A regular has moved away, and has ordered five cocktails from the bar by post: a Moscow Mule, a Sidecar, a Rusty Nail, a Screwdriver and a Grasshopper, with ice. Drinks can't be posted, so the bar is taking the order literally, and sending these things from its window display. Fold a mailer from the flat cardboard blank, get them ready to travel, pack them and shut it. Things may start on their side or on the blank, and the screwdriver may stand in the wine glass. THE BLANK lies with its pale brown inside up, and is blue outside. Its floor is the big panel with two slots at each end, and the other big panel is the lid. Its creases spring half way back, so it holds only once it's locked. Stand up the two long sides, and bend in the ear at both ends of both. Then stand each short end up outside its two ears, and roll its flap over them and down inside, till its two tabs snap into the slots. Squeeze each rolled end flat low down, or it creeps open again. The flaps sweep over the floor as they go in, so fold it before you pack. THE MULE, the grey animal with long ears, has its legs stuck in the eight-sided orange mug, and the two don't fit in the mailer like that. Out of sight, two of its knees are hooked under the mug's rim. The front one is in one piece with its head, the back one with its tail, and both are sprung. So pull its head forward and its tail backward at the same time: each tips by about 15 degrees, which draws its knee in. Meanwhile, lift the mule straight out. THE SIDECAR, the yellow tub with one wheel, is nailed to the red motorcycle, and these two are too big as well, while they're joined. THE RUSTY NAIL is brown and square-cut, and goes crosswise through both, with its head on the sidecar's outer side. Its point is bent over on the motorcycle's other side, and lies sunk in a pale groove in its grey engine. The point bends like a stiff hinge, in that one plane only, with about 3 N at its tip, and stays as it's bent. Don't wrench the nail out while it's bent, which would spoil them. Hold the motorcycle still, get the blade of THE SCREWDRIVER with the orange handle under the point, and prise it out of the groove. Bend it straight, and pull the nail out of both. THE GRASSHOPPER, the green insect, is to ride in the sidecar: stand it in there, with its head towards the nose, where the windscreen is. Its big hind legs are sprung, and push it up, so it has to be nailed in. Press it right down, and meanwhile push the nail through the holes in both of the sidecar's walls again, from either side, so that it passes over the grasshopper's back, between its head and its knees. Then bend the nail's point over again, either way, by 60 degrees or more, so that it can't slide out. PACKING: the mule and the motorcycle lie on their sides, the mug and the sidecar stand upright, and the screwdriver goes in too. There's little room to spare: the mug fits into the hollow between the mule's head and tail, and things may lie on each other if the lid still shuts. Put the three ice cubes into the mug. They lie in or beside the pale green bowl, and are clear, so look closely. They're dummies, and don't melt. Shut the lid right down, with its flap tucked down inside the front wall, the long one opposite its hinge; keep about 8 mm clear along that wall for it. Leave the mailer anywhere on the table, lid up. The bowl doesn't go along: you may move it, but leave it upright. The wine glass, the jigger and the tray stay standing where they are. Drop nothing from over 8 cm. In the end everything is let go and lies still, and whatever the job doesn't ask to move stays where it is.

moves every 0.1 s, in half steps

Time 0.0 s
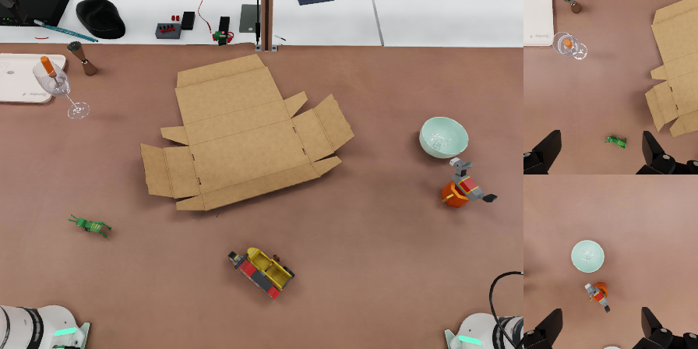C564 R656605380501600493598498483089e637559271 L378606379499600504600501497089e370555259

R458534497506480497461
R414570494511460493461
R377600486515442490462
R359612468516434486479
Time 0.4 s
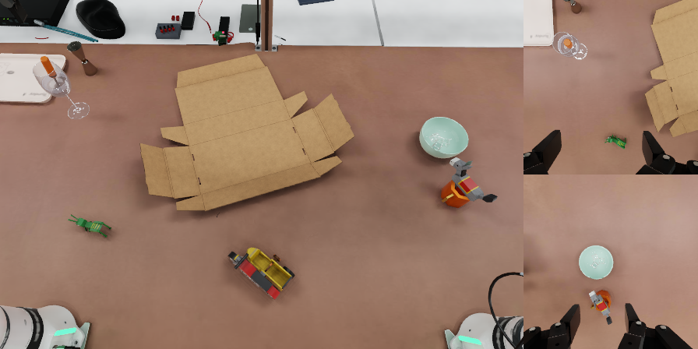C564 R646613384502600497600497496055e635558269 L378606379499600504600501497089e370555259

R358612454518430484500
R367608449520430484500
R375606450522430484500
R379606452522430484500
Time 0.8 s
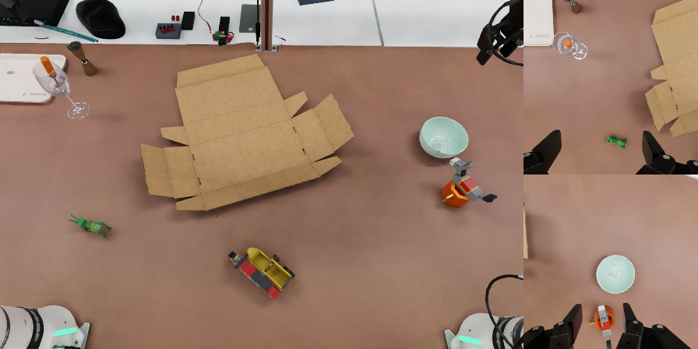C564 R620633382508599509593489534050e631556257 L378606379499600504600501497089e370555259

R378604456522430484500
R378604460522430484500
R376598458522430484500
R374594456522428484500
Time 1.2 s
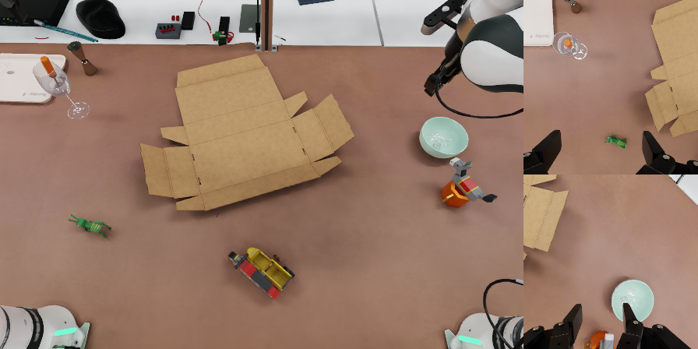C564 R598651379509597523575478563050e629555253 L378606379499600504600501497089e370555259

R373588447522428484500
R372582443520430486500
R370578437520432486500
R368576435518434486500
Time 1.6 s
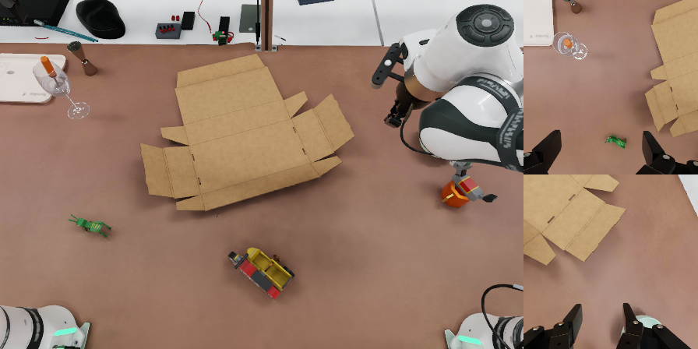C564 R577664370505593535547466582050e626556253 L378606379499600504600501497089e370555259

R365574428517436488500
R361574426517438488500
R360570420517442490500
R357566415515444492500
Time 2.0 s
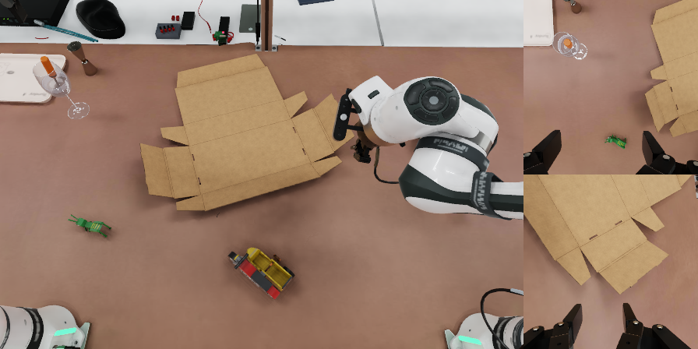C564 R555675359498589545514456589050e623556255 L378606379499600504600501497089e370555259

R357564411515444492500
R355562411513444491500
R357566415513446491500
R354568421513446493500
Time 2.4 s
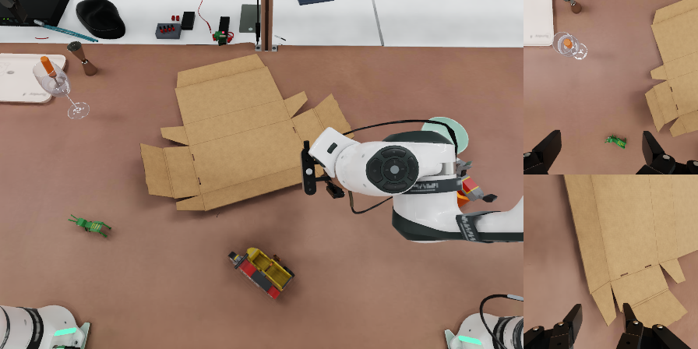C564 R535685343489586550484449585050e618558261 L378606379499600504600501497089e370555259

R371578447508464497500
R391590470504480500500
R428568496502494500500
R455544509
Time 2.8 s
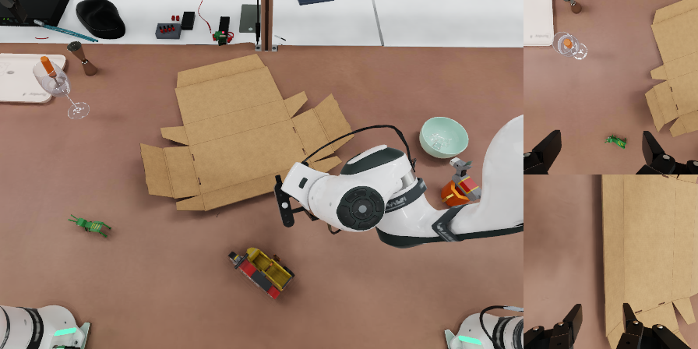C564 R522697336484585549473448581050e611563271 L378606379499600504600501497089e370555259

R474516517
R484498518
R490490515
R492490513
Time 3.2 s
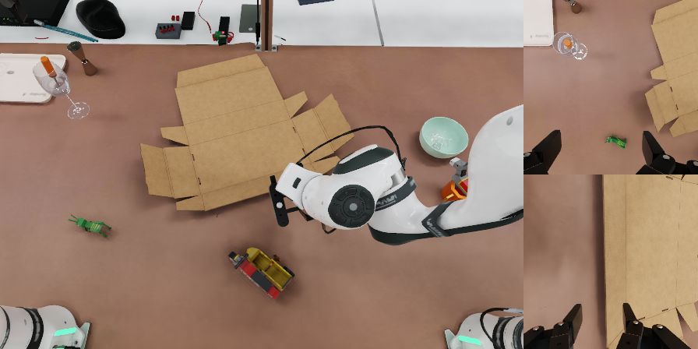C564 R520699336484586549473449581050e609565275 L378606379499600504600501497089e370555259

R495490511
R495492511
R495492511
R495492511
R495492511
R495492511
R495492507
R497494506
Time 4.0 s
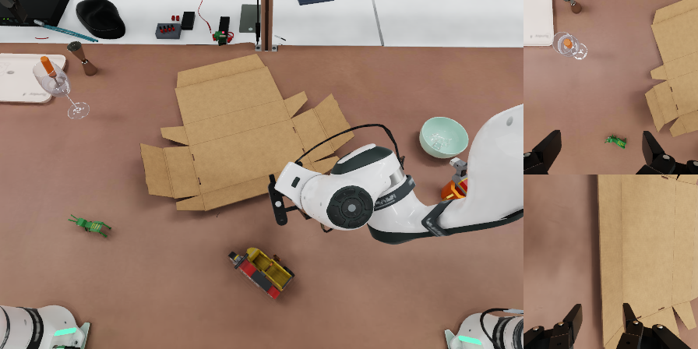C564 R519698337484585550474447581050e609565275 L378606379499600504600501497089e370555259

R500498502
hold
hold
R499520506
R499542512
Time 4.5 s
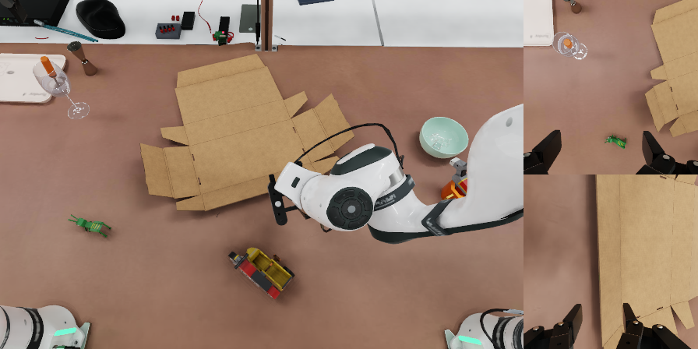C564 R519698338484584551474446580050e608565275 L378606379499600504600501497089e370555259

R494562515
R492576517
R486580519
R484578520
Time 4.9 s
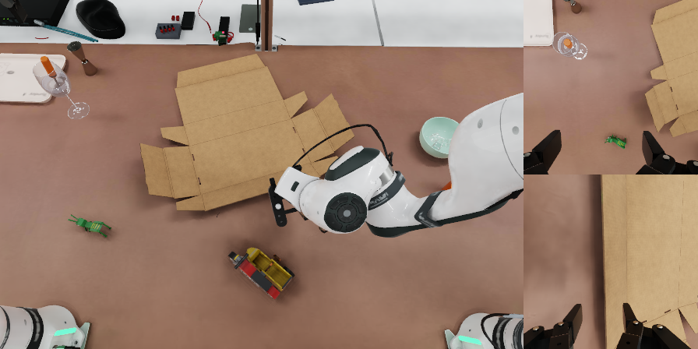C564 R520707340484584552474446580050e605569281 L378606379499600504600501497089e370555259

R481558524
R481538528
R485518522
R488506513
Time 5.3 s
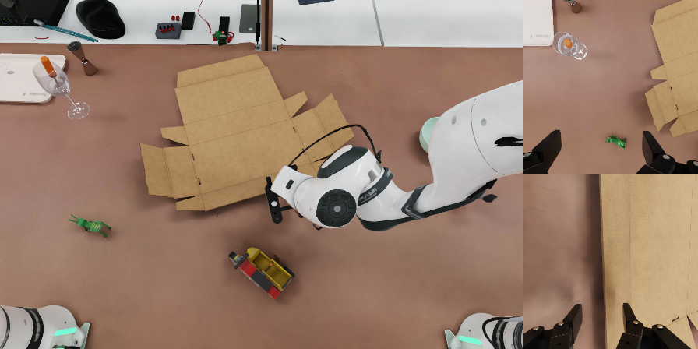C564 R518713344484584551475447581050e602574287 L378606379499600504600501497089e370555259

R490502517
R489502525
R486502535
R486506537
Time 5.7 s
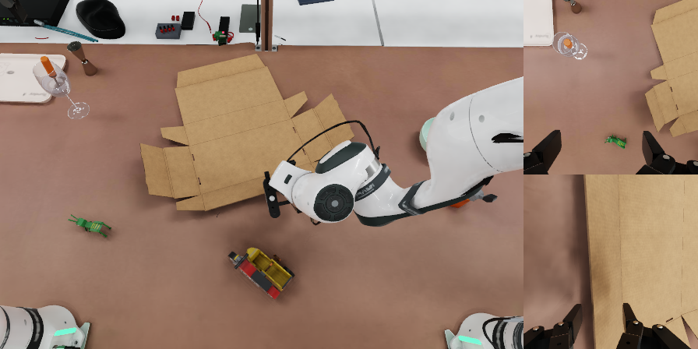C564 R516712348484584552476445580050e602575288 L378606379499600504600501497089e370555259

R487510529496496498500
R492512517494496497500
R495512507494496497500
R498508500494496497500
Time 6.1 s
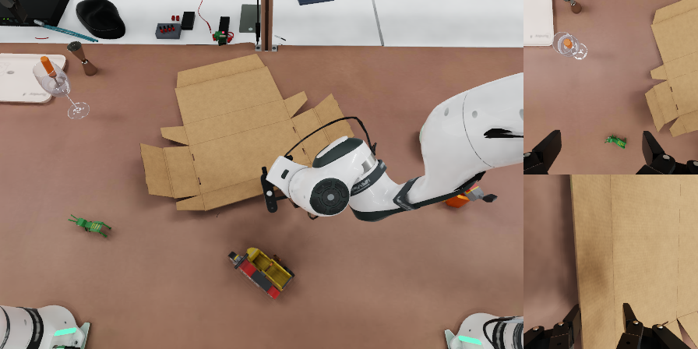C564 R515712351484583553475445580050e601576289 L378606379499600504600501497089e370555259

R500506498494496499500
R500502500494496499460
R500498502494498499460
R500494504494498499460
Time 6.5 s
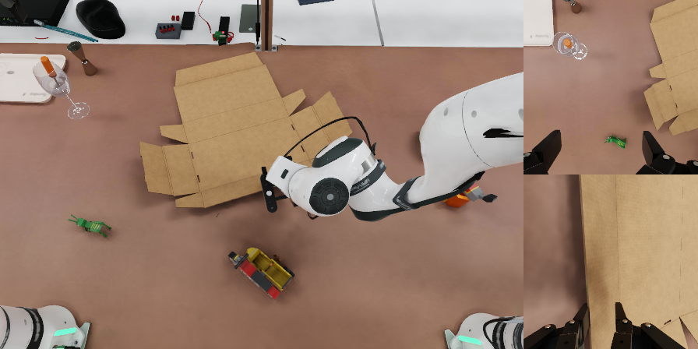C564 R515713351484583553475445580032e601576290 L378606379499600504600501497089e370555259

R499490506494498499468
R499488508494496497485
R499488508494496497491
R501486506494498499494
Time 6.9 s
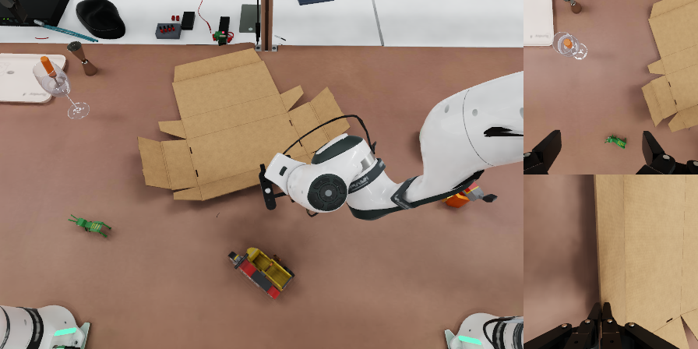C564 R514711352484584552474445580006e601576290 L378606379499600504600501497089e370555259

R501486506494498499495
R502488502494498499495
R502488500
R502490498
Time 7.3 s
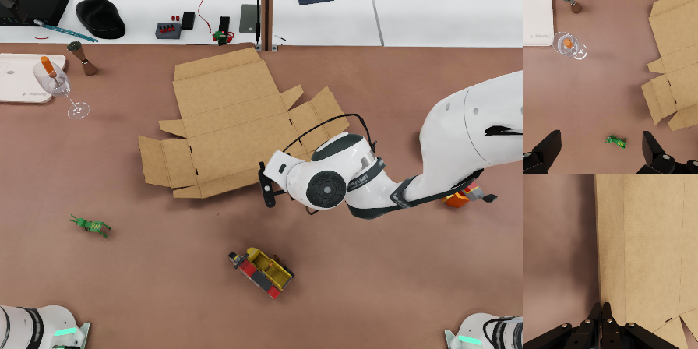C564 R514711353484584552474445580006e601576290 L378606379499600504600501497089e370555259

R504492498
R504492496
R504492496
R504492496
R504492496
R504492496
R504492496
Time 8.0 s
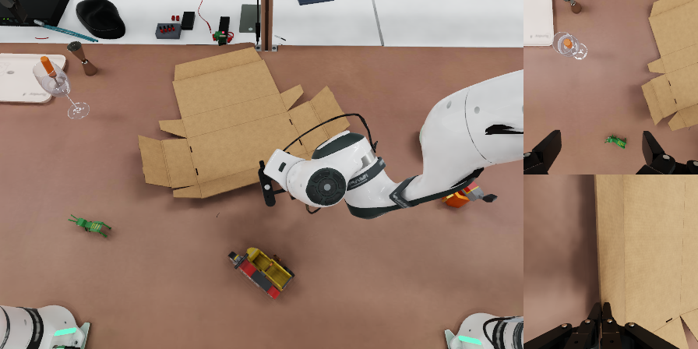C564 R514710354484584551474446580006e602576290 L378606379499600504600501497089e370555259

R502492496
R503494494
R503496494
R501496492
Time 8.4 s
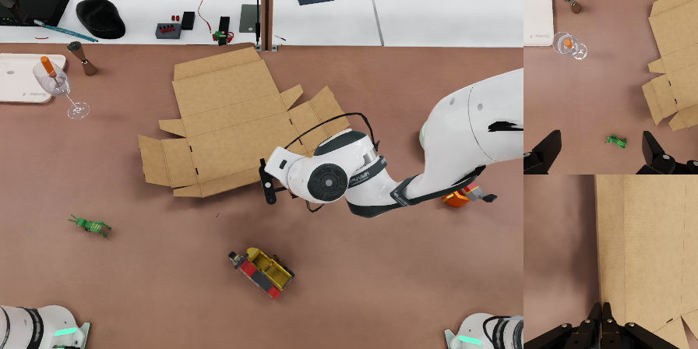C564 R514710354484585550474447581006e603576290 L378606379499600504600501497089e370555259

R501496492
R501496492
R501496492
R501496492
R503496492
R503496494
R505498494
R507498495
R506498497
R506498497
R506498497
R506498497
R506498497
R507498495
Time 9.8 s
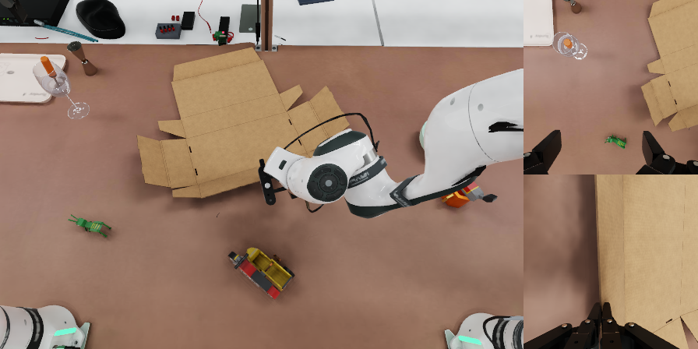C564 R514710353483585550473447581006e603576290 L378606379499600504600501497089e370555259

R506498497
R504500496
R504500498
hold
hold
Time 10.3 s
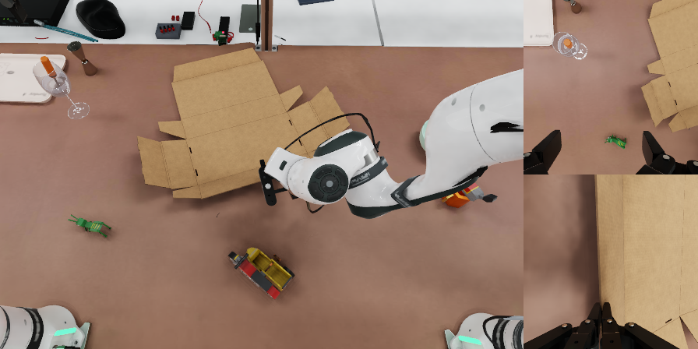C564 R514710353483585550473447581005e603576290 L378606379499600504600501497089e370555259

R504502498506500503531
R504504498512500503531
R504504498517500506531
R502504500521500508518
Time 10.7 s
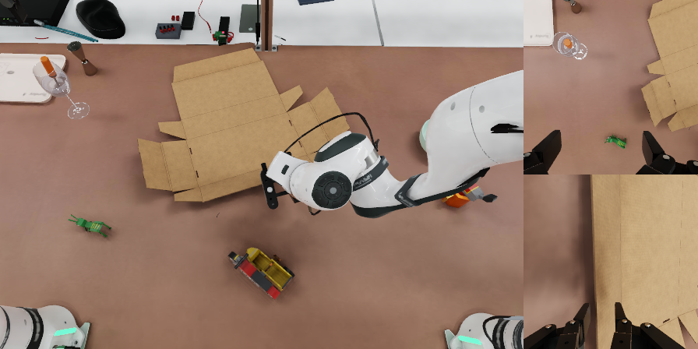C564 R514710352481583553473444578034e603576290 L378606379499600504600501497089e370555259

R502502502517502506500
R501498506514504504500
R501496508510504501500
R501494510510502501500
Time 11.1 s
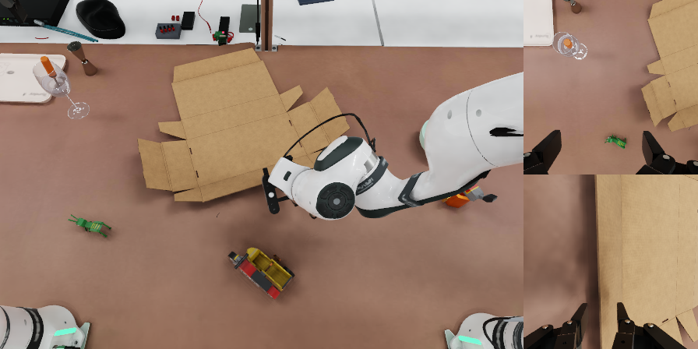C564 R514711351480581555474441577036e602576289 L378606379499600504600501497089e370555259

R501496510508502501500
R503496510508502501500
R501498510508504501500
R501498508508504501500
R501498508508502501500
R501498508508502501500
R501498508508502501500
R501498508508504501500
R501498508508504501500
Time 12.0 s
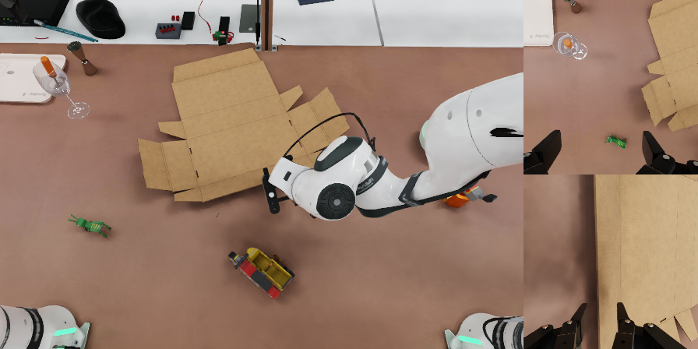C564 R514711352480580556473440576036e602576289 L378606379499600504600501497089e370555259

R501498506506504501500
R501498506506502501500
R501496508
R501498508
R501498506
R501498506
R501498506
R501498506
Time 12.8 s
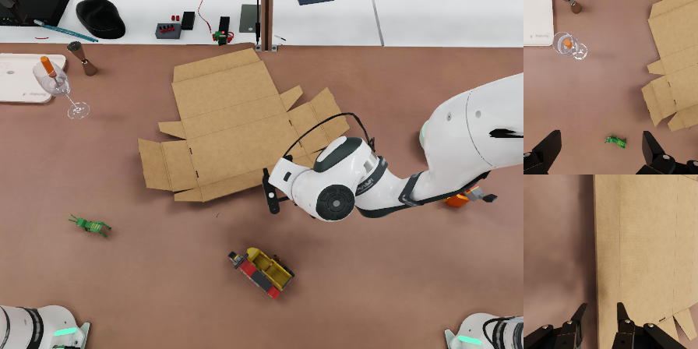C564 R515710352480580557473440575036e602576289 L378606379499600504600501497089e370555259

R499498506
R500498504
hold
hold
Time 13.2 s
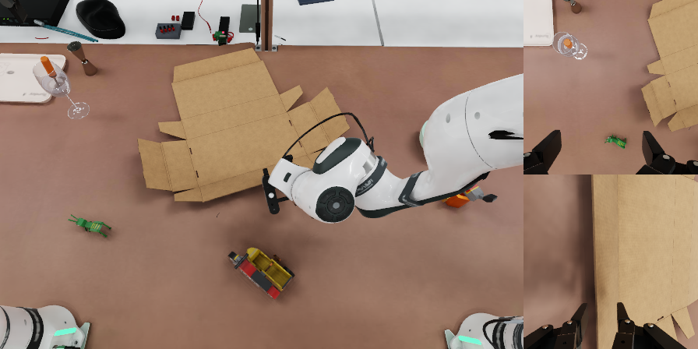C564 R514710352480579558474439575036e601576288 L378606379499600504600501497089e370555259

hold
hold
hold
hold
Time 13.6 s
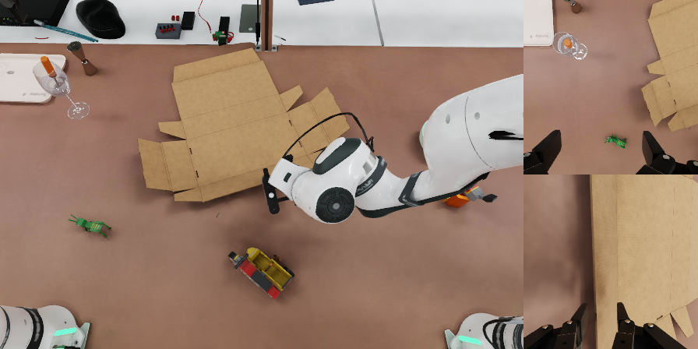C564 R515710353480579558474438574036e601575288 L378606379499600504600501497089e370555259

hold
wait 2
R497506506
R495514509
R492520515
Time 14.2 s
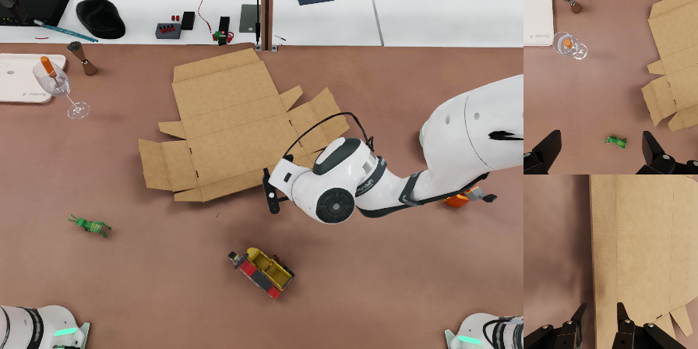C564 R515710353481578559474438574036e601576288 L378606379499600504600501497089e370555259

R490526517
R484532520
R479538522
R478538518
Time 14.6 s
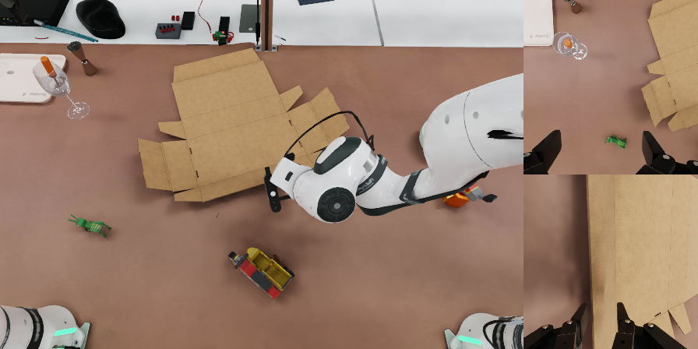C564 R516711355481578560474437574036e601576289 L378606379499600504600501497089e370555259

R476536515
R477532511
R477526509
R477524509
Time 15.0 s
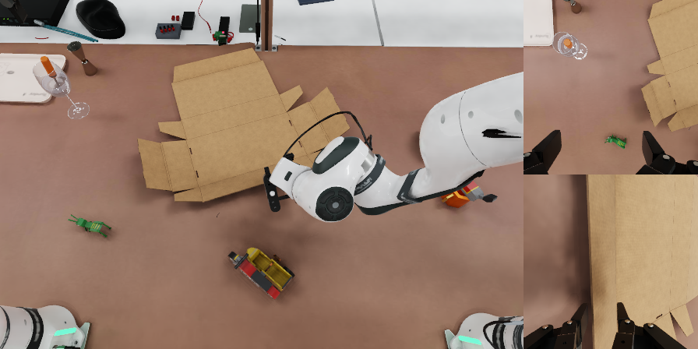C564 R516712355481578560474437574036e600577290 L378606379499600504600501497089e370555259

R479524510
R479524510496500502464
R481524510496500502464
R481524508496500502465
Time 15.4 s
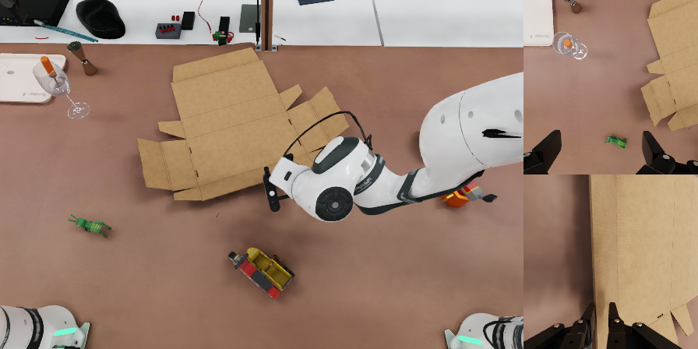C564 R515712355481578560474437574012e600577290 L378606379499600504600501497089e370555259

R481526508496500502482
R481526508496500502495
R481526508496500502495
R481526508496500502495
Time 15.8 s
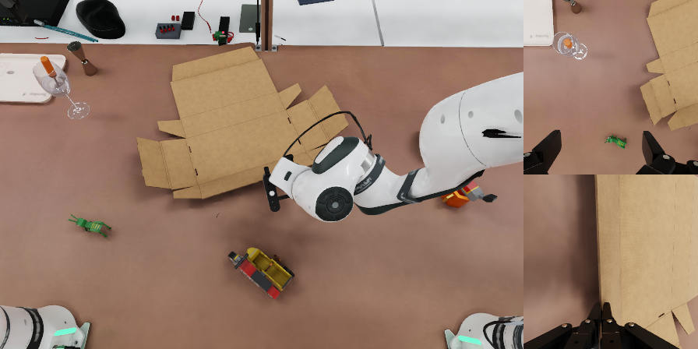C564 R515712355481578560474437574005e600577290 L378606379499600504600501497089e370555259

R481526508
R481524508
R485520506
R492518501
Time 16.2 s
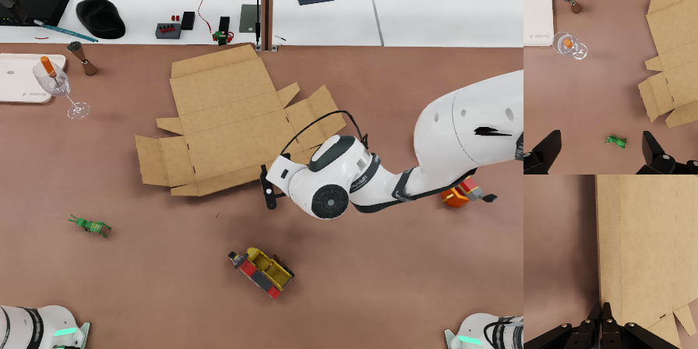C564 R513713357480578560475437574006e599579291 L378606379499600504600501497089e370555259

R496512500
R498506502
R495500506
R495494509
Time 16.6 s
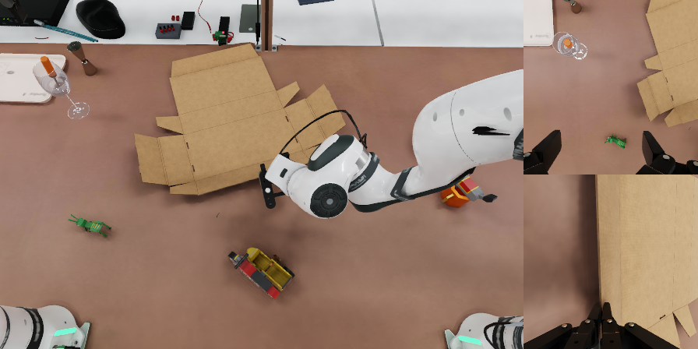C564 R513713358480578560476437574005e599579291 L378606379499600504600501497089e370555259

R495490511
R496484514
R499488510
R501492506
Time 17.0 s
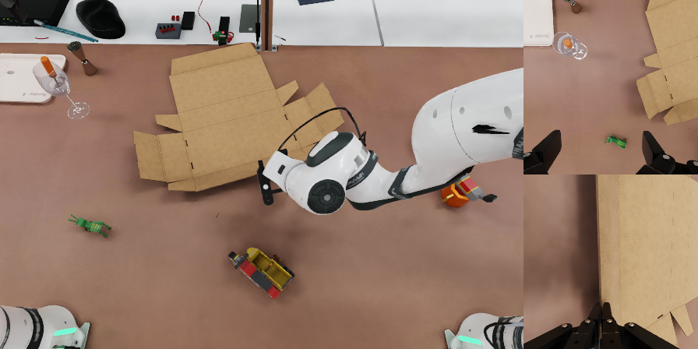C564 R511711359480577560476437574005e599579292 L378606379499600504600501497089e370555259

R504494502
R504496500
R504496500
R504496498
R504496498
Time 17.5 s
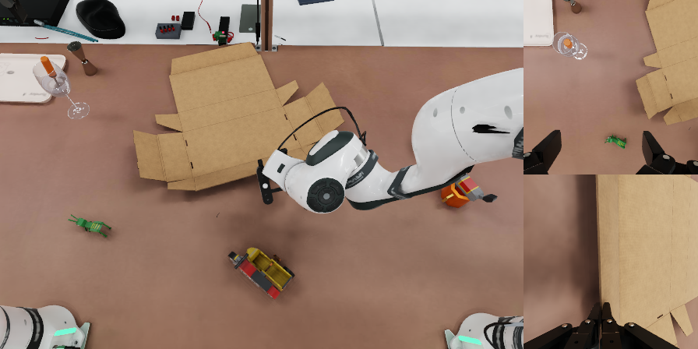C564 R511711360480578560476437574005e599579292 L378606379499600504600501497089e370555259

R506498499
R506498499
R506498499
R506498499
R506498499
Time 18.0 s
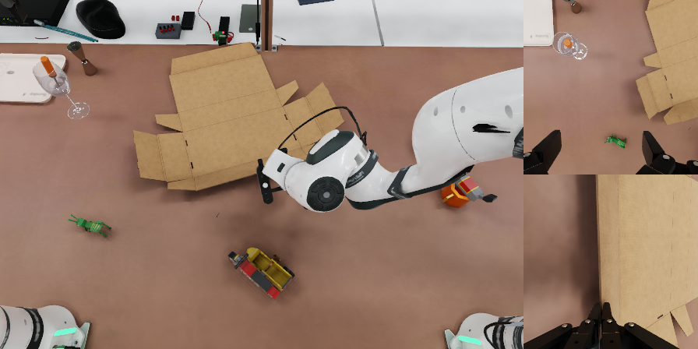C564 R511711360480578559476438574005e599579292 L378606379499600504600501497089e370555259

R504498498
R504498498
R500498496
R500496496
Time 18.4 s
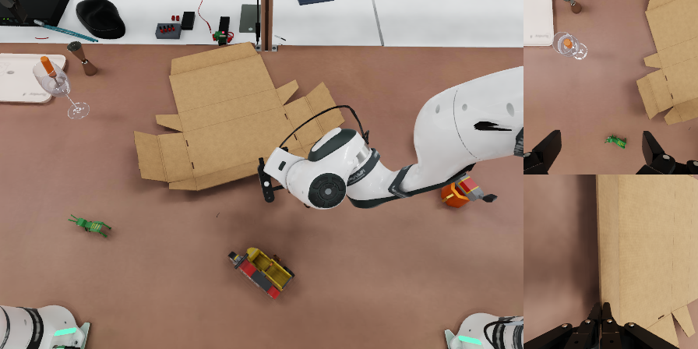C564 R512711360480579558475439575005e600579292 L378606379499600504600501497089e370555259

R500496496
R500496496
R500498496
R500498496
R500498496
R500498496
R501498494
R500498496
R500498496
R500498496
R501498494
R501498494500500500522
R500498496500500500522
R500498496500500500522
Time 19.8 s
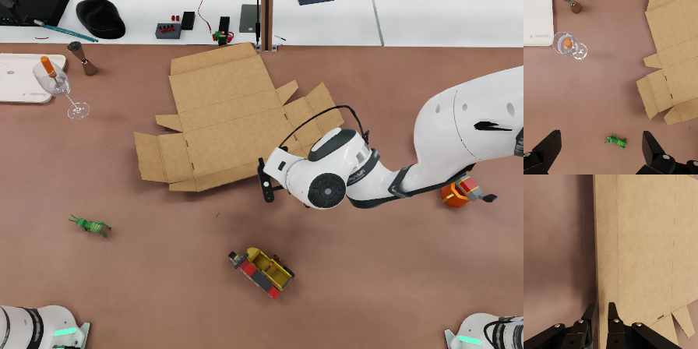C564 R512711360480579558475439575022e600579292 L378606379499600504600501497089e370555259

R502498496500500500510
R502498496
R502498496
R502498496
R502498498
R502498498
R504498498
R504498498
R502500498508500503500
R502500500517502506500
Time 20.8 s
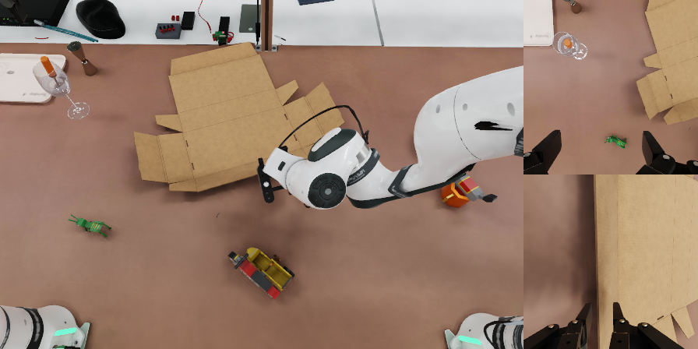C564 R511711360480578559474438574027e600579292 L378606379499600504600501497089e370555259

R502502500525502509500
R502504498529504509500
R498506496529504511500
R496504498529504511500
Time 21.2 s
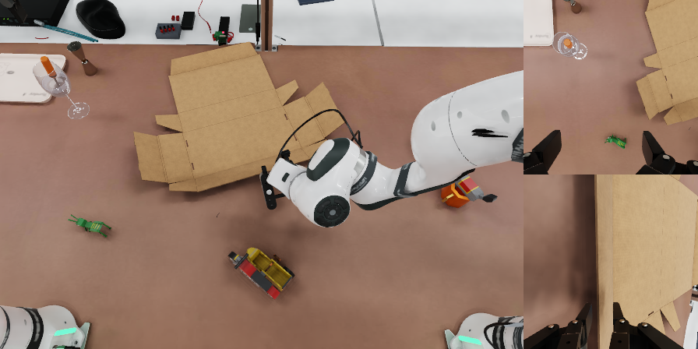C564 R512711361478570568477428566027e598579291 L378606379499600504600501497089e370555259

R494504499531502514500
R494504499531502514500
R494504499523502511500
R492504497513500510500
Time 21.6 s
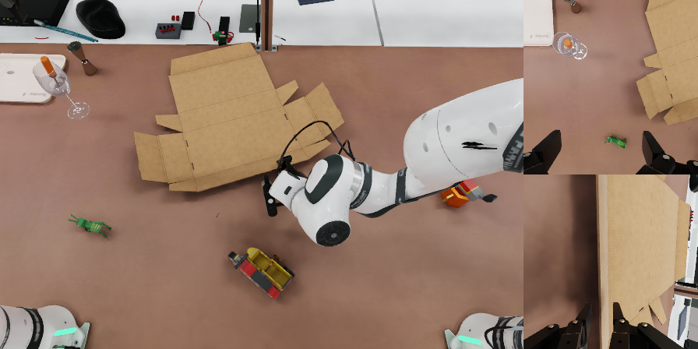C564 R513712361476561576480420557027e596580290 L378606379499600504600501497089e370555259

R490504503507500507500
R489504511505500507500
R488508517505500507500
R486512521505500507500
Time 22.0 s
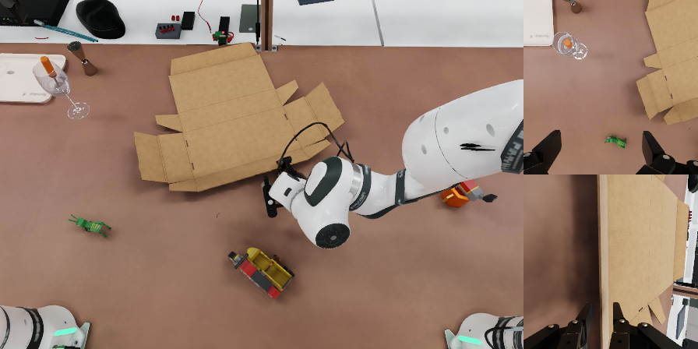C564 R513712361476560577480420556027e596580290 L378606379499600504600501497089e370555259

R486512521505500507500
R483514524505500507500
R483516526505500507500
R483514524503498506500
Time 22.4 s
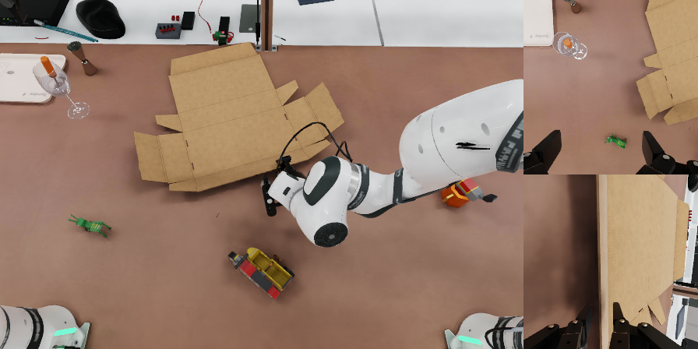C564 R512713362477559577480420556027e595581291 L378606379499600504600501497089e370555259

R484512520503498506500
R486510517503498506500
R487508513503498506500
R487506513503498506500
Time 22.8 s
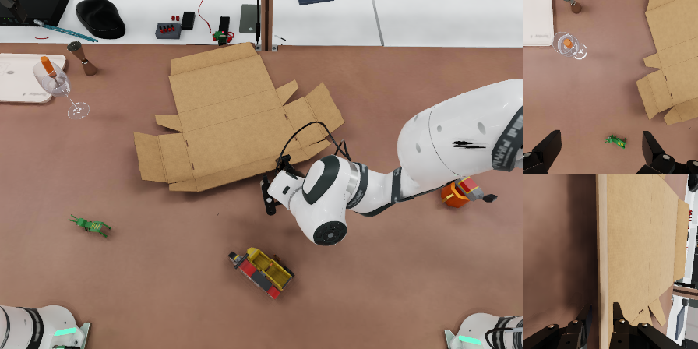C564 R512714363476559577480419556027e595582292 L378606379499600504600501497089e370555259

R487506513503500506500
R487506513503500506500
R487506511503500506473
R489506511503500506473
R489506511503500506473
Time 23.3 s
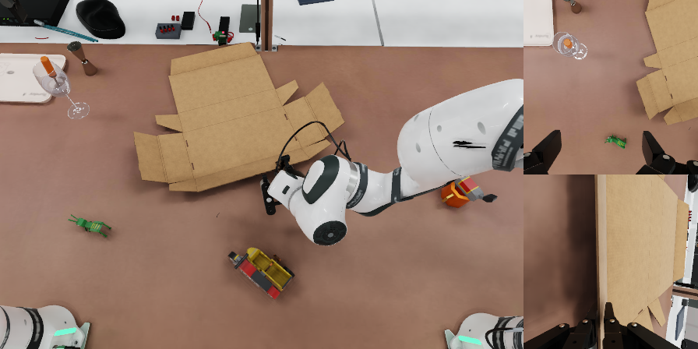C564 R512714363476559577480419556007e595582292 L378606379499600504600501497089e370555259

R489506511503500506491
R489506511503500506500
R489506511503500506500
R489506509503500506500
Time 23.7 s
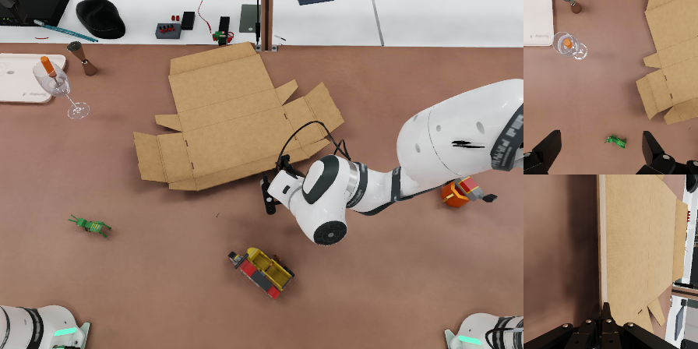C564 R511714364476558578481419555004e595583292 L378606379499600504600501497089e370555259

R489506507
R492506503
R494504499
R494504497
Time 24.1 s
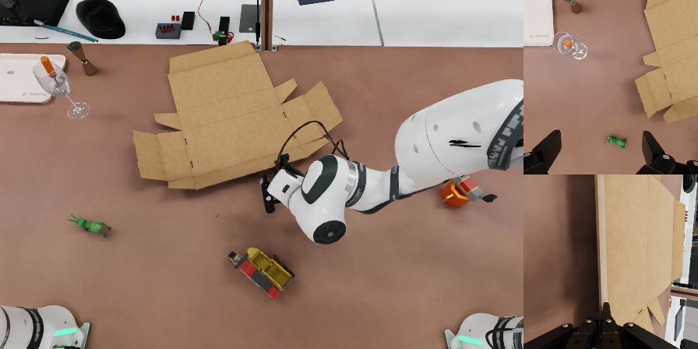C564 R511714365475557578482418554004e594583293 L378606379499600504600501497089e370555259

R496504498
R496504498
R496504498
R496504498
R496504498
R496504498
R496504498
R496504498
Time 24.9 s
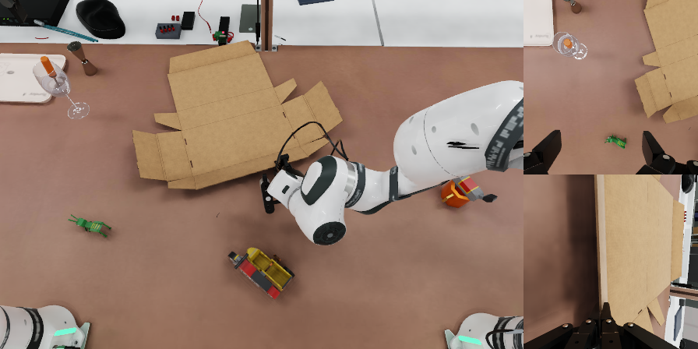C564 R511714365475557578482418554004e594583293 L378606379499600504600501497089e370555259

R498502498
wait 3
R498496482494498497496
R496490465490498497496
R494484449481498494496
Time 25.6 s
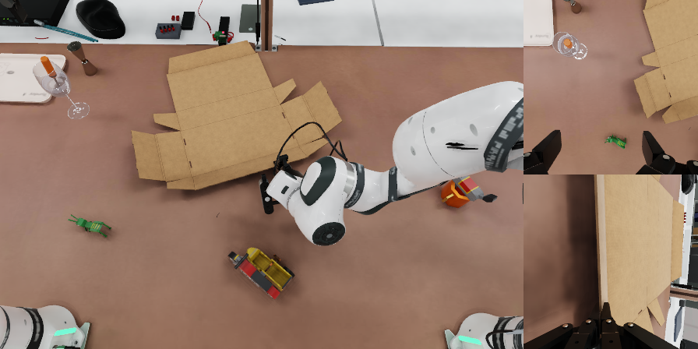C564 R510714364475557578483418555004e594583292 L378606379499600504600501497089e370555259

R493480435473500491496
R495478423465498488496
R499476419463498486496
R506476432463502488496
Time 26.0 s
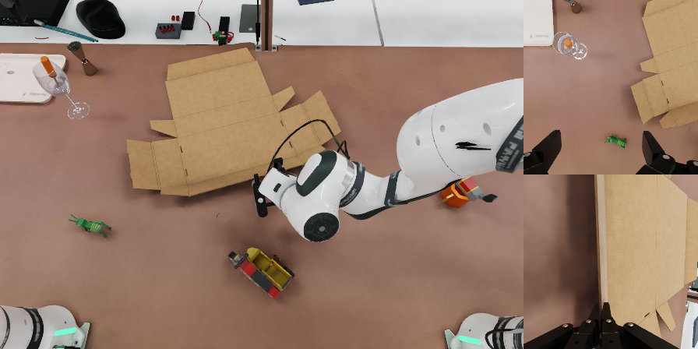C564 R507713356478569569480428566004e595581290 L378606379499600504600501497089e370555259

R512476445463506488496
R519476458463510490496
R522476468463512490496
R523478474463514490496
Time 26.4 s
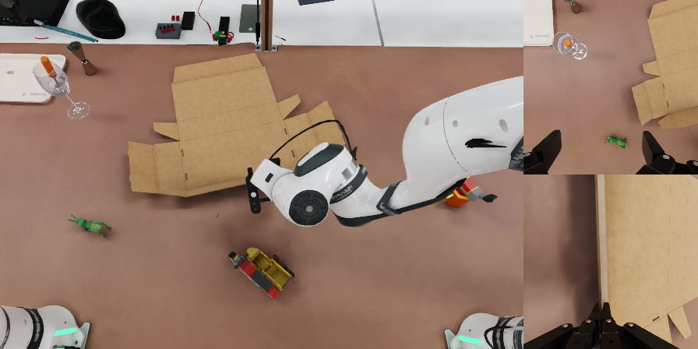C564 R507711351486581557481441579004e597579289 L378606379499600504600501497089e370555259

R525478479463516492496
R525478479462518494496
R526480481464518494496
R527482479465520492496
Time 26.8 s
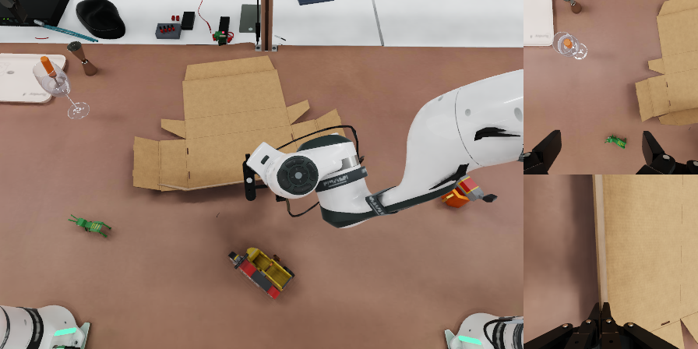C564 R508709350493590543488457589004e600578291 L378606379499600504600501497089e370555259

R527482479465520492496
R525484479464520494496
R522484482466520496496
R520488482468522498496
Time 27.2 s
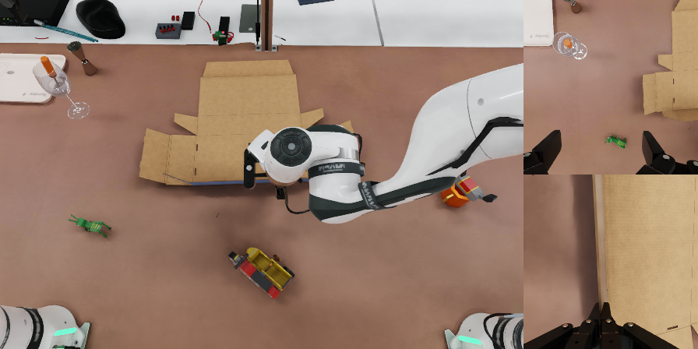C564 R511708347499596529499471596004e602578292 L378606379499600504600501497089e370555259

R518490482468522500496
R517490478468524500496
R517490474468526502496
R510488479476518501496
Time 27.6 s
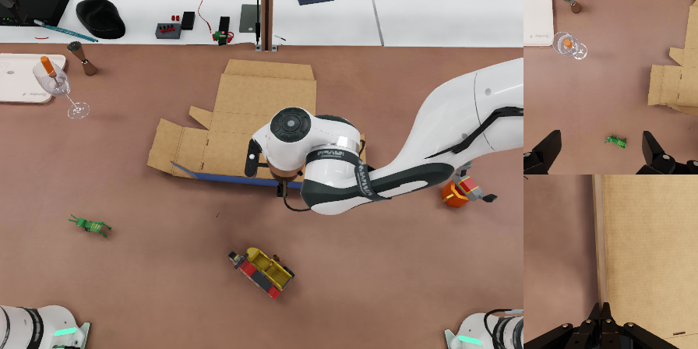C564 R513708345502598517512483598004e604578294 L378606379499600504600501497089e370555259

R508488485484508502496
R504490486490502501496
R501490488490498501496
R502490486492498501496
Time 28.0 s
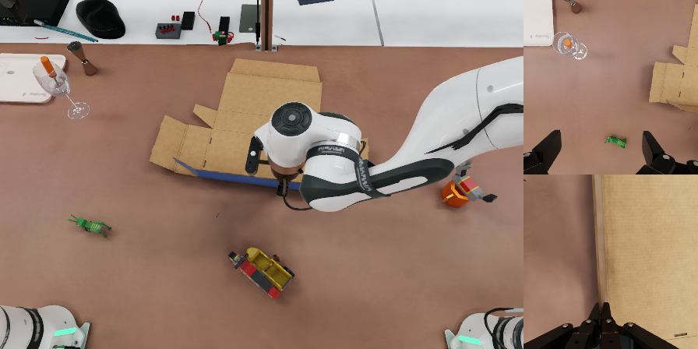C564 R514708345502599514516486598004e605579295 L378606379499600504600501497089e370555259

R502490486492498501496
R502490486492498501496
R502490486492498501496
R502490486492498501496
R503490490492498501496
R503492494
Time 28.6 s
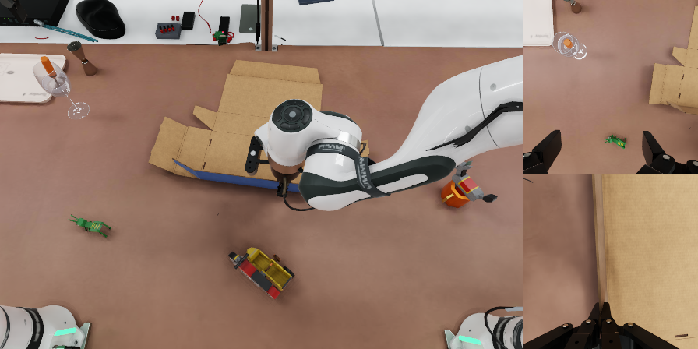C564 R514707344501599511516489598004e606579295 L378606379499600504600501497089e370555259

R502494498
R502496500
hold
hold
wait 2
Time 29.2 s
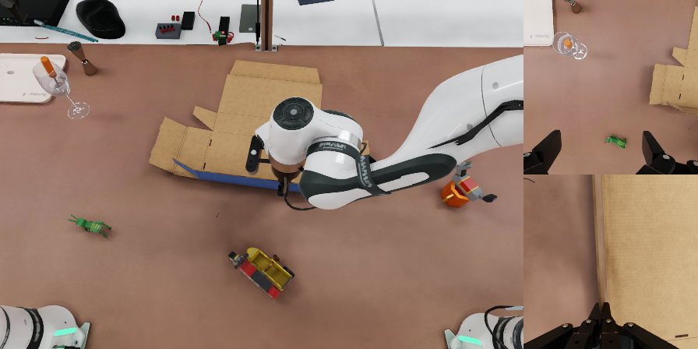C564 R514707343501599510516490598004e606578295 L378606379499600504600501497089e370555259

hold
hold
hold
hold
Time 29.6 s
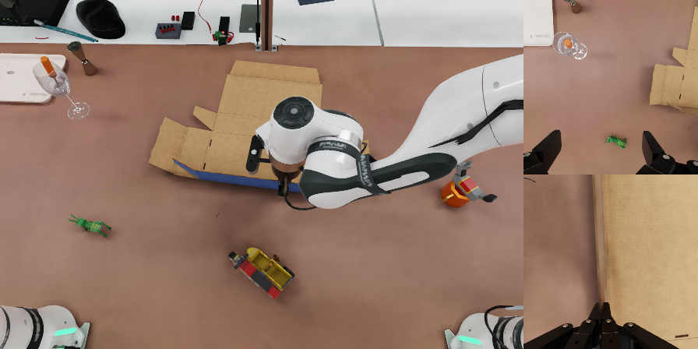C564 R514707343501600510516490598004e606578295 L378606379499600504600501497089e370555259

R500498500502500500530
R500498500502500500530
R500498500502500500530
R502498500502500498517
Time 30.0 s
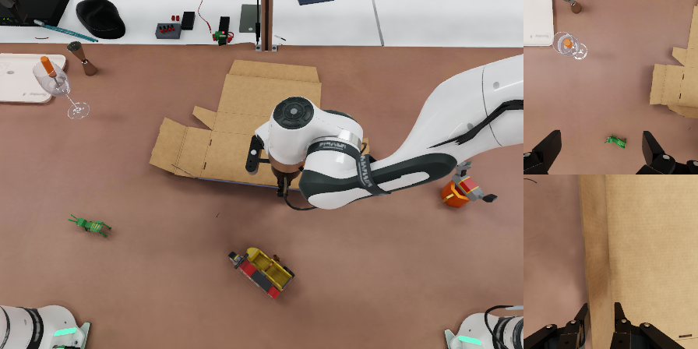C564 R514707343501600510515490598032e606578295 L378606379499600504600501497089e370555259

hold
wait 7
R500498504
R502498504
R502478500
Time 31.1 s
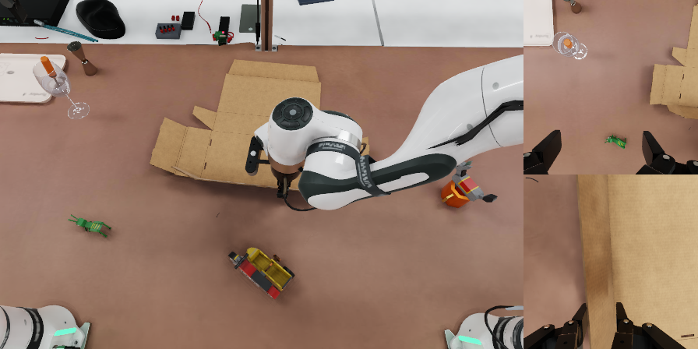C564 R514707343502600510515490598034e606578295 L378606379499600504600501497089e370555259

R500458498
R505432494 L537544490500516500463
R507412491 L574586482498534500463
R526384499 L608626472498548500464
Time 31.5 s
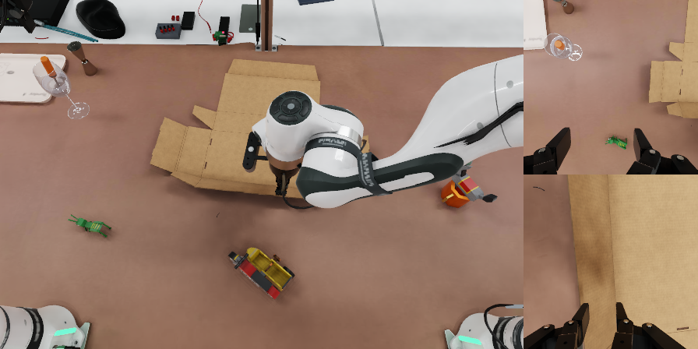C564 R513699342502599511515489598034e607575292 L384612379499600503599501488065e371555259

R545366509 L625646462498554500480
R580378539487514507500 L628648454498556500494
R608398562475528511500 L622644451500556498500
R633438589464544516500 L621636447500556498500
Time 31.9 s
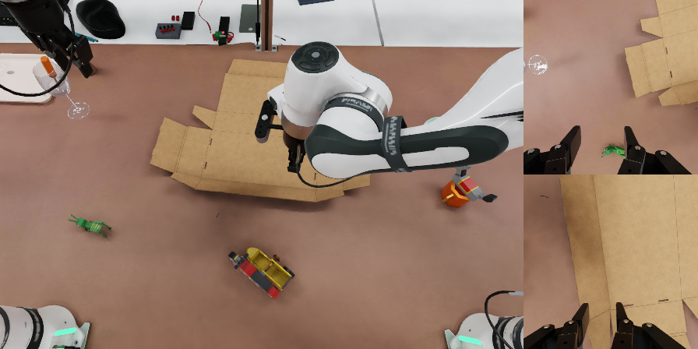C564 R523681348500600503524497597034e614568285 L404635374498600501592502461051e373555258

R641468607458554519500 L621632445498556496500
R634484614451558523500 L628622440498558496500
R626490617449560524500 L634618437498558496500
R613500623446560528500 L643606428498564496500
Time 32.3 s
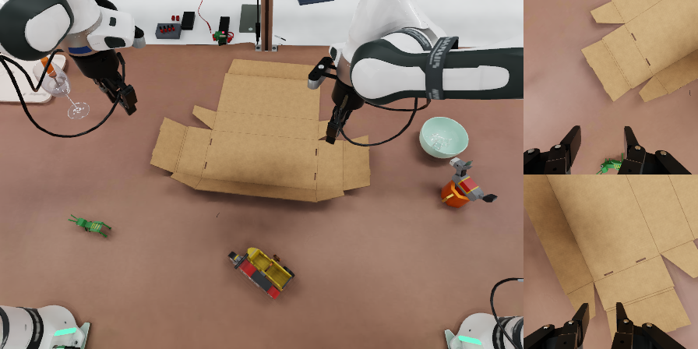C564 R547676364489598483552520583034e625569289 L423653366498600501576502435051e376555259

R602512628446562530500 L646596420498570496500
R584534626444564532500 L649580410498574496500
R571548621442568534500 L648566404498574496500
R555566617440572531500 L647552396498574496500
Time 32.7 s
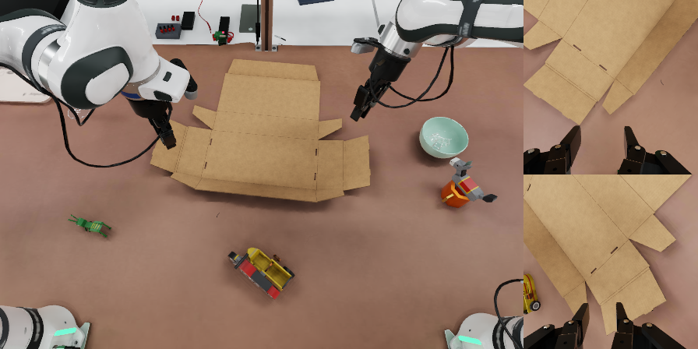C564 R563679381468588465570547554034e634579302 L446666352499600500547501412051e380556261

R549578614438574531500 L645544392498572498500
R544586612438572529500 L642538387500572498500
R542592609440572529500 L638536383500574498500
R527604586457552521500 L627536375500574500500
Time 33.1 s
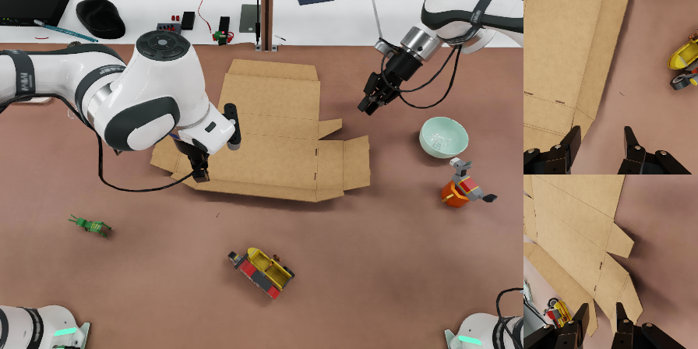C564 R572691394444571457574566513034e642598316 L468671333500600499511499401051e385557262

R515614562472534515500 L617536370502574502500
R500582538485518508500 L606534365505572507500
R489544523491510505500 L600530360507570509500
R490514519496508502500 L593526354507568511500
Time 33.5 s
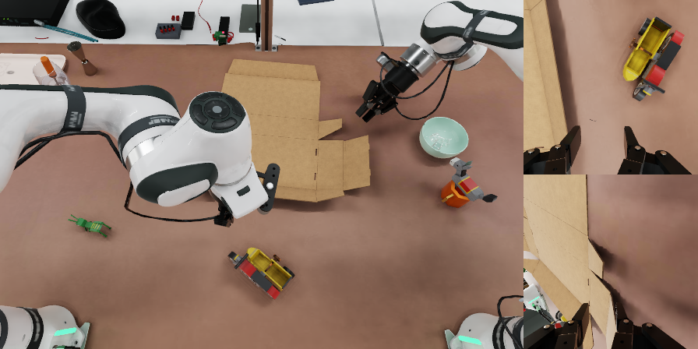C564 R574704398437565456571570502034e644611322 L484676310496600501475500403051e389558261

R492498517496508500500 L588524349507568513500
R496496514496508500500 L584522346507568513500
R501500510496506500500 L580522344506568515500
R501504508496506500500 L562546382503552512500
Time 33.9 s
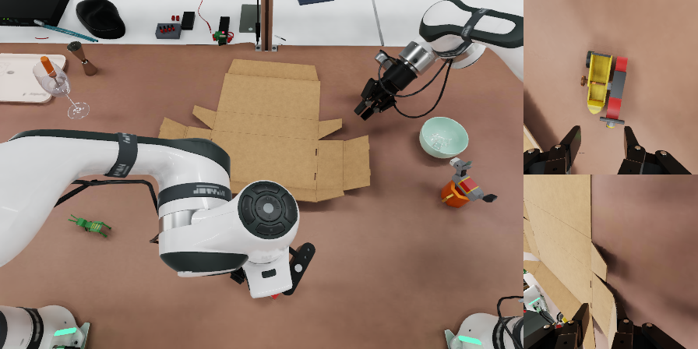C564 R573703399438565457571570502034e643611322 L496680285492599508444502417051e395560261

R503504506496506500500 L547570423501538510500
R501506506496506500500 L528562469499520508500
R501506506496506500500 L519544496500508504500
R501506506496506500500 L517520508
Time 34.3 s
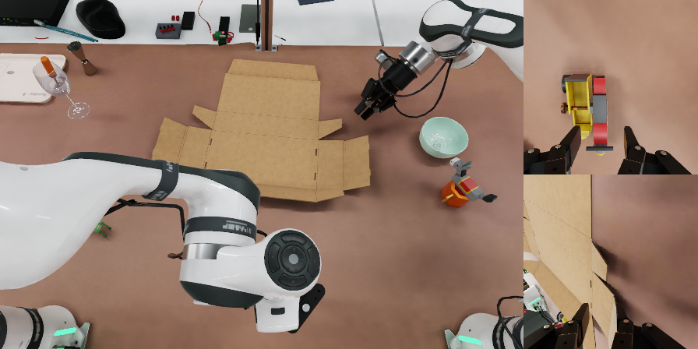C564 R573703399438565457571570503034e643611322 L499688277489599508434498425051e402563265

R503506506496506500500 L515502510
R503506506496506500500 L513494512
R503506506496506500500 L511494511
R503506506496506500500 L509494509
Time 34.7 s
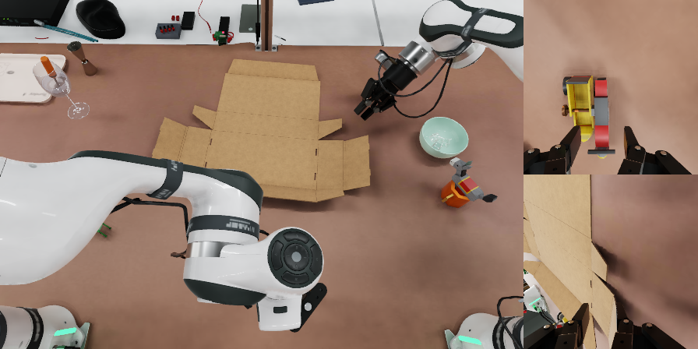C564 R573703399438565457571570502034e643611322 L500689277489599508434498425051e403564266

R503506506496506500500 L507496509
R503506506498506500500 L507496509
R503506506 L507496509
R503506506 L507496509
R503506506 L507496509
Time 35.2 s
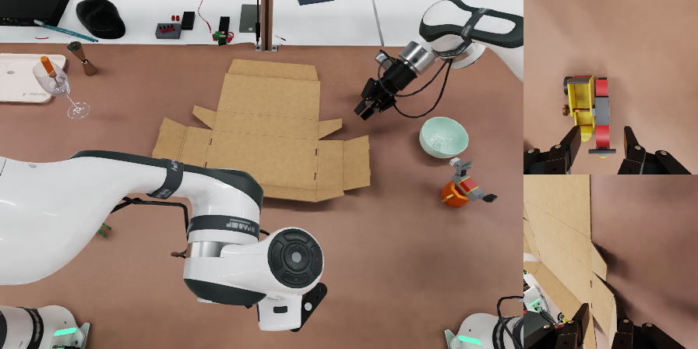C564 R573703399438565457572570501034e643611322 L500689277489599508434499425051e403564266

R503506506 L505496507
R503506506 L504498504
R501504506
R499504506
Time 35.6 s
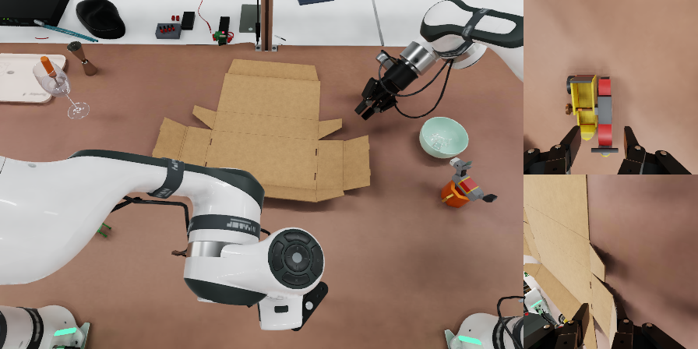C564 R573703400437565457572570500034e643611322 L501688278489599509434500425051e403564266

R498502504
R498502502
hold
hold
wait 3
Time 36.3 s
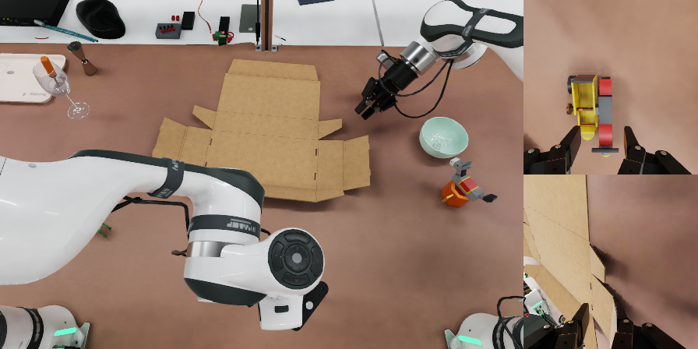C564 R573703400437565458572570499034e643612322 L501688278490599509434500425051e403564266

hold
hold
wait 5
R484522500496496502500 L500528502
R468544500492494503500 L500556504
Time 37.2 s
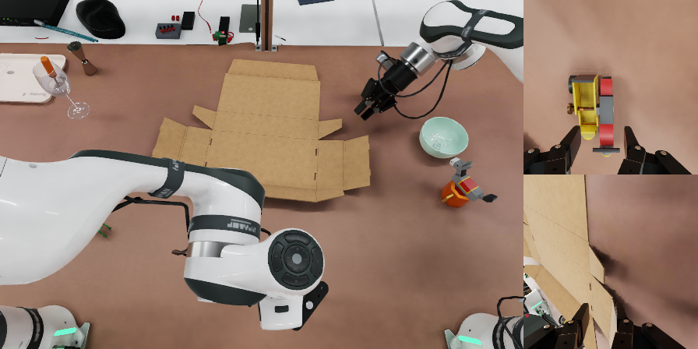C564 R573704400437564457572570499034e643613323 L501689279490599510434501425051e403564267

R451562503488492503500 L498584504
R445570504486492502500 L494600501
R461556508490492499500 L494582497
R463538510494494497500 L494566497
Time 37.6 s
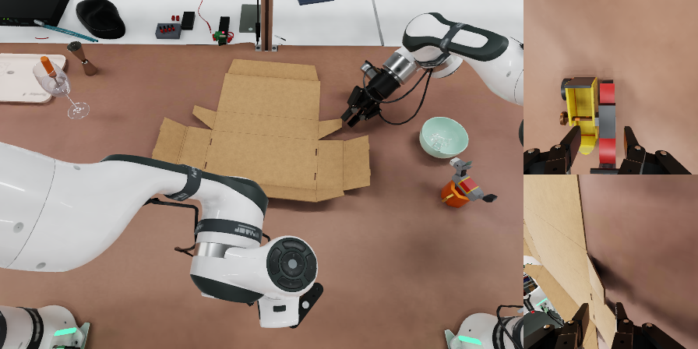C564 R565712399435560452569572496034e638624325 L501700280490599510434501425051e408567270

R468520513498494496500 L494550497
R479506510499496494500 L496532500
R479498508501496492500 L496528498
R479498506501496492500 L494528497
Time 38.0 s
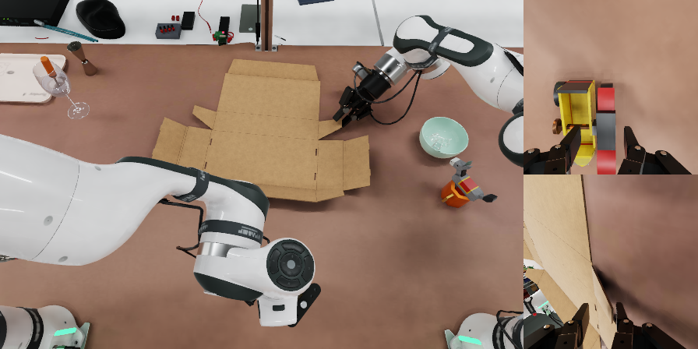C564 R558714401435559452569573496034e633631326 L500706280490599510434500425051e410570273

R480498502501494494500 L494528497
R486500500499494494500 L494524497
R488502501499496494500 L494518497
R490504501499496494500 L494512497
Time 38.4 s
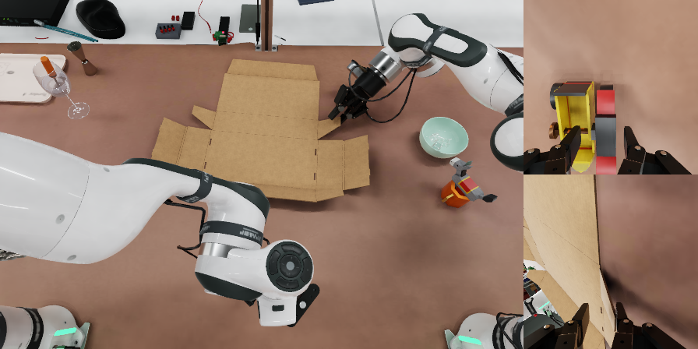C564 R555713402435559451569572496034e630633326 L500709280490599510434500425051e412571274

R490504501501496494500 L494508497
R488502499501496494500 L494506495
R488500499501496494500 L494504495
R492500499501496494500 L496504498
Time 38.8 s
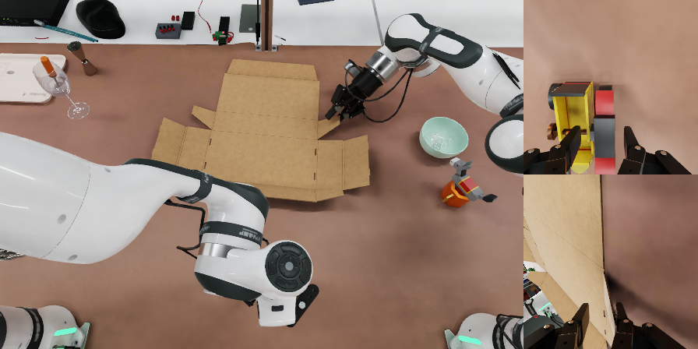C564 R553713402436559451569572496034e629634326 L500709280490599510434500425051e412571274

R496502500500496496500 L496502498
R500504498500496496500 L496502498
R504504498500496496500 L496502498
R504502496498496496500 L496502498
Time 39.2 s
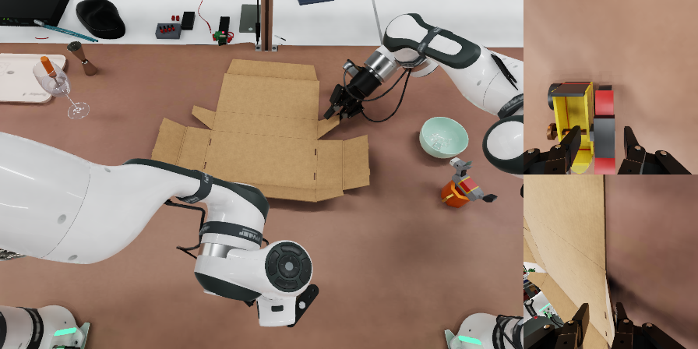C564 R552713402436559452569572496034e628635326 L500709280490599510434500425051e412571274

R504502496498496496500 L496502498
R504502496500496496500
R504502496501496494500
R502502496501496494500
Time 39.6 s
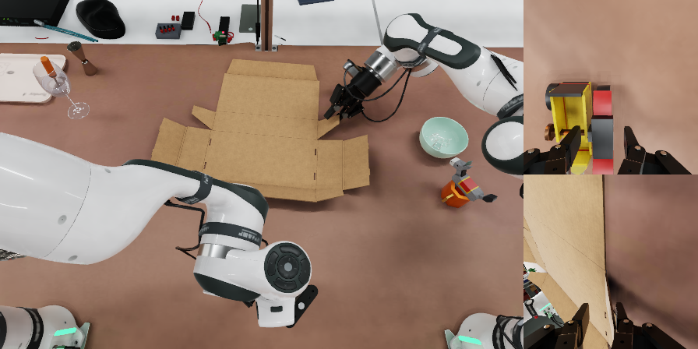C564 R552713402436559451569572496034e628635326 L500710280490599509434500425051e412571274

R502502496501496494500
R504502496501496494500
R504502496501496494500
R504502496501496494500
R504502496501496494500
R504502496501496494500
R504502496501496494500
R506502499
R504502498
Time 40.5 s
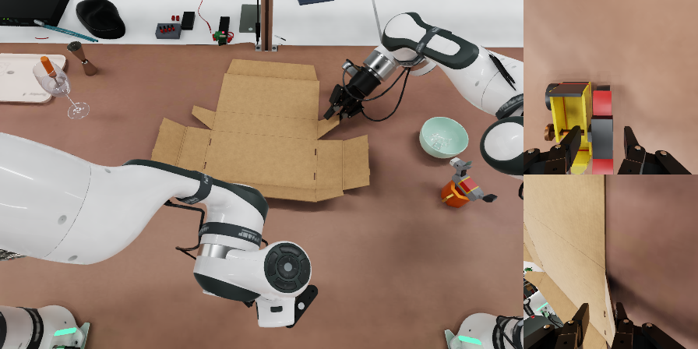C564 R552713402437560451571571497034e627635326 L500710280490599509434500425051e412571274

R504502500
R504504500
R504504500
R504504500
R504504500
R504504500
R502504500
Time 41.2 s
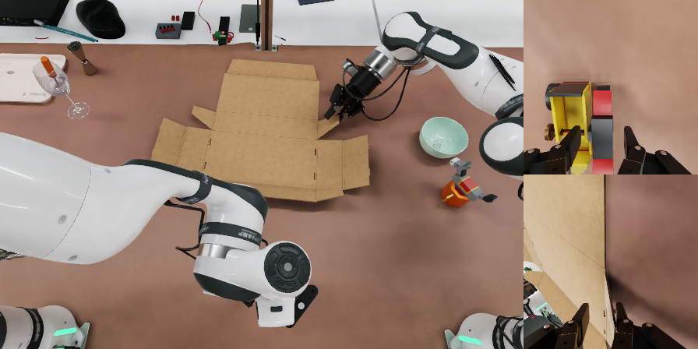C564 R552713402438561451571570497034e627635326 L500710280490599509434500425051e412571274

R502504500
R502504498
R502504498
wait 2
R502502500500500500466 L500500500500502500460
R502502500500500500466 L500500500500502500460
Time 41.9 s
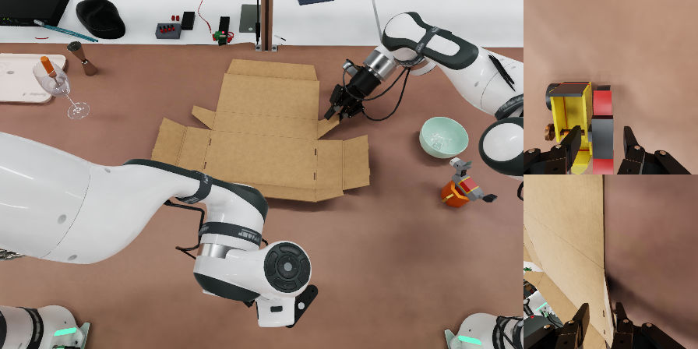C564 R552713402438561451571570497025e627636326 L500709280490599509434500425043e412571274

R502502500500500500467 L500500500500502500460
R500502500500500500483 L500500500500500500464
L500500500500500500476
L500500500500500500476
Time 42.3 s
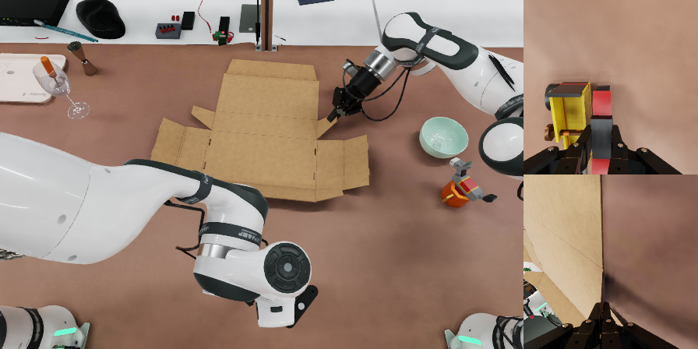C564 R552713402438561450571570497004e627635326 L500709280490599509434500425023e411571274

L500500502500500500476
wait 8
R502494496515496508497 L506466499500502500490
R503488494531494514497 L514432498500504500490
R505484491544490519497 L559424491500534500490
R513480477550488520496 L599424483500560502490
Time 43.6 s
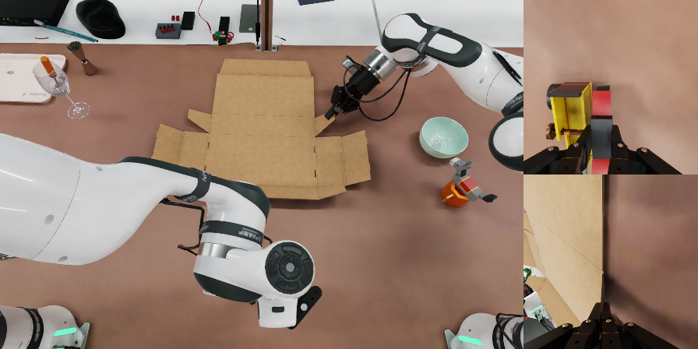C564 R550713405435563458566574509004e630630326 L503704280492599511428502431023e411570273

R520478462550488520496 L634448475500580504490
R523480454550486520496 L656476471500590504490
R524482448550484518496 L650518473497582506490
R524484448550484518496 L636552475495572507490
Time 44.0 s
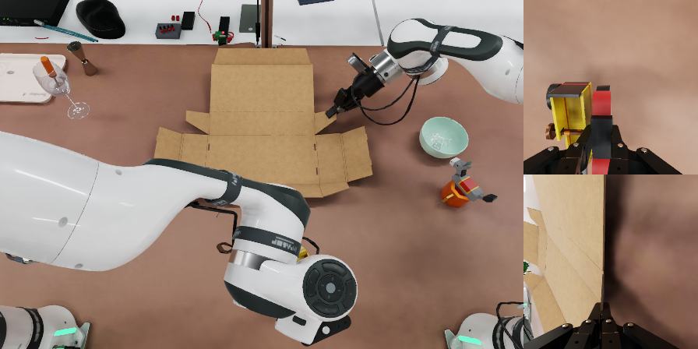C564 R551711405430565470557576531004e638616324 L522697276499599516406504467023e417575274

R524486448553482516496 L594570485495546507490
R524488450553480516496 L559572495495524507490
R524490450553480514497 L532558502497510506490
R524492452553480512497 L521540506500506504490
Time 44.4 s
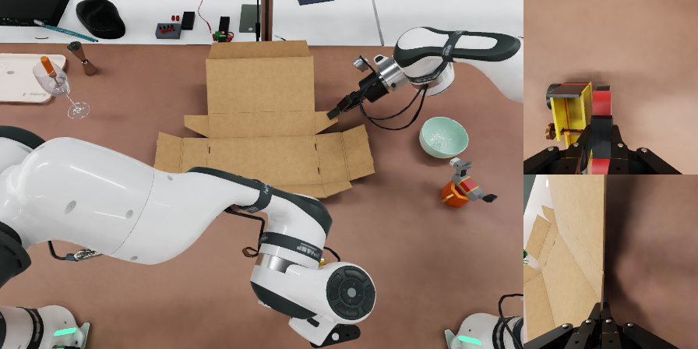C564 R551709403425564480546570555004e646610321 L529708274499599513402501480023e425584279

R523494454553478510496 L517518506
R525496457553478510496 L520504504
R525498459553476508496 L520500502
R525500459553476508496 L518502502
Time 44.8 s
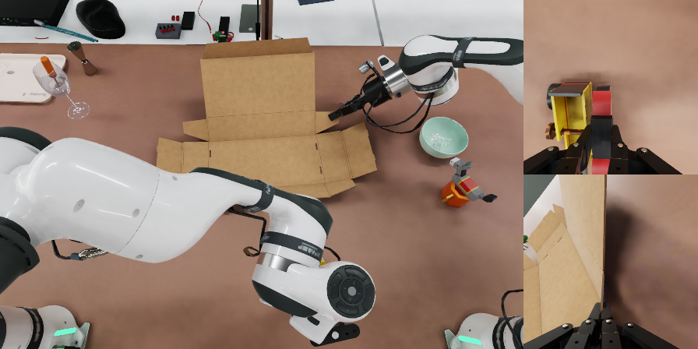C564 R552708401422562488533557575004e652607319 L529709275499599513402501480023e426585279

R525500461554474506497 L516502502
R523502460554474504496 L514504502
R520504462554472504496 L514504502
R518504462554472502496 L514504502
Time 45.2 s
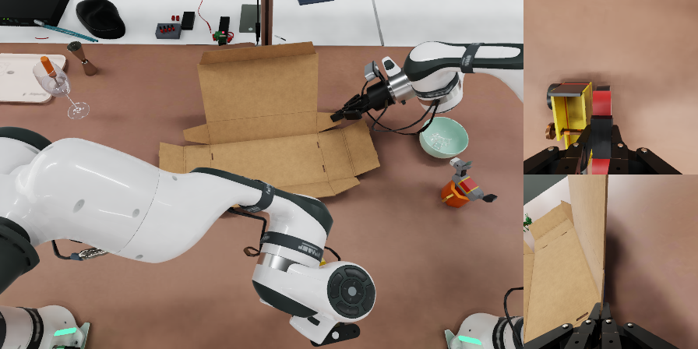C564 R553707400420560494521538590004e657606317 L529709275499599513402501480023e426585279

R516506464554470502496 L514504502
R512506465554470502496 L514504502
R512506467554470502496 L514504500
R510504469554470502496 L512504499
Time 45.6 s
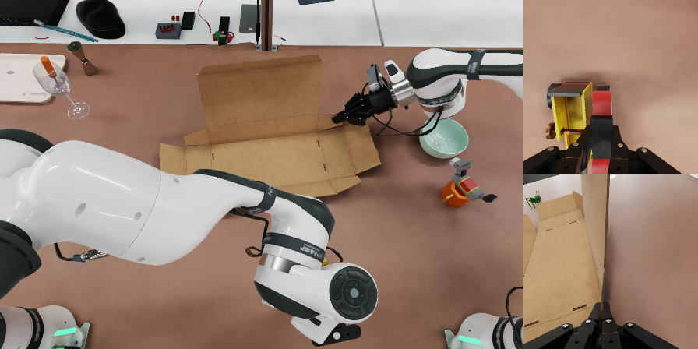C564 R554708399420560497507515599004e661607316 L531709275499599514402502482023e426586278

R507504471540478501496 L506504499
R507502473526488499496 L502504500
R505502474516494498496
R505502476512496497497
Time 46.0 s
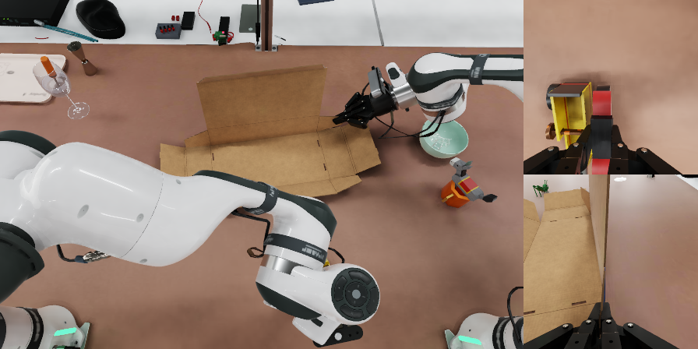C564 R554708398420560499501504600004e664608315 L531709275499599514402502482023e427586278

R505502476510496499497
R505502476508496499497
R505502474508496499497
R505502474508496499497
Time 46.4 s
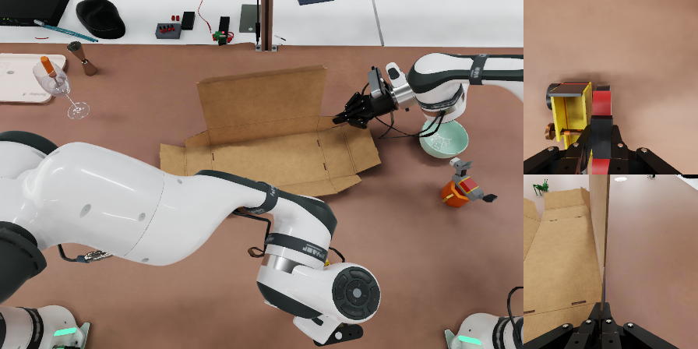C564 R554708398420560499501504600004e664608315 L531709275499599514402501482023e427586278

R505502474508496499497
R505502476508496499497
R505502474508496499497
R505502476506498499497 L498498496
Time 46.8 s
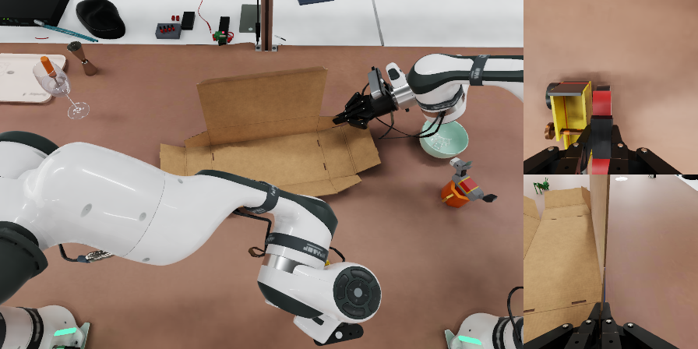C564 R554708398420560499501502600004e664608315 L531709275498599514402501482023e427587278

R505502476
R505502476
R505502476
R505502476
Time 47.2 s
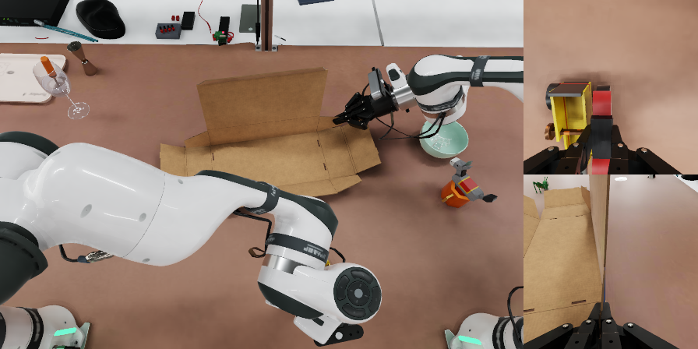C564 R554708398420560500501501600004e665608315 L531709275498599514402501482023e427587278

R504502478
R504500480
R502500484
R499500488
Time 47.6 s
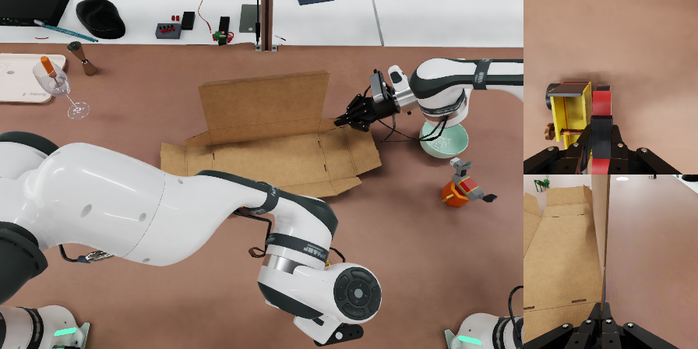C564 R555708396420560501501499600004e666608314 L531709275498599514402501482023e427587278

R497500490
R497500490
R497500492
R497500492
R497500492
R499500492
R499500492 L498500500500498500524
R499500494 L498500500500498500524
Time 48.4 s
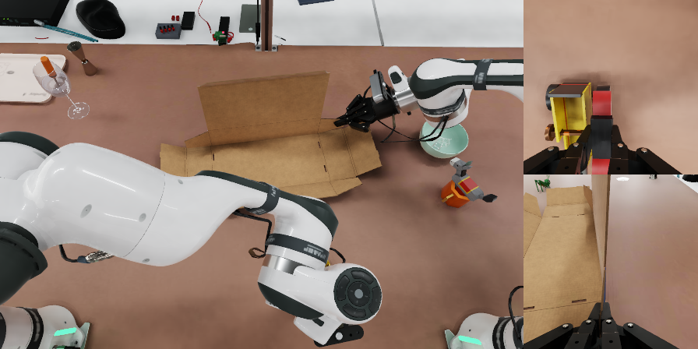C564 R555708396420560501500499600004e666608314 L531709275498599514402501482027e427587278

R499500494 L498500500500500500524
R499500494 L498500500500500500517
R499500494 L498502500500500502505
R499500494 L496502502
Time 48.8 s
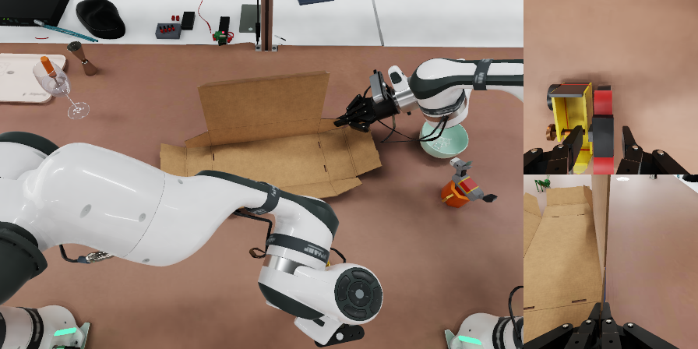C564 R555708396420560501500499600004e666608314 L532709275498599514402501482047e427587278

R499500494 L498502502
R499500494 L498504500
R499500494 L498504500
R500500496 L498506500
L498506500
L498506500
L498506500
L498506500
L498464498
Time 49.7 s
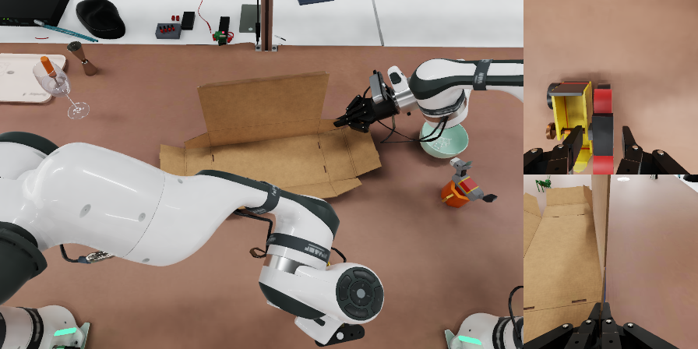C564 R555708396420560500500500600004e666608314 L531708275498599514402500482047e427586278

L498422498
L493370505
L486328515
L444342552499484494492
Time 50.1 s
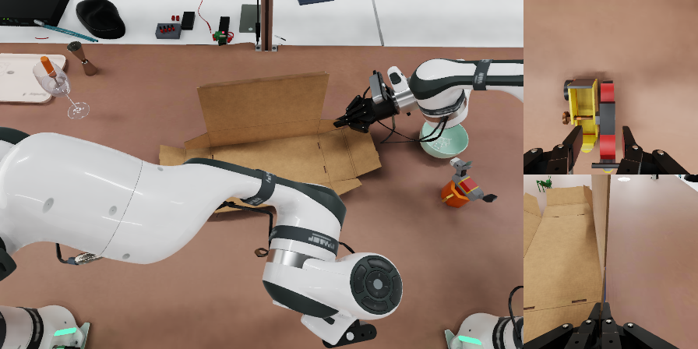C564 R555708395420560500500500600004e666608314 L532692274497599511402499481047e422581277

L406372584495466489492
L368422614489454487493
L342460631487450487500
L334482632488448485500
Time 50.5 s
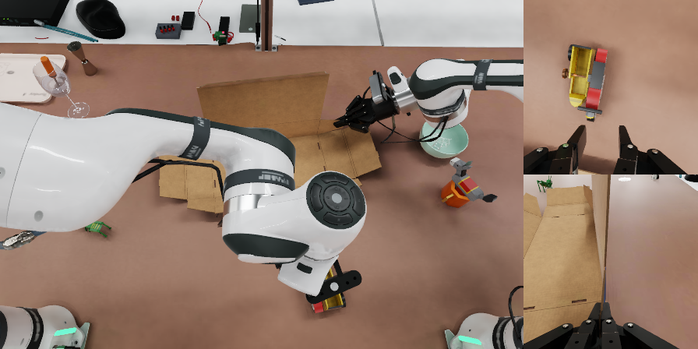C564 R555708395420560500500500600004e666608314 L519678289501600501408501460040e406568275

L332486630490446485500
L335484624494446485500
L337480622496444485500
L339476623495444487500
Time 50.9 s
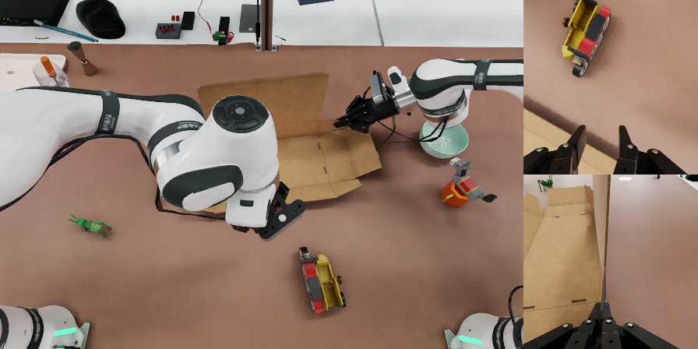C564 R555708395420560499499500600004e666608314 L498675307509599491423501437040e392560269

L339476627495444487500
L342478633495444487500
L348484636493442487500
L354494638492444483500
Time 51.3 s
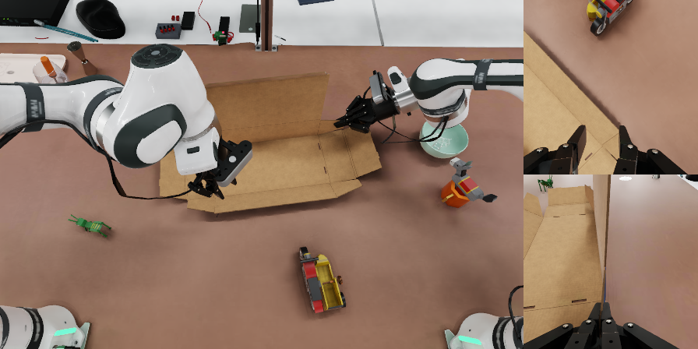C564 R555708395420560499499500600004e666608314 L477672327519597487443500418040e384557261

L361500639490444481500
L369510644489450469500
L377518647490452461500
L384530652491456455500
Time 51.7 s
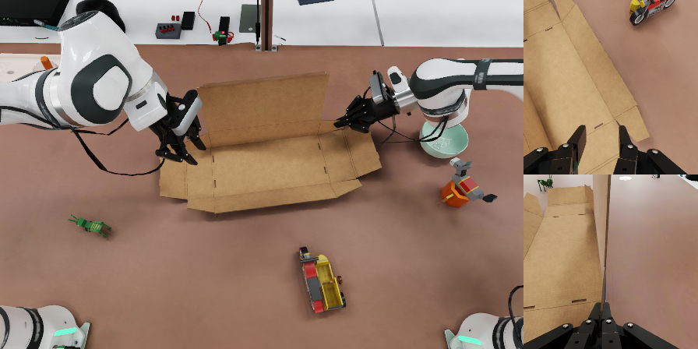C564 R555708395420560499499500600004e666607314 L459671348540591486465501406040e380557264

L392542657491456453500
L401552662489456452500
L408556669487458452500
L431568669487460454500
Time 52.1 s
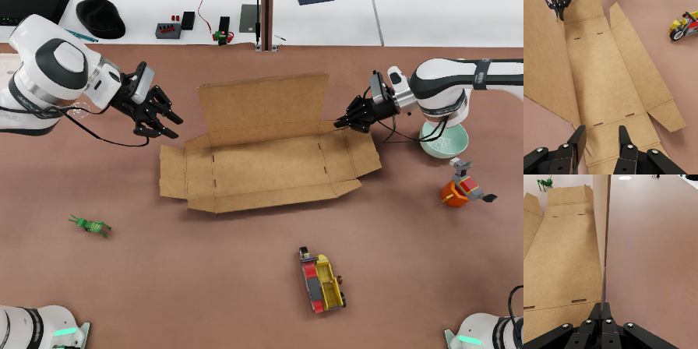C564 R555708395420560499499500600004e666607314 L444676370565576494487503401040e376560277

L449578665485464454500
L489594634489474469500
L518604605492486483500
L546608578494494495500
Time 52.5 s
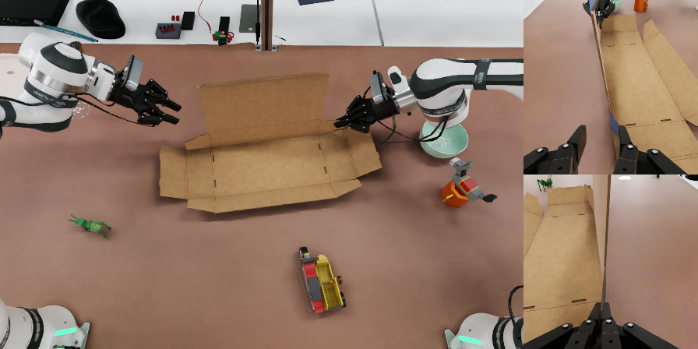C564 R555708395420560499500500600004e666607314 L442687388577564498498499400040e372571297

L559608567
L545578549500494504500
L522552533502494504500
L500528520502494504500
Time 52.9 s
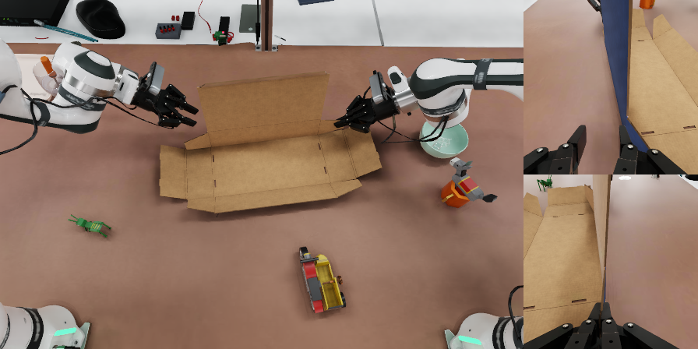C564 R555708395420560499500500600004e666607314 L451697394578562497498497400040e373579307

L486514515502494504500
L483510510501494506500
L483512508501494506500
L481514506501494506500
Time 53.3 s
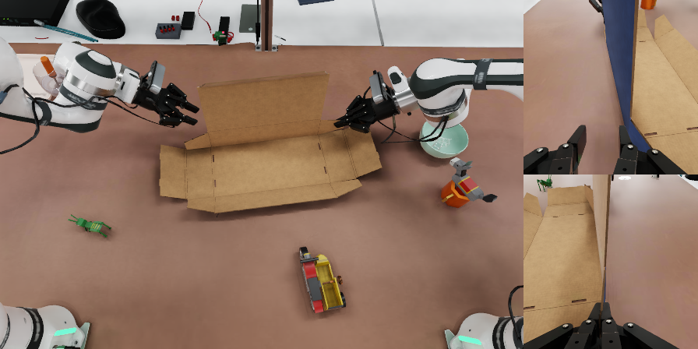C564 R555708395420560500500500600004e666607314 L451697394578562497498498400040e374580308

L481514506501494506500
L481514506501494506500
L488518481499486506500
L495524455499478506500
L500528426499476506500
L501526401499474508500
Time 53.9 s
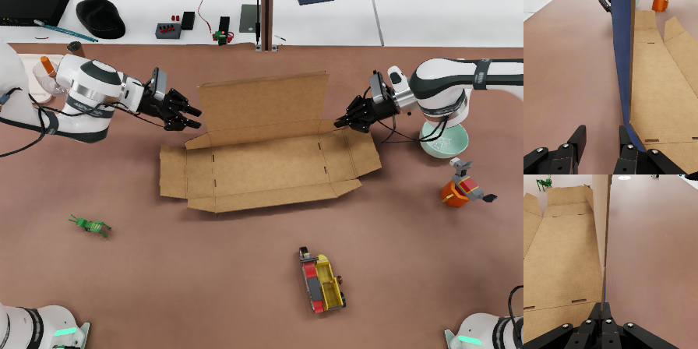C564 R555708395420560500500500600004e666607314 L454700392579561505508498400040e374579307

L489514416499482510500
L479504439499490510500
L472498465499496508500
L470500481499496506500
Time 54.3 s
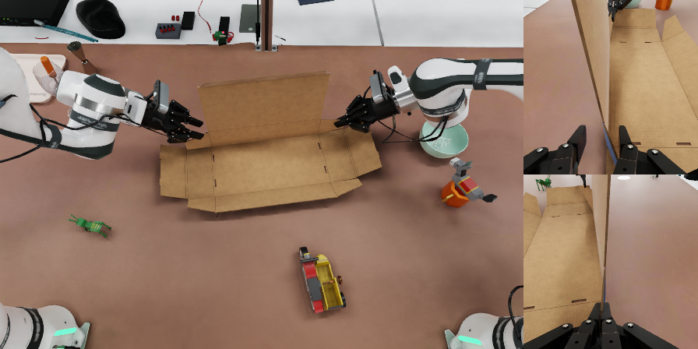C564 R555708395420560500500500600004e666607314 L455701385578562509513498401040e375575303

L474502485499496506500
L476504485499496506500
L478504485499498506500
L478504485499498506500
L478504485499498506500
L478504485499498506500
L478504485499498506500
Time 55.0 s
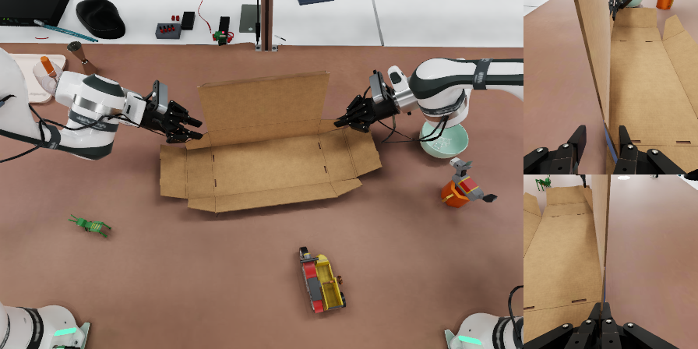C564 R555708395420560500500500600004e666607314 L454701384577563509513498401040e375575302

L479502486
L485498488
L491496493
L496496496
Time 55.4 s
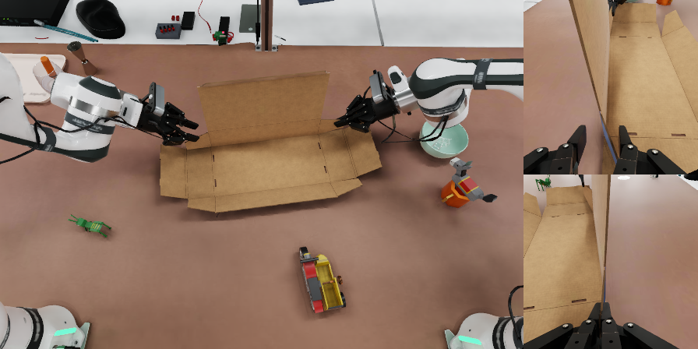C564 R555708395420560500500500600004e666607314 L451701383576564509514498401040e375574301

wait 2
L504504502
L504504504
L504504504
L504504504
L504504504
L504504504
L504504504
L504504504
L504504504
L504504504
L504504504
L504504504
L523520509
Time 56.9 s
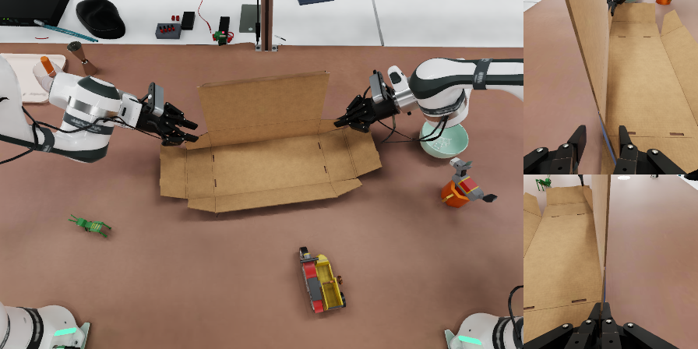C564 R555708395420560500500500600004e666607314 L451701382576564509514498401040e375573301

L539532510
L545536513
L551536516
L547532515
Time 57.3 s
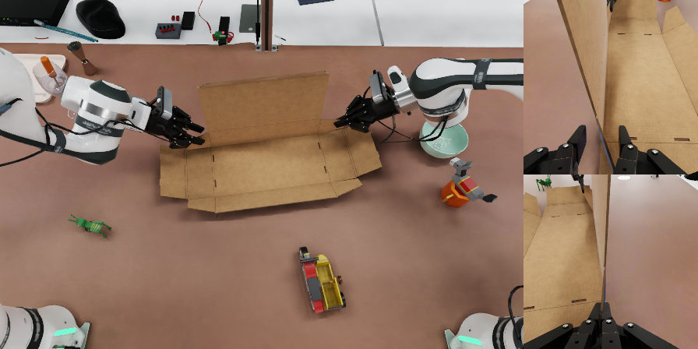C564 R555708395420560500500500600004e666607314 L456705382576565508514497401040e376576304

L540526517
L532520516
L525512513
L521510512
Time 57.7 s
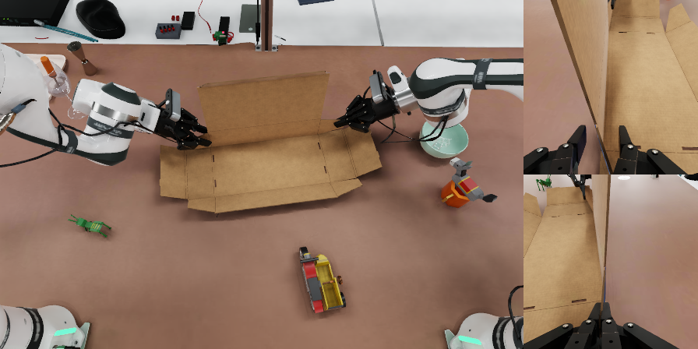C564 R555708395420560500500500600004e666607314 L459709383576565508514496401040e378579307

L521510510
L523510509
L525512509
L523512509
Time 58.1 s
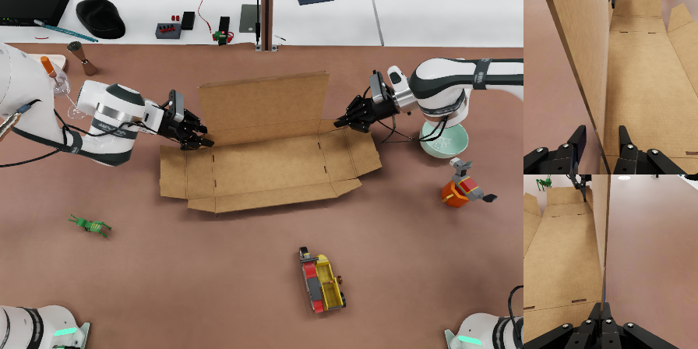C564 R555708395420560500500500600004e666607314 L462710384576565508514496401040e379581308

L519508508
L513506508
L511502507
L509500507
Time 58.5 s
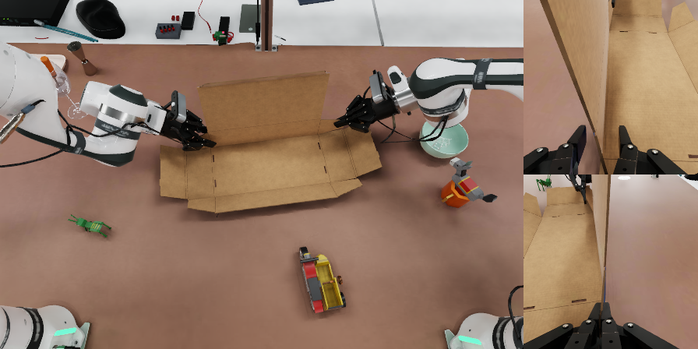C564 R555708395420560500500500600004e666607314 L463711384576565508514496401040e379582309

L509500507
L507500507
L507500507506500499460
L507502505504500500460
L507502505504500500461
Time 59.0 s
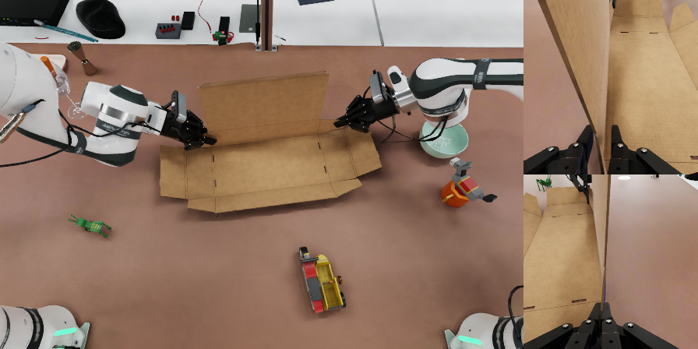C564 R555708395420560500500500600004e666607314 L463711384576564509514497401016e379582309

L506502505502500500476
L506500505502500500491
L506500503
L506500503
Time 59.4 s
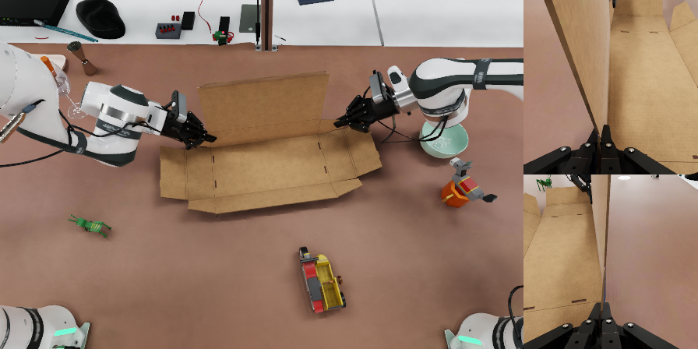C564 R555708395420560500500500600004e666607314 L463711384576565509515497401004e379582309

L506500503
L506500503
L506500503
L506500503
L506500503
L506500503
L506500503
L506500503
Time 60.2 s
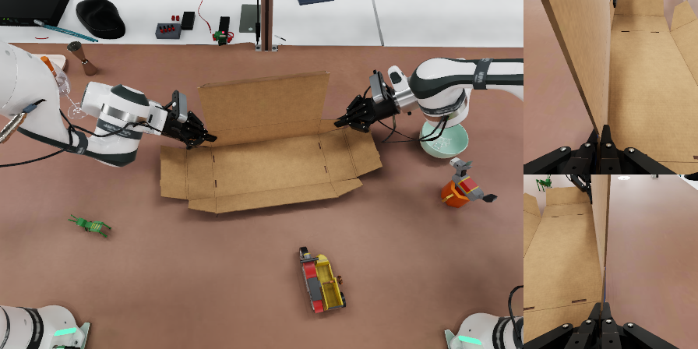C564 R555708395420560500500500600004e666607314 L463711385576565510515498401004e379582309

L504500500
hold
R496500498
R496500498
R496500498
R496500498
R496500498
R496500498 L503500510500504498496
R496500498 L502500522500508498496
R496500498 L500500534500512498496
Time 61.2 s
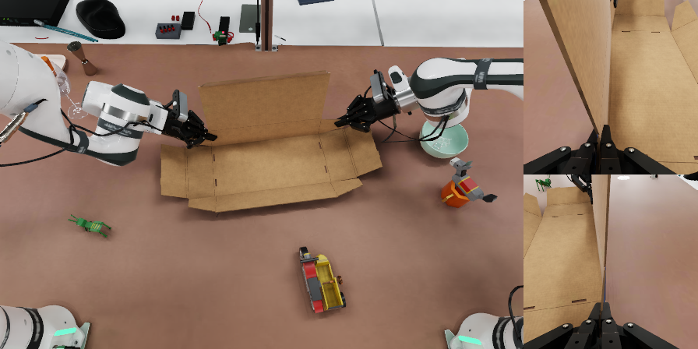C564 R556708396420560500500500600004e666607314 L463711386576565510514499401004e379583310

R494500497 L499500540498516498496
R494500497 L499500542496518500496
R494500495 L499500540496516500496
R494500495 L499500540494516499496
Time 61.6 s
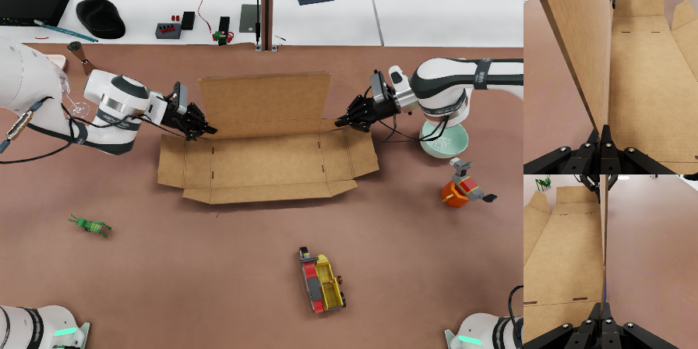C564 R556708396420560500500500600004e666607314 L463711392577564505506501400004e379586312

R494500495 L498500538494516501496
R493500495 L499500526494512501496
R493500495 L498500514494508501496
R493500495 L500500502494504501496
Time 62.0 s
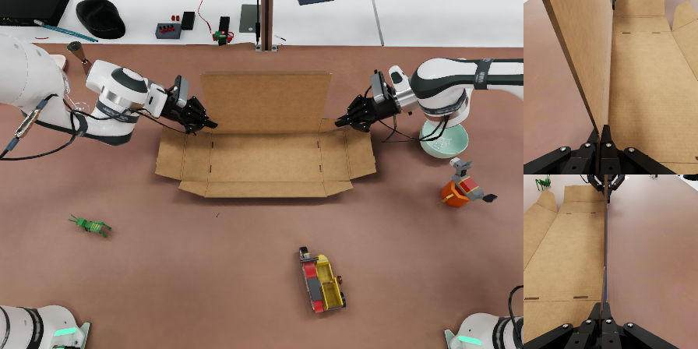C564 R556708396420560500500500600004e666608314 L463711397577564502502501400004e380589315

R493500495 L498500496494504501496
R493500495 L499500494494504503496
R493500495 L499500494494504503496
R493500495 L499502494494504503496
R493500495 L499500494492504503496
R493500495 L499500494492504503496
R493500495 L499502494492504503496
R493500495 L499502494492502501496
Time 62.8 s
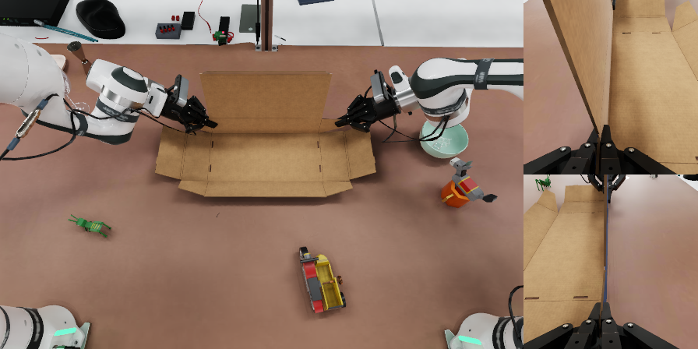C564 R556708396420560500500500600004e666608314 L463711397577564502501501400004e380590315

R493500495 L499500492492502501496
R493500495 L499500492494502501496
R493500495500498500540 L499500492494502501496
R493500495500498500540 L499500492494502501496
R493500495500498500540 L499500492492502501496
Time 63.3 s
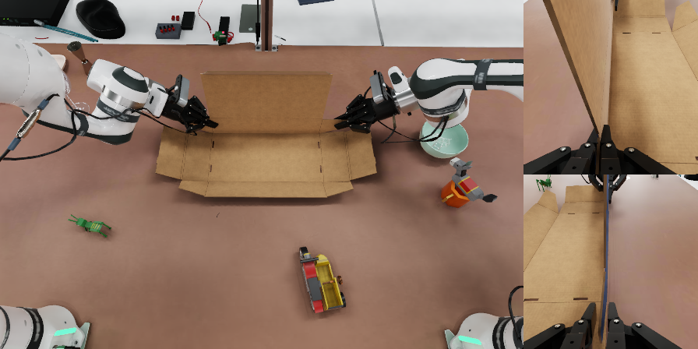C564 R555709395420560500500500600024e666608314 L464711397577563501501501400004e380590315

R496498498500500500540 L495502493492502503496
R502494502502500500530 L489502495494502503496
R504492504502500498516 L484502496494502503496
R504492504 L482502496494502503496
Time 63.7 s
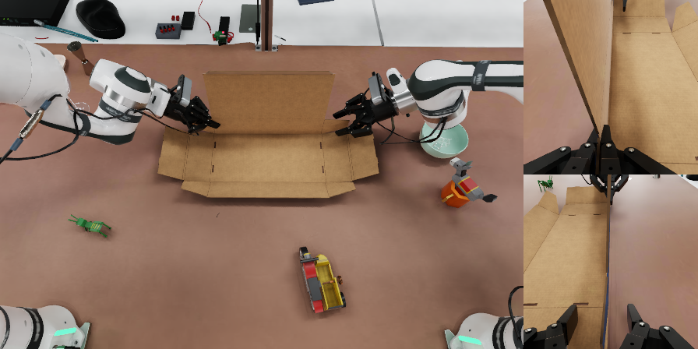C564 R554709395420560499499501600060e666609314 L465711397577563501501500400004e381590315

R506492505 L482500496494502503496
R506494505 L482500496496502504496
R506494505 L483500494496502504496
R506494505 L483502494
R506494505 L483502494
R506494505 L483502494
R506494505 L483502494
R506494505 L483502494
R506496505 L483502494
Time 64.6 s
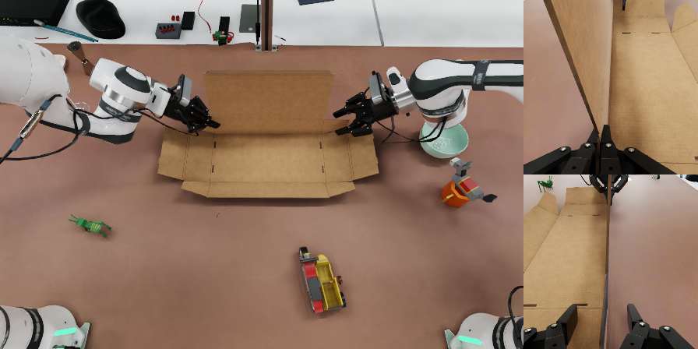C564 R554708395420560499499500600060e666608314 L465711397577564500501499400004e381590315

R506496503 L482500496
R506498501 L486500496
R508496499501500476500 L488500497
R510494499499500454500 L491500495
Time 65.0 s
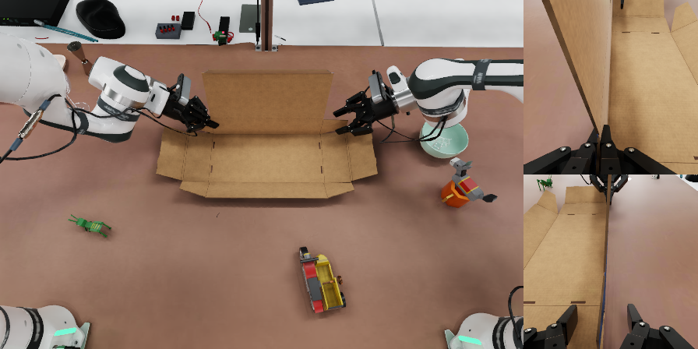C564 R554708396421561499499499600060e664607314 L464711397577564499500498400004e380590315

R513492495499502436500 L491500495
R515486492499504423500 L491500495
R514478465501504440500 L491500495
R515474439501504460500 L491500495
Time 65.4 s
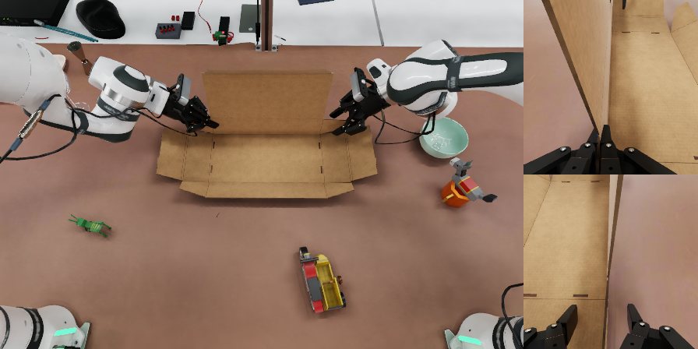C564 R552708394440580499497499600060e649594312 L464711397577564499500498400004e380590315

R518484415500504478500 L491500495
R523502400498506486500 L493500495
R513510399497508492500 L494500495
R500506397496508496500 L494500495
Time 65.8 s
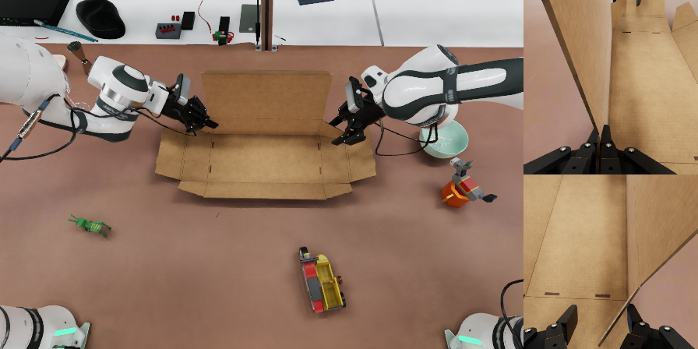C564 R551707383445584500496498600060e645586308 L463711397577564499500499400004e380590315

R501500422494508495500 L494500495
R508496445494508495500 L496500496
R513464473496508516460 L496500496
R513434491496508538460 L496500496
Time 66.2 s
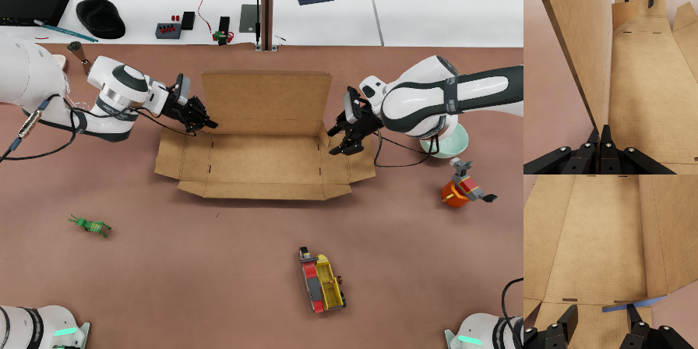C564 R548706376443582499497499600051e648584306 L463711397577564499500498400004e380590315

R512414503497508558460 L496500496
R507412513496506570460 L498500496
R478414534495504560474 L498500496
R448414554495502548481
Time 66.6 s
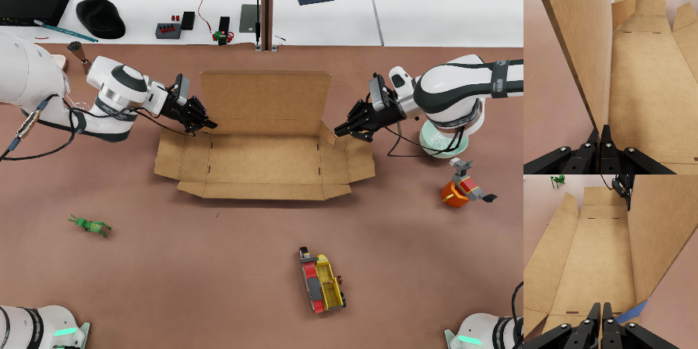C564 R551693379424565501499498600004e665589304 L463711397576565499500498400004e380590315

R423420580495502530494
R409426596496500518500
R424448600495500507500
R447470599494502503500
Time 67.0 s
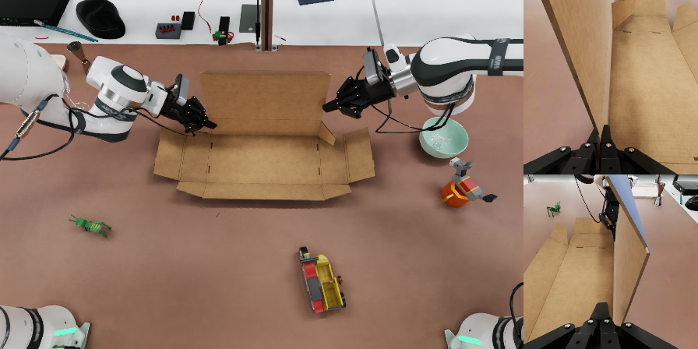C564 R541682391418558501498496600001e663596309 L462711396576565499500498400004e380590315

R471492597492504501500
R489506597492504501500
R497512598492504503500
R497516600492504503500
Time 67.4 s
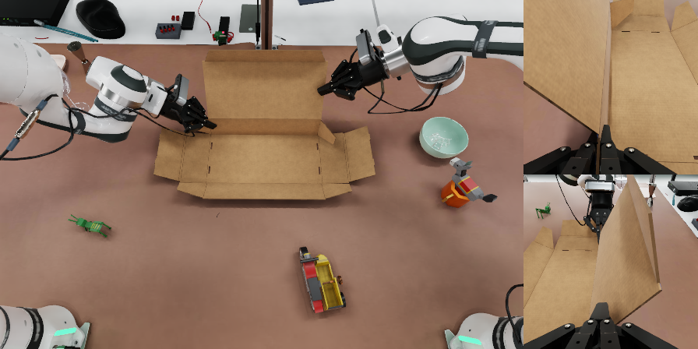C564 R539680404419558501498497600001e656599314 L462711396576565499500498400004e380589315

R494516574492504503500 L504500500
R491516547492502503500 L504500500
R500514468494502501500 L504500500
R509512398494502501500 L504500500
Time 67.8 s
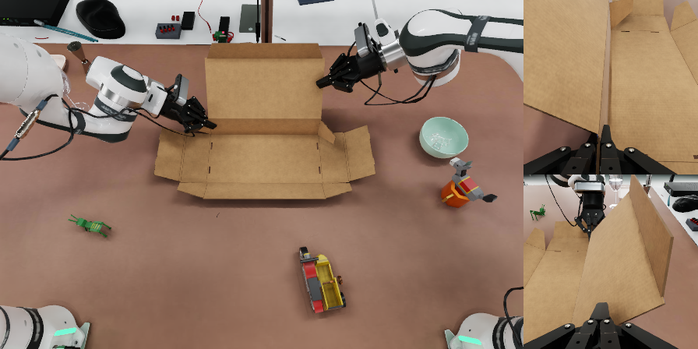C564 R539682409418557500499498600001e655603316 L462711396576565499500498400004e380589315

R518510343494502499500 L504500500
R528510304 L504500500
R533514315489520477500 L504500500
R533522337481538456500 L504500500
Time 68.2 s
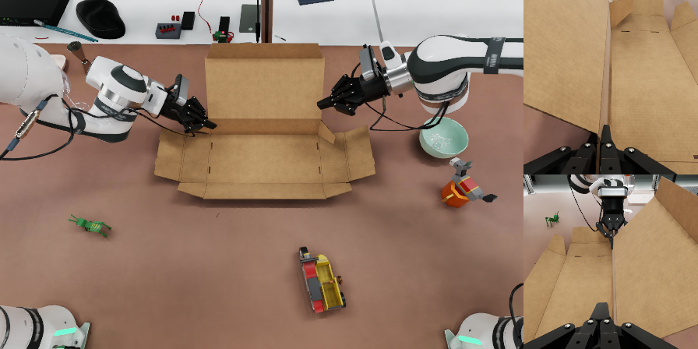C564 R538681388417555501502501600001e662596309 L462711396576565499500498400004e380589315

R525530364473554433500 L504500500
R521534384471564418500
R523528402472572408500
R528518429480568413500
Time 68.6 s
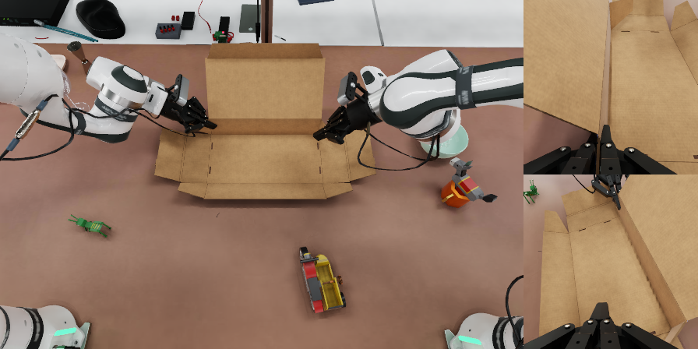C564 R535690369440580505528515595001e643575297 L463711396576565499500498400004e380589315

R533488461492560431500
R528474469493554441500
R531480475493546457500
R528500469487548454500
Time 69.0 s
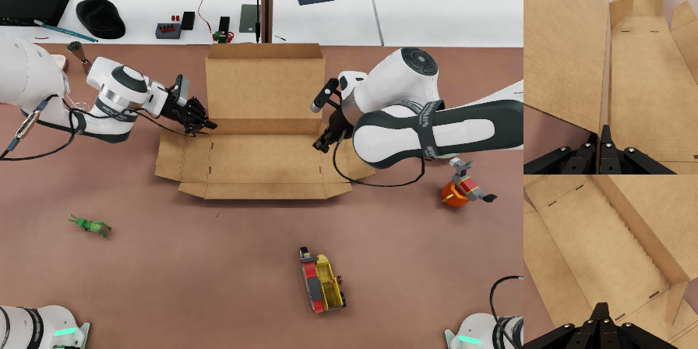C564 R535688362466593512551507586001e622564281 L463711396576565499500498400004e380589315

R523504478488540464500
R501510458491554473500
R495502469496544483500
R484506446500556486500
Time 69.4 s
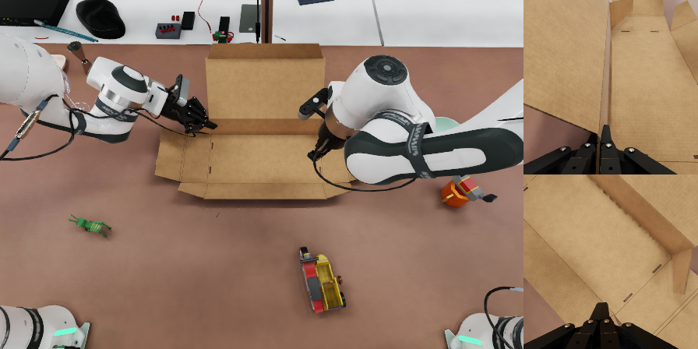C564 R534691355485598512571502571001e617564278 L463711396576565499500498400004e380589315

R491502459501544490500
R482506444505556494500
R487504452506550499500
R481512437510560501500
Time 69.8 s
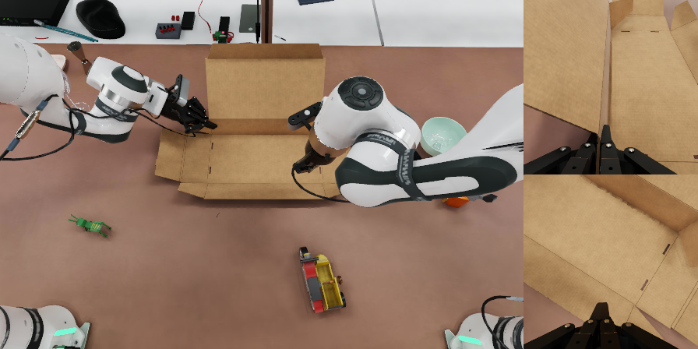C564 R529693347490598515585500552001e613564276 L463711396576565499500498400004e380589315

R486508446510552503500
R478514441516554504500
R481510454515544506500
R473516451519550506500
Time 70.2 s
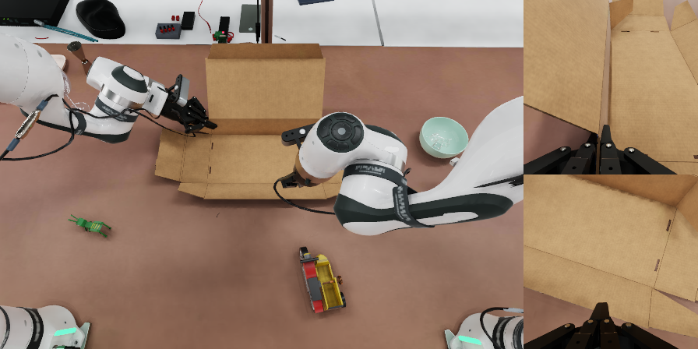C564 R523697338494597523595498531001e609564274 L463711396576565499500498400004e380589315

R477514457517542506500
R468524460525538507500
R471526471523528507500
R463542470530530505500
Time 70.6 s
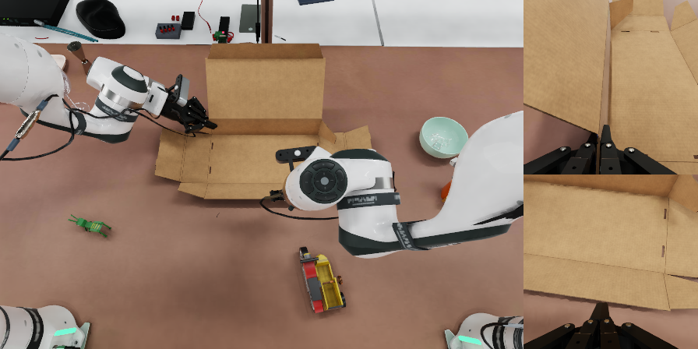C564 R518699331496593537599499515001e605565272 L463711396576565499500498400004e380589315

R470538479526524505500
R464560484528524503500
R455578491530524503500
R464588520522520504500
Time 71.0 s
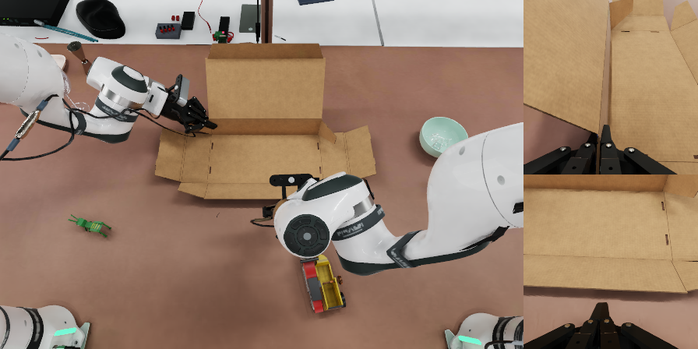C564 R514707326498587550600499505001e597569272 L463711396576565499500498400004e380589315

R471594541512514503500
R484562575506508503500
R491526600504506500500
R491484600502506502500
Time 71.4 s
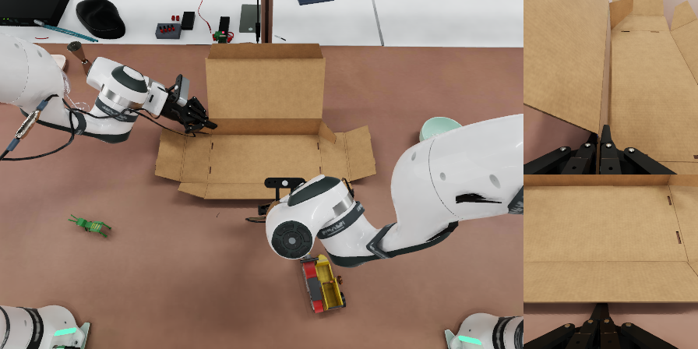C564 R512717333501585552600498501001e590576277 L463711396576565499500498400004e380589315

R490456591
R493448584
R497448580
R500460556
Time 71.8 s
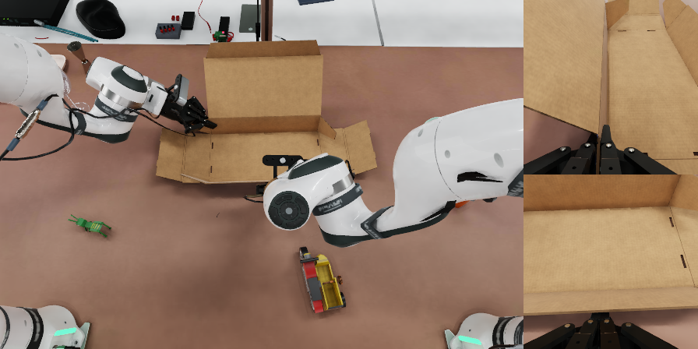C564 R511711346500585553600499501001e591576280 L462711397576565500501498400004e380589315

R502472534
R501452490
R503426454 L504500496
R530404451484502502500 L502500496
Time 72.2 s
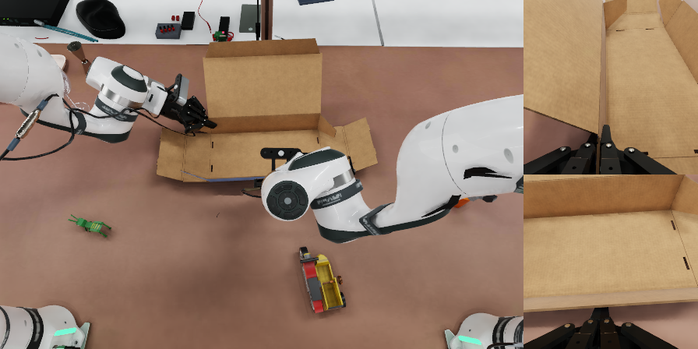C564 R509707346499586551600501501001e594574279 L462711397576565500501499400004e380589315

R567392455468502498500 L502500496
R610404484454502497500
R614428503458500497500
R625446516452500497500
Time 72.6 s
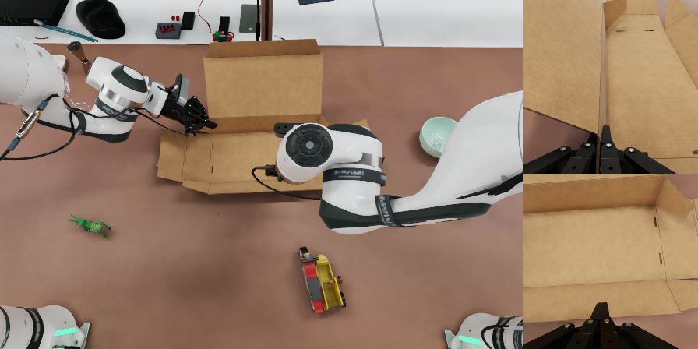C564 R518693345499595531600501501001e604566275 L463711397576565500501499400004e380589315

R598468505460500497500
R563484493474500499500
R532492485488502499500
R515498476494502499500
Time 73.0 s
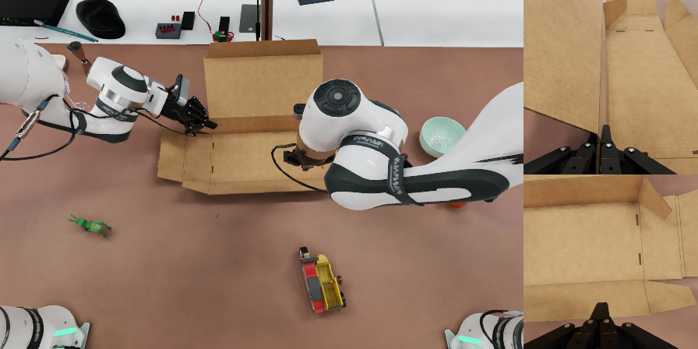C564 R527690348499598519600501501001e610564274 L463711396576565499500499400004e380589315

R511498473
R512498479
R516496484
R516496486
R516496486
R516496486
R516496486
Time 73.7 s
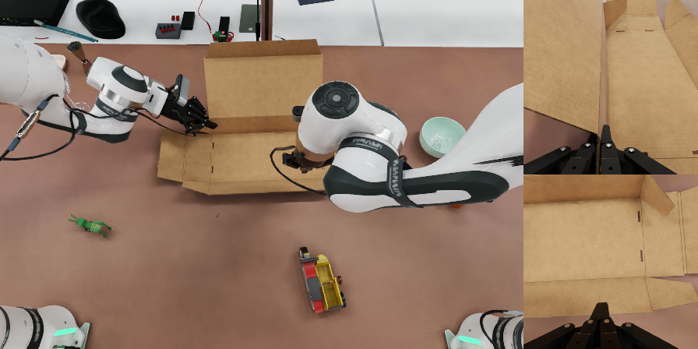C564 R526691346499598518600501501001e610564274 L463711396576565499500499400004e380589315

R516496486
R515494488
R513492491
R511494495
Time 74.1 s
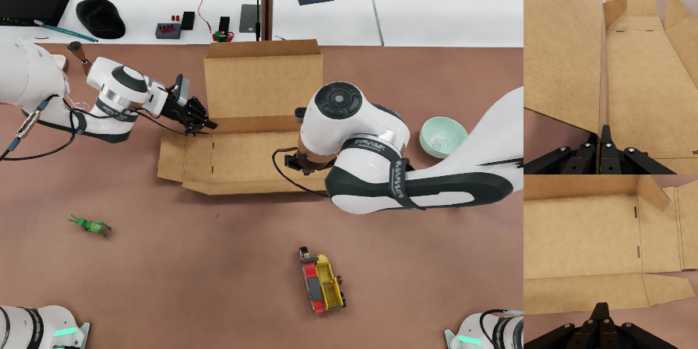C564 R528690345500598517600500501001e610563273 L463711396576565499500499400004e380589315

R506496499
hold
hold
R498504502
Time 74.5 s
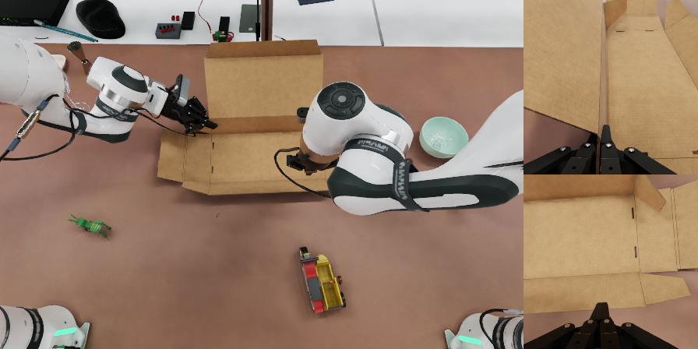C564 R529690345500598518600500500001e611563272 L463711396576565499500499400004e380589315

R496504502
R496502502
R496502502
R496502502
R496502502
R496502502
R496502502
R546496521496498500530
R596490543492496499530
R642482562490496499529
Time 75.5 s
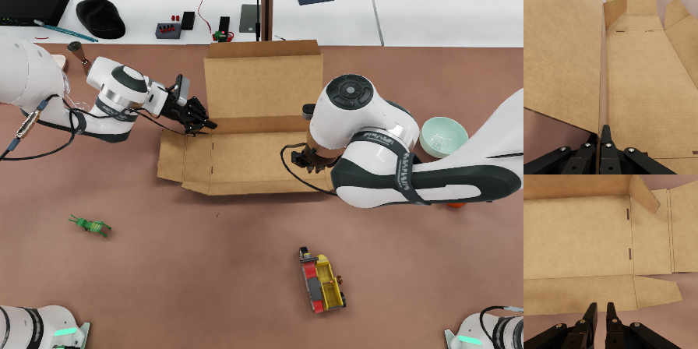C564 R535690348499599514600500502021e613562272 L463711396576565499500498400004e380589315

R667474569492496499515
R676470566492496497500
R673468558494496497500
R667470555492496497500
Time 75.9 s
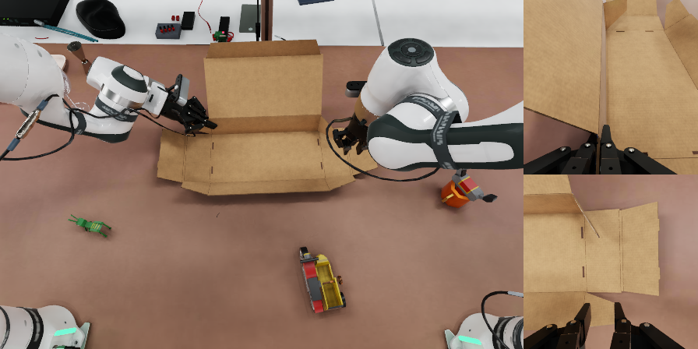C564 R561686359500600508600500504030e620560270 L463711396576565499500498400004e380589315

R663470555492494499500
R661472556492494499500
R662474559492494499500
R662478559490496499500
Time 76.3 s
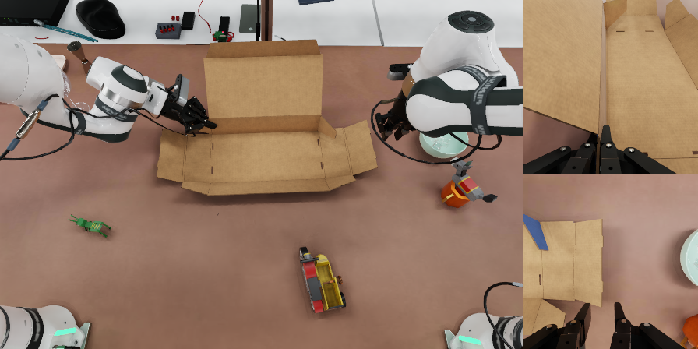C564 R587683368500600503600500508030e625559268 L463711396576565499500498400004e380589315

R660480562490496501500
R658486564493502507500
R658494566496506514500
R660506562498510518500
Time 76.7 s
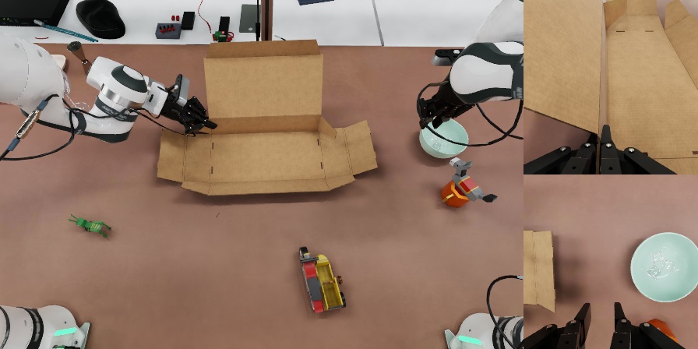C564 R609681374496600501600504508030e630559269 L463711396576565499500498400004e380589315

R662518563498510520500
R662534561498510520500
R660548560496510520500
R649582551497508512500
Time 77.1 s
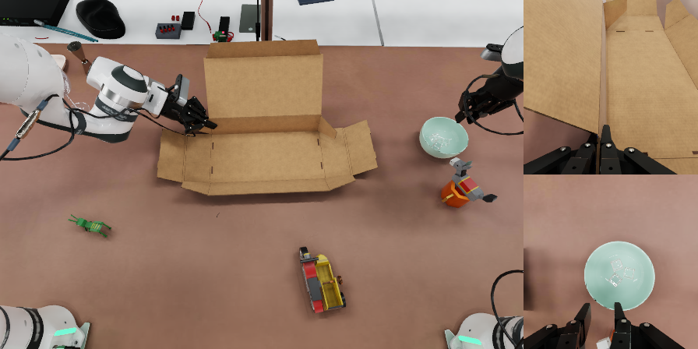C564 R637683380484599501599516502030e636561274 L463711396576565499500498400004e380589315

R638612542495504506500
R591596534
R549568532
R517536532
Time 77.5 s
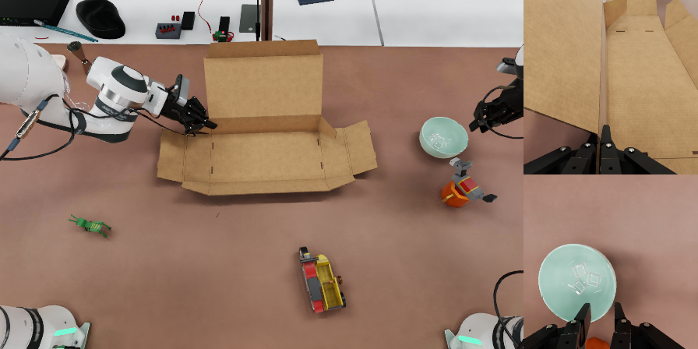C564 R651695381482598499598518501030e641565283 L463711396576565499500498400004e380589315

R505512531
R503504527
R503506523
R504508521
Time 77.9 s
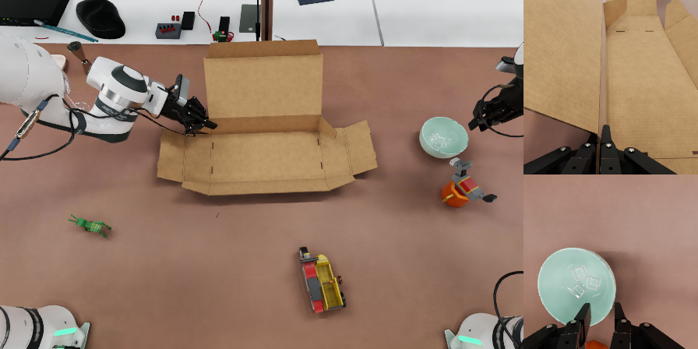C564 R651695383482598499598518501030e641565284 L463711396576565499500498400004e380589315

R504510519
R504510519
R504510519
R504510519
R504510519
R504510517
R506510515
R507510511
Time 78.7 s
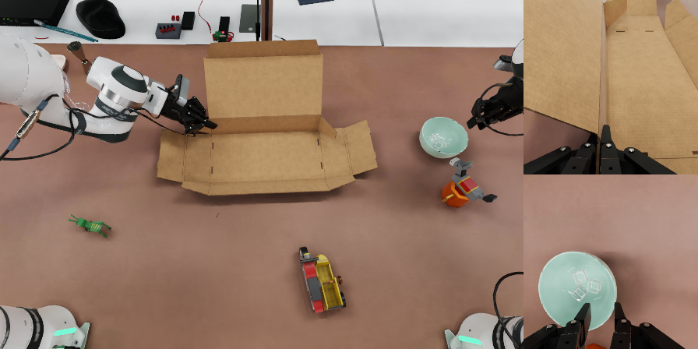C564 R651695384482598500598518501030e641566285 L463711396576565499500498400004e380589315

R507508507
R507506505
R506504503
R506504503
R506504503
R506504503
R506504503
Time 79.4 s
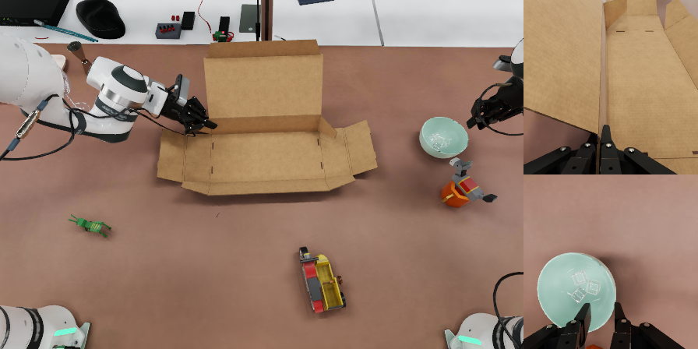C564 R651695385482598500598518501030e641566286 L463711396576565499500498400004e380589315

R506504503
R504502502
hold
hold
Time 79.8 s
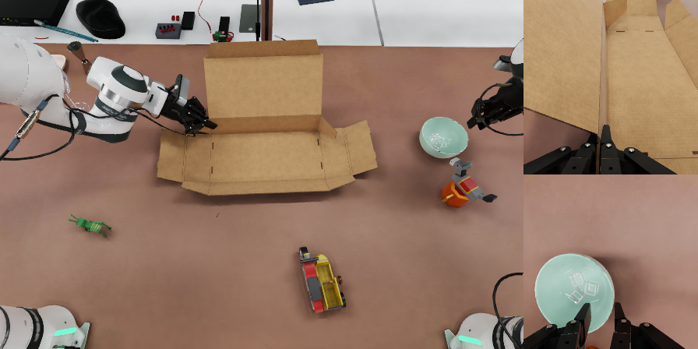C564 R651696385483598500598517501030e641567286 L463711396576565499500498400004e380589315

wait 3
R500522500
R498544502
R498544502
R496550500
R496546500
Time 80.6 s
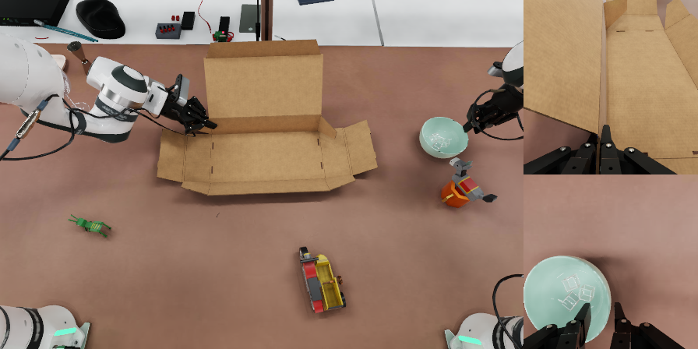C564 R652702385483599499599517501030e641569290 L463711396576565499500498400004e380589315

R496538500
R494532499
R494526501
R494520501
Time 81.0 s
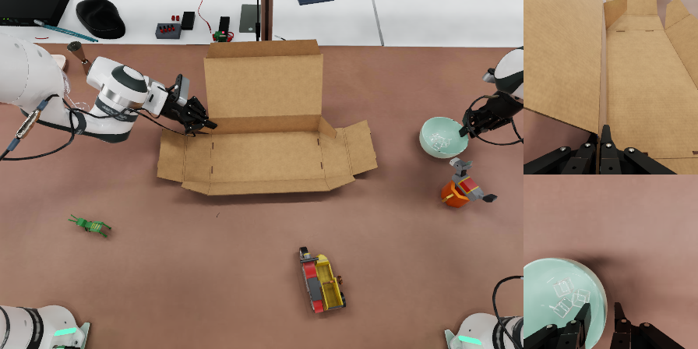C564 R652708385484599499599516500030e642571292 L463711396576565499500498400004e380589315

R494518501
R494518501
R494518501
R492516501
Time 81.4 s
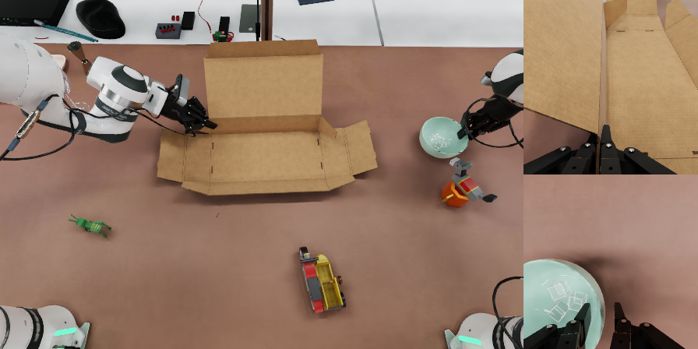C564 R652710385484599499599516499030e642572294 L463711396576565499500498400004e380589315

R492510501
R492506501
R492500501
R492498501
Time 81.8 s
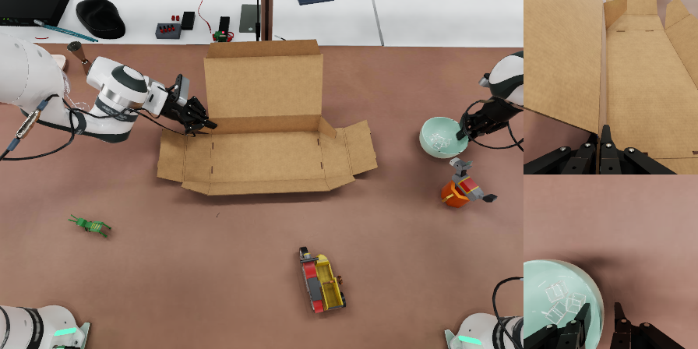C564 R652711385484599499599516499030e642572295 L463711396576565499500498400004e380589315

R492498501
R492498501
R492498501
R494498501
hold
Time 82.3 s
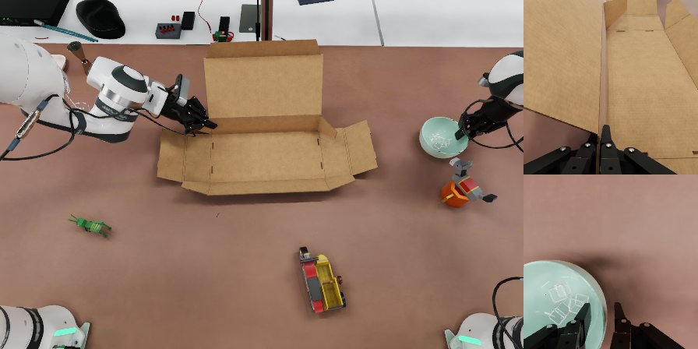C564 R651711385483599499599517500030e642572295 L463711396576565499500498400004e380589315

hold
hold
hold
R502500498502500502470
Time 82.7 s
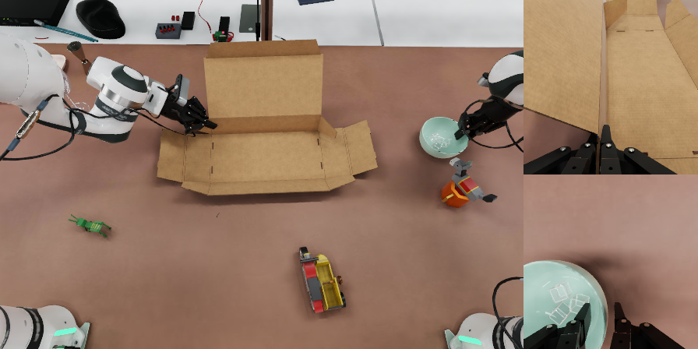C564 R651711386483599500599517500030e642572295 L463711396576565499500498400004e380589315

R502500498500500500470
R502500496500500500471
R500500496500500500488
R500500496500500500495
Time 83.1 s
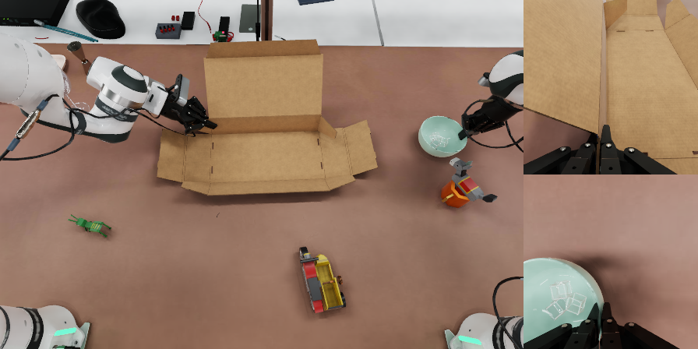C564 R651711386483598500598517500005e642572295 L463711396576565499500498400004e380589315

R500500496500500500495
R500500496500500500495
R500500496
R500500496
R500500496
R500500496
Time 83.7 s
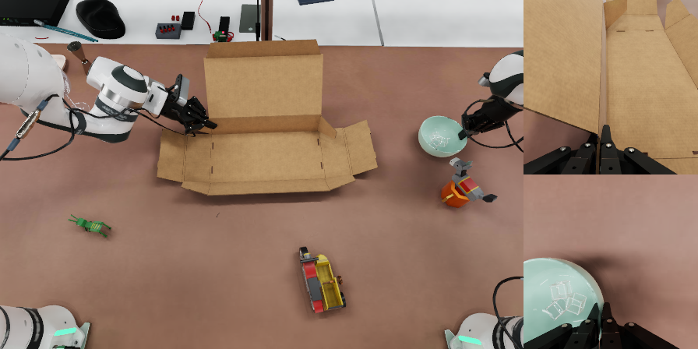C564 R651711386483598500598517500005e642572294 L463711396576565499500498400004e380589315

R500500496
R500500496
R500500496
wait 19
R500452498
R500404500
R494360499
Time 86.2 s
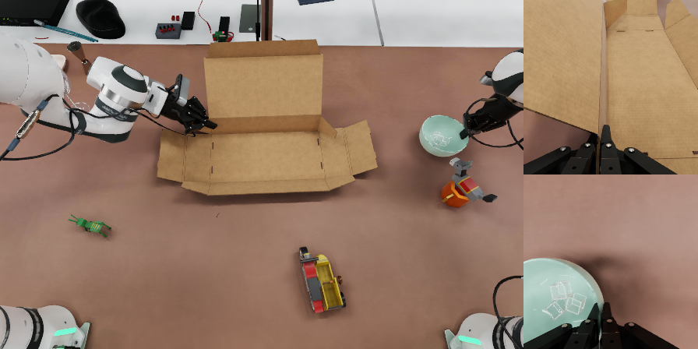C564 R650707385482598500598518501005e642570291 L463711396576565499500498400004e380589315

R490328501
R451336492
R413356484
R364406473
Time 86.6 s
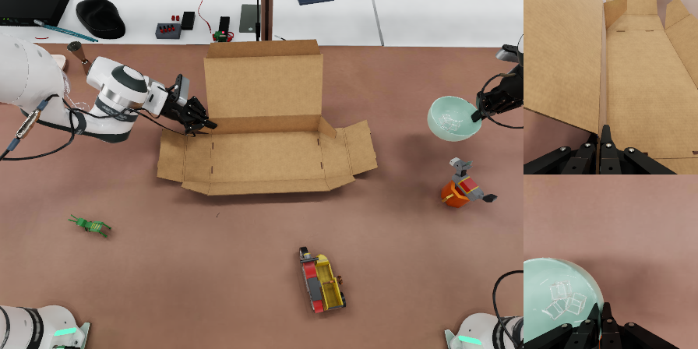C564 R643684383481598500598519502005e638563279 L463711396576565499500498400004e380589315

R333448463
R320476452
R321488450
R329490448502506496495
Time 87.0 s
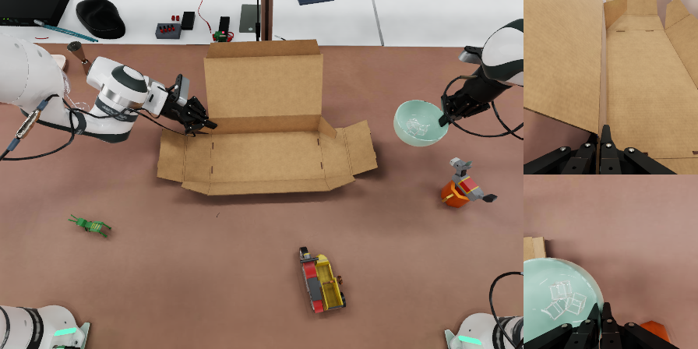C564 R616681375482598498598519503005e632559271 L463711396576565499500498400004e380589315

R333488445504506496495
R336488439504506498495
R336490435504506498495
R335490431506506501495
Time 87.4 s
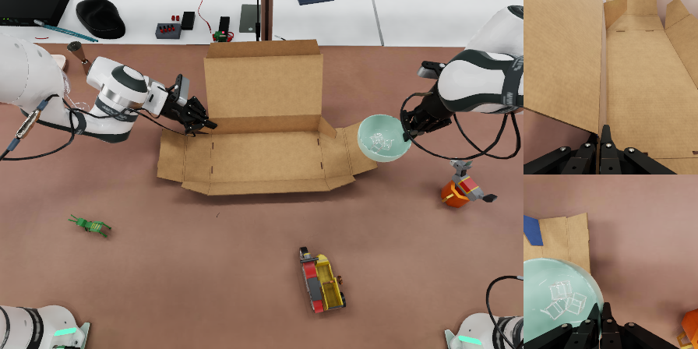C564 R591683364483599498599517503005e628558265 L463711396576565499500498400004e380589315

R331492431506506501495
R329492428504508502495
R327492428504508502495
R327494430504508504495
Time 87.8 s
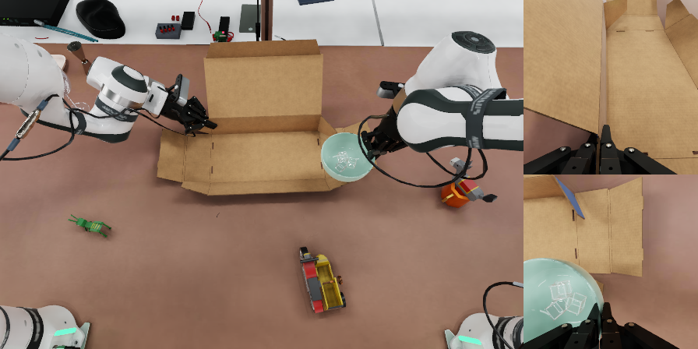C564 R566684351484599498599516503005e623557261 L463711396576565499500498400004e380589315

R327496430504508504495
R327500432504506504495
R325506432502506502495
R320514433502506502495
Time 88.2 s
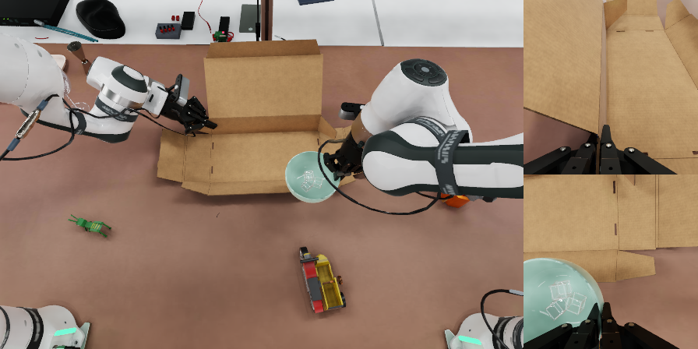C564 R543685336485599500599515503005e619557259 L463711396576565499500498400004e380589315

R314520437500506504495
R304520440499506506495
R299520441497506506495
R295528443497506506495
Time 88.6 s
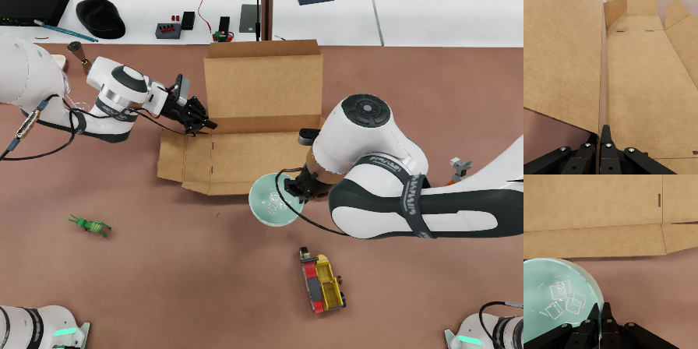C564 R521688322485599502599515503005e613560264 L463711396576565499500498400004e380589315

R295534443495506506495
R329564465495506507495
R365592487495506506495
R410618514495506506495
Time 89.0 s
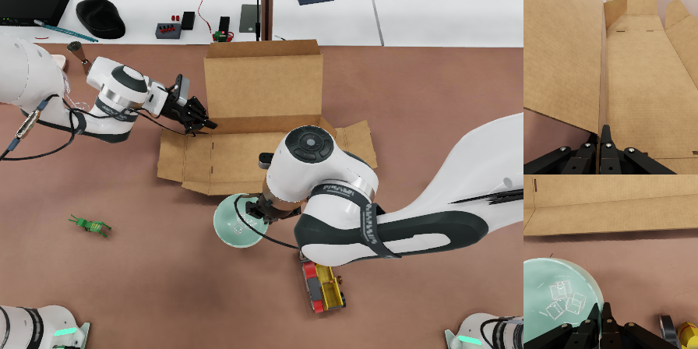C564 R502696313484599501599516504005e603566273 L463711396576565499500498400004e380589315

R438632531498508504495
R452596533498508504495
R456556529500508504495
R455520523500506504495
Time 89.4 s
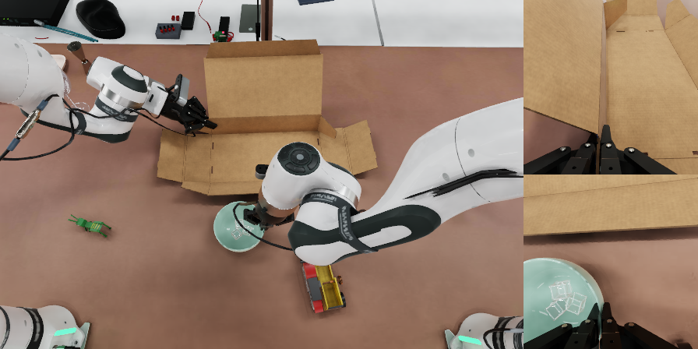C564 R500711314484599499599516503005e596573281 L463711396576565499500498400004e380589315

R458498519502506502495
R462494518502506502495
R466496514502506502495
R469498529502506500495
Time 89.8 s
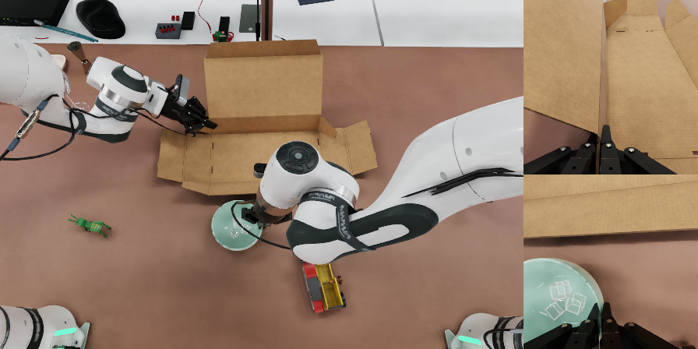C564 R499711315483599499599517503005e596574281 L463711396576565499500498400004e380589315

R467500541502506500495
R468500555502506500495
R469502561
R468506551
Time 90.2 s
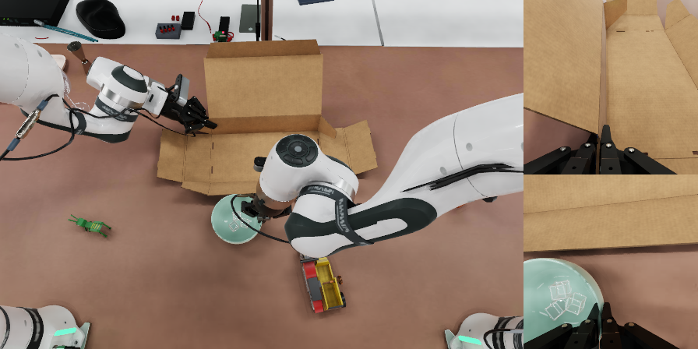C564 R498709320483599501599517501005e596574282 L463711396576565499500498400004e380589315

R469508539
R470504535
R471496539
R471488545
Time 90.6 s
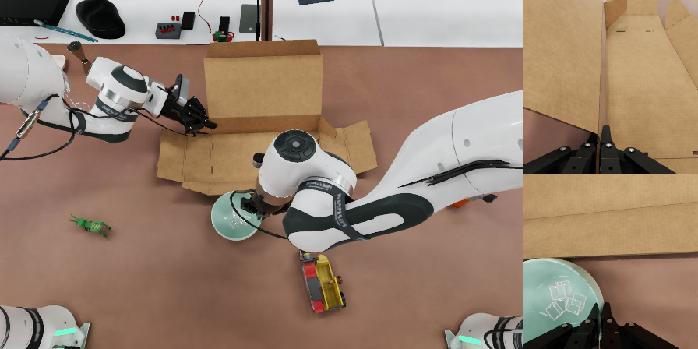C564 R498709321484599501599516501005e596575283 L463711396576565499500498400004e380589315

R470484553
R469480557
R471480561
R473486563
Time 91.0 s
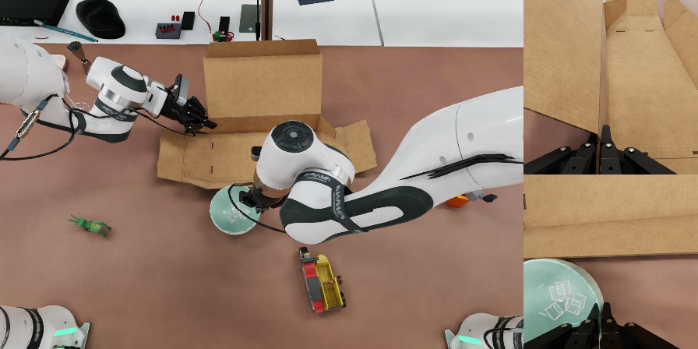C564 R497706325484599501599516503005e596575283 L462711397576565499500499400004e380589315

R474492566
R475504564498504504495
R473514561496504504495
R472526555496504502495
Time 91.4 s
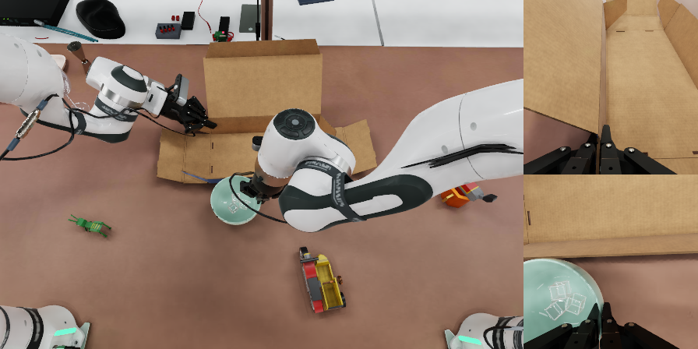C564 R498705331484599502599516502005e597576285 L462711397576565499500499400004e380589315

R470532551496504502495
R469528543
R470520535
R470516531
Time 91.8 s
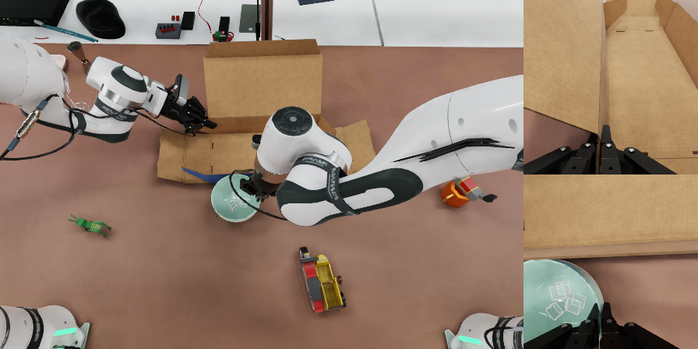C564 R497709333484599501599516502005e596578287 L462711397576565499500499400004e380589315

R473516527
R473516525
R473520525
R473516527
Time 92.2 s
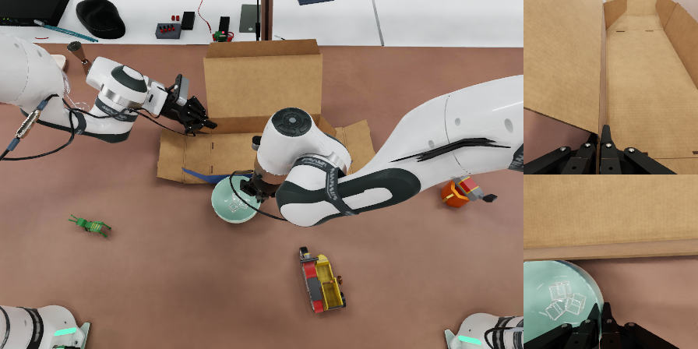C564 R498710333484599500599516502005e595579288 L463711397576565499500499400004e380589315

R473514527
R471510529
R471508529
R471508529
R471508529
R471508529
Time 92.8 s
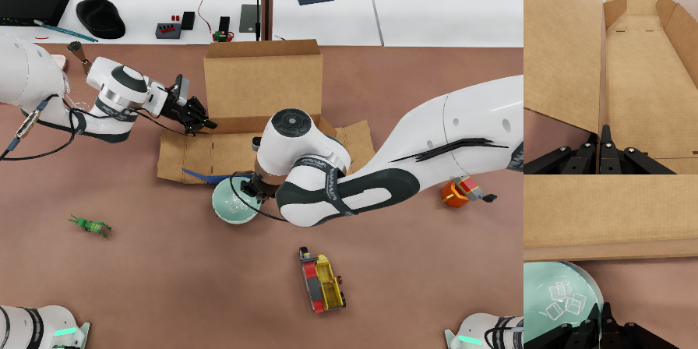C564 R498710333484599500599516501005e595579288 L463711396576565499500499400004e380589315

R471508529
R471506529
R473502525
R480498518
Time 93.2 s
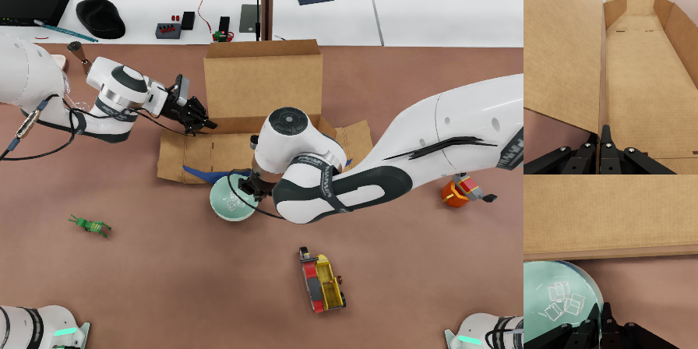C564 R496712335484599500599516501005e594581290 L463711396576565499500499400004e380589315

R485496512
R487496511
R487496511
R493498505
R500498502
R498498502502500502525
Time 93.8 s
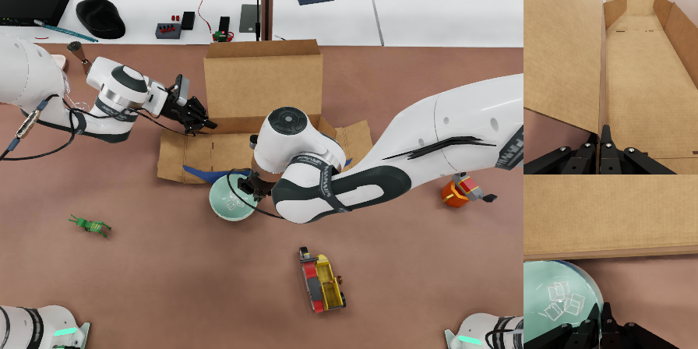C564 R496712335483599500599517501005e594581290 L463711396576565499500499400004e380589315

R500498502502500502525
R498498502502500502525
R500498500502500500513
R498498496
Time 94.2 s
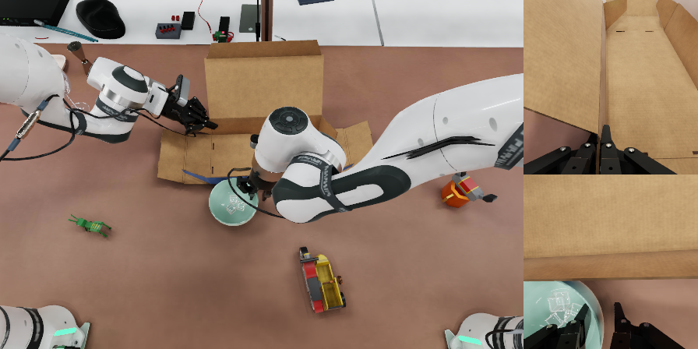C564 R496712336483599500599517500030e594581290 L463711396576564499500498400004e380589315

R498496496 L498500504
R498496496 L498500504
R498494496 L498500504
R498494496 L498500504
R498494496 L498500504
R498494498 L498500504
R498494498 L498500504
R500496498 L498500504
R502460498 L498500504
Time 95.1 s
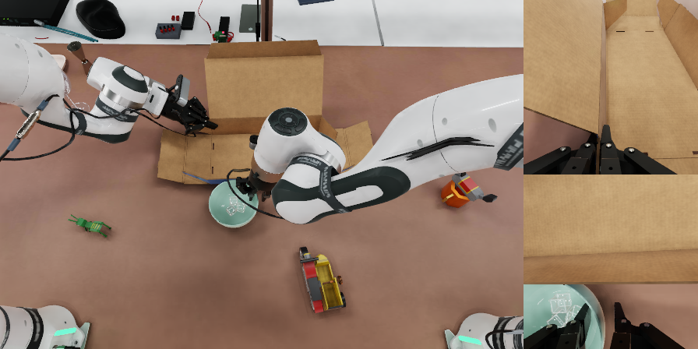C564 R495712336483599500599517501030e594581290 L463711396576564499500498400004e380589315

R502426498 L498500504
R530386499500500500510 L498500504
R561356493498500500510 L498500504
R596340489496500500509 L498500504
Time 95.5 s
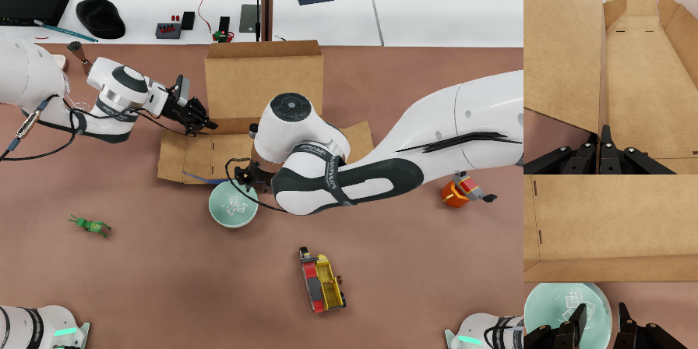C564 R496700338482598501598518501040e598576286 L463711396576564499500498400004e380589315

R625338482 L498500504
R608386474 L498500504
R580432469 L498500504
R548474465 L498500504
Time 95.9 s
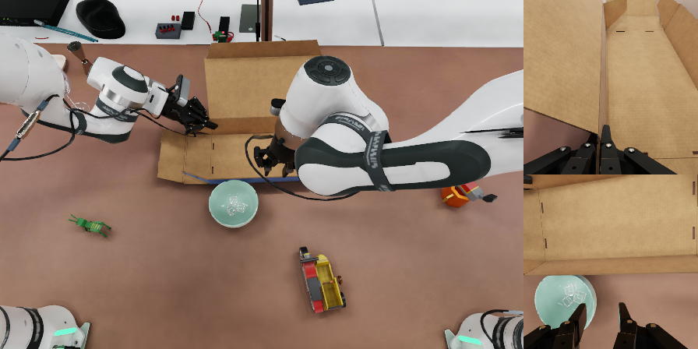C564 R508683339482598502598518501040e608566277 L463711396576564499500498400004e380589315

R526496465 L498500504
R517500472 L498500504
R515496478
R512492481
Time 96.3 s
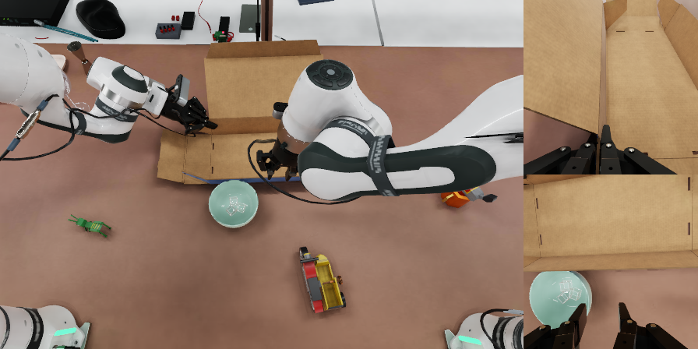C564 R509684338483599502599517501040e608565275 L463711396576565499500498400004e380589315

R512492481
R512492481
R512492481
R512492481
R512492481
R512490485
R511490489
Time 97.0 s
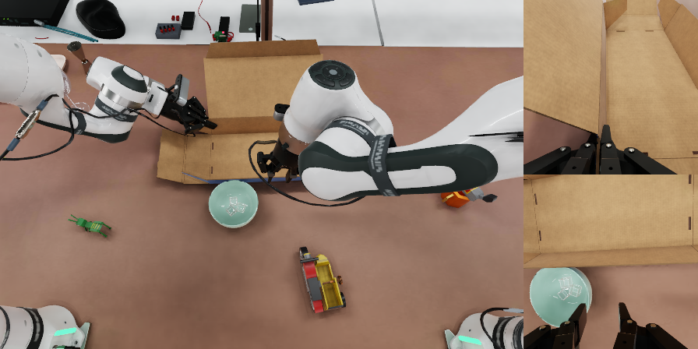C564 R509684336482598500598518501040e609565275 L463711396576565499500498400004e380589315

R511490493
R509492495
R507494495
R506494497
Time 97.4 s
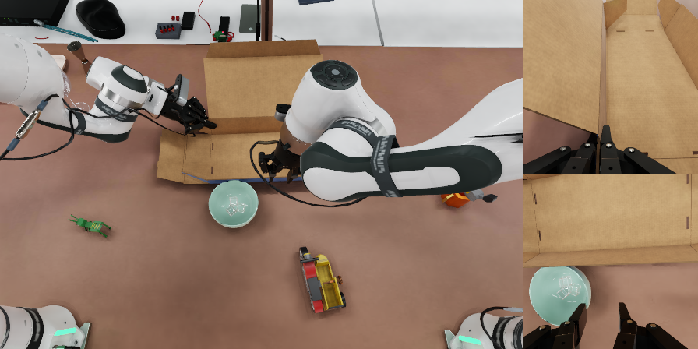C564 R510683336482598500598518501040e609564274 L463711396576565499500498400004e380589315

R504494496
R504494496
R504496498
R504496498
R504496498
R504496498
R504496498
R510498499500502498500e503496494
R526504505503506494500e505494491
R553512512505514489500e508492485
R586518522508522481500e511488477
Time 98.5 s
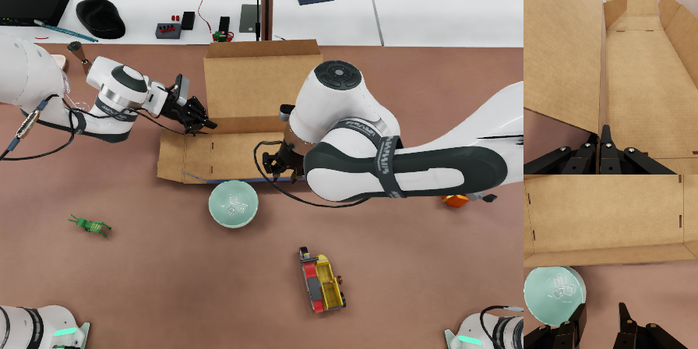C564 R514684336484599500599516499040e610564273 L463711396576565499500498400004e380589315

R619524534513532473500e516484470
R649524539518540468500e520480462
R669520537522548466500e525478455
R685514533524552464500e532476447
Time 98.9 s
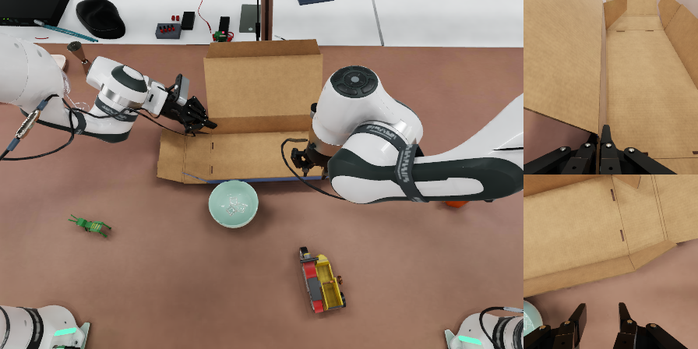C564 R536688342501600508598501480040e613561269 L463711396576565499500498400004e380589315

R698508526526556467500e539474442
R705502517530558469500e547474439
R706500507531560471500e553476438
R704498495531560473500e559478438
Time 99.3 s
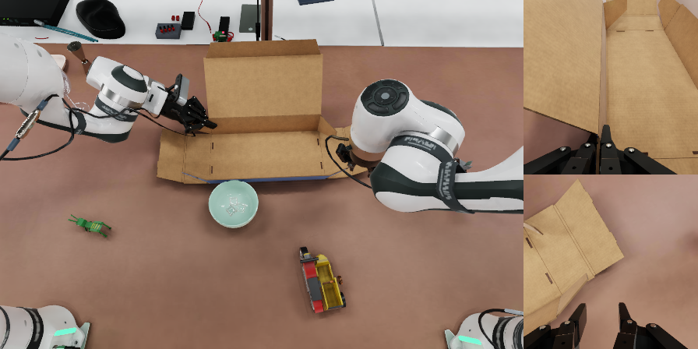C564 R568690346521596516587489451040e620558262 L463711396576565499500498400004e380589315

R695498484531558477500e565480441
R680498474532554483500e569484443
R661502464532550487500e572488448
R642506454529546491500e574490450
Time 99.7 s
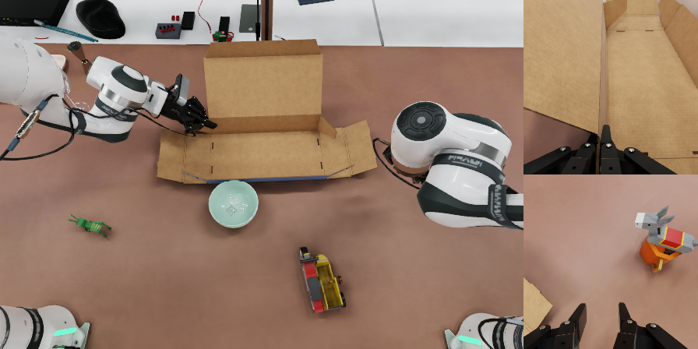C564 R597692342537591520568488427040e628556255 L463711396576565499500498400004e380589315

R622508449527542493500e573494456
R600510451525536497500e571498462
R579510457522530498500e564500467
R560508465520524500500e557502472
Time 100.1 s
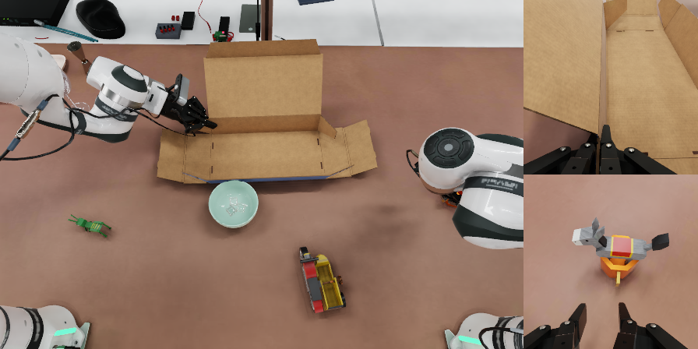C564 R615695333543588519552493415040e637555250 L463711397576565499500498400004e380590315

R541504474518518500500e549502477
R524498487516512502500e538502484
R508492499514506502500e527502489
R499490508512502501500
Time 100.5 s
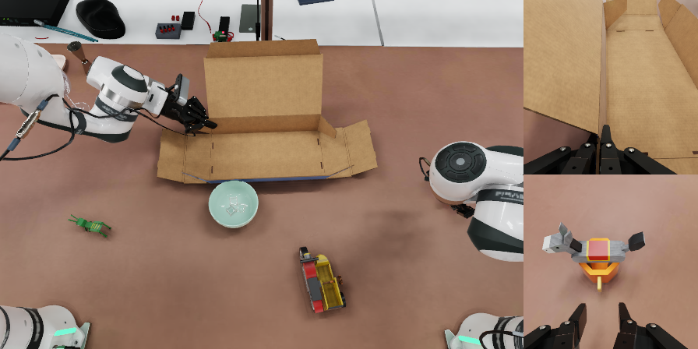C564 R619697329544588519546496411040e641555248 L463711397576565499500498400004e380590315

R494488513510500499500
R494488515510498499500
R494488517510498499500
R496488518510498499500
R496488518510500499500
R496488516510500499500
R496488516508500499500
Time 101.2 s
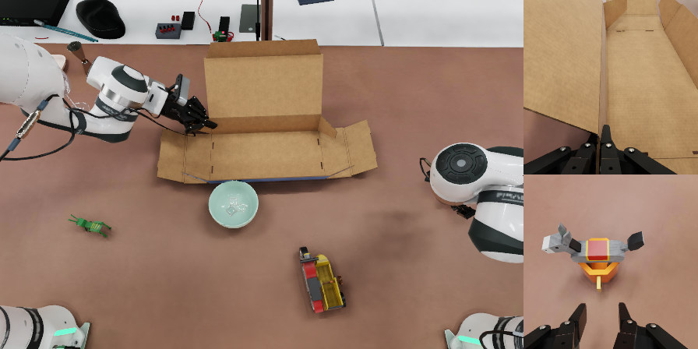C564 R619697329544588519545497411040e641555248 L463711397576565499500498400004e380590315

R496488516508498499500
R494488515508498499500
R494488517508498499500
R494488517508498499500
R494488517508498499500
R496488518508498499500
R496488518508498499500
R496488516508500501500
R496490514508500501500
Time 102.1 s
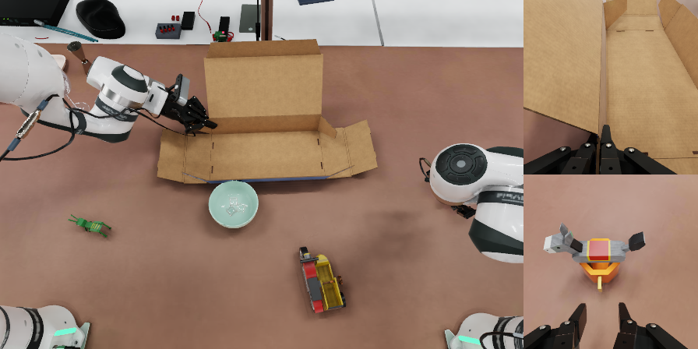C564 R619697329544587520546497411040e642555248 L463711397576565499500498400004e380590315

R496490514508500499500
R496490514508500499500
R496490514506500499500
R496492514506500499500
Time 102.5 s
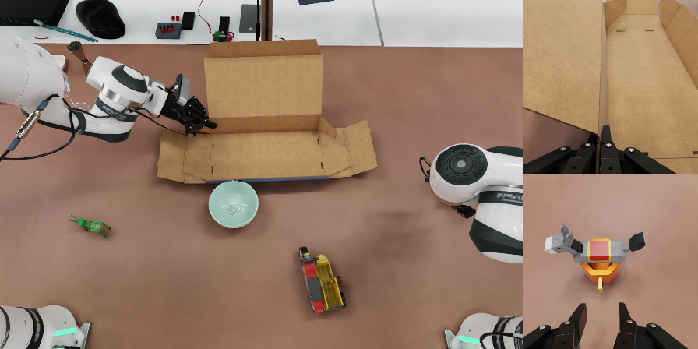C564 R619697329544587520546497411040e642555248 L463711397576565499500498400004e380590315

R496492514506500499500
R496492514506500499500
R496492514506500499500
R496492514506500499500
R497492512
R499492512
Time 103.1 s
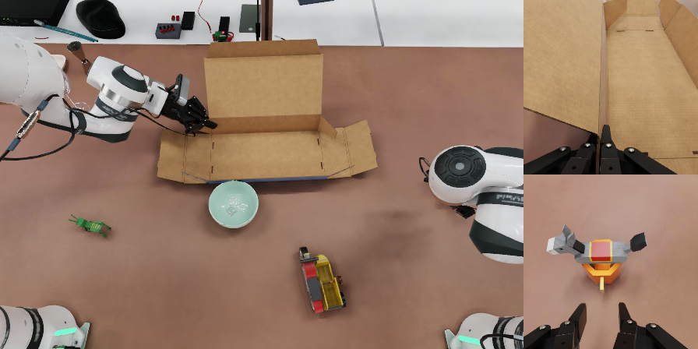C564 R619696330545587522546499411040e642555248 L463711397576565499500498400004e380590315

R499492510
R499494508
R499494508
R499496508
R499496508
R514522516
R526546521
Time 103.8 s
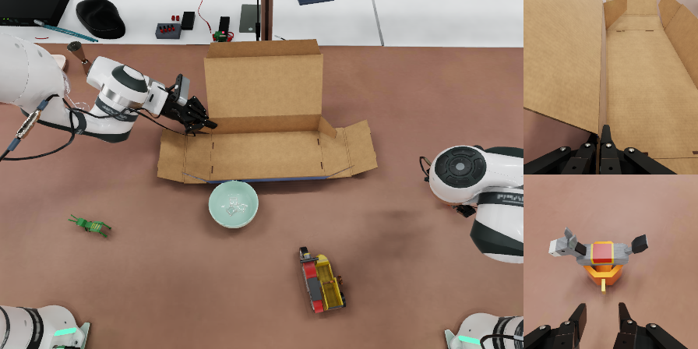C564 R620696331545586523546500411040e642555248 L463711397576565499500498400004e380590315

R524548519
R528566515
R528572515
R528572515
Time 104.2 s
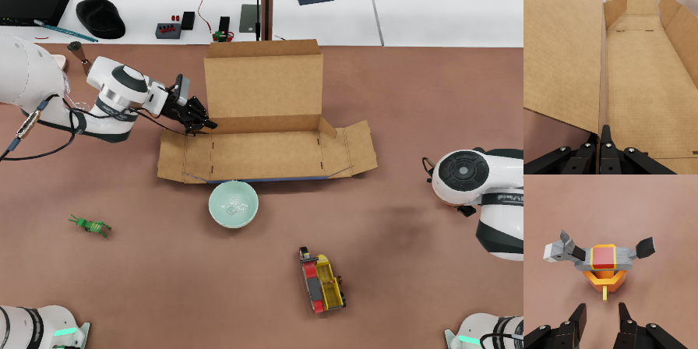C564 R623701333544586525546501411040e639555252 L463711397576565499500498400004e380590315

R526568515
R522560517
R518552520
R514542520
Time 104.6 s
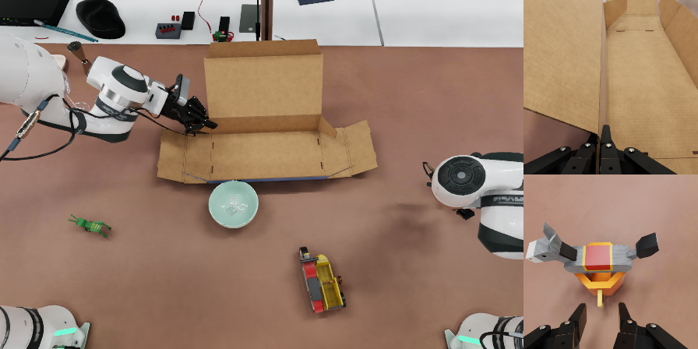C564 R626707333545586524546501411040e634556258 L463711397576565499500498400004e380590315

R512538517
R512536517
R512538515
R514540516
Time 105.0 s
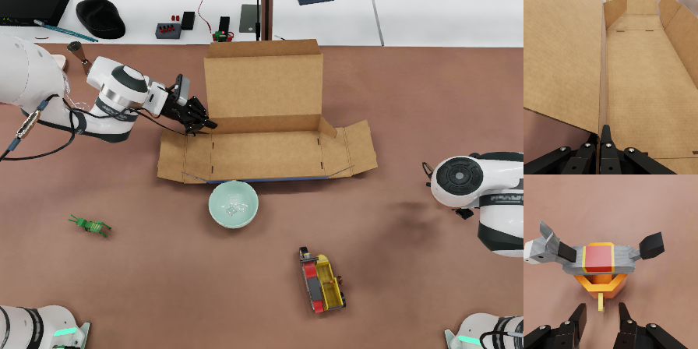C564 R627709334545586524546501411040e632556260 L463711397576565499500498400004e380590315

R514540516
R513536513
R509530511
R507526511
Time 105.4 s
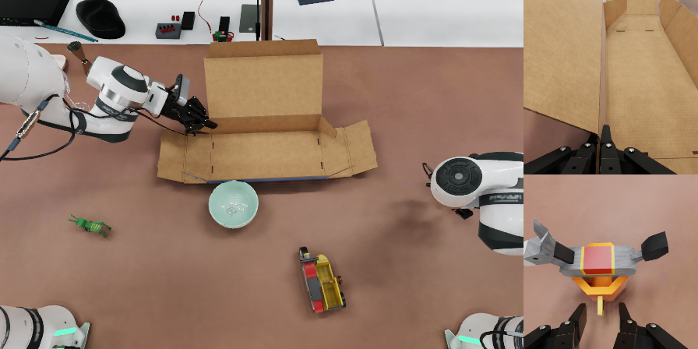C564 R628711335545586524546501411040e630557263 L463711397576565499500498400004e380590315

R505524509
R505524509
R505524509
R505524509
R505524509
R505524509
R505522507
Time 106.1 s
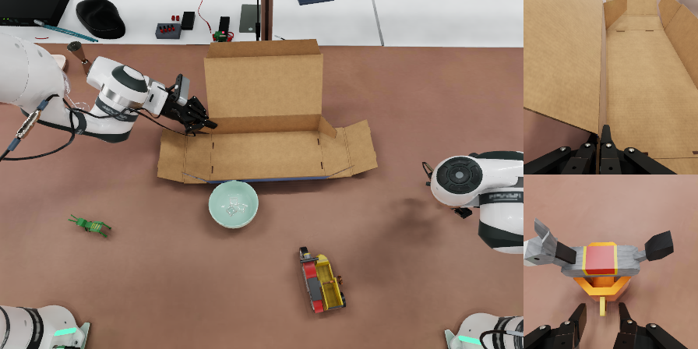C564 R628712336544587524546501411040e629557264 L463711397576565499500498400004e380590315

R506520503
R504514500
R500508498
hold
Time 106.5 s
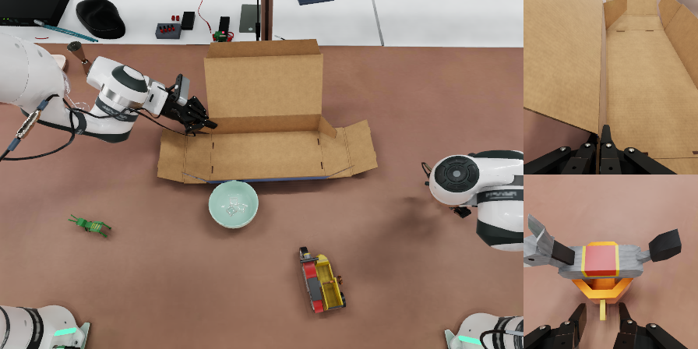C564 R629714336545587523546500411040e627558266 L463711397576565499500498400004e380590315

hold
hold
hold
hold
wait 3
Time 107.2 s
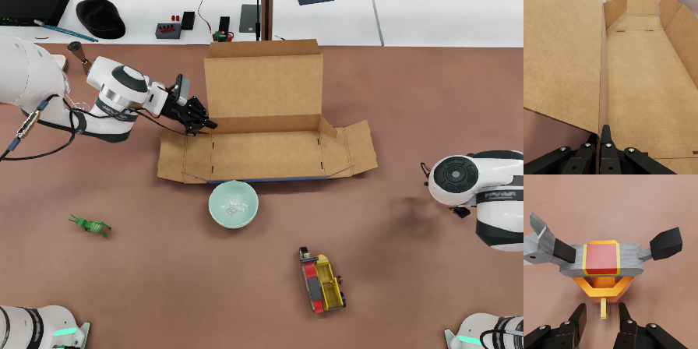C564 R628714336545586523546500411040e627558266 L463711397576565499500498400004e380590315

hold
hold
R502500498500500500460
R500500498500500500460
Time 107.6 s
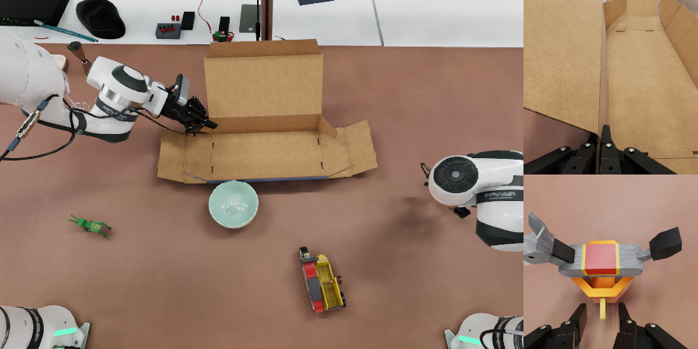C564 R628714336545586523546500411040e627558266 L463711397576565499500498400004e380590315

R500500498500500500461
R500500498500500500478
R500500498500500500493
R500500498500500500493
R500500498500500500493
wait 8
R500450498
R500402500
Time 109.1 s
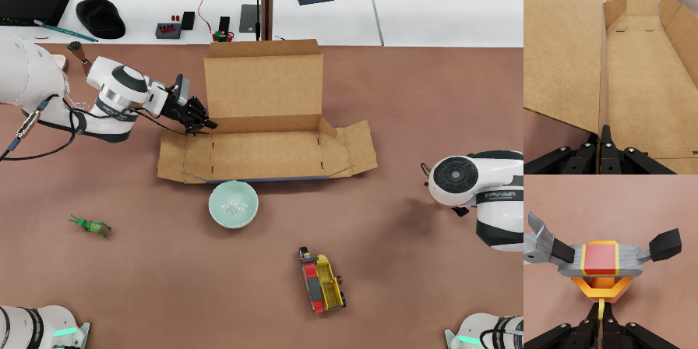C564 R629713336546586523545499411007e628558265 L463711397576565499500498400004e380590315

R486356502
R466322502500496504493
R411334504501482506493
R365360505499470508493
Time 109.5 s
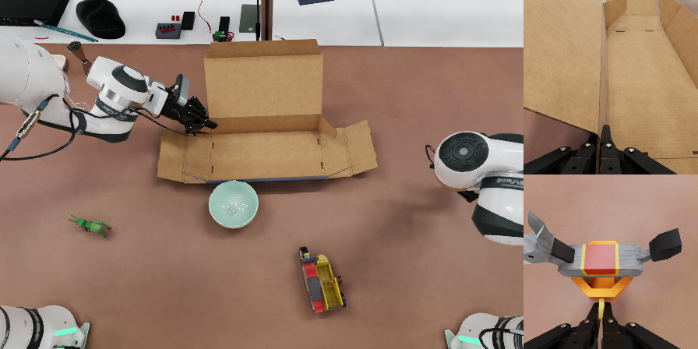C564 R623694339546585525547500412007e639555252 L463711397576565499500498400004e380590315

R328400507497462506493
R313426513496462502493
R308438525496462500493
R307444533494462497493
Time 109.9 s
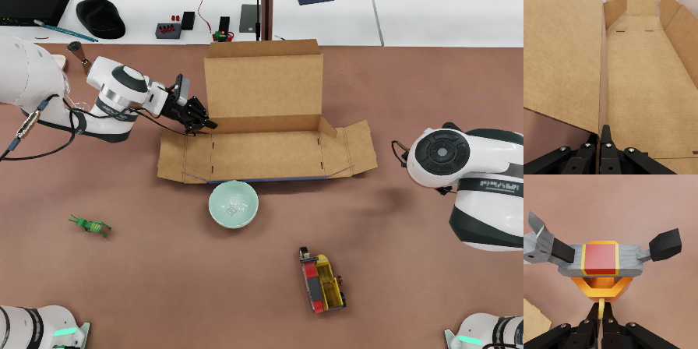C564 R597684340537586534563503422007e639555248 L463711397576565499500498400004e380590315

R305450534494462495493
R303456532495462493493
R302464508495460493493
R303470484495458493493
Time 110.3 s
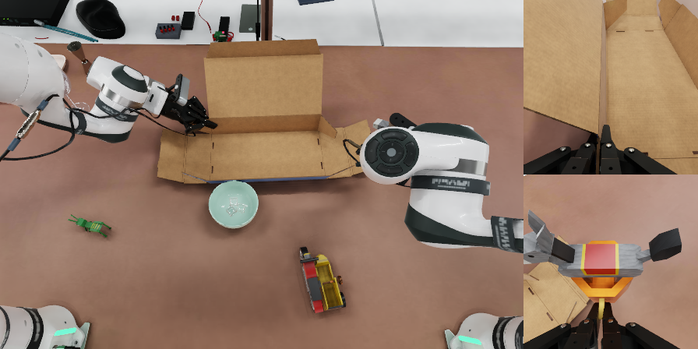C564 R569679342530586541577504436007e629556253 L463711397576565499500498400004e380590315

R315480443495456493493
R331484412495456493493
R352492381495456493493
R371498363494456495493
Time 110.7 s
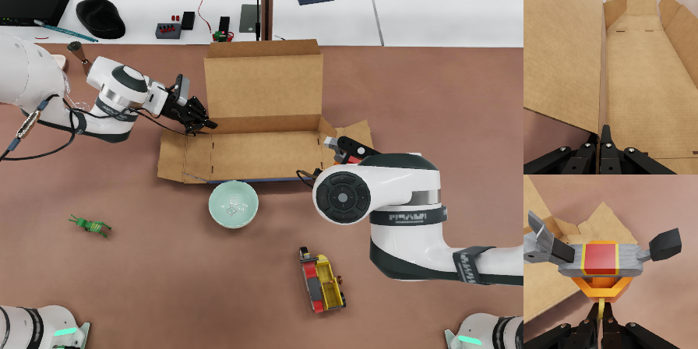C564 R544680328522586547589502455007e620557253 L463711397576565499500498400004e380590315

R384500352494458495493
R391504347494460497493
R389508347496460498493
R384512348496462498493
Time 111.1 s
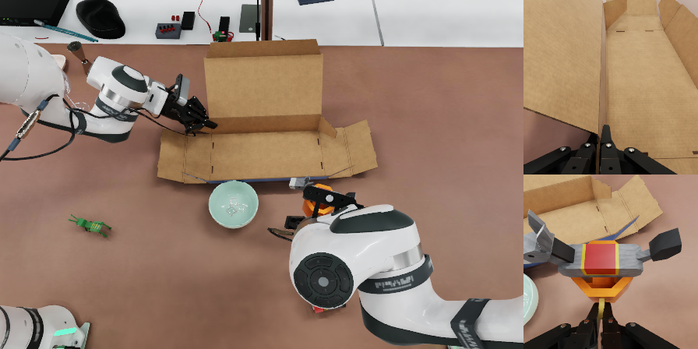C564 R528682305512586550597500476007e616557250 L463711397576565499500498400004e380590315

R370518371496466500493
R353520395496468500493
R337526431498474500493
R326532458498476500493
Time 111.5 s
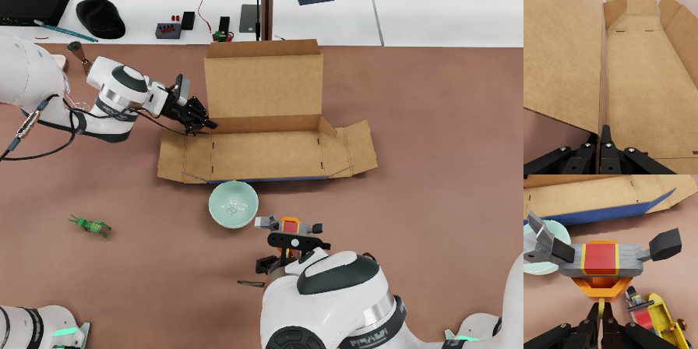C564 R510687288504586550600500491007e606560249 L463711397576565499500498400004e380590315

R320538476500476498493
R317542483500474498493
R350564489500478498493
R382582493500482498493
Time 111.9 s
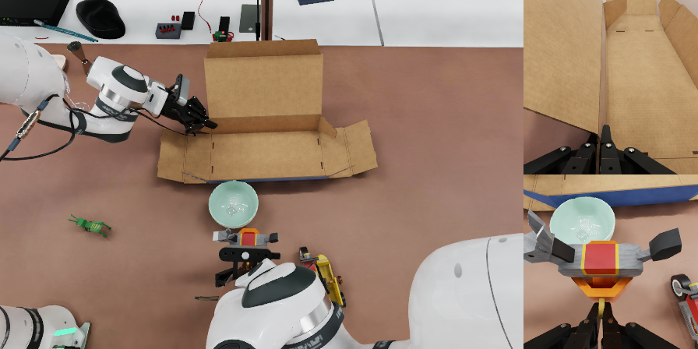C564 R490696285499587549600501500007e588569252 L463711397576565499500498400004e380590315

R424600499502488498493
R451606505502492498493
R464570520
R468532535
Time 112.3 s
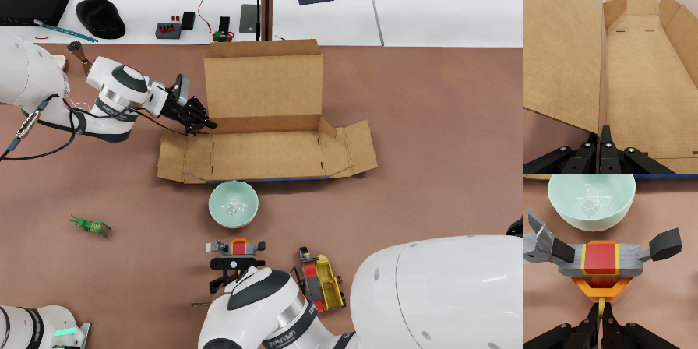C564 R485714285500587548600498503007e577578254 L463711397576565499500498400004e380590315

R469494545506498503493
R473480547
R477482546
R475482545
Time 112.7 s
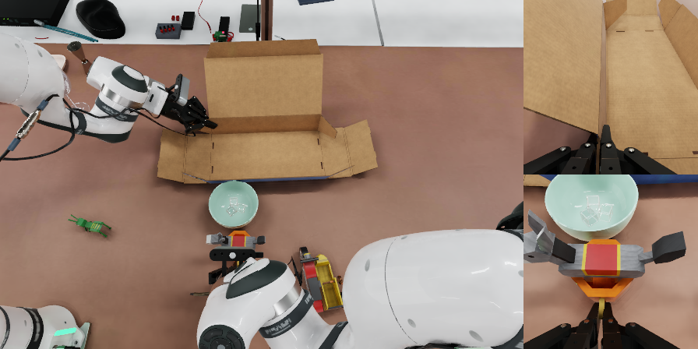C564 R484714290500587550600499502007e576580255 L463711397576565499500498400004e380590315

R475482545502494502493
R475482545502494500493
R475482545502492500493
R476482552502492498493
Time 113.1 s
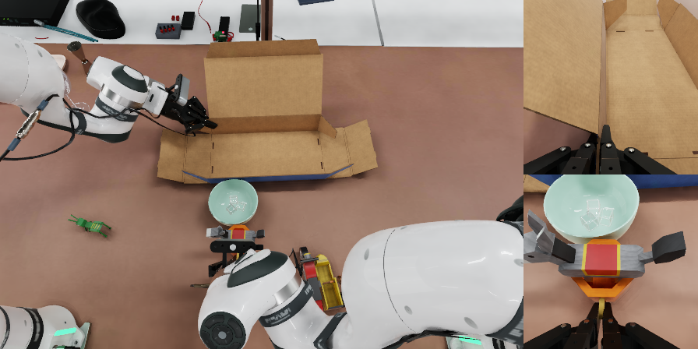C564 R484714294499587549600500502007e576580257 L463711397576565499500498400004e380590315

R477482546502494498493
R479484540504494498493
R481484530504494498493
R479482524504494498493
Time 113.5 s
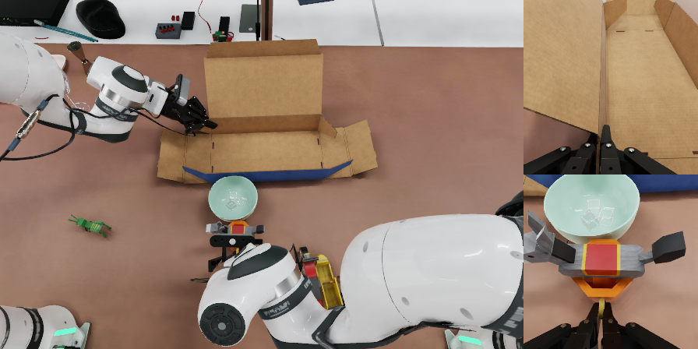C564 R484714296499587549600500502007e576581258 L463711397576565499500498400004e380590315

R481488524504494498493
R479492524504494498493
R479492524504494498493
R479492524504494498493
R481492522504494498493
R481492522504494498493
R482492520502494500493
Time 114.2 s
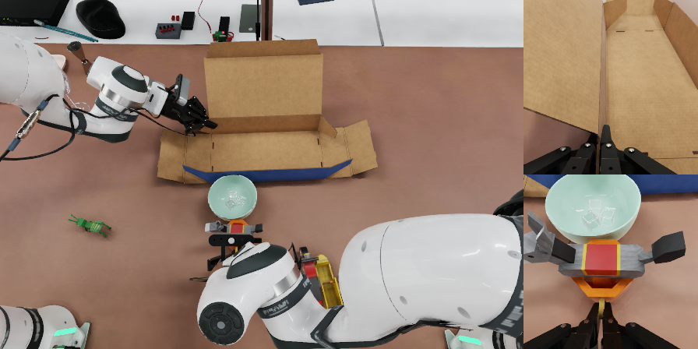C564 R483714297499587549600500502007e575581258 L463711397576565499500498400004e380590315

R484492516
R486492517
R488492515
R488492515
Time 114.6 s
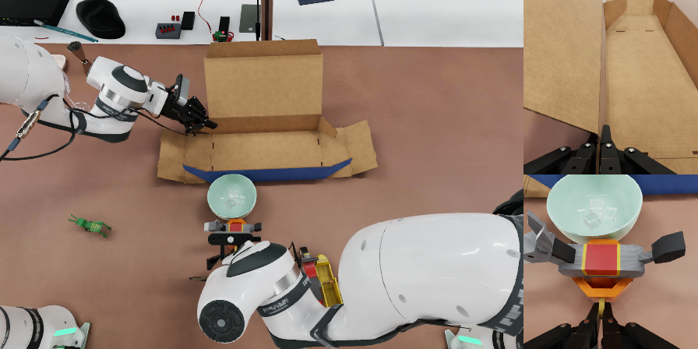C564 R482714298498587549600500503007e575581258 L463711397576565499500498400004e380590315

R490492513
R491492511
R491492509
R491492509
R491492509
R491492509
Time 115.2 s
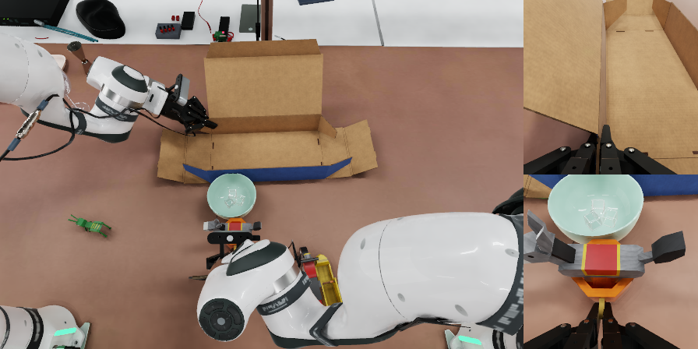C564 R482714298498587549600500504007e575581258 L463711397576565499500498400004e380590315

R493492509
R495492506
R498492502
R498492500
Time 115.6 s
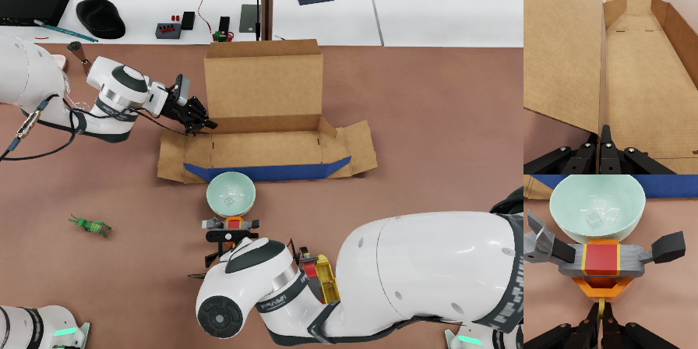C564 R481714299498587550600500505007e575582258 L463711397576565499500498400004e380590315

R500492500
R500492500
R500492498
R500492498
R500492498
R500492498
R500494498
R502494498
R504496498
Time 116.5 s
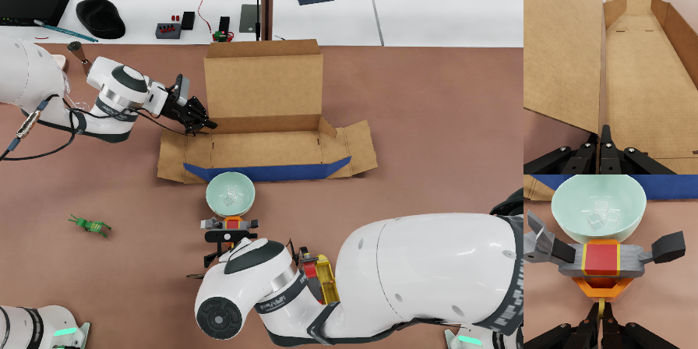C564 R481714299497587550600500505007e574582258 L463711396576565499500498400004e380590315

R504496498
R504496498
R504496498500502498537
R504496498500502498537
R506496499500502498537
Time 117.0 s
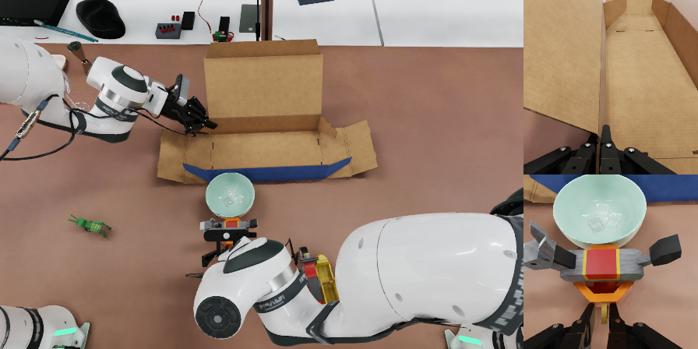C564 R480713300497586550600501505027e574582258 L463711396576565499500498400004e380589315

R509502495500502498524
R513506493500502496510
R515508492
R515508492
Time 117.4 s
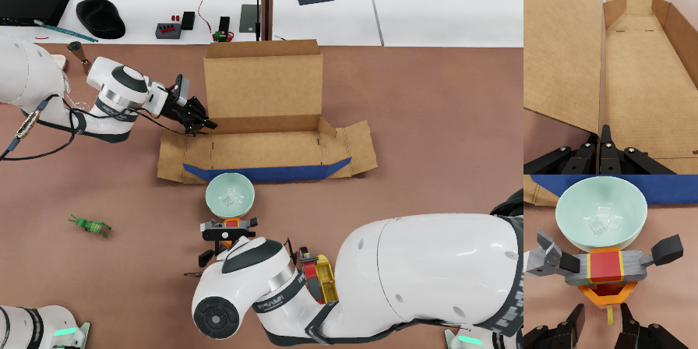C564 R479712300497586551600501505044e574582258 L463711396576565499500498400004e380589315

R515508492
R513508491
R513508491
R513508491
R513508491
R513508491
R513508491
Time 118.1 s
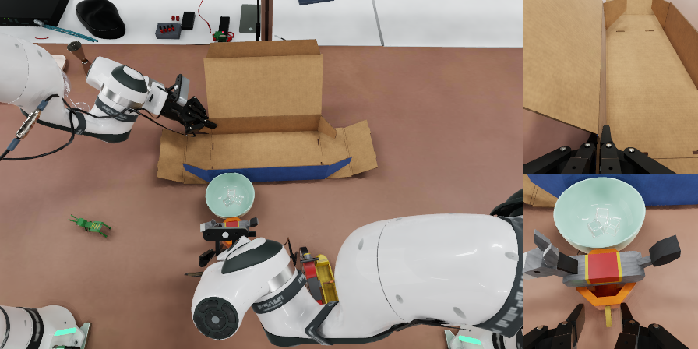C564 R480712301498586551600500504044e575581257 L463711396576565499500498400004e380589315

R511480473
R511450455
R555434462482500500460
R600426471466500498460
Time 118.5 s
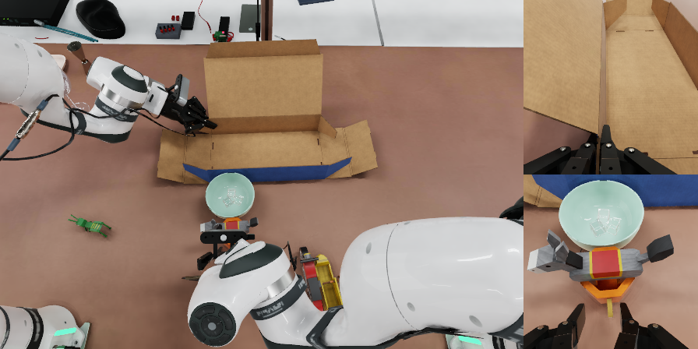C564 R481708297499587549600499504035e578578257 L463711396576565499500498400004e380589315

R655434503452500499460
R686446527444500500474
R690458560445500504491
R680466579453500505500
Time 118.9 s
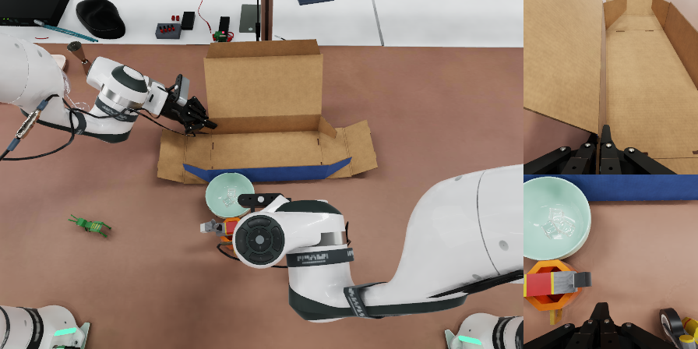C564 R503701305502597525600497505001e594567262 L463711396576565499500498400004e380589315

R654472598461500506500
R629478609467502504500
R614484614469502505500
R612492615472502503500
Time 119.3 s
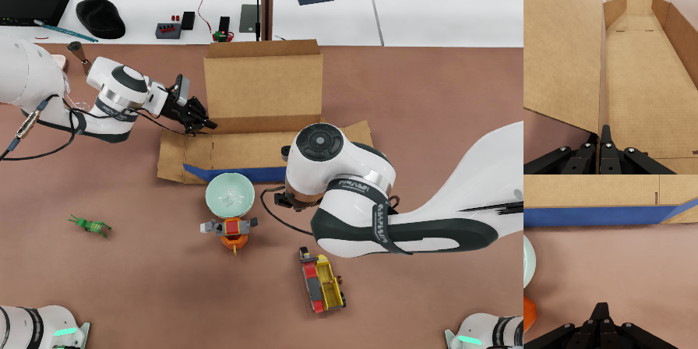C564 R524698325501600507600498505001e605563266 L463711396576565499500498400004e380589315

R623500601477500522500
R633504591485500541500
R637512570492502549500
R622510540501504540500
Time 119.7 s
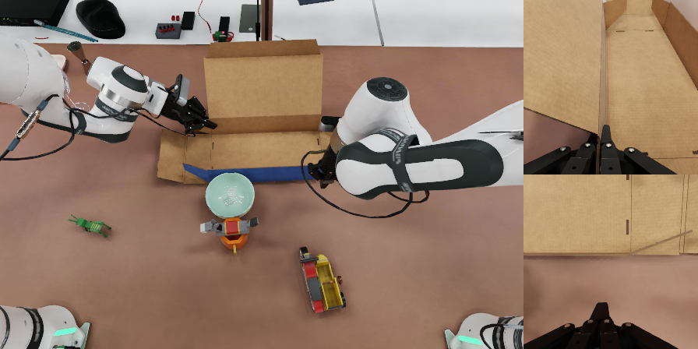C564 R539700340486599496599514506001e611563271 L463711396576565499500498400004e380589315

R620508524504504537500
R588500506505504529500
R570524518505504523500
R561548533504504515500
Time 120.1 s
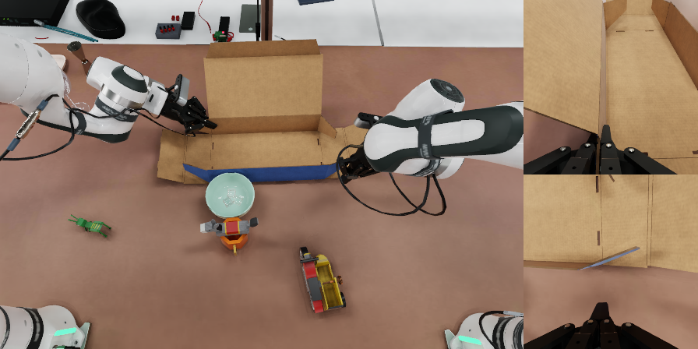C564 R556703345468595497595532505001e616561272 L463711396576565499500498400004e380589315

R538546557503504508500
R517540580
R489528595
R472518604
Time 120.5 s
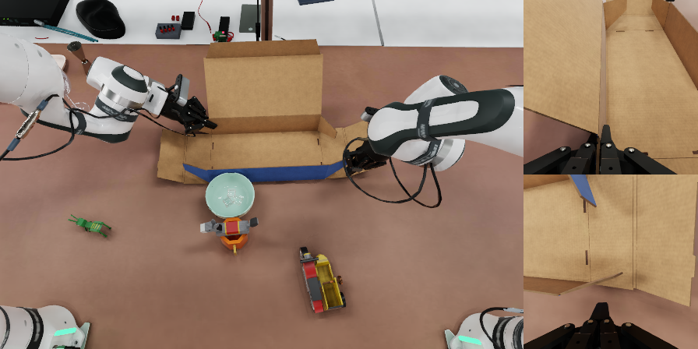C564 R558706354466594498594534506001e615564278 L463711396576565499500498400004e380589315

R463516596
R460516588
R473516561498506498500
R485516541498508498500
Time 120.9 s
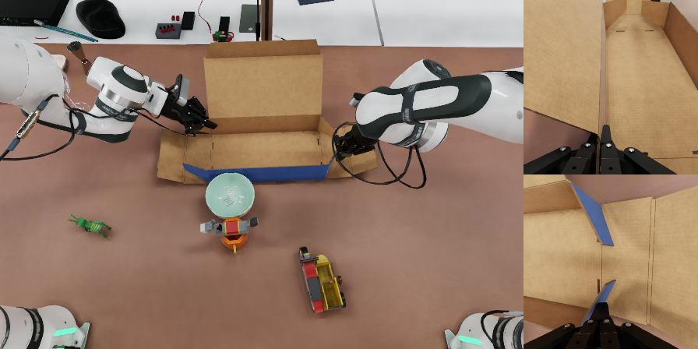C564 R553707365465594499593535507001e613568284 L463711396576565499500498400004e380589315

R513480524498508504500
R536444518497506512500
R574424518496506522500
R607414516497506530500
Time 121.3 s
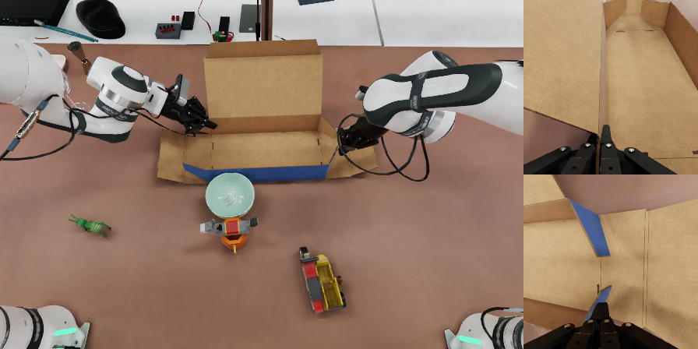C564 R557702369460592498592540506001e616568285 L463711396576565499500498400004e380589315

R642432512498504538500
R665460501497504540500
R664498492497504544500
R650526491497506544500
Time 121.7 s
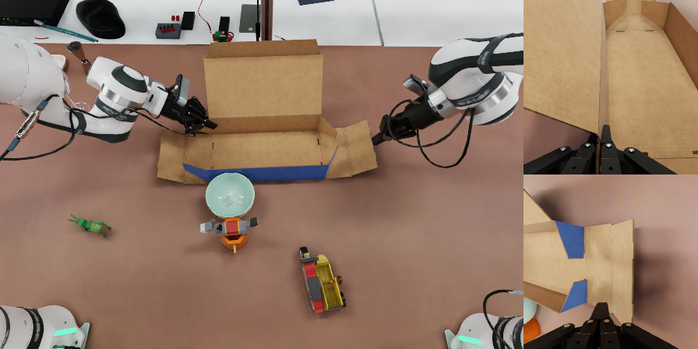C564 R580696371442581496581558505001e626565284 L463711396576565499500498400004e380589315

R594562490497506542500
R545594493498506538500
R496606496497504528500
R470604501496502518500
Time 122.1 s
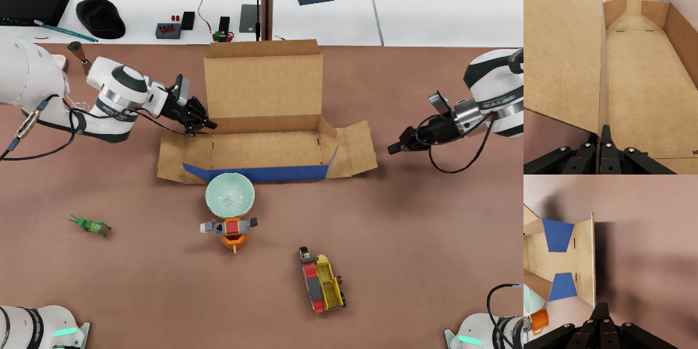C564 R590706369428570497569572505001e632570292 L463711396576565499500498400004e380589315

R455584509497502510500
R448564514497504506500
R464540516
R480524514
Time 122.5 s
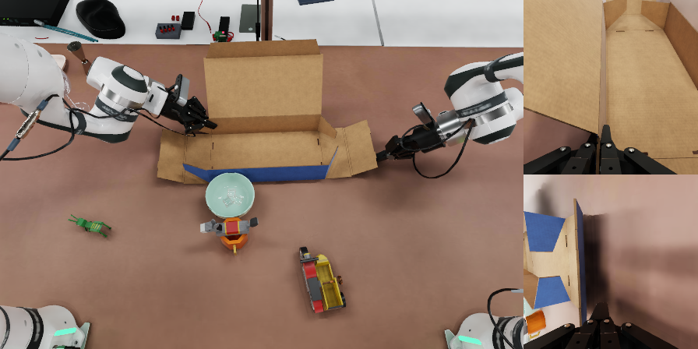C564 R583715368426567494567574504001e631575299 L463711396576565499500498400004e380589315

R494514513500506500500
R501510512500506500500
R503512510500506500500
R503512508500506500500
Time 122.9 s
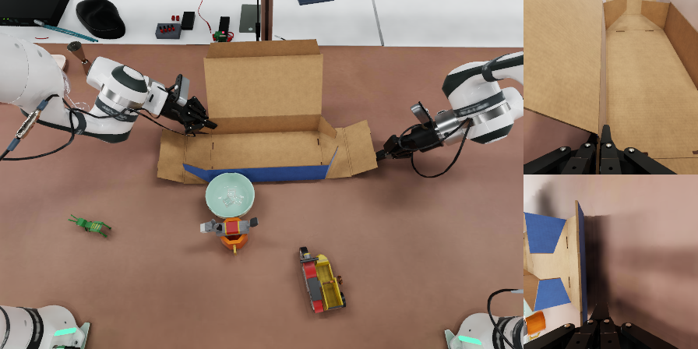C564 R583715369426567495567574505001e630576299 L463711396576565499500498400004e380589315

R501512508500506500500
R501512508500506500500
R501512508500506500500
R501512508500506500500
R501512508500506500500
R501512506500506500500
R502512504
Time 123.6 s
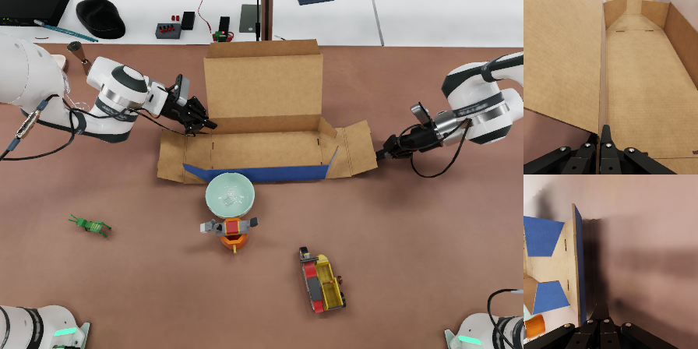C564 R583715370426567496567574503001e630576300 L463711396576565499500498400004e380589315

R502508502
R504504502
R504500502
R504500504
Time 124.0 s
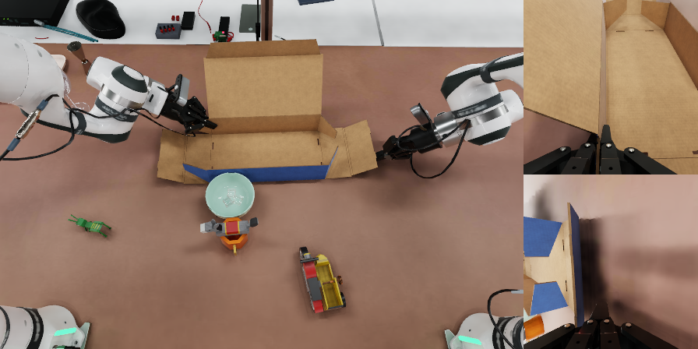C564 R583716370426567496567574503001e630577300 L463711396576565499500498400004e380589315

hold
hold
hold
hold
R485496504
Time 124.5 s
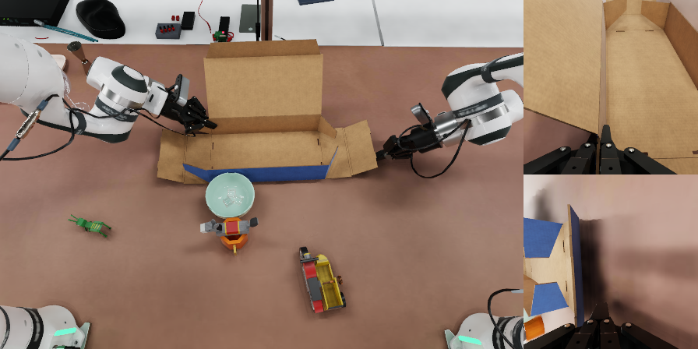C564 R583716370426567497567574503001e631577300 L463711396576565499500498400004e380589315

R471490507
R459478505
R456468501
R456452499
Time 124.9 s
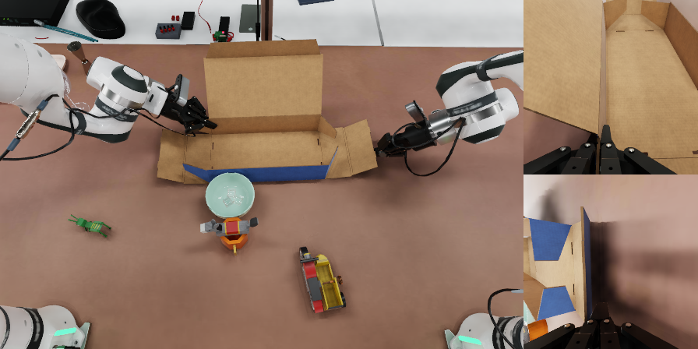C564 R578715371425566497566575505001e630577300 L463711396576565499500498400004e380589315

R456434495
R445412492
R435396489496502496500
R470436484496502496500
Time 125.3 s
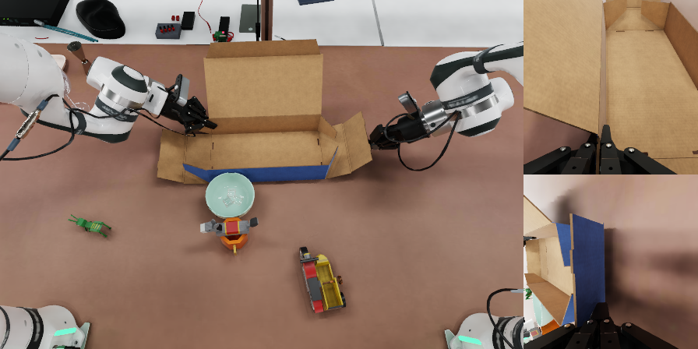C564 R569705373424565497565576505001e628574297 L463711396576565499500498400004e380589315

R512486481497502494500
R549528477495502493500
R555540476494502495500
R535546478
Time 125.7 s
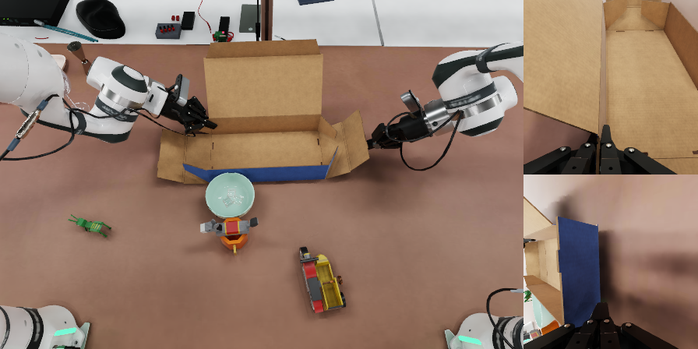C564 R573707373425566498566575503001e628573296 L463711396576565499500498400004e380589315

R510546481
R492544483
R489530489
R487526494
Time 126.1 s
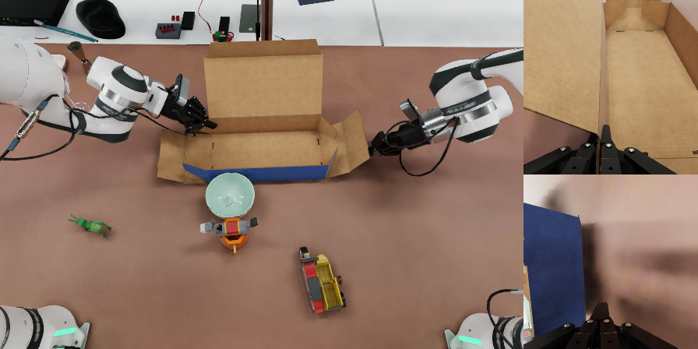C564 R573713370425566497566575503001e628576299 L463711396576565499500498400004e380589315

R486520498
R486520500
R486520498
R486522498
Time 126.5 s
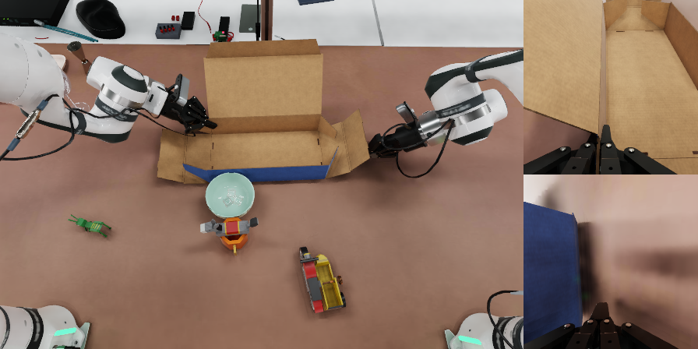C564 R572715370425566497566575503001e628577300 L463711396576565499500498400004e380589315

R488522499
R488520501
R490514501
R492508501
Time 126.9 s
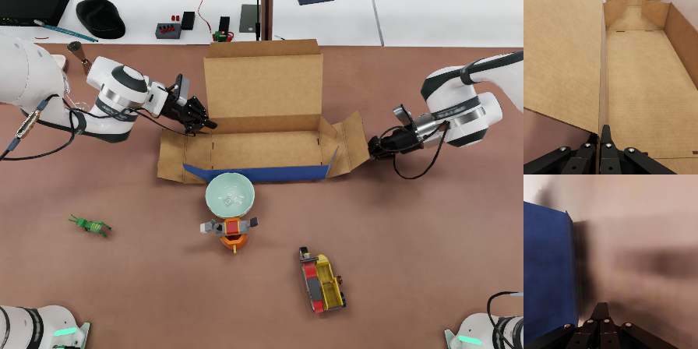C564 R571718370425566497566575503001e627578302 L463711396576565499500498400004e380589315

R494504499
R496502500
hold
hold
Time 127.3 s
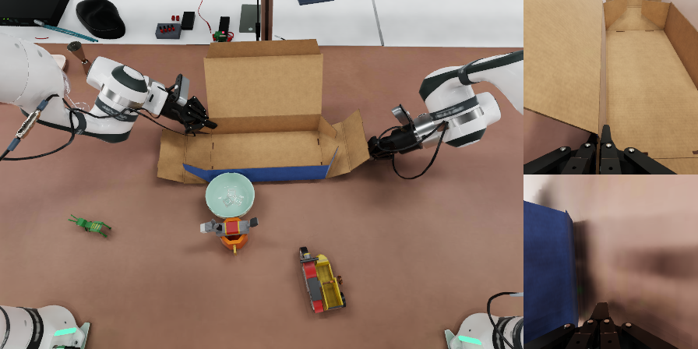C564 R570718370425566497566575503001e627579302 L463711396576565499500498400004e380589315

hold
hold
hold
hold
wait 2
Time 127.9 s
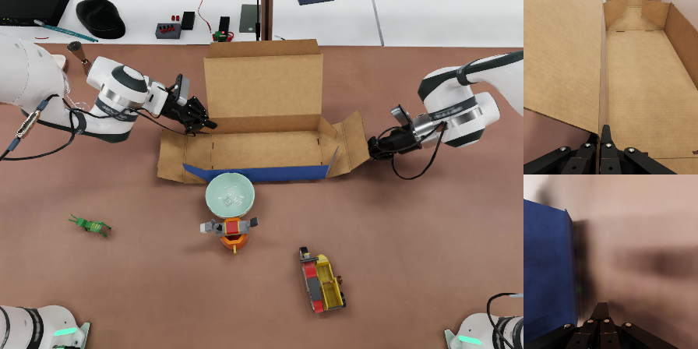C564 R570718370426567497567574503001e626579302 L463711396576565499500498400004e380590315

hold
hold
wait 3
R474486497
R450476496
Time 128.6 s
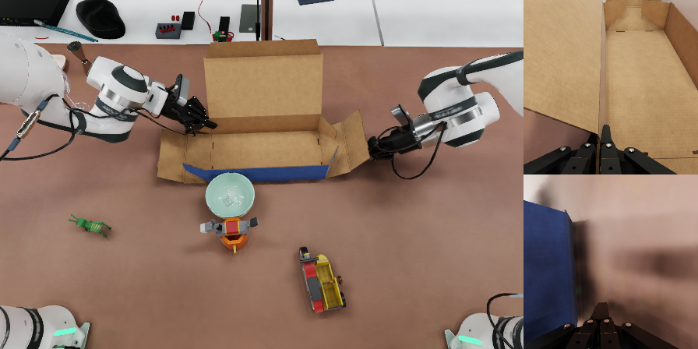C564 R569718370426567497567574503001e626579302 L463711397576565499500498400004e380590315

R436460495
R430446494
R438440493
R446438494
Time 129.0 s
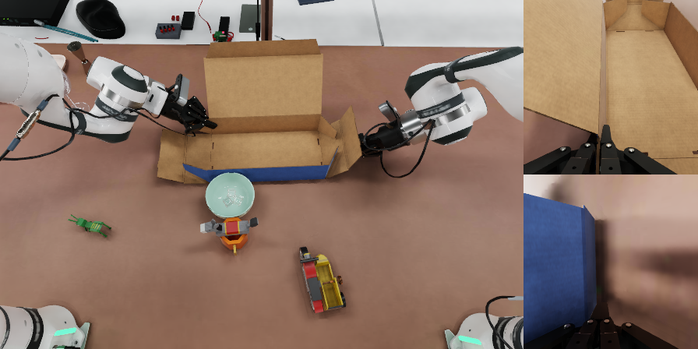C564 R559714370425566496566575505001e622577300 L463711397576565499500498400004e380590315

R455444493499504494500
R457450491497504490500
R459454489497504490500
R461456486497502490500 L500502496
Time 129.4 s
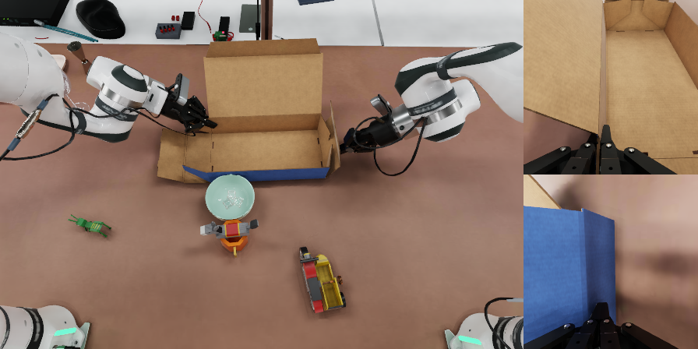C564 R552709371427569498569573504001e620575297 L463711397576565499500499400004e380590315

R472456485497500492500 L500502496
R481458486497500494500
R489466487496500496514
R495476487496500496514
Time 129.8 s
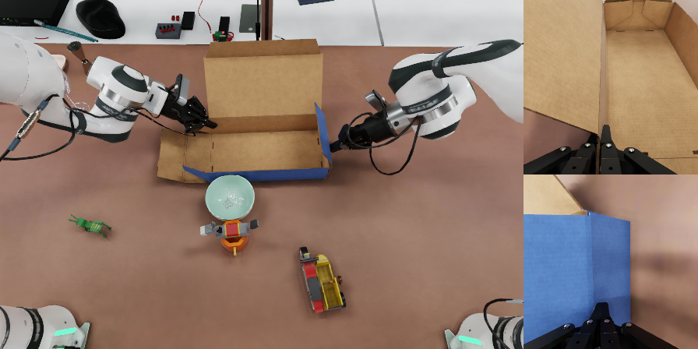C564 R549705371428570498569572504001e619573294 L463711397576565499500499400004e380590315

R498484486496498496529
R498488484496498496517
R498488484496498496531
R494488483496498496518
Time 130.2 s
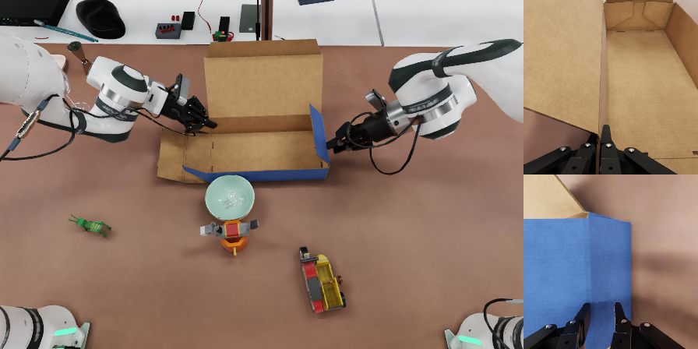C564 R549704371428570498570572504037e618573294 L463711397576565499500499400004e380590315

R482488484496498496531
R472486483496498496518
R462484484496500496515
R457482487
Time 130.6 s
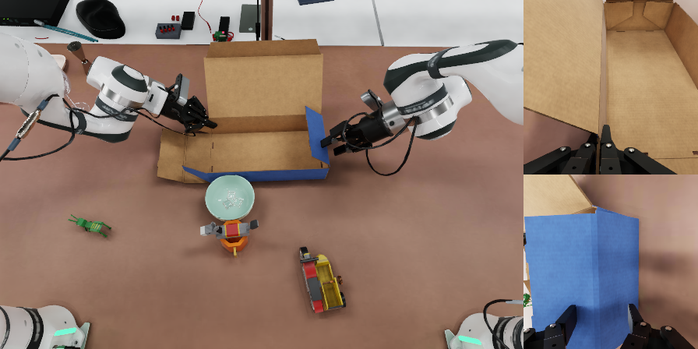C564 R545704370428570497570572504062e617573294 L463711397576565499500499400004e380590315

R467490490498500480500
R477496491500500464500
R485500492500500450500
R487500492502502446500
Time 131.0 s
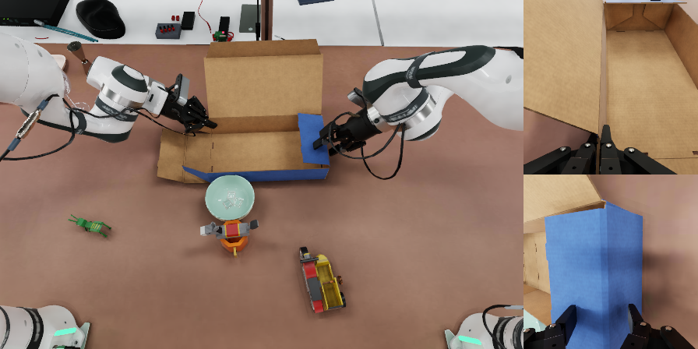C564 R541705370441581497581559504062e613573292 L463711397576565499500499400004e380590315

R489498493502502444500
R494500495502502444500
R500504498504502448500
R504506500504502450500
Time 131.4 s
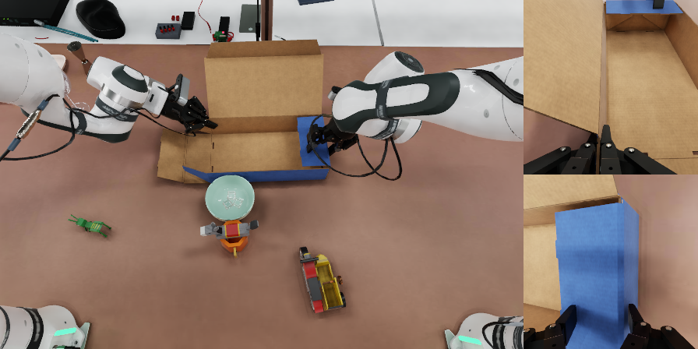C564 R539706369466594498594534505062e605573287 L463711397576565499500498400004e380590315

R506512503503502452500
R504516502501502452500
R506524505501502460500
R507530507500502466500
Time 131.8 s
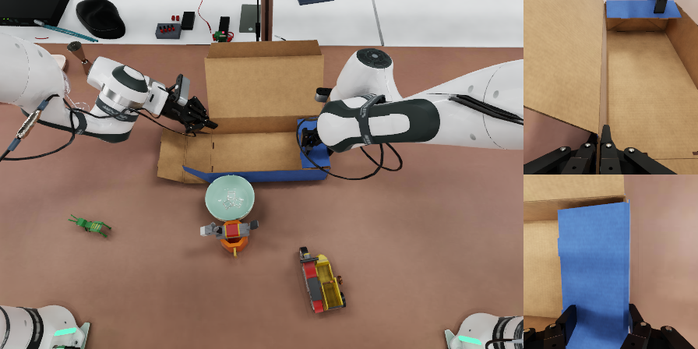C564 R539706368487599500599513505062e599574284 L463711396576564499500498400004e380590315

R509534509499502472500
R513536510499502472500
R513536510500502478492
R515538510500502484492
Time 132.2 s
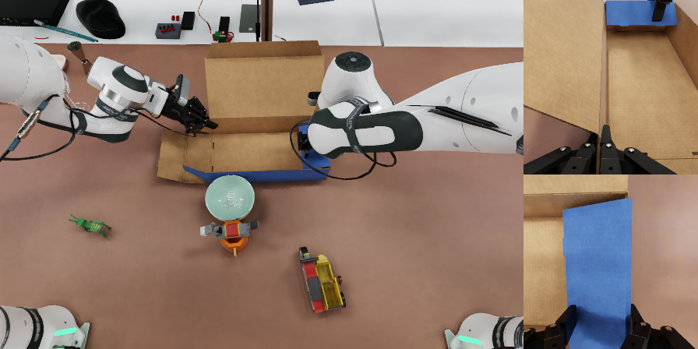C564 R539710368496600500600504505058e595577285 L463711396576564499500498400004e380590315

R517538510501502490488
R513538510501502492495
R511536509501502494492
R511536509503502494495
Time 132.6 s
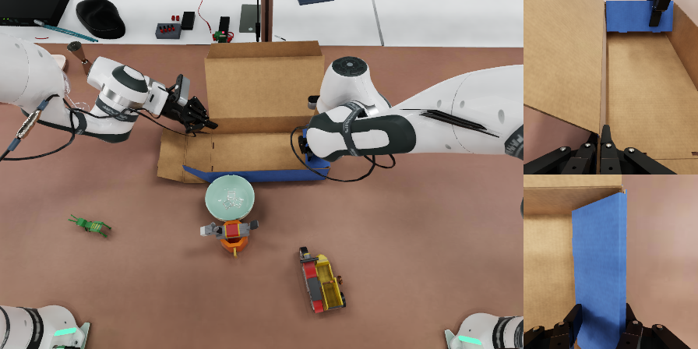C564 R540713368498600499600502505048e594578286 L463711396576564499500498400004e380590315

R511534509502502496493
R509534509
R509530509502502496493
R509524507
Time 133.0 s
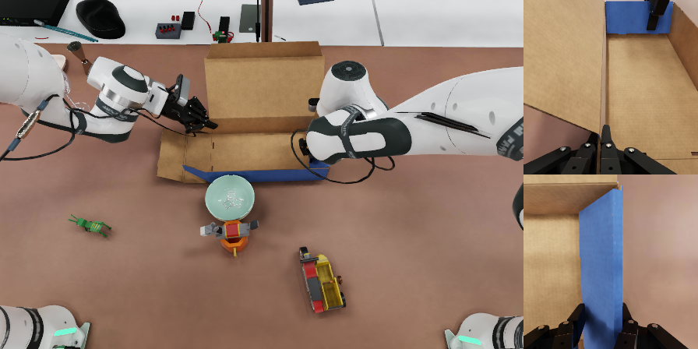C564 R541716368499600500600501505040e593579287 L463711396576564499500498400004e380590315

R511518507500500498494
R513514506
R517512506500500498489
R520510504500500498491
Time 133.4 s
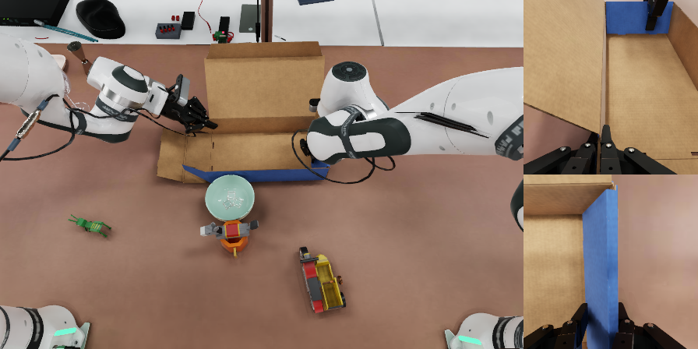C564 R542717369499600499600501504032e593580287 L463711396576565499500498400004e380590315

R524510505500500498482
R522508502502498498490
R518508502502498498482
R514506502502498498491
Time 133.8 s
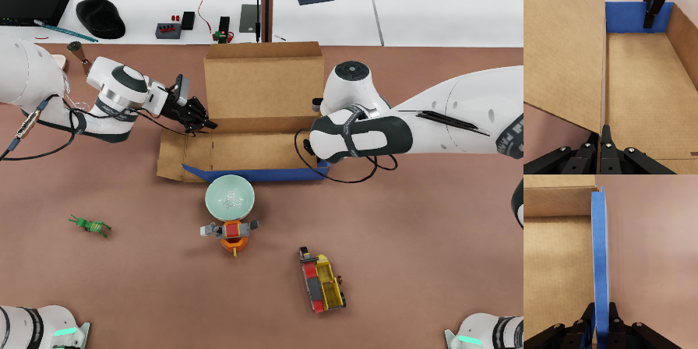C564 R544717369500600499600500503014e593580288 L463711396576565499500498400004e380589315

R512506499502498498492
R506504499
R506504497
R506504497
R506504497
R506504497
R506504497
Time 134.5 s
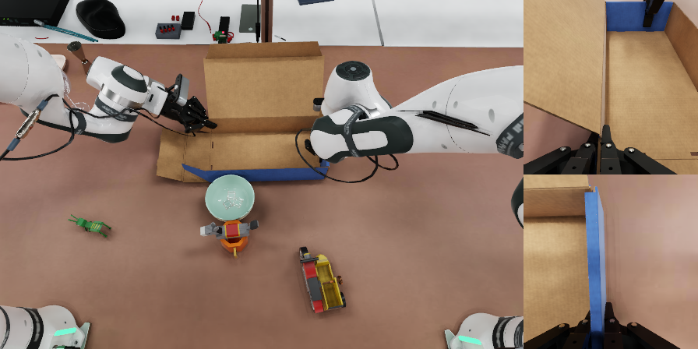C564 R545717369500600499600500503010e593580288 L463711396576565499500498400004e380589315

R506504497
R504504496500498500491
R504504496500498500491
R504504496500498500491
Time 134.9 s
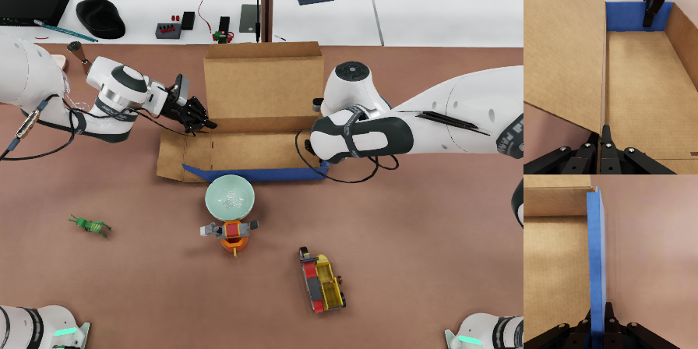C564 R545717369500600500600500504010e593580288 L463711396576565499500498400004e380589315

R504504496
R504504496
R504504496
R504504496
R504504496
R504504496
R504504496
R504504496
R504504496
R504504496
R504504496
R504504496
R504504496
R504504496
R504504496
R504504496
R504504496 L502500500500500498540
R504504496 L502500500500500498540
R504504496 L502500500500500498540
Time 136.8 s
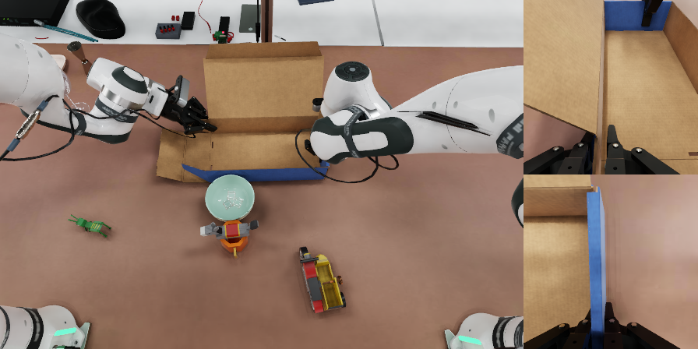C564 R545717370500600500600500505010e594580288 L463712395576565498500498400021e380589315

R506504497 L501496506500500498540
R506504497 L498492514502498498532
R506504497 L498490516502498498520
R506504497 L498490516502498498509
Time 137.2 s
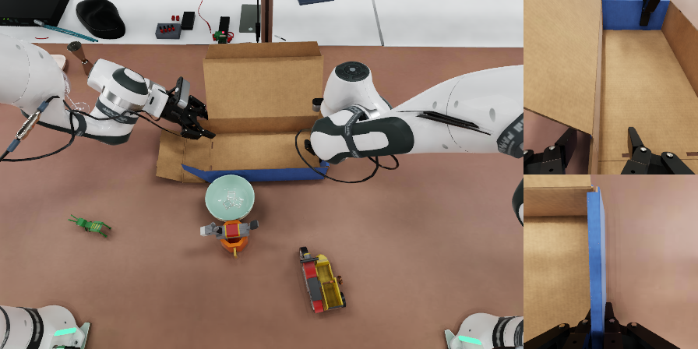C564 R545717370500600500600500505010e594580288 L463712394576565498500497400059e380589315

R506504497 L498490516
R506504497 L498490516
R506504497 L498490516
R506504497 L498490516
R506504497 L498492514
R506504497 L499494512
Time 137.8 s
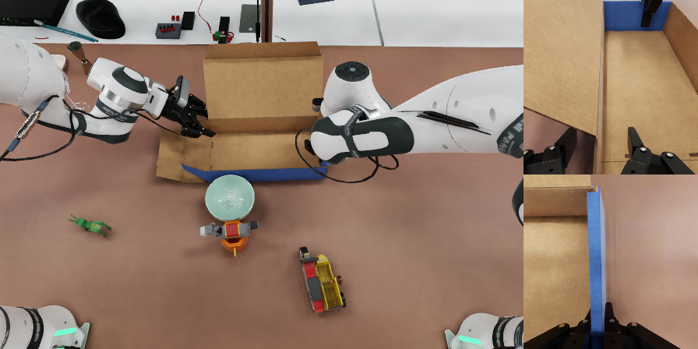C564 R545717370500600500600500505010e594580288 L463711396576565499500498400059e380589315

R506504497 L499496508
R506504497 L500498504
R506504497
R506504497
R506504497
R506504497 L474494501501498512500
R506504497 L448488498501496526500
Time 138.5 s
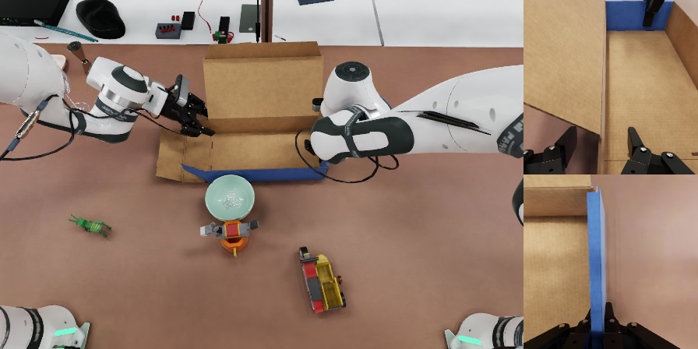C564 R545717370500600500600500505010e594580288 L462711397575566500501499400059e380589314

R506504497 L424484493500496538500
R506504497 L411480482499496546500
R506504497 L416478462499496546500
R506504497 L423482447501496544500
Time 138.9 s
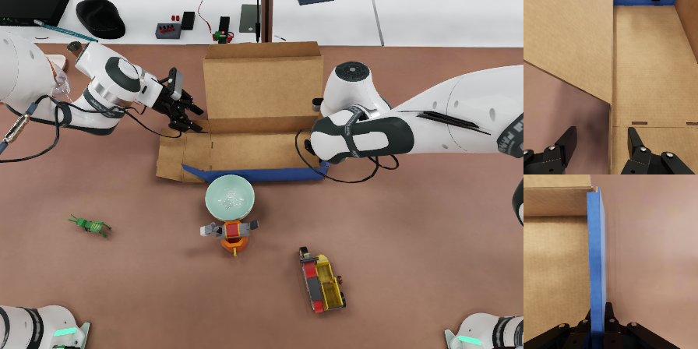C564 R545717370500600500600500505010e594580288 L451708398562578502504500400059e382583309

R506504497 L451490420500498532500
R506504497 L475498403500500520500
R506504497 L494502395498500514500
R506504497 L506504396499500510500
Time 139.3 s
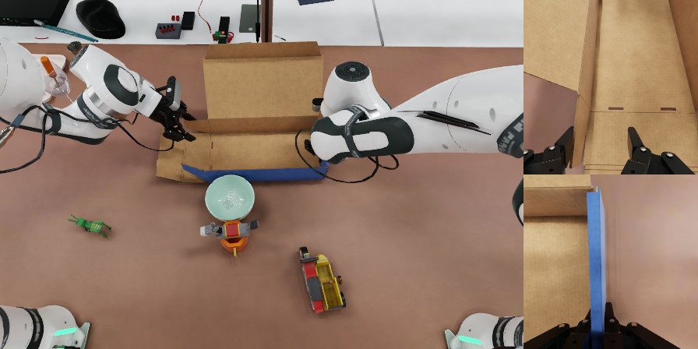C564 R545717370500600500600500505010e594580288 L448708387555584503504500400059e384576302

R506504497 L519500402
R506504497 L527496404
R506504497 L518496430
R508504497 L507496453
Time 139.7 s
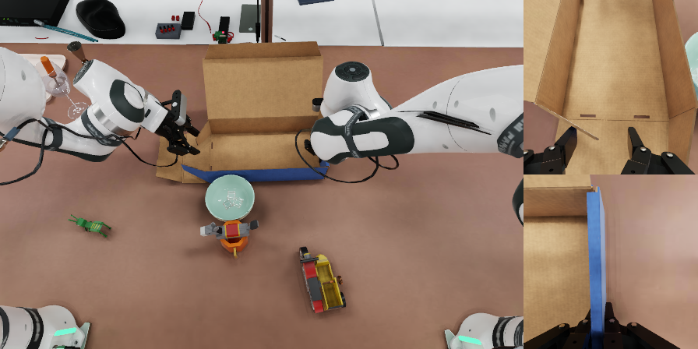C564 R544717370500600500600500505010e594580288 L452708377553585503505500400059e385572297

R508504497 L495454475
R509504495 L489414489
R509504495 L489404477490482503460
R509504495 L483408458479464506460
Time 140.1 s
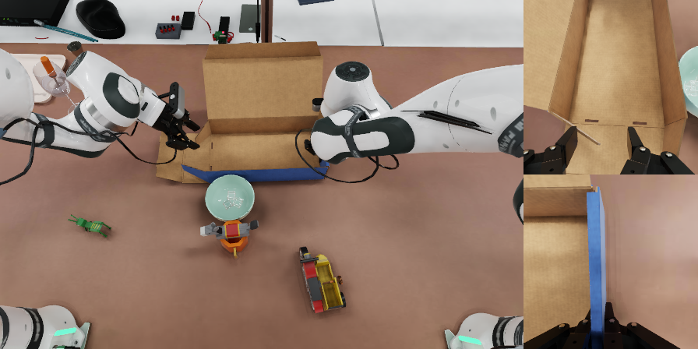C564 R544717370500600500600500505010e594580288 L453699377554584505511499401051e384568292

R509504495 L479440433467444508460
R509504495 L481468415458430511460
R509504495 L482488409454422511471
R509504495 L482496413456418513482
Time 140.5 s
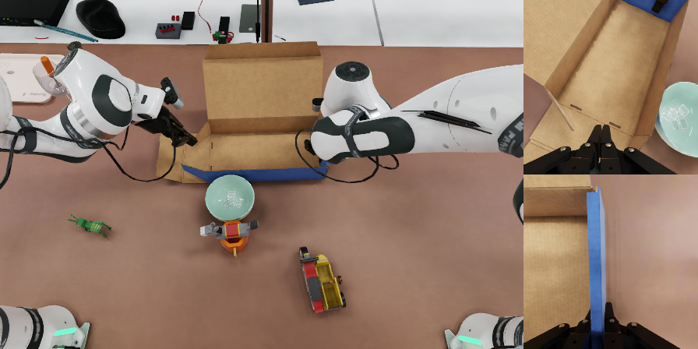C564 R544717370500600500600500505010e594580288 L452693368550586506546479414002e384563282

R509504495 L481498417458418515500
R509504495 L481496421458416515500
R509504495 L480494423458416513500
R509504495 L479492423458414513500
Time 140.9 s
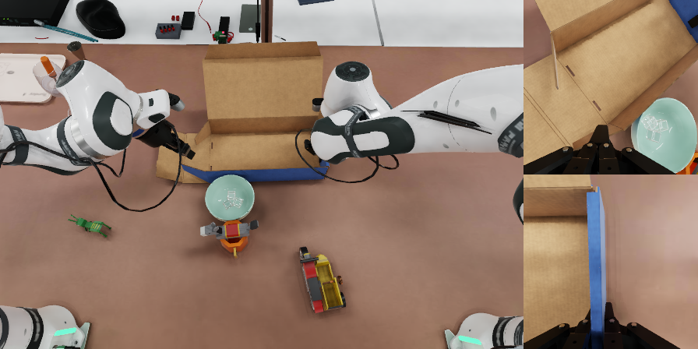C564 R544717370500600500600500505010e594580288 L452694359543590506576467444000e384560275

R509504495 L478494425458414513500
R509504495 L478496425458414513500
R509504495 L483524420467432510500
R509504495 L484554414473448509500
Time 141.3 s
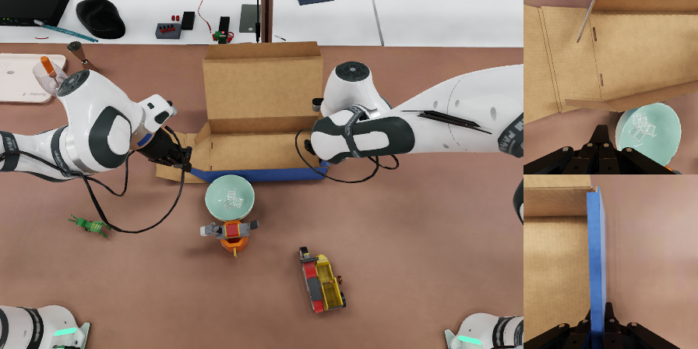C564 R544717370500600500600500505010e594580288 L450695348537593503593464493000e383559270

R509504495 L478584445485470506500
R509504495 L476600481493484505500
R509504495 L486582533498492504500
R509504495 L498558572
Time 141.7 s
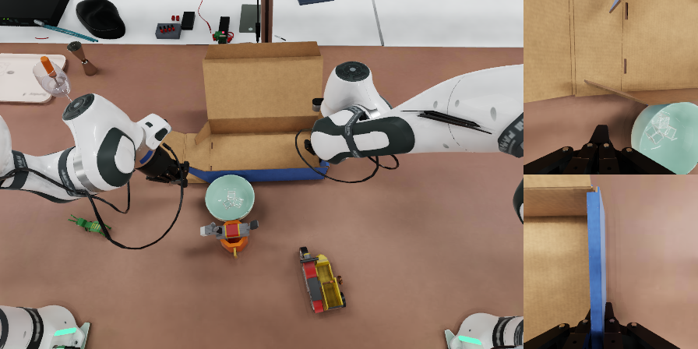C564 R544717370500600500600500505010e594580288 L447706344534594502594466505000e386560274

R509504495 L514532594
R509504495 L524516607
R509504495 L531512598
R509504495 L539512585496506500500
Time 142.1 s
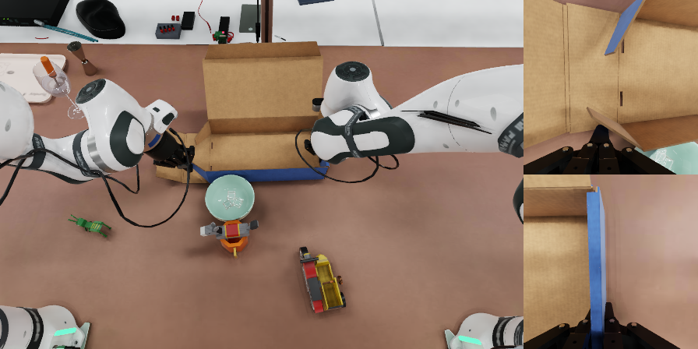C564 R544717370500600500600500505010e594580288 L449707358535594504594465505000e388564283

R509504495 L532512558
R509504495 L520514534
R509504495 L492480519496502498500
R509504495 L467444510497502492500
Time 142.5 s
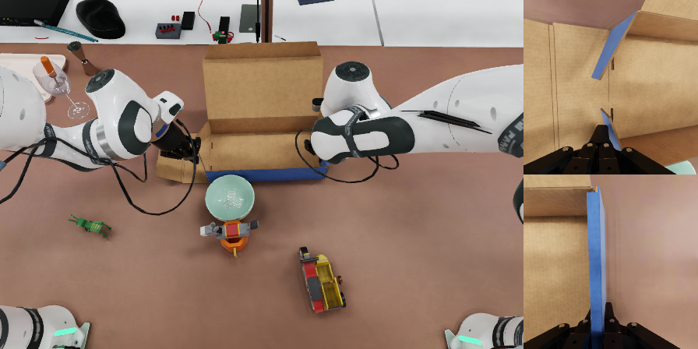C564 R544717370500600500600500505010e594580288 L452707363536593503593464505000e389566286

R509504495 L427426506498502482500
R509504495 L397414500499504472500
R509504495 L362436488500506464500
R509504495 L342460476500506462500
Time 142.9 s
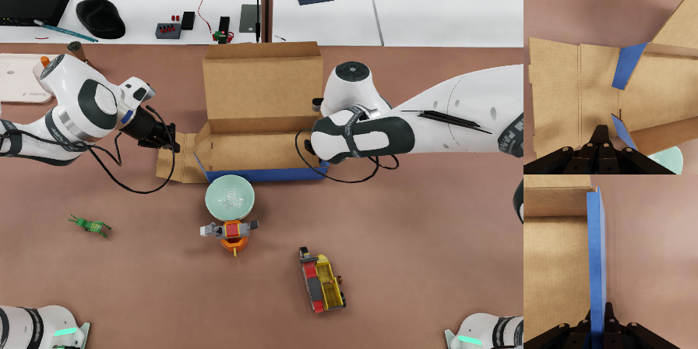C564 R544717370500600500600500505010e594580288 L440698367547588503588453506000e382563282

R509504495 L344496470503504458500
R509504495 L356522474503504456500
R509504495 L410558478503504458500
R509504495 L459584485502504462500
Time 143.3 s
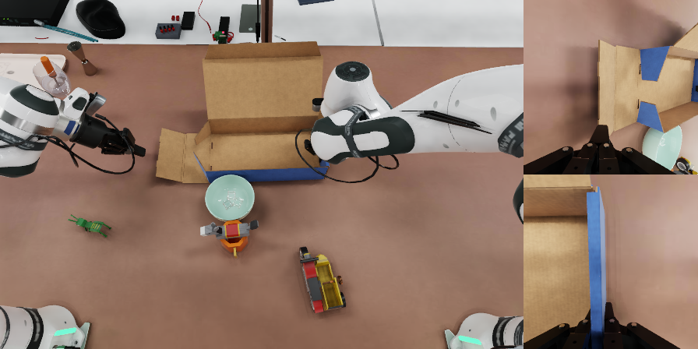C564 R544717370500600500600500505010e594580288 L416699364565576505576435504000e373561281

R509504495 L509594493499504474500
R509504495 L536596498498504482500
R509504495 L551578508499504488500
R509504495 L557562514501504492500
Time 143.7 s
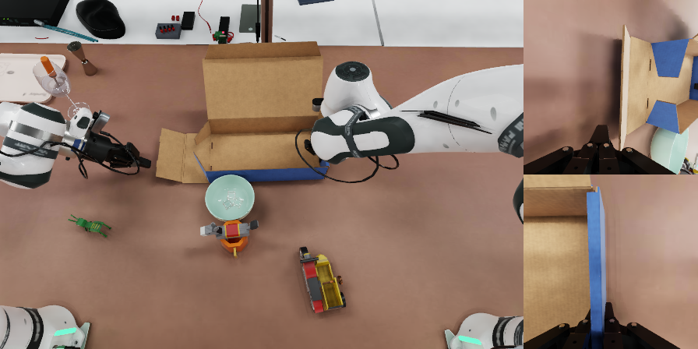C564 R544717370500600500600500505010e594580288 L417712362573568504568427505000e371568293

R509504495 L543540513500504496500
R509504495 L529524511
R509504495 L515512510
R509504495 L507508509
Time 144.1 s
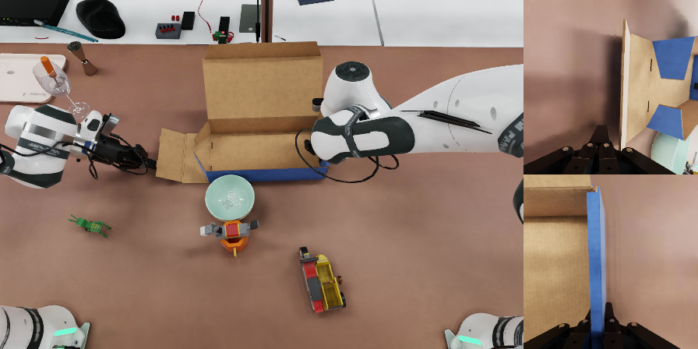C564 R544717370500600500600500505010e594580288 L421716363574567503567425504000e372571298

R509504495 L505508507
R509504495 L506508505
R509504495 L506508505
R509504495 L506508505
R509504495 L506508505
R509504495 L506508503
R509504495 L506508503
R509504495 L506508503
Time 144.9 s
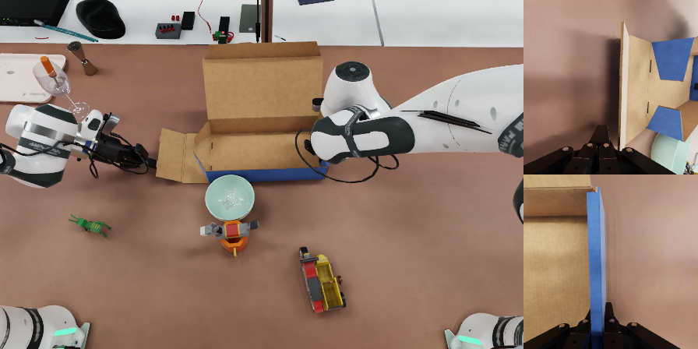C564 R544717370500600500600500505010e594580288 L422716363574567503567426504000e372571298

R509504495 L504508502
R509504495 L502508502
R509504495 L502508502
R509504495 L502508502
R509504495 L502508502
R509504495 L502506500
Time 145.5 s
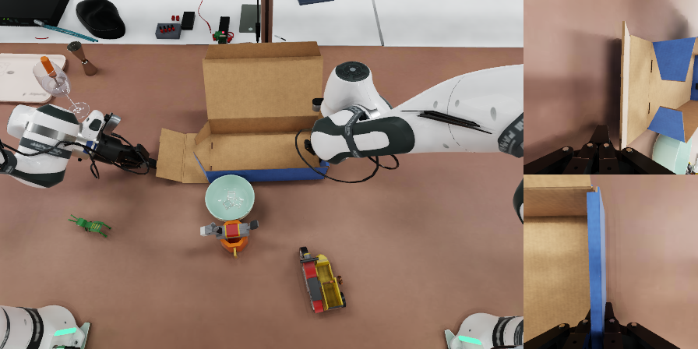C564 R544717370500600500600500505010e594580288 L422716364574567503567426504000e372571298

R509504495
R509504495
R509504495
R509504495
R509504495 L514492504
R509504495 L528484505500502500500
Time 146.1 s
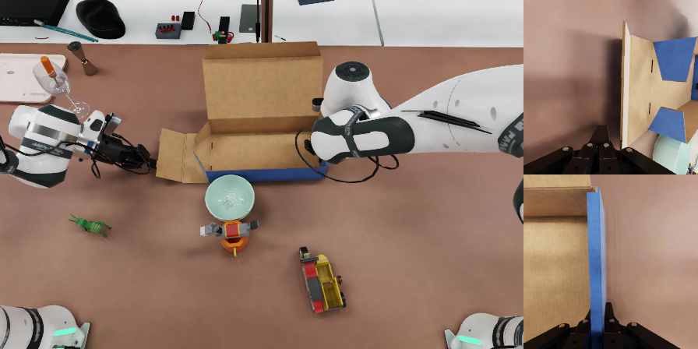C564 R544717370500600500600500505010e594580288 L423717364574567503567426503000e373572299

R509504495 L540472504
R509504495 L544462503
R509504495 L544444501
R509504495 L544428499
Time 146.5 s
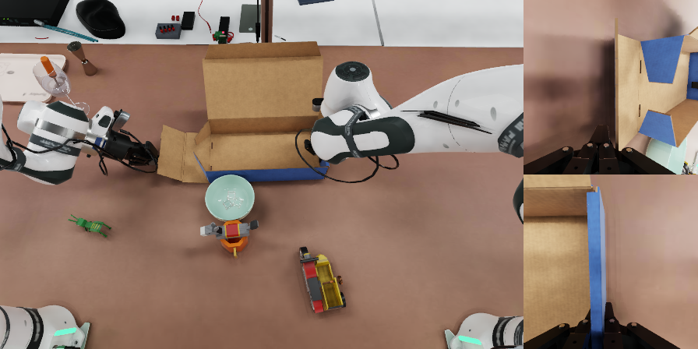C564 R544717370500600500600500505010e594580288 L429714365575567502567425501000e375571298

R509504495 L553408498
R509504495 L561396495
R509504495 L523440489
R509504495 L482488482
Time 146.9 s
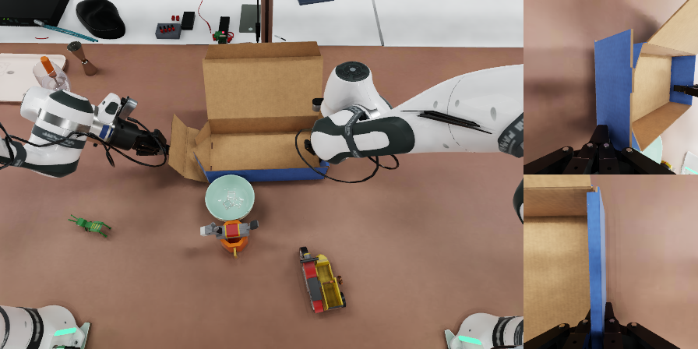C564 R544717370500600500600500505010e594580288 L437703367575566504566425501000e376567292

R509504495 L446530478
R509504495 L442540477
R509504495 L464546484
R509504495 L487544487
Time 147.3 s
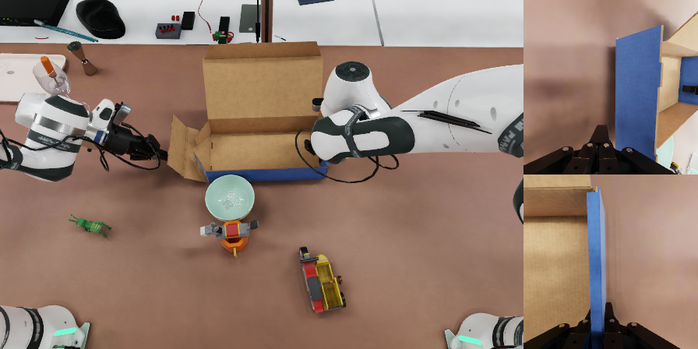C564 R544717370500600500600500505010e594580288 L432709366574567504567426503000e376568294

R509504495 L505542489
R509504495 L506530497
R509504495 L510524501
R509504495 L512520503
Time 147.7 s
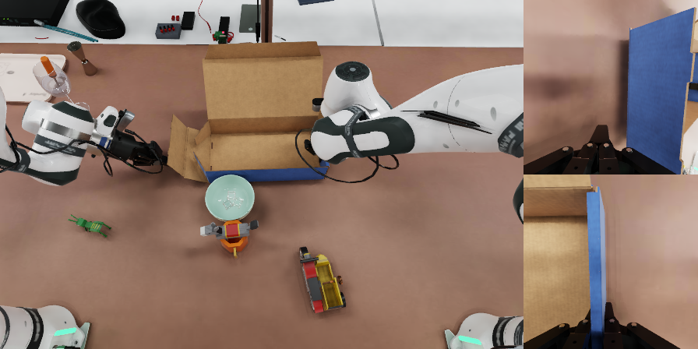C564 R544717370500600500600500505010e594580288 L432714364574567503567426503000e376571297

R509504495 L512518503
R509504495 L512518503
R509504495 L510520503
R509504495 L510520503
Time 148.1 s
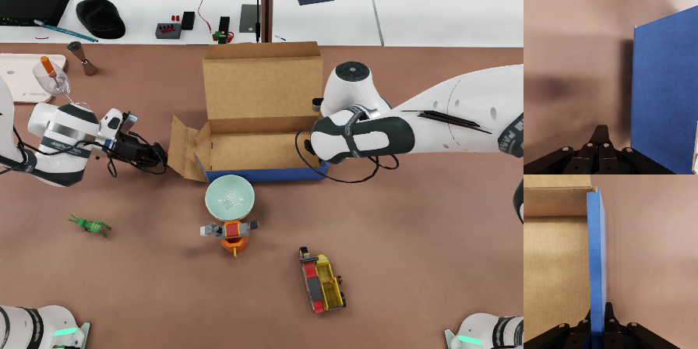C564 R544717370500600500600500505010e594580288 L434716364574567503567426503000e377572299

R509504495 L510518503
R509504495 L508512503
R509504495 L506506503
R509504495 L504502502
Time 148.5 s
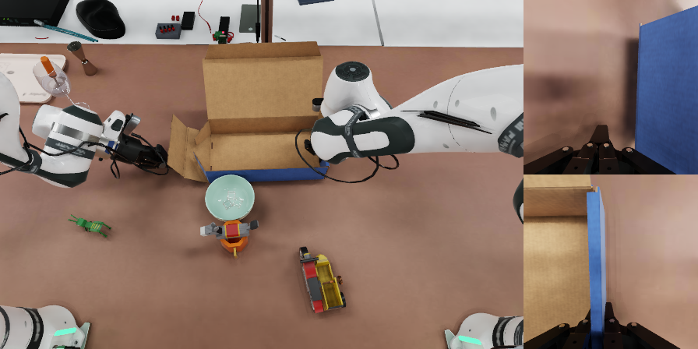C564 R544717370500600500600500505010e594580288 L435718365574567502567426503000e377574301

R509504495
R509504495
R509504495
R509504495
R509504495
R509504495
R509504495
R509504495
R509504495
R509504495
R509504495
R509504495 L522488500
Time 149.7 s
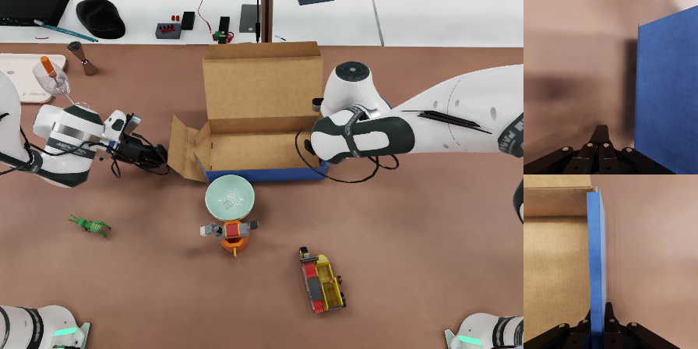C564 R544717370500600500600500505010e594580288 L435718365574567503567426503000e377574301

R509504495 L546478501
R509504495 L562462503
R509504495 L566450501
R509504495 L560446501
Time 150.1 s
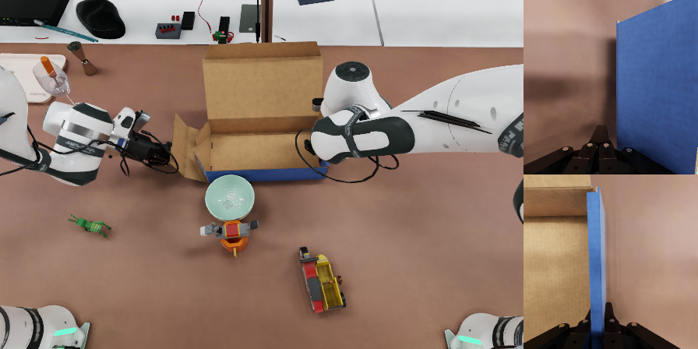C564 R544717370500600500600500505010e594580288 L443715366575566502566425501000e379573300

R509504495 L555442498
R509504495 L549444497497498506500
R509504495 L547448495499498510500
R507504495 L543450495499498510500
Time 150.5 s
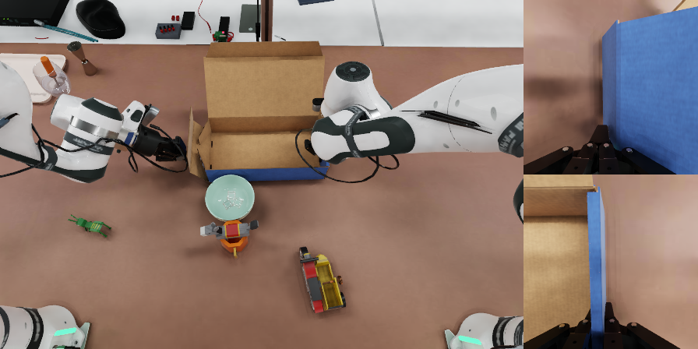C564 R545717370500600500600500505010e594580288 L450710366573568503568427502000e381572297

R507504495 L543452493497500510500
R507504495 L535452492497500508500
R507504495 L525454491497502506500
R507504495 L515462492498502504514
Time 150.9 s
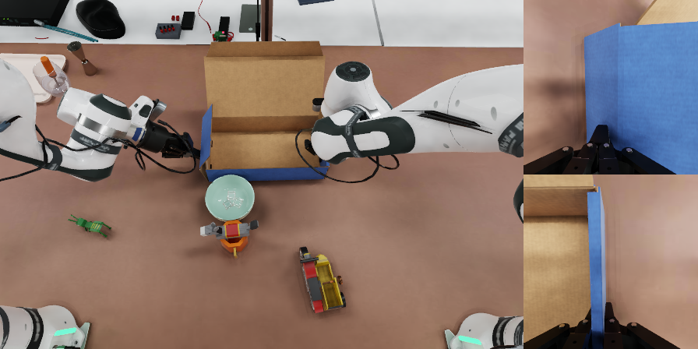C564 R545717370500600500600500505010e594580288 L455706367572569504569428502000e383570294

R507504495 L509472491498502504514
R507504495 L507480489496502504529
R507504495 L508484487496502504517
R507504495 L510484487496502504531
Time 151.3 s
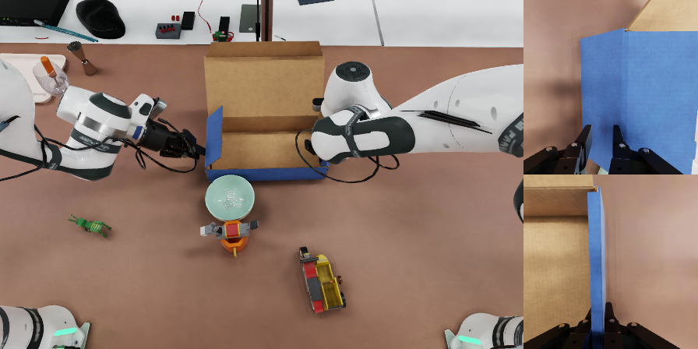C564 R545717370500600500600500505010e594580288 L455705367572569505569428503028e383569294

R507504495 L510486487496502504519
R505504494 L523482489496502504531
R503504494 L538480486496504502519
R503504492 L548478487496504504516
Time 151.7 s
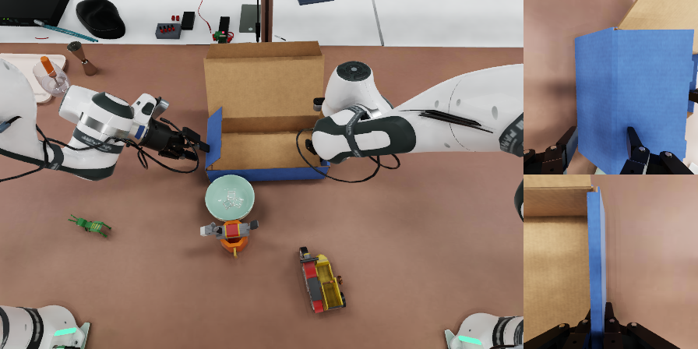C564 R545717370500600500600500505010e594580288 L457704367572570505570428503057e384569294

R503504492 L548480489
R503504492 L537490492496502522500
R503504492 L525500493496502538500
R503504492 L519504494496500550500
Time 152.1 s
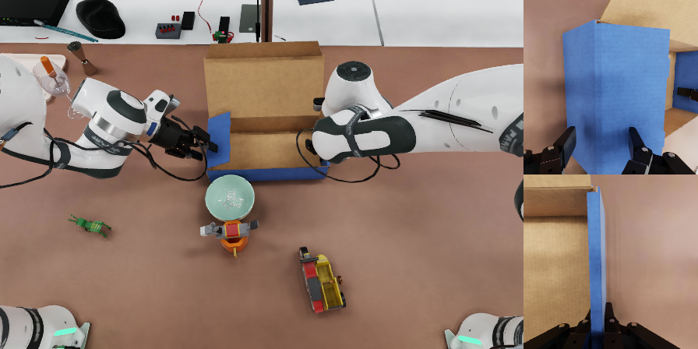C564 R545717370500600500600500505010e594580288 L463704366564577503577436503061e387569292

R503504492 L517504496498500554500
R503504492 L513504495498500556500
R503504492 L506504499498498556500
R503504492 L502506500498498554500
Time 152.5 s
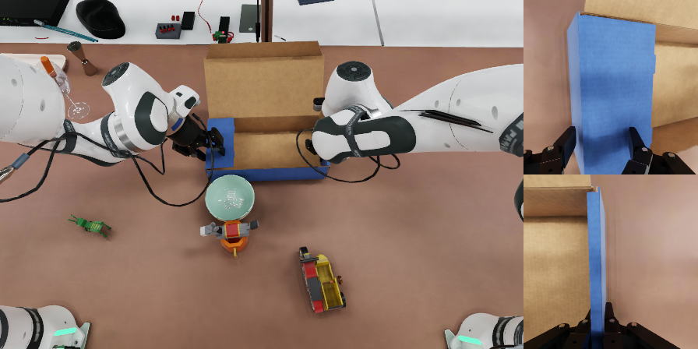C564 R545717370500600500600500505010e594580288 L466705366540592501591460503061e394570289

R503504492 L500510502498498550500
R503504492 L498516502496498550500
R503504492 L494520503496498550500
R503504492 L491524505497498544500
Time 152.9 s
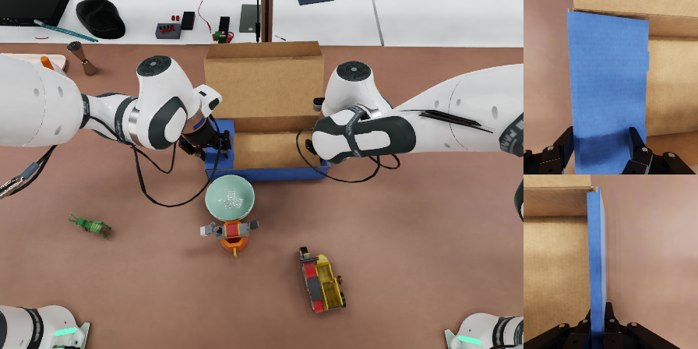C564 R545717370500600500600500505010e594580288 L467706365519598501598481503061e401571287

R503504492 L489526507498498536500
R503504492 L485528508498498532500
R503504492 L483526508499498530500
R503504492 L481526508501498524492
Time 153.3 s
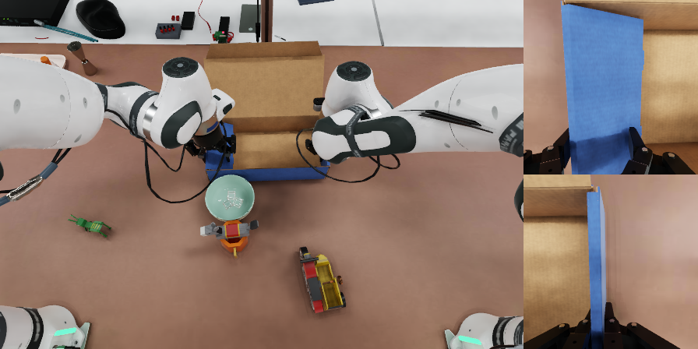C564 R545717370500600500600500505010e594580288 L467710365507600499600493503061e406574287

R503504492 L481524510502498518492
R503504492 L477526507502498514488
R501504492 L481524508501498510495
R501504492 L483524508503498510491
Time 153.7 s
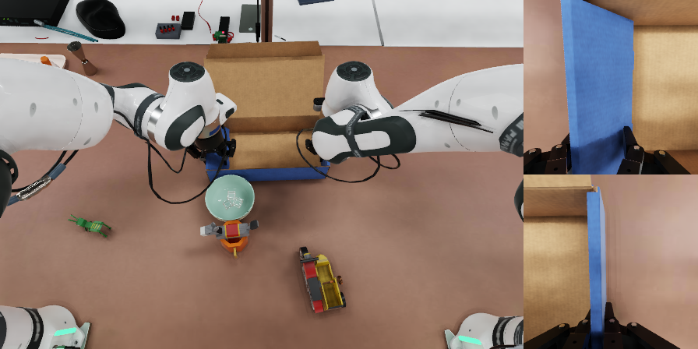C564 R545717370500600500600500505010e594580288 L465714365504600498600496503049e408576289

R501504492 L483524510503498508495
R501504492 L483524510503498508492
R501504492 L485522510503498506500
R501504492 L485516510503498506493
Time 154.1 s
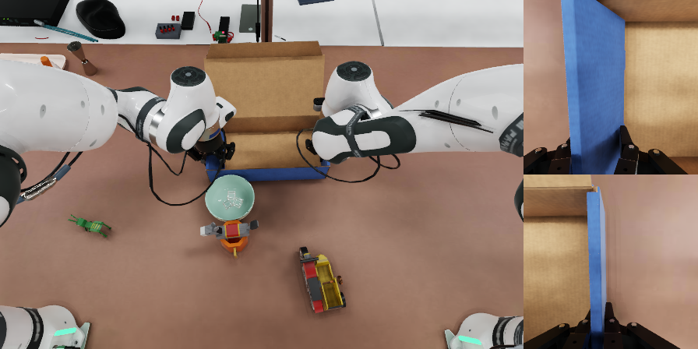C564 R545717370500600500600500505010e594580288 L464717365503600498600497503041e409578290

R501504492 L487510511503498506500
R501504492 L485504508503498506495
R501504492 L483502508503498506500
R501504492 L479500508503498506489
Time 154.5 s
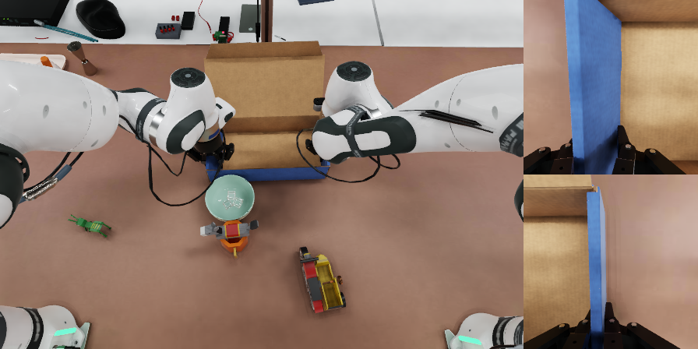C564 R545717370500600500600500505010e594580288 L464718365502600498600498503036e409578290

R501504492 L475500507504500504490
R501504492 L471500507504500504482
R501504492 L473498505504500504491
R501504492 L476498501504500504483
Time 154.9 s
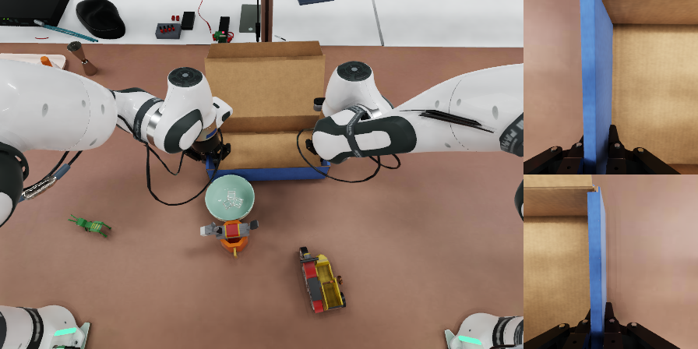C564 R546717370500600500600500505010e594580288 L462718366502600498600498505018e409578290

R499504492 L482496500504502504491
R499504492 L484496500504502504491
R499504492 L490494499504502504500
R499504492 L490494499504502504500
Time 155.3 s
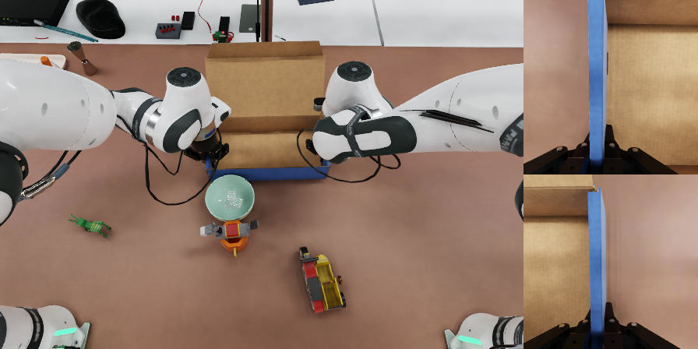C564 R546717370500600500600500505010e595579288 L461719366502600498600498505009e409578290

R499504492 L490494499504502504500
R499504492 L490494499504502504500
R499504492 L490494499504502504500
R499504492 L490494499504502504500
R499504492 L490494499
R499504492 L490494497502500502490
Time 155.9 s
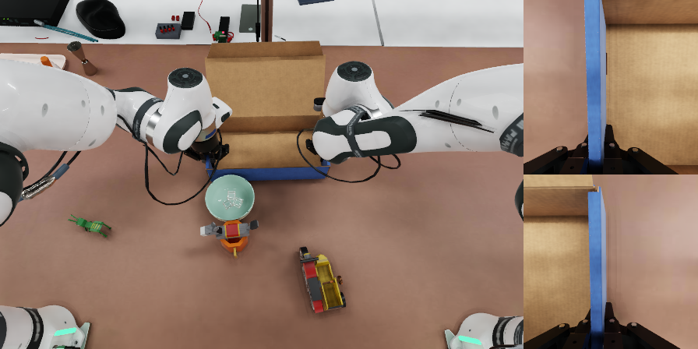C564 R546717370500600500600500505010e595579288 L461719366500600499600500503009e409578290

R499504492 L490494497502498502490
R499504492 L490494497502498500490
R499504492 L490494497
R499504492 L490494497
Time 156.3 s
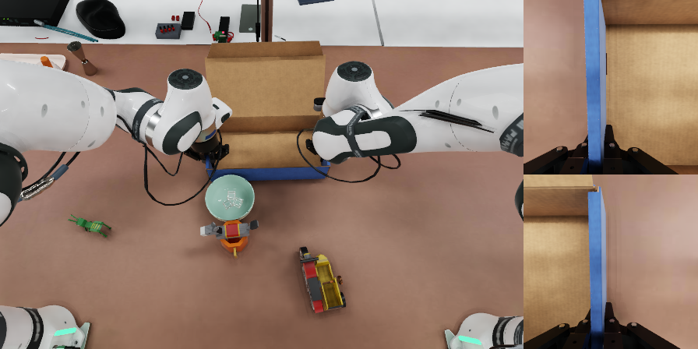C564 R546717370500600500600500505010e595579288 L460719366501600500600499503009e409578290

R499504492 L490494497
R499504492 L490494497
R499504492 L492494497
R501504492 L492494499
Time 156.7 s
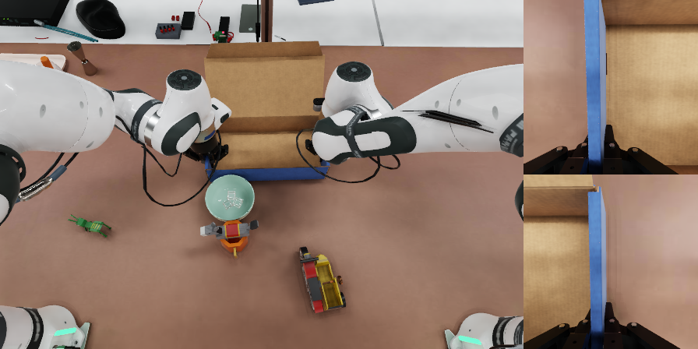C564 R545717370500600501600500505010e594579288 L460718366500600500600500503009e409577290

R503504494 L494496499
R505504494 L496496502
R505504494 L496496502
R505504494 L496496502
R505504494 L496496502
R505504494 L496496502
R505504494 L496496502
R505504494 L496496502
R505504494 L498496502
R505504494
R507504495
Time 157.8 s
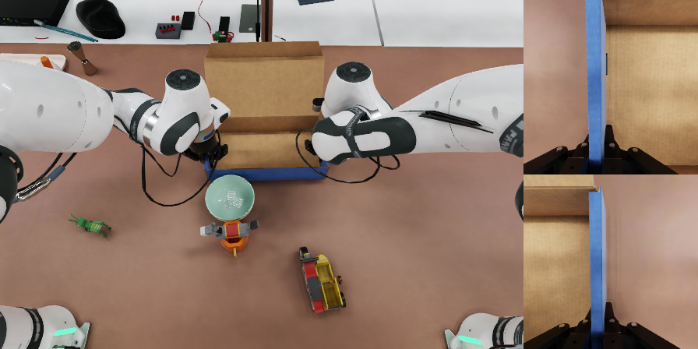C564 R545717370500600501600500506010e594579288 L460718366501600501600499504009e408577289

R507504495
R507504495
R507504495498502500525
R507504495498502500525
R507504495498502500525
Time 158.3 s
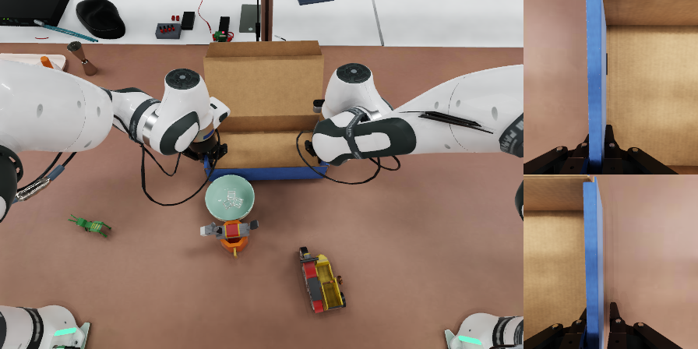C564 R546718369500600500600500505027e594579288 L459718366500600501600500504009e408577289

R502500500500502500513
R495492509 L505502494
R493490511 L507502493
R493490511 L507502493
R493490511 L507502493
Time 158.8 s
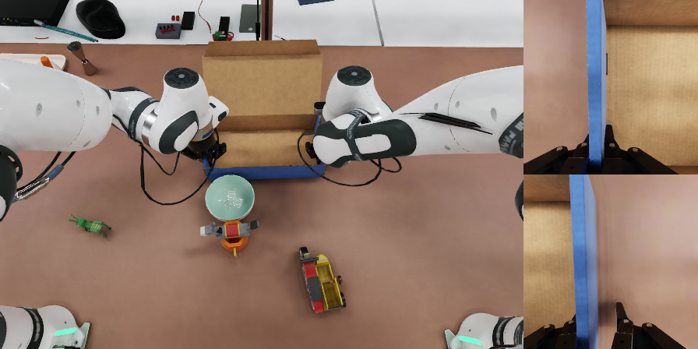C564 R546719368500600499600500505034e594579288 L458717366500600501600500505009e408577289

R493490509 L507502493
R495490509 L507502495
R495492507 L507502495
R495492506 L505502494498502500525
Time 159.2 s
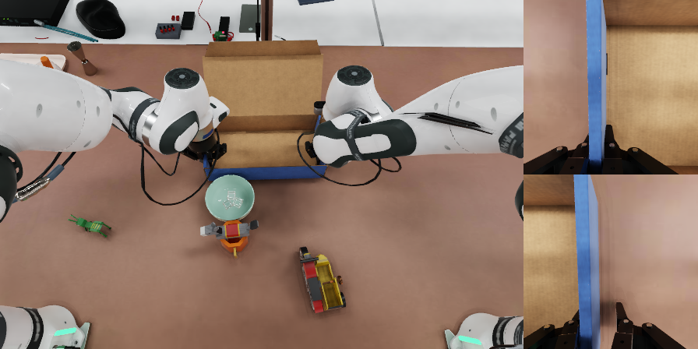C564 R546719368500600500600500505034e594579288 L459718366500600501600500504009e408577289

R495492506 L504502496498502500525
R495492506 L504502496498502500525
R495492506 L504502498498502500514
R495492506 L504502498
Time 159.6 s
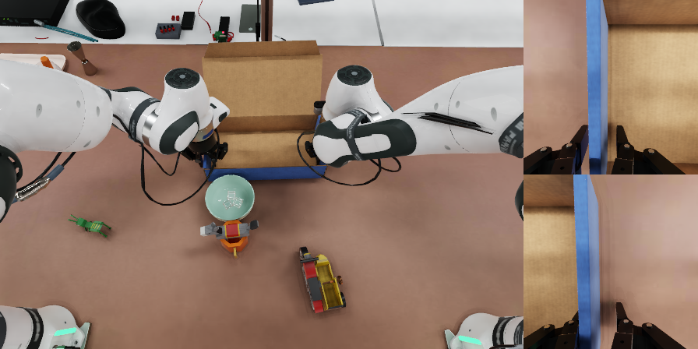C564 R546719369500600500600500505034e594579288 L459717366500600500600500504034e408577289

R497492506 L504502498
R498494504 L506502499
L506502499
L506502499
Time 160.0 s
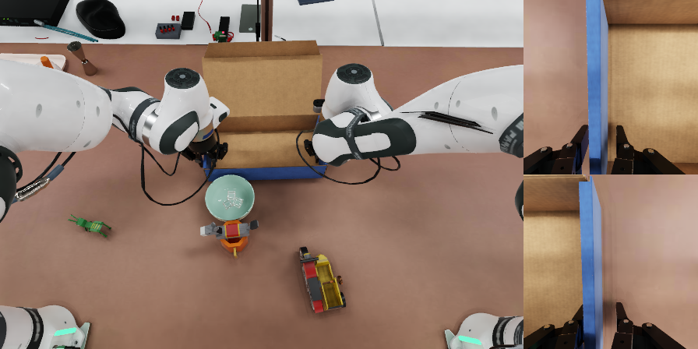C564 R545718369500600501600500505034e595579288 L459717366500600500600500504033e408577289

L506502501
R502500498 L504502500
R502500498 L504502500
R502442498 L504502500
R502386498 L504502500
R500354480498488500506 L504448500
R500344462500474498506 L504394502
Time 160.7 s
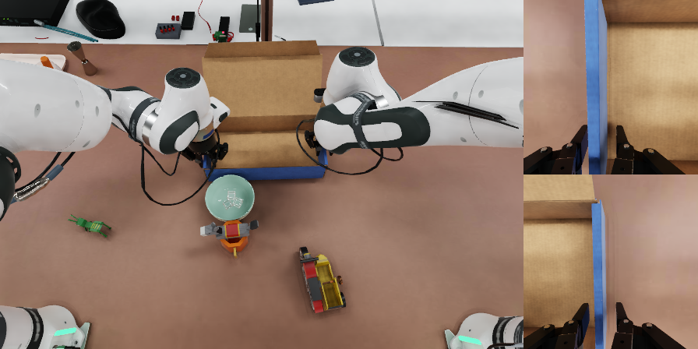C564 R544705370500600499600500506037e598575285 L459716365500600500600501503033e407575288

R501384436502446498506 L505348494500504500522
R499432417502424498500 L504324486502508498522
R499474399500408500500 L504338462502532498521
R500496391500402498500 L505366442502556496509
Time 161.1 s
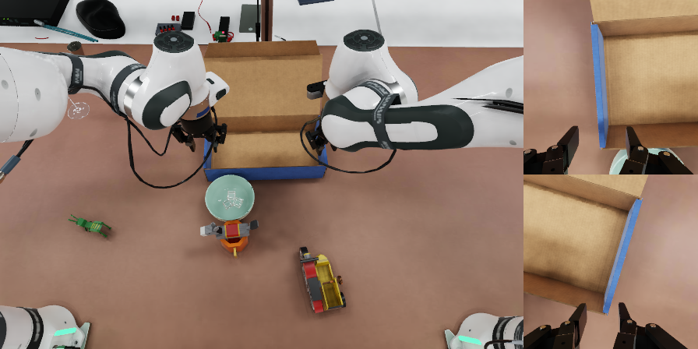C564 R542693360500600499592501539040e605567277 L460691363500600500600500494055e398566279

R500500393500400498500 L507404416502576496500
R500496397504400500500 L507428400502586496500
R499492399504398502500 L507452386502590498500
R501488400504398502500 L506464378502592496500
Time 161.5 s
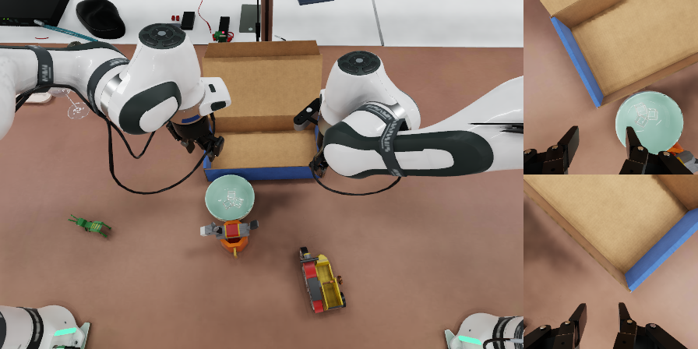C564 R540693346501600498563501578040e608564271 L462679349501600501589500454055e389560269

R501488400504398502500 L506476372502592496500
R499486401506398503500 L505482370502592496500
R497488403506398505500 L505484370505592494500
R493490405506398505500 L507484370505592494500
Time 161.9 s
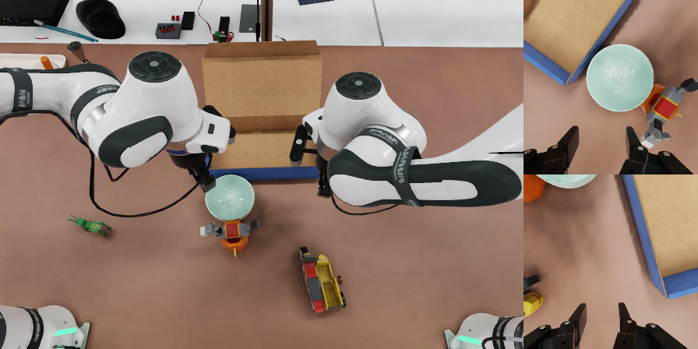C564 R538691332501600498518502598040e611561266 L463676329501600499558499419055e381556260

R486492408506398503500 L508484372505592493500
R482492411506398503500 L512482375505592491500
R477494419527414493500 L512500395505578491500
R474496427550428486500 L512516415505566491500
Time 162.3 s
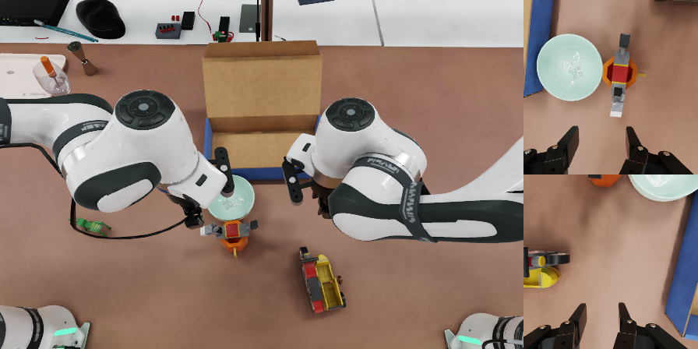C564 R534691321504600504472497596040e613559260 L464675310501600500518500402055e374555252

R468496426569440482500 L512518449503542490500
R461496419574448482500 L511514477501524492500
R455496420576452482500 L513504495501510492500
R452496428576452482500 L516498504501506492500
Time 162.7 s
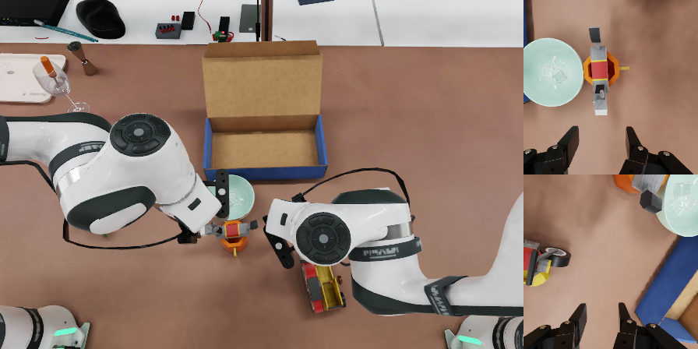C564 R528690311509589545446466577040e611559255 L463677305502600500506500400055e372555250

R449498434577454480500 L516496504501504492500
R443504437575454478500 L516496504501504492500
R435514436573454476500 L516496504501504492500
R427520437573454476500 L516496504501504492500
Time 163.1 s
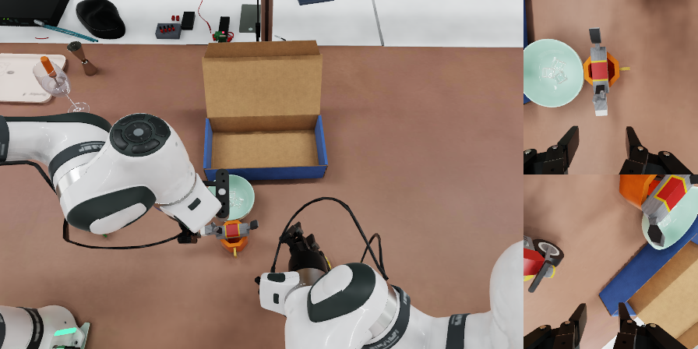C564 R522687303503561579427447543040e604561251 L463677305502600500506500400055e372555250

R418526438575454476500 L516496504499504492500
R414530438575454474500 L516496504499502492500
R410538444561462479500 L516496504499502492500
R407544451546470483500 L516496504499502492500
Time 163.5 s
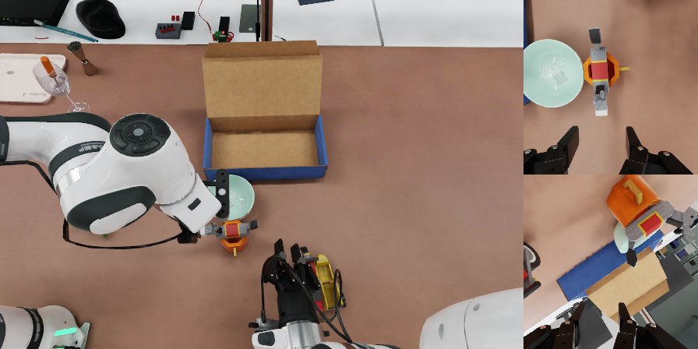C564 R512687295489527596416446505040e587570248 L463677305502600500505500400055e372555250

R401548469525482489500 L516496504499502492500
R399544485513492491500 L516496504499502492500
R424536495505496494500 L516496504499502492500
R450528496501496492500 L512496501499502494500
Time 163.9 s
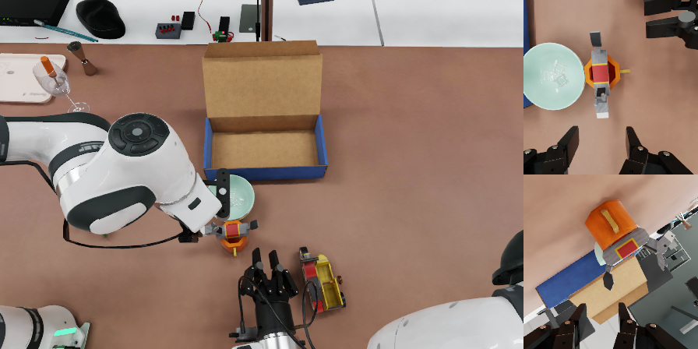C564 R500690293486519597415447498040e576579248 L464677306504600501504501400055e372555250

R475522493501496490500 L508498499
R489518491501494490500 L504500500
R493516489501494490500
R493518489501494490500
R493518489501494490500
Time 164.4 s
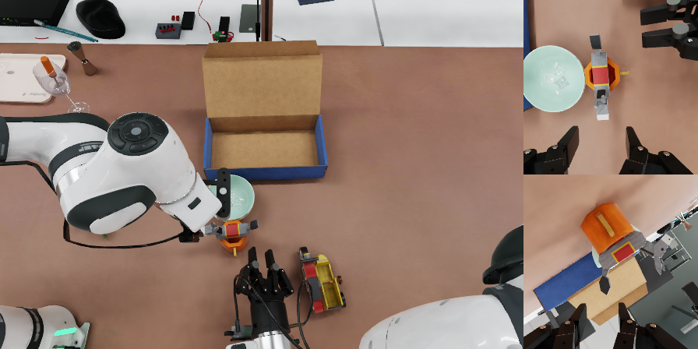C564 R498691294486519597416447499040e574580248 L465677306504600501504501400055e372555250

R493518489501494490500
R493518489499494490500
R493518489499494490500
R493518489499494492500
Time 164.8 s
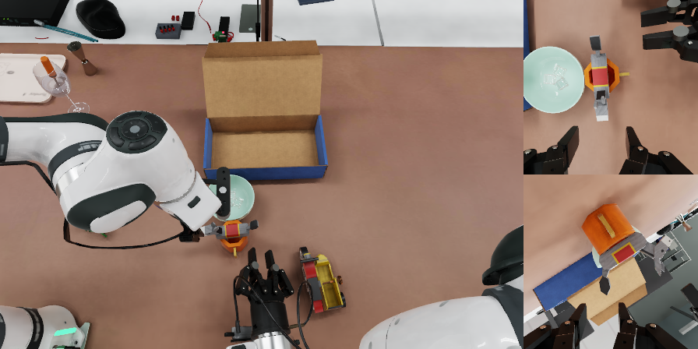C564 R498691293486519597415448498040e574580248 L465677306505600500504500400055e372555250

R495516491499496494500
R495516493499496494500
R495516493499496494500
R495516493499496494500
R490522519501492494500 L502528502502496500494
R487526547503486494500 L504558504502490500494
R484532567502484496500 L505580509504486502494
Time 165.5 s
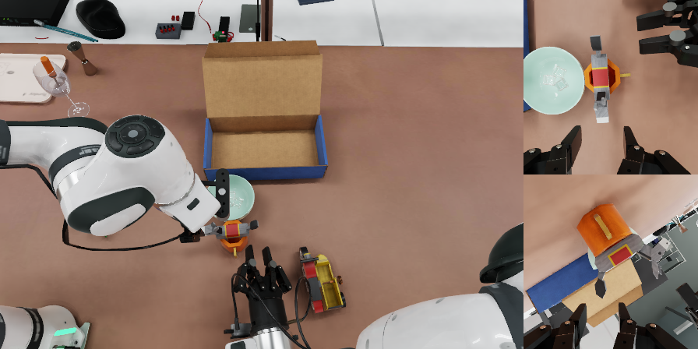C564 R496691297483517597415448494040e574581248 L465680306507600501505501400050e373555251

R492534572500486498500 L507588509504484504500
R499532560498488498500 L509580509503486506500
R503528547496490500500 L509566509503490506500
R504524535496492502500 L509550509503492506500
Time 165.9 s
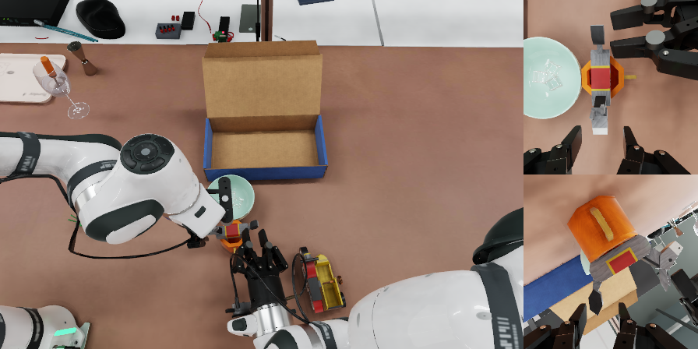C564 R494693307478515596414450488040e573582252 L465690306506600501511500401049e379555255

R505522527494494501500 L507540509504494504500
R506522519494496501500 L507528509504496504500
R506522515494496501500 L505524509504498504500
R504520515494496501500 L505524507504498504500
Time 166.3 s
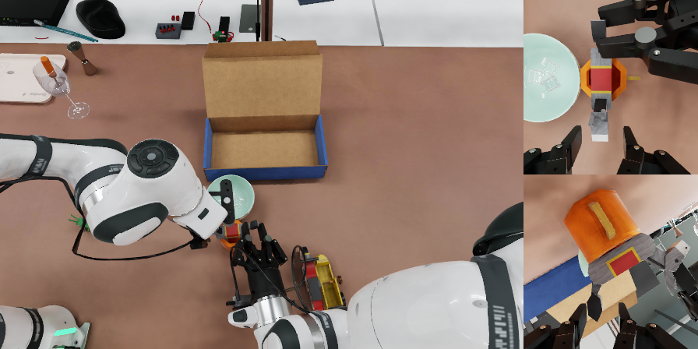C564 R493694310477515596414450488040e573582253 L465694307506600501512500401049e382556257

R504522515494496501500 L505524507504498504500
R504522517494498501500 L505528507504498504500
R504522517494498501500 L506528505504498504500
R503522512494498503500 L506524505504498504500
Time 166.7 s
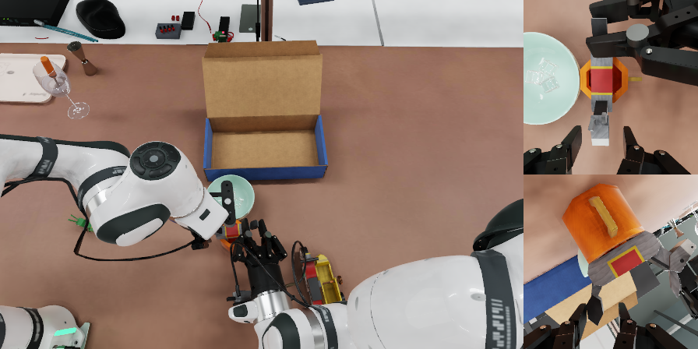C564 R493694313477515596414450487040e573582254 L466696307506600501512500401049e384556258

R501522506494498503500 L506518505504498504500
R502522502494498503500 L504512504504498504500
R502520500494498501500 L504510504506498505500
R502520500494498501500 L504508504506498505500
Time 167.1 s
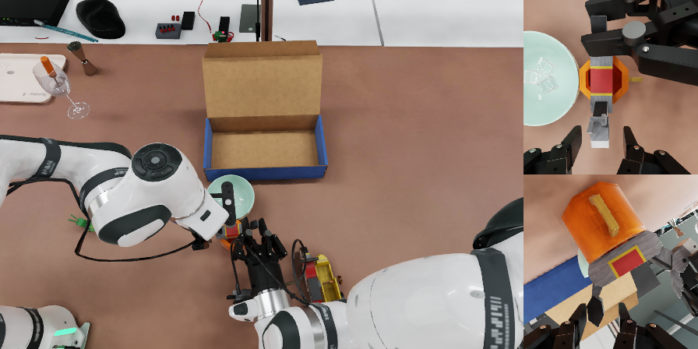C564 R493694313477515596414450487040e573583254 L466697307506600501512500401049e385556258

R502520500494498501500 L504508504504498504500
R502520500494498501500 L504508504
R502520500494498501500 L504508504
R502516500 L504508504
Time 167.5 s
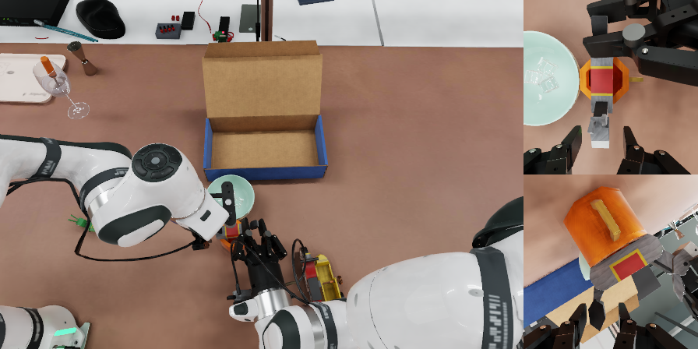C564 R493696313476517596414450488040e573583254 L466697307506600501513500401049e385556258

R502512500 L504508502
R502506498 L504508502
L506506503
L506504505
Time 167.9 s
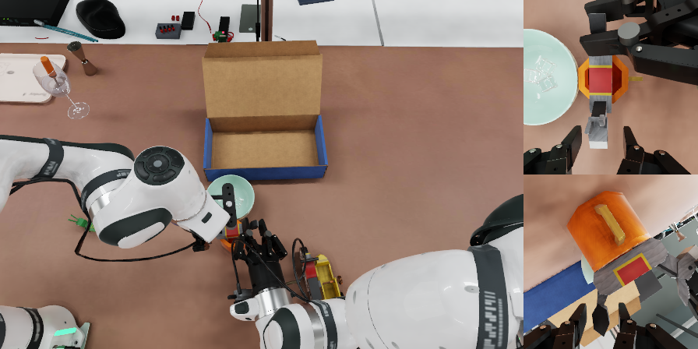C564 R493697314476518596415449488040e573583255 L465698307505600502513501401049e385557259

R500498496 L505502507
R500498496 L505502507
R500498496 L505502507
L507502505
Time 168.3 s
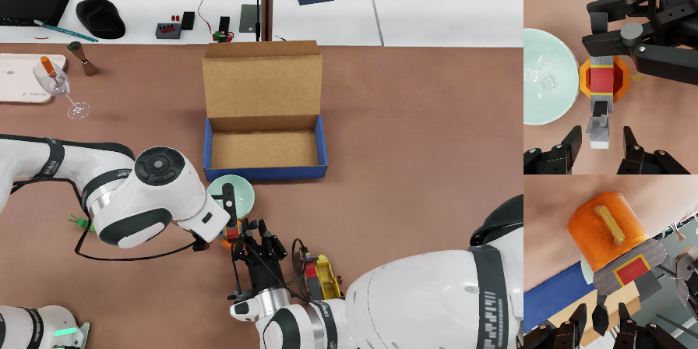C564 R493697313476518595415449488040e573583255 L466698307504600502513502401049e385557259

L506502505
L504502502
R504498500
R504498502
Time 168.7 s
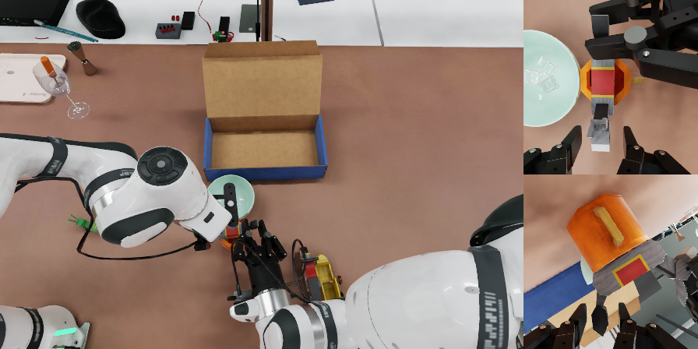C564 R493697313476518595415449488040e573583255 L466698308504600502513502401049e386557259

R504498502
R504498500
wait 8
R502496500
R500496500
R500496500
R500496500502500500460 L500500500500500500460
R500496500502500500460 L500500500500500500460
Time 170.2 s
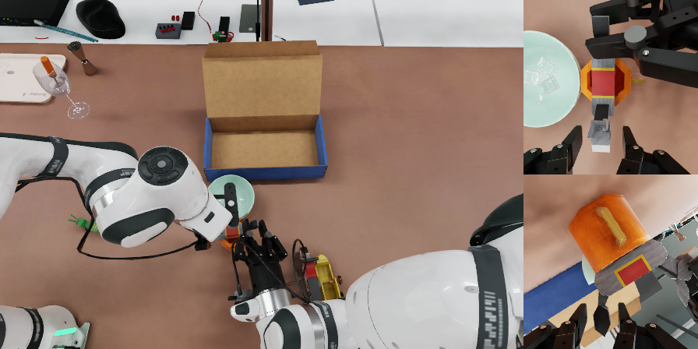C564 R493697313476518595415449488031e573583255 L466698308504600503513502401041e386557259

R500496500502500500461 L500500500500500500460
R500496500502500500478 L500500500500500500467
R500496500502500500482 L500500500500500500479
R500496500502500500482 L500500500500500500480
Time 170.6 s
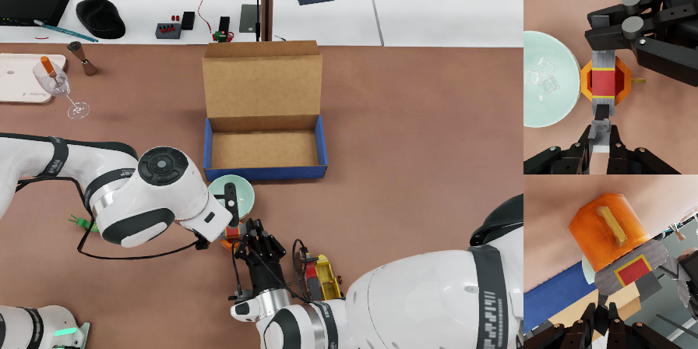C564 R494697313476518596415449488018e573583255 L466698308504600503513502401020e386557259

R500496500502500500482 L500500500500500500480
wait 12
R500500500499500510490 L496504500501500492490
R502502500498500518490 L494506499502500482490
R504504500497498526490 L492508499503500474490
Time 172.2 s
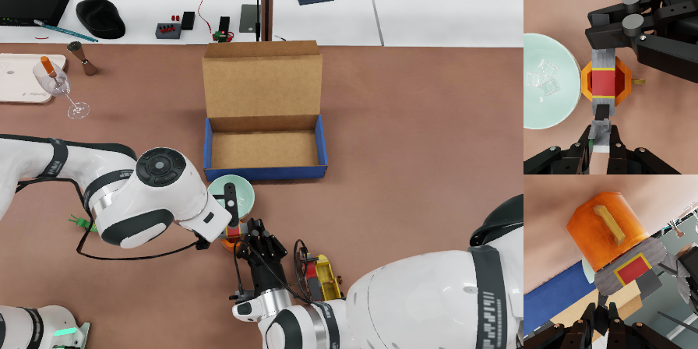C564 R495697313476516596417445488018e573583255 L467699308507600503513502401020e386557259

R504506500497498530490 L488508497504500468490
R500506500495498530490 L484508496504500466490
R498508500495496528490 L482508496506502468490
R498510500495496526490 L480508496505502470490
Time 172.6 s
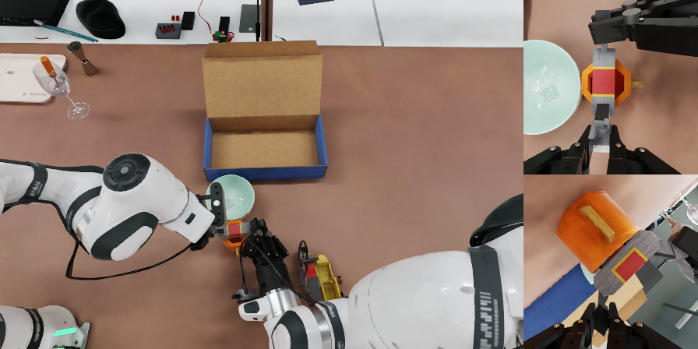C564 R496698314473514595426433490019e573583255 L467700308523597504513501401020e384556258

R498510500495496526490 L480506496507502473490
R496508500498498518490 L482504496506502481490
R496504502499498512490 L484502498507502491490
R496502502499500508490 L484502500504502496490
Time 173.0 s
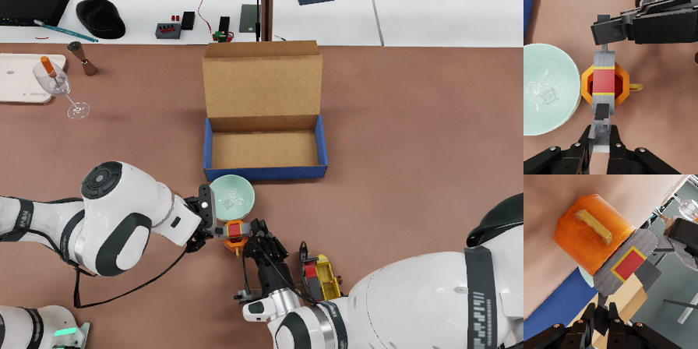C564 R496699313471513595432428489019e572584255 L466701307532595505514501401020e385556257

R496502502497500506490 L486500500
R496494502 L486494500
R498488502 L486488500
R498482502 L486480500
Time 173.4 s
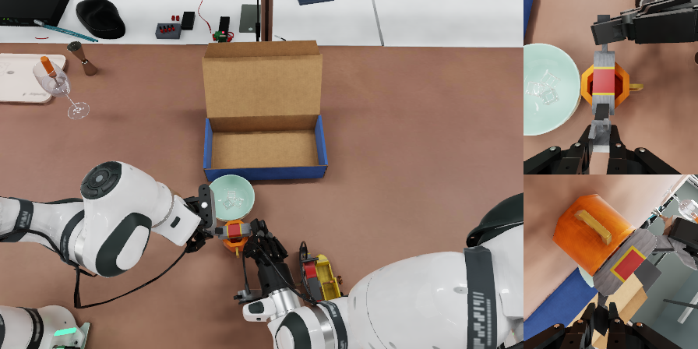C564 R496699313471513595432428489019e572584255 L466700307532595505514501401020e385556257

R498476502 L486474500
R496470502 L486468500
R496464500 L484464498
R496454500 L484454496
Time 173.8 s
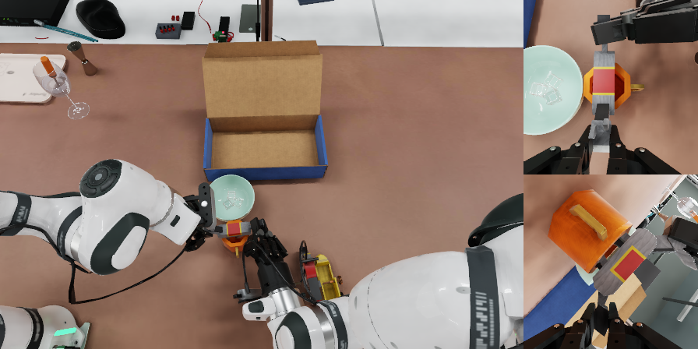C564 R496697314471512595433427489019e573583255 L466699308531595506513502401020e383556256

R498444498 L487444494
R498436498 L487436494
R498432498 L487434494
R498432498 L487432492
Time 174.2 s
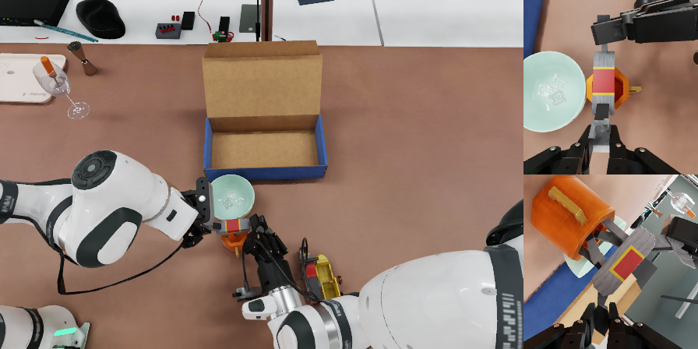C564 R496692314471511595434426488019e575580254 L466693308531595505513501401020e378555254

R500432496 L489434493
R498444496496502485490 L491444493501500508490
R494456495497502475490 L495456493500498520490
R494466495498502466490 L498466496499500528490
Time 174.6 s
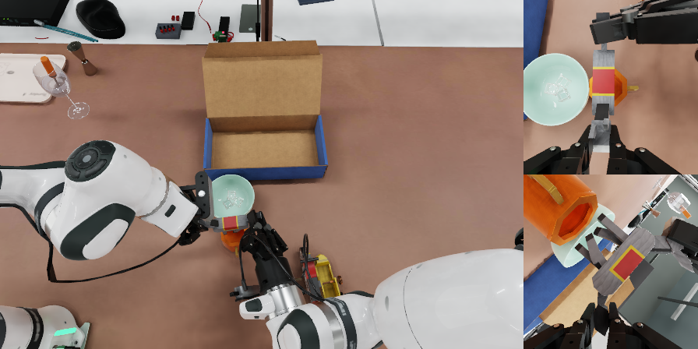C564 R495684314470510595430430486019e580576253 L465686308526596506513502401020e372555248

R496476498498504462490 L502472496496500534490
R496484498497506457490 L506476499496500536490
R496490500497506455490 L508480501494500538490
R500498502494506467490 L508490503495500526490
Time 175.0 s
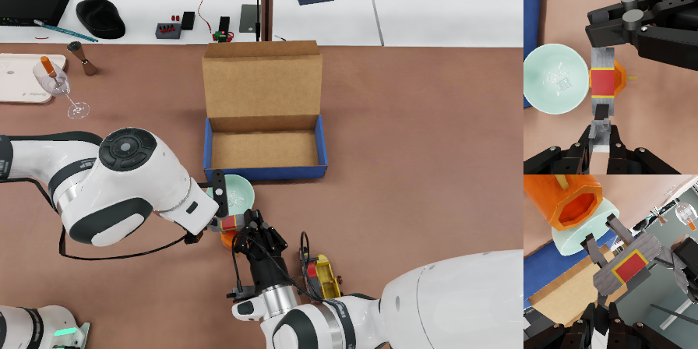C564 R493680313472512595420442484019e582574253 L465682307510599505514503401020e374555248

R504504502492506479490 L508498503496502516490
R504506502491506487490 L506504503497500506490
R500504502491506491490 L502504502
R498502502493504493490
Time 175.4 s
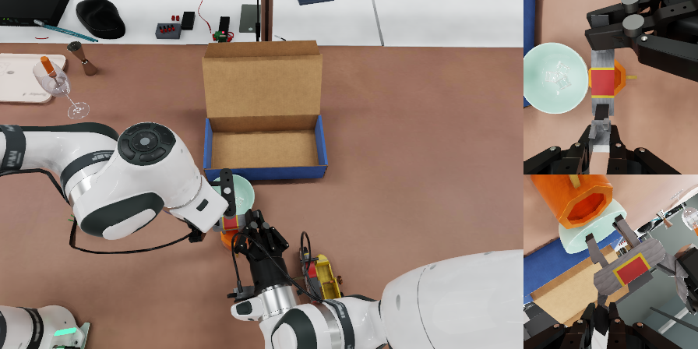C564 R494680313474513596417447484019e582574252 L466682307505600503513502401020e377555250

R498502502493504493490
R498502502493504493490
R498502502493504493490
R498502502493504493490 L498502502500500502536
R498502504493504493490 L498502502500500502536
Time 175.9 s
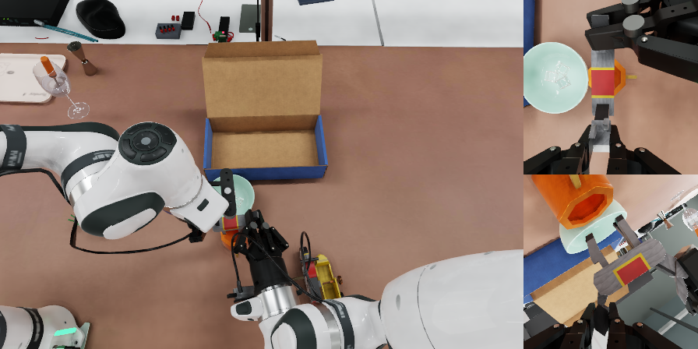C564 R493680313474514596416448485019e582574252 L466682307504600503513502401025e377555250

R500500504493504495490 L500500502500500502536
R500500504494504495490 L502498502500502500526
R502504502494502497490 L506492499500502498514
R502506502494502497490 L508490499
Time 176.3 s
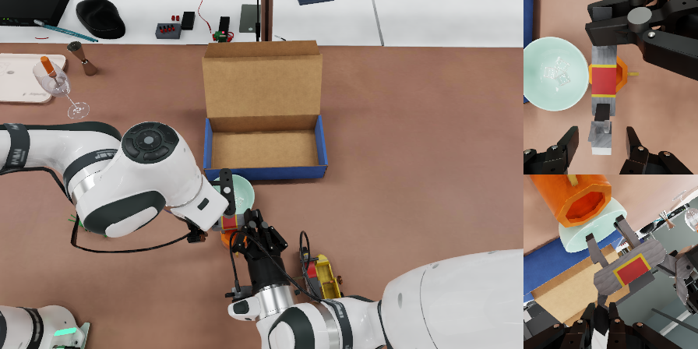C564 R493679313475515596416448486019e582574252 L465683308503600502514502401056e378555251

R502508502494502497490 L508490499
R502506502494502497490 L508490499
R502506502494502497490 L508490499
R502506502494502497490 L508490497
R502506502494502497490 L508490497
R504506502 L506490497
R502504504 L506492497
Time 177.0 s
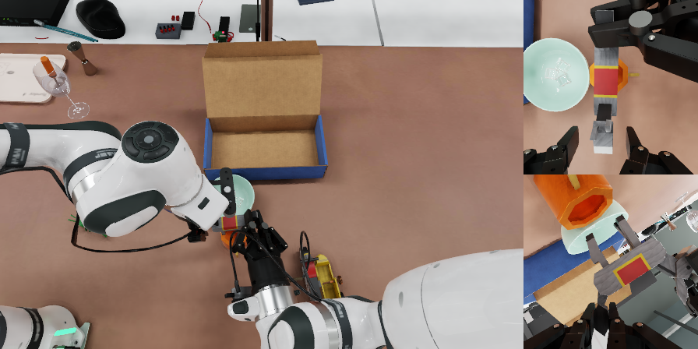C564 R493680313475517596415448487019e582573252 L465683308503600502514502401056e378555251

R502502504 L506492497
R502502504 L506492497
R502504502 L493468495
R502504502 L480442496
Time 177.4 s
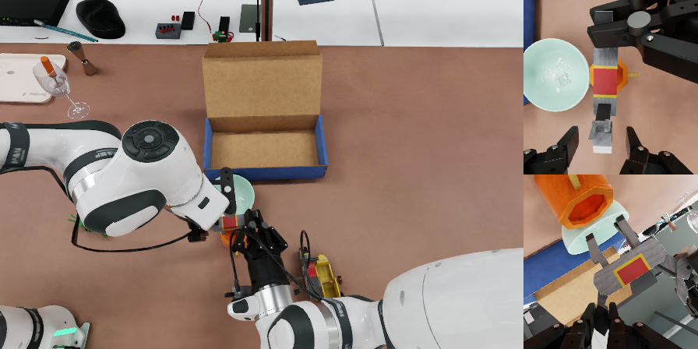C564 R493680313476517595415449488019e583573252 L465682308503600502514502401056e377555250

L468418494
L456402495
L462418494503504494500
L473444491501504494500
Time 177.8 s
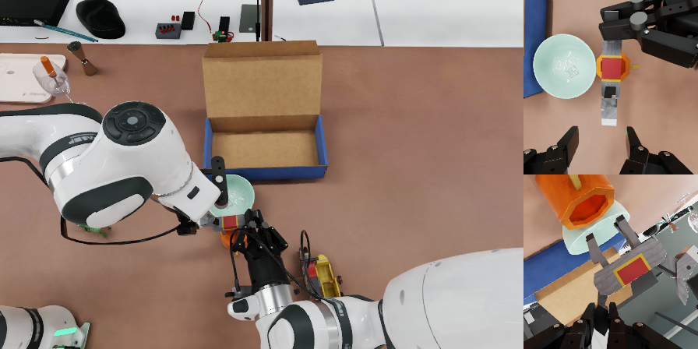C564 R493680313476517595415449488019e583573253 L462672309501600503514503401056e372555245

R501498542478502498490 L483472488499504494500
R500494585454502495490 L489490487499504494500
R502484623436504495490 L491498487496504496500
R506470644430504494490 L491498487496504496500
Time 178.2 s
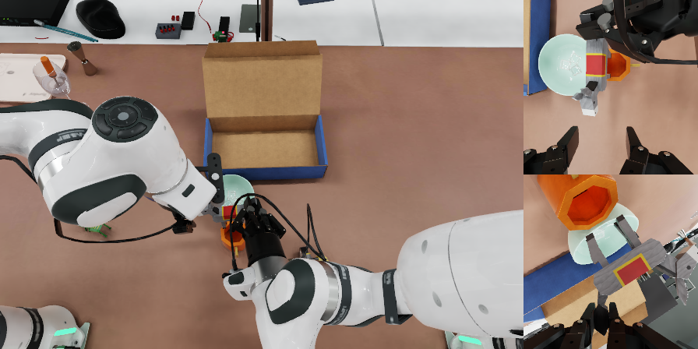C564 R493682324478541589413451501019e589570258 L461670309501600504514504401056e370555243

R508470644428504496490 L493498487497504494500
R507482634428504496490 L493498489497504494500
R500502627430502496490 L493498489497504494500
R495518618434502495490 L493498489497504494500
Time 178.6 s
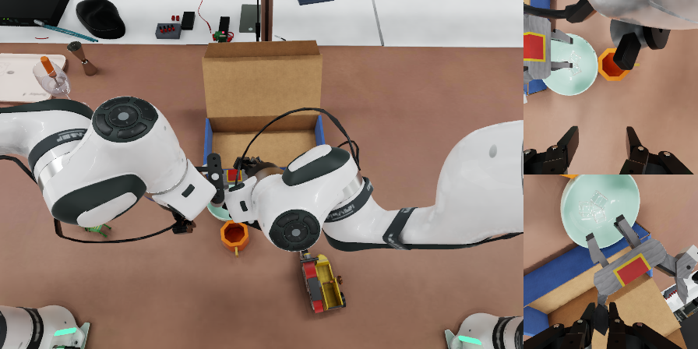C564 R496675346482573566412457522019e599566266 L461670309501600504514504401056e370555243

R490528587454502495490 L493498489497504494500
R486546589452502495490 L493498489497504494500
R480556556462502494490 L495496489499502494500
R481562578451502492490 L497494490
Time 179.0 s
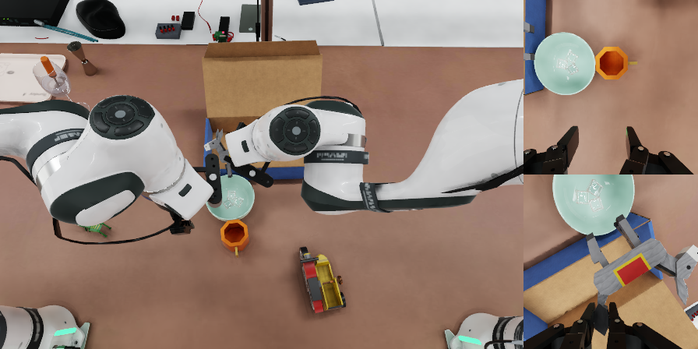C564 R496675358483586548412465531019e599569275 L460670308502600502513502401056e369555243

R486570605441504491490 L501492492
R489574630429504490490 L503494494
R485590635426504492490 L519508494500530496533
R476602620430504494490 L533522494500560498533
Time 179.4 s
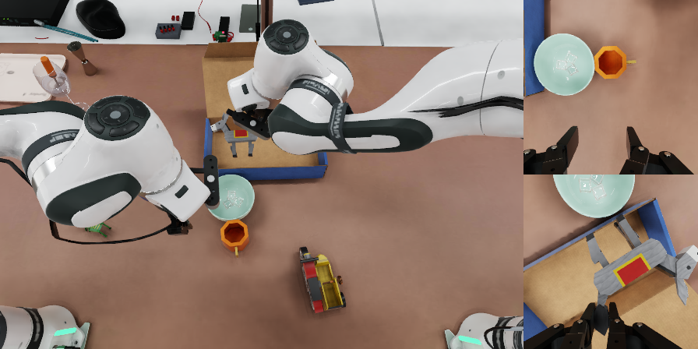C564 R499679375488597520411481541019e597581291 L460670308503600503506502400063e369555242

R470600583446504498490 L533522494500552498532
R468622551464504500490 L543532495500562500520
R473638525478504500490 L553540498500574502507
R481650504484504498490 L560546501500588502500
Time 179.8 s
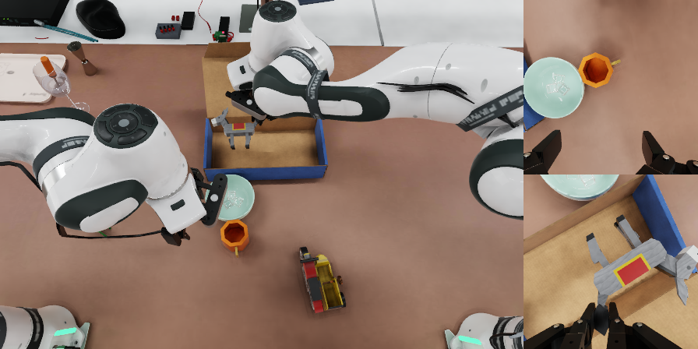C564 R496693386488599505411487544019e591600304 L463673306504600502471503404088e371555245

R491654495488502497490 L566550505500594504500
R493626495492502497490 L569550510500596504500
R496602498 L573550512502598504500
R500580500 L573550512504598504500
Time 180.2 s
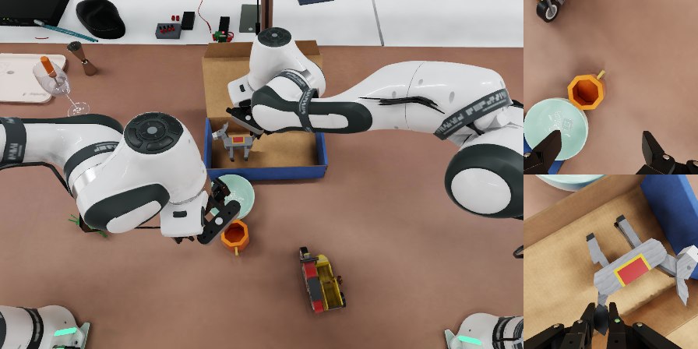C564 R494708385487599501412488545019e589608307 L470679306503600499429502430088e378555251

R504568500 L571550512504600504500
R506554501 L571550512503600506500
R506546501 L569550512504600504500
R506540501499500494490 L557538512506570505500
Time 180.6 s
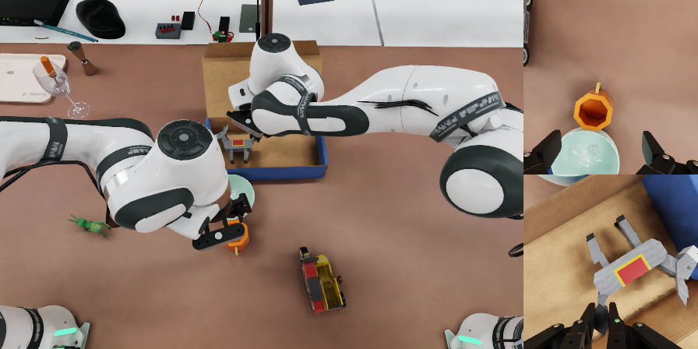C564 R494711385486599501412487545019e588610307 L477685306501600498404501473088e385557257

R506538501499500494490 L543528511504540502500
R508538501499502494490 L531516508504518502500
R508538499499502494490 L523508507504510502500
R508538499499502494518 L519504506506506501500
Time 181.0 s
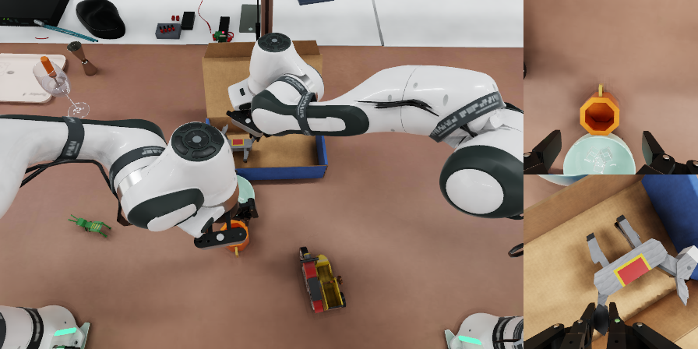C564 R494711385486599501412487545019e588610307 L479687307501600498401500483088e389558260

R508540499499502494518 L517506506506506503500
R508540499499502494518 L518506504504504502500
R508540497499502494509 L518506504504504500500
R510540497499502494500 L518506504
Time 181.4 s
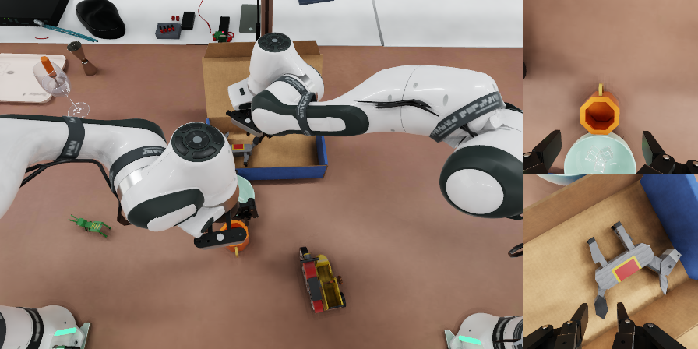C564 R493711385486599502412487545036e588610307 L479687307501600498401500484088e389558260

R510540497497502492500 L518506504
R511540495497502492500 L518506504
R511540495497502492500 L518506504
R513542495497502492500 L516506504
R513542495497502492500 L514508502
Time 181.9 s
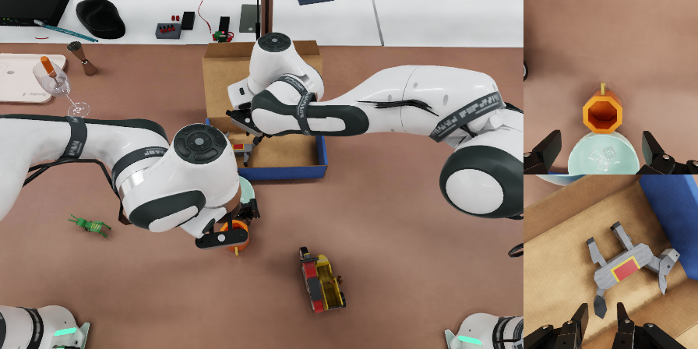C564 R493711385486599502412486545036e588610307 L480687307501600500401501486088e389558260

R513542495497502492500 L510508501
R513542495497502492500 L506506501
R513542495497502492500
R511500495497502494500
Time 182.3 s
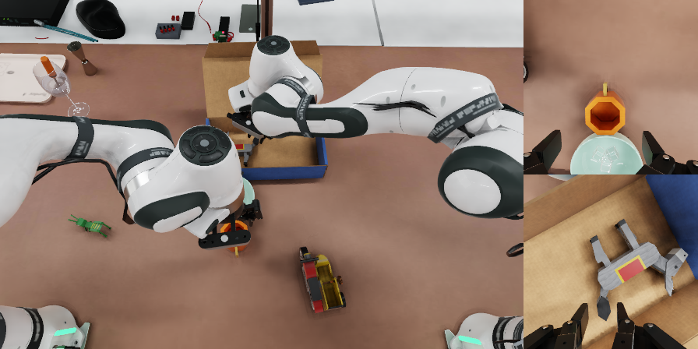C564 R495714385488599501411488544036e588611308 L481688307501600500401500486088e390558261

R504450498
R506386499
R515338496
R557330476
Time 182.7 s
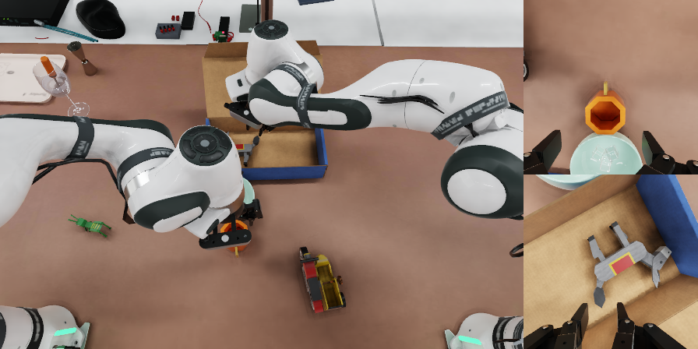C564 R494701387488599502411488544036e589608307 L481688307500600500401500485088e391558261

R596342454
R643398426496504498500
R681450398494502495500
R701486380494502495500
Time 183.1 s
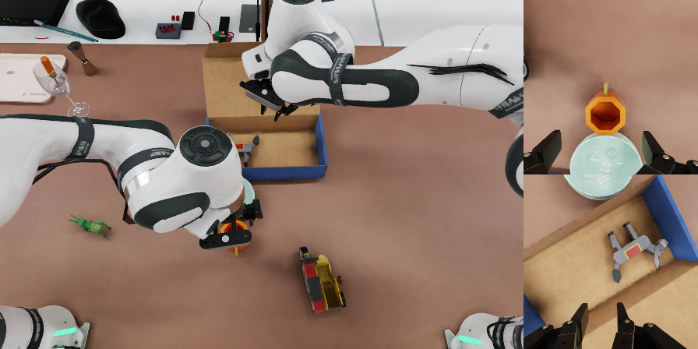C564 R507684384488599503412488545036e601589302 L481688307500600500401500485088e391558261

R712502369494500495500
R714504365
R714500365
R661496393
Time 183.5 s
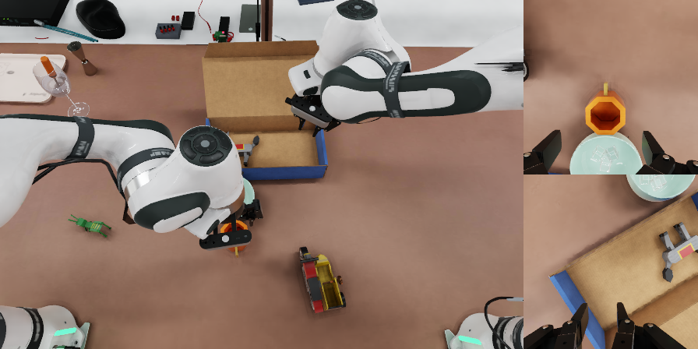C564 R533685371488599500411490545036e614572291 L481688307500600500401500485088e391558261

R610496420
R561496444
R529498459
R519500470
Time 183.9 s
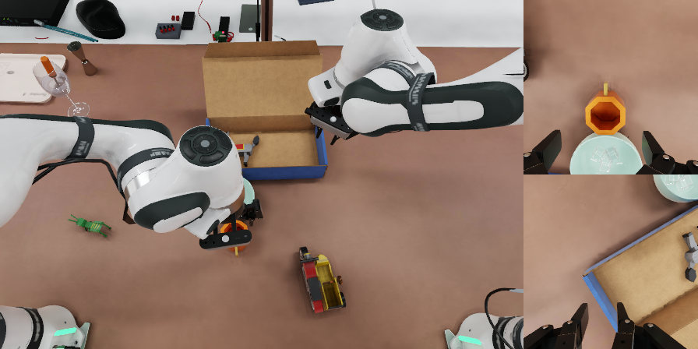C564 R541684366490599501411491545036e618567284 L481688307500600500401500485088e391558261

R519500474
R523500476
R523500478
R521500478
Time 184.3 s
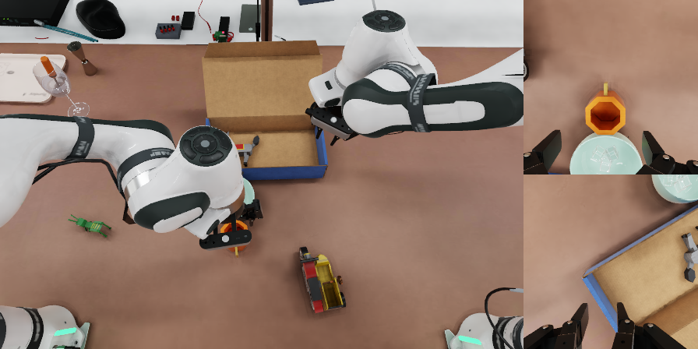C564 R541684366489599501411490545036e618566283 L481688307500600500401500485088e391558261

R521500478
R521500478
R521500478
R520500480
R516500486
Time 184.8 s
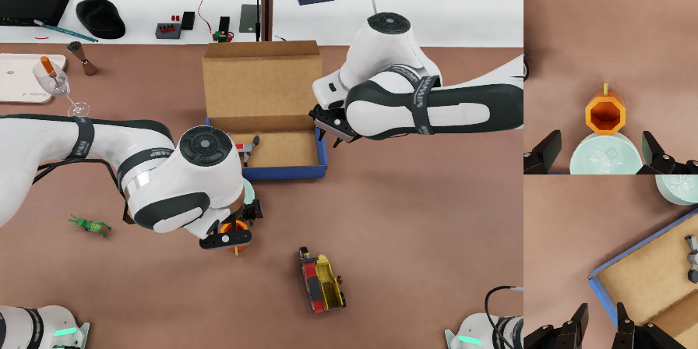C564 R543684364489599500412490546036e619565282 L481688307500600500401500485088e391558261

R507500491
R500500496
hold
hold
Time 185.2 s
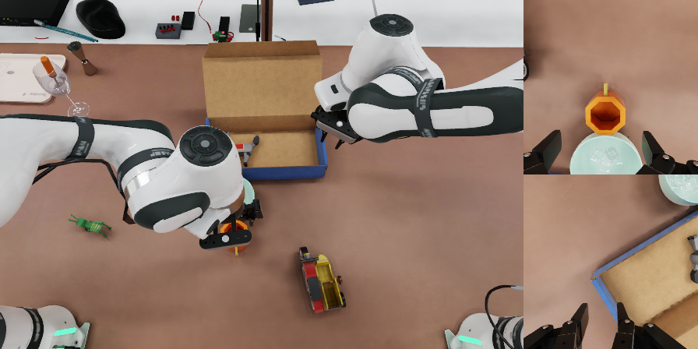C564 R544684363490599501411490545036e619565280 L481688307500600500401500485088e391558261

hold
L500528504
L501558508
L503570510
L503586512
L502588514
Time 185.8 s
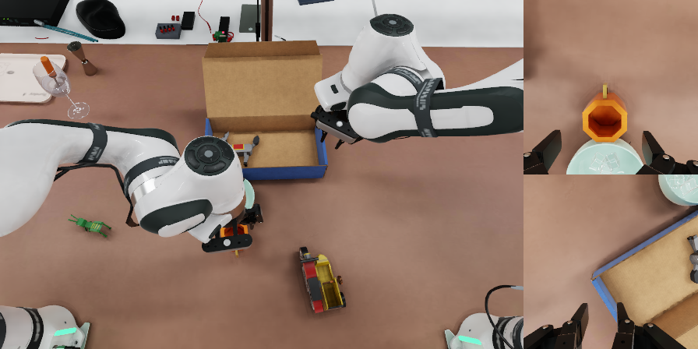C564 R544684363489599501412490546036e619565280 L482696308500600500401500486088e394560264

L502574514
L501564512
L501554512
L501544512
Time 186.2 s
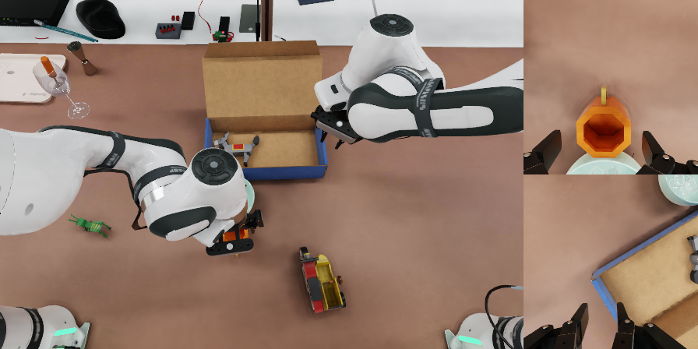C564 R544684363489599501412490546036e619565280 L482705308500600500401500486088e400563268

L501532512
L499528512
L499526512
L501528512
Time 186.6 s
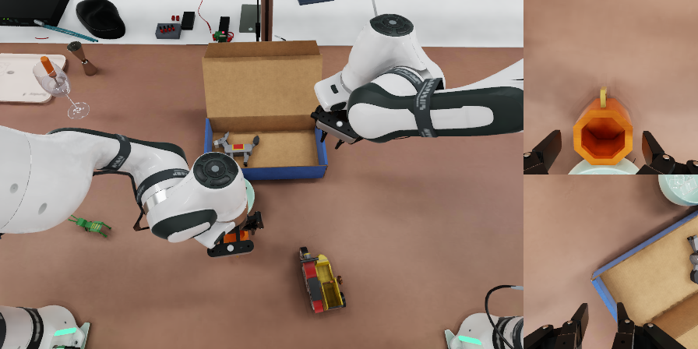C564 R544684363489599501412490546036e619565280 L482708308500600500401500486088e401564270

L499530510
L499532510
L499530510
L499524510
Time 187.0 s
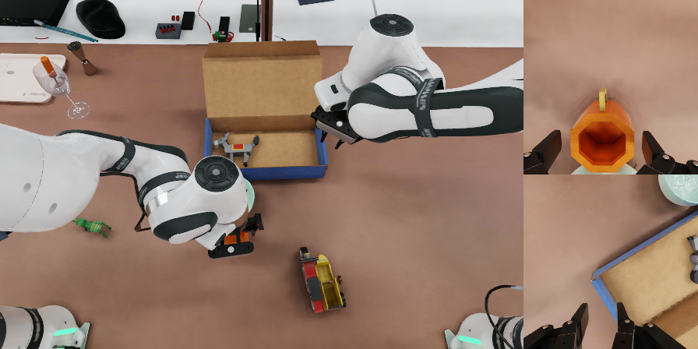C564 R544684363489599501412490546036e619565280 L482711308500600500401500486088e403565271

L499518510
L501512510
L501510512
L501508510
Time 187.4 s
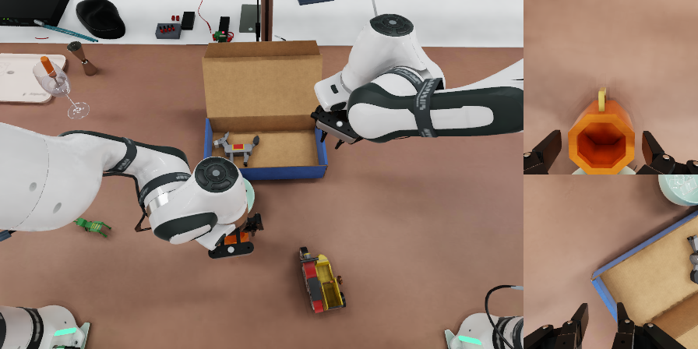C564 R544684363489599501412490546036e619565280 L482712308500600500401500486088e403565271

L501508508
L501506508
L501506506
L501506506
L501506508
L501506508
L501506506
L501506506
L501506506
L501506508500498500460
L501506508500498500460
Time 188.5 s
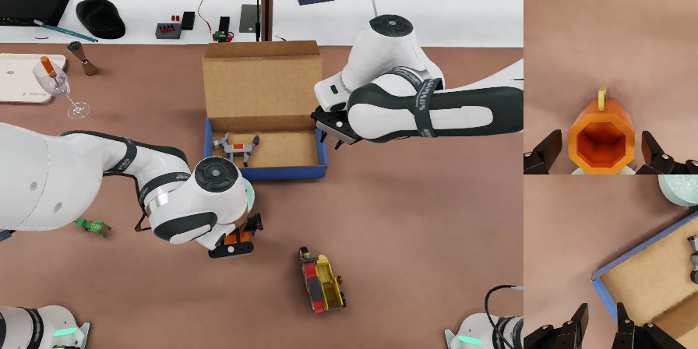C564 R544685363489599501412490546036e619565281 L482712309500600500401500485080e403565272

L501506506500498500460
L501506506500498500460
L501506506500500500460
L501506506500500500460
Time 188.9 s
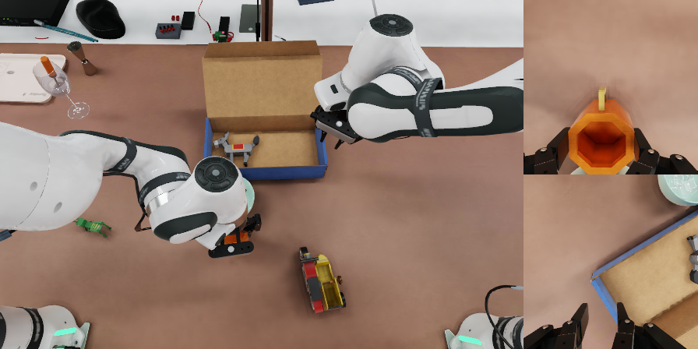C564 R543684363489599501412490546036e619565281 L482712309500600500401500485070e404565272

L501506506500500500460
L501506506
L501506506
L501506506
L501506506
L501506506
L501506506
L502506504
L502506502
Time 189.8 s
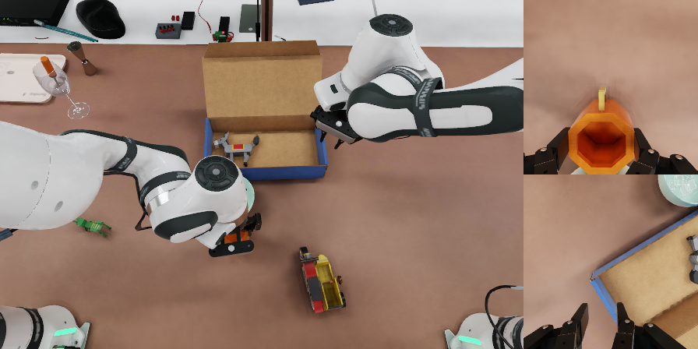C564 R543684363489599501412490546036e619565281 L482712309500600500401500485070e404566272

L500506502
L500506500
L500506500
L500506500
R525494497498532500509 L500470500
R547488495496564498509 L500434500
R571482494496592496509 L500398498
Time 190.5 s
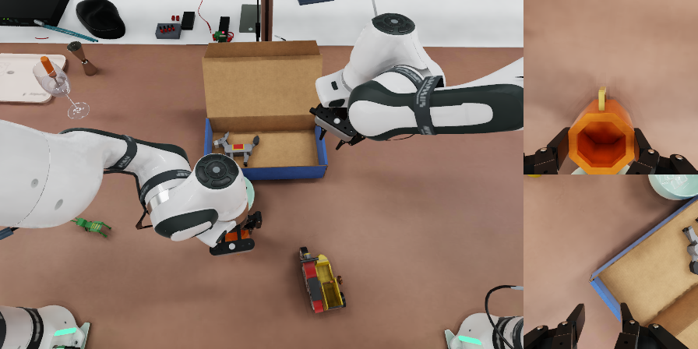C564 R545685364488599500420491559045e619564280 L482711311500600500401500484070e403565271

R590476490497606494500 L499366494
R601470481497610492500 L496342485
R606466474497612492500 L492330479
R606466470497612492500 L489366473
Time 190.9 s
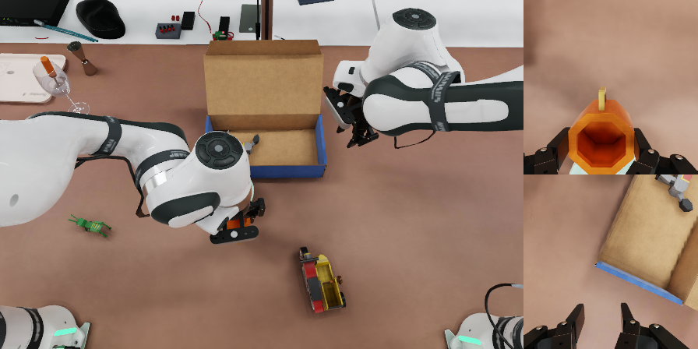C564 R555683365491600501462495592045e621562276 L484695313499600502401500484070e397561267

R604466468497612492500 L487408470
R602468467497612492500 L499444492494468497490
R600468467497614492500 L511464513492434497490
R600468467497614494500 L522470539494404497490
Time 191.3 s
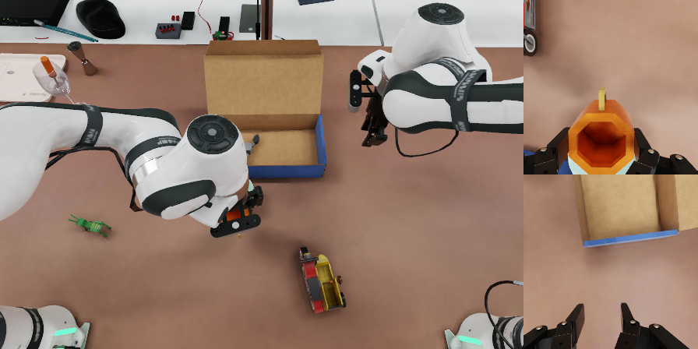C564 R567679364495600502516499599045e623560270 L483687315500600502406501466070e393560264

R598470469495614493500 L534470556496390498490
R600470469495614493500 L543474565496386498490
R600470469497614494500 L548478570496384498490
R576476472499582494500 L548480572496384500490
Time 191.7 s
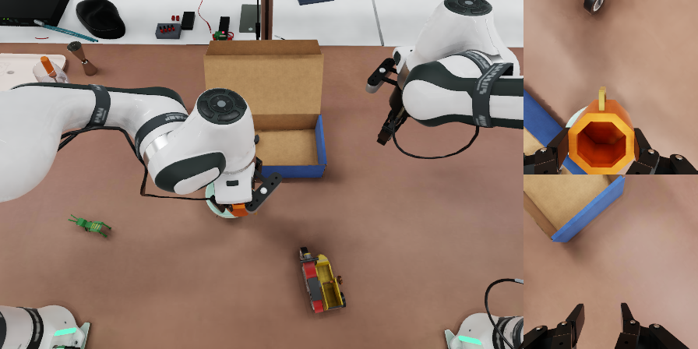C564 R579677363499600499565501576045e624558265 L487685326501600502440502420070e396562269

R553482474500548496500 L548482572496384500490
R531486473502524498500 L548482572496384500490
R523490476502514498500 L550484570496384500490
R523492476502512498500 L550486570496384500490
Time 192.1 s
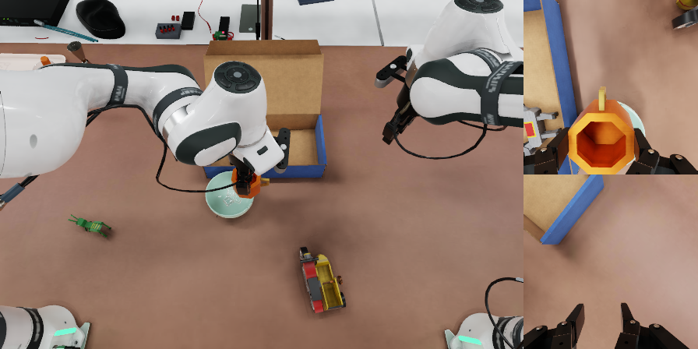C564 R581676362499600499573502568045e625557263 L491684338500600502497502400070e402566275

R523490478502510496500 L553486568496386500490
R523490478502510496500 L555490567496386500490
R522490480502510496500 L557490565496384500490
R522490480502510496500 L559494565496384498490
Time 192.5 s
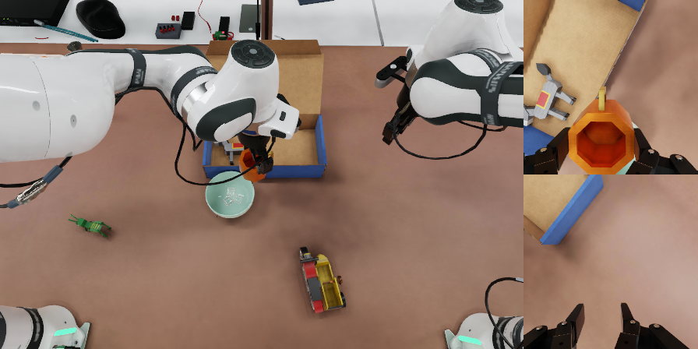C564 R581676362499600499574502567045e625557263 L495685351499600502554503416070e409572281

R522490480502508496500 L561494565496384498490
R522490480502508496500 L561496565496384498490
R522490480502508496500 L561496567496384498490
R522490480502508496500 L563496567496384498490
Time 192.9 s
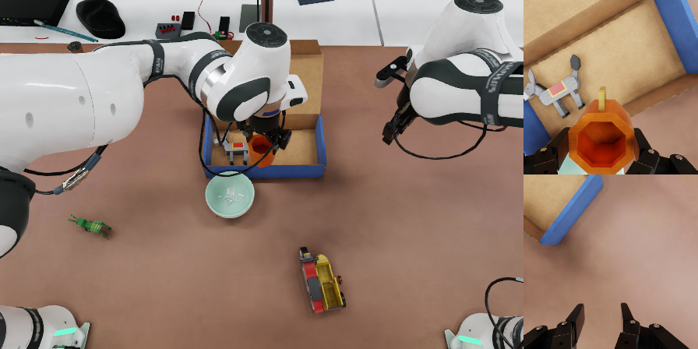C564 R581676362499600499574502567045e625557263 L500686363498600502592502461070e416581286

R522490480502508496500 L563496569496384496490
R522490480502508496500 L553492544496420496490
R520490482502508498500 L544488519496454498490
R518490486 L535484496496480498490
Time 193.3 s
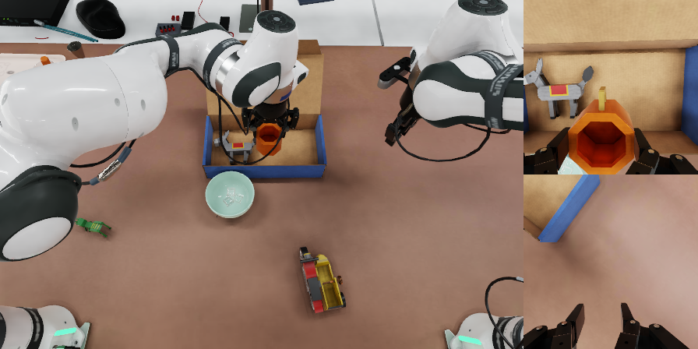C564 R583675361500600499576501565045e625557261 L504689372498600502600502500070e421589291

R511494491 L528478485496490498490
R504498496 L522474480496494498490
L518474480496496498490
L518508480496496498490
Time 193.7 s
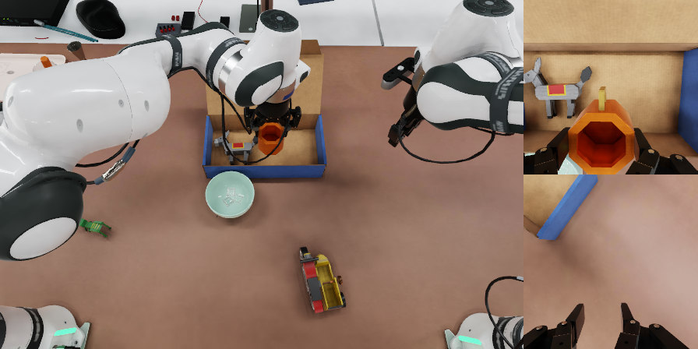C564 R584674360500600500576500565045e626557259 L505689373498600502600502502070e422591292

L519540478496496498490
L519568478496496498490
L520588480496496496490
L521582478498496496490
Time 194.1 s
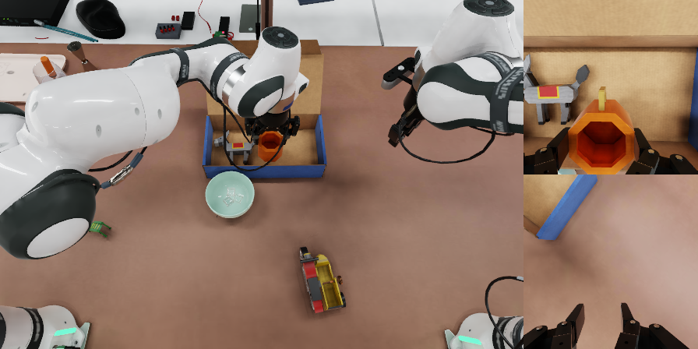C564 R584674360500600500576500564045e626557259 L505700372497600501600503502070e424595293

L519570478498496496490
L519544474499496494490
L521522474499496494490
L519510472497496494490
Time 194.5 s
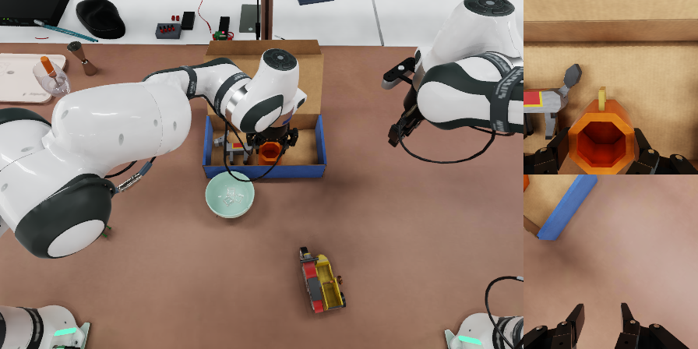C564 R584674360500600500577500564045e626557259 L505710372497600501600503502070e426599294

L519504472497496494490
L519500472497496494490
L517500472497496494490
L517500472497496494490
L517500472496496496490
L517500472496496496490
L517500472496496496490
L517500472496496496490
L517500472496496496490
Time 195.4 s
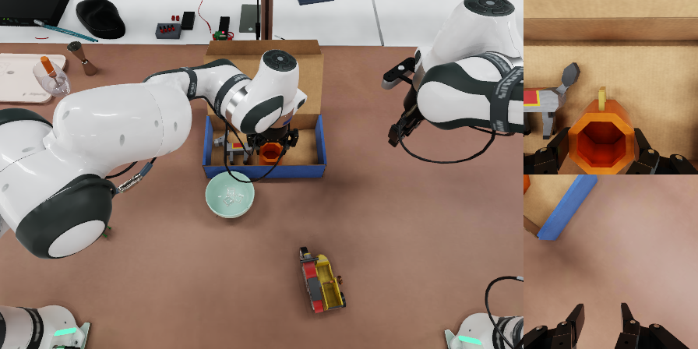C564 R584674360500600500577500564045e626557259 L506711371498600501600502502070e427599294

L515500474
L508500479
L502500486
L495500491
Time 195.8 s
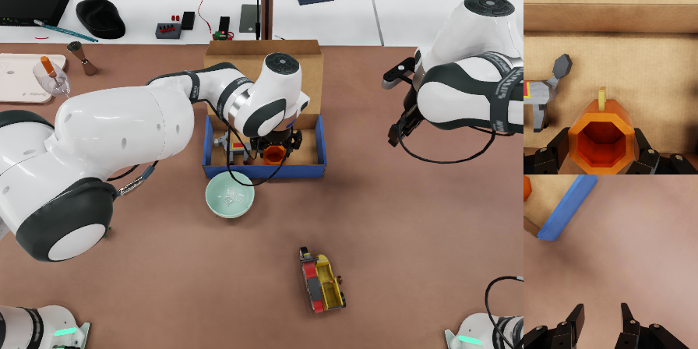C564 R584674360500600500577500564045e626557259 L508711369499600500600501503070e427599293

L495498493
L495498493
L495498493
L495498493
L495498493
L493498493
L493498493
L493498495
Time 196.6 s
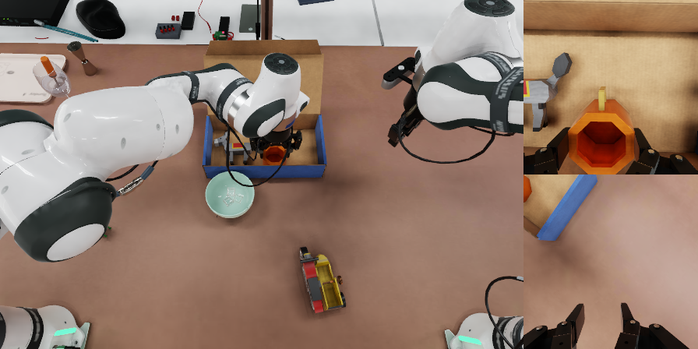C564 R584674360500600500577500564045e626557259 L508711369500600500600500504070e427599293

L493498495
L494498495
L494498497
L494498497
L494498497
L494498497
L494498497
L494498497
L494498497
L494498497
L494498497
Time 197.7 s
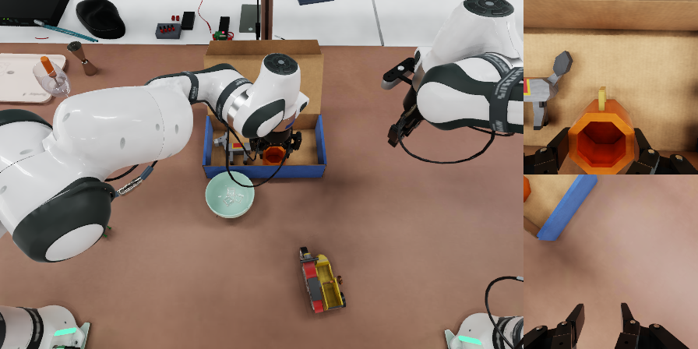C564 R584675360500600500577500564045e626557259 L508711368500600500600500504070e427598293

L496498500
L496498500
hold
hold
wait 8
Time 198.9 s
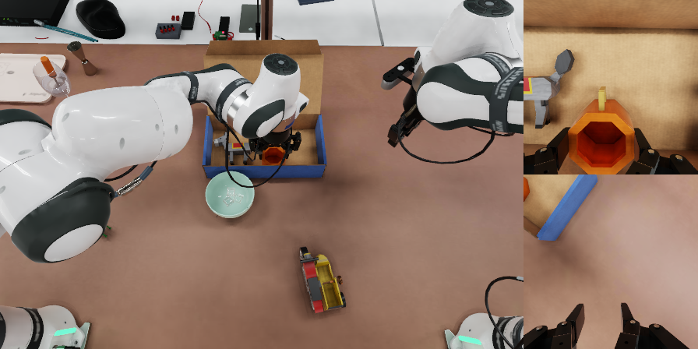C564 R584675360500600500577500564045e626557259 L508711368499600500600501504070e427598293

hold
hold
hold
L502500502500502498515
L502500502500502498515
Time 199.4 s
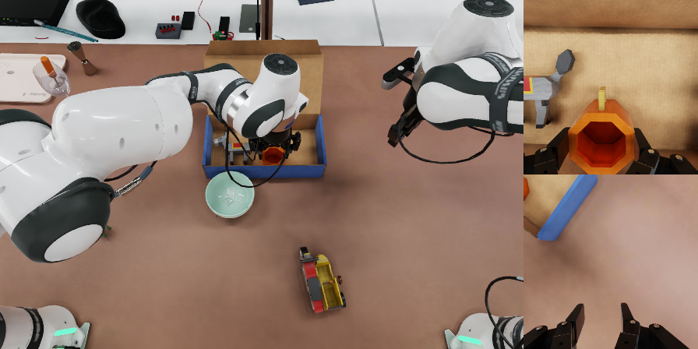C564 R584675360500600500577500564045e626557259 L507711368499600500600501504072e427598293

L502500502500502498515
L502498502500500498511
L504498502
L504496502
L504498502
L506498503
L506498503
L506498503
L506498503
L506498503
L506498503
L506454503
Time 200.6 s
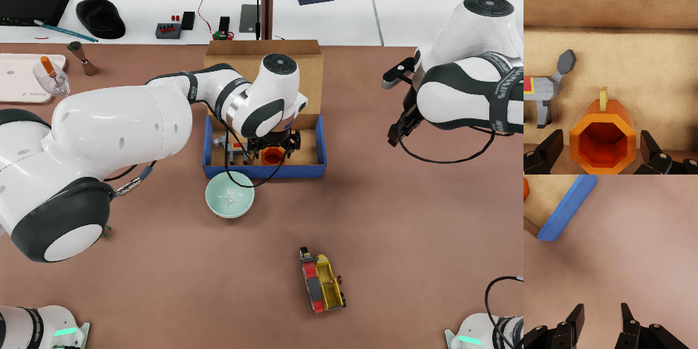C564 R584675360500600500577500564045e626557259 L507711368499600499600501504085e426597293

L504412502
L498366502
L490338499
L450338512502504504464
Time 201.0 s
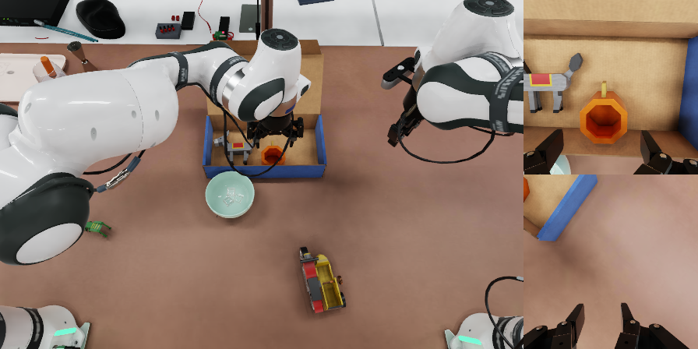C564 R584675360500600500577500564045e626557259 L507693368501600499600499504085e423590290

L414350527501508506464
L370386548503512510465
L336416560503514512481
L319436566502516514500
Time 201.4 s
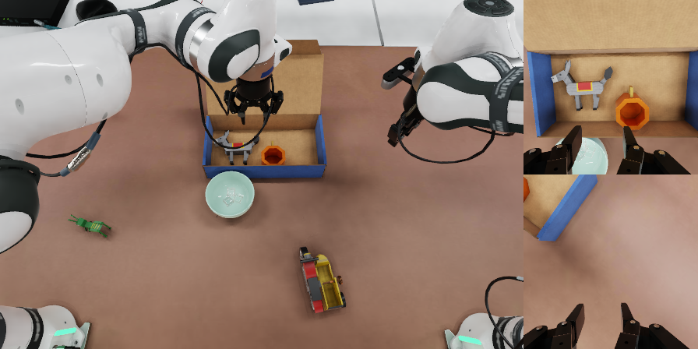C564 R584675360500600500577500564045e626557259 L491673375499600499600501498049e413580288

L313442565502518514500
L316440564502518514500
L320436560504518515500
L322434560504518515500
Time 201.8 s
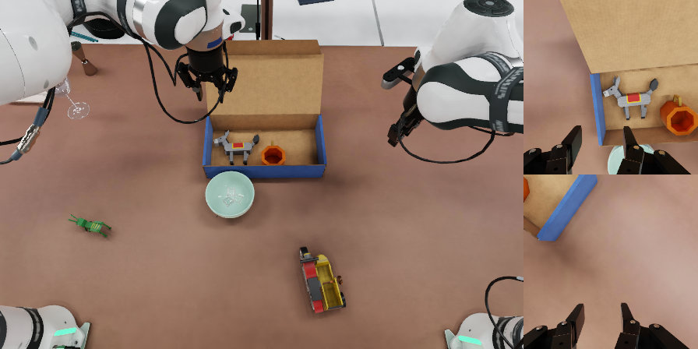C564 R584675360500600500577500564045e626557259 L464664385495600499599505490049e403573288

L324434561504520517500
L322436560504520517500
L320440562504520517500
L318448562504518517500
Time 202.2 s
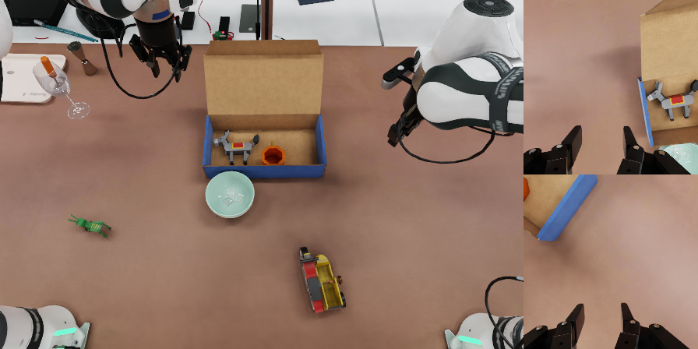C564 R584675360500600500577500564045e626557259 L437654395490600500598510480049e394568287

L316452560504518517500
L314460559504518517500
L314464558504518517500
L313470555502516516500
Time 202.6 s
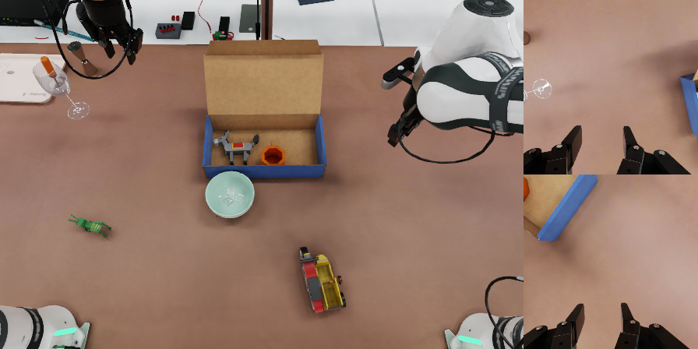C564 R584675360500600500577500564045e626557259 L409649403486599502595514472049e386566287

L311474553502516516500
L311476555504516517500
L310476557504518517500
L318478558506518515500
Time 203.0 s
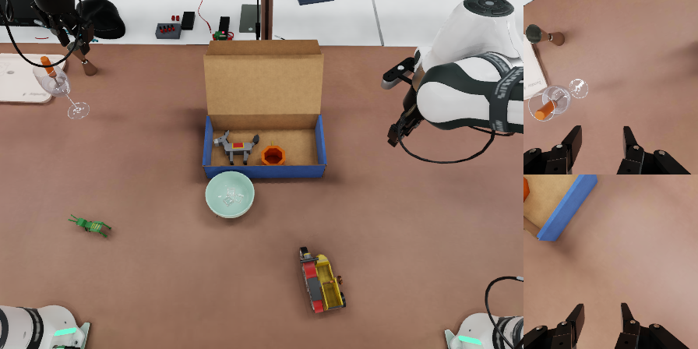C564 R584675360500600500577500564045e626557259 L380646409482598502592517465049e380566289

L324482559506516515500
L352494548506510515500
L377506538505506513500
L424508534505504513500
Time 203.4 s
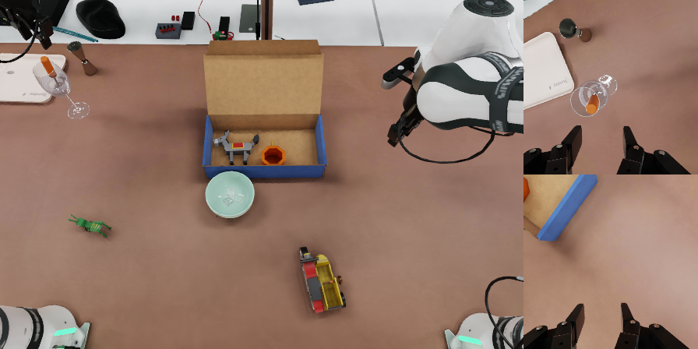C564 R584675360500600500577500564045e626557259 L358645412481598504590519461049e375566290

L460510530503504512500
L485508528503504510500
L493504527503504510500
L493502527505504511500
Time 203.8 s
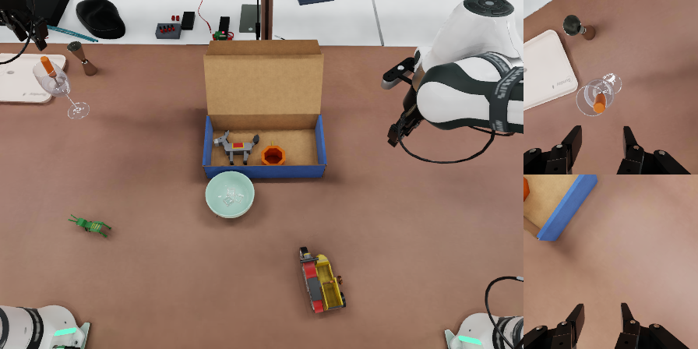C564 R584675360500600500577500564045e626557259 L356646413481598504590519461049e375566291

L493500527505502511500
L493500525505502511500
L493500525503502510500
L491500523503502510500
L491500523503502510500
L491500523503502510500
L491500523503502510500
L491500523503502510500
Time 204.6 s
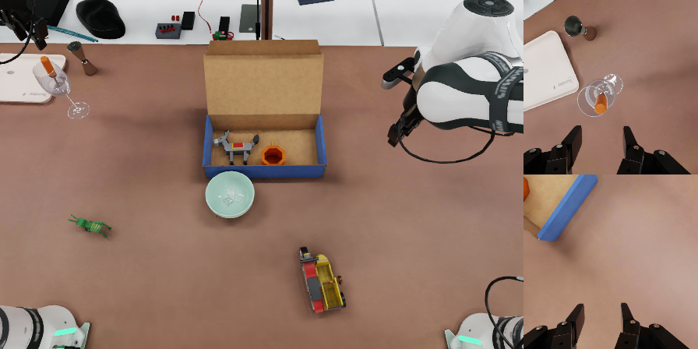C564 R584675360500600500577500564045e626557259 L355646413480598504589520460049e375566291

L495500524503502508500
L498498520503500506500
L498498516
L497496512
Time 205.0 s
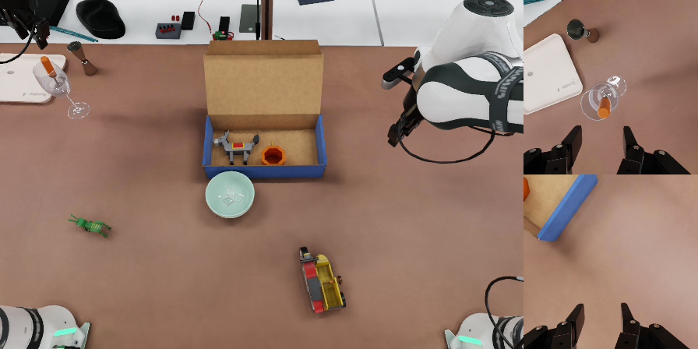C564 R584675360500600500577500564045e626557259 L355647415478597505588522459049e375567292

L497494510
L497494508
L497494508
L497494508
L497494508
L497494508
L497494508
L497494508
L499496506
L500498504
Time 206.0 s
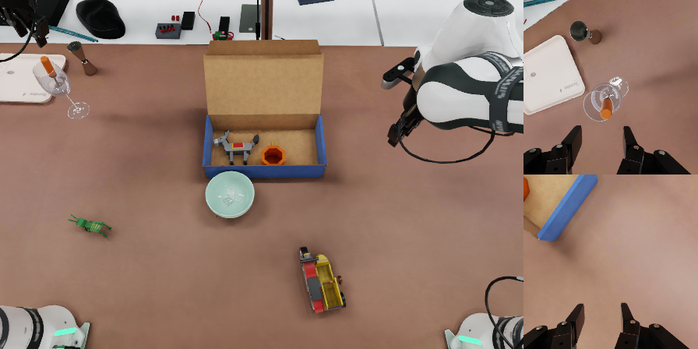C564 R584675360500600500577500564045e626557259 L355646416477597506588524459049e375567292

hold
hold
hold
hold
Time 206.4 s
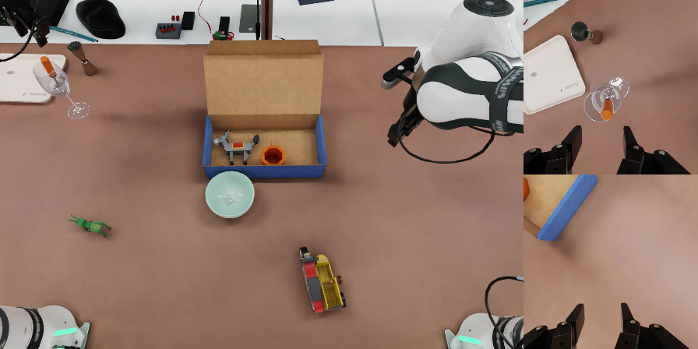C564 R584675360500600500577500564045e626557259 L355646416477597506588524460049e376567292

hold
hold
hold
L494530501498500500492
L490552503498500500492
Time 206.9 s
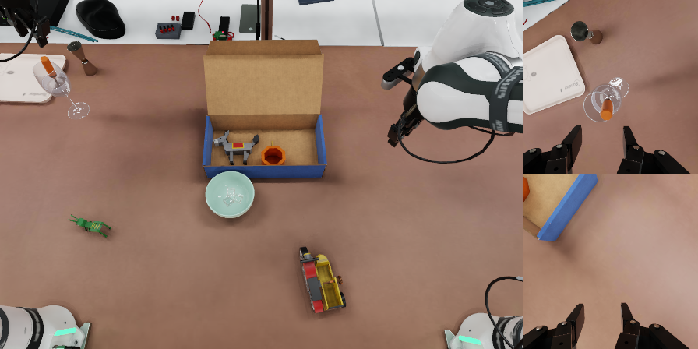C564 R584675360500600500577500564045e626557259 L355647416477597506589524460049e376567292

L488556503500500500493
L487562505
L488558501
L490550497
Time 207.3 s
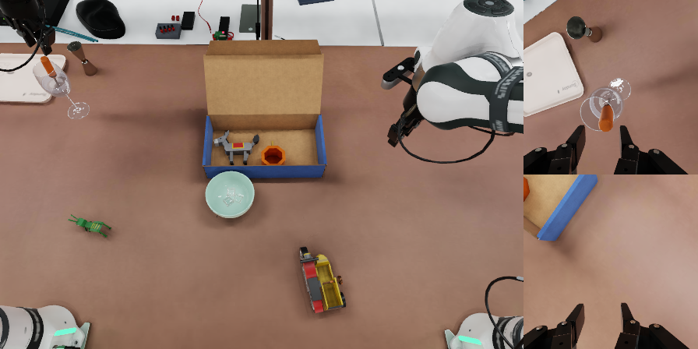C564 R584675360500600500577500564045e626557259 L353655417475597505588525460041e376570295

L493534495
L495528493
L497526494
L497526494
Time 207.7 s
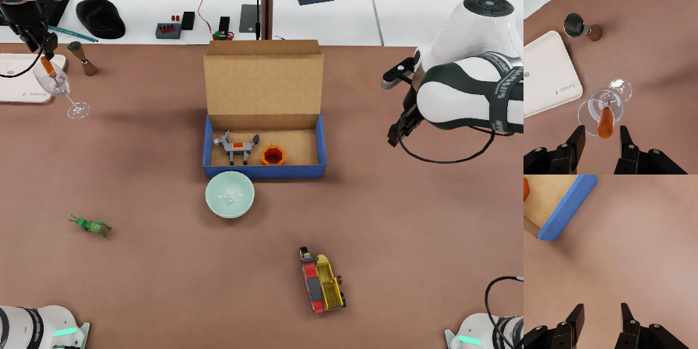C564 R584675360500600500577500564045e626557259 L352659418475597505588525460041e376570296

L497522494
L497522494
L496522496
L496524496
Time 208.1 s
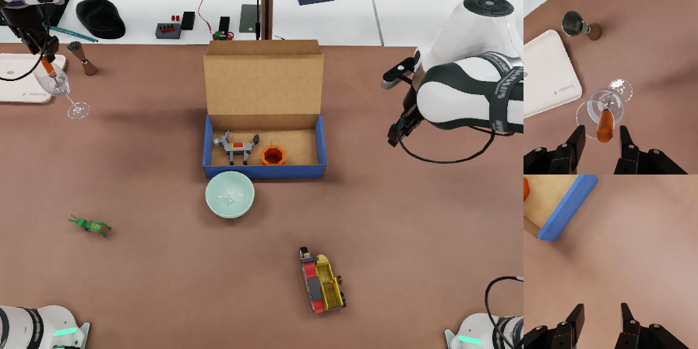C564 R584675360500600500577500564045e626557259 L351662418475597505588525460041e376571297

L496526496
L499522494
L499516494
L501510494
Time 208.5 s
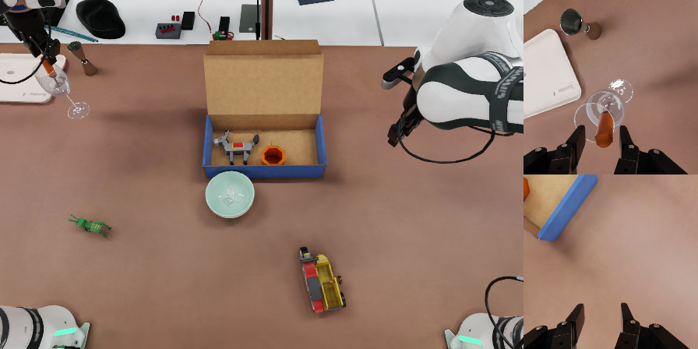C564 R584675360500600500577500564045e626557259 L351664418475597505588525460041e376571298

L501506494
L501506494
L501506494
L501506494
L501504492
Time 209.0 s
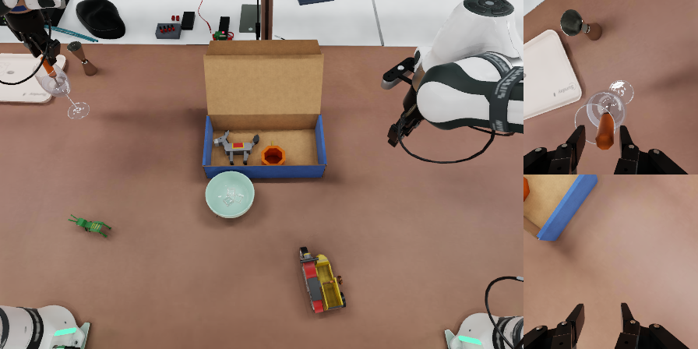C564 R584675360500600500577500564045e626557259 L350665418475597506588525460041e376571298

L503502490
L505498491
L507494491
L507494493
L507494493
L505494493
L505494493
L505496493
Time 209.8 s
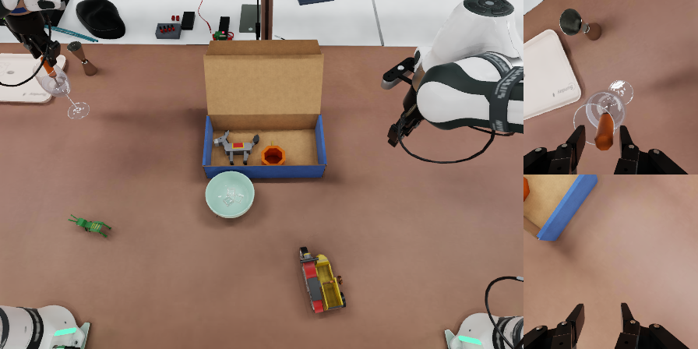C564 R584675360500600500577500564045e626557259 L350665418475597506588525460041e376571297

L505496493
L505498494
L504498496
L504498496
L504498496
L504498496
L504498496
L504498496
L502498496
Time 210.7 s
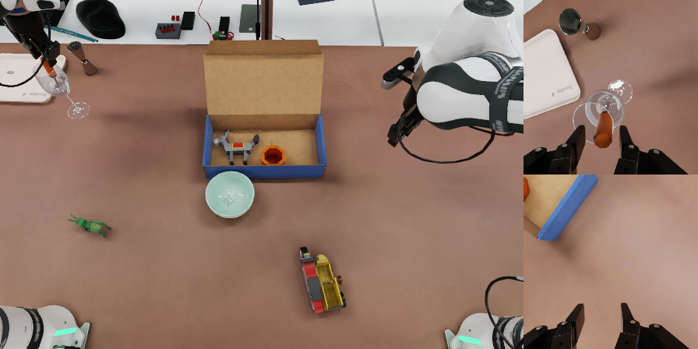C564 R584675360500600500577500564045e626557259 L351665417476597506588525460041e375570297

L502498498
hold
hold
hold
hold
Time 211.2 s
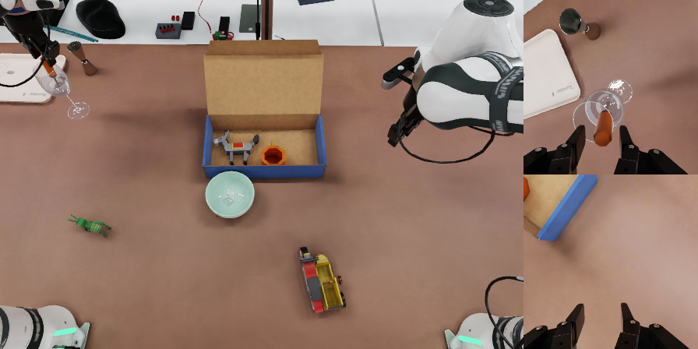C564 R584675360500600500577500564045e626557259 L351665417476597506588524460041e375570296

L502502500498500498460
L502502500498500500460
L500502500498500500460
L500500500498500500474
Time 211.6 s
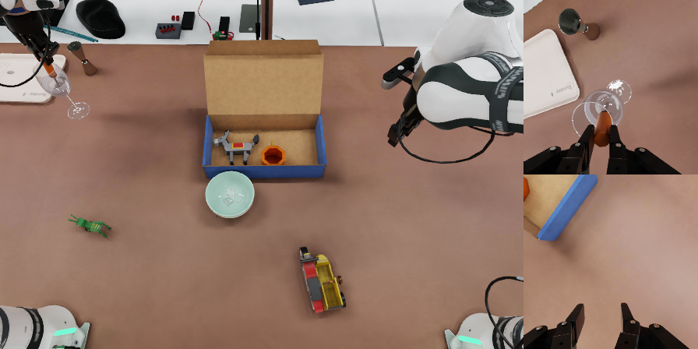C564 R584675360500600500577500564045e626557259 L351665417477597506589524460020e375570296

L500500500498500500480
L500500500498500500480
L500500500498500500480
hold
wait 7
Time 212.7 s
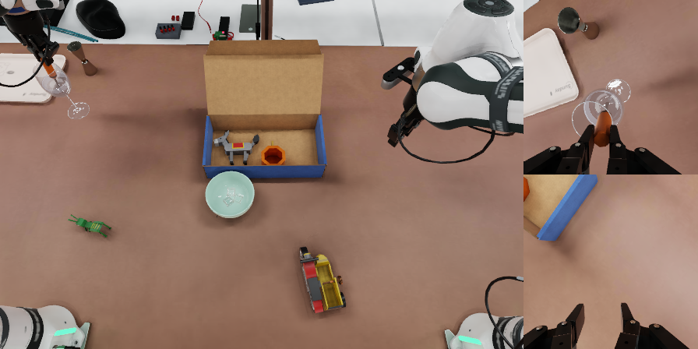C564 R584675360500600500577500564045e626557259 L351665417477597506589523461020e375570296

hold
L500502504
L500502504
L498502504
L498502504
L498502504
L498502504
L498502504
L498502504
L498502504
L498502504
L498502504
L500502504
L500502504
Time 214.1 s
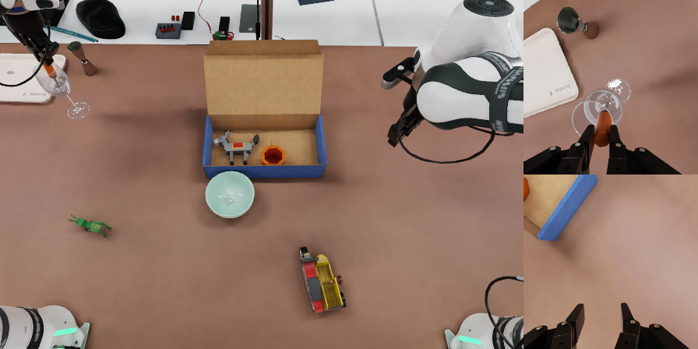C564 R584675360500600500577500564045e626557259 L351665417477597505589523460020e375570297

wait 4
L500480500
L500458500
L500432500
L500412498
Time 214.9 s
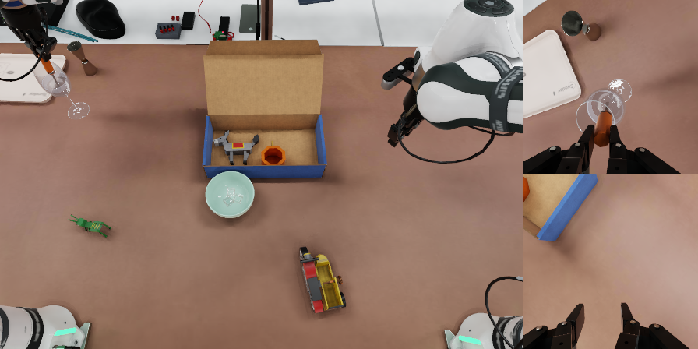C564 R584675360500600500577500564045e626557259 L351660418476597505589524460020e375570297

L498384496
L499366492
L503352488
L508348487
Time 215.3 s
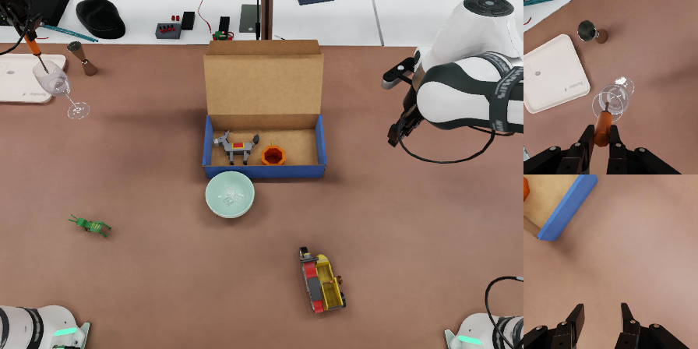C564 R584675360500600500577500564045e626557259 L351643418476597505589524460020e375569295

L560386469
L610424452
L654462437
L674478425
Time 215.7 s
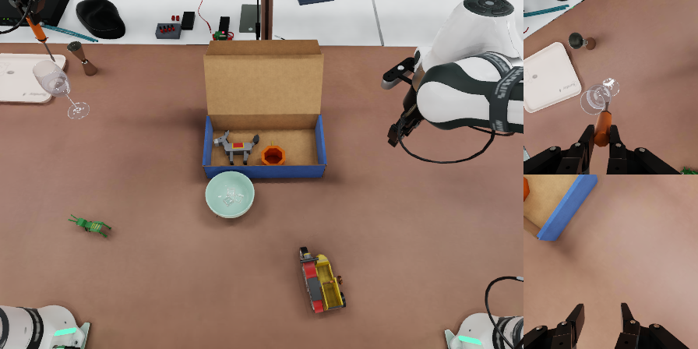C564 R584675360500600500577500564045e626557259 L368631414479598505589521459020e377567291

L618488437501498506490
L554492450503496506490
L500492466503496506490
L475494473503494506490
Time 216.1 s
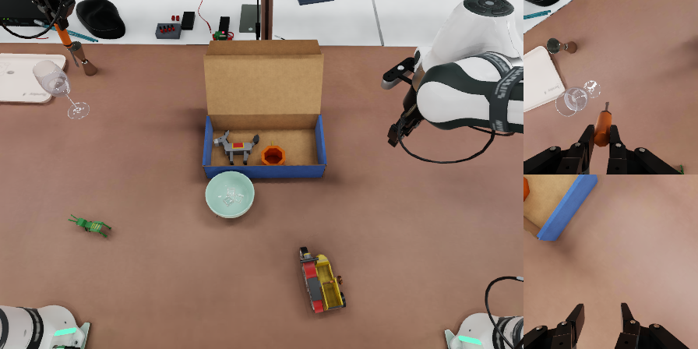C564 R584675360500600500577500564045e626557259 L381631410479598505588521458020e380565288

L474492477503494506490
L480492480503496506490
L484492480505496507490
L484490480505496507490
L484490480505496507490
L486490480505496507490
L486490482505496507490
L486490482505496507490
L486492482505496507490
L486492482505496507490
L486492482505496507490
L486490482505496507490
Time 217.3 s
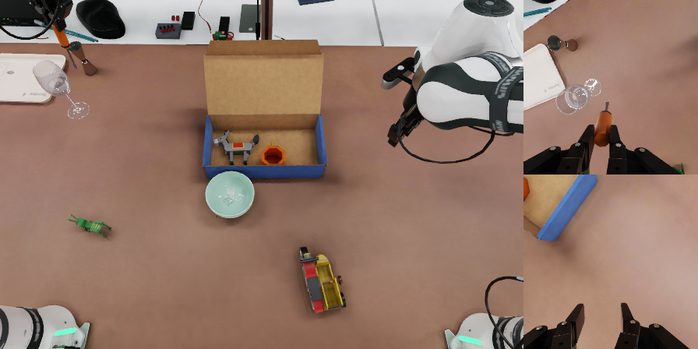C564 R584675360500600500577500564045e626557259 L380631409479598504588521458020e379565288

L486490482505496507490
L492492483504498504490
L494498485
L495500487
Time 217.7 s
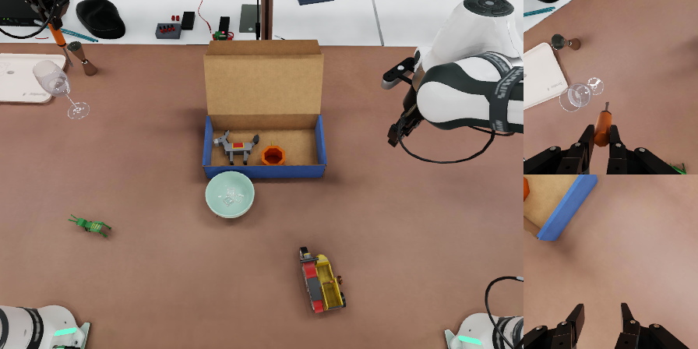C564 R584675360500600500577500564045e626557259 L379630409478598505589522459020e379564286

L495502487
L495502487
L495500487
L495500489
L495500489
L547508461508504503490
L596516432512510501490
L641524407516514500490
L662526387518518498490
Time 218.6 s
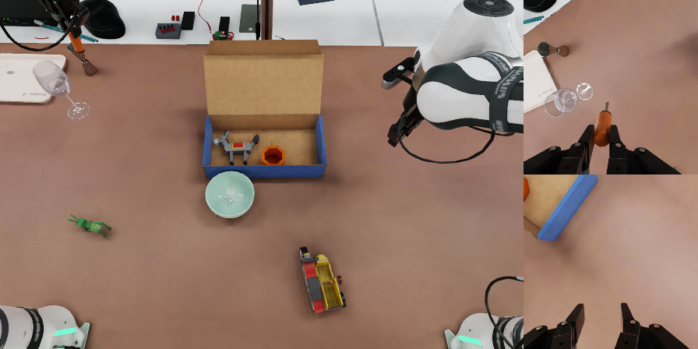C564 R584675360500600500577500564045e626557259 L394632403480597510587523455020e379562280

L661526379518518498490
L653528378518520498490
L644530383518518498490
L643532389519518496490
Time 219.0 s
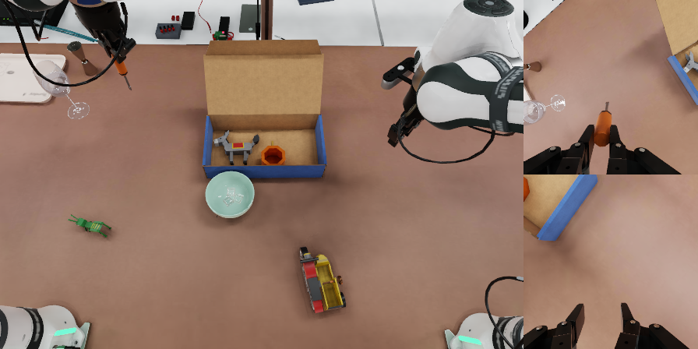C564 R584675360500600500577500564045e626557259 L421636387483597519582524448020e379557268

L641532391519518496490
L643532393521518496490
L641534393521518496490
L641534393521518496490
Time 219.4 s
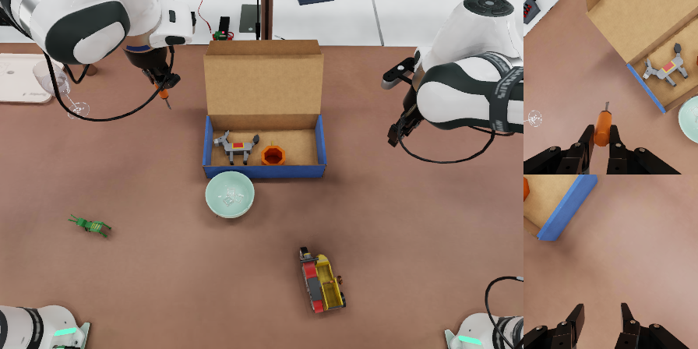C564 R584675360500600500577500564045e626557259 L446641372488595527577526442020e379556262

L637536393521518496490
L637536395519518496490
L635538392519518496490
L635540394519518494490
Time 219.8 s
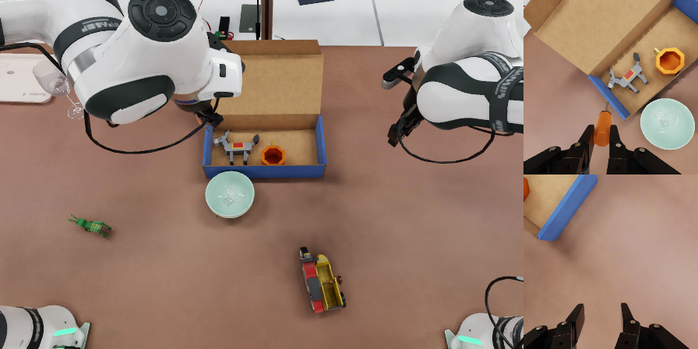C564 R584675360500600500577500564045e626557259 L469646355494593536571529436020e382556259

L636546397519518494490
L640550399519518494490
L644554400517518494490
L648556400517518494490
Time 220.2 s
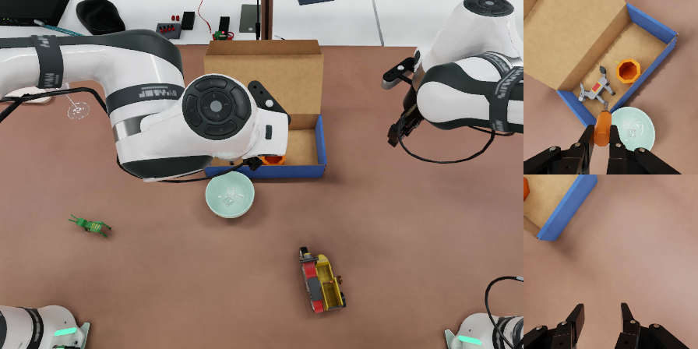C564 R584675360500600500577500564045e625557260 L490653338500590544565533432020e387557259

R462500482490520497500 L654556401517518494490
R421500465481542494500 L660552403515518494490
R385500451471560493500 L655566427515516494490
R363502448469568492500 L649580448513516493490
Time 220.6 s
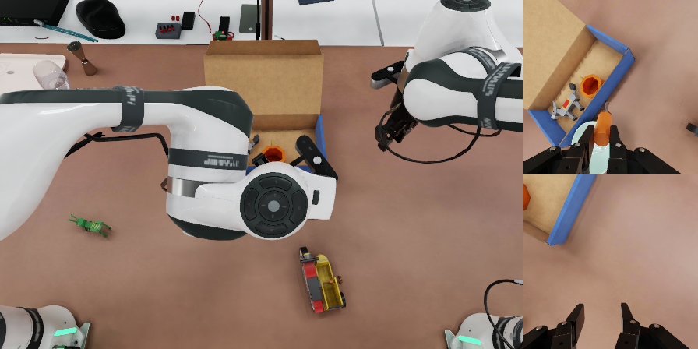C564 R575674354502600491588502548045e624558263 L511661322507586551559537428020e398561262

R357504450466572494500 L626596486511514493490
R357506450464574496500 L612606511509512495490
R359506448462576498500 L595612529509510495490
R359504448462576498500 L588612538509508495490
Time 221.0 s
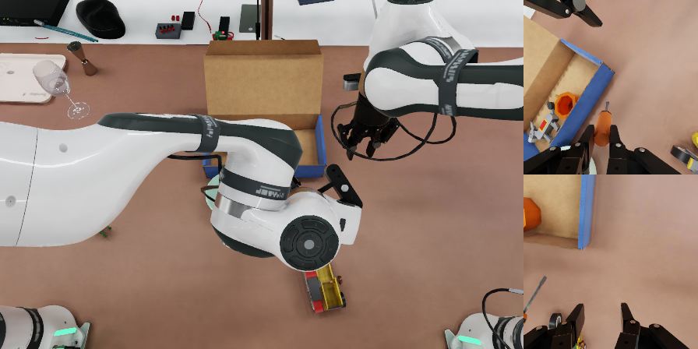C564 R556675346500597475599504512045e619561272 L525676322511584553554540426020e410569270

R357500448462576496500 L565578530507506495490
R355498445462576496500 L546544517505502494490
R394494460472554497500 L529512507505502494490
R432494474482532500500 L520490504507500495490
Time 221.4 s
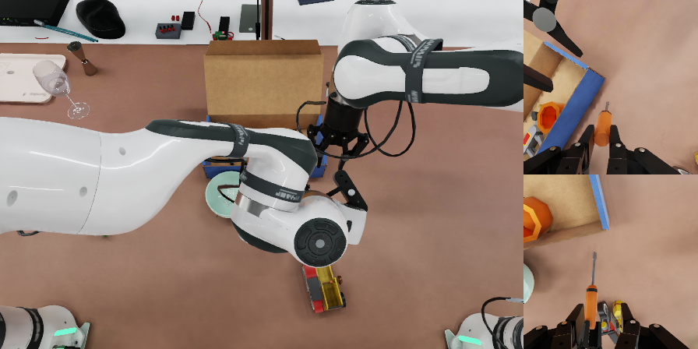C564 R539676340493592462598500480045e615565280 L530685325513584553553540425020e417575274

R467492486490516503500 L514486502507500495490
R481488490492510503500 L510490501506500497490
R485486490494508503500 L506494501504500496490
R487486490494506503500 L504494502
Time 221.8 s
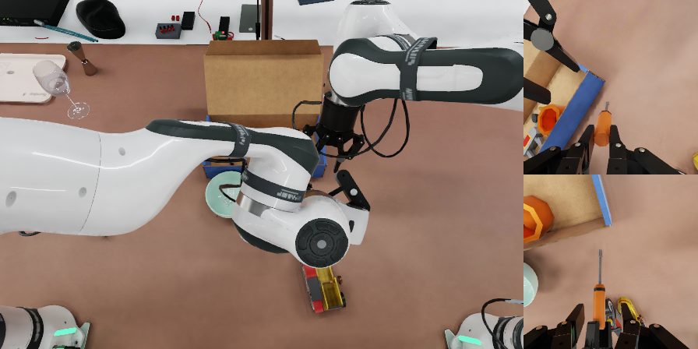C564 R537676340492592461597499477045e614566281 L531684325513583554553540425020e418575274

R487488490496506504500 L504494502
R487490490496506504500 L504494502
R487490490496506504500 L504494502
R487490490496506504500 L504494500
R487490490496506504500 L504496500
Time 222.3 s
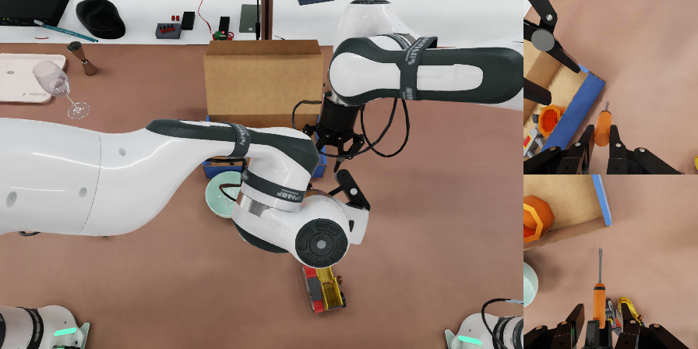C564 R537676340492592461597499477045e614566281 L531684325514583554554540426020e418575274

R487490490496506504500 L504496498
R487490490496506504500
R489492493496506504500
R493494493
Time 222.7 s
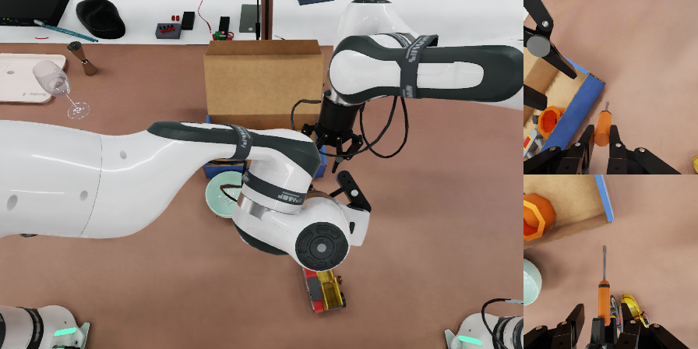C564 R536675339490591460597500475045e614566281 L532684325514582555554540426020e418575273

R496496496
R500496498
R500496498
R500496498
R500496498
R500498496
R500498498
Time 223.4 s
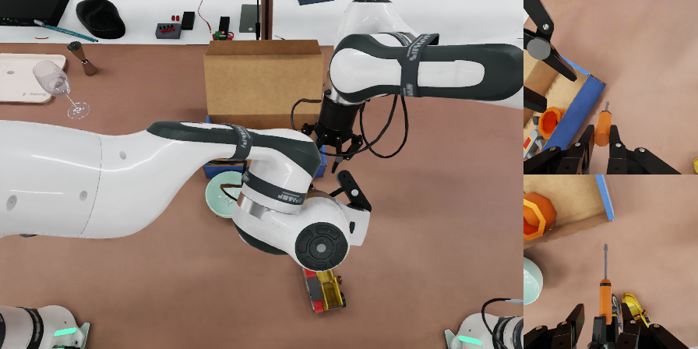C564 R535675339489591459597500474045e614566281 L532684325514582555554540426020e418575273

hold
hold
hold
R497522488500500500491
R494546479500500500491
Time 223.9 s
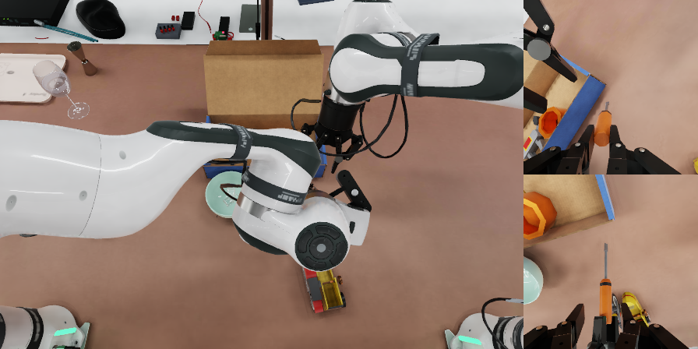C564 R535675338489590459597500474041e614566281 L532683325514582555554540426020e418575273

R493566471500500500491
R493576471
R495570475
R494558479
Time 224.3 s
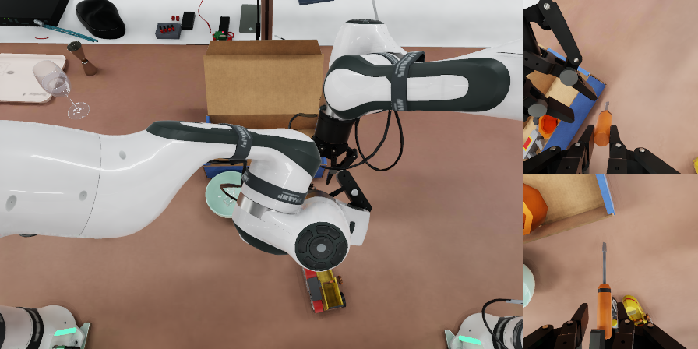C564 R534684335489590457597499474036e613567283 L532683325514582555554540426020e418575273

R496546481
R496534485
R498530486
R497528488
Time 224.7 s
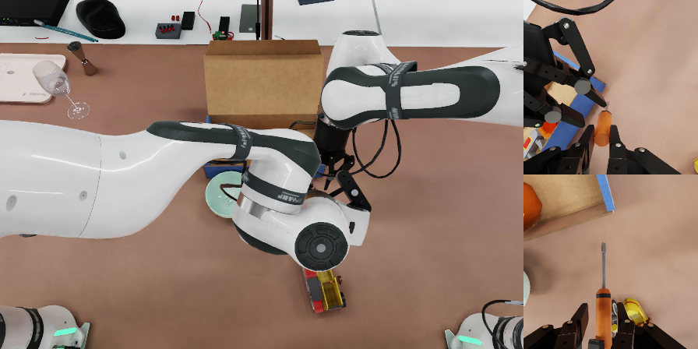C564 R534688333489590457597499474036e613568284 L532684325514582555554540426020e418575273

R497530488
R497532488
R497532488
R497532488
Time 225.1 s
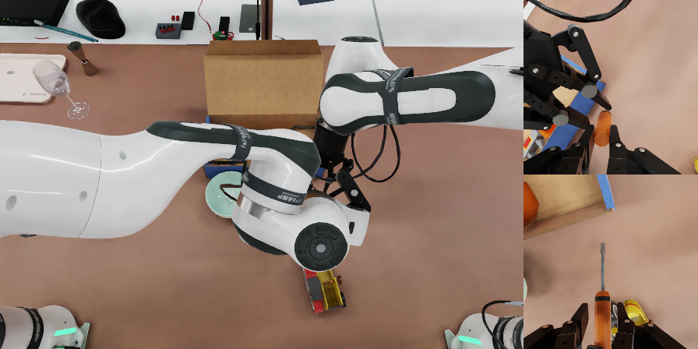C564 R534690332489590457597499474036e612568284 L532684325514582555554540426020e418575273

R497528490
R499522492
R499518494
R499514494
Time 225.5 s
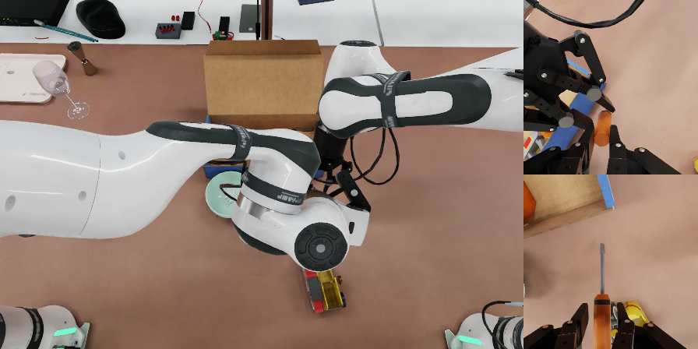C564 R533692331489590457597499474036e612569285 L532684325514582555554540426020e418575273

R499514494
R501514494
R501514494
R501514494
R501514494
R501514494
R501512494
R502506496
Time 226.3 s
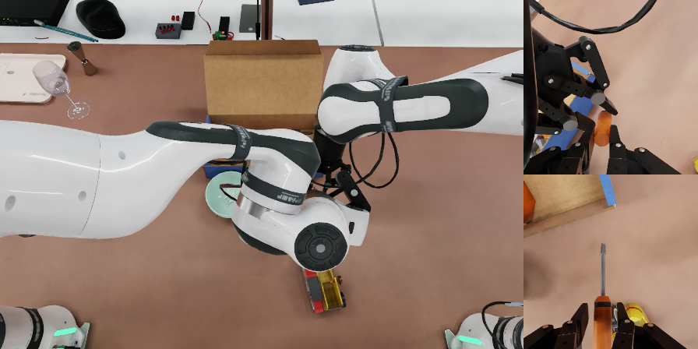C564 R533693331489590458597500474036e612569285 L532684325514582555554540426020e418575273

hold
R506498503
R506496505
R506496503
R504496502
R504496502
R504496502
R504496502
R504496502
R504496502
R504496500
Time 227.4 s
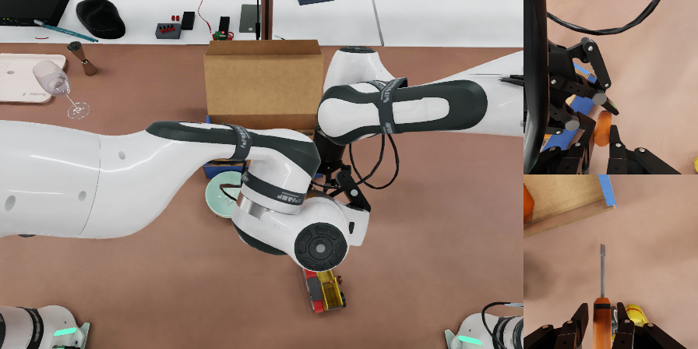C564 R533694331489590459597500474036e611569285 L532684325514582555554540426020e418575273

R502496500
R502494500
R502494500
R502494500
R502494500
R502494500
R502494500
R502496498
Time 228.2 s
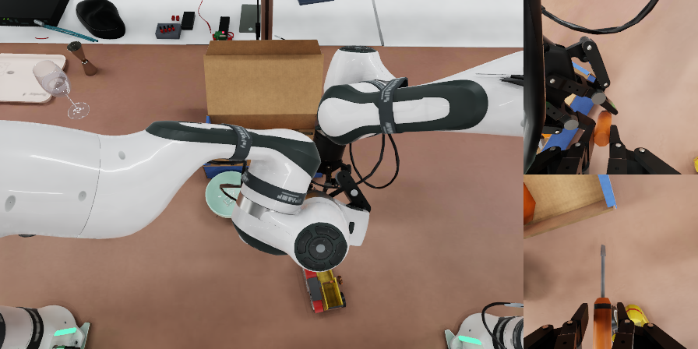C564 R533693331489591459597500474036e611569284 L532684325514582555554540426020e418575273

R502498498
R502500496
R504500496
R504502496
R504502496500500498464
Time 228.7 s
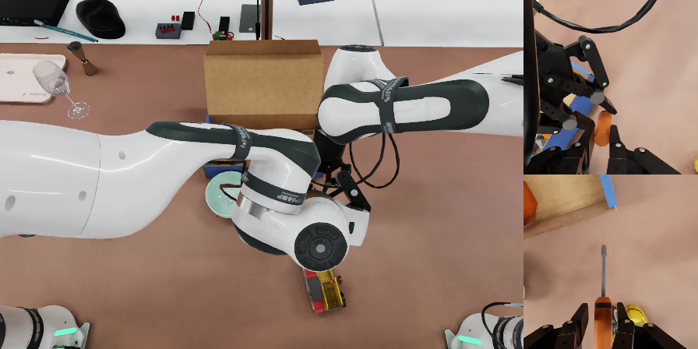C564 R533693331489591459597500474036e612568284 L532684325514582555554540426020e418575273

R502502496500500498464
R502502496500498498465
R502500496500500500480
R502500496500500500481
R502500496500500500481
R502500496
R502500496
R502500496
R502500496
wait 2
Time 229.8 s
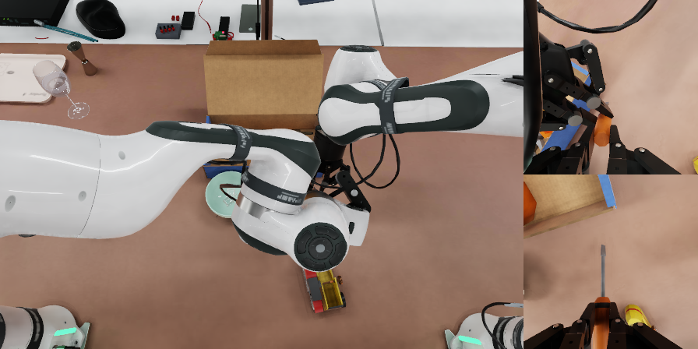C564 R533693331489591459597500474020e612568284 L532684325515582555554540426020e418575273

hold
hold
hold
L498500502502500500514
L498500502502500500509
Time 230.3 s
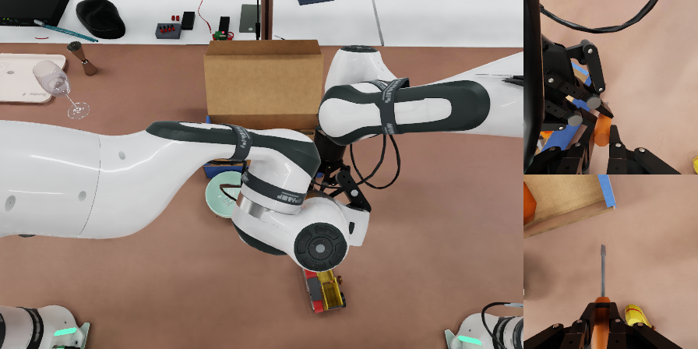C564 R533693331489591460597501474020e612568284 L532684325515582555554540426023e418575273

L498500502502500500509
hold
hold
hold
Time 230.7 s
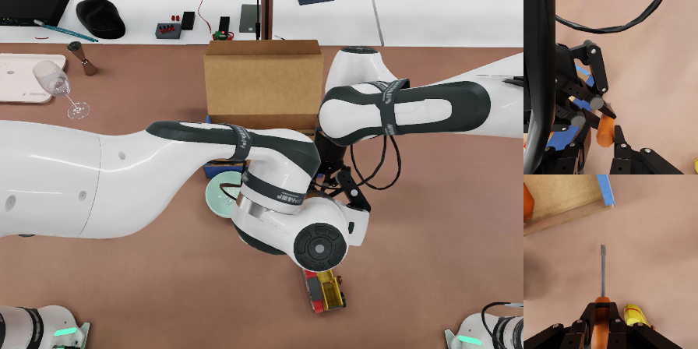C564 R533693330489591459597500474020e612568283 L532684325515582555554540426029e418575273

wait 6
R500500504
R500500504
R500500504 L496480485
R500500504 L493460473
R500500504 L489442458
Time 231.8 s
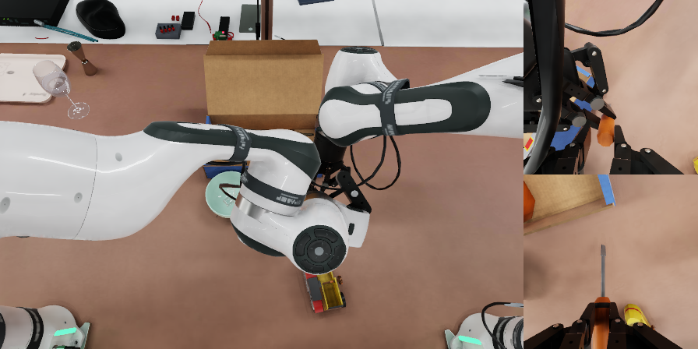C564 R533693330489591459597501474020e612568283 L532681324516581556554541426029e417574272

R500500504 L484434448
L482444428490478497523
L482458411483460492523
L486476394476440485521
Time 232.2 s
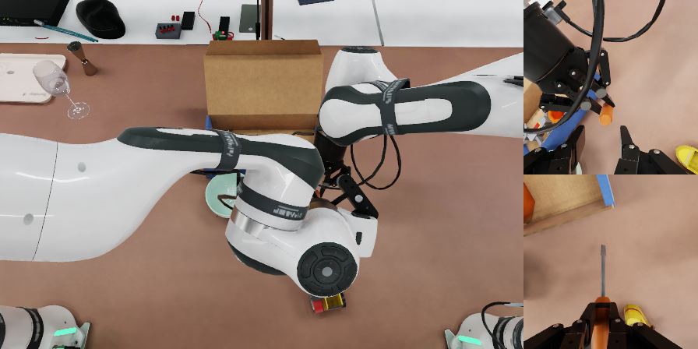C564 R533693330489591459597501474020e612568283 L530673317513581557560539430042e413570268

L493490382472428481509
L504502380468420478500
L511508383468416478500
L518524377466416476500
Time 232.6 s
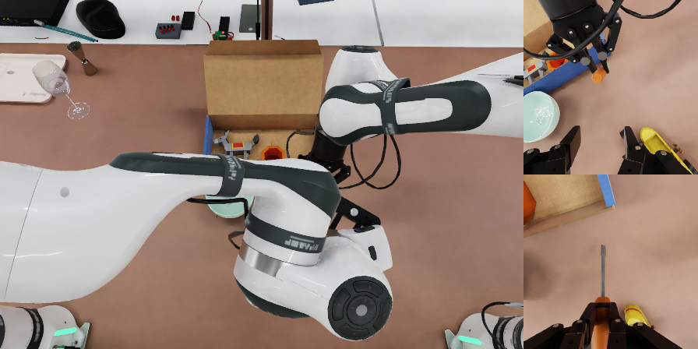C564 R533693331488591460597501474020e612568283 L527670298502587549589521460052e414569263

L525540372466416476500
L532566361464416478500
L537584355464416478500
L536596373468430482500
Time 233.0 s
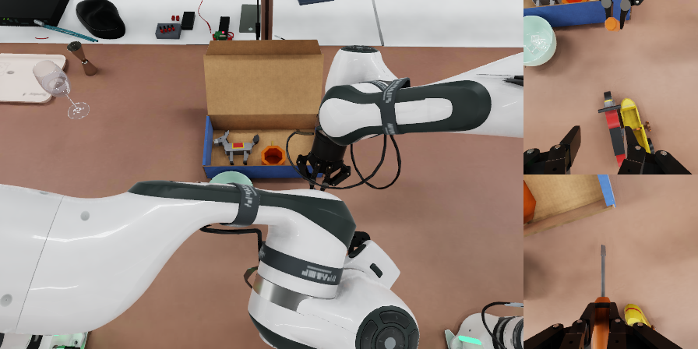C564 R533693331489591459597501474020e612568283 L528677279497593537600504500052e418572260

L536604393471442487500
L534578429477464491500
L531550457483480494500
L529524477486490496500
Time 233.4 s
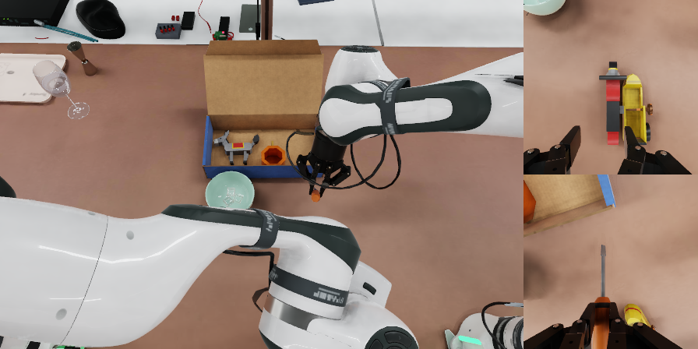C564 R533693331489591459597501474020e612568283 L529688270494595531598500518052e423576260

L526508483486496498500
L524504483488498499500
L522506482488498499500
L520508484488498501500
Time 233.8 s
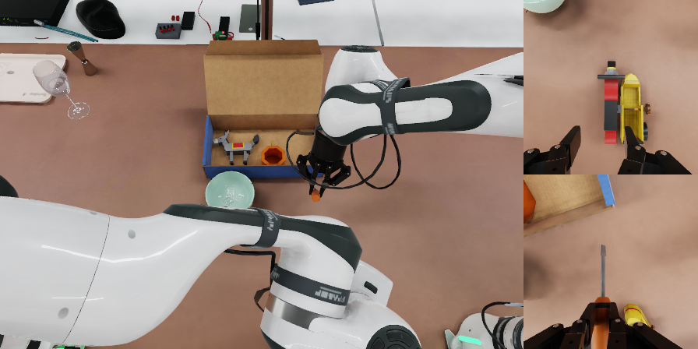C564 R533693331489591459597501474020e612568284 L530687270495595530598499519052e423576260

L518510484488498501500
L518510484488498501500
L518510484488498501500
L518510484488498501500
L518510484488498501500
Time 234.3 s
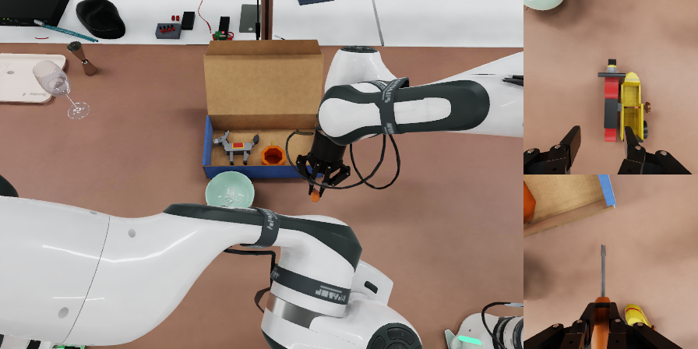C564 R533693331489591459597501474020e612568284 L530687269495596529598499521052e424576260

L517510488490500501500
L515510494494502501500
L508508497
L504504496
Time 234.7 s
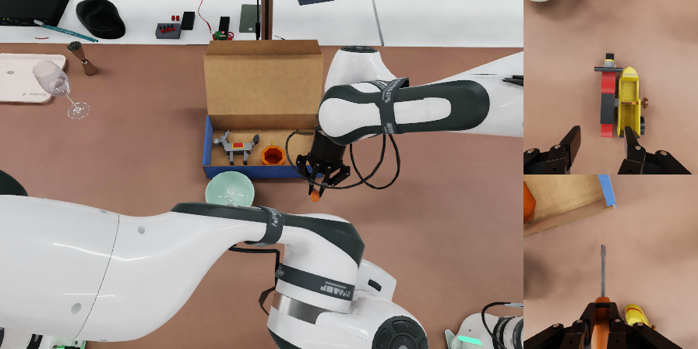C564 R533693331488591459597501474020e612568284 L532689269495596526598500522052e425577261

hold
hold
hold
hold
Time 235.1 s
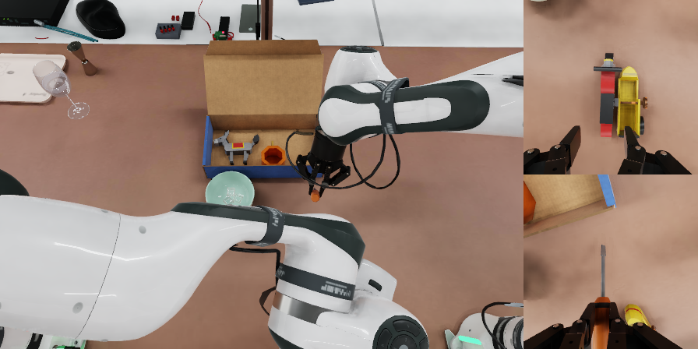C564 R533693331489591459597500474020e612568284 L532689269495596526598500521052e425578261

L500526504
L499554512498504500500
L498574518
L499582524
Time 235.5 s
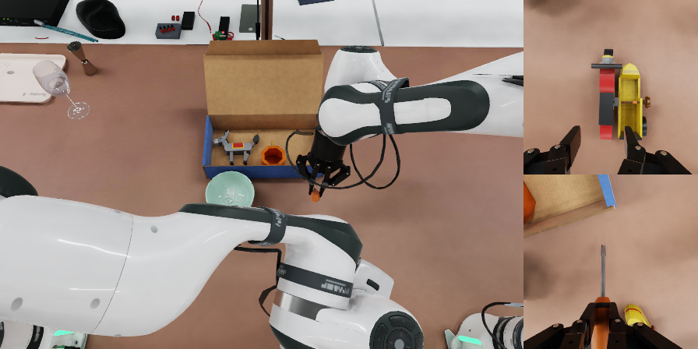C564 R533693331489591459597500474020e612568284 L532694269494597524598501520052e427580262

L497574526
L498548522
L496534520506506499500
L498524518506506497500
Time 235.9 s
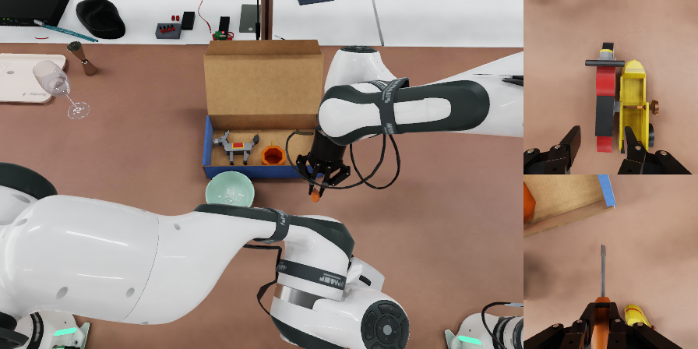C564 R533693331489591459597500474020e612568284 L532703271493597522598502521052e430583263

L498520518506506497500
L498518518506504497500
L498520518506504497500
L498520518506504497500
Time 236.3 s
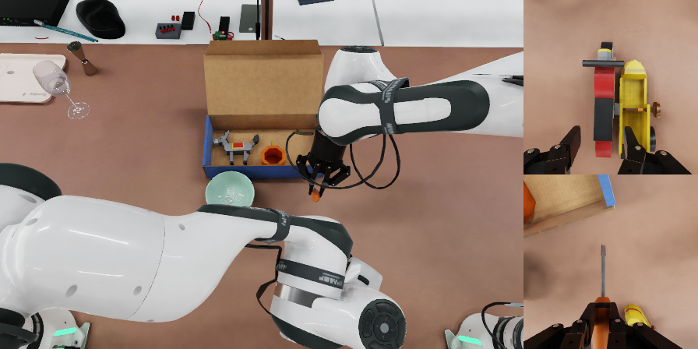C564 R533693331489591459597500474020e612568284 L532706271493597522598502520052e431584264

L498522518506504497500
L498522518506504497500
L498520518506504497500
L498514516506504497500
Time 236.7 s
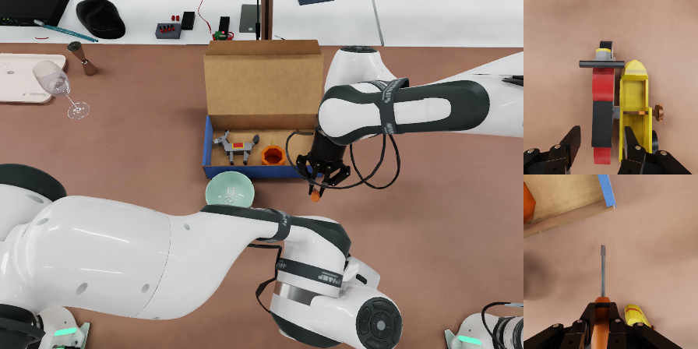C564 R533693331489591459597500474020e612568284 L532708272493597522598503520052e432585264

L498508514506504497500
L499504512507504495500
L499502512507504495500
L495502509504502496500
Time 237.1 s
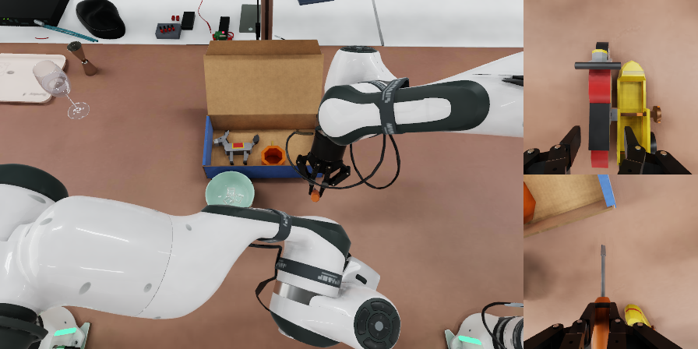C564 R533693331489591459597500474020e612568284 L532709273494597523598501519052e432586264

L493502507
L493500507
L493500507
L493500507
L493500507
L493500507
L493500505
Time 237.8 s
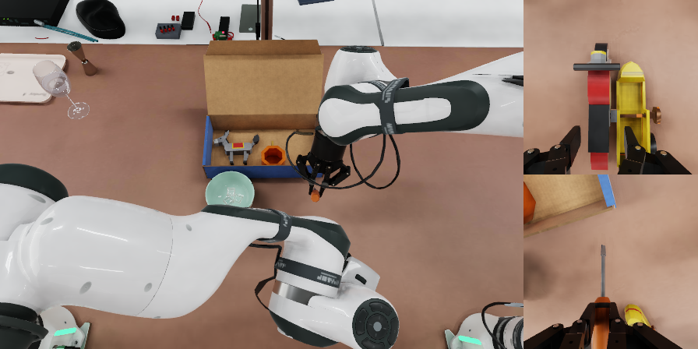C564 R533693331489591459597500474020e612568284 L532709273494597524598501518052e432586265

L494498503
L494496501
L496494502
L496494502
L496494502
L496494502
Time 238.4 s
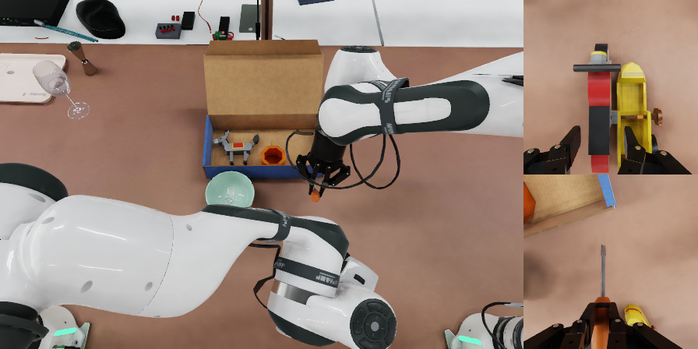C564 R533693331489591459597500474020e612568284 L532710274495597524598501518052e432586265

L496494502
L496494502
L496494502
L496494500
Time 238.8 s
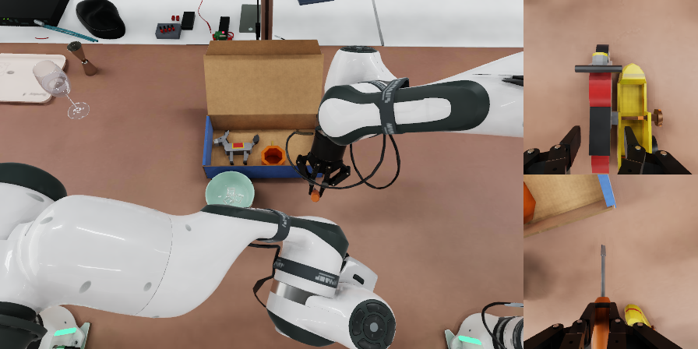C564 R533693331489591459597500474020e612568284 L532710274495597525598500519052e431585265

L496494500
hold
hold
hold
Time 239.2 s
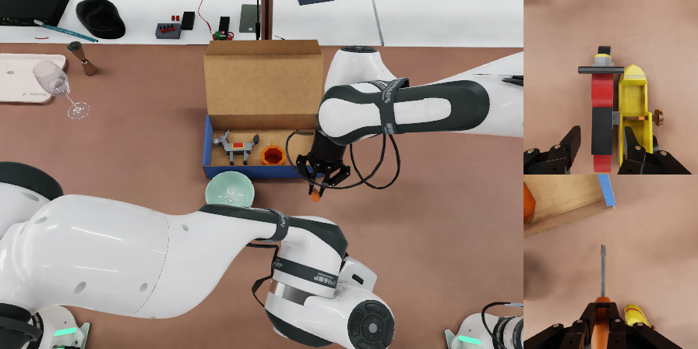C564 R533693331489591459597500474020e612568284 L531709274495597525598500519052e431585265

hold
hold
L502502500500500500460
L502502500500500500460
L502502500500500500460
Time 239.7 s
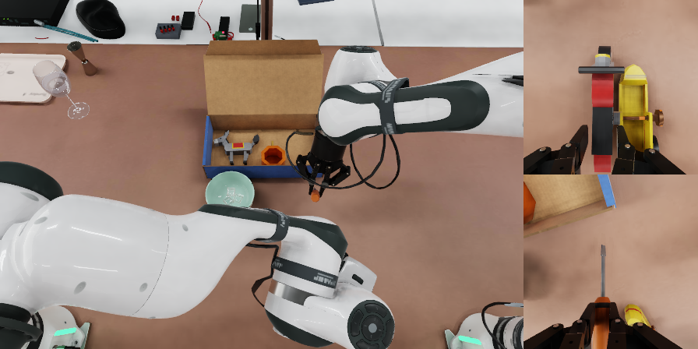C564 R533693331489591459597500474020e612568284 L531709274495597525598500519029e431585265

L502502500500500500464
L502502500500500500476
L502502500500500500477
L502502500500500500477
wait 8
L496472500500504500490
L490444499500510500490
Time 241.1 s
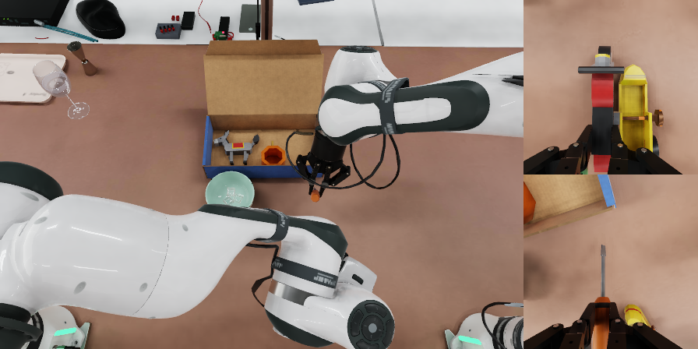C564 R533693331489591459597500474020e612568284 L532709274495597525598500518023e430584265

L478440502500536500490
L461440504500562500490
R505498494509474509490 L443450506500580500490
R507496489518448520490 L429460508500588502490
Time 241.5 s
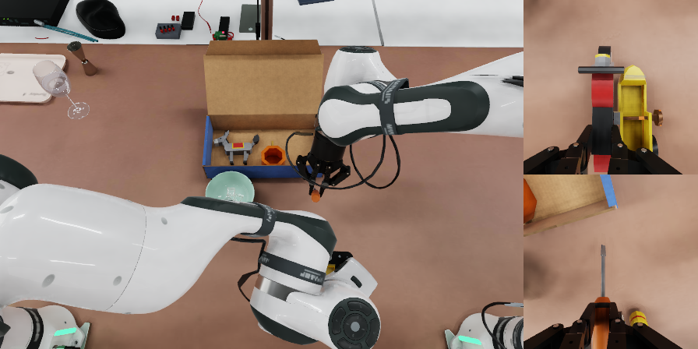C564 R533693331490591460598502479020e612568283 L530704274503597525600499490023e425579265

R510494483527428531490 L420466509502590502490
R514492479532418536490 L422470511502592502490
R523494476534416536490 L426472512502592500490
R527496475536414536490 L432472514502592500490
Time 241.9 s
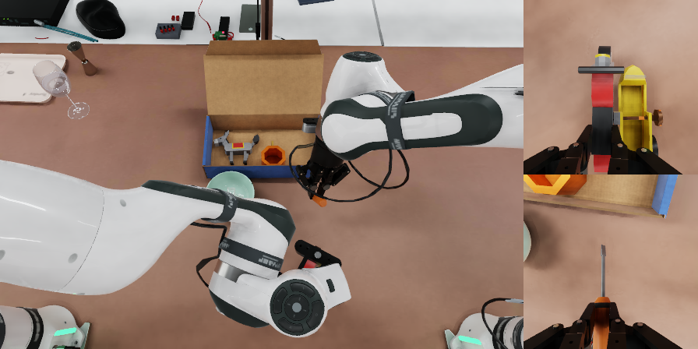C564 R533693328488594467596519520020e613565279 L521703276513597520585499447023e416572268

R527500475530414542490 L437474519504592498490
R525502473521416545490 L443476522504592498490
R523508472509418549490 L447478524504592498490
R521512476500418550490 L449480524504590498490
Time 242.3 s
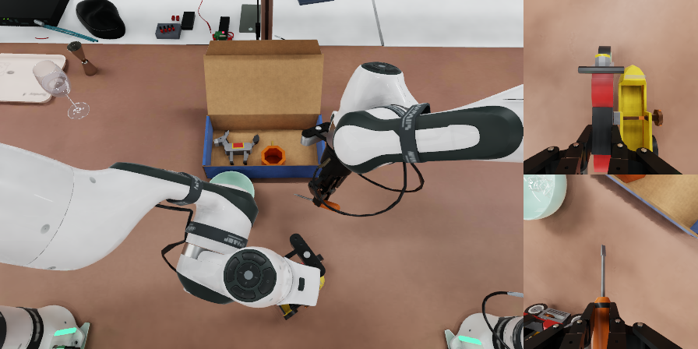C564 R536693324482593468572534560020e616563274 L513704280521597512551500414023e408568272

R516518480494418552490 L455492521502580498490
R511520477490416551490 L460502518500572498490
R502526478488416553490 L475510509500546498490
R492530479486416553490 L490516499500526498490
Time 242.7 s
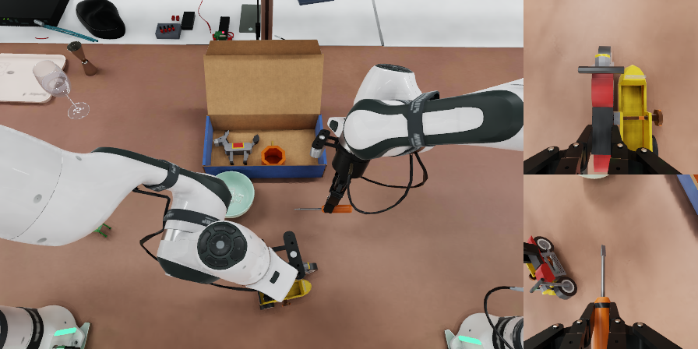C564 R541695320479588457530548582020e618564278 L506706283524597505520500402023e404567276

R486538480476418550490 L505518493498512498490
R482546482467418547490 L515518490500508496490
R485560486459418540490 L517510496500506496490
R485572492456416535490 L516504500
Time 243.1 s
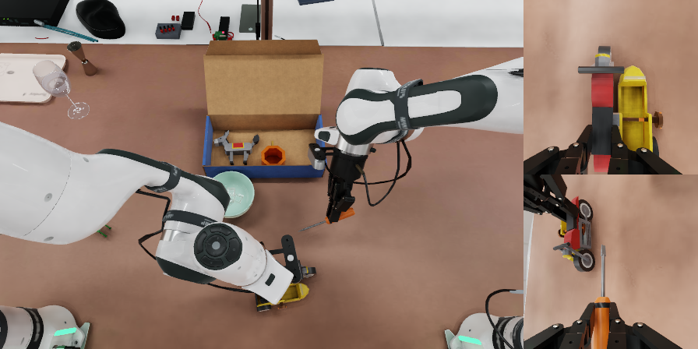C564 R544699315487576437485562577020e617572291 L505709282525597504516500401023e405568277

R481578492456426531490 L512502499
R475578489459434528490 L512502499
R468570478471456521490 L512502499
R463558470482474514490 L512502499
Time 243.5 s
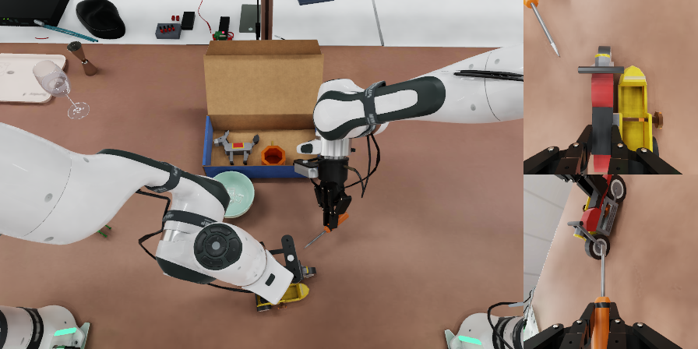C564 R543709313501563422459571557020e614588307 L505709282525597504516500401023e405568277

R466544464493486509490 L512502499
R472532461497490508490 L512502499
R479522473499494506490 L512502499
R486522482501496506490 L512502499
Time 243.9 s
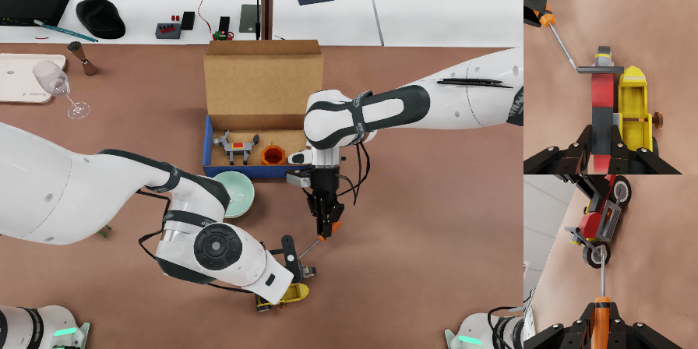C564 R540711308503561421456572553020e611592310 L506709282525597504516500401023e405568277

R491522489501498506490 L512502499
R493522491501498506490 L512502499
R495522491499498506490 L512502499
R495520489499498506490 L512502499
R495520489499498506490 L510502499
R495520489499498506490 L510502499
R495520489499498506490 L510502499
R495520489499498506490 L510502499
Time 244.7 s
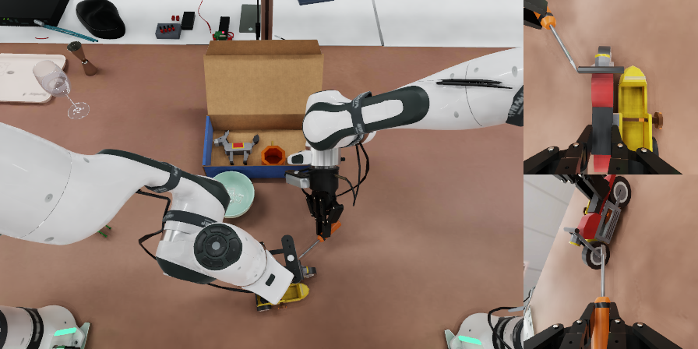C564 R539712308503561421455572553020e611592310 L506709282525597504516500401023e405568277

R495520491 L510502499
R495516493 L510502499
R494510495 L510502499
R496504500 L510502499
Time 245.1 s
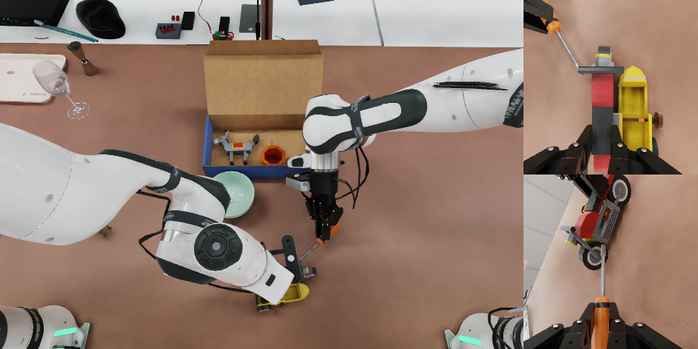C564 R539714307503561421454571553020e611593310 L506709282525597504516500401023e405568277

R496502500 L510502499
R496500500 L510502499
R496500500 L508502499
R496500500 L506502501
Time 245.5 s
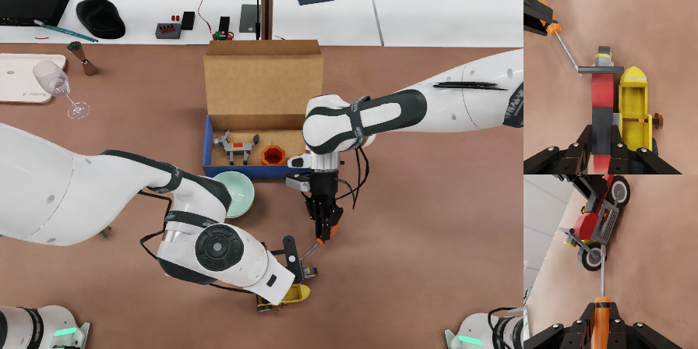C564 R539714307503561421454571553020e611593310 L506709282525597504516500401023e406569277

R496500500 L506502501
R496500500 L504502500
L504502500
L504502500
L504502500
L502502500
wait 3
R497498494
R493496487
R490494479500502500490
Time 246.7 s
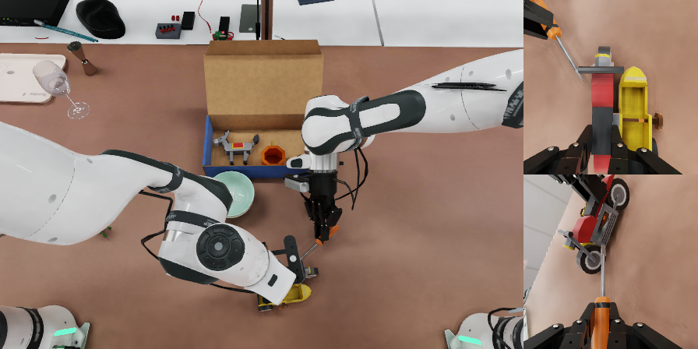C564 R538714306502561421453571553020e610593310 L507709282526597504516500401023e406569277

R489494473
R495494477
R498492484
R501490490
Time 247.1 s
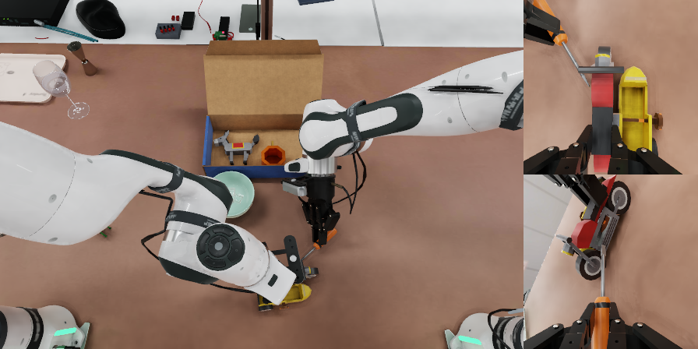C564 R537715304502560420453571553020e610593310 L507709282526597504516500401023e406569277

R503488492
R503488494
R501488490
R500488486
R498488482
R498488480
R498486480
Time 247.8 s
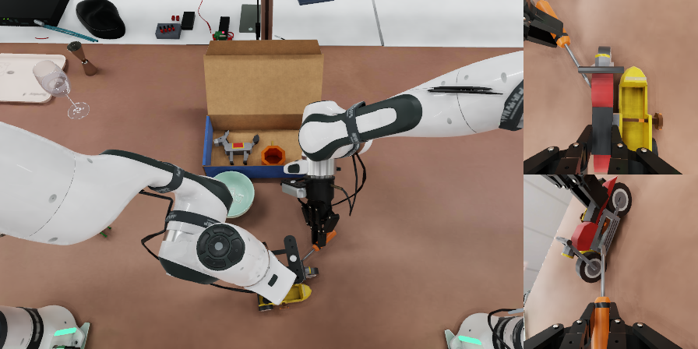C564 R536715303502560420453571552020e610593310 L507709282526597504516500401023e406569277

R498486480
R498486480
R498484480
R500484482
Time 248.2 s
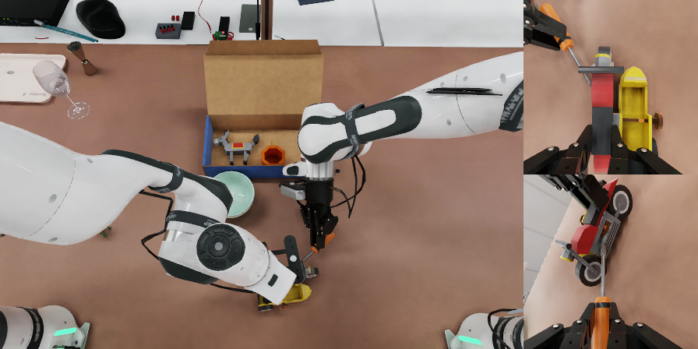C564 R536715302501560420452571553020e609593309 L507709282526597504516500401023e406569277

R502484482
R504484482
R504484482
R504484482
R504484482
R504484482
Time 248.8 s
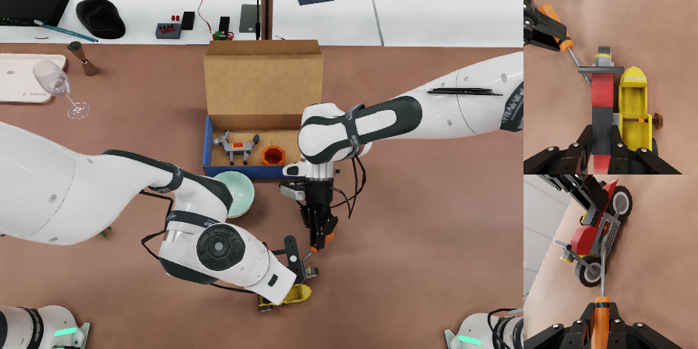C564 R535715302501561421452570553020e609592309 L507709282526597504516500401023e406569277

R504484484
R504486486
R503490490 L498502504
R504496500 L498502504
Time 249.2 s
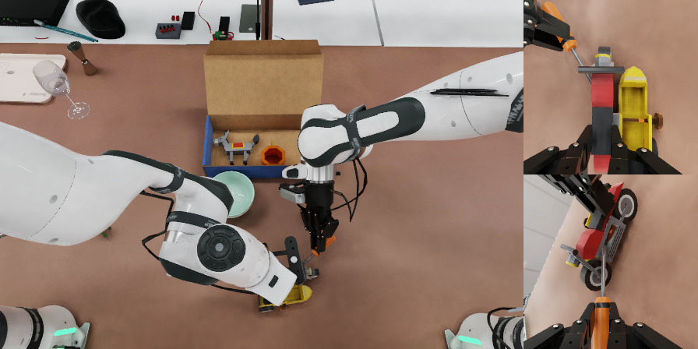C564 R535713299502561421453570553020e609590308 L507709282526597504516500401023e406569277

R504498502 L498502504
R504500502 L496502504
R504500502 L496502504
R504500502 L496502504
R502500502 L496502504
R502500504 L496502504
R502500504 L496502504
R502500504 L496502504
R502500504 L496502504
R502500504 L496502504
L496502504
L496502504
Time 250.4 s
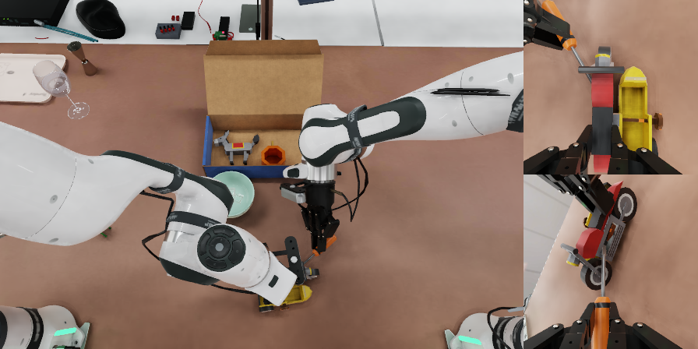C564 R536713299502561421454571553020e610590308 L507709282526597504516500401023e406569277

L496502504
L496502504
L496502504
L496502504
R494502499 L496502504
R492504497500502500490 L496502504
R489506495 L496502504
R483506494 L496502504
R479508494 L496502504
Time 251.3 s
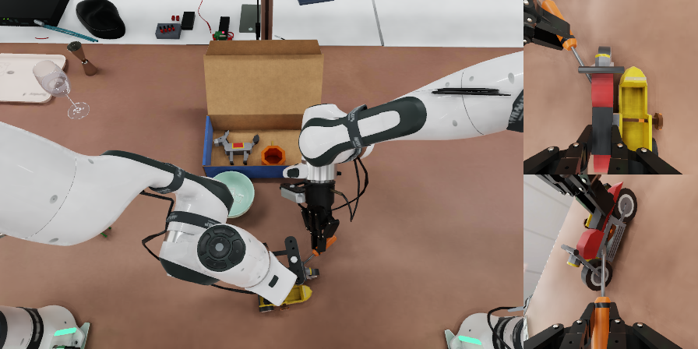C564 R536713299502561421455571554020e610590308 L507709282526597504516500401023e406569277

R475508493 L496502504
R469510492 L496502504
R465510492 L496502504
R462510494 L496502504
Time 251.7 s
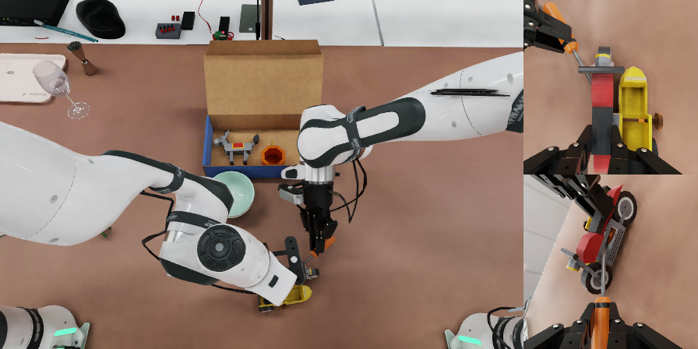C564 R534713298502561421455571554020e609590307 L507709282526597504516500401023e406569277

R460510496 L496502504
R464512496 L496502504
R468512496 L496502504
R470512497 L496502504
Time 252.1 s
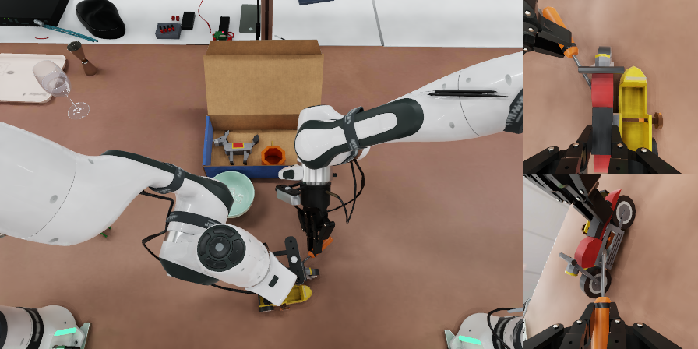C564 R533713298502562421455571554020e609590307 L507709282526597504516500401023e406569277

R474512497 L496502504
R474512497 L496502504
R474512497 L496502504
R474512497 L496502504
R474512497 L496502504
R476512497 L496502504
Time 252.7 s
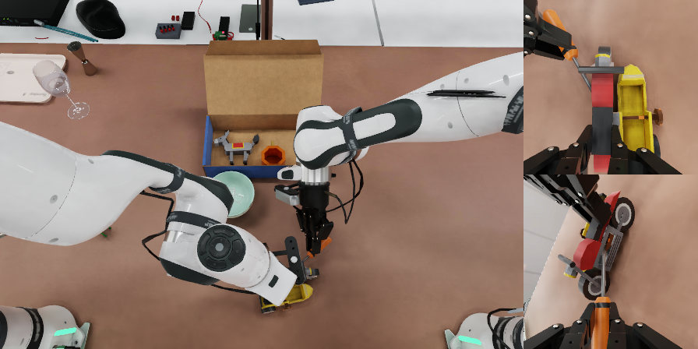C564 R532713298502561421454571554020e609591308 L507709282526597504516500401023e406569277

R480510500 L496502504
R482508500 L496502504
R484506500 L496502504
R484506500 L496502504
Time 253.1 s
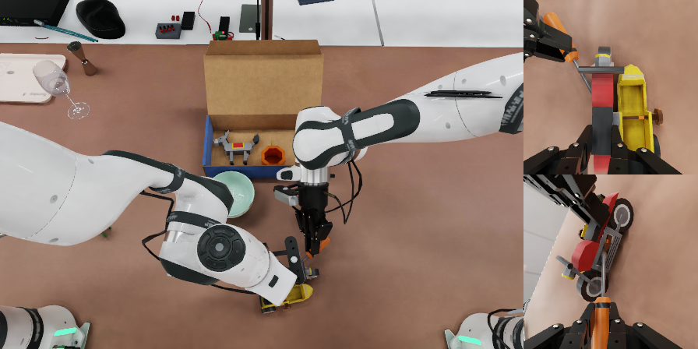C564 R532713298501561421454571554020e608592308 L507709282526597504516500401023e406569277

R484506500 L496502504
R486504500 L496502504
R488504501 L496502504
R488504501 L496502504
R490504501 L496502504
R487502505 L496502504
R487502511 L496502504
R486502517 L496502504
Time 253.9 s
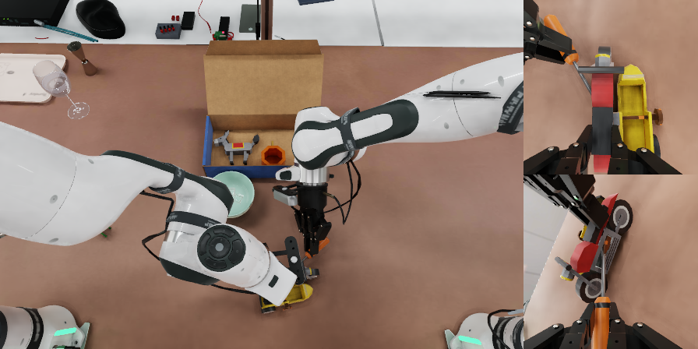C564 R531714298501561421454571554020e608592308 L507709282526597504516500401023e406569277

R485502522 L496502504
R485502526 L496502504
R485502528 L496502504
R484502530 L496502504
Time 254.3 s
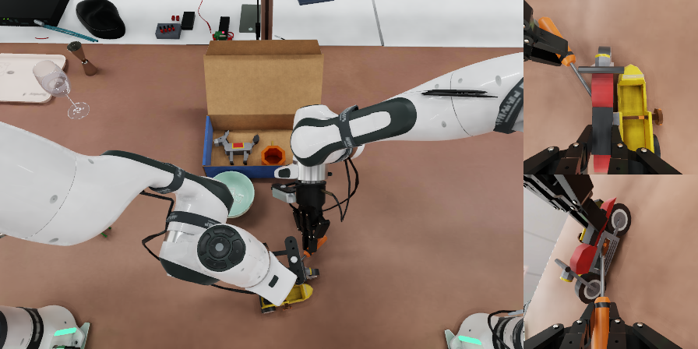C564 R530713299501560420454571553020e608594309 L507709282526597504516500401023e406569277

R482502532 L496502504
R482504534 L496502504
R480504536 L496502504
R479504540 L496502504
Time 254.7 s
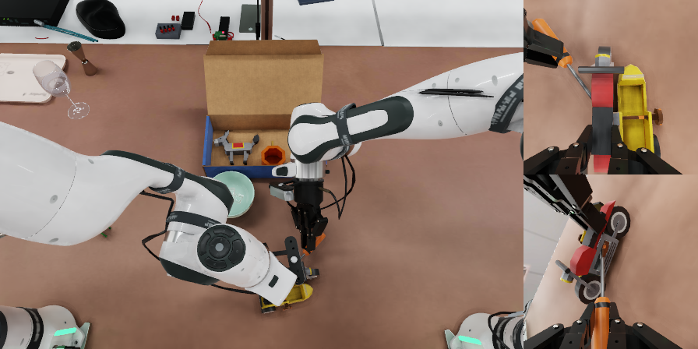C564 R529713300502559419453572551020e607595310 L507709282526597504516500401023e406569277

R481504544506502499490 L496502504
R483506542506504499490 L496502504
R485508545506504499490 L496502504
R487510545506504499490 L496502504
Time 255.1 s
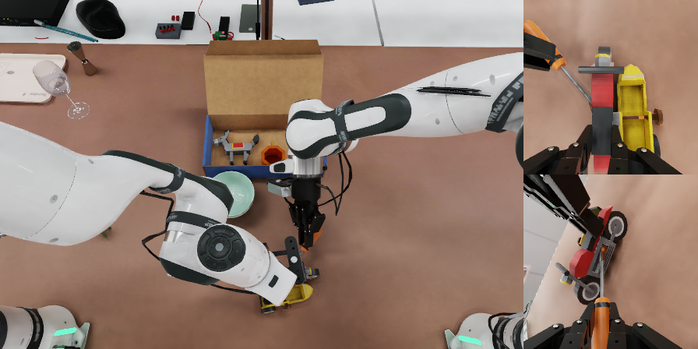C564 R527712302502559419453572551020e606596310 L507709282526597504516500401023e406569277

R491510541506502499490 L496502504
R496512534506502499490 L496502504
R498512532506502499490 L496502504
R499512530508502499490 L496502502
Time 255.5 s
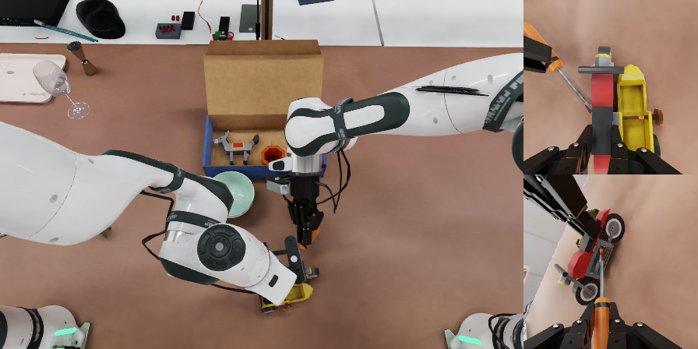C564 R527712303501558419454572551020e606597311 L507709282526597504516500401023e406569277

R499512530508502499490 L496502502
R499512530508502499490 L496502502
R499512530508502499490 L496502502
R499512530508502499490 L496502502
R497510528506502499490 L496502502
R497510526506502499490 L496502500
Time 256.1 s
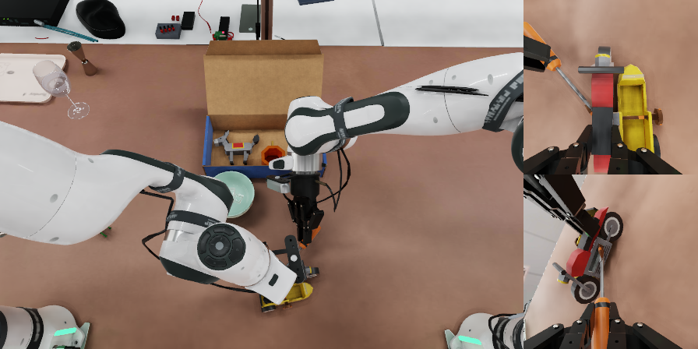C564 R527712305501559419454572552020e606597311 L507709282526597504516500401023e406569278

R496508522 L496502500
R496508518 L496502498
R496508516 L496502498
R496506516 L496502498
R496506514 L496502498
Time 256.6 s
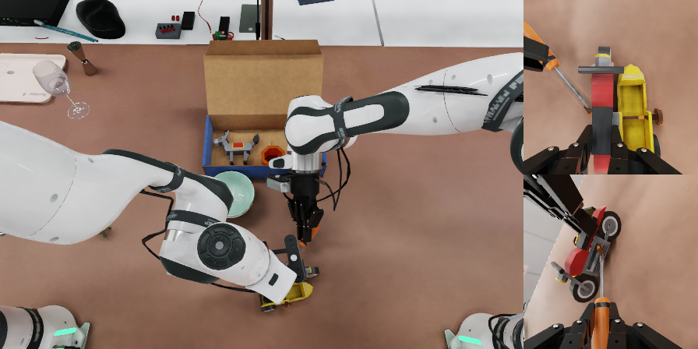C564 R527712305501560420454571553020e606597311 L507709283526597504516500401023e406569278

R496506514 L496502498
R497506512 L496502498
R495506511 L496502498
R509500525 L496502498
R524494537 L496502498
R511466562509508505490 L496502498
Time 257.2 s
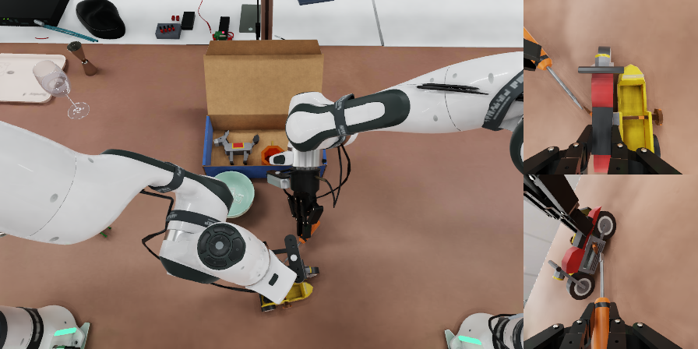C564 R526712309500561421455570555020e606597311 L507709283526597504516500401023e406569278

R500438574515512512490 L496502498
R476406586522518519490 L496502498
R457380592525524525490 L496502498
R447378599531528528490 L496502498
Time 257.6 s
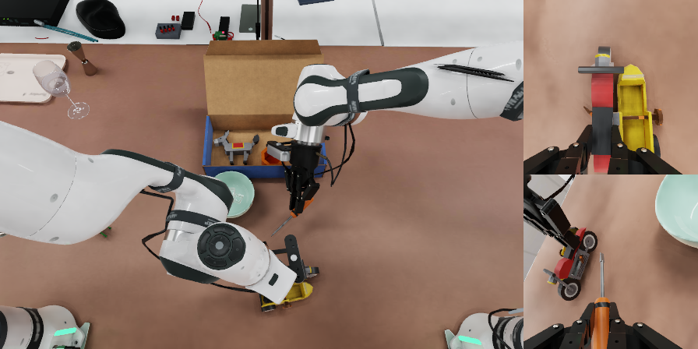C564 R520702325485569429455559567020e610593310 L507709283526597504516500401023e406569278

R442388606535530528490 L496502498
R443424616543534525490 L496502498
R442456624550536522490 L496502498
R443486628552538520490 L496502498
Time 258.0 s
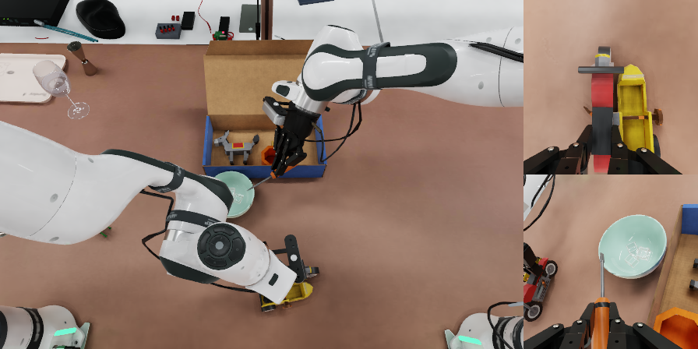C564 R507690348462580453463534587020e613586306 L507709283526597504516500401023e406569278

R447502627550540518490 L496502498
R449512627551540516490 L496502498
R449514627551540516490 L496502498
R447520633551538514490 L496502498
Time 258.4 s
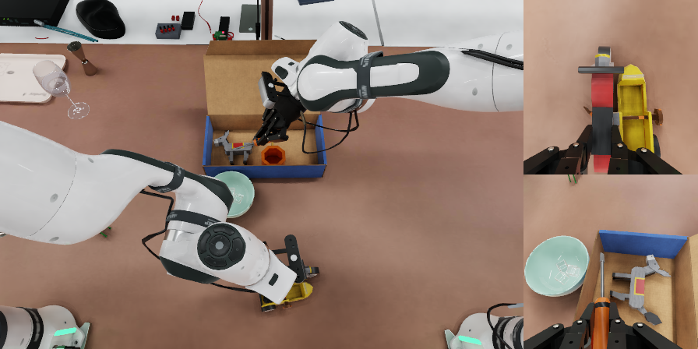C564 R496690371446583487483504598020e611587305 L507709283526597504516500401023e406569278

R444524637553538514490 L496502498
R463524592535524508490 L496502498
R482520550520512502490 L496502498
R498514522508502499490 L496502498
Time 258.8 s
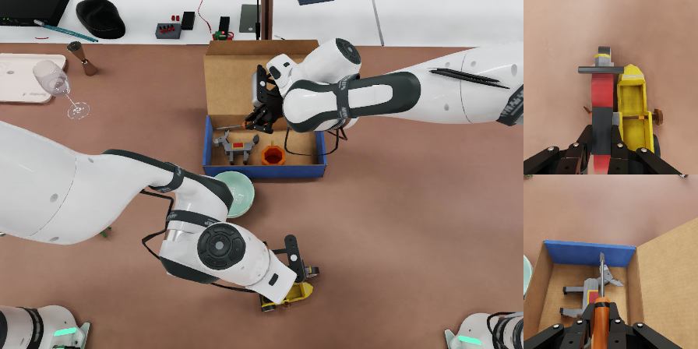C564 R489692384441580509497486599020e605591307 L507709283526597504516500401023e406569278

R509504513 L496502498
R511502509 L496502498
R512504503 L496502498
R512506501 L496502498
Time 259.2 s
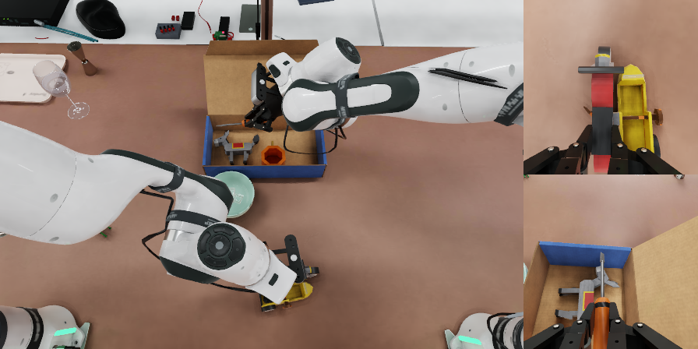C564 R489692385440580510498485599020e605592307 L507709283526597504516500401023e406569278

R512508501 L496502498
R512508501 L496502498
R512508501 L496502498
R512508499 L496502498
R512508499 L496502498
R512506499 L496502498
R510506499 L496502498
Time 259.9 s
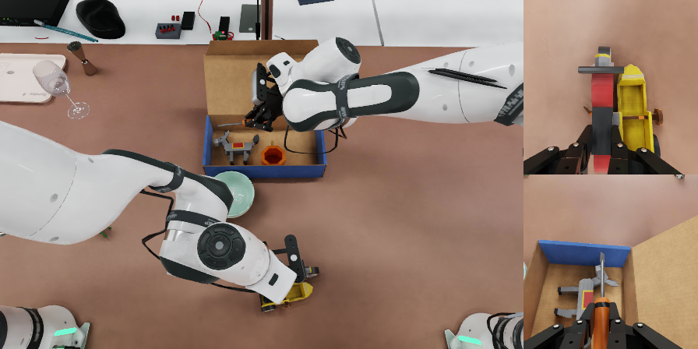C564 R489692385441580511497485599020e605592307 L507709283526597504516500401023e406569278

R510506499 L496502498
R510506497 L496502498
R510506497 L496502498
R510506497 L496502498
R510506497 L496502498
R510506497 L496502498
R508506497 L496502498
R506504497 L496502498
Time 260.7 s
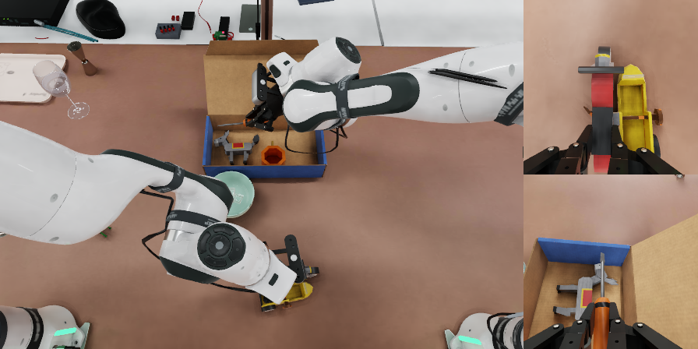C564 R489692386441580511497484599020e605592307 L507709283526597504516500401023e406569278

R507504495 L496502498
R505504494 L496502498
R505504494 L496502498
R505504494 L496502498
R505504494 L496502498
R505502494 L496502498
R505502494 L496502498
R505502494 L496502498
R505502494 L496502498
R504528502500502498490 L496502498
R501552512 L496502498
R498574520500504500490 L496502498
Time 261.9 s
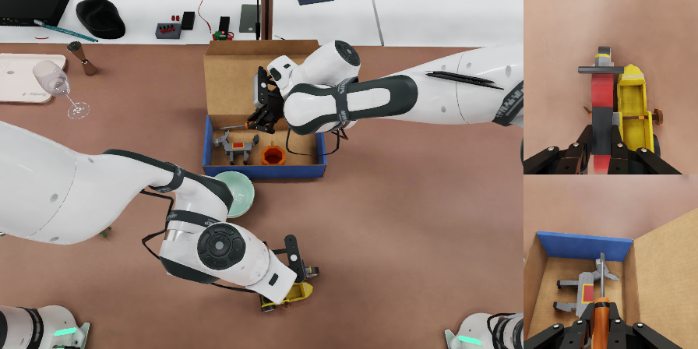C564 R491696386443581511497485599020e605593308 L507709283526597504516500401023e406569278

R491586527 L496502498
R485572526 L496502498
R481554528 L496502498
R481538526 L496502498
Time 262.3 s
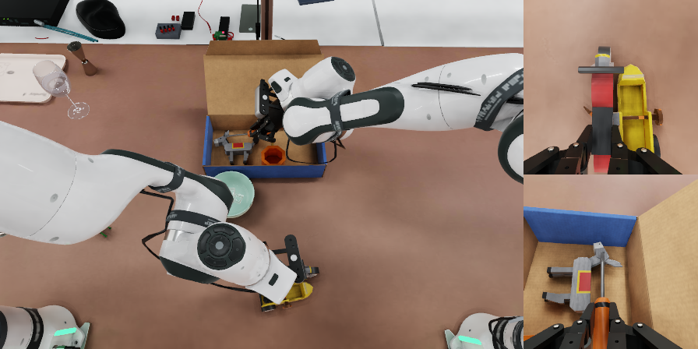C564 R492708387443582511498486599020e604600312 L507709283526597504516500401023e406569278

R481528524 L496502498
R484516520 L496502498
R484508518 L496502498
R484500514 L496502498
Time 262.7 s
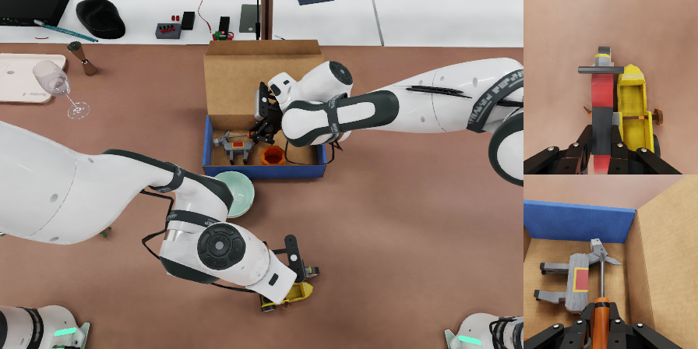C564 R491711388443581511499486599020e603603313 L507709283526597504516500401023e406569278

R487498513 L496502498
R487498513 L496502498
R488498513 L496502498
R488498513 L496502498
R488498513 L496502498
R488498513 L496502498
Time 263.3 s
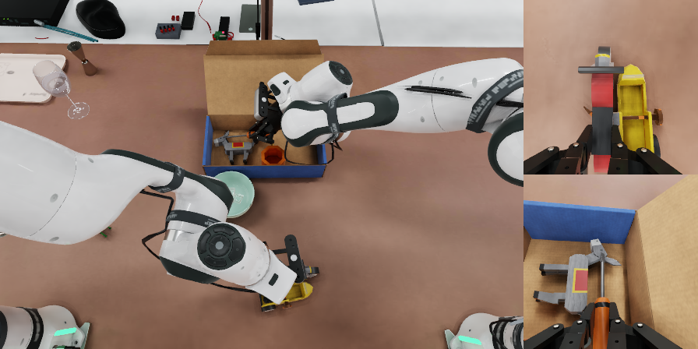C564 R491711388443581511499486599020e603603313 L507709283526597504516500401023e406569278

R488498513 L496502498
R489500511 L496502498
R491502509 L496502498
R495502506 L496502498
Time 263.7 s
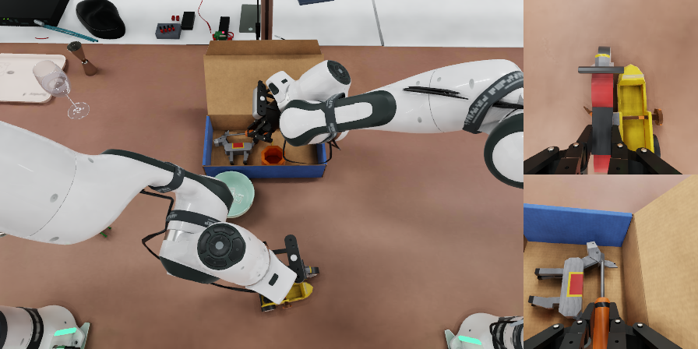C564 R490711389442581512499485599020e602604313 L507709283526597504516500401023e406569278

R498502504 L496502498
L496502498
L496502498
L496502498
L496502498
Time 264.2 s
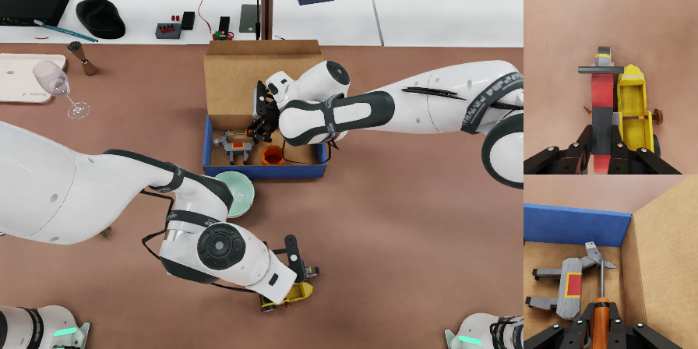C564 R489711390442581512499485599020e602605313 L507709283526597504516500401023e406569278

L496502498
L496502498
L496502498
L496502498
L496502498
L496502498
L496502498
L496502498
L496502498
L496502498
L496502498
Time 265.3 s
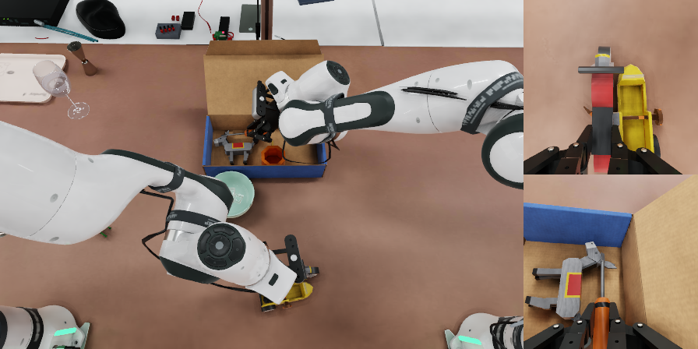C564 R489711390442581512498484599020e602605313 L507709283526597504516500401023e406569278

R502498498500502500514 L496502498
R502498498500502500512 L496502498
R502498498500502500512 L496502498
R502500496498502500505 L496502498
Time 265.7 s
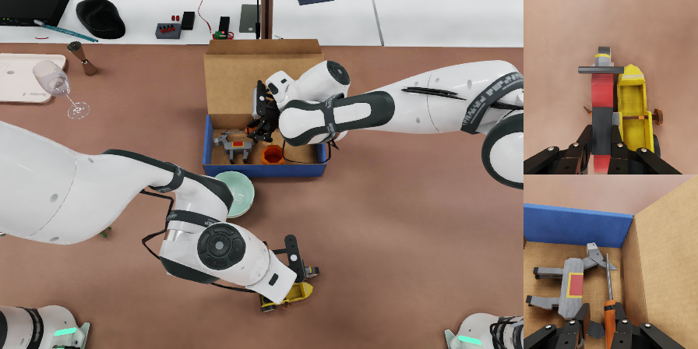C564 R489711390442580512498484599032e602605313 L507709283526597504516500401023e406569278

R502500496 L496502498
R502500496 L496502498
R502500496 L496502498
R502500496 L496502498
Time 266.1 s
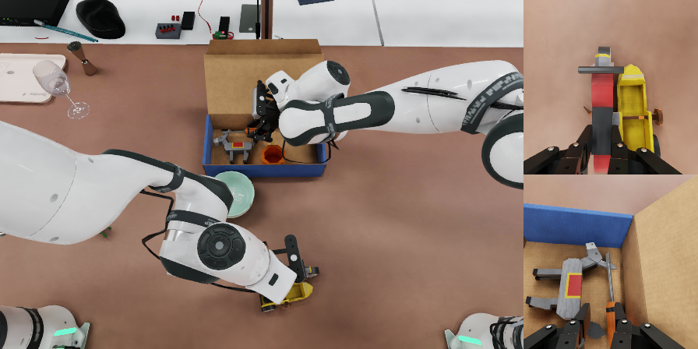C564 R489711390442580512498484599031e602605313 L507709283526597504516500401023e406569278

R502500496 L496502498
R502500496 L496502498
R502500496 L496502498
R502500496 L496502498
R502500496 L496502498
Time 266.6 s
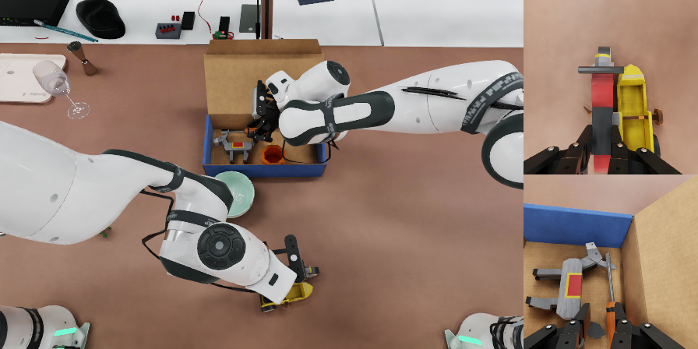C564 R489711390442580512499484599031e602604313 L507709283526597504516500401023e406569278

R503458490 L496502498
R502416484 L496502498
R514368469 L496502498
R525338453 L496502498
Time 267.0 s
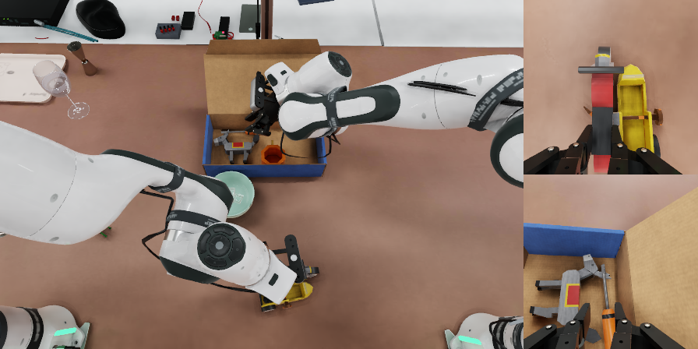C564 R488704391441580513500484599031e602602312 L507709283526597504516500401023e406569278

R556344414494484497469 L496502498
R584364381490472499469 L496502498
R606420345486450500470 L496502498
R619468322483432504487 L496502498
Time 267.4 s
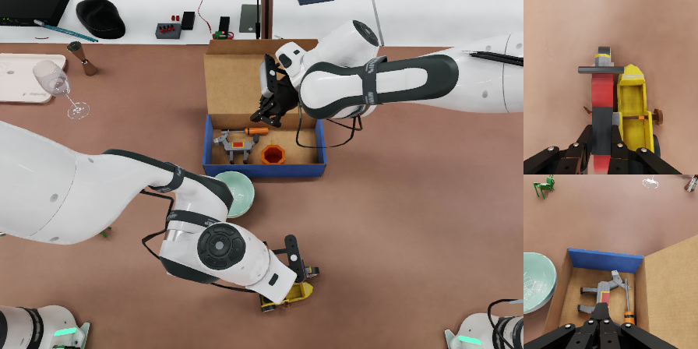C564 R495680376439579500486490599000e616584305 L507709283526597504516500401023e406569278

R620502312483422508500 L496502498
R612514311483418512500 L496502498
R602512314482416514500 L496502498
R591504317482416518500 L496502498
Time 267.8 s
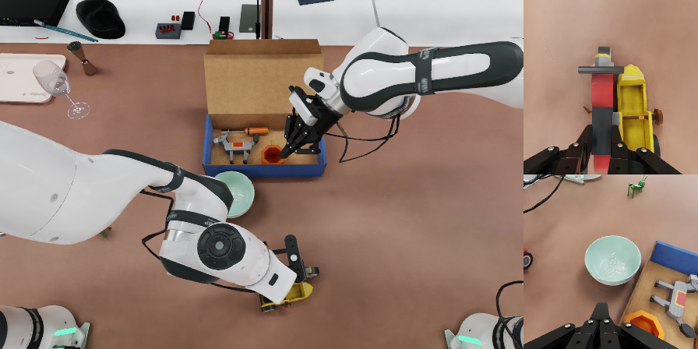C564 R514683348444575465448501585000e633580304 L507709283526597504516500401023e406569278

R575510321480416520500 L496502498
R562520326479414522500 L496502498
R539540349481424522500 L496502498
R517552371484434520500 L496502498
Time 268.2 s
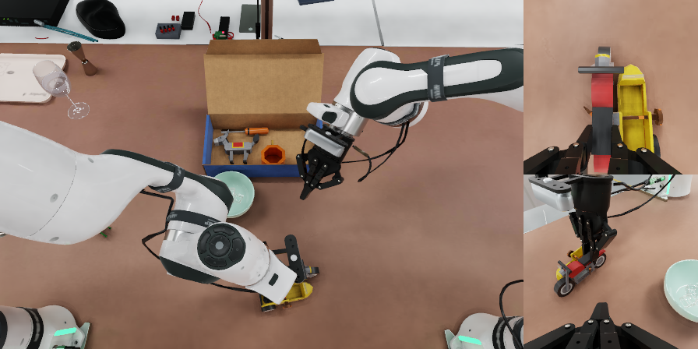C564 R525687322460566437418506557000e638583306 L507709283526597504516500401023e406569278

R494566391486442521500 L496502498
R481576399486444519500 L496502498
R474584409486446517500 L496502498
R469586418486448517500 L496502498
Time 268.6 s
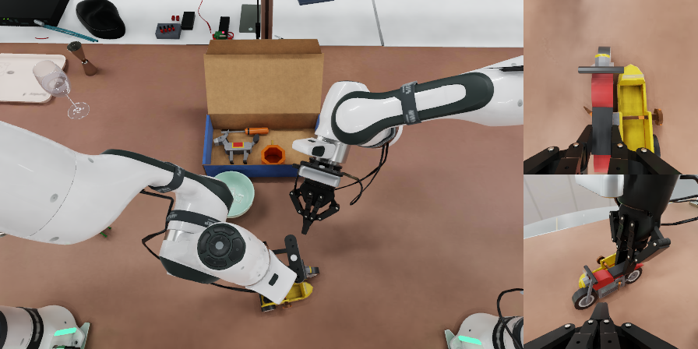C564 R525698304476559423406505533000e634594314 L507709283526597504516500401023e406569278

R471576440490462515500 L496502498
R474568459492474513500 L496502498
R481556474497484510500 L496502498
R486550484499490508500 L496502498
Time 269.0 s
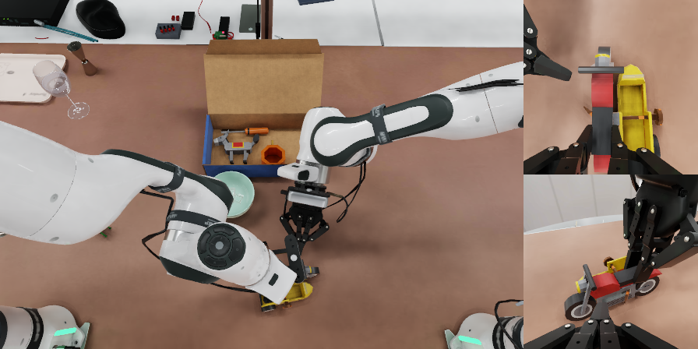C564 R522708294484554417402504521000e627604320 L507709283526597504516500401023e406569278

R485548486503494508500 L496502498
R483550486505496509500 L496502498
R483540492505496509500 L496502498
R487528494505496509500 L496502498
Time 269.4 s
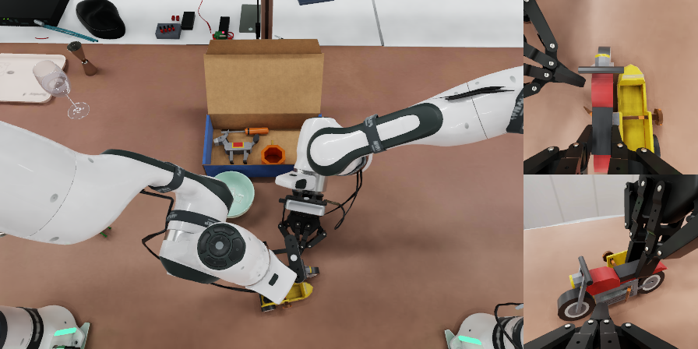C564 R521714291485553417402504520000e626608321 L507709283526597504516500401023e406569278

R490516501505496509500 L496502498
R491510505505496509500 L496502498
R491508507505496509500 L496502498
R491508507505496509500 L496502498
R491508507505496509500 L496502498
R491508507505496509500 L496502498
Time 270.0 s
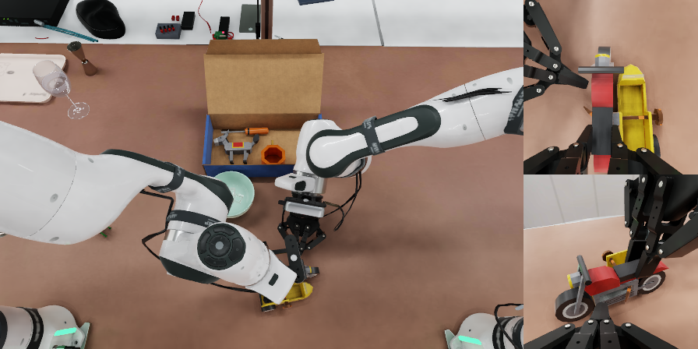C564 R521715291485553417402504520000e625609321 L507709283526597504516500401023e406569278

R491508507505496509500 L496502498
R491506505503498506500 L496502498
R492502503 L496502498
R492498501 L496502498
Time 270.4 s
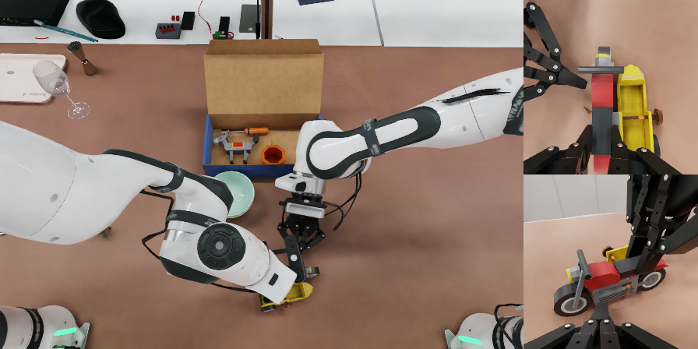C564 R521716291485555418402501519000e625609321 L507709283526597504516500401023e406569278

R492496501 L496502498
R494496501 L496502498
R494496501 L496502498
R496498502 L496502498
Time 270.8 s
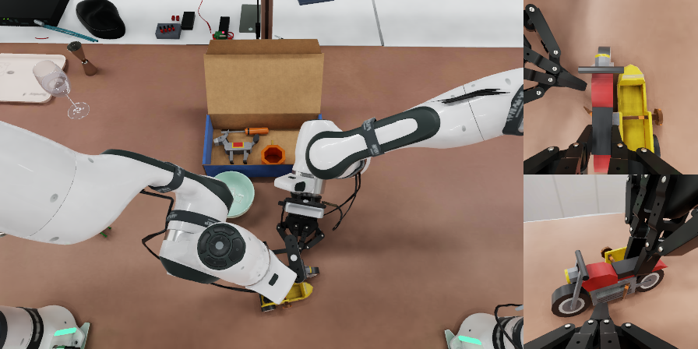C564 R520716292485555418402500519000e625609321 L507709283526597504516500401023e406569278

L496502498
L496502498
L496502498
L496502498
R499498494 L496502498
R497496490 L496502498
R496496483 L496502498
R494496479 L496502498
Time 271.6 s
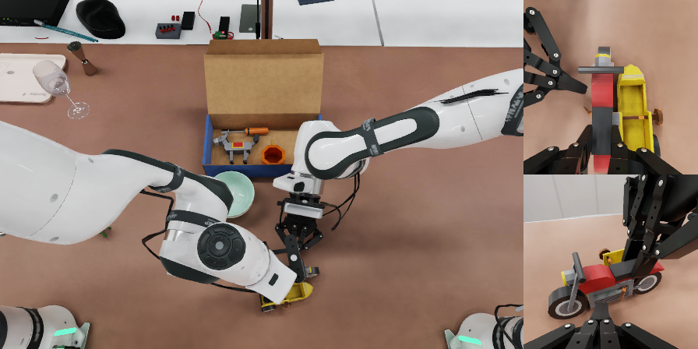C564 R519715291484554417402499519000e625610322 L507709283526597504516500401023e406569278

R498498482 L496502498
R502500484 L496502498
R506502487 L496502498
R505502489 L496502498
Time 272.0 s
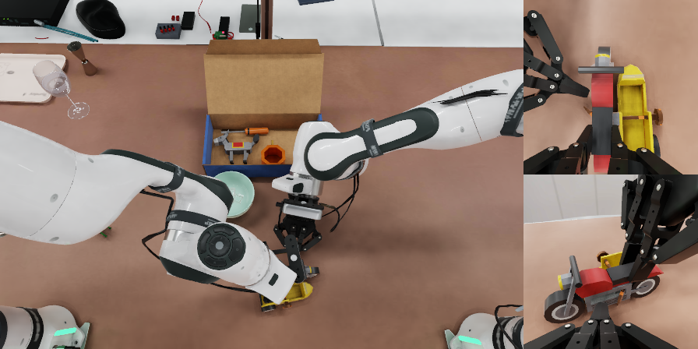C564 R518715290484554417402499518000e625611322 L507709283526597504516500401023e406569278

R507502491 L496502498
R507500493 L496502498
R498500496 L496502498
R492500497 L496502498
R486498496 L496502498
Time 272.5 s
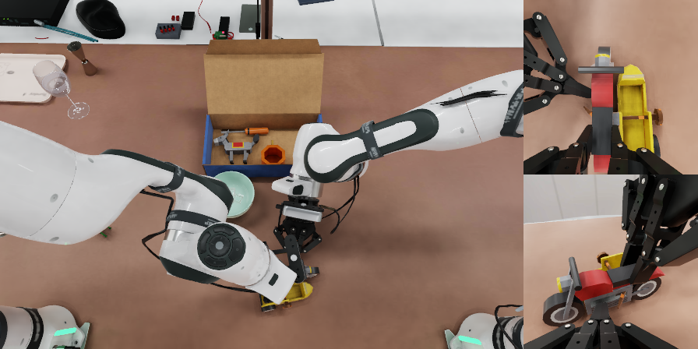C564 R518715289484554417402499518000e625610322 L507709283526597504516500401023e406569278

R480500496 L496502498
R476500497 L496502498
R474500499 L496502498
R473500505 L496502498
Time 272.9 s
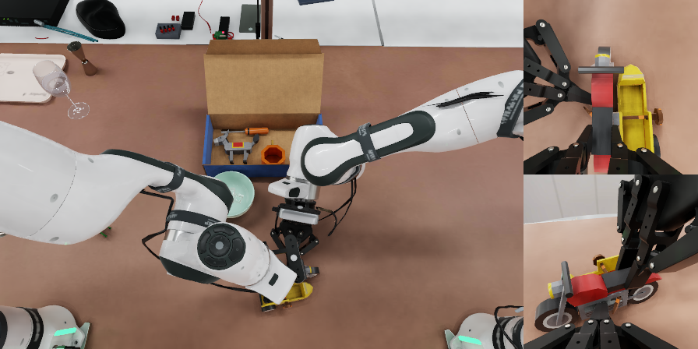C564 R516715288484554418402499518000e623611322 L507709283526597504516500401023e406569278

R473500509 L496502498
R471498511 L496502498
R466498512 L496502498
R467500510 L496502498
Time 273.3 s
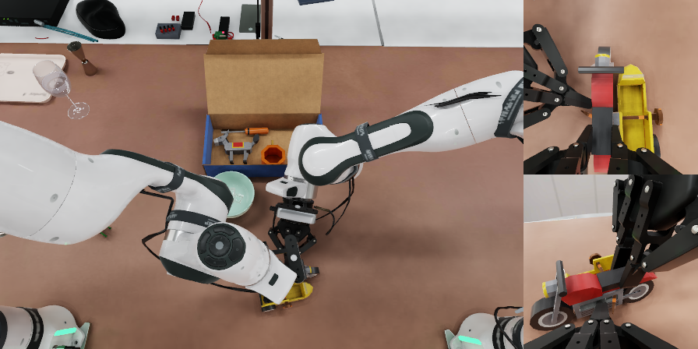C564 R514715288484555418402499518000e622611322 L507709283526597504516500401023e406569278

R467500508 L496502498
R471500507 L496502498
R477500505 L496502498
R481500506 L496502498
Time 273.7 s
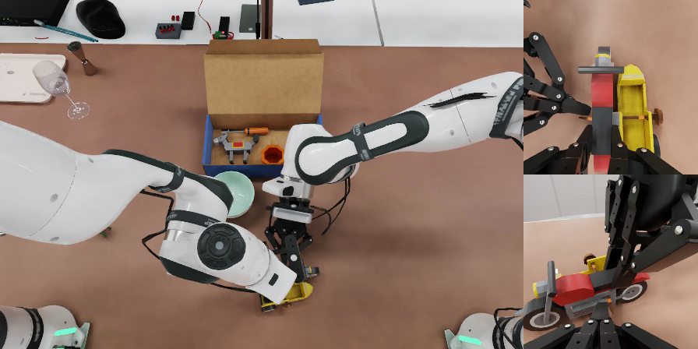C564 R513715289484555418402499518000e621612322 L507709283526597504516500401023e406569278

R485500506 L496502498
R485500506 L496502498
R485500506 L496502498
R485500506 L496502498
R485500506 L496502498
R485500506 L496502498
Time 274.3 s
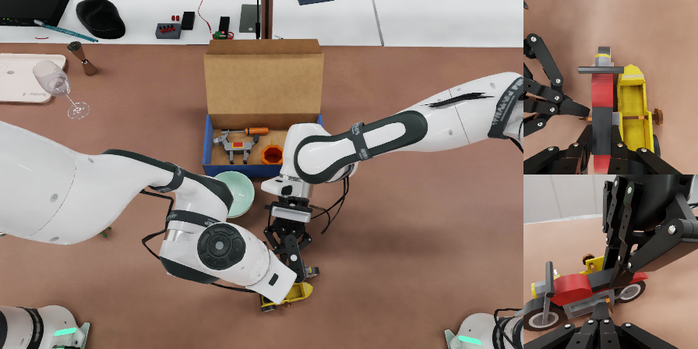C564 R512715289484554418402500518000e621612322 L507709283526597504516500401023e406569278

R487502505 L496502498
R492502503 L496502498
R492502501 L496502498
R494502499 L496502498
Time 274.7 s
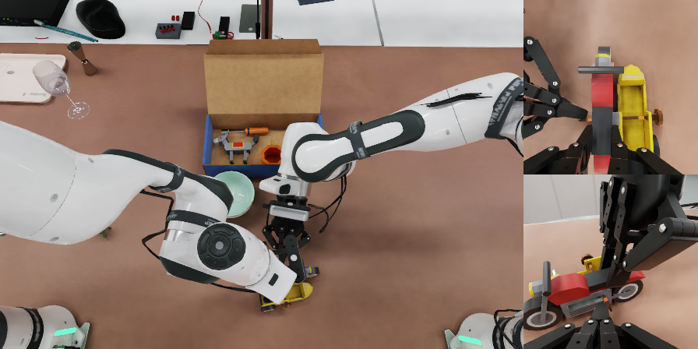C564 R511715289485554417402500518000e620613322 L507709283526597504516500401023e406569278

R494502499 L496502498
R494502499 L496502498
R518498516 L496502498
R543492531 L496502498
R562484553517528490500 L496502498
R583476568533552480500 L496502498
R602466574548574469500 L496502498
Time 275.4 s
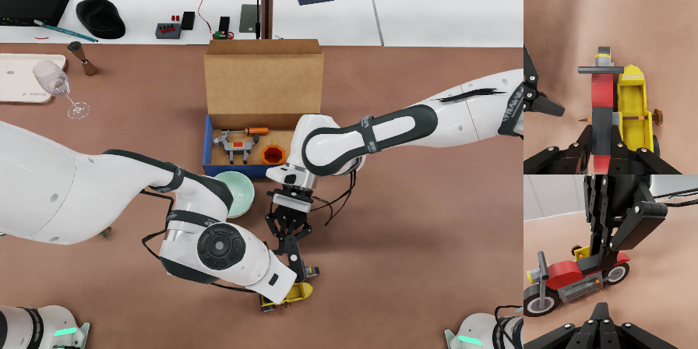C564 R511714299472559424407501536000e626608321 L507709283526597504516500401023e406569278

R628458565557582458500 L496502498
R645464553562586449500 L496502498
R656476546563590443500 L496502498
R649496531547594437540 L496502498
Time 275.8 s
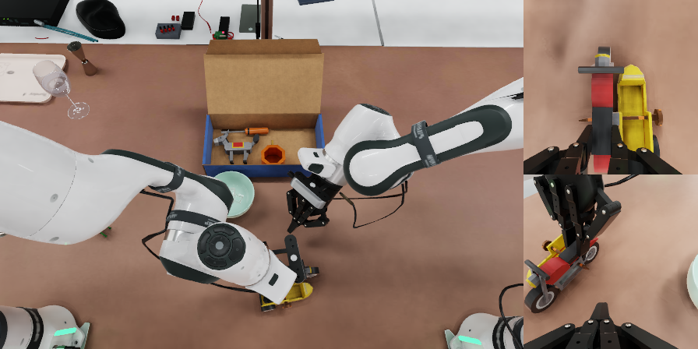C564 R519705310455578457433502574001e637585307 L507709283526597504516500401023e406569278

R644512522533598435540 L496502498
R630522521517604436539 L496502498
R618522523509608439525 L496502498
R606518526507610442512 L496502498
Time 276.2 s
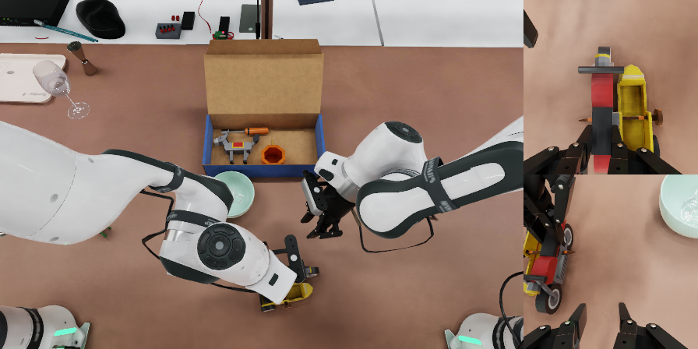C564 R529705310463591480480513597040e629567287 L507709283526597504516500401023e406569278

R599512529506612446500 L496502498
R595508531506612448500 L496502498
R591502530507604453500 L496502498
R583498530508580463500 L496502498
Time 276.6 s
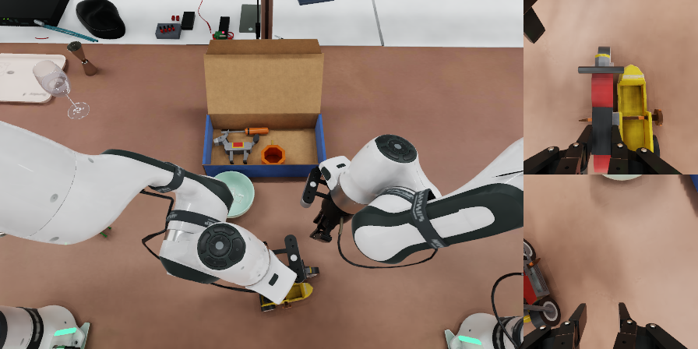C564 R534707311477597492535515593040e619562274 L507709283526597504516500401023e406569278

R580496525506578462500 L496502498
R574494522507560471500 L496502498
R574494520504574466500 L496502498
R576490507509584471500 L496502498
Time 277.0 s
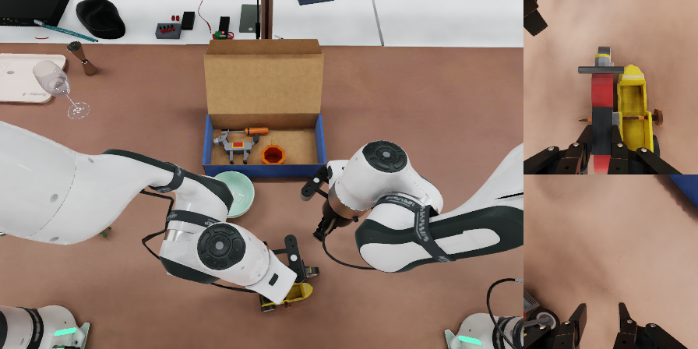C564 R539709311489599496566510574040e617561270 L507709283526597504516500401023e406569278

R577488495515594474500 L496502498
R573486460528594485500 L496502498
R577486428541592493500 L496502498
R575486408551590498500 L496502498
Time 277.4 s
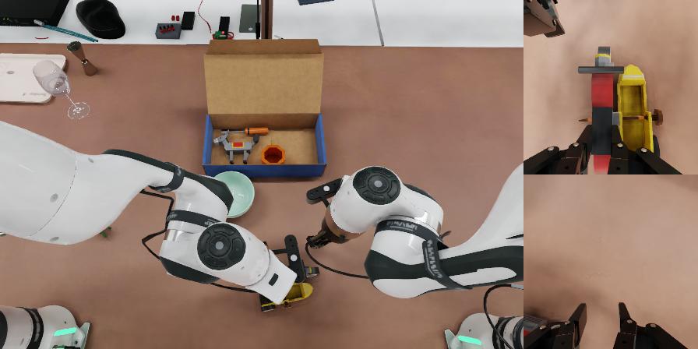C564 R540709302495600505592502538040e615559263 L507709283526597504516500401023e406569278

R576484398558592501500e508480290 L496502498
R560484394564588503500e504492273 L496502498
R546484393572586506500e499508260 L496502498
R508482390584556507500e491528243 L496502498
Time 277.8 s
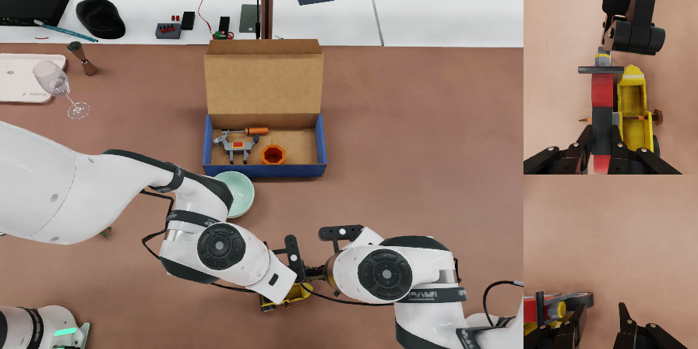C564 R539708282498598522600501507040e614558245 L507709283526597504516500401023e406569278

R480482389594528507500e485552225 L496502498
R445482397602504505500e478582212 L496502498
R412478408606486504500e475612205 L496502498
R386478421608476502500e473644209 L496502498
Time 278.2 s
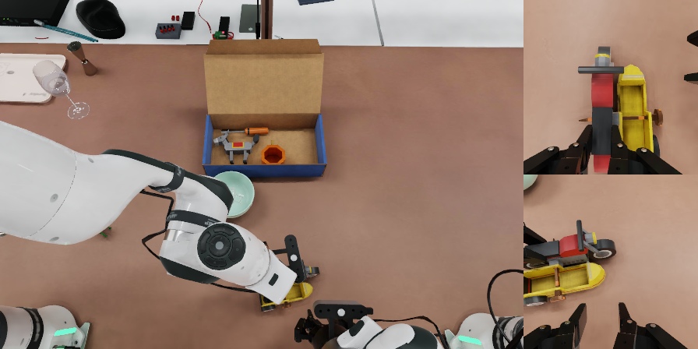C564 R530705258495586550600504504040e613562220 L507709283526597504516500401023e406569278

R371480431608470502500e473672223 L496502498
R407492481585480500500 L496502498
R450502537559492499500 L496502498
R483506577535502496500 L496502498
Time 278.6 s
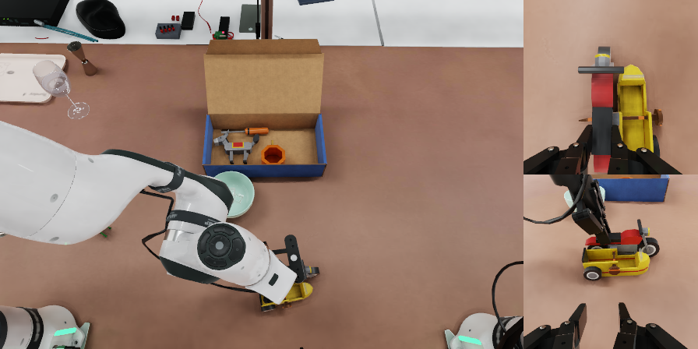C564 R515703242482564575598503520040e612577193 L507709283526597504516500401023e406569278

R502502587519510496500 L496502498
R511502578511512495500 L496502498
R515502566509510495500 L496502498
R517502560509508493500 L496502498
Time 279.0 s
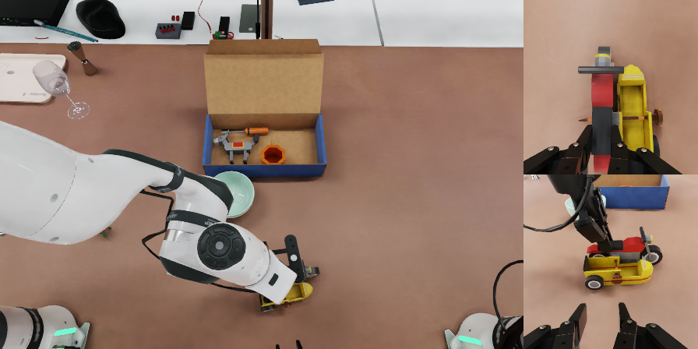C564 R513703245483561577598503519040e611580191 L507709283526597504516500401023e406569278

R518504558509508493500 L496502498
R520504559509508493500 L496502498
R520504559509508493500 L496502498
R520504559509508493500 L496502498
R520504559509508493500 L496502498
R520504559509508493500 L496502498
R518504554509506493500 L496502498
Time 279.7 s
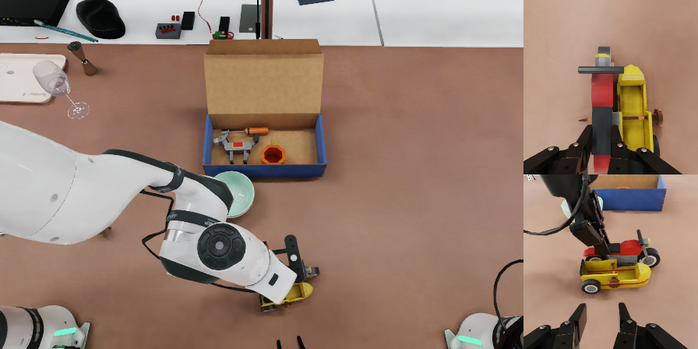C564 R514703248485561578599502517040e610580191 L507709283526597504516500401023e406569278

R513504542507504495500 L496502498
R509502525506502497500 L496502498
R505502513 L496502498
R505500509 L496502498
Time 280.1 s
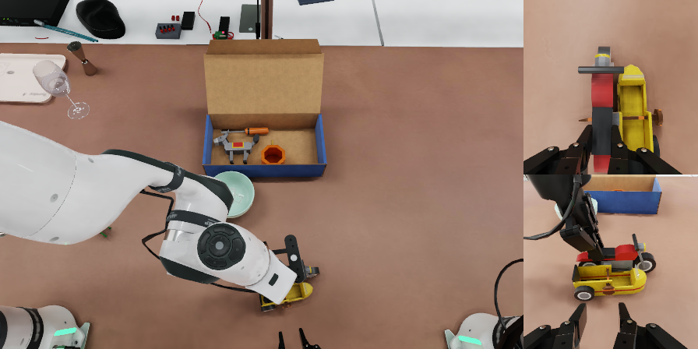C564 R515704251488560579599500515040e609580191 L507709283526597504516500401023e406569278

R503500508 L496502498
R503500508 L496502498
R503500508 L496502498
R503500508 L496502498
R503500508 L496502498
R503500508 L496502498
R501498506 L496502498
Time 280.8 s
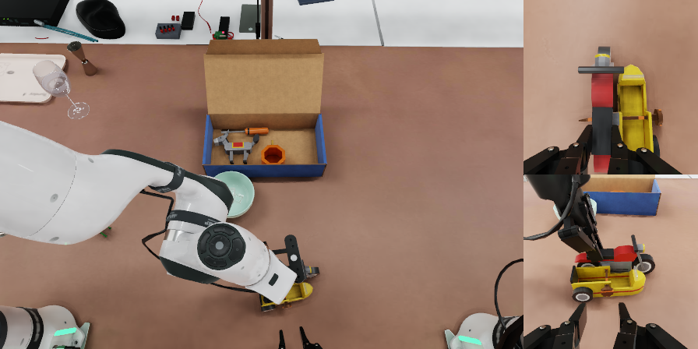C564 R516704252488560580599499515040e609581190 L507709283526597504516500401023e406569278

L496502498
L496502498
L496502498
L496502498
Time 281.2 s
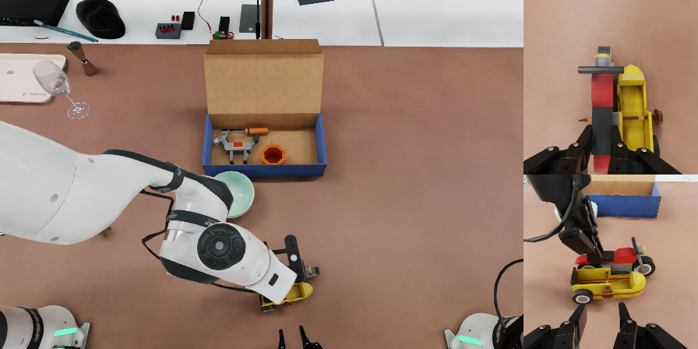C564 R515703252488558580599500516040e609582189 L507709283526597504516500401023e406569278

L496502498
L496502498
L496502498
R504502500 L496502498
R502516518498498500494 L496502498
R500530538498496500494 L496502498
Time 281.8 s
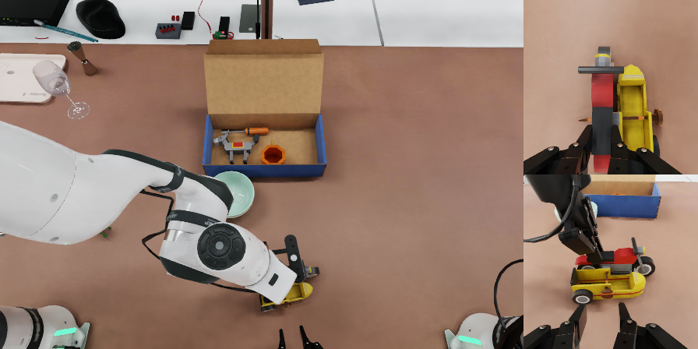C564 R516704253488559580599500516037e609582189 L507709283526597504516500401023e406569278

R498530536498496500494 L496502498
R495534546 L496502498
R491532543502496500500 L496502498
R489534541 L496502498
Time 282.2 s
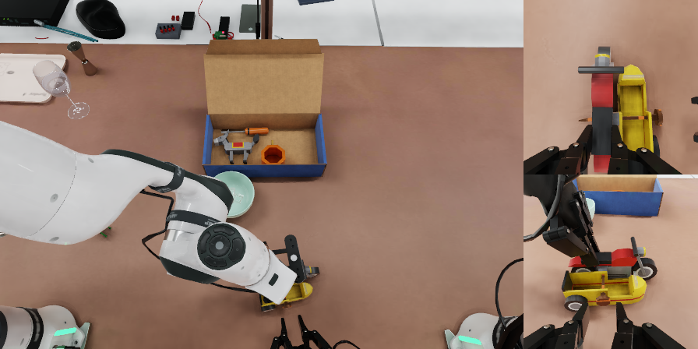C564 R516707259487559580599500516034e607585187 L507709283526597504516500401023e406569278

R490530531 L496502498
R491528525 L496502498
R492528519 L496502498
R492526517 L496502498
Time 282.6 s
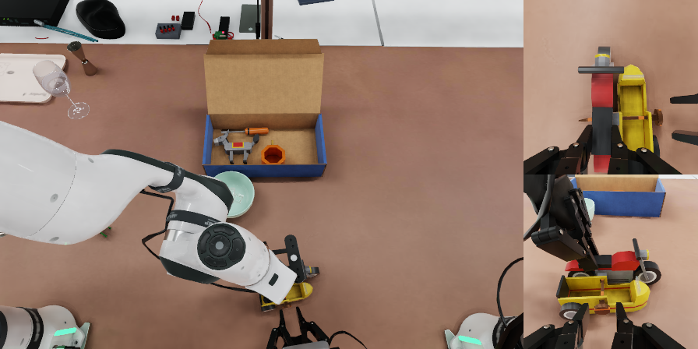C564 R515710263487558580599500516034e605588186 L507709283526597504516500401023e406569278

R495522511 L496502498
R493522511 L496502498
R493524511 L496502498
R492526513 L496502498
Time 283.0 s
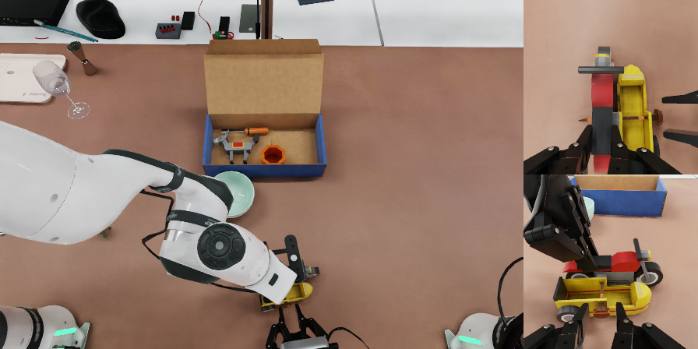C564 R515711264487558580599500516034e603589186 L507709283526597504516500401023e406569278

R492526515 L496502498
R493522511 L496502498
R493518505 L496502498
R494516501 L496502498
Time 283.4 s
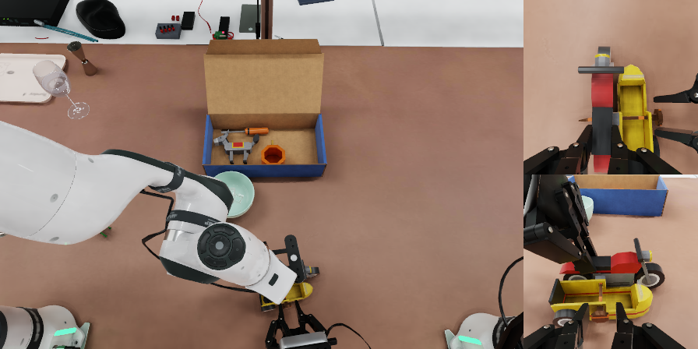C564 R515712266487558580599500516034e602590185 L507709283526597504516500401023e406569278

R494514499 L496502498
R494514497 L496502498
R494514499 L496502498
R494514499 L496502498
R494514499 L496502498
R494514499 L496502498
R494514499 L496502498
R494512499 L496502498
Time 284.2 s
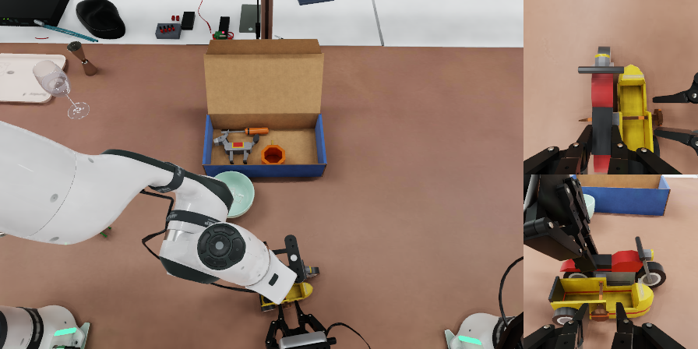C564 R515713266486558580598499518034e602591186 L507709283526597504516500401023e406569278

R494508499 L496502498
R494502497 L496502498
R493500495 L496502498
R493500493 L496502498
R493500493 L496502498
R493498493 L496502498
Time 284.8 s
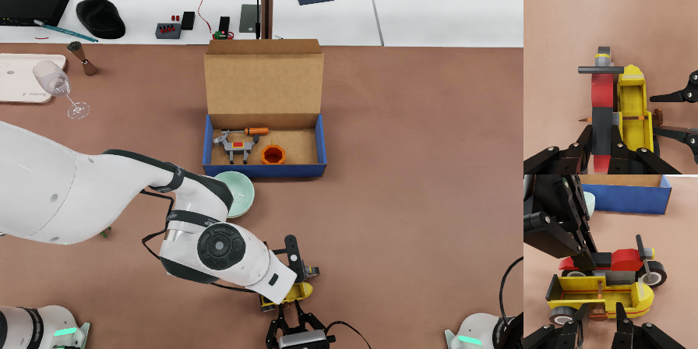C564 R515714267486559580598498518034e601591186 L507709283526597504516500401023e406569278

R493498495 L496502498
R494498495 L496502498
R494498495 L496502498
R494498497 L496502498
R494498497 L496502498
R496498498 L496502498
R496498498 L496502498
R496498498 L496502498
R496498498 L496502498
R496498498 L496502498
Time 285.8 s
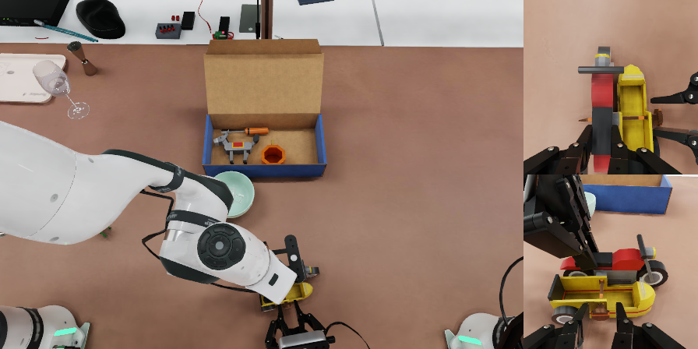C564 R515714266486559580598499518034e601591186 L507709283526597504516500401023e406569278

R496498498 L496502498
L496502498
L496502498
L496502498
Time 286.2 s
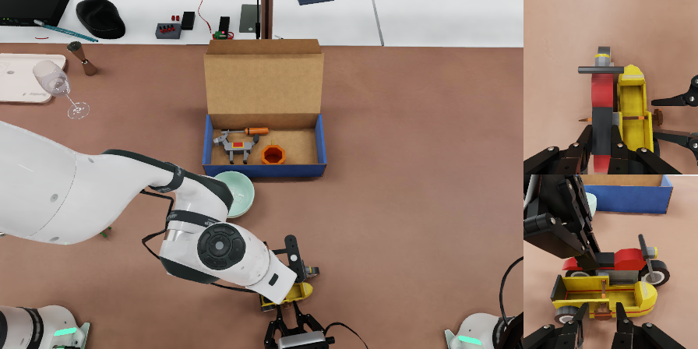C564 R514714266485559580598500518034e601591186 L507709283526597504516500401023e406569278

L496502498
L496502498
L496502498
R502500498500498500466 L496502498
R502500498500498500466 L496502498
R502500498500500500467 L496502498
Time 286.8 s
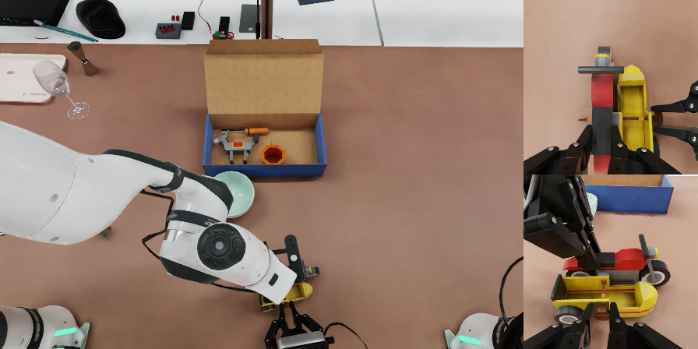C564 R514714266485558580598500518020e600591186 L507709283526597504516500401023e406569278

R502500498500500500480 L496502498
R502500498498500500480 L496502498
R502500498498500500480 L496502498
L496502498
L496502498
L496502498
L496502498
L496502498
L496502498
L496502498
L496502498
L496502498
L496502498
L496502498
L496502498
L496502504
L495502509
L494502513
L494502519
L493502525
L493502527
L492502533
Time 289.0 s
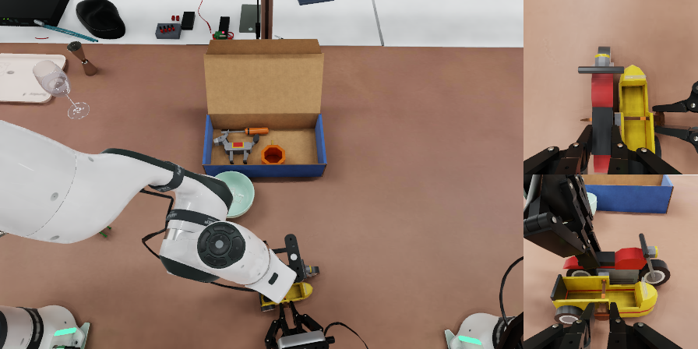C564 R514714266485559579598500518020e600590186 L507709283526596504515500401023e406569278

L492500535
L490500535
L490500537
L487500543
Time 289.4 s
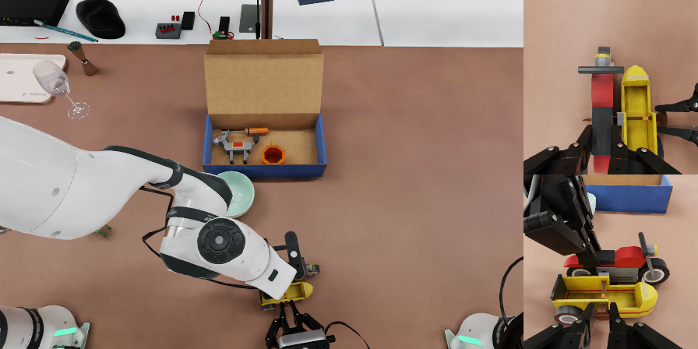C564 R514714267486559579598500518020e600590186 L508709284526596504515500401023e406569279

R500500496 L487500545
R499500494 L486500549
R499502494 L484500553
R497502492 L482500554
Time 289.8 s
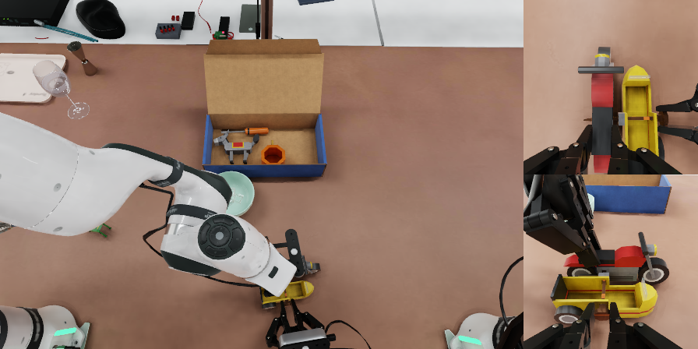C564 R515714267486559580598500517020e600590186 L508709286527596503514499401023e406570280

R497502490 L482500556
R495502489 L481500558
R497502490 L482500552
R499500494 L483500544
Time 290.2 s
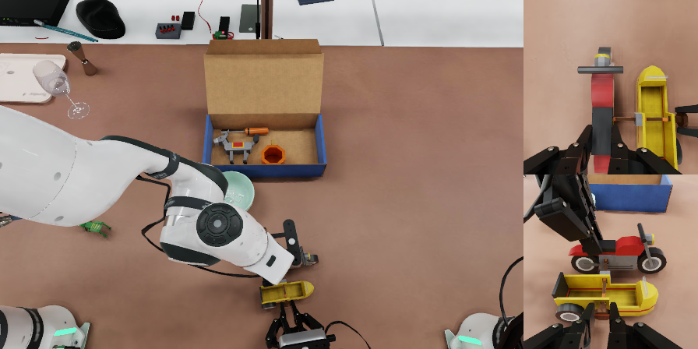C564 R514714267485560579598500518020e600590187 L507709291527596504515500401023e405570282

R498500496 L486498535
L487498529
L487498523
L488498517
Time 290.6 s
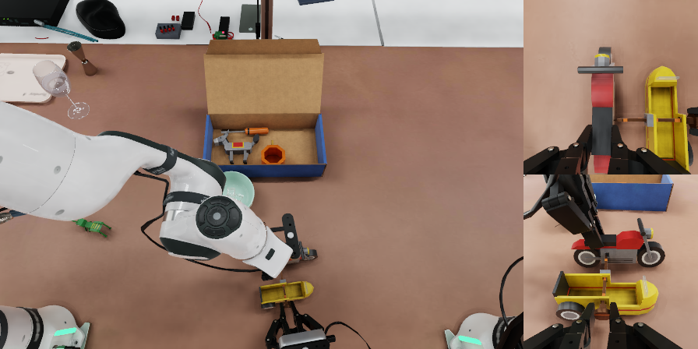C564 R514714266485560579598501518020e600590187 L507709294527596504515500401023e404570283

L488498513
L489498511
L489498509
L489498509
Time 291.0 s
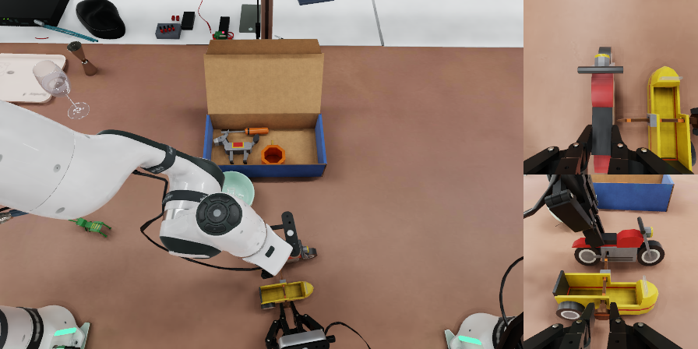C564 R514714266485560579598500519020e601590187 L506709295527596504515500401023e404570283

L491498505
L492498503
L494498501
L494498501
L494498501
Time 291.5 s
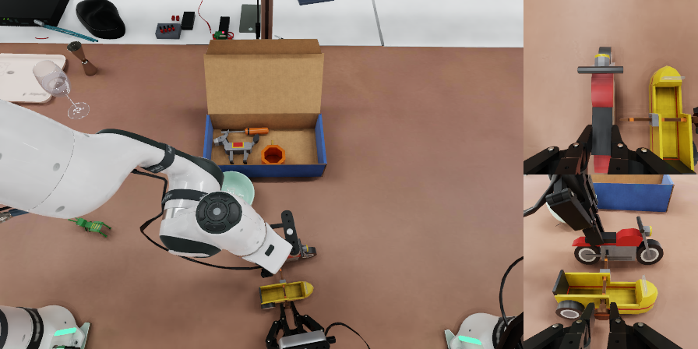C564 R514714266485560579598500519020e601590187 L506709296527596504515500401023e404570283

L494498501
L494498501
L494498499
L494498499
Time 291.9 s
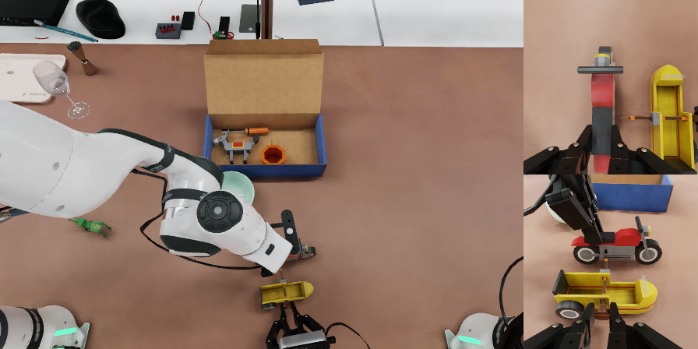C564 R515714266485560579598500519020e601590187 L506709296526597504516500401023e403570283

L496498500
R496500502 L496498498
R496500502 L509498505490500497490
R496500502 L521498512480500496490
R496500502 L534496518471500493490
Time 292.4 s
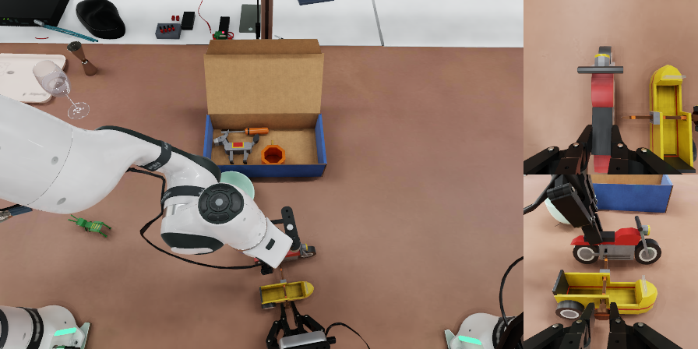C564 R515714266486559579598499518020e601590187 L506709297525597499516495401023e402572286

R496500502 L546498523467500490490
R496500502 L554498524461500488490
R498500502 L558498523459500487490
L548502518453500487490
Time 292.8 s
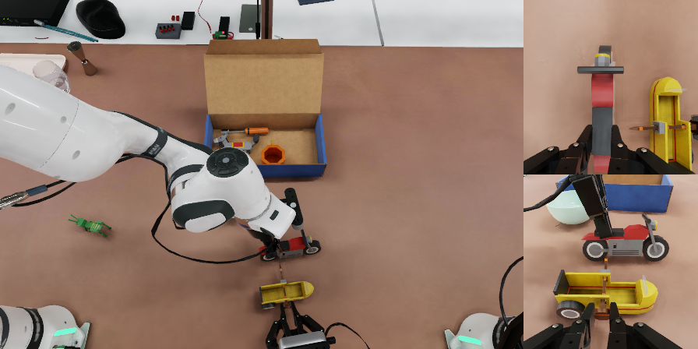C564 R514714266485559579598499518020e601590187 L510709301528594481516476404023e398579300

L538504516449500486490
L528506515445498486490
L524510515443498484490
L522510515443498484490
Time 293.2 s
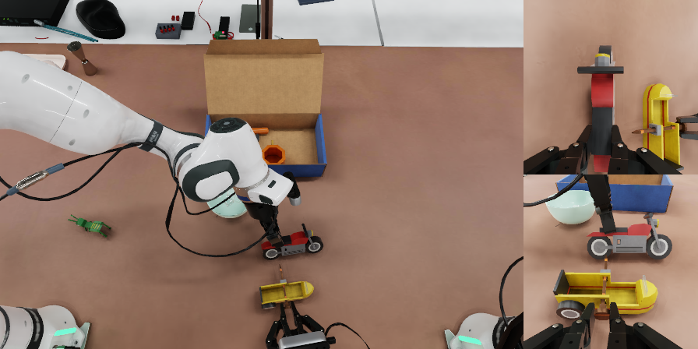C564 R514714266485559579598499518020e601590187 L510710304532585457514451414023e390593314

L522512515443498486490
L523512513443498486490
L523512513443498486490
L523508507461498490490
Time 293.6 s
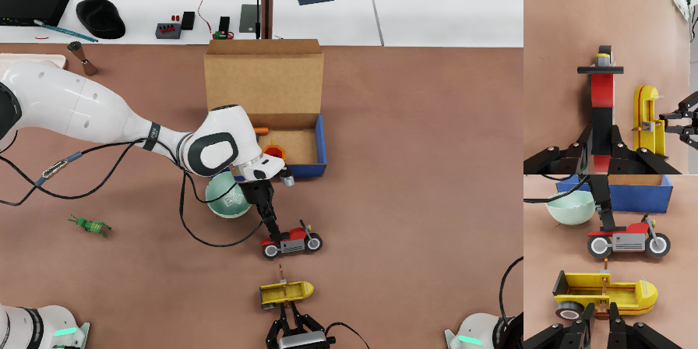C564 R515714266486559579598499518020e601590186 L510712308536567435511428432023e385609324

L524504501477498491490
L525500495493498495490
L521498492
L515496494504500500540
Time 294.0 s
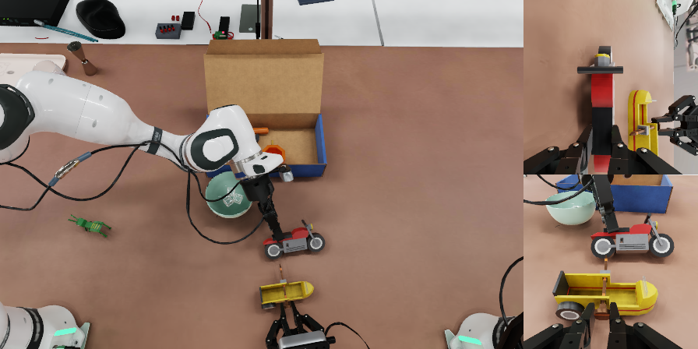C564 R514714266486559579598499518020e601590186 L511713308539560430509422438023e383617327

L513496495506500503540
L512496497506500503540
L510498497506500503531
L510498497506500503519
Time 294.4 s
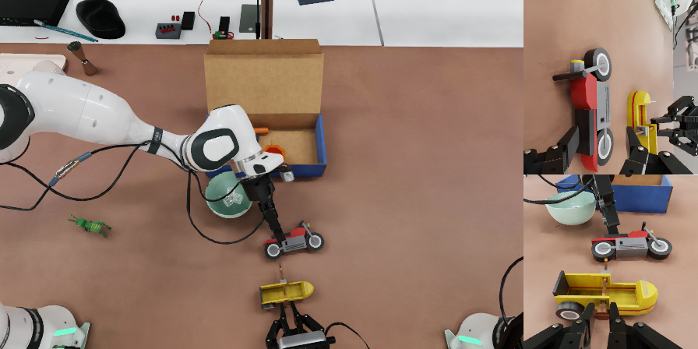C564 R514714266486559579598499518020e601590186 L512712308539560430509422438060e383617327

L508500497504500502508
L508500497
L508502497
L508502497
L506502497
L507502495
L507502495
L507502495
L507502495
L507502495
L499470512
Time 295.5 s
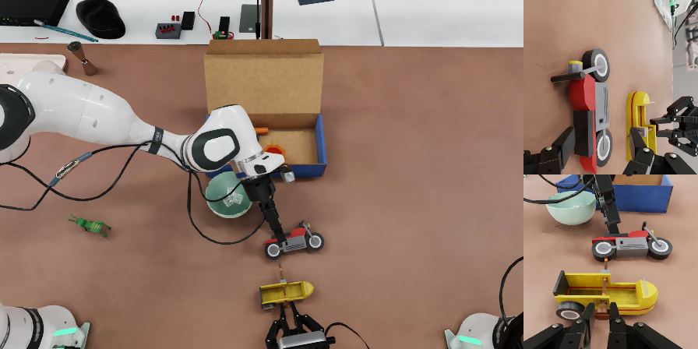C564 R514714266485559579598500518020e601590186 L512712307539560430508422438064e384616326

L488438531
L484428532525502513500
L479428528545504525500
L477440511568506538500
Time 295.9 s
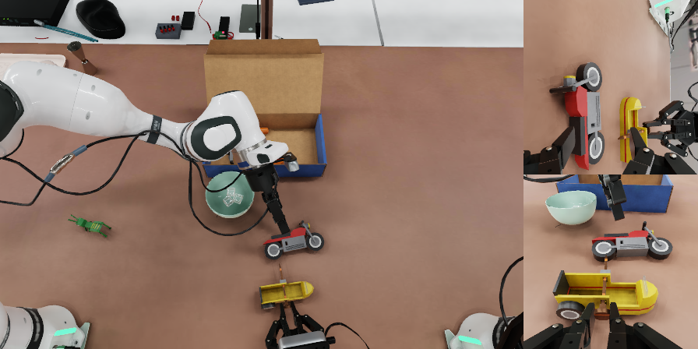C564 R514714266485559579598500518020e601590186 L514703311537565434509427433064e385609323

L476454495585510546500
L477464491595510549500
L478470500599510547500
L475476507602508546500
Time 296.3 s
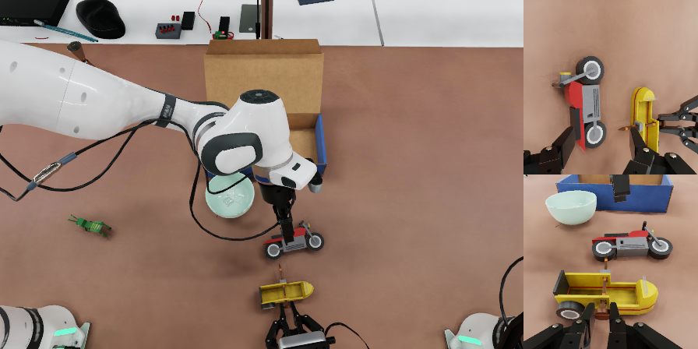C564 R514714266485559579598500518020e601590186 L515696306516592463515461409064e396588308

L474476513600508541500
L467488468573504530460
L463496421546500517460
L455516386525498509460
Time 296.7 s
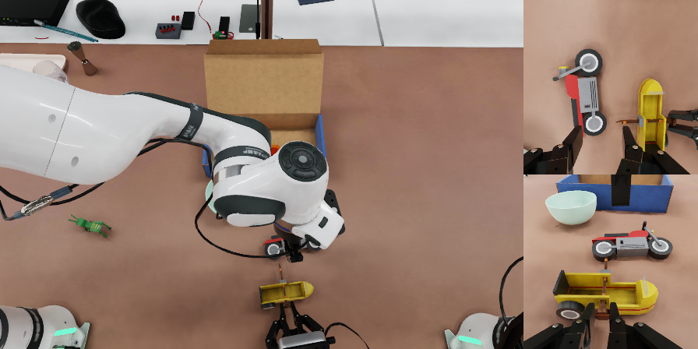C564 R514714266485559579598500518020e601590186 L515693295501600493514493401040e406576290

L446532375518496504460
L452546388514496500467
L461554401512496497479
L470560442512498497492
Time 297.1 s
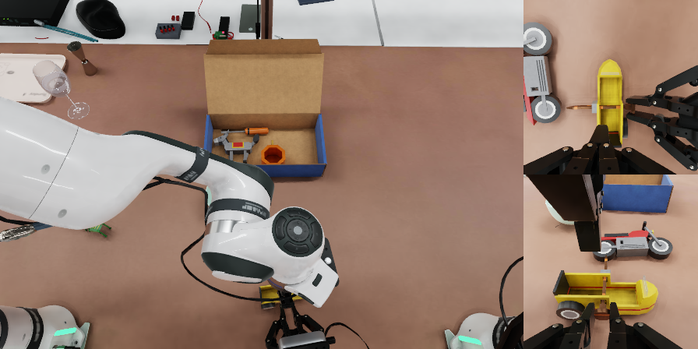C564 R514714266485559579598500518020e601590186 L510699274499600496515496401000e408573283

L481566476510498497500
L489550505510498497500
L496534516507496495500
L500522516507496495500
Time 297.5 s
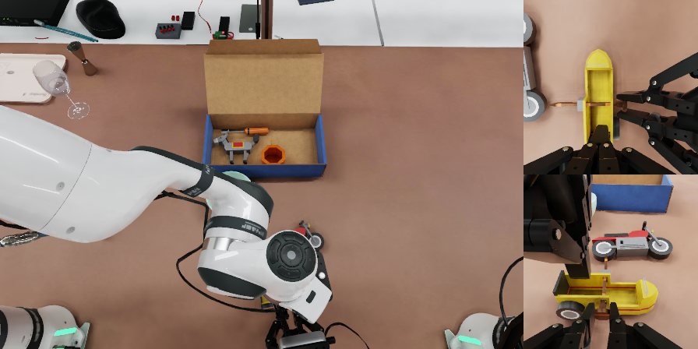C564 R514714266485559579598500518020e601590186 L508705272498600497515498401000e409573282

L500514514507498495500
L501522512506498497500
L499530510506498497500
L501540508506498497500
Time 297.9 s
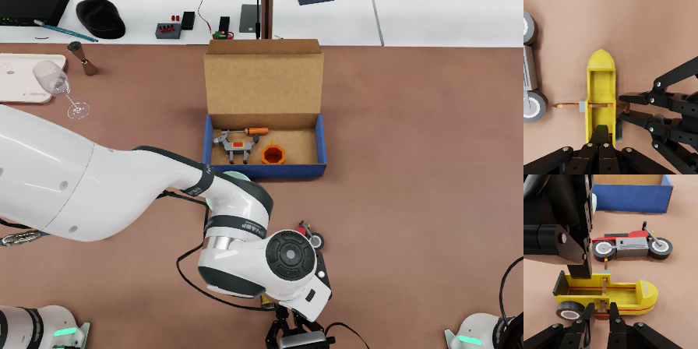C564 R514714266485559579598500518020e601590186 L508706272498600498516498401000e410574283

L501546506504498496500
L501548506505498494500
L503548506505498494500
L503538508504498496500
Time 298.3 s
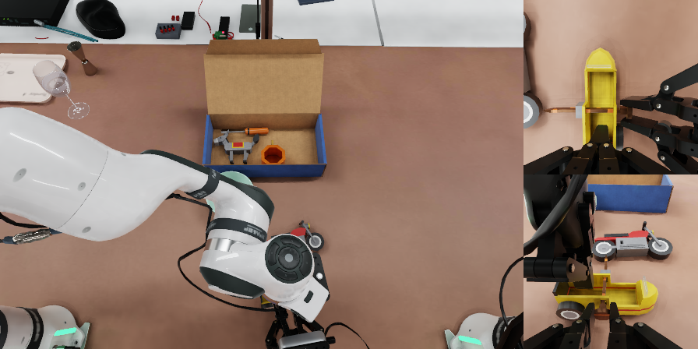C564 R514714266485559579598500518020e601590186 L507711272498600498516498401000e412576284

L501526506
L503516506504500496500
L505510509507500495500
L507508511507500495500
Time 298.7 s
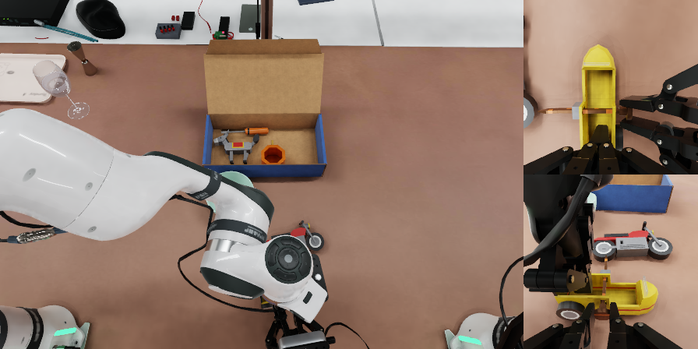C564 R514714266485559579598500518020e601590186 L507713272498600497516498401000e413577285

L505508511507500495500
L505510511507498495500
L505510511507498495500
L503510510507498495500
L503510508506498497500
L503510508506500497500
R501500492 L503510508506500497500
R504500482 L503510510506498497500
R505500472 L503510510506498497500
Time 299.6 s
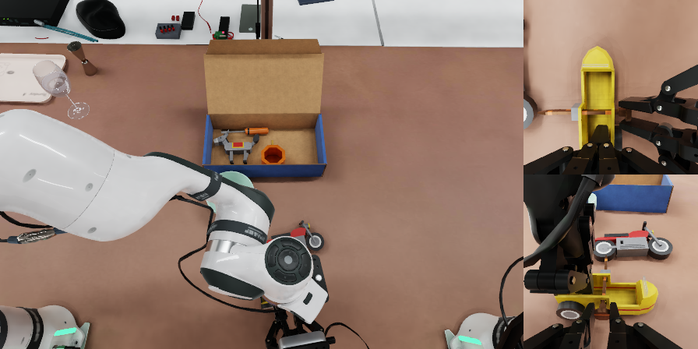C564 R514714266485559579598500519020e601590186 L507713272498600498516498401000e413577284

R506500464 L503510512504498496500
R510500451 L503510510504498496500
R515500439 L503508510504498496500
R516500429 L503508510504500496500
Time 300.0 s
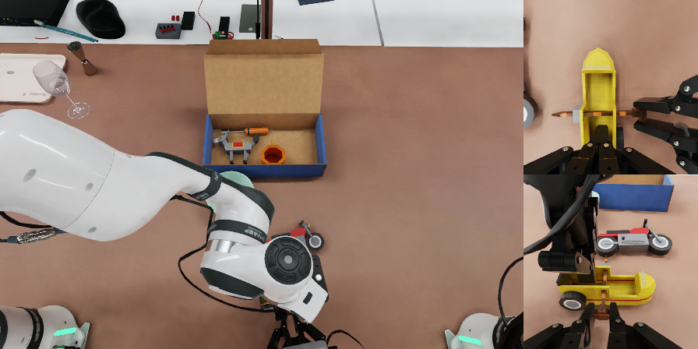C564 R515714261484558580598500520020e603590185 L507713272498600498516498401000e413577284

R517498423 L503508510504500496500
R517498421 L503508510504500496500
R519496422 L503508510504500496500
R519496422496504498490 L503508510504500496500
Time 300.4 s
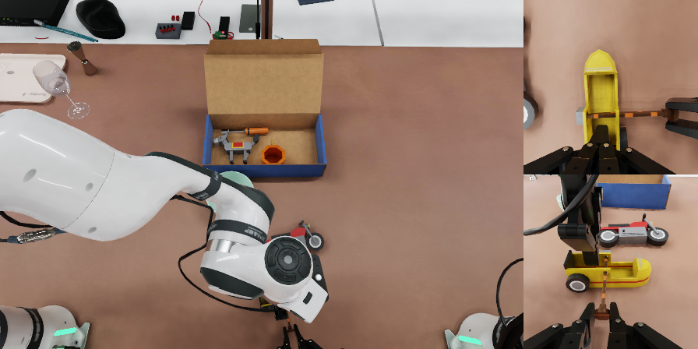C564 R516714252483557580598500521020e607591183 L507713272499600498515498401000e413577285

R521496420494506497490 L503508508504498496500
R523496418494506497490 L502508504
R524494416494506497490 L498508502
R522494434492506497490 L498506500
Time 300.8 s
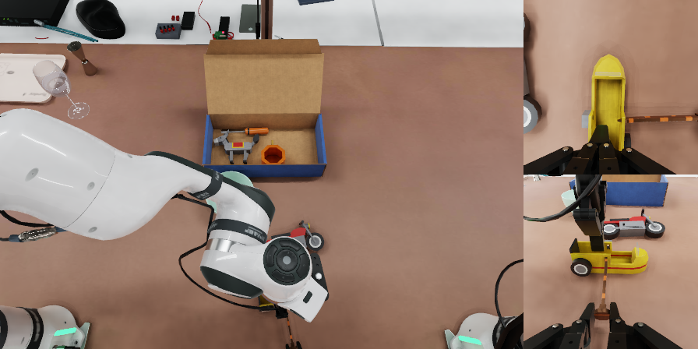C564 R517715243482556581598501521020e610591181 L508713273500600499516499401000e413577285

R517494454492506497490 L496506500
R517494472493506495490 L496504500
R516494480493506495490 L498504500
R516496480493506495490 L496470500
R516496480493506495490 L496438500
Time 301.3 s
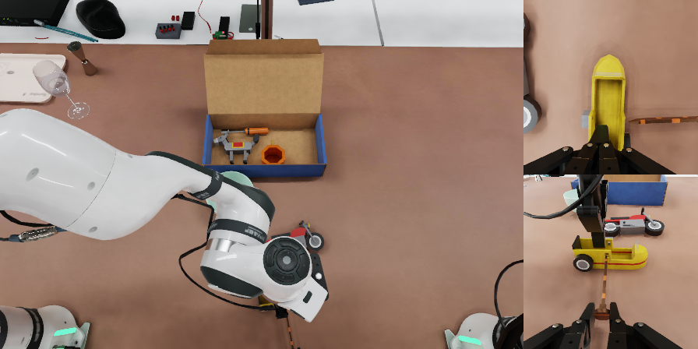C564 R517714241482556581598501521020e611591181 L508713273500600499516499401000e412577285

R516496480493506495490 L503412527502500498540
R516496480493506495490 L504396553502500500540
R516496480493506495490 L507408601502500502540
R512496479493506495490 L511430632502502504540
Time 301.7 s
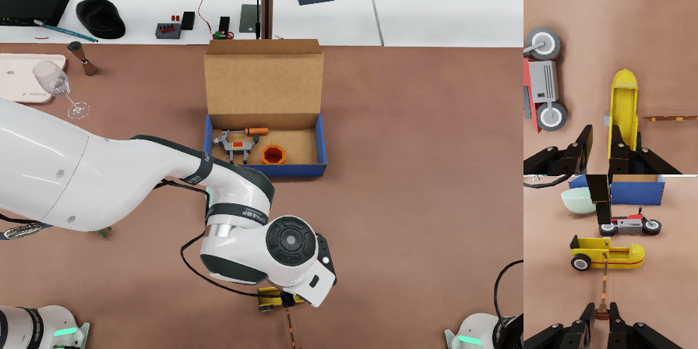C564 R519714240483556581598501520020e611590182 L512701282502600502517501401031e409574284

R508498483492504497490 L517452649498502504540
R503498488494502497490 L525468652495502506539
R500502496 L521484599491502505527
L517496546489502505515
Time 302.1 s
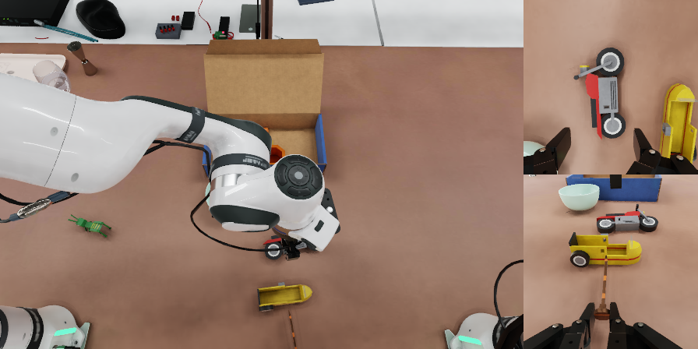C564 R519713238484558580598501519020e612587184 L514695305502600505517504402074e407575288

R500504502 L510504501490502503500
R500504502 L504502484490502503500
R500504502 L500498484492502503500
L502494486494502503500
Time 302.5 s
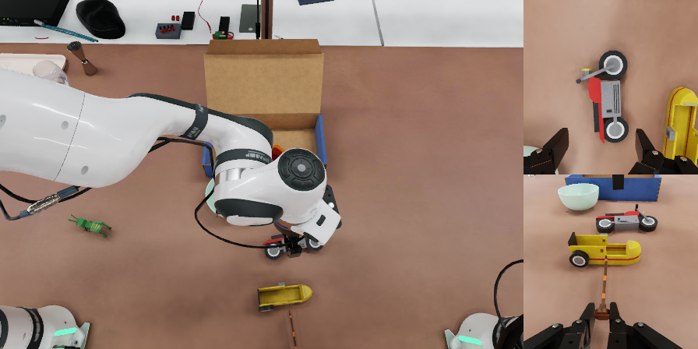C564 R520714239485558580598501518020e611587184 L515697306501600503517503401076e408577290

L502492486494502503500
L502492486494502503500
L499492488494502503500
R496500498 L499494488494502503500
L499494488494502503500
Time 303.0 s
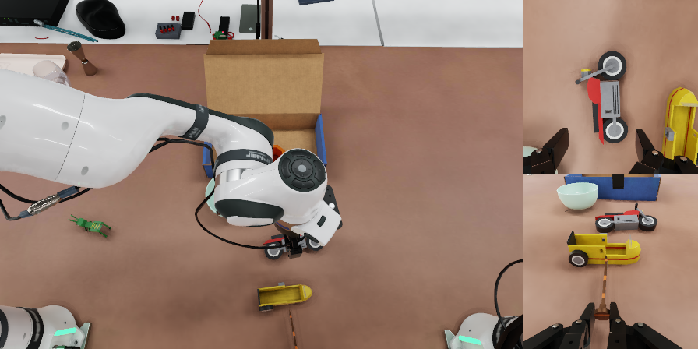C564 R520714239485559580598500518020e611587184 L515697305502600503517503401076e408577290

L499494488494502503500
L499494488494502503500
L499494488494502503500
L499494490494502503500
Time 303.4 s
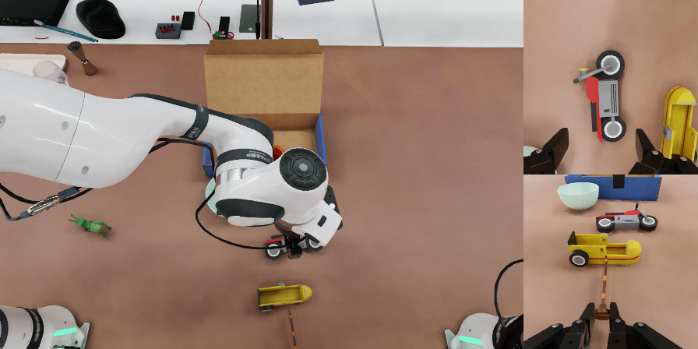C564 R519714239485559580598500518020e611587184 L515696304501600502516501401076e408577289

L499496492
L500498496
hold
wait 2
L504530502498498500500
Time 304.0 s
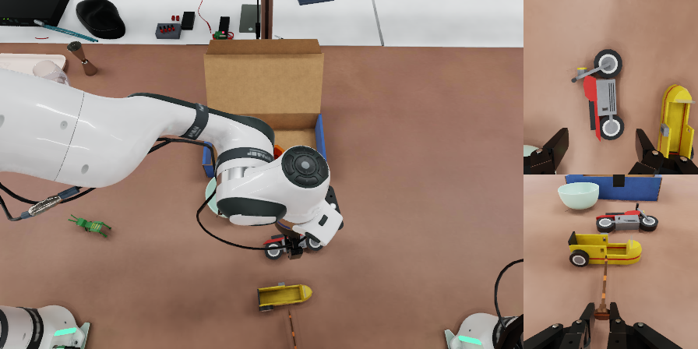C564 R519714239485559580598500518020e611587184 L515696304500600500516500401076e408577290

L507560507498494500500
L509560509
L515574514500492498500
L518574516504492496500
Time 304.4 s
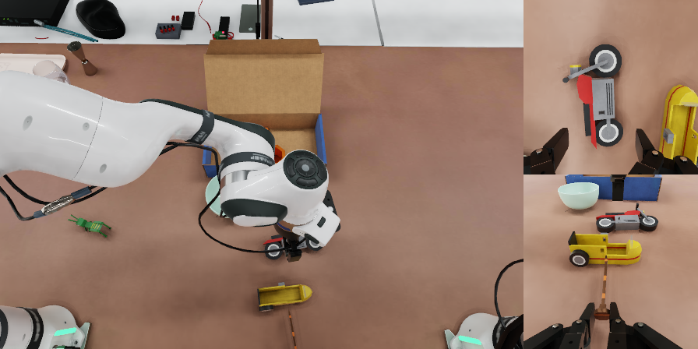C564 R519714239485559580598500518020e611587184 L514704304498600497518497402076e411581292

L520570520506490497500
L518550518508492497500
L516542518508494497500
L514534518509496495500
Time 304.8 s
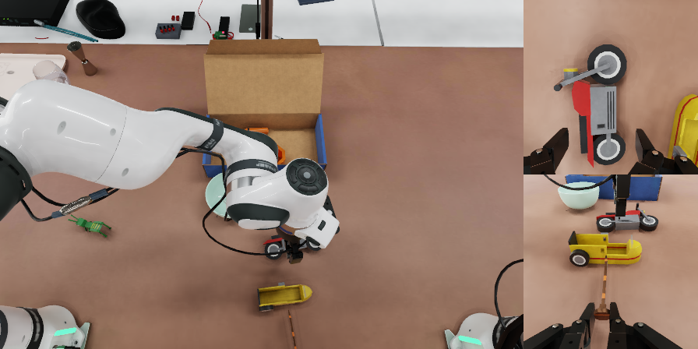C564 R519714239485559579598500519020e611587184 L516712304498600496520497402076e414585294

L512532517509496495500
L508526515509496495500
L508524515509496495500
L508524515509498495500
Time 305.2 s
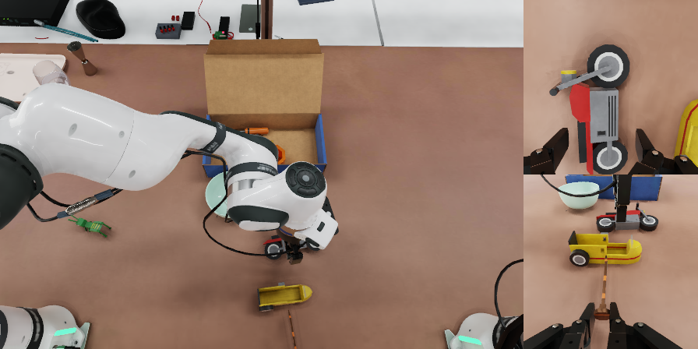C564 R519714239485559579598500519020e611587184 L516715304498600496520497402076e415587295

L508524515509498495500
L509524513508498497500
L509526513508496497500
L509520513508496497500
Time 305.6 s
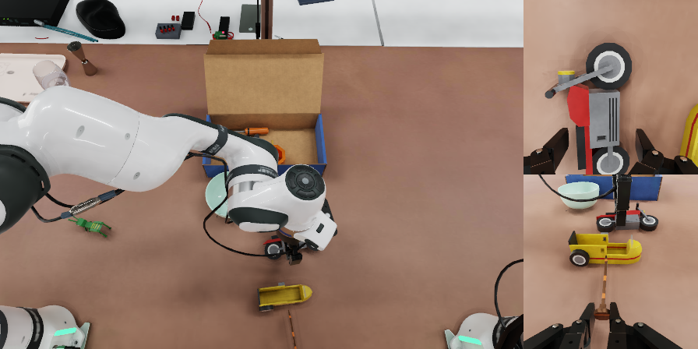C564 R519714239485559579598500519020e611587184 L516718305498600496520497402076e416589296

L509514513509496495500
L509508513509498495500
L509506513509498495500
L507504513509498495500
L507504513509498495500
L507504513509498495500
L507504513509498495500
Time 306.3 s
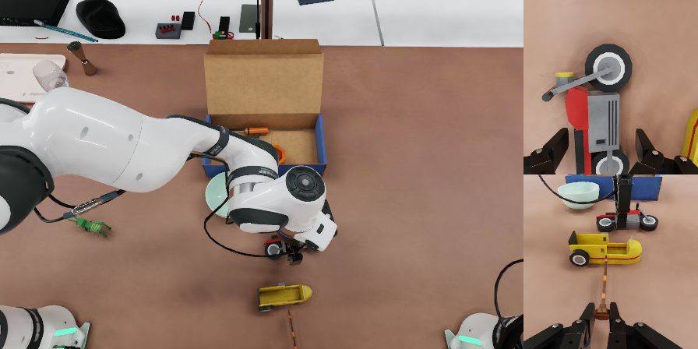C564 R519714239485559579598500519020e611587184 L516719305499600497520497402076e417589296

L507504513508498497500
L503506508506498497500
L500504504
L500504504
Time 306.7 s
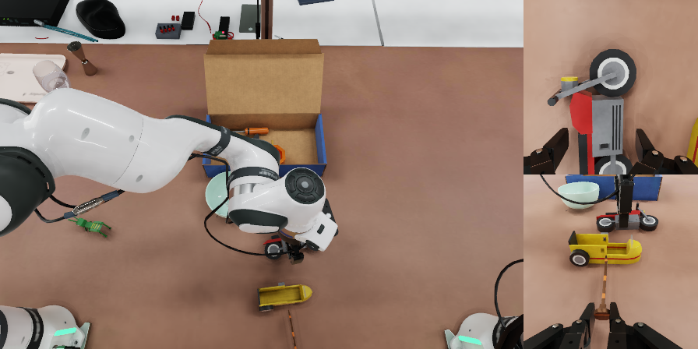C564 R519714239485559579598500519020e611587184 L517719306500600499521499402076e417589296

L498504504
L498504502
L498504502
hold
L498502502502498500460
L498502502502498500460
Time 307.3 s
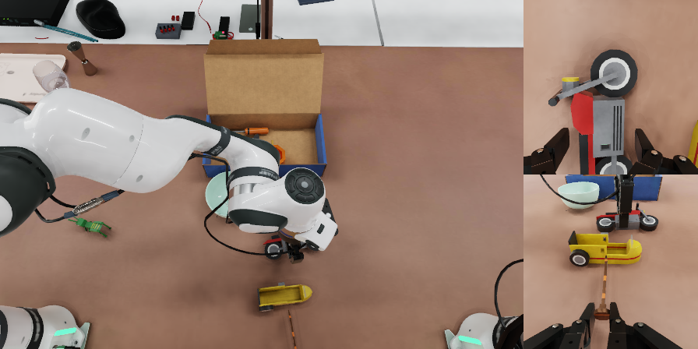C564 R519714239485559579598500519020e611587184 L517719306500600499521499402067e417589296

L498502502502500500460
L498502502502500500460
L498502502502500500460
L498502502502500500460
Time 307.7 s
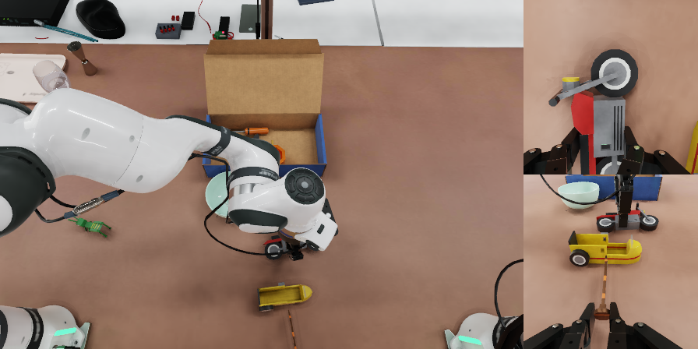C564 R519714239485559579598500519020e611587184 L517719306500600499521499402049e417589296

L498502502502500500460
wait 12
L498450500
L498396500
L495346507
L485308512
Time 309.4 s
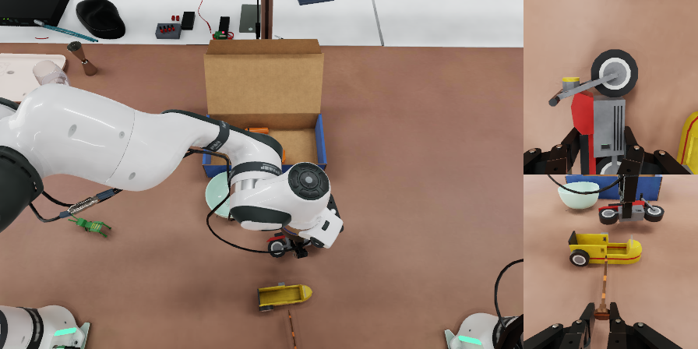C564 R519714239485559579598500519020e611587184 L520710307501600500522500402049e415586294

L452330555498494502490
L423372594498490502490
L401426626496486504490
L390466637492484503490
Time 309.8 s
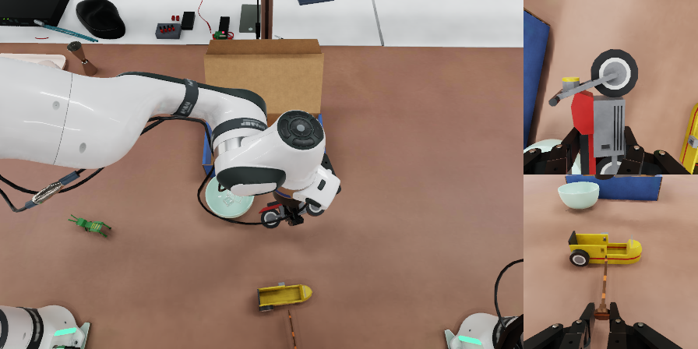C564 R519714239485559579598500519020e611587184 L513691323501600503529503404049e406577291

L390486635492482503490
L395490631492482501490
L401488628492482501490
L409486627494482499490
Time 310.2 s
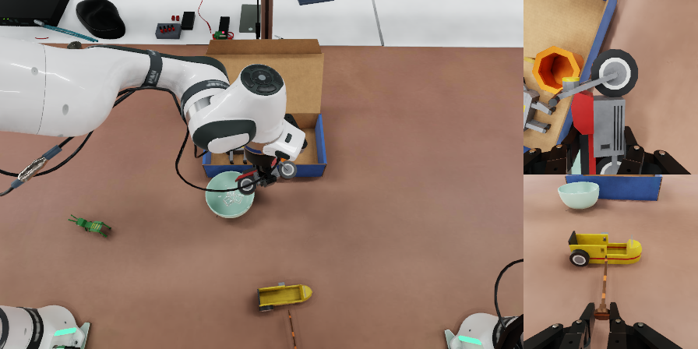C564 R519714239485559579598500519020e611587184 L499692343499600502538502408049e400577296

L415484629494484497490
L419486632494484497490
L422490634492484497490
L426496637490482497490
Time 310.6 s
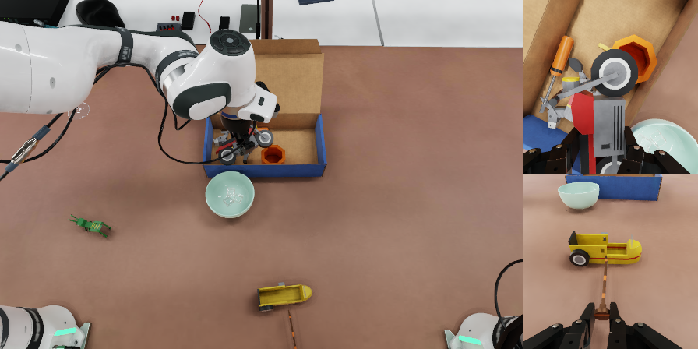C564 R519714239485559579598500519020e611587184 L482692368498600504549504413049e395578300

L454500589488488497490
L483500544489496495490
L505498507489500495490
L513490487490502497490
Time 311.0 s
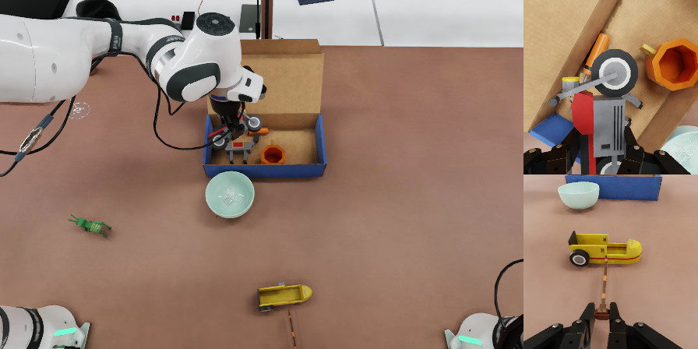C564 R519714239485559579598500519020e611587184 L477694379499600503553503415049e393582305

L512522485490504497490
L512556485492504497490
L510578487492502497490
L507588493494502497490
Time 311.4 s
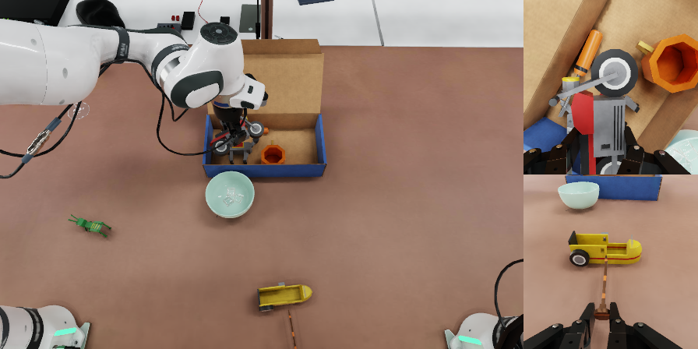C564 R519714239485559579598500519020e611587184 L478701377499600501553501415049e395584306

L504572496
L502548500
L502528504
L501516506
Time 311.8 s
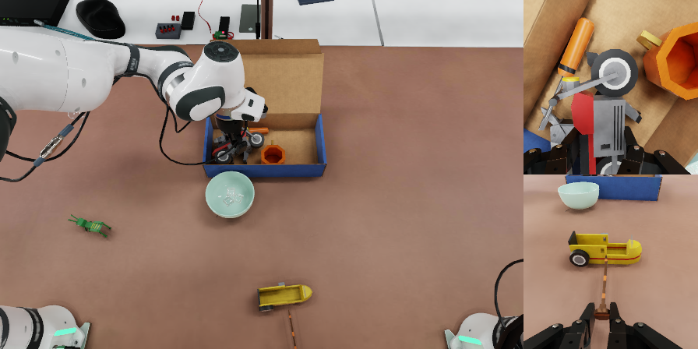C564 R519714239485559579598500519020e611587184 L478711376500600499552499415049e396589310

L503504506
L503498506
L504496504
L504496504
L504496504
L504496504
L504496504
L502496504
L502496504
L500496504
L500496504
L500496502
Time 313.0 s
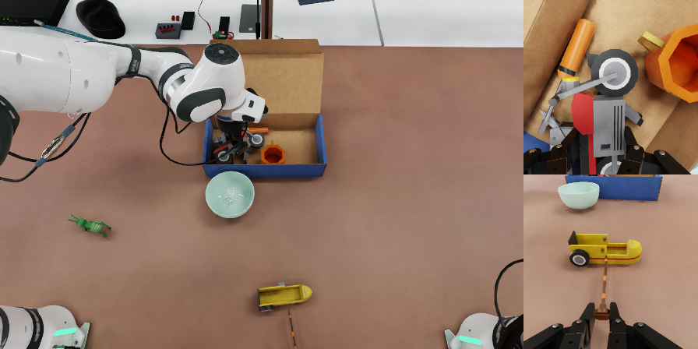C564 R519714239485559579598500519020e611587184 L478712376500600499552500415049e396589310

L500496502500500500517
L500496502500500500516
L500496502500500500516
L500496502500500500512
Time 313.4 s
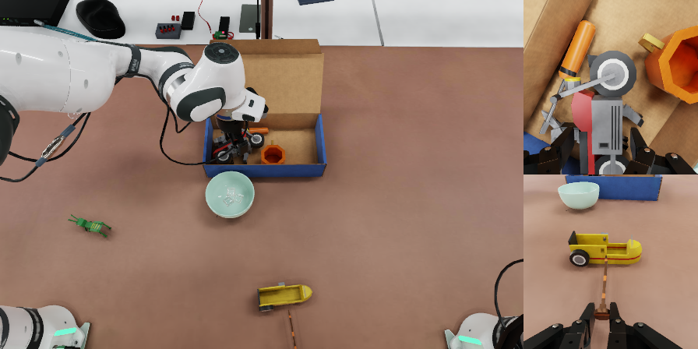C564 R519714239485559579598500519020e611587184 L479711377500600500552500415065e396589310

hold
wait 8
L498462498
L498424498
L505374494498498500523
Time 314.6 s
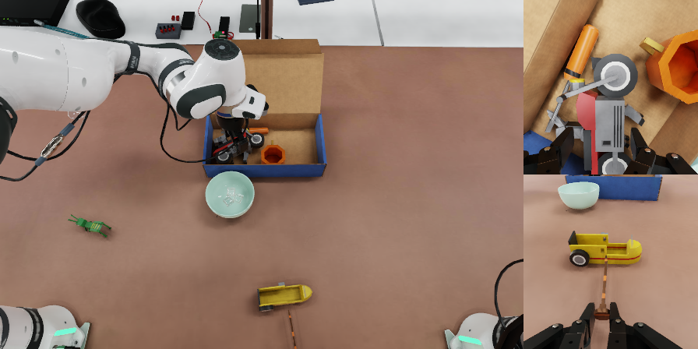C564 R519714239485559579598500519020e611587184 L479707378500600501552501415066e396588309

L511338489498496500523
L533366478496468498522
L552410468496440498509
L573466460496418498500
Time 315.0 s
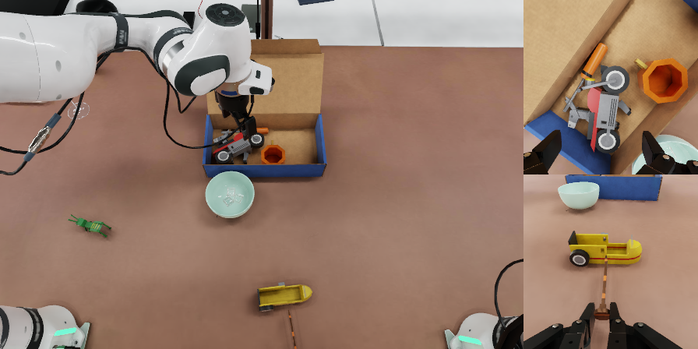C564 R519714239485559579598500519020e611587184 L483688377499600502567502426088e397582303

L592502456494410497500
L599518459494406497500
L605522466494404495500
L606520472494404495500
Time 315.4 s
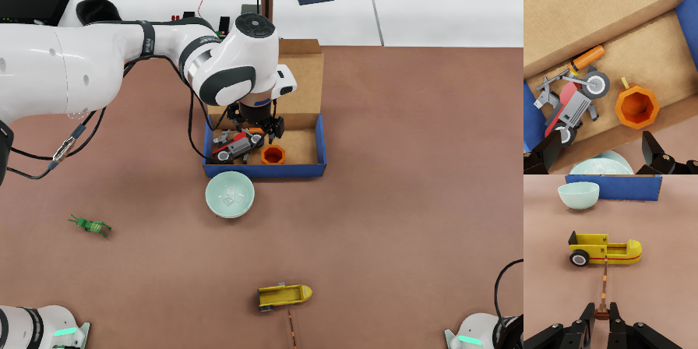C564 R519714239485559579598500519020e611587184 L497689370499600503594502465088e405584301

L606518474494402495500
L576514484493432495500
L549510493492460497500
L522506502492482497500
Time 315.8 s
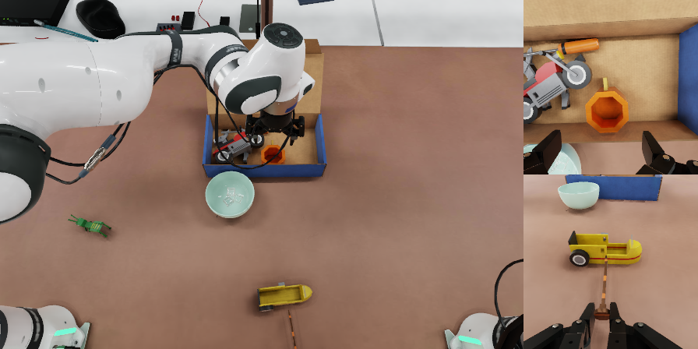C564 R519714239485559579598500519020e611587184 L507690367498600503600502497088e413589300

L509504505492490497500
L506502503493494495500
L506502499493496495500
L507504495492496497500
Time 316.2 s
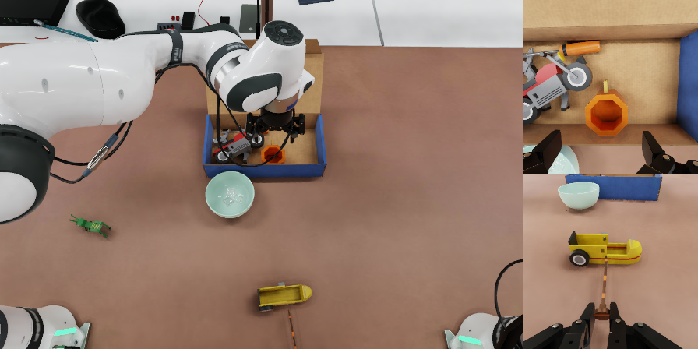C564 R519714239485559579598500519020e611587184 L507690368499600503600501499088e413590300

L507504495494496497500
L507504495494496497500
L507504495494496497500
L507504495494498497500
L507504495494498497500
L506504497494498497500
L506504497494498497500
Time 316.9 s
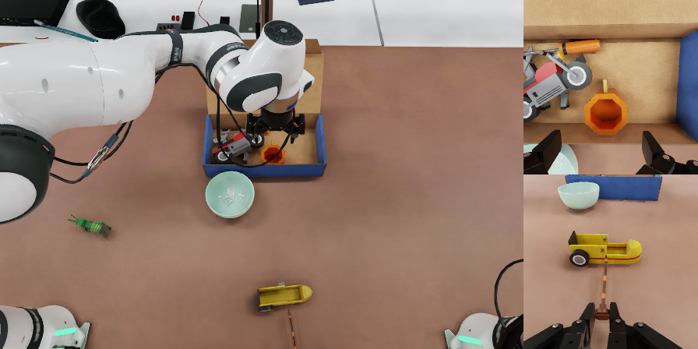C564 R519714239485559579598500519020e611587184 L507690368499600502600501500088e413590300

L504504498494498497500
L504504498
L504504498
L504502498
L506502499
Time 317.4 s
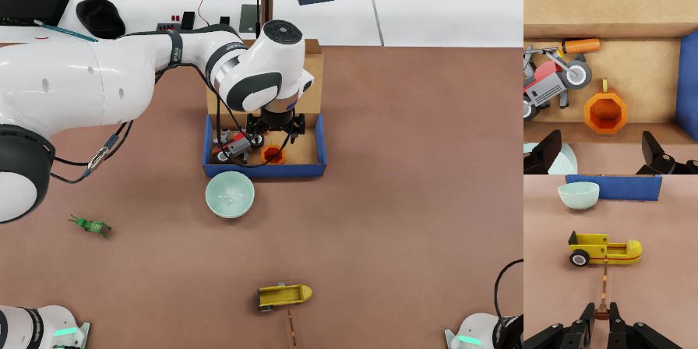C564 R519714239485559579598500519020e611587184 L508690367499600501600501501088e413590300

L504502498
L504502498
L502502498
L502502498
L502502498
L502502498
L502502498
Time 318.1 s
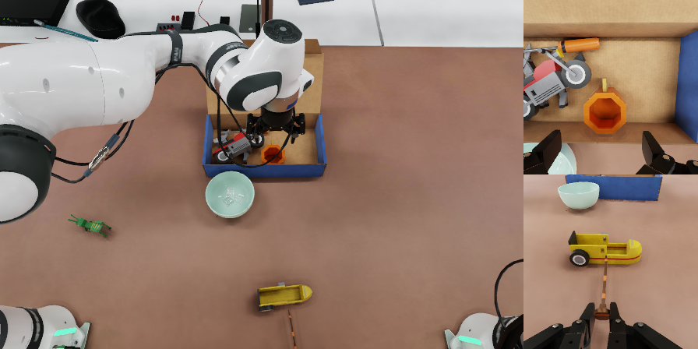C564 R519714239485559579598500519020e611587184 L508690367500600501600500501088e413591301

hold
hold
hold
hold
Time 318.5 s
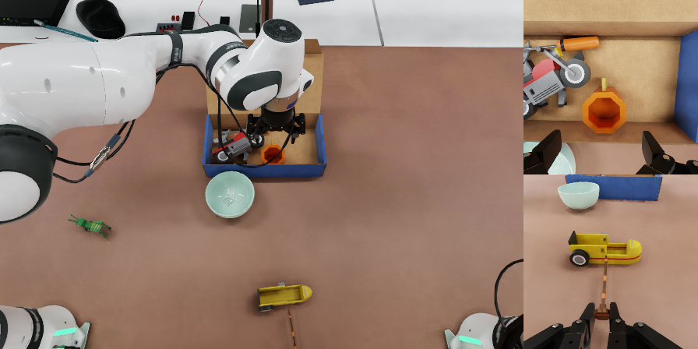C564 R519714239485559579598500519020e611587184 L508691367500600500600500502088e413591301

hold
hold
hold
hold
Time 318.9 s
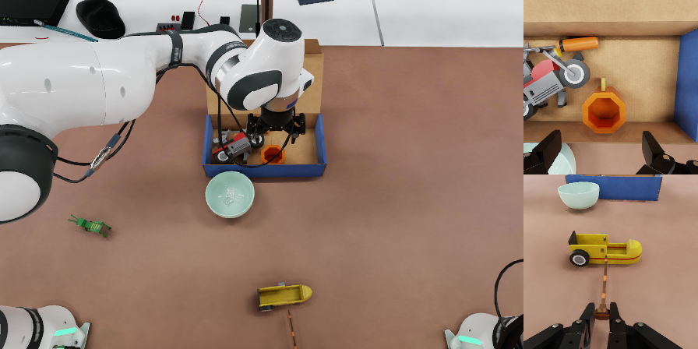C564 R519714239485559579598500519020e611587184 L508691367500600500600500501088e414591301

L498530500500498500500
L496558502500496500500
L496564502
L500572502502494498500
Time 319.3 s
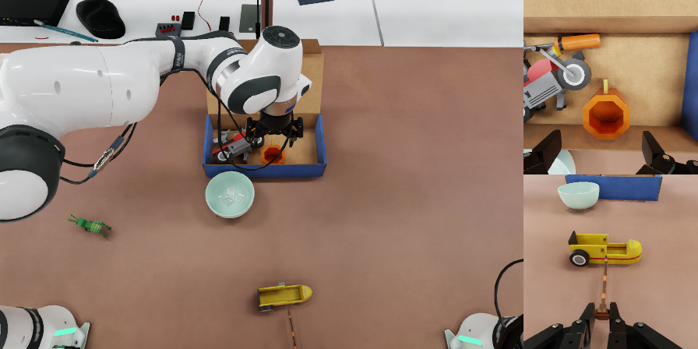C564 R519714239485559579598500519020e611587184 L507697368499600498600501502088e414593302

L504566500504494498500
L504550498504494498500
L502542498504494498500
L502534498506496499500
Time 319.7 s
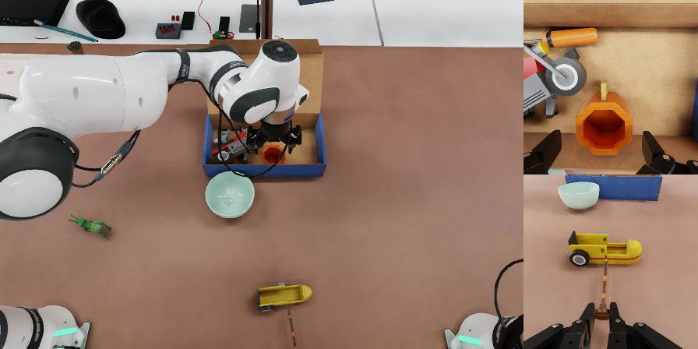C564 R519714239485559579598500519020e611587184 L507705368499600497600501502088e415597304

L502530500506496499500
L502522498506496499500
L500520498506496499500
L500518498506496499500
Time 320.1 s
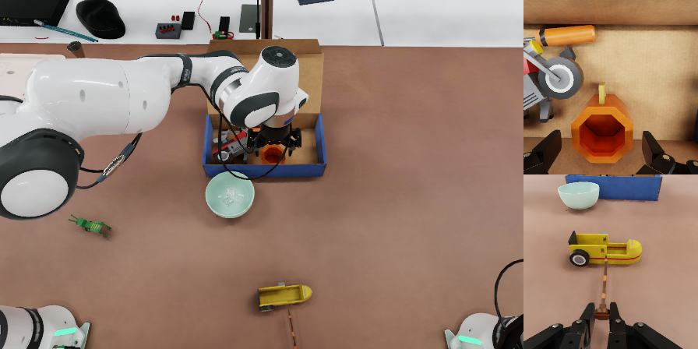C564 R519714239485559579598500519020e611587184 L507708368500600497600500502088e416599304

L500520498506496501500
L500522498506496501500
L500524498506496501500
L502520500506496499500
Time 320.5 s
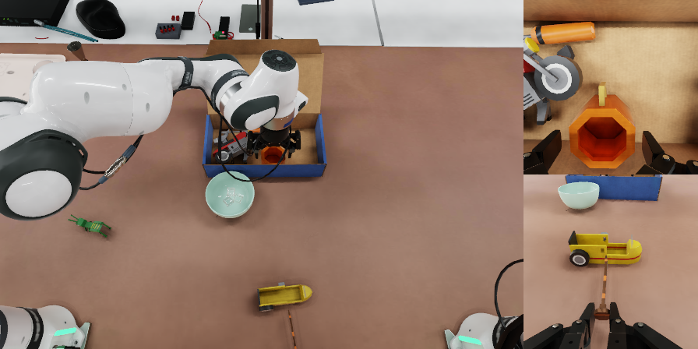C564 R519714239485559579598500519020e611587184 L507711367500600497600501502088e416600305

L502514500506496499500
L502508502508496499500
L502504502508496499500
L500502500506496499500
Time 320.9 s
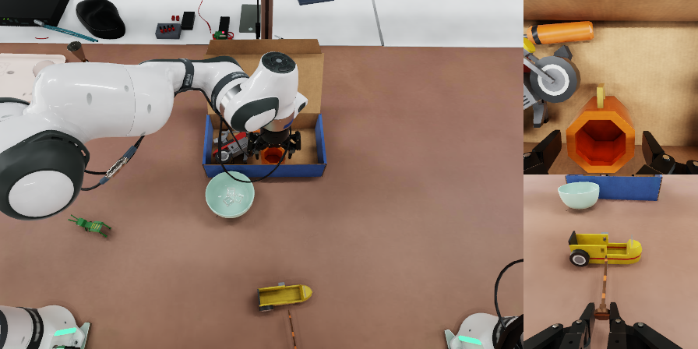C564 R519714239485559579598500519020e611587184 L507712368500600497600500502088e417600305

L500502500506496501500
L498502500506496501500
L498502500506496501500
L498502500506496501500
L500502500506496501500
L500502500506496501500
L498502500506496501500
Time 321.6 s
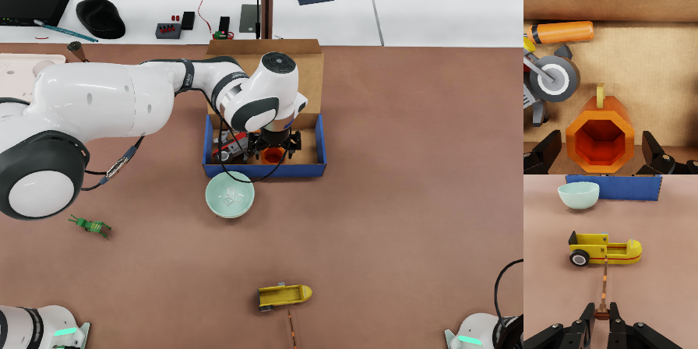C564 R519714239485559579598500519020e611587184 L508712367500600497600500503088e417600305

L498502500506498501500
L498502500506498501500
L498502500506498501460
L498502502506498501460
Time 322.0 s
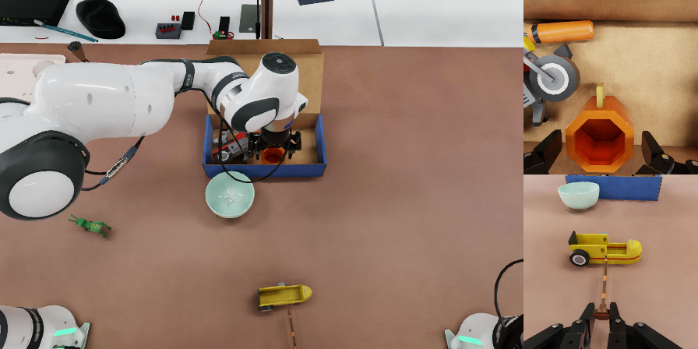C564 R519714239485559579598500519020e611587184 L508712367500600497600500503080e417600305

L498502502506498501460
L498502502506498501460
L498502502506498501460
L498502502506498501460
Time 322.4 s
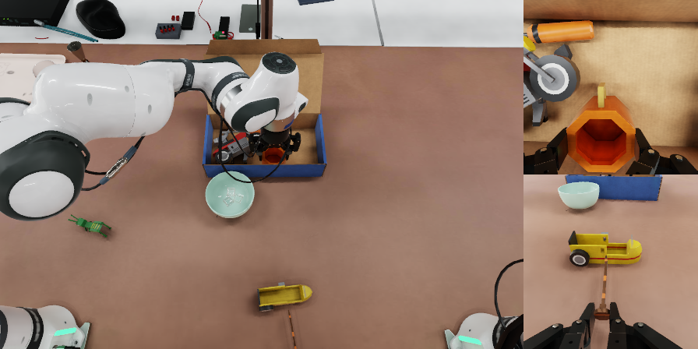C564 R519714239485559579598500519020e611587184 L508712367500600497600500504071e417600305

L498502502506498501460
hold
L496502500
L496504500
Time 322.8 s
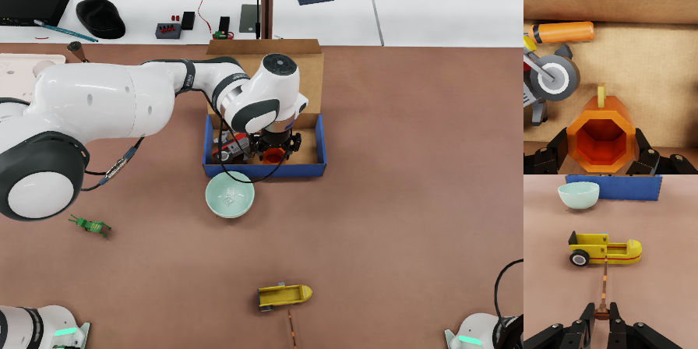C564 R519714239485559579598500519020e611587184 L508712367500600498600500504071e417600304

L496504500
L496504500
L496504500
L496504500
L496504500
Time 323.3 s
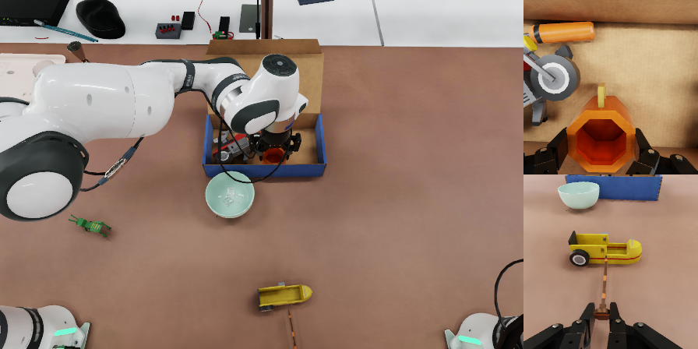C564 R519714239485559579598500519020e611587184 L508712367500600499600500504071e417599304

L496504500
L496504502
L496504502
L496504502
L496504500
L496504500
L496496504
L495490507
L494490515
L494490521
L494490521
L494490519
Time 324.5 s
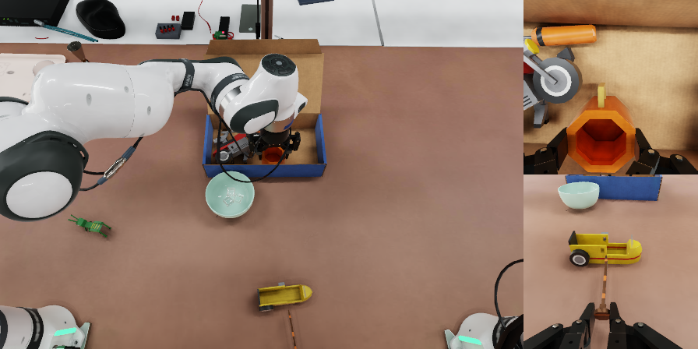C564 R519714239485559579598500519020e611587184 L507711368500600500600500505071e417599304

L496490516
L498490514
L499496512
L499500512
L499500512
L499500512
L499500512
L499500512
L499500512
L501500510
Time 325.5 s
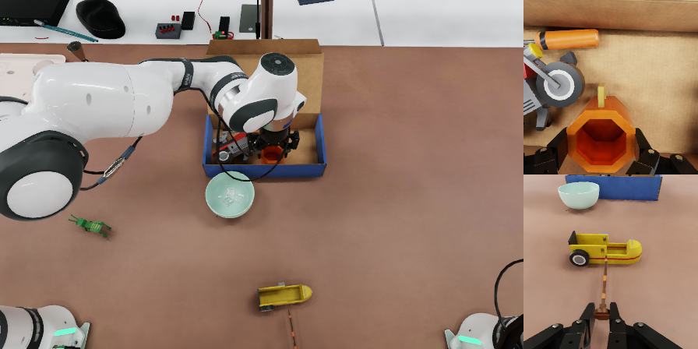C564 R519714239485559579598500519020e611587184 L507711370500600500600500505071e417599304

L503500506
L504500502
L504500500
hold
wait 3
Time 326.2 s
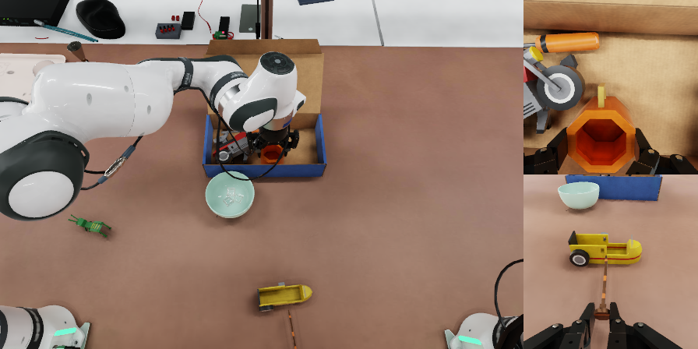C564 R519714239485559579598500519020e611587184 L507711370500600501600500505071e417600305

hold
hold
hold
L502500496
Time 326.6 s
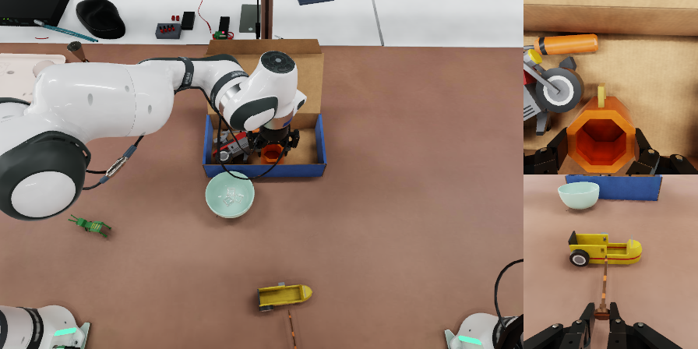C564 R519714239485559579598500519020e611587184 L507712371500600500600500504071e417600305

L502500496
L502500496
L502500496
L502500496
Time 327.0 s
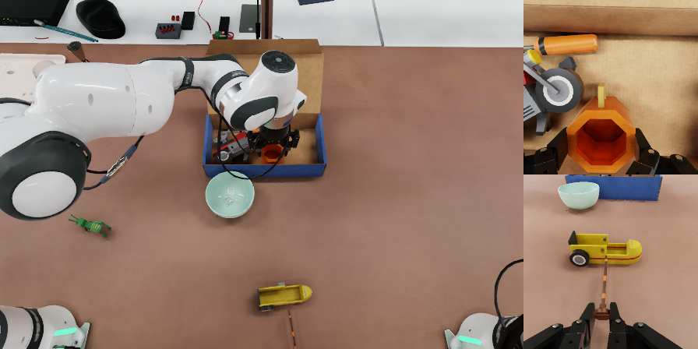C564 R519714239485559579598500519020e611587184 L507712371499600500600501504071e417601305

L502500496500500498515
L502500496500500498515
L500500496500500498515
L500500496500500498511
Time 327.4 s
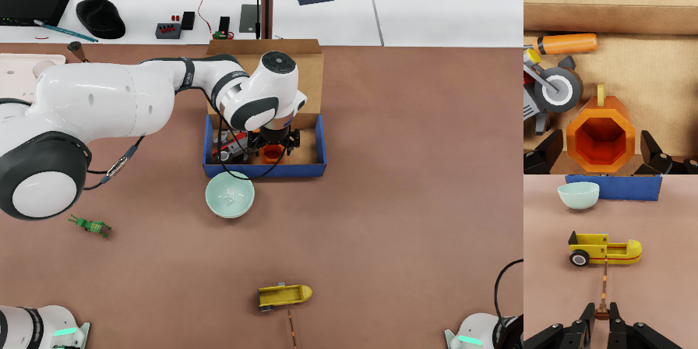C564 R519714239485559579598500519020e611587184 L507712370499600500600501504085e417601305

hold
hold
L500496498
hold
hold
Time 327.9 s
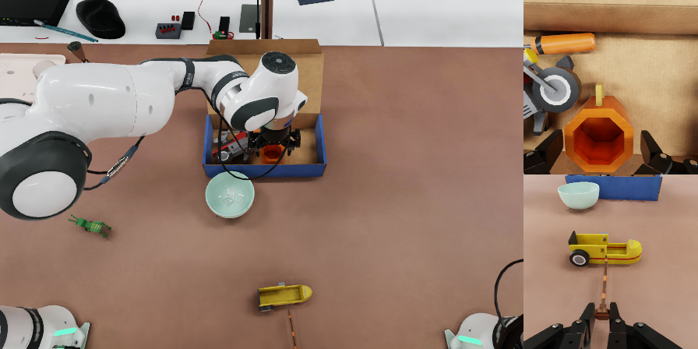C564 R519714239485559579598500519020e611587184 L507712370500600500600500504085e417601305

L496498498
L496498498
L494500495
L494498495
L496456496
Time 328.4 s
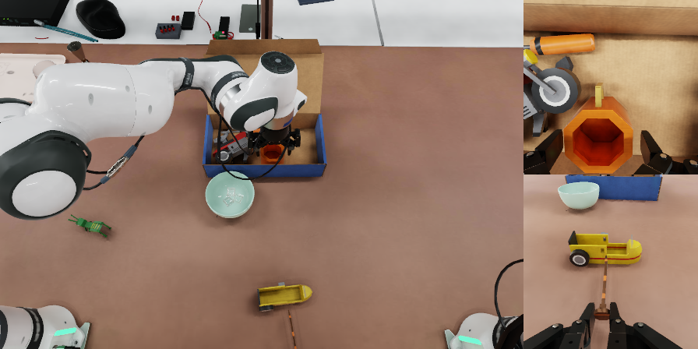C564 R519714239485559579598500519020e611587184 L508712371501600500600499504085e417600305

L496414496
L493376495
L485352492
L450356482494492503460
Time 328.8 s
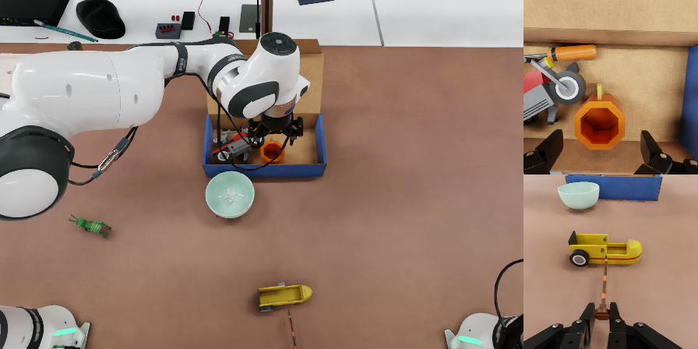C564 R519714239485559579598500519020e611587184 L508697372501600502600499504085e414594303

L417370470492486501460
L368412457486476496460
L329448442484470496475
L304470434485466494489
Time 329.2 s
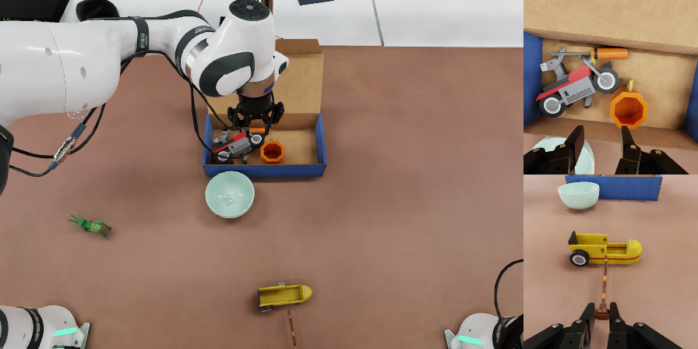C564 R519714239485559579598500519020e611587184 L493683370502600499599498514044e403580297

L297478429487464492500
L297478427487464492500
L299474425489464493500
L305474426491464491500
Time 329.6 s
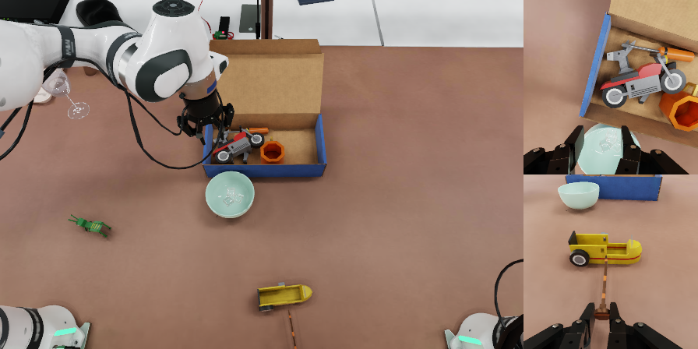C564 R519714239485559579598500519020e611587184 L464682364506600492595497531044e389566286

L309476426491462491500
L313482427493460489500
L315486425493458489500
L322492421491452487500
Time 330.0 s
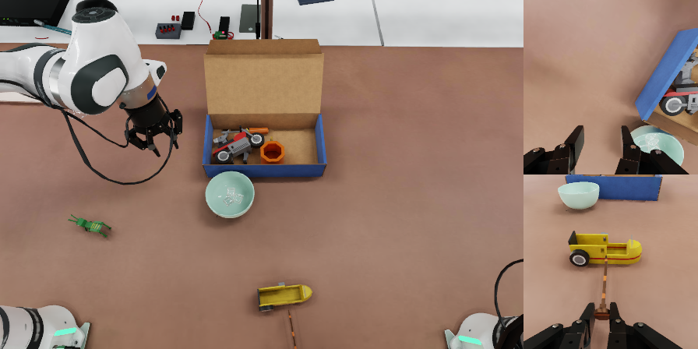C564 R519714239485559579598500519020e611587184 L435682355510599488587497549044e380558270

L328498420490446485500
L334504417490442483500
L338510415490440481500
L345514414490440481500
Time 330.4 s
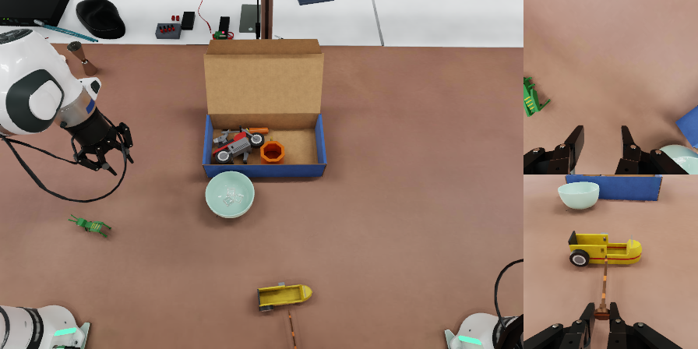C564 R519714239485559579598500519020e611587184 L407685344518597485570498572044e374555256

L349516414490440481500
L352516417490440481500
L356516419492440481500
L374522423494446481500
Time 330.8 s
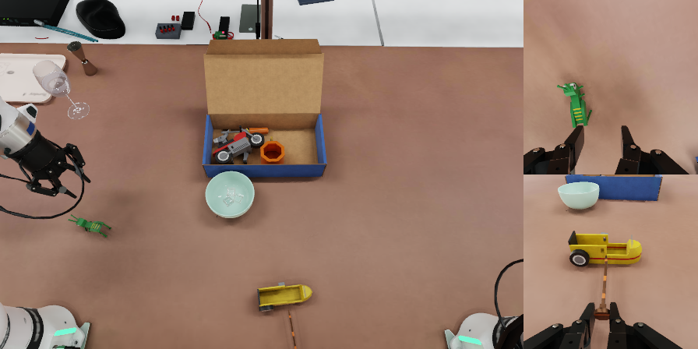C564 R519714239485559579598500519020e611587184 L381691331528595484546502589044e370555248

L389528427494452481500
L426540439500466486500
L455552451503480488500
L485536474505490493500
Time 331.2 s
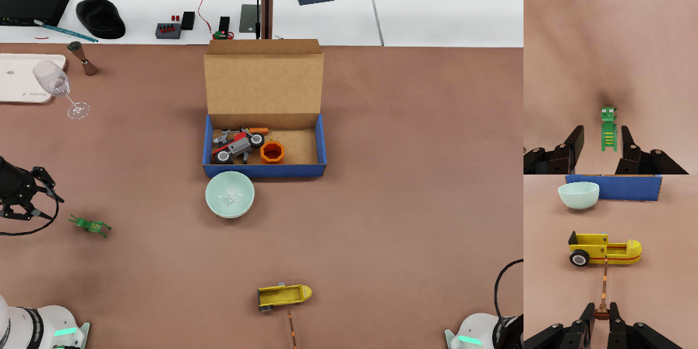C564 R519714239485559579598500519020e611587184 L367699320534593486532503595044e368555245

L503518492505494493500
L509504507503494492500
L508496515505494493500
L508496515505494493500
L508496515505494493500
L508496515503494492500
L509496513503496492500
L509496513503496492500
L509496513503496492500
L509494513503494492500
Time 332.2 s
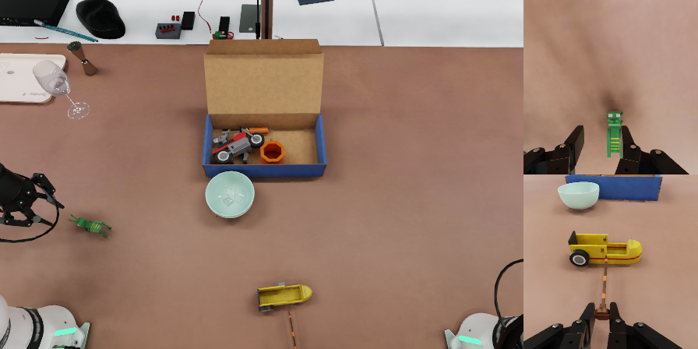C564 R519714239485559579598500519020e611587184 L367701318534593487531502595044e368555246

L508494515503494492500
L509496513503496494500
L507496513503496494500
L507496513503498494500
L519522510503496494495
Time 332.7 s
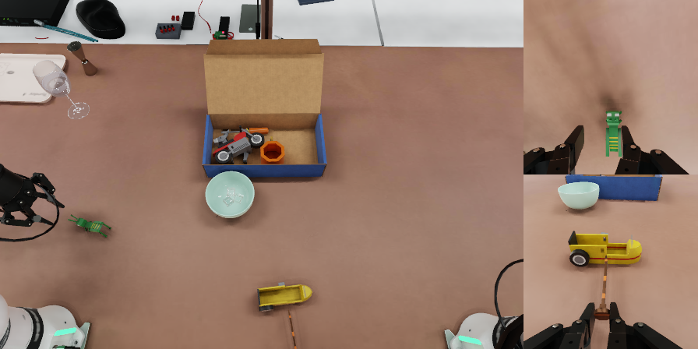C564 R519714239485559579598500519020e611587184 L367701319535593487530502595044e368555246

L527544509503494494495
L527546507502496496500
L530552503
L528550505
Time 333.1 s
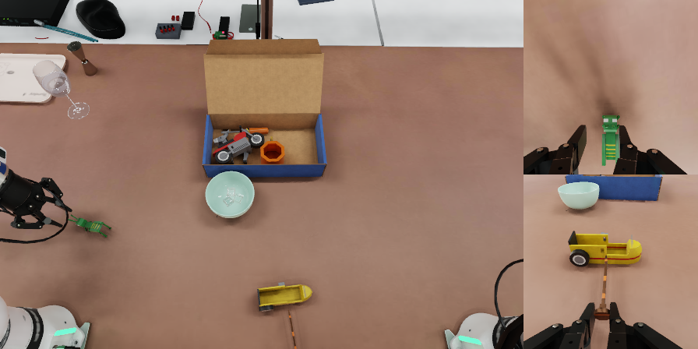C564 R519714239485559579598500519020e611587184 L370707319536593489529500596039e367555252

L528546505500496498500
L524534505
L522528504
L519522506
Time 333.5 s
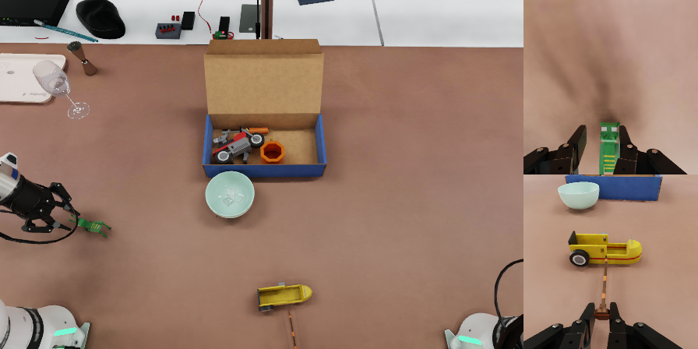C564 R519714239485559579598500519020e611587184 L372713318536593488528501596039e366555259

L519520508
L515514508
L515514508
L515514508
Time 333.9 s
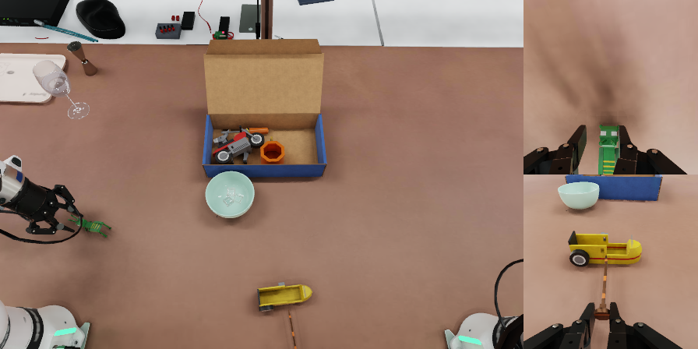C564 R519714239485559579598500519020e611587184 L373715318536593488528501596039e366556263

L517516508
L517518508
L515514508
L511508509
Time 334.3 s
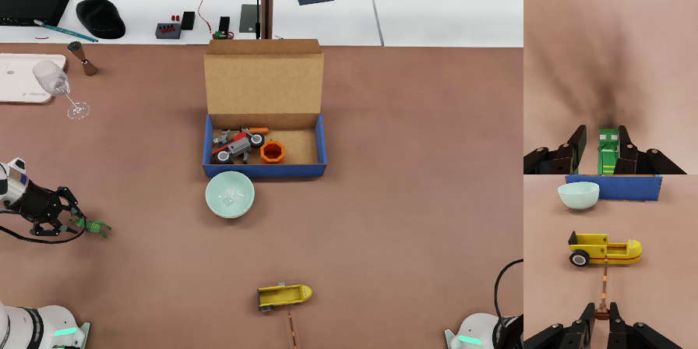C564 R519714239485559579598500519020e611587184 L374717317536592488528501596039e367556265

L511504511
L511500513
L511498513
L511498513
L511498513
L511498513
L511498513
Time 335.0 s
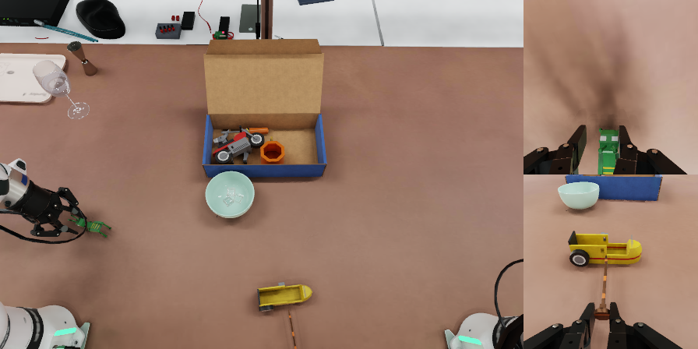C564 R519714239485559579598500519020e611587184 L374717317536592488528501596039e367556266

L509498513
L505498511
L501500508
L500500504
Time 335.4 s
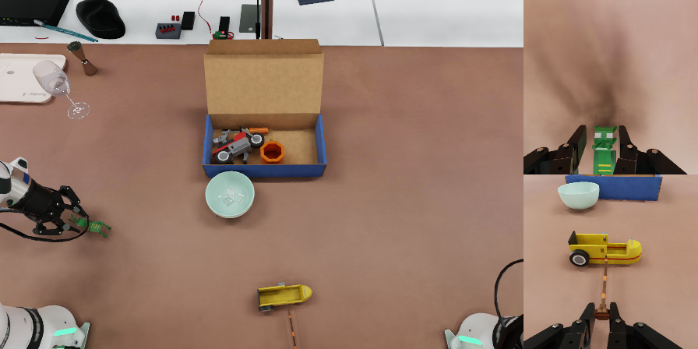C564 R519714239485559579598500519020e611587184 L375717318537592489528500596039e367556266

hold
hold
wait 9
L500500500500500500460
L500500500500500500460
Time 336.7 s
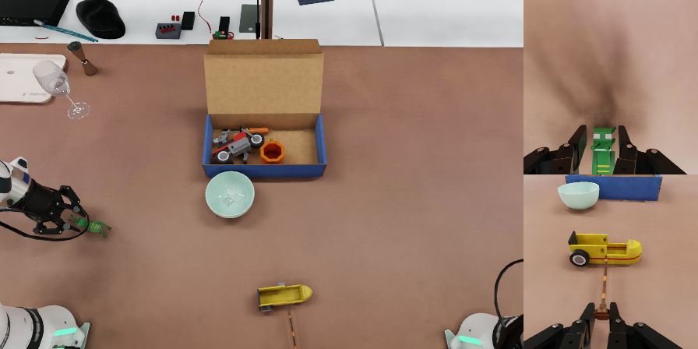C564 R519714239485559579598500519020e611587184 L375717319537592489528500596031e367556266

L500500500500500500462
L500500500500500500477
L500500500500500500480
L500500500500500500480
L500500500500500500480
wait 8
L511444511
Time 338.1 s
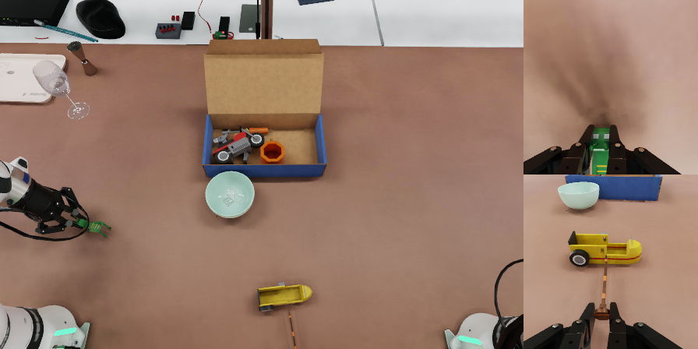C564 R519714239485559579598500519020e611587184 L375717319537592489528500596019e367556265

L524386523
L562364519500522500490
L595358513504544500490
L630390493506568505490
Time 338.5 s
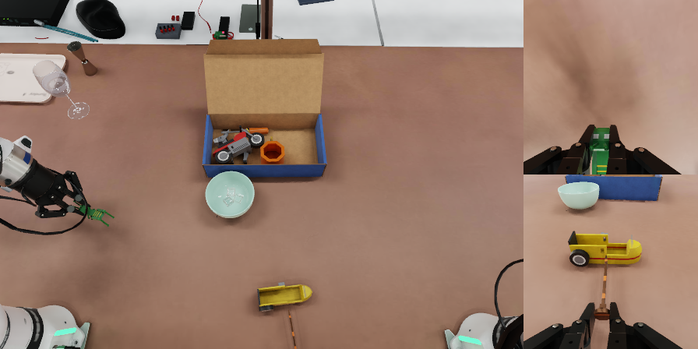C564 R519714239485559579598500519020e611587184 L385702324538591485541498591019e368555254

L649424479505584509490
L656450471503592510490
L654464475503596510490
L648470476503600510490
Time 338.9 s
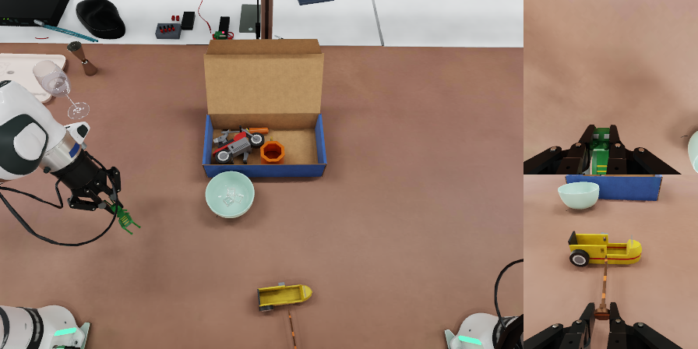C564 R519714239485559579598500519020e611587184 L411694320526593474577496564019e372555249

L643478478501600510490
L642486474501600510490
L640490472501600510490
L645496460501598508490
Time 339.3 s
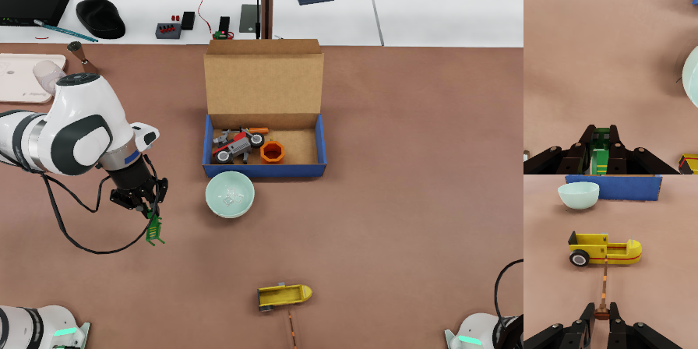C564 R519714239485559579598500519020e611587184 L436691315509594468598496518019e378555256

L651498451501598508490
L652504439501596506490
L653508431503594506490
L649512424503592506490
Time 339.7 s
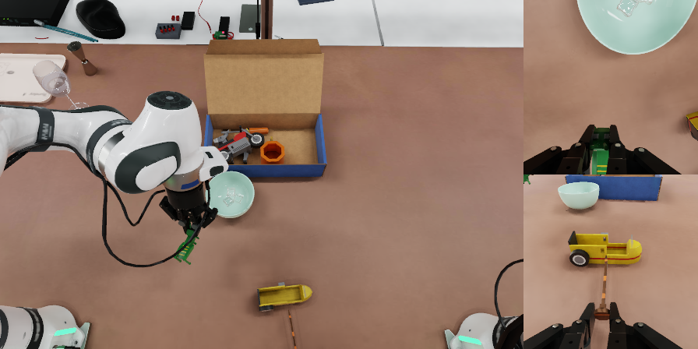C564 R519714239485559579598500519020e611587184 L461692303494595470595496469019e388558265

L648514420503592506490
L648514420504592504490
L650514422506590505490
L653516425506590503490
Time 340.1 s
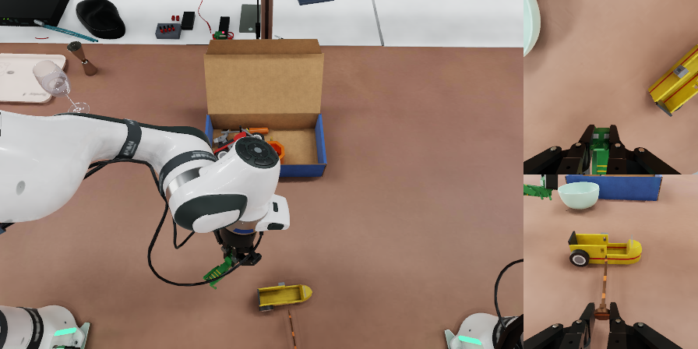C564 R519714239485559579598500519020e611587184 L485694287481596478570497429019e401565272

L655516427506590503490
L646518440506582503490
L634520455506576503490
L620522471506568503490
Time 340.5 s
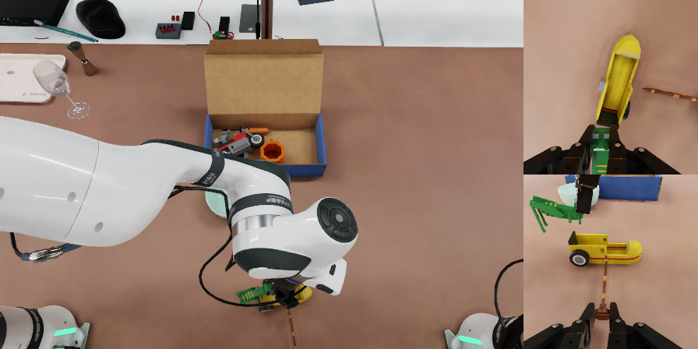C564 R519714239485559579598500519020e611587184 L506699273475596489533498406019e417576276

L613522483506562501490
L578510501506542501490
L547498515506522501490
L521486529506510503490
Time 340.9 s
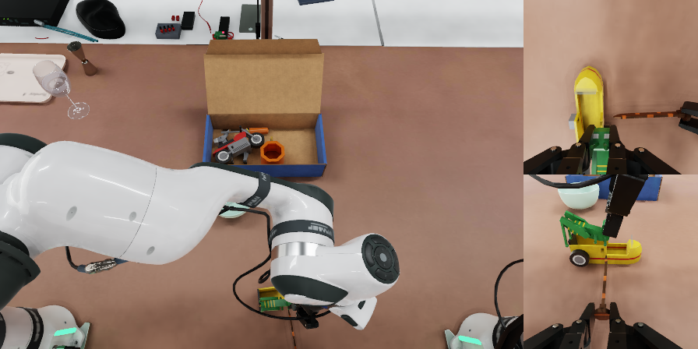C564 R519714239485559579598500519020e611587184 L517704268473596493512497401019e427585276

L508480537508504501490
L502478536508502501490
L500478534510502501490
L498478534510502501490
L498480534510502501490
L498480532508502501490
L498480532508500501490
L502484534508500501490
L506488537508500501490
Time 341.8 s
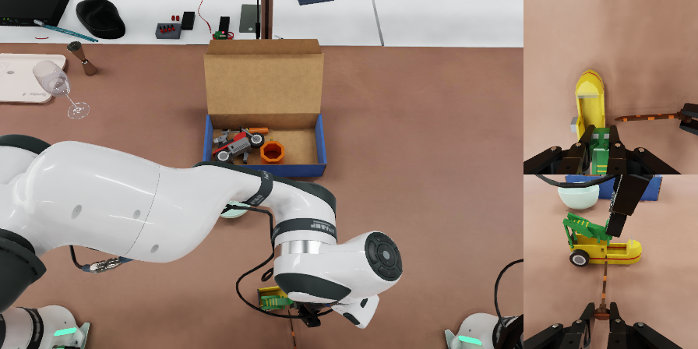C564 R519714239485559579598500519020e611587184 L518703268473596493512496401019e428586277

L506486537508500501490
L504486537508500501490
L502484534510500501490
L500482532510500501490
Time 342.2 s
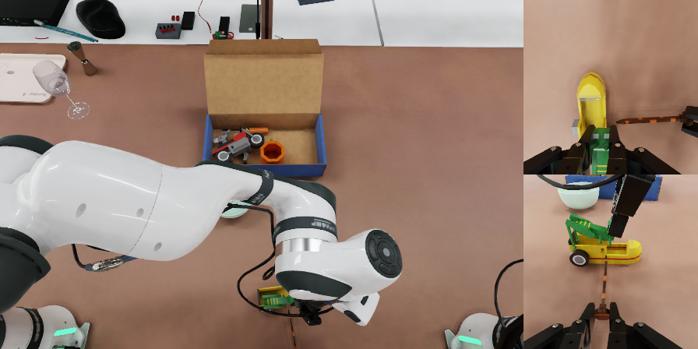C564 R519714239485559579598500519020e611587184 L518704269473596493512496401019e428587277

L500482532510500501490
L500482532510500501490
L500482532510500501490
L500482532510500501490
L500482532510500501490
L501482524508500501490
L500486516
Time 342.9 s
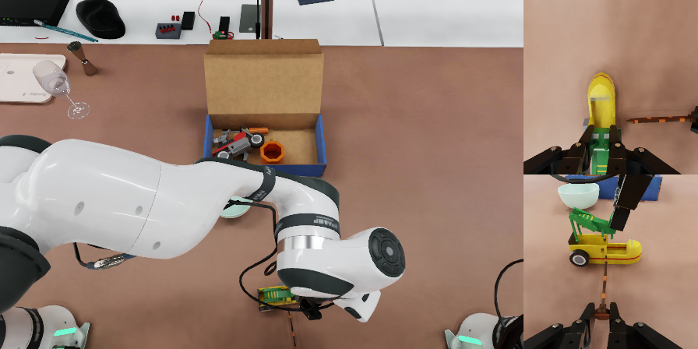C564 R519714239485559579598500519020e611587184 L519703272473596496511499401019e428587277

L497492506
L496496502
L496496500
L496496500
L496506498
L496514498
L496522498
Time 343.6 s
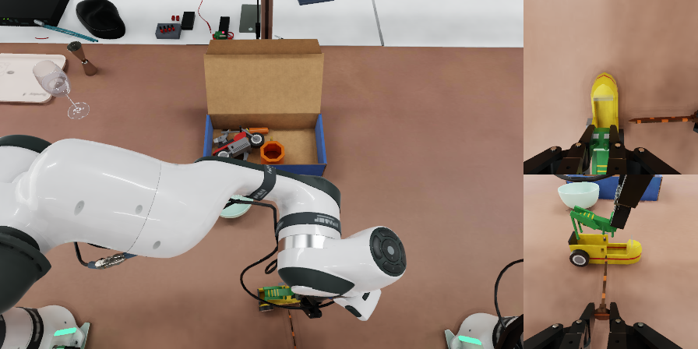C564 R519714239485559579598500519020e611587184 L519703273472596497510500401019e428587277

L496528498
L498532498
L502534498
L504534498
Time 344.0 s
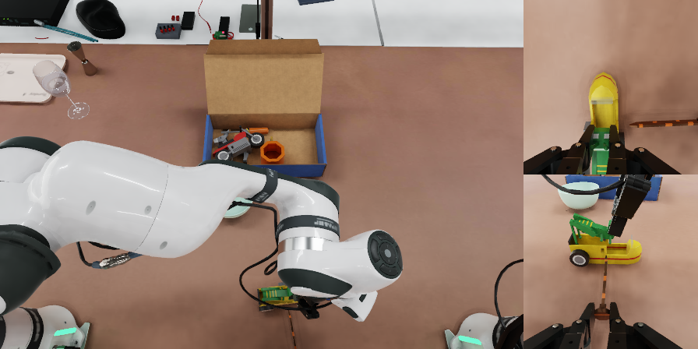C564 R519714239485559579598500519020e611587184 L518707273471596497510500401019e430589278

L506534499
L506532499
L506530499
L506524499
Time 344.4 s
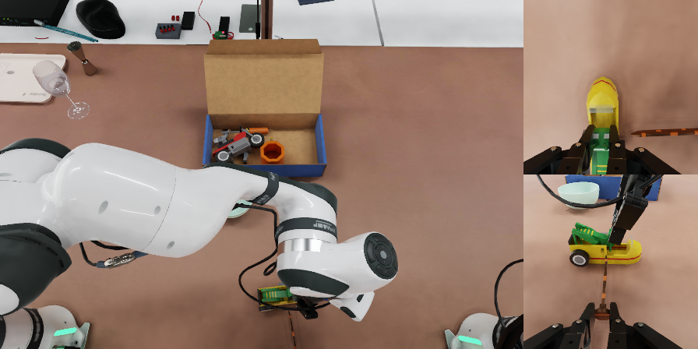C564 R519714239485559579598500519020e611587184 L518711273471596496510499401019e431591279

L506520499503498490490
L506518499504498482490
L502514498505498476490
L492512497505498472490
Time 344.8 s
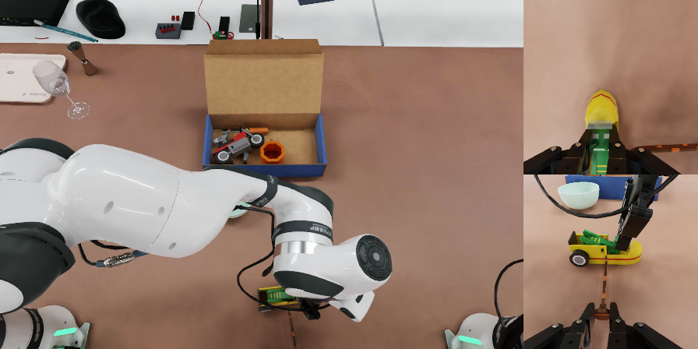C564 R519714239485559579598500519020e611587184 L521714273478598497510499401019e430591279

L484504500505498470490
L478500500505498470490
L476498499506498468490
L474500497506498468490
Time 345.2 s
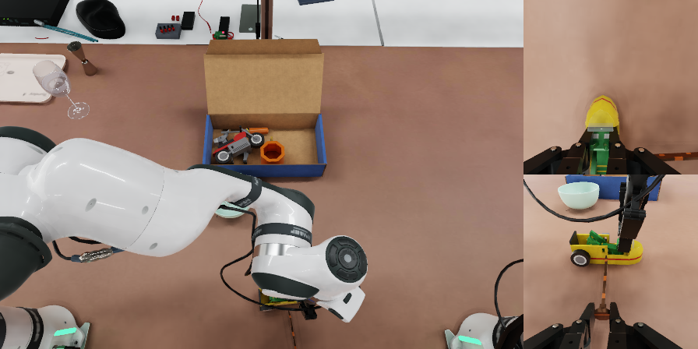C564 R519714239485559579598500519020e611587184 L522715273492600498510499401019e426586280

L474500497505498476490
L474500497504498486490
L474500497503496494490
L476500497
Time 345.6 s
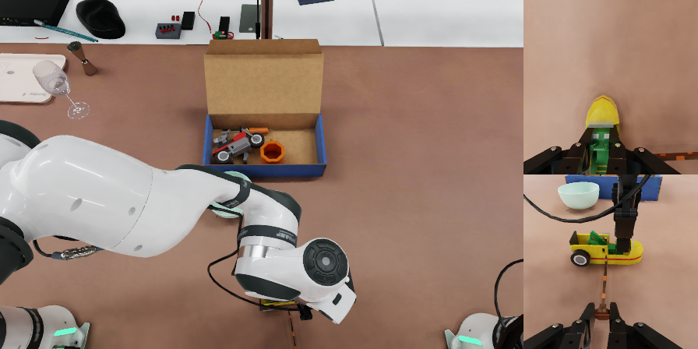C564 R519714239485559579598500519020e611587184 L522715273499600499510499400019e423583279

L478500498
L478500498
L478500498
L478500498
L478500496
L478500496
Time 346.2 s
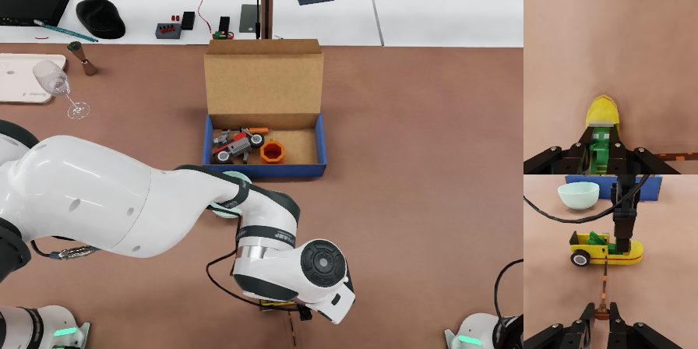C564 R519714239485559579598500519020e611587184 L521715273499600500511500401019e423582279

L478500498
L484500498
L486500498
L488500499
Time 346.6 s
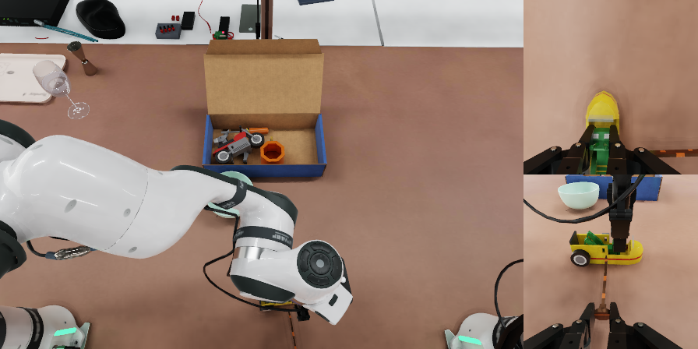C564 R519714239485559579598500519020e611587184 L520715273499600500511500401019e422582279

L490500499
R496500504500504500490 L490500499
R489502505498506500490 L490500499
R485502506498508500490 L490500499
R481504508496510500490 L490500499
R477504509496512500490 L490500499
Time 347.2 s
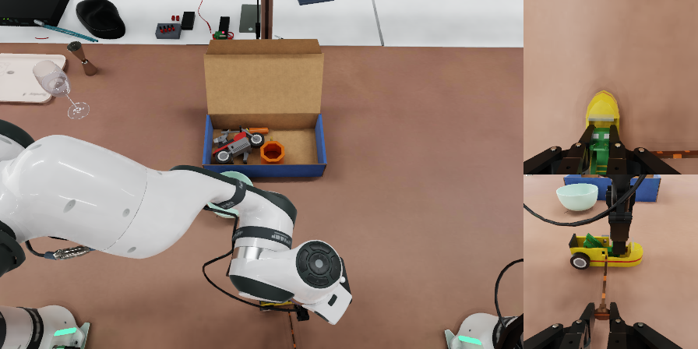C564 R518713240486559580599500517020e610587184 L520715273500600500511500401019e422581279

R475508507494512499490 L490500499
R482510502496510498490 L494500497
R488512497496508496490
R493514493496506496490
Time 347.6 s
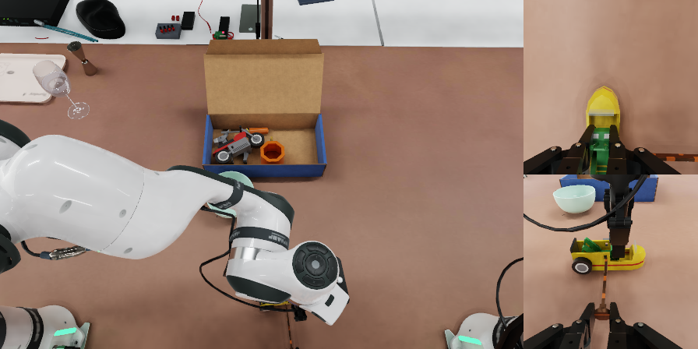C564 R516713242488559580599502513020e607587185 L519715273499600500512500401019e422581279

R495514491496504496490
R495512493496504496490
R494512495496504496490
R494512495496504496490
R495510493496504496490
R495510493496504496490
R495510493496504496490
R495512493496504496490
R495512493496504496490
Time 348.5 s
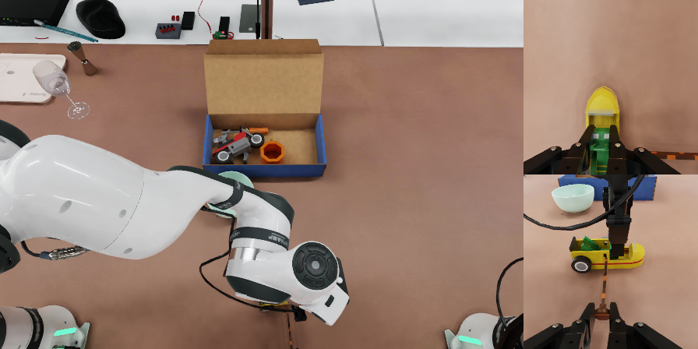C564 R516713241489559580599502512020e607588185 L519715273499600500511500401019e422581279

R494510495
R496508498
R496508498
R496506498
R496506498
R496506498
R496506496
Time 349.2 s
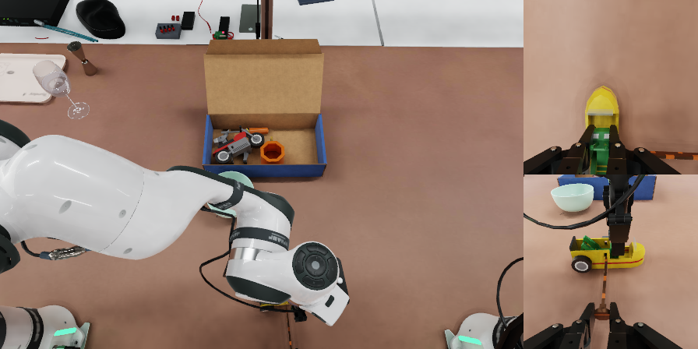C564 R516714241490559580599502512020e607588185 L519715273500600500511500401019e421581279

R496506496
R496506498
R498506498
R498506498
R498506498
R498504498
R498504498
R498504498
R498504498
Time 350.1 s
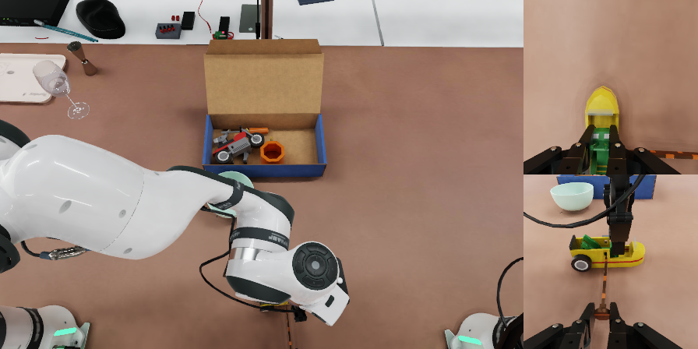C564 R516714241490560580599501512020e606588185 L519715273500600500511500401019e421581279

R498504498
R496504498
R496502498
hold
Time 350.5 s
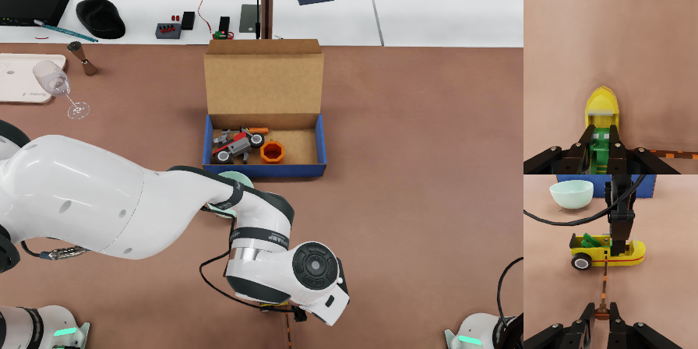C564 R516714241491560579599500511020e606588185 L519715273500600500511500401019e422581279

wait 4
R501500506
R501500510502498500490
R500500516
R500500518
R500500522504498500490
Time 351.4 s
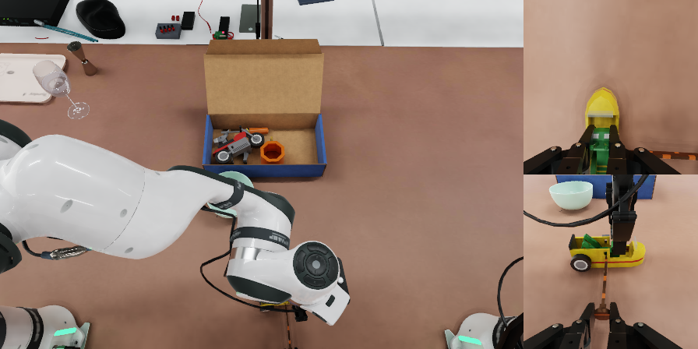C564 R516715242492560580599499511020e605589185 L519715273500600500512500401019e422581279

R499498524
R498498520
R498498522
R497496526
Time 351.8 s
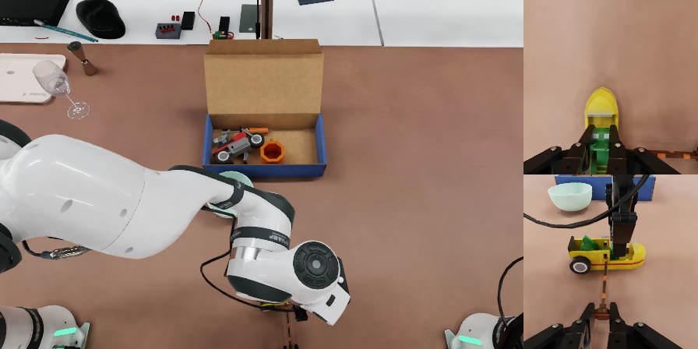C564 R516715243492559580599499511020e605590184 L519715273500600500512500401019e422581279

R497496528
R496498532
R496498532
R498500532
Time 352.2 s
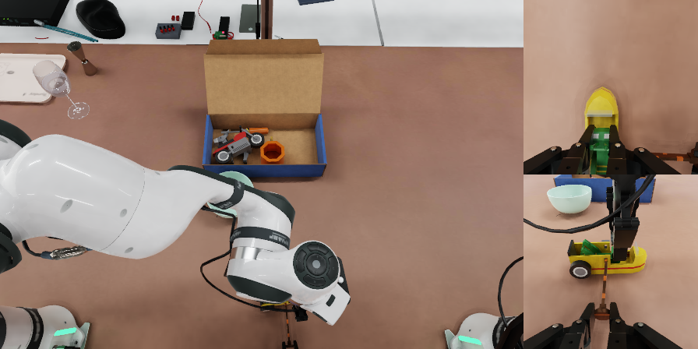C564 R515714246493558581600499510020e604590184 L519715273500600500512500401019e422581279

R498500532
R500500532
R501500526498494502490
R501500526498494502490
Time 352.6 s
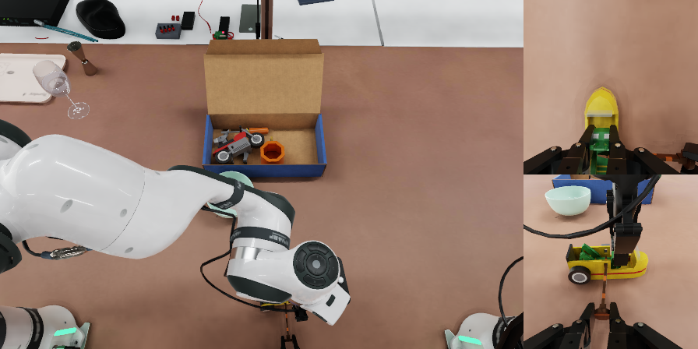C564 R515714248493558581600499509020e603591185 L519715273500600500512500401019e422581279

R501500526498494502490
R503500528500494502490
R503500530500494502490
R503500530500492502490
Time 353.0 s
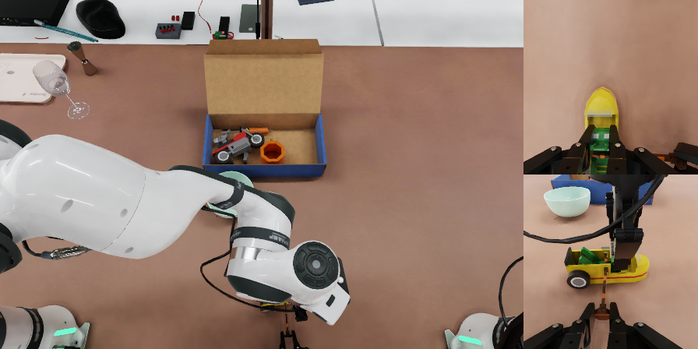C564 R514714251493558581600499509020e603591185 L519715273500600500512500401019e422581279

R503500530500492502490
R503500528498492502490
R503500528498492502490
R503500528498490500490
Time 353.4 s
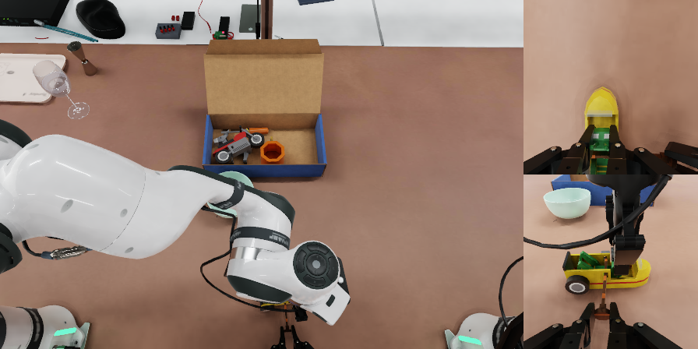C564 R514714253492558581599499510020e602591185 L519715273500600500512500401019e422581279

R503500528498490500490
R500500500500500500490
R500500500
hold
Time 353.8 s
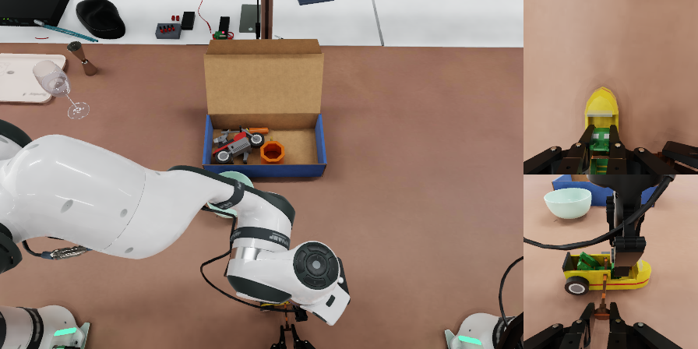C564 R514714254492558581599499511020e602591185 L519715273500600500511500401019e422581279

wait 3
R503500494
R503500488498498502490
R503500488
R504500482
R505500476
R505500474
R505500470
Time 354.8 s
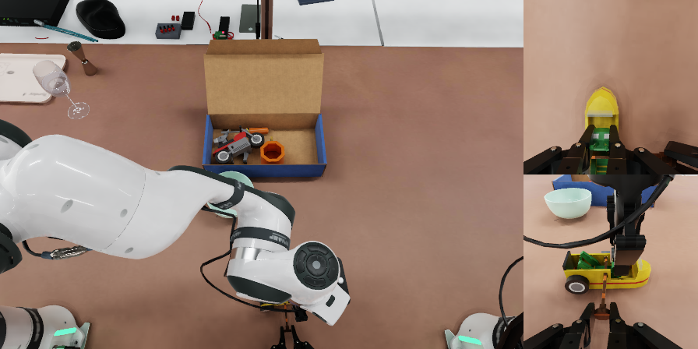C564 R514714253492558581599498511020e602591185 L519715273500600500511500401019e422581279

R508500467498496504490
R508498469496496504490
R507498473496496504490
R507498477496498504490
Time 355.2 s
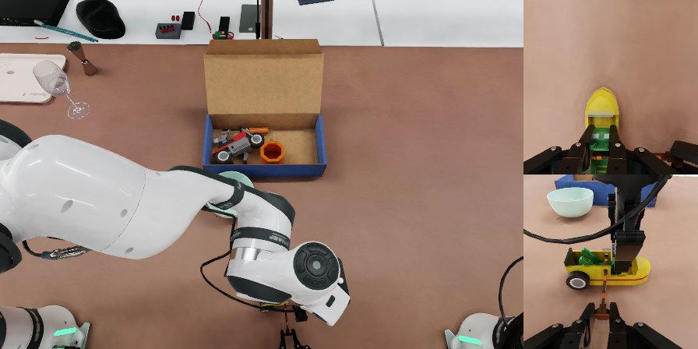C564 R514714251492557581599498512020e603591185 L519715273500600500511500401019e422581279

R506498481496498504490
R506498483496498504490
R506498483496498504490
R506498483496498504490
R506498483496500504490
R506498483496500504490
R506498483496498504490
R506498485
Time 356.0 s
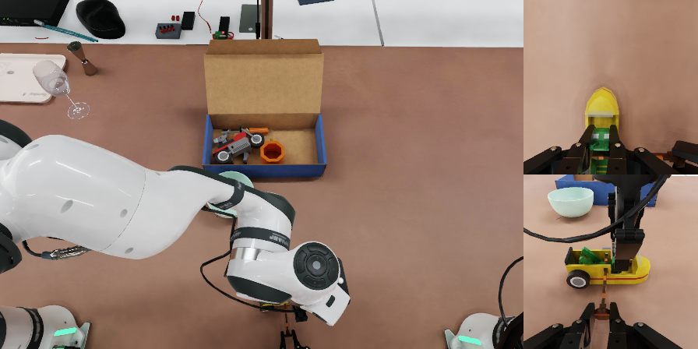C564 R515714250491557581599498512020e603591184 L519715273500600500511500401019e422581279

R506498487
R506498487
R506498487
R506498487
R506498487
R505498489
R505498493
R504498496
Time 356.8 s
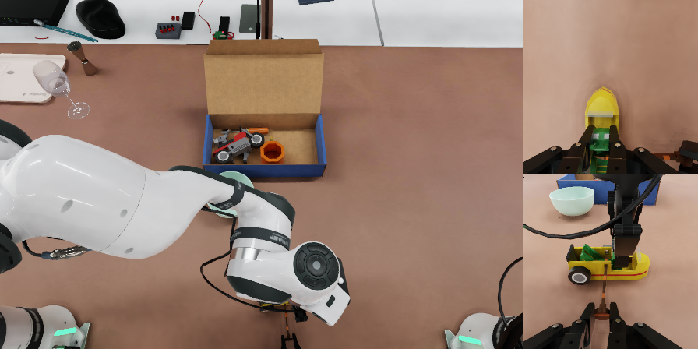C564 R515714248490558581599499513020e604590184 L519715273500600500511500401019e422581279

R504498500
R504498504
R504500504
R504500504
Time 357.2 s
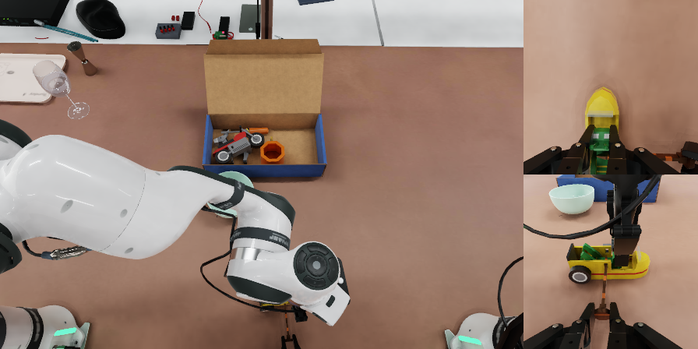C564 R515714248490560580599500513020e604589185 L519715273500600500511500401019e422581279

R503500506
R503502506
R503502506
R503502506
R503502506
R503500506
R503500506
R503500506
R503500506
R501500512
R500500516
R500500522504502500490
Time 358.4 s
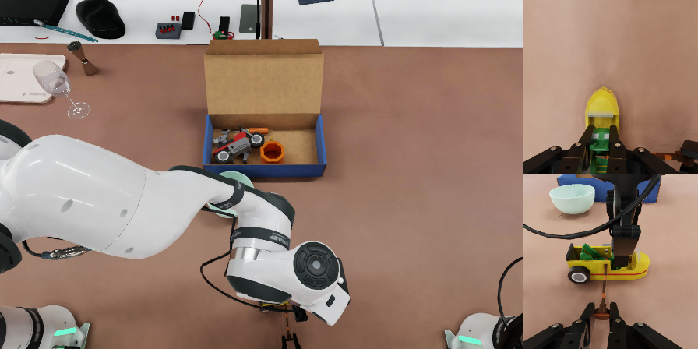C564 R515714249489559580599500513020e605589185 L519715273500600500512500401019e422581279

R497500524
R497500528
R496500532
R496500536
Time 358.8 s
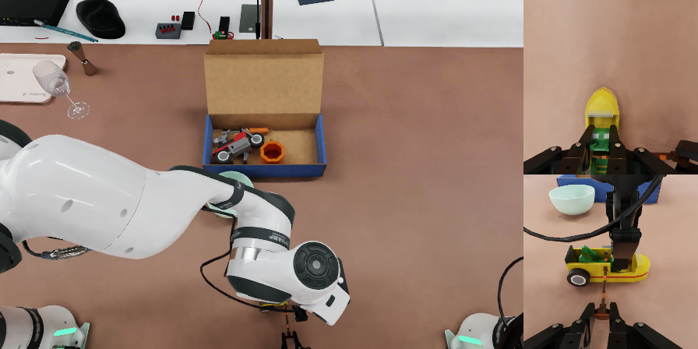C564 R515714250489559580599500514020e604589185 L519715273500600500512500401019e422581279

R496500536
R496500534
R496500534506500501490
R496500534
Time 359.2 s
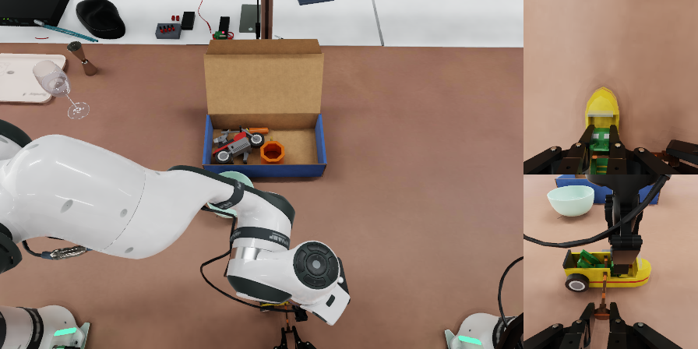C564 R515714253489560580599500514020e604589186 L519715273500600500512500401019e422581279

R496502534
R496502534
R496502536506500501490
R496502538
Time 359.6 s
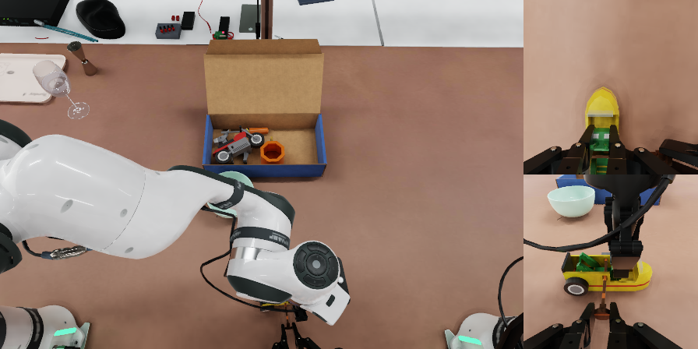C564 R515714255488560579599500515020e603589186 L519715273500600500512500401019e422581279

R496502540
R494502540506502501490
R494502540506502501490
R494502540506502501490
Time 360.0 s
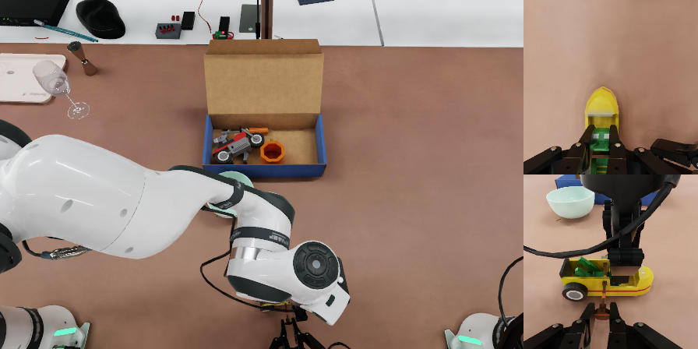C564 R515714257488560579599501515020e603588187 L519715273500600500512500401019e422581279

R493502542506502499490
R494502540508502499490
R493502542508502499490
R493502543508500499490
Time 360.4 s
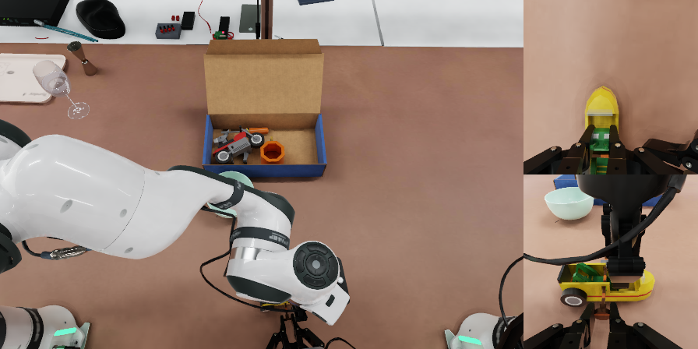C564 R514714259488560579599501514020e602588187 L519715273500600500512500401019e422581279

R495502544508500499490
R496502538508500499490
R494502532508500499490
R495502530508500499490
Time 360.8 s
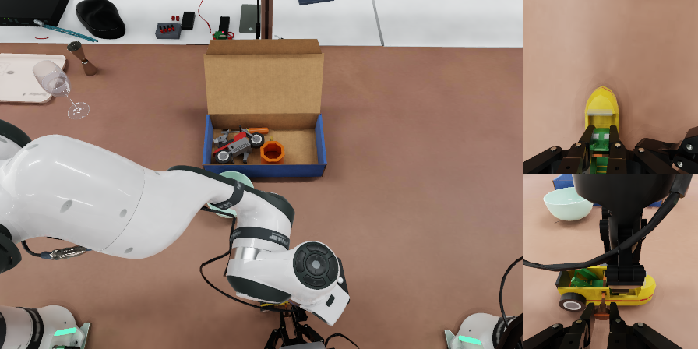C564 R514714261488561579599501515020e601588188 L519715273500600500512500401019e422581279

R495502528508500499490
R495502528508500499490
R495502528508502499490
R495502528508502499490
R495502526508500499490
R496502522508500499490
R496502522508500499490
R496502520508500499490
R496502520508500499490
R496502520508500499490
R496502520508500499490
R496502520508500499490
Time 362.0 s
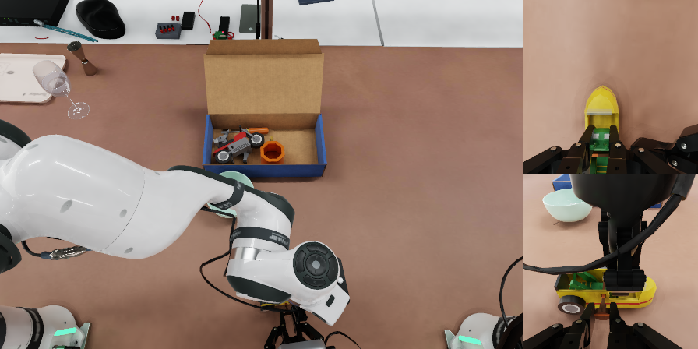C564 R514714262488560579599501514020e601589187 L519715273500600500511500401019e422581279

R496502520508500499490
R494502513506500499490
R500500500500500500490
R500500500
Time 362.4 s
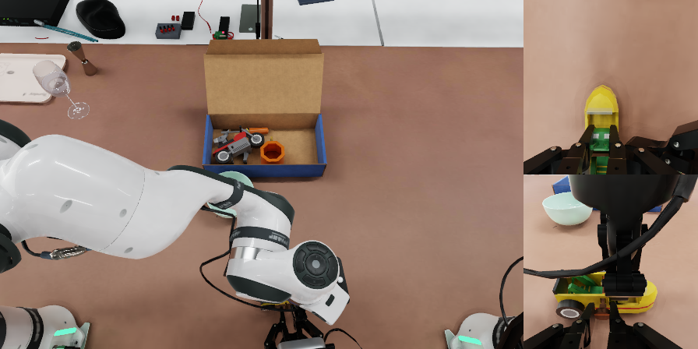C564 R514714264488558580599500515020e600590186 L519715273500600500512500401019e422581279

hold
hold
L500500498500500500514
L500500498500500500512
L500500498500500500512
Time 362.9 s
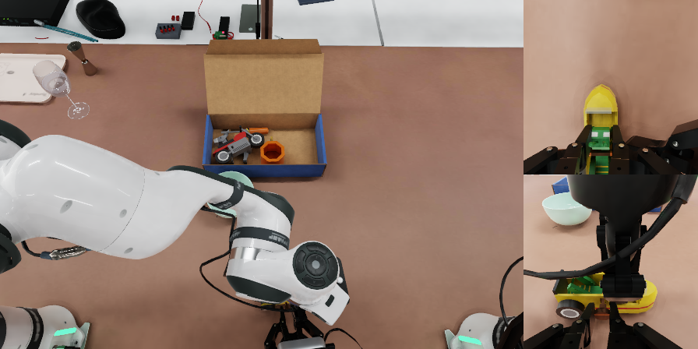C564 R514714264488558580599500515020e600590186 L519715273499600500511500401025e422581279

L502500500500500498506
L503498492
L505498494
L505498494
L505498494
L505498494
L505498494
L505498494
L503498494
L503498494
L503456494
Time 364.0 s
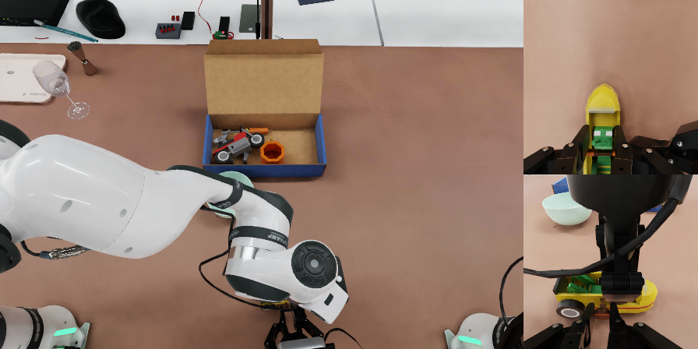C564 R514714264488558580599500515020e601590186 L518715274500600501512501401031e421580279

L503414494
L498392500498488500494
L487382511498476502494
L470414535500450504495
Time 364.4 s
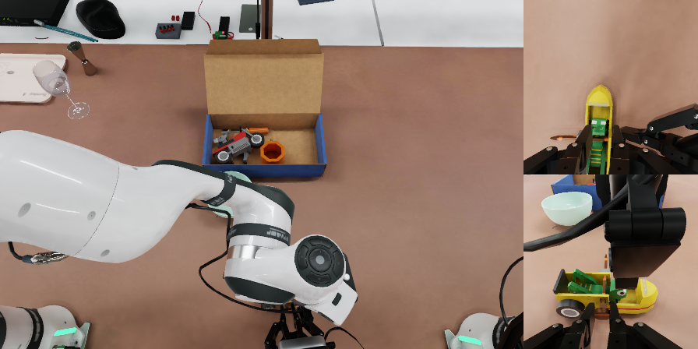C564 R515714265488559580599501514020e600590186 L520703272502600500517499402025e417576276

R499500494 L460448550500428504500
R499500494 L453476557500412504500
R499500494 L453492561500406504500
R499500494 L459498560498404504500
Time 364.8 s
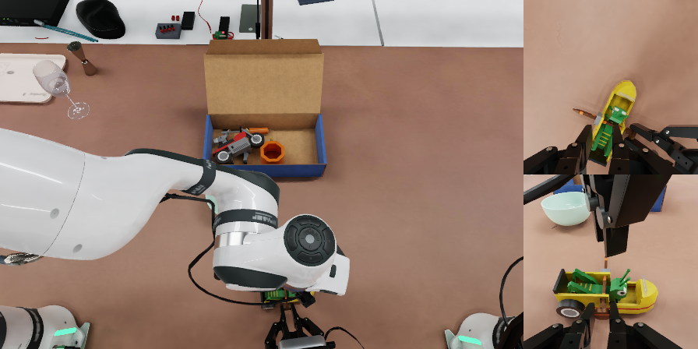C564 R515714265488559580599501514020e600590186 L515699279501600500555500417025e412571273

R499500494 L468500555498402502500
R499500494 L477502542500402500500
R499500494 L484506532500402500500
R499500494 L490508521500402500500
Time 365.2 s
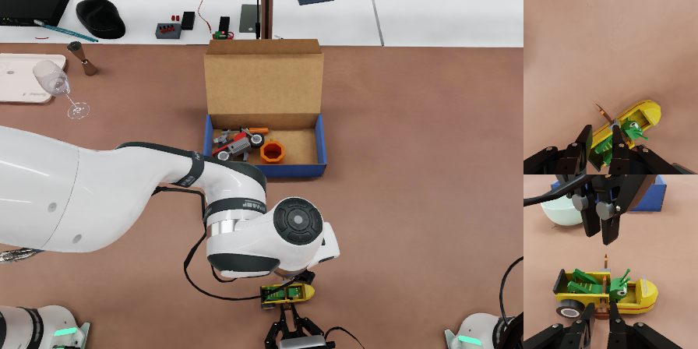C564 R515714265488559580599501514020e600590186 L512700284500600500588500453025e411570273

R499500494 L494510517500404500500
R499500494 L494512517500404502500
R499500494 L496514518500404502500
R499500494 L496510516500430500500
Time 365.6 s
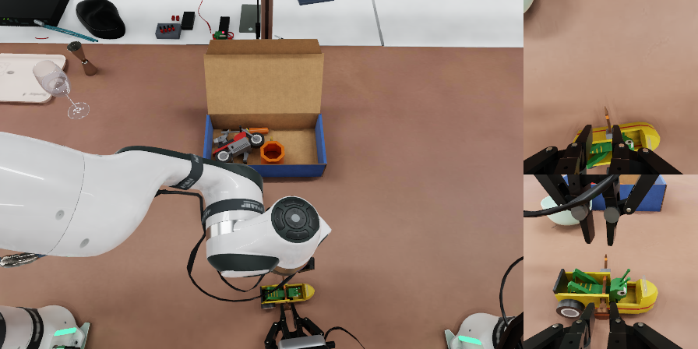C564 R515714265488559580599501514020e600590186 L511702286500600500600500497025e413571271

R499500494 L499506512500458500500
R499500494 L499502508498480500500
R499500494 L499500508498488502500
R498500496 L499500508498492502500
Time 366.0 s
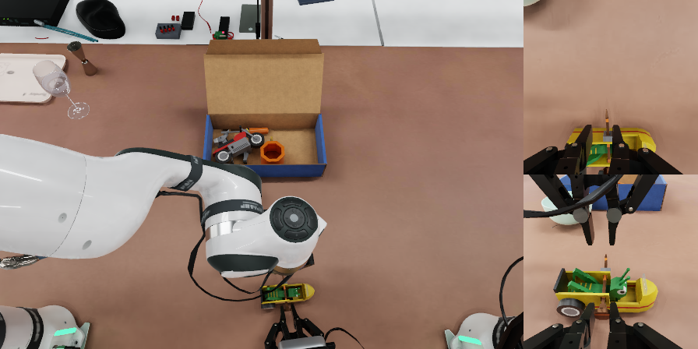C564 R514714264488559580599501515020e601590186 L511703286501600500600499508025e413571271

L499500510500492502500
L499500510500494502500
L499500508500494502500
L499500508500494502500
L499500508500494502500
L499500510500494502500
L499500510500494502500
L499500510500494502500
L499500510500494502500
L499500508500494502500
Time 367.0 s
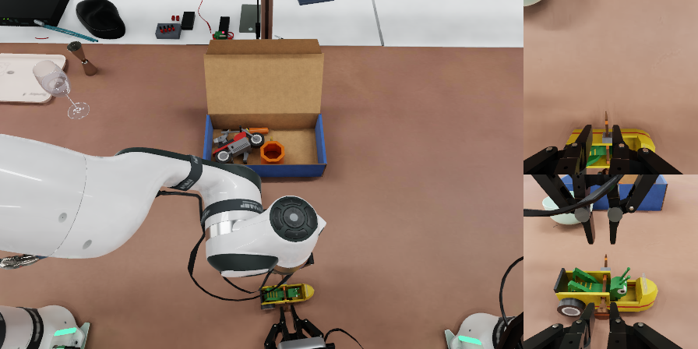C564 R514714264488559580599501515020e601590186 L511703286501600500600499509025e413571271

L499500508
L502498504
hold
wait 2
L502518502500496500500
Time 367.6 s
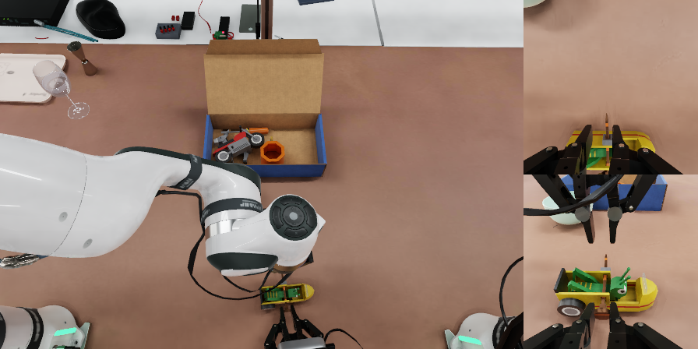C564 R514714264488559580599501515020e601590186 L511703287500600500599500511025e413571271

L504534504500494500500
L504542504498494500500
L506550503498494500500
L508550503
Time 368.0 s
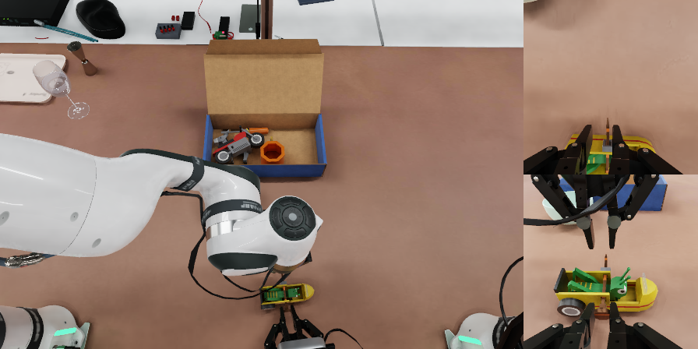C564 R514714264488559580599501515020e601590186 L510707287500600500599500514025e415572272

L510546503
L510538503
L512528503
L511526505
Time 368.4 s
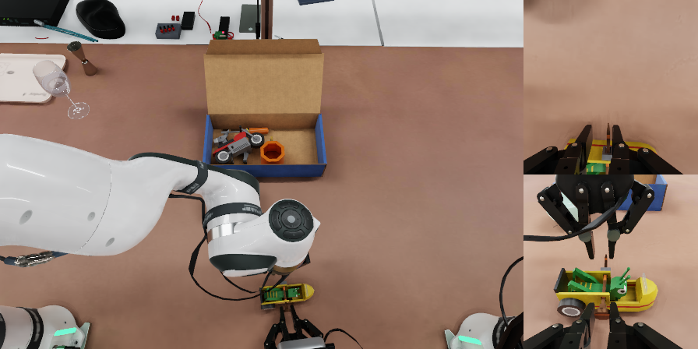C564 R514714264488559580599501515020e601590186 L510711287500600499599501515025e417574273

L511526505
L511528505
L511528505
L511524507
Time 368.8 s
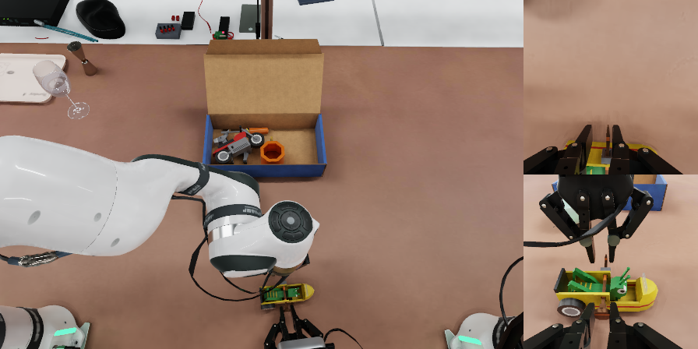C564 R514714264488559580599501515020e601590186 L510713286500600498599501515025e417575273

L511520507
L511516507
L513514508
L513512508
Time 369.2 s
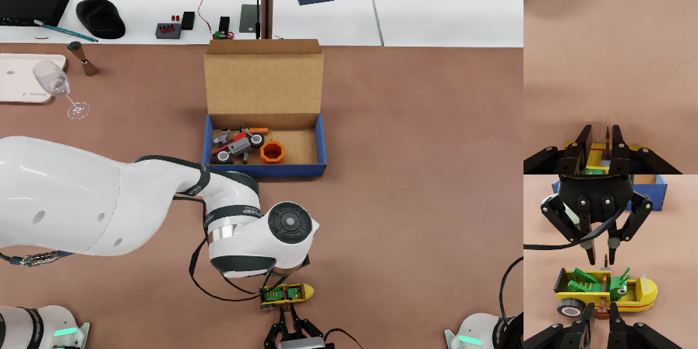C564 R514714264488559580599501514020e601590186 L510714286500600499599500515025e418575273

L511512507
L511510507
L509508509
L509508509
L509508509
L509508507
L509508507
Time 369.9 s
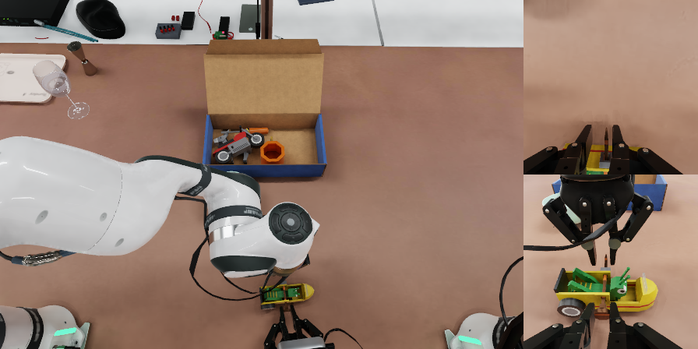C564 R514714264488559580599501514020e601590186 L511714287500600499599500515025e418575274

L509508505
L507506505
L507506505
L507506505
L506506505
L506506505
L506506505
L506506505
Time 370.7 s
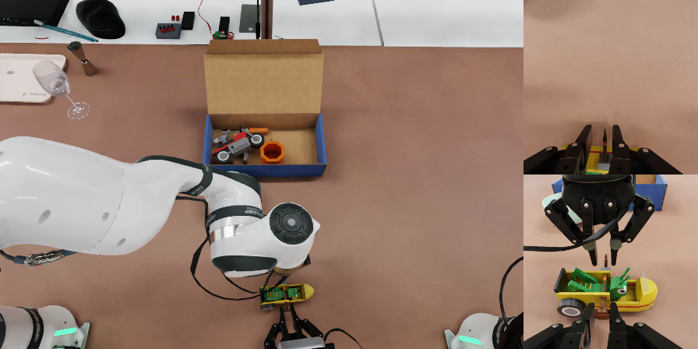C564 R514714264488559580599501514020e601590186 L511715287500600499599500515025e418576274

L506506505
L506504503
L504504502
hold
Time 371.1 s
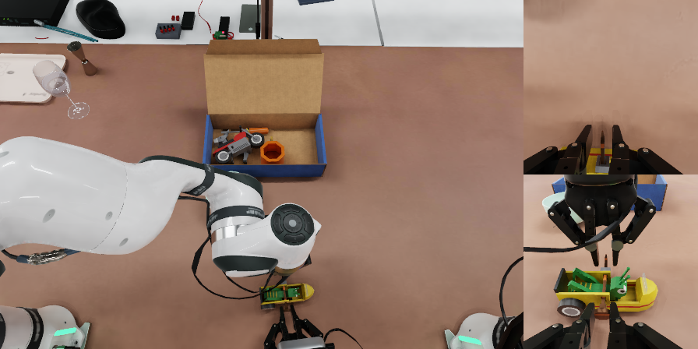C564 R514714264488559580599501514020e601590186 L511715287500600500599500515025e419576274

hold
hold
hold
L500498500500498500474
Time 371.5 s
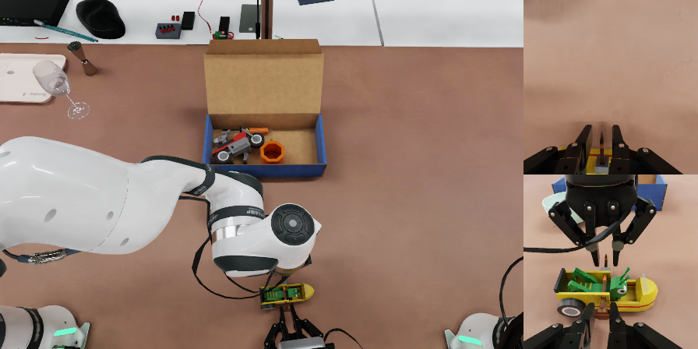C564 R514714264488559580599501514020e601590186 L512716287500600500599500515025e419576274

L500498500500498500474
L500498500500498500475
L500498500500500500490
hold
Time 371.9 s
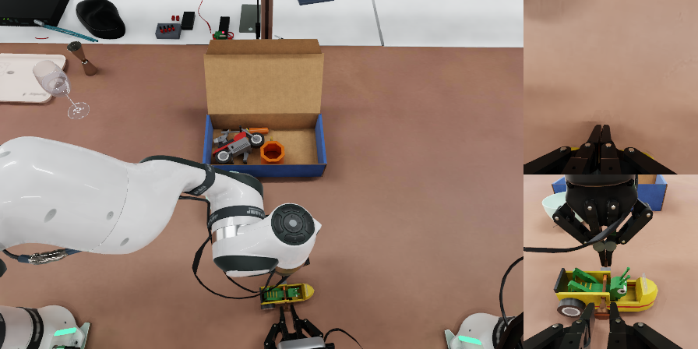C564 R514714264488559580599501514020e601590186 L512716287500600500599500515004e419576274

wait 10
L502500500500520500496
L504500498500540500496
L506500499500556500496
L508500499500564502496
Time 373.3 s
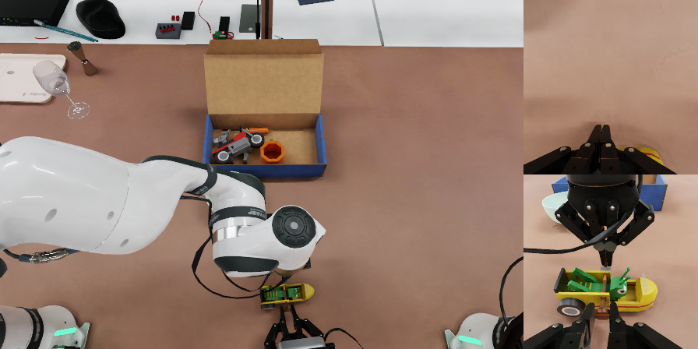C564 R514714264488559580599500515020e601590186 L513715288501600501600499498004e419577275

L508500497498566502496
L509500495498568502496
L509500495496568502496
L509500495496568502496
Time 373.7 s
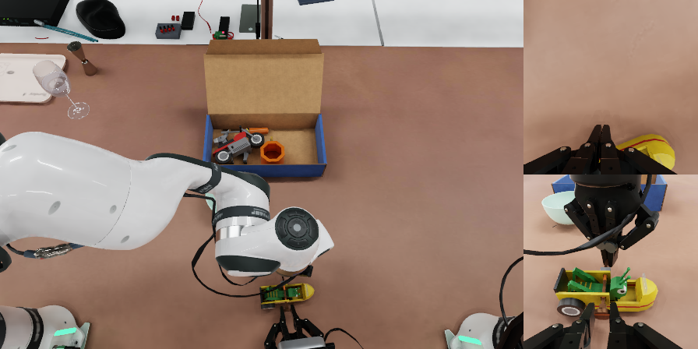C564 R514714264488559580599500515020e601590186 L514715287501600502594500465004e419578276

L507500493498568504496
L507500493498570504496
L507500491498570502496
L507500491498570502496
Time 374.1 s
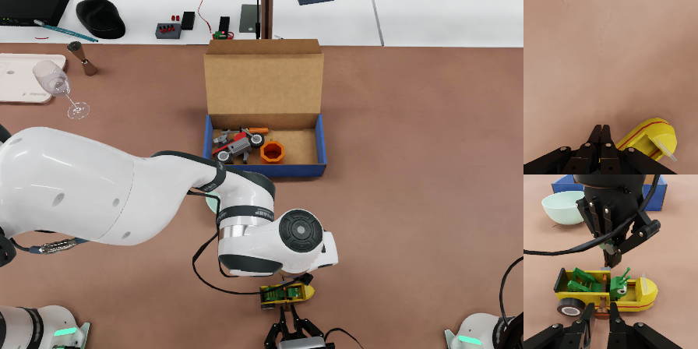C564 R514714264488559580599500515020e601590186 L515715287501600502576500436004e419579279

L505500491496568502496
L505500491496568504496
L505500489496568504496
L503500488498570504496
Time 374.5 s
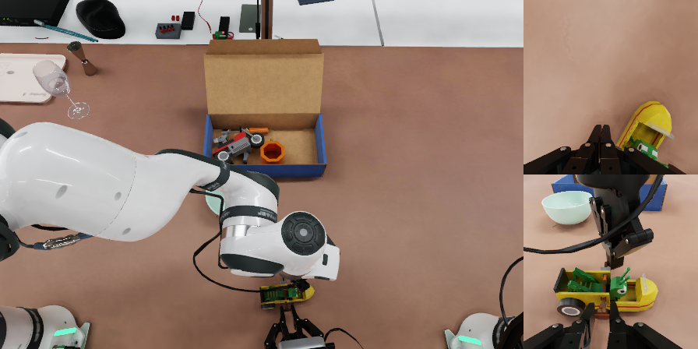C564 R514714264488559580599500515020e601590186 L516715286501600501551501414004e419580281

L503500488498570502496
L503500488498570502496
L501500490496550502496
L501500492496530502496
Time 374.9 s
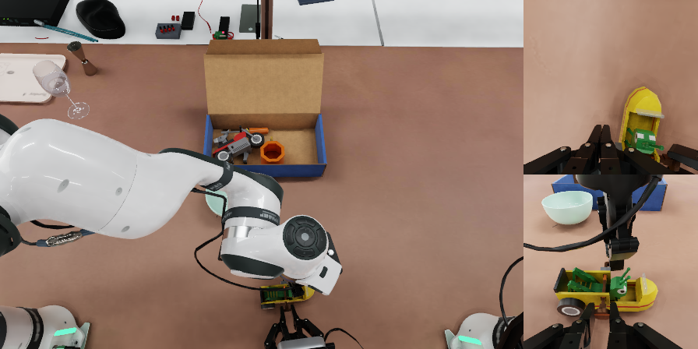C564 R514714264488559580599500515020e601590186 L516715285501600502524502403004e419580282

L501500494496514502496
L500500496496508502496
L500500496496508502496
L500500496496506502496
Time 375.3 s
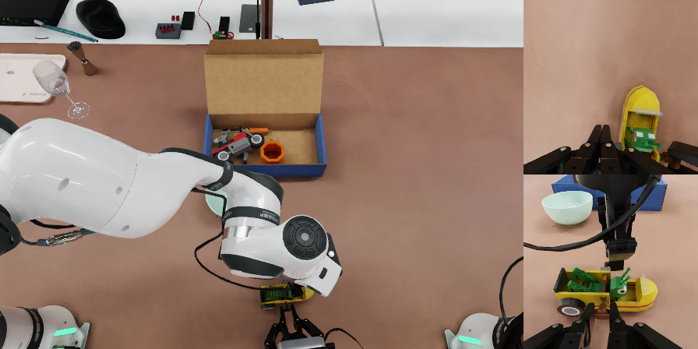C564 R514714264488559580599500515020e601590186 L516715285501600502521501402004e419581282

L500500496496506502514
L500500496496506502512
L500500496496506502512
L498500496496506502500
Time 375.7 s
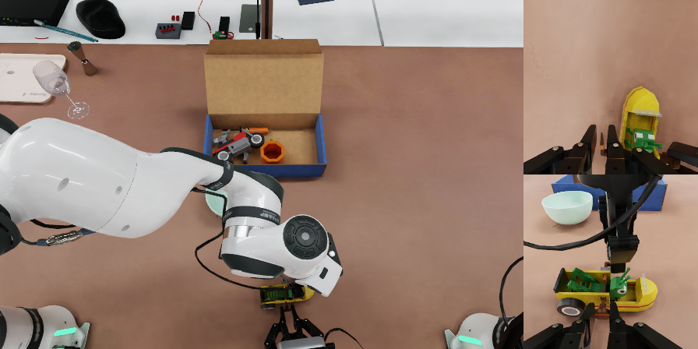C564 R514714264488559580599500515020e601590186 L517715285501600502521501402016e419581282

L496502496496504502500
L496502496496504504500
L496504496496504504500
L494504495496504504500
L494504495496504502500
L494502495496504502500
L494502495496504502500
L494502495496504502500
L497502494496504502500
L497474494496504502500
L494446495
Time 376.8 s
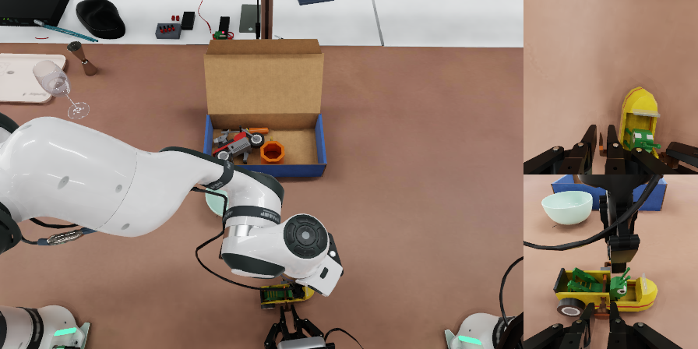C564 R514714264488559580599501514020e601590186 L517714284501600501520501402015e419580283

L494422497
L490402499
L484420496
L481444494
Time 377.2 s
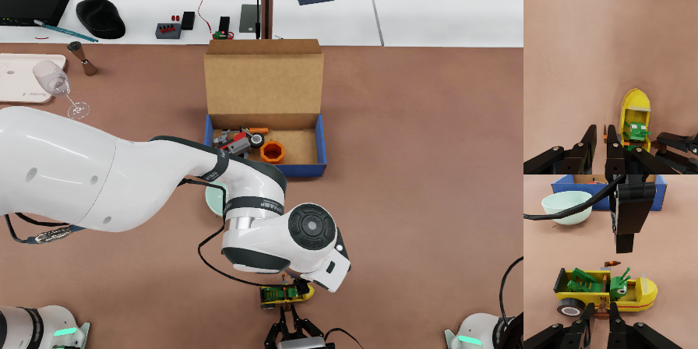C564 R514714264488559580599501514020e601590186 L519704285502600502519501402015e415577282

L479472492
L479490488495502506500
L479496486495502506500
L479496486496502504500
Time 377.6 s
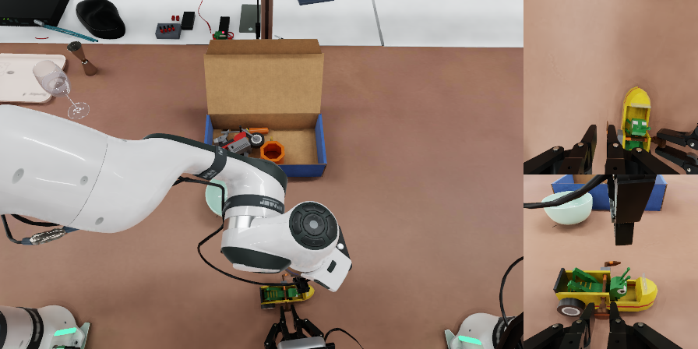C564 R514714264488559580599501514020e601590186 L519702286502600502519502402015e414576281

L481496486494502503500
L481496486494502503500
L481496486494502503500
L481496486494500503500
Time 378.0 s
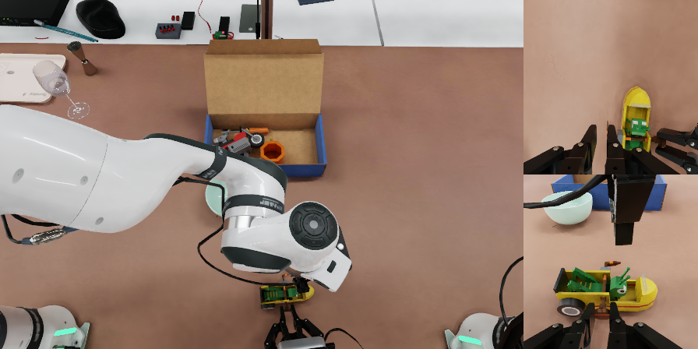C564 R514714264488559580599501514020e601590186 L519702286501600502519502402015e414576281

L481496486494500503500
L483494490
L485494490
L485494492
L485494492
L485494492
L485494492
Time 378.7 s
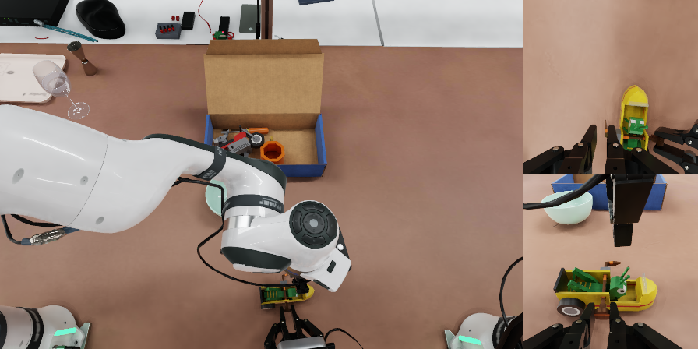C564 R514714264488559580599501514020e601590186 L518702285501600501519501402015e414576281

L485494492
L487494494
L488492497
L492492499
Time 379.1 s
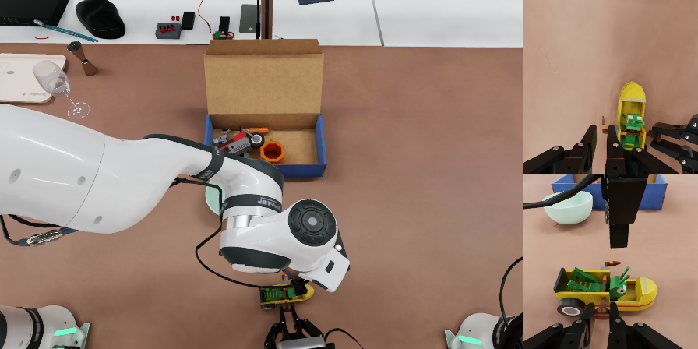C564 R514714264488559580599501514020e601590186 L517702284500600499519499402015e414575281

L494494499
L498496500
hold
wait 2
L460480530
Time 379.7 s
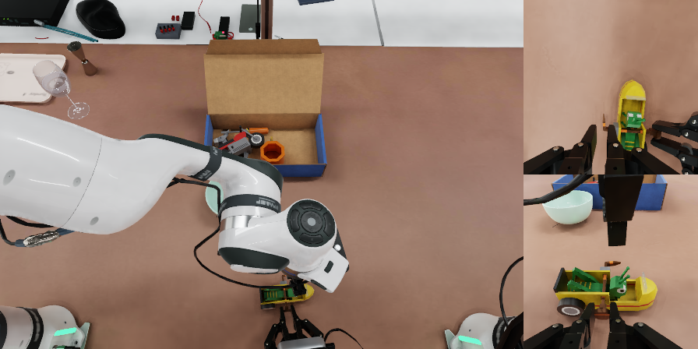C564 R514714264488559580599501515020e601590186 L516702284500600499519499402015e412574280

L421462559
R500500502502500500520 L386444586
R500500502502500500520 L366432602
R500500502502500500520 L358432603506500499500
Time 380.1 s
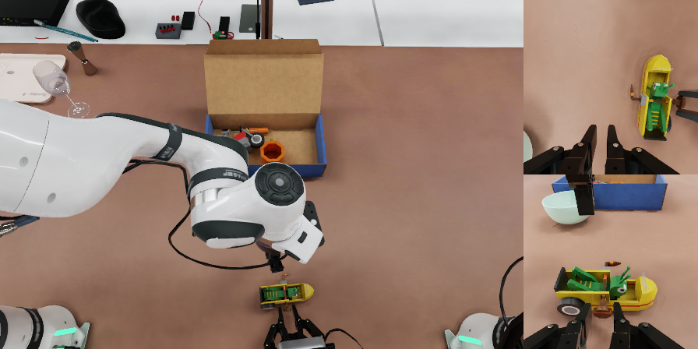C564 R514714264488559580599501515034e601590186 L502695296499600497519497402015e402567278

R500500502502500500512 L358436599508500497500
R505476474 L358450595508478497517
R510454449 L362462595508456497517
R511446453493482489516 L364478597508438497516
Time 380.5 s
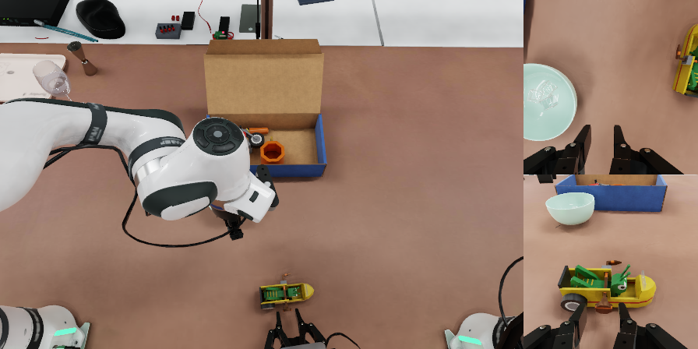C564 R514712260486558580599501516040e603589186 L480688310498600497531497405031e390559267

R512444467484464478516 L366488602508430497500
R516454498476448465516 L368494604508424497500
R522468523467440456500 L369494604508420497500
R527478531463436452500 L415494573506442497500
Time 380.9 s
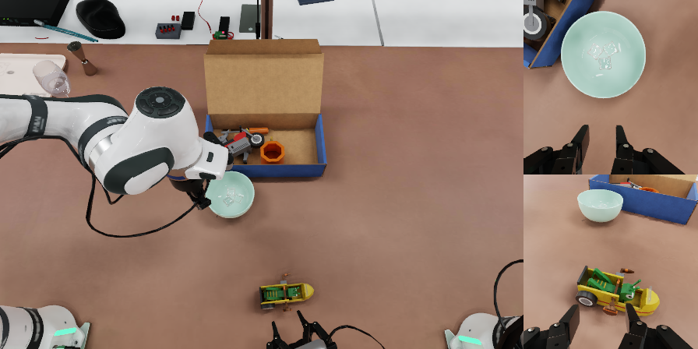C564 R513704259476566571591489541056e609578194 L457688325498600497563499422033e384557260

R527484529461434451500 L461492542507466495500
R524484523459432453500 L498492516507484495500
R520486518459432453500 L515492506506492497500
R514484518459432455500 L518492504506494497500
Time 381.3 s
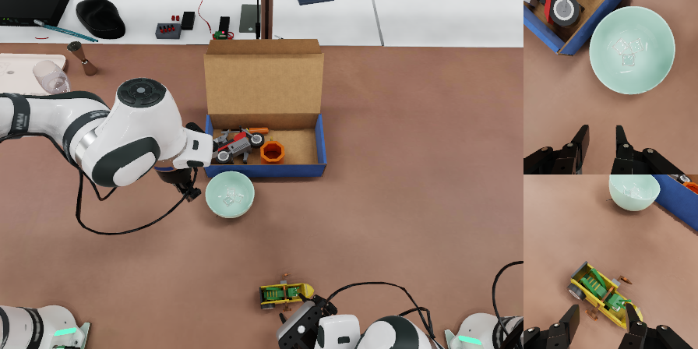C564 R517701265473581552568478570056e610564217 L453688328499600497570499428033e383556259

R510484517457430455500 L518492504506496497500
R508484517457430457500 L518492504506496497500
R510484515459428455500 L518492504506496497500
R508482519467426456500 L518492504506496497500
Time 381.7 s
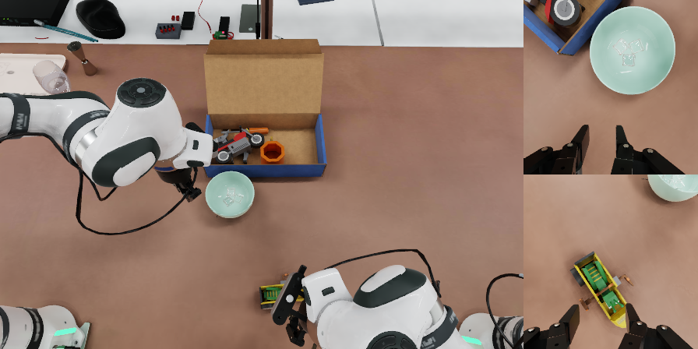C564 R518700268479594527543484589056e613557242 L453688328499600497570499429033e383556259

R504478519476432465500e516496518 L518492504506496497500
R503468528472424463500e510498517 L518492504506496497500
R500462536468418458500 L514492504
R497456542463412456500e488504555 L508494503
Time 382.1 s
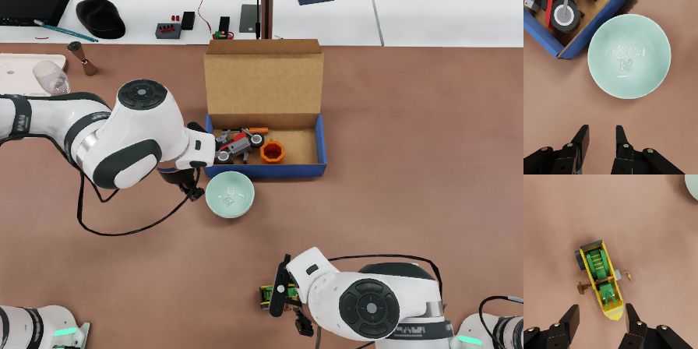C564 R521698271489598514517488598056e615557245 L455687328500600499571499430033e383556259

R490460533468428464500e486506553 L502498504
R484468518473446475500e482506550 L497500506
R479482508479468488500 L497502506
R480494500489486495500 L497502506
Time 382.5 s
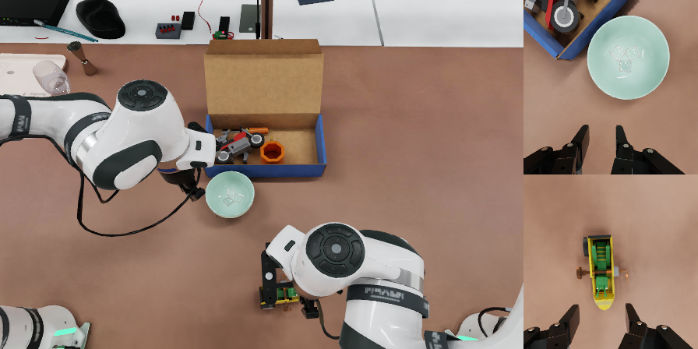C564 R521695274499600502491498600056e614557248 L455687328500600500571500430033e383556258

R484498498492492497500 L497500506
R486492500496496498500 L497500506
R485488504 L497500506
R485486508 L497500506
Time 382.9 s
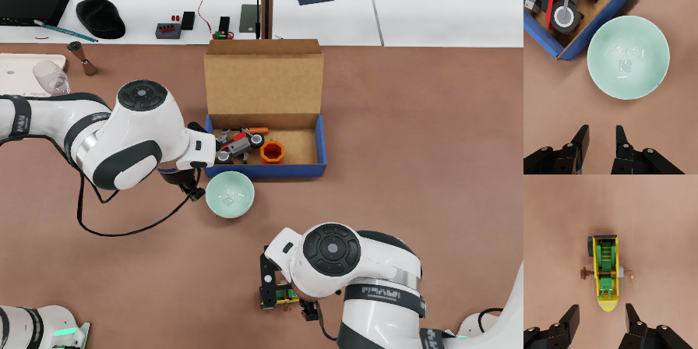C564 R521696273499600501490499599056e613558250 L455687328500600500571500430033e383556258

R485486508 L497500506
R485486510 L497500506
R485486510 L497500506
R485486510 L498500504
R485486510
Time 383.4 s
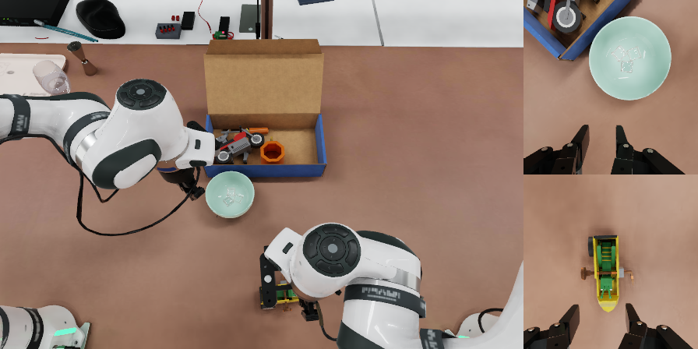C564 R521696273499600501490499599056e613558250 L455687329501600500572499430033e383556258

R485486510
R487488509
R491494507
R495500506
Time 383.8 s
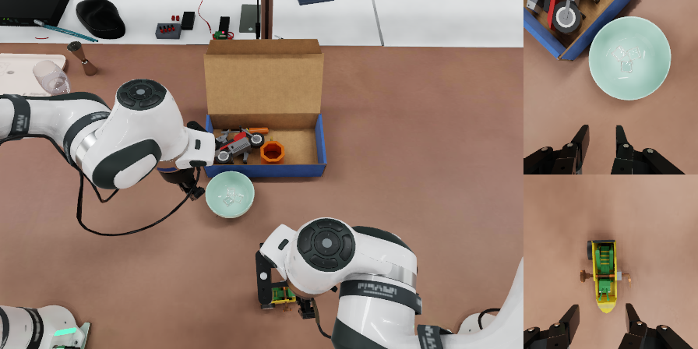C564 R520694273500600500489500599056e613558250 L455687329501600500572499430033e383556258

R500502504
R502502504
R502502504
R502502504
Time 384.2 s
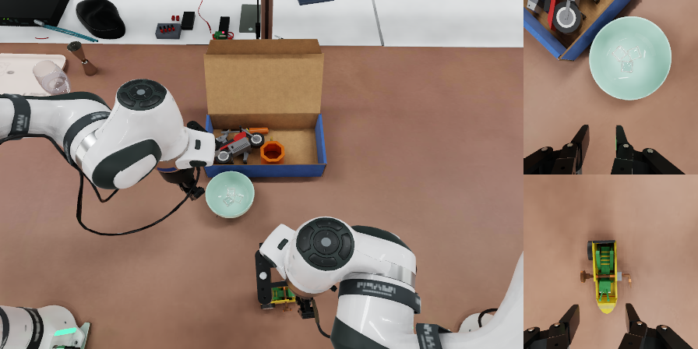C564 R519694273500600500489500599056e613558251 L455687329500600500571500430033e383556258

R500502504
R502502504
R500502504
R500500504
R500530504
R498560504
R496558504
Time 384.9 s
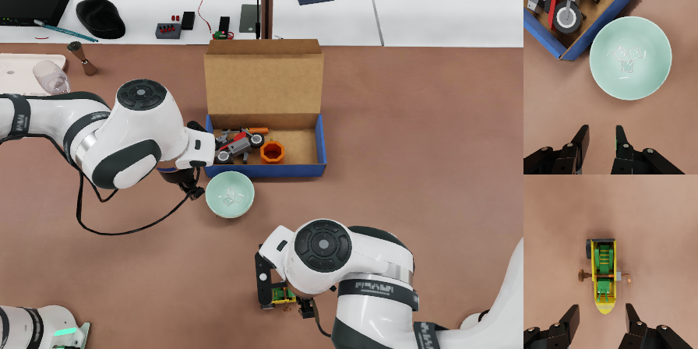C564 R520697274501600501488499599056e611558253 L455687329500600500571500430033e383556258

R492576499
R491580495
R491568495
R489562493
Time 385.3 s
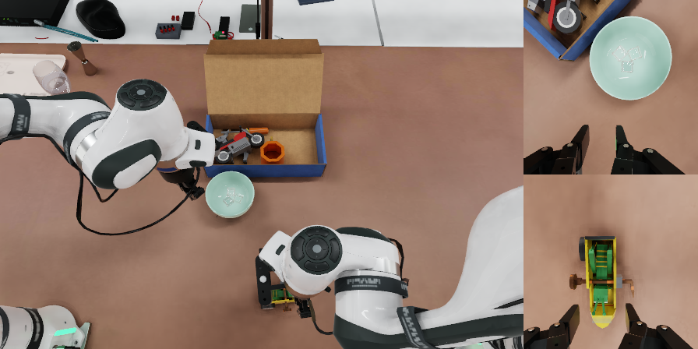C564 R520707274502600500488501599056e606562263 L455687329500600500571500430033e383556258

R489552493
R486534496
R486528496
R486524496
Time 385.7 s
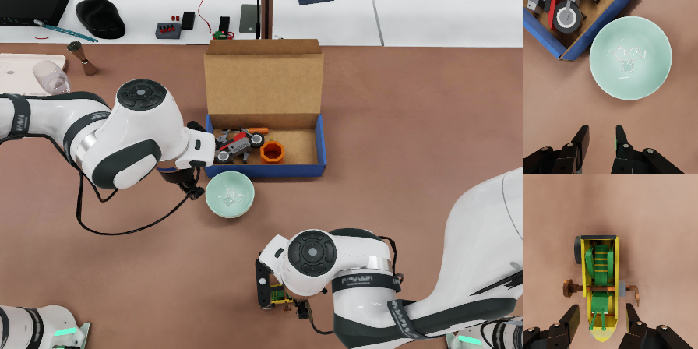C564 R520714274502600499488501599056e602565268 L455687329500600500571500430033e383556258

R488522497
R489516495
R491516495
R488516497
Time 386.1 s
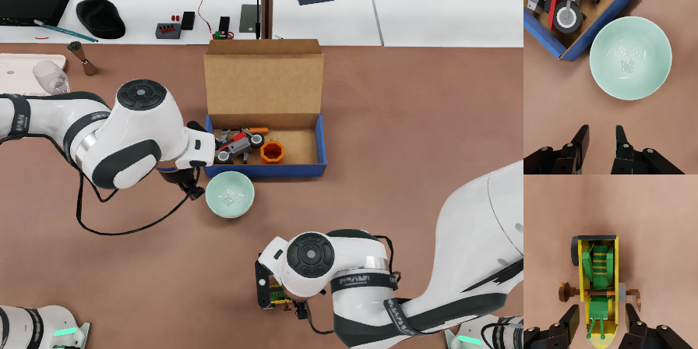C564 R520716274502600499488501599056e600566270 L455687329500600500571500430033e383556258

R488518497
R489520495
R489516495
R489510495
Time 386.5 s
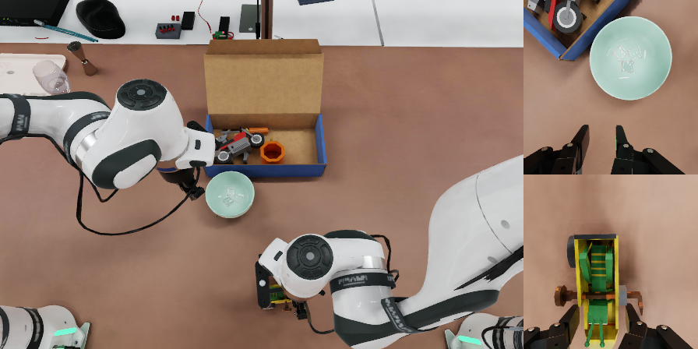C564 R520719274502600499488501599056e599567271 L455687329500600500571500430033e383556258

R489504495
R488500497502502504500
R488498497502502504500
R493498495
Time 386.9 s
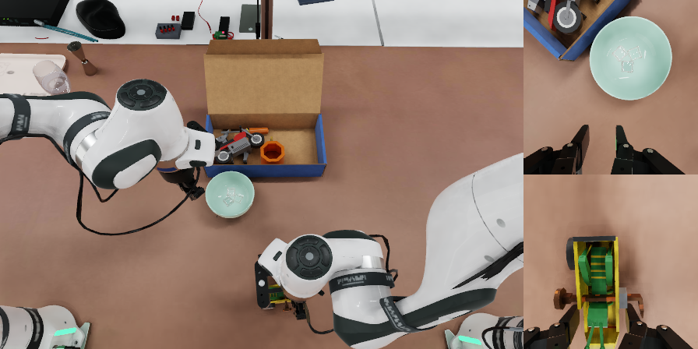C564 R520719274502600499488501599056e598568272 L455687329500600500571500430033e383556258

R493500495
R493500495
R493500495
R493500495
R493500495
R494500495
R498500498
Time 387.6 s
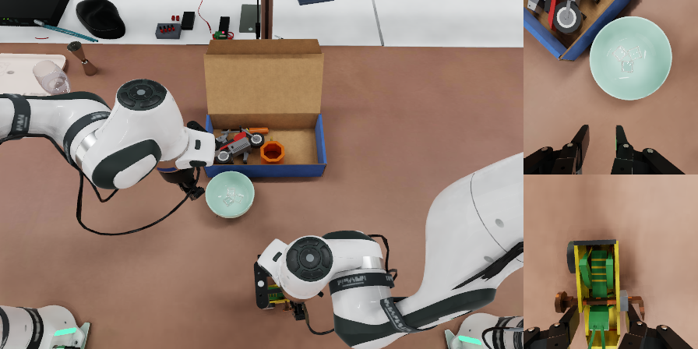C564 R519719274501600500489500599056e598568272 L455687329500600500571500430033e383556258

R500498498
hold
hold
R502498498500500502460
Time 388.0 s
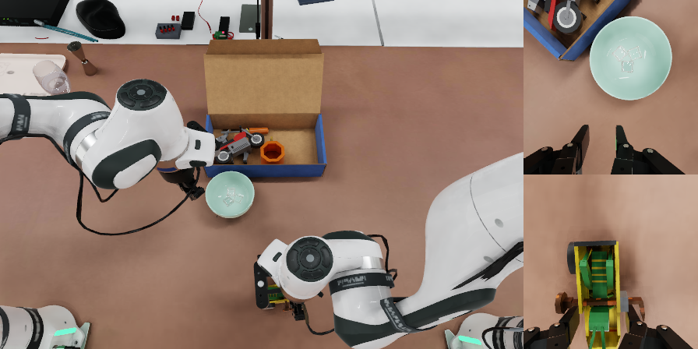C564 R518719274500600500489500599056e598568272 L455687329500600500571500430033e383556258

R502498498500500502460
R502498498500500500460
R504500498500500500460
R504500498500500500460
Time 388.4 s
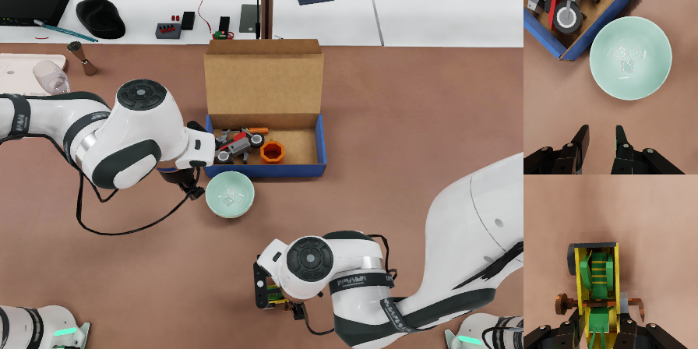C564 R518719274500600500489500599040e598568272 L455687329500600500571500430033e383556258

R504500498500500500460
R504500498
R504500498
R504500498
R504500498
R504500498
R504500498
R504500498
R504500498
R504500498
R504500498
R504500498
R504500500
R504500500
R504500500
R504500500
R504500500
R504500500
R504500500
R504444500
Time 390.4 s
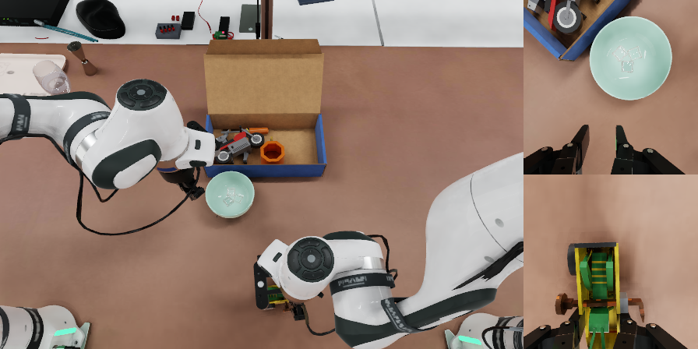C564 R518719273500600499489500599040e598568272 L455687329500600500571500430033e383556258

R502390502
R504354537502512500490
R509336580508524499490
R519366631510546499490
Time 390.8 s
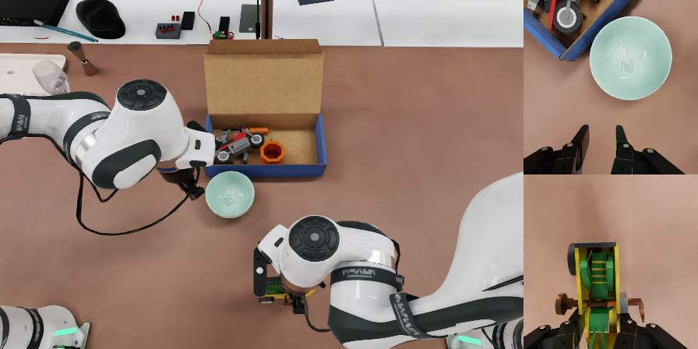C564 R518705277499600497499503600040e607562265 L455687329500600500571500430033e383556258

R524402660508564499490
R521434673504576498490
R514454679500584500490
R504460680496584502490
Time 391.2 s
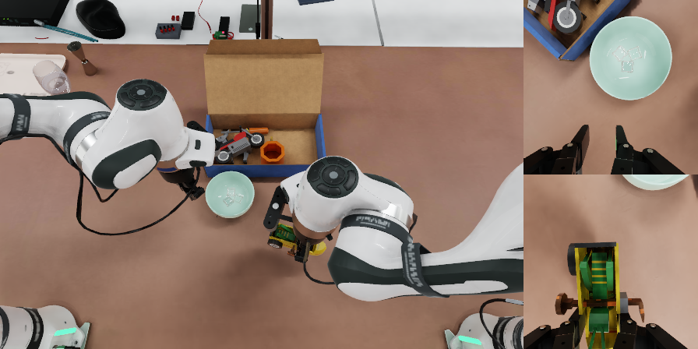C564 R525696303500600502537498593040e612560262 L455687329500600500571500430033e383556258

R496464681496584502490
R489474682496584502490
R487484686494584501490
R485494687494582501490
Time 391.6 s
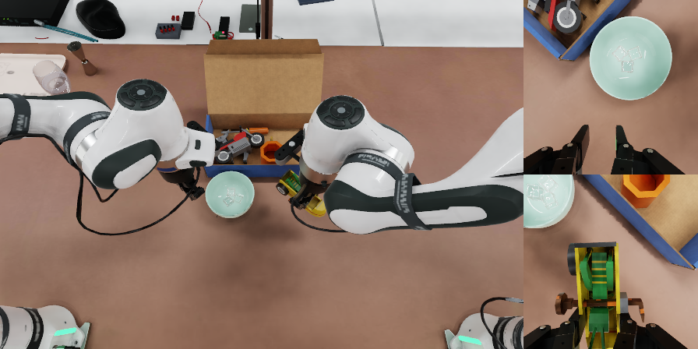C564 R528692329499600502574499568040e613562271 L455687329500600500571500430033e383556258

R484500691494582501490
R484506693494582499490
R484508695496582500490
R482508695496580500490
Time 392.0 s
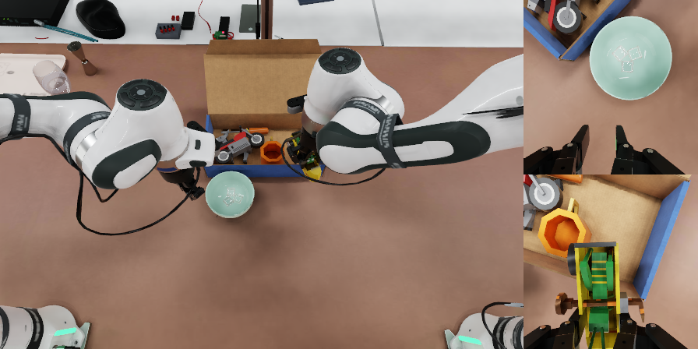C564 R530694356499600501595501530040e610570285 L455687329500600500571500430033e383556258

R482508695496580500490
R478504640496554498490
R474500588498530498490
R471496539498512498490
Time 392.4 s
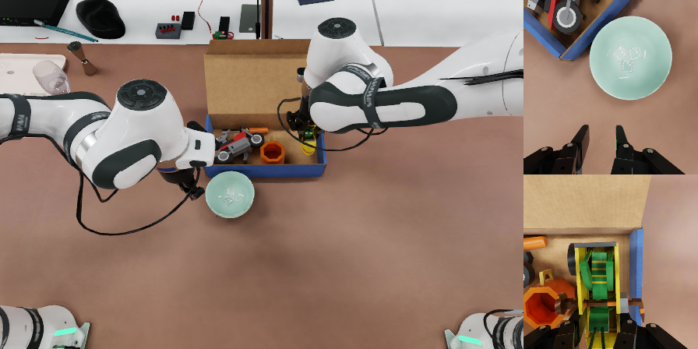C564 R531696376498600500600502502040e607578296 L455687329500600500571500430033e383556258

R474488515
R481484508
R485482510
R488512513
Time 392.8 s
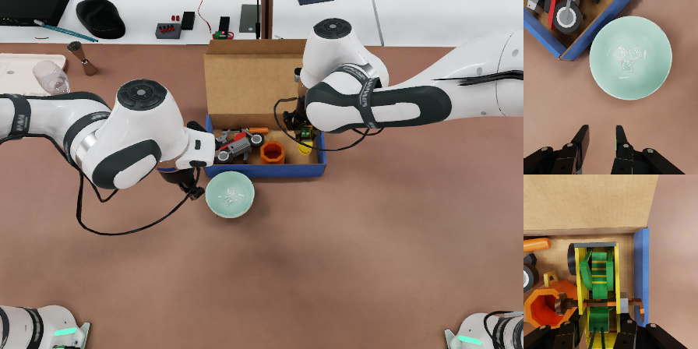C564 R529697375498600500600502500040e606580297 L455687329500600500571500430033e383556258

R490542513
R490570513
R488590515
R486588517
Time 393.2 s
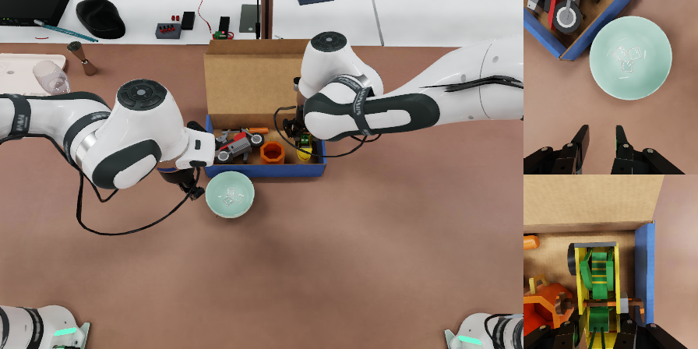C564 R530706375499600499600501500040e605583299 L455687329500600500571500430033e383556258

R488576517
R488552517
R488530519
R490520519
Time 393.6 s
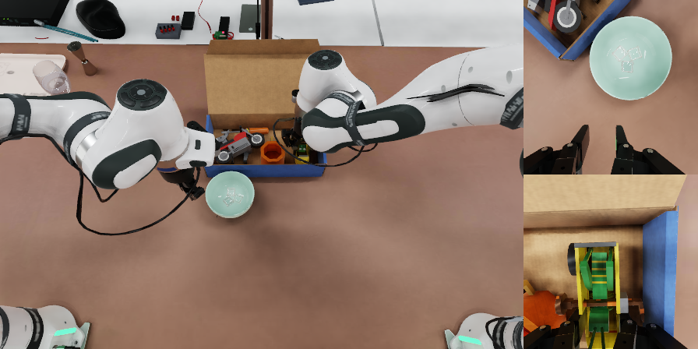C564 R529716375498600498600502500040e603588303 L455687329500600500571500430033e383556258

R492520521
R494516521504498496490
R494510521
R496506522
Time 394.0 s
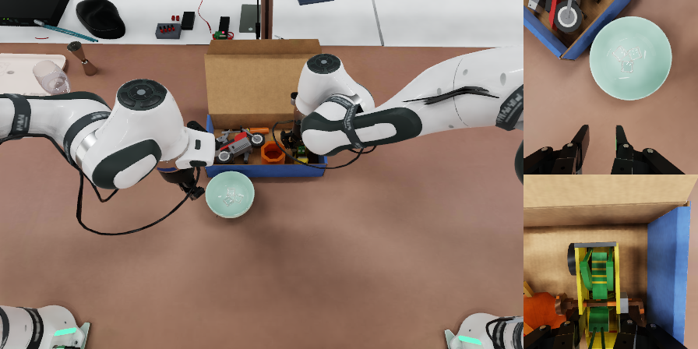C564 R528718374498600499600502501040e602589303 L455687329500600500571500430033e383556258

R496504522
R496504522
R496504522
R496504522
R496504522
R496502520
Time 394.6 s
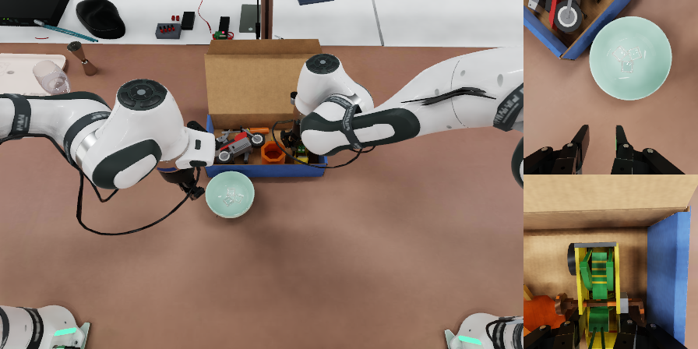C564 R529718376499600500600501501040e602589303 L455687329500600500571500430033e383556258

R494502513
R495500507
hold
hold
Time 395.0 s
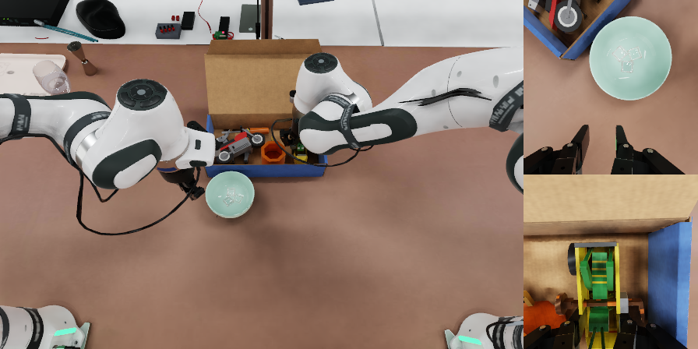C564 R528718377499600501600501501040e601590303 L455687329500600500571500430033e383556258

hold
hold
R498500500498500498514
R498500498498500498507
R498500498498500500507
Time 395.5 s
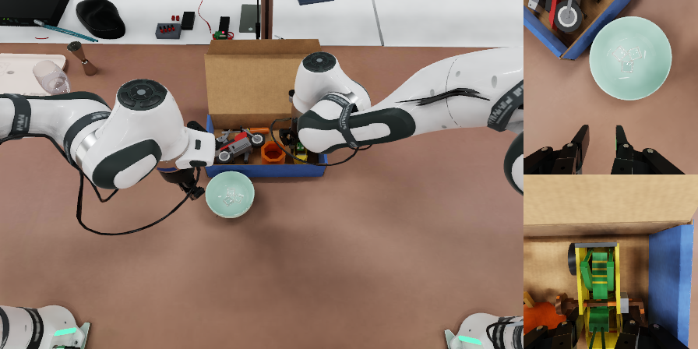C564 R528718378500600501600500501046e600590303 L455687329500600500571500430033e383556258

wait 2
R500498496
R502496496
R502496496
R500496496
R500496496
R500496496
R500496496
R500496496
R500458496
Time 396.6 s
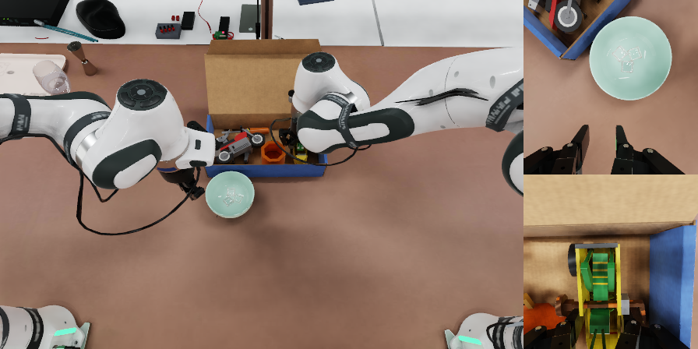C564 R528718378500600500600500501047e600590303 L455687329500600500571500430033e383556259

R500418496
R501368494 L542522507
R503328490 L581542511
R535324460 L621562516
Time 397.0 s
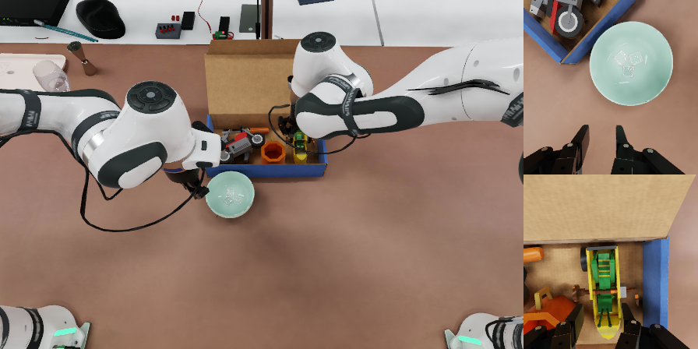C564 R527703379501600501600499500047e602585299 L459688330498600503571503430033e385558263

R568338429 L649578515494502495500
R613386392 L617566511493502495500
R648428364 L576546507493500495500
R681458361498496500540 L535522508
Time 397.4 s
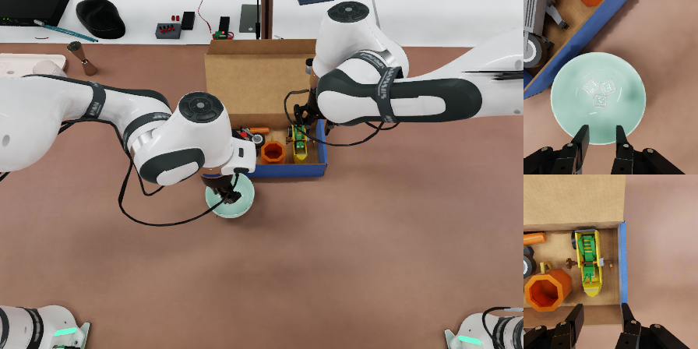C564 R539685370501600499600499500047e611571287 L474698331499600499571500429033e391564280

R696470371502498502540 L511502509
R708476405504498502540 L501490506
R713478435504498502528 L500488502
R713478464504498502515 L500488500
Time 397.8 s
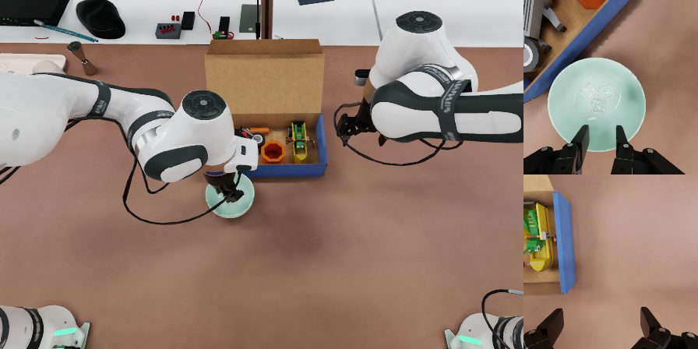C564 R567682359502600498600498501088e621560270 L475699332500600498571499430033e392565282

R710482479504500504500 L498490500
R645488484505500507500 L498490500
R581492481505500507500 L498490500
R527496477506498505500 L498490500
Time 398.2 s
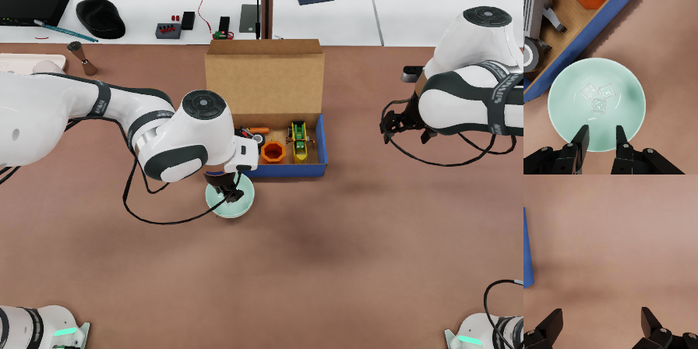C564 R589680360502600498600498499089e626557262 L475699332500600498571499430033e392565282

R502498478504496504500 L498490500
R498498480504496504500 L498490500
R500498482504498504500 L498490500
R500498482504498504500 L496492500
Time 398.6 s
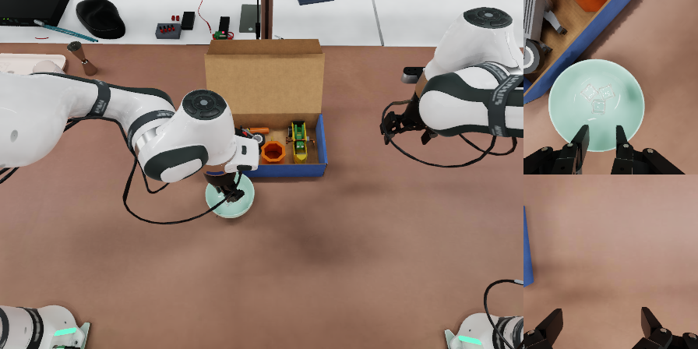C564 R589680359502600498600498500089e626557261 L476698332500600499571499430033e392565281

R502498482504498504500 L496496500
R502498482504498504500 L494500497
R502498482504498504500 L493504495
R502498482504498504500 L493504495
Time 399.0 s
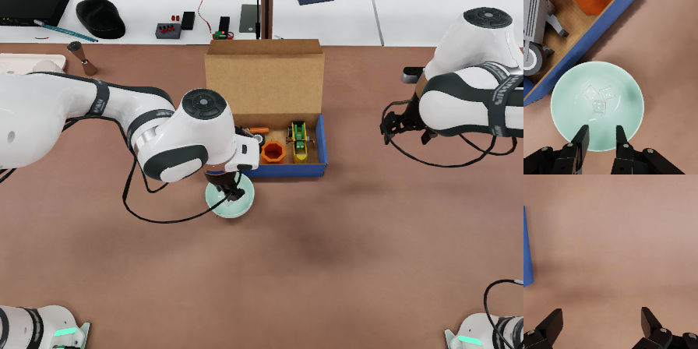C564 R589680359502600498600498500089e626557261 L476697332500600500571500429033e392564281

R502498482504498504500 L493504495
R502496482504498504500 L493504495
R504494486 L493504495
R503494492 L493504495
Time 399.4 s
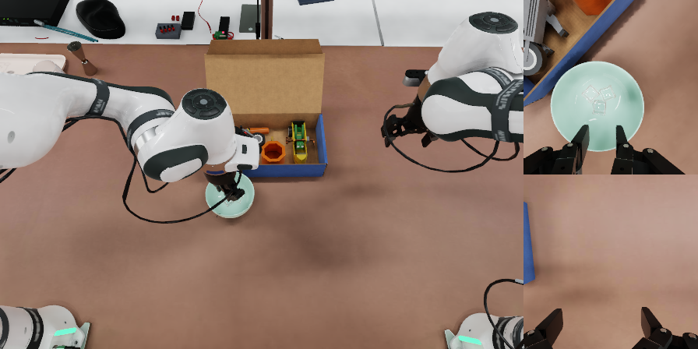C564 R589680358500600499600500500089e626556259 L476697332500600500571500430033e391564281

R500496496 L493504495
L494504495
L496502498
hold
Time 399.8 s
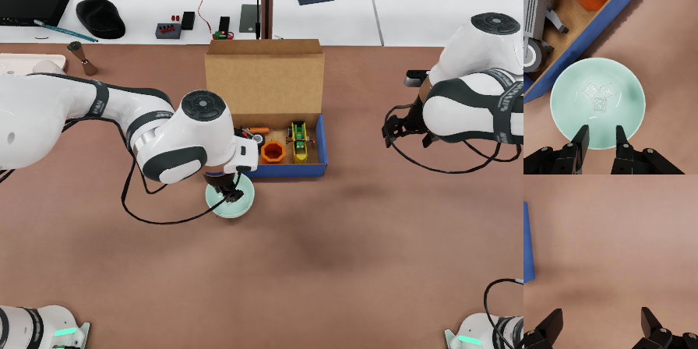C564 R589680357500600500600500500089e627556258 L475697332500600500571500430033e391564281

hold
hold
hold
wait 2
L499524508500508500500
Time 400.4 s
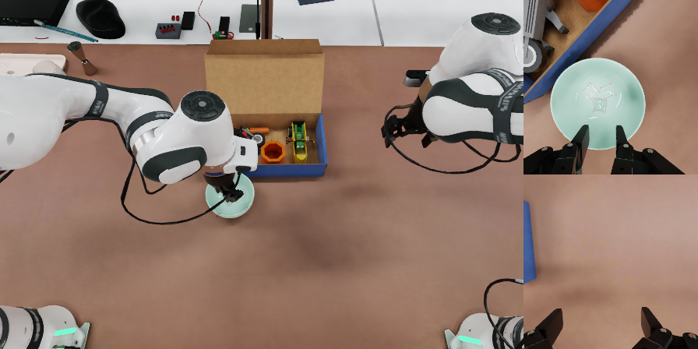C564 R589680357499600500600501501089e627556258 L475697332500600500571500429033e391564281

L496546514500514500500
L498564518500518500500
L502578516496520500500
L509582509494516499500
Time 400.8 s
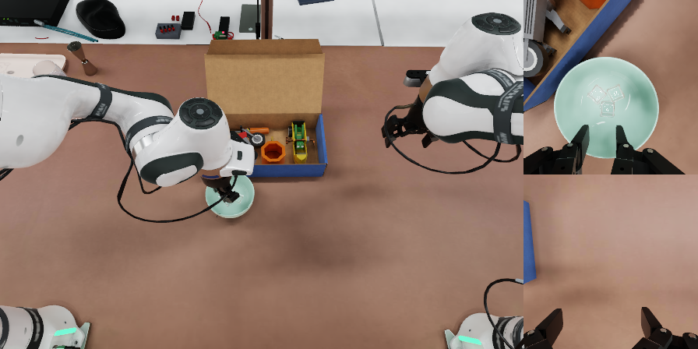C564 R589680357499600500600501501089e627556258 L473703334499600502567502426033e392566283

L513580506494512499500
L518558504494508497500
L518538504496506498500
L517528506
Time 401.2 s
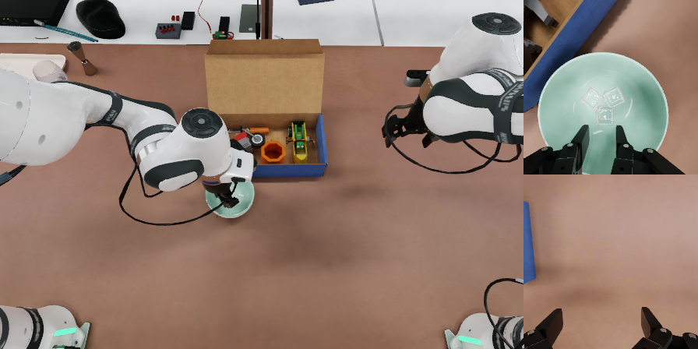C564 R589680357499600500600501501089e627556258 L472711334500600501565501424033e394569288

L517526508
L515532506
L516538504
L516542504
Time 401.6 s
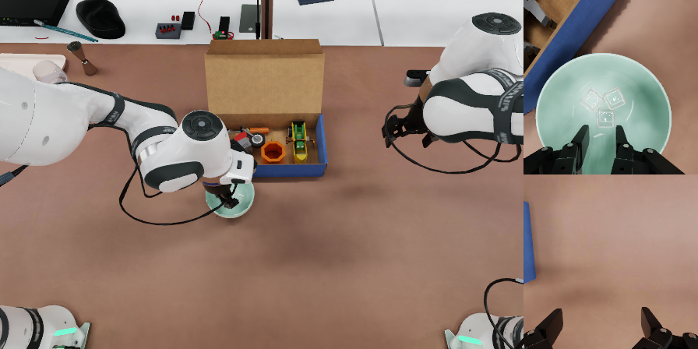C564 R589680357499600500600501501089e627556258 L473712334500600502564501423033e395570289

L516544504
L518536504
L517528506
L517522506
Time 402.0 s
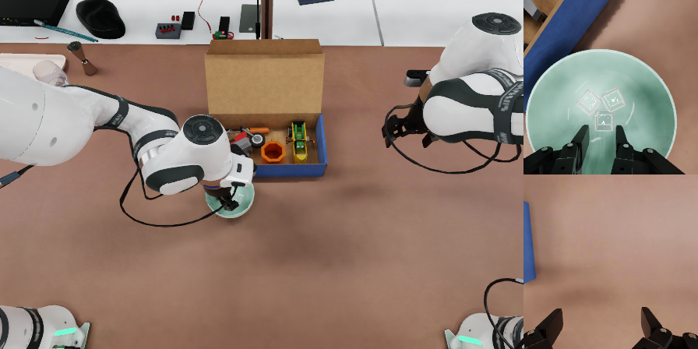C564 R589680357499600500600501501089e627556258 L472715334500600501564501423033e395571291

L517518508
L517516508
L517516508
L517516508
L517516508
L517516508
L515516506
L512514503
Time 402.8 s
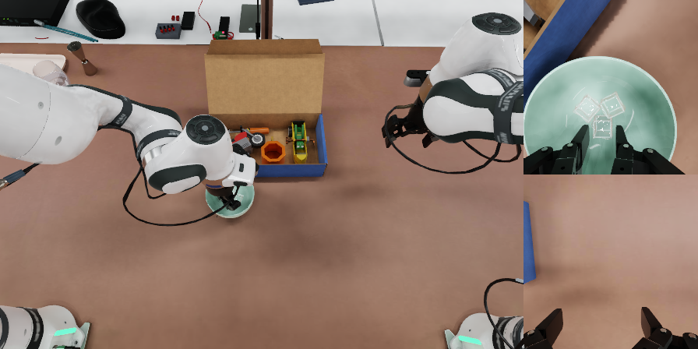C564 R589680357499600500600501501089e627556258 L474717335501600501564500423033e396572292

L508510503
L502504500
L500498500
hold
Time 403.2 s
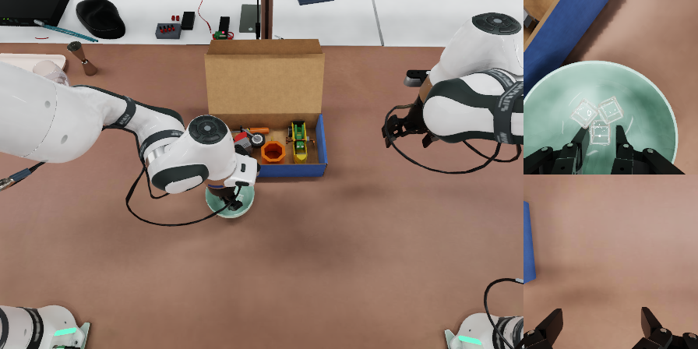C564 R589680357499600500600501501089e627556258 L475718335501600500564499423033e397573293

hold
L498496500500500502467
L498496500500500502467
L498496500500500502469
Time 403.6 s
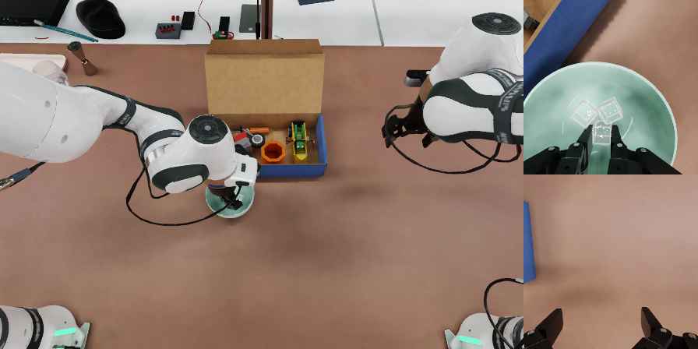C564 R589680357499600500600501501089e627556258 L475718335501600500564499423022e397573293

L496498500500500502477
L496498500500500502477
L496498500500500502477
L496498500
L496498500
L496498500
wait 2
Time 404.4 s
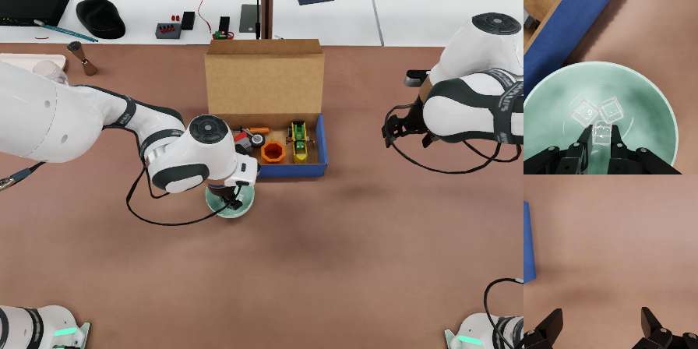C564 R589680357499600500600501501089e627556258 L475718335500600500564500423022e397573293

hold
hold
hold
L500450498
L500404498
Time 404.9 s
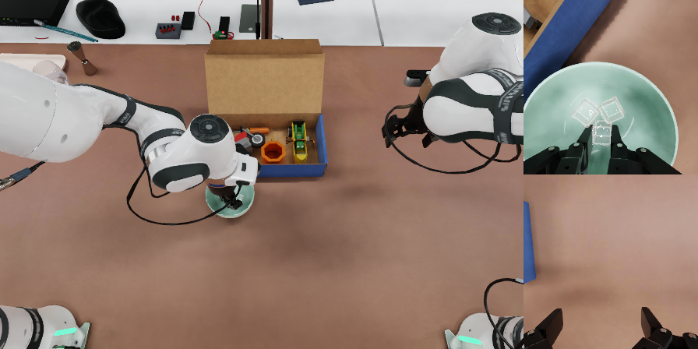C564 R589680357499600500600501501089e627556258 L475716335500600500564500423022e396573292

L509364509
L512340515
L537372548498498498490
L562418573498496498490
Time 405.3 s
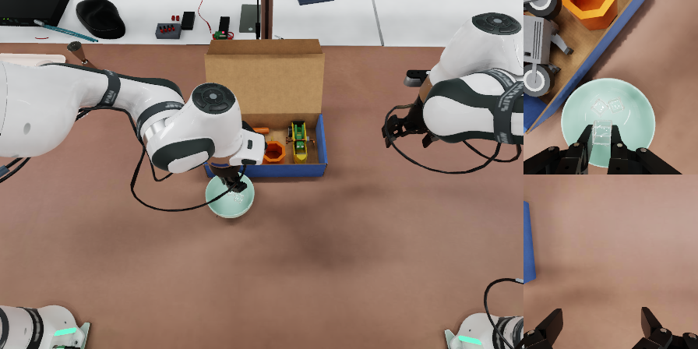C564 R589680357499600500600501501089e627556258 L479696340498600504565504424022e394568286

L588466592494494497490
L607502603491494495490
L620526612490492497490
L623536621490492497490
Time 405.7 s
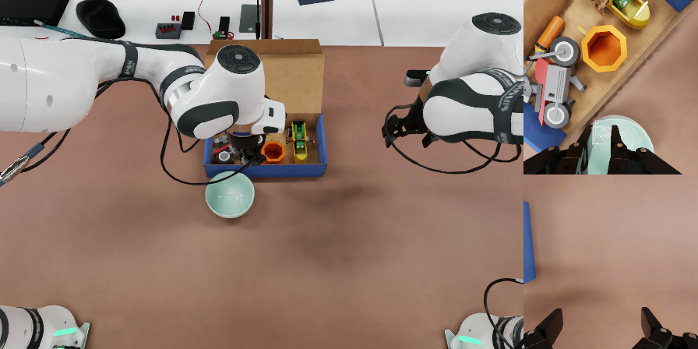C564 R589680357499600500600501501089e627556258 L491690355499600503568503427022e399575293

L621544618492492497490
L616546616494492497490
L587558586496494498490
L560568557496496498490
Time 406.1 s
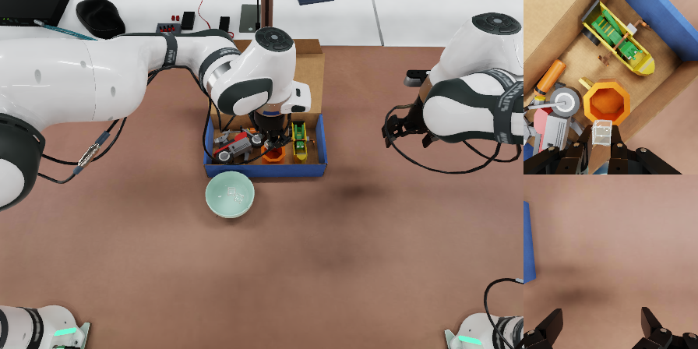C564 R589680357499600500600501501089e627556258 L505695369499600501570502429022e410591303

L535576530
L518576518
L509552513
L509530511
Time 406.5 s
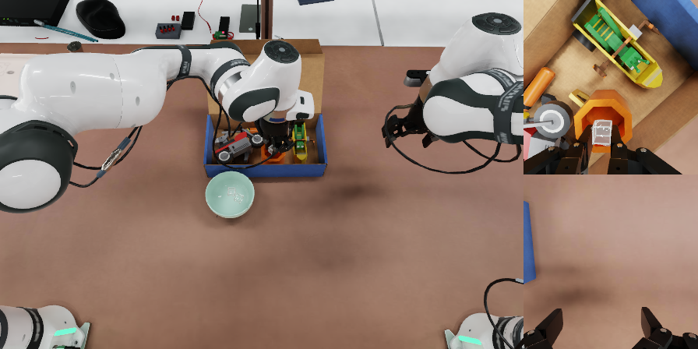C564 R589680357499600500600501501089e627556258 L507705370498600499571501430022e414599306

L511512511
L511504511
L511504511
L509506509
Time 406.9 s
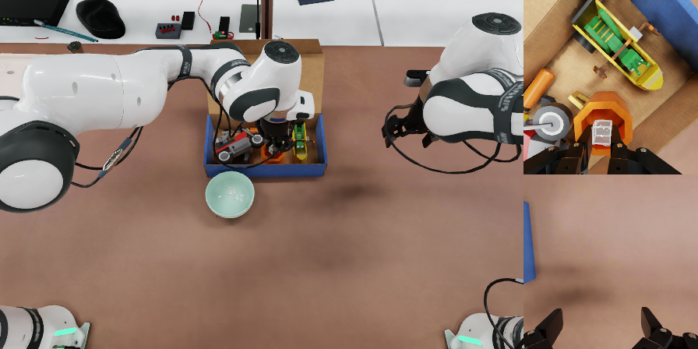C564 R589680357499600500600501501089e627556258 L507705371498600500571501430022e414600307

L507508509500500496514
L507508509500500496509
L507508509500500496509
L507510509
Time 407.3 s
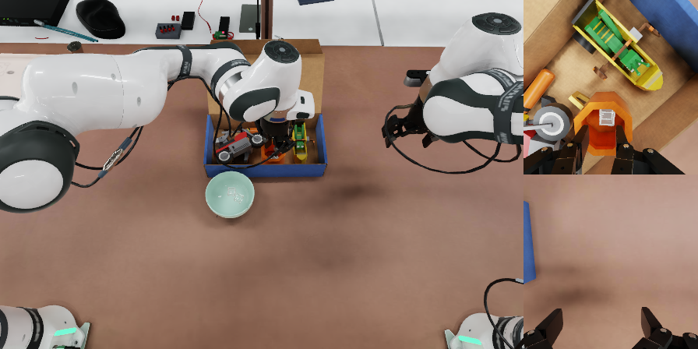C564 R589680357499600500600501501089e627556258 L507705371498600500571501430032e414600307

L507510507
L507510507
L507510507
L507510507
L507510505
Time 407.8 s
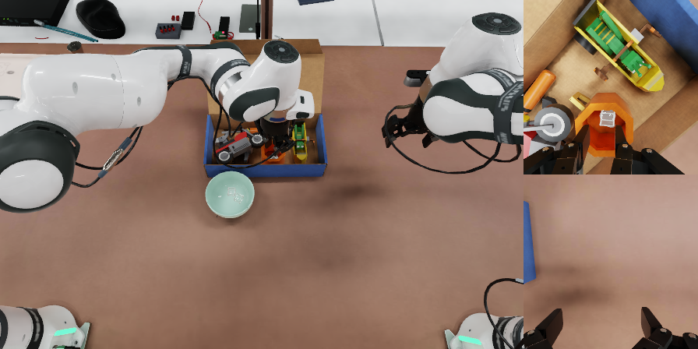C564 R589680357499600500600501501089e627556258 L507705371499600500571501430031e414600307

L507508505
L506506503
L504502502
L504500502
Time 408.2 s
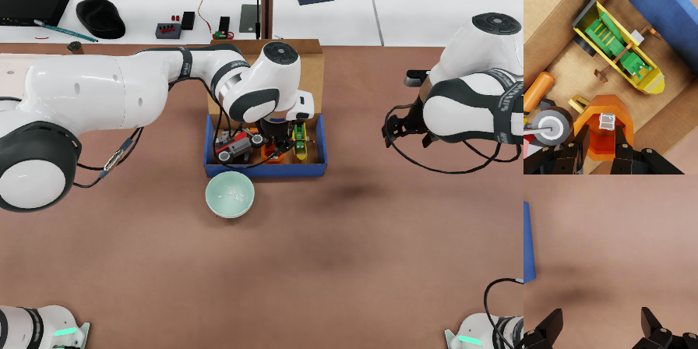C564 R589680357499600500600501501089e627556258 L507706372499600500571501430031e414600307

hold
L500448498
L498394496
L473396469498528500500
L445416437498554502500
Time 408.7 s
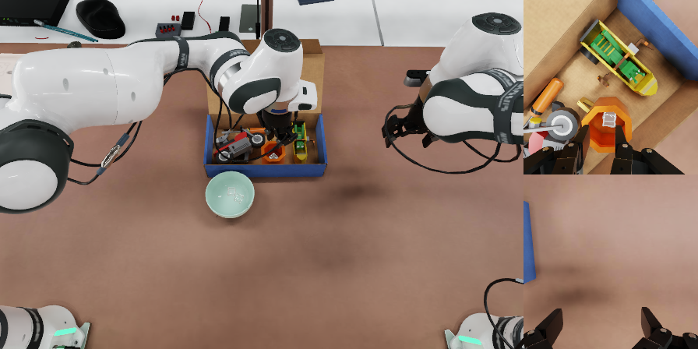C564 R589680357499600500600501501089e627556258 L509697373501600503567501426031e413596305

L416456410496578502500
L389492393494588503500
L378510388496592502500
L374516385498592502500
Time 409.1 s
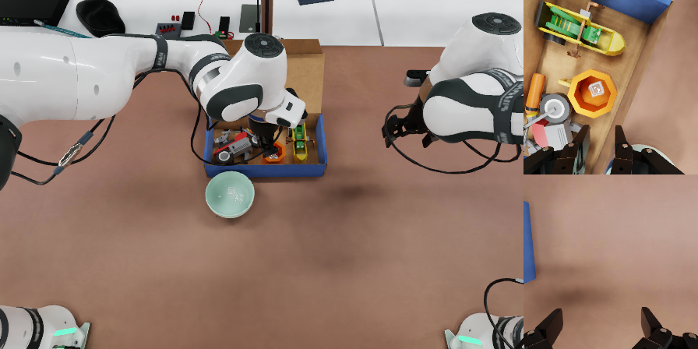C564 R589680357499600500600501501089e627556258 L499695362501600500531499405031e404585302

L374514385500594502500
L374510387502594502500
L376506389504596502500
L375506391504594502500
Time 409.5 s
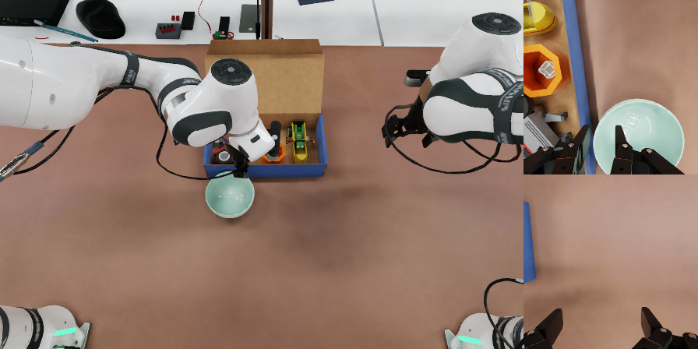C564 R589680357499600500600501501089e627556258 L486697348502600498485498401031e394575296

L401502418504568502500
L426498445504540502500
L453494469504518502500
L472492481502510500500
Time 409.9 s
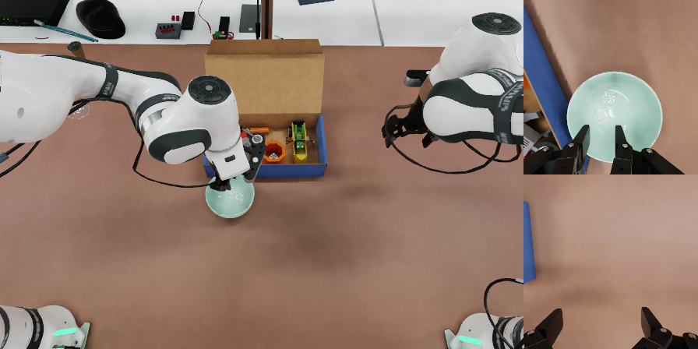C564 R589680357499600500600501501089e627556258 L478698341500600499465500406031e389569291

L480494484502506500500
L481494486
L479494486
L479494486
L479494486
L479494486
L498514484500506500505
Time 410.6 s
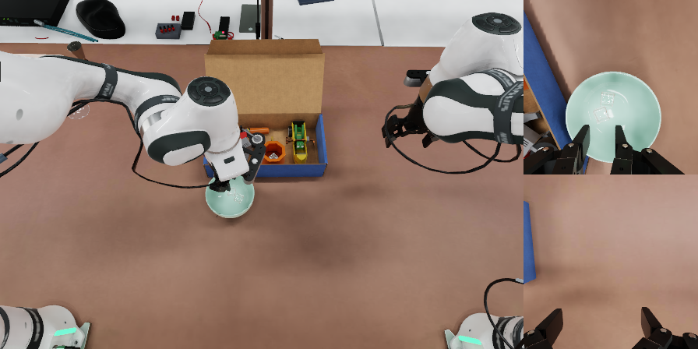C564 R589680357499600500600501501089e627556258 L477698340500600500464500407031e389569291

L516534484500506500505
L532552485
L546568489
L539578492
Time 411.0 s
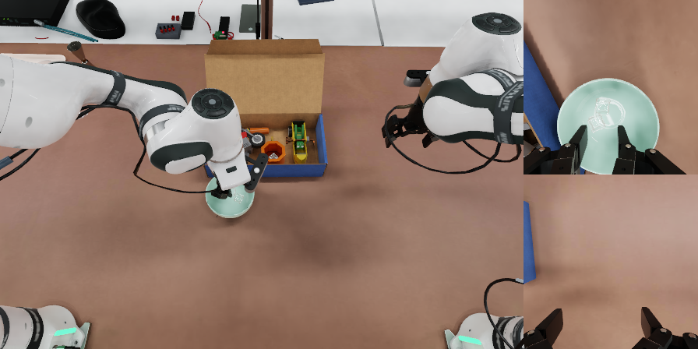C564 R589680357499600500600501501089e627556258 L479703338500600501461501408036e391570292

L532580500
L523560507
L519540510
L517530512
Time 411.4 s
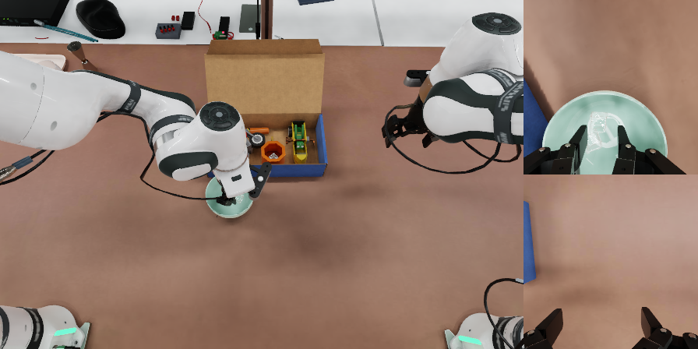C564 R589680357499600500600501501089e627556258 L481711337501600499460500408036e393575297

L515526512
L513530510
L513534508
L513538506
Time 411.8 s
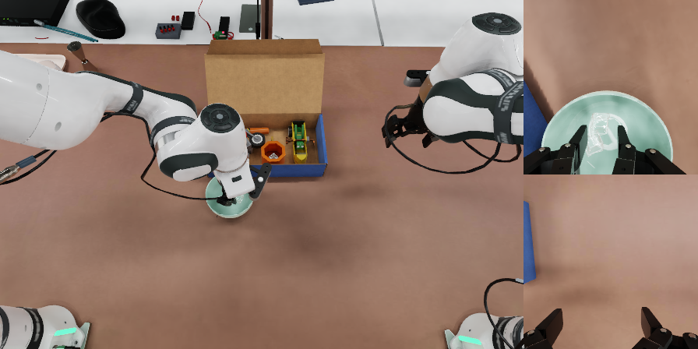C564 R589680357499600500600501501089e627556258 L481713337501600500460500408036e394576298

L515542506
L515534506
L515528506
L515520508
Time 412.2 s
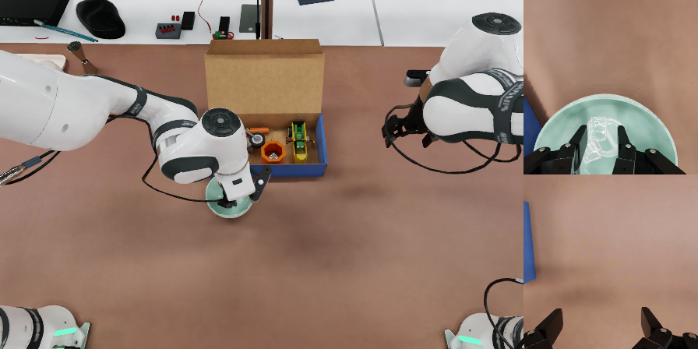C564 R589680357499600500600501501089e627556258 L481715337501600499460500408036e395577299

L513516508
L513514508
L513514508
L511514507
L511516507
L511516507
L511516507
L511516507
L511516505
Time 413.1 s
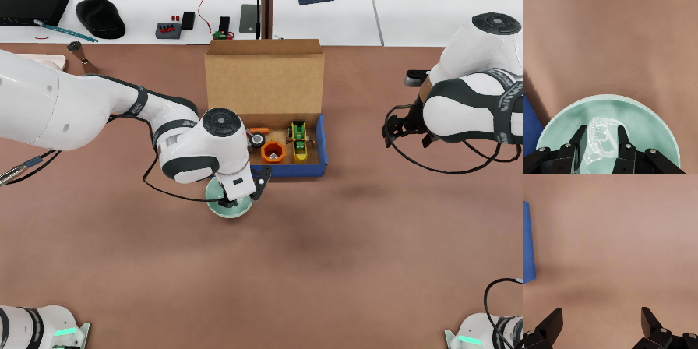C564 R589680357499600500600501501089e627556258 L482716338501600500461500408036e395577299

L511514505
L510512503
L506508503
L504504502
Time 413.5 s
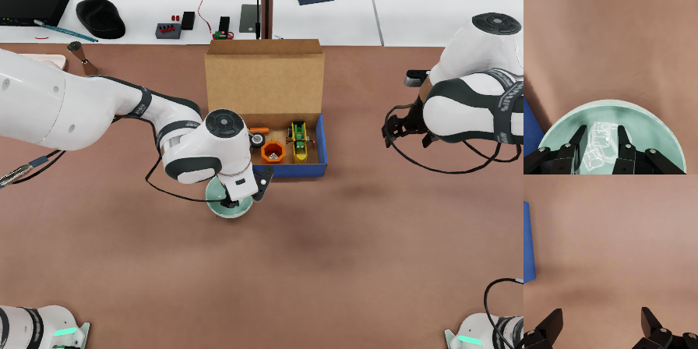C564 R589680357499600500600501501089e627556258 L483717338501600500461500408036e396579300

L502502502
L502502502
L502502502502500502463
L502502502502500502463
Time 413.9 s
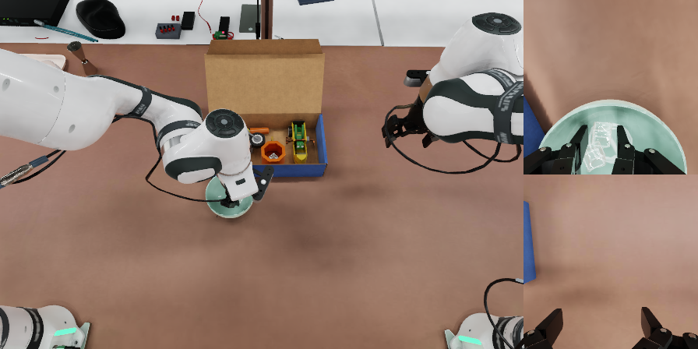C564 R589680357499600500600501501089e627556258 L483717338501600500461500408029e396579300

L502502502500500502465
L502502500500500502477
L500504500500500502477
L500504500500500502477
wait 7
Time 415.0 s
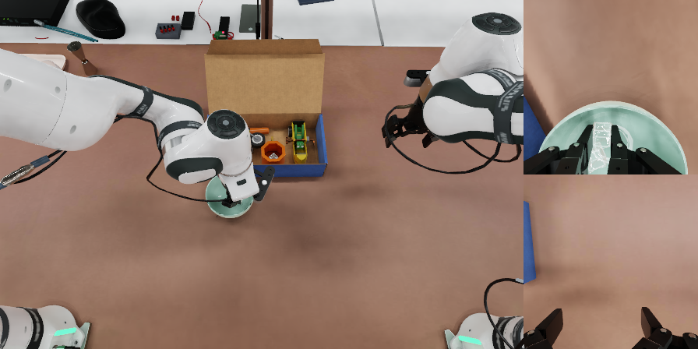C564 R589680357499600500600501501089e627556258 L483717338500600500461500408022e396579300

hold
hold
hold
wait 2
L498456502
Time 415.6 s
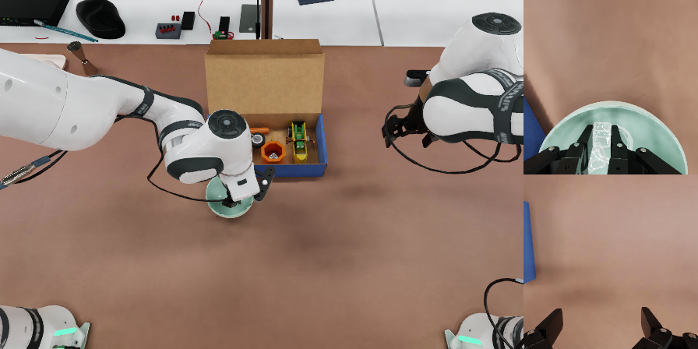C564 R589680357499600500600501501089e627556258 L483717338500600500461500408022e396579300

L498410500
L505370509500496500490
L507340511498494498490
L513362526500470500490
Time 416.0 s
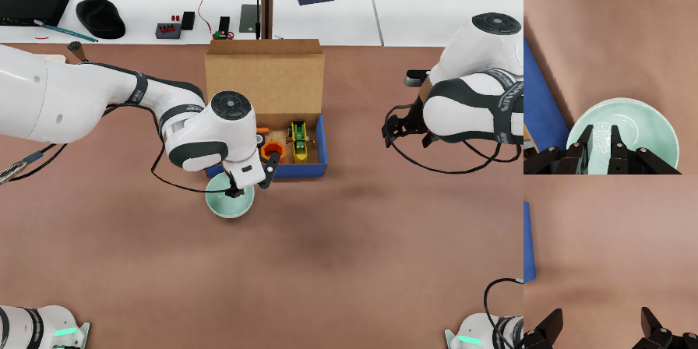C564 R589680357499600500600501501089e627556258 L486704341500600500465500406022e395576298

L518396536500444500490
L533440548498424500490
L550472556496414498490
L563488562494410495490
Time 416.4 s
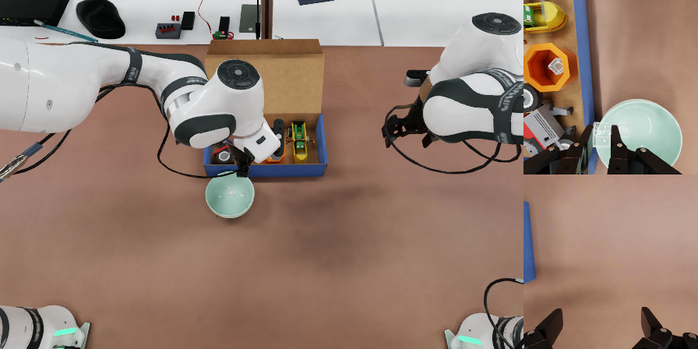C564 R589680357499600500600501501089e627556258 L489694351498600504502504400022e396575295

L573496565493410495490
L577498567491408495490
L578496571491408493490
L575502565493414493490
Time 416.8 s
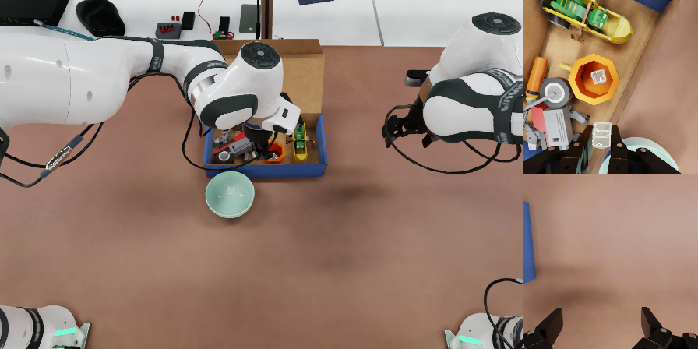C564 R589680357499600500600501501089e627556258 L496695361498600503543504410022e404582300

L568508558493420493490
L554524536493446493490
L542536519493470493490
L528546503493488493490
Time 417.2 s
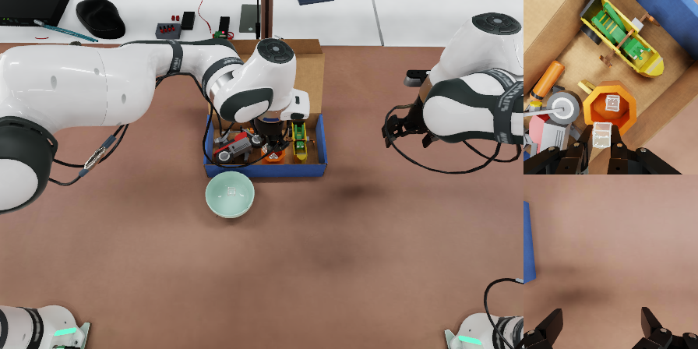C564 R589680357499600500600501501089e627556258 L503702369497600503569504428022e411593304

L521548496493494493490
L518526498495496493490
L515518494495498493490
L511516491494498495490
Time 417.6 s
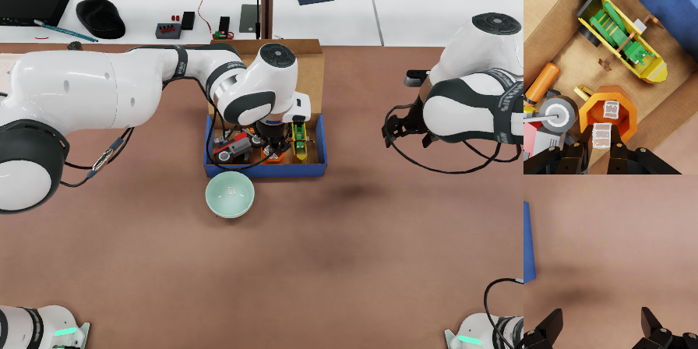C564 R589680357499600500600501501089e627556258 L504704370498600502571503429022e413596305

L509516491495498493490
L509516491495498493490
L509516491495500493490
L509516491495500493514
L509516491495500493510
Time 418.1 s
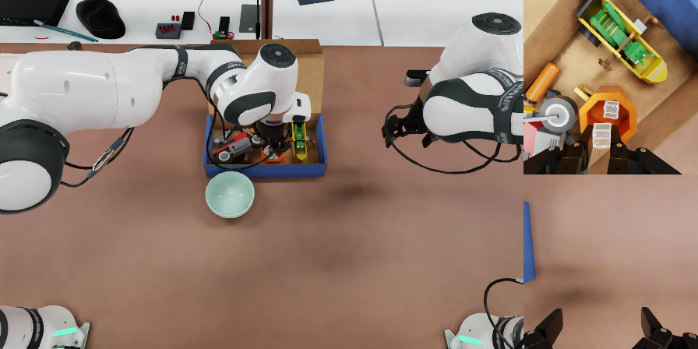C564 R589680357499600500600501501089e627556258 L504704370497600502571503429025e413596305

L509516491495500493510
L511514491495500493500
L511498493497500494500
L509496491
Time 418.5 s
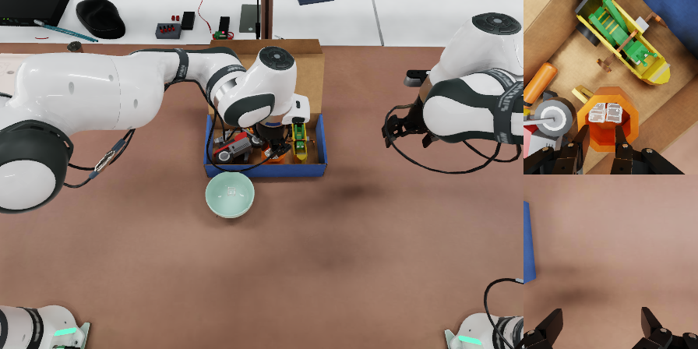C564 R589680357499600500600501501089e627556258 L504707370498600502571502430031e413597305

L509496491
L509496491
L509496491
L509496491
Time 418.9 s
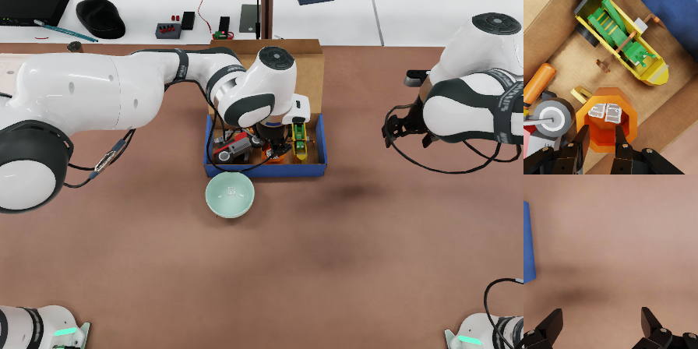C564 R589680357499600500600501501089e627556258 L505707370499600501571502430031e413597305

L505496491
L505496493
L501496492
L495440487
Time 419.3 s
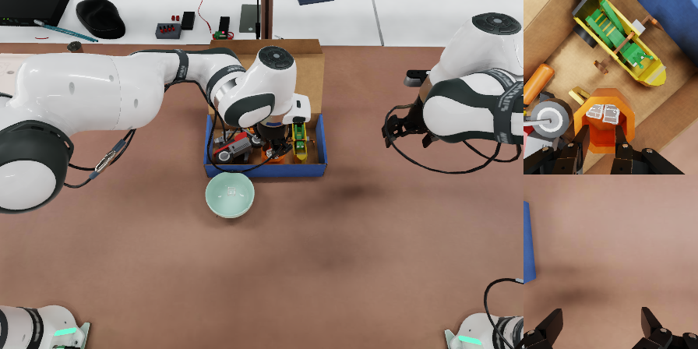C564 R589680357499600500600501501089e627556258 L506707369500600501572501430031e413596305

L490384483498506500500
L450392444498536500500
L408410407500566502500
L364450370500588504500
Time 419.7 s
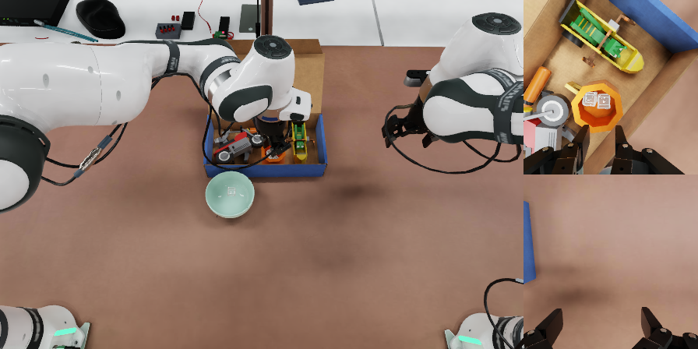C564 R589680357499600500600501501089e627556258 L504697364502600500557499418031e409588302

L336482349500596504500
L323500341502598504500
L317506338504600504500
L358496383506570505500
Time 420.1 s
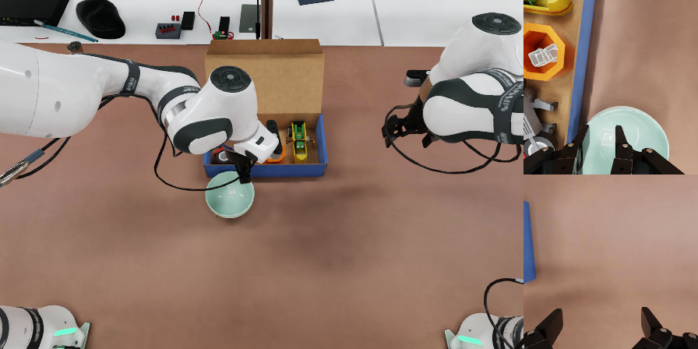C564 R589680357499600500600501501089e627556258 L485700344502600497512497401031e396573294

L400486426506542505500
L439478467508518503500
L470476484506510503500
L481480492504506500500
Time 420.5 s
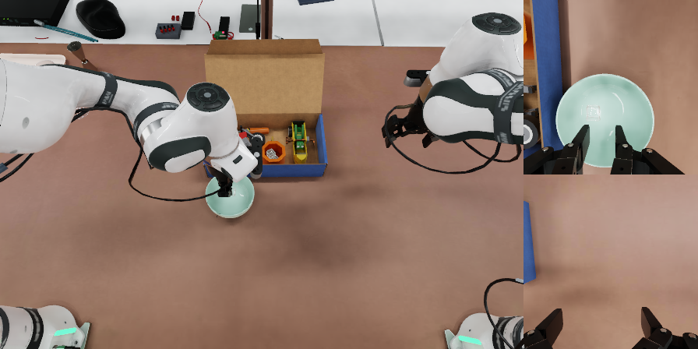C564 R589680357499600500600501501089e627556258 L477700338501600499501499400031e392568287

L485480492504506500500
L485480494504506500500
L483480492
L483480492
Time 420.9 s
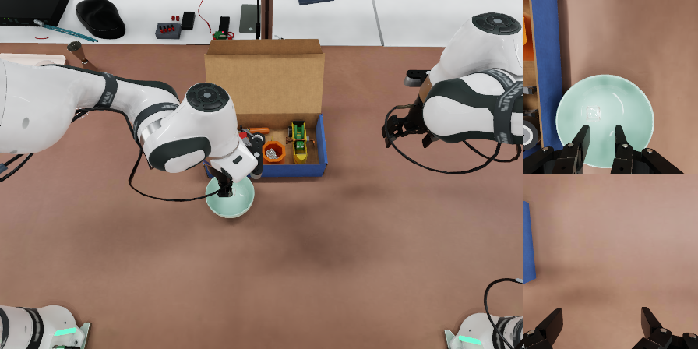C564 R589680357499600500600501501089e627556258 L477700338501600499500499400031e391568287

L483480492
L483480494
L483480494
L483482494
L485482494
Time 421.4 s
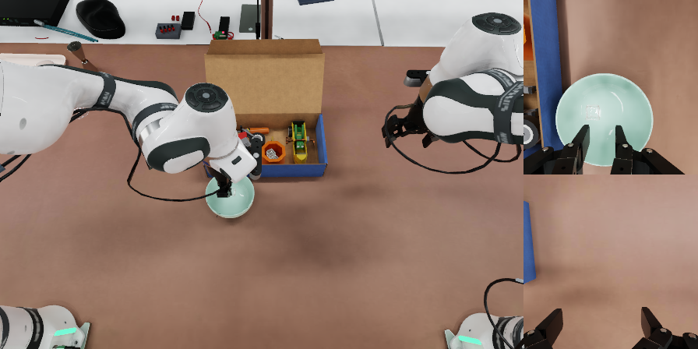C564 R589680357499600500600501501089e627556258 L477699337501600499500499400031e391567287

L487484494
L486484496
L486484496
L486484496
L488492501502466502508
L492500503502430502508
L493506507502400502508
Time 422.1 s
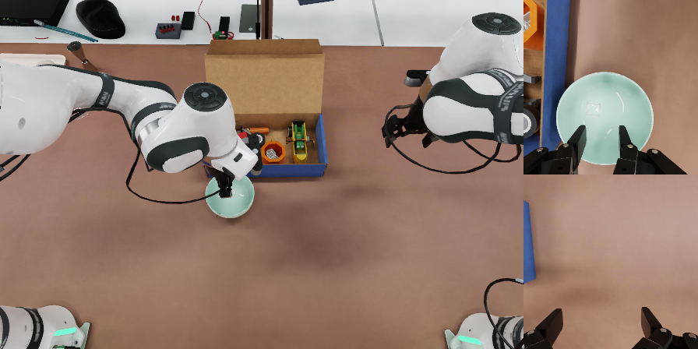C564 R589680357499600500600501501089e627556258 L476699338501600499519499402040e391567286

L499514510502388502500
L503518510502382502500
L509520511502380502500
L511522513500380502500
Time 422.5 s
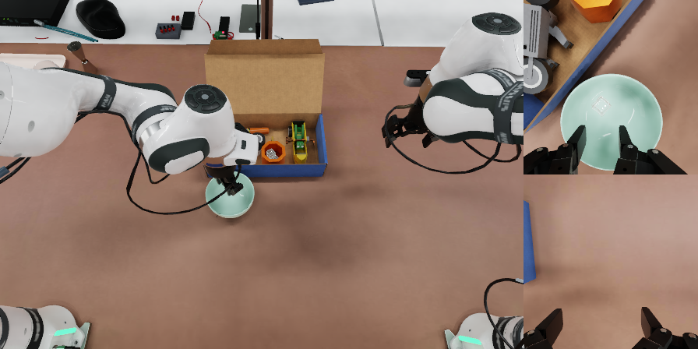C564 R589680357499600500600501501089e627556258 L475702339500600500571500430040e393567286

L515524514500380500500
L516528516500382500500
L518532516498382500500
L519548514498418502500
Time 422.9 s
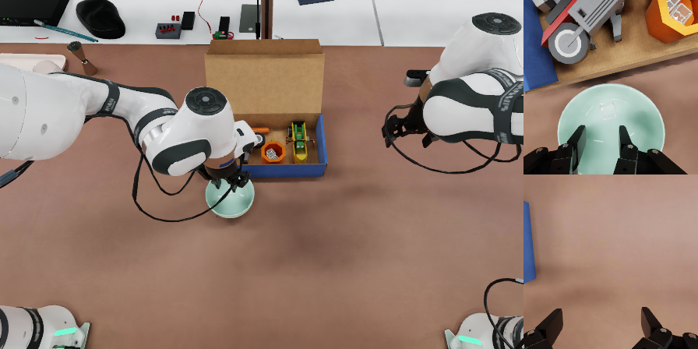C564 R589680357499600500600501501089e627556258 L475705340501600501598500482040e396569286

L519562512498452502500
L517554510498478502500
L515540510500490502500
L515530510500494502500
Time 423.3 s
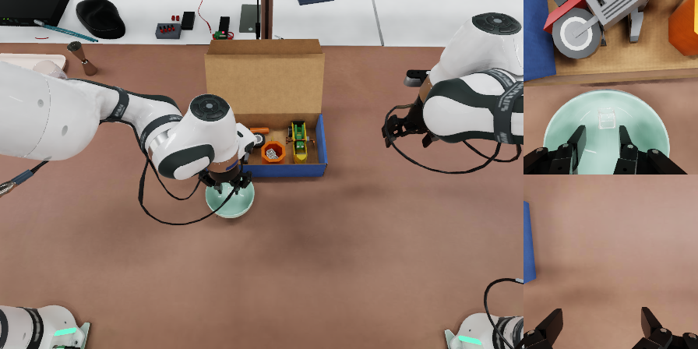C564 R589680357499600500600501501089e627556258 L476711341501600499600499495040e399571289

L513524510
L511526509
L511530509
L509534509
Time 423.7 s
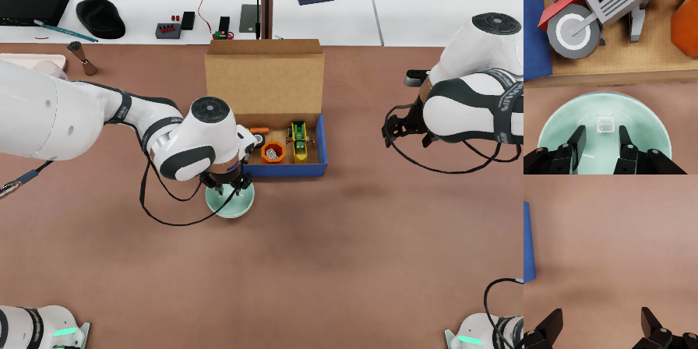C564 R589680357499600500600501501089e627556258 L477713341501600499600499496040e400573290

L509536509
L509530509
L511522511
L511514511
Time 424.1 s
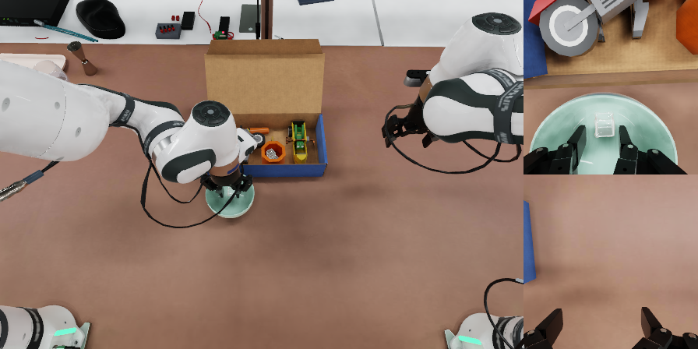C564 R589680357499600500600501501089e627556258 L477716340502600498600498497040e401574291

L509510513506498505500
L507510513506498505500
L507510511506500505500
L507510511
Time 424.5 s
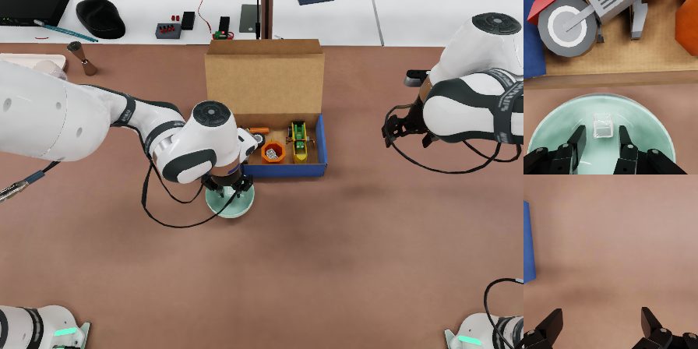C564 R589680357499600500600501501089e627556258 L477716340502600498600498497040e401574291

L505510511
L505510513
L505510513
L505510513
L505510513
L505510513
L505510509
L505508507
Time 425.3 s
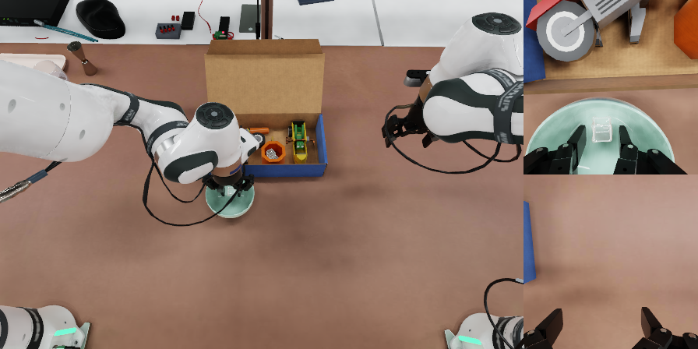C564 R589680357499600500600501501089e627556258 L478717341501600500600499497040e402575292

L504506502
hold
hold
hold
hold
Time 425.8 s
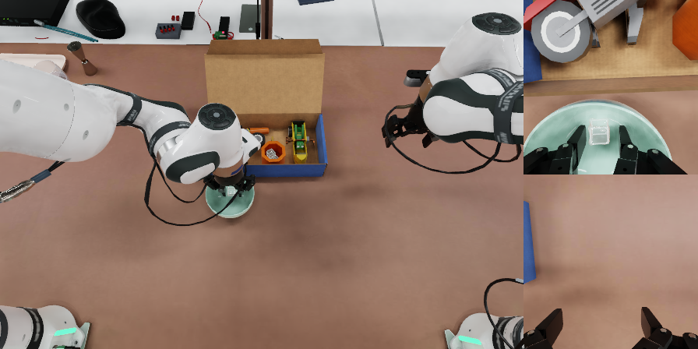C564 R589680357499600500600501501089e627556258 L478718342500600500600500497040e402575292

hold
L498500500500500500460
L498500500498500500460
L498500500498500500461
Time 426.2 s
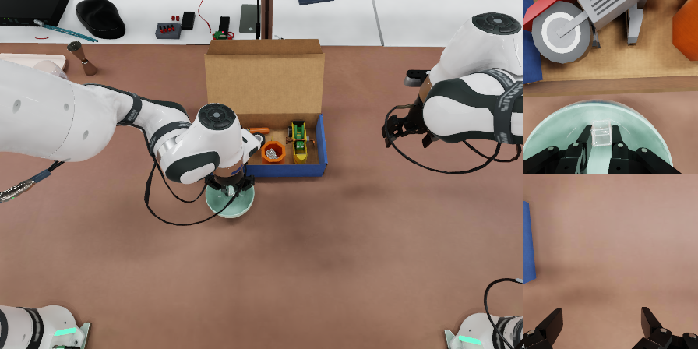C564 R589680357499600500600501501089e627556258 L478718342500600500600500497023e402575292

L498500500498500500476
L498500500498500500477
L498500500498500500477
hold
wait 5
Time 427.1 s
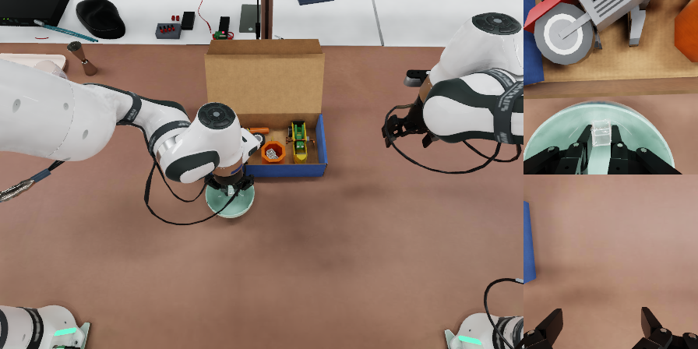C564 R589680357499600500600501501089e627556258 L478718342500600500600500497023e402575292

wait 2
L500500496
L500500496
L500500496
L500500496
L500500496
L502500496
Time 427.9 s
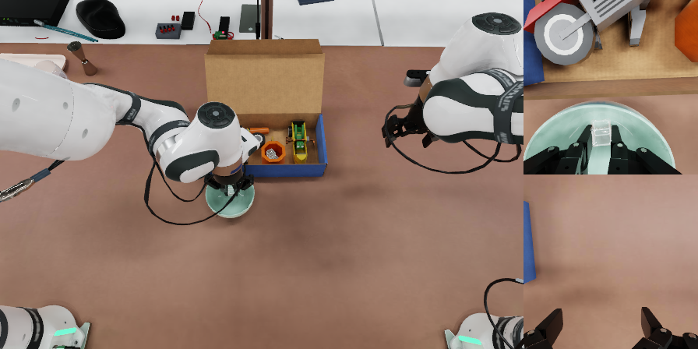C564 R589680357499600500600501501089e627556258 L478718342500600500600500497023e402575292

hold
hold
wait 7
L500450500
L500400500
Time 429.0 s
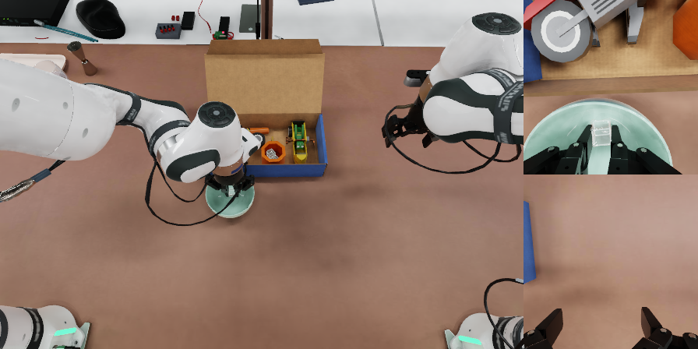C564 R589680357499600500600501501089e627556258 L479716341501600498600499497023e402575292

L509362513502506500490
L513336526504514502490
L540368557506540503490
L567414580506562501490
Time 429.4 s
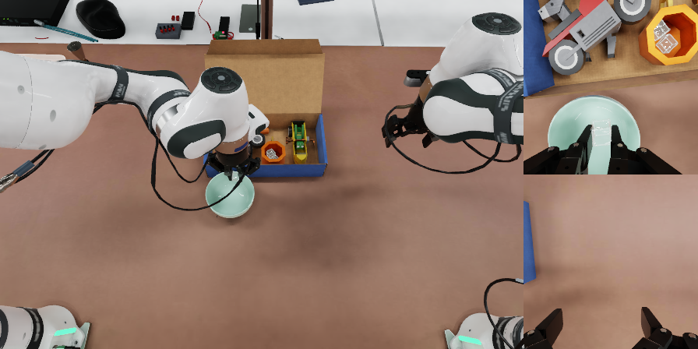C564 R589680357499600500600501501089e627556258 L483696346500600499599500484023e399571288

L595464601504576500490
L610500617502582500490
L617528626502584502490
L620542628504584502490
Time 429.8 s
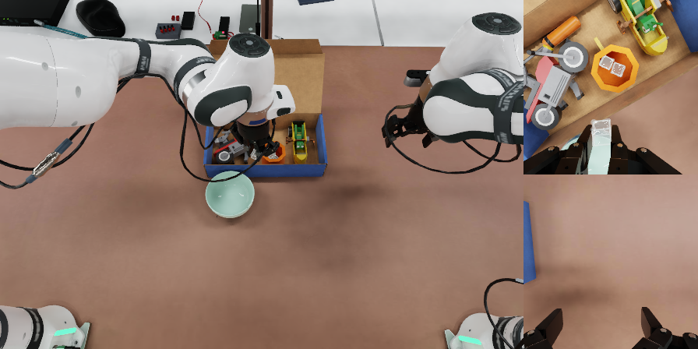C564 R589680357499600500600501501089e627556258 L497691359501600498583498445023e404580296

L591558601504558502490
L564568572506532503490
L535574542508512503490
L517570528509506505490
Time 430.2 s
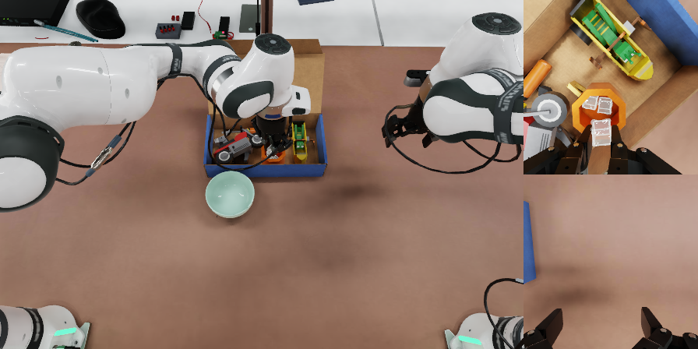C564 R589680357499600500600501501089e627556258 L506703367502600495572495431023e412595305

L508542521509504505490
L505518523512504503490
L505500525514502504490
L503496523514502504490
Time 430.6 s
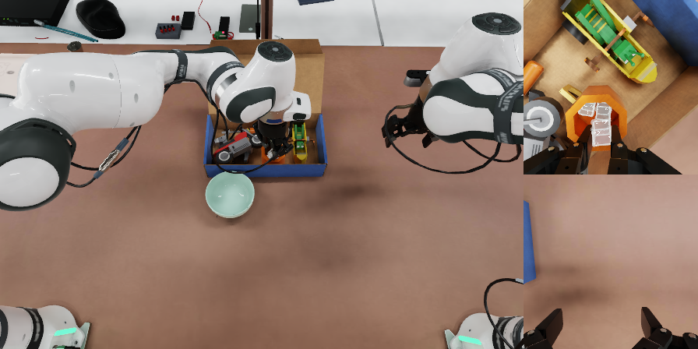C564 R589680357499600500600501501089e627556258 L507706368501600494572495430023e413599307

L502498522514502504490
L502500522514502504490
L500500522514502504514
L500500522514502504509
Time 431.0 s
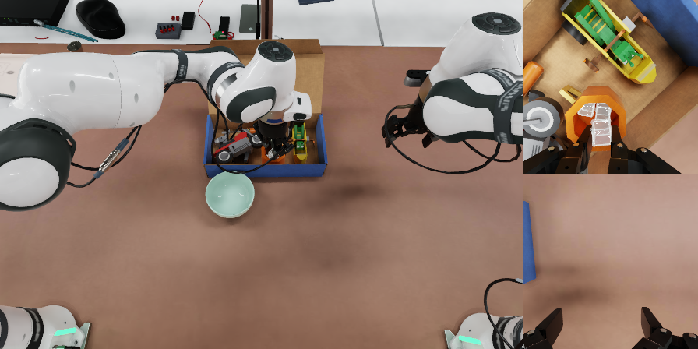C564 R589680357499600500600501501089e627556258 L507706368501600494571495430026e413599307

L500500522514502504509
L500500522514502504500
L500500522514502504500
L502500516510500503500
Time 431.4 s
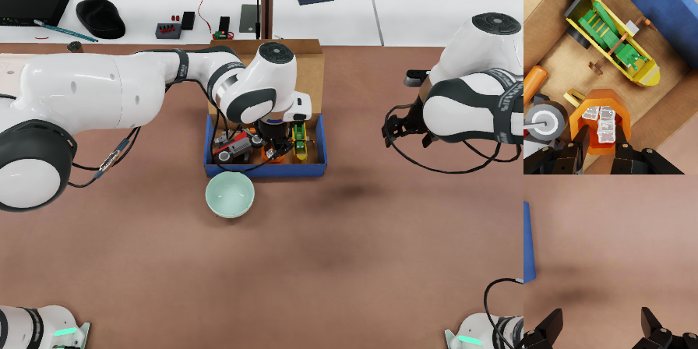C564 R589680357499600500600501501089e627556258 L507707369501600498570498429031e414599306

L503498508506498503500
L502496504
L500498504
L498498504
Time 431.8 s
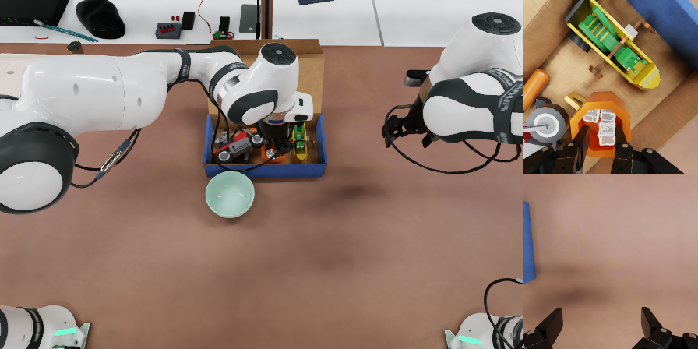C564 R589680357499600500600501501089e627556258 L507706370500600499570499428031e414599306

L498500504
hold
hold
hold
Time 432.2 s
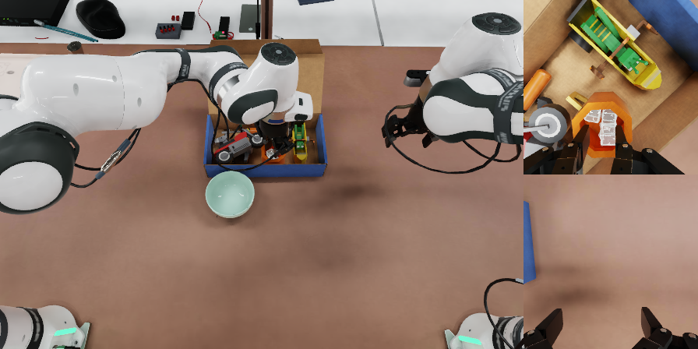C564 R589680357499600500600501501089e627556258 L507706370500600499570499429031e414599306

hold
hold
hold
hold
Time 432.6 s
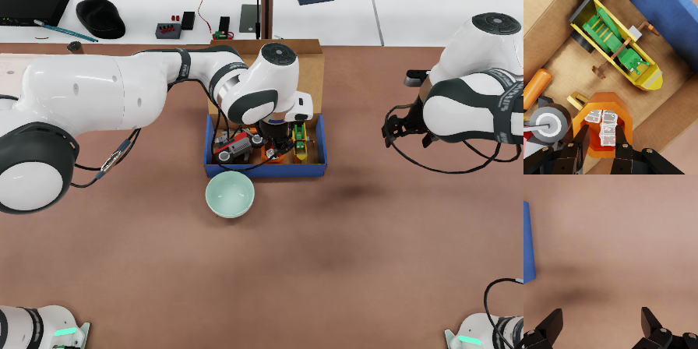C564 R589680357499600500600501501089e627556258 L507706370500600500571500430031e414599306

hold
hold
L486448500500498500513
L472396501500496500513
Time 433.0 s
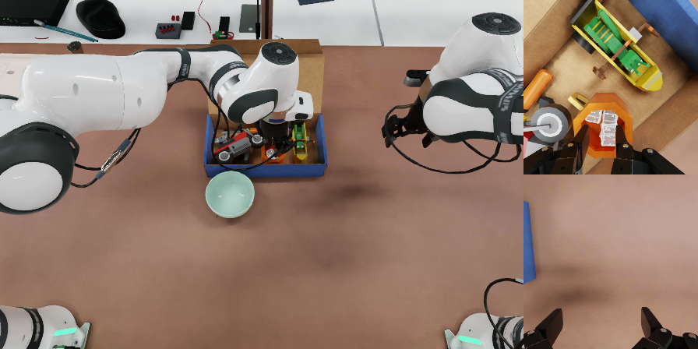C564 R589680357499600500600501501089e627556258 L507705371500600500571500430038e413597306

L417384505500484500512
L367388505498472500500
L321412496496464500500
L294434487494462499500
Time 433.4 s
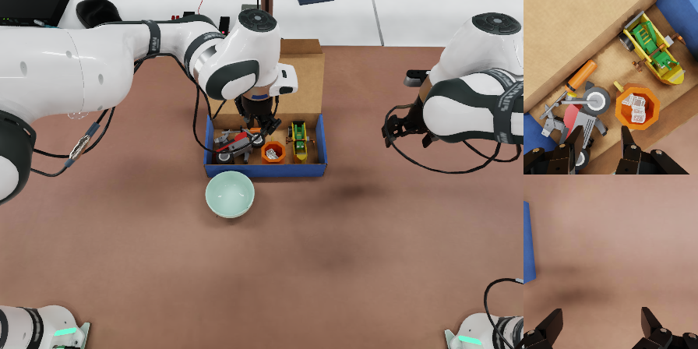C564 R589680357499600500600501501089e627556258 L492689377499600502580502440045e405586302

L291448480494460497500
L295452477496460496500
L301450476496458496500
L308448474498458496500
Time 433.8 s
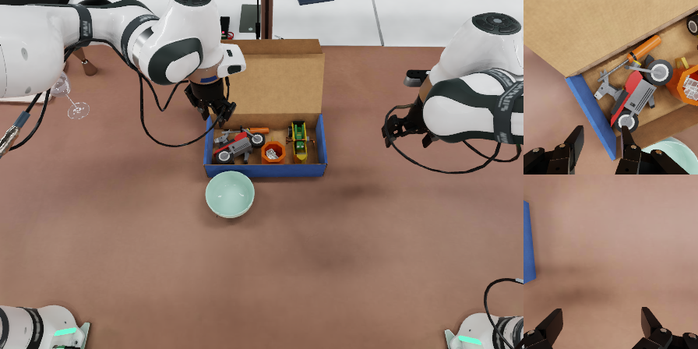C564 R589680357499600500600501501089e627556258 L463682380498600500590502457045e391573295

L365452465481450488500
L420458457464442478500
L467464456449436470500
L492468463443434467500
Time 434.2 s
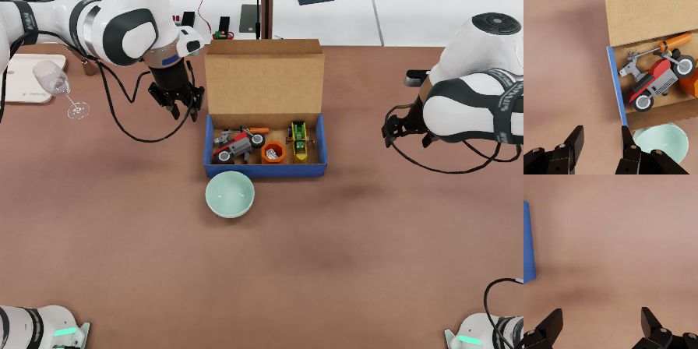C564 R589680357499600500600501501089e627556258 L449675376509598485598489486045e384568291

L505466476440434465500
L511464489438436463500
L516464504436438459500
L517464514436438457500
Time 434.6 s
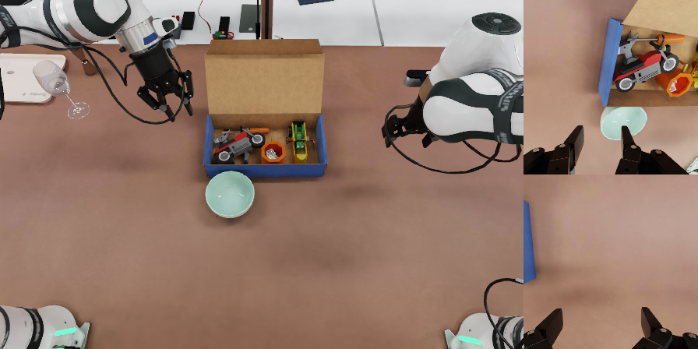C564 R589680357499600500600501501089e627556258 L449669374533587463594474524045e379570296

L517462528437438455500
L516460538437440453500
L516456554437442449500
L515454566438442447500
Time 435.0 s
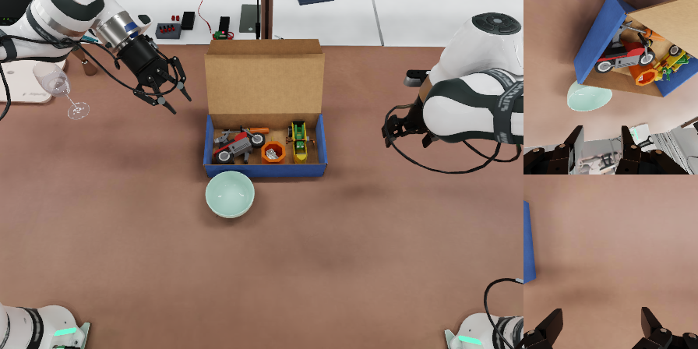C564 R589680357499600500600501501089e627556258 L450664379563563454574469560045e373577304

L513456582438444445500
L512460594440444443500
L511466614443446437500
L511468630445448433500
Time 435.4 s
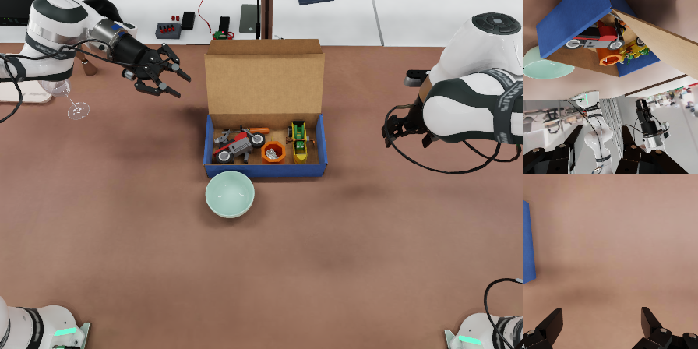C564 R589680357499600500600501501089e627556258 L451661391587531462546476585045e366587313

L509478638449450432500
L506486642455452433500
L503498635463458435500
L500506627469462440500
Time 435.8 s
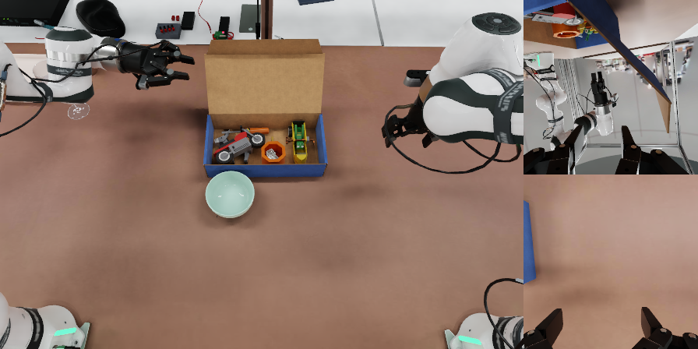C564 R589680357499600500600501501089e627556258 L453663409598497480520486597045e361604323

L498510625472464443500
L496512624474464445500
L491500594483472458500
L486490567489480471500
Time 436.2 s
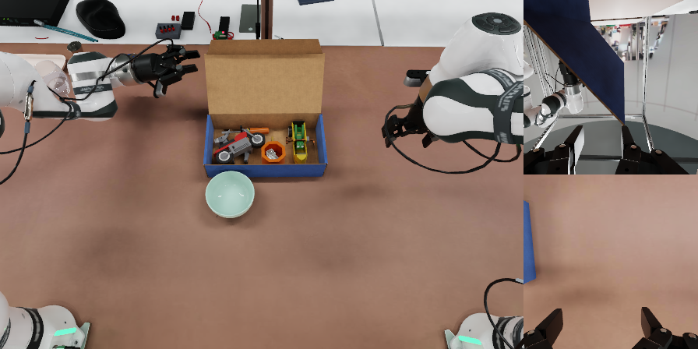C564 R589680357499600500600501501089e627556258 L454668421597475494505495600045e360620328

L485478545494486483500
L482466532497490488500
L485464526497492490500
L485468522497492492500
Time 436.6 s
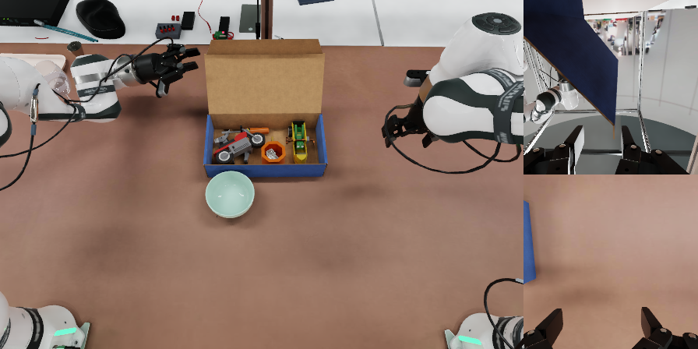C564 R589680357499600500600501501089e627556258 L454668424596473496503496600045e360624329

L486472519497492492500
L488476517497492492500
L488476517497492492500
L488476517497492492500
L488476517497492492500
L488476517497492492500
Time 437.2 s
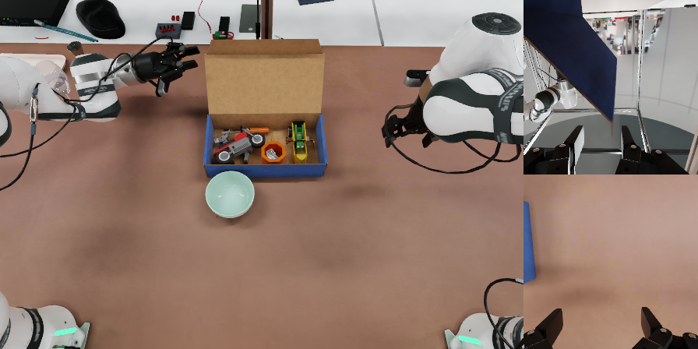C564 R589680357499600500600501501089e627556258 L454667425596472497502496600045e360624329

L488480515497492494500
L491488509498494496500
L494494503
hold
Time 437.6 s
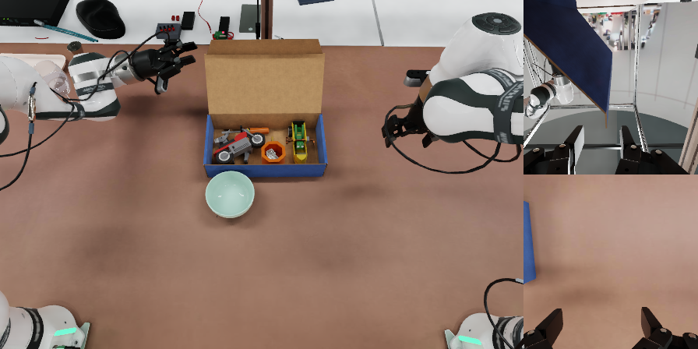C564 R589680357499600500600501501089e627556258 L452665426595469498500496600045e360624329

hold
hold
hold
hold
hold
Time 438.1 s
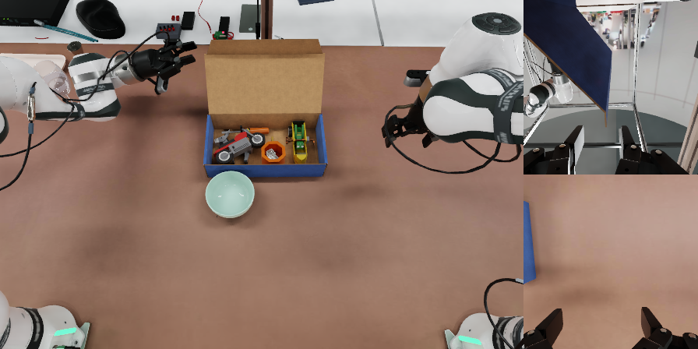C564 R589680357499600500600501501089e627556258 L452664426595469499500497600045e359624329

hold
hold
hold
hold
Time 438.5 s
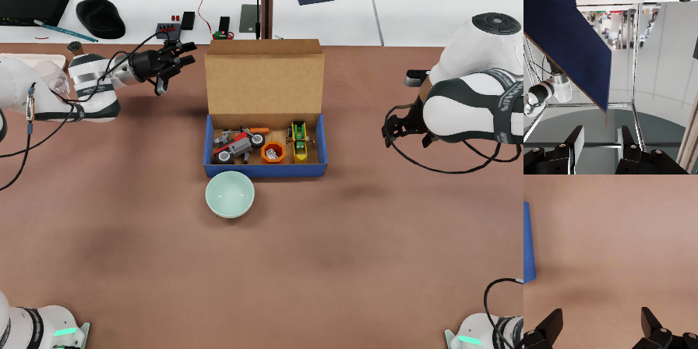C564 R589680357499600500600501501089e627556258 L452665426595469500500498600045e359624329

hold
hold
hold
hold
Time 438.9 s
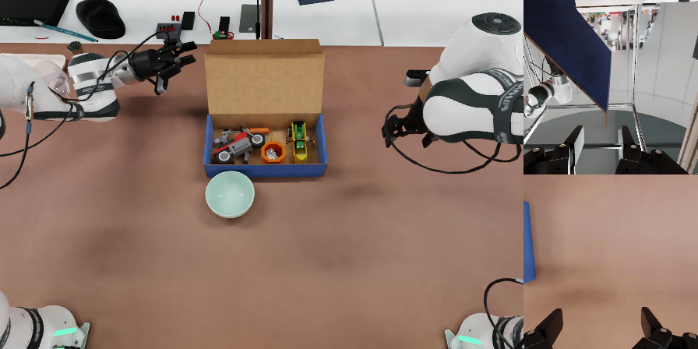C564 R589680357499600500600501501089e627556258 L453664426595469500499497600045e359623329

hold
hold
L520498500508500499500
L538492502514500500500
L548490501518500500500
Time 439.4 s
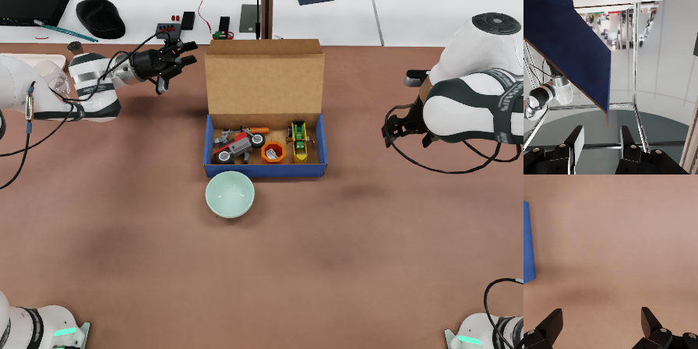C564 R589680357499600500600501501089e627556258 L454664425595469499499493600045e360623329

L554490504514502500500
L547490507508502501500
L539490510
L525494513
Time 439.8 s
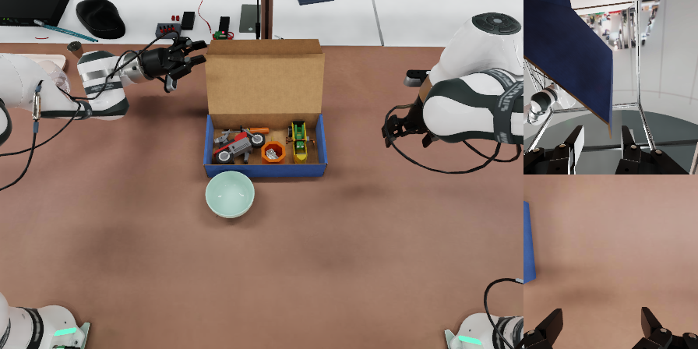C564 R589680357499600500600501501089e627556258 L461662425595469497499489599045e362623329

L521494512
L519494512
L523494511
L525494511
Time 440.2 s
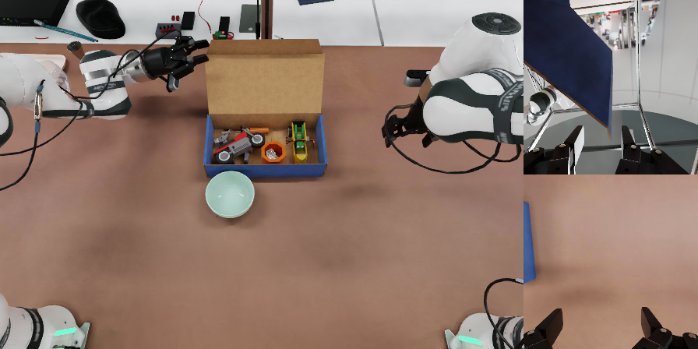C564 R589680357499600500600501501089e627556258 L462662425595469497499489599045e363623329

L527494511
L521494510
L515496512
L509496511
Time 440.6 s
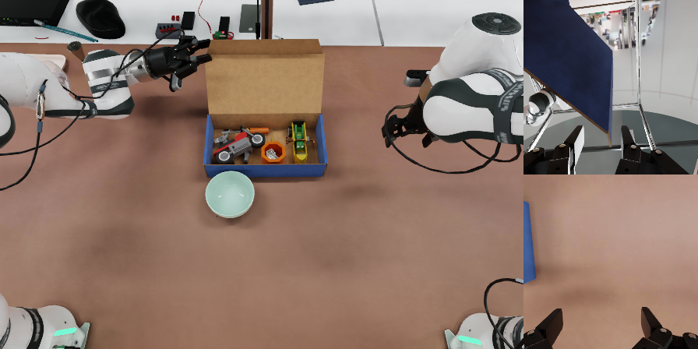C564 R589680357499600500600501501089e627556258 L464661424595469497499489599045e364623329

L507498513
L507498513
L507498513
L507498511
L507498511
L507500511
L507502509
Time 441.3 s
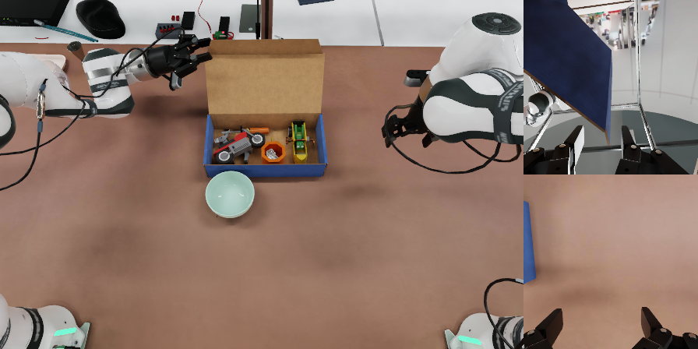C564 R589680357499600500600501501089e627556258 L465661425595469497499488599045e365623329

L507502509
L505502509
L505502509
L505502509
L505504507
L505504507
L503506506
L502506504
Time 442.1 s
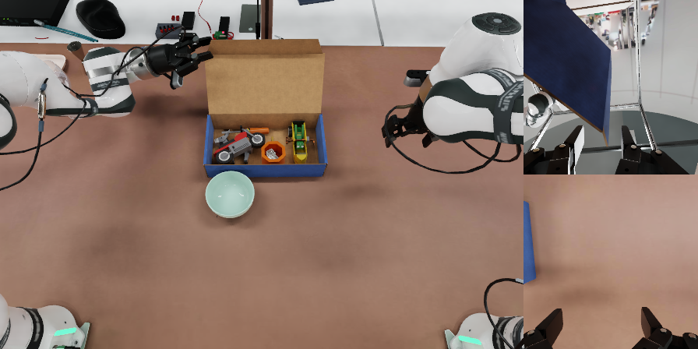C564 R589680357499600500600501501089e627556258 L465660425595470497499488599045e365623329

L500508504
L500508504
L500508504
L500508504
L500508504
L500506504
L500504502
hold
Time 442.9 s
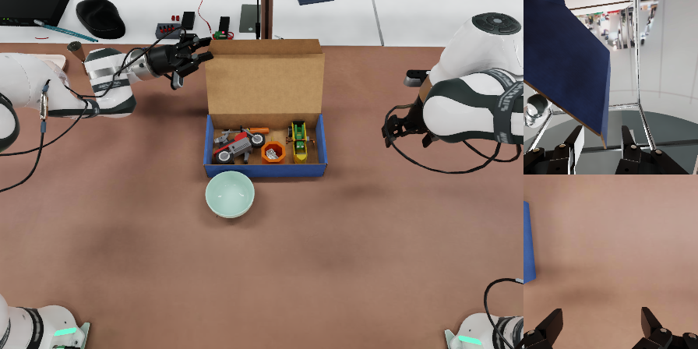C564 R589680357499600500600501501089e627556258 L465661426595469498499488599045e365624329

hold
hold
hold
hold
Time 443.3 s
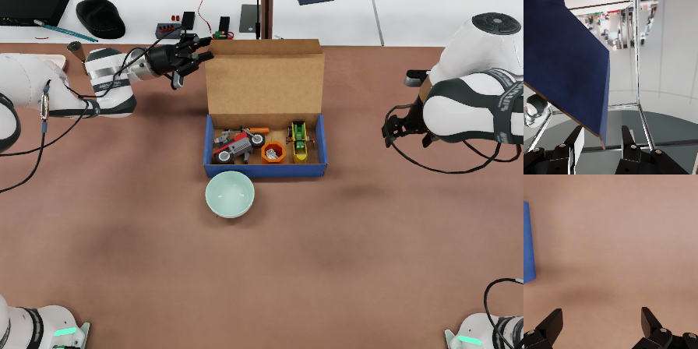C564 R589680357499600500600501501089e627556258 L465661426595469498499489599045e366624329

hold
hold
L500500496502502500460
L500500496502502500460
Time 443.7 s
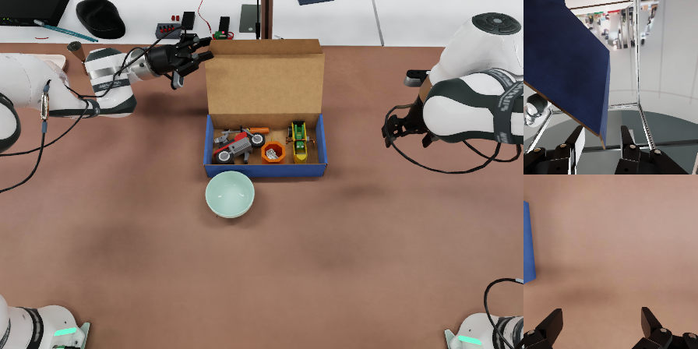C564 R589680357499600500600501501089e627556258 L465661426595469497499489599036e366624329

L500500498502502500460
L500500498500500500471
L498500498500500500486
hold
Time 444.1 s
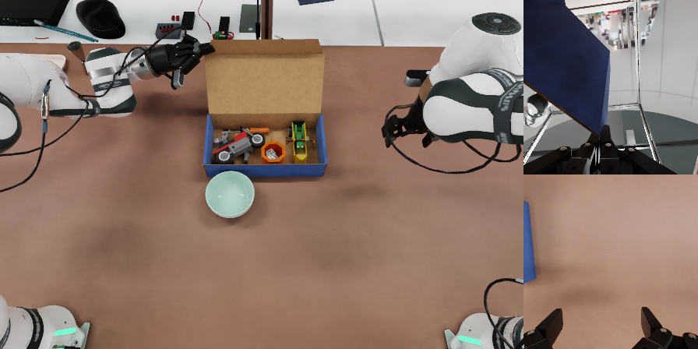C564 R589680357499600500600501501089e627556258 L465661426595469497499488599003e366624329

hold
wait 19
R489496505511478509460 L500488462524500501496
R479494512522458521460 L501474424548500501496
R468494513531440532460 L502464392568500502496
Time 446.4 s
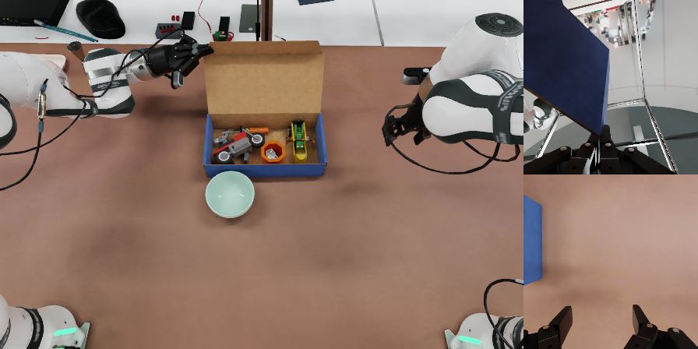C564 R586679360494600505599505512063e627556258 L465659422595468494498476597003e364621329

R470492503534434536460 L502462371578502505496
R476488497538432537460 L502476373582502507496
R479480494540432535460 L503488384584500507496
R479476492540432535466 L502502394584500507496
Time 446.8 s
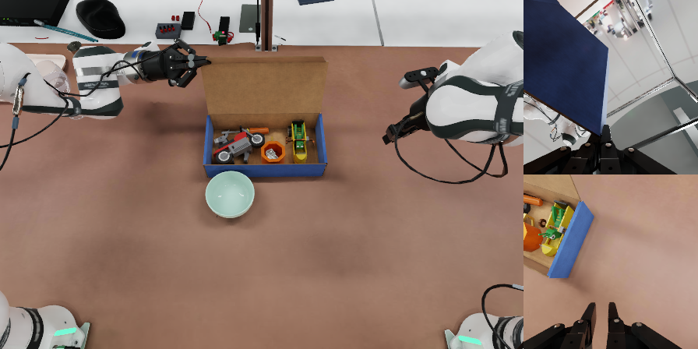C564 R580680363471594515586519547013e628556257 L465654405595473482498439579003e361609325

R479474492539436533483 L501510401584500507496
R487476492531452526492 L501512434560500507496
R484476496533450526500 L501518440562498507496
R478478496535444528500 L501522442568498506496
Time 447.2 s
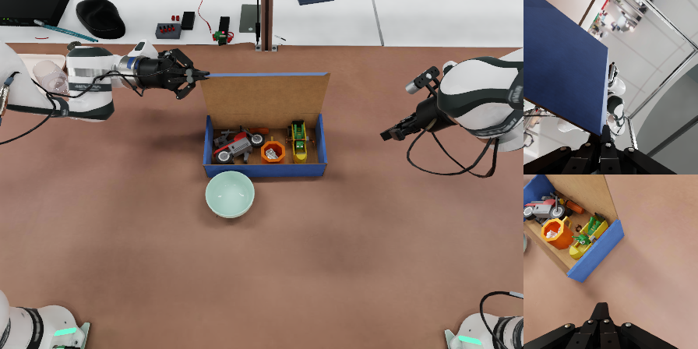C564 R576678364453586518566521572000e629556257 L465655393595480474497417555003e360600321

R470480497536436534500 L501530438580498507496
R469478505538434537500 L501534436586496508496
R466480516538434539500 L501540438588496508496
R463484524540434539500 L501544442589496510496
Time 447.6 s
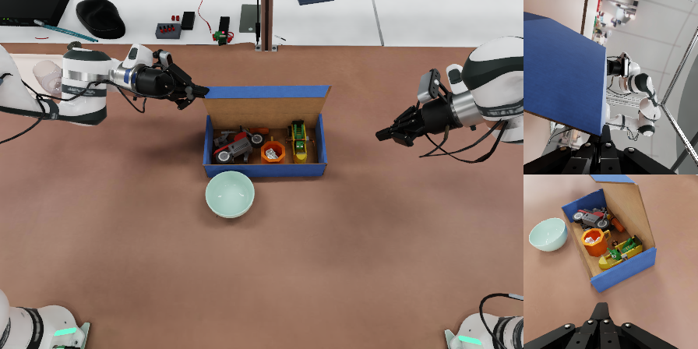C564 R571675362433573512534516593000e630557260 L466659382595490469496402518003e361593317

R462490530540434539500 L500546448589494510496
R464494534540434541500 L501548454590494508496
R476496534529454529500 L501550460592494508496
R486500531520476520500 L500552464592496508496
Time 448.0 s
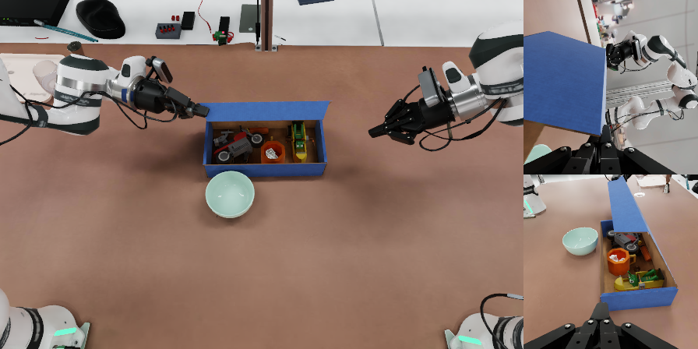C564 R567674363421561499503505600000e628559270 L466665373595503469497402481003e361585312

R493498525513492512500 L499552472592496508496
R494490515509498509500 L500550478590496506496
R495484509507500509500 L500548484590494506496
R497484510507502509500 L501546488590494504496
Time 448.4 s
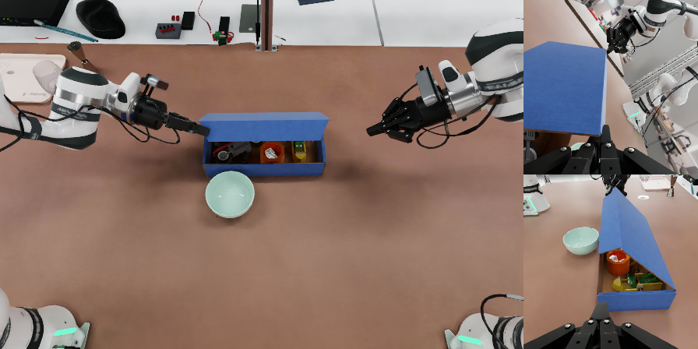C564 R567675365420560497499503600000e627560274 L465676365595518474498422437003e363579307

R497486508507502509500 L503544492590494504496
R497488508507502507500 L504542496590494502496
R497488508507502507500 L504540498586494502496
R497488508507502507500 L506538501584496501496
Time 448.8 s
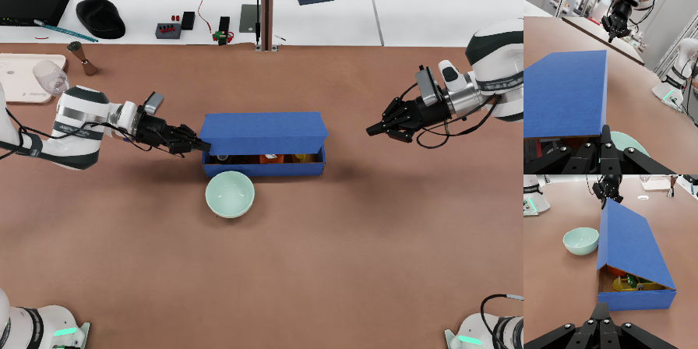C564 R567675365420560497499503600000e627560274 L465687360595527486499456410003e364576304

R497488508507502507500 L506534505578496501496
R497488508507502507500 L507530507572498500496
R499488506505502507500 L511512513550498502496
R502492502 L512496517530498501496
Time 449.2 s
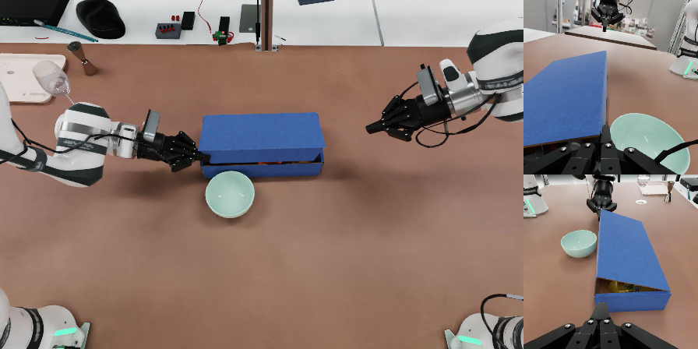C564 R566674366419558499499501600000e627560274 L464694358595530495500485401003e365576303

R502494500 L515484524518498500496
R500496496 L517480524512498499496
R498496496 L517480524510498499496
R498496496 L517480524508498499496
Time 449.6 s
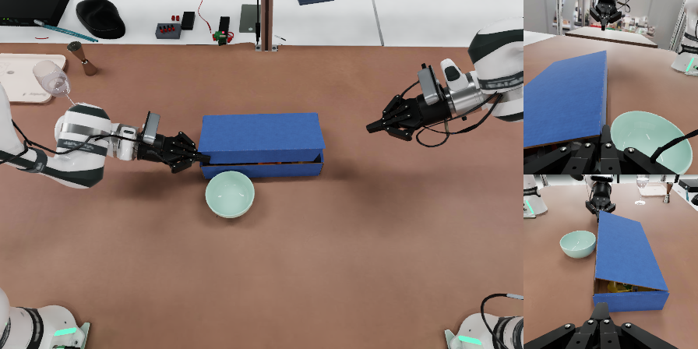C564 R566674366419558499499500600000e628560274 L464695358595531496500487401003e365576303

R500496496 L517480524508498499496
R500496496 L517480524508498499496
R500496496 L517480524508498499496
R500496496 L517480524508498499496
R500498496 L517480524508498499496
R500498496 L517480524508498499496
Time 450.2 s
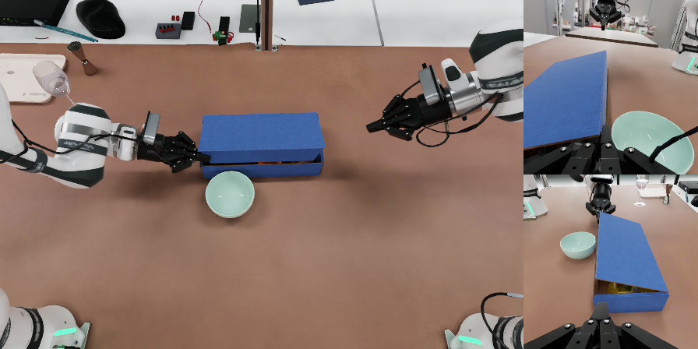C564 R566674367418557499499500600000e628560274 L464694358595531497500489401003e365575303

R500500496 L516480522
R500500496 L514484520
R500500496 L510488515
R500500496 L510490515
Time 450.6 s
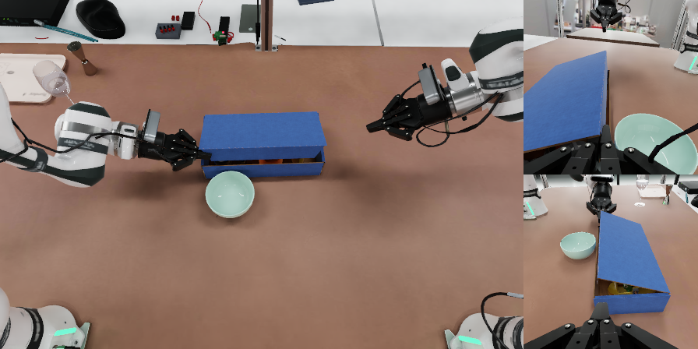C564 R566674366418557499499500600000e628560274 L465693359595531498501491400003e365575303

R500500496 L511490513
R500500496 L511490513
R500500496 L511490513
R500500496 L511490513
R500500496 L511490513
R500500496 L511492513
L507494511
L505498507
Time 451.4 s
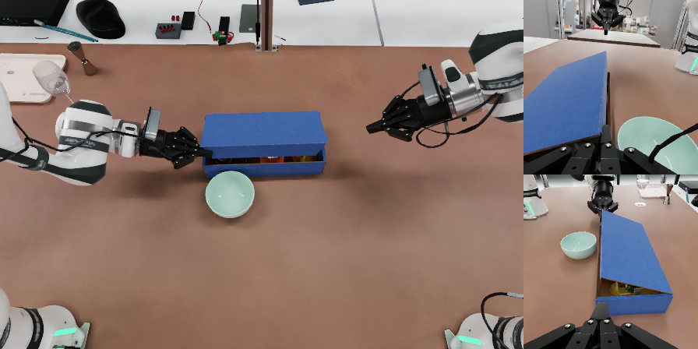C564 R566674366418557499499500600000e628560274 L465692360595530498501492400003e365575302

L504500504
L504500504
L504500504
L504500504
L502502504
L502502504
L502502502
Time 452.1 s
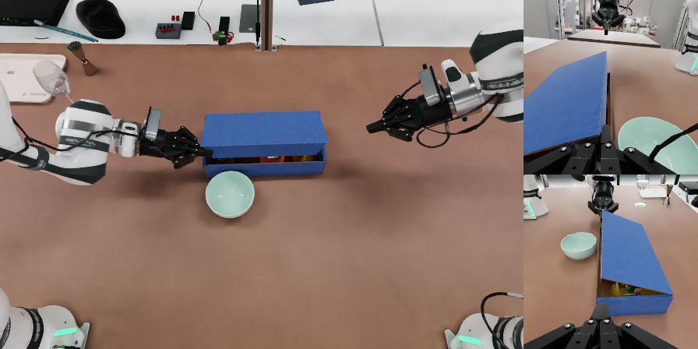C564 R566673366418557499499500600000e628560273 L465692361595530498501492400003e365575302

L502502502
L502502502
R472502501 L502506502502500500496
R441504501 L502510502506500501496
R415506500 L502514500510500501496
R429510502 L502514500510500501496
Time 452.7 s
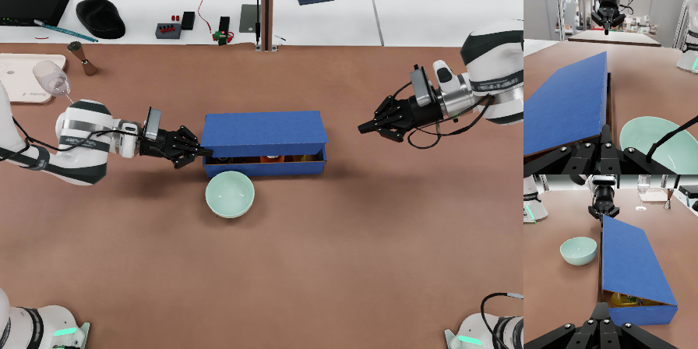C564 R559673365417556500499499600000e627560273 L466692361595530499501495400003e365575302

R425514506 L502518498510500501496
R420514511 L500522496510500501496
R410516514 L501526494512500501496
R426518518 L499526492508500501496
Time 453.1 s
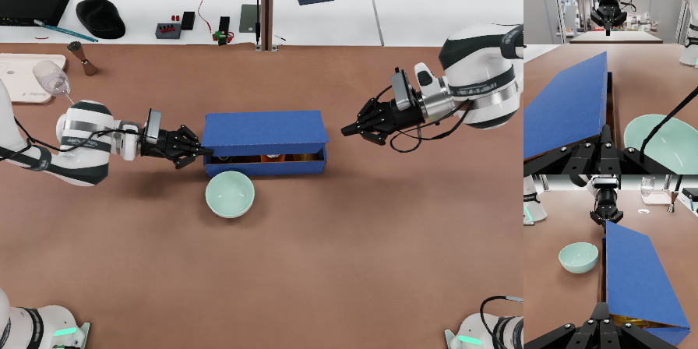C564 R548672363417556500499498600000e624560273 L466692362595531501501501400003e365575303

R419520521494502497500 L499528490
R412524526494502497500 L499530490
R400526529494502497500 L499534488502500500496
R418526529494502497500 L499532488
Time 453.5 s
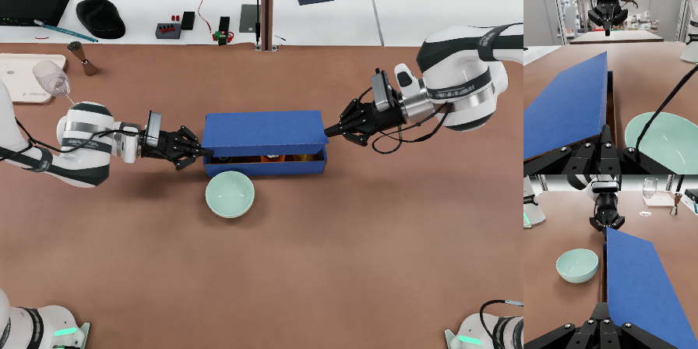C564 R537672362417556500498498600000e621561274 L466693361595531502501504400003e365575303

R418544527494502497500 L499536488
R422556529494502497500 L500538486
R436556529494502497500 L499536488
R450566529 L499538488
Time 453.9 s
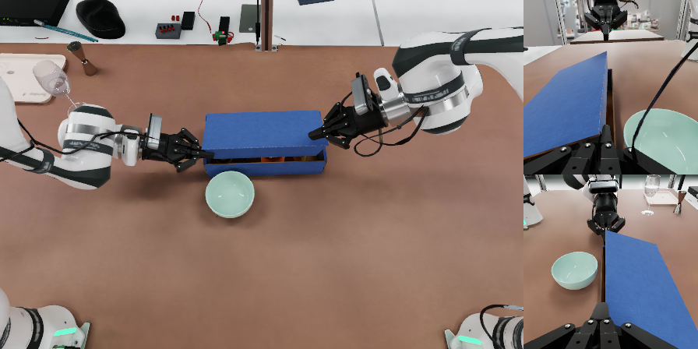C564 R529677362418557499498499600000e617564278 L466695361595531503501505400003e365576304

R465570528 L499538488
R473568527 L499538488
R479562526 L499534490
R479558526 L499530490
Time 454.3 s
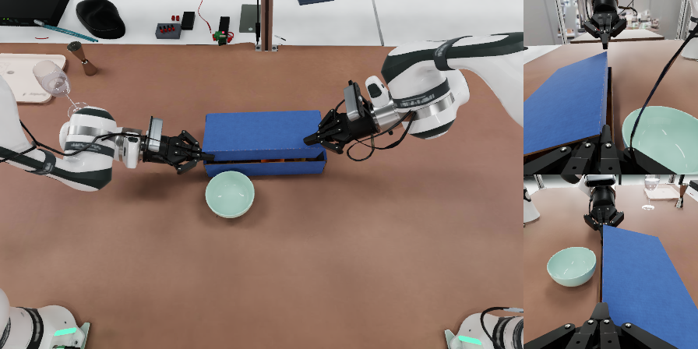C564 R527683363418557499499501600000e615566282 L466697360595531503502505400003e365577305

R481552524 L499526492
R481546524 L499526492
R481544524 L499524492
R481542524 L499524492e513510512
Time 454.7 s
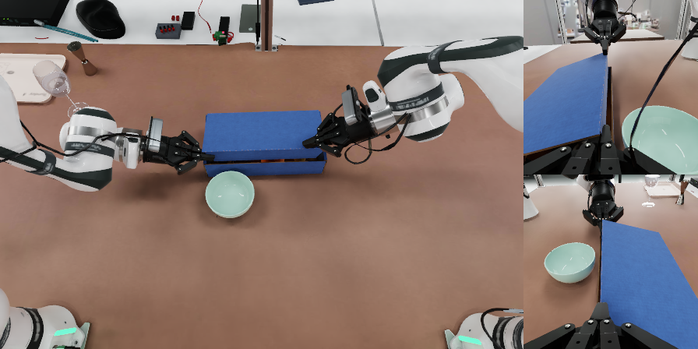C564 R527687363418557499499501600000e614568284 L466697360595531503502504400003e365577305

R481542522 L499524492e513510512
R481542522 L499524492
R483538522 L499520494
R483534522 L499516494
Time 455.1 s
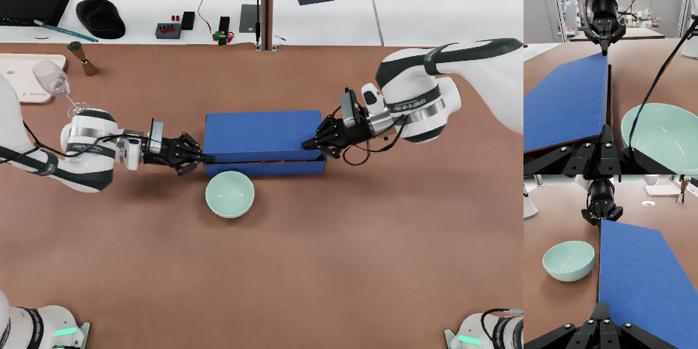C564 R527689363418557499499501600000e613569286 L466698360595531503502504400003e366577305

R485532522 L498514496
R486530521 L498512496
R486530521 L498512496
R486530521 L498512496
R486530521 L498512496
R486530521 L498512496
R486530519 L498512496
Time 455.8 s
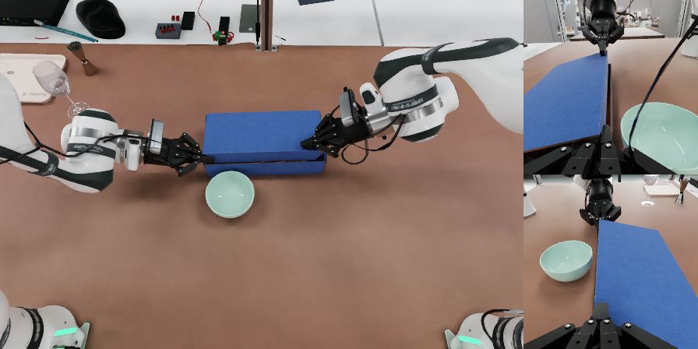C564 R526690365418557499499500600000e613570287 L466699360595531503502504400003e366578305

R490526513 L498510496
R495520506 L498506496
R498514500
R500510496
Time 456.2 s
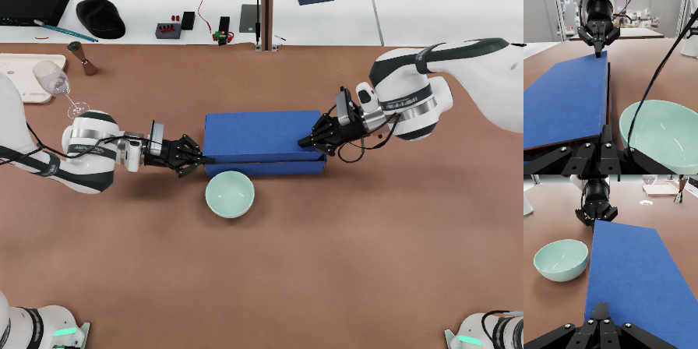C564 R525692366418557499499500600000e612571289 L466700359595531502502503400003e367578306

R501510494
R501510494
R501510494
R501510494
R501510494 L500498498500502498514
R501510494 L500498498500502498512
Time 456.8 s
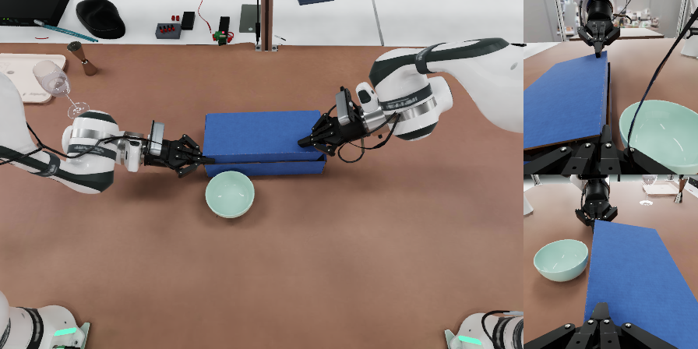C564 R525692366418557499499500600000e612572289 L466700359595531502501503400009e367578306

R501510494 L500498500500502500512
R501506494
R503504494
R503502494
R503502494
R503502494
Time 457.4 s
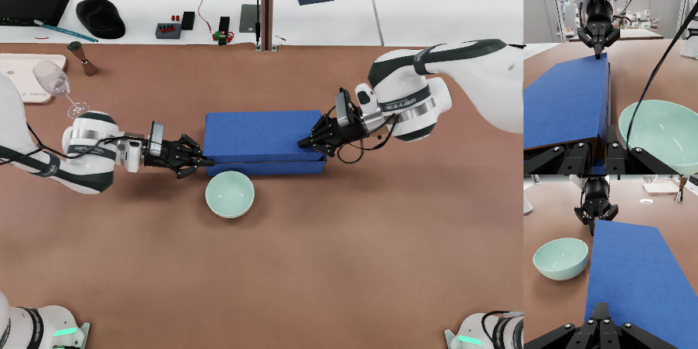C564 R525692366418557499499500600000e611572289 L466700359595530502501503400015e366579307

R503502494
R503502494
R503502494
R503502494
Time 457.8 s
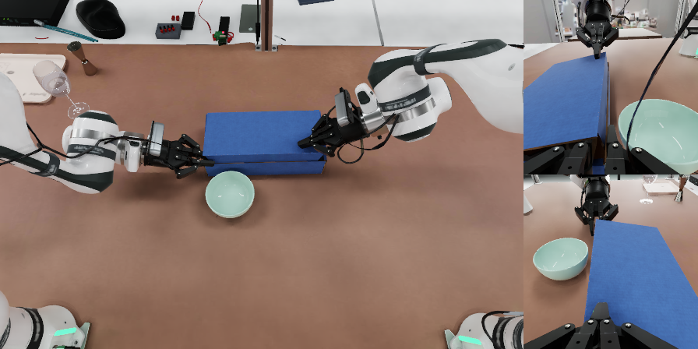C564 R525692366418557499499500600000e611572289 L466700359595531502500504400015e366579307

R503502494
R503502494 L480488502
R503502494 L458480499
R502502496 L438470499
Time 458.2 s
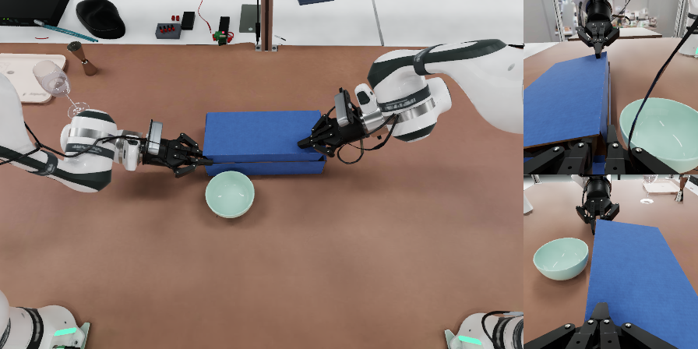C564 R525693366418557499499500600000e611572289 L464700360595531501500504400015e365578306

R502502496 L424464495
R504502496 L417458487
R504502496 L416456480
R504500498 L438464475
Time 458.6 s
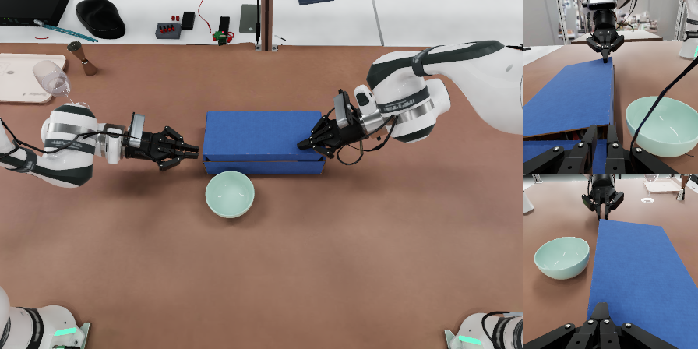C564 R524694365418558499499501600000e611572290 L454695363595530502501505400015e362575302

R504496500 L457482471
R504490504 L478496467
R503486506 L488504466
R505484507 L489506471
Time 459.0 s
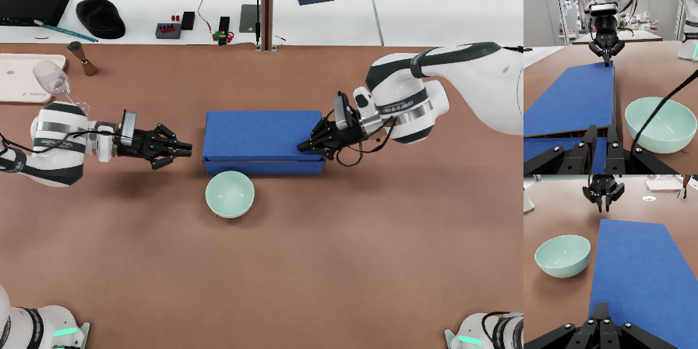C564 R524695365418558498499501600000e611572290 L451693362595530503501505400015e361573300

R505484507 L489506473
R505484507 L491506473
R503484506 L491506473
R505484507 L491506473
R505484507 L491506475
R505484507 L491506475
R503484506 L491504477
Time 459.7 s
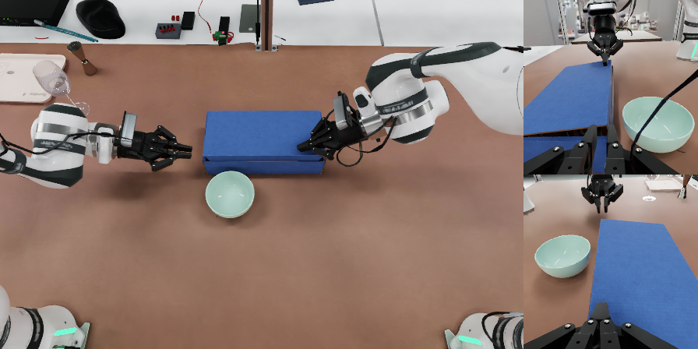C564 R524695365418558498499501600000e611572290 L451693361595530502501504400015e361573299

R503484506 L490502481
R503484506 L490500483
R503484506 L490500485
R503484506 L490502485
R504484504 L490502485
R502484504 L490502485
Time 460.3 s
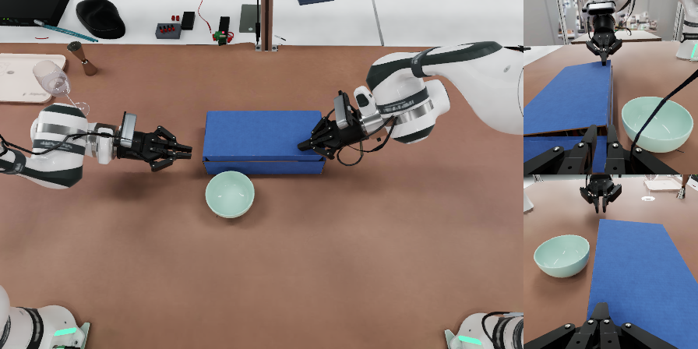C564 R525694365418558499499501600000e611572290 L451693361595530502501504400015e361573299

R502486502 L490502485
R500490500 L490502485
R500492498 L492502485
R500492498 L495500489
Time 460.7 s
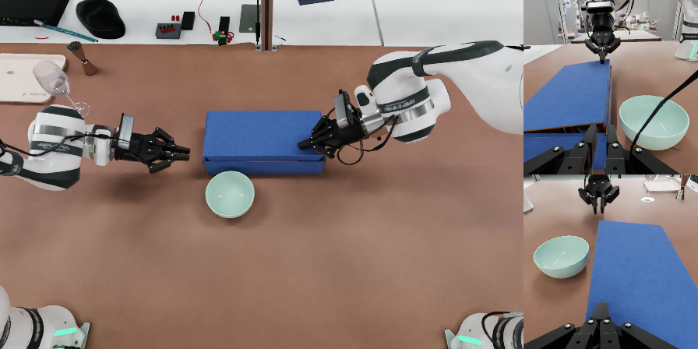C564 R525694366418558499499500600000e611572290 L449693360595530502501503400015e362572299

R500492498 L501500494
R502492498 L502500496
R502492498 L504502498
R500494498 L502502498
R502494498
R502494498
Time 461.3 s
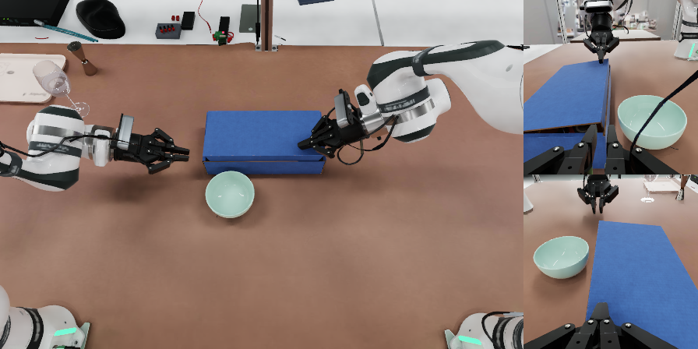C564 R525693366418558499499500600000e611572290 L449693359595531502501503400015e362571298

R502506498 L484492500500500500540
R502516498 L466480498500500500540
R502526498 L454472499500500500540
R502532498 L450470498500500500540
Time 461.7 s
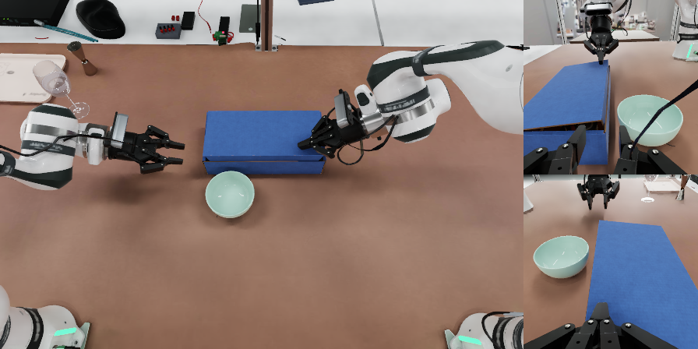C564 R525694366418558499499500600000e611572290 L446691359595531501500504400046e362570296

R500536498 L452472499500498500540
R500532500 L468480498500498500536
R498530502 L474486497500498500525
R498528504 L480488498498500500513
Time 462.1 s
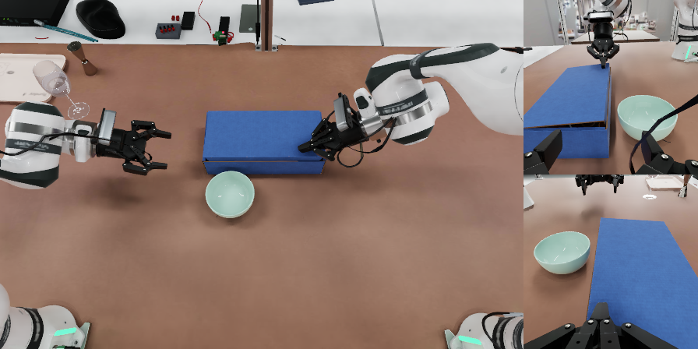C564 R525696365419558498498500600000e611573291 L441688359595531502501504400088e361567292

R498528504 L480490498
R498528504 L478490502
R497528506 L478490502
R497528506 L478490502
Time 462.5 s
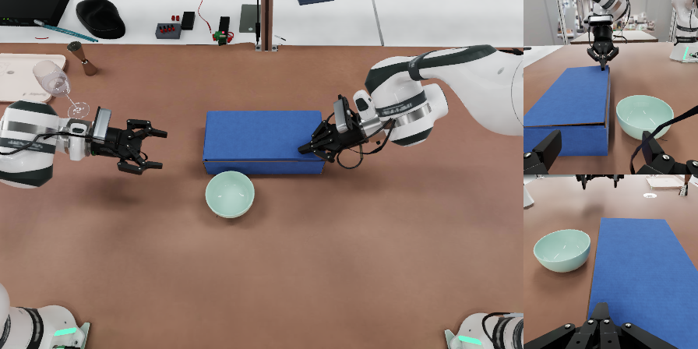C564 R526698365419558498498500600000e610574291 L438686359595531501500503400088e361567291

R495526507 L480490502
R495524507 L486492500
R495520507 L490496501
R495518509 L494498501
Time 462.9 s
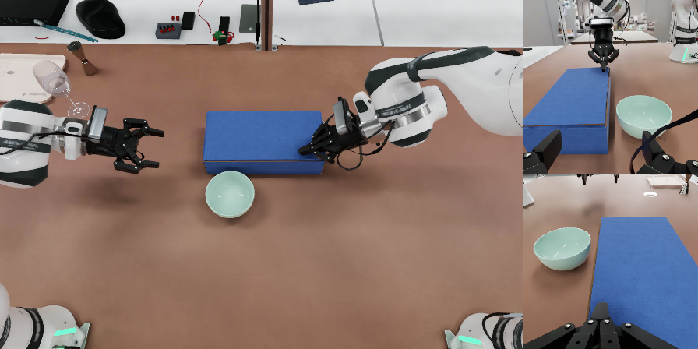C564 R526699364419558498498500600000e610574292 L437685358595531501500503400088e361566289

R495516509 L494500501
R495516509 L494500501
R495516509 L496500502
R495516509 L496500502
R495516509
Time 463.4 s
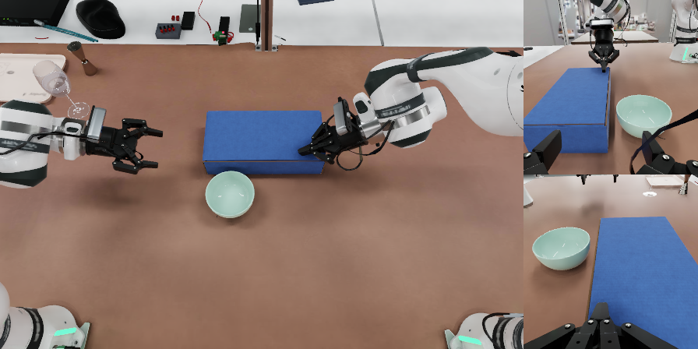C564 R526700365419558499499500600000e610574292 L436685358595531501501503400088e361566289

R495512507
R496510504
R496510502
R496510500
R498510500
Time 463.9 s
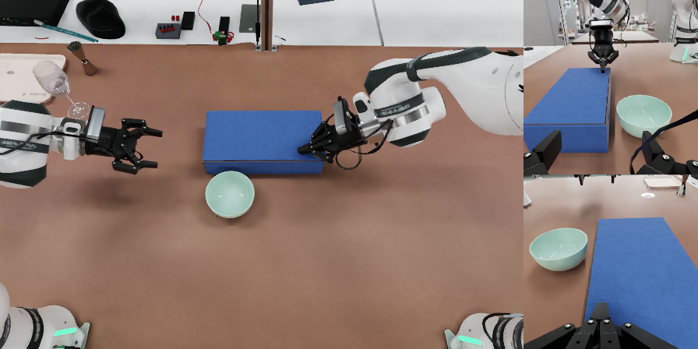C564 R525700366418558499499500600000e610575293 L436685359595531502501503400088e361566289

R498510500
R498510500
R498510500
R498510500
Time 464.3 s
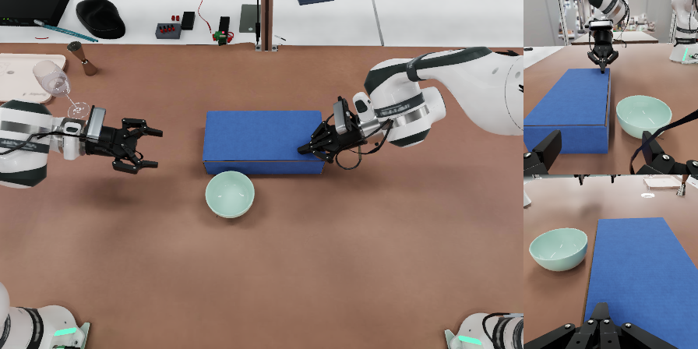C564 R525700366418558499499500600000e610575293 L436685358595531501501503400088e361566289

R498510500
R514460500
R528410499
R571382498500500500540
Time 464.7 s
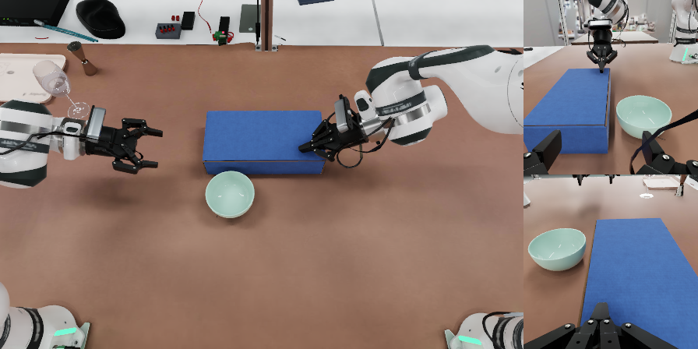C564 R527698368418558500499499600001e611574292 L436685358595531501501503400088e361566289

R608358492498500500540
R645360478496500500540
R669374465494500499540
R676388456494500499540
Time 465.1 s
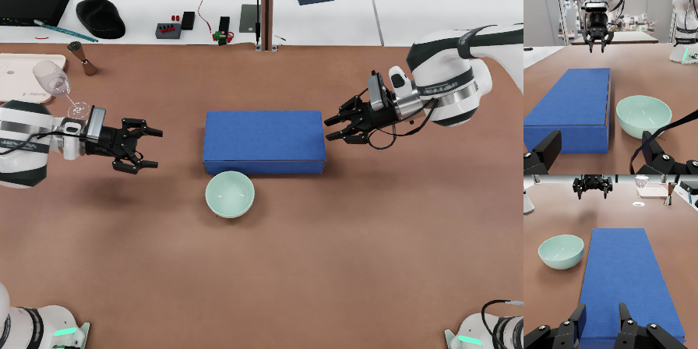C564 R545682372418557501500497600048e620566284 L436685358595531501501503400088e361566289

R675398451494500499540
R620424449492500499535
R566446451492500499521
R522466450492498499508
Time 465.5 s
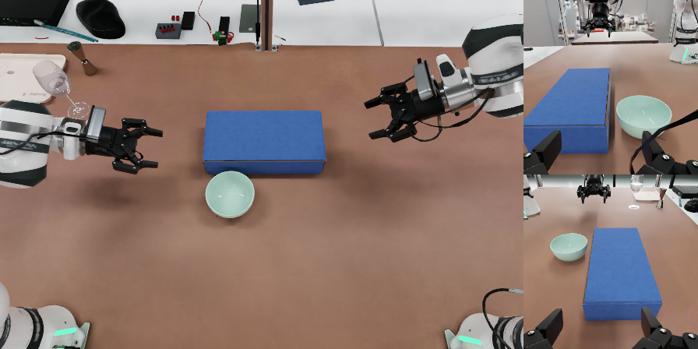C564 R564674372417556503501497600089e627562277 L436685358595531501501503400088e361566289

R501476452492496497500
R499480456492496497500
R501478460492498497500
R500476462492498497500
R500476462492498497500
R500476462492498497500
R500476462492498497500
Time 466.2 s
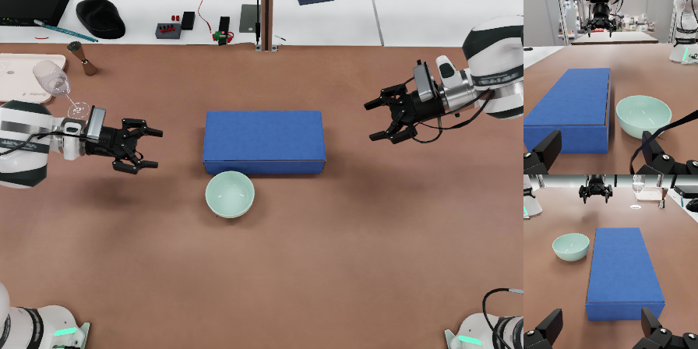C564 R564674371418557502500497600089e627562277 L436685358595531501501503400088e361566289

R502476462492498497500
R502476468
R503476476
R504478484
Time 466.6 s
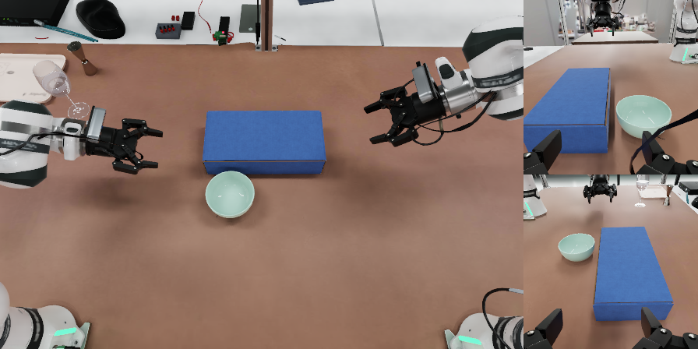C564 R563673367418557499499500600089e628561275 L436685358595531501501503400088e361566289

R506482487
R505482489
R505484489
R505482491
R505482491
R505482491
R505482491
R505482491
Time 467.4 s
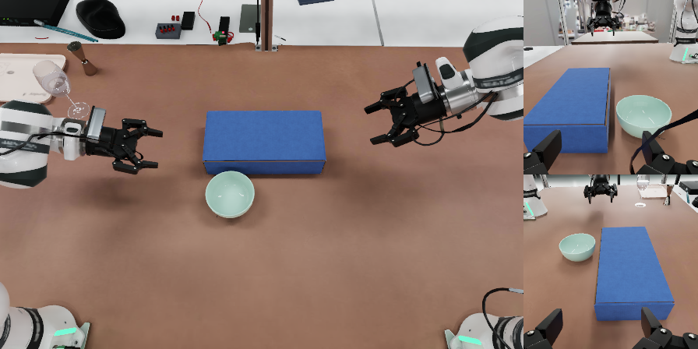C564 R563673367418558499499500600089e628560274 L436685358595531501501503400088e361566289

R505484491
R503488492
R503494494
hold
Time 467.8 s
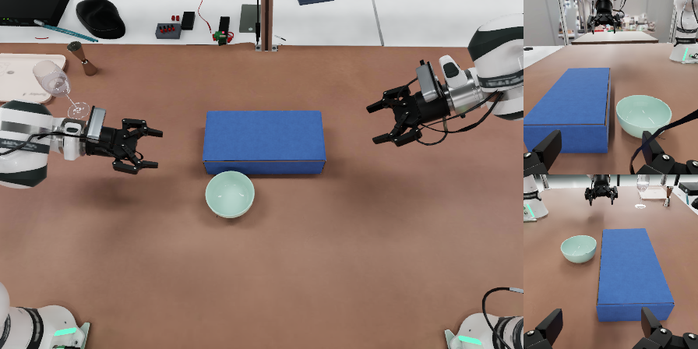C564 R564671366418558499499500600089e628560272 L436685358595531501501503400088e361566289

hold
hold
hold
hold
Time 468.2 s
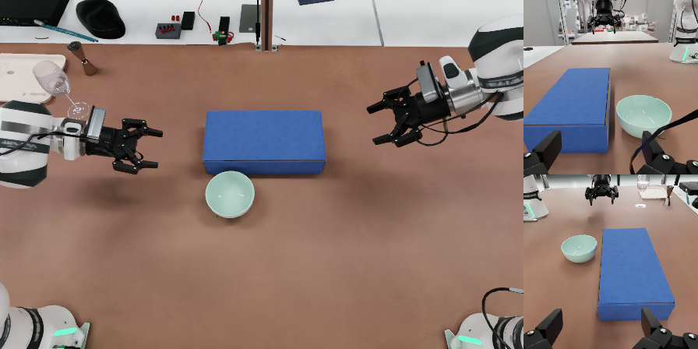C564 R564671366418558499499500600089e628560272 L436685358595531501501503400088e361566289

hold
hold
hold
hold
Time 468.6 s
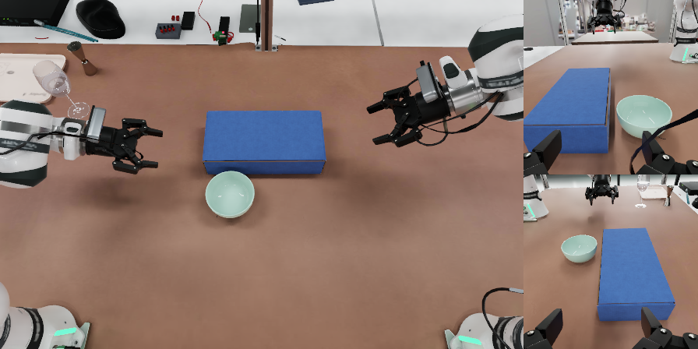C564 R564671366418558499499500600089e628560272 L436685359595531501501503400088e361566289

hold
hold
hold
hold
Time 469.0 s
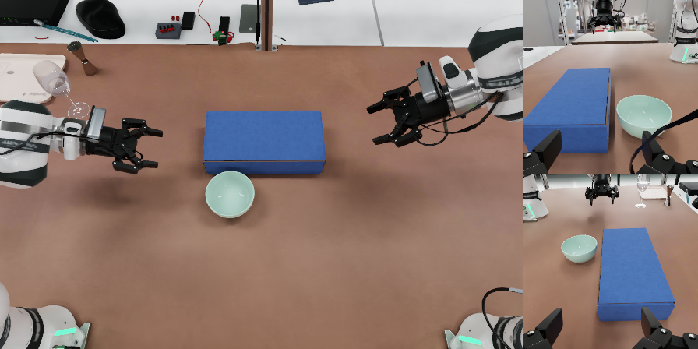C564 R564671366418558499499500600089e628560272 L436685359595531501501503400088e361566289

hold
hold
hold
hold
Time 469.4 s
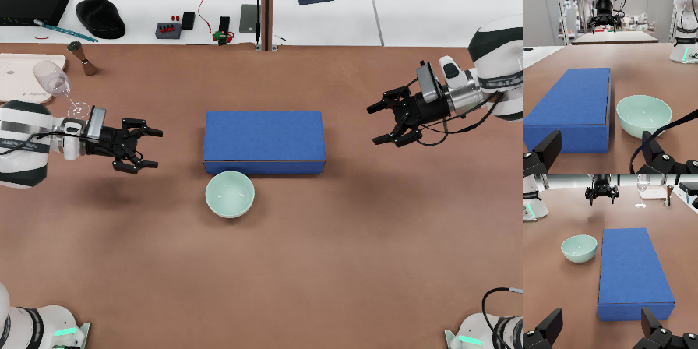C564 R564671366418558499499500600089e628560272 L436685359595531501501503400088e361566289

done
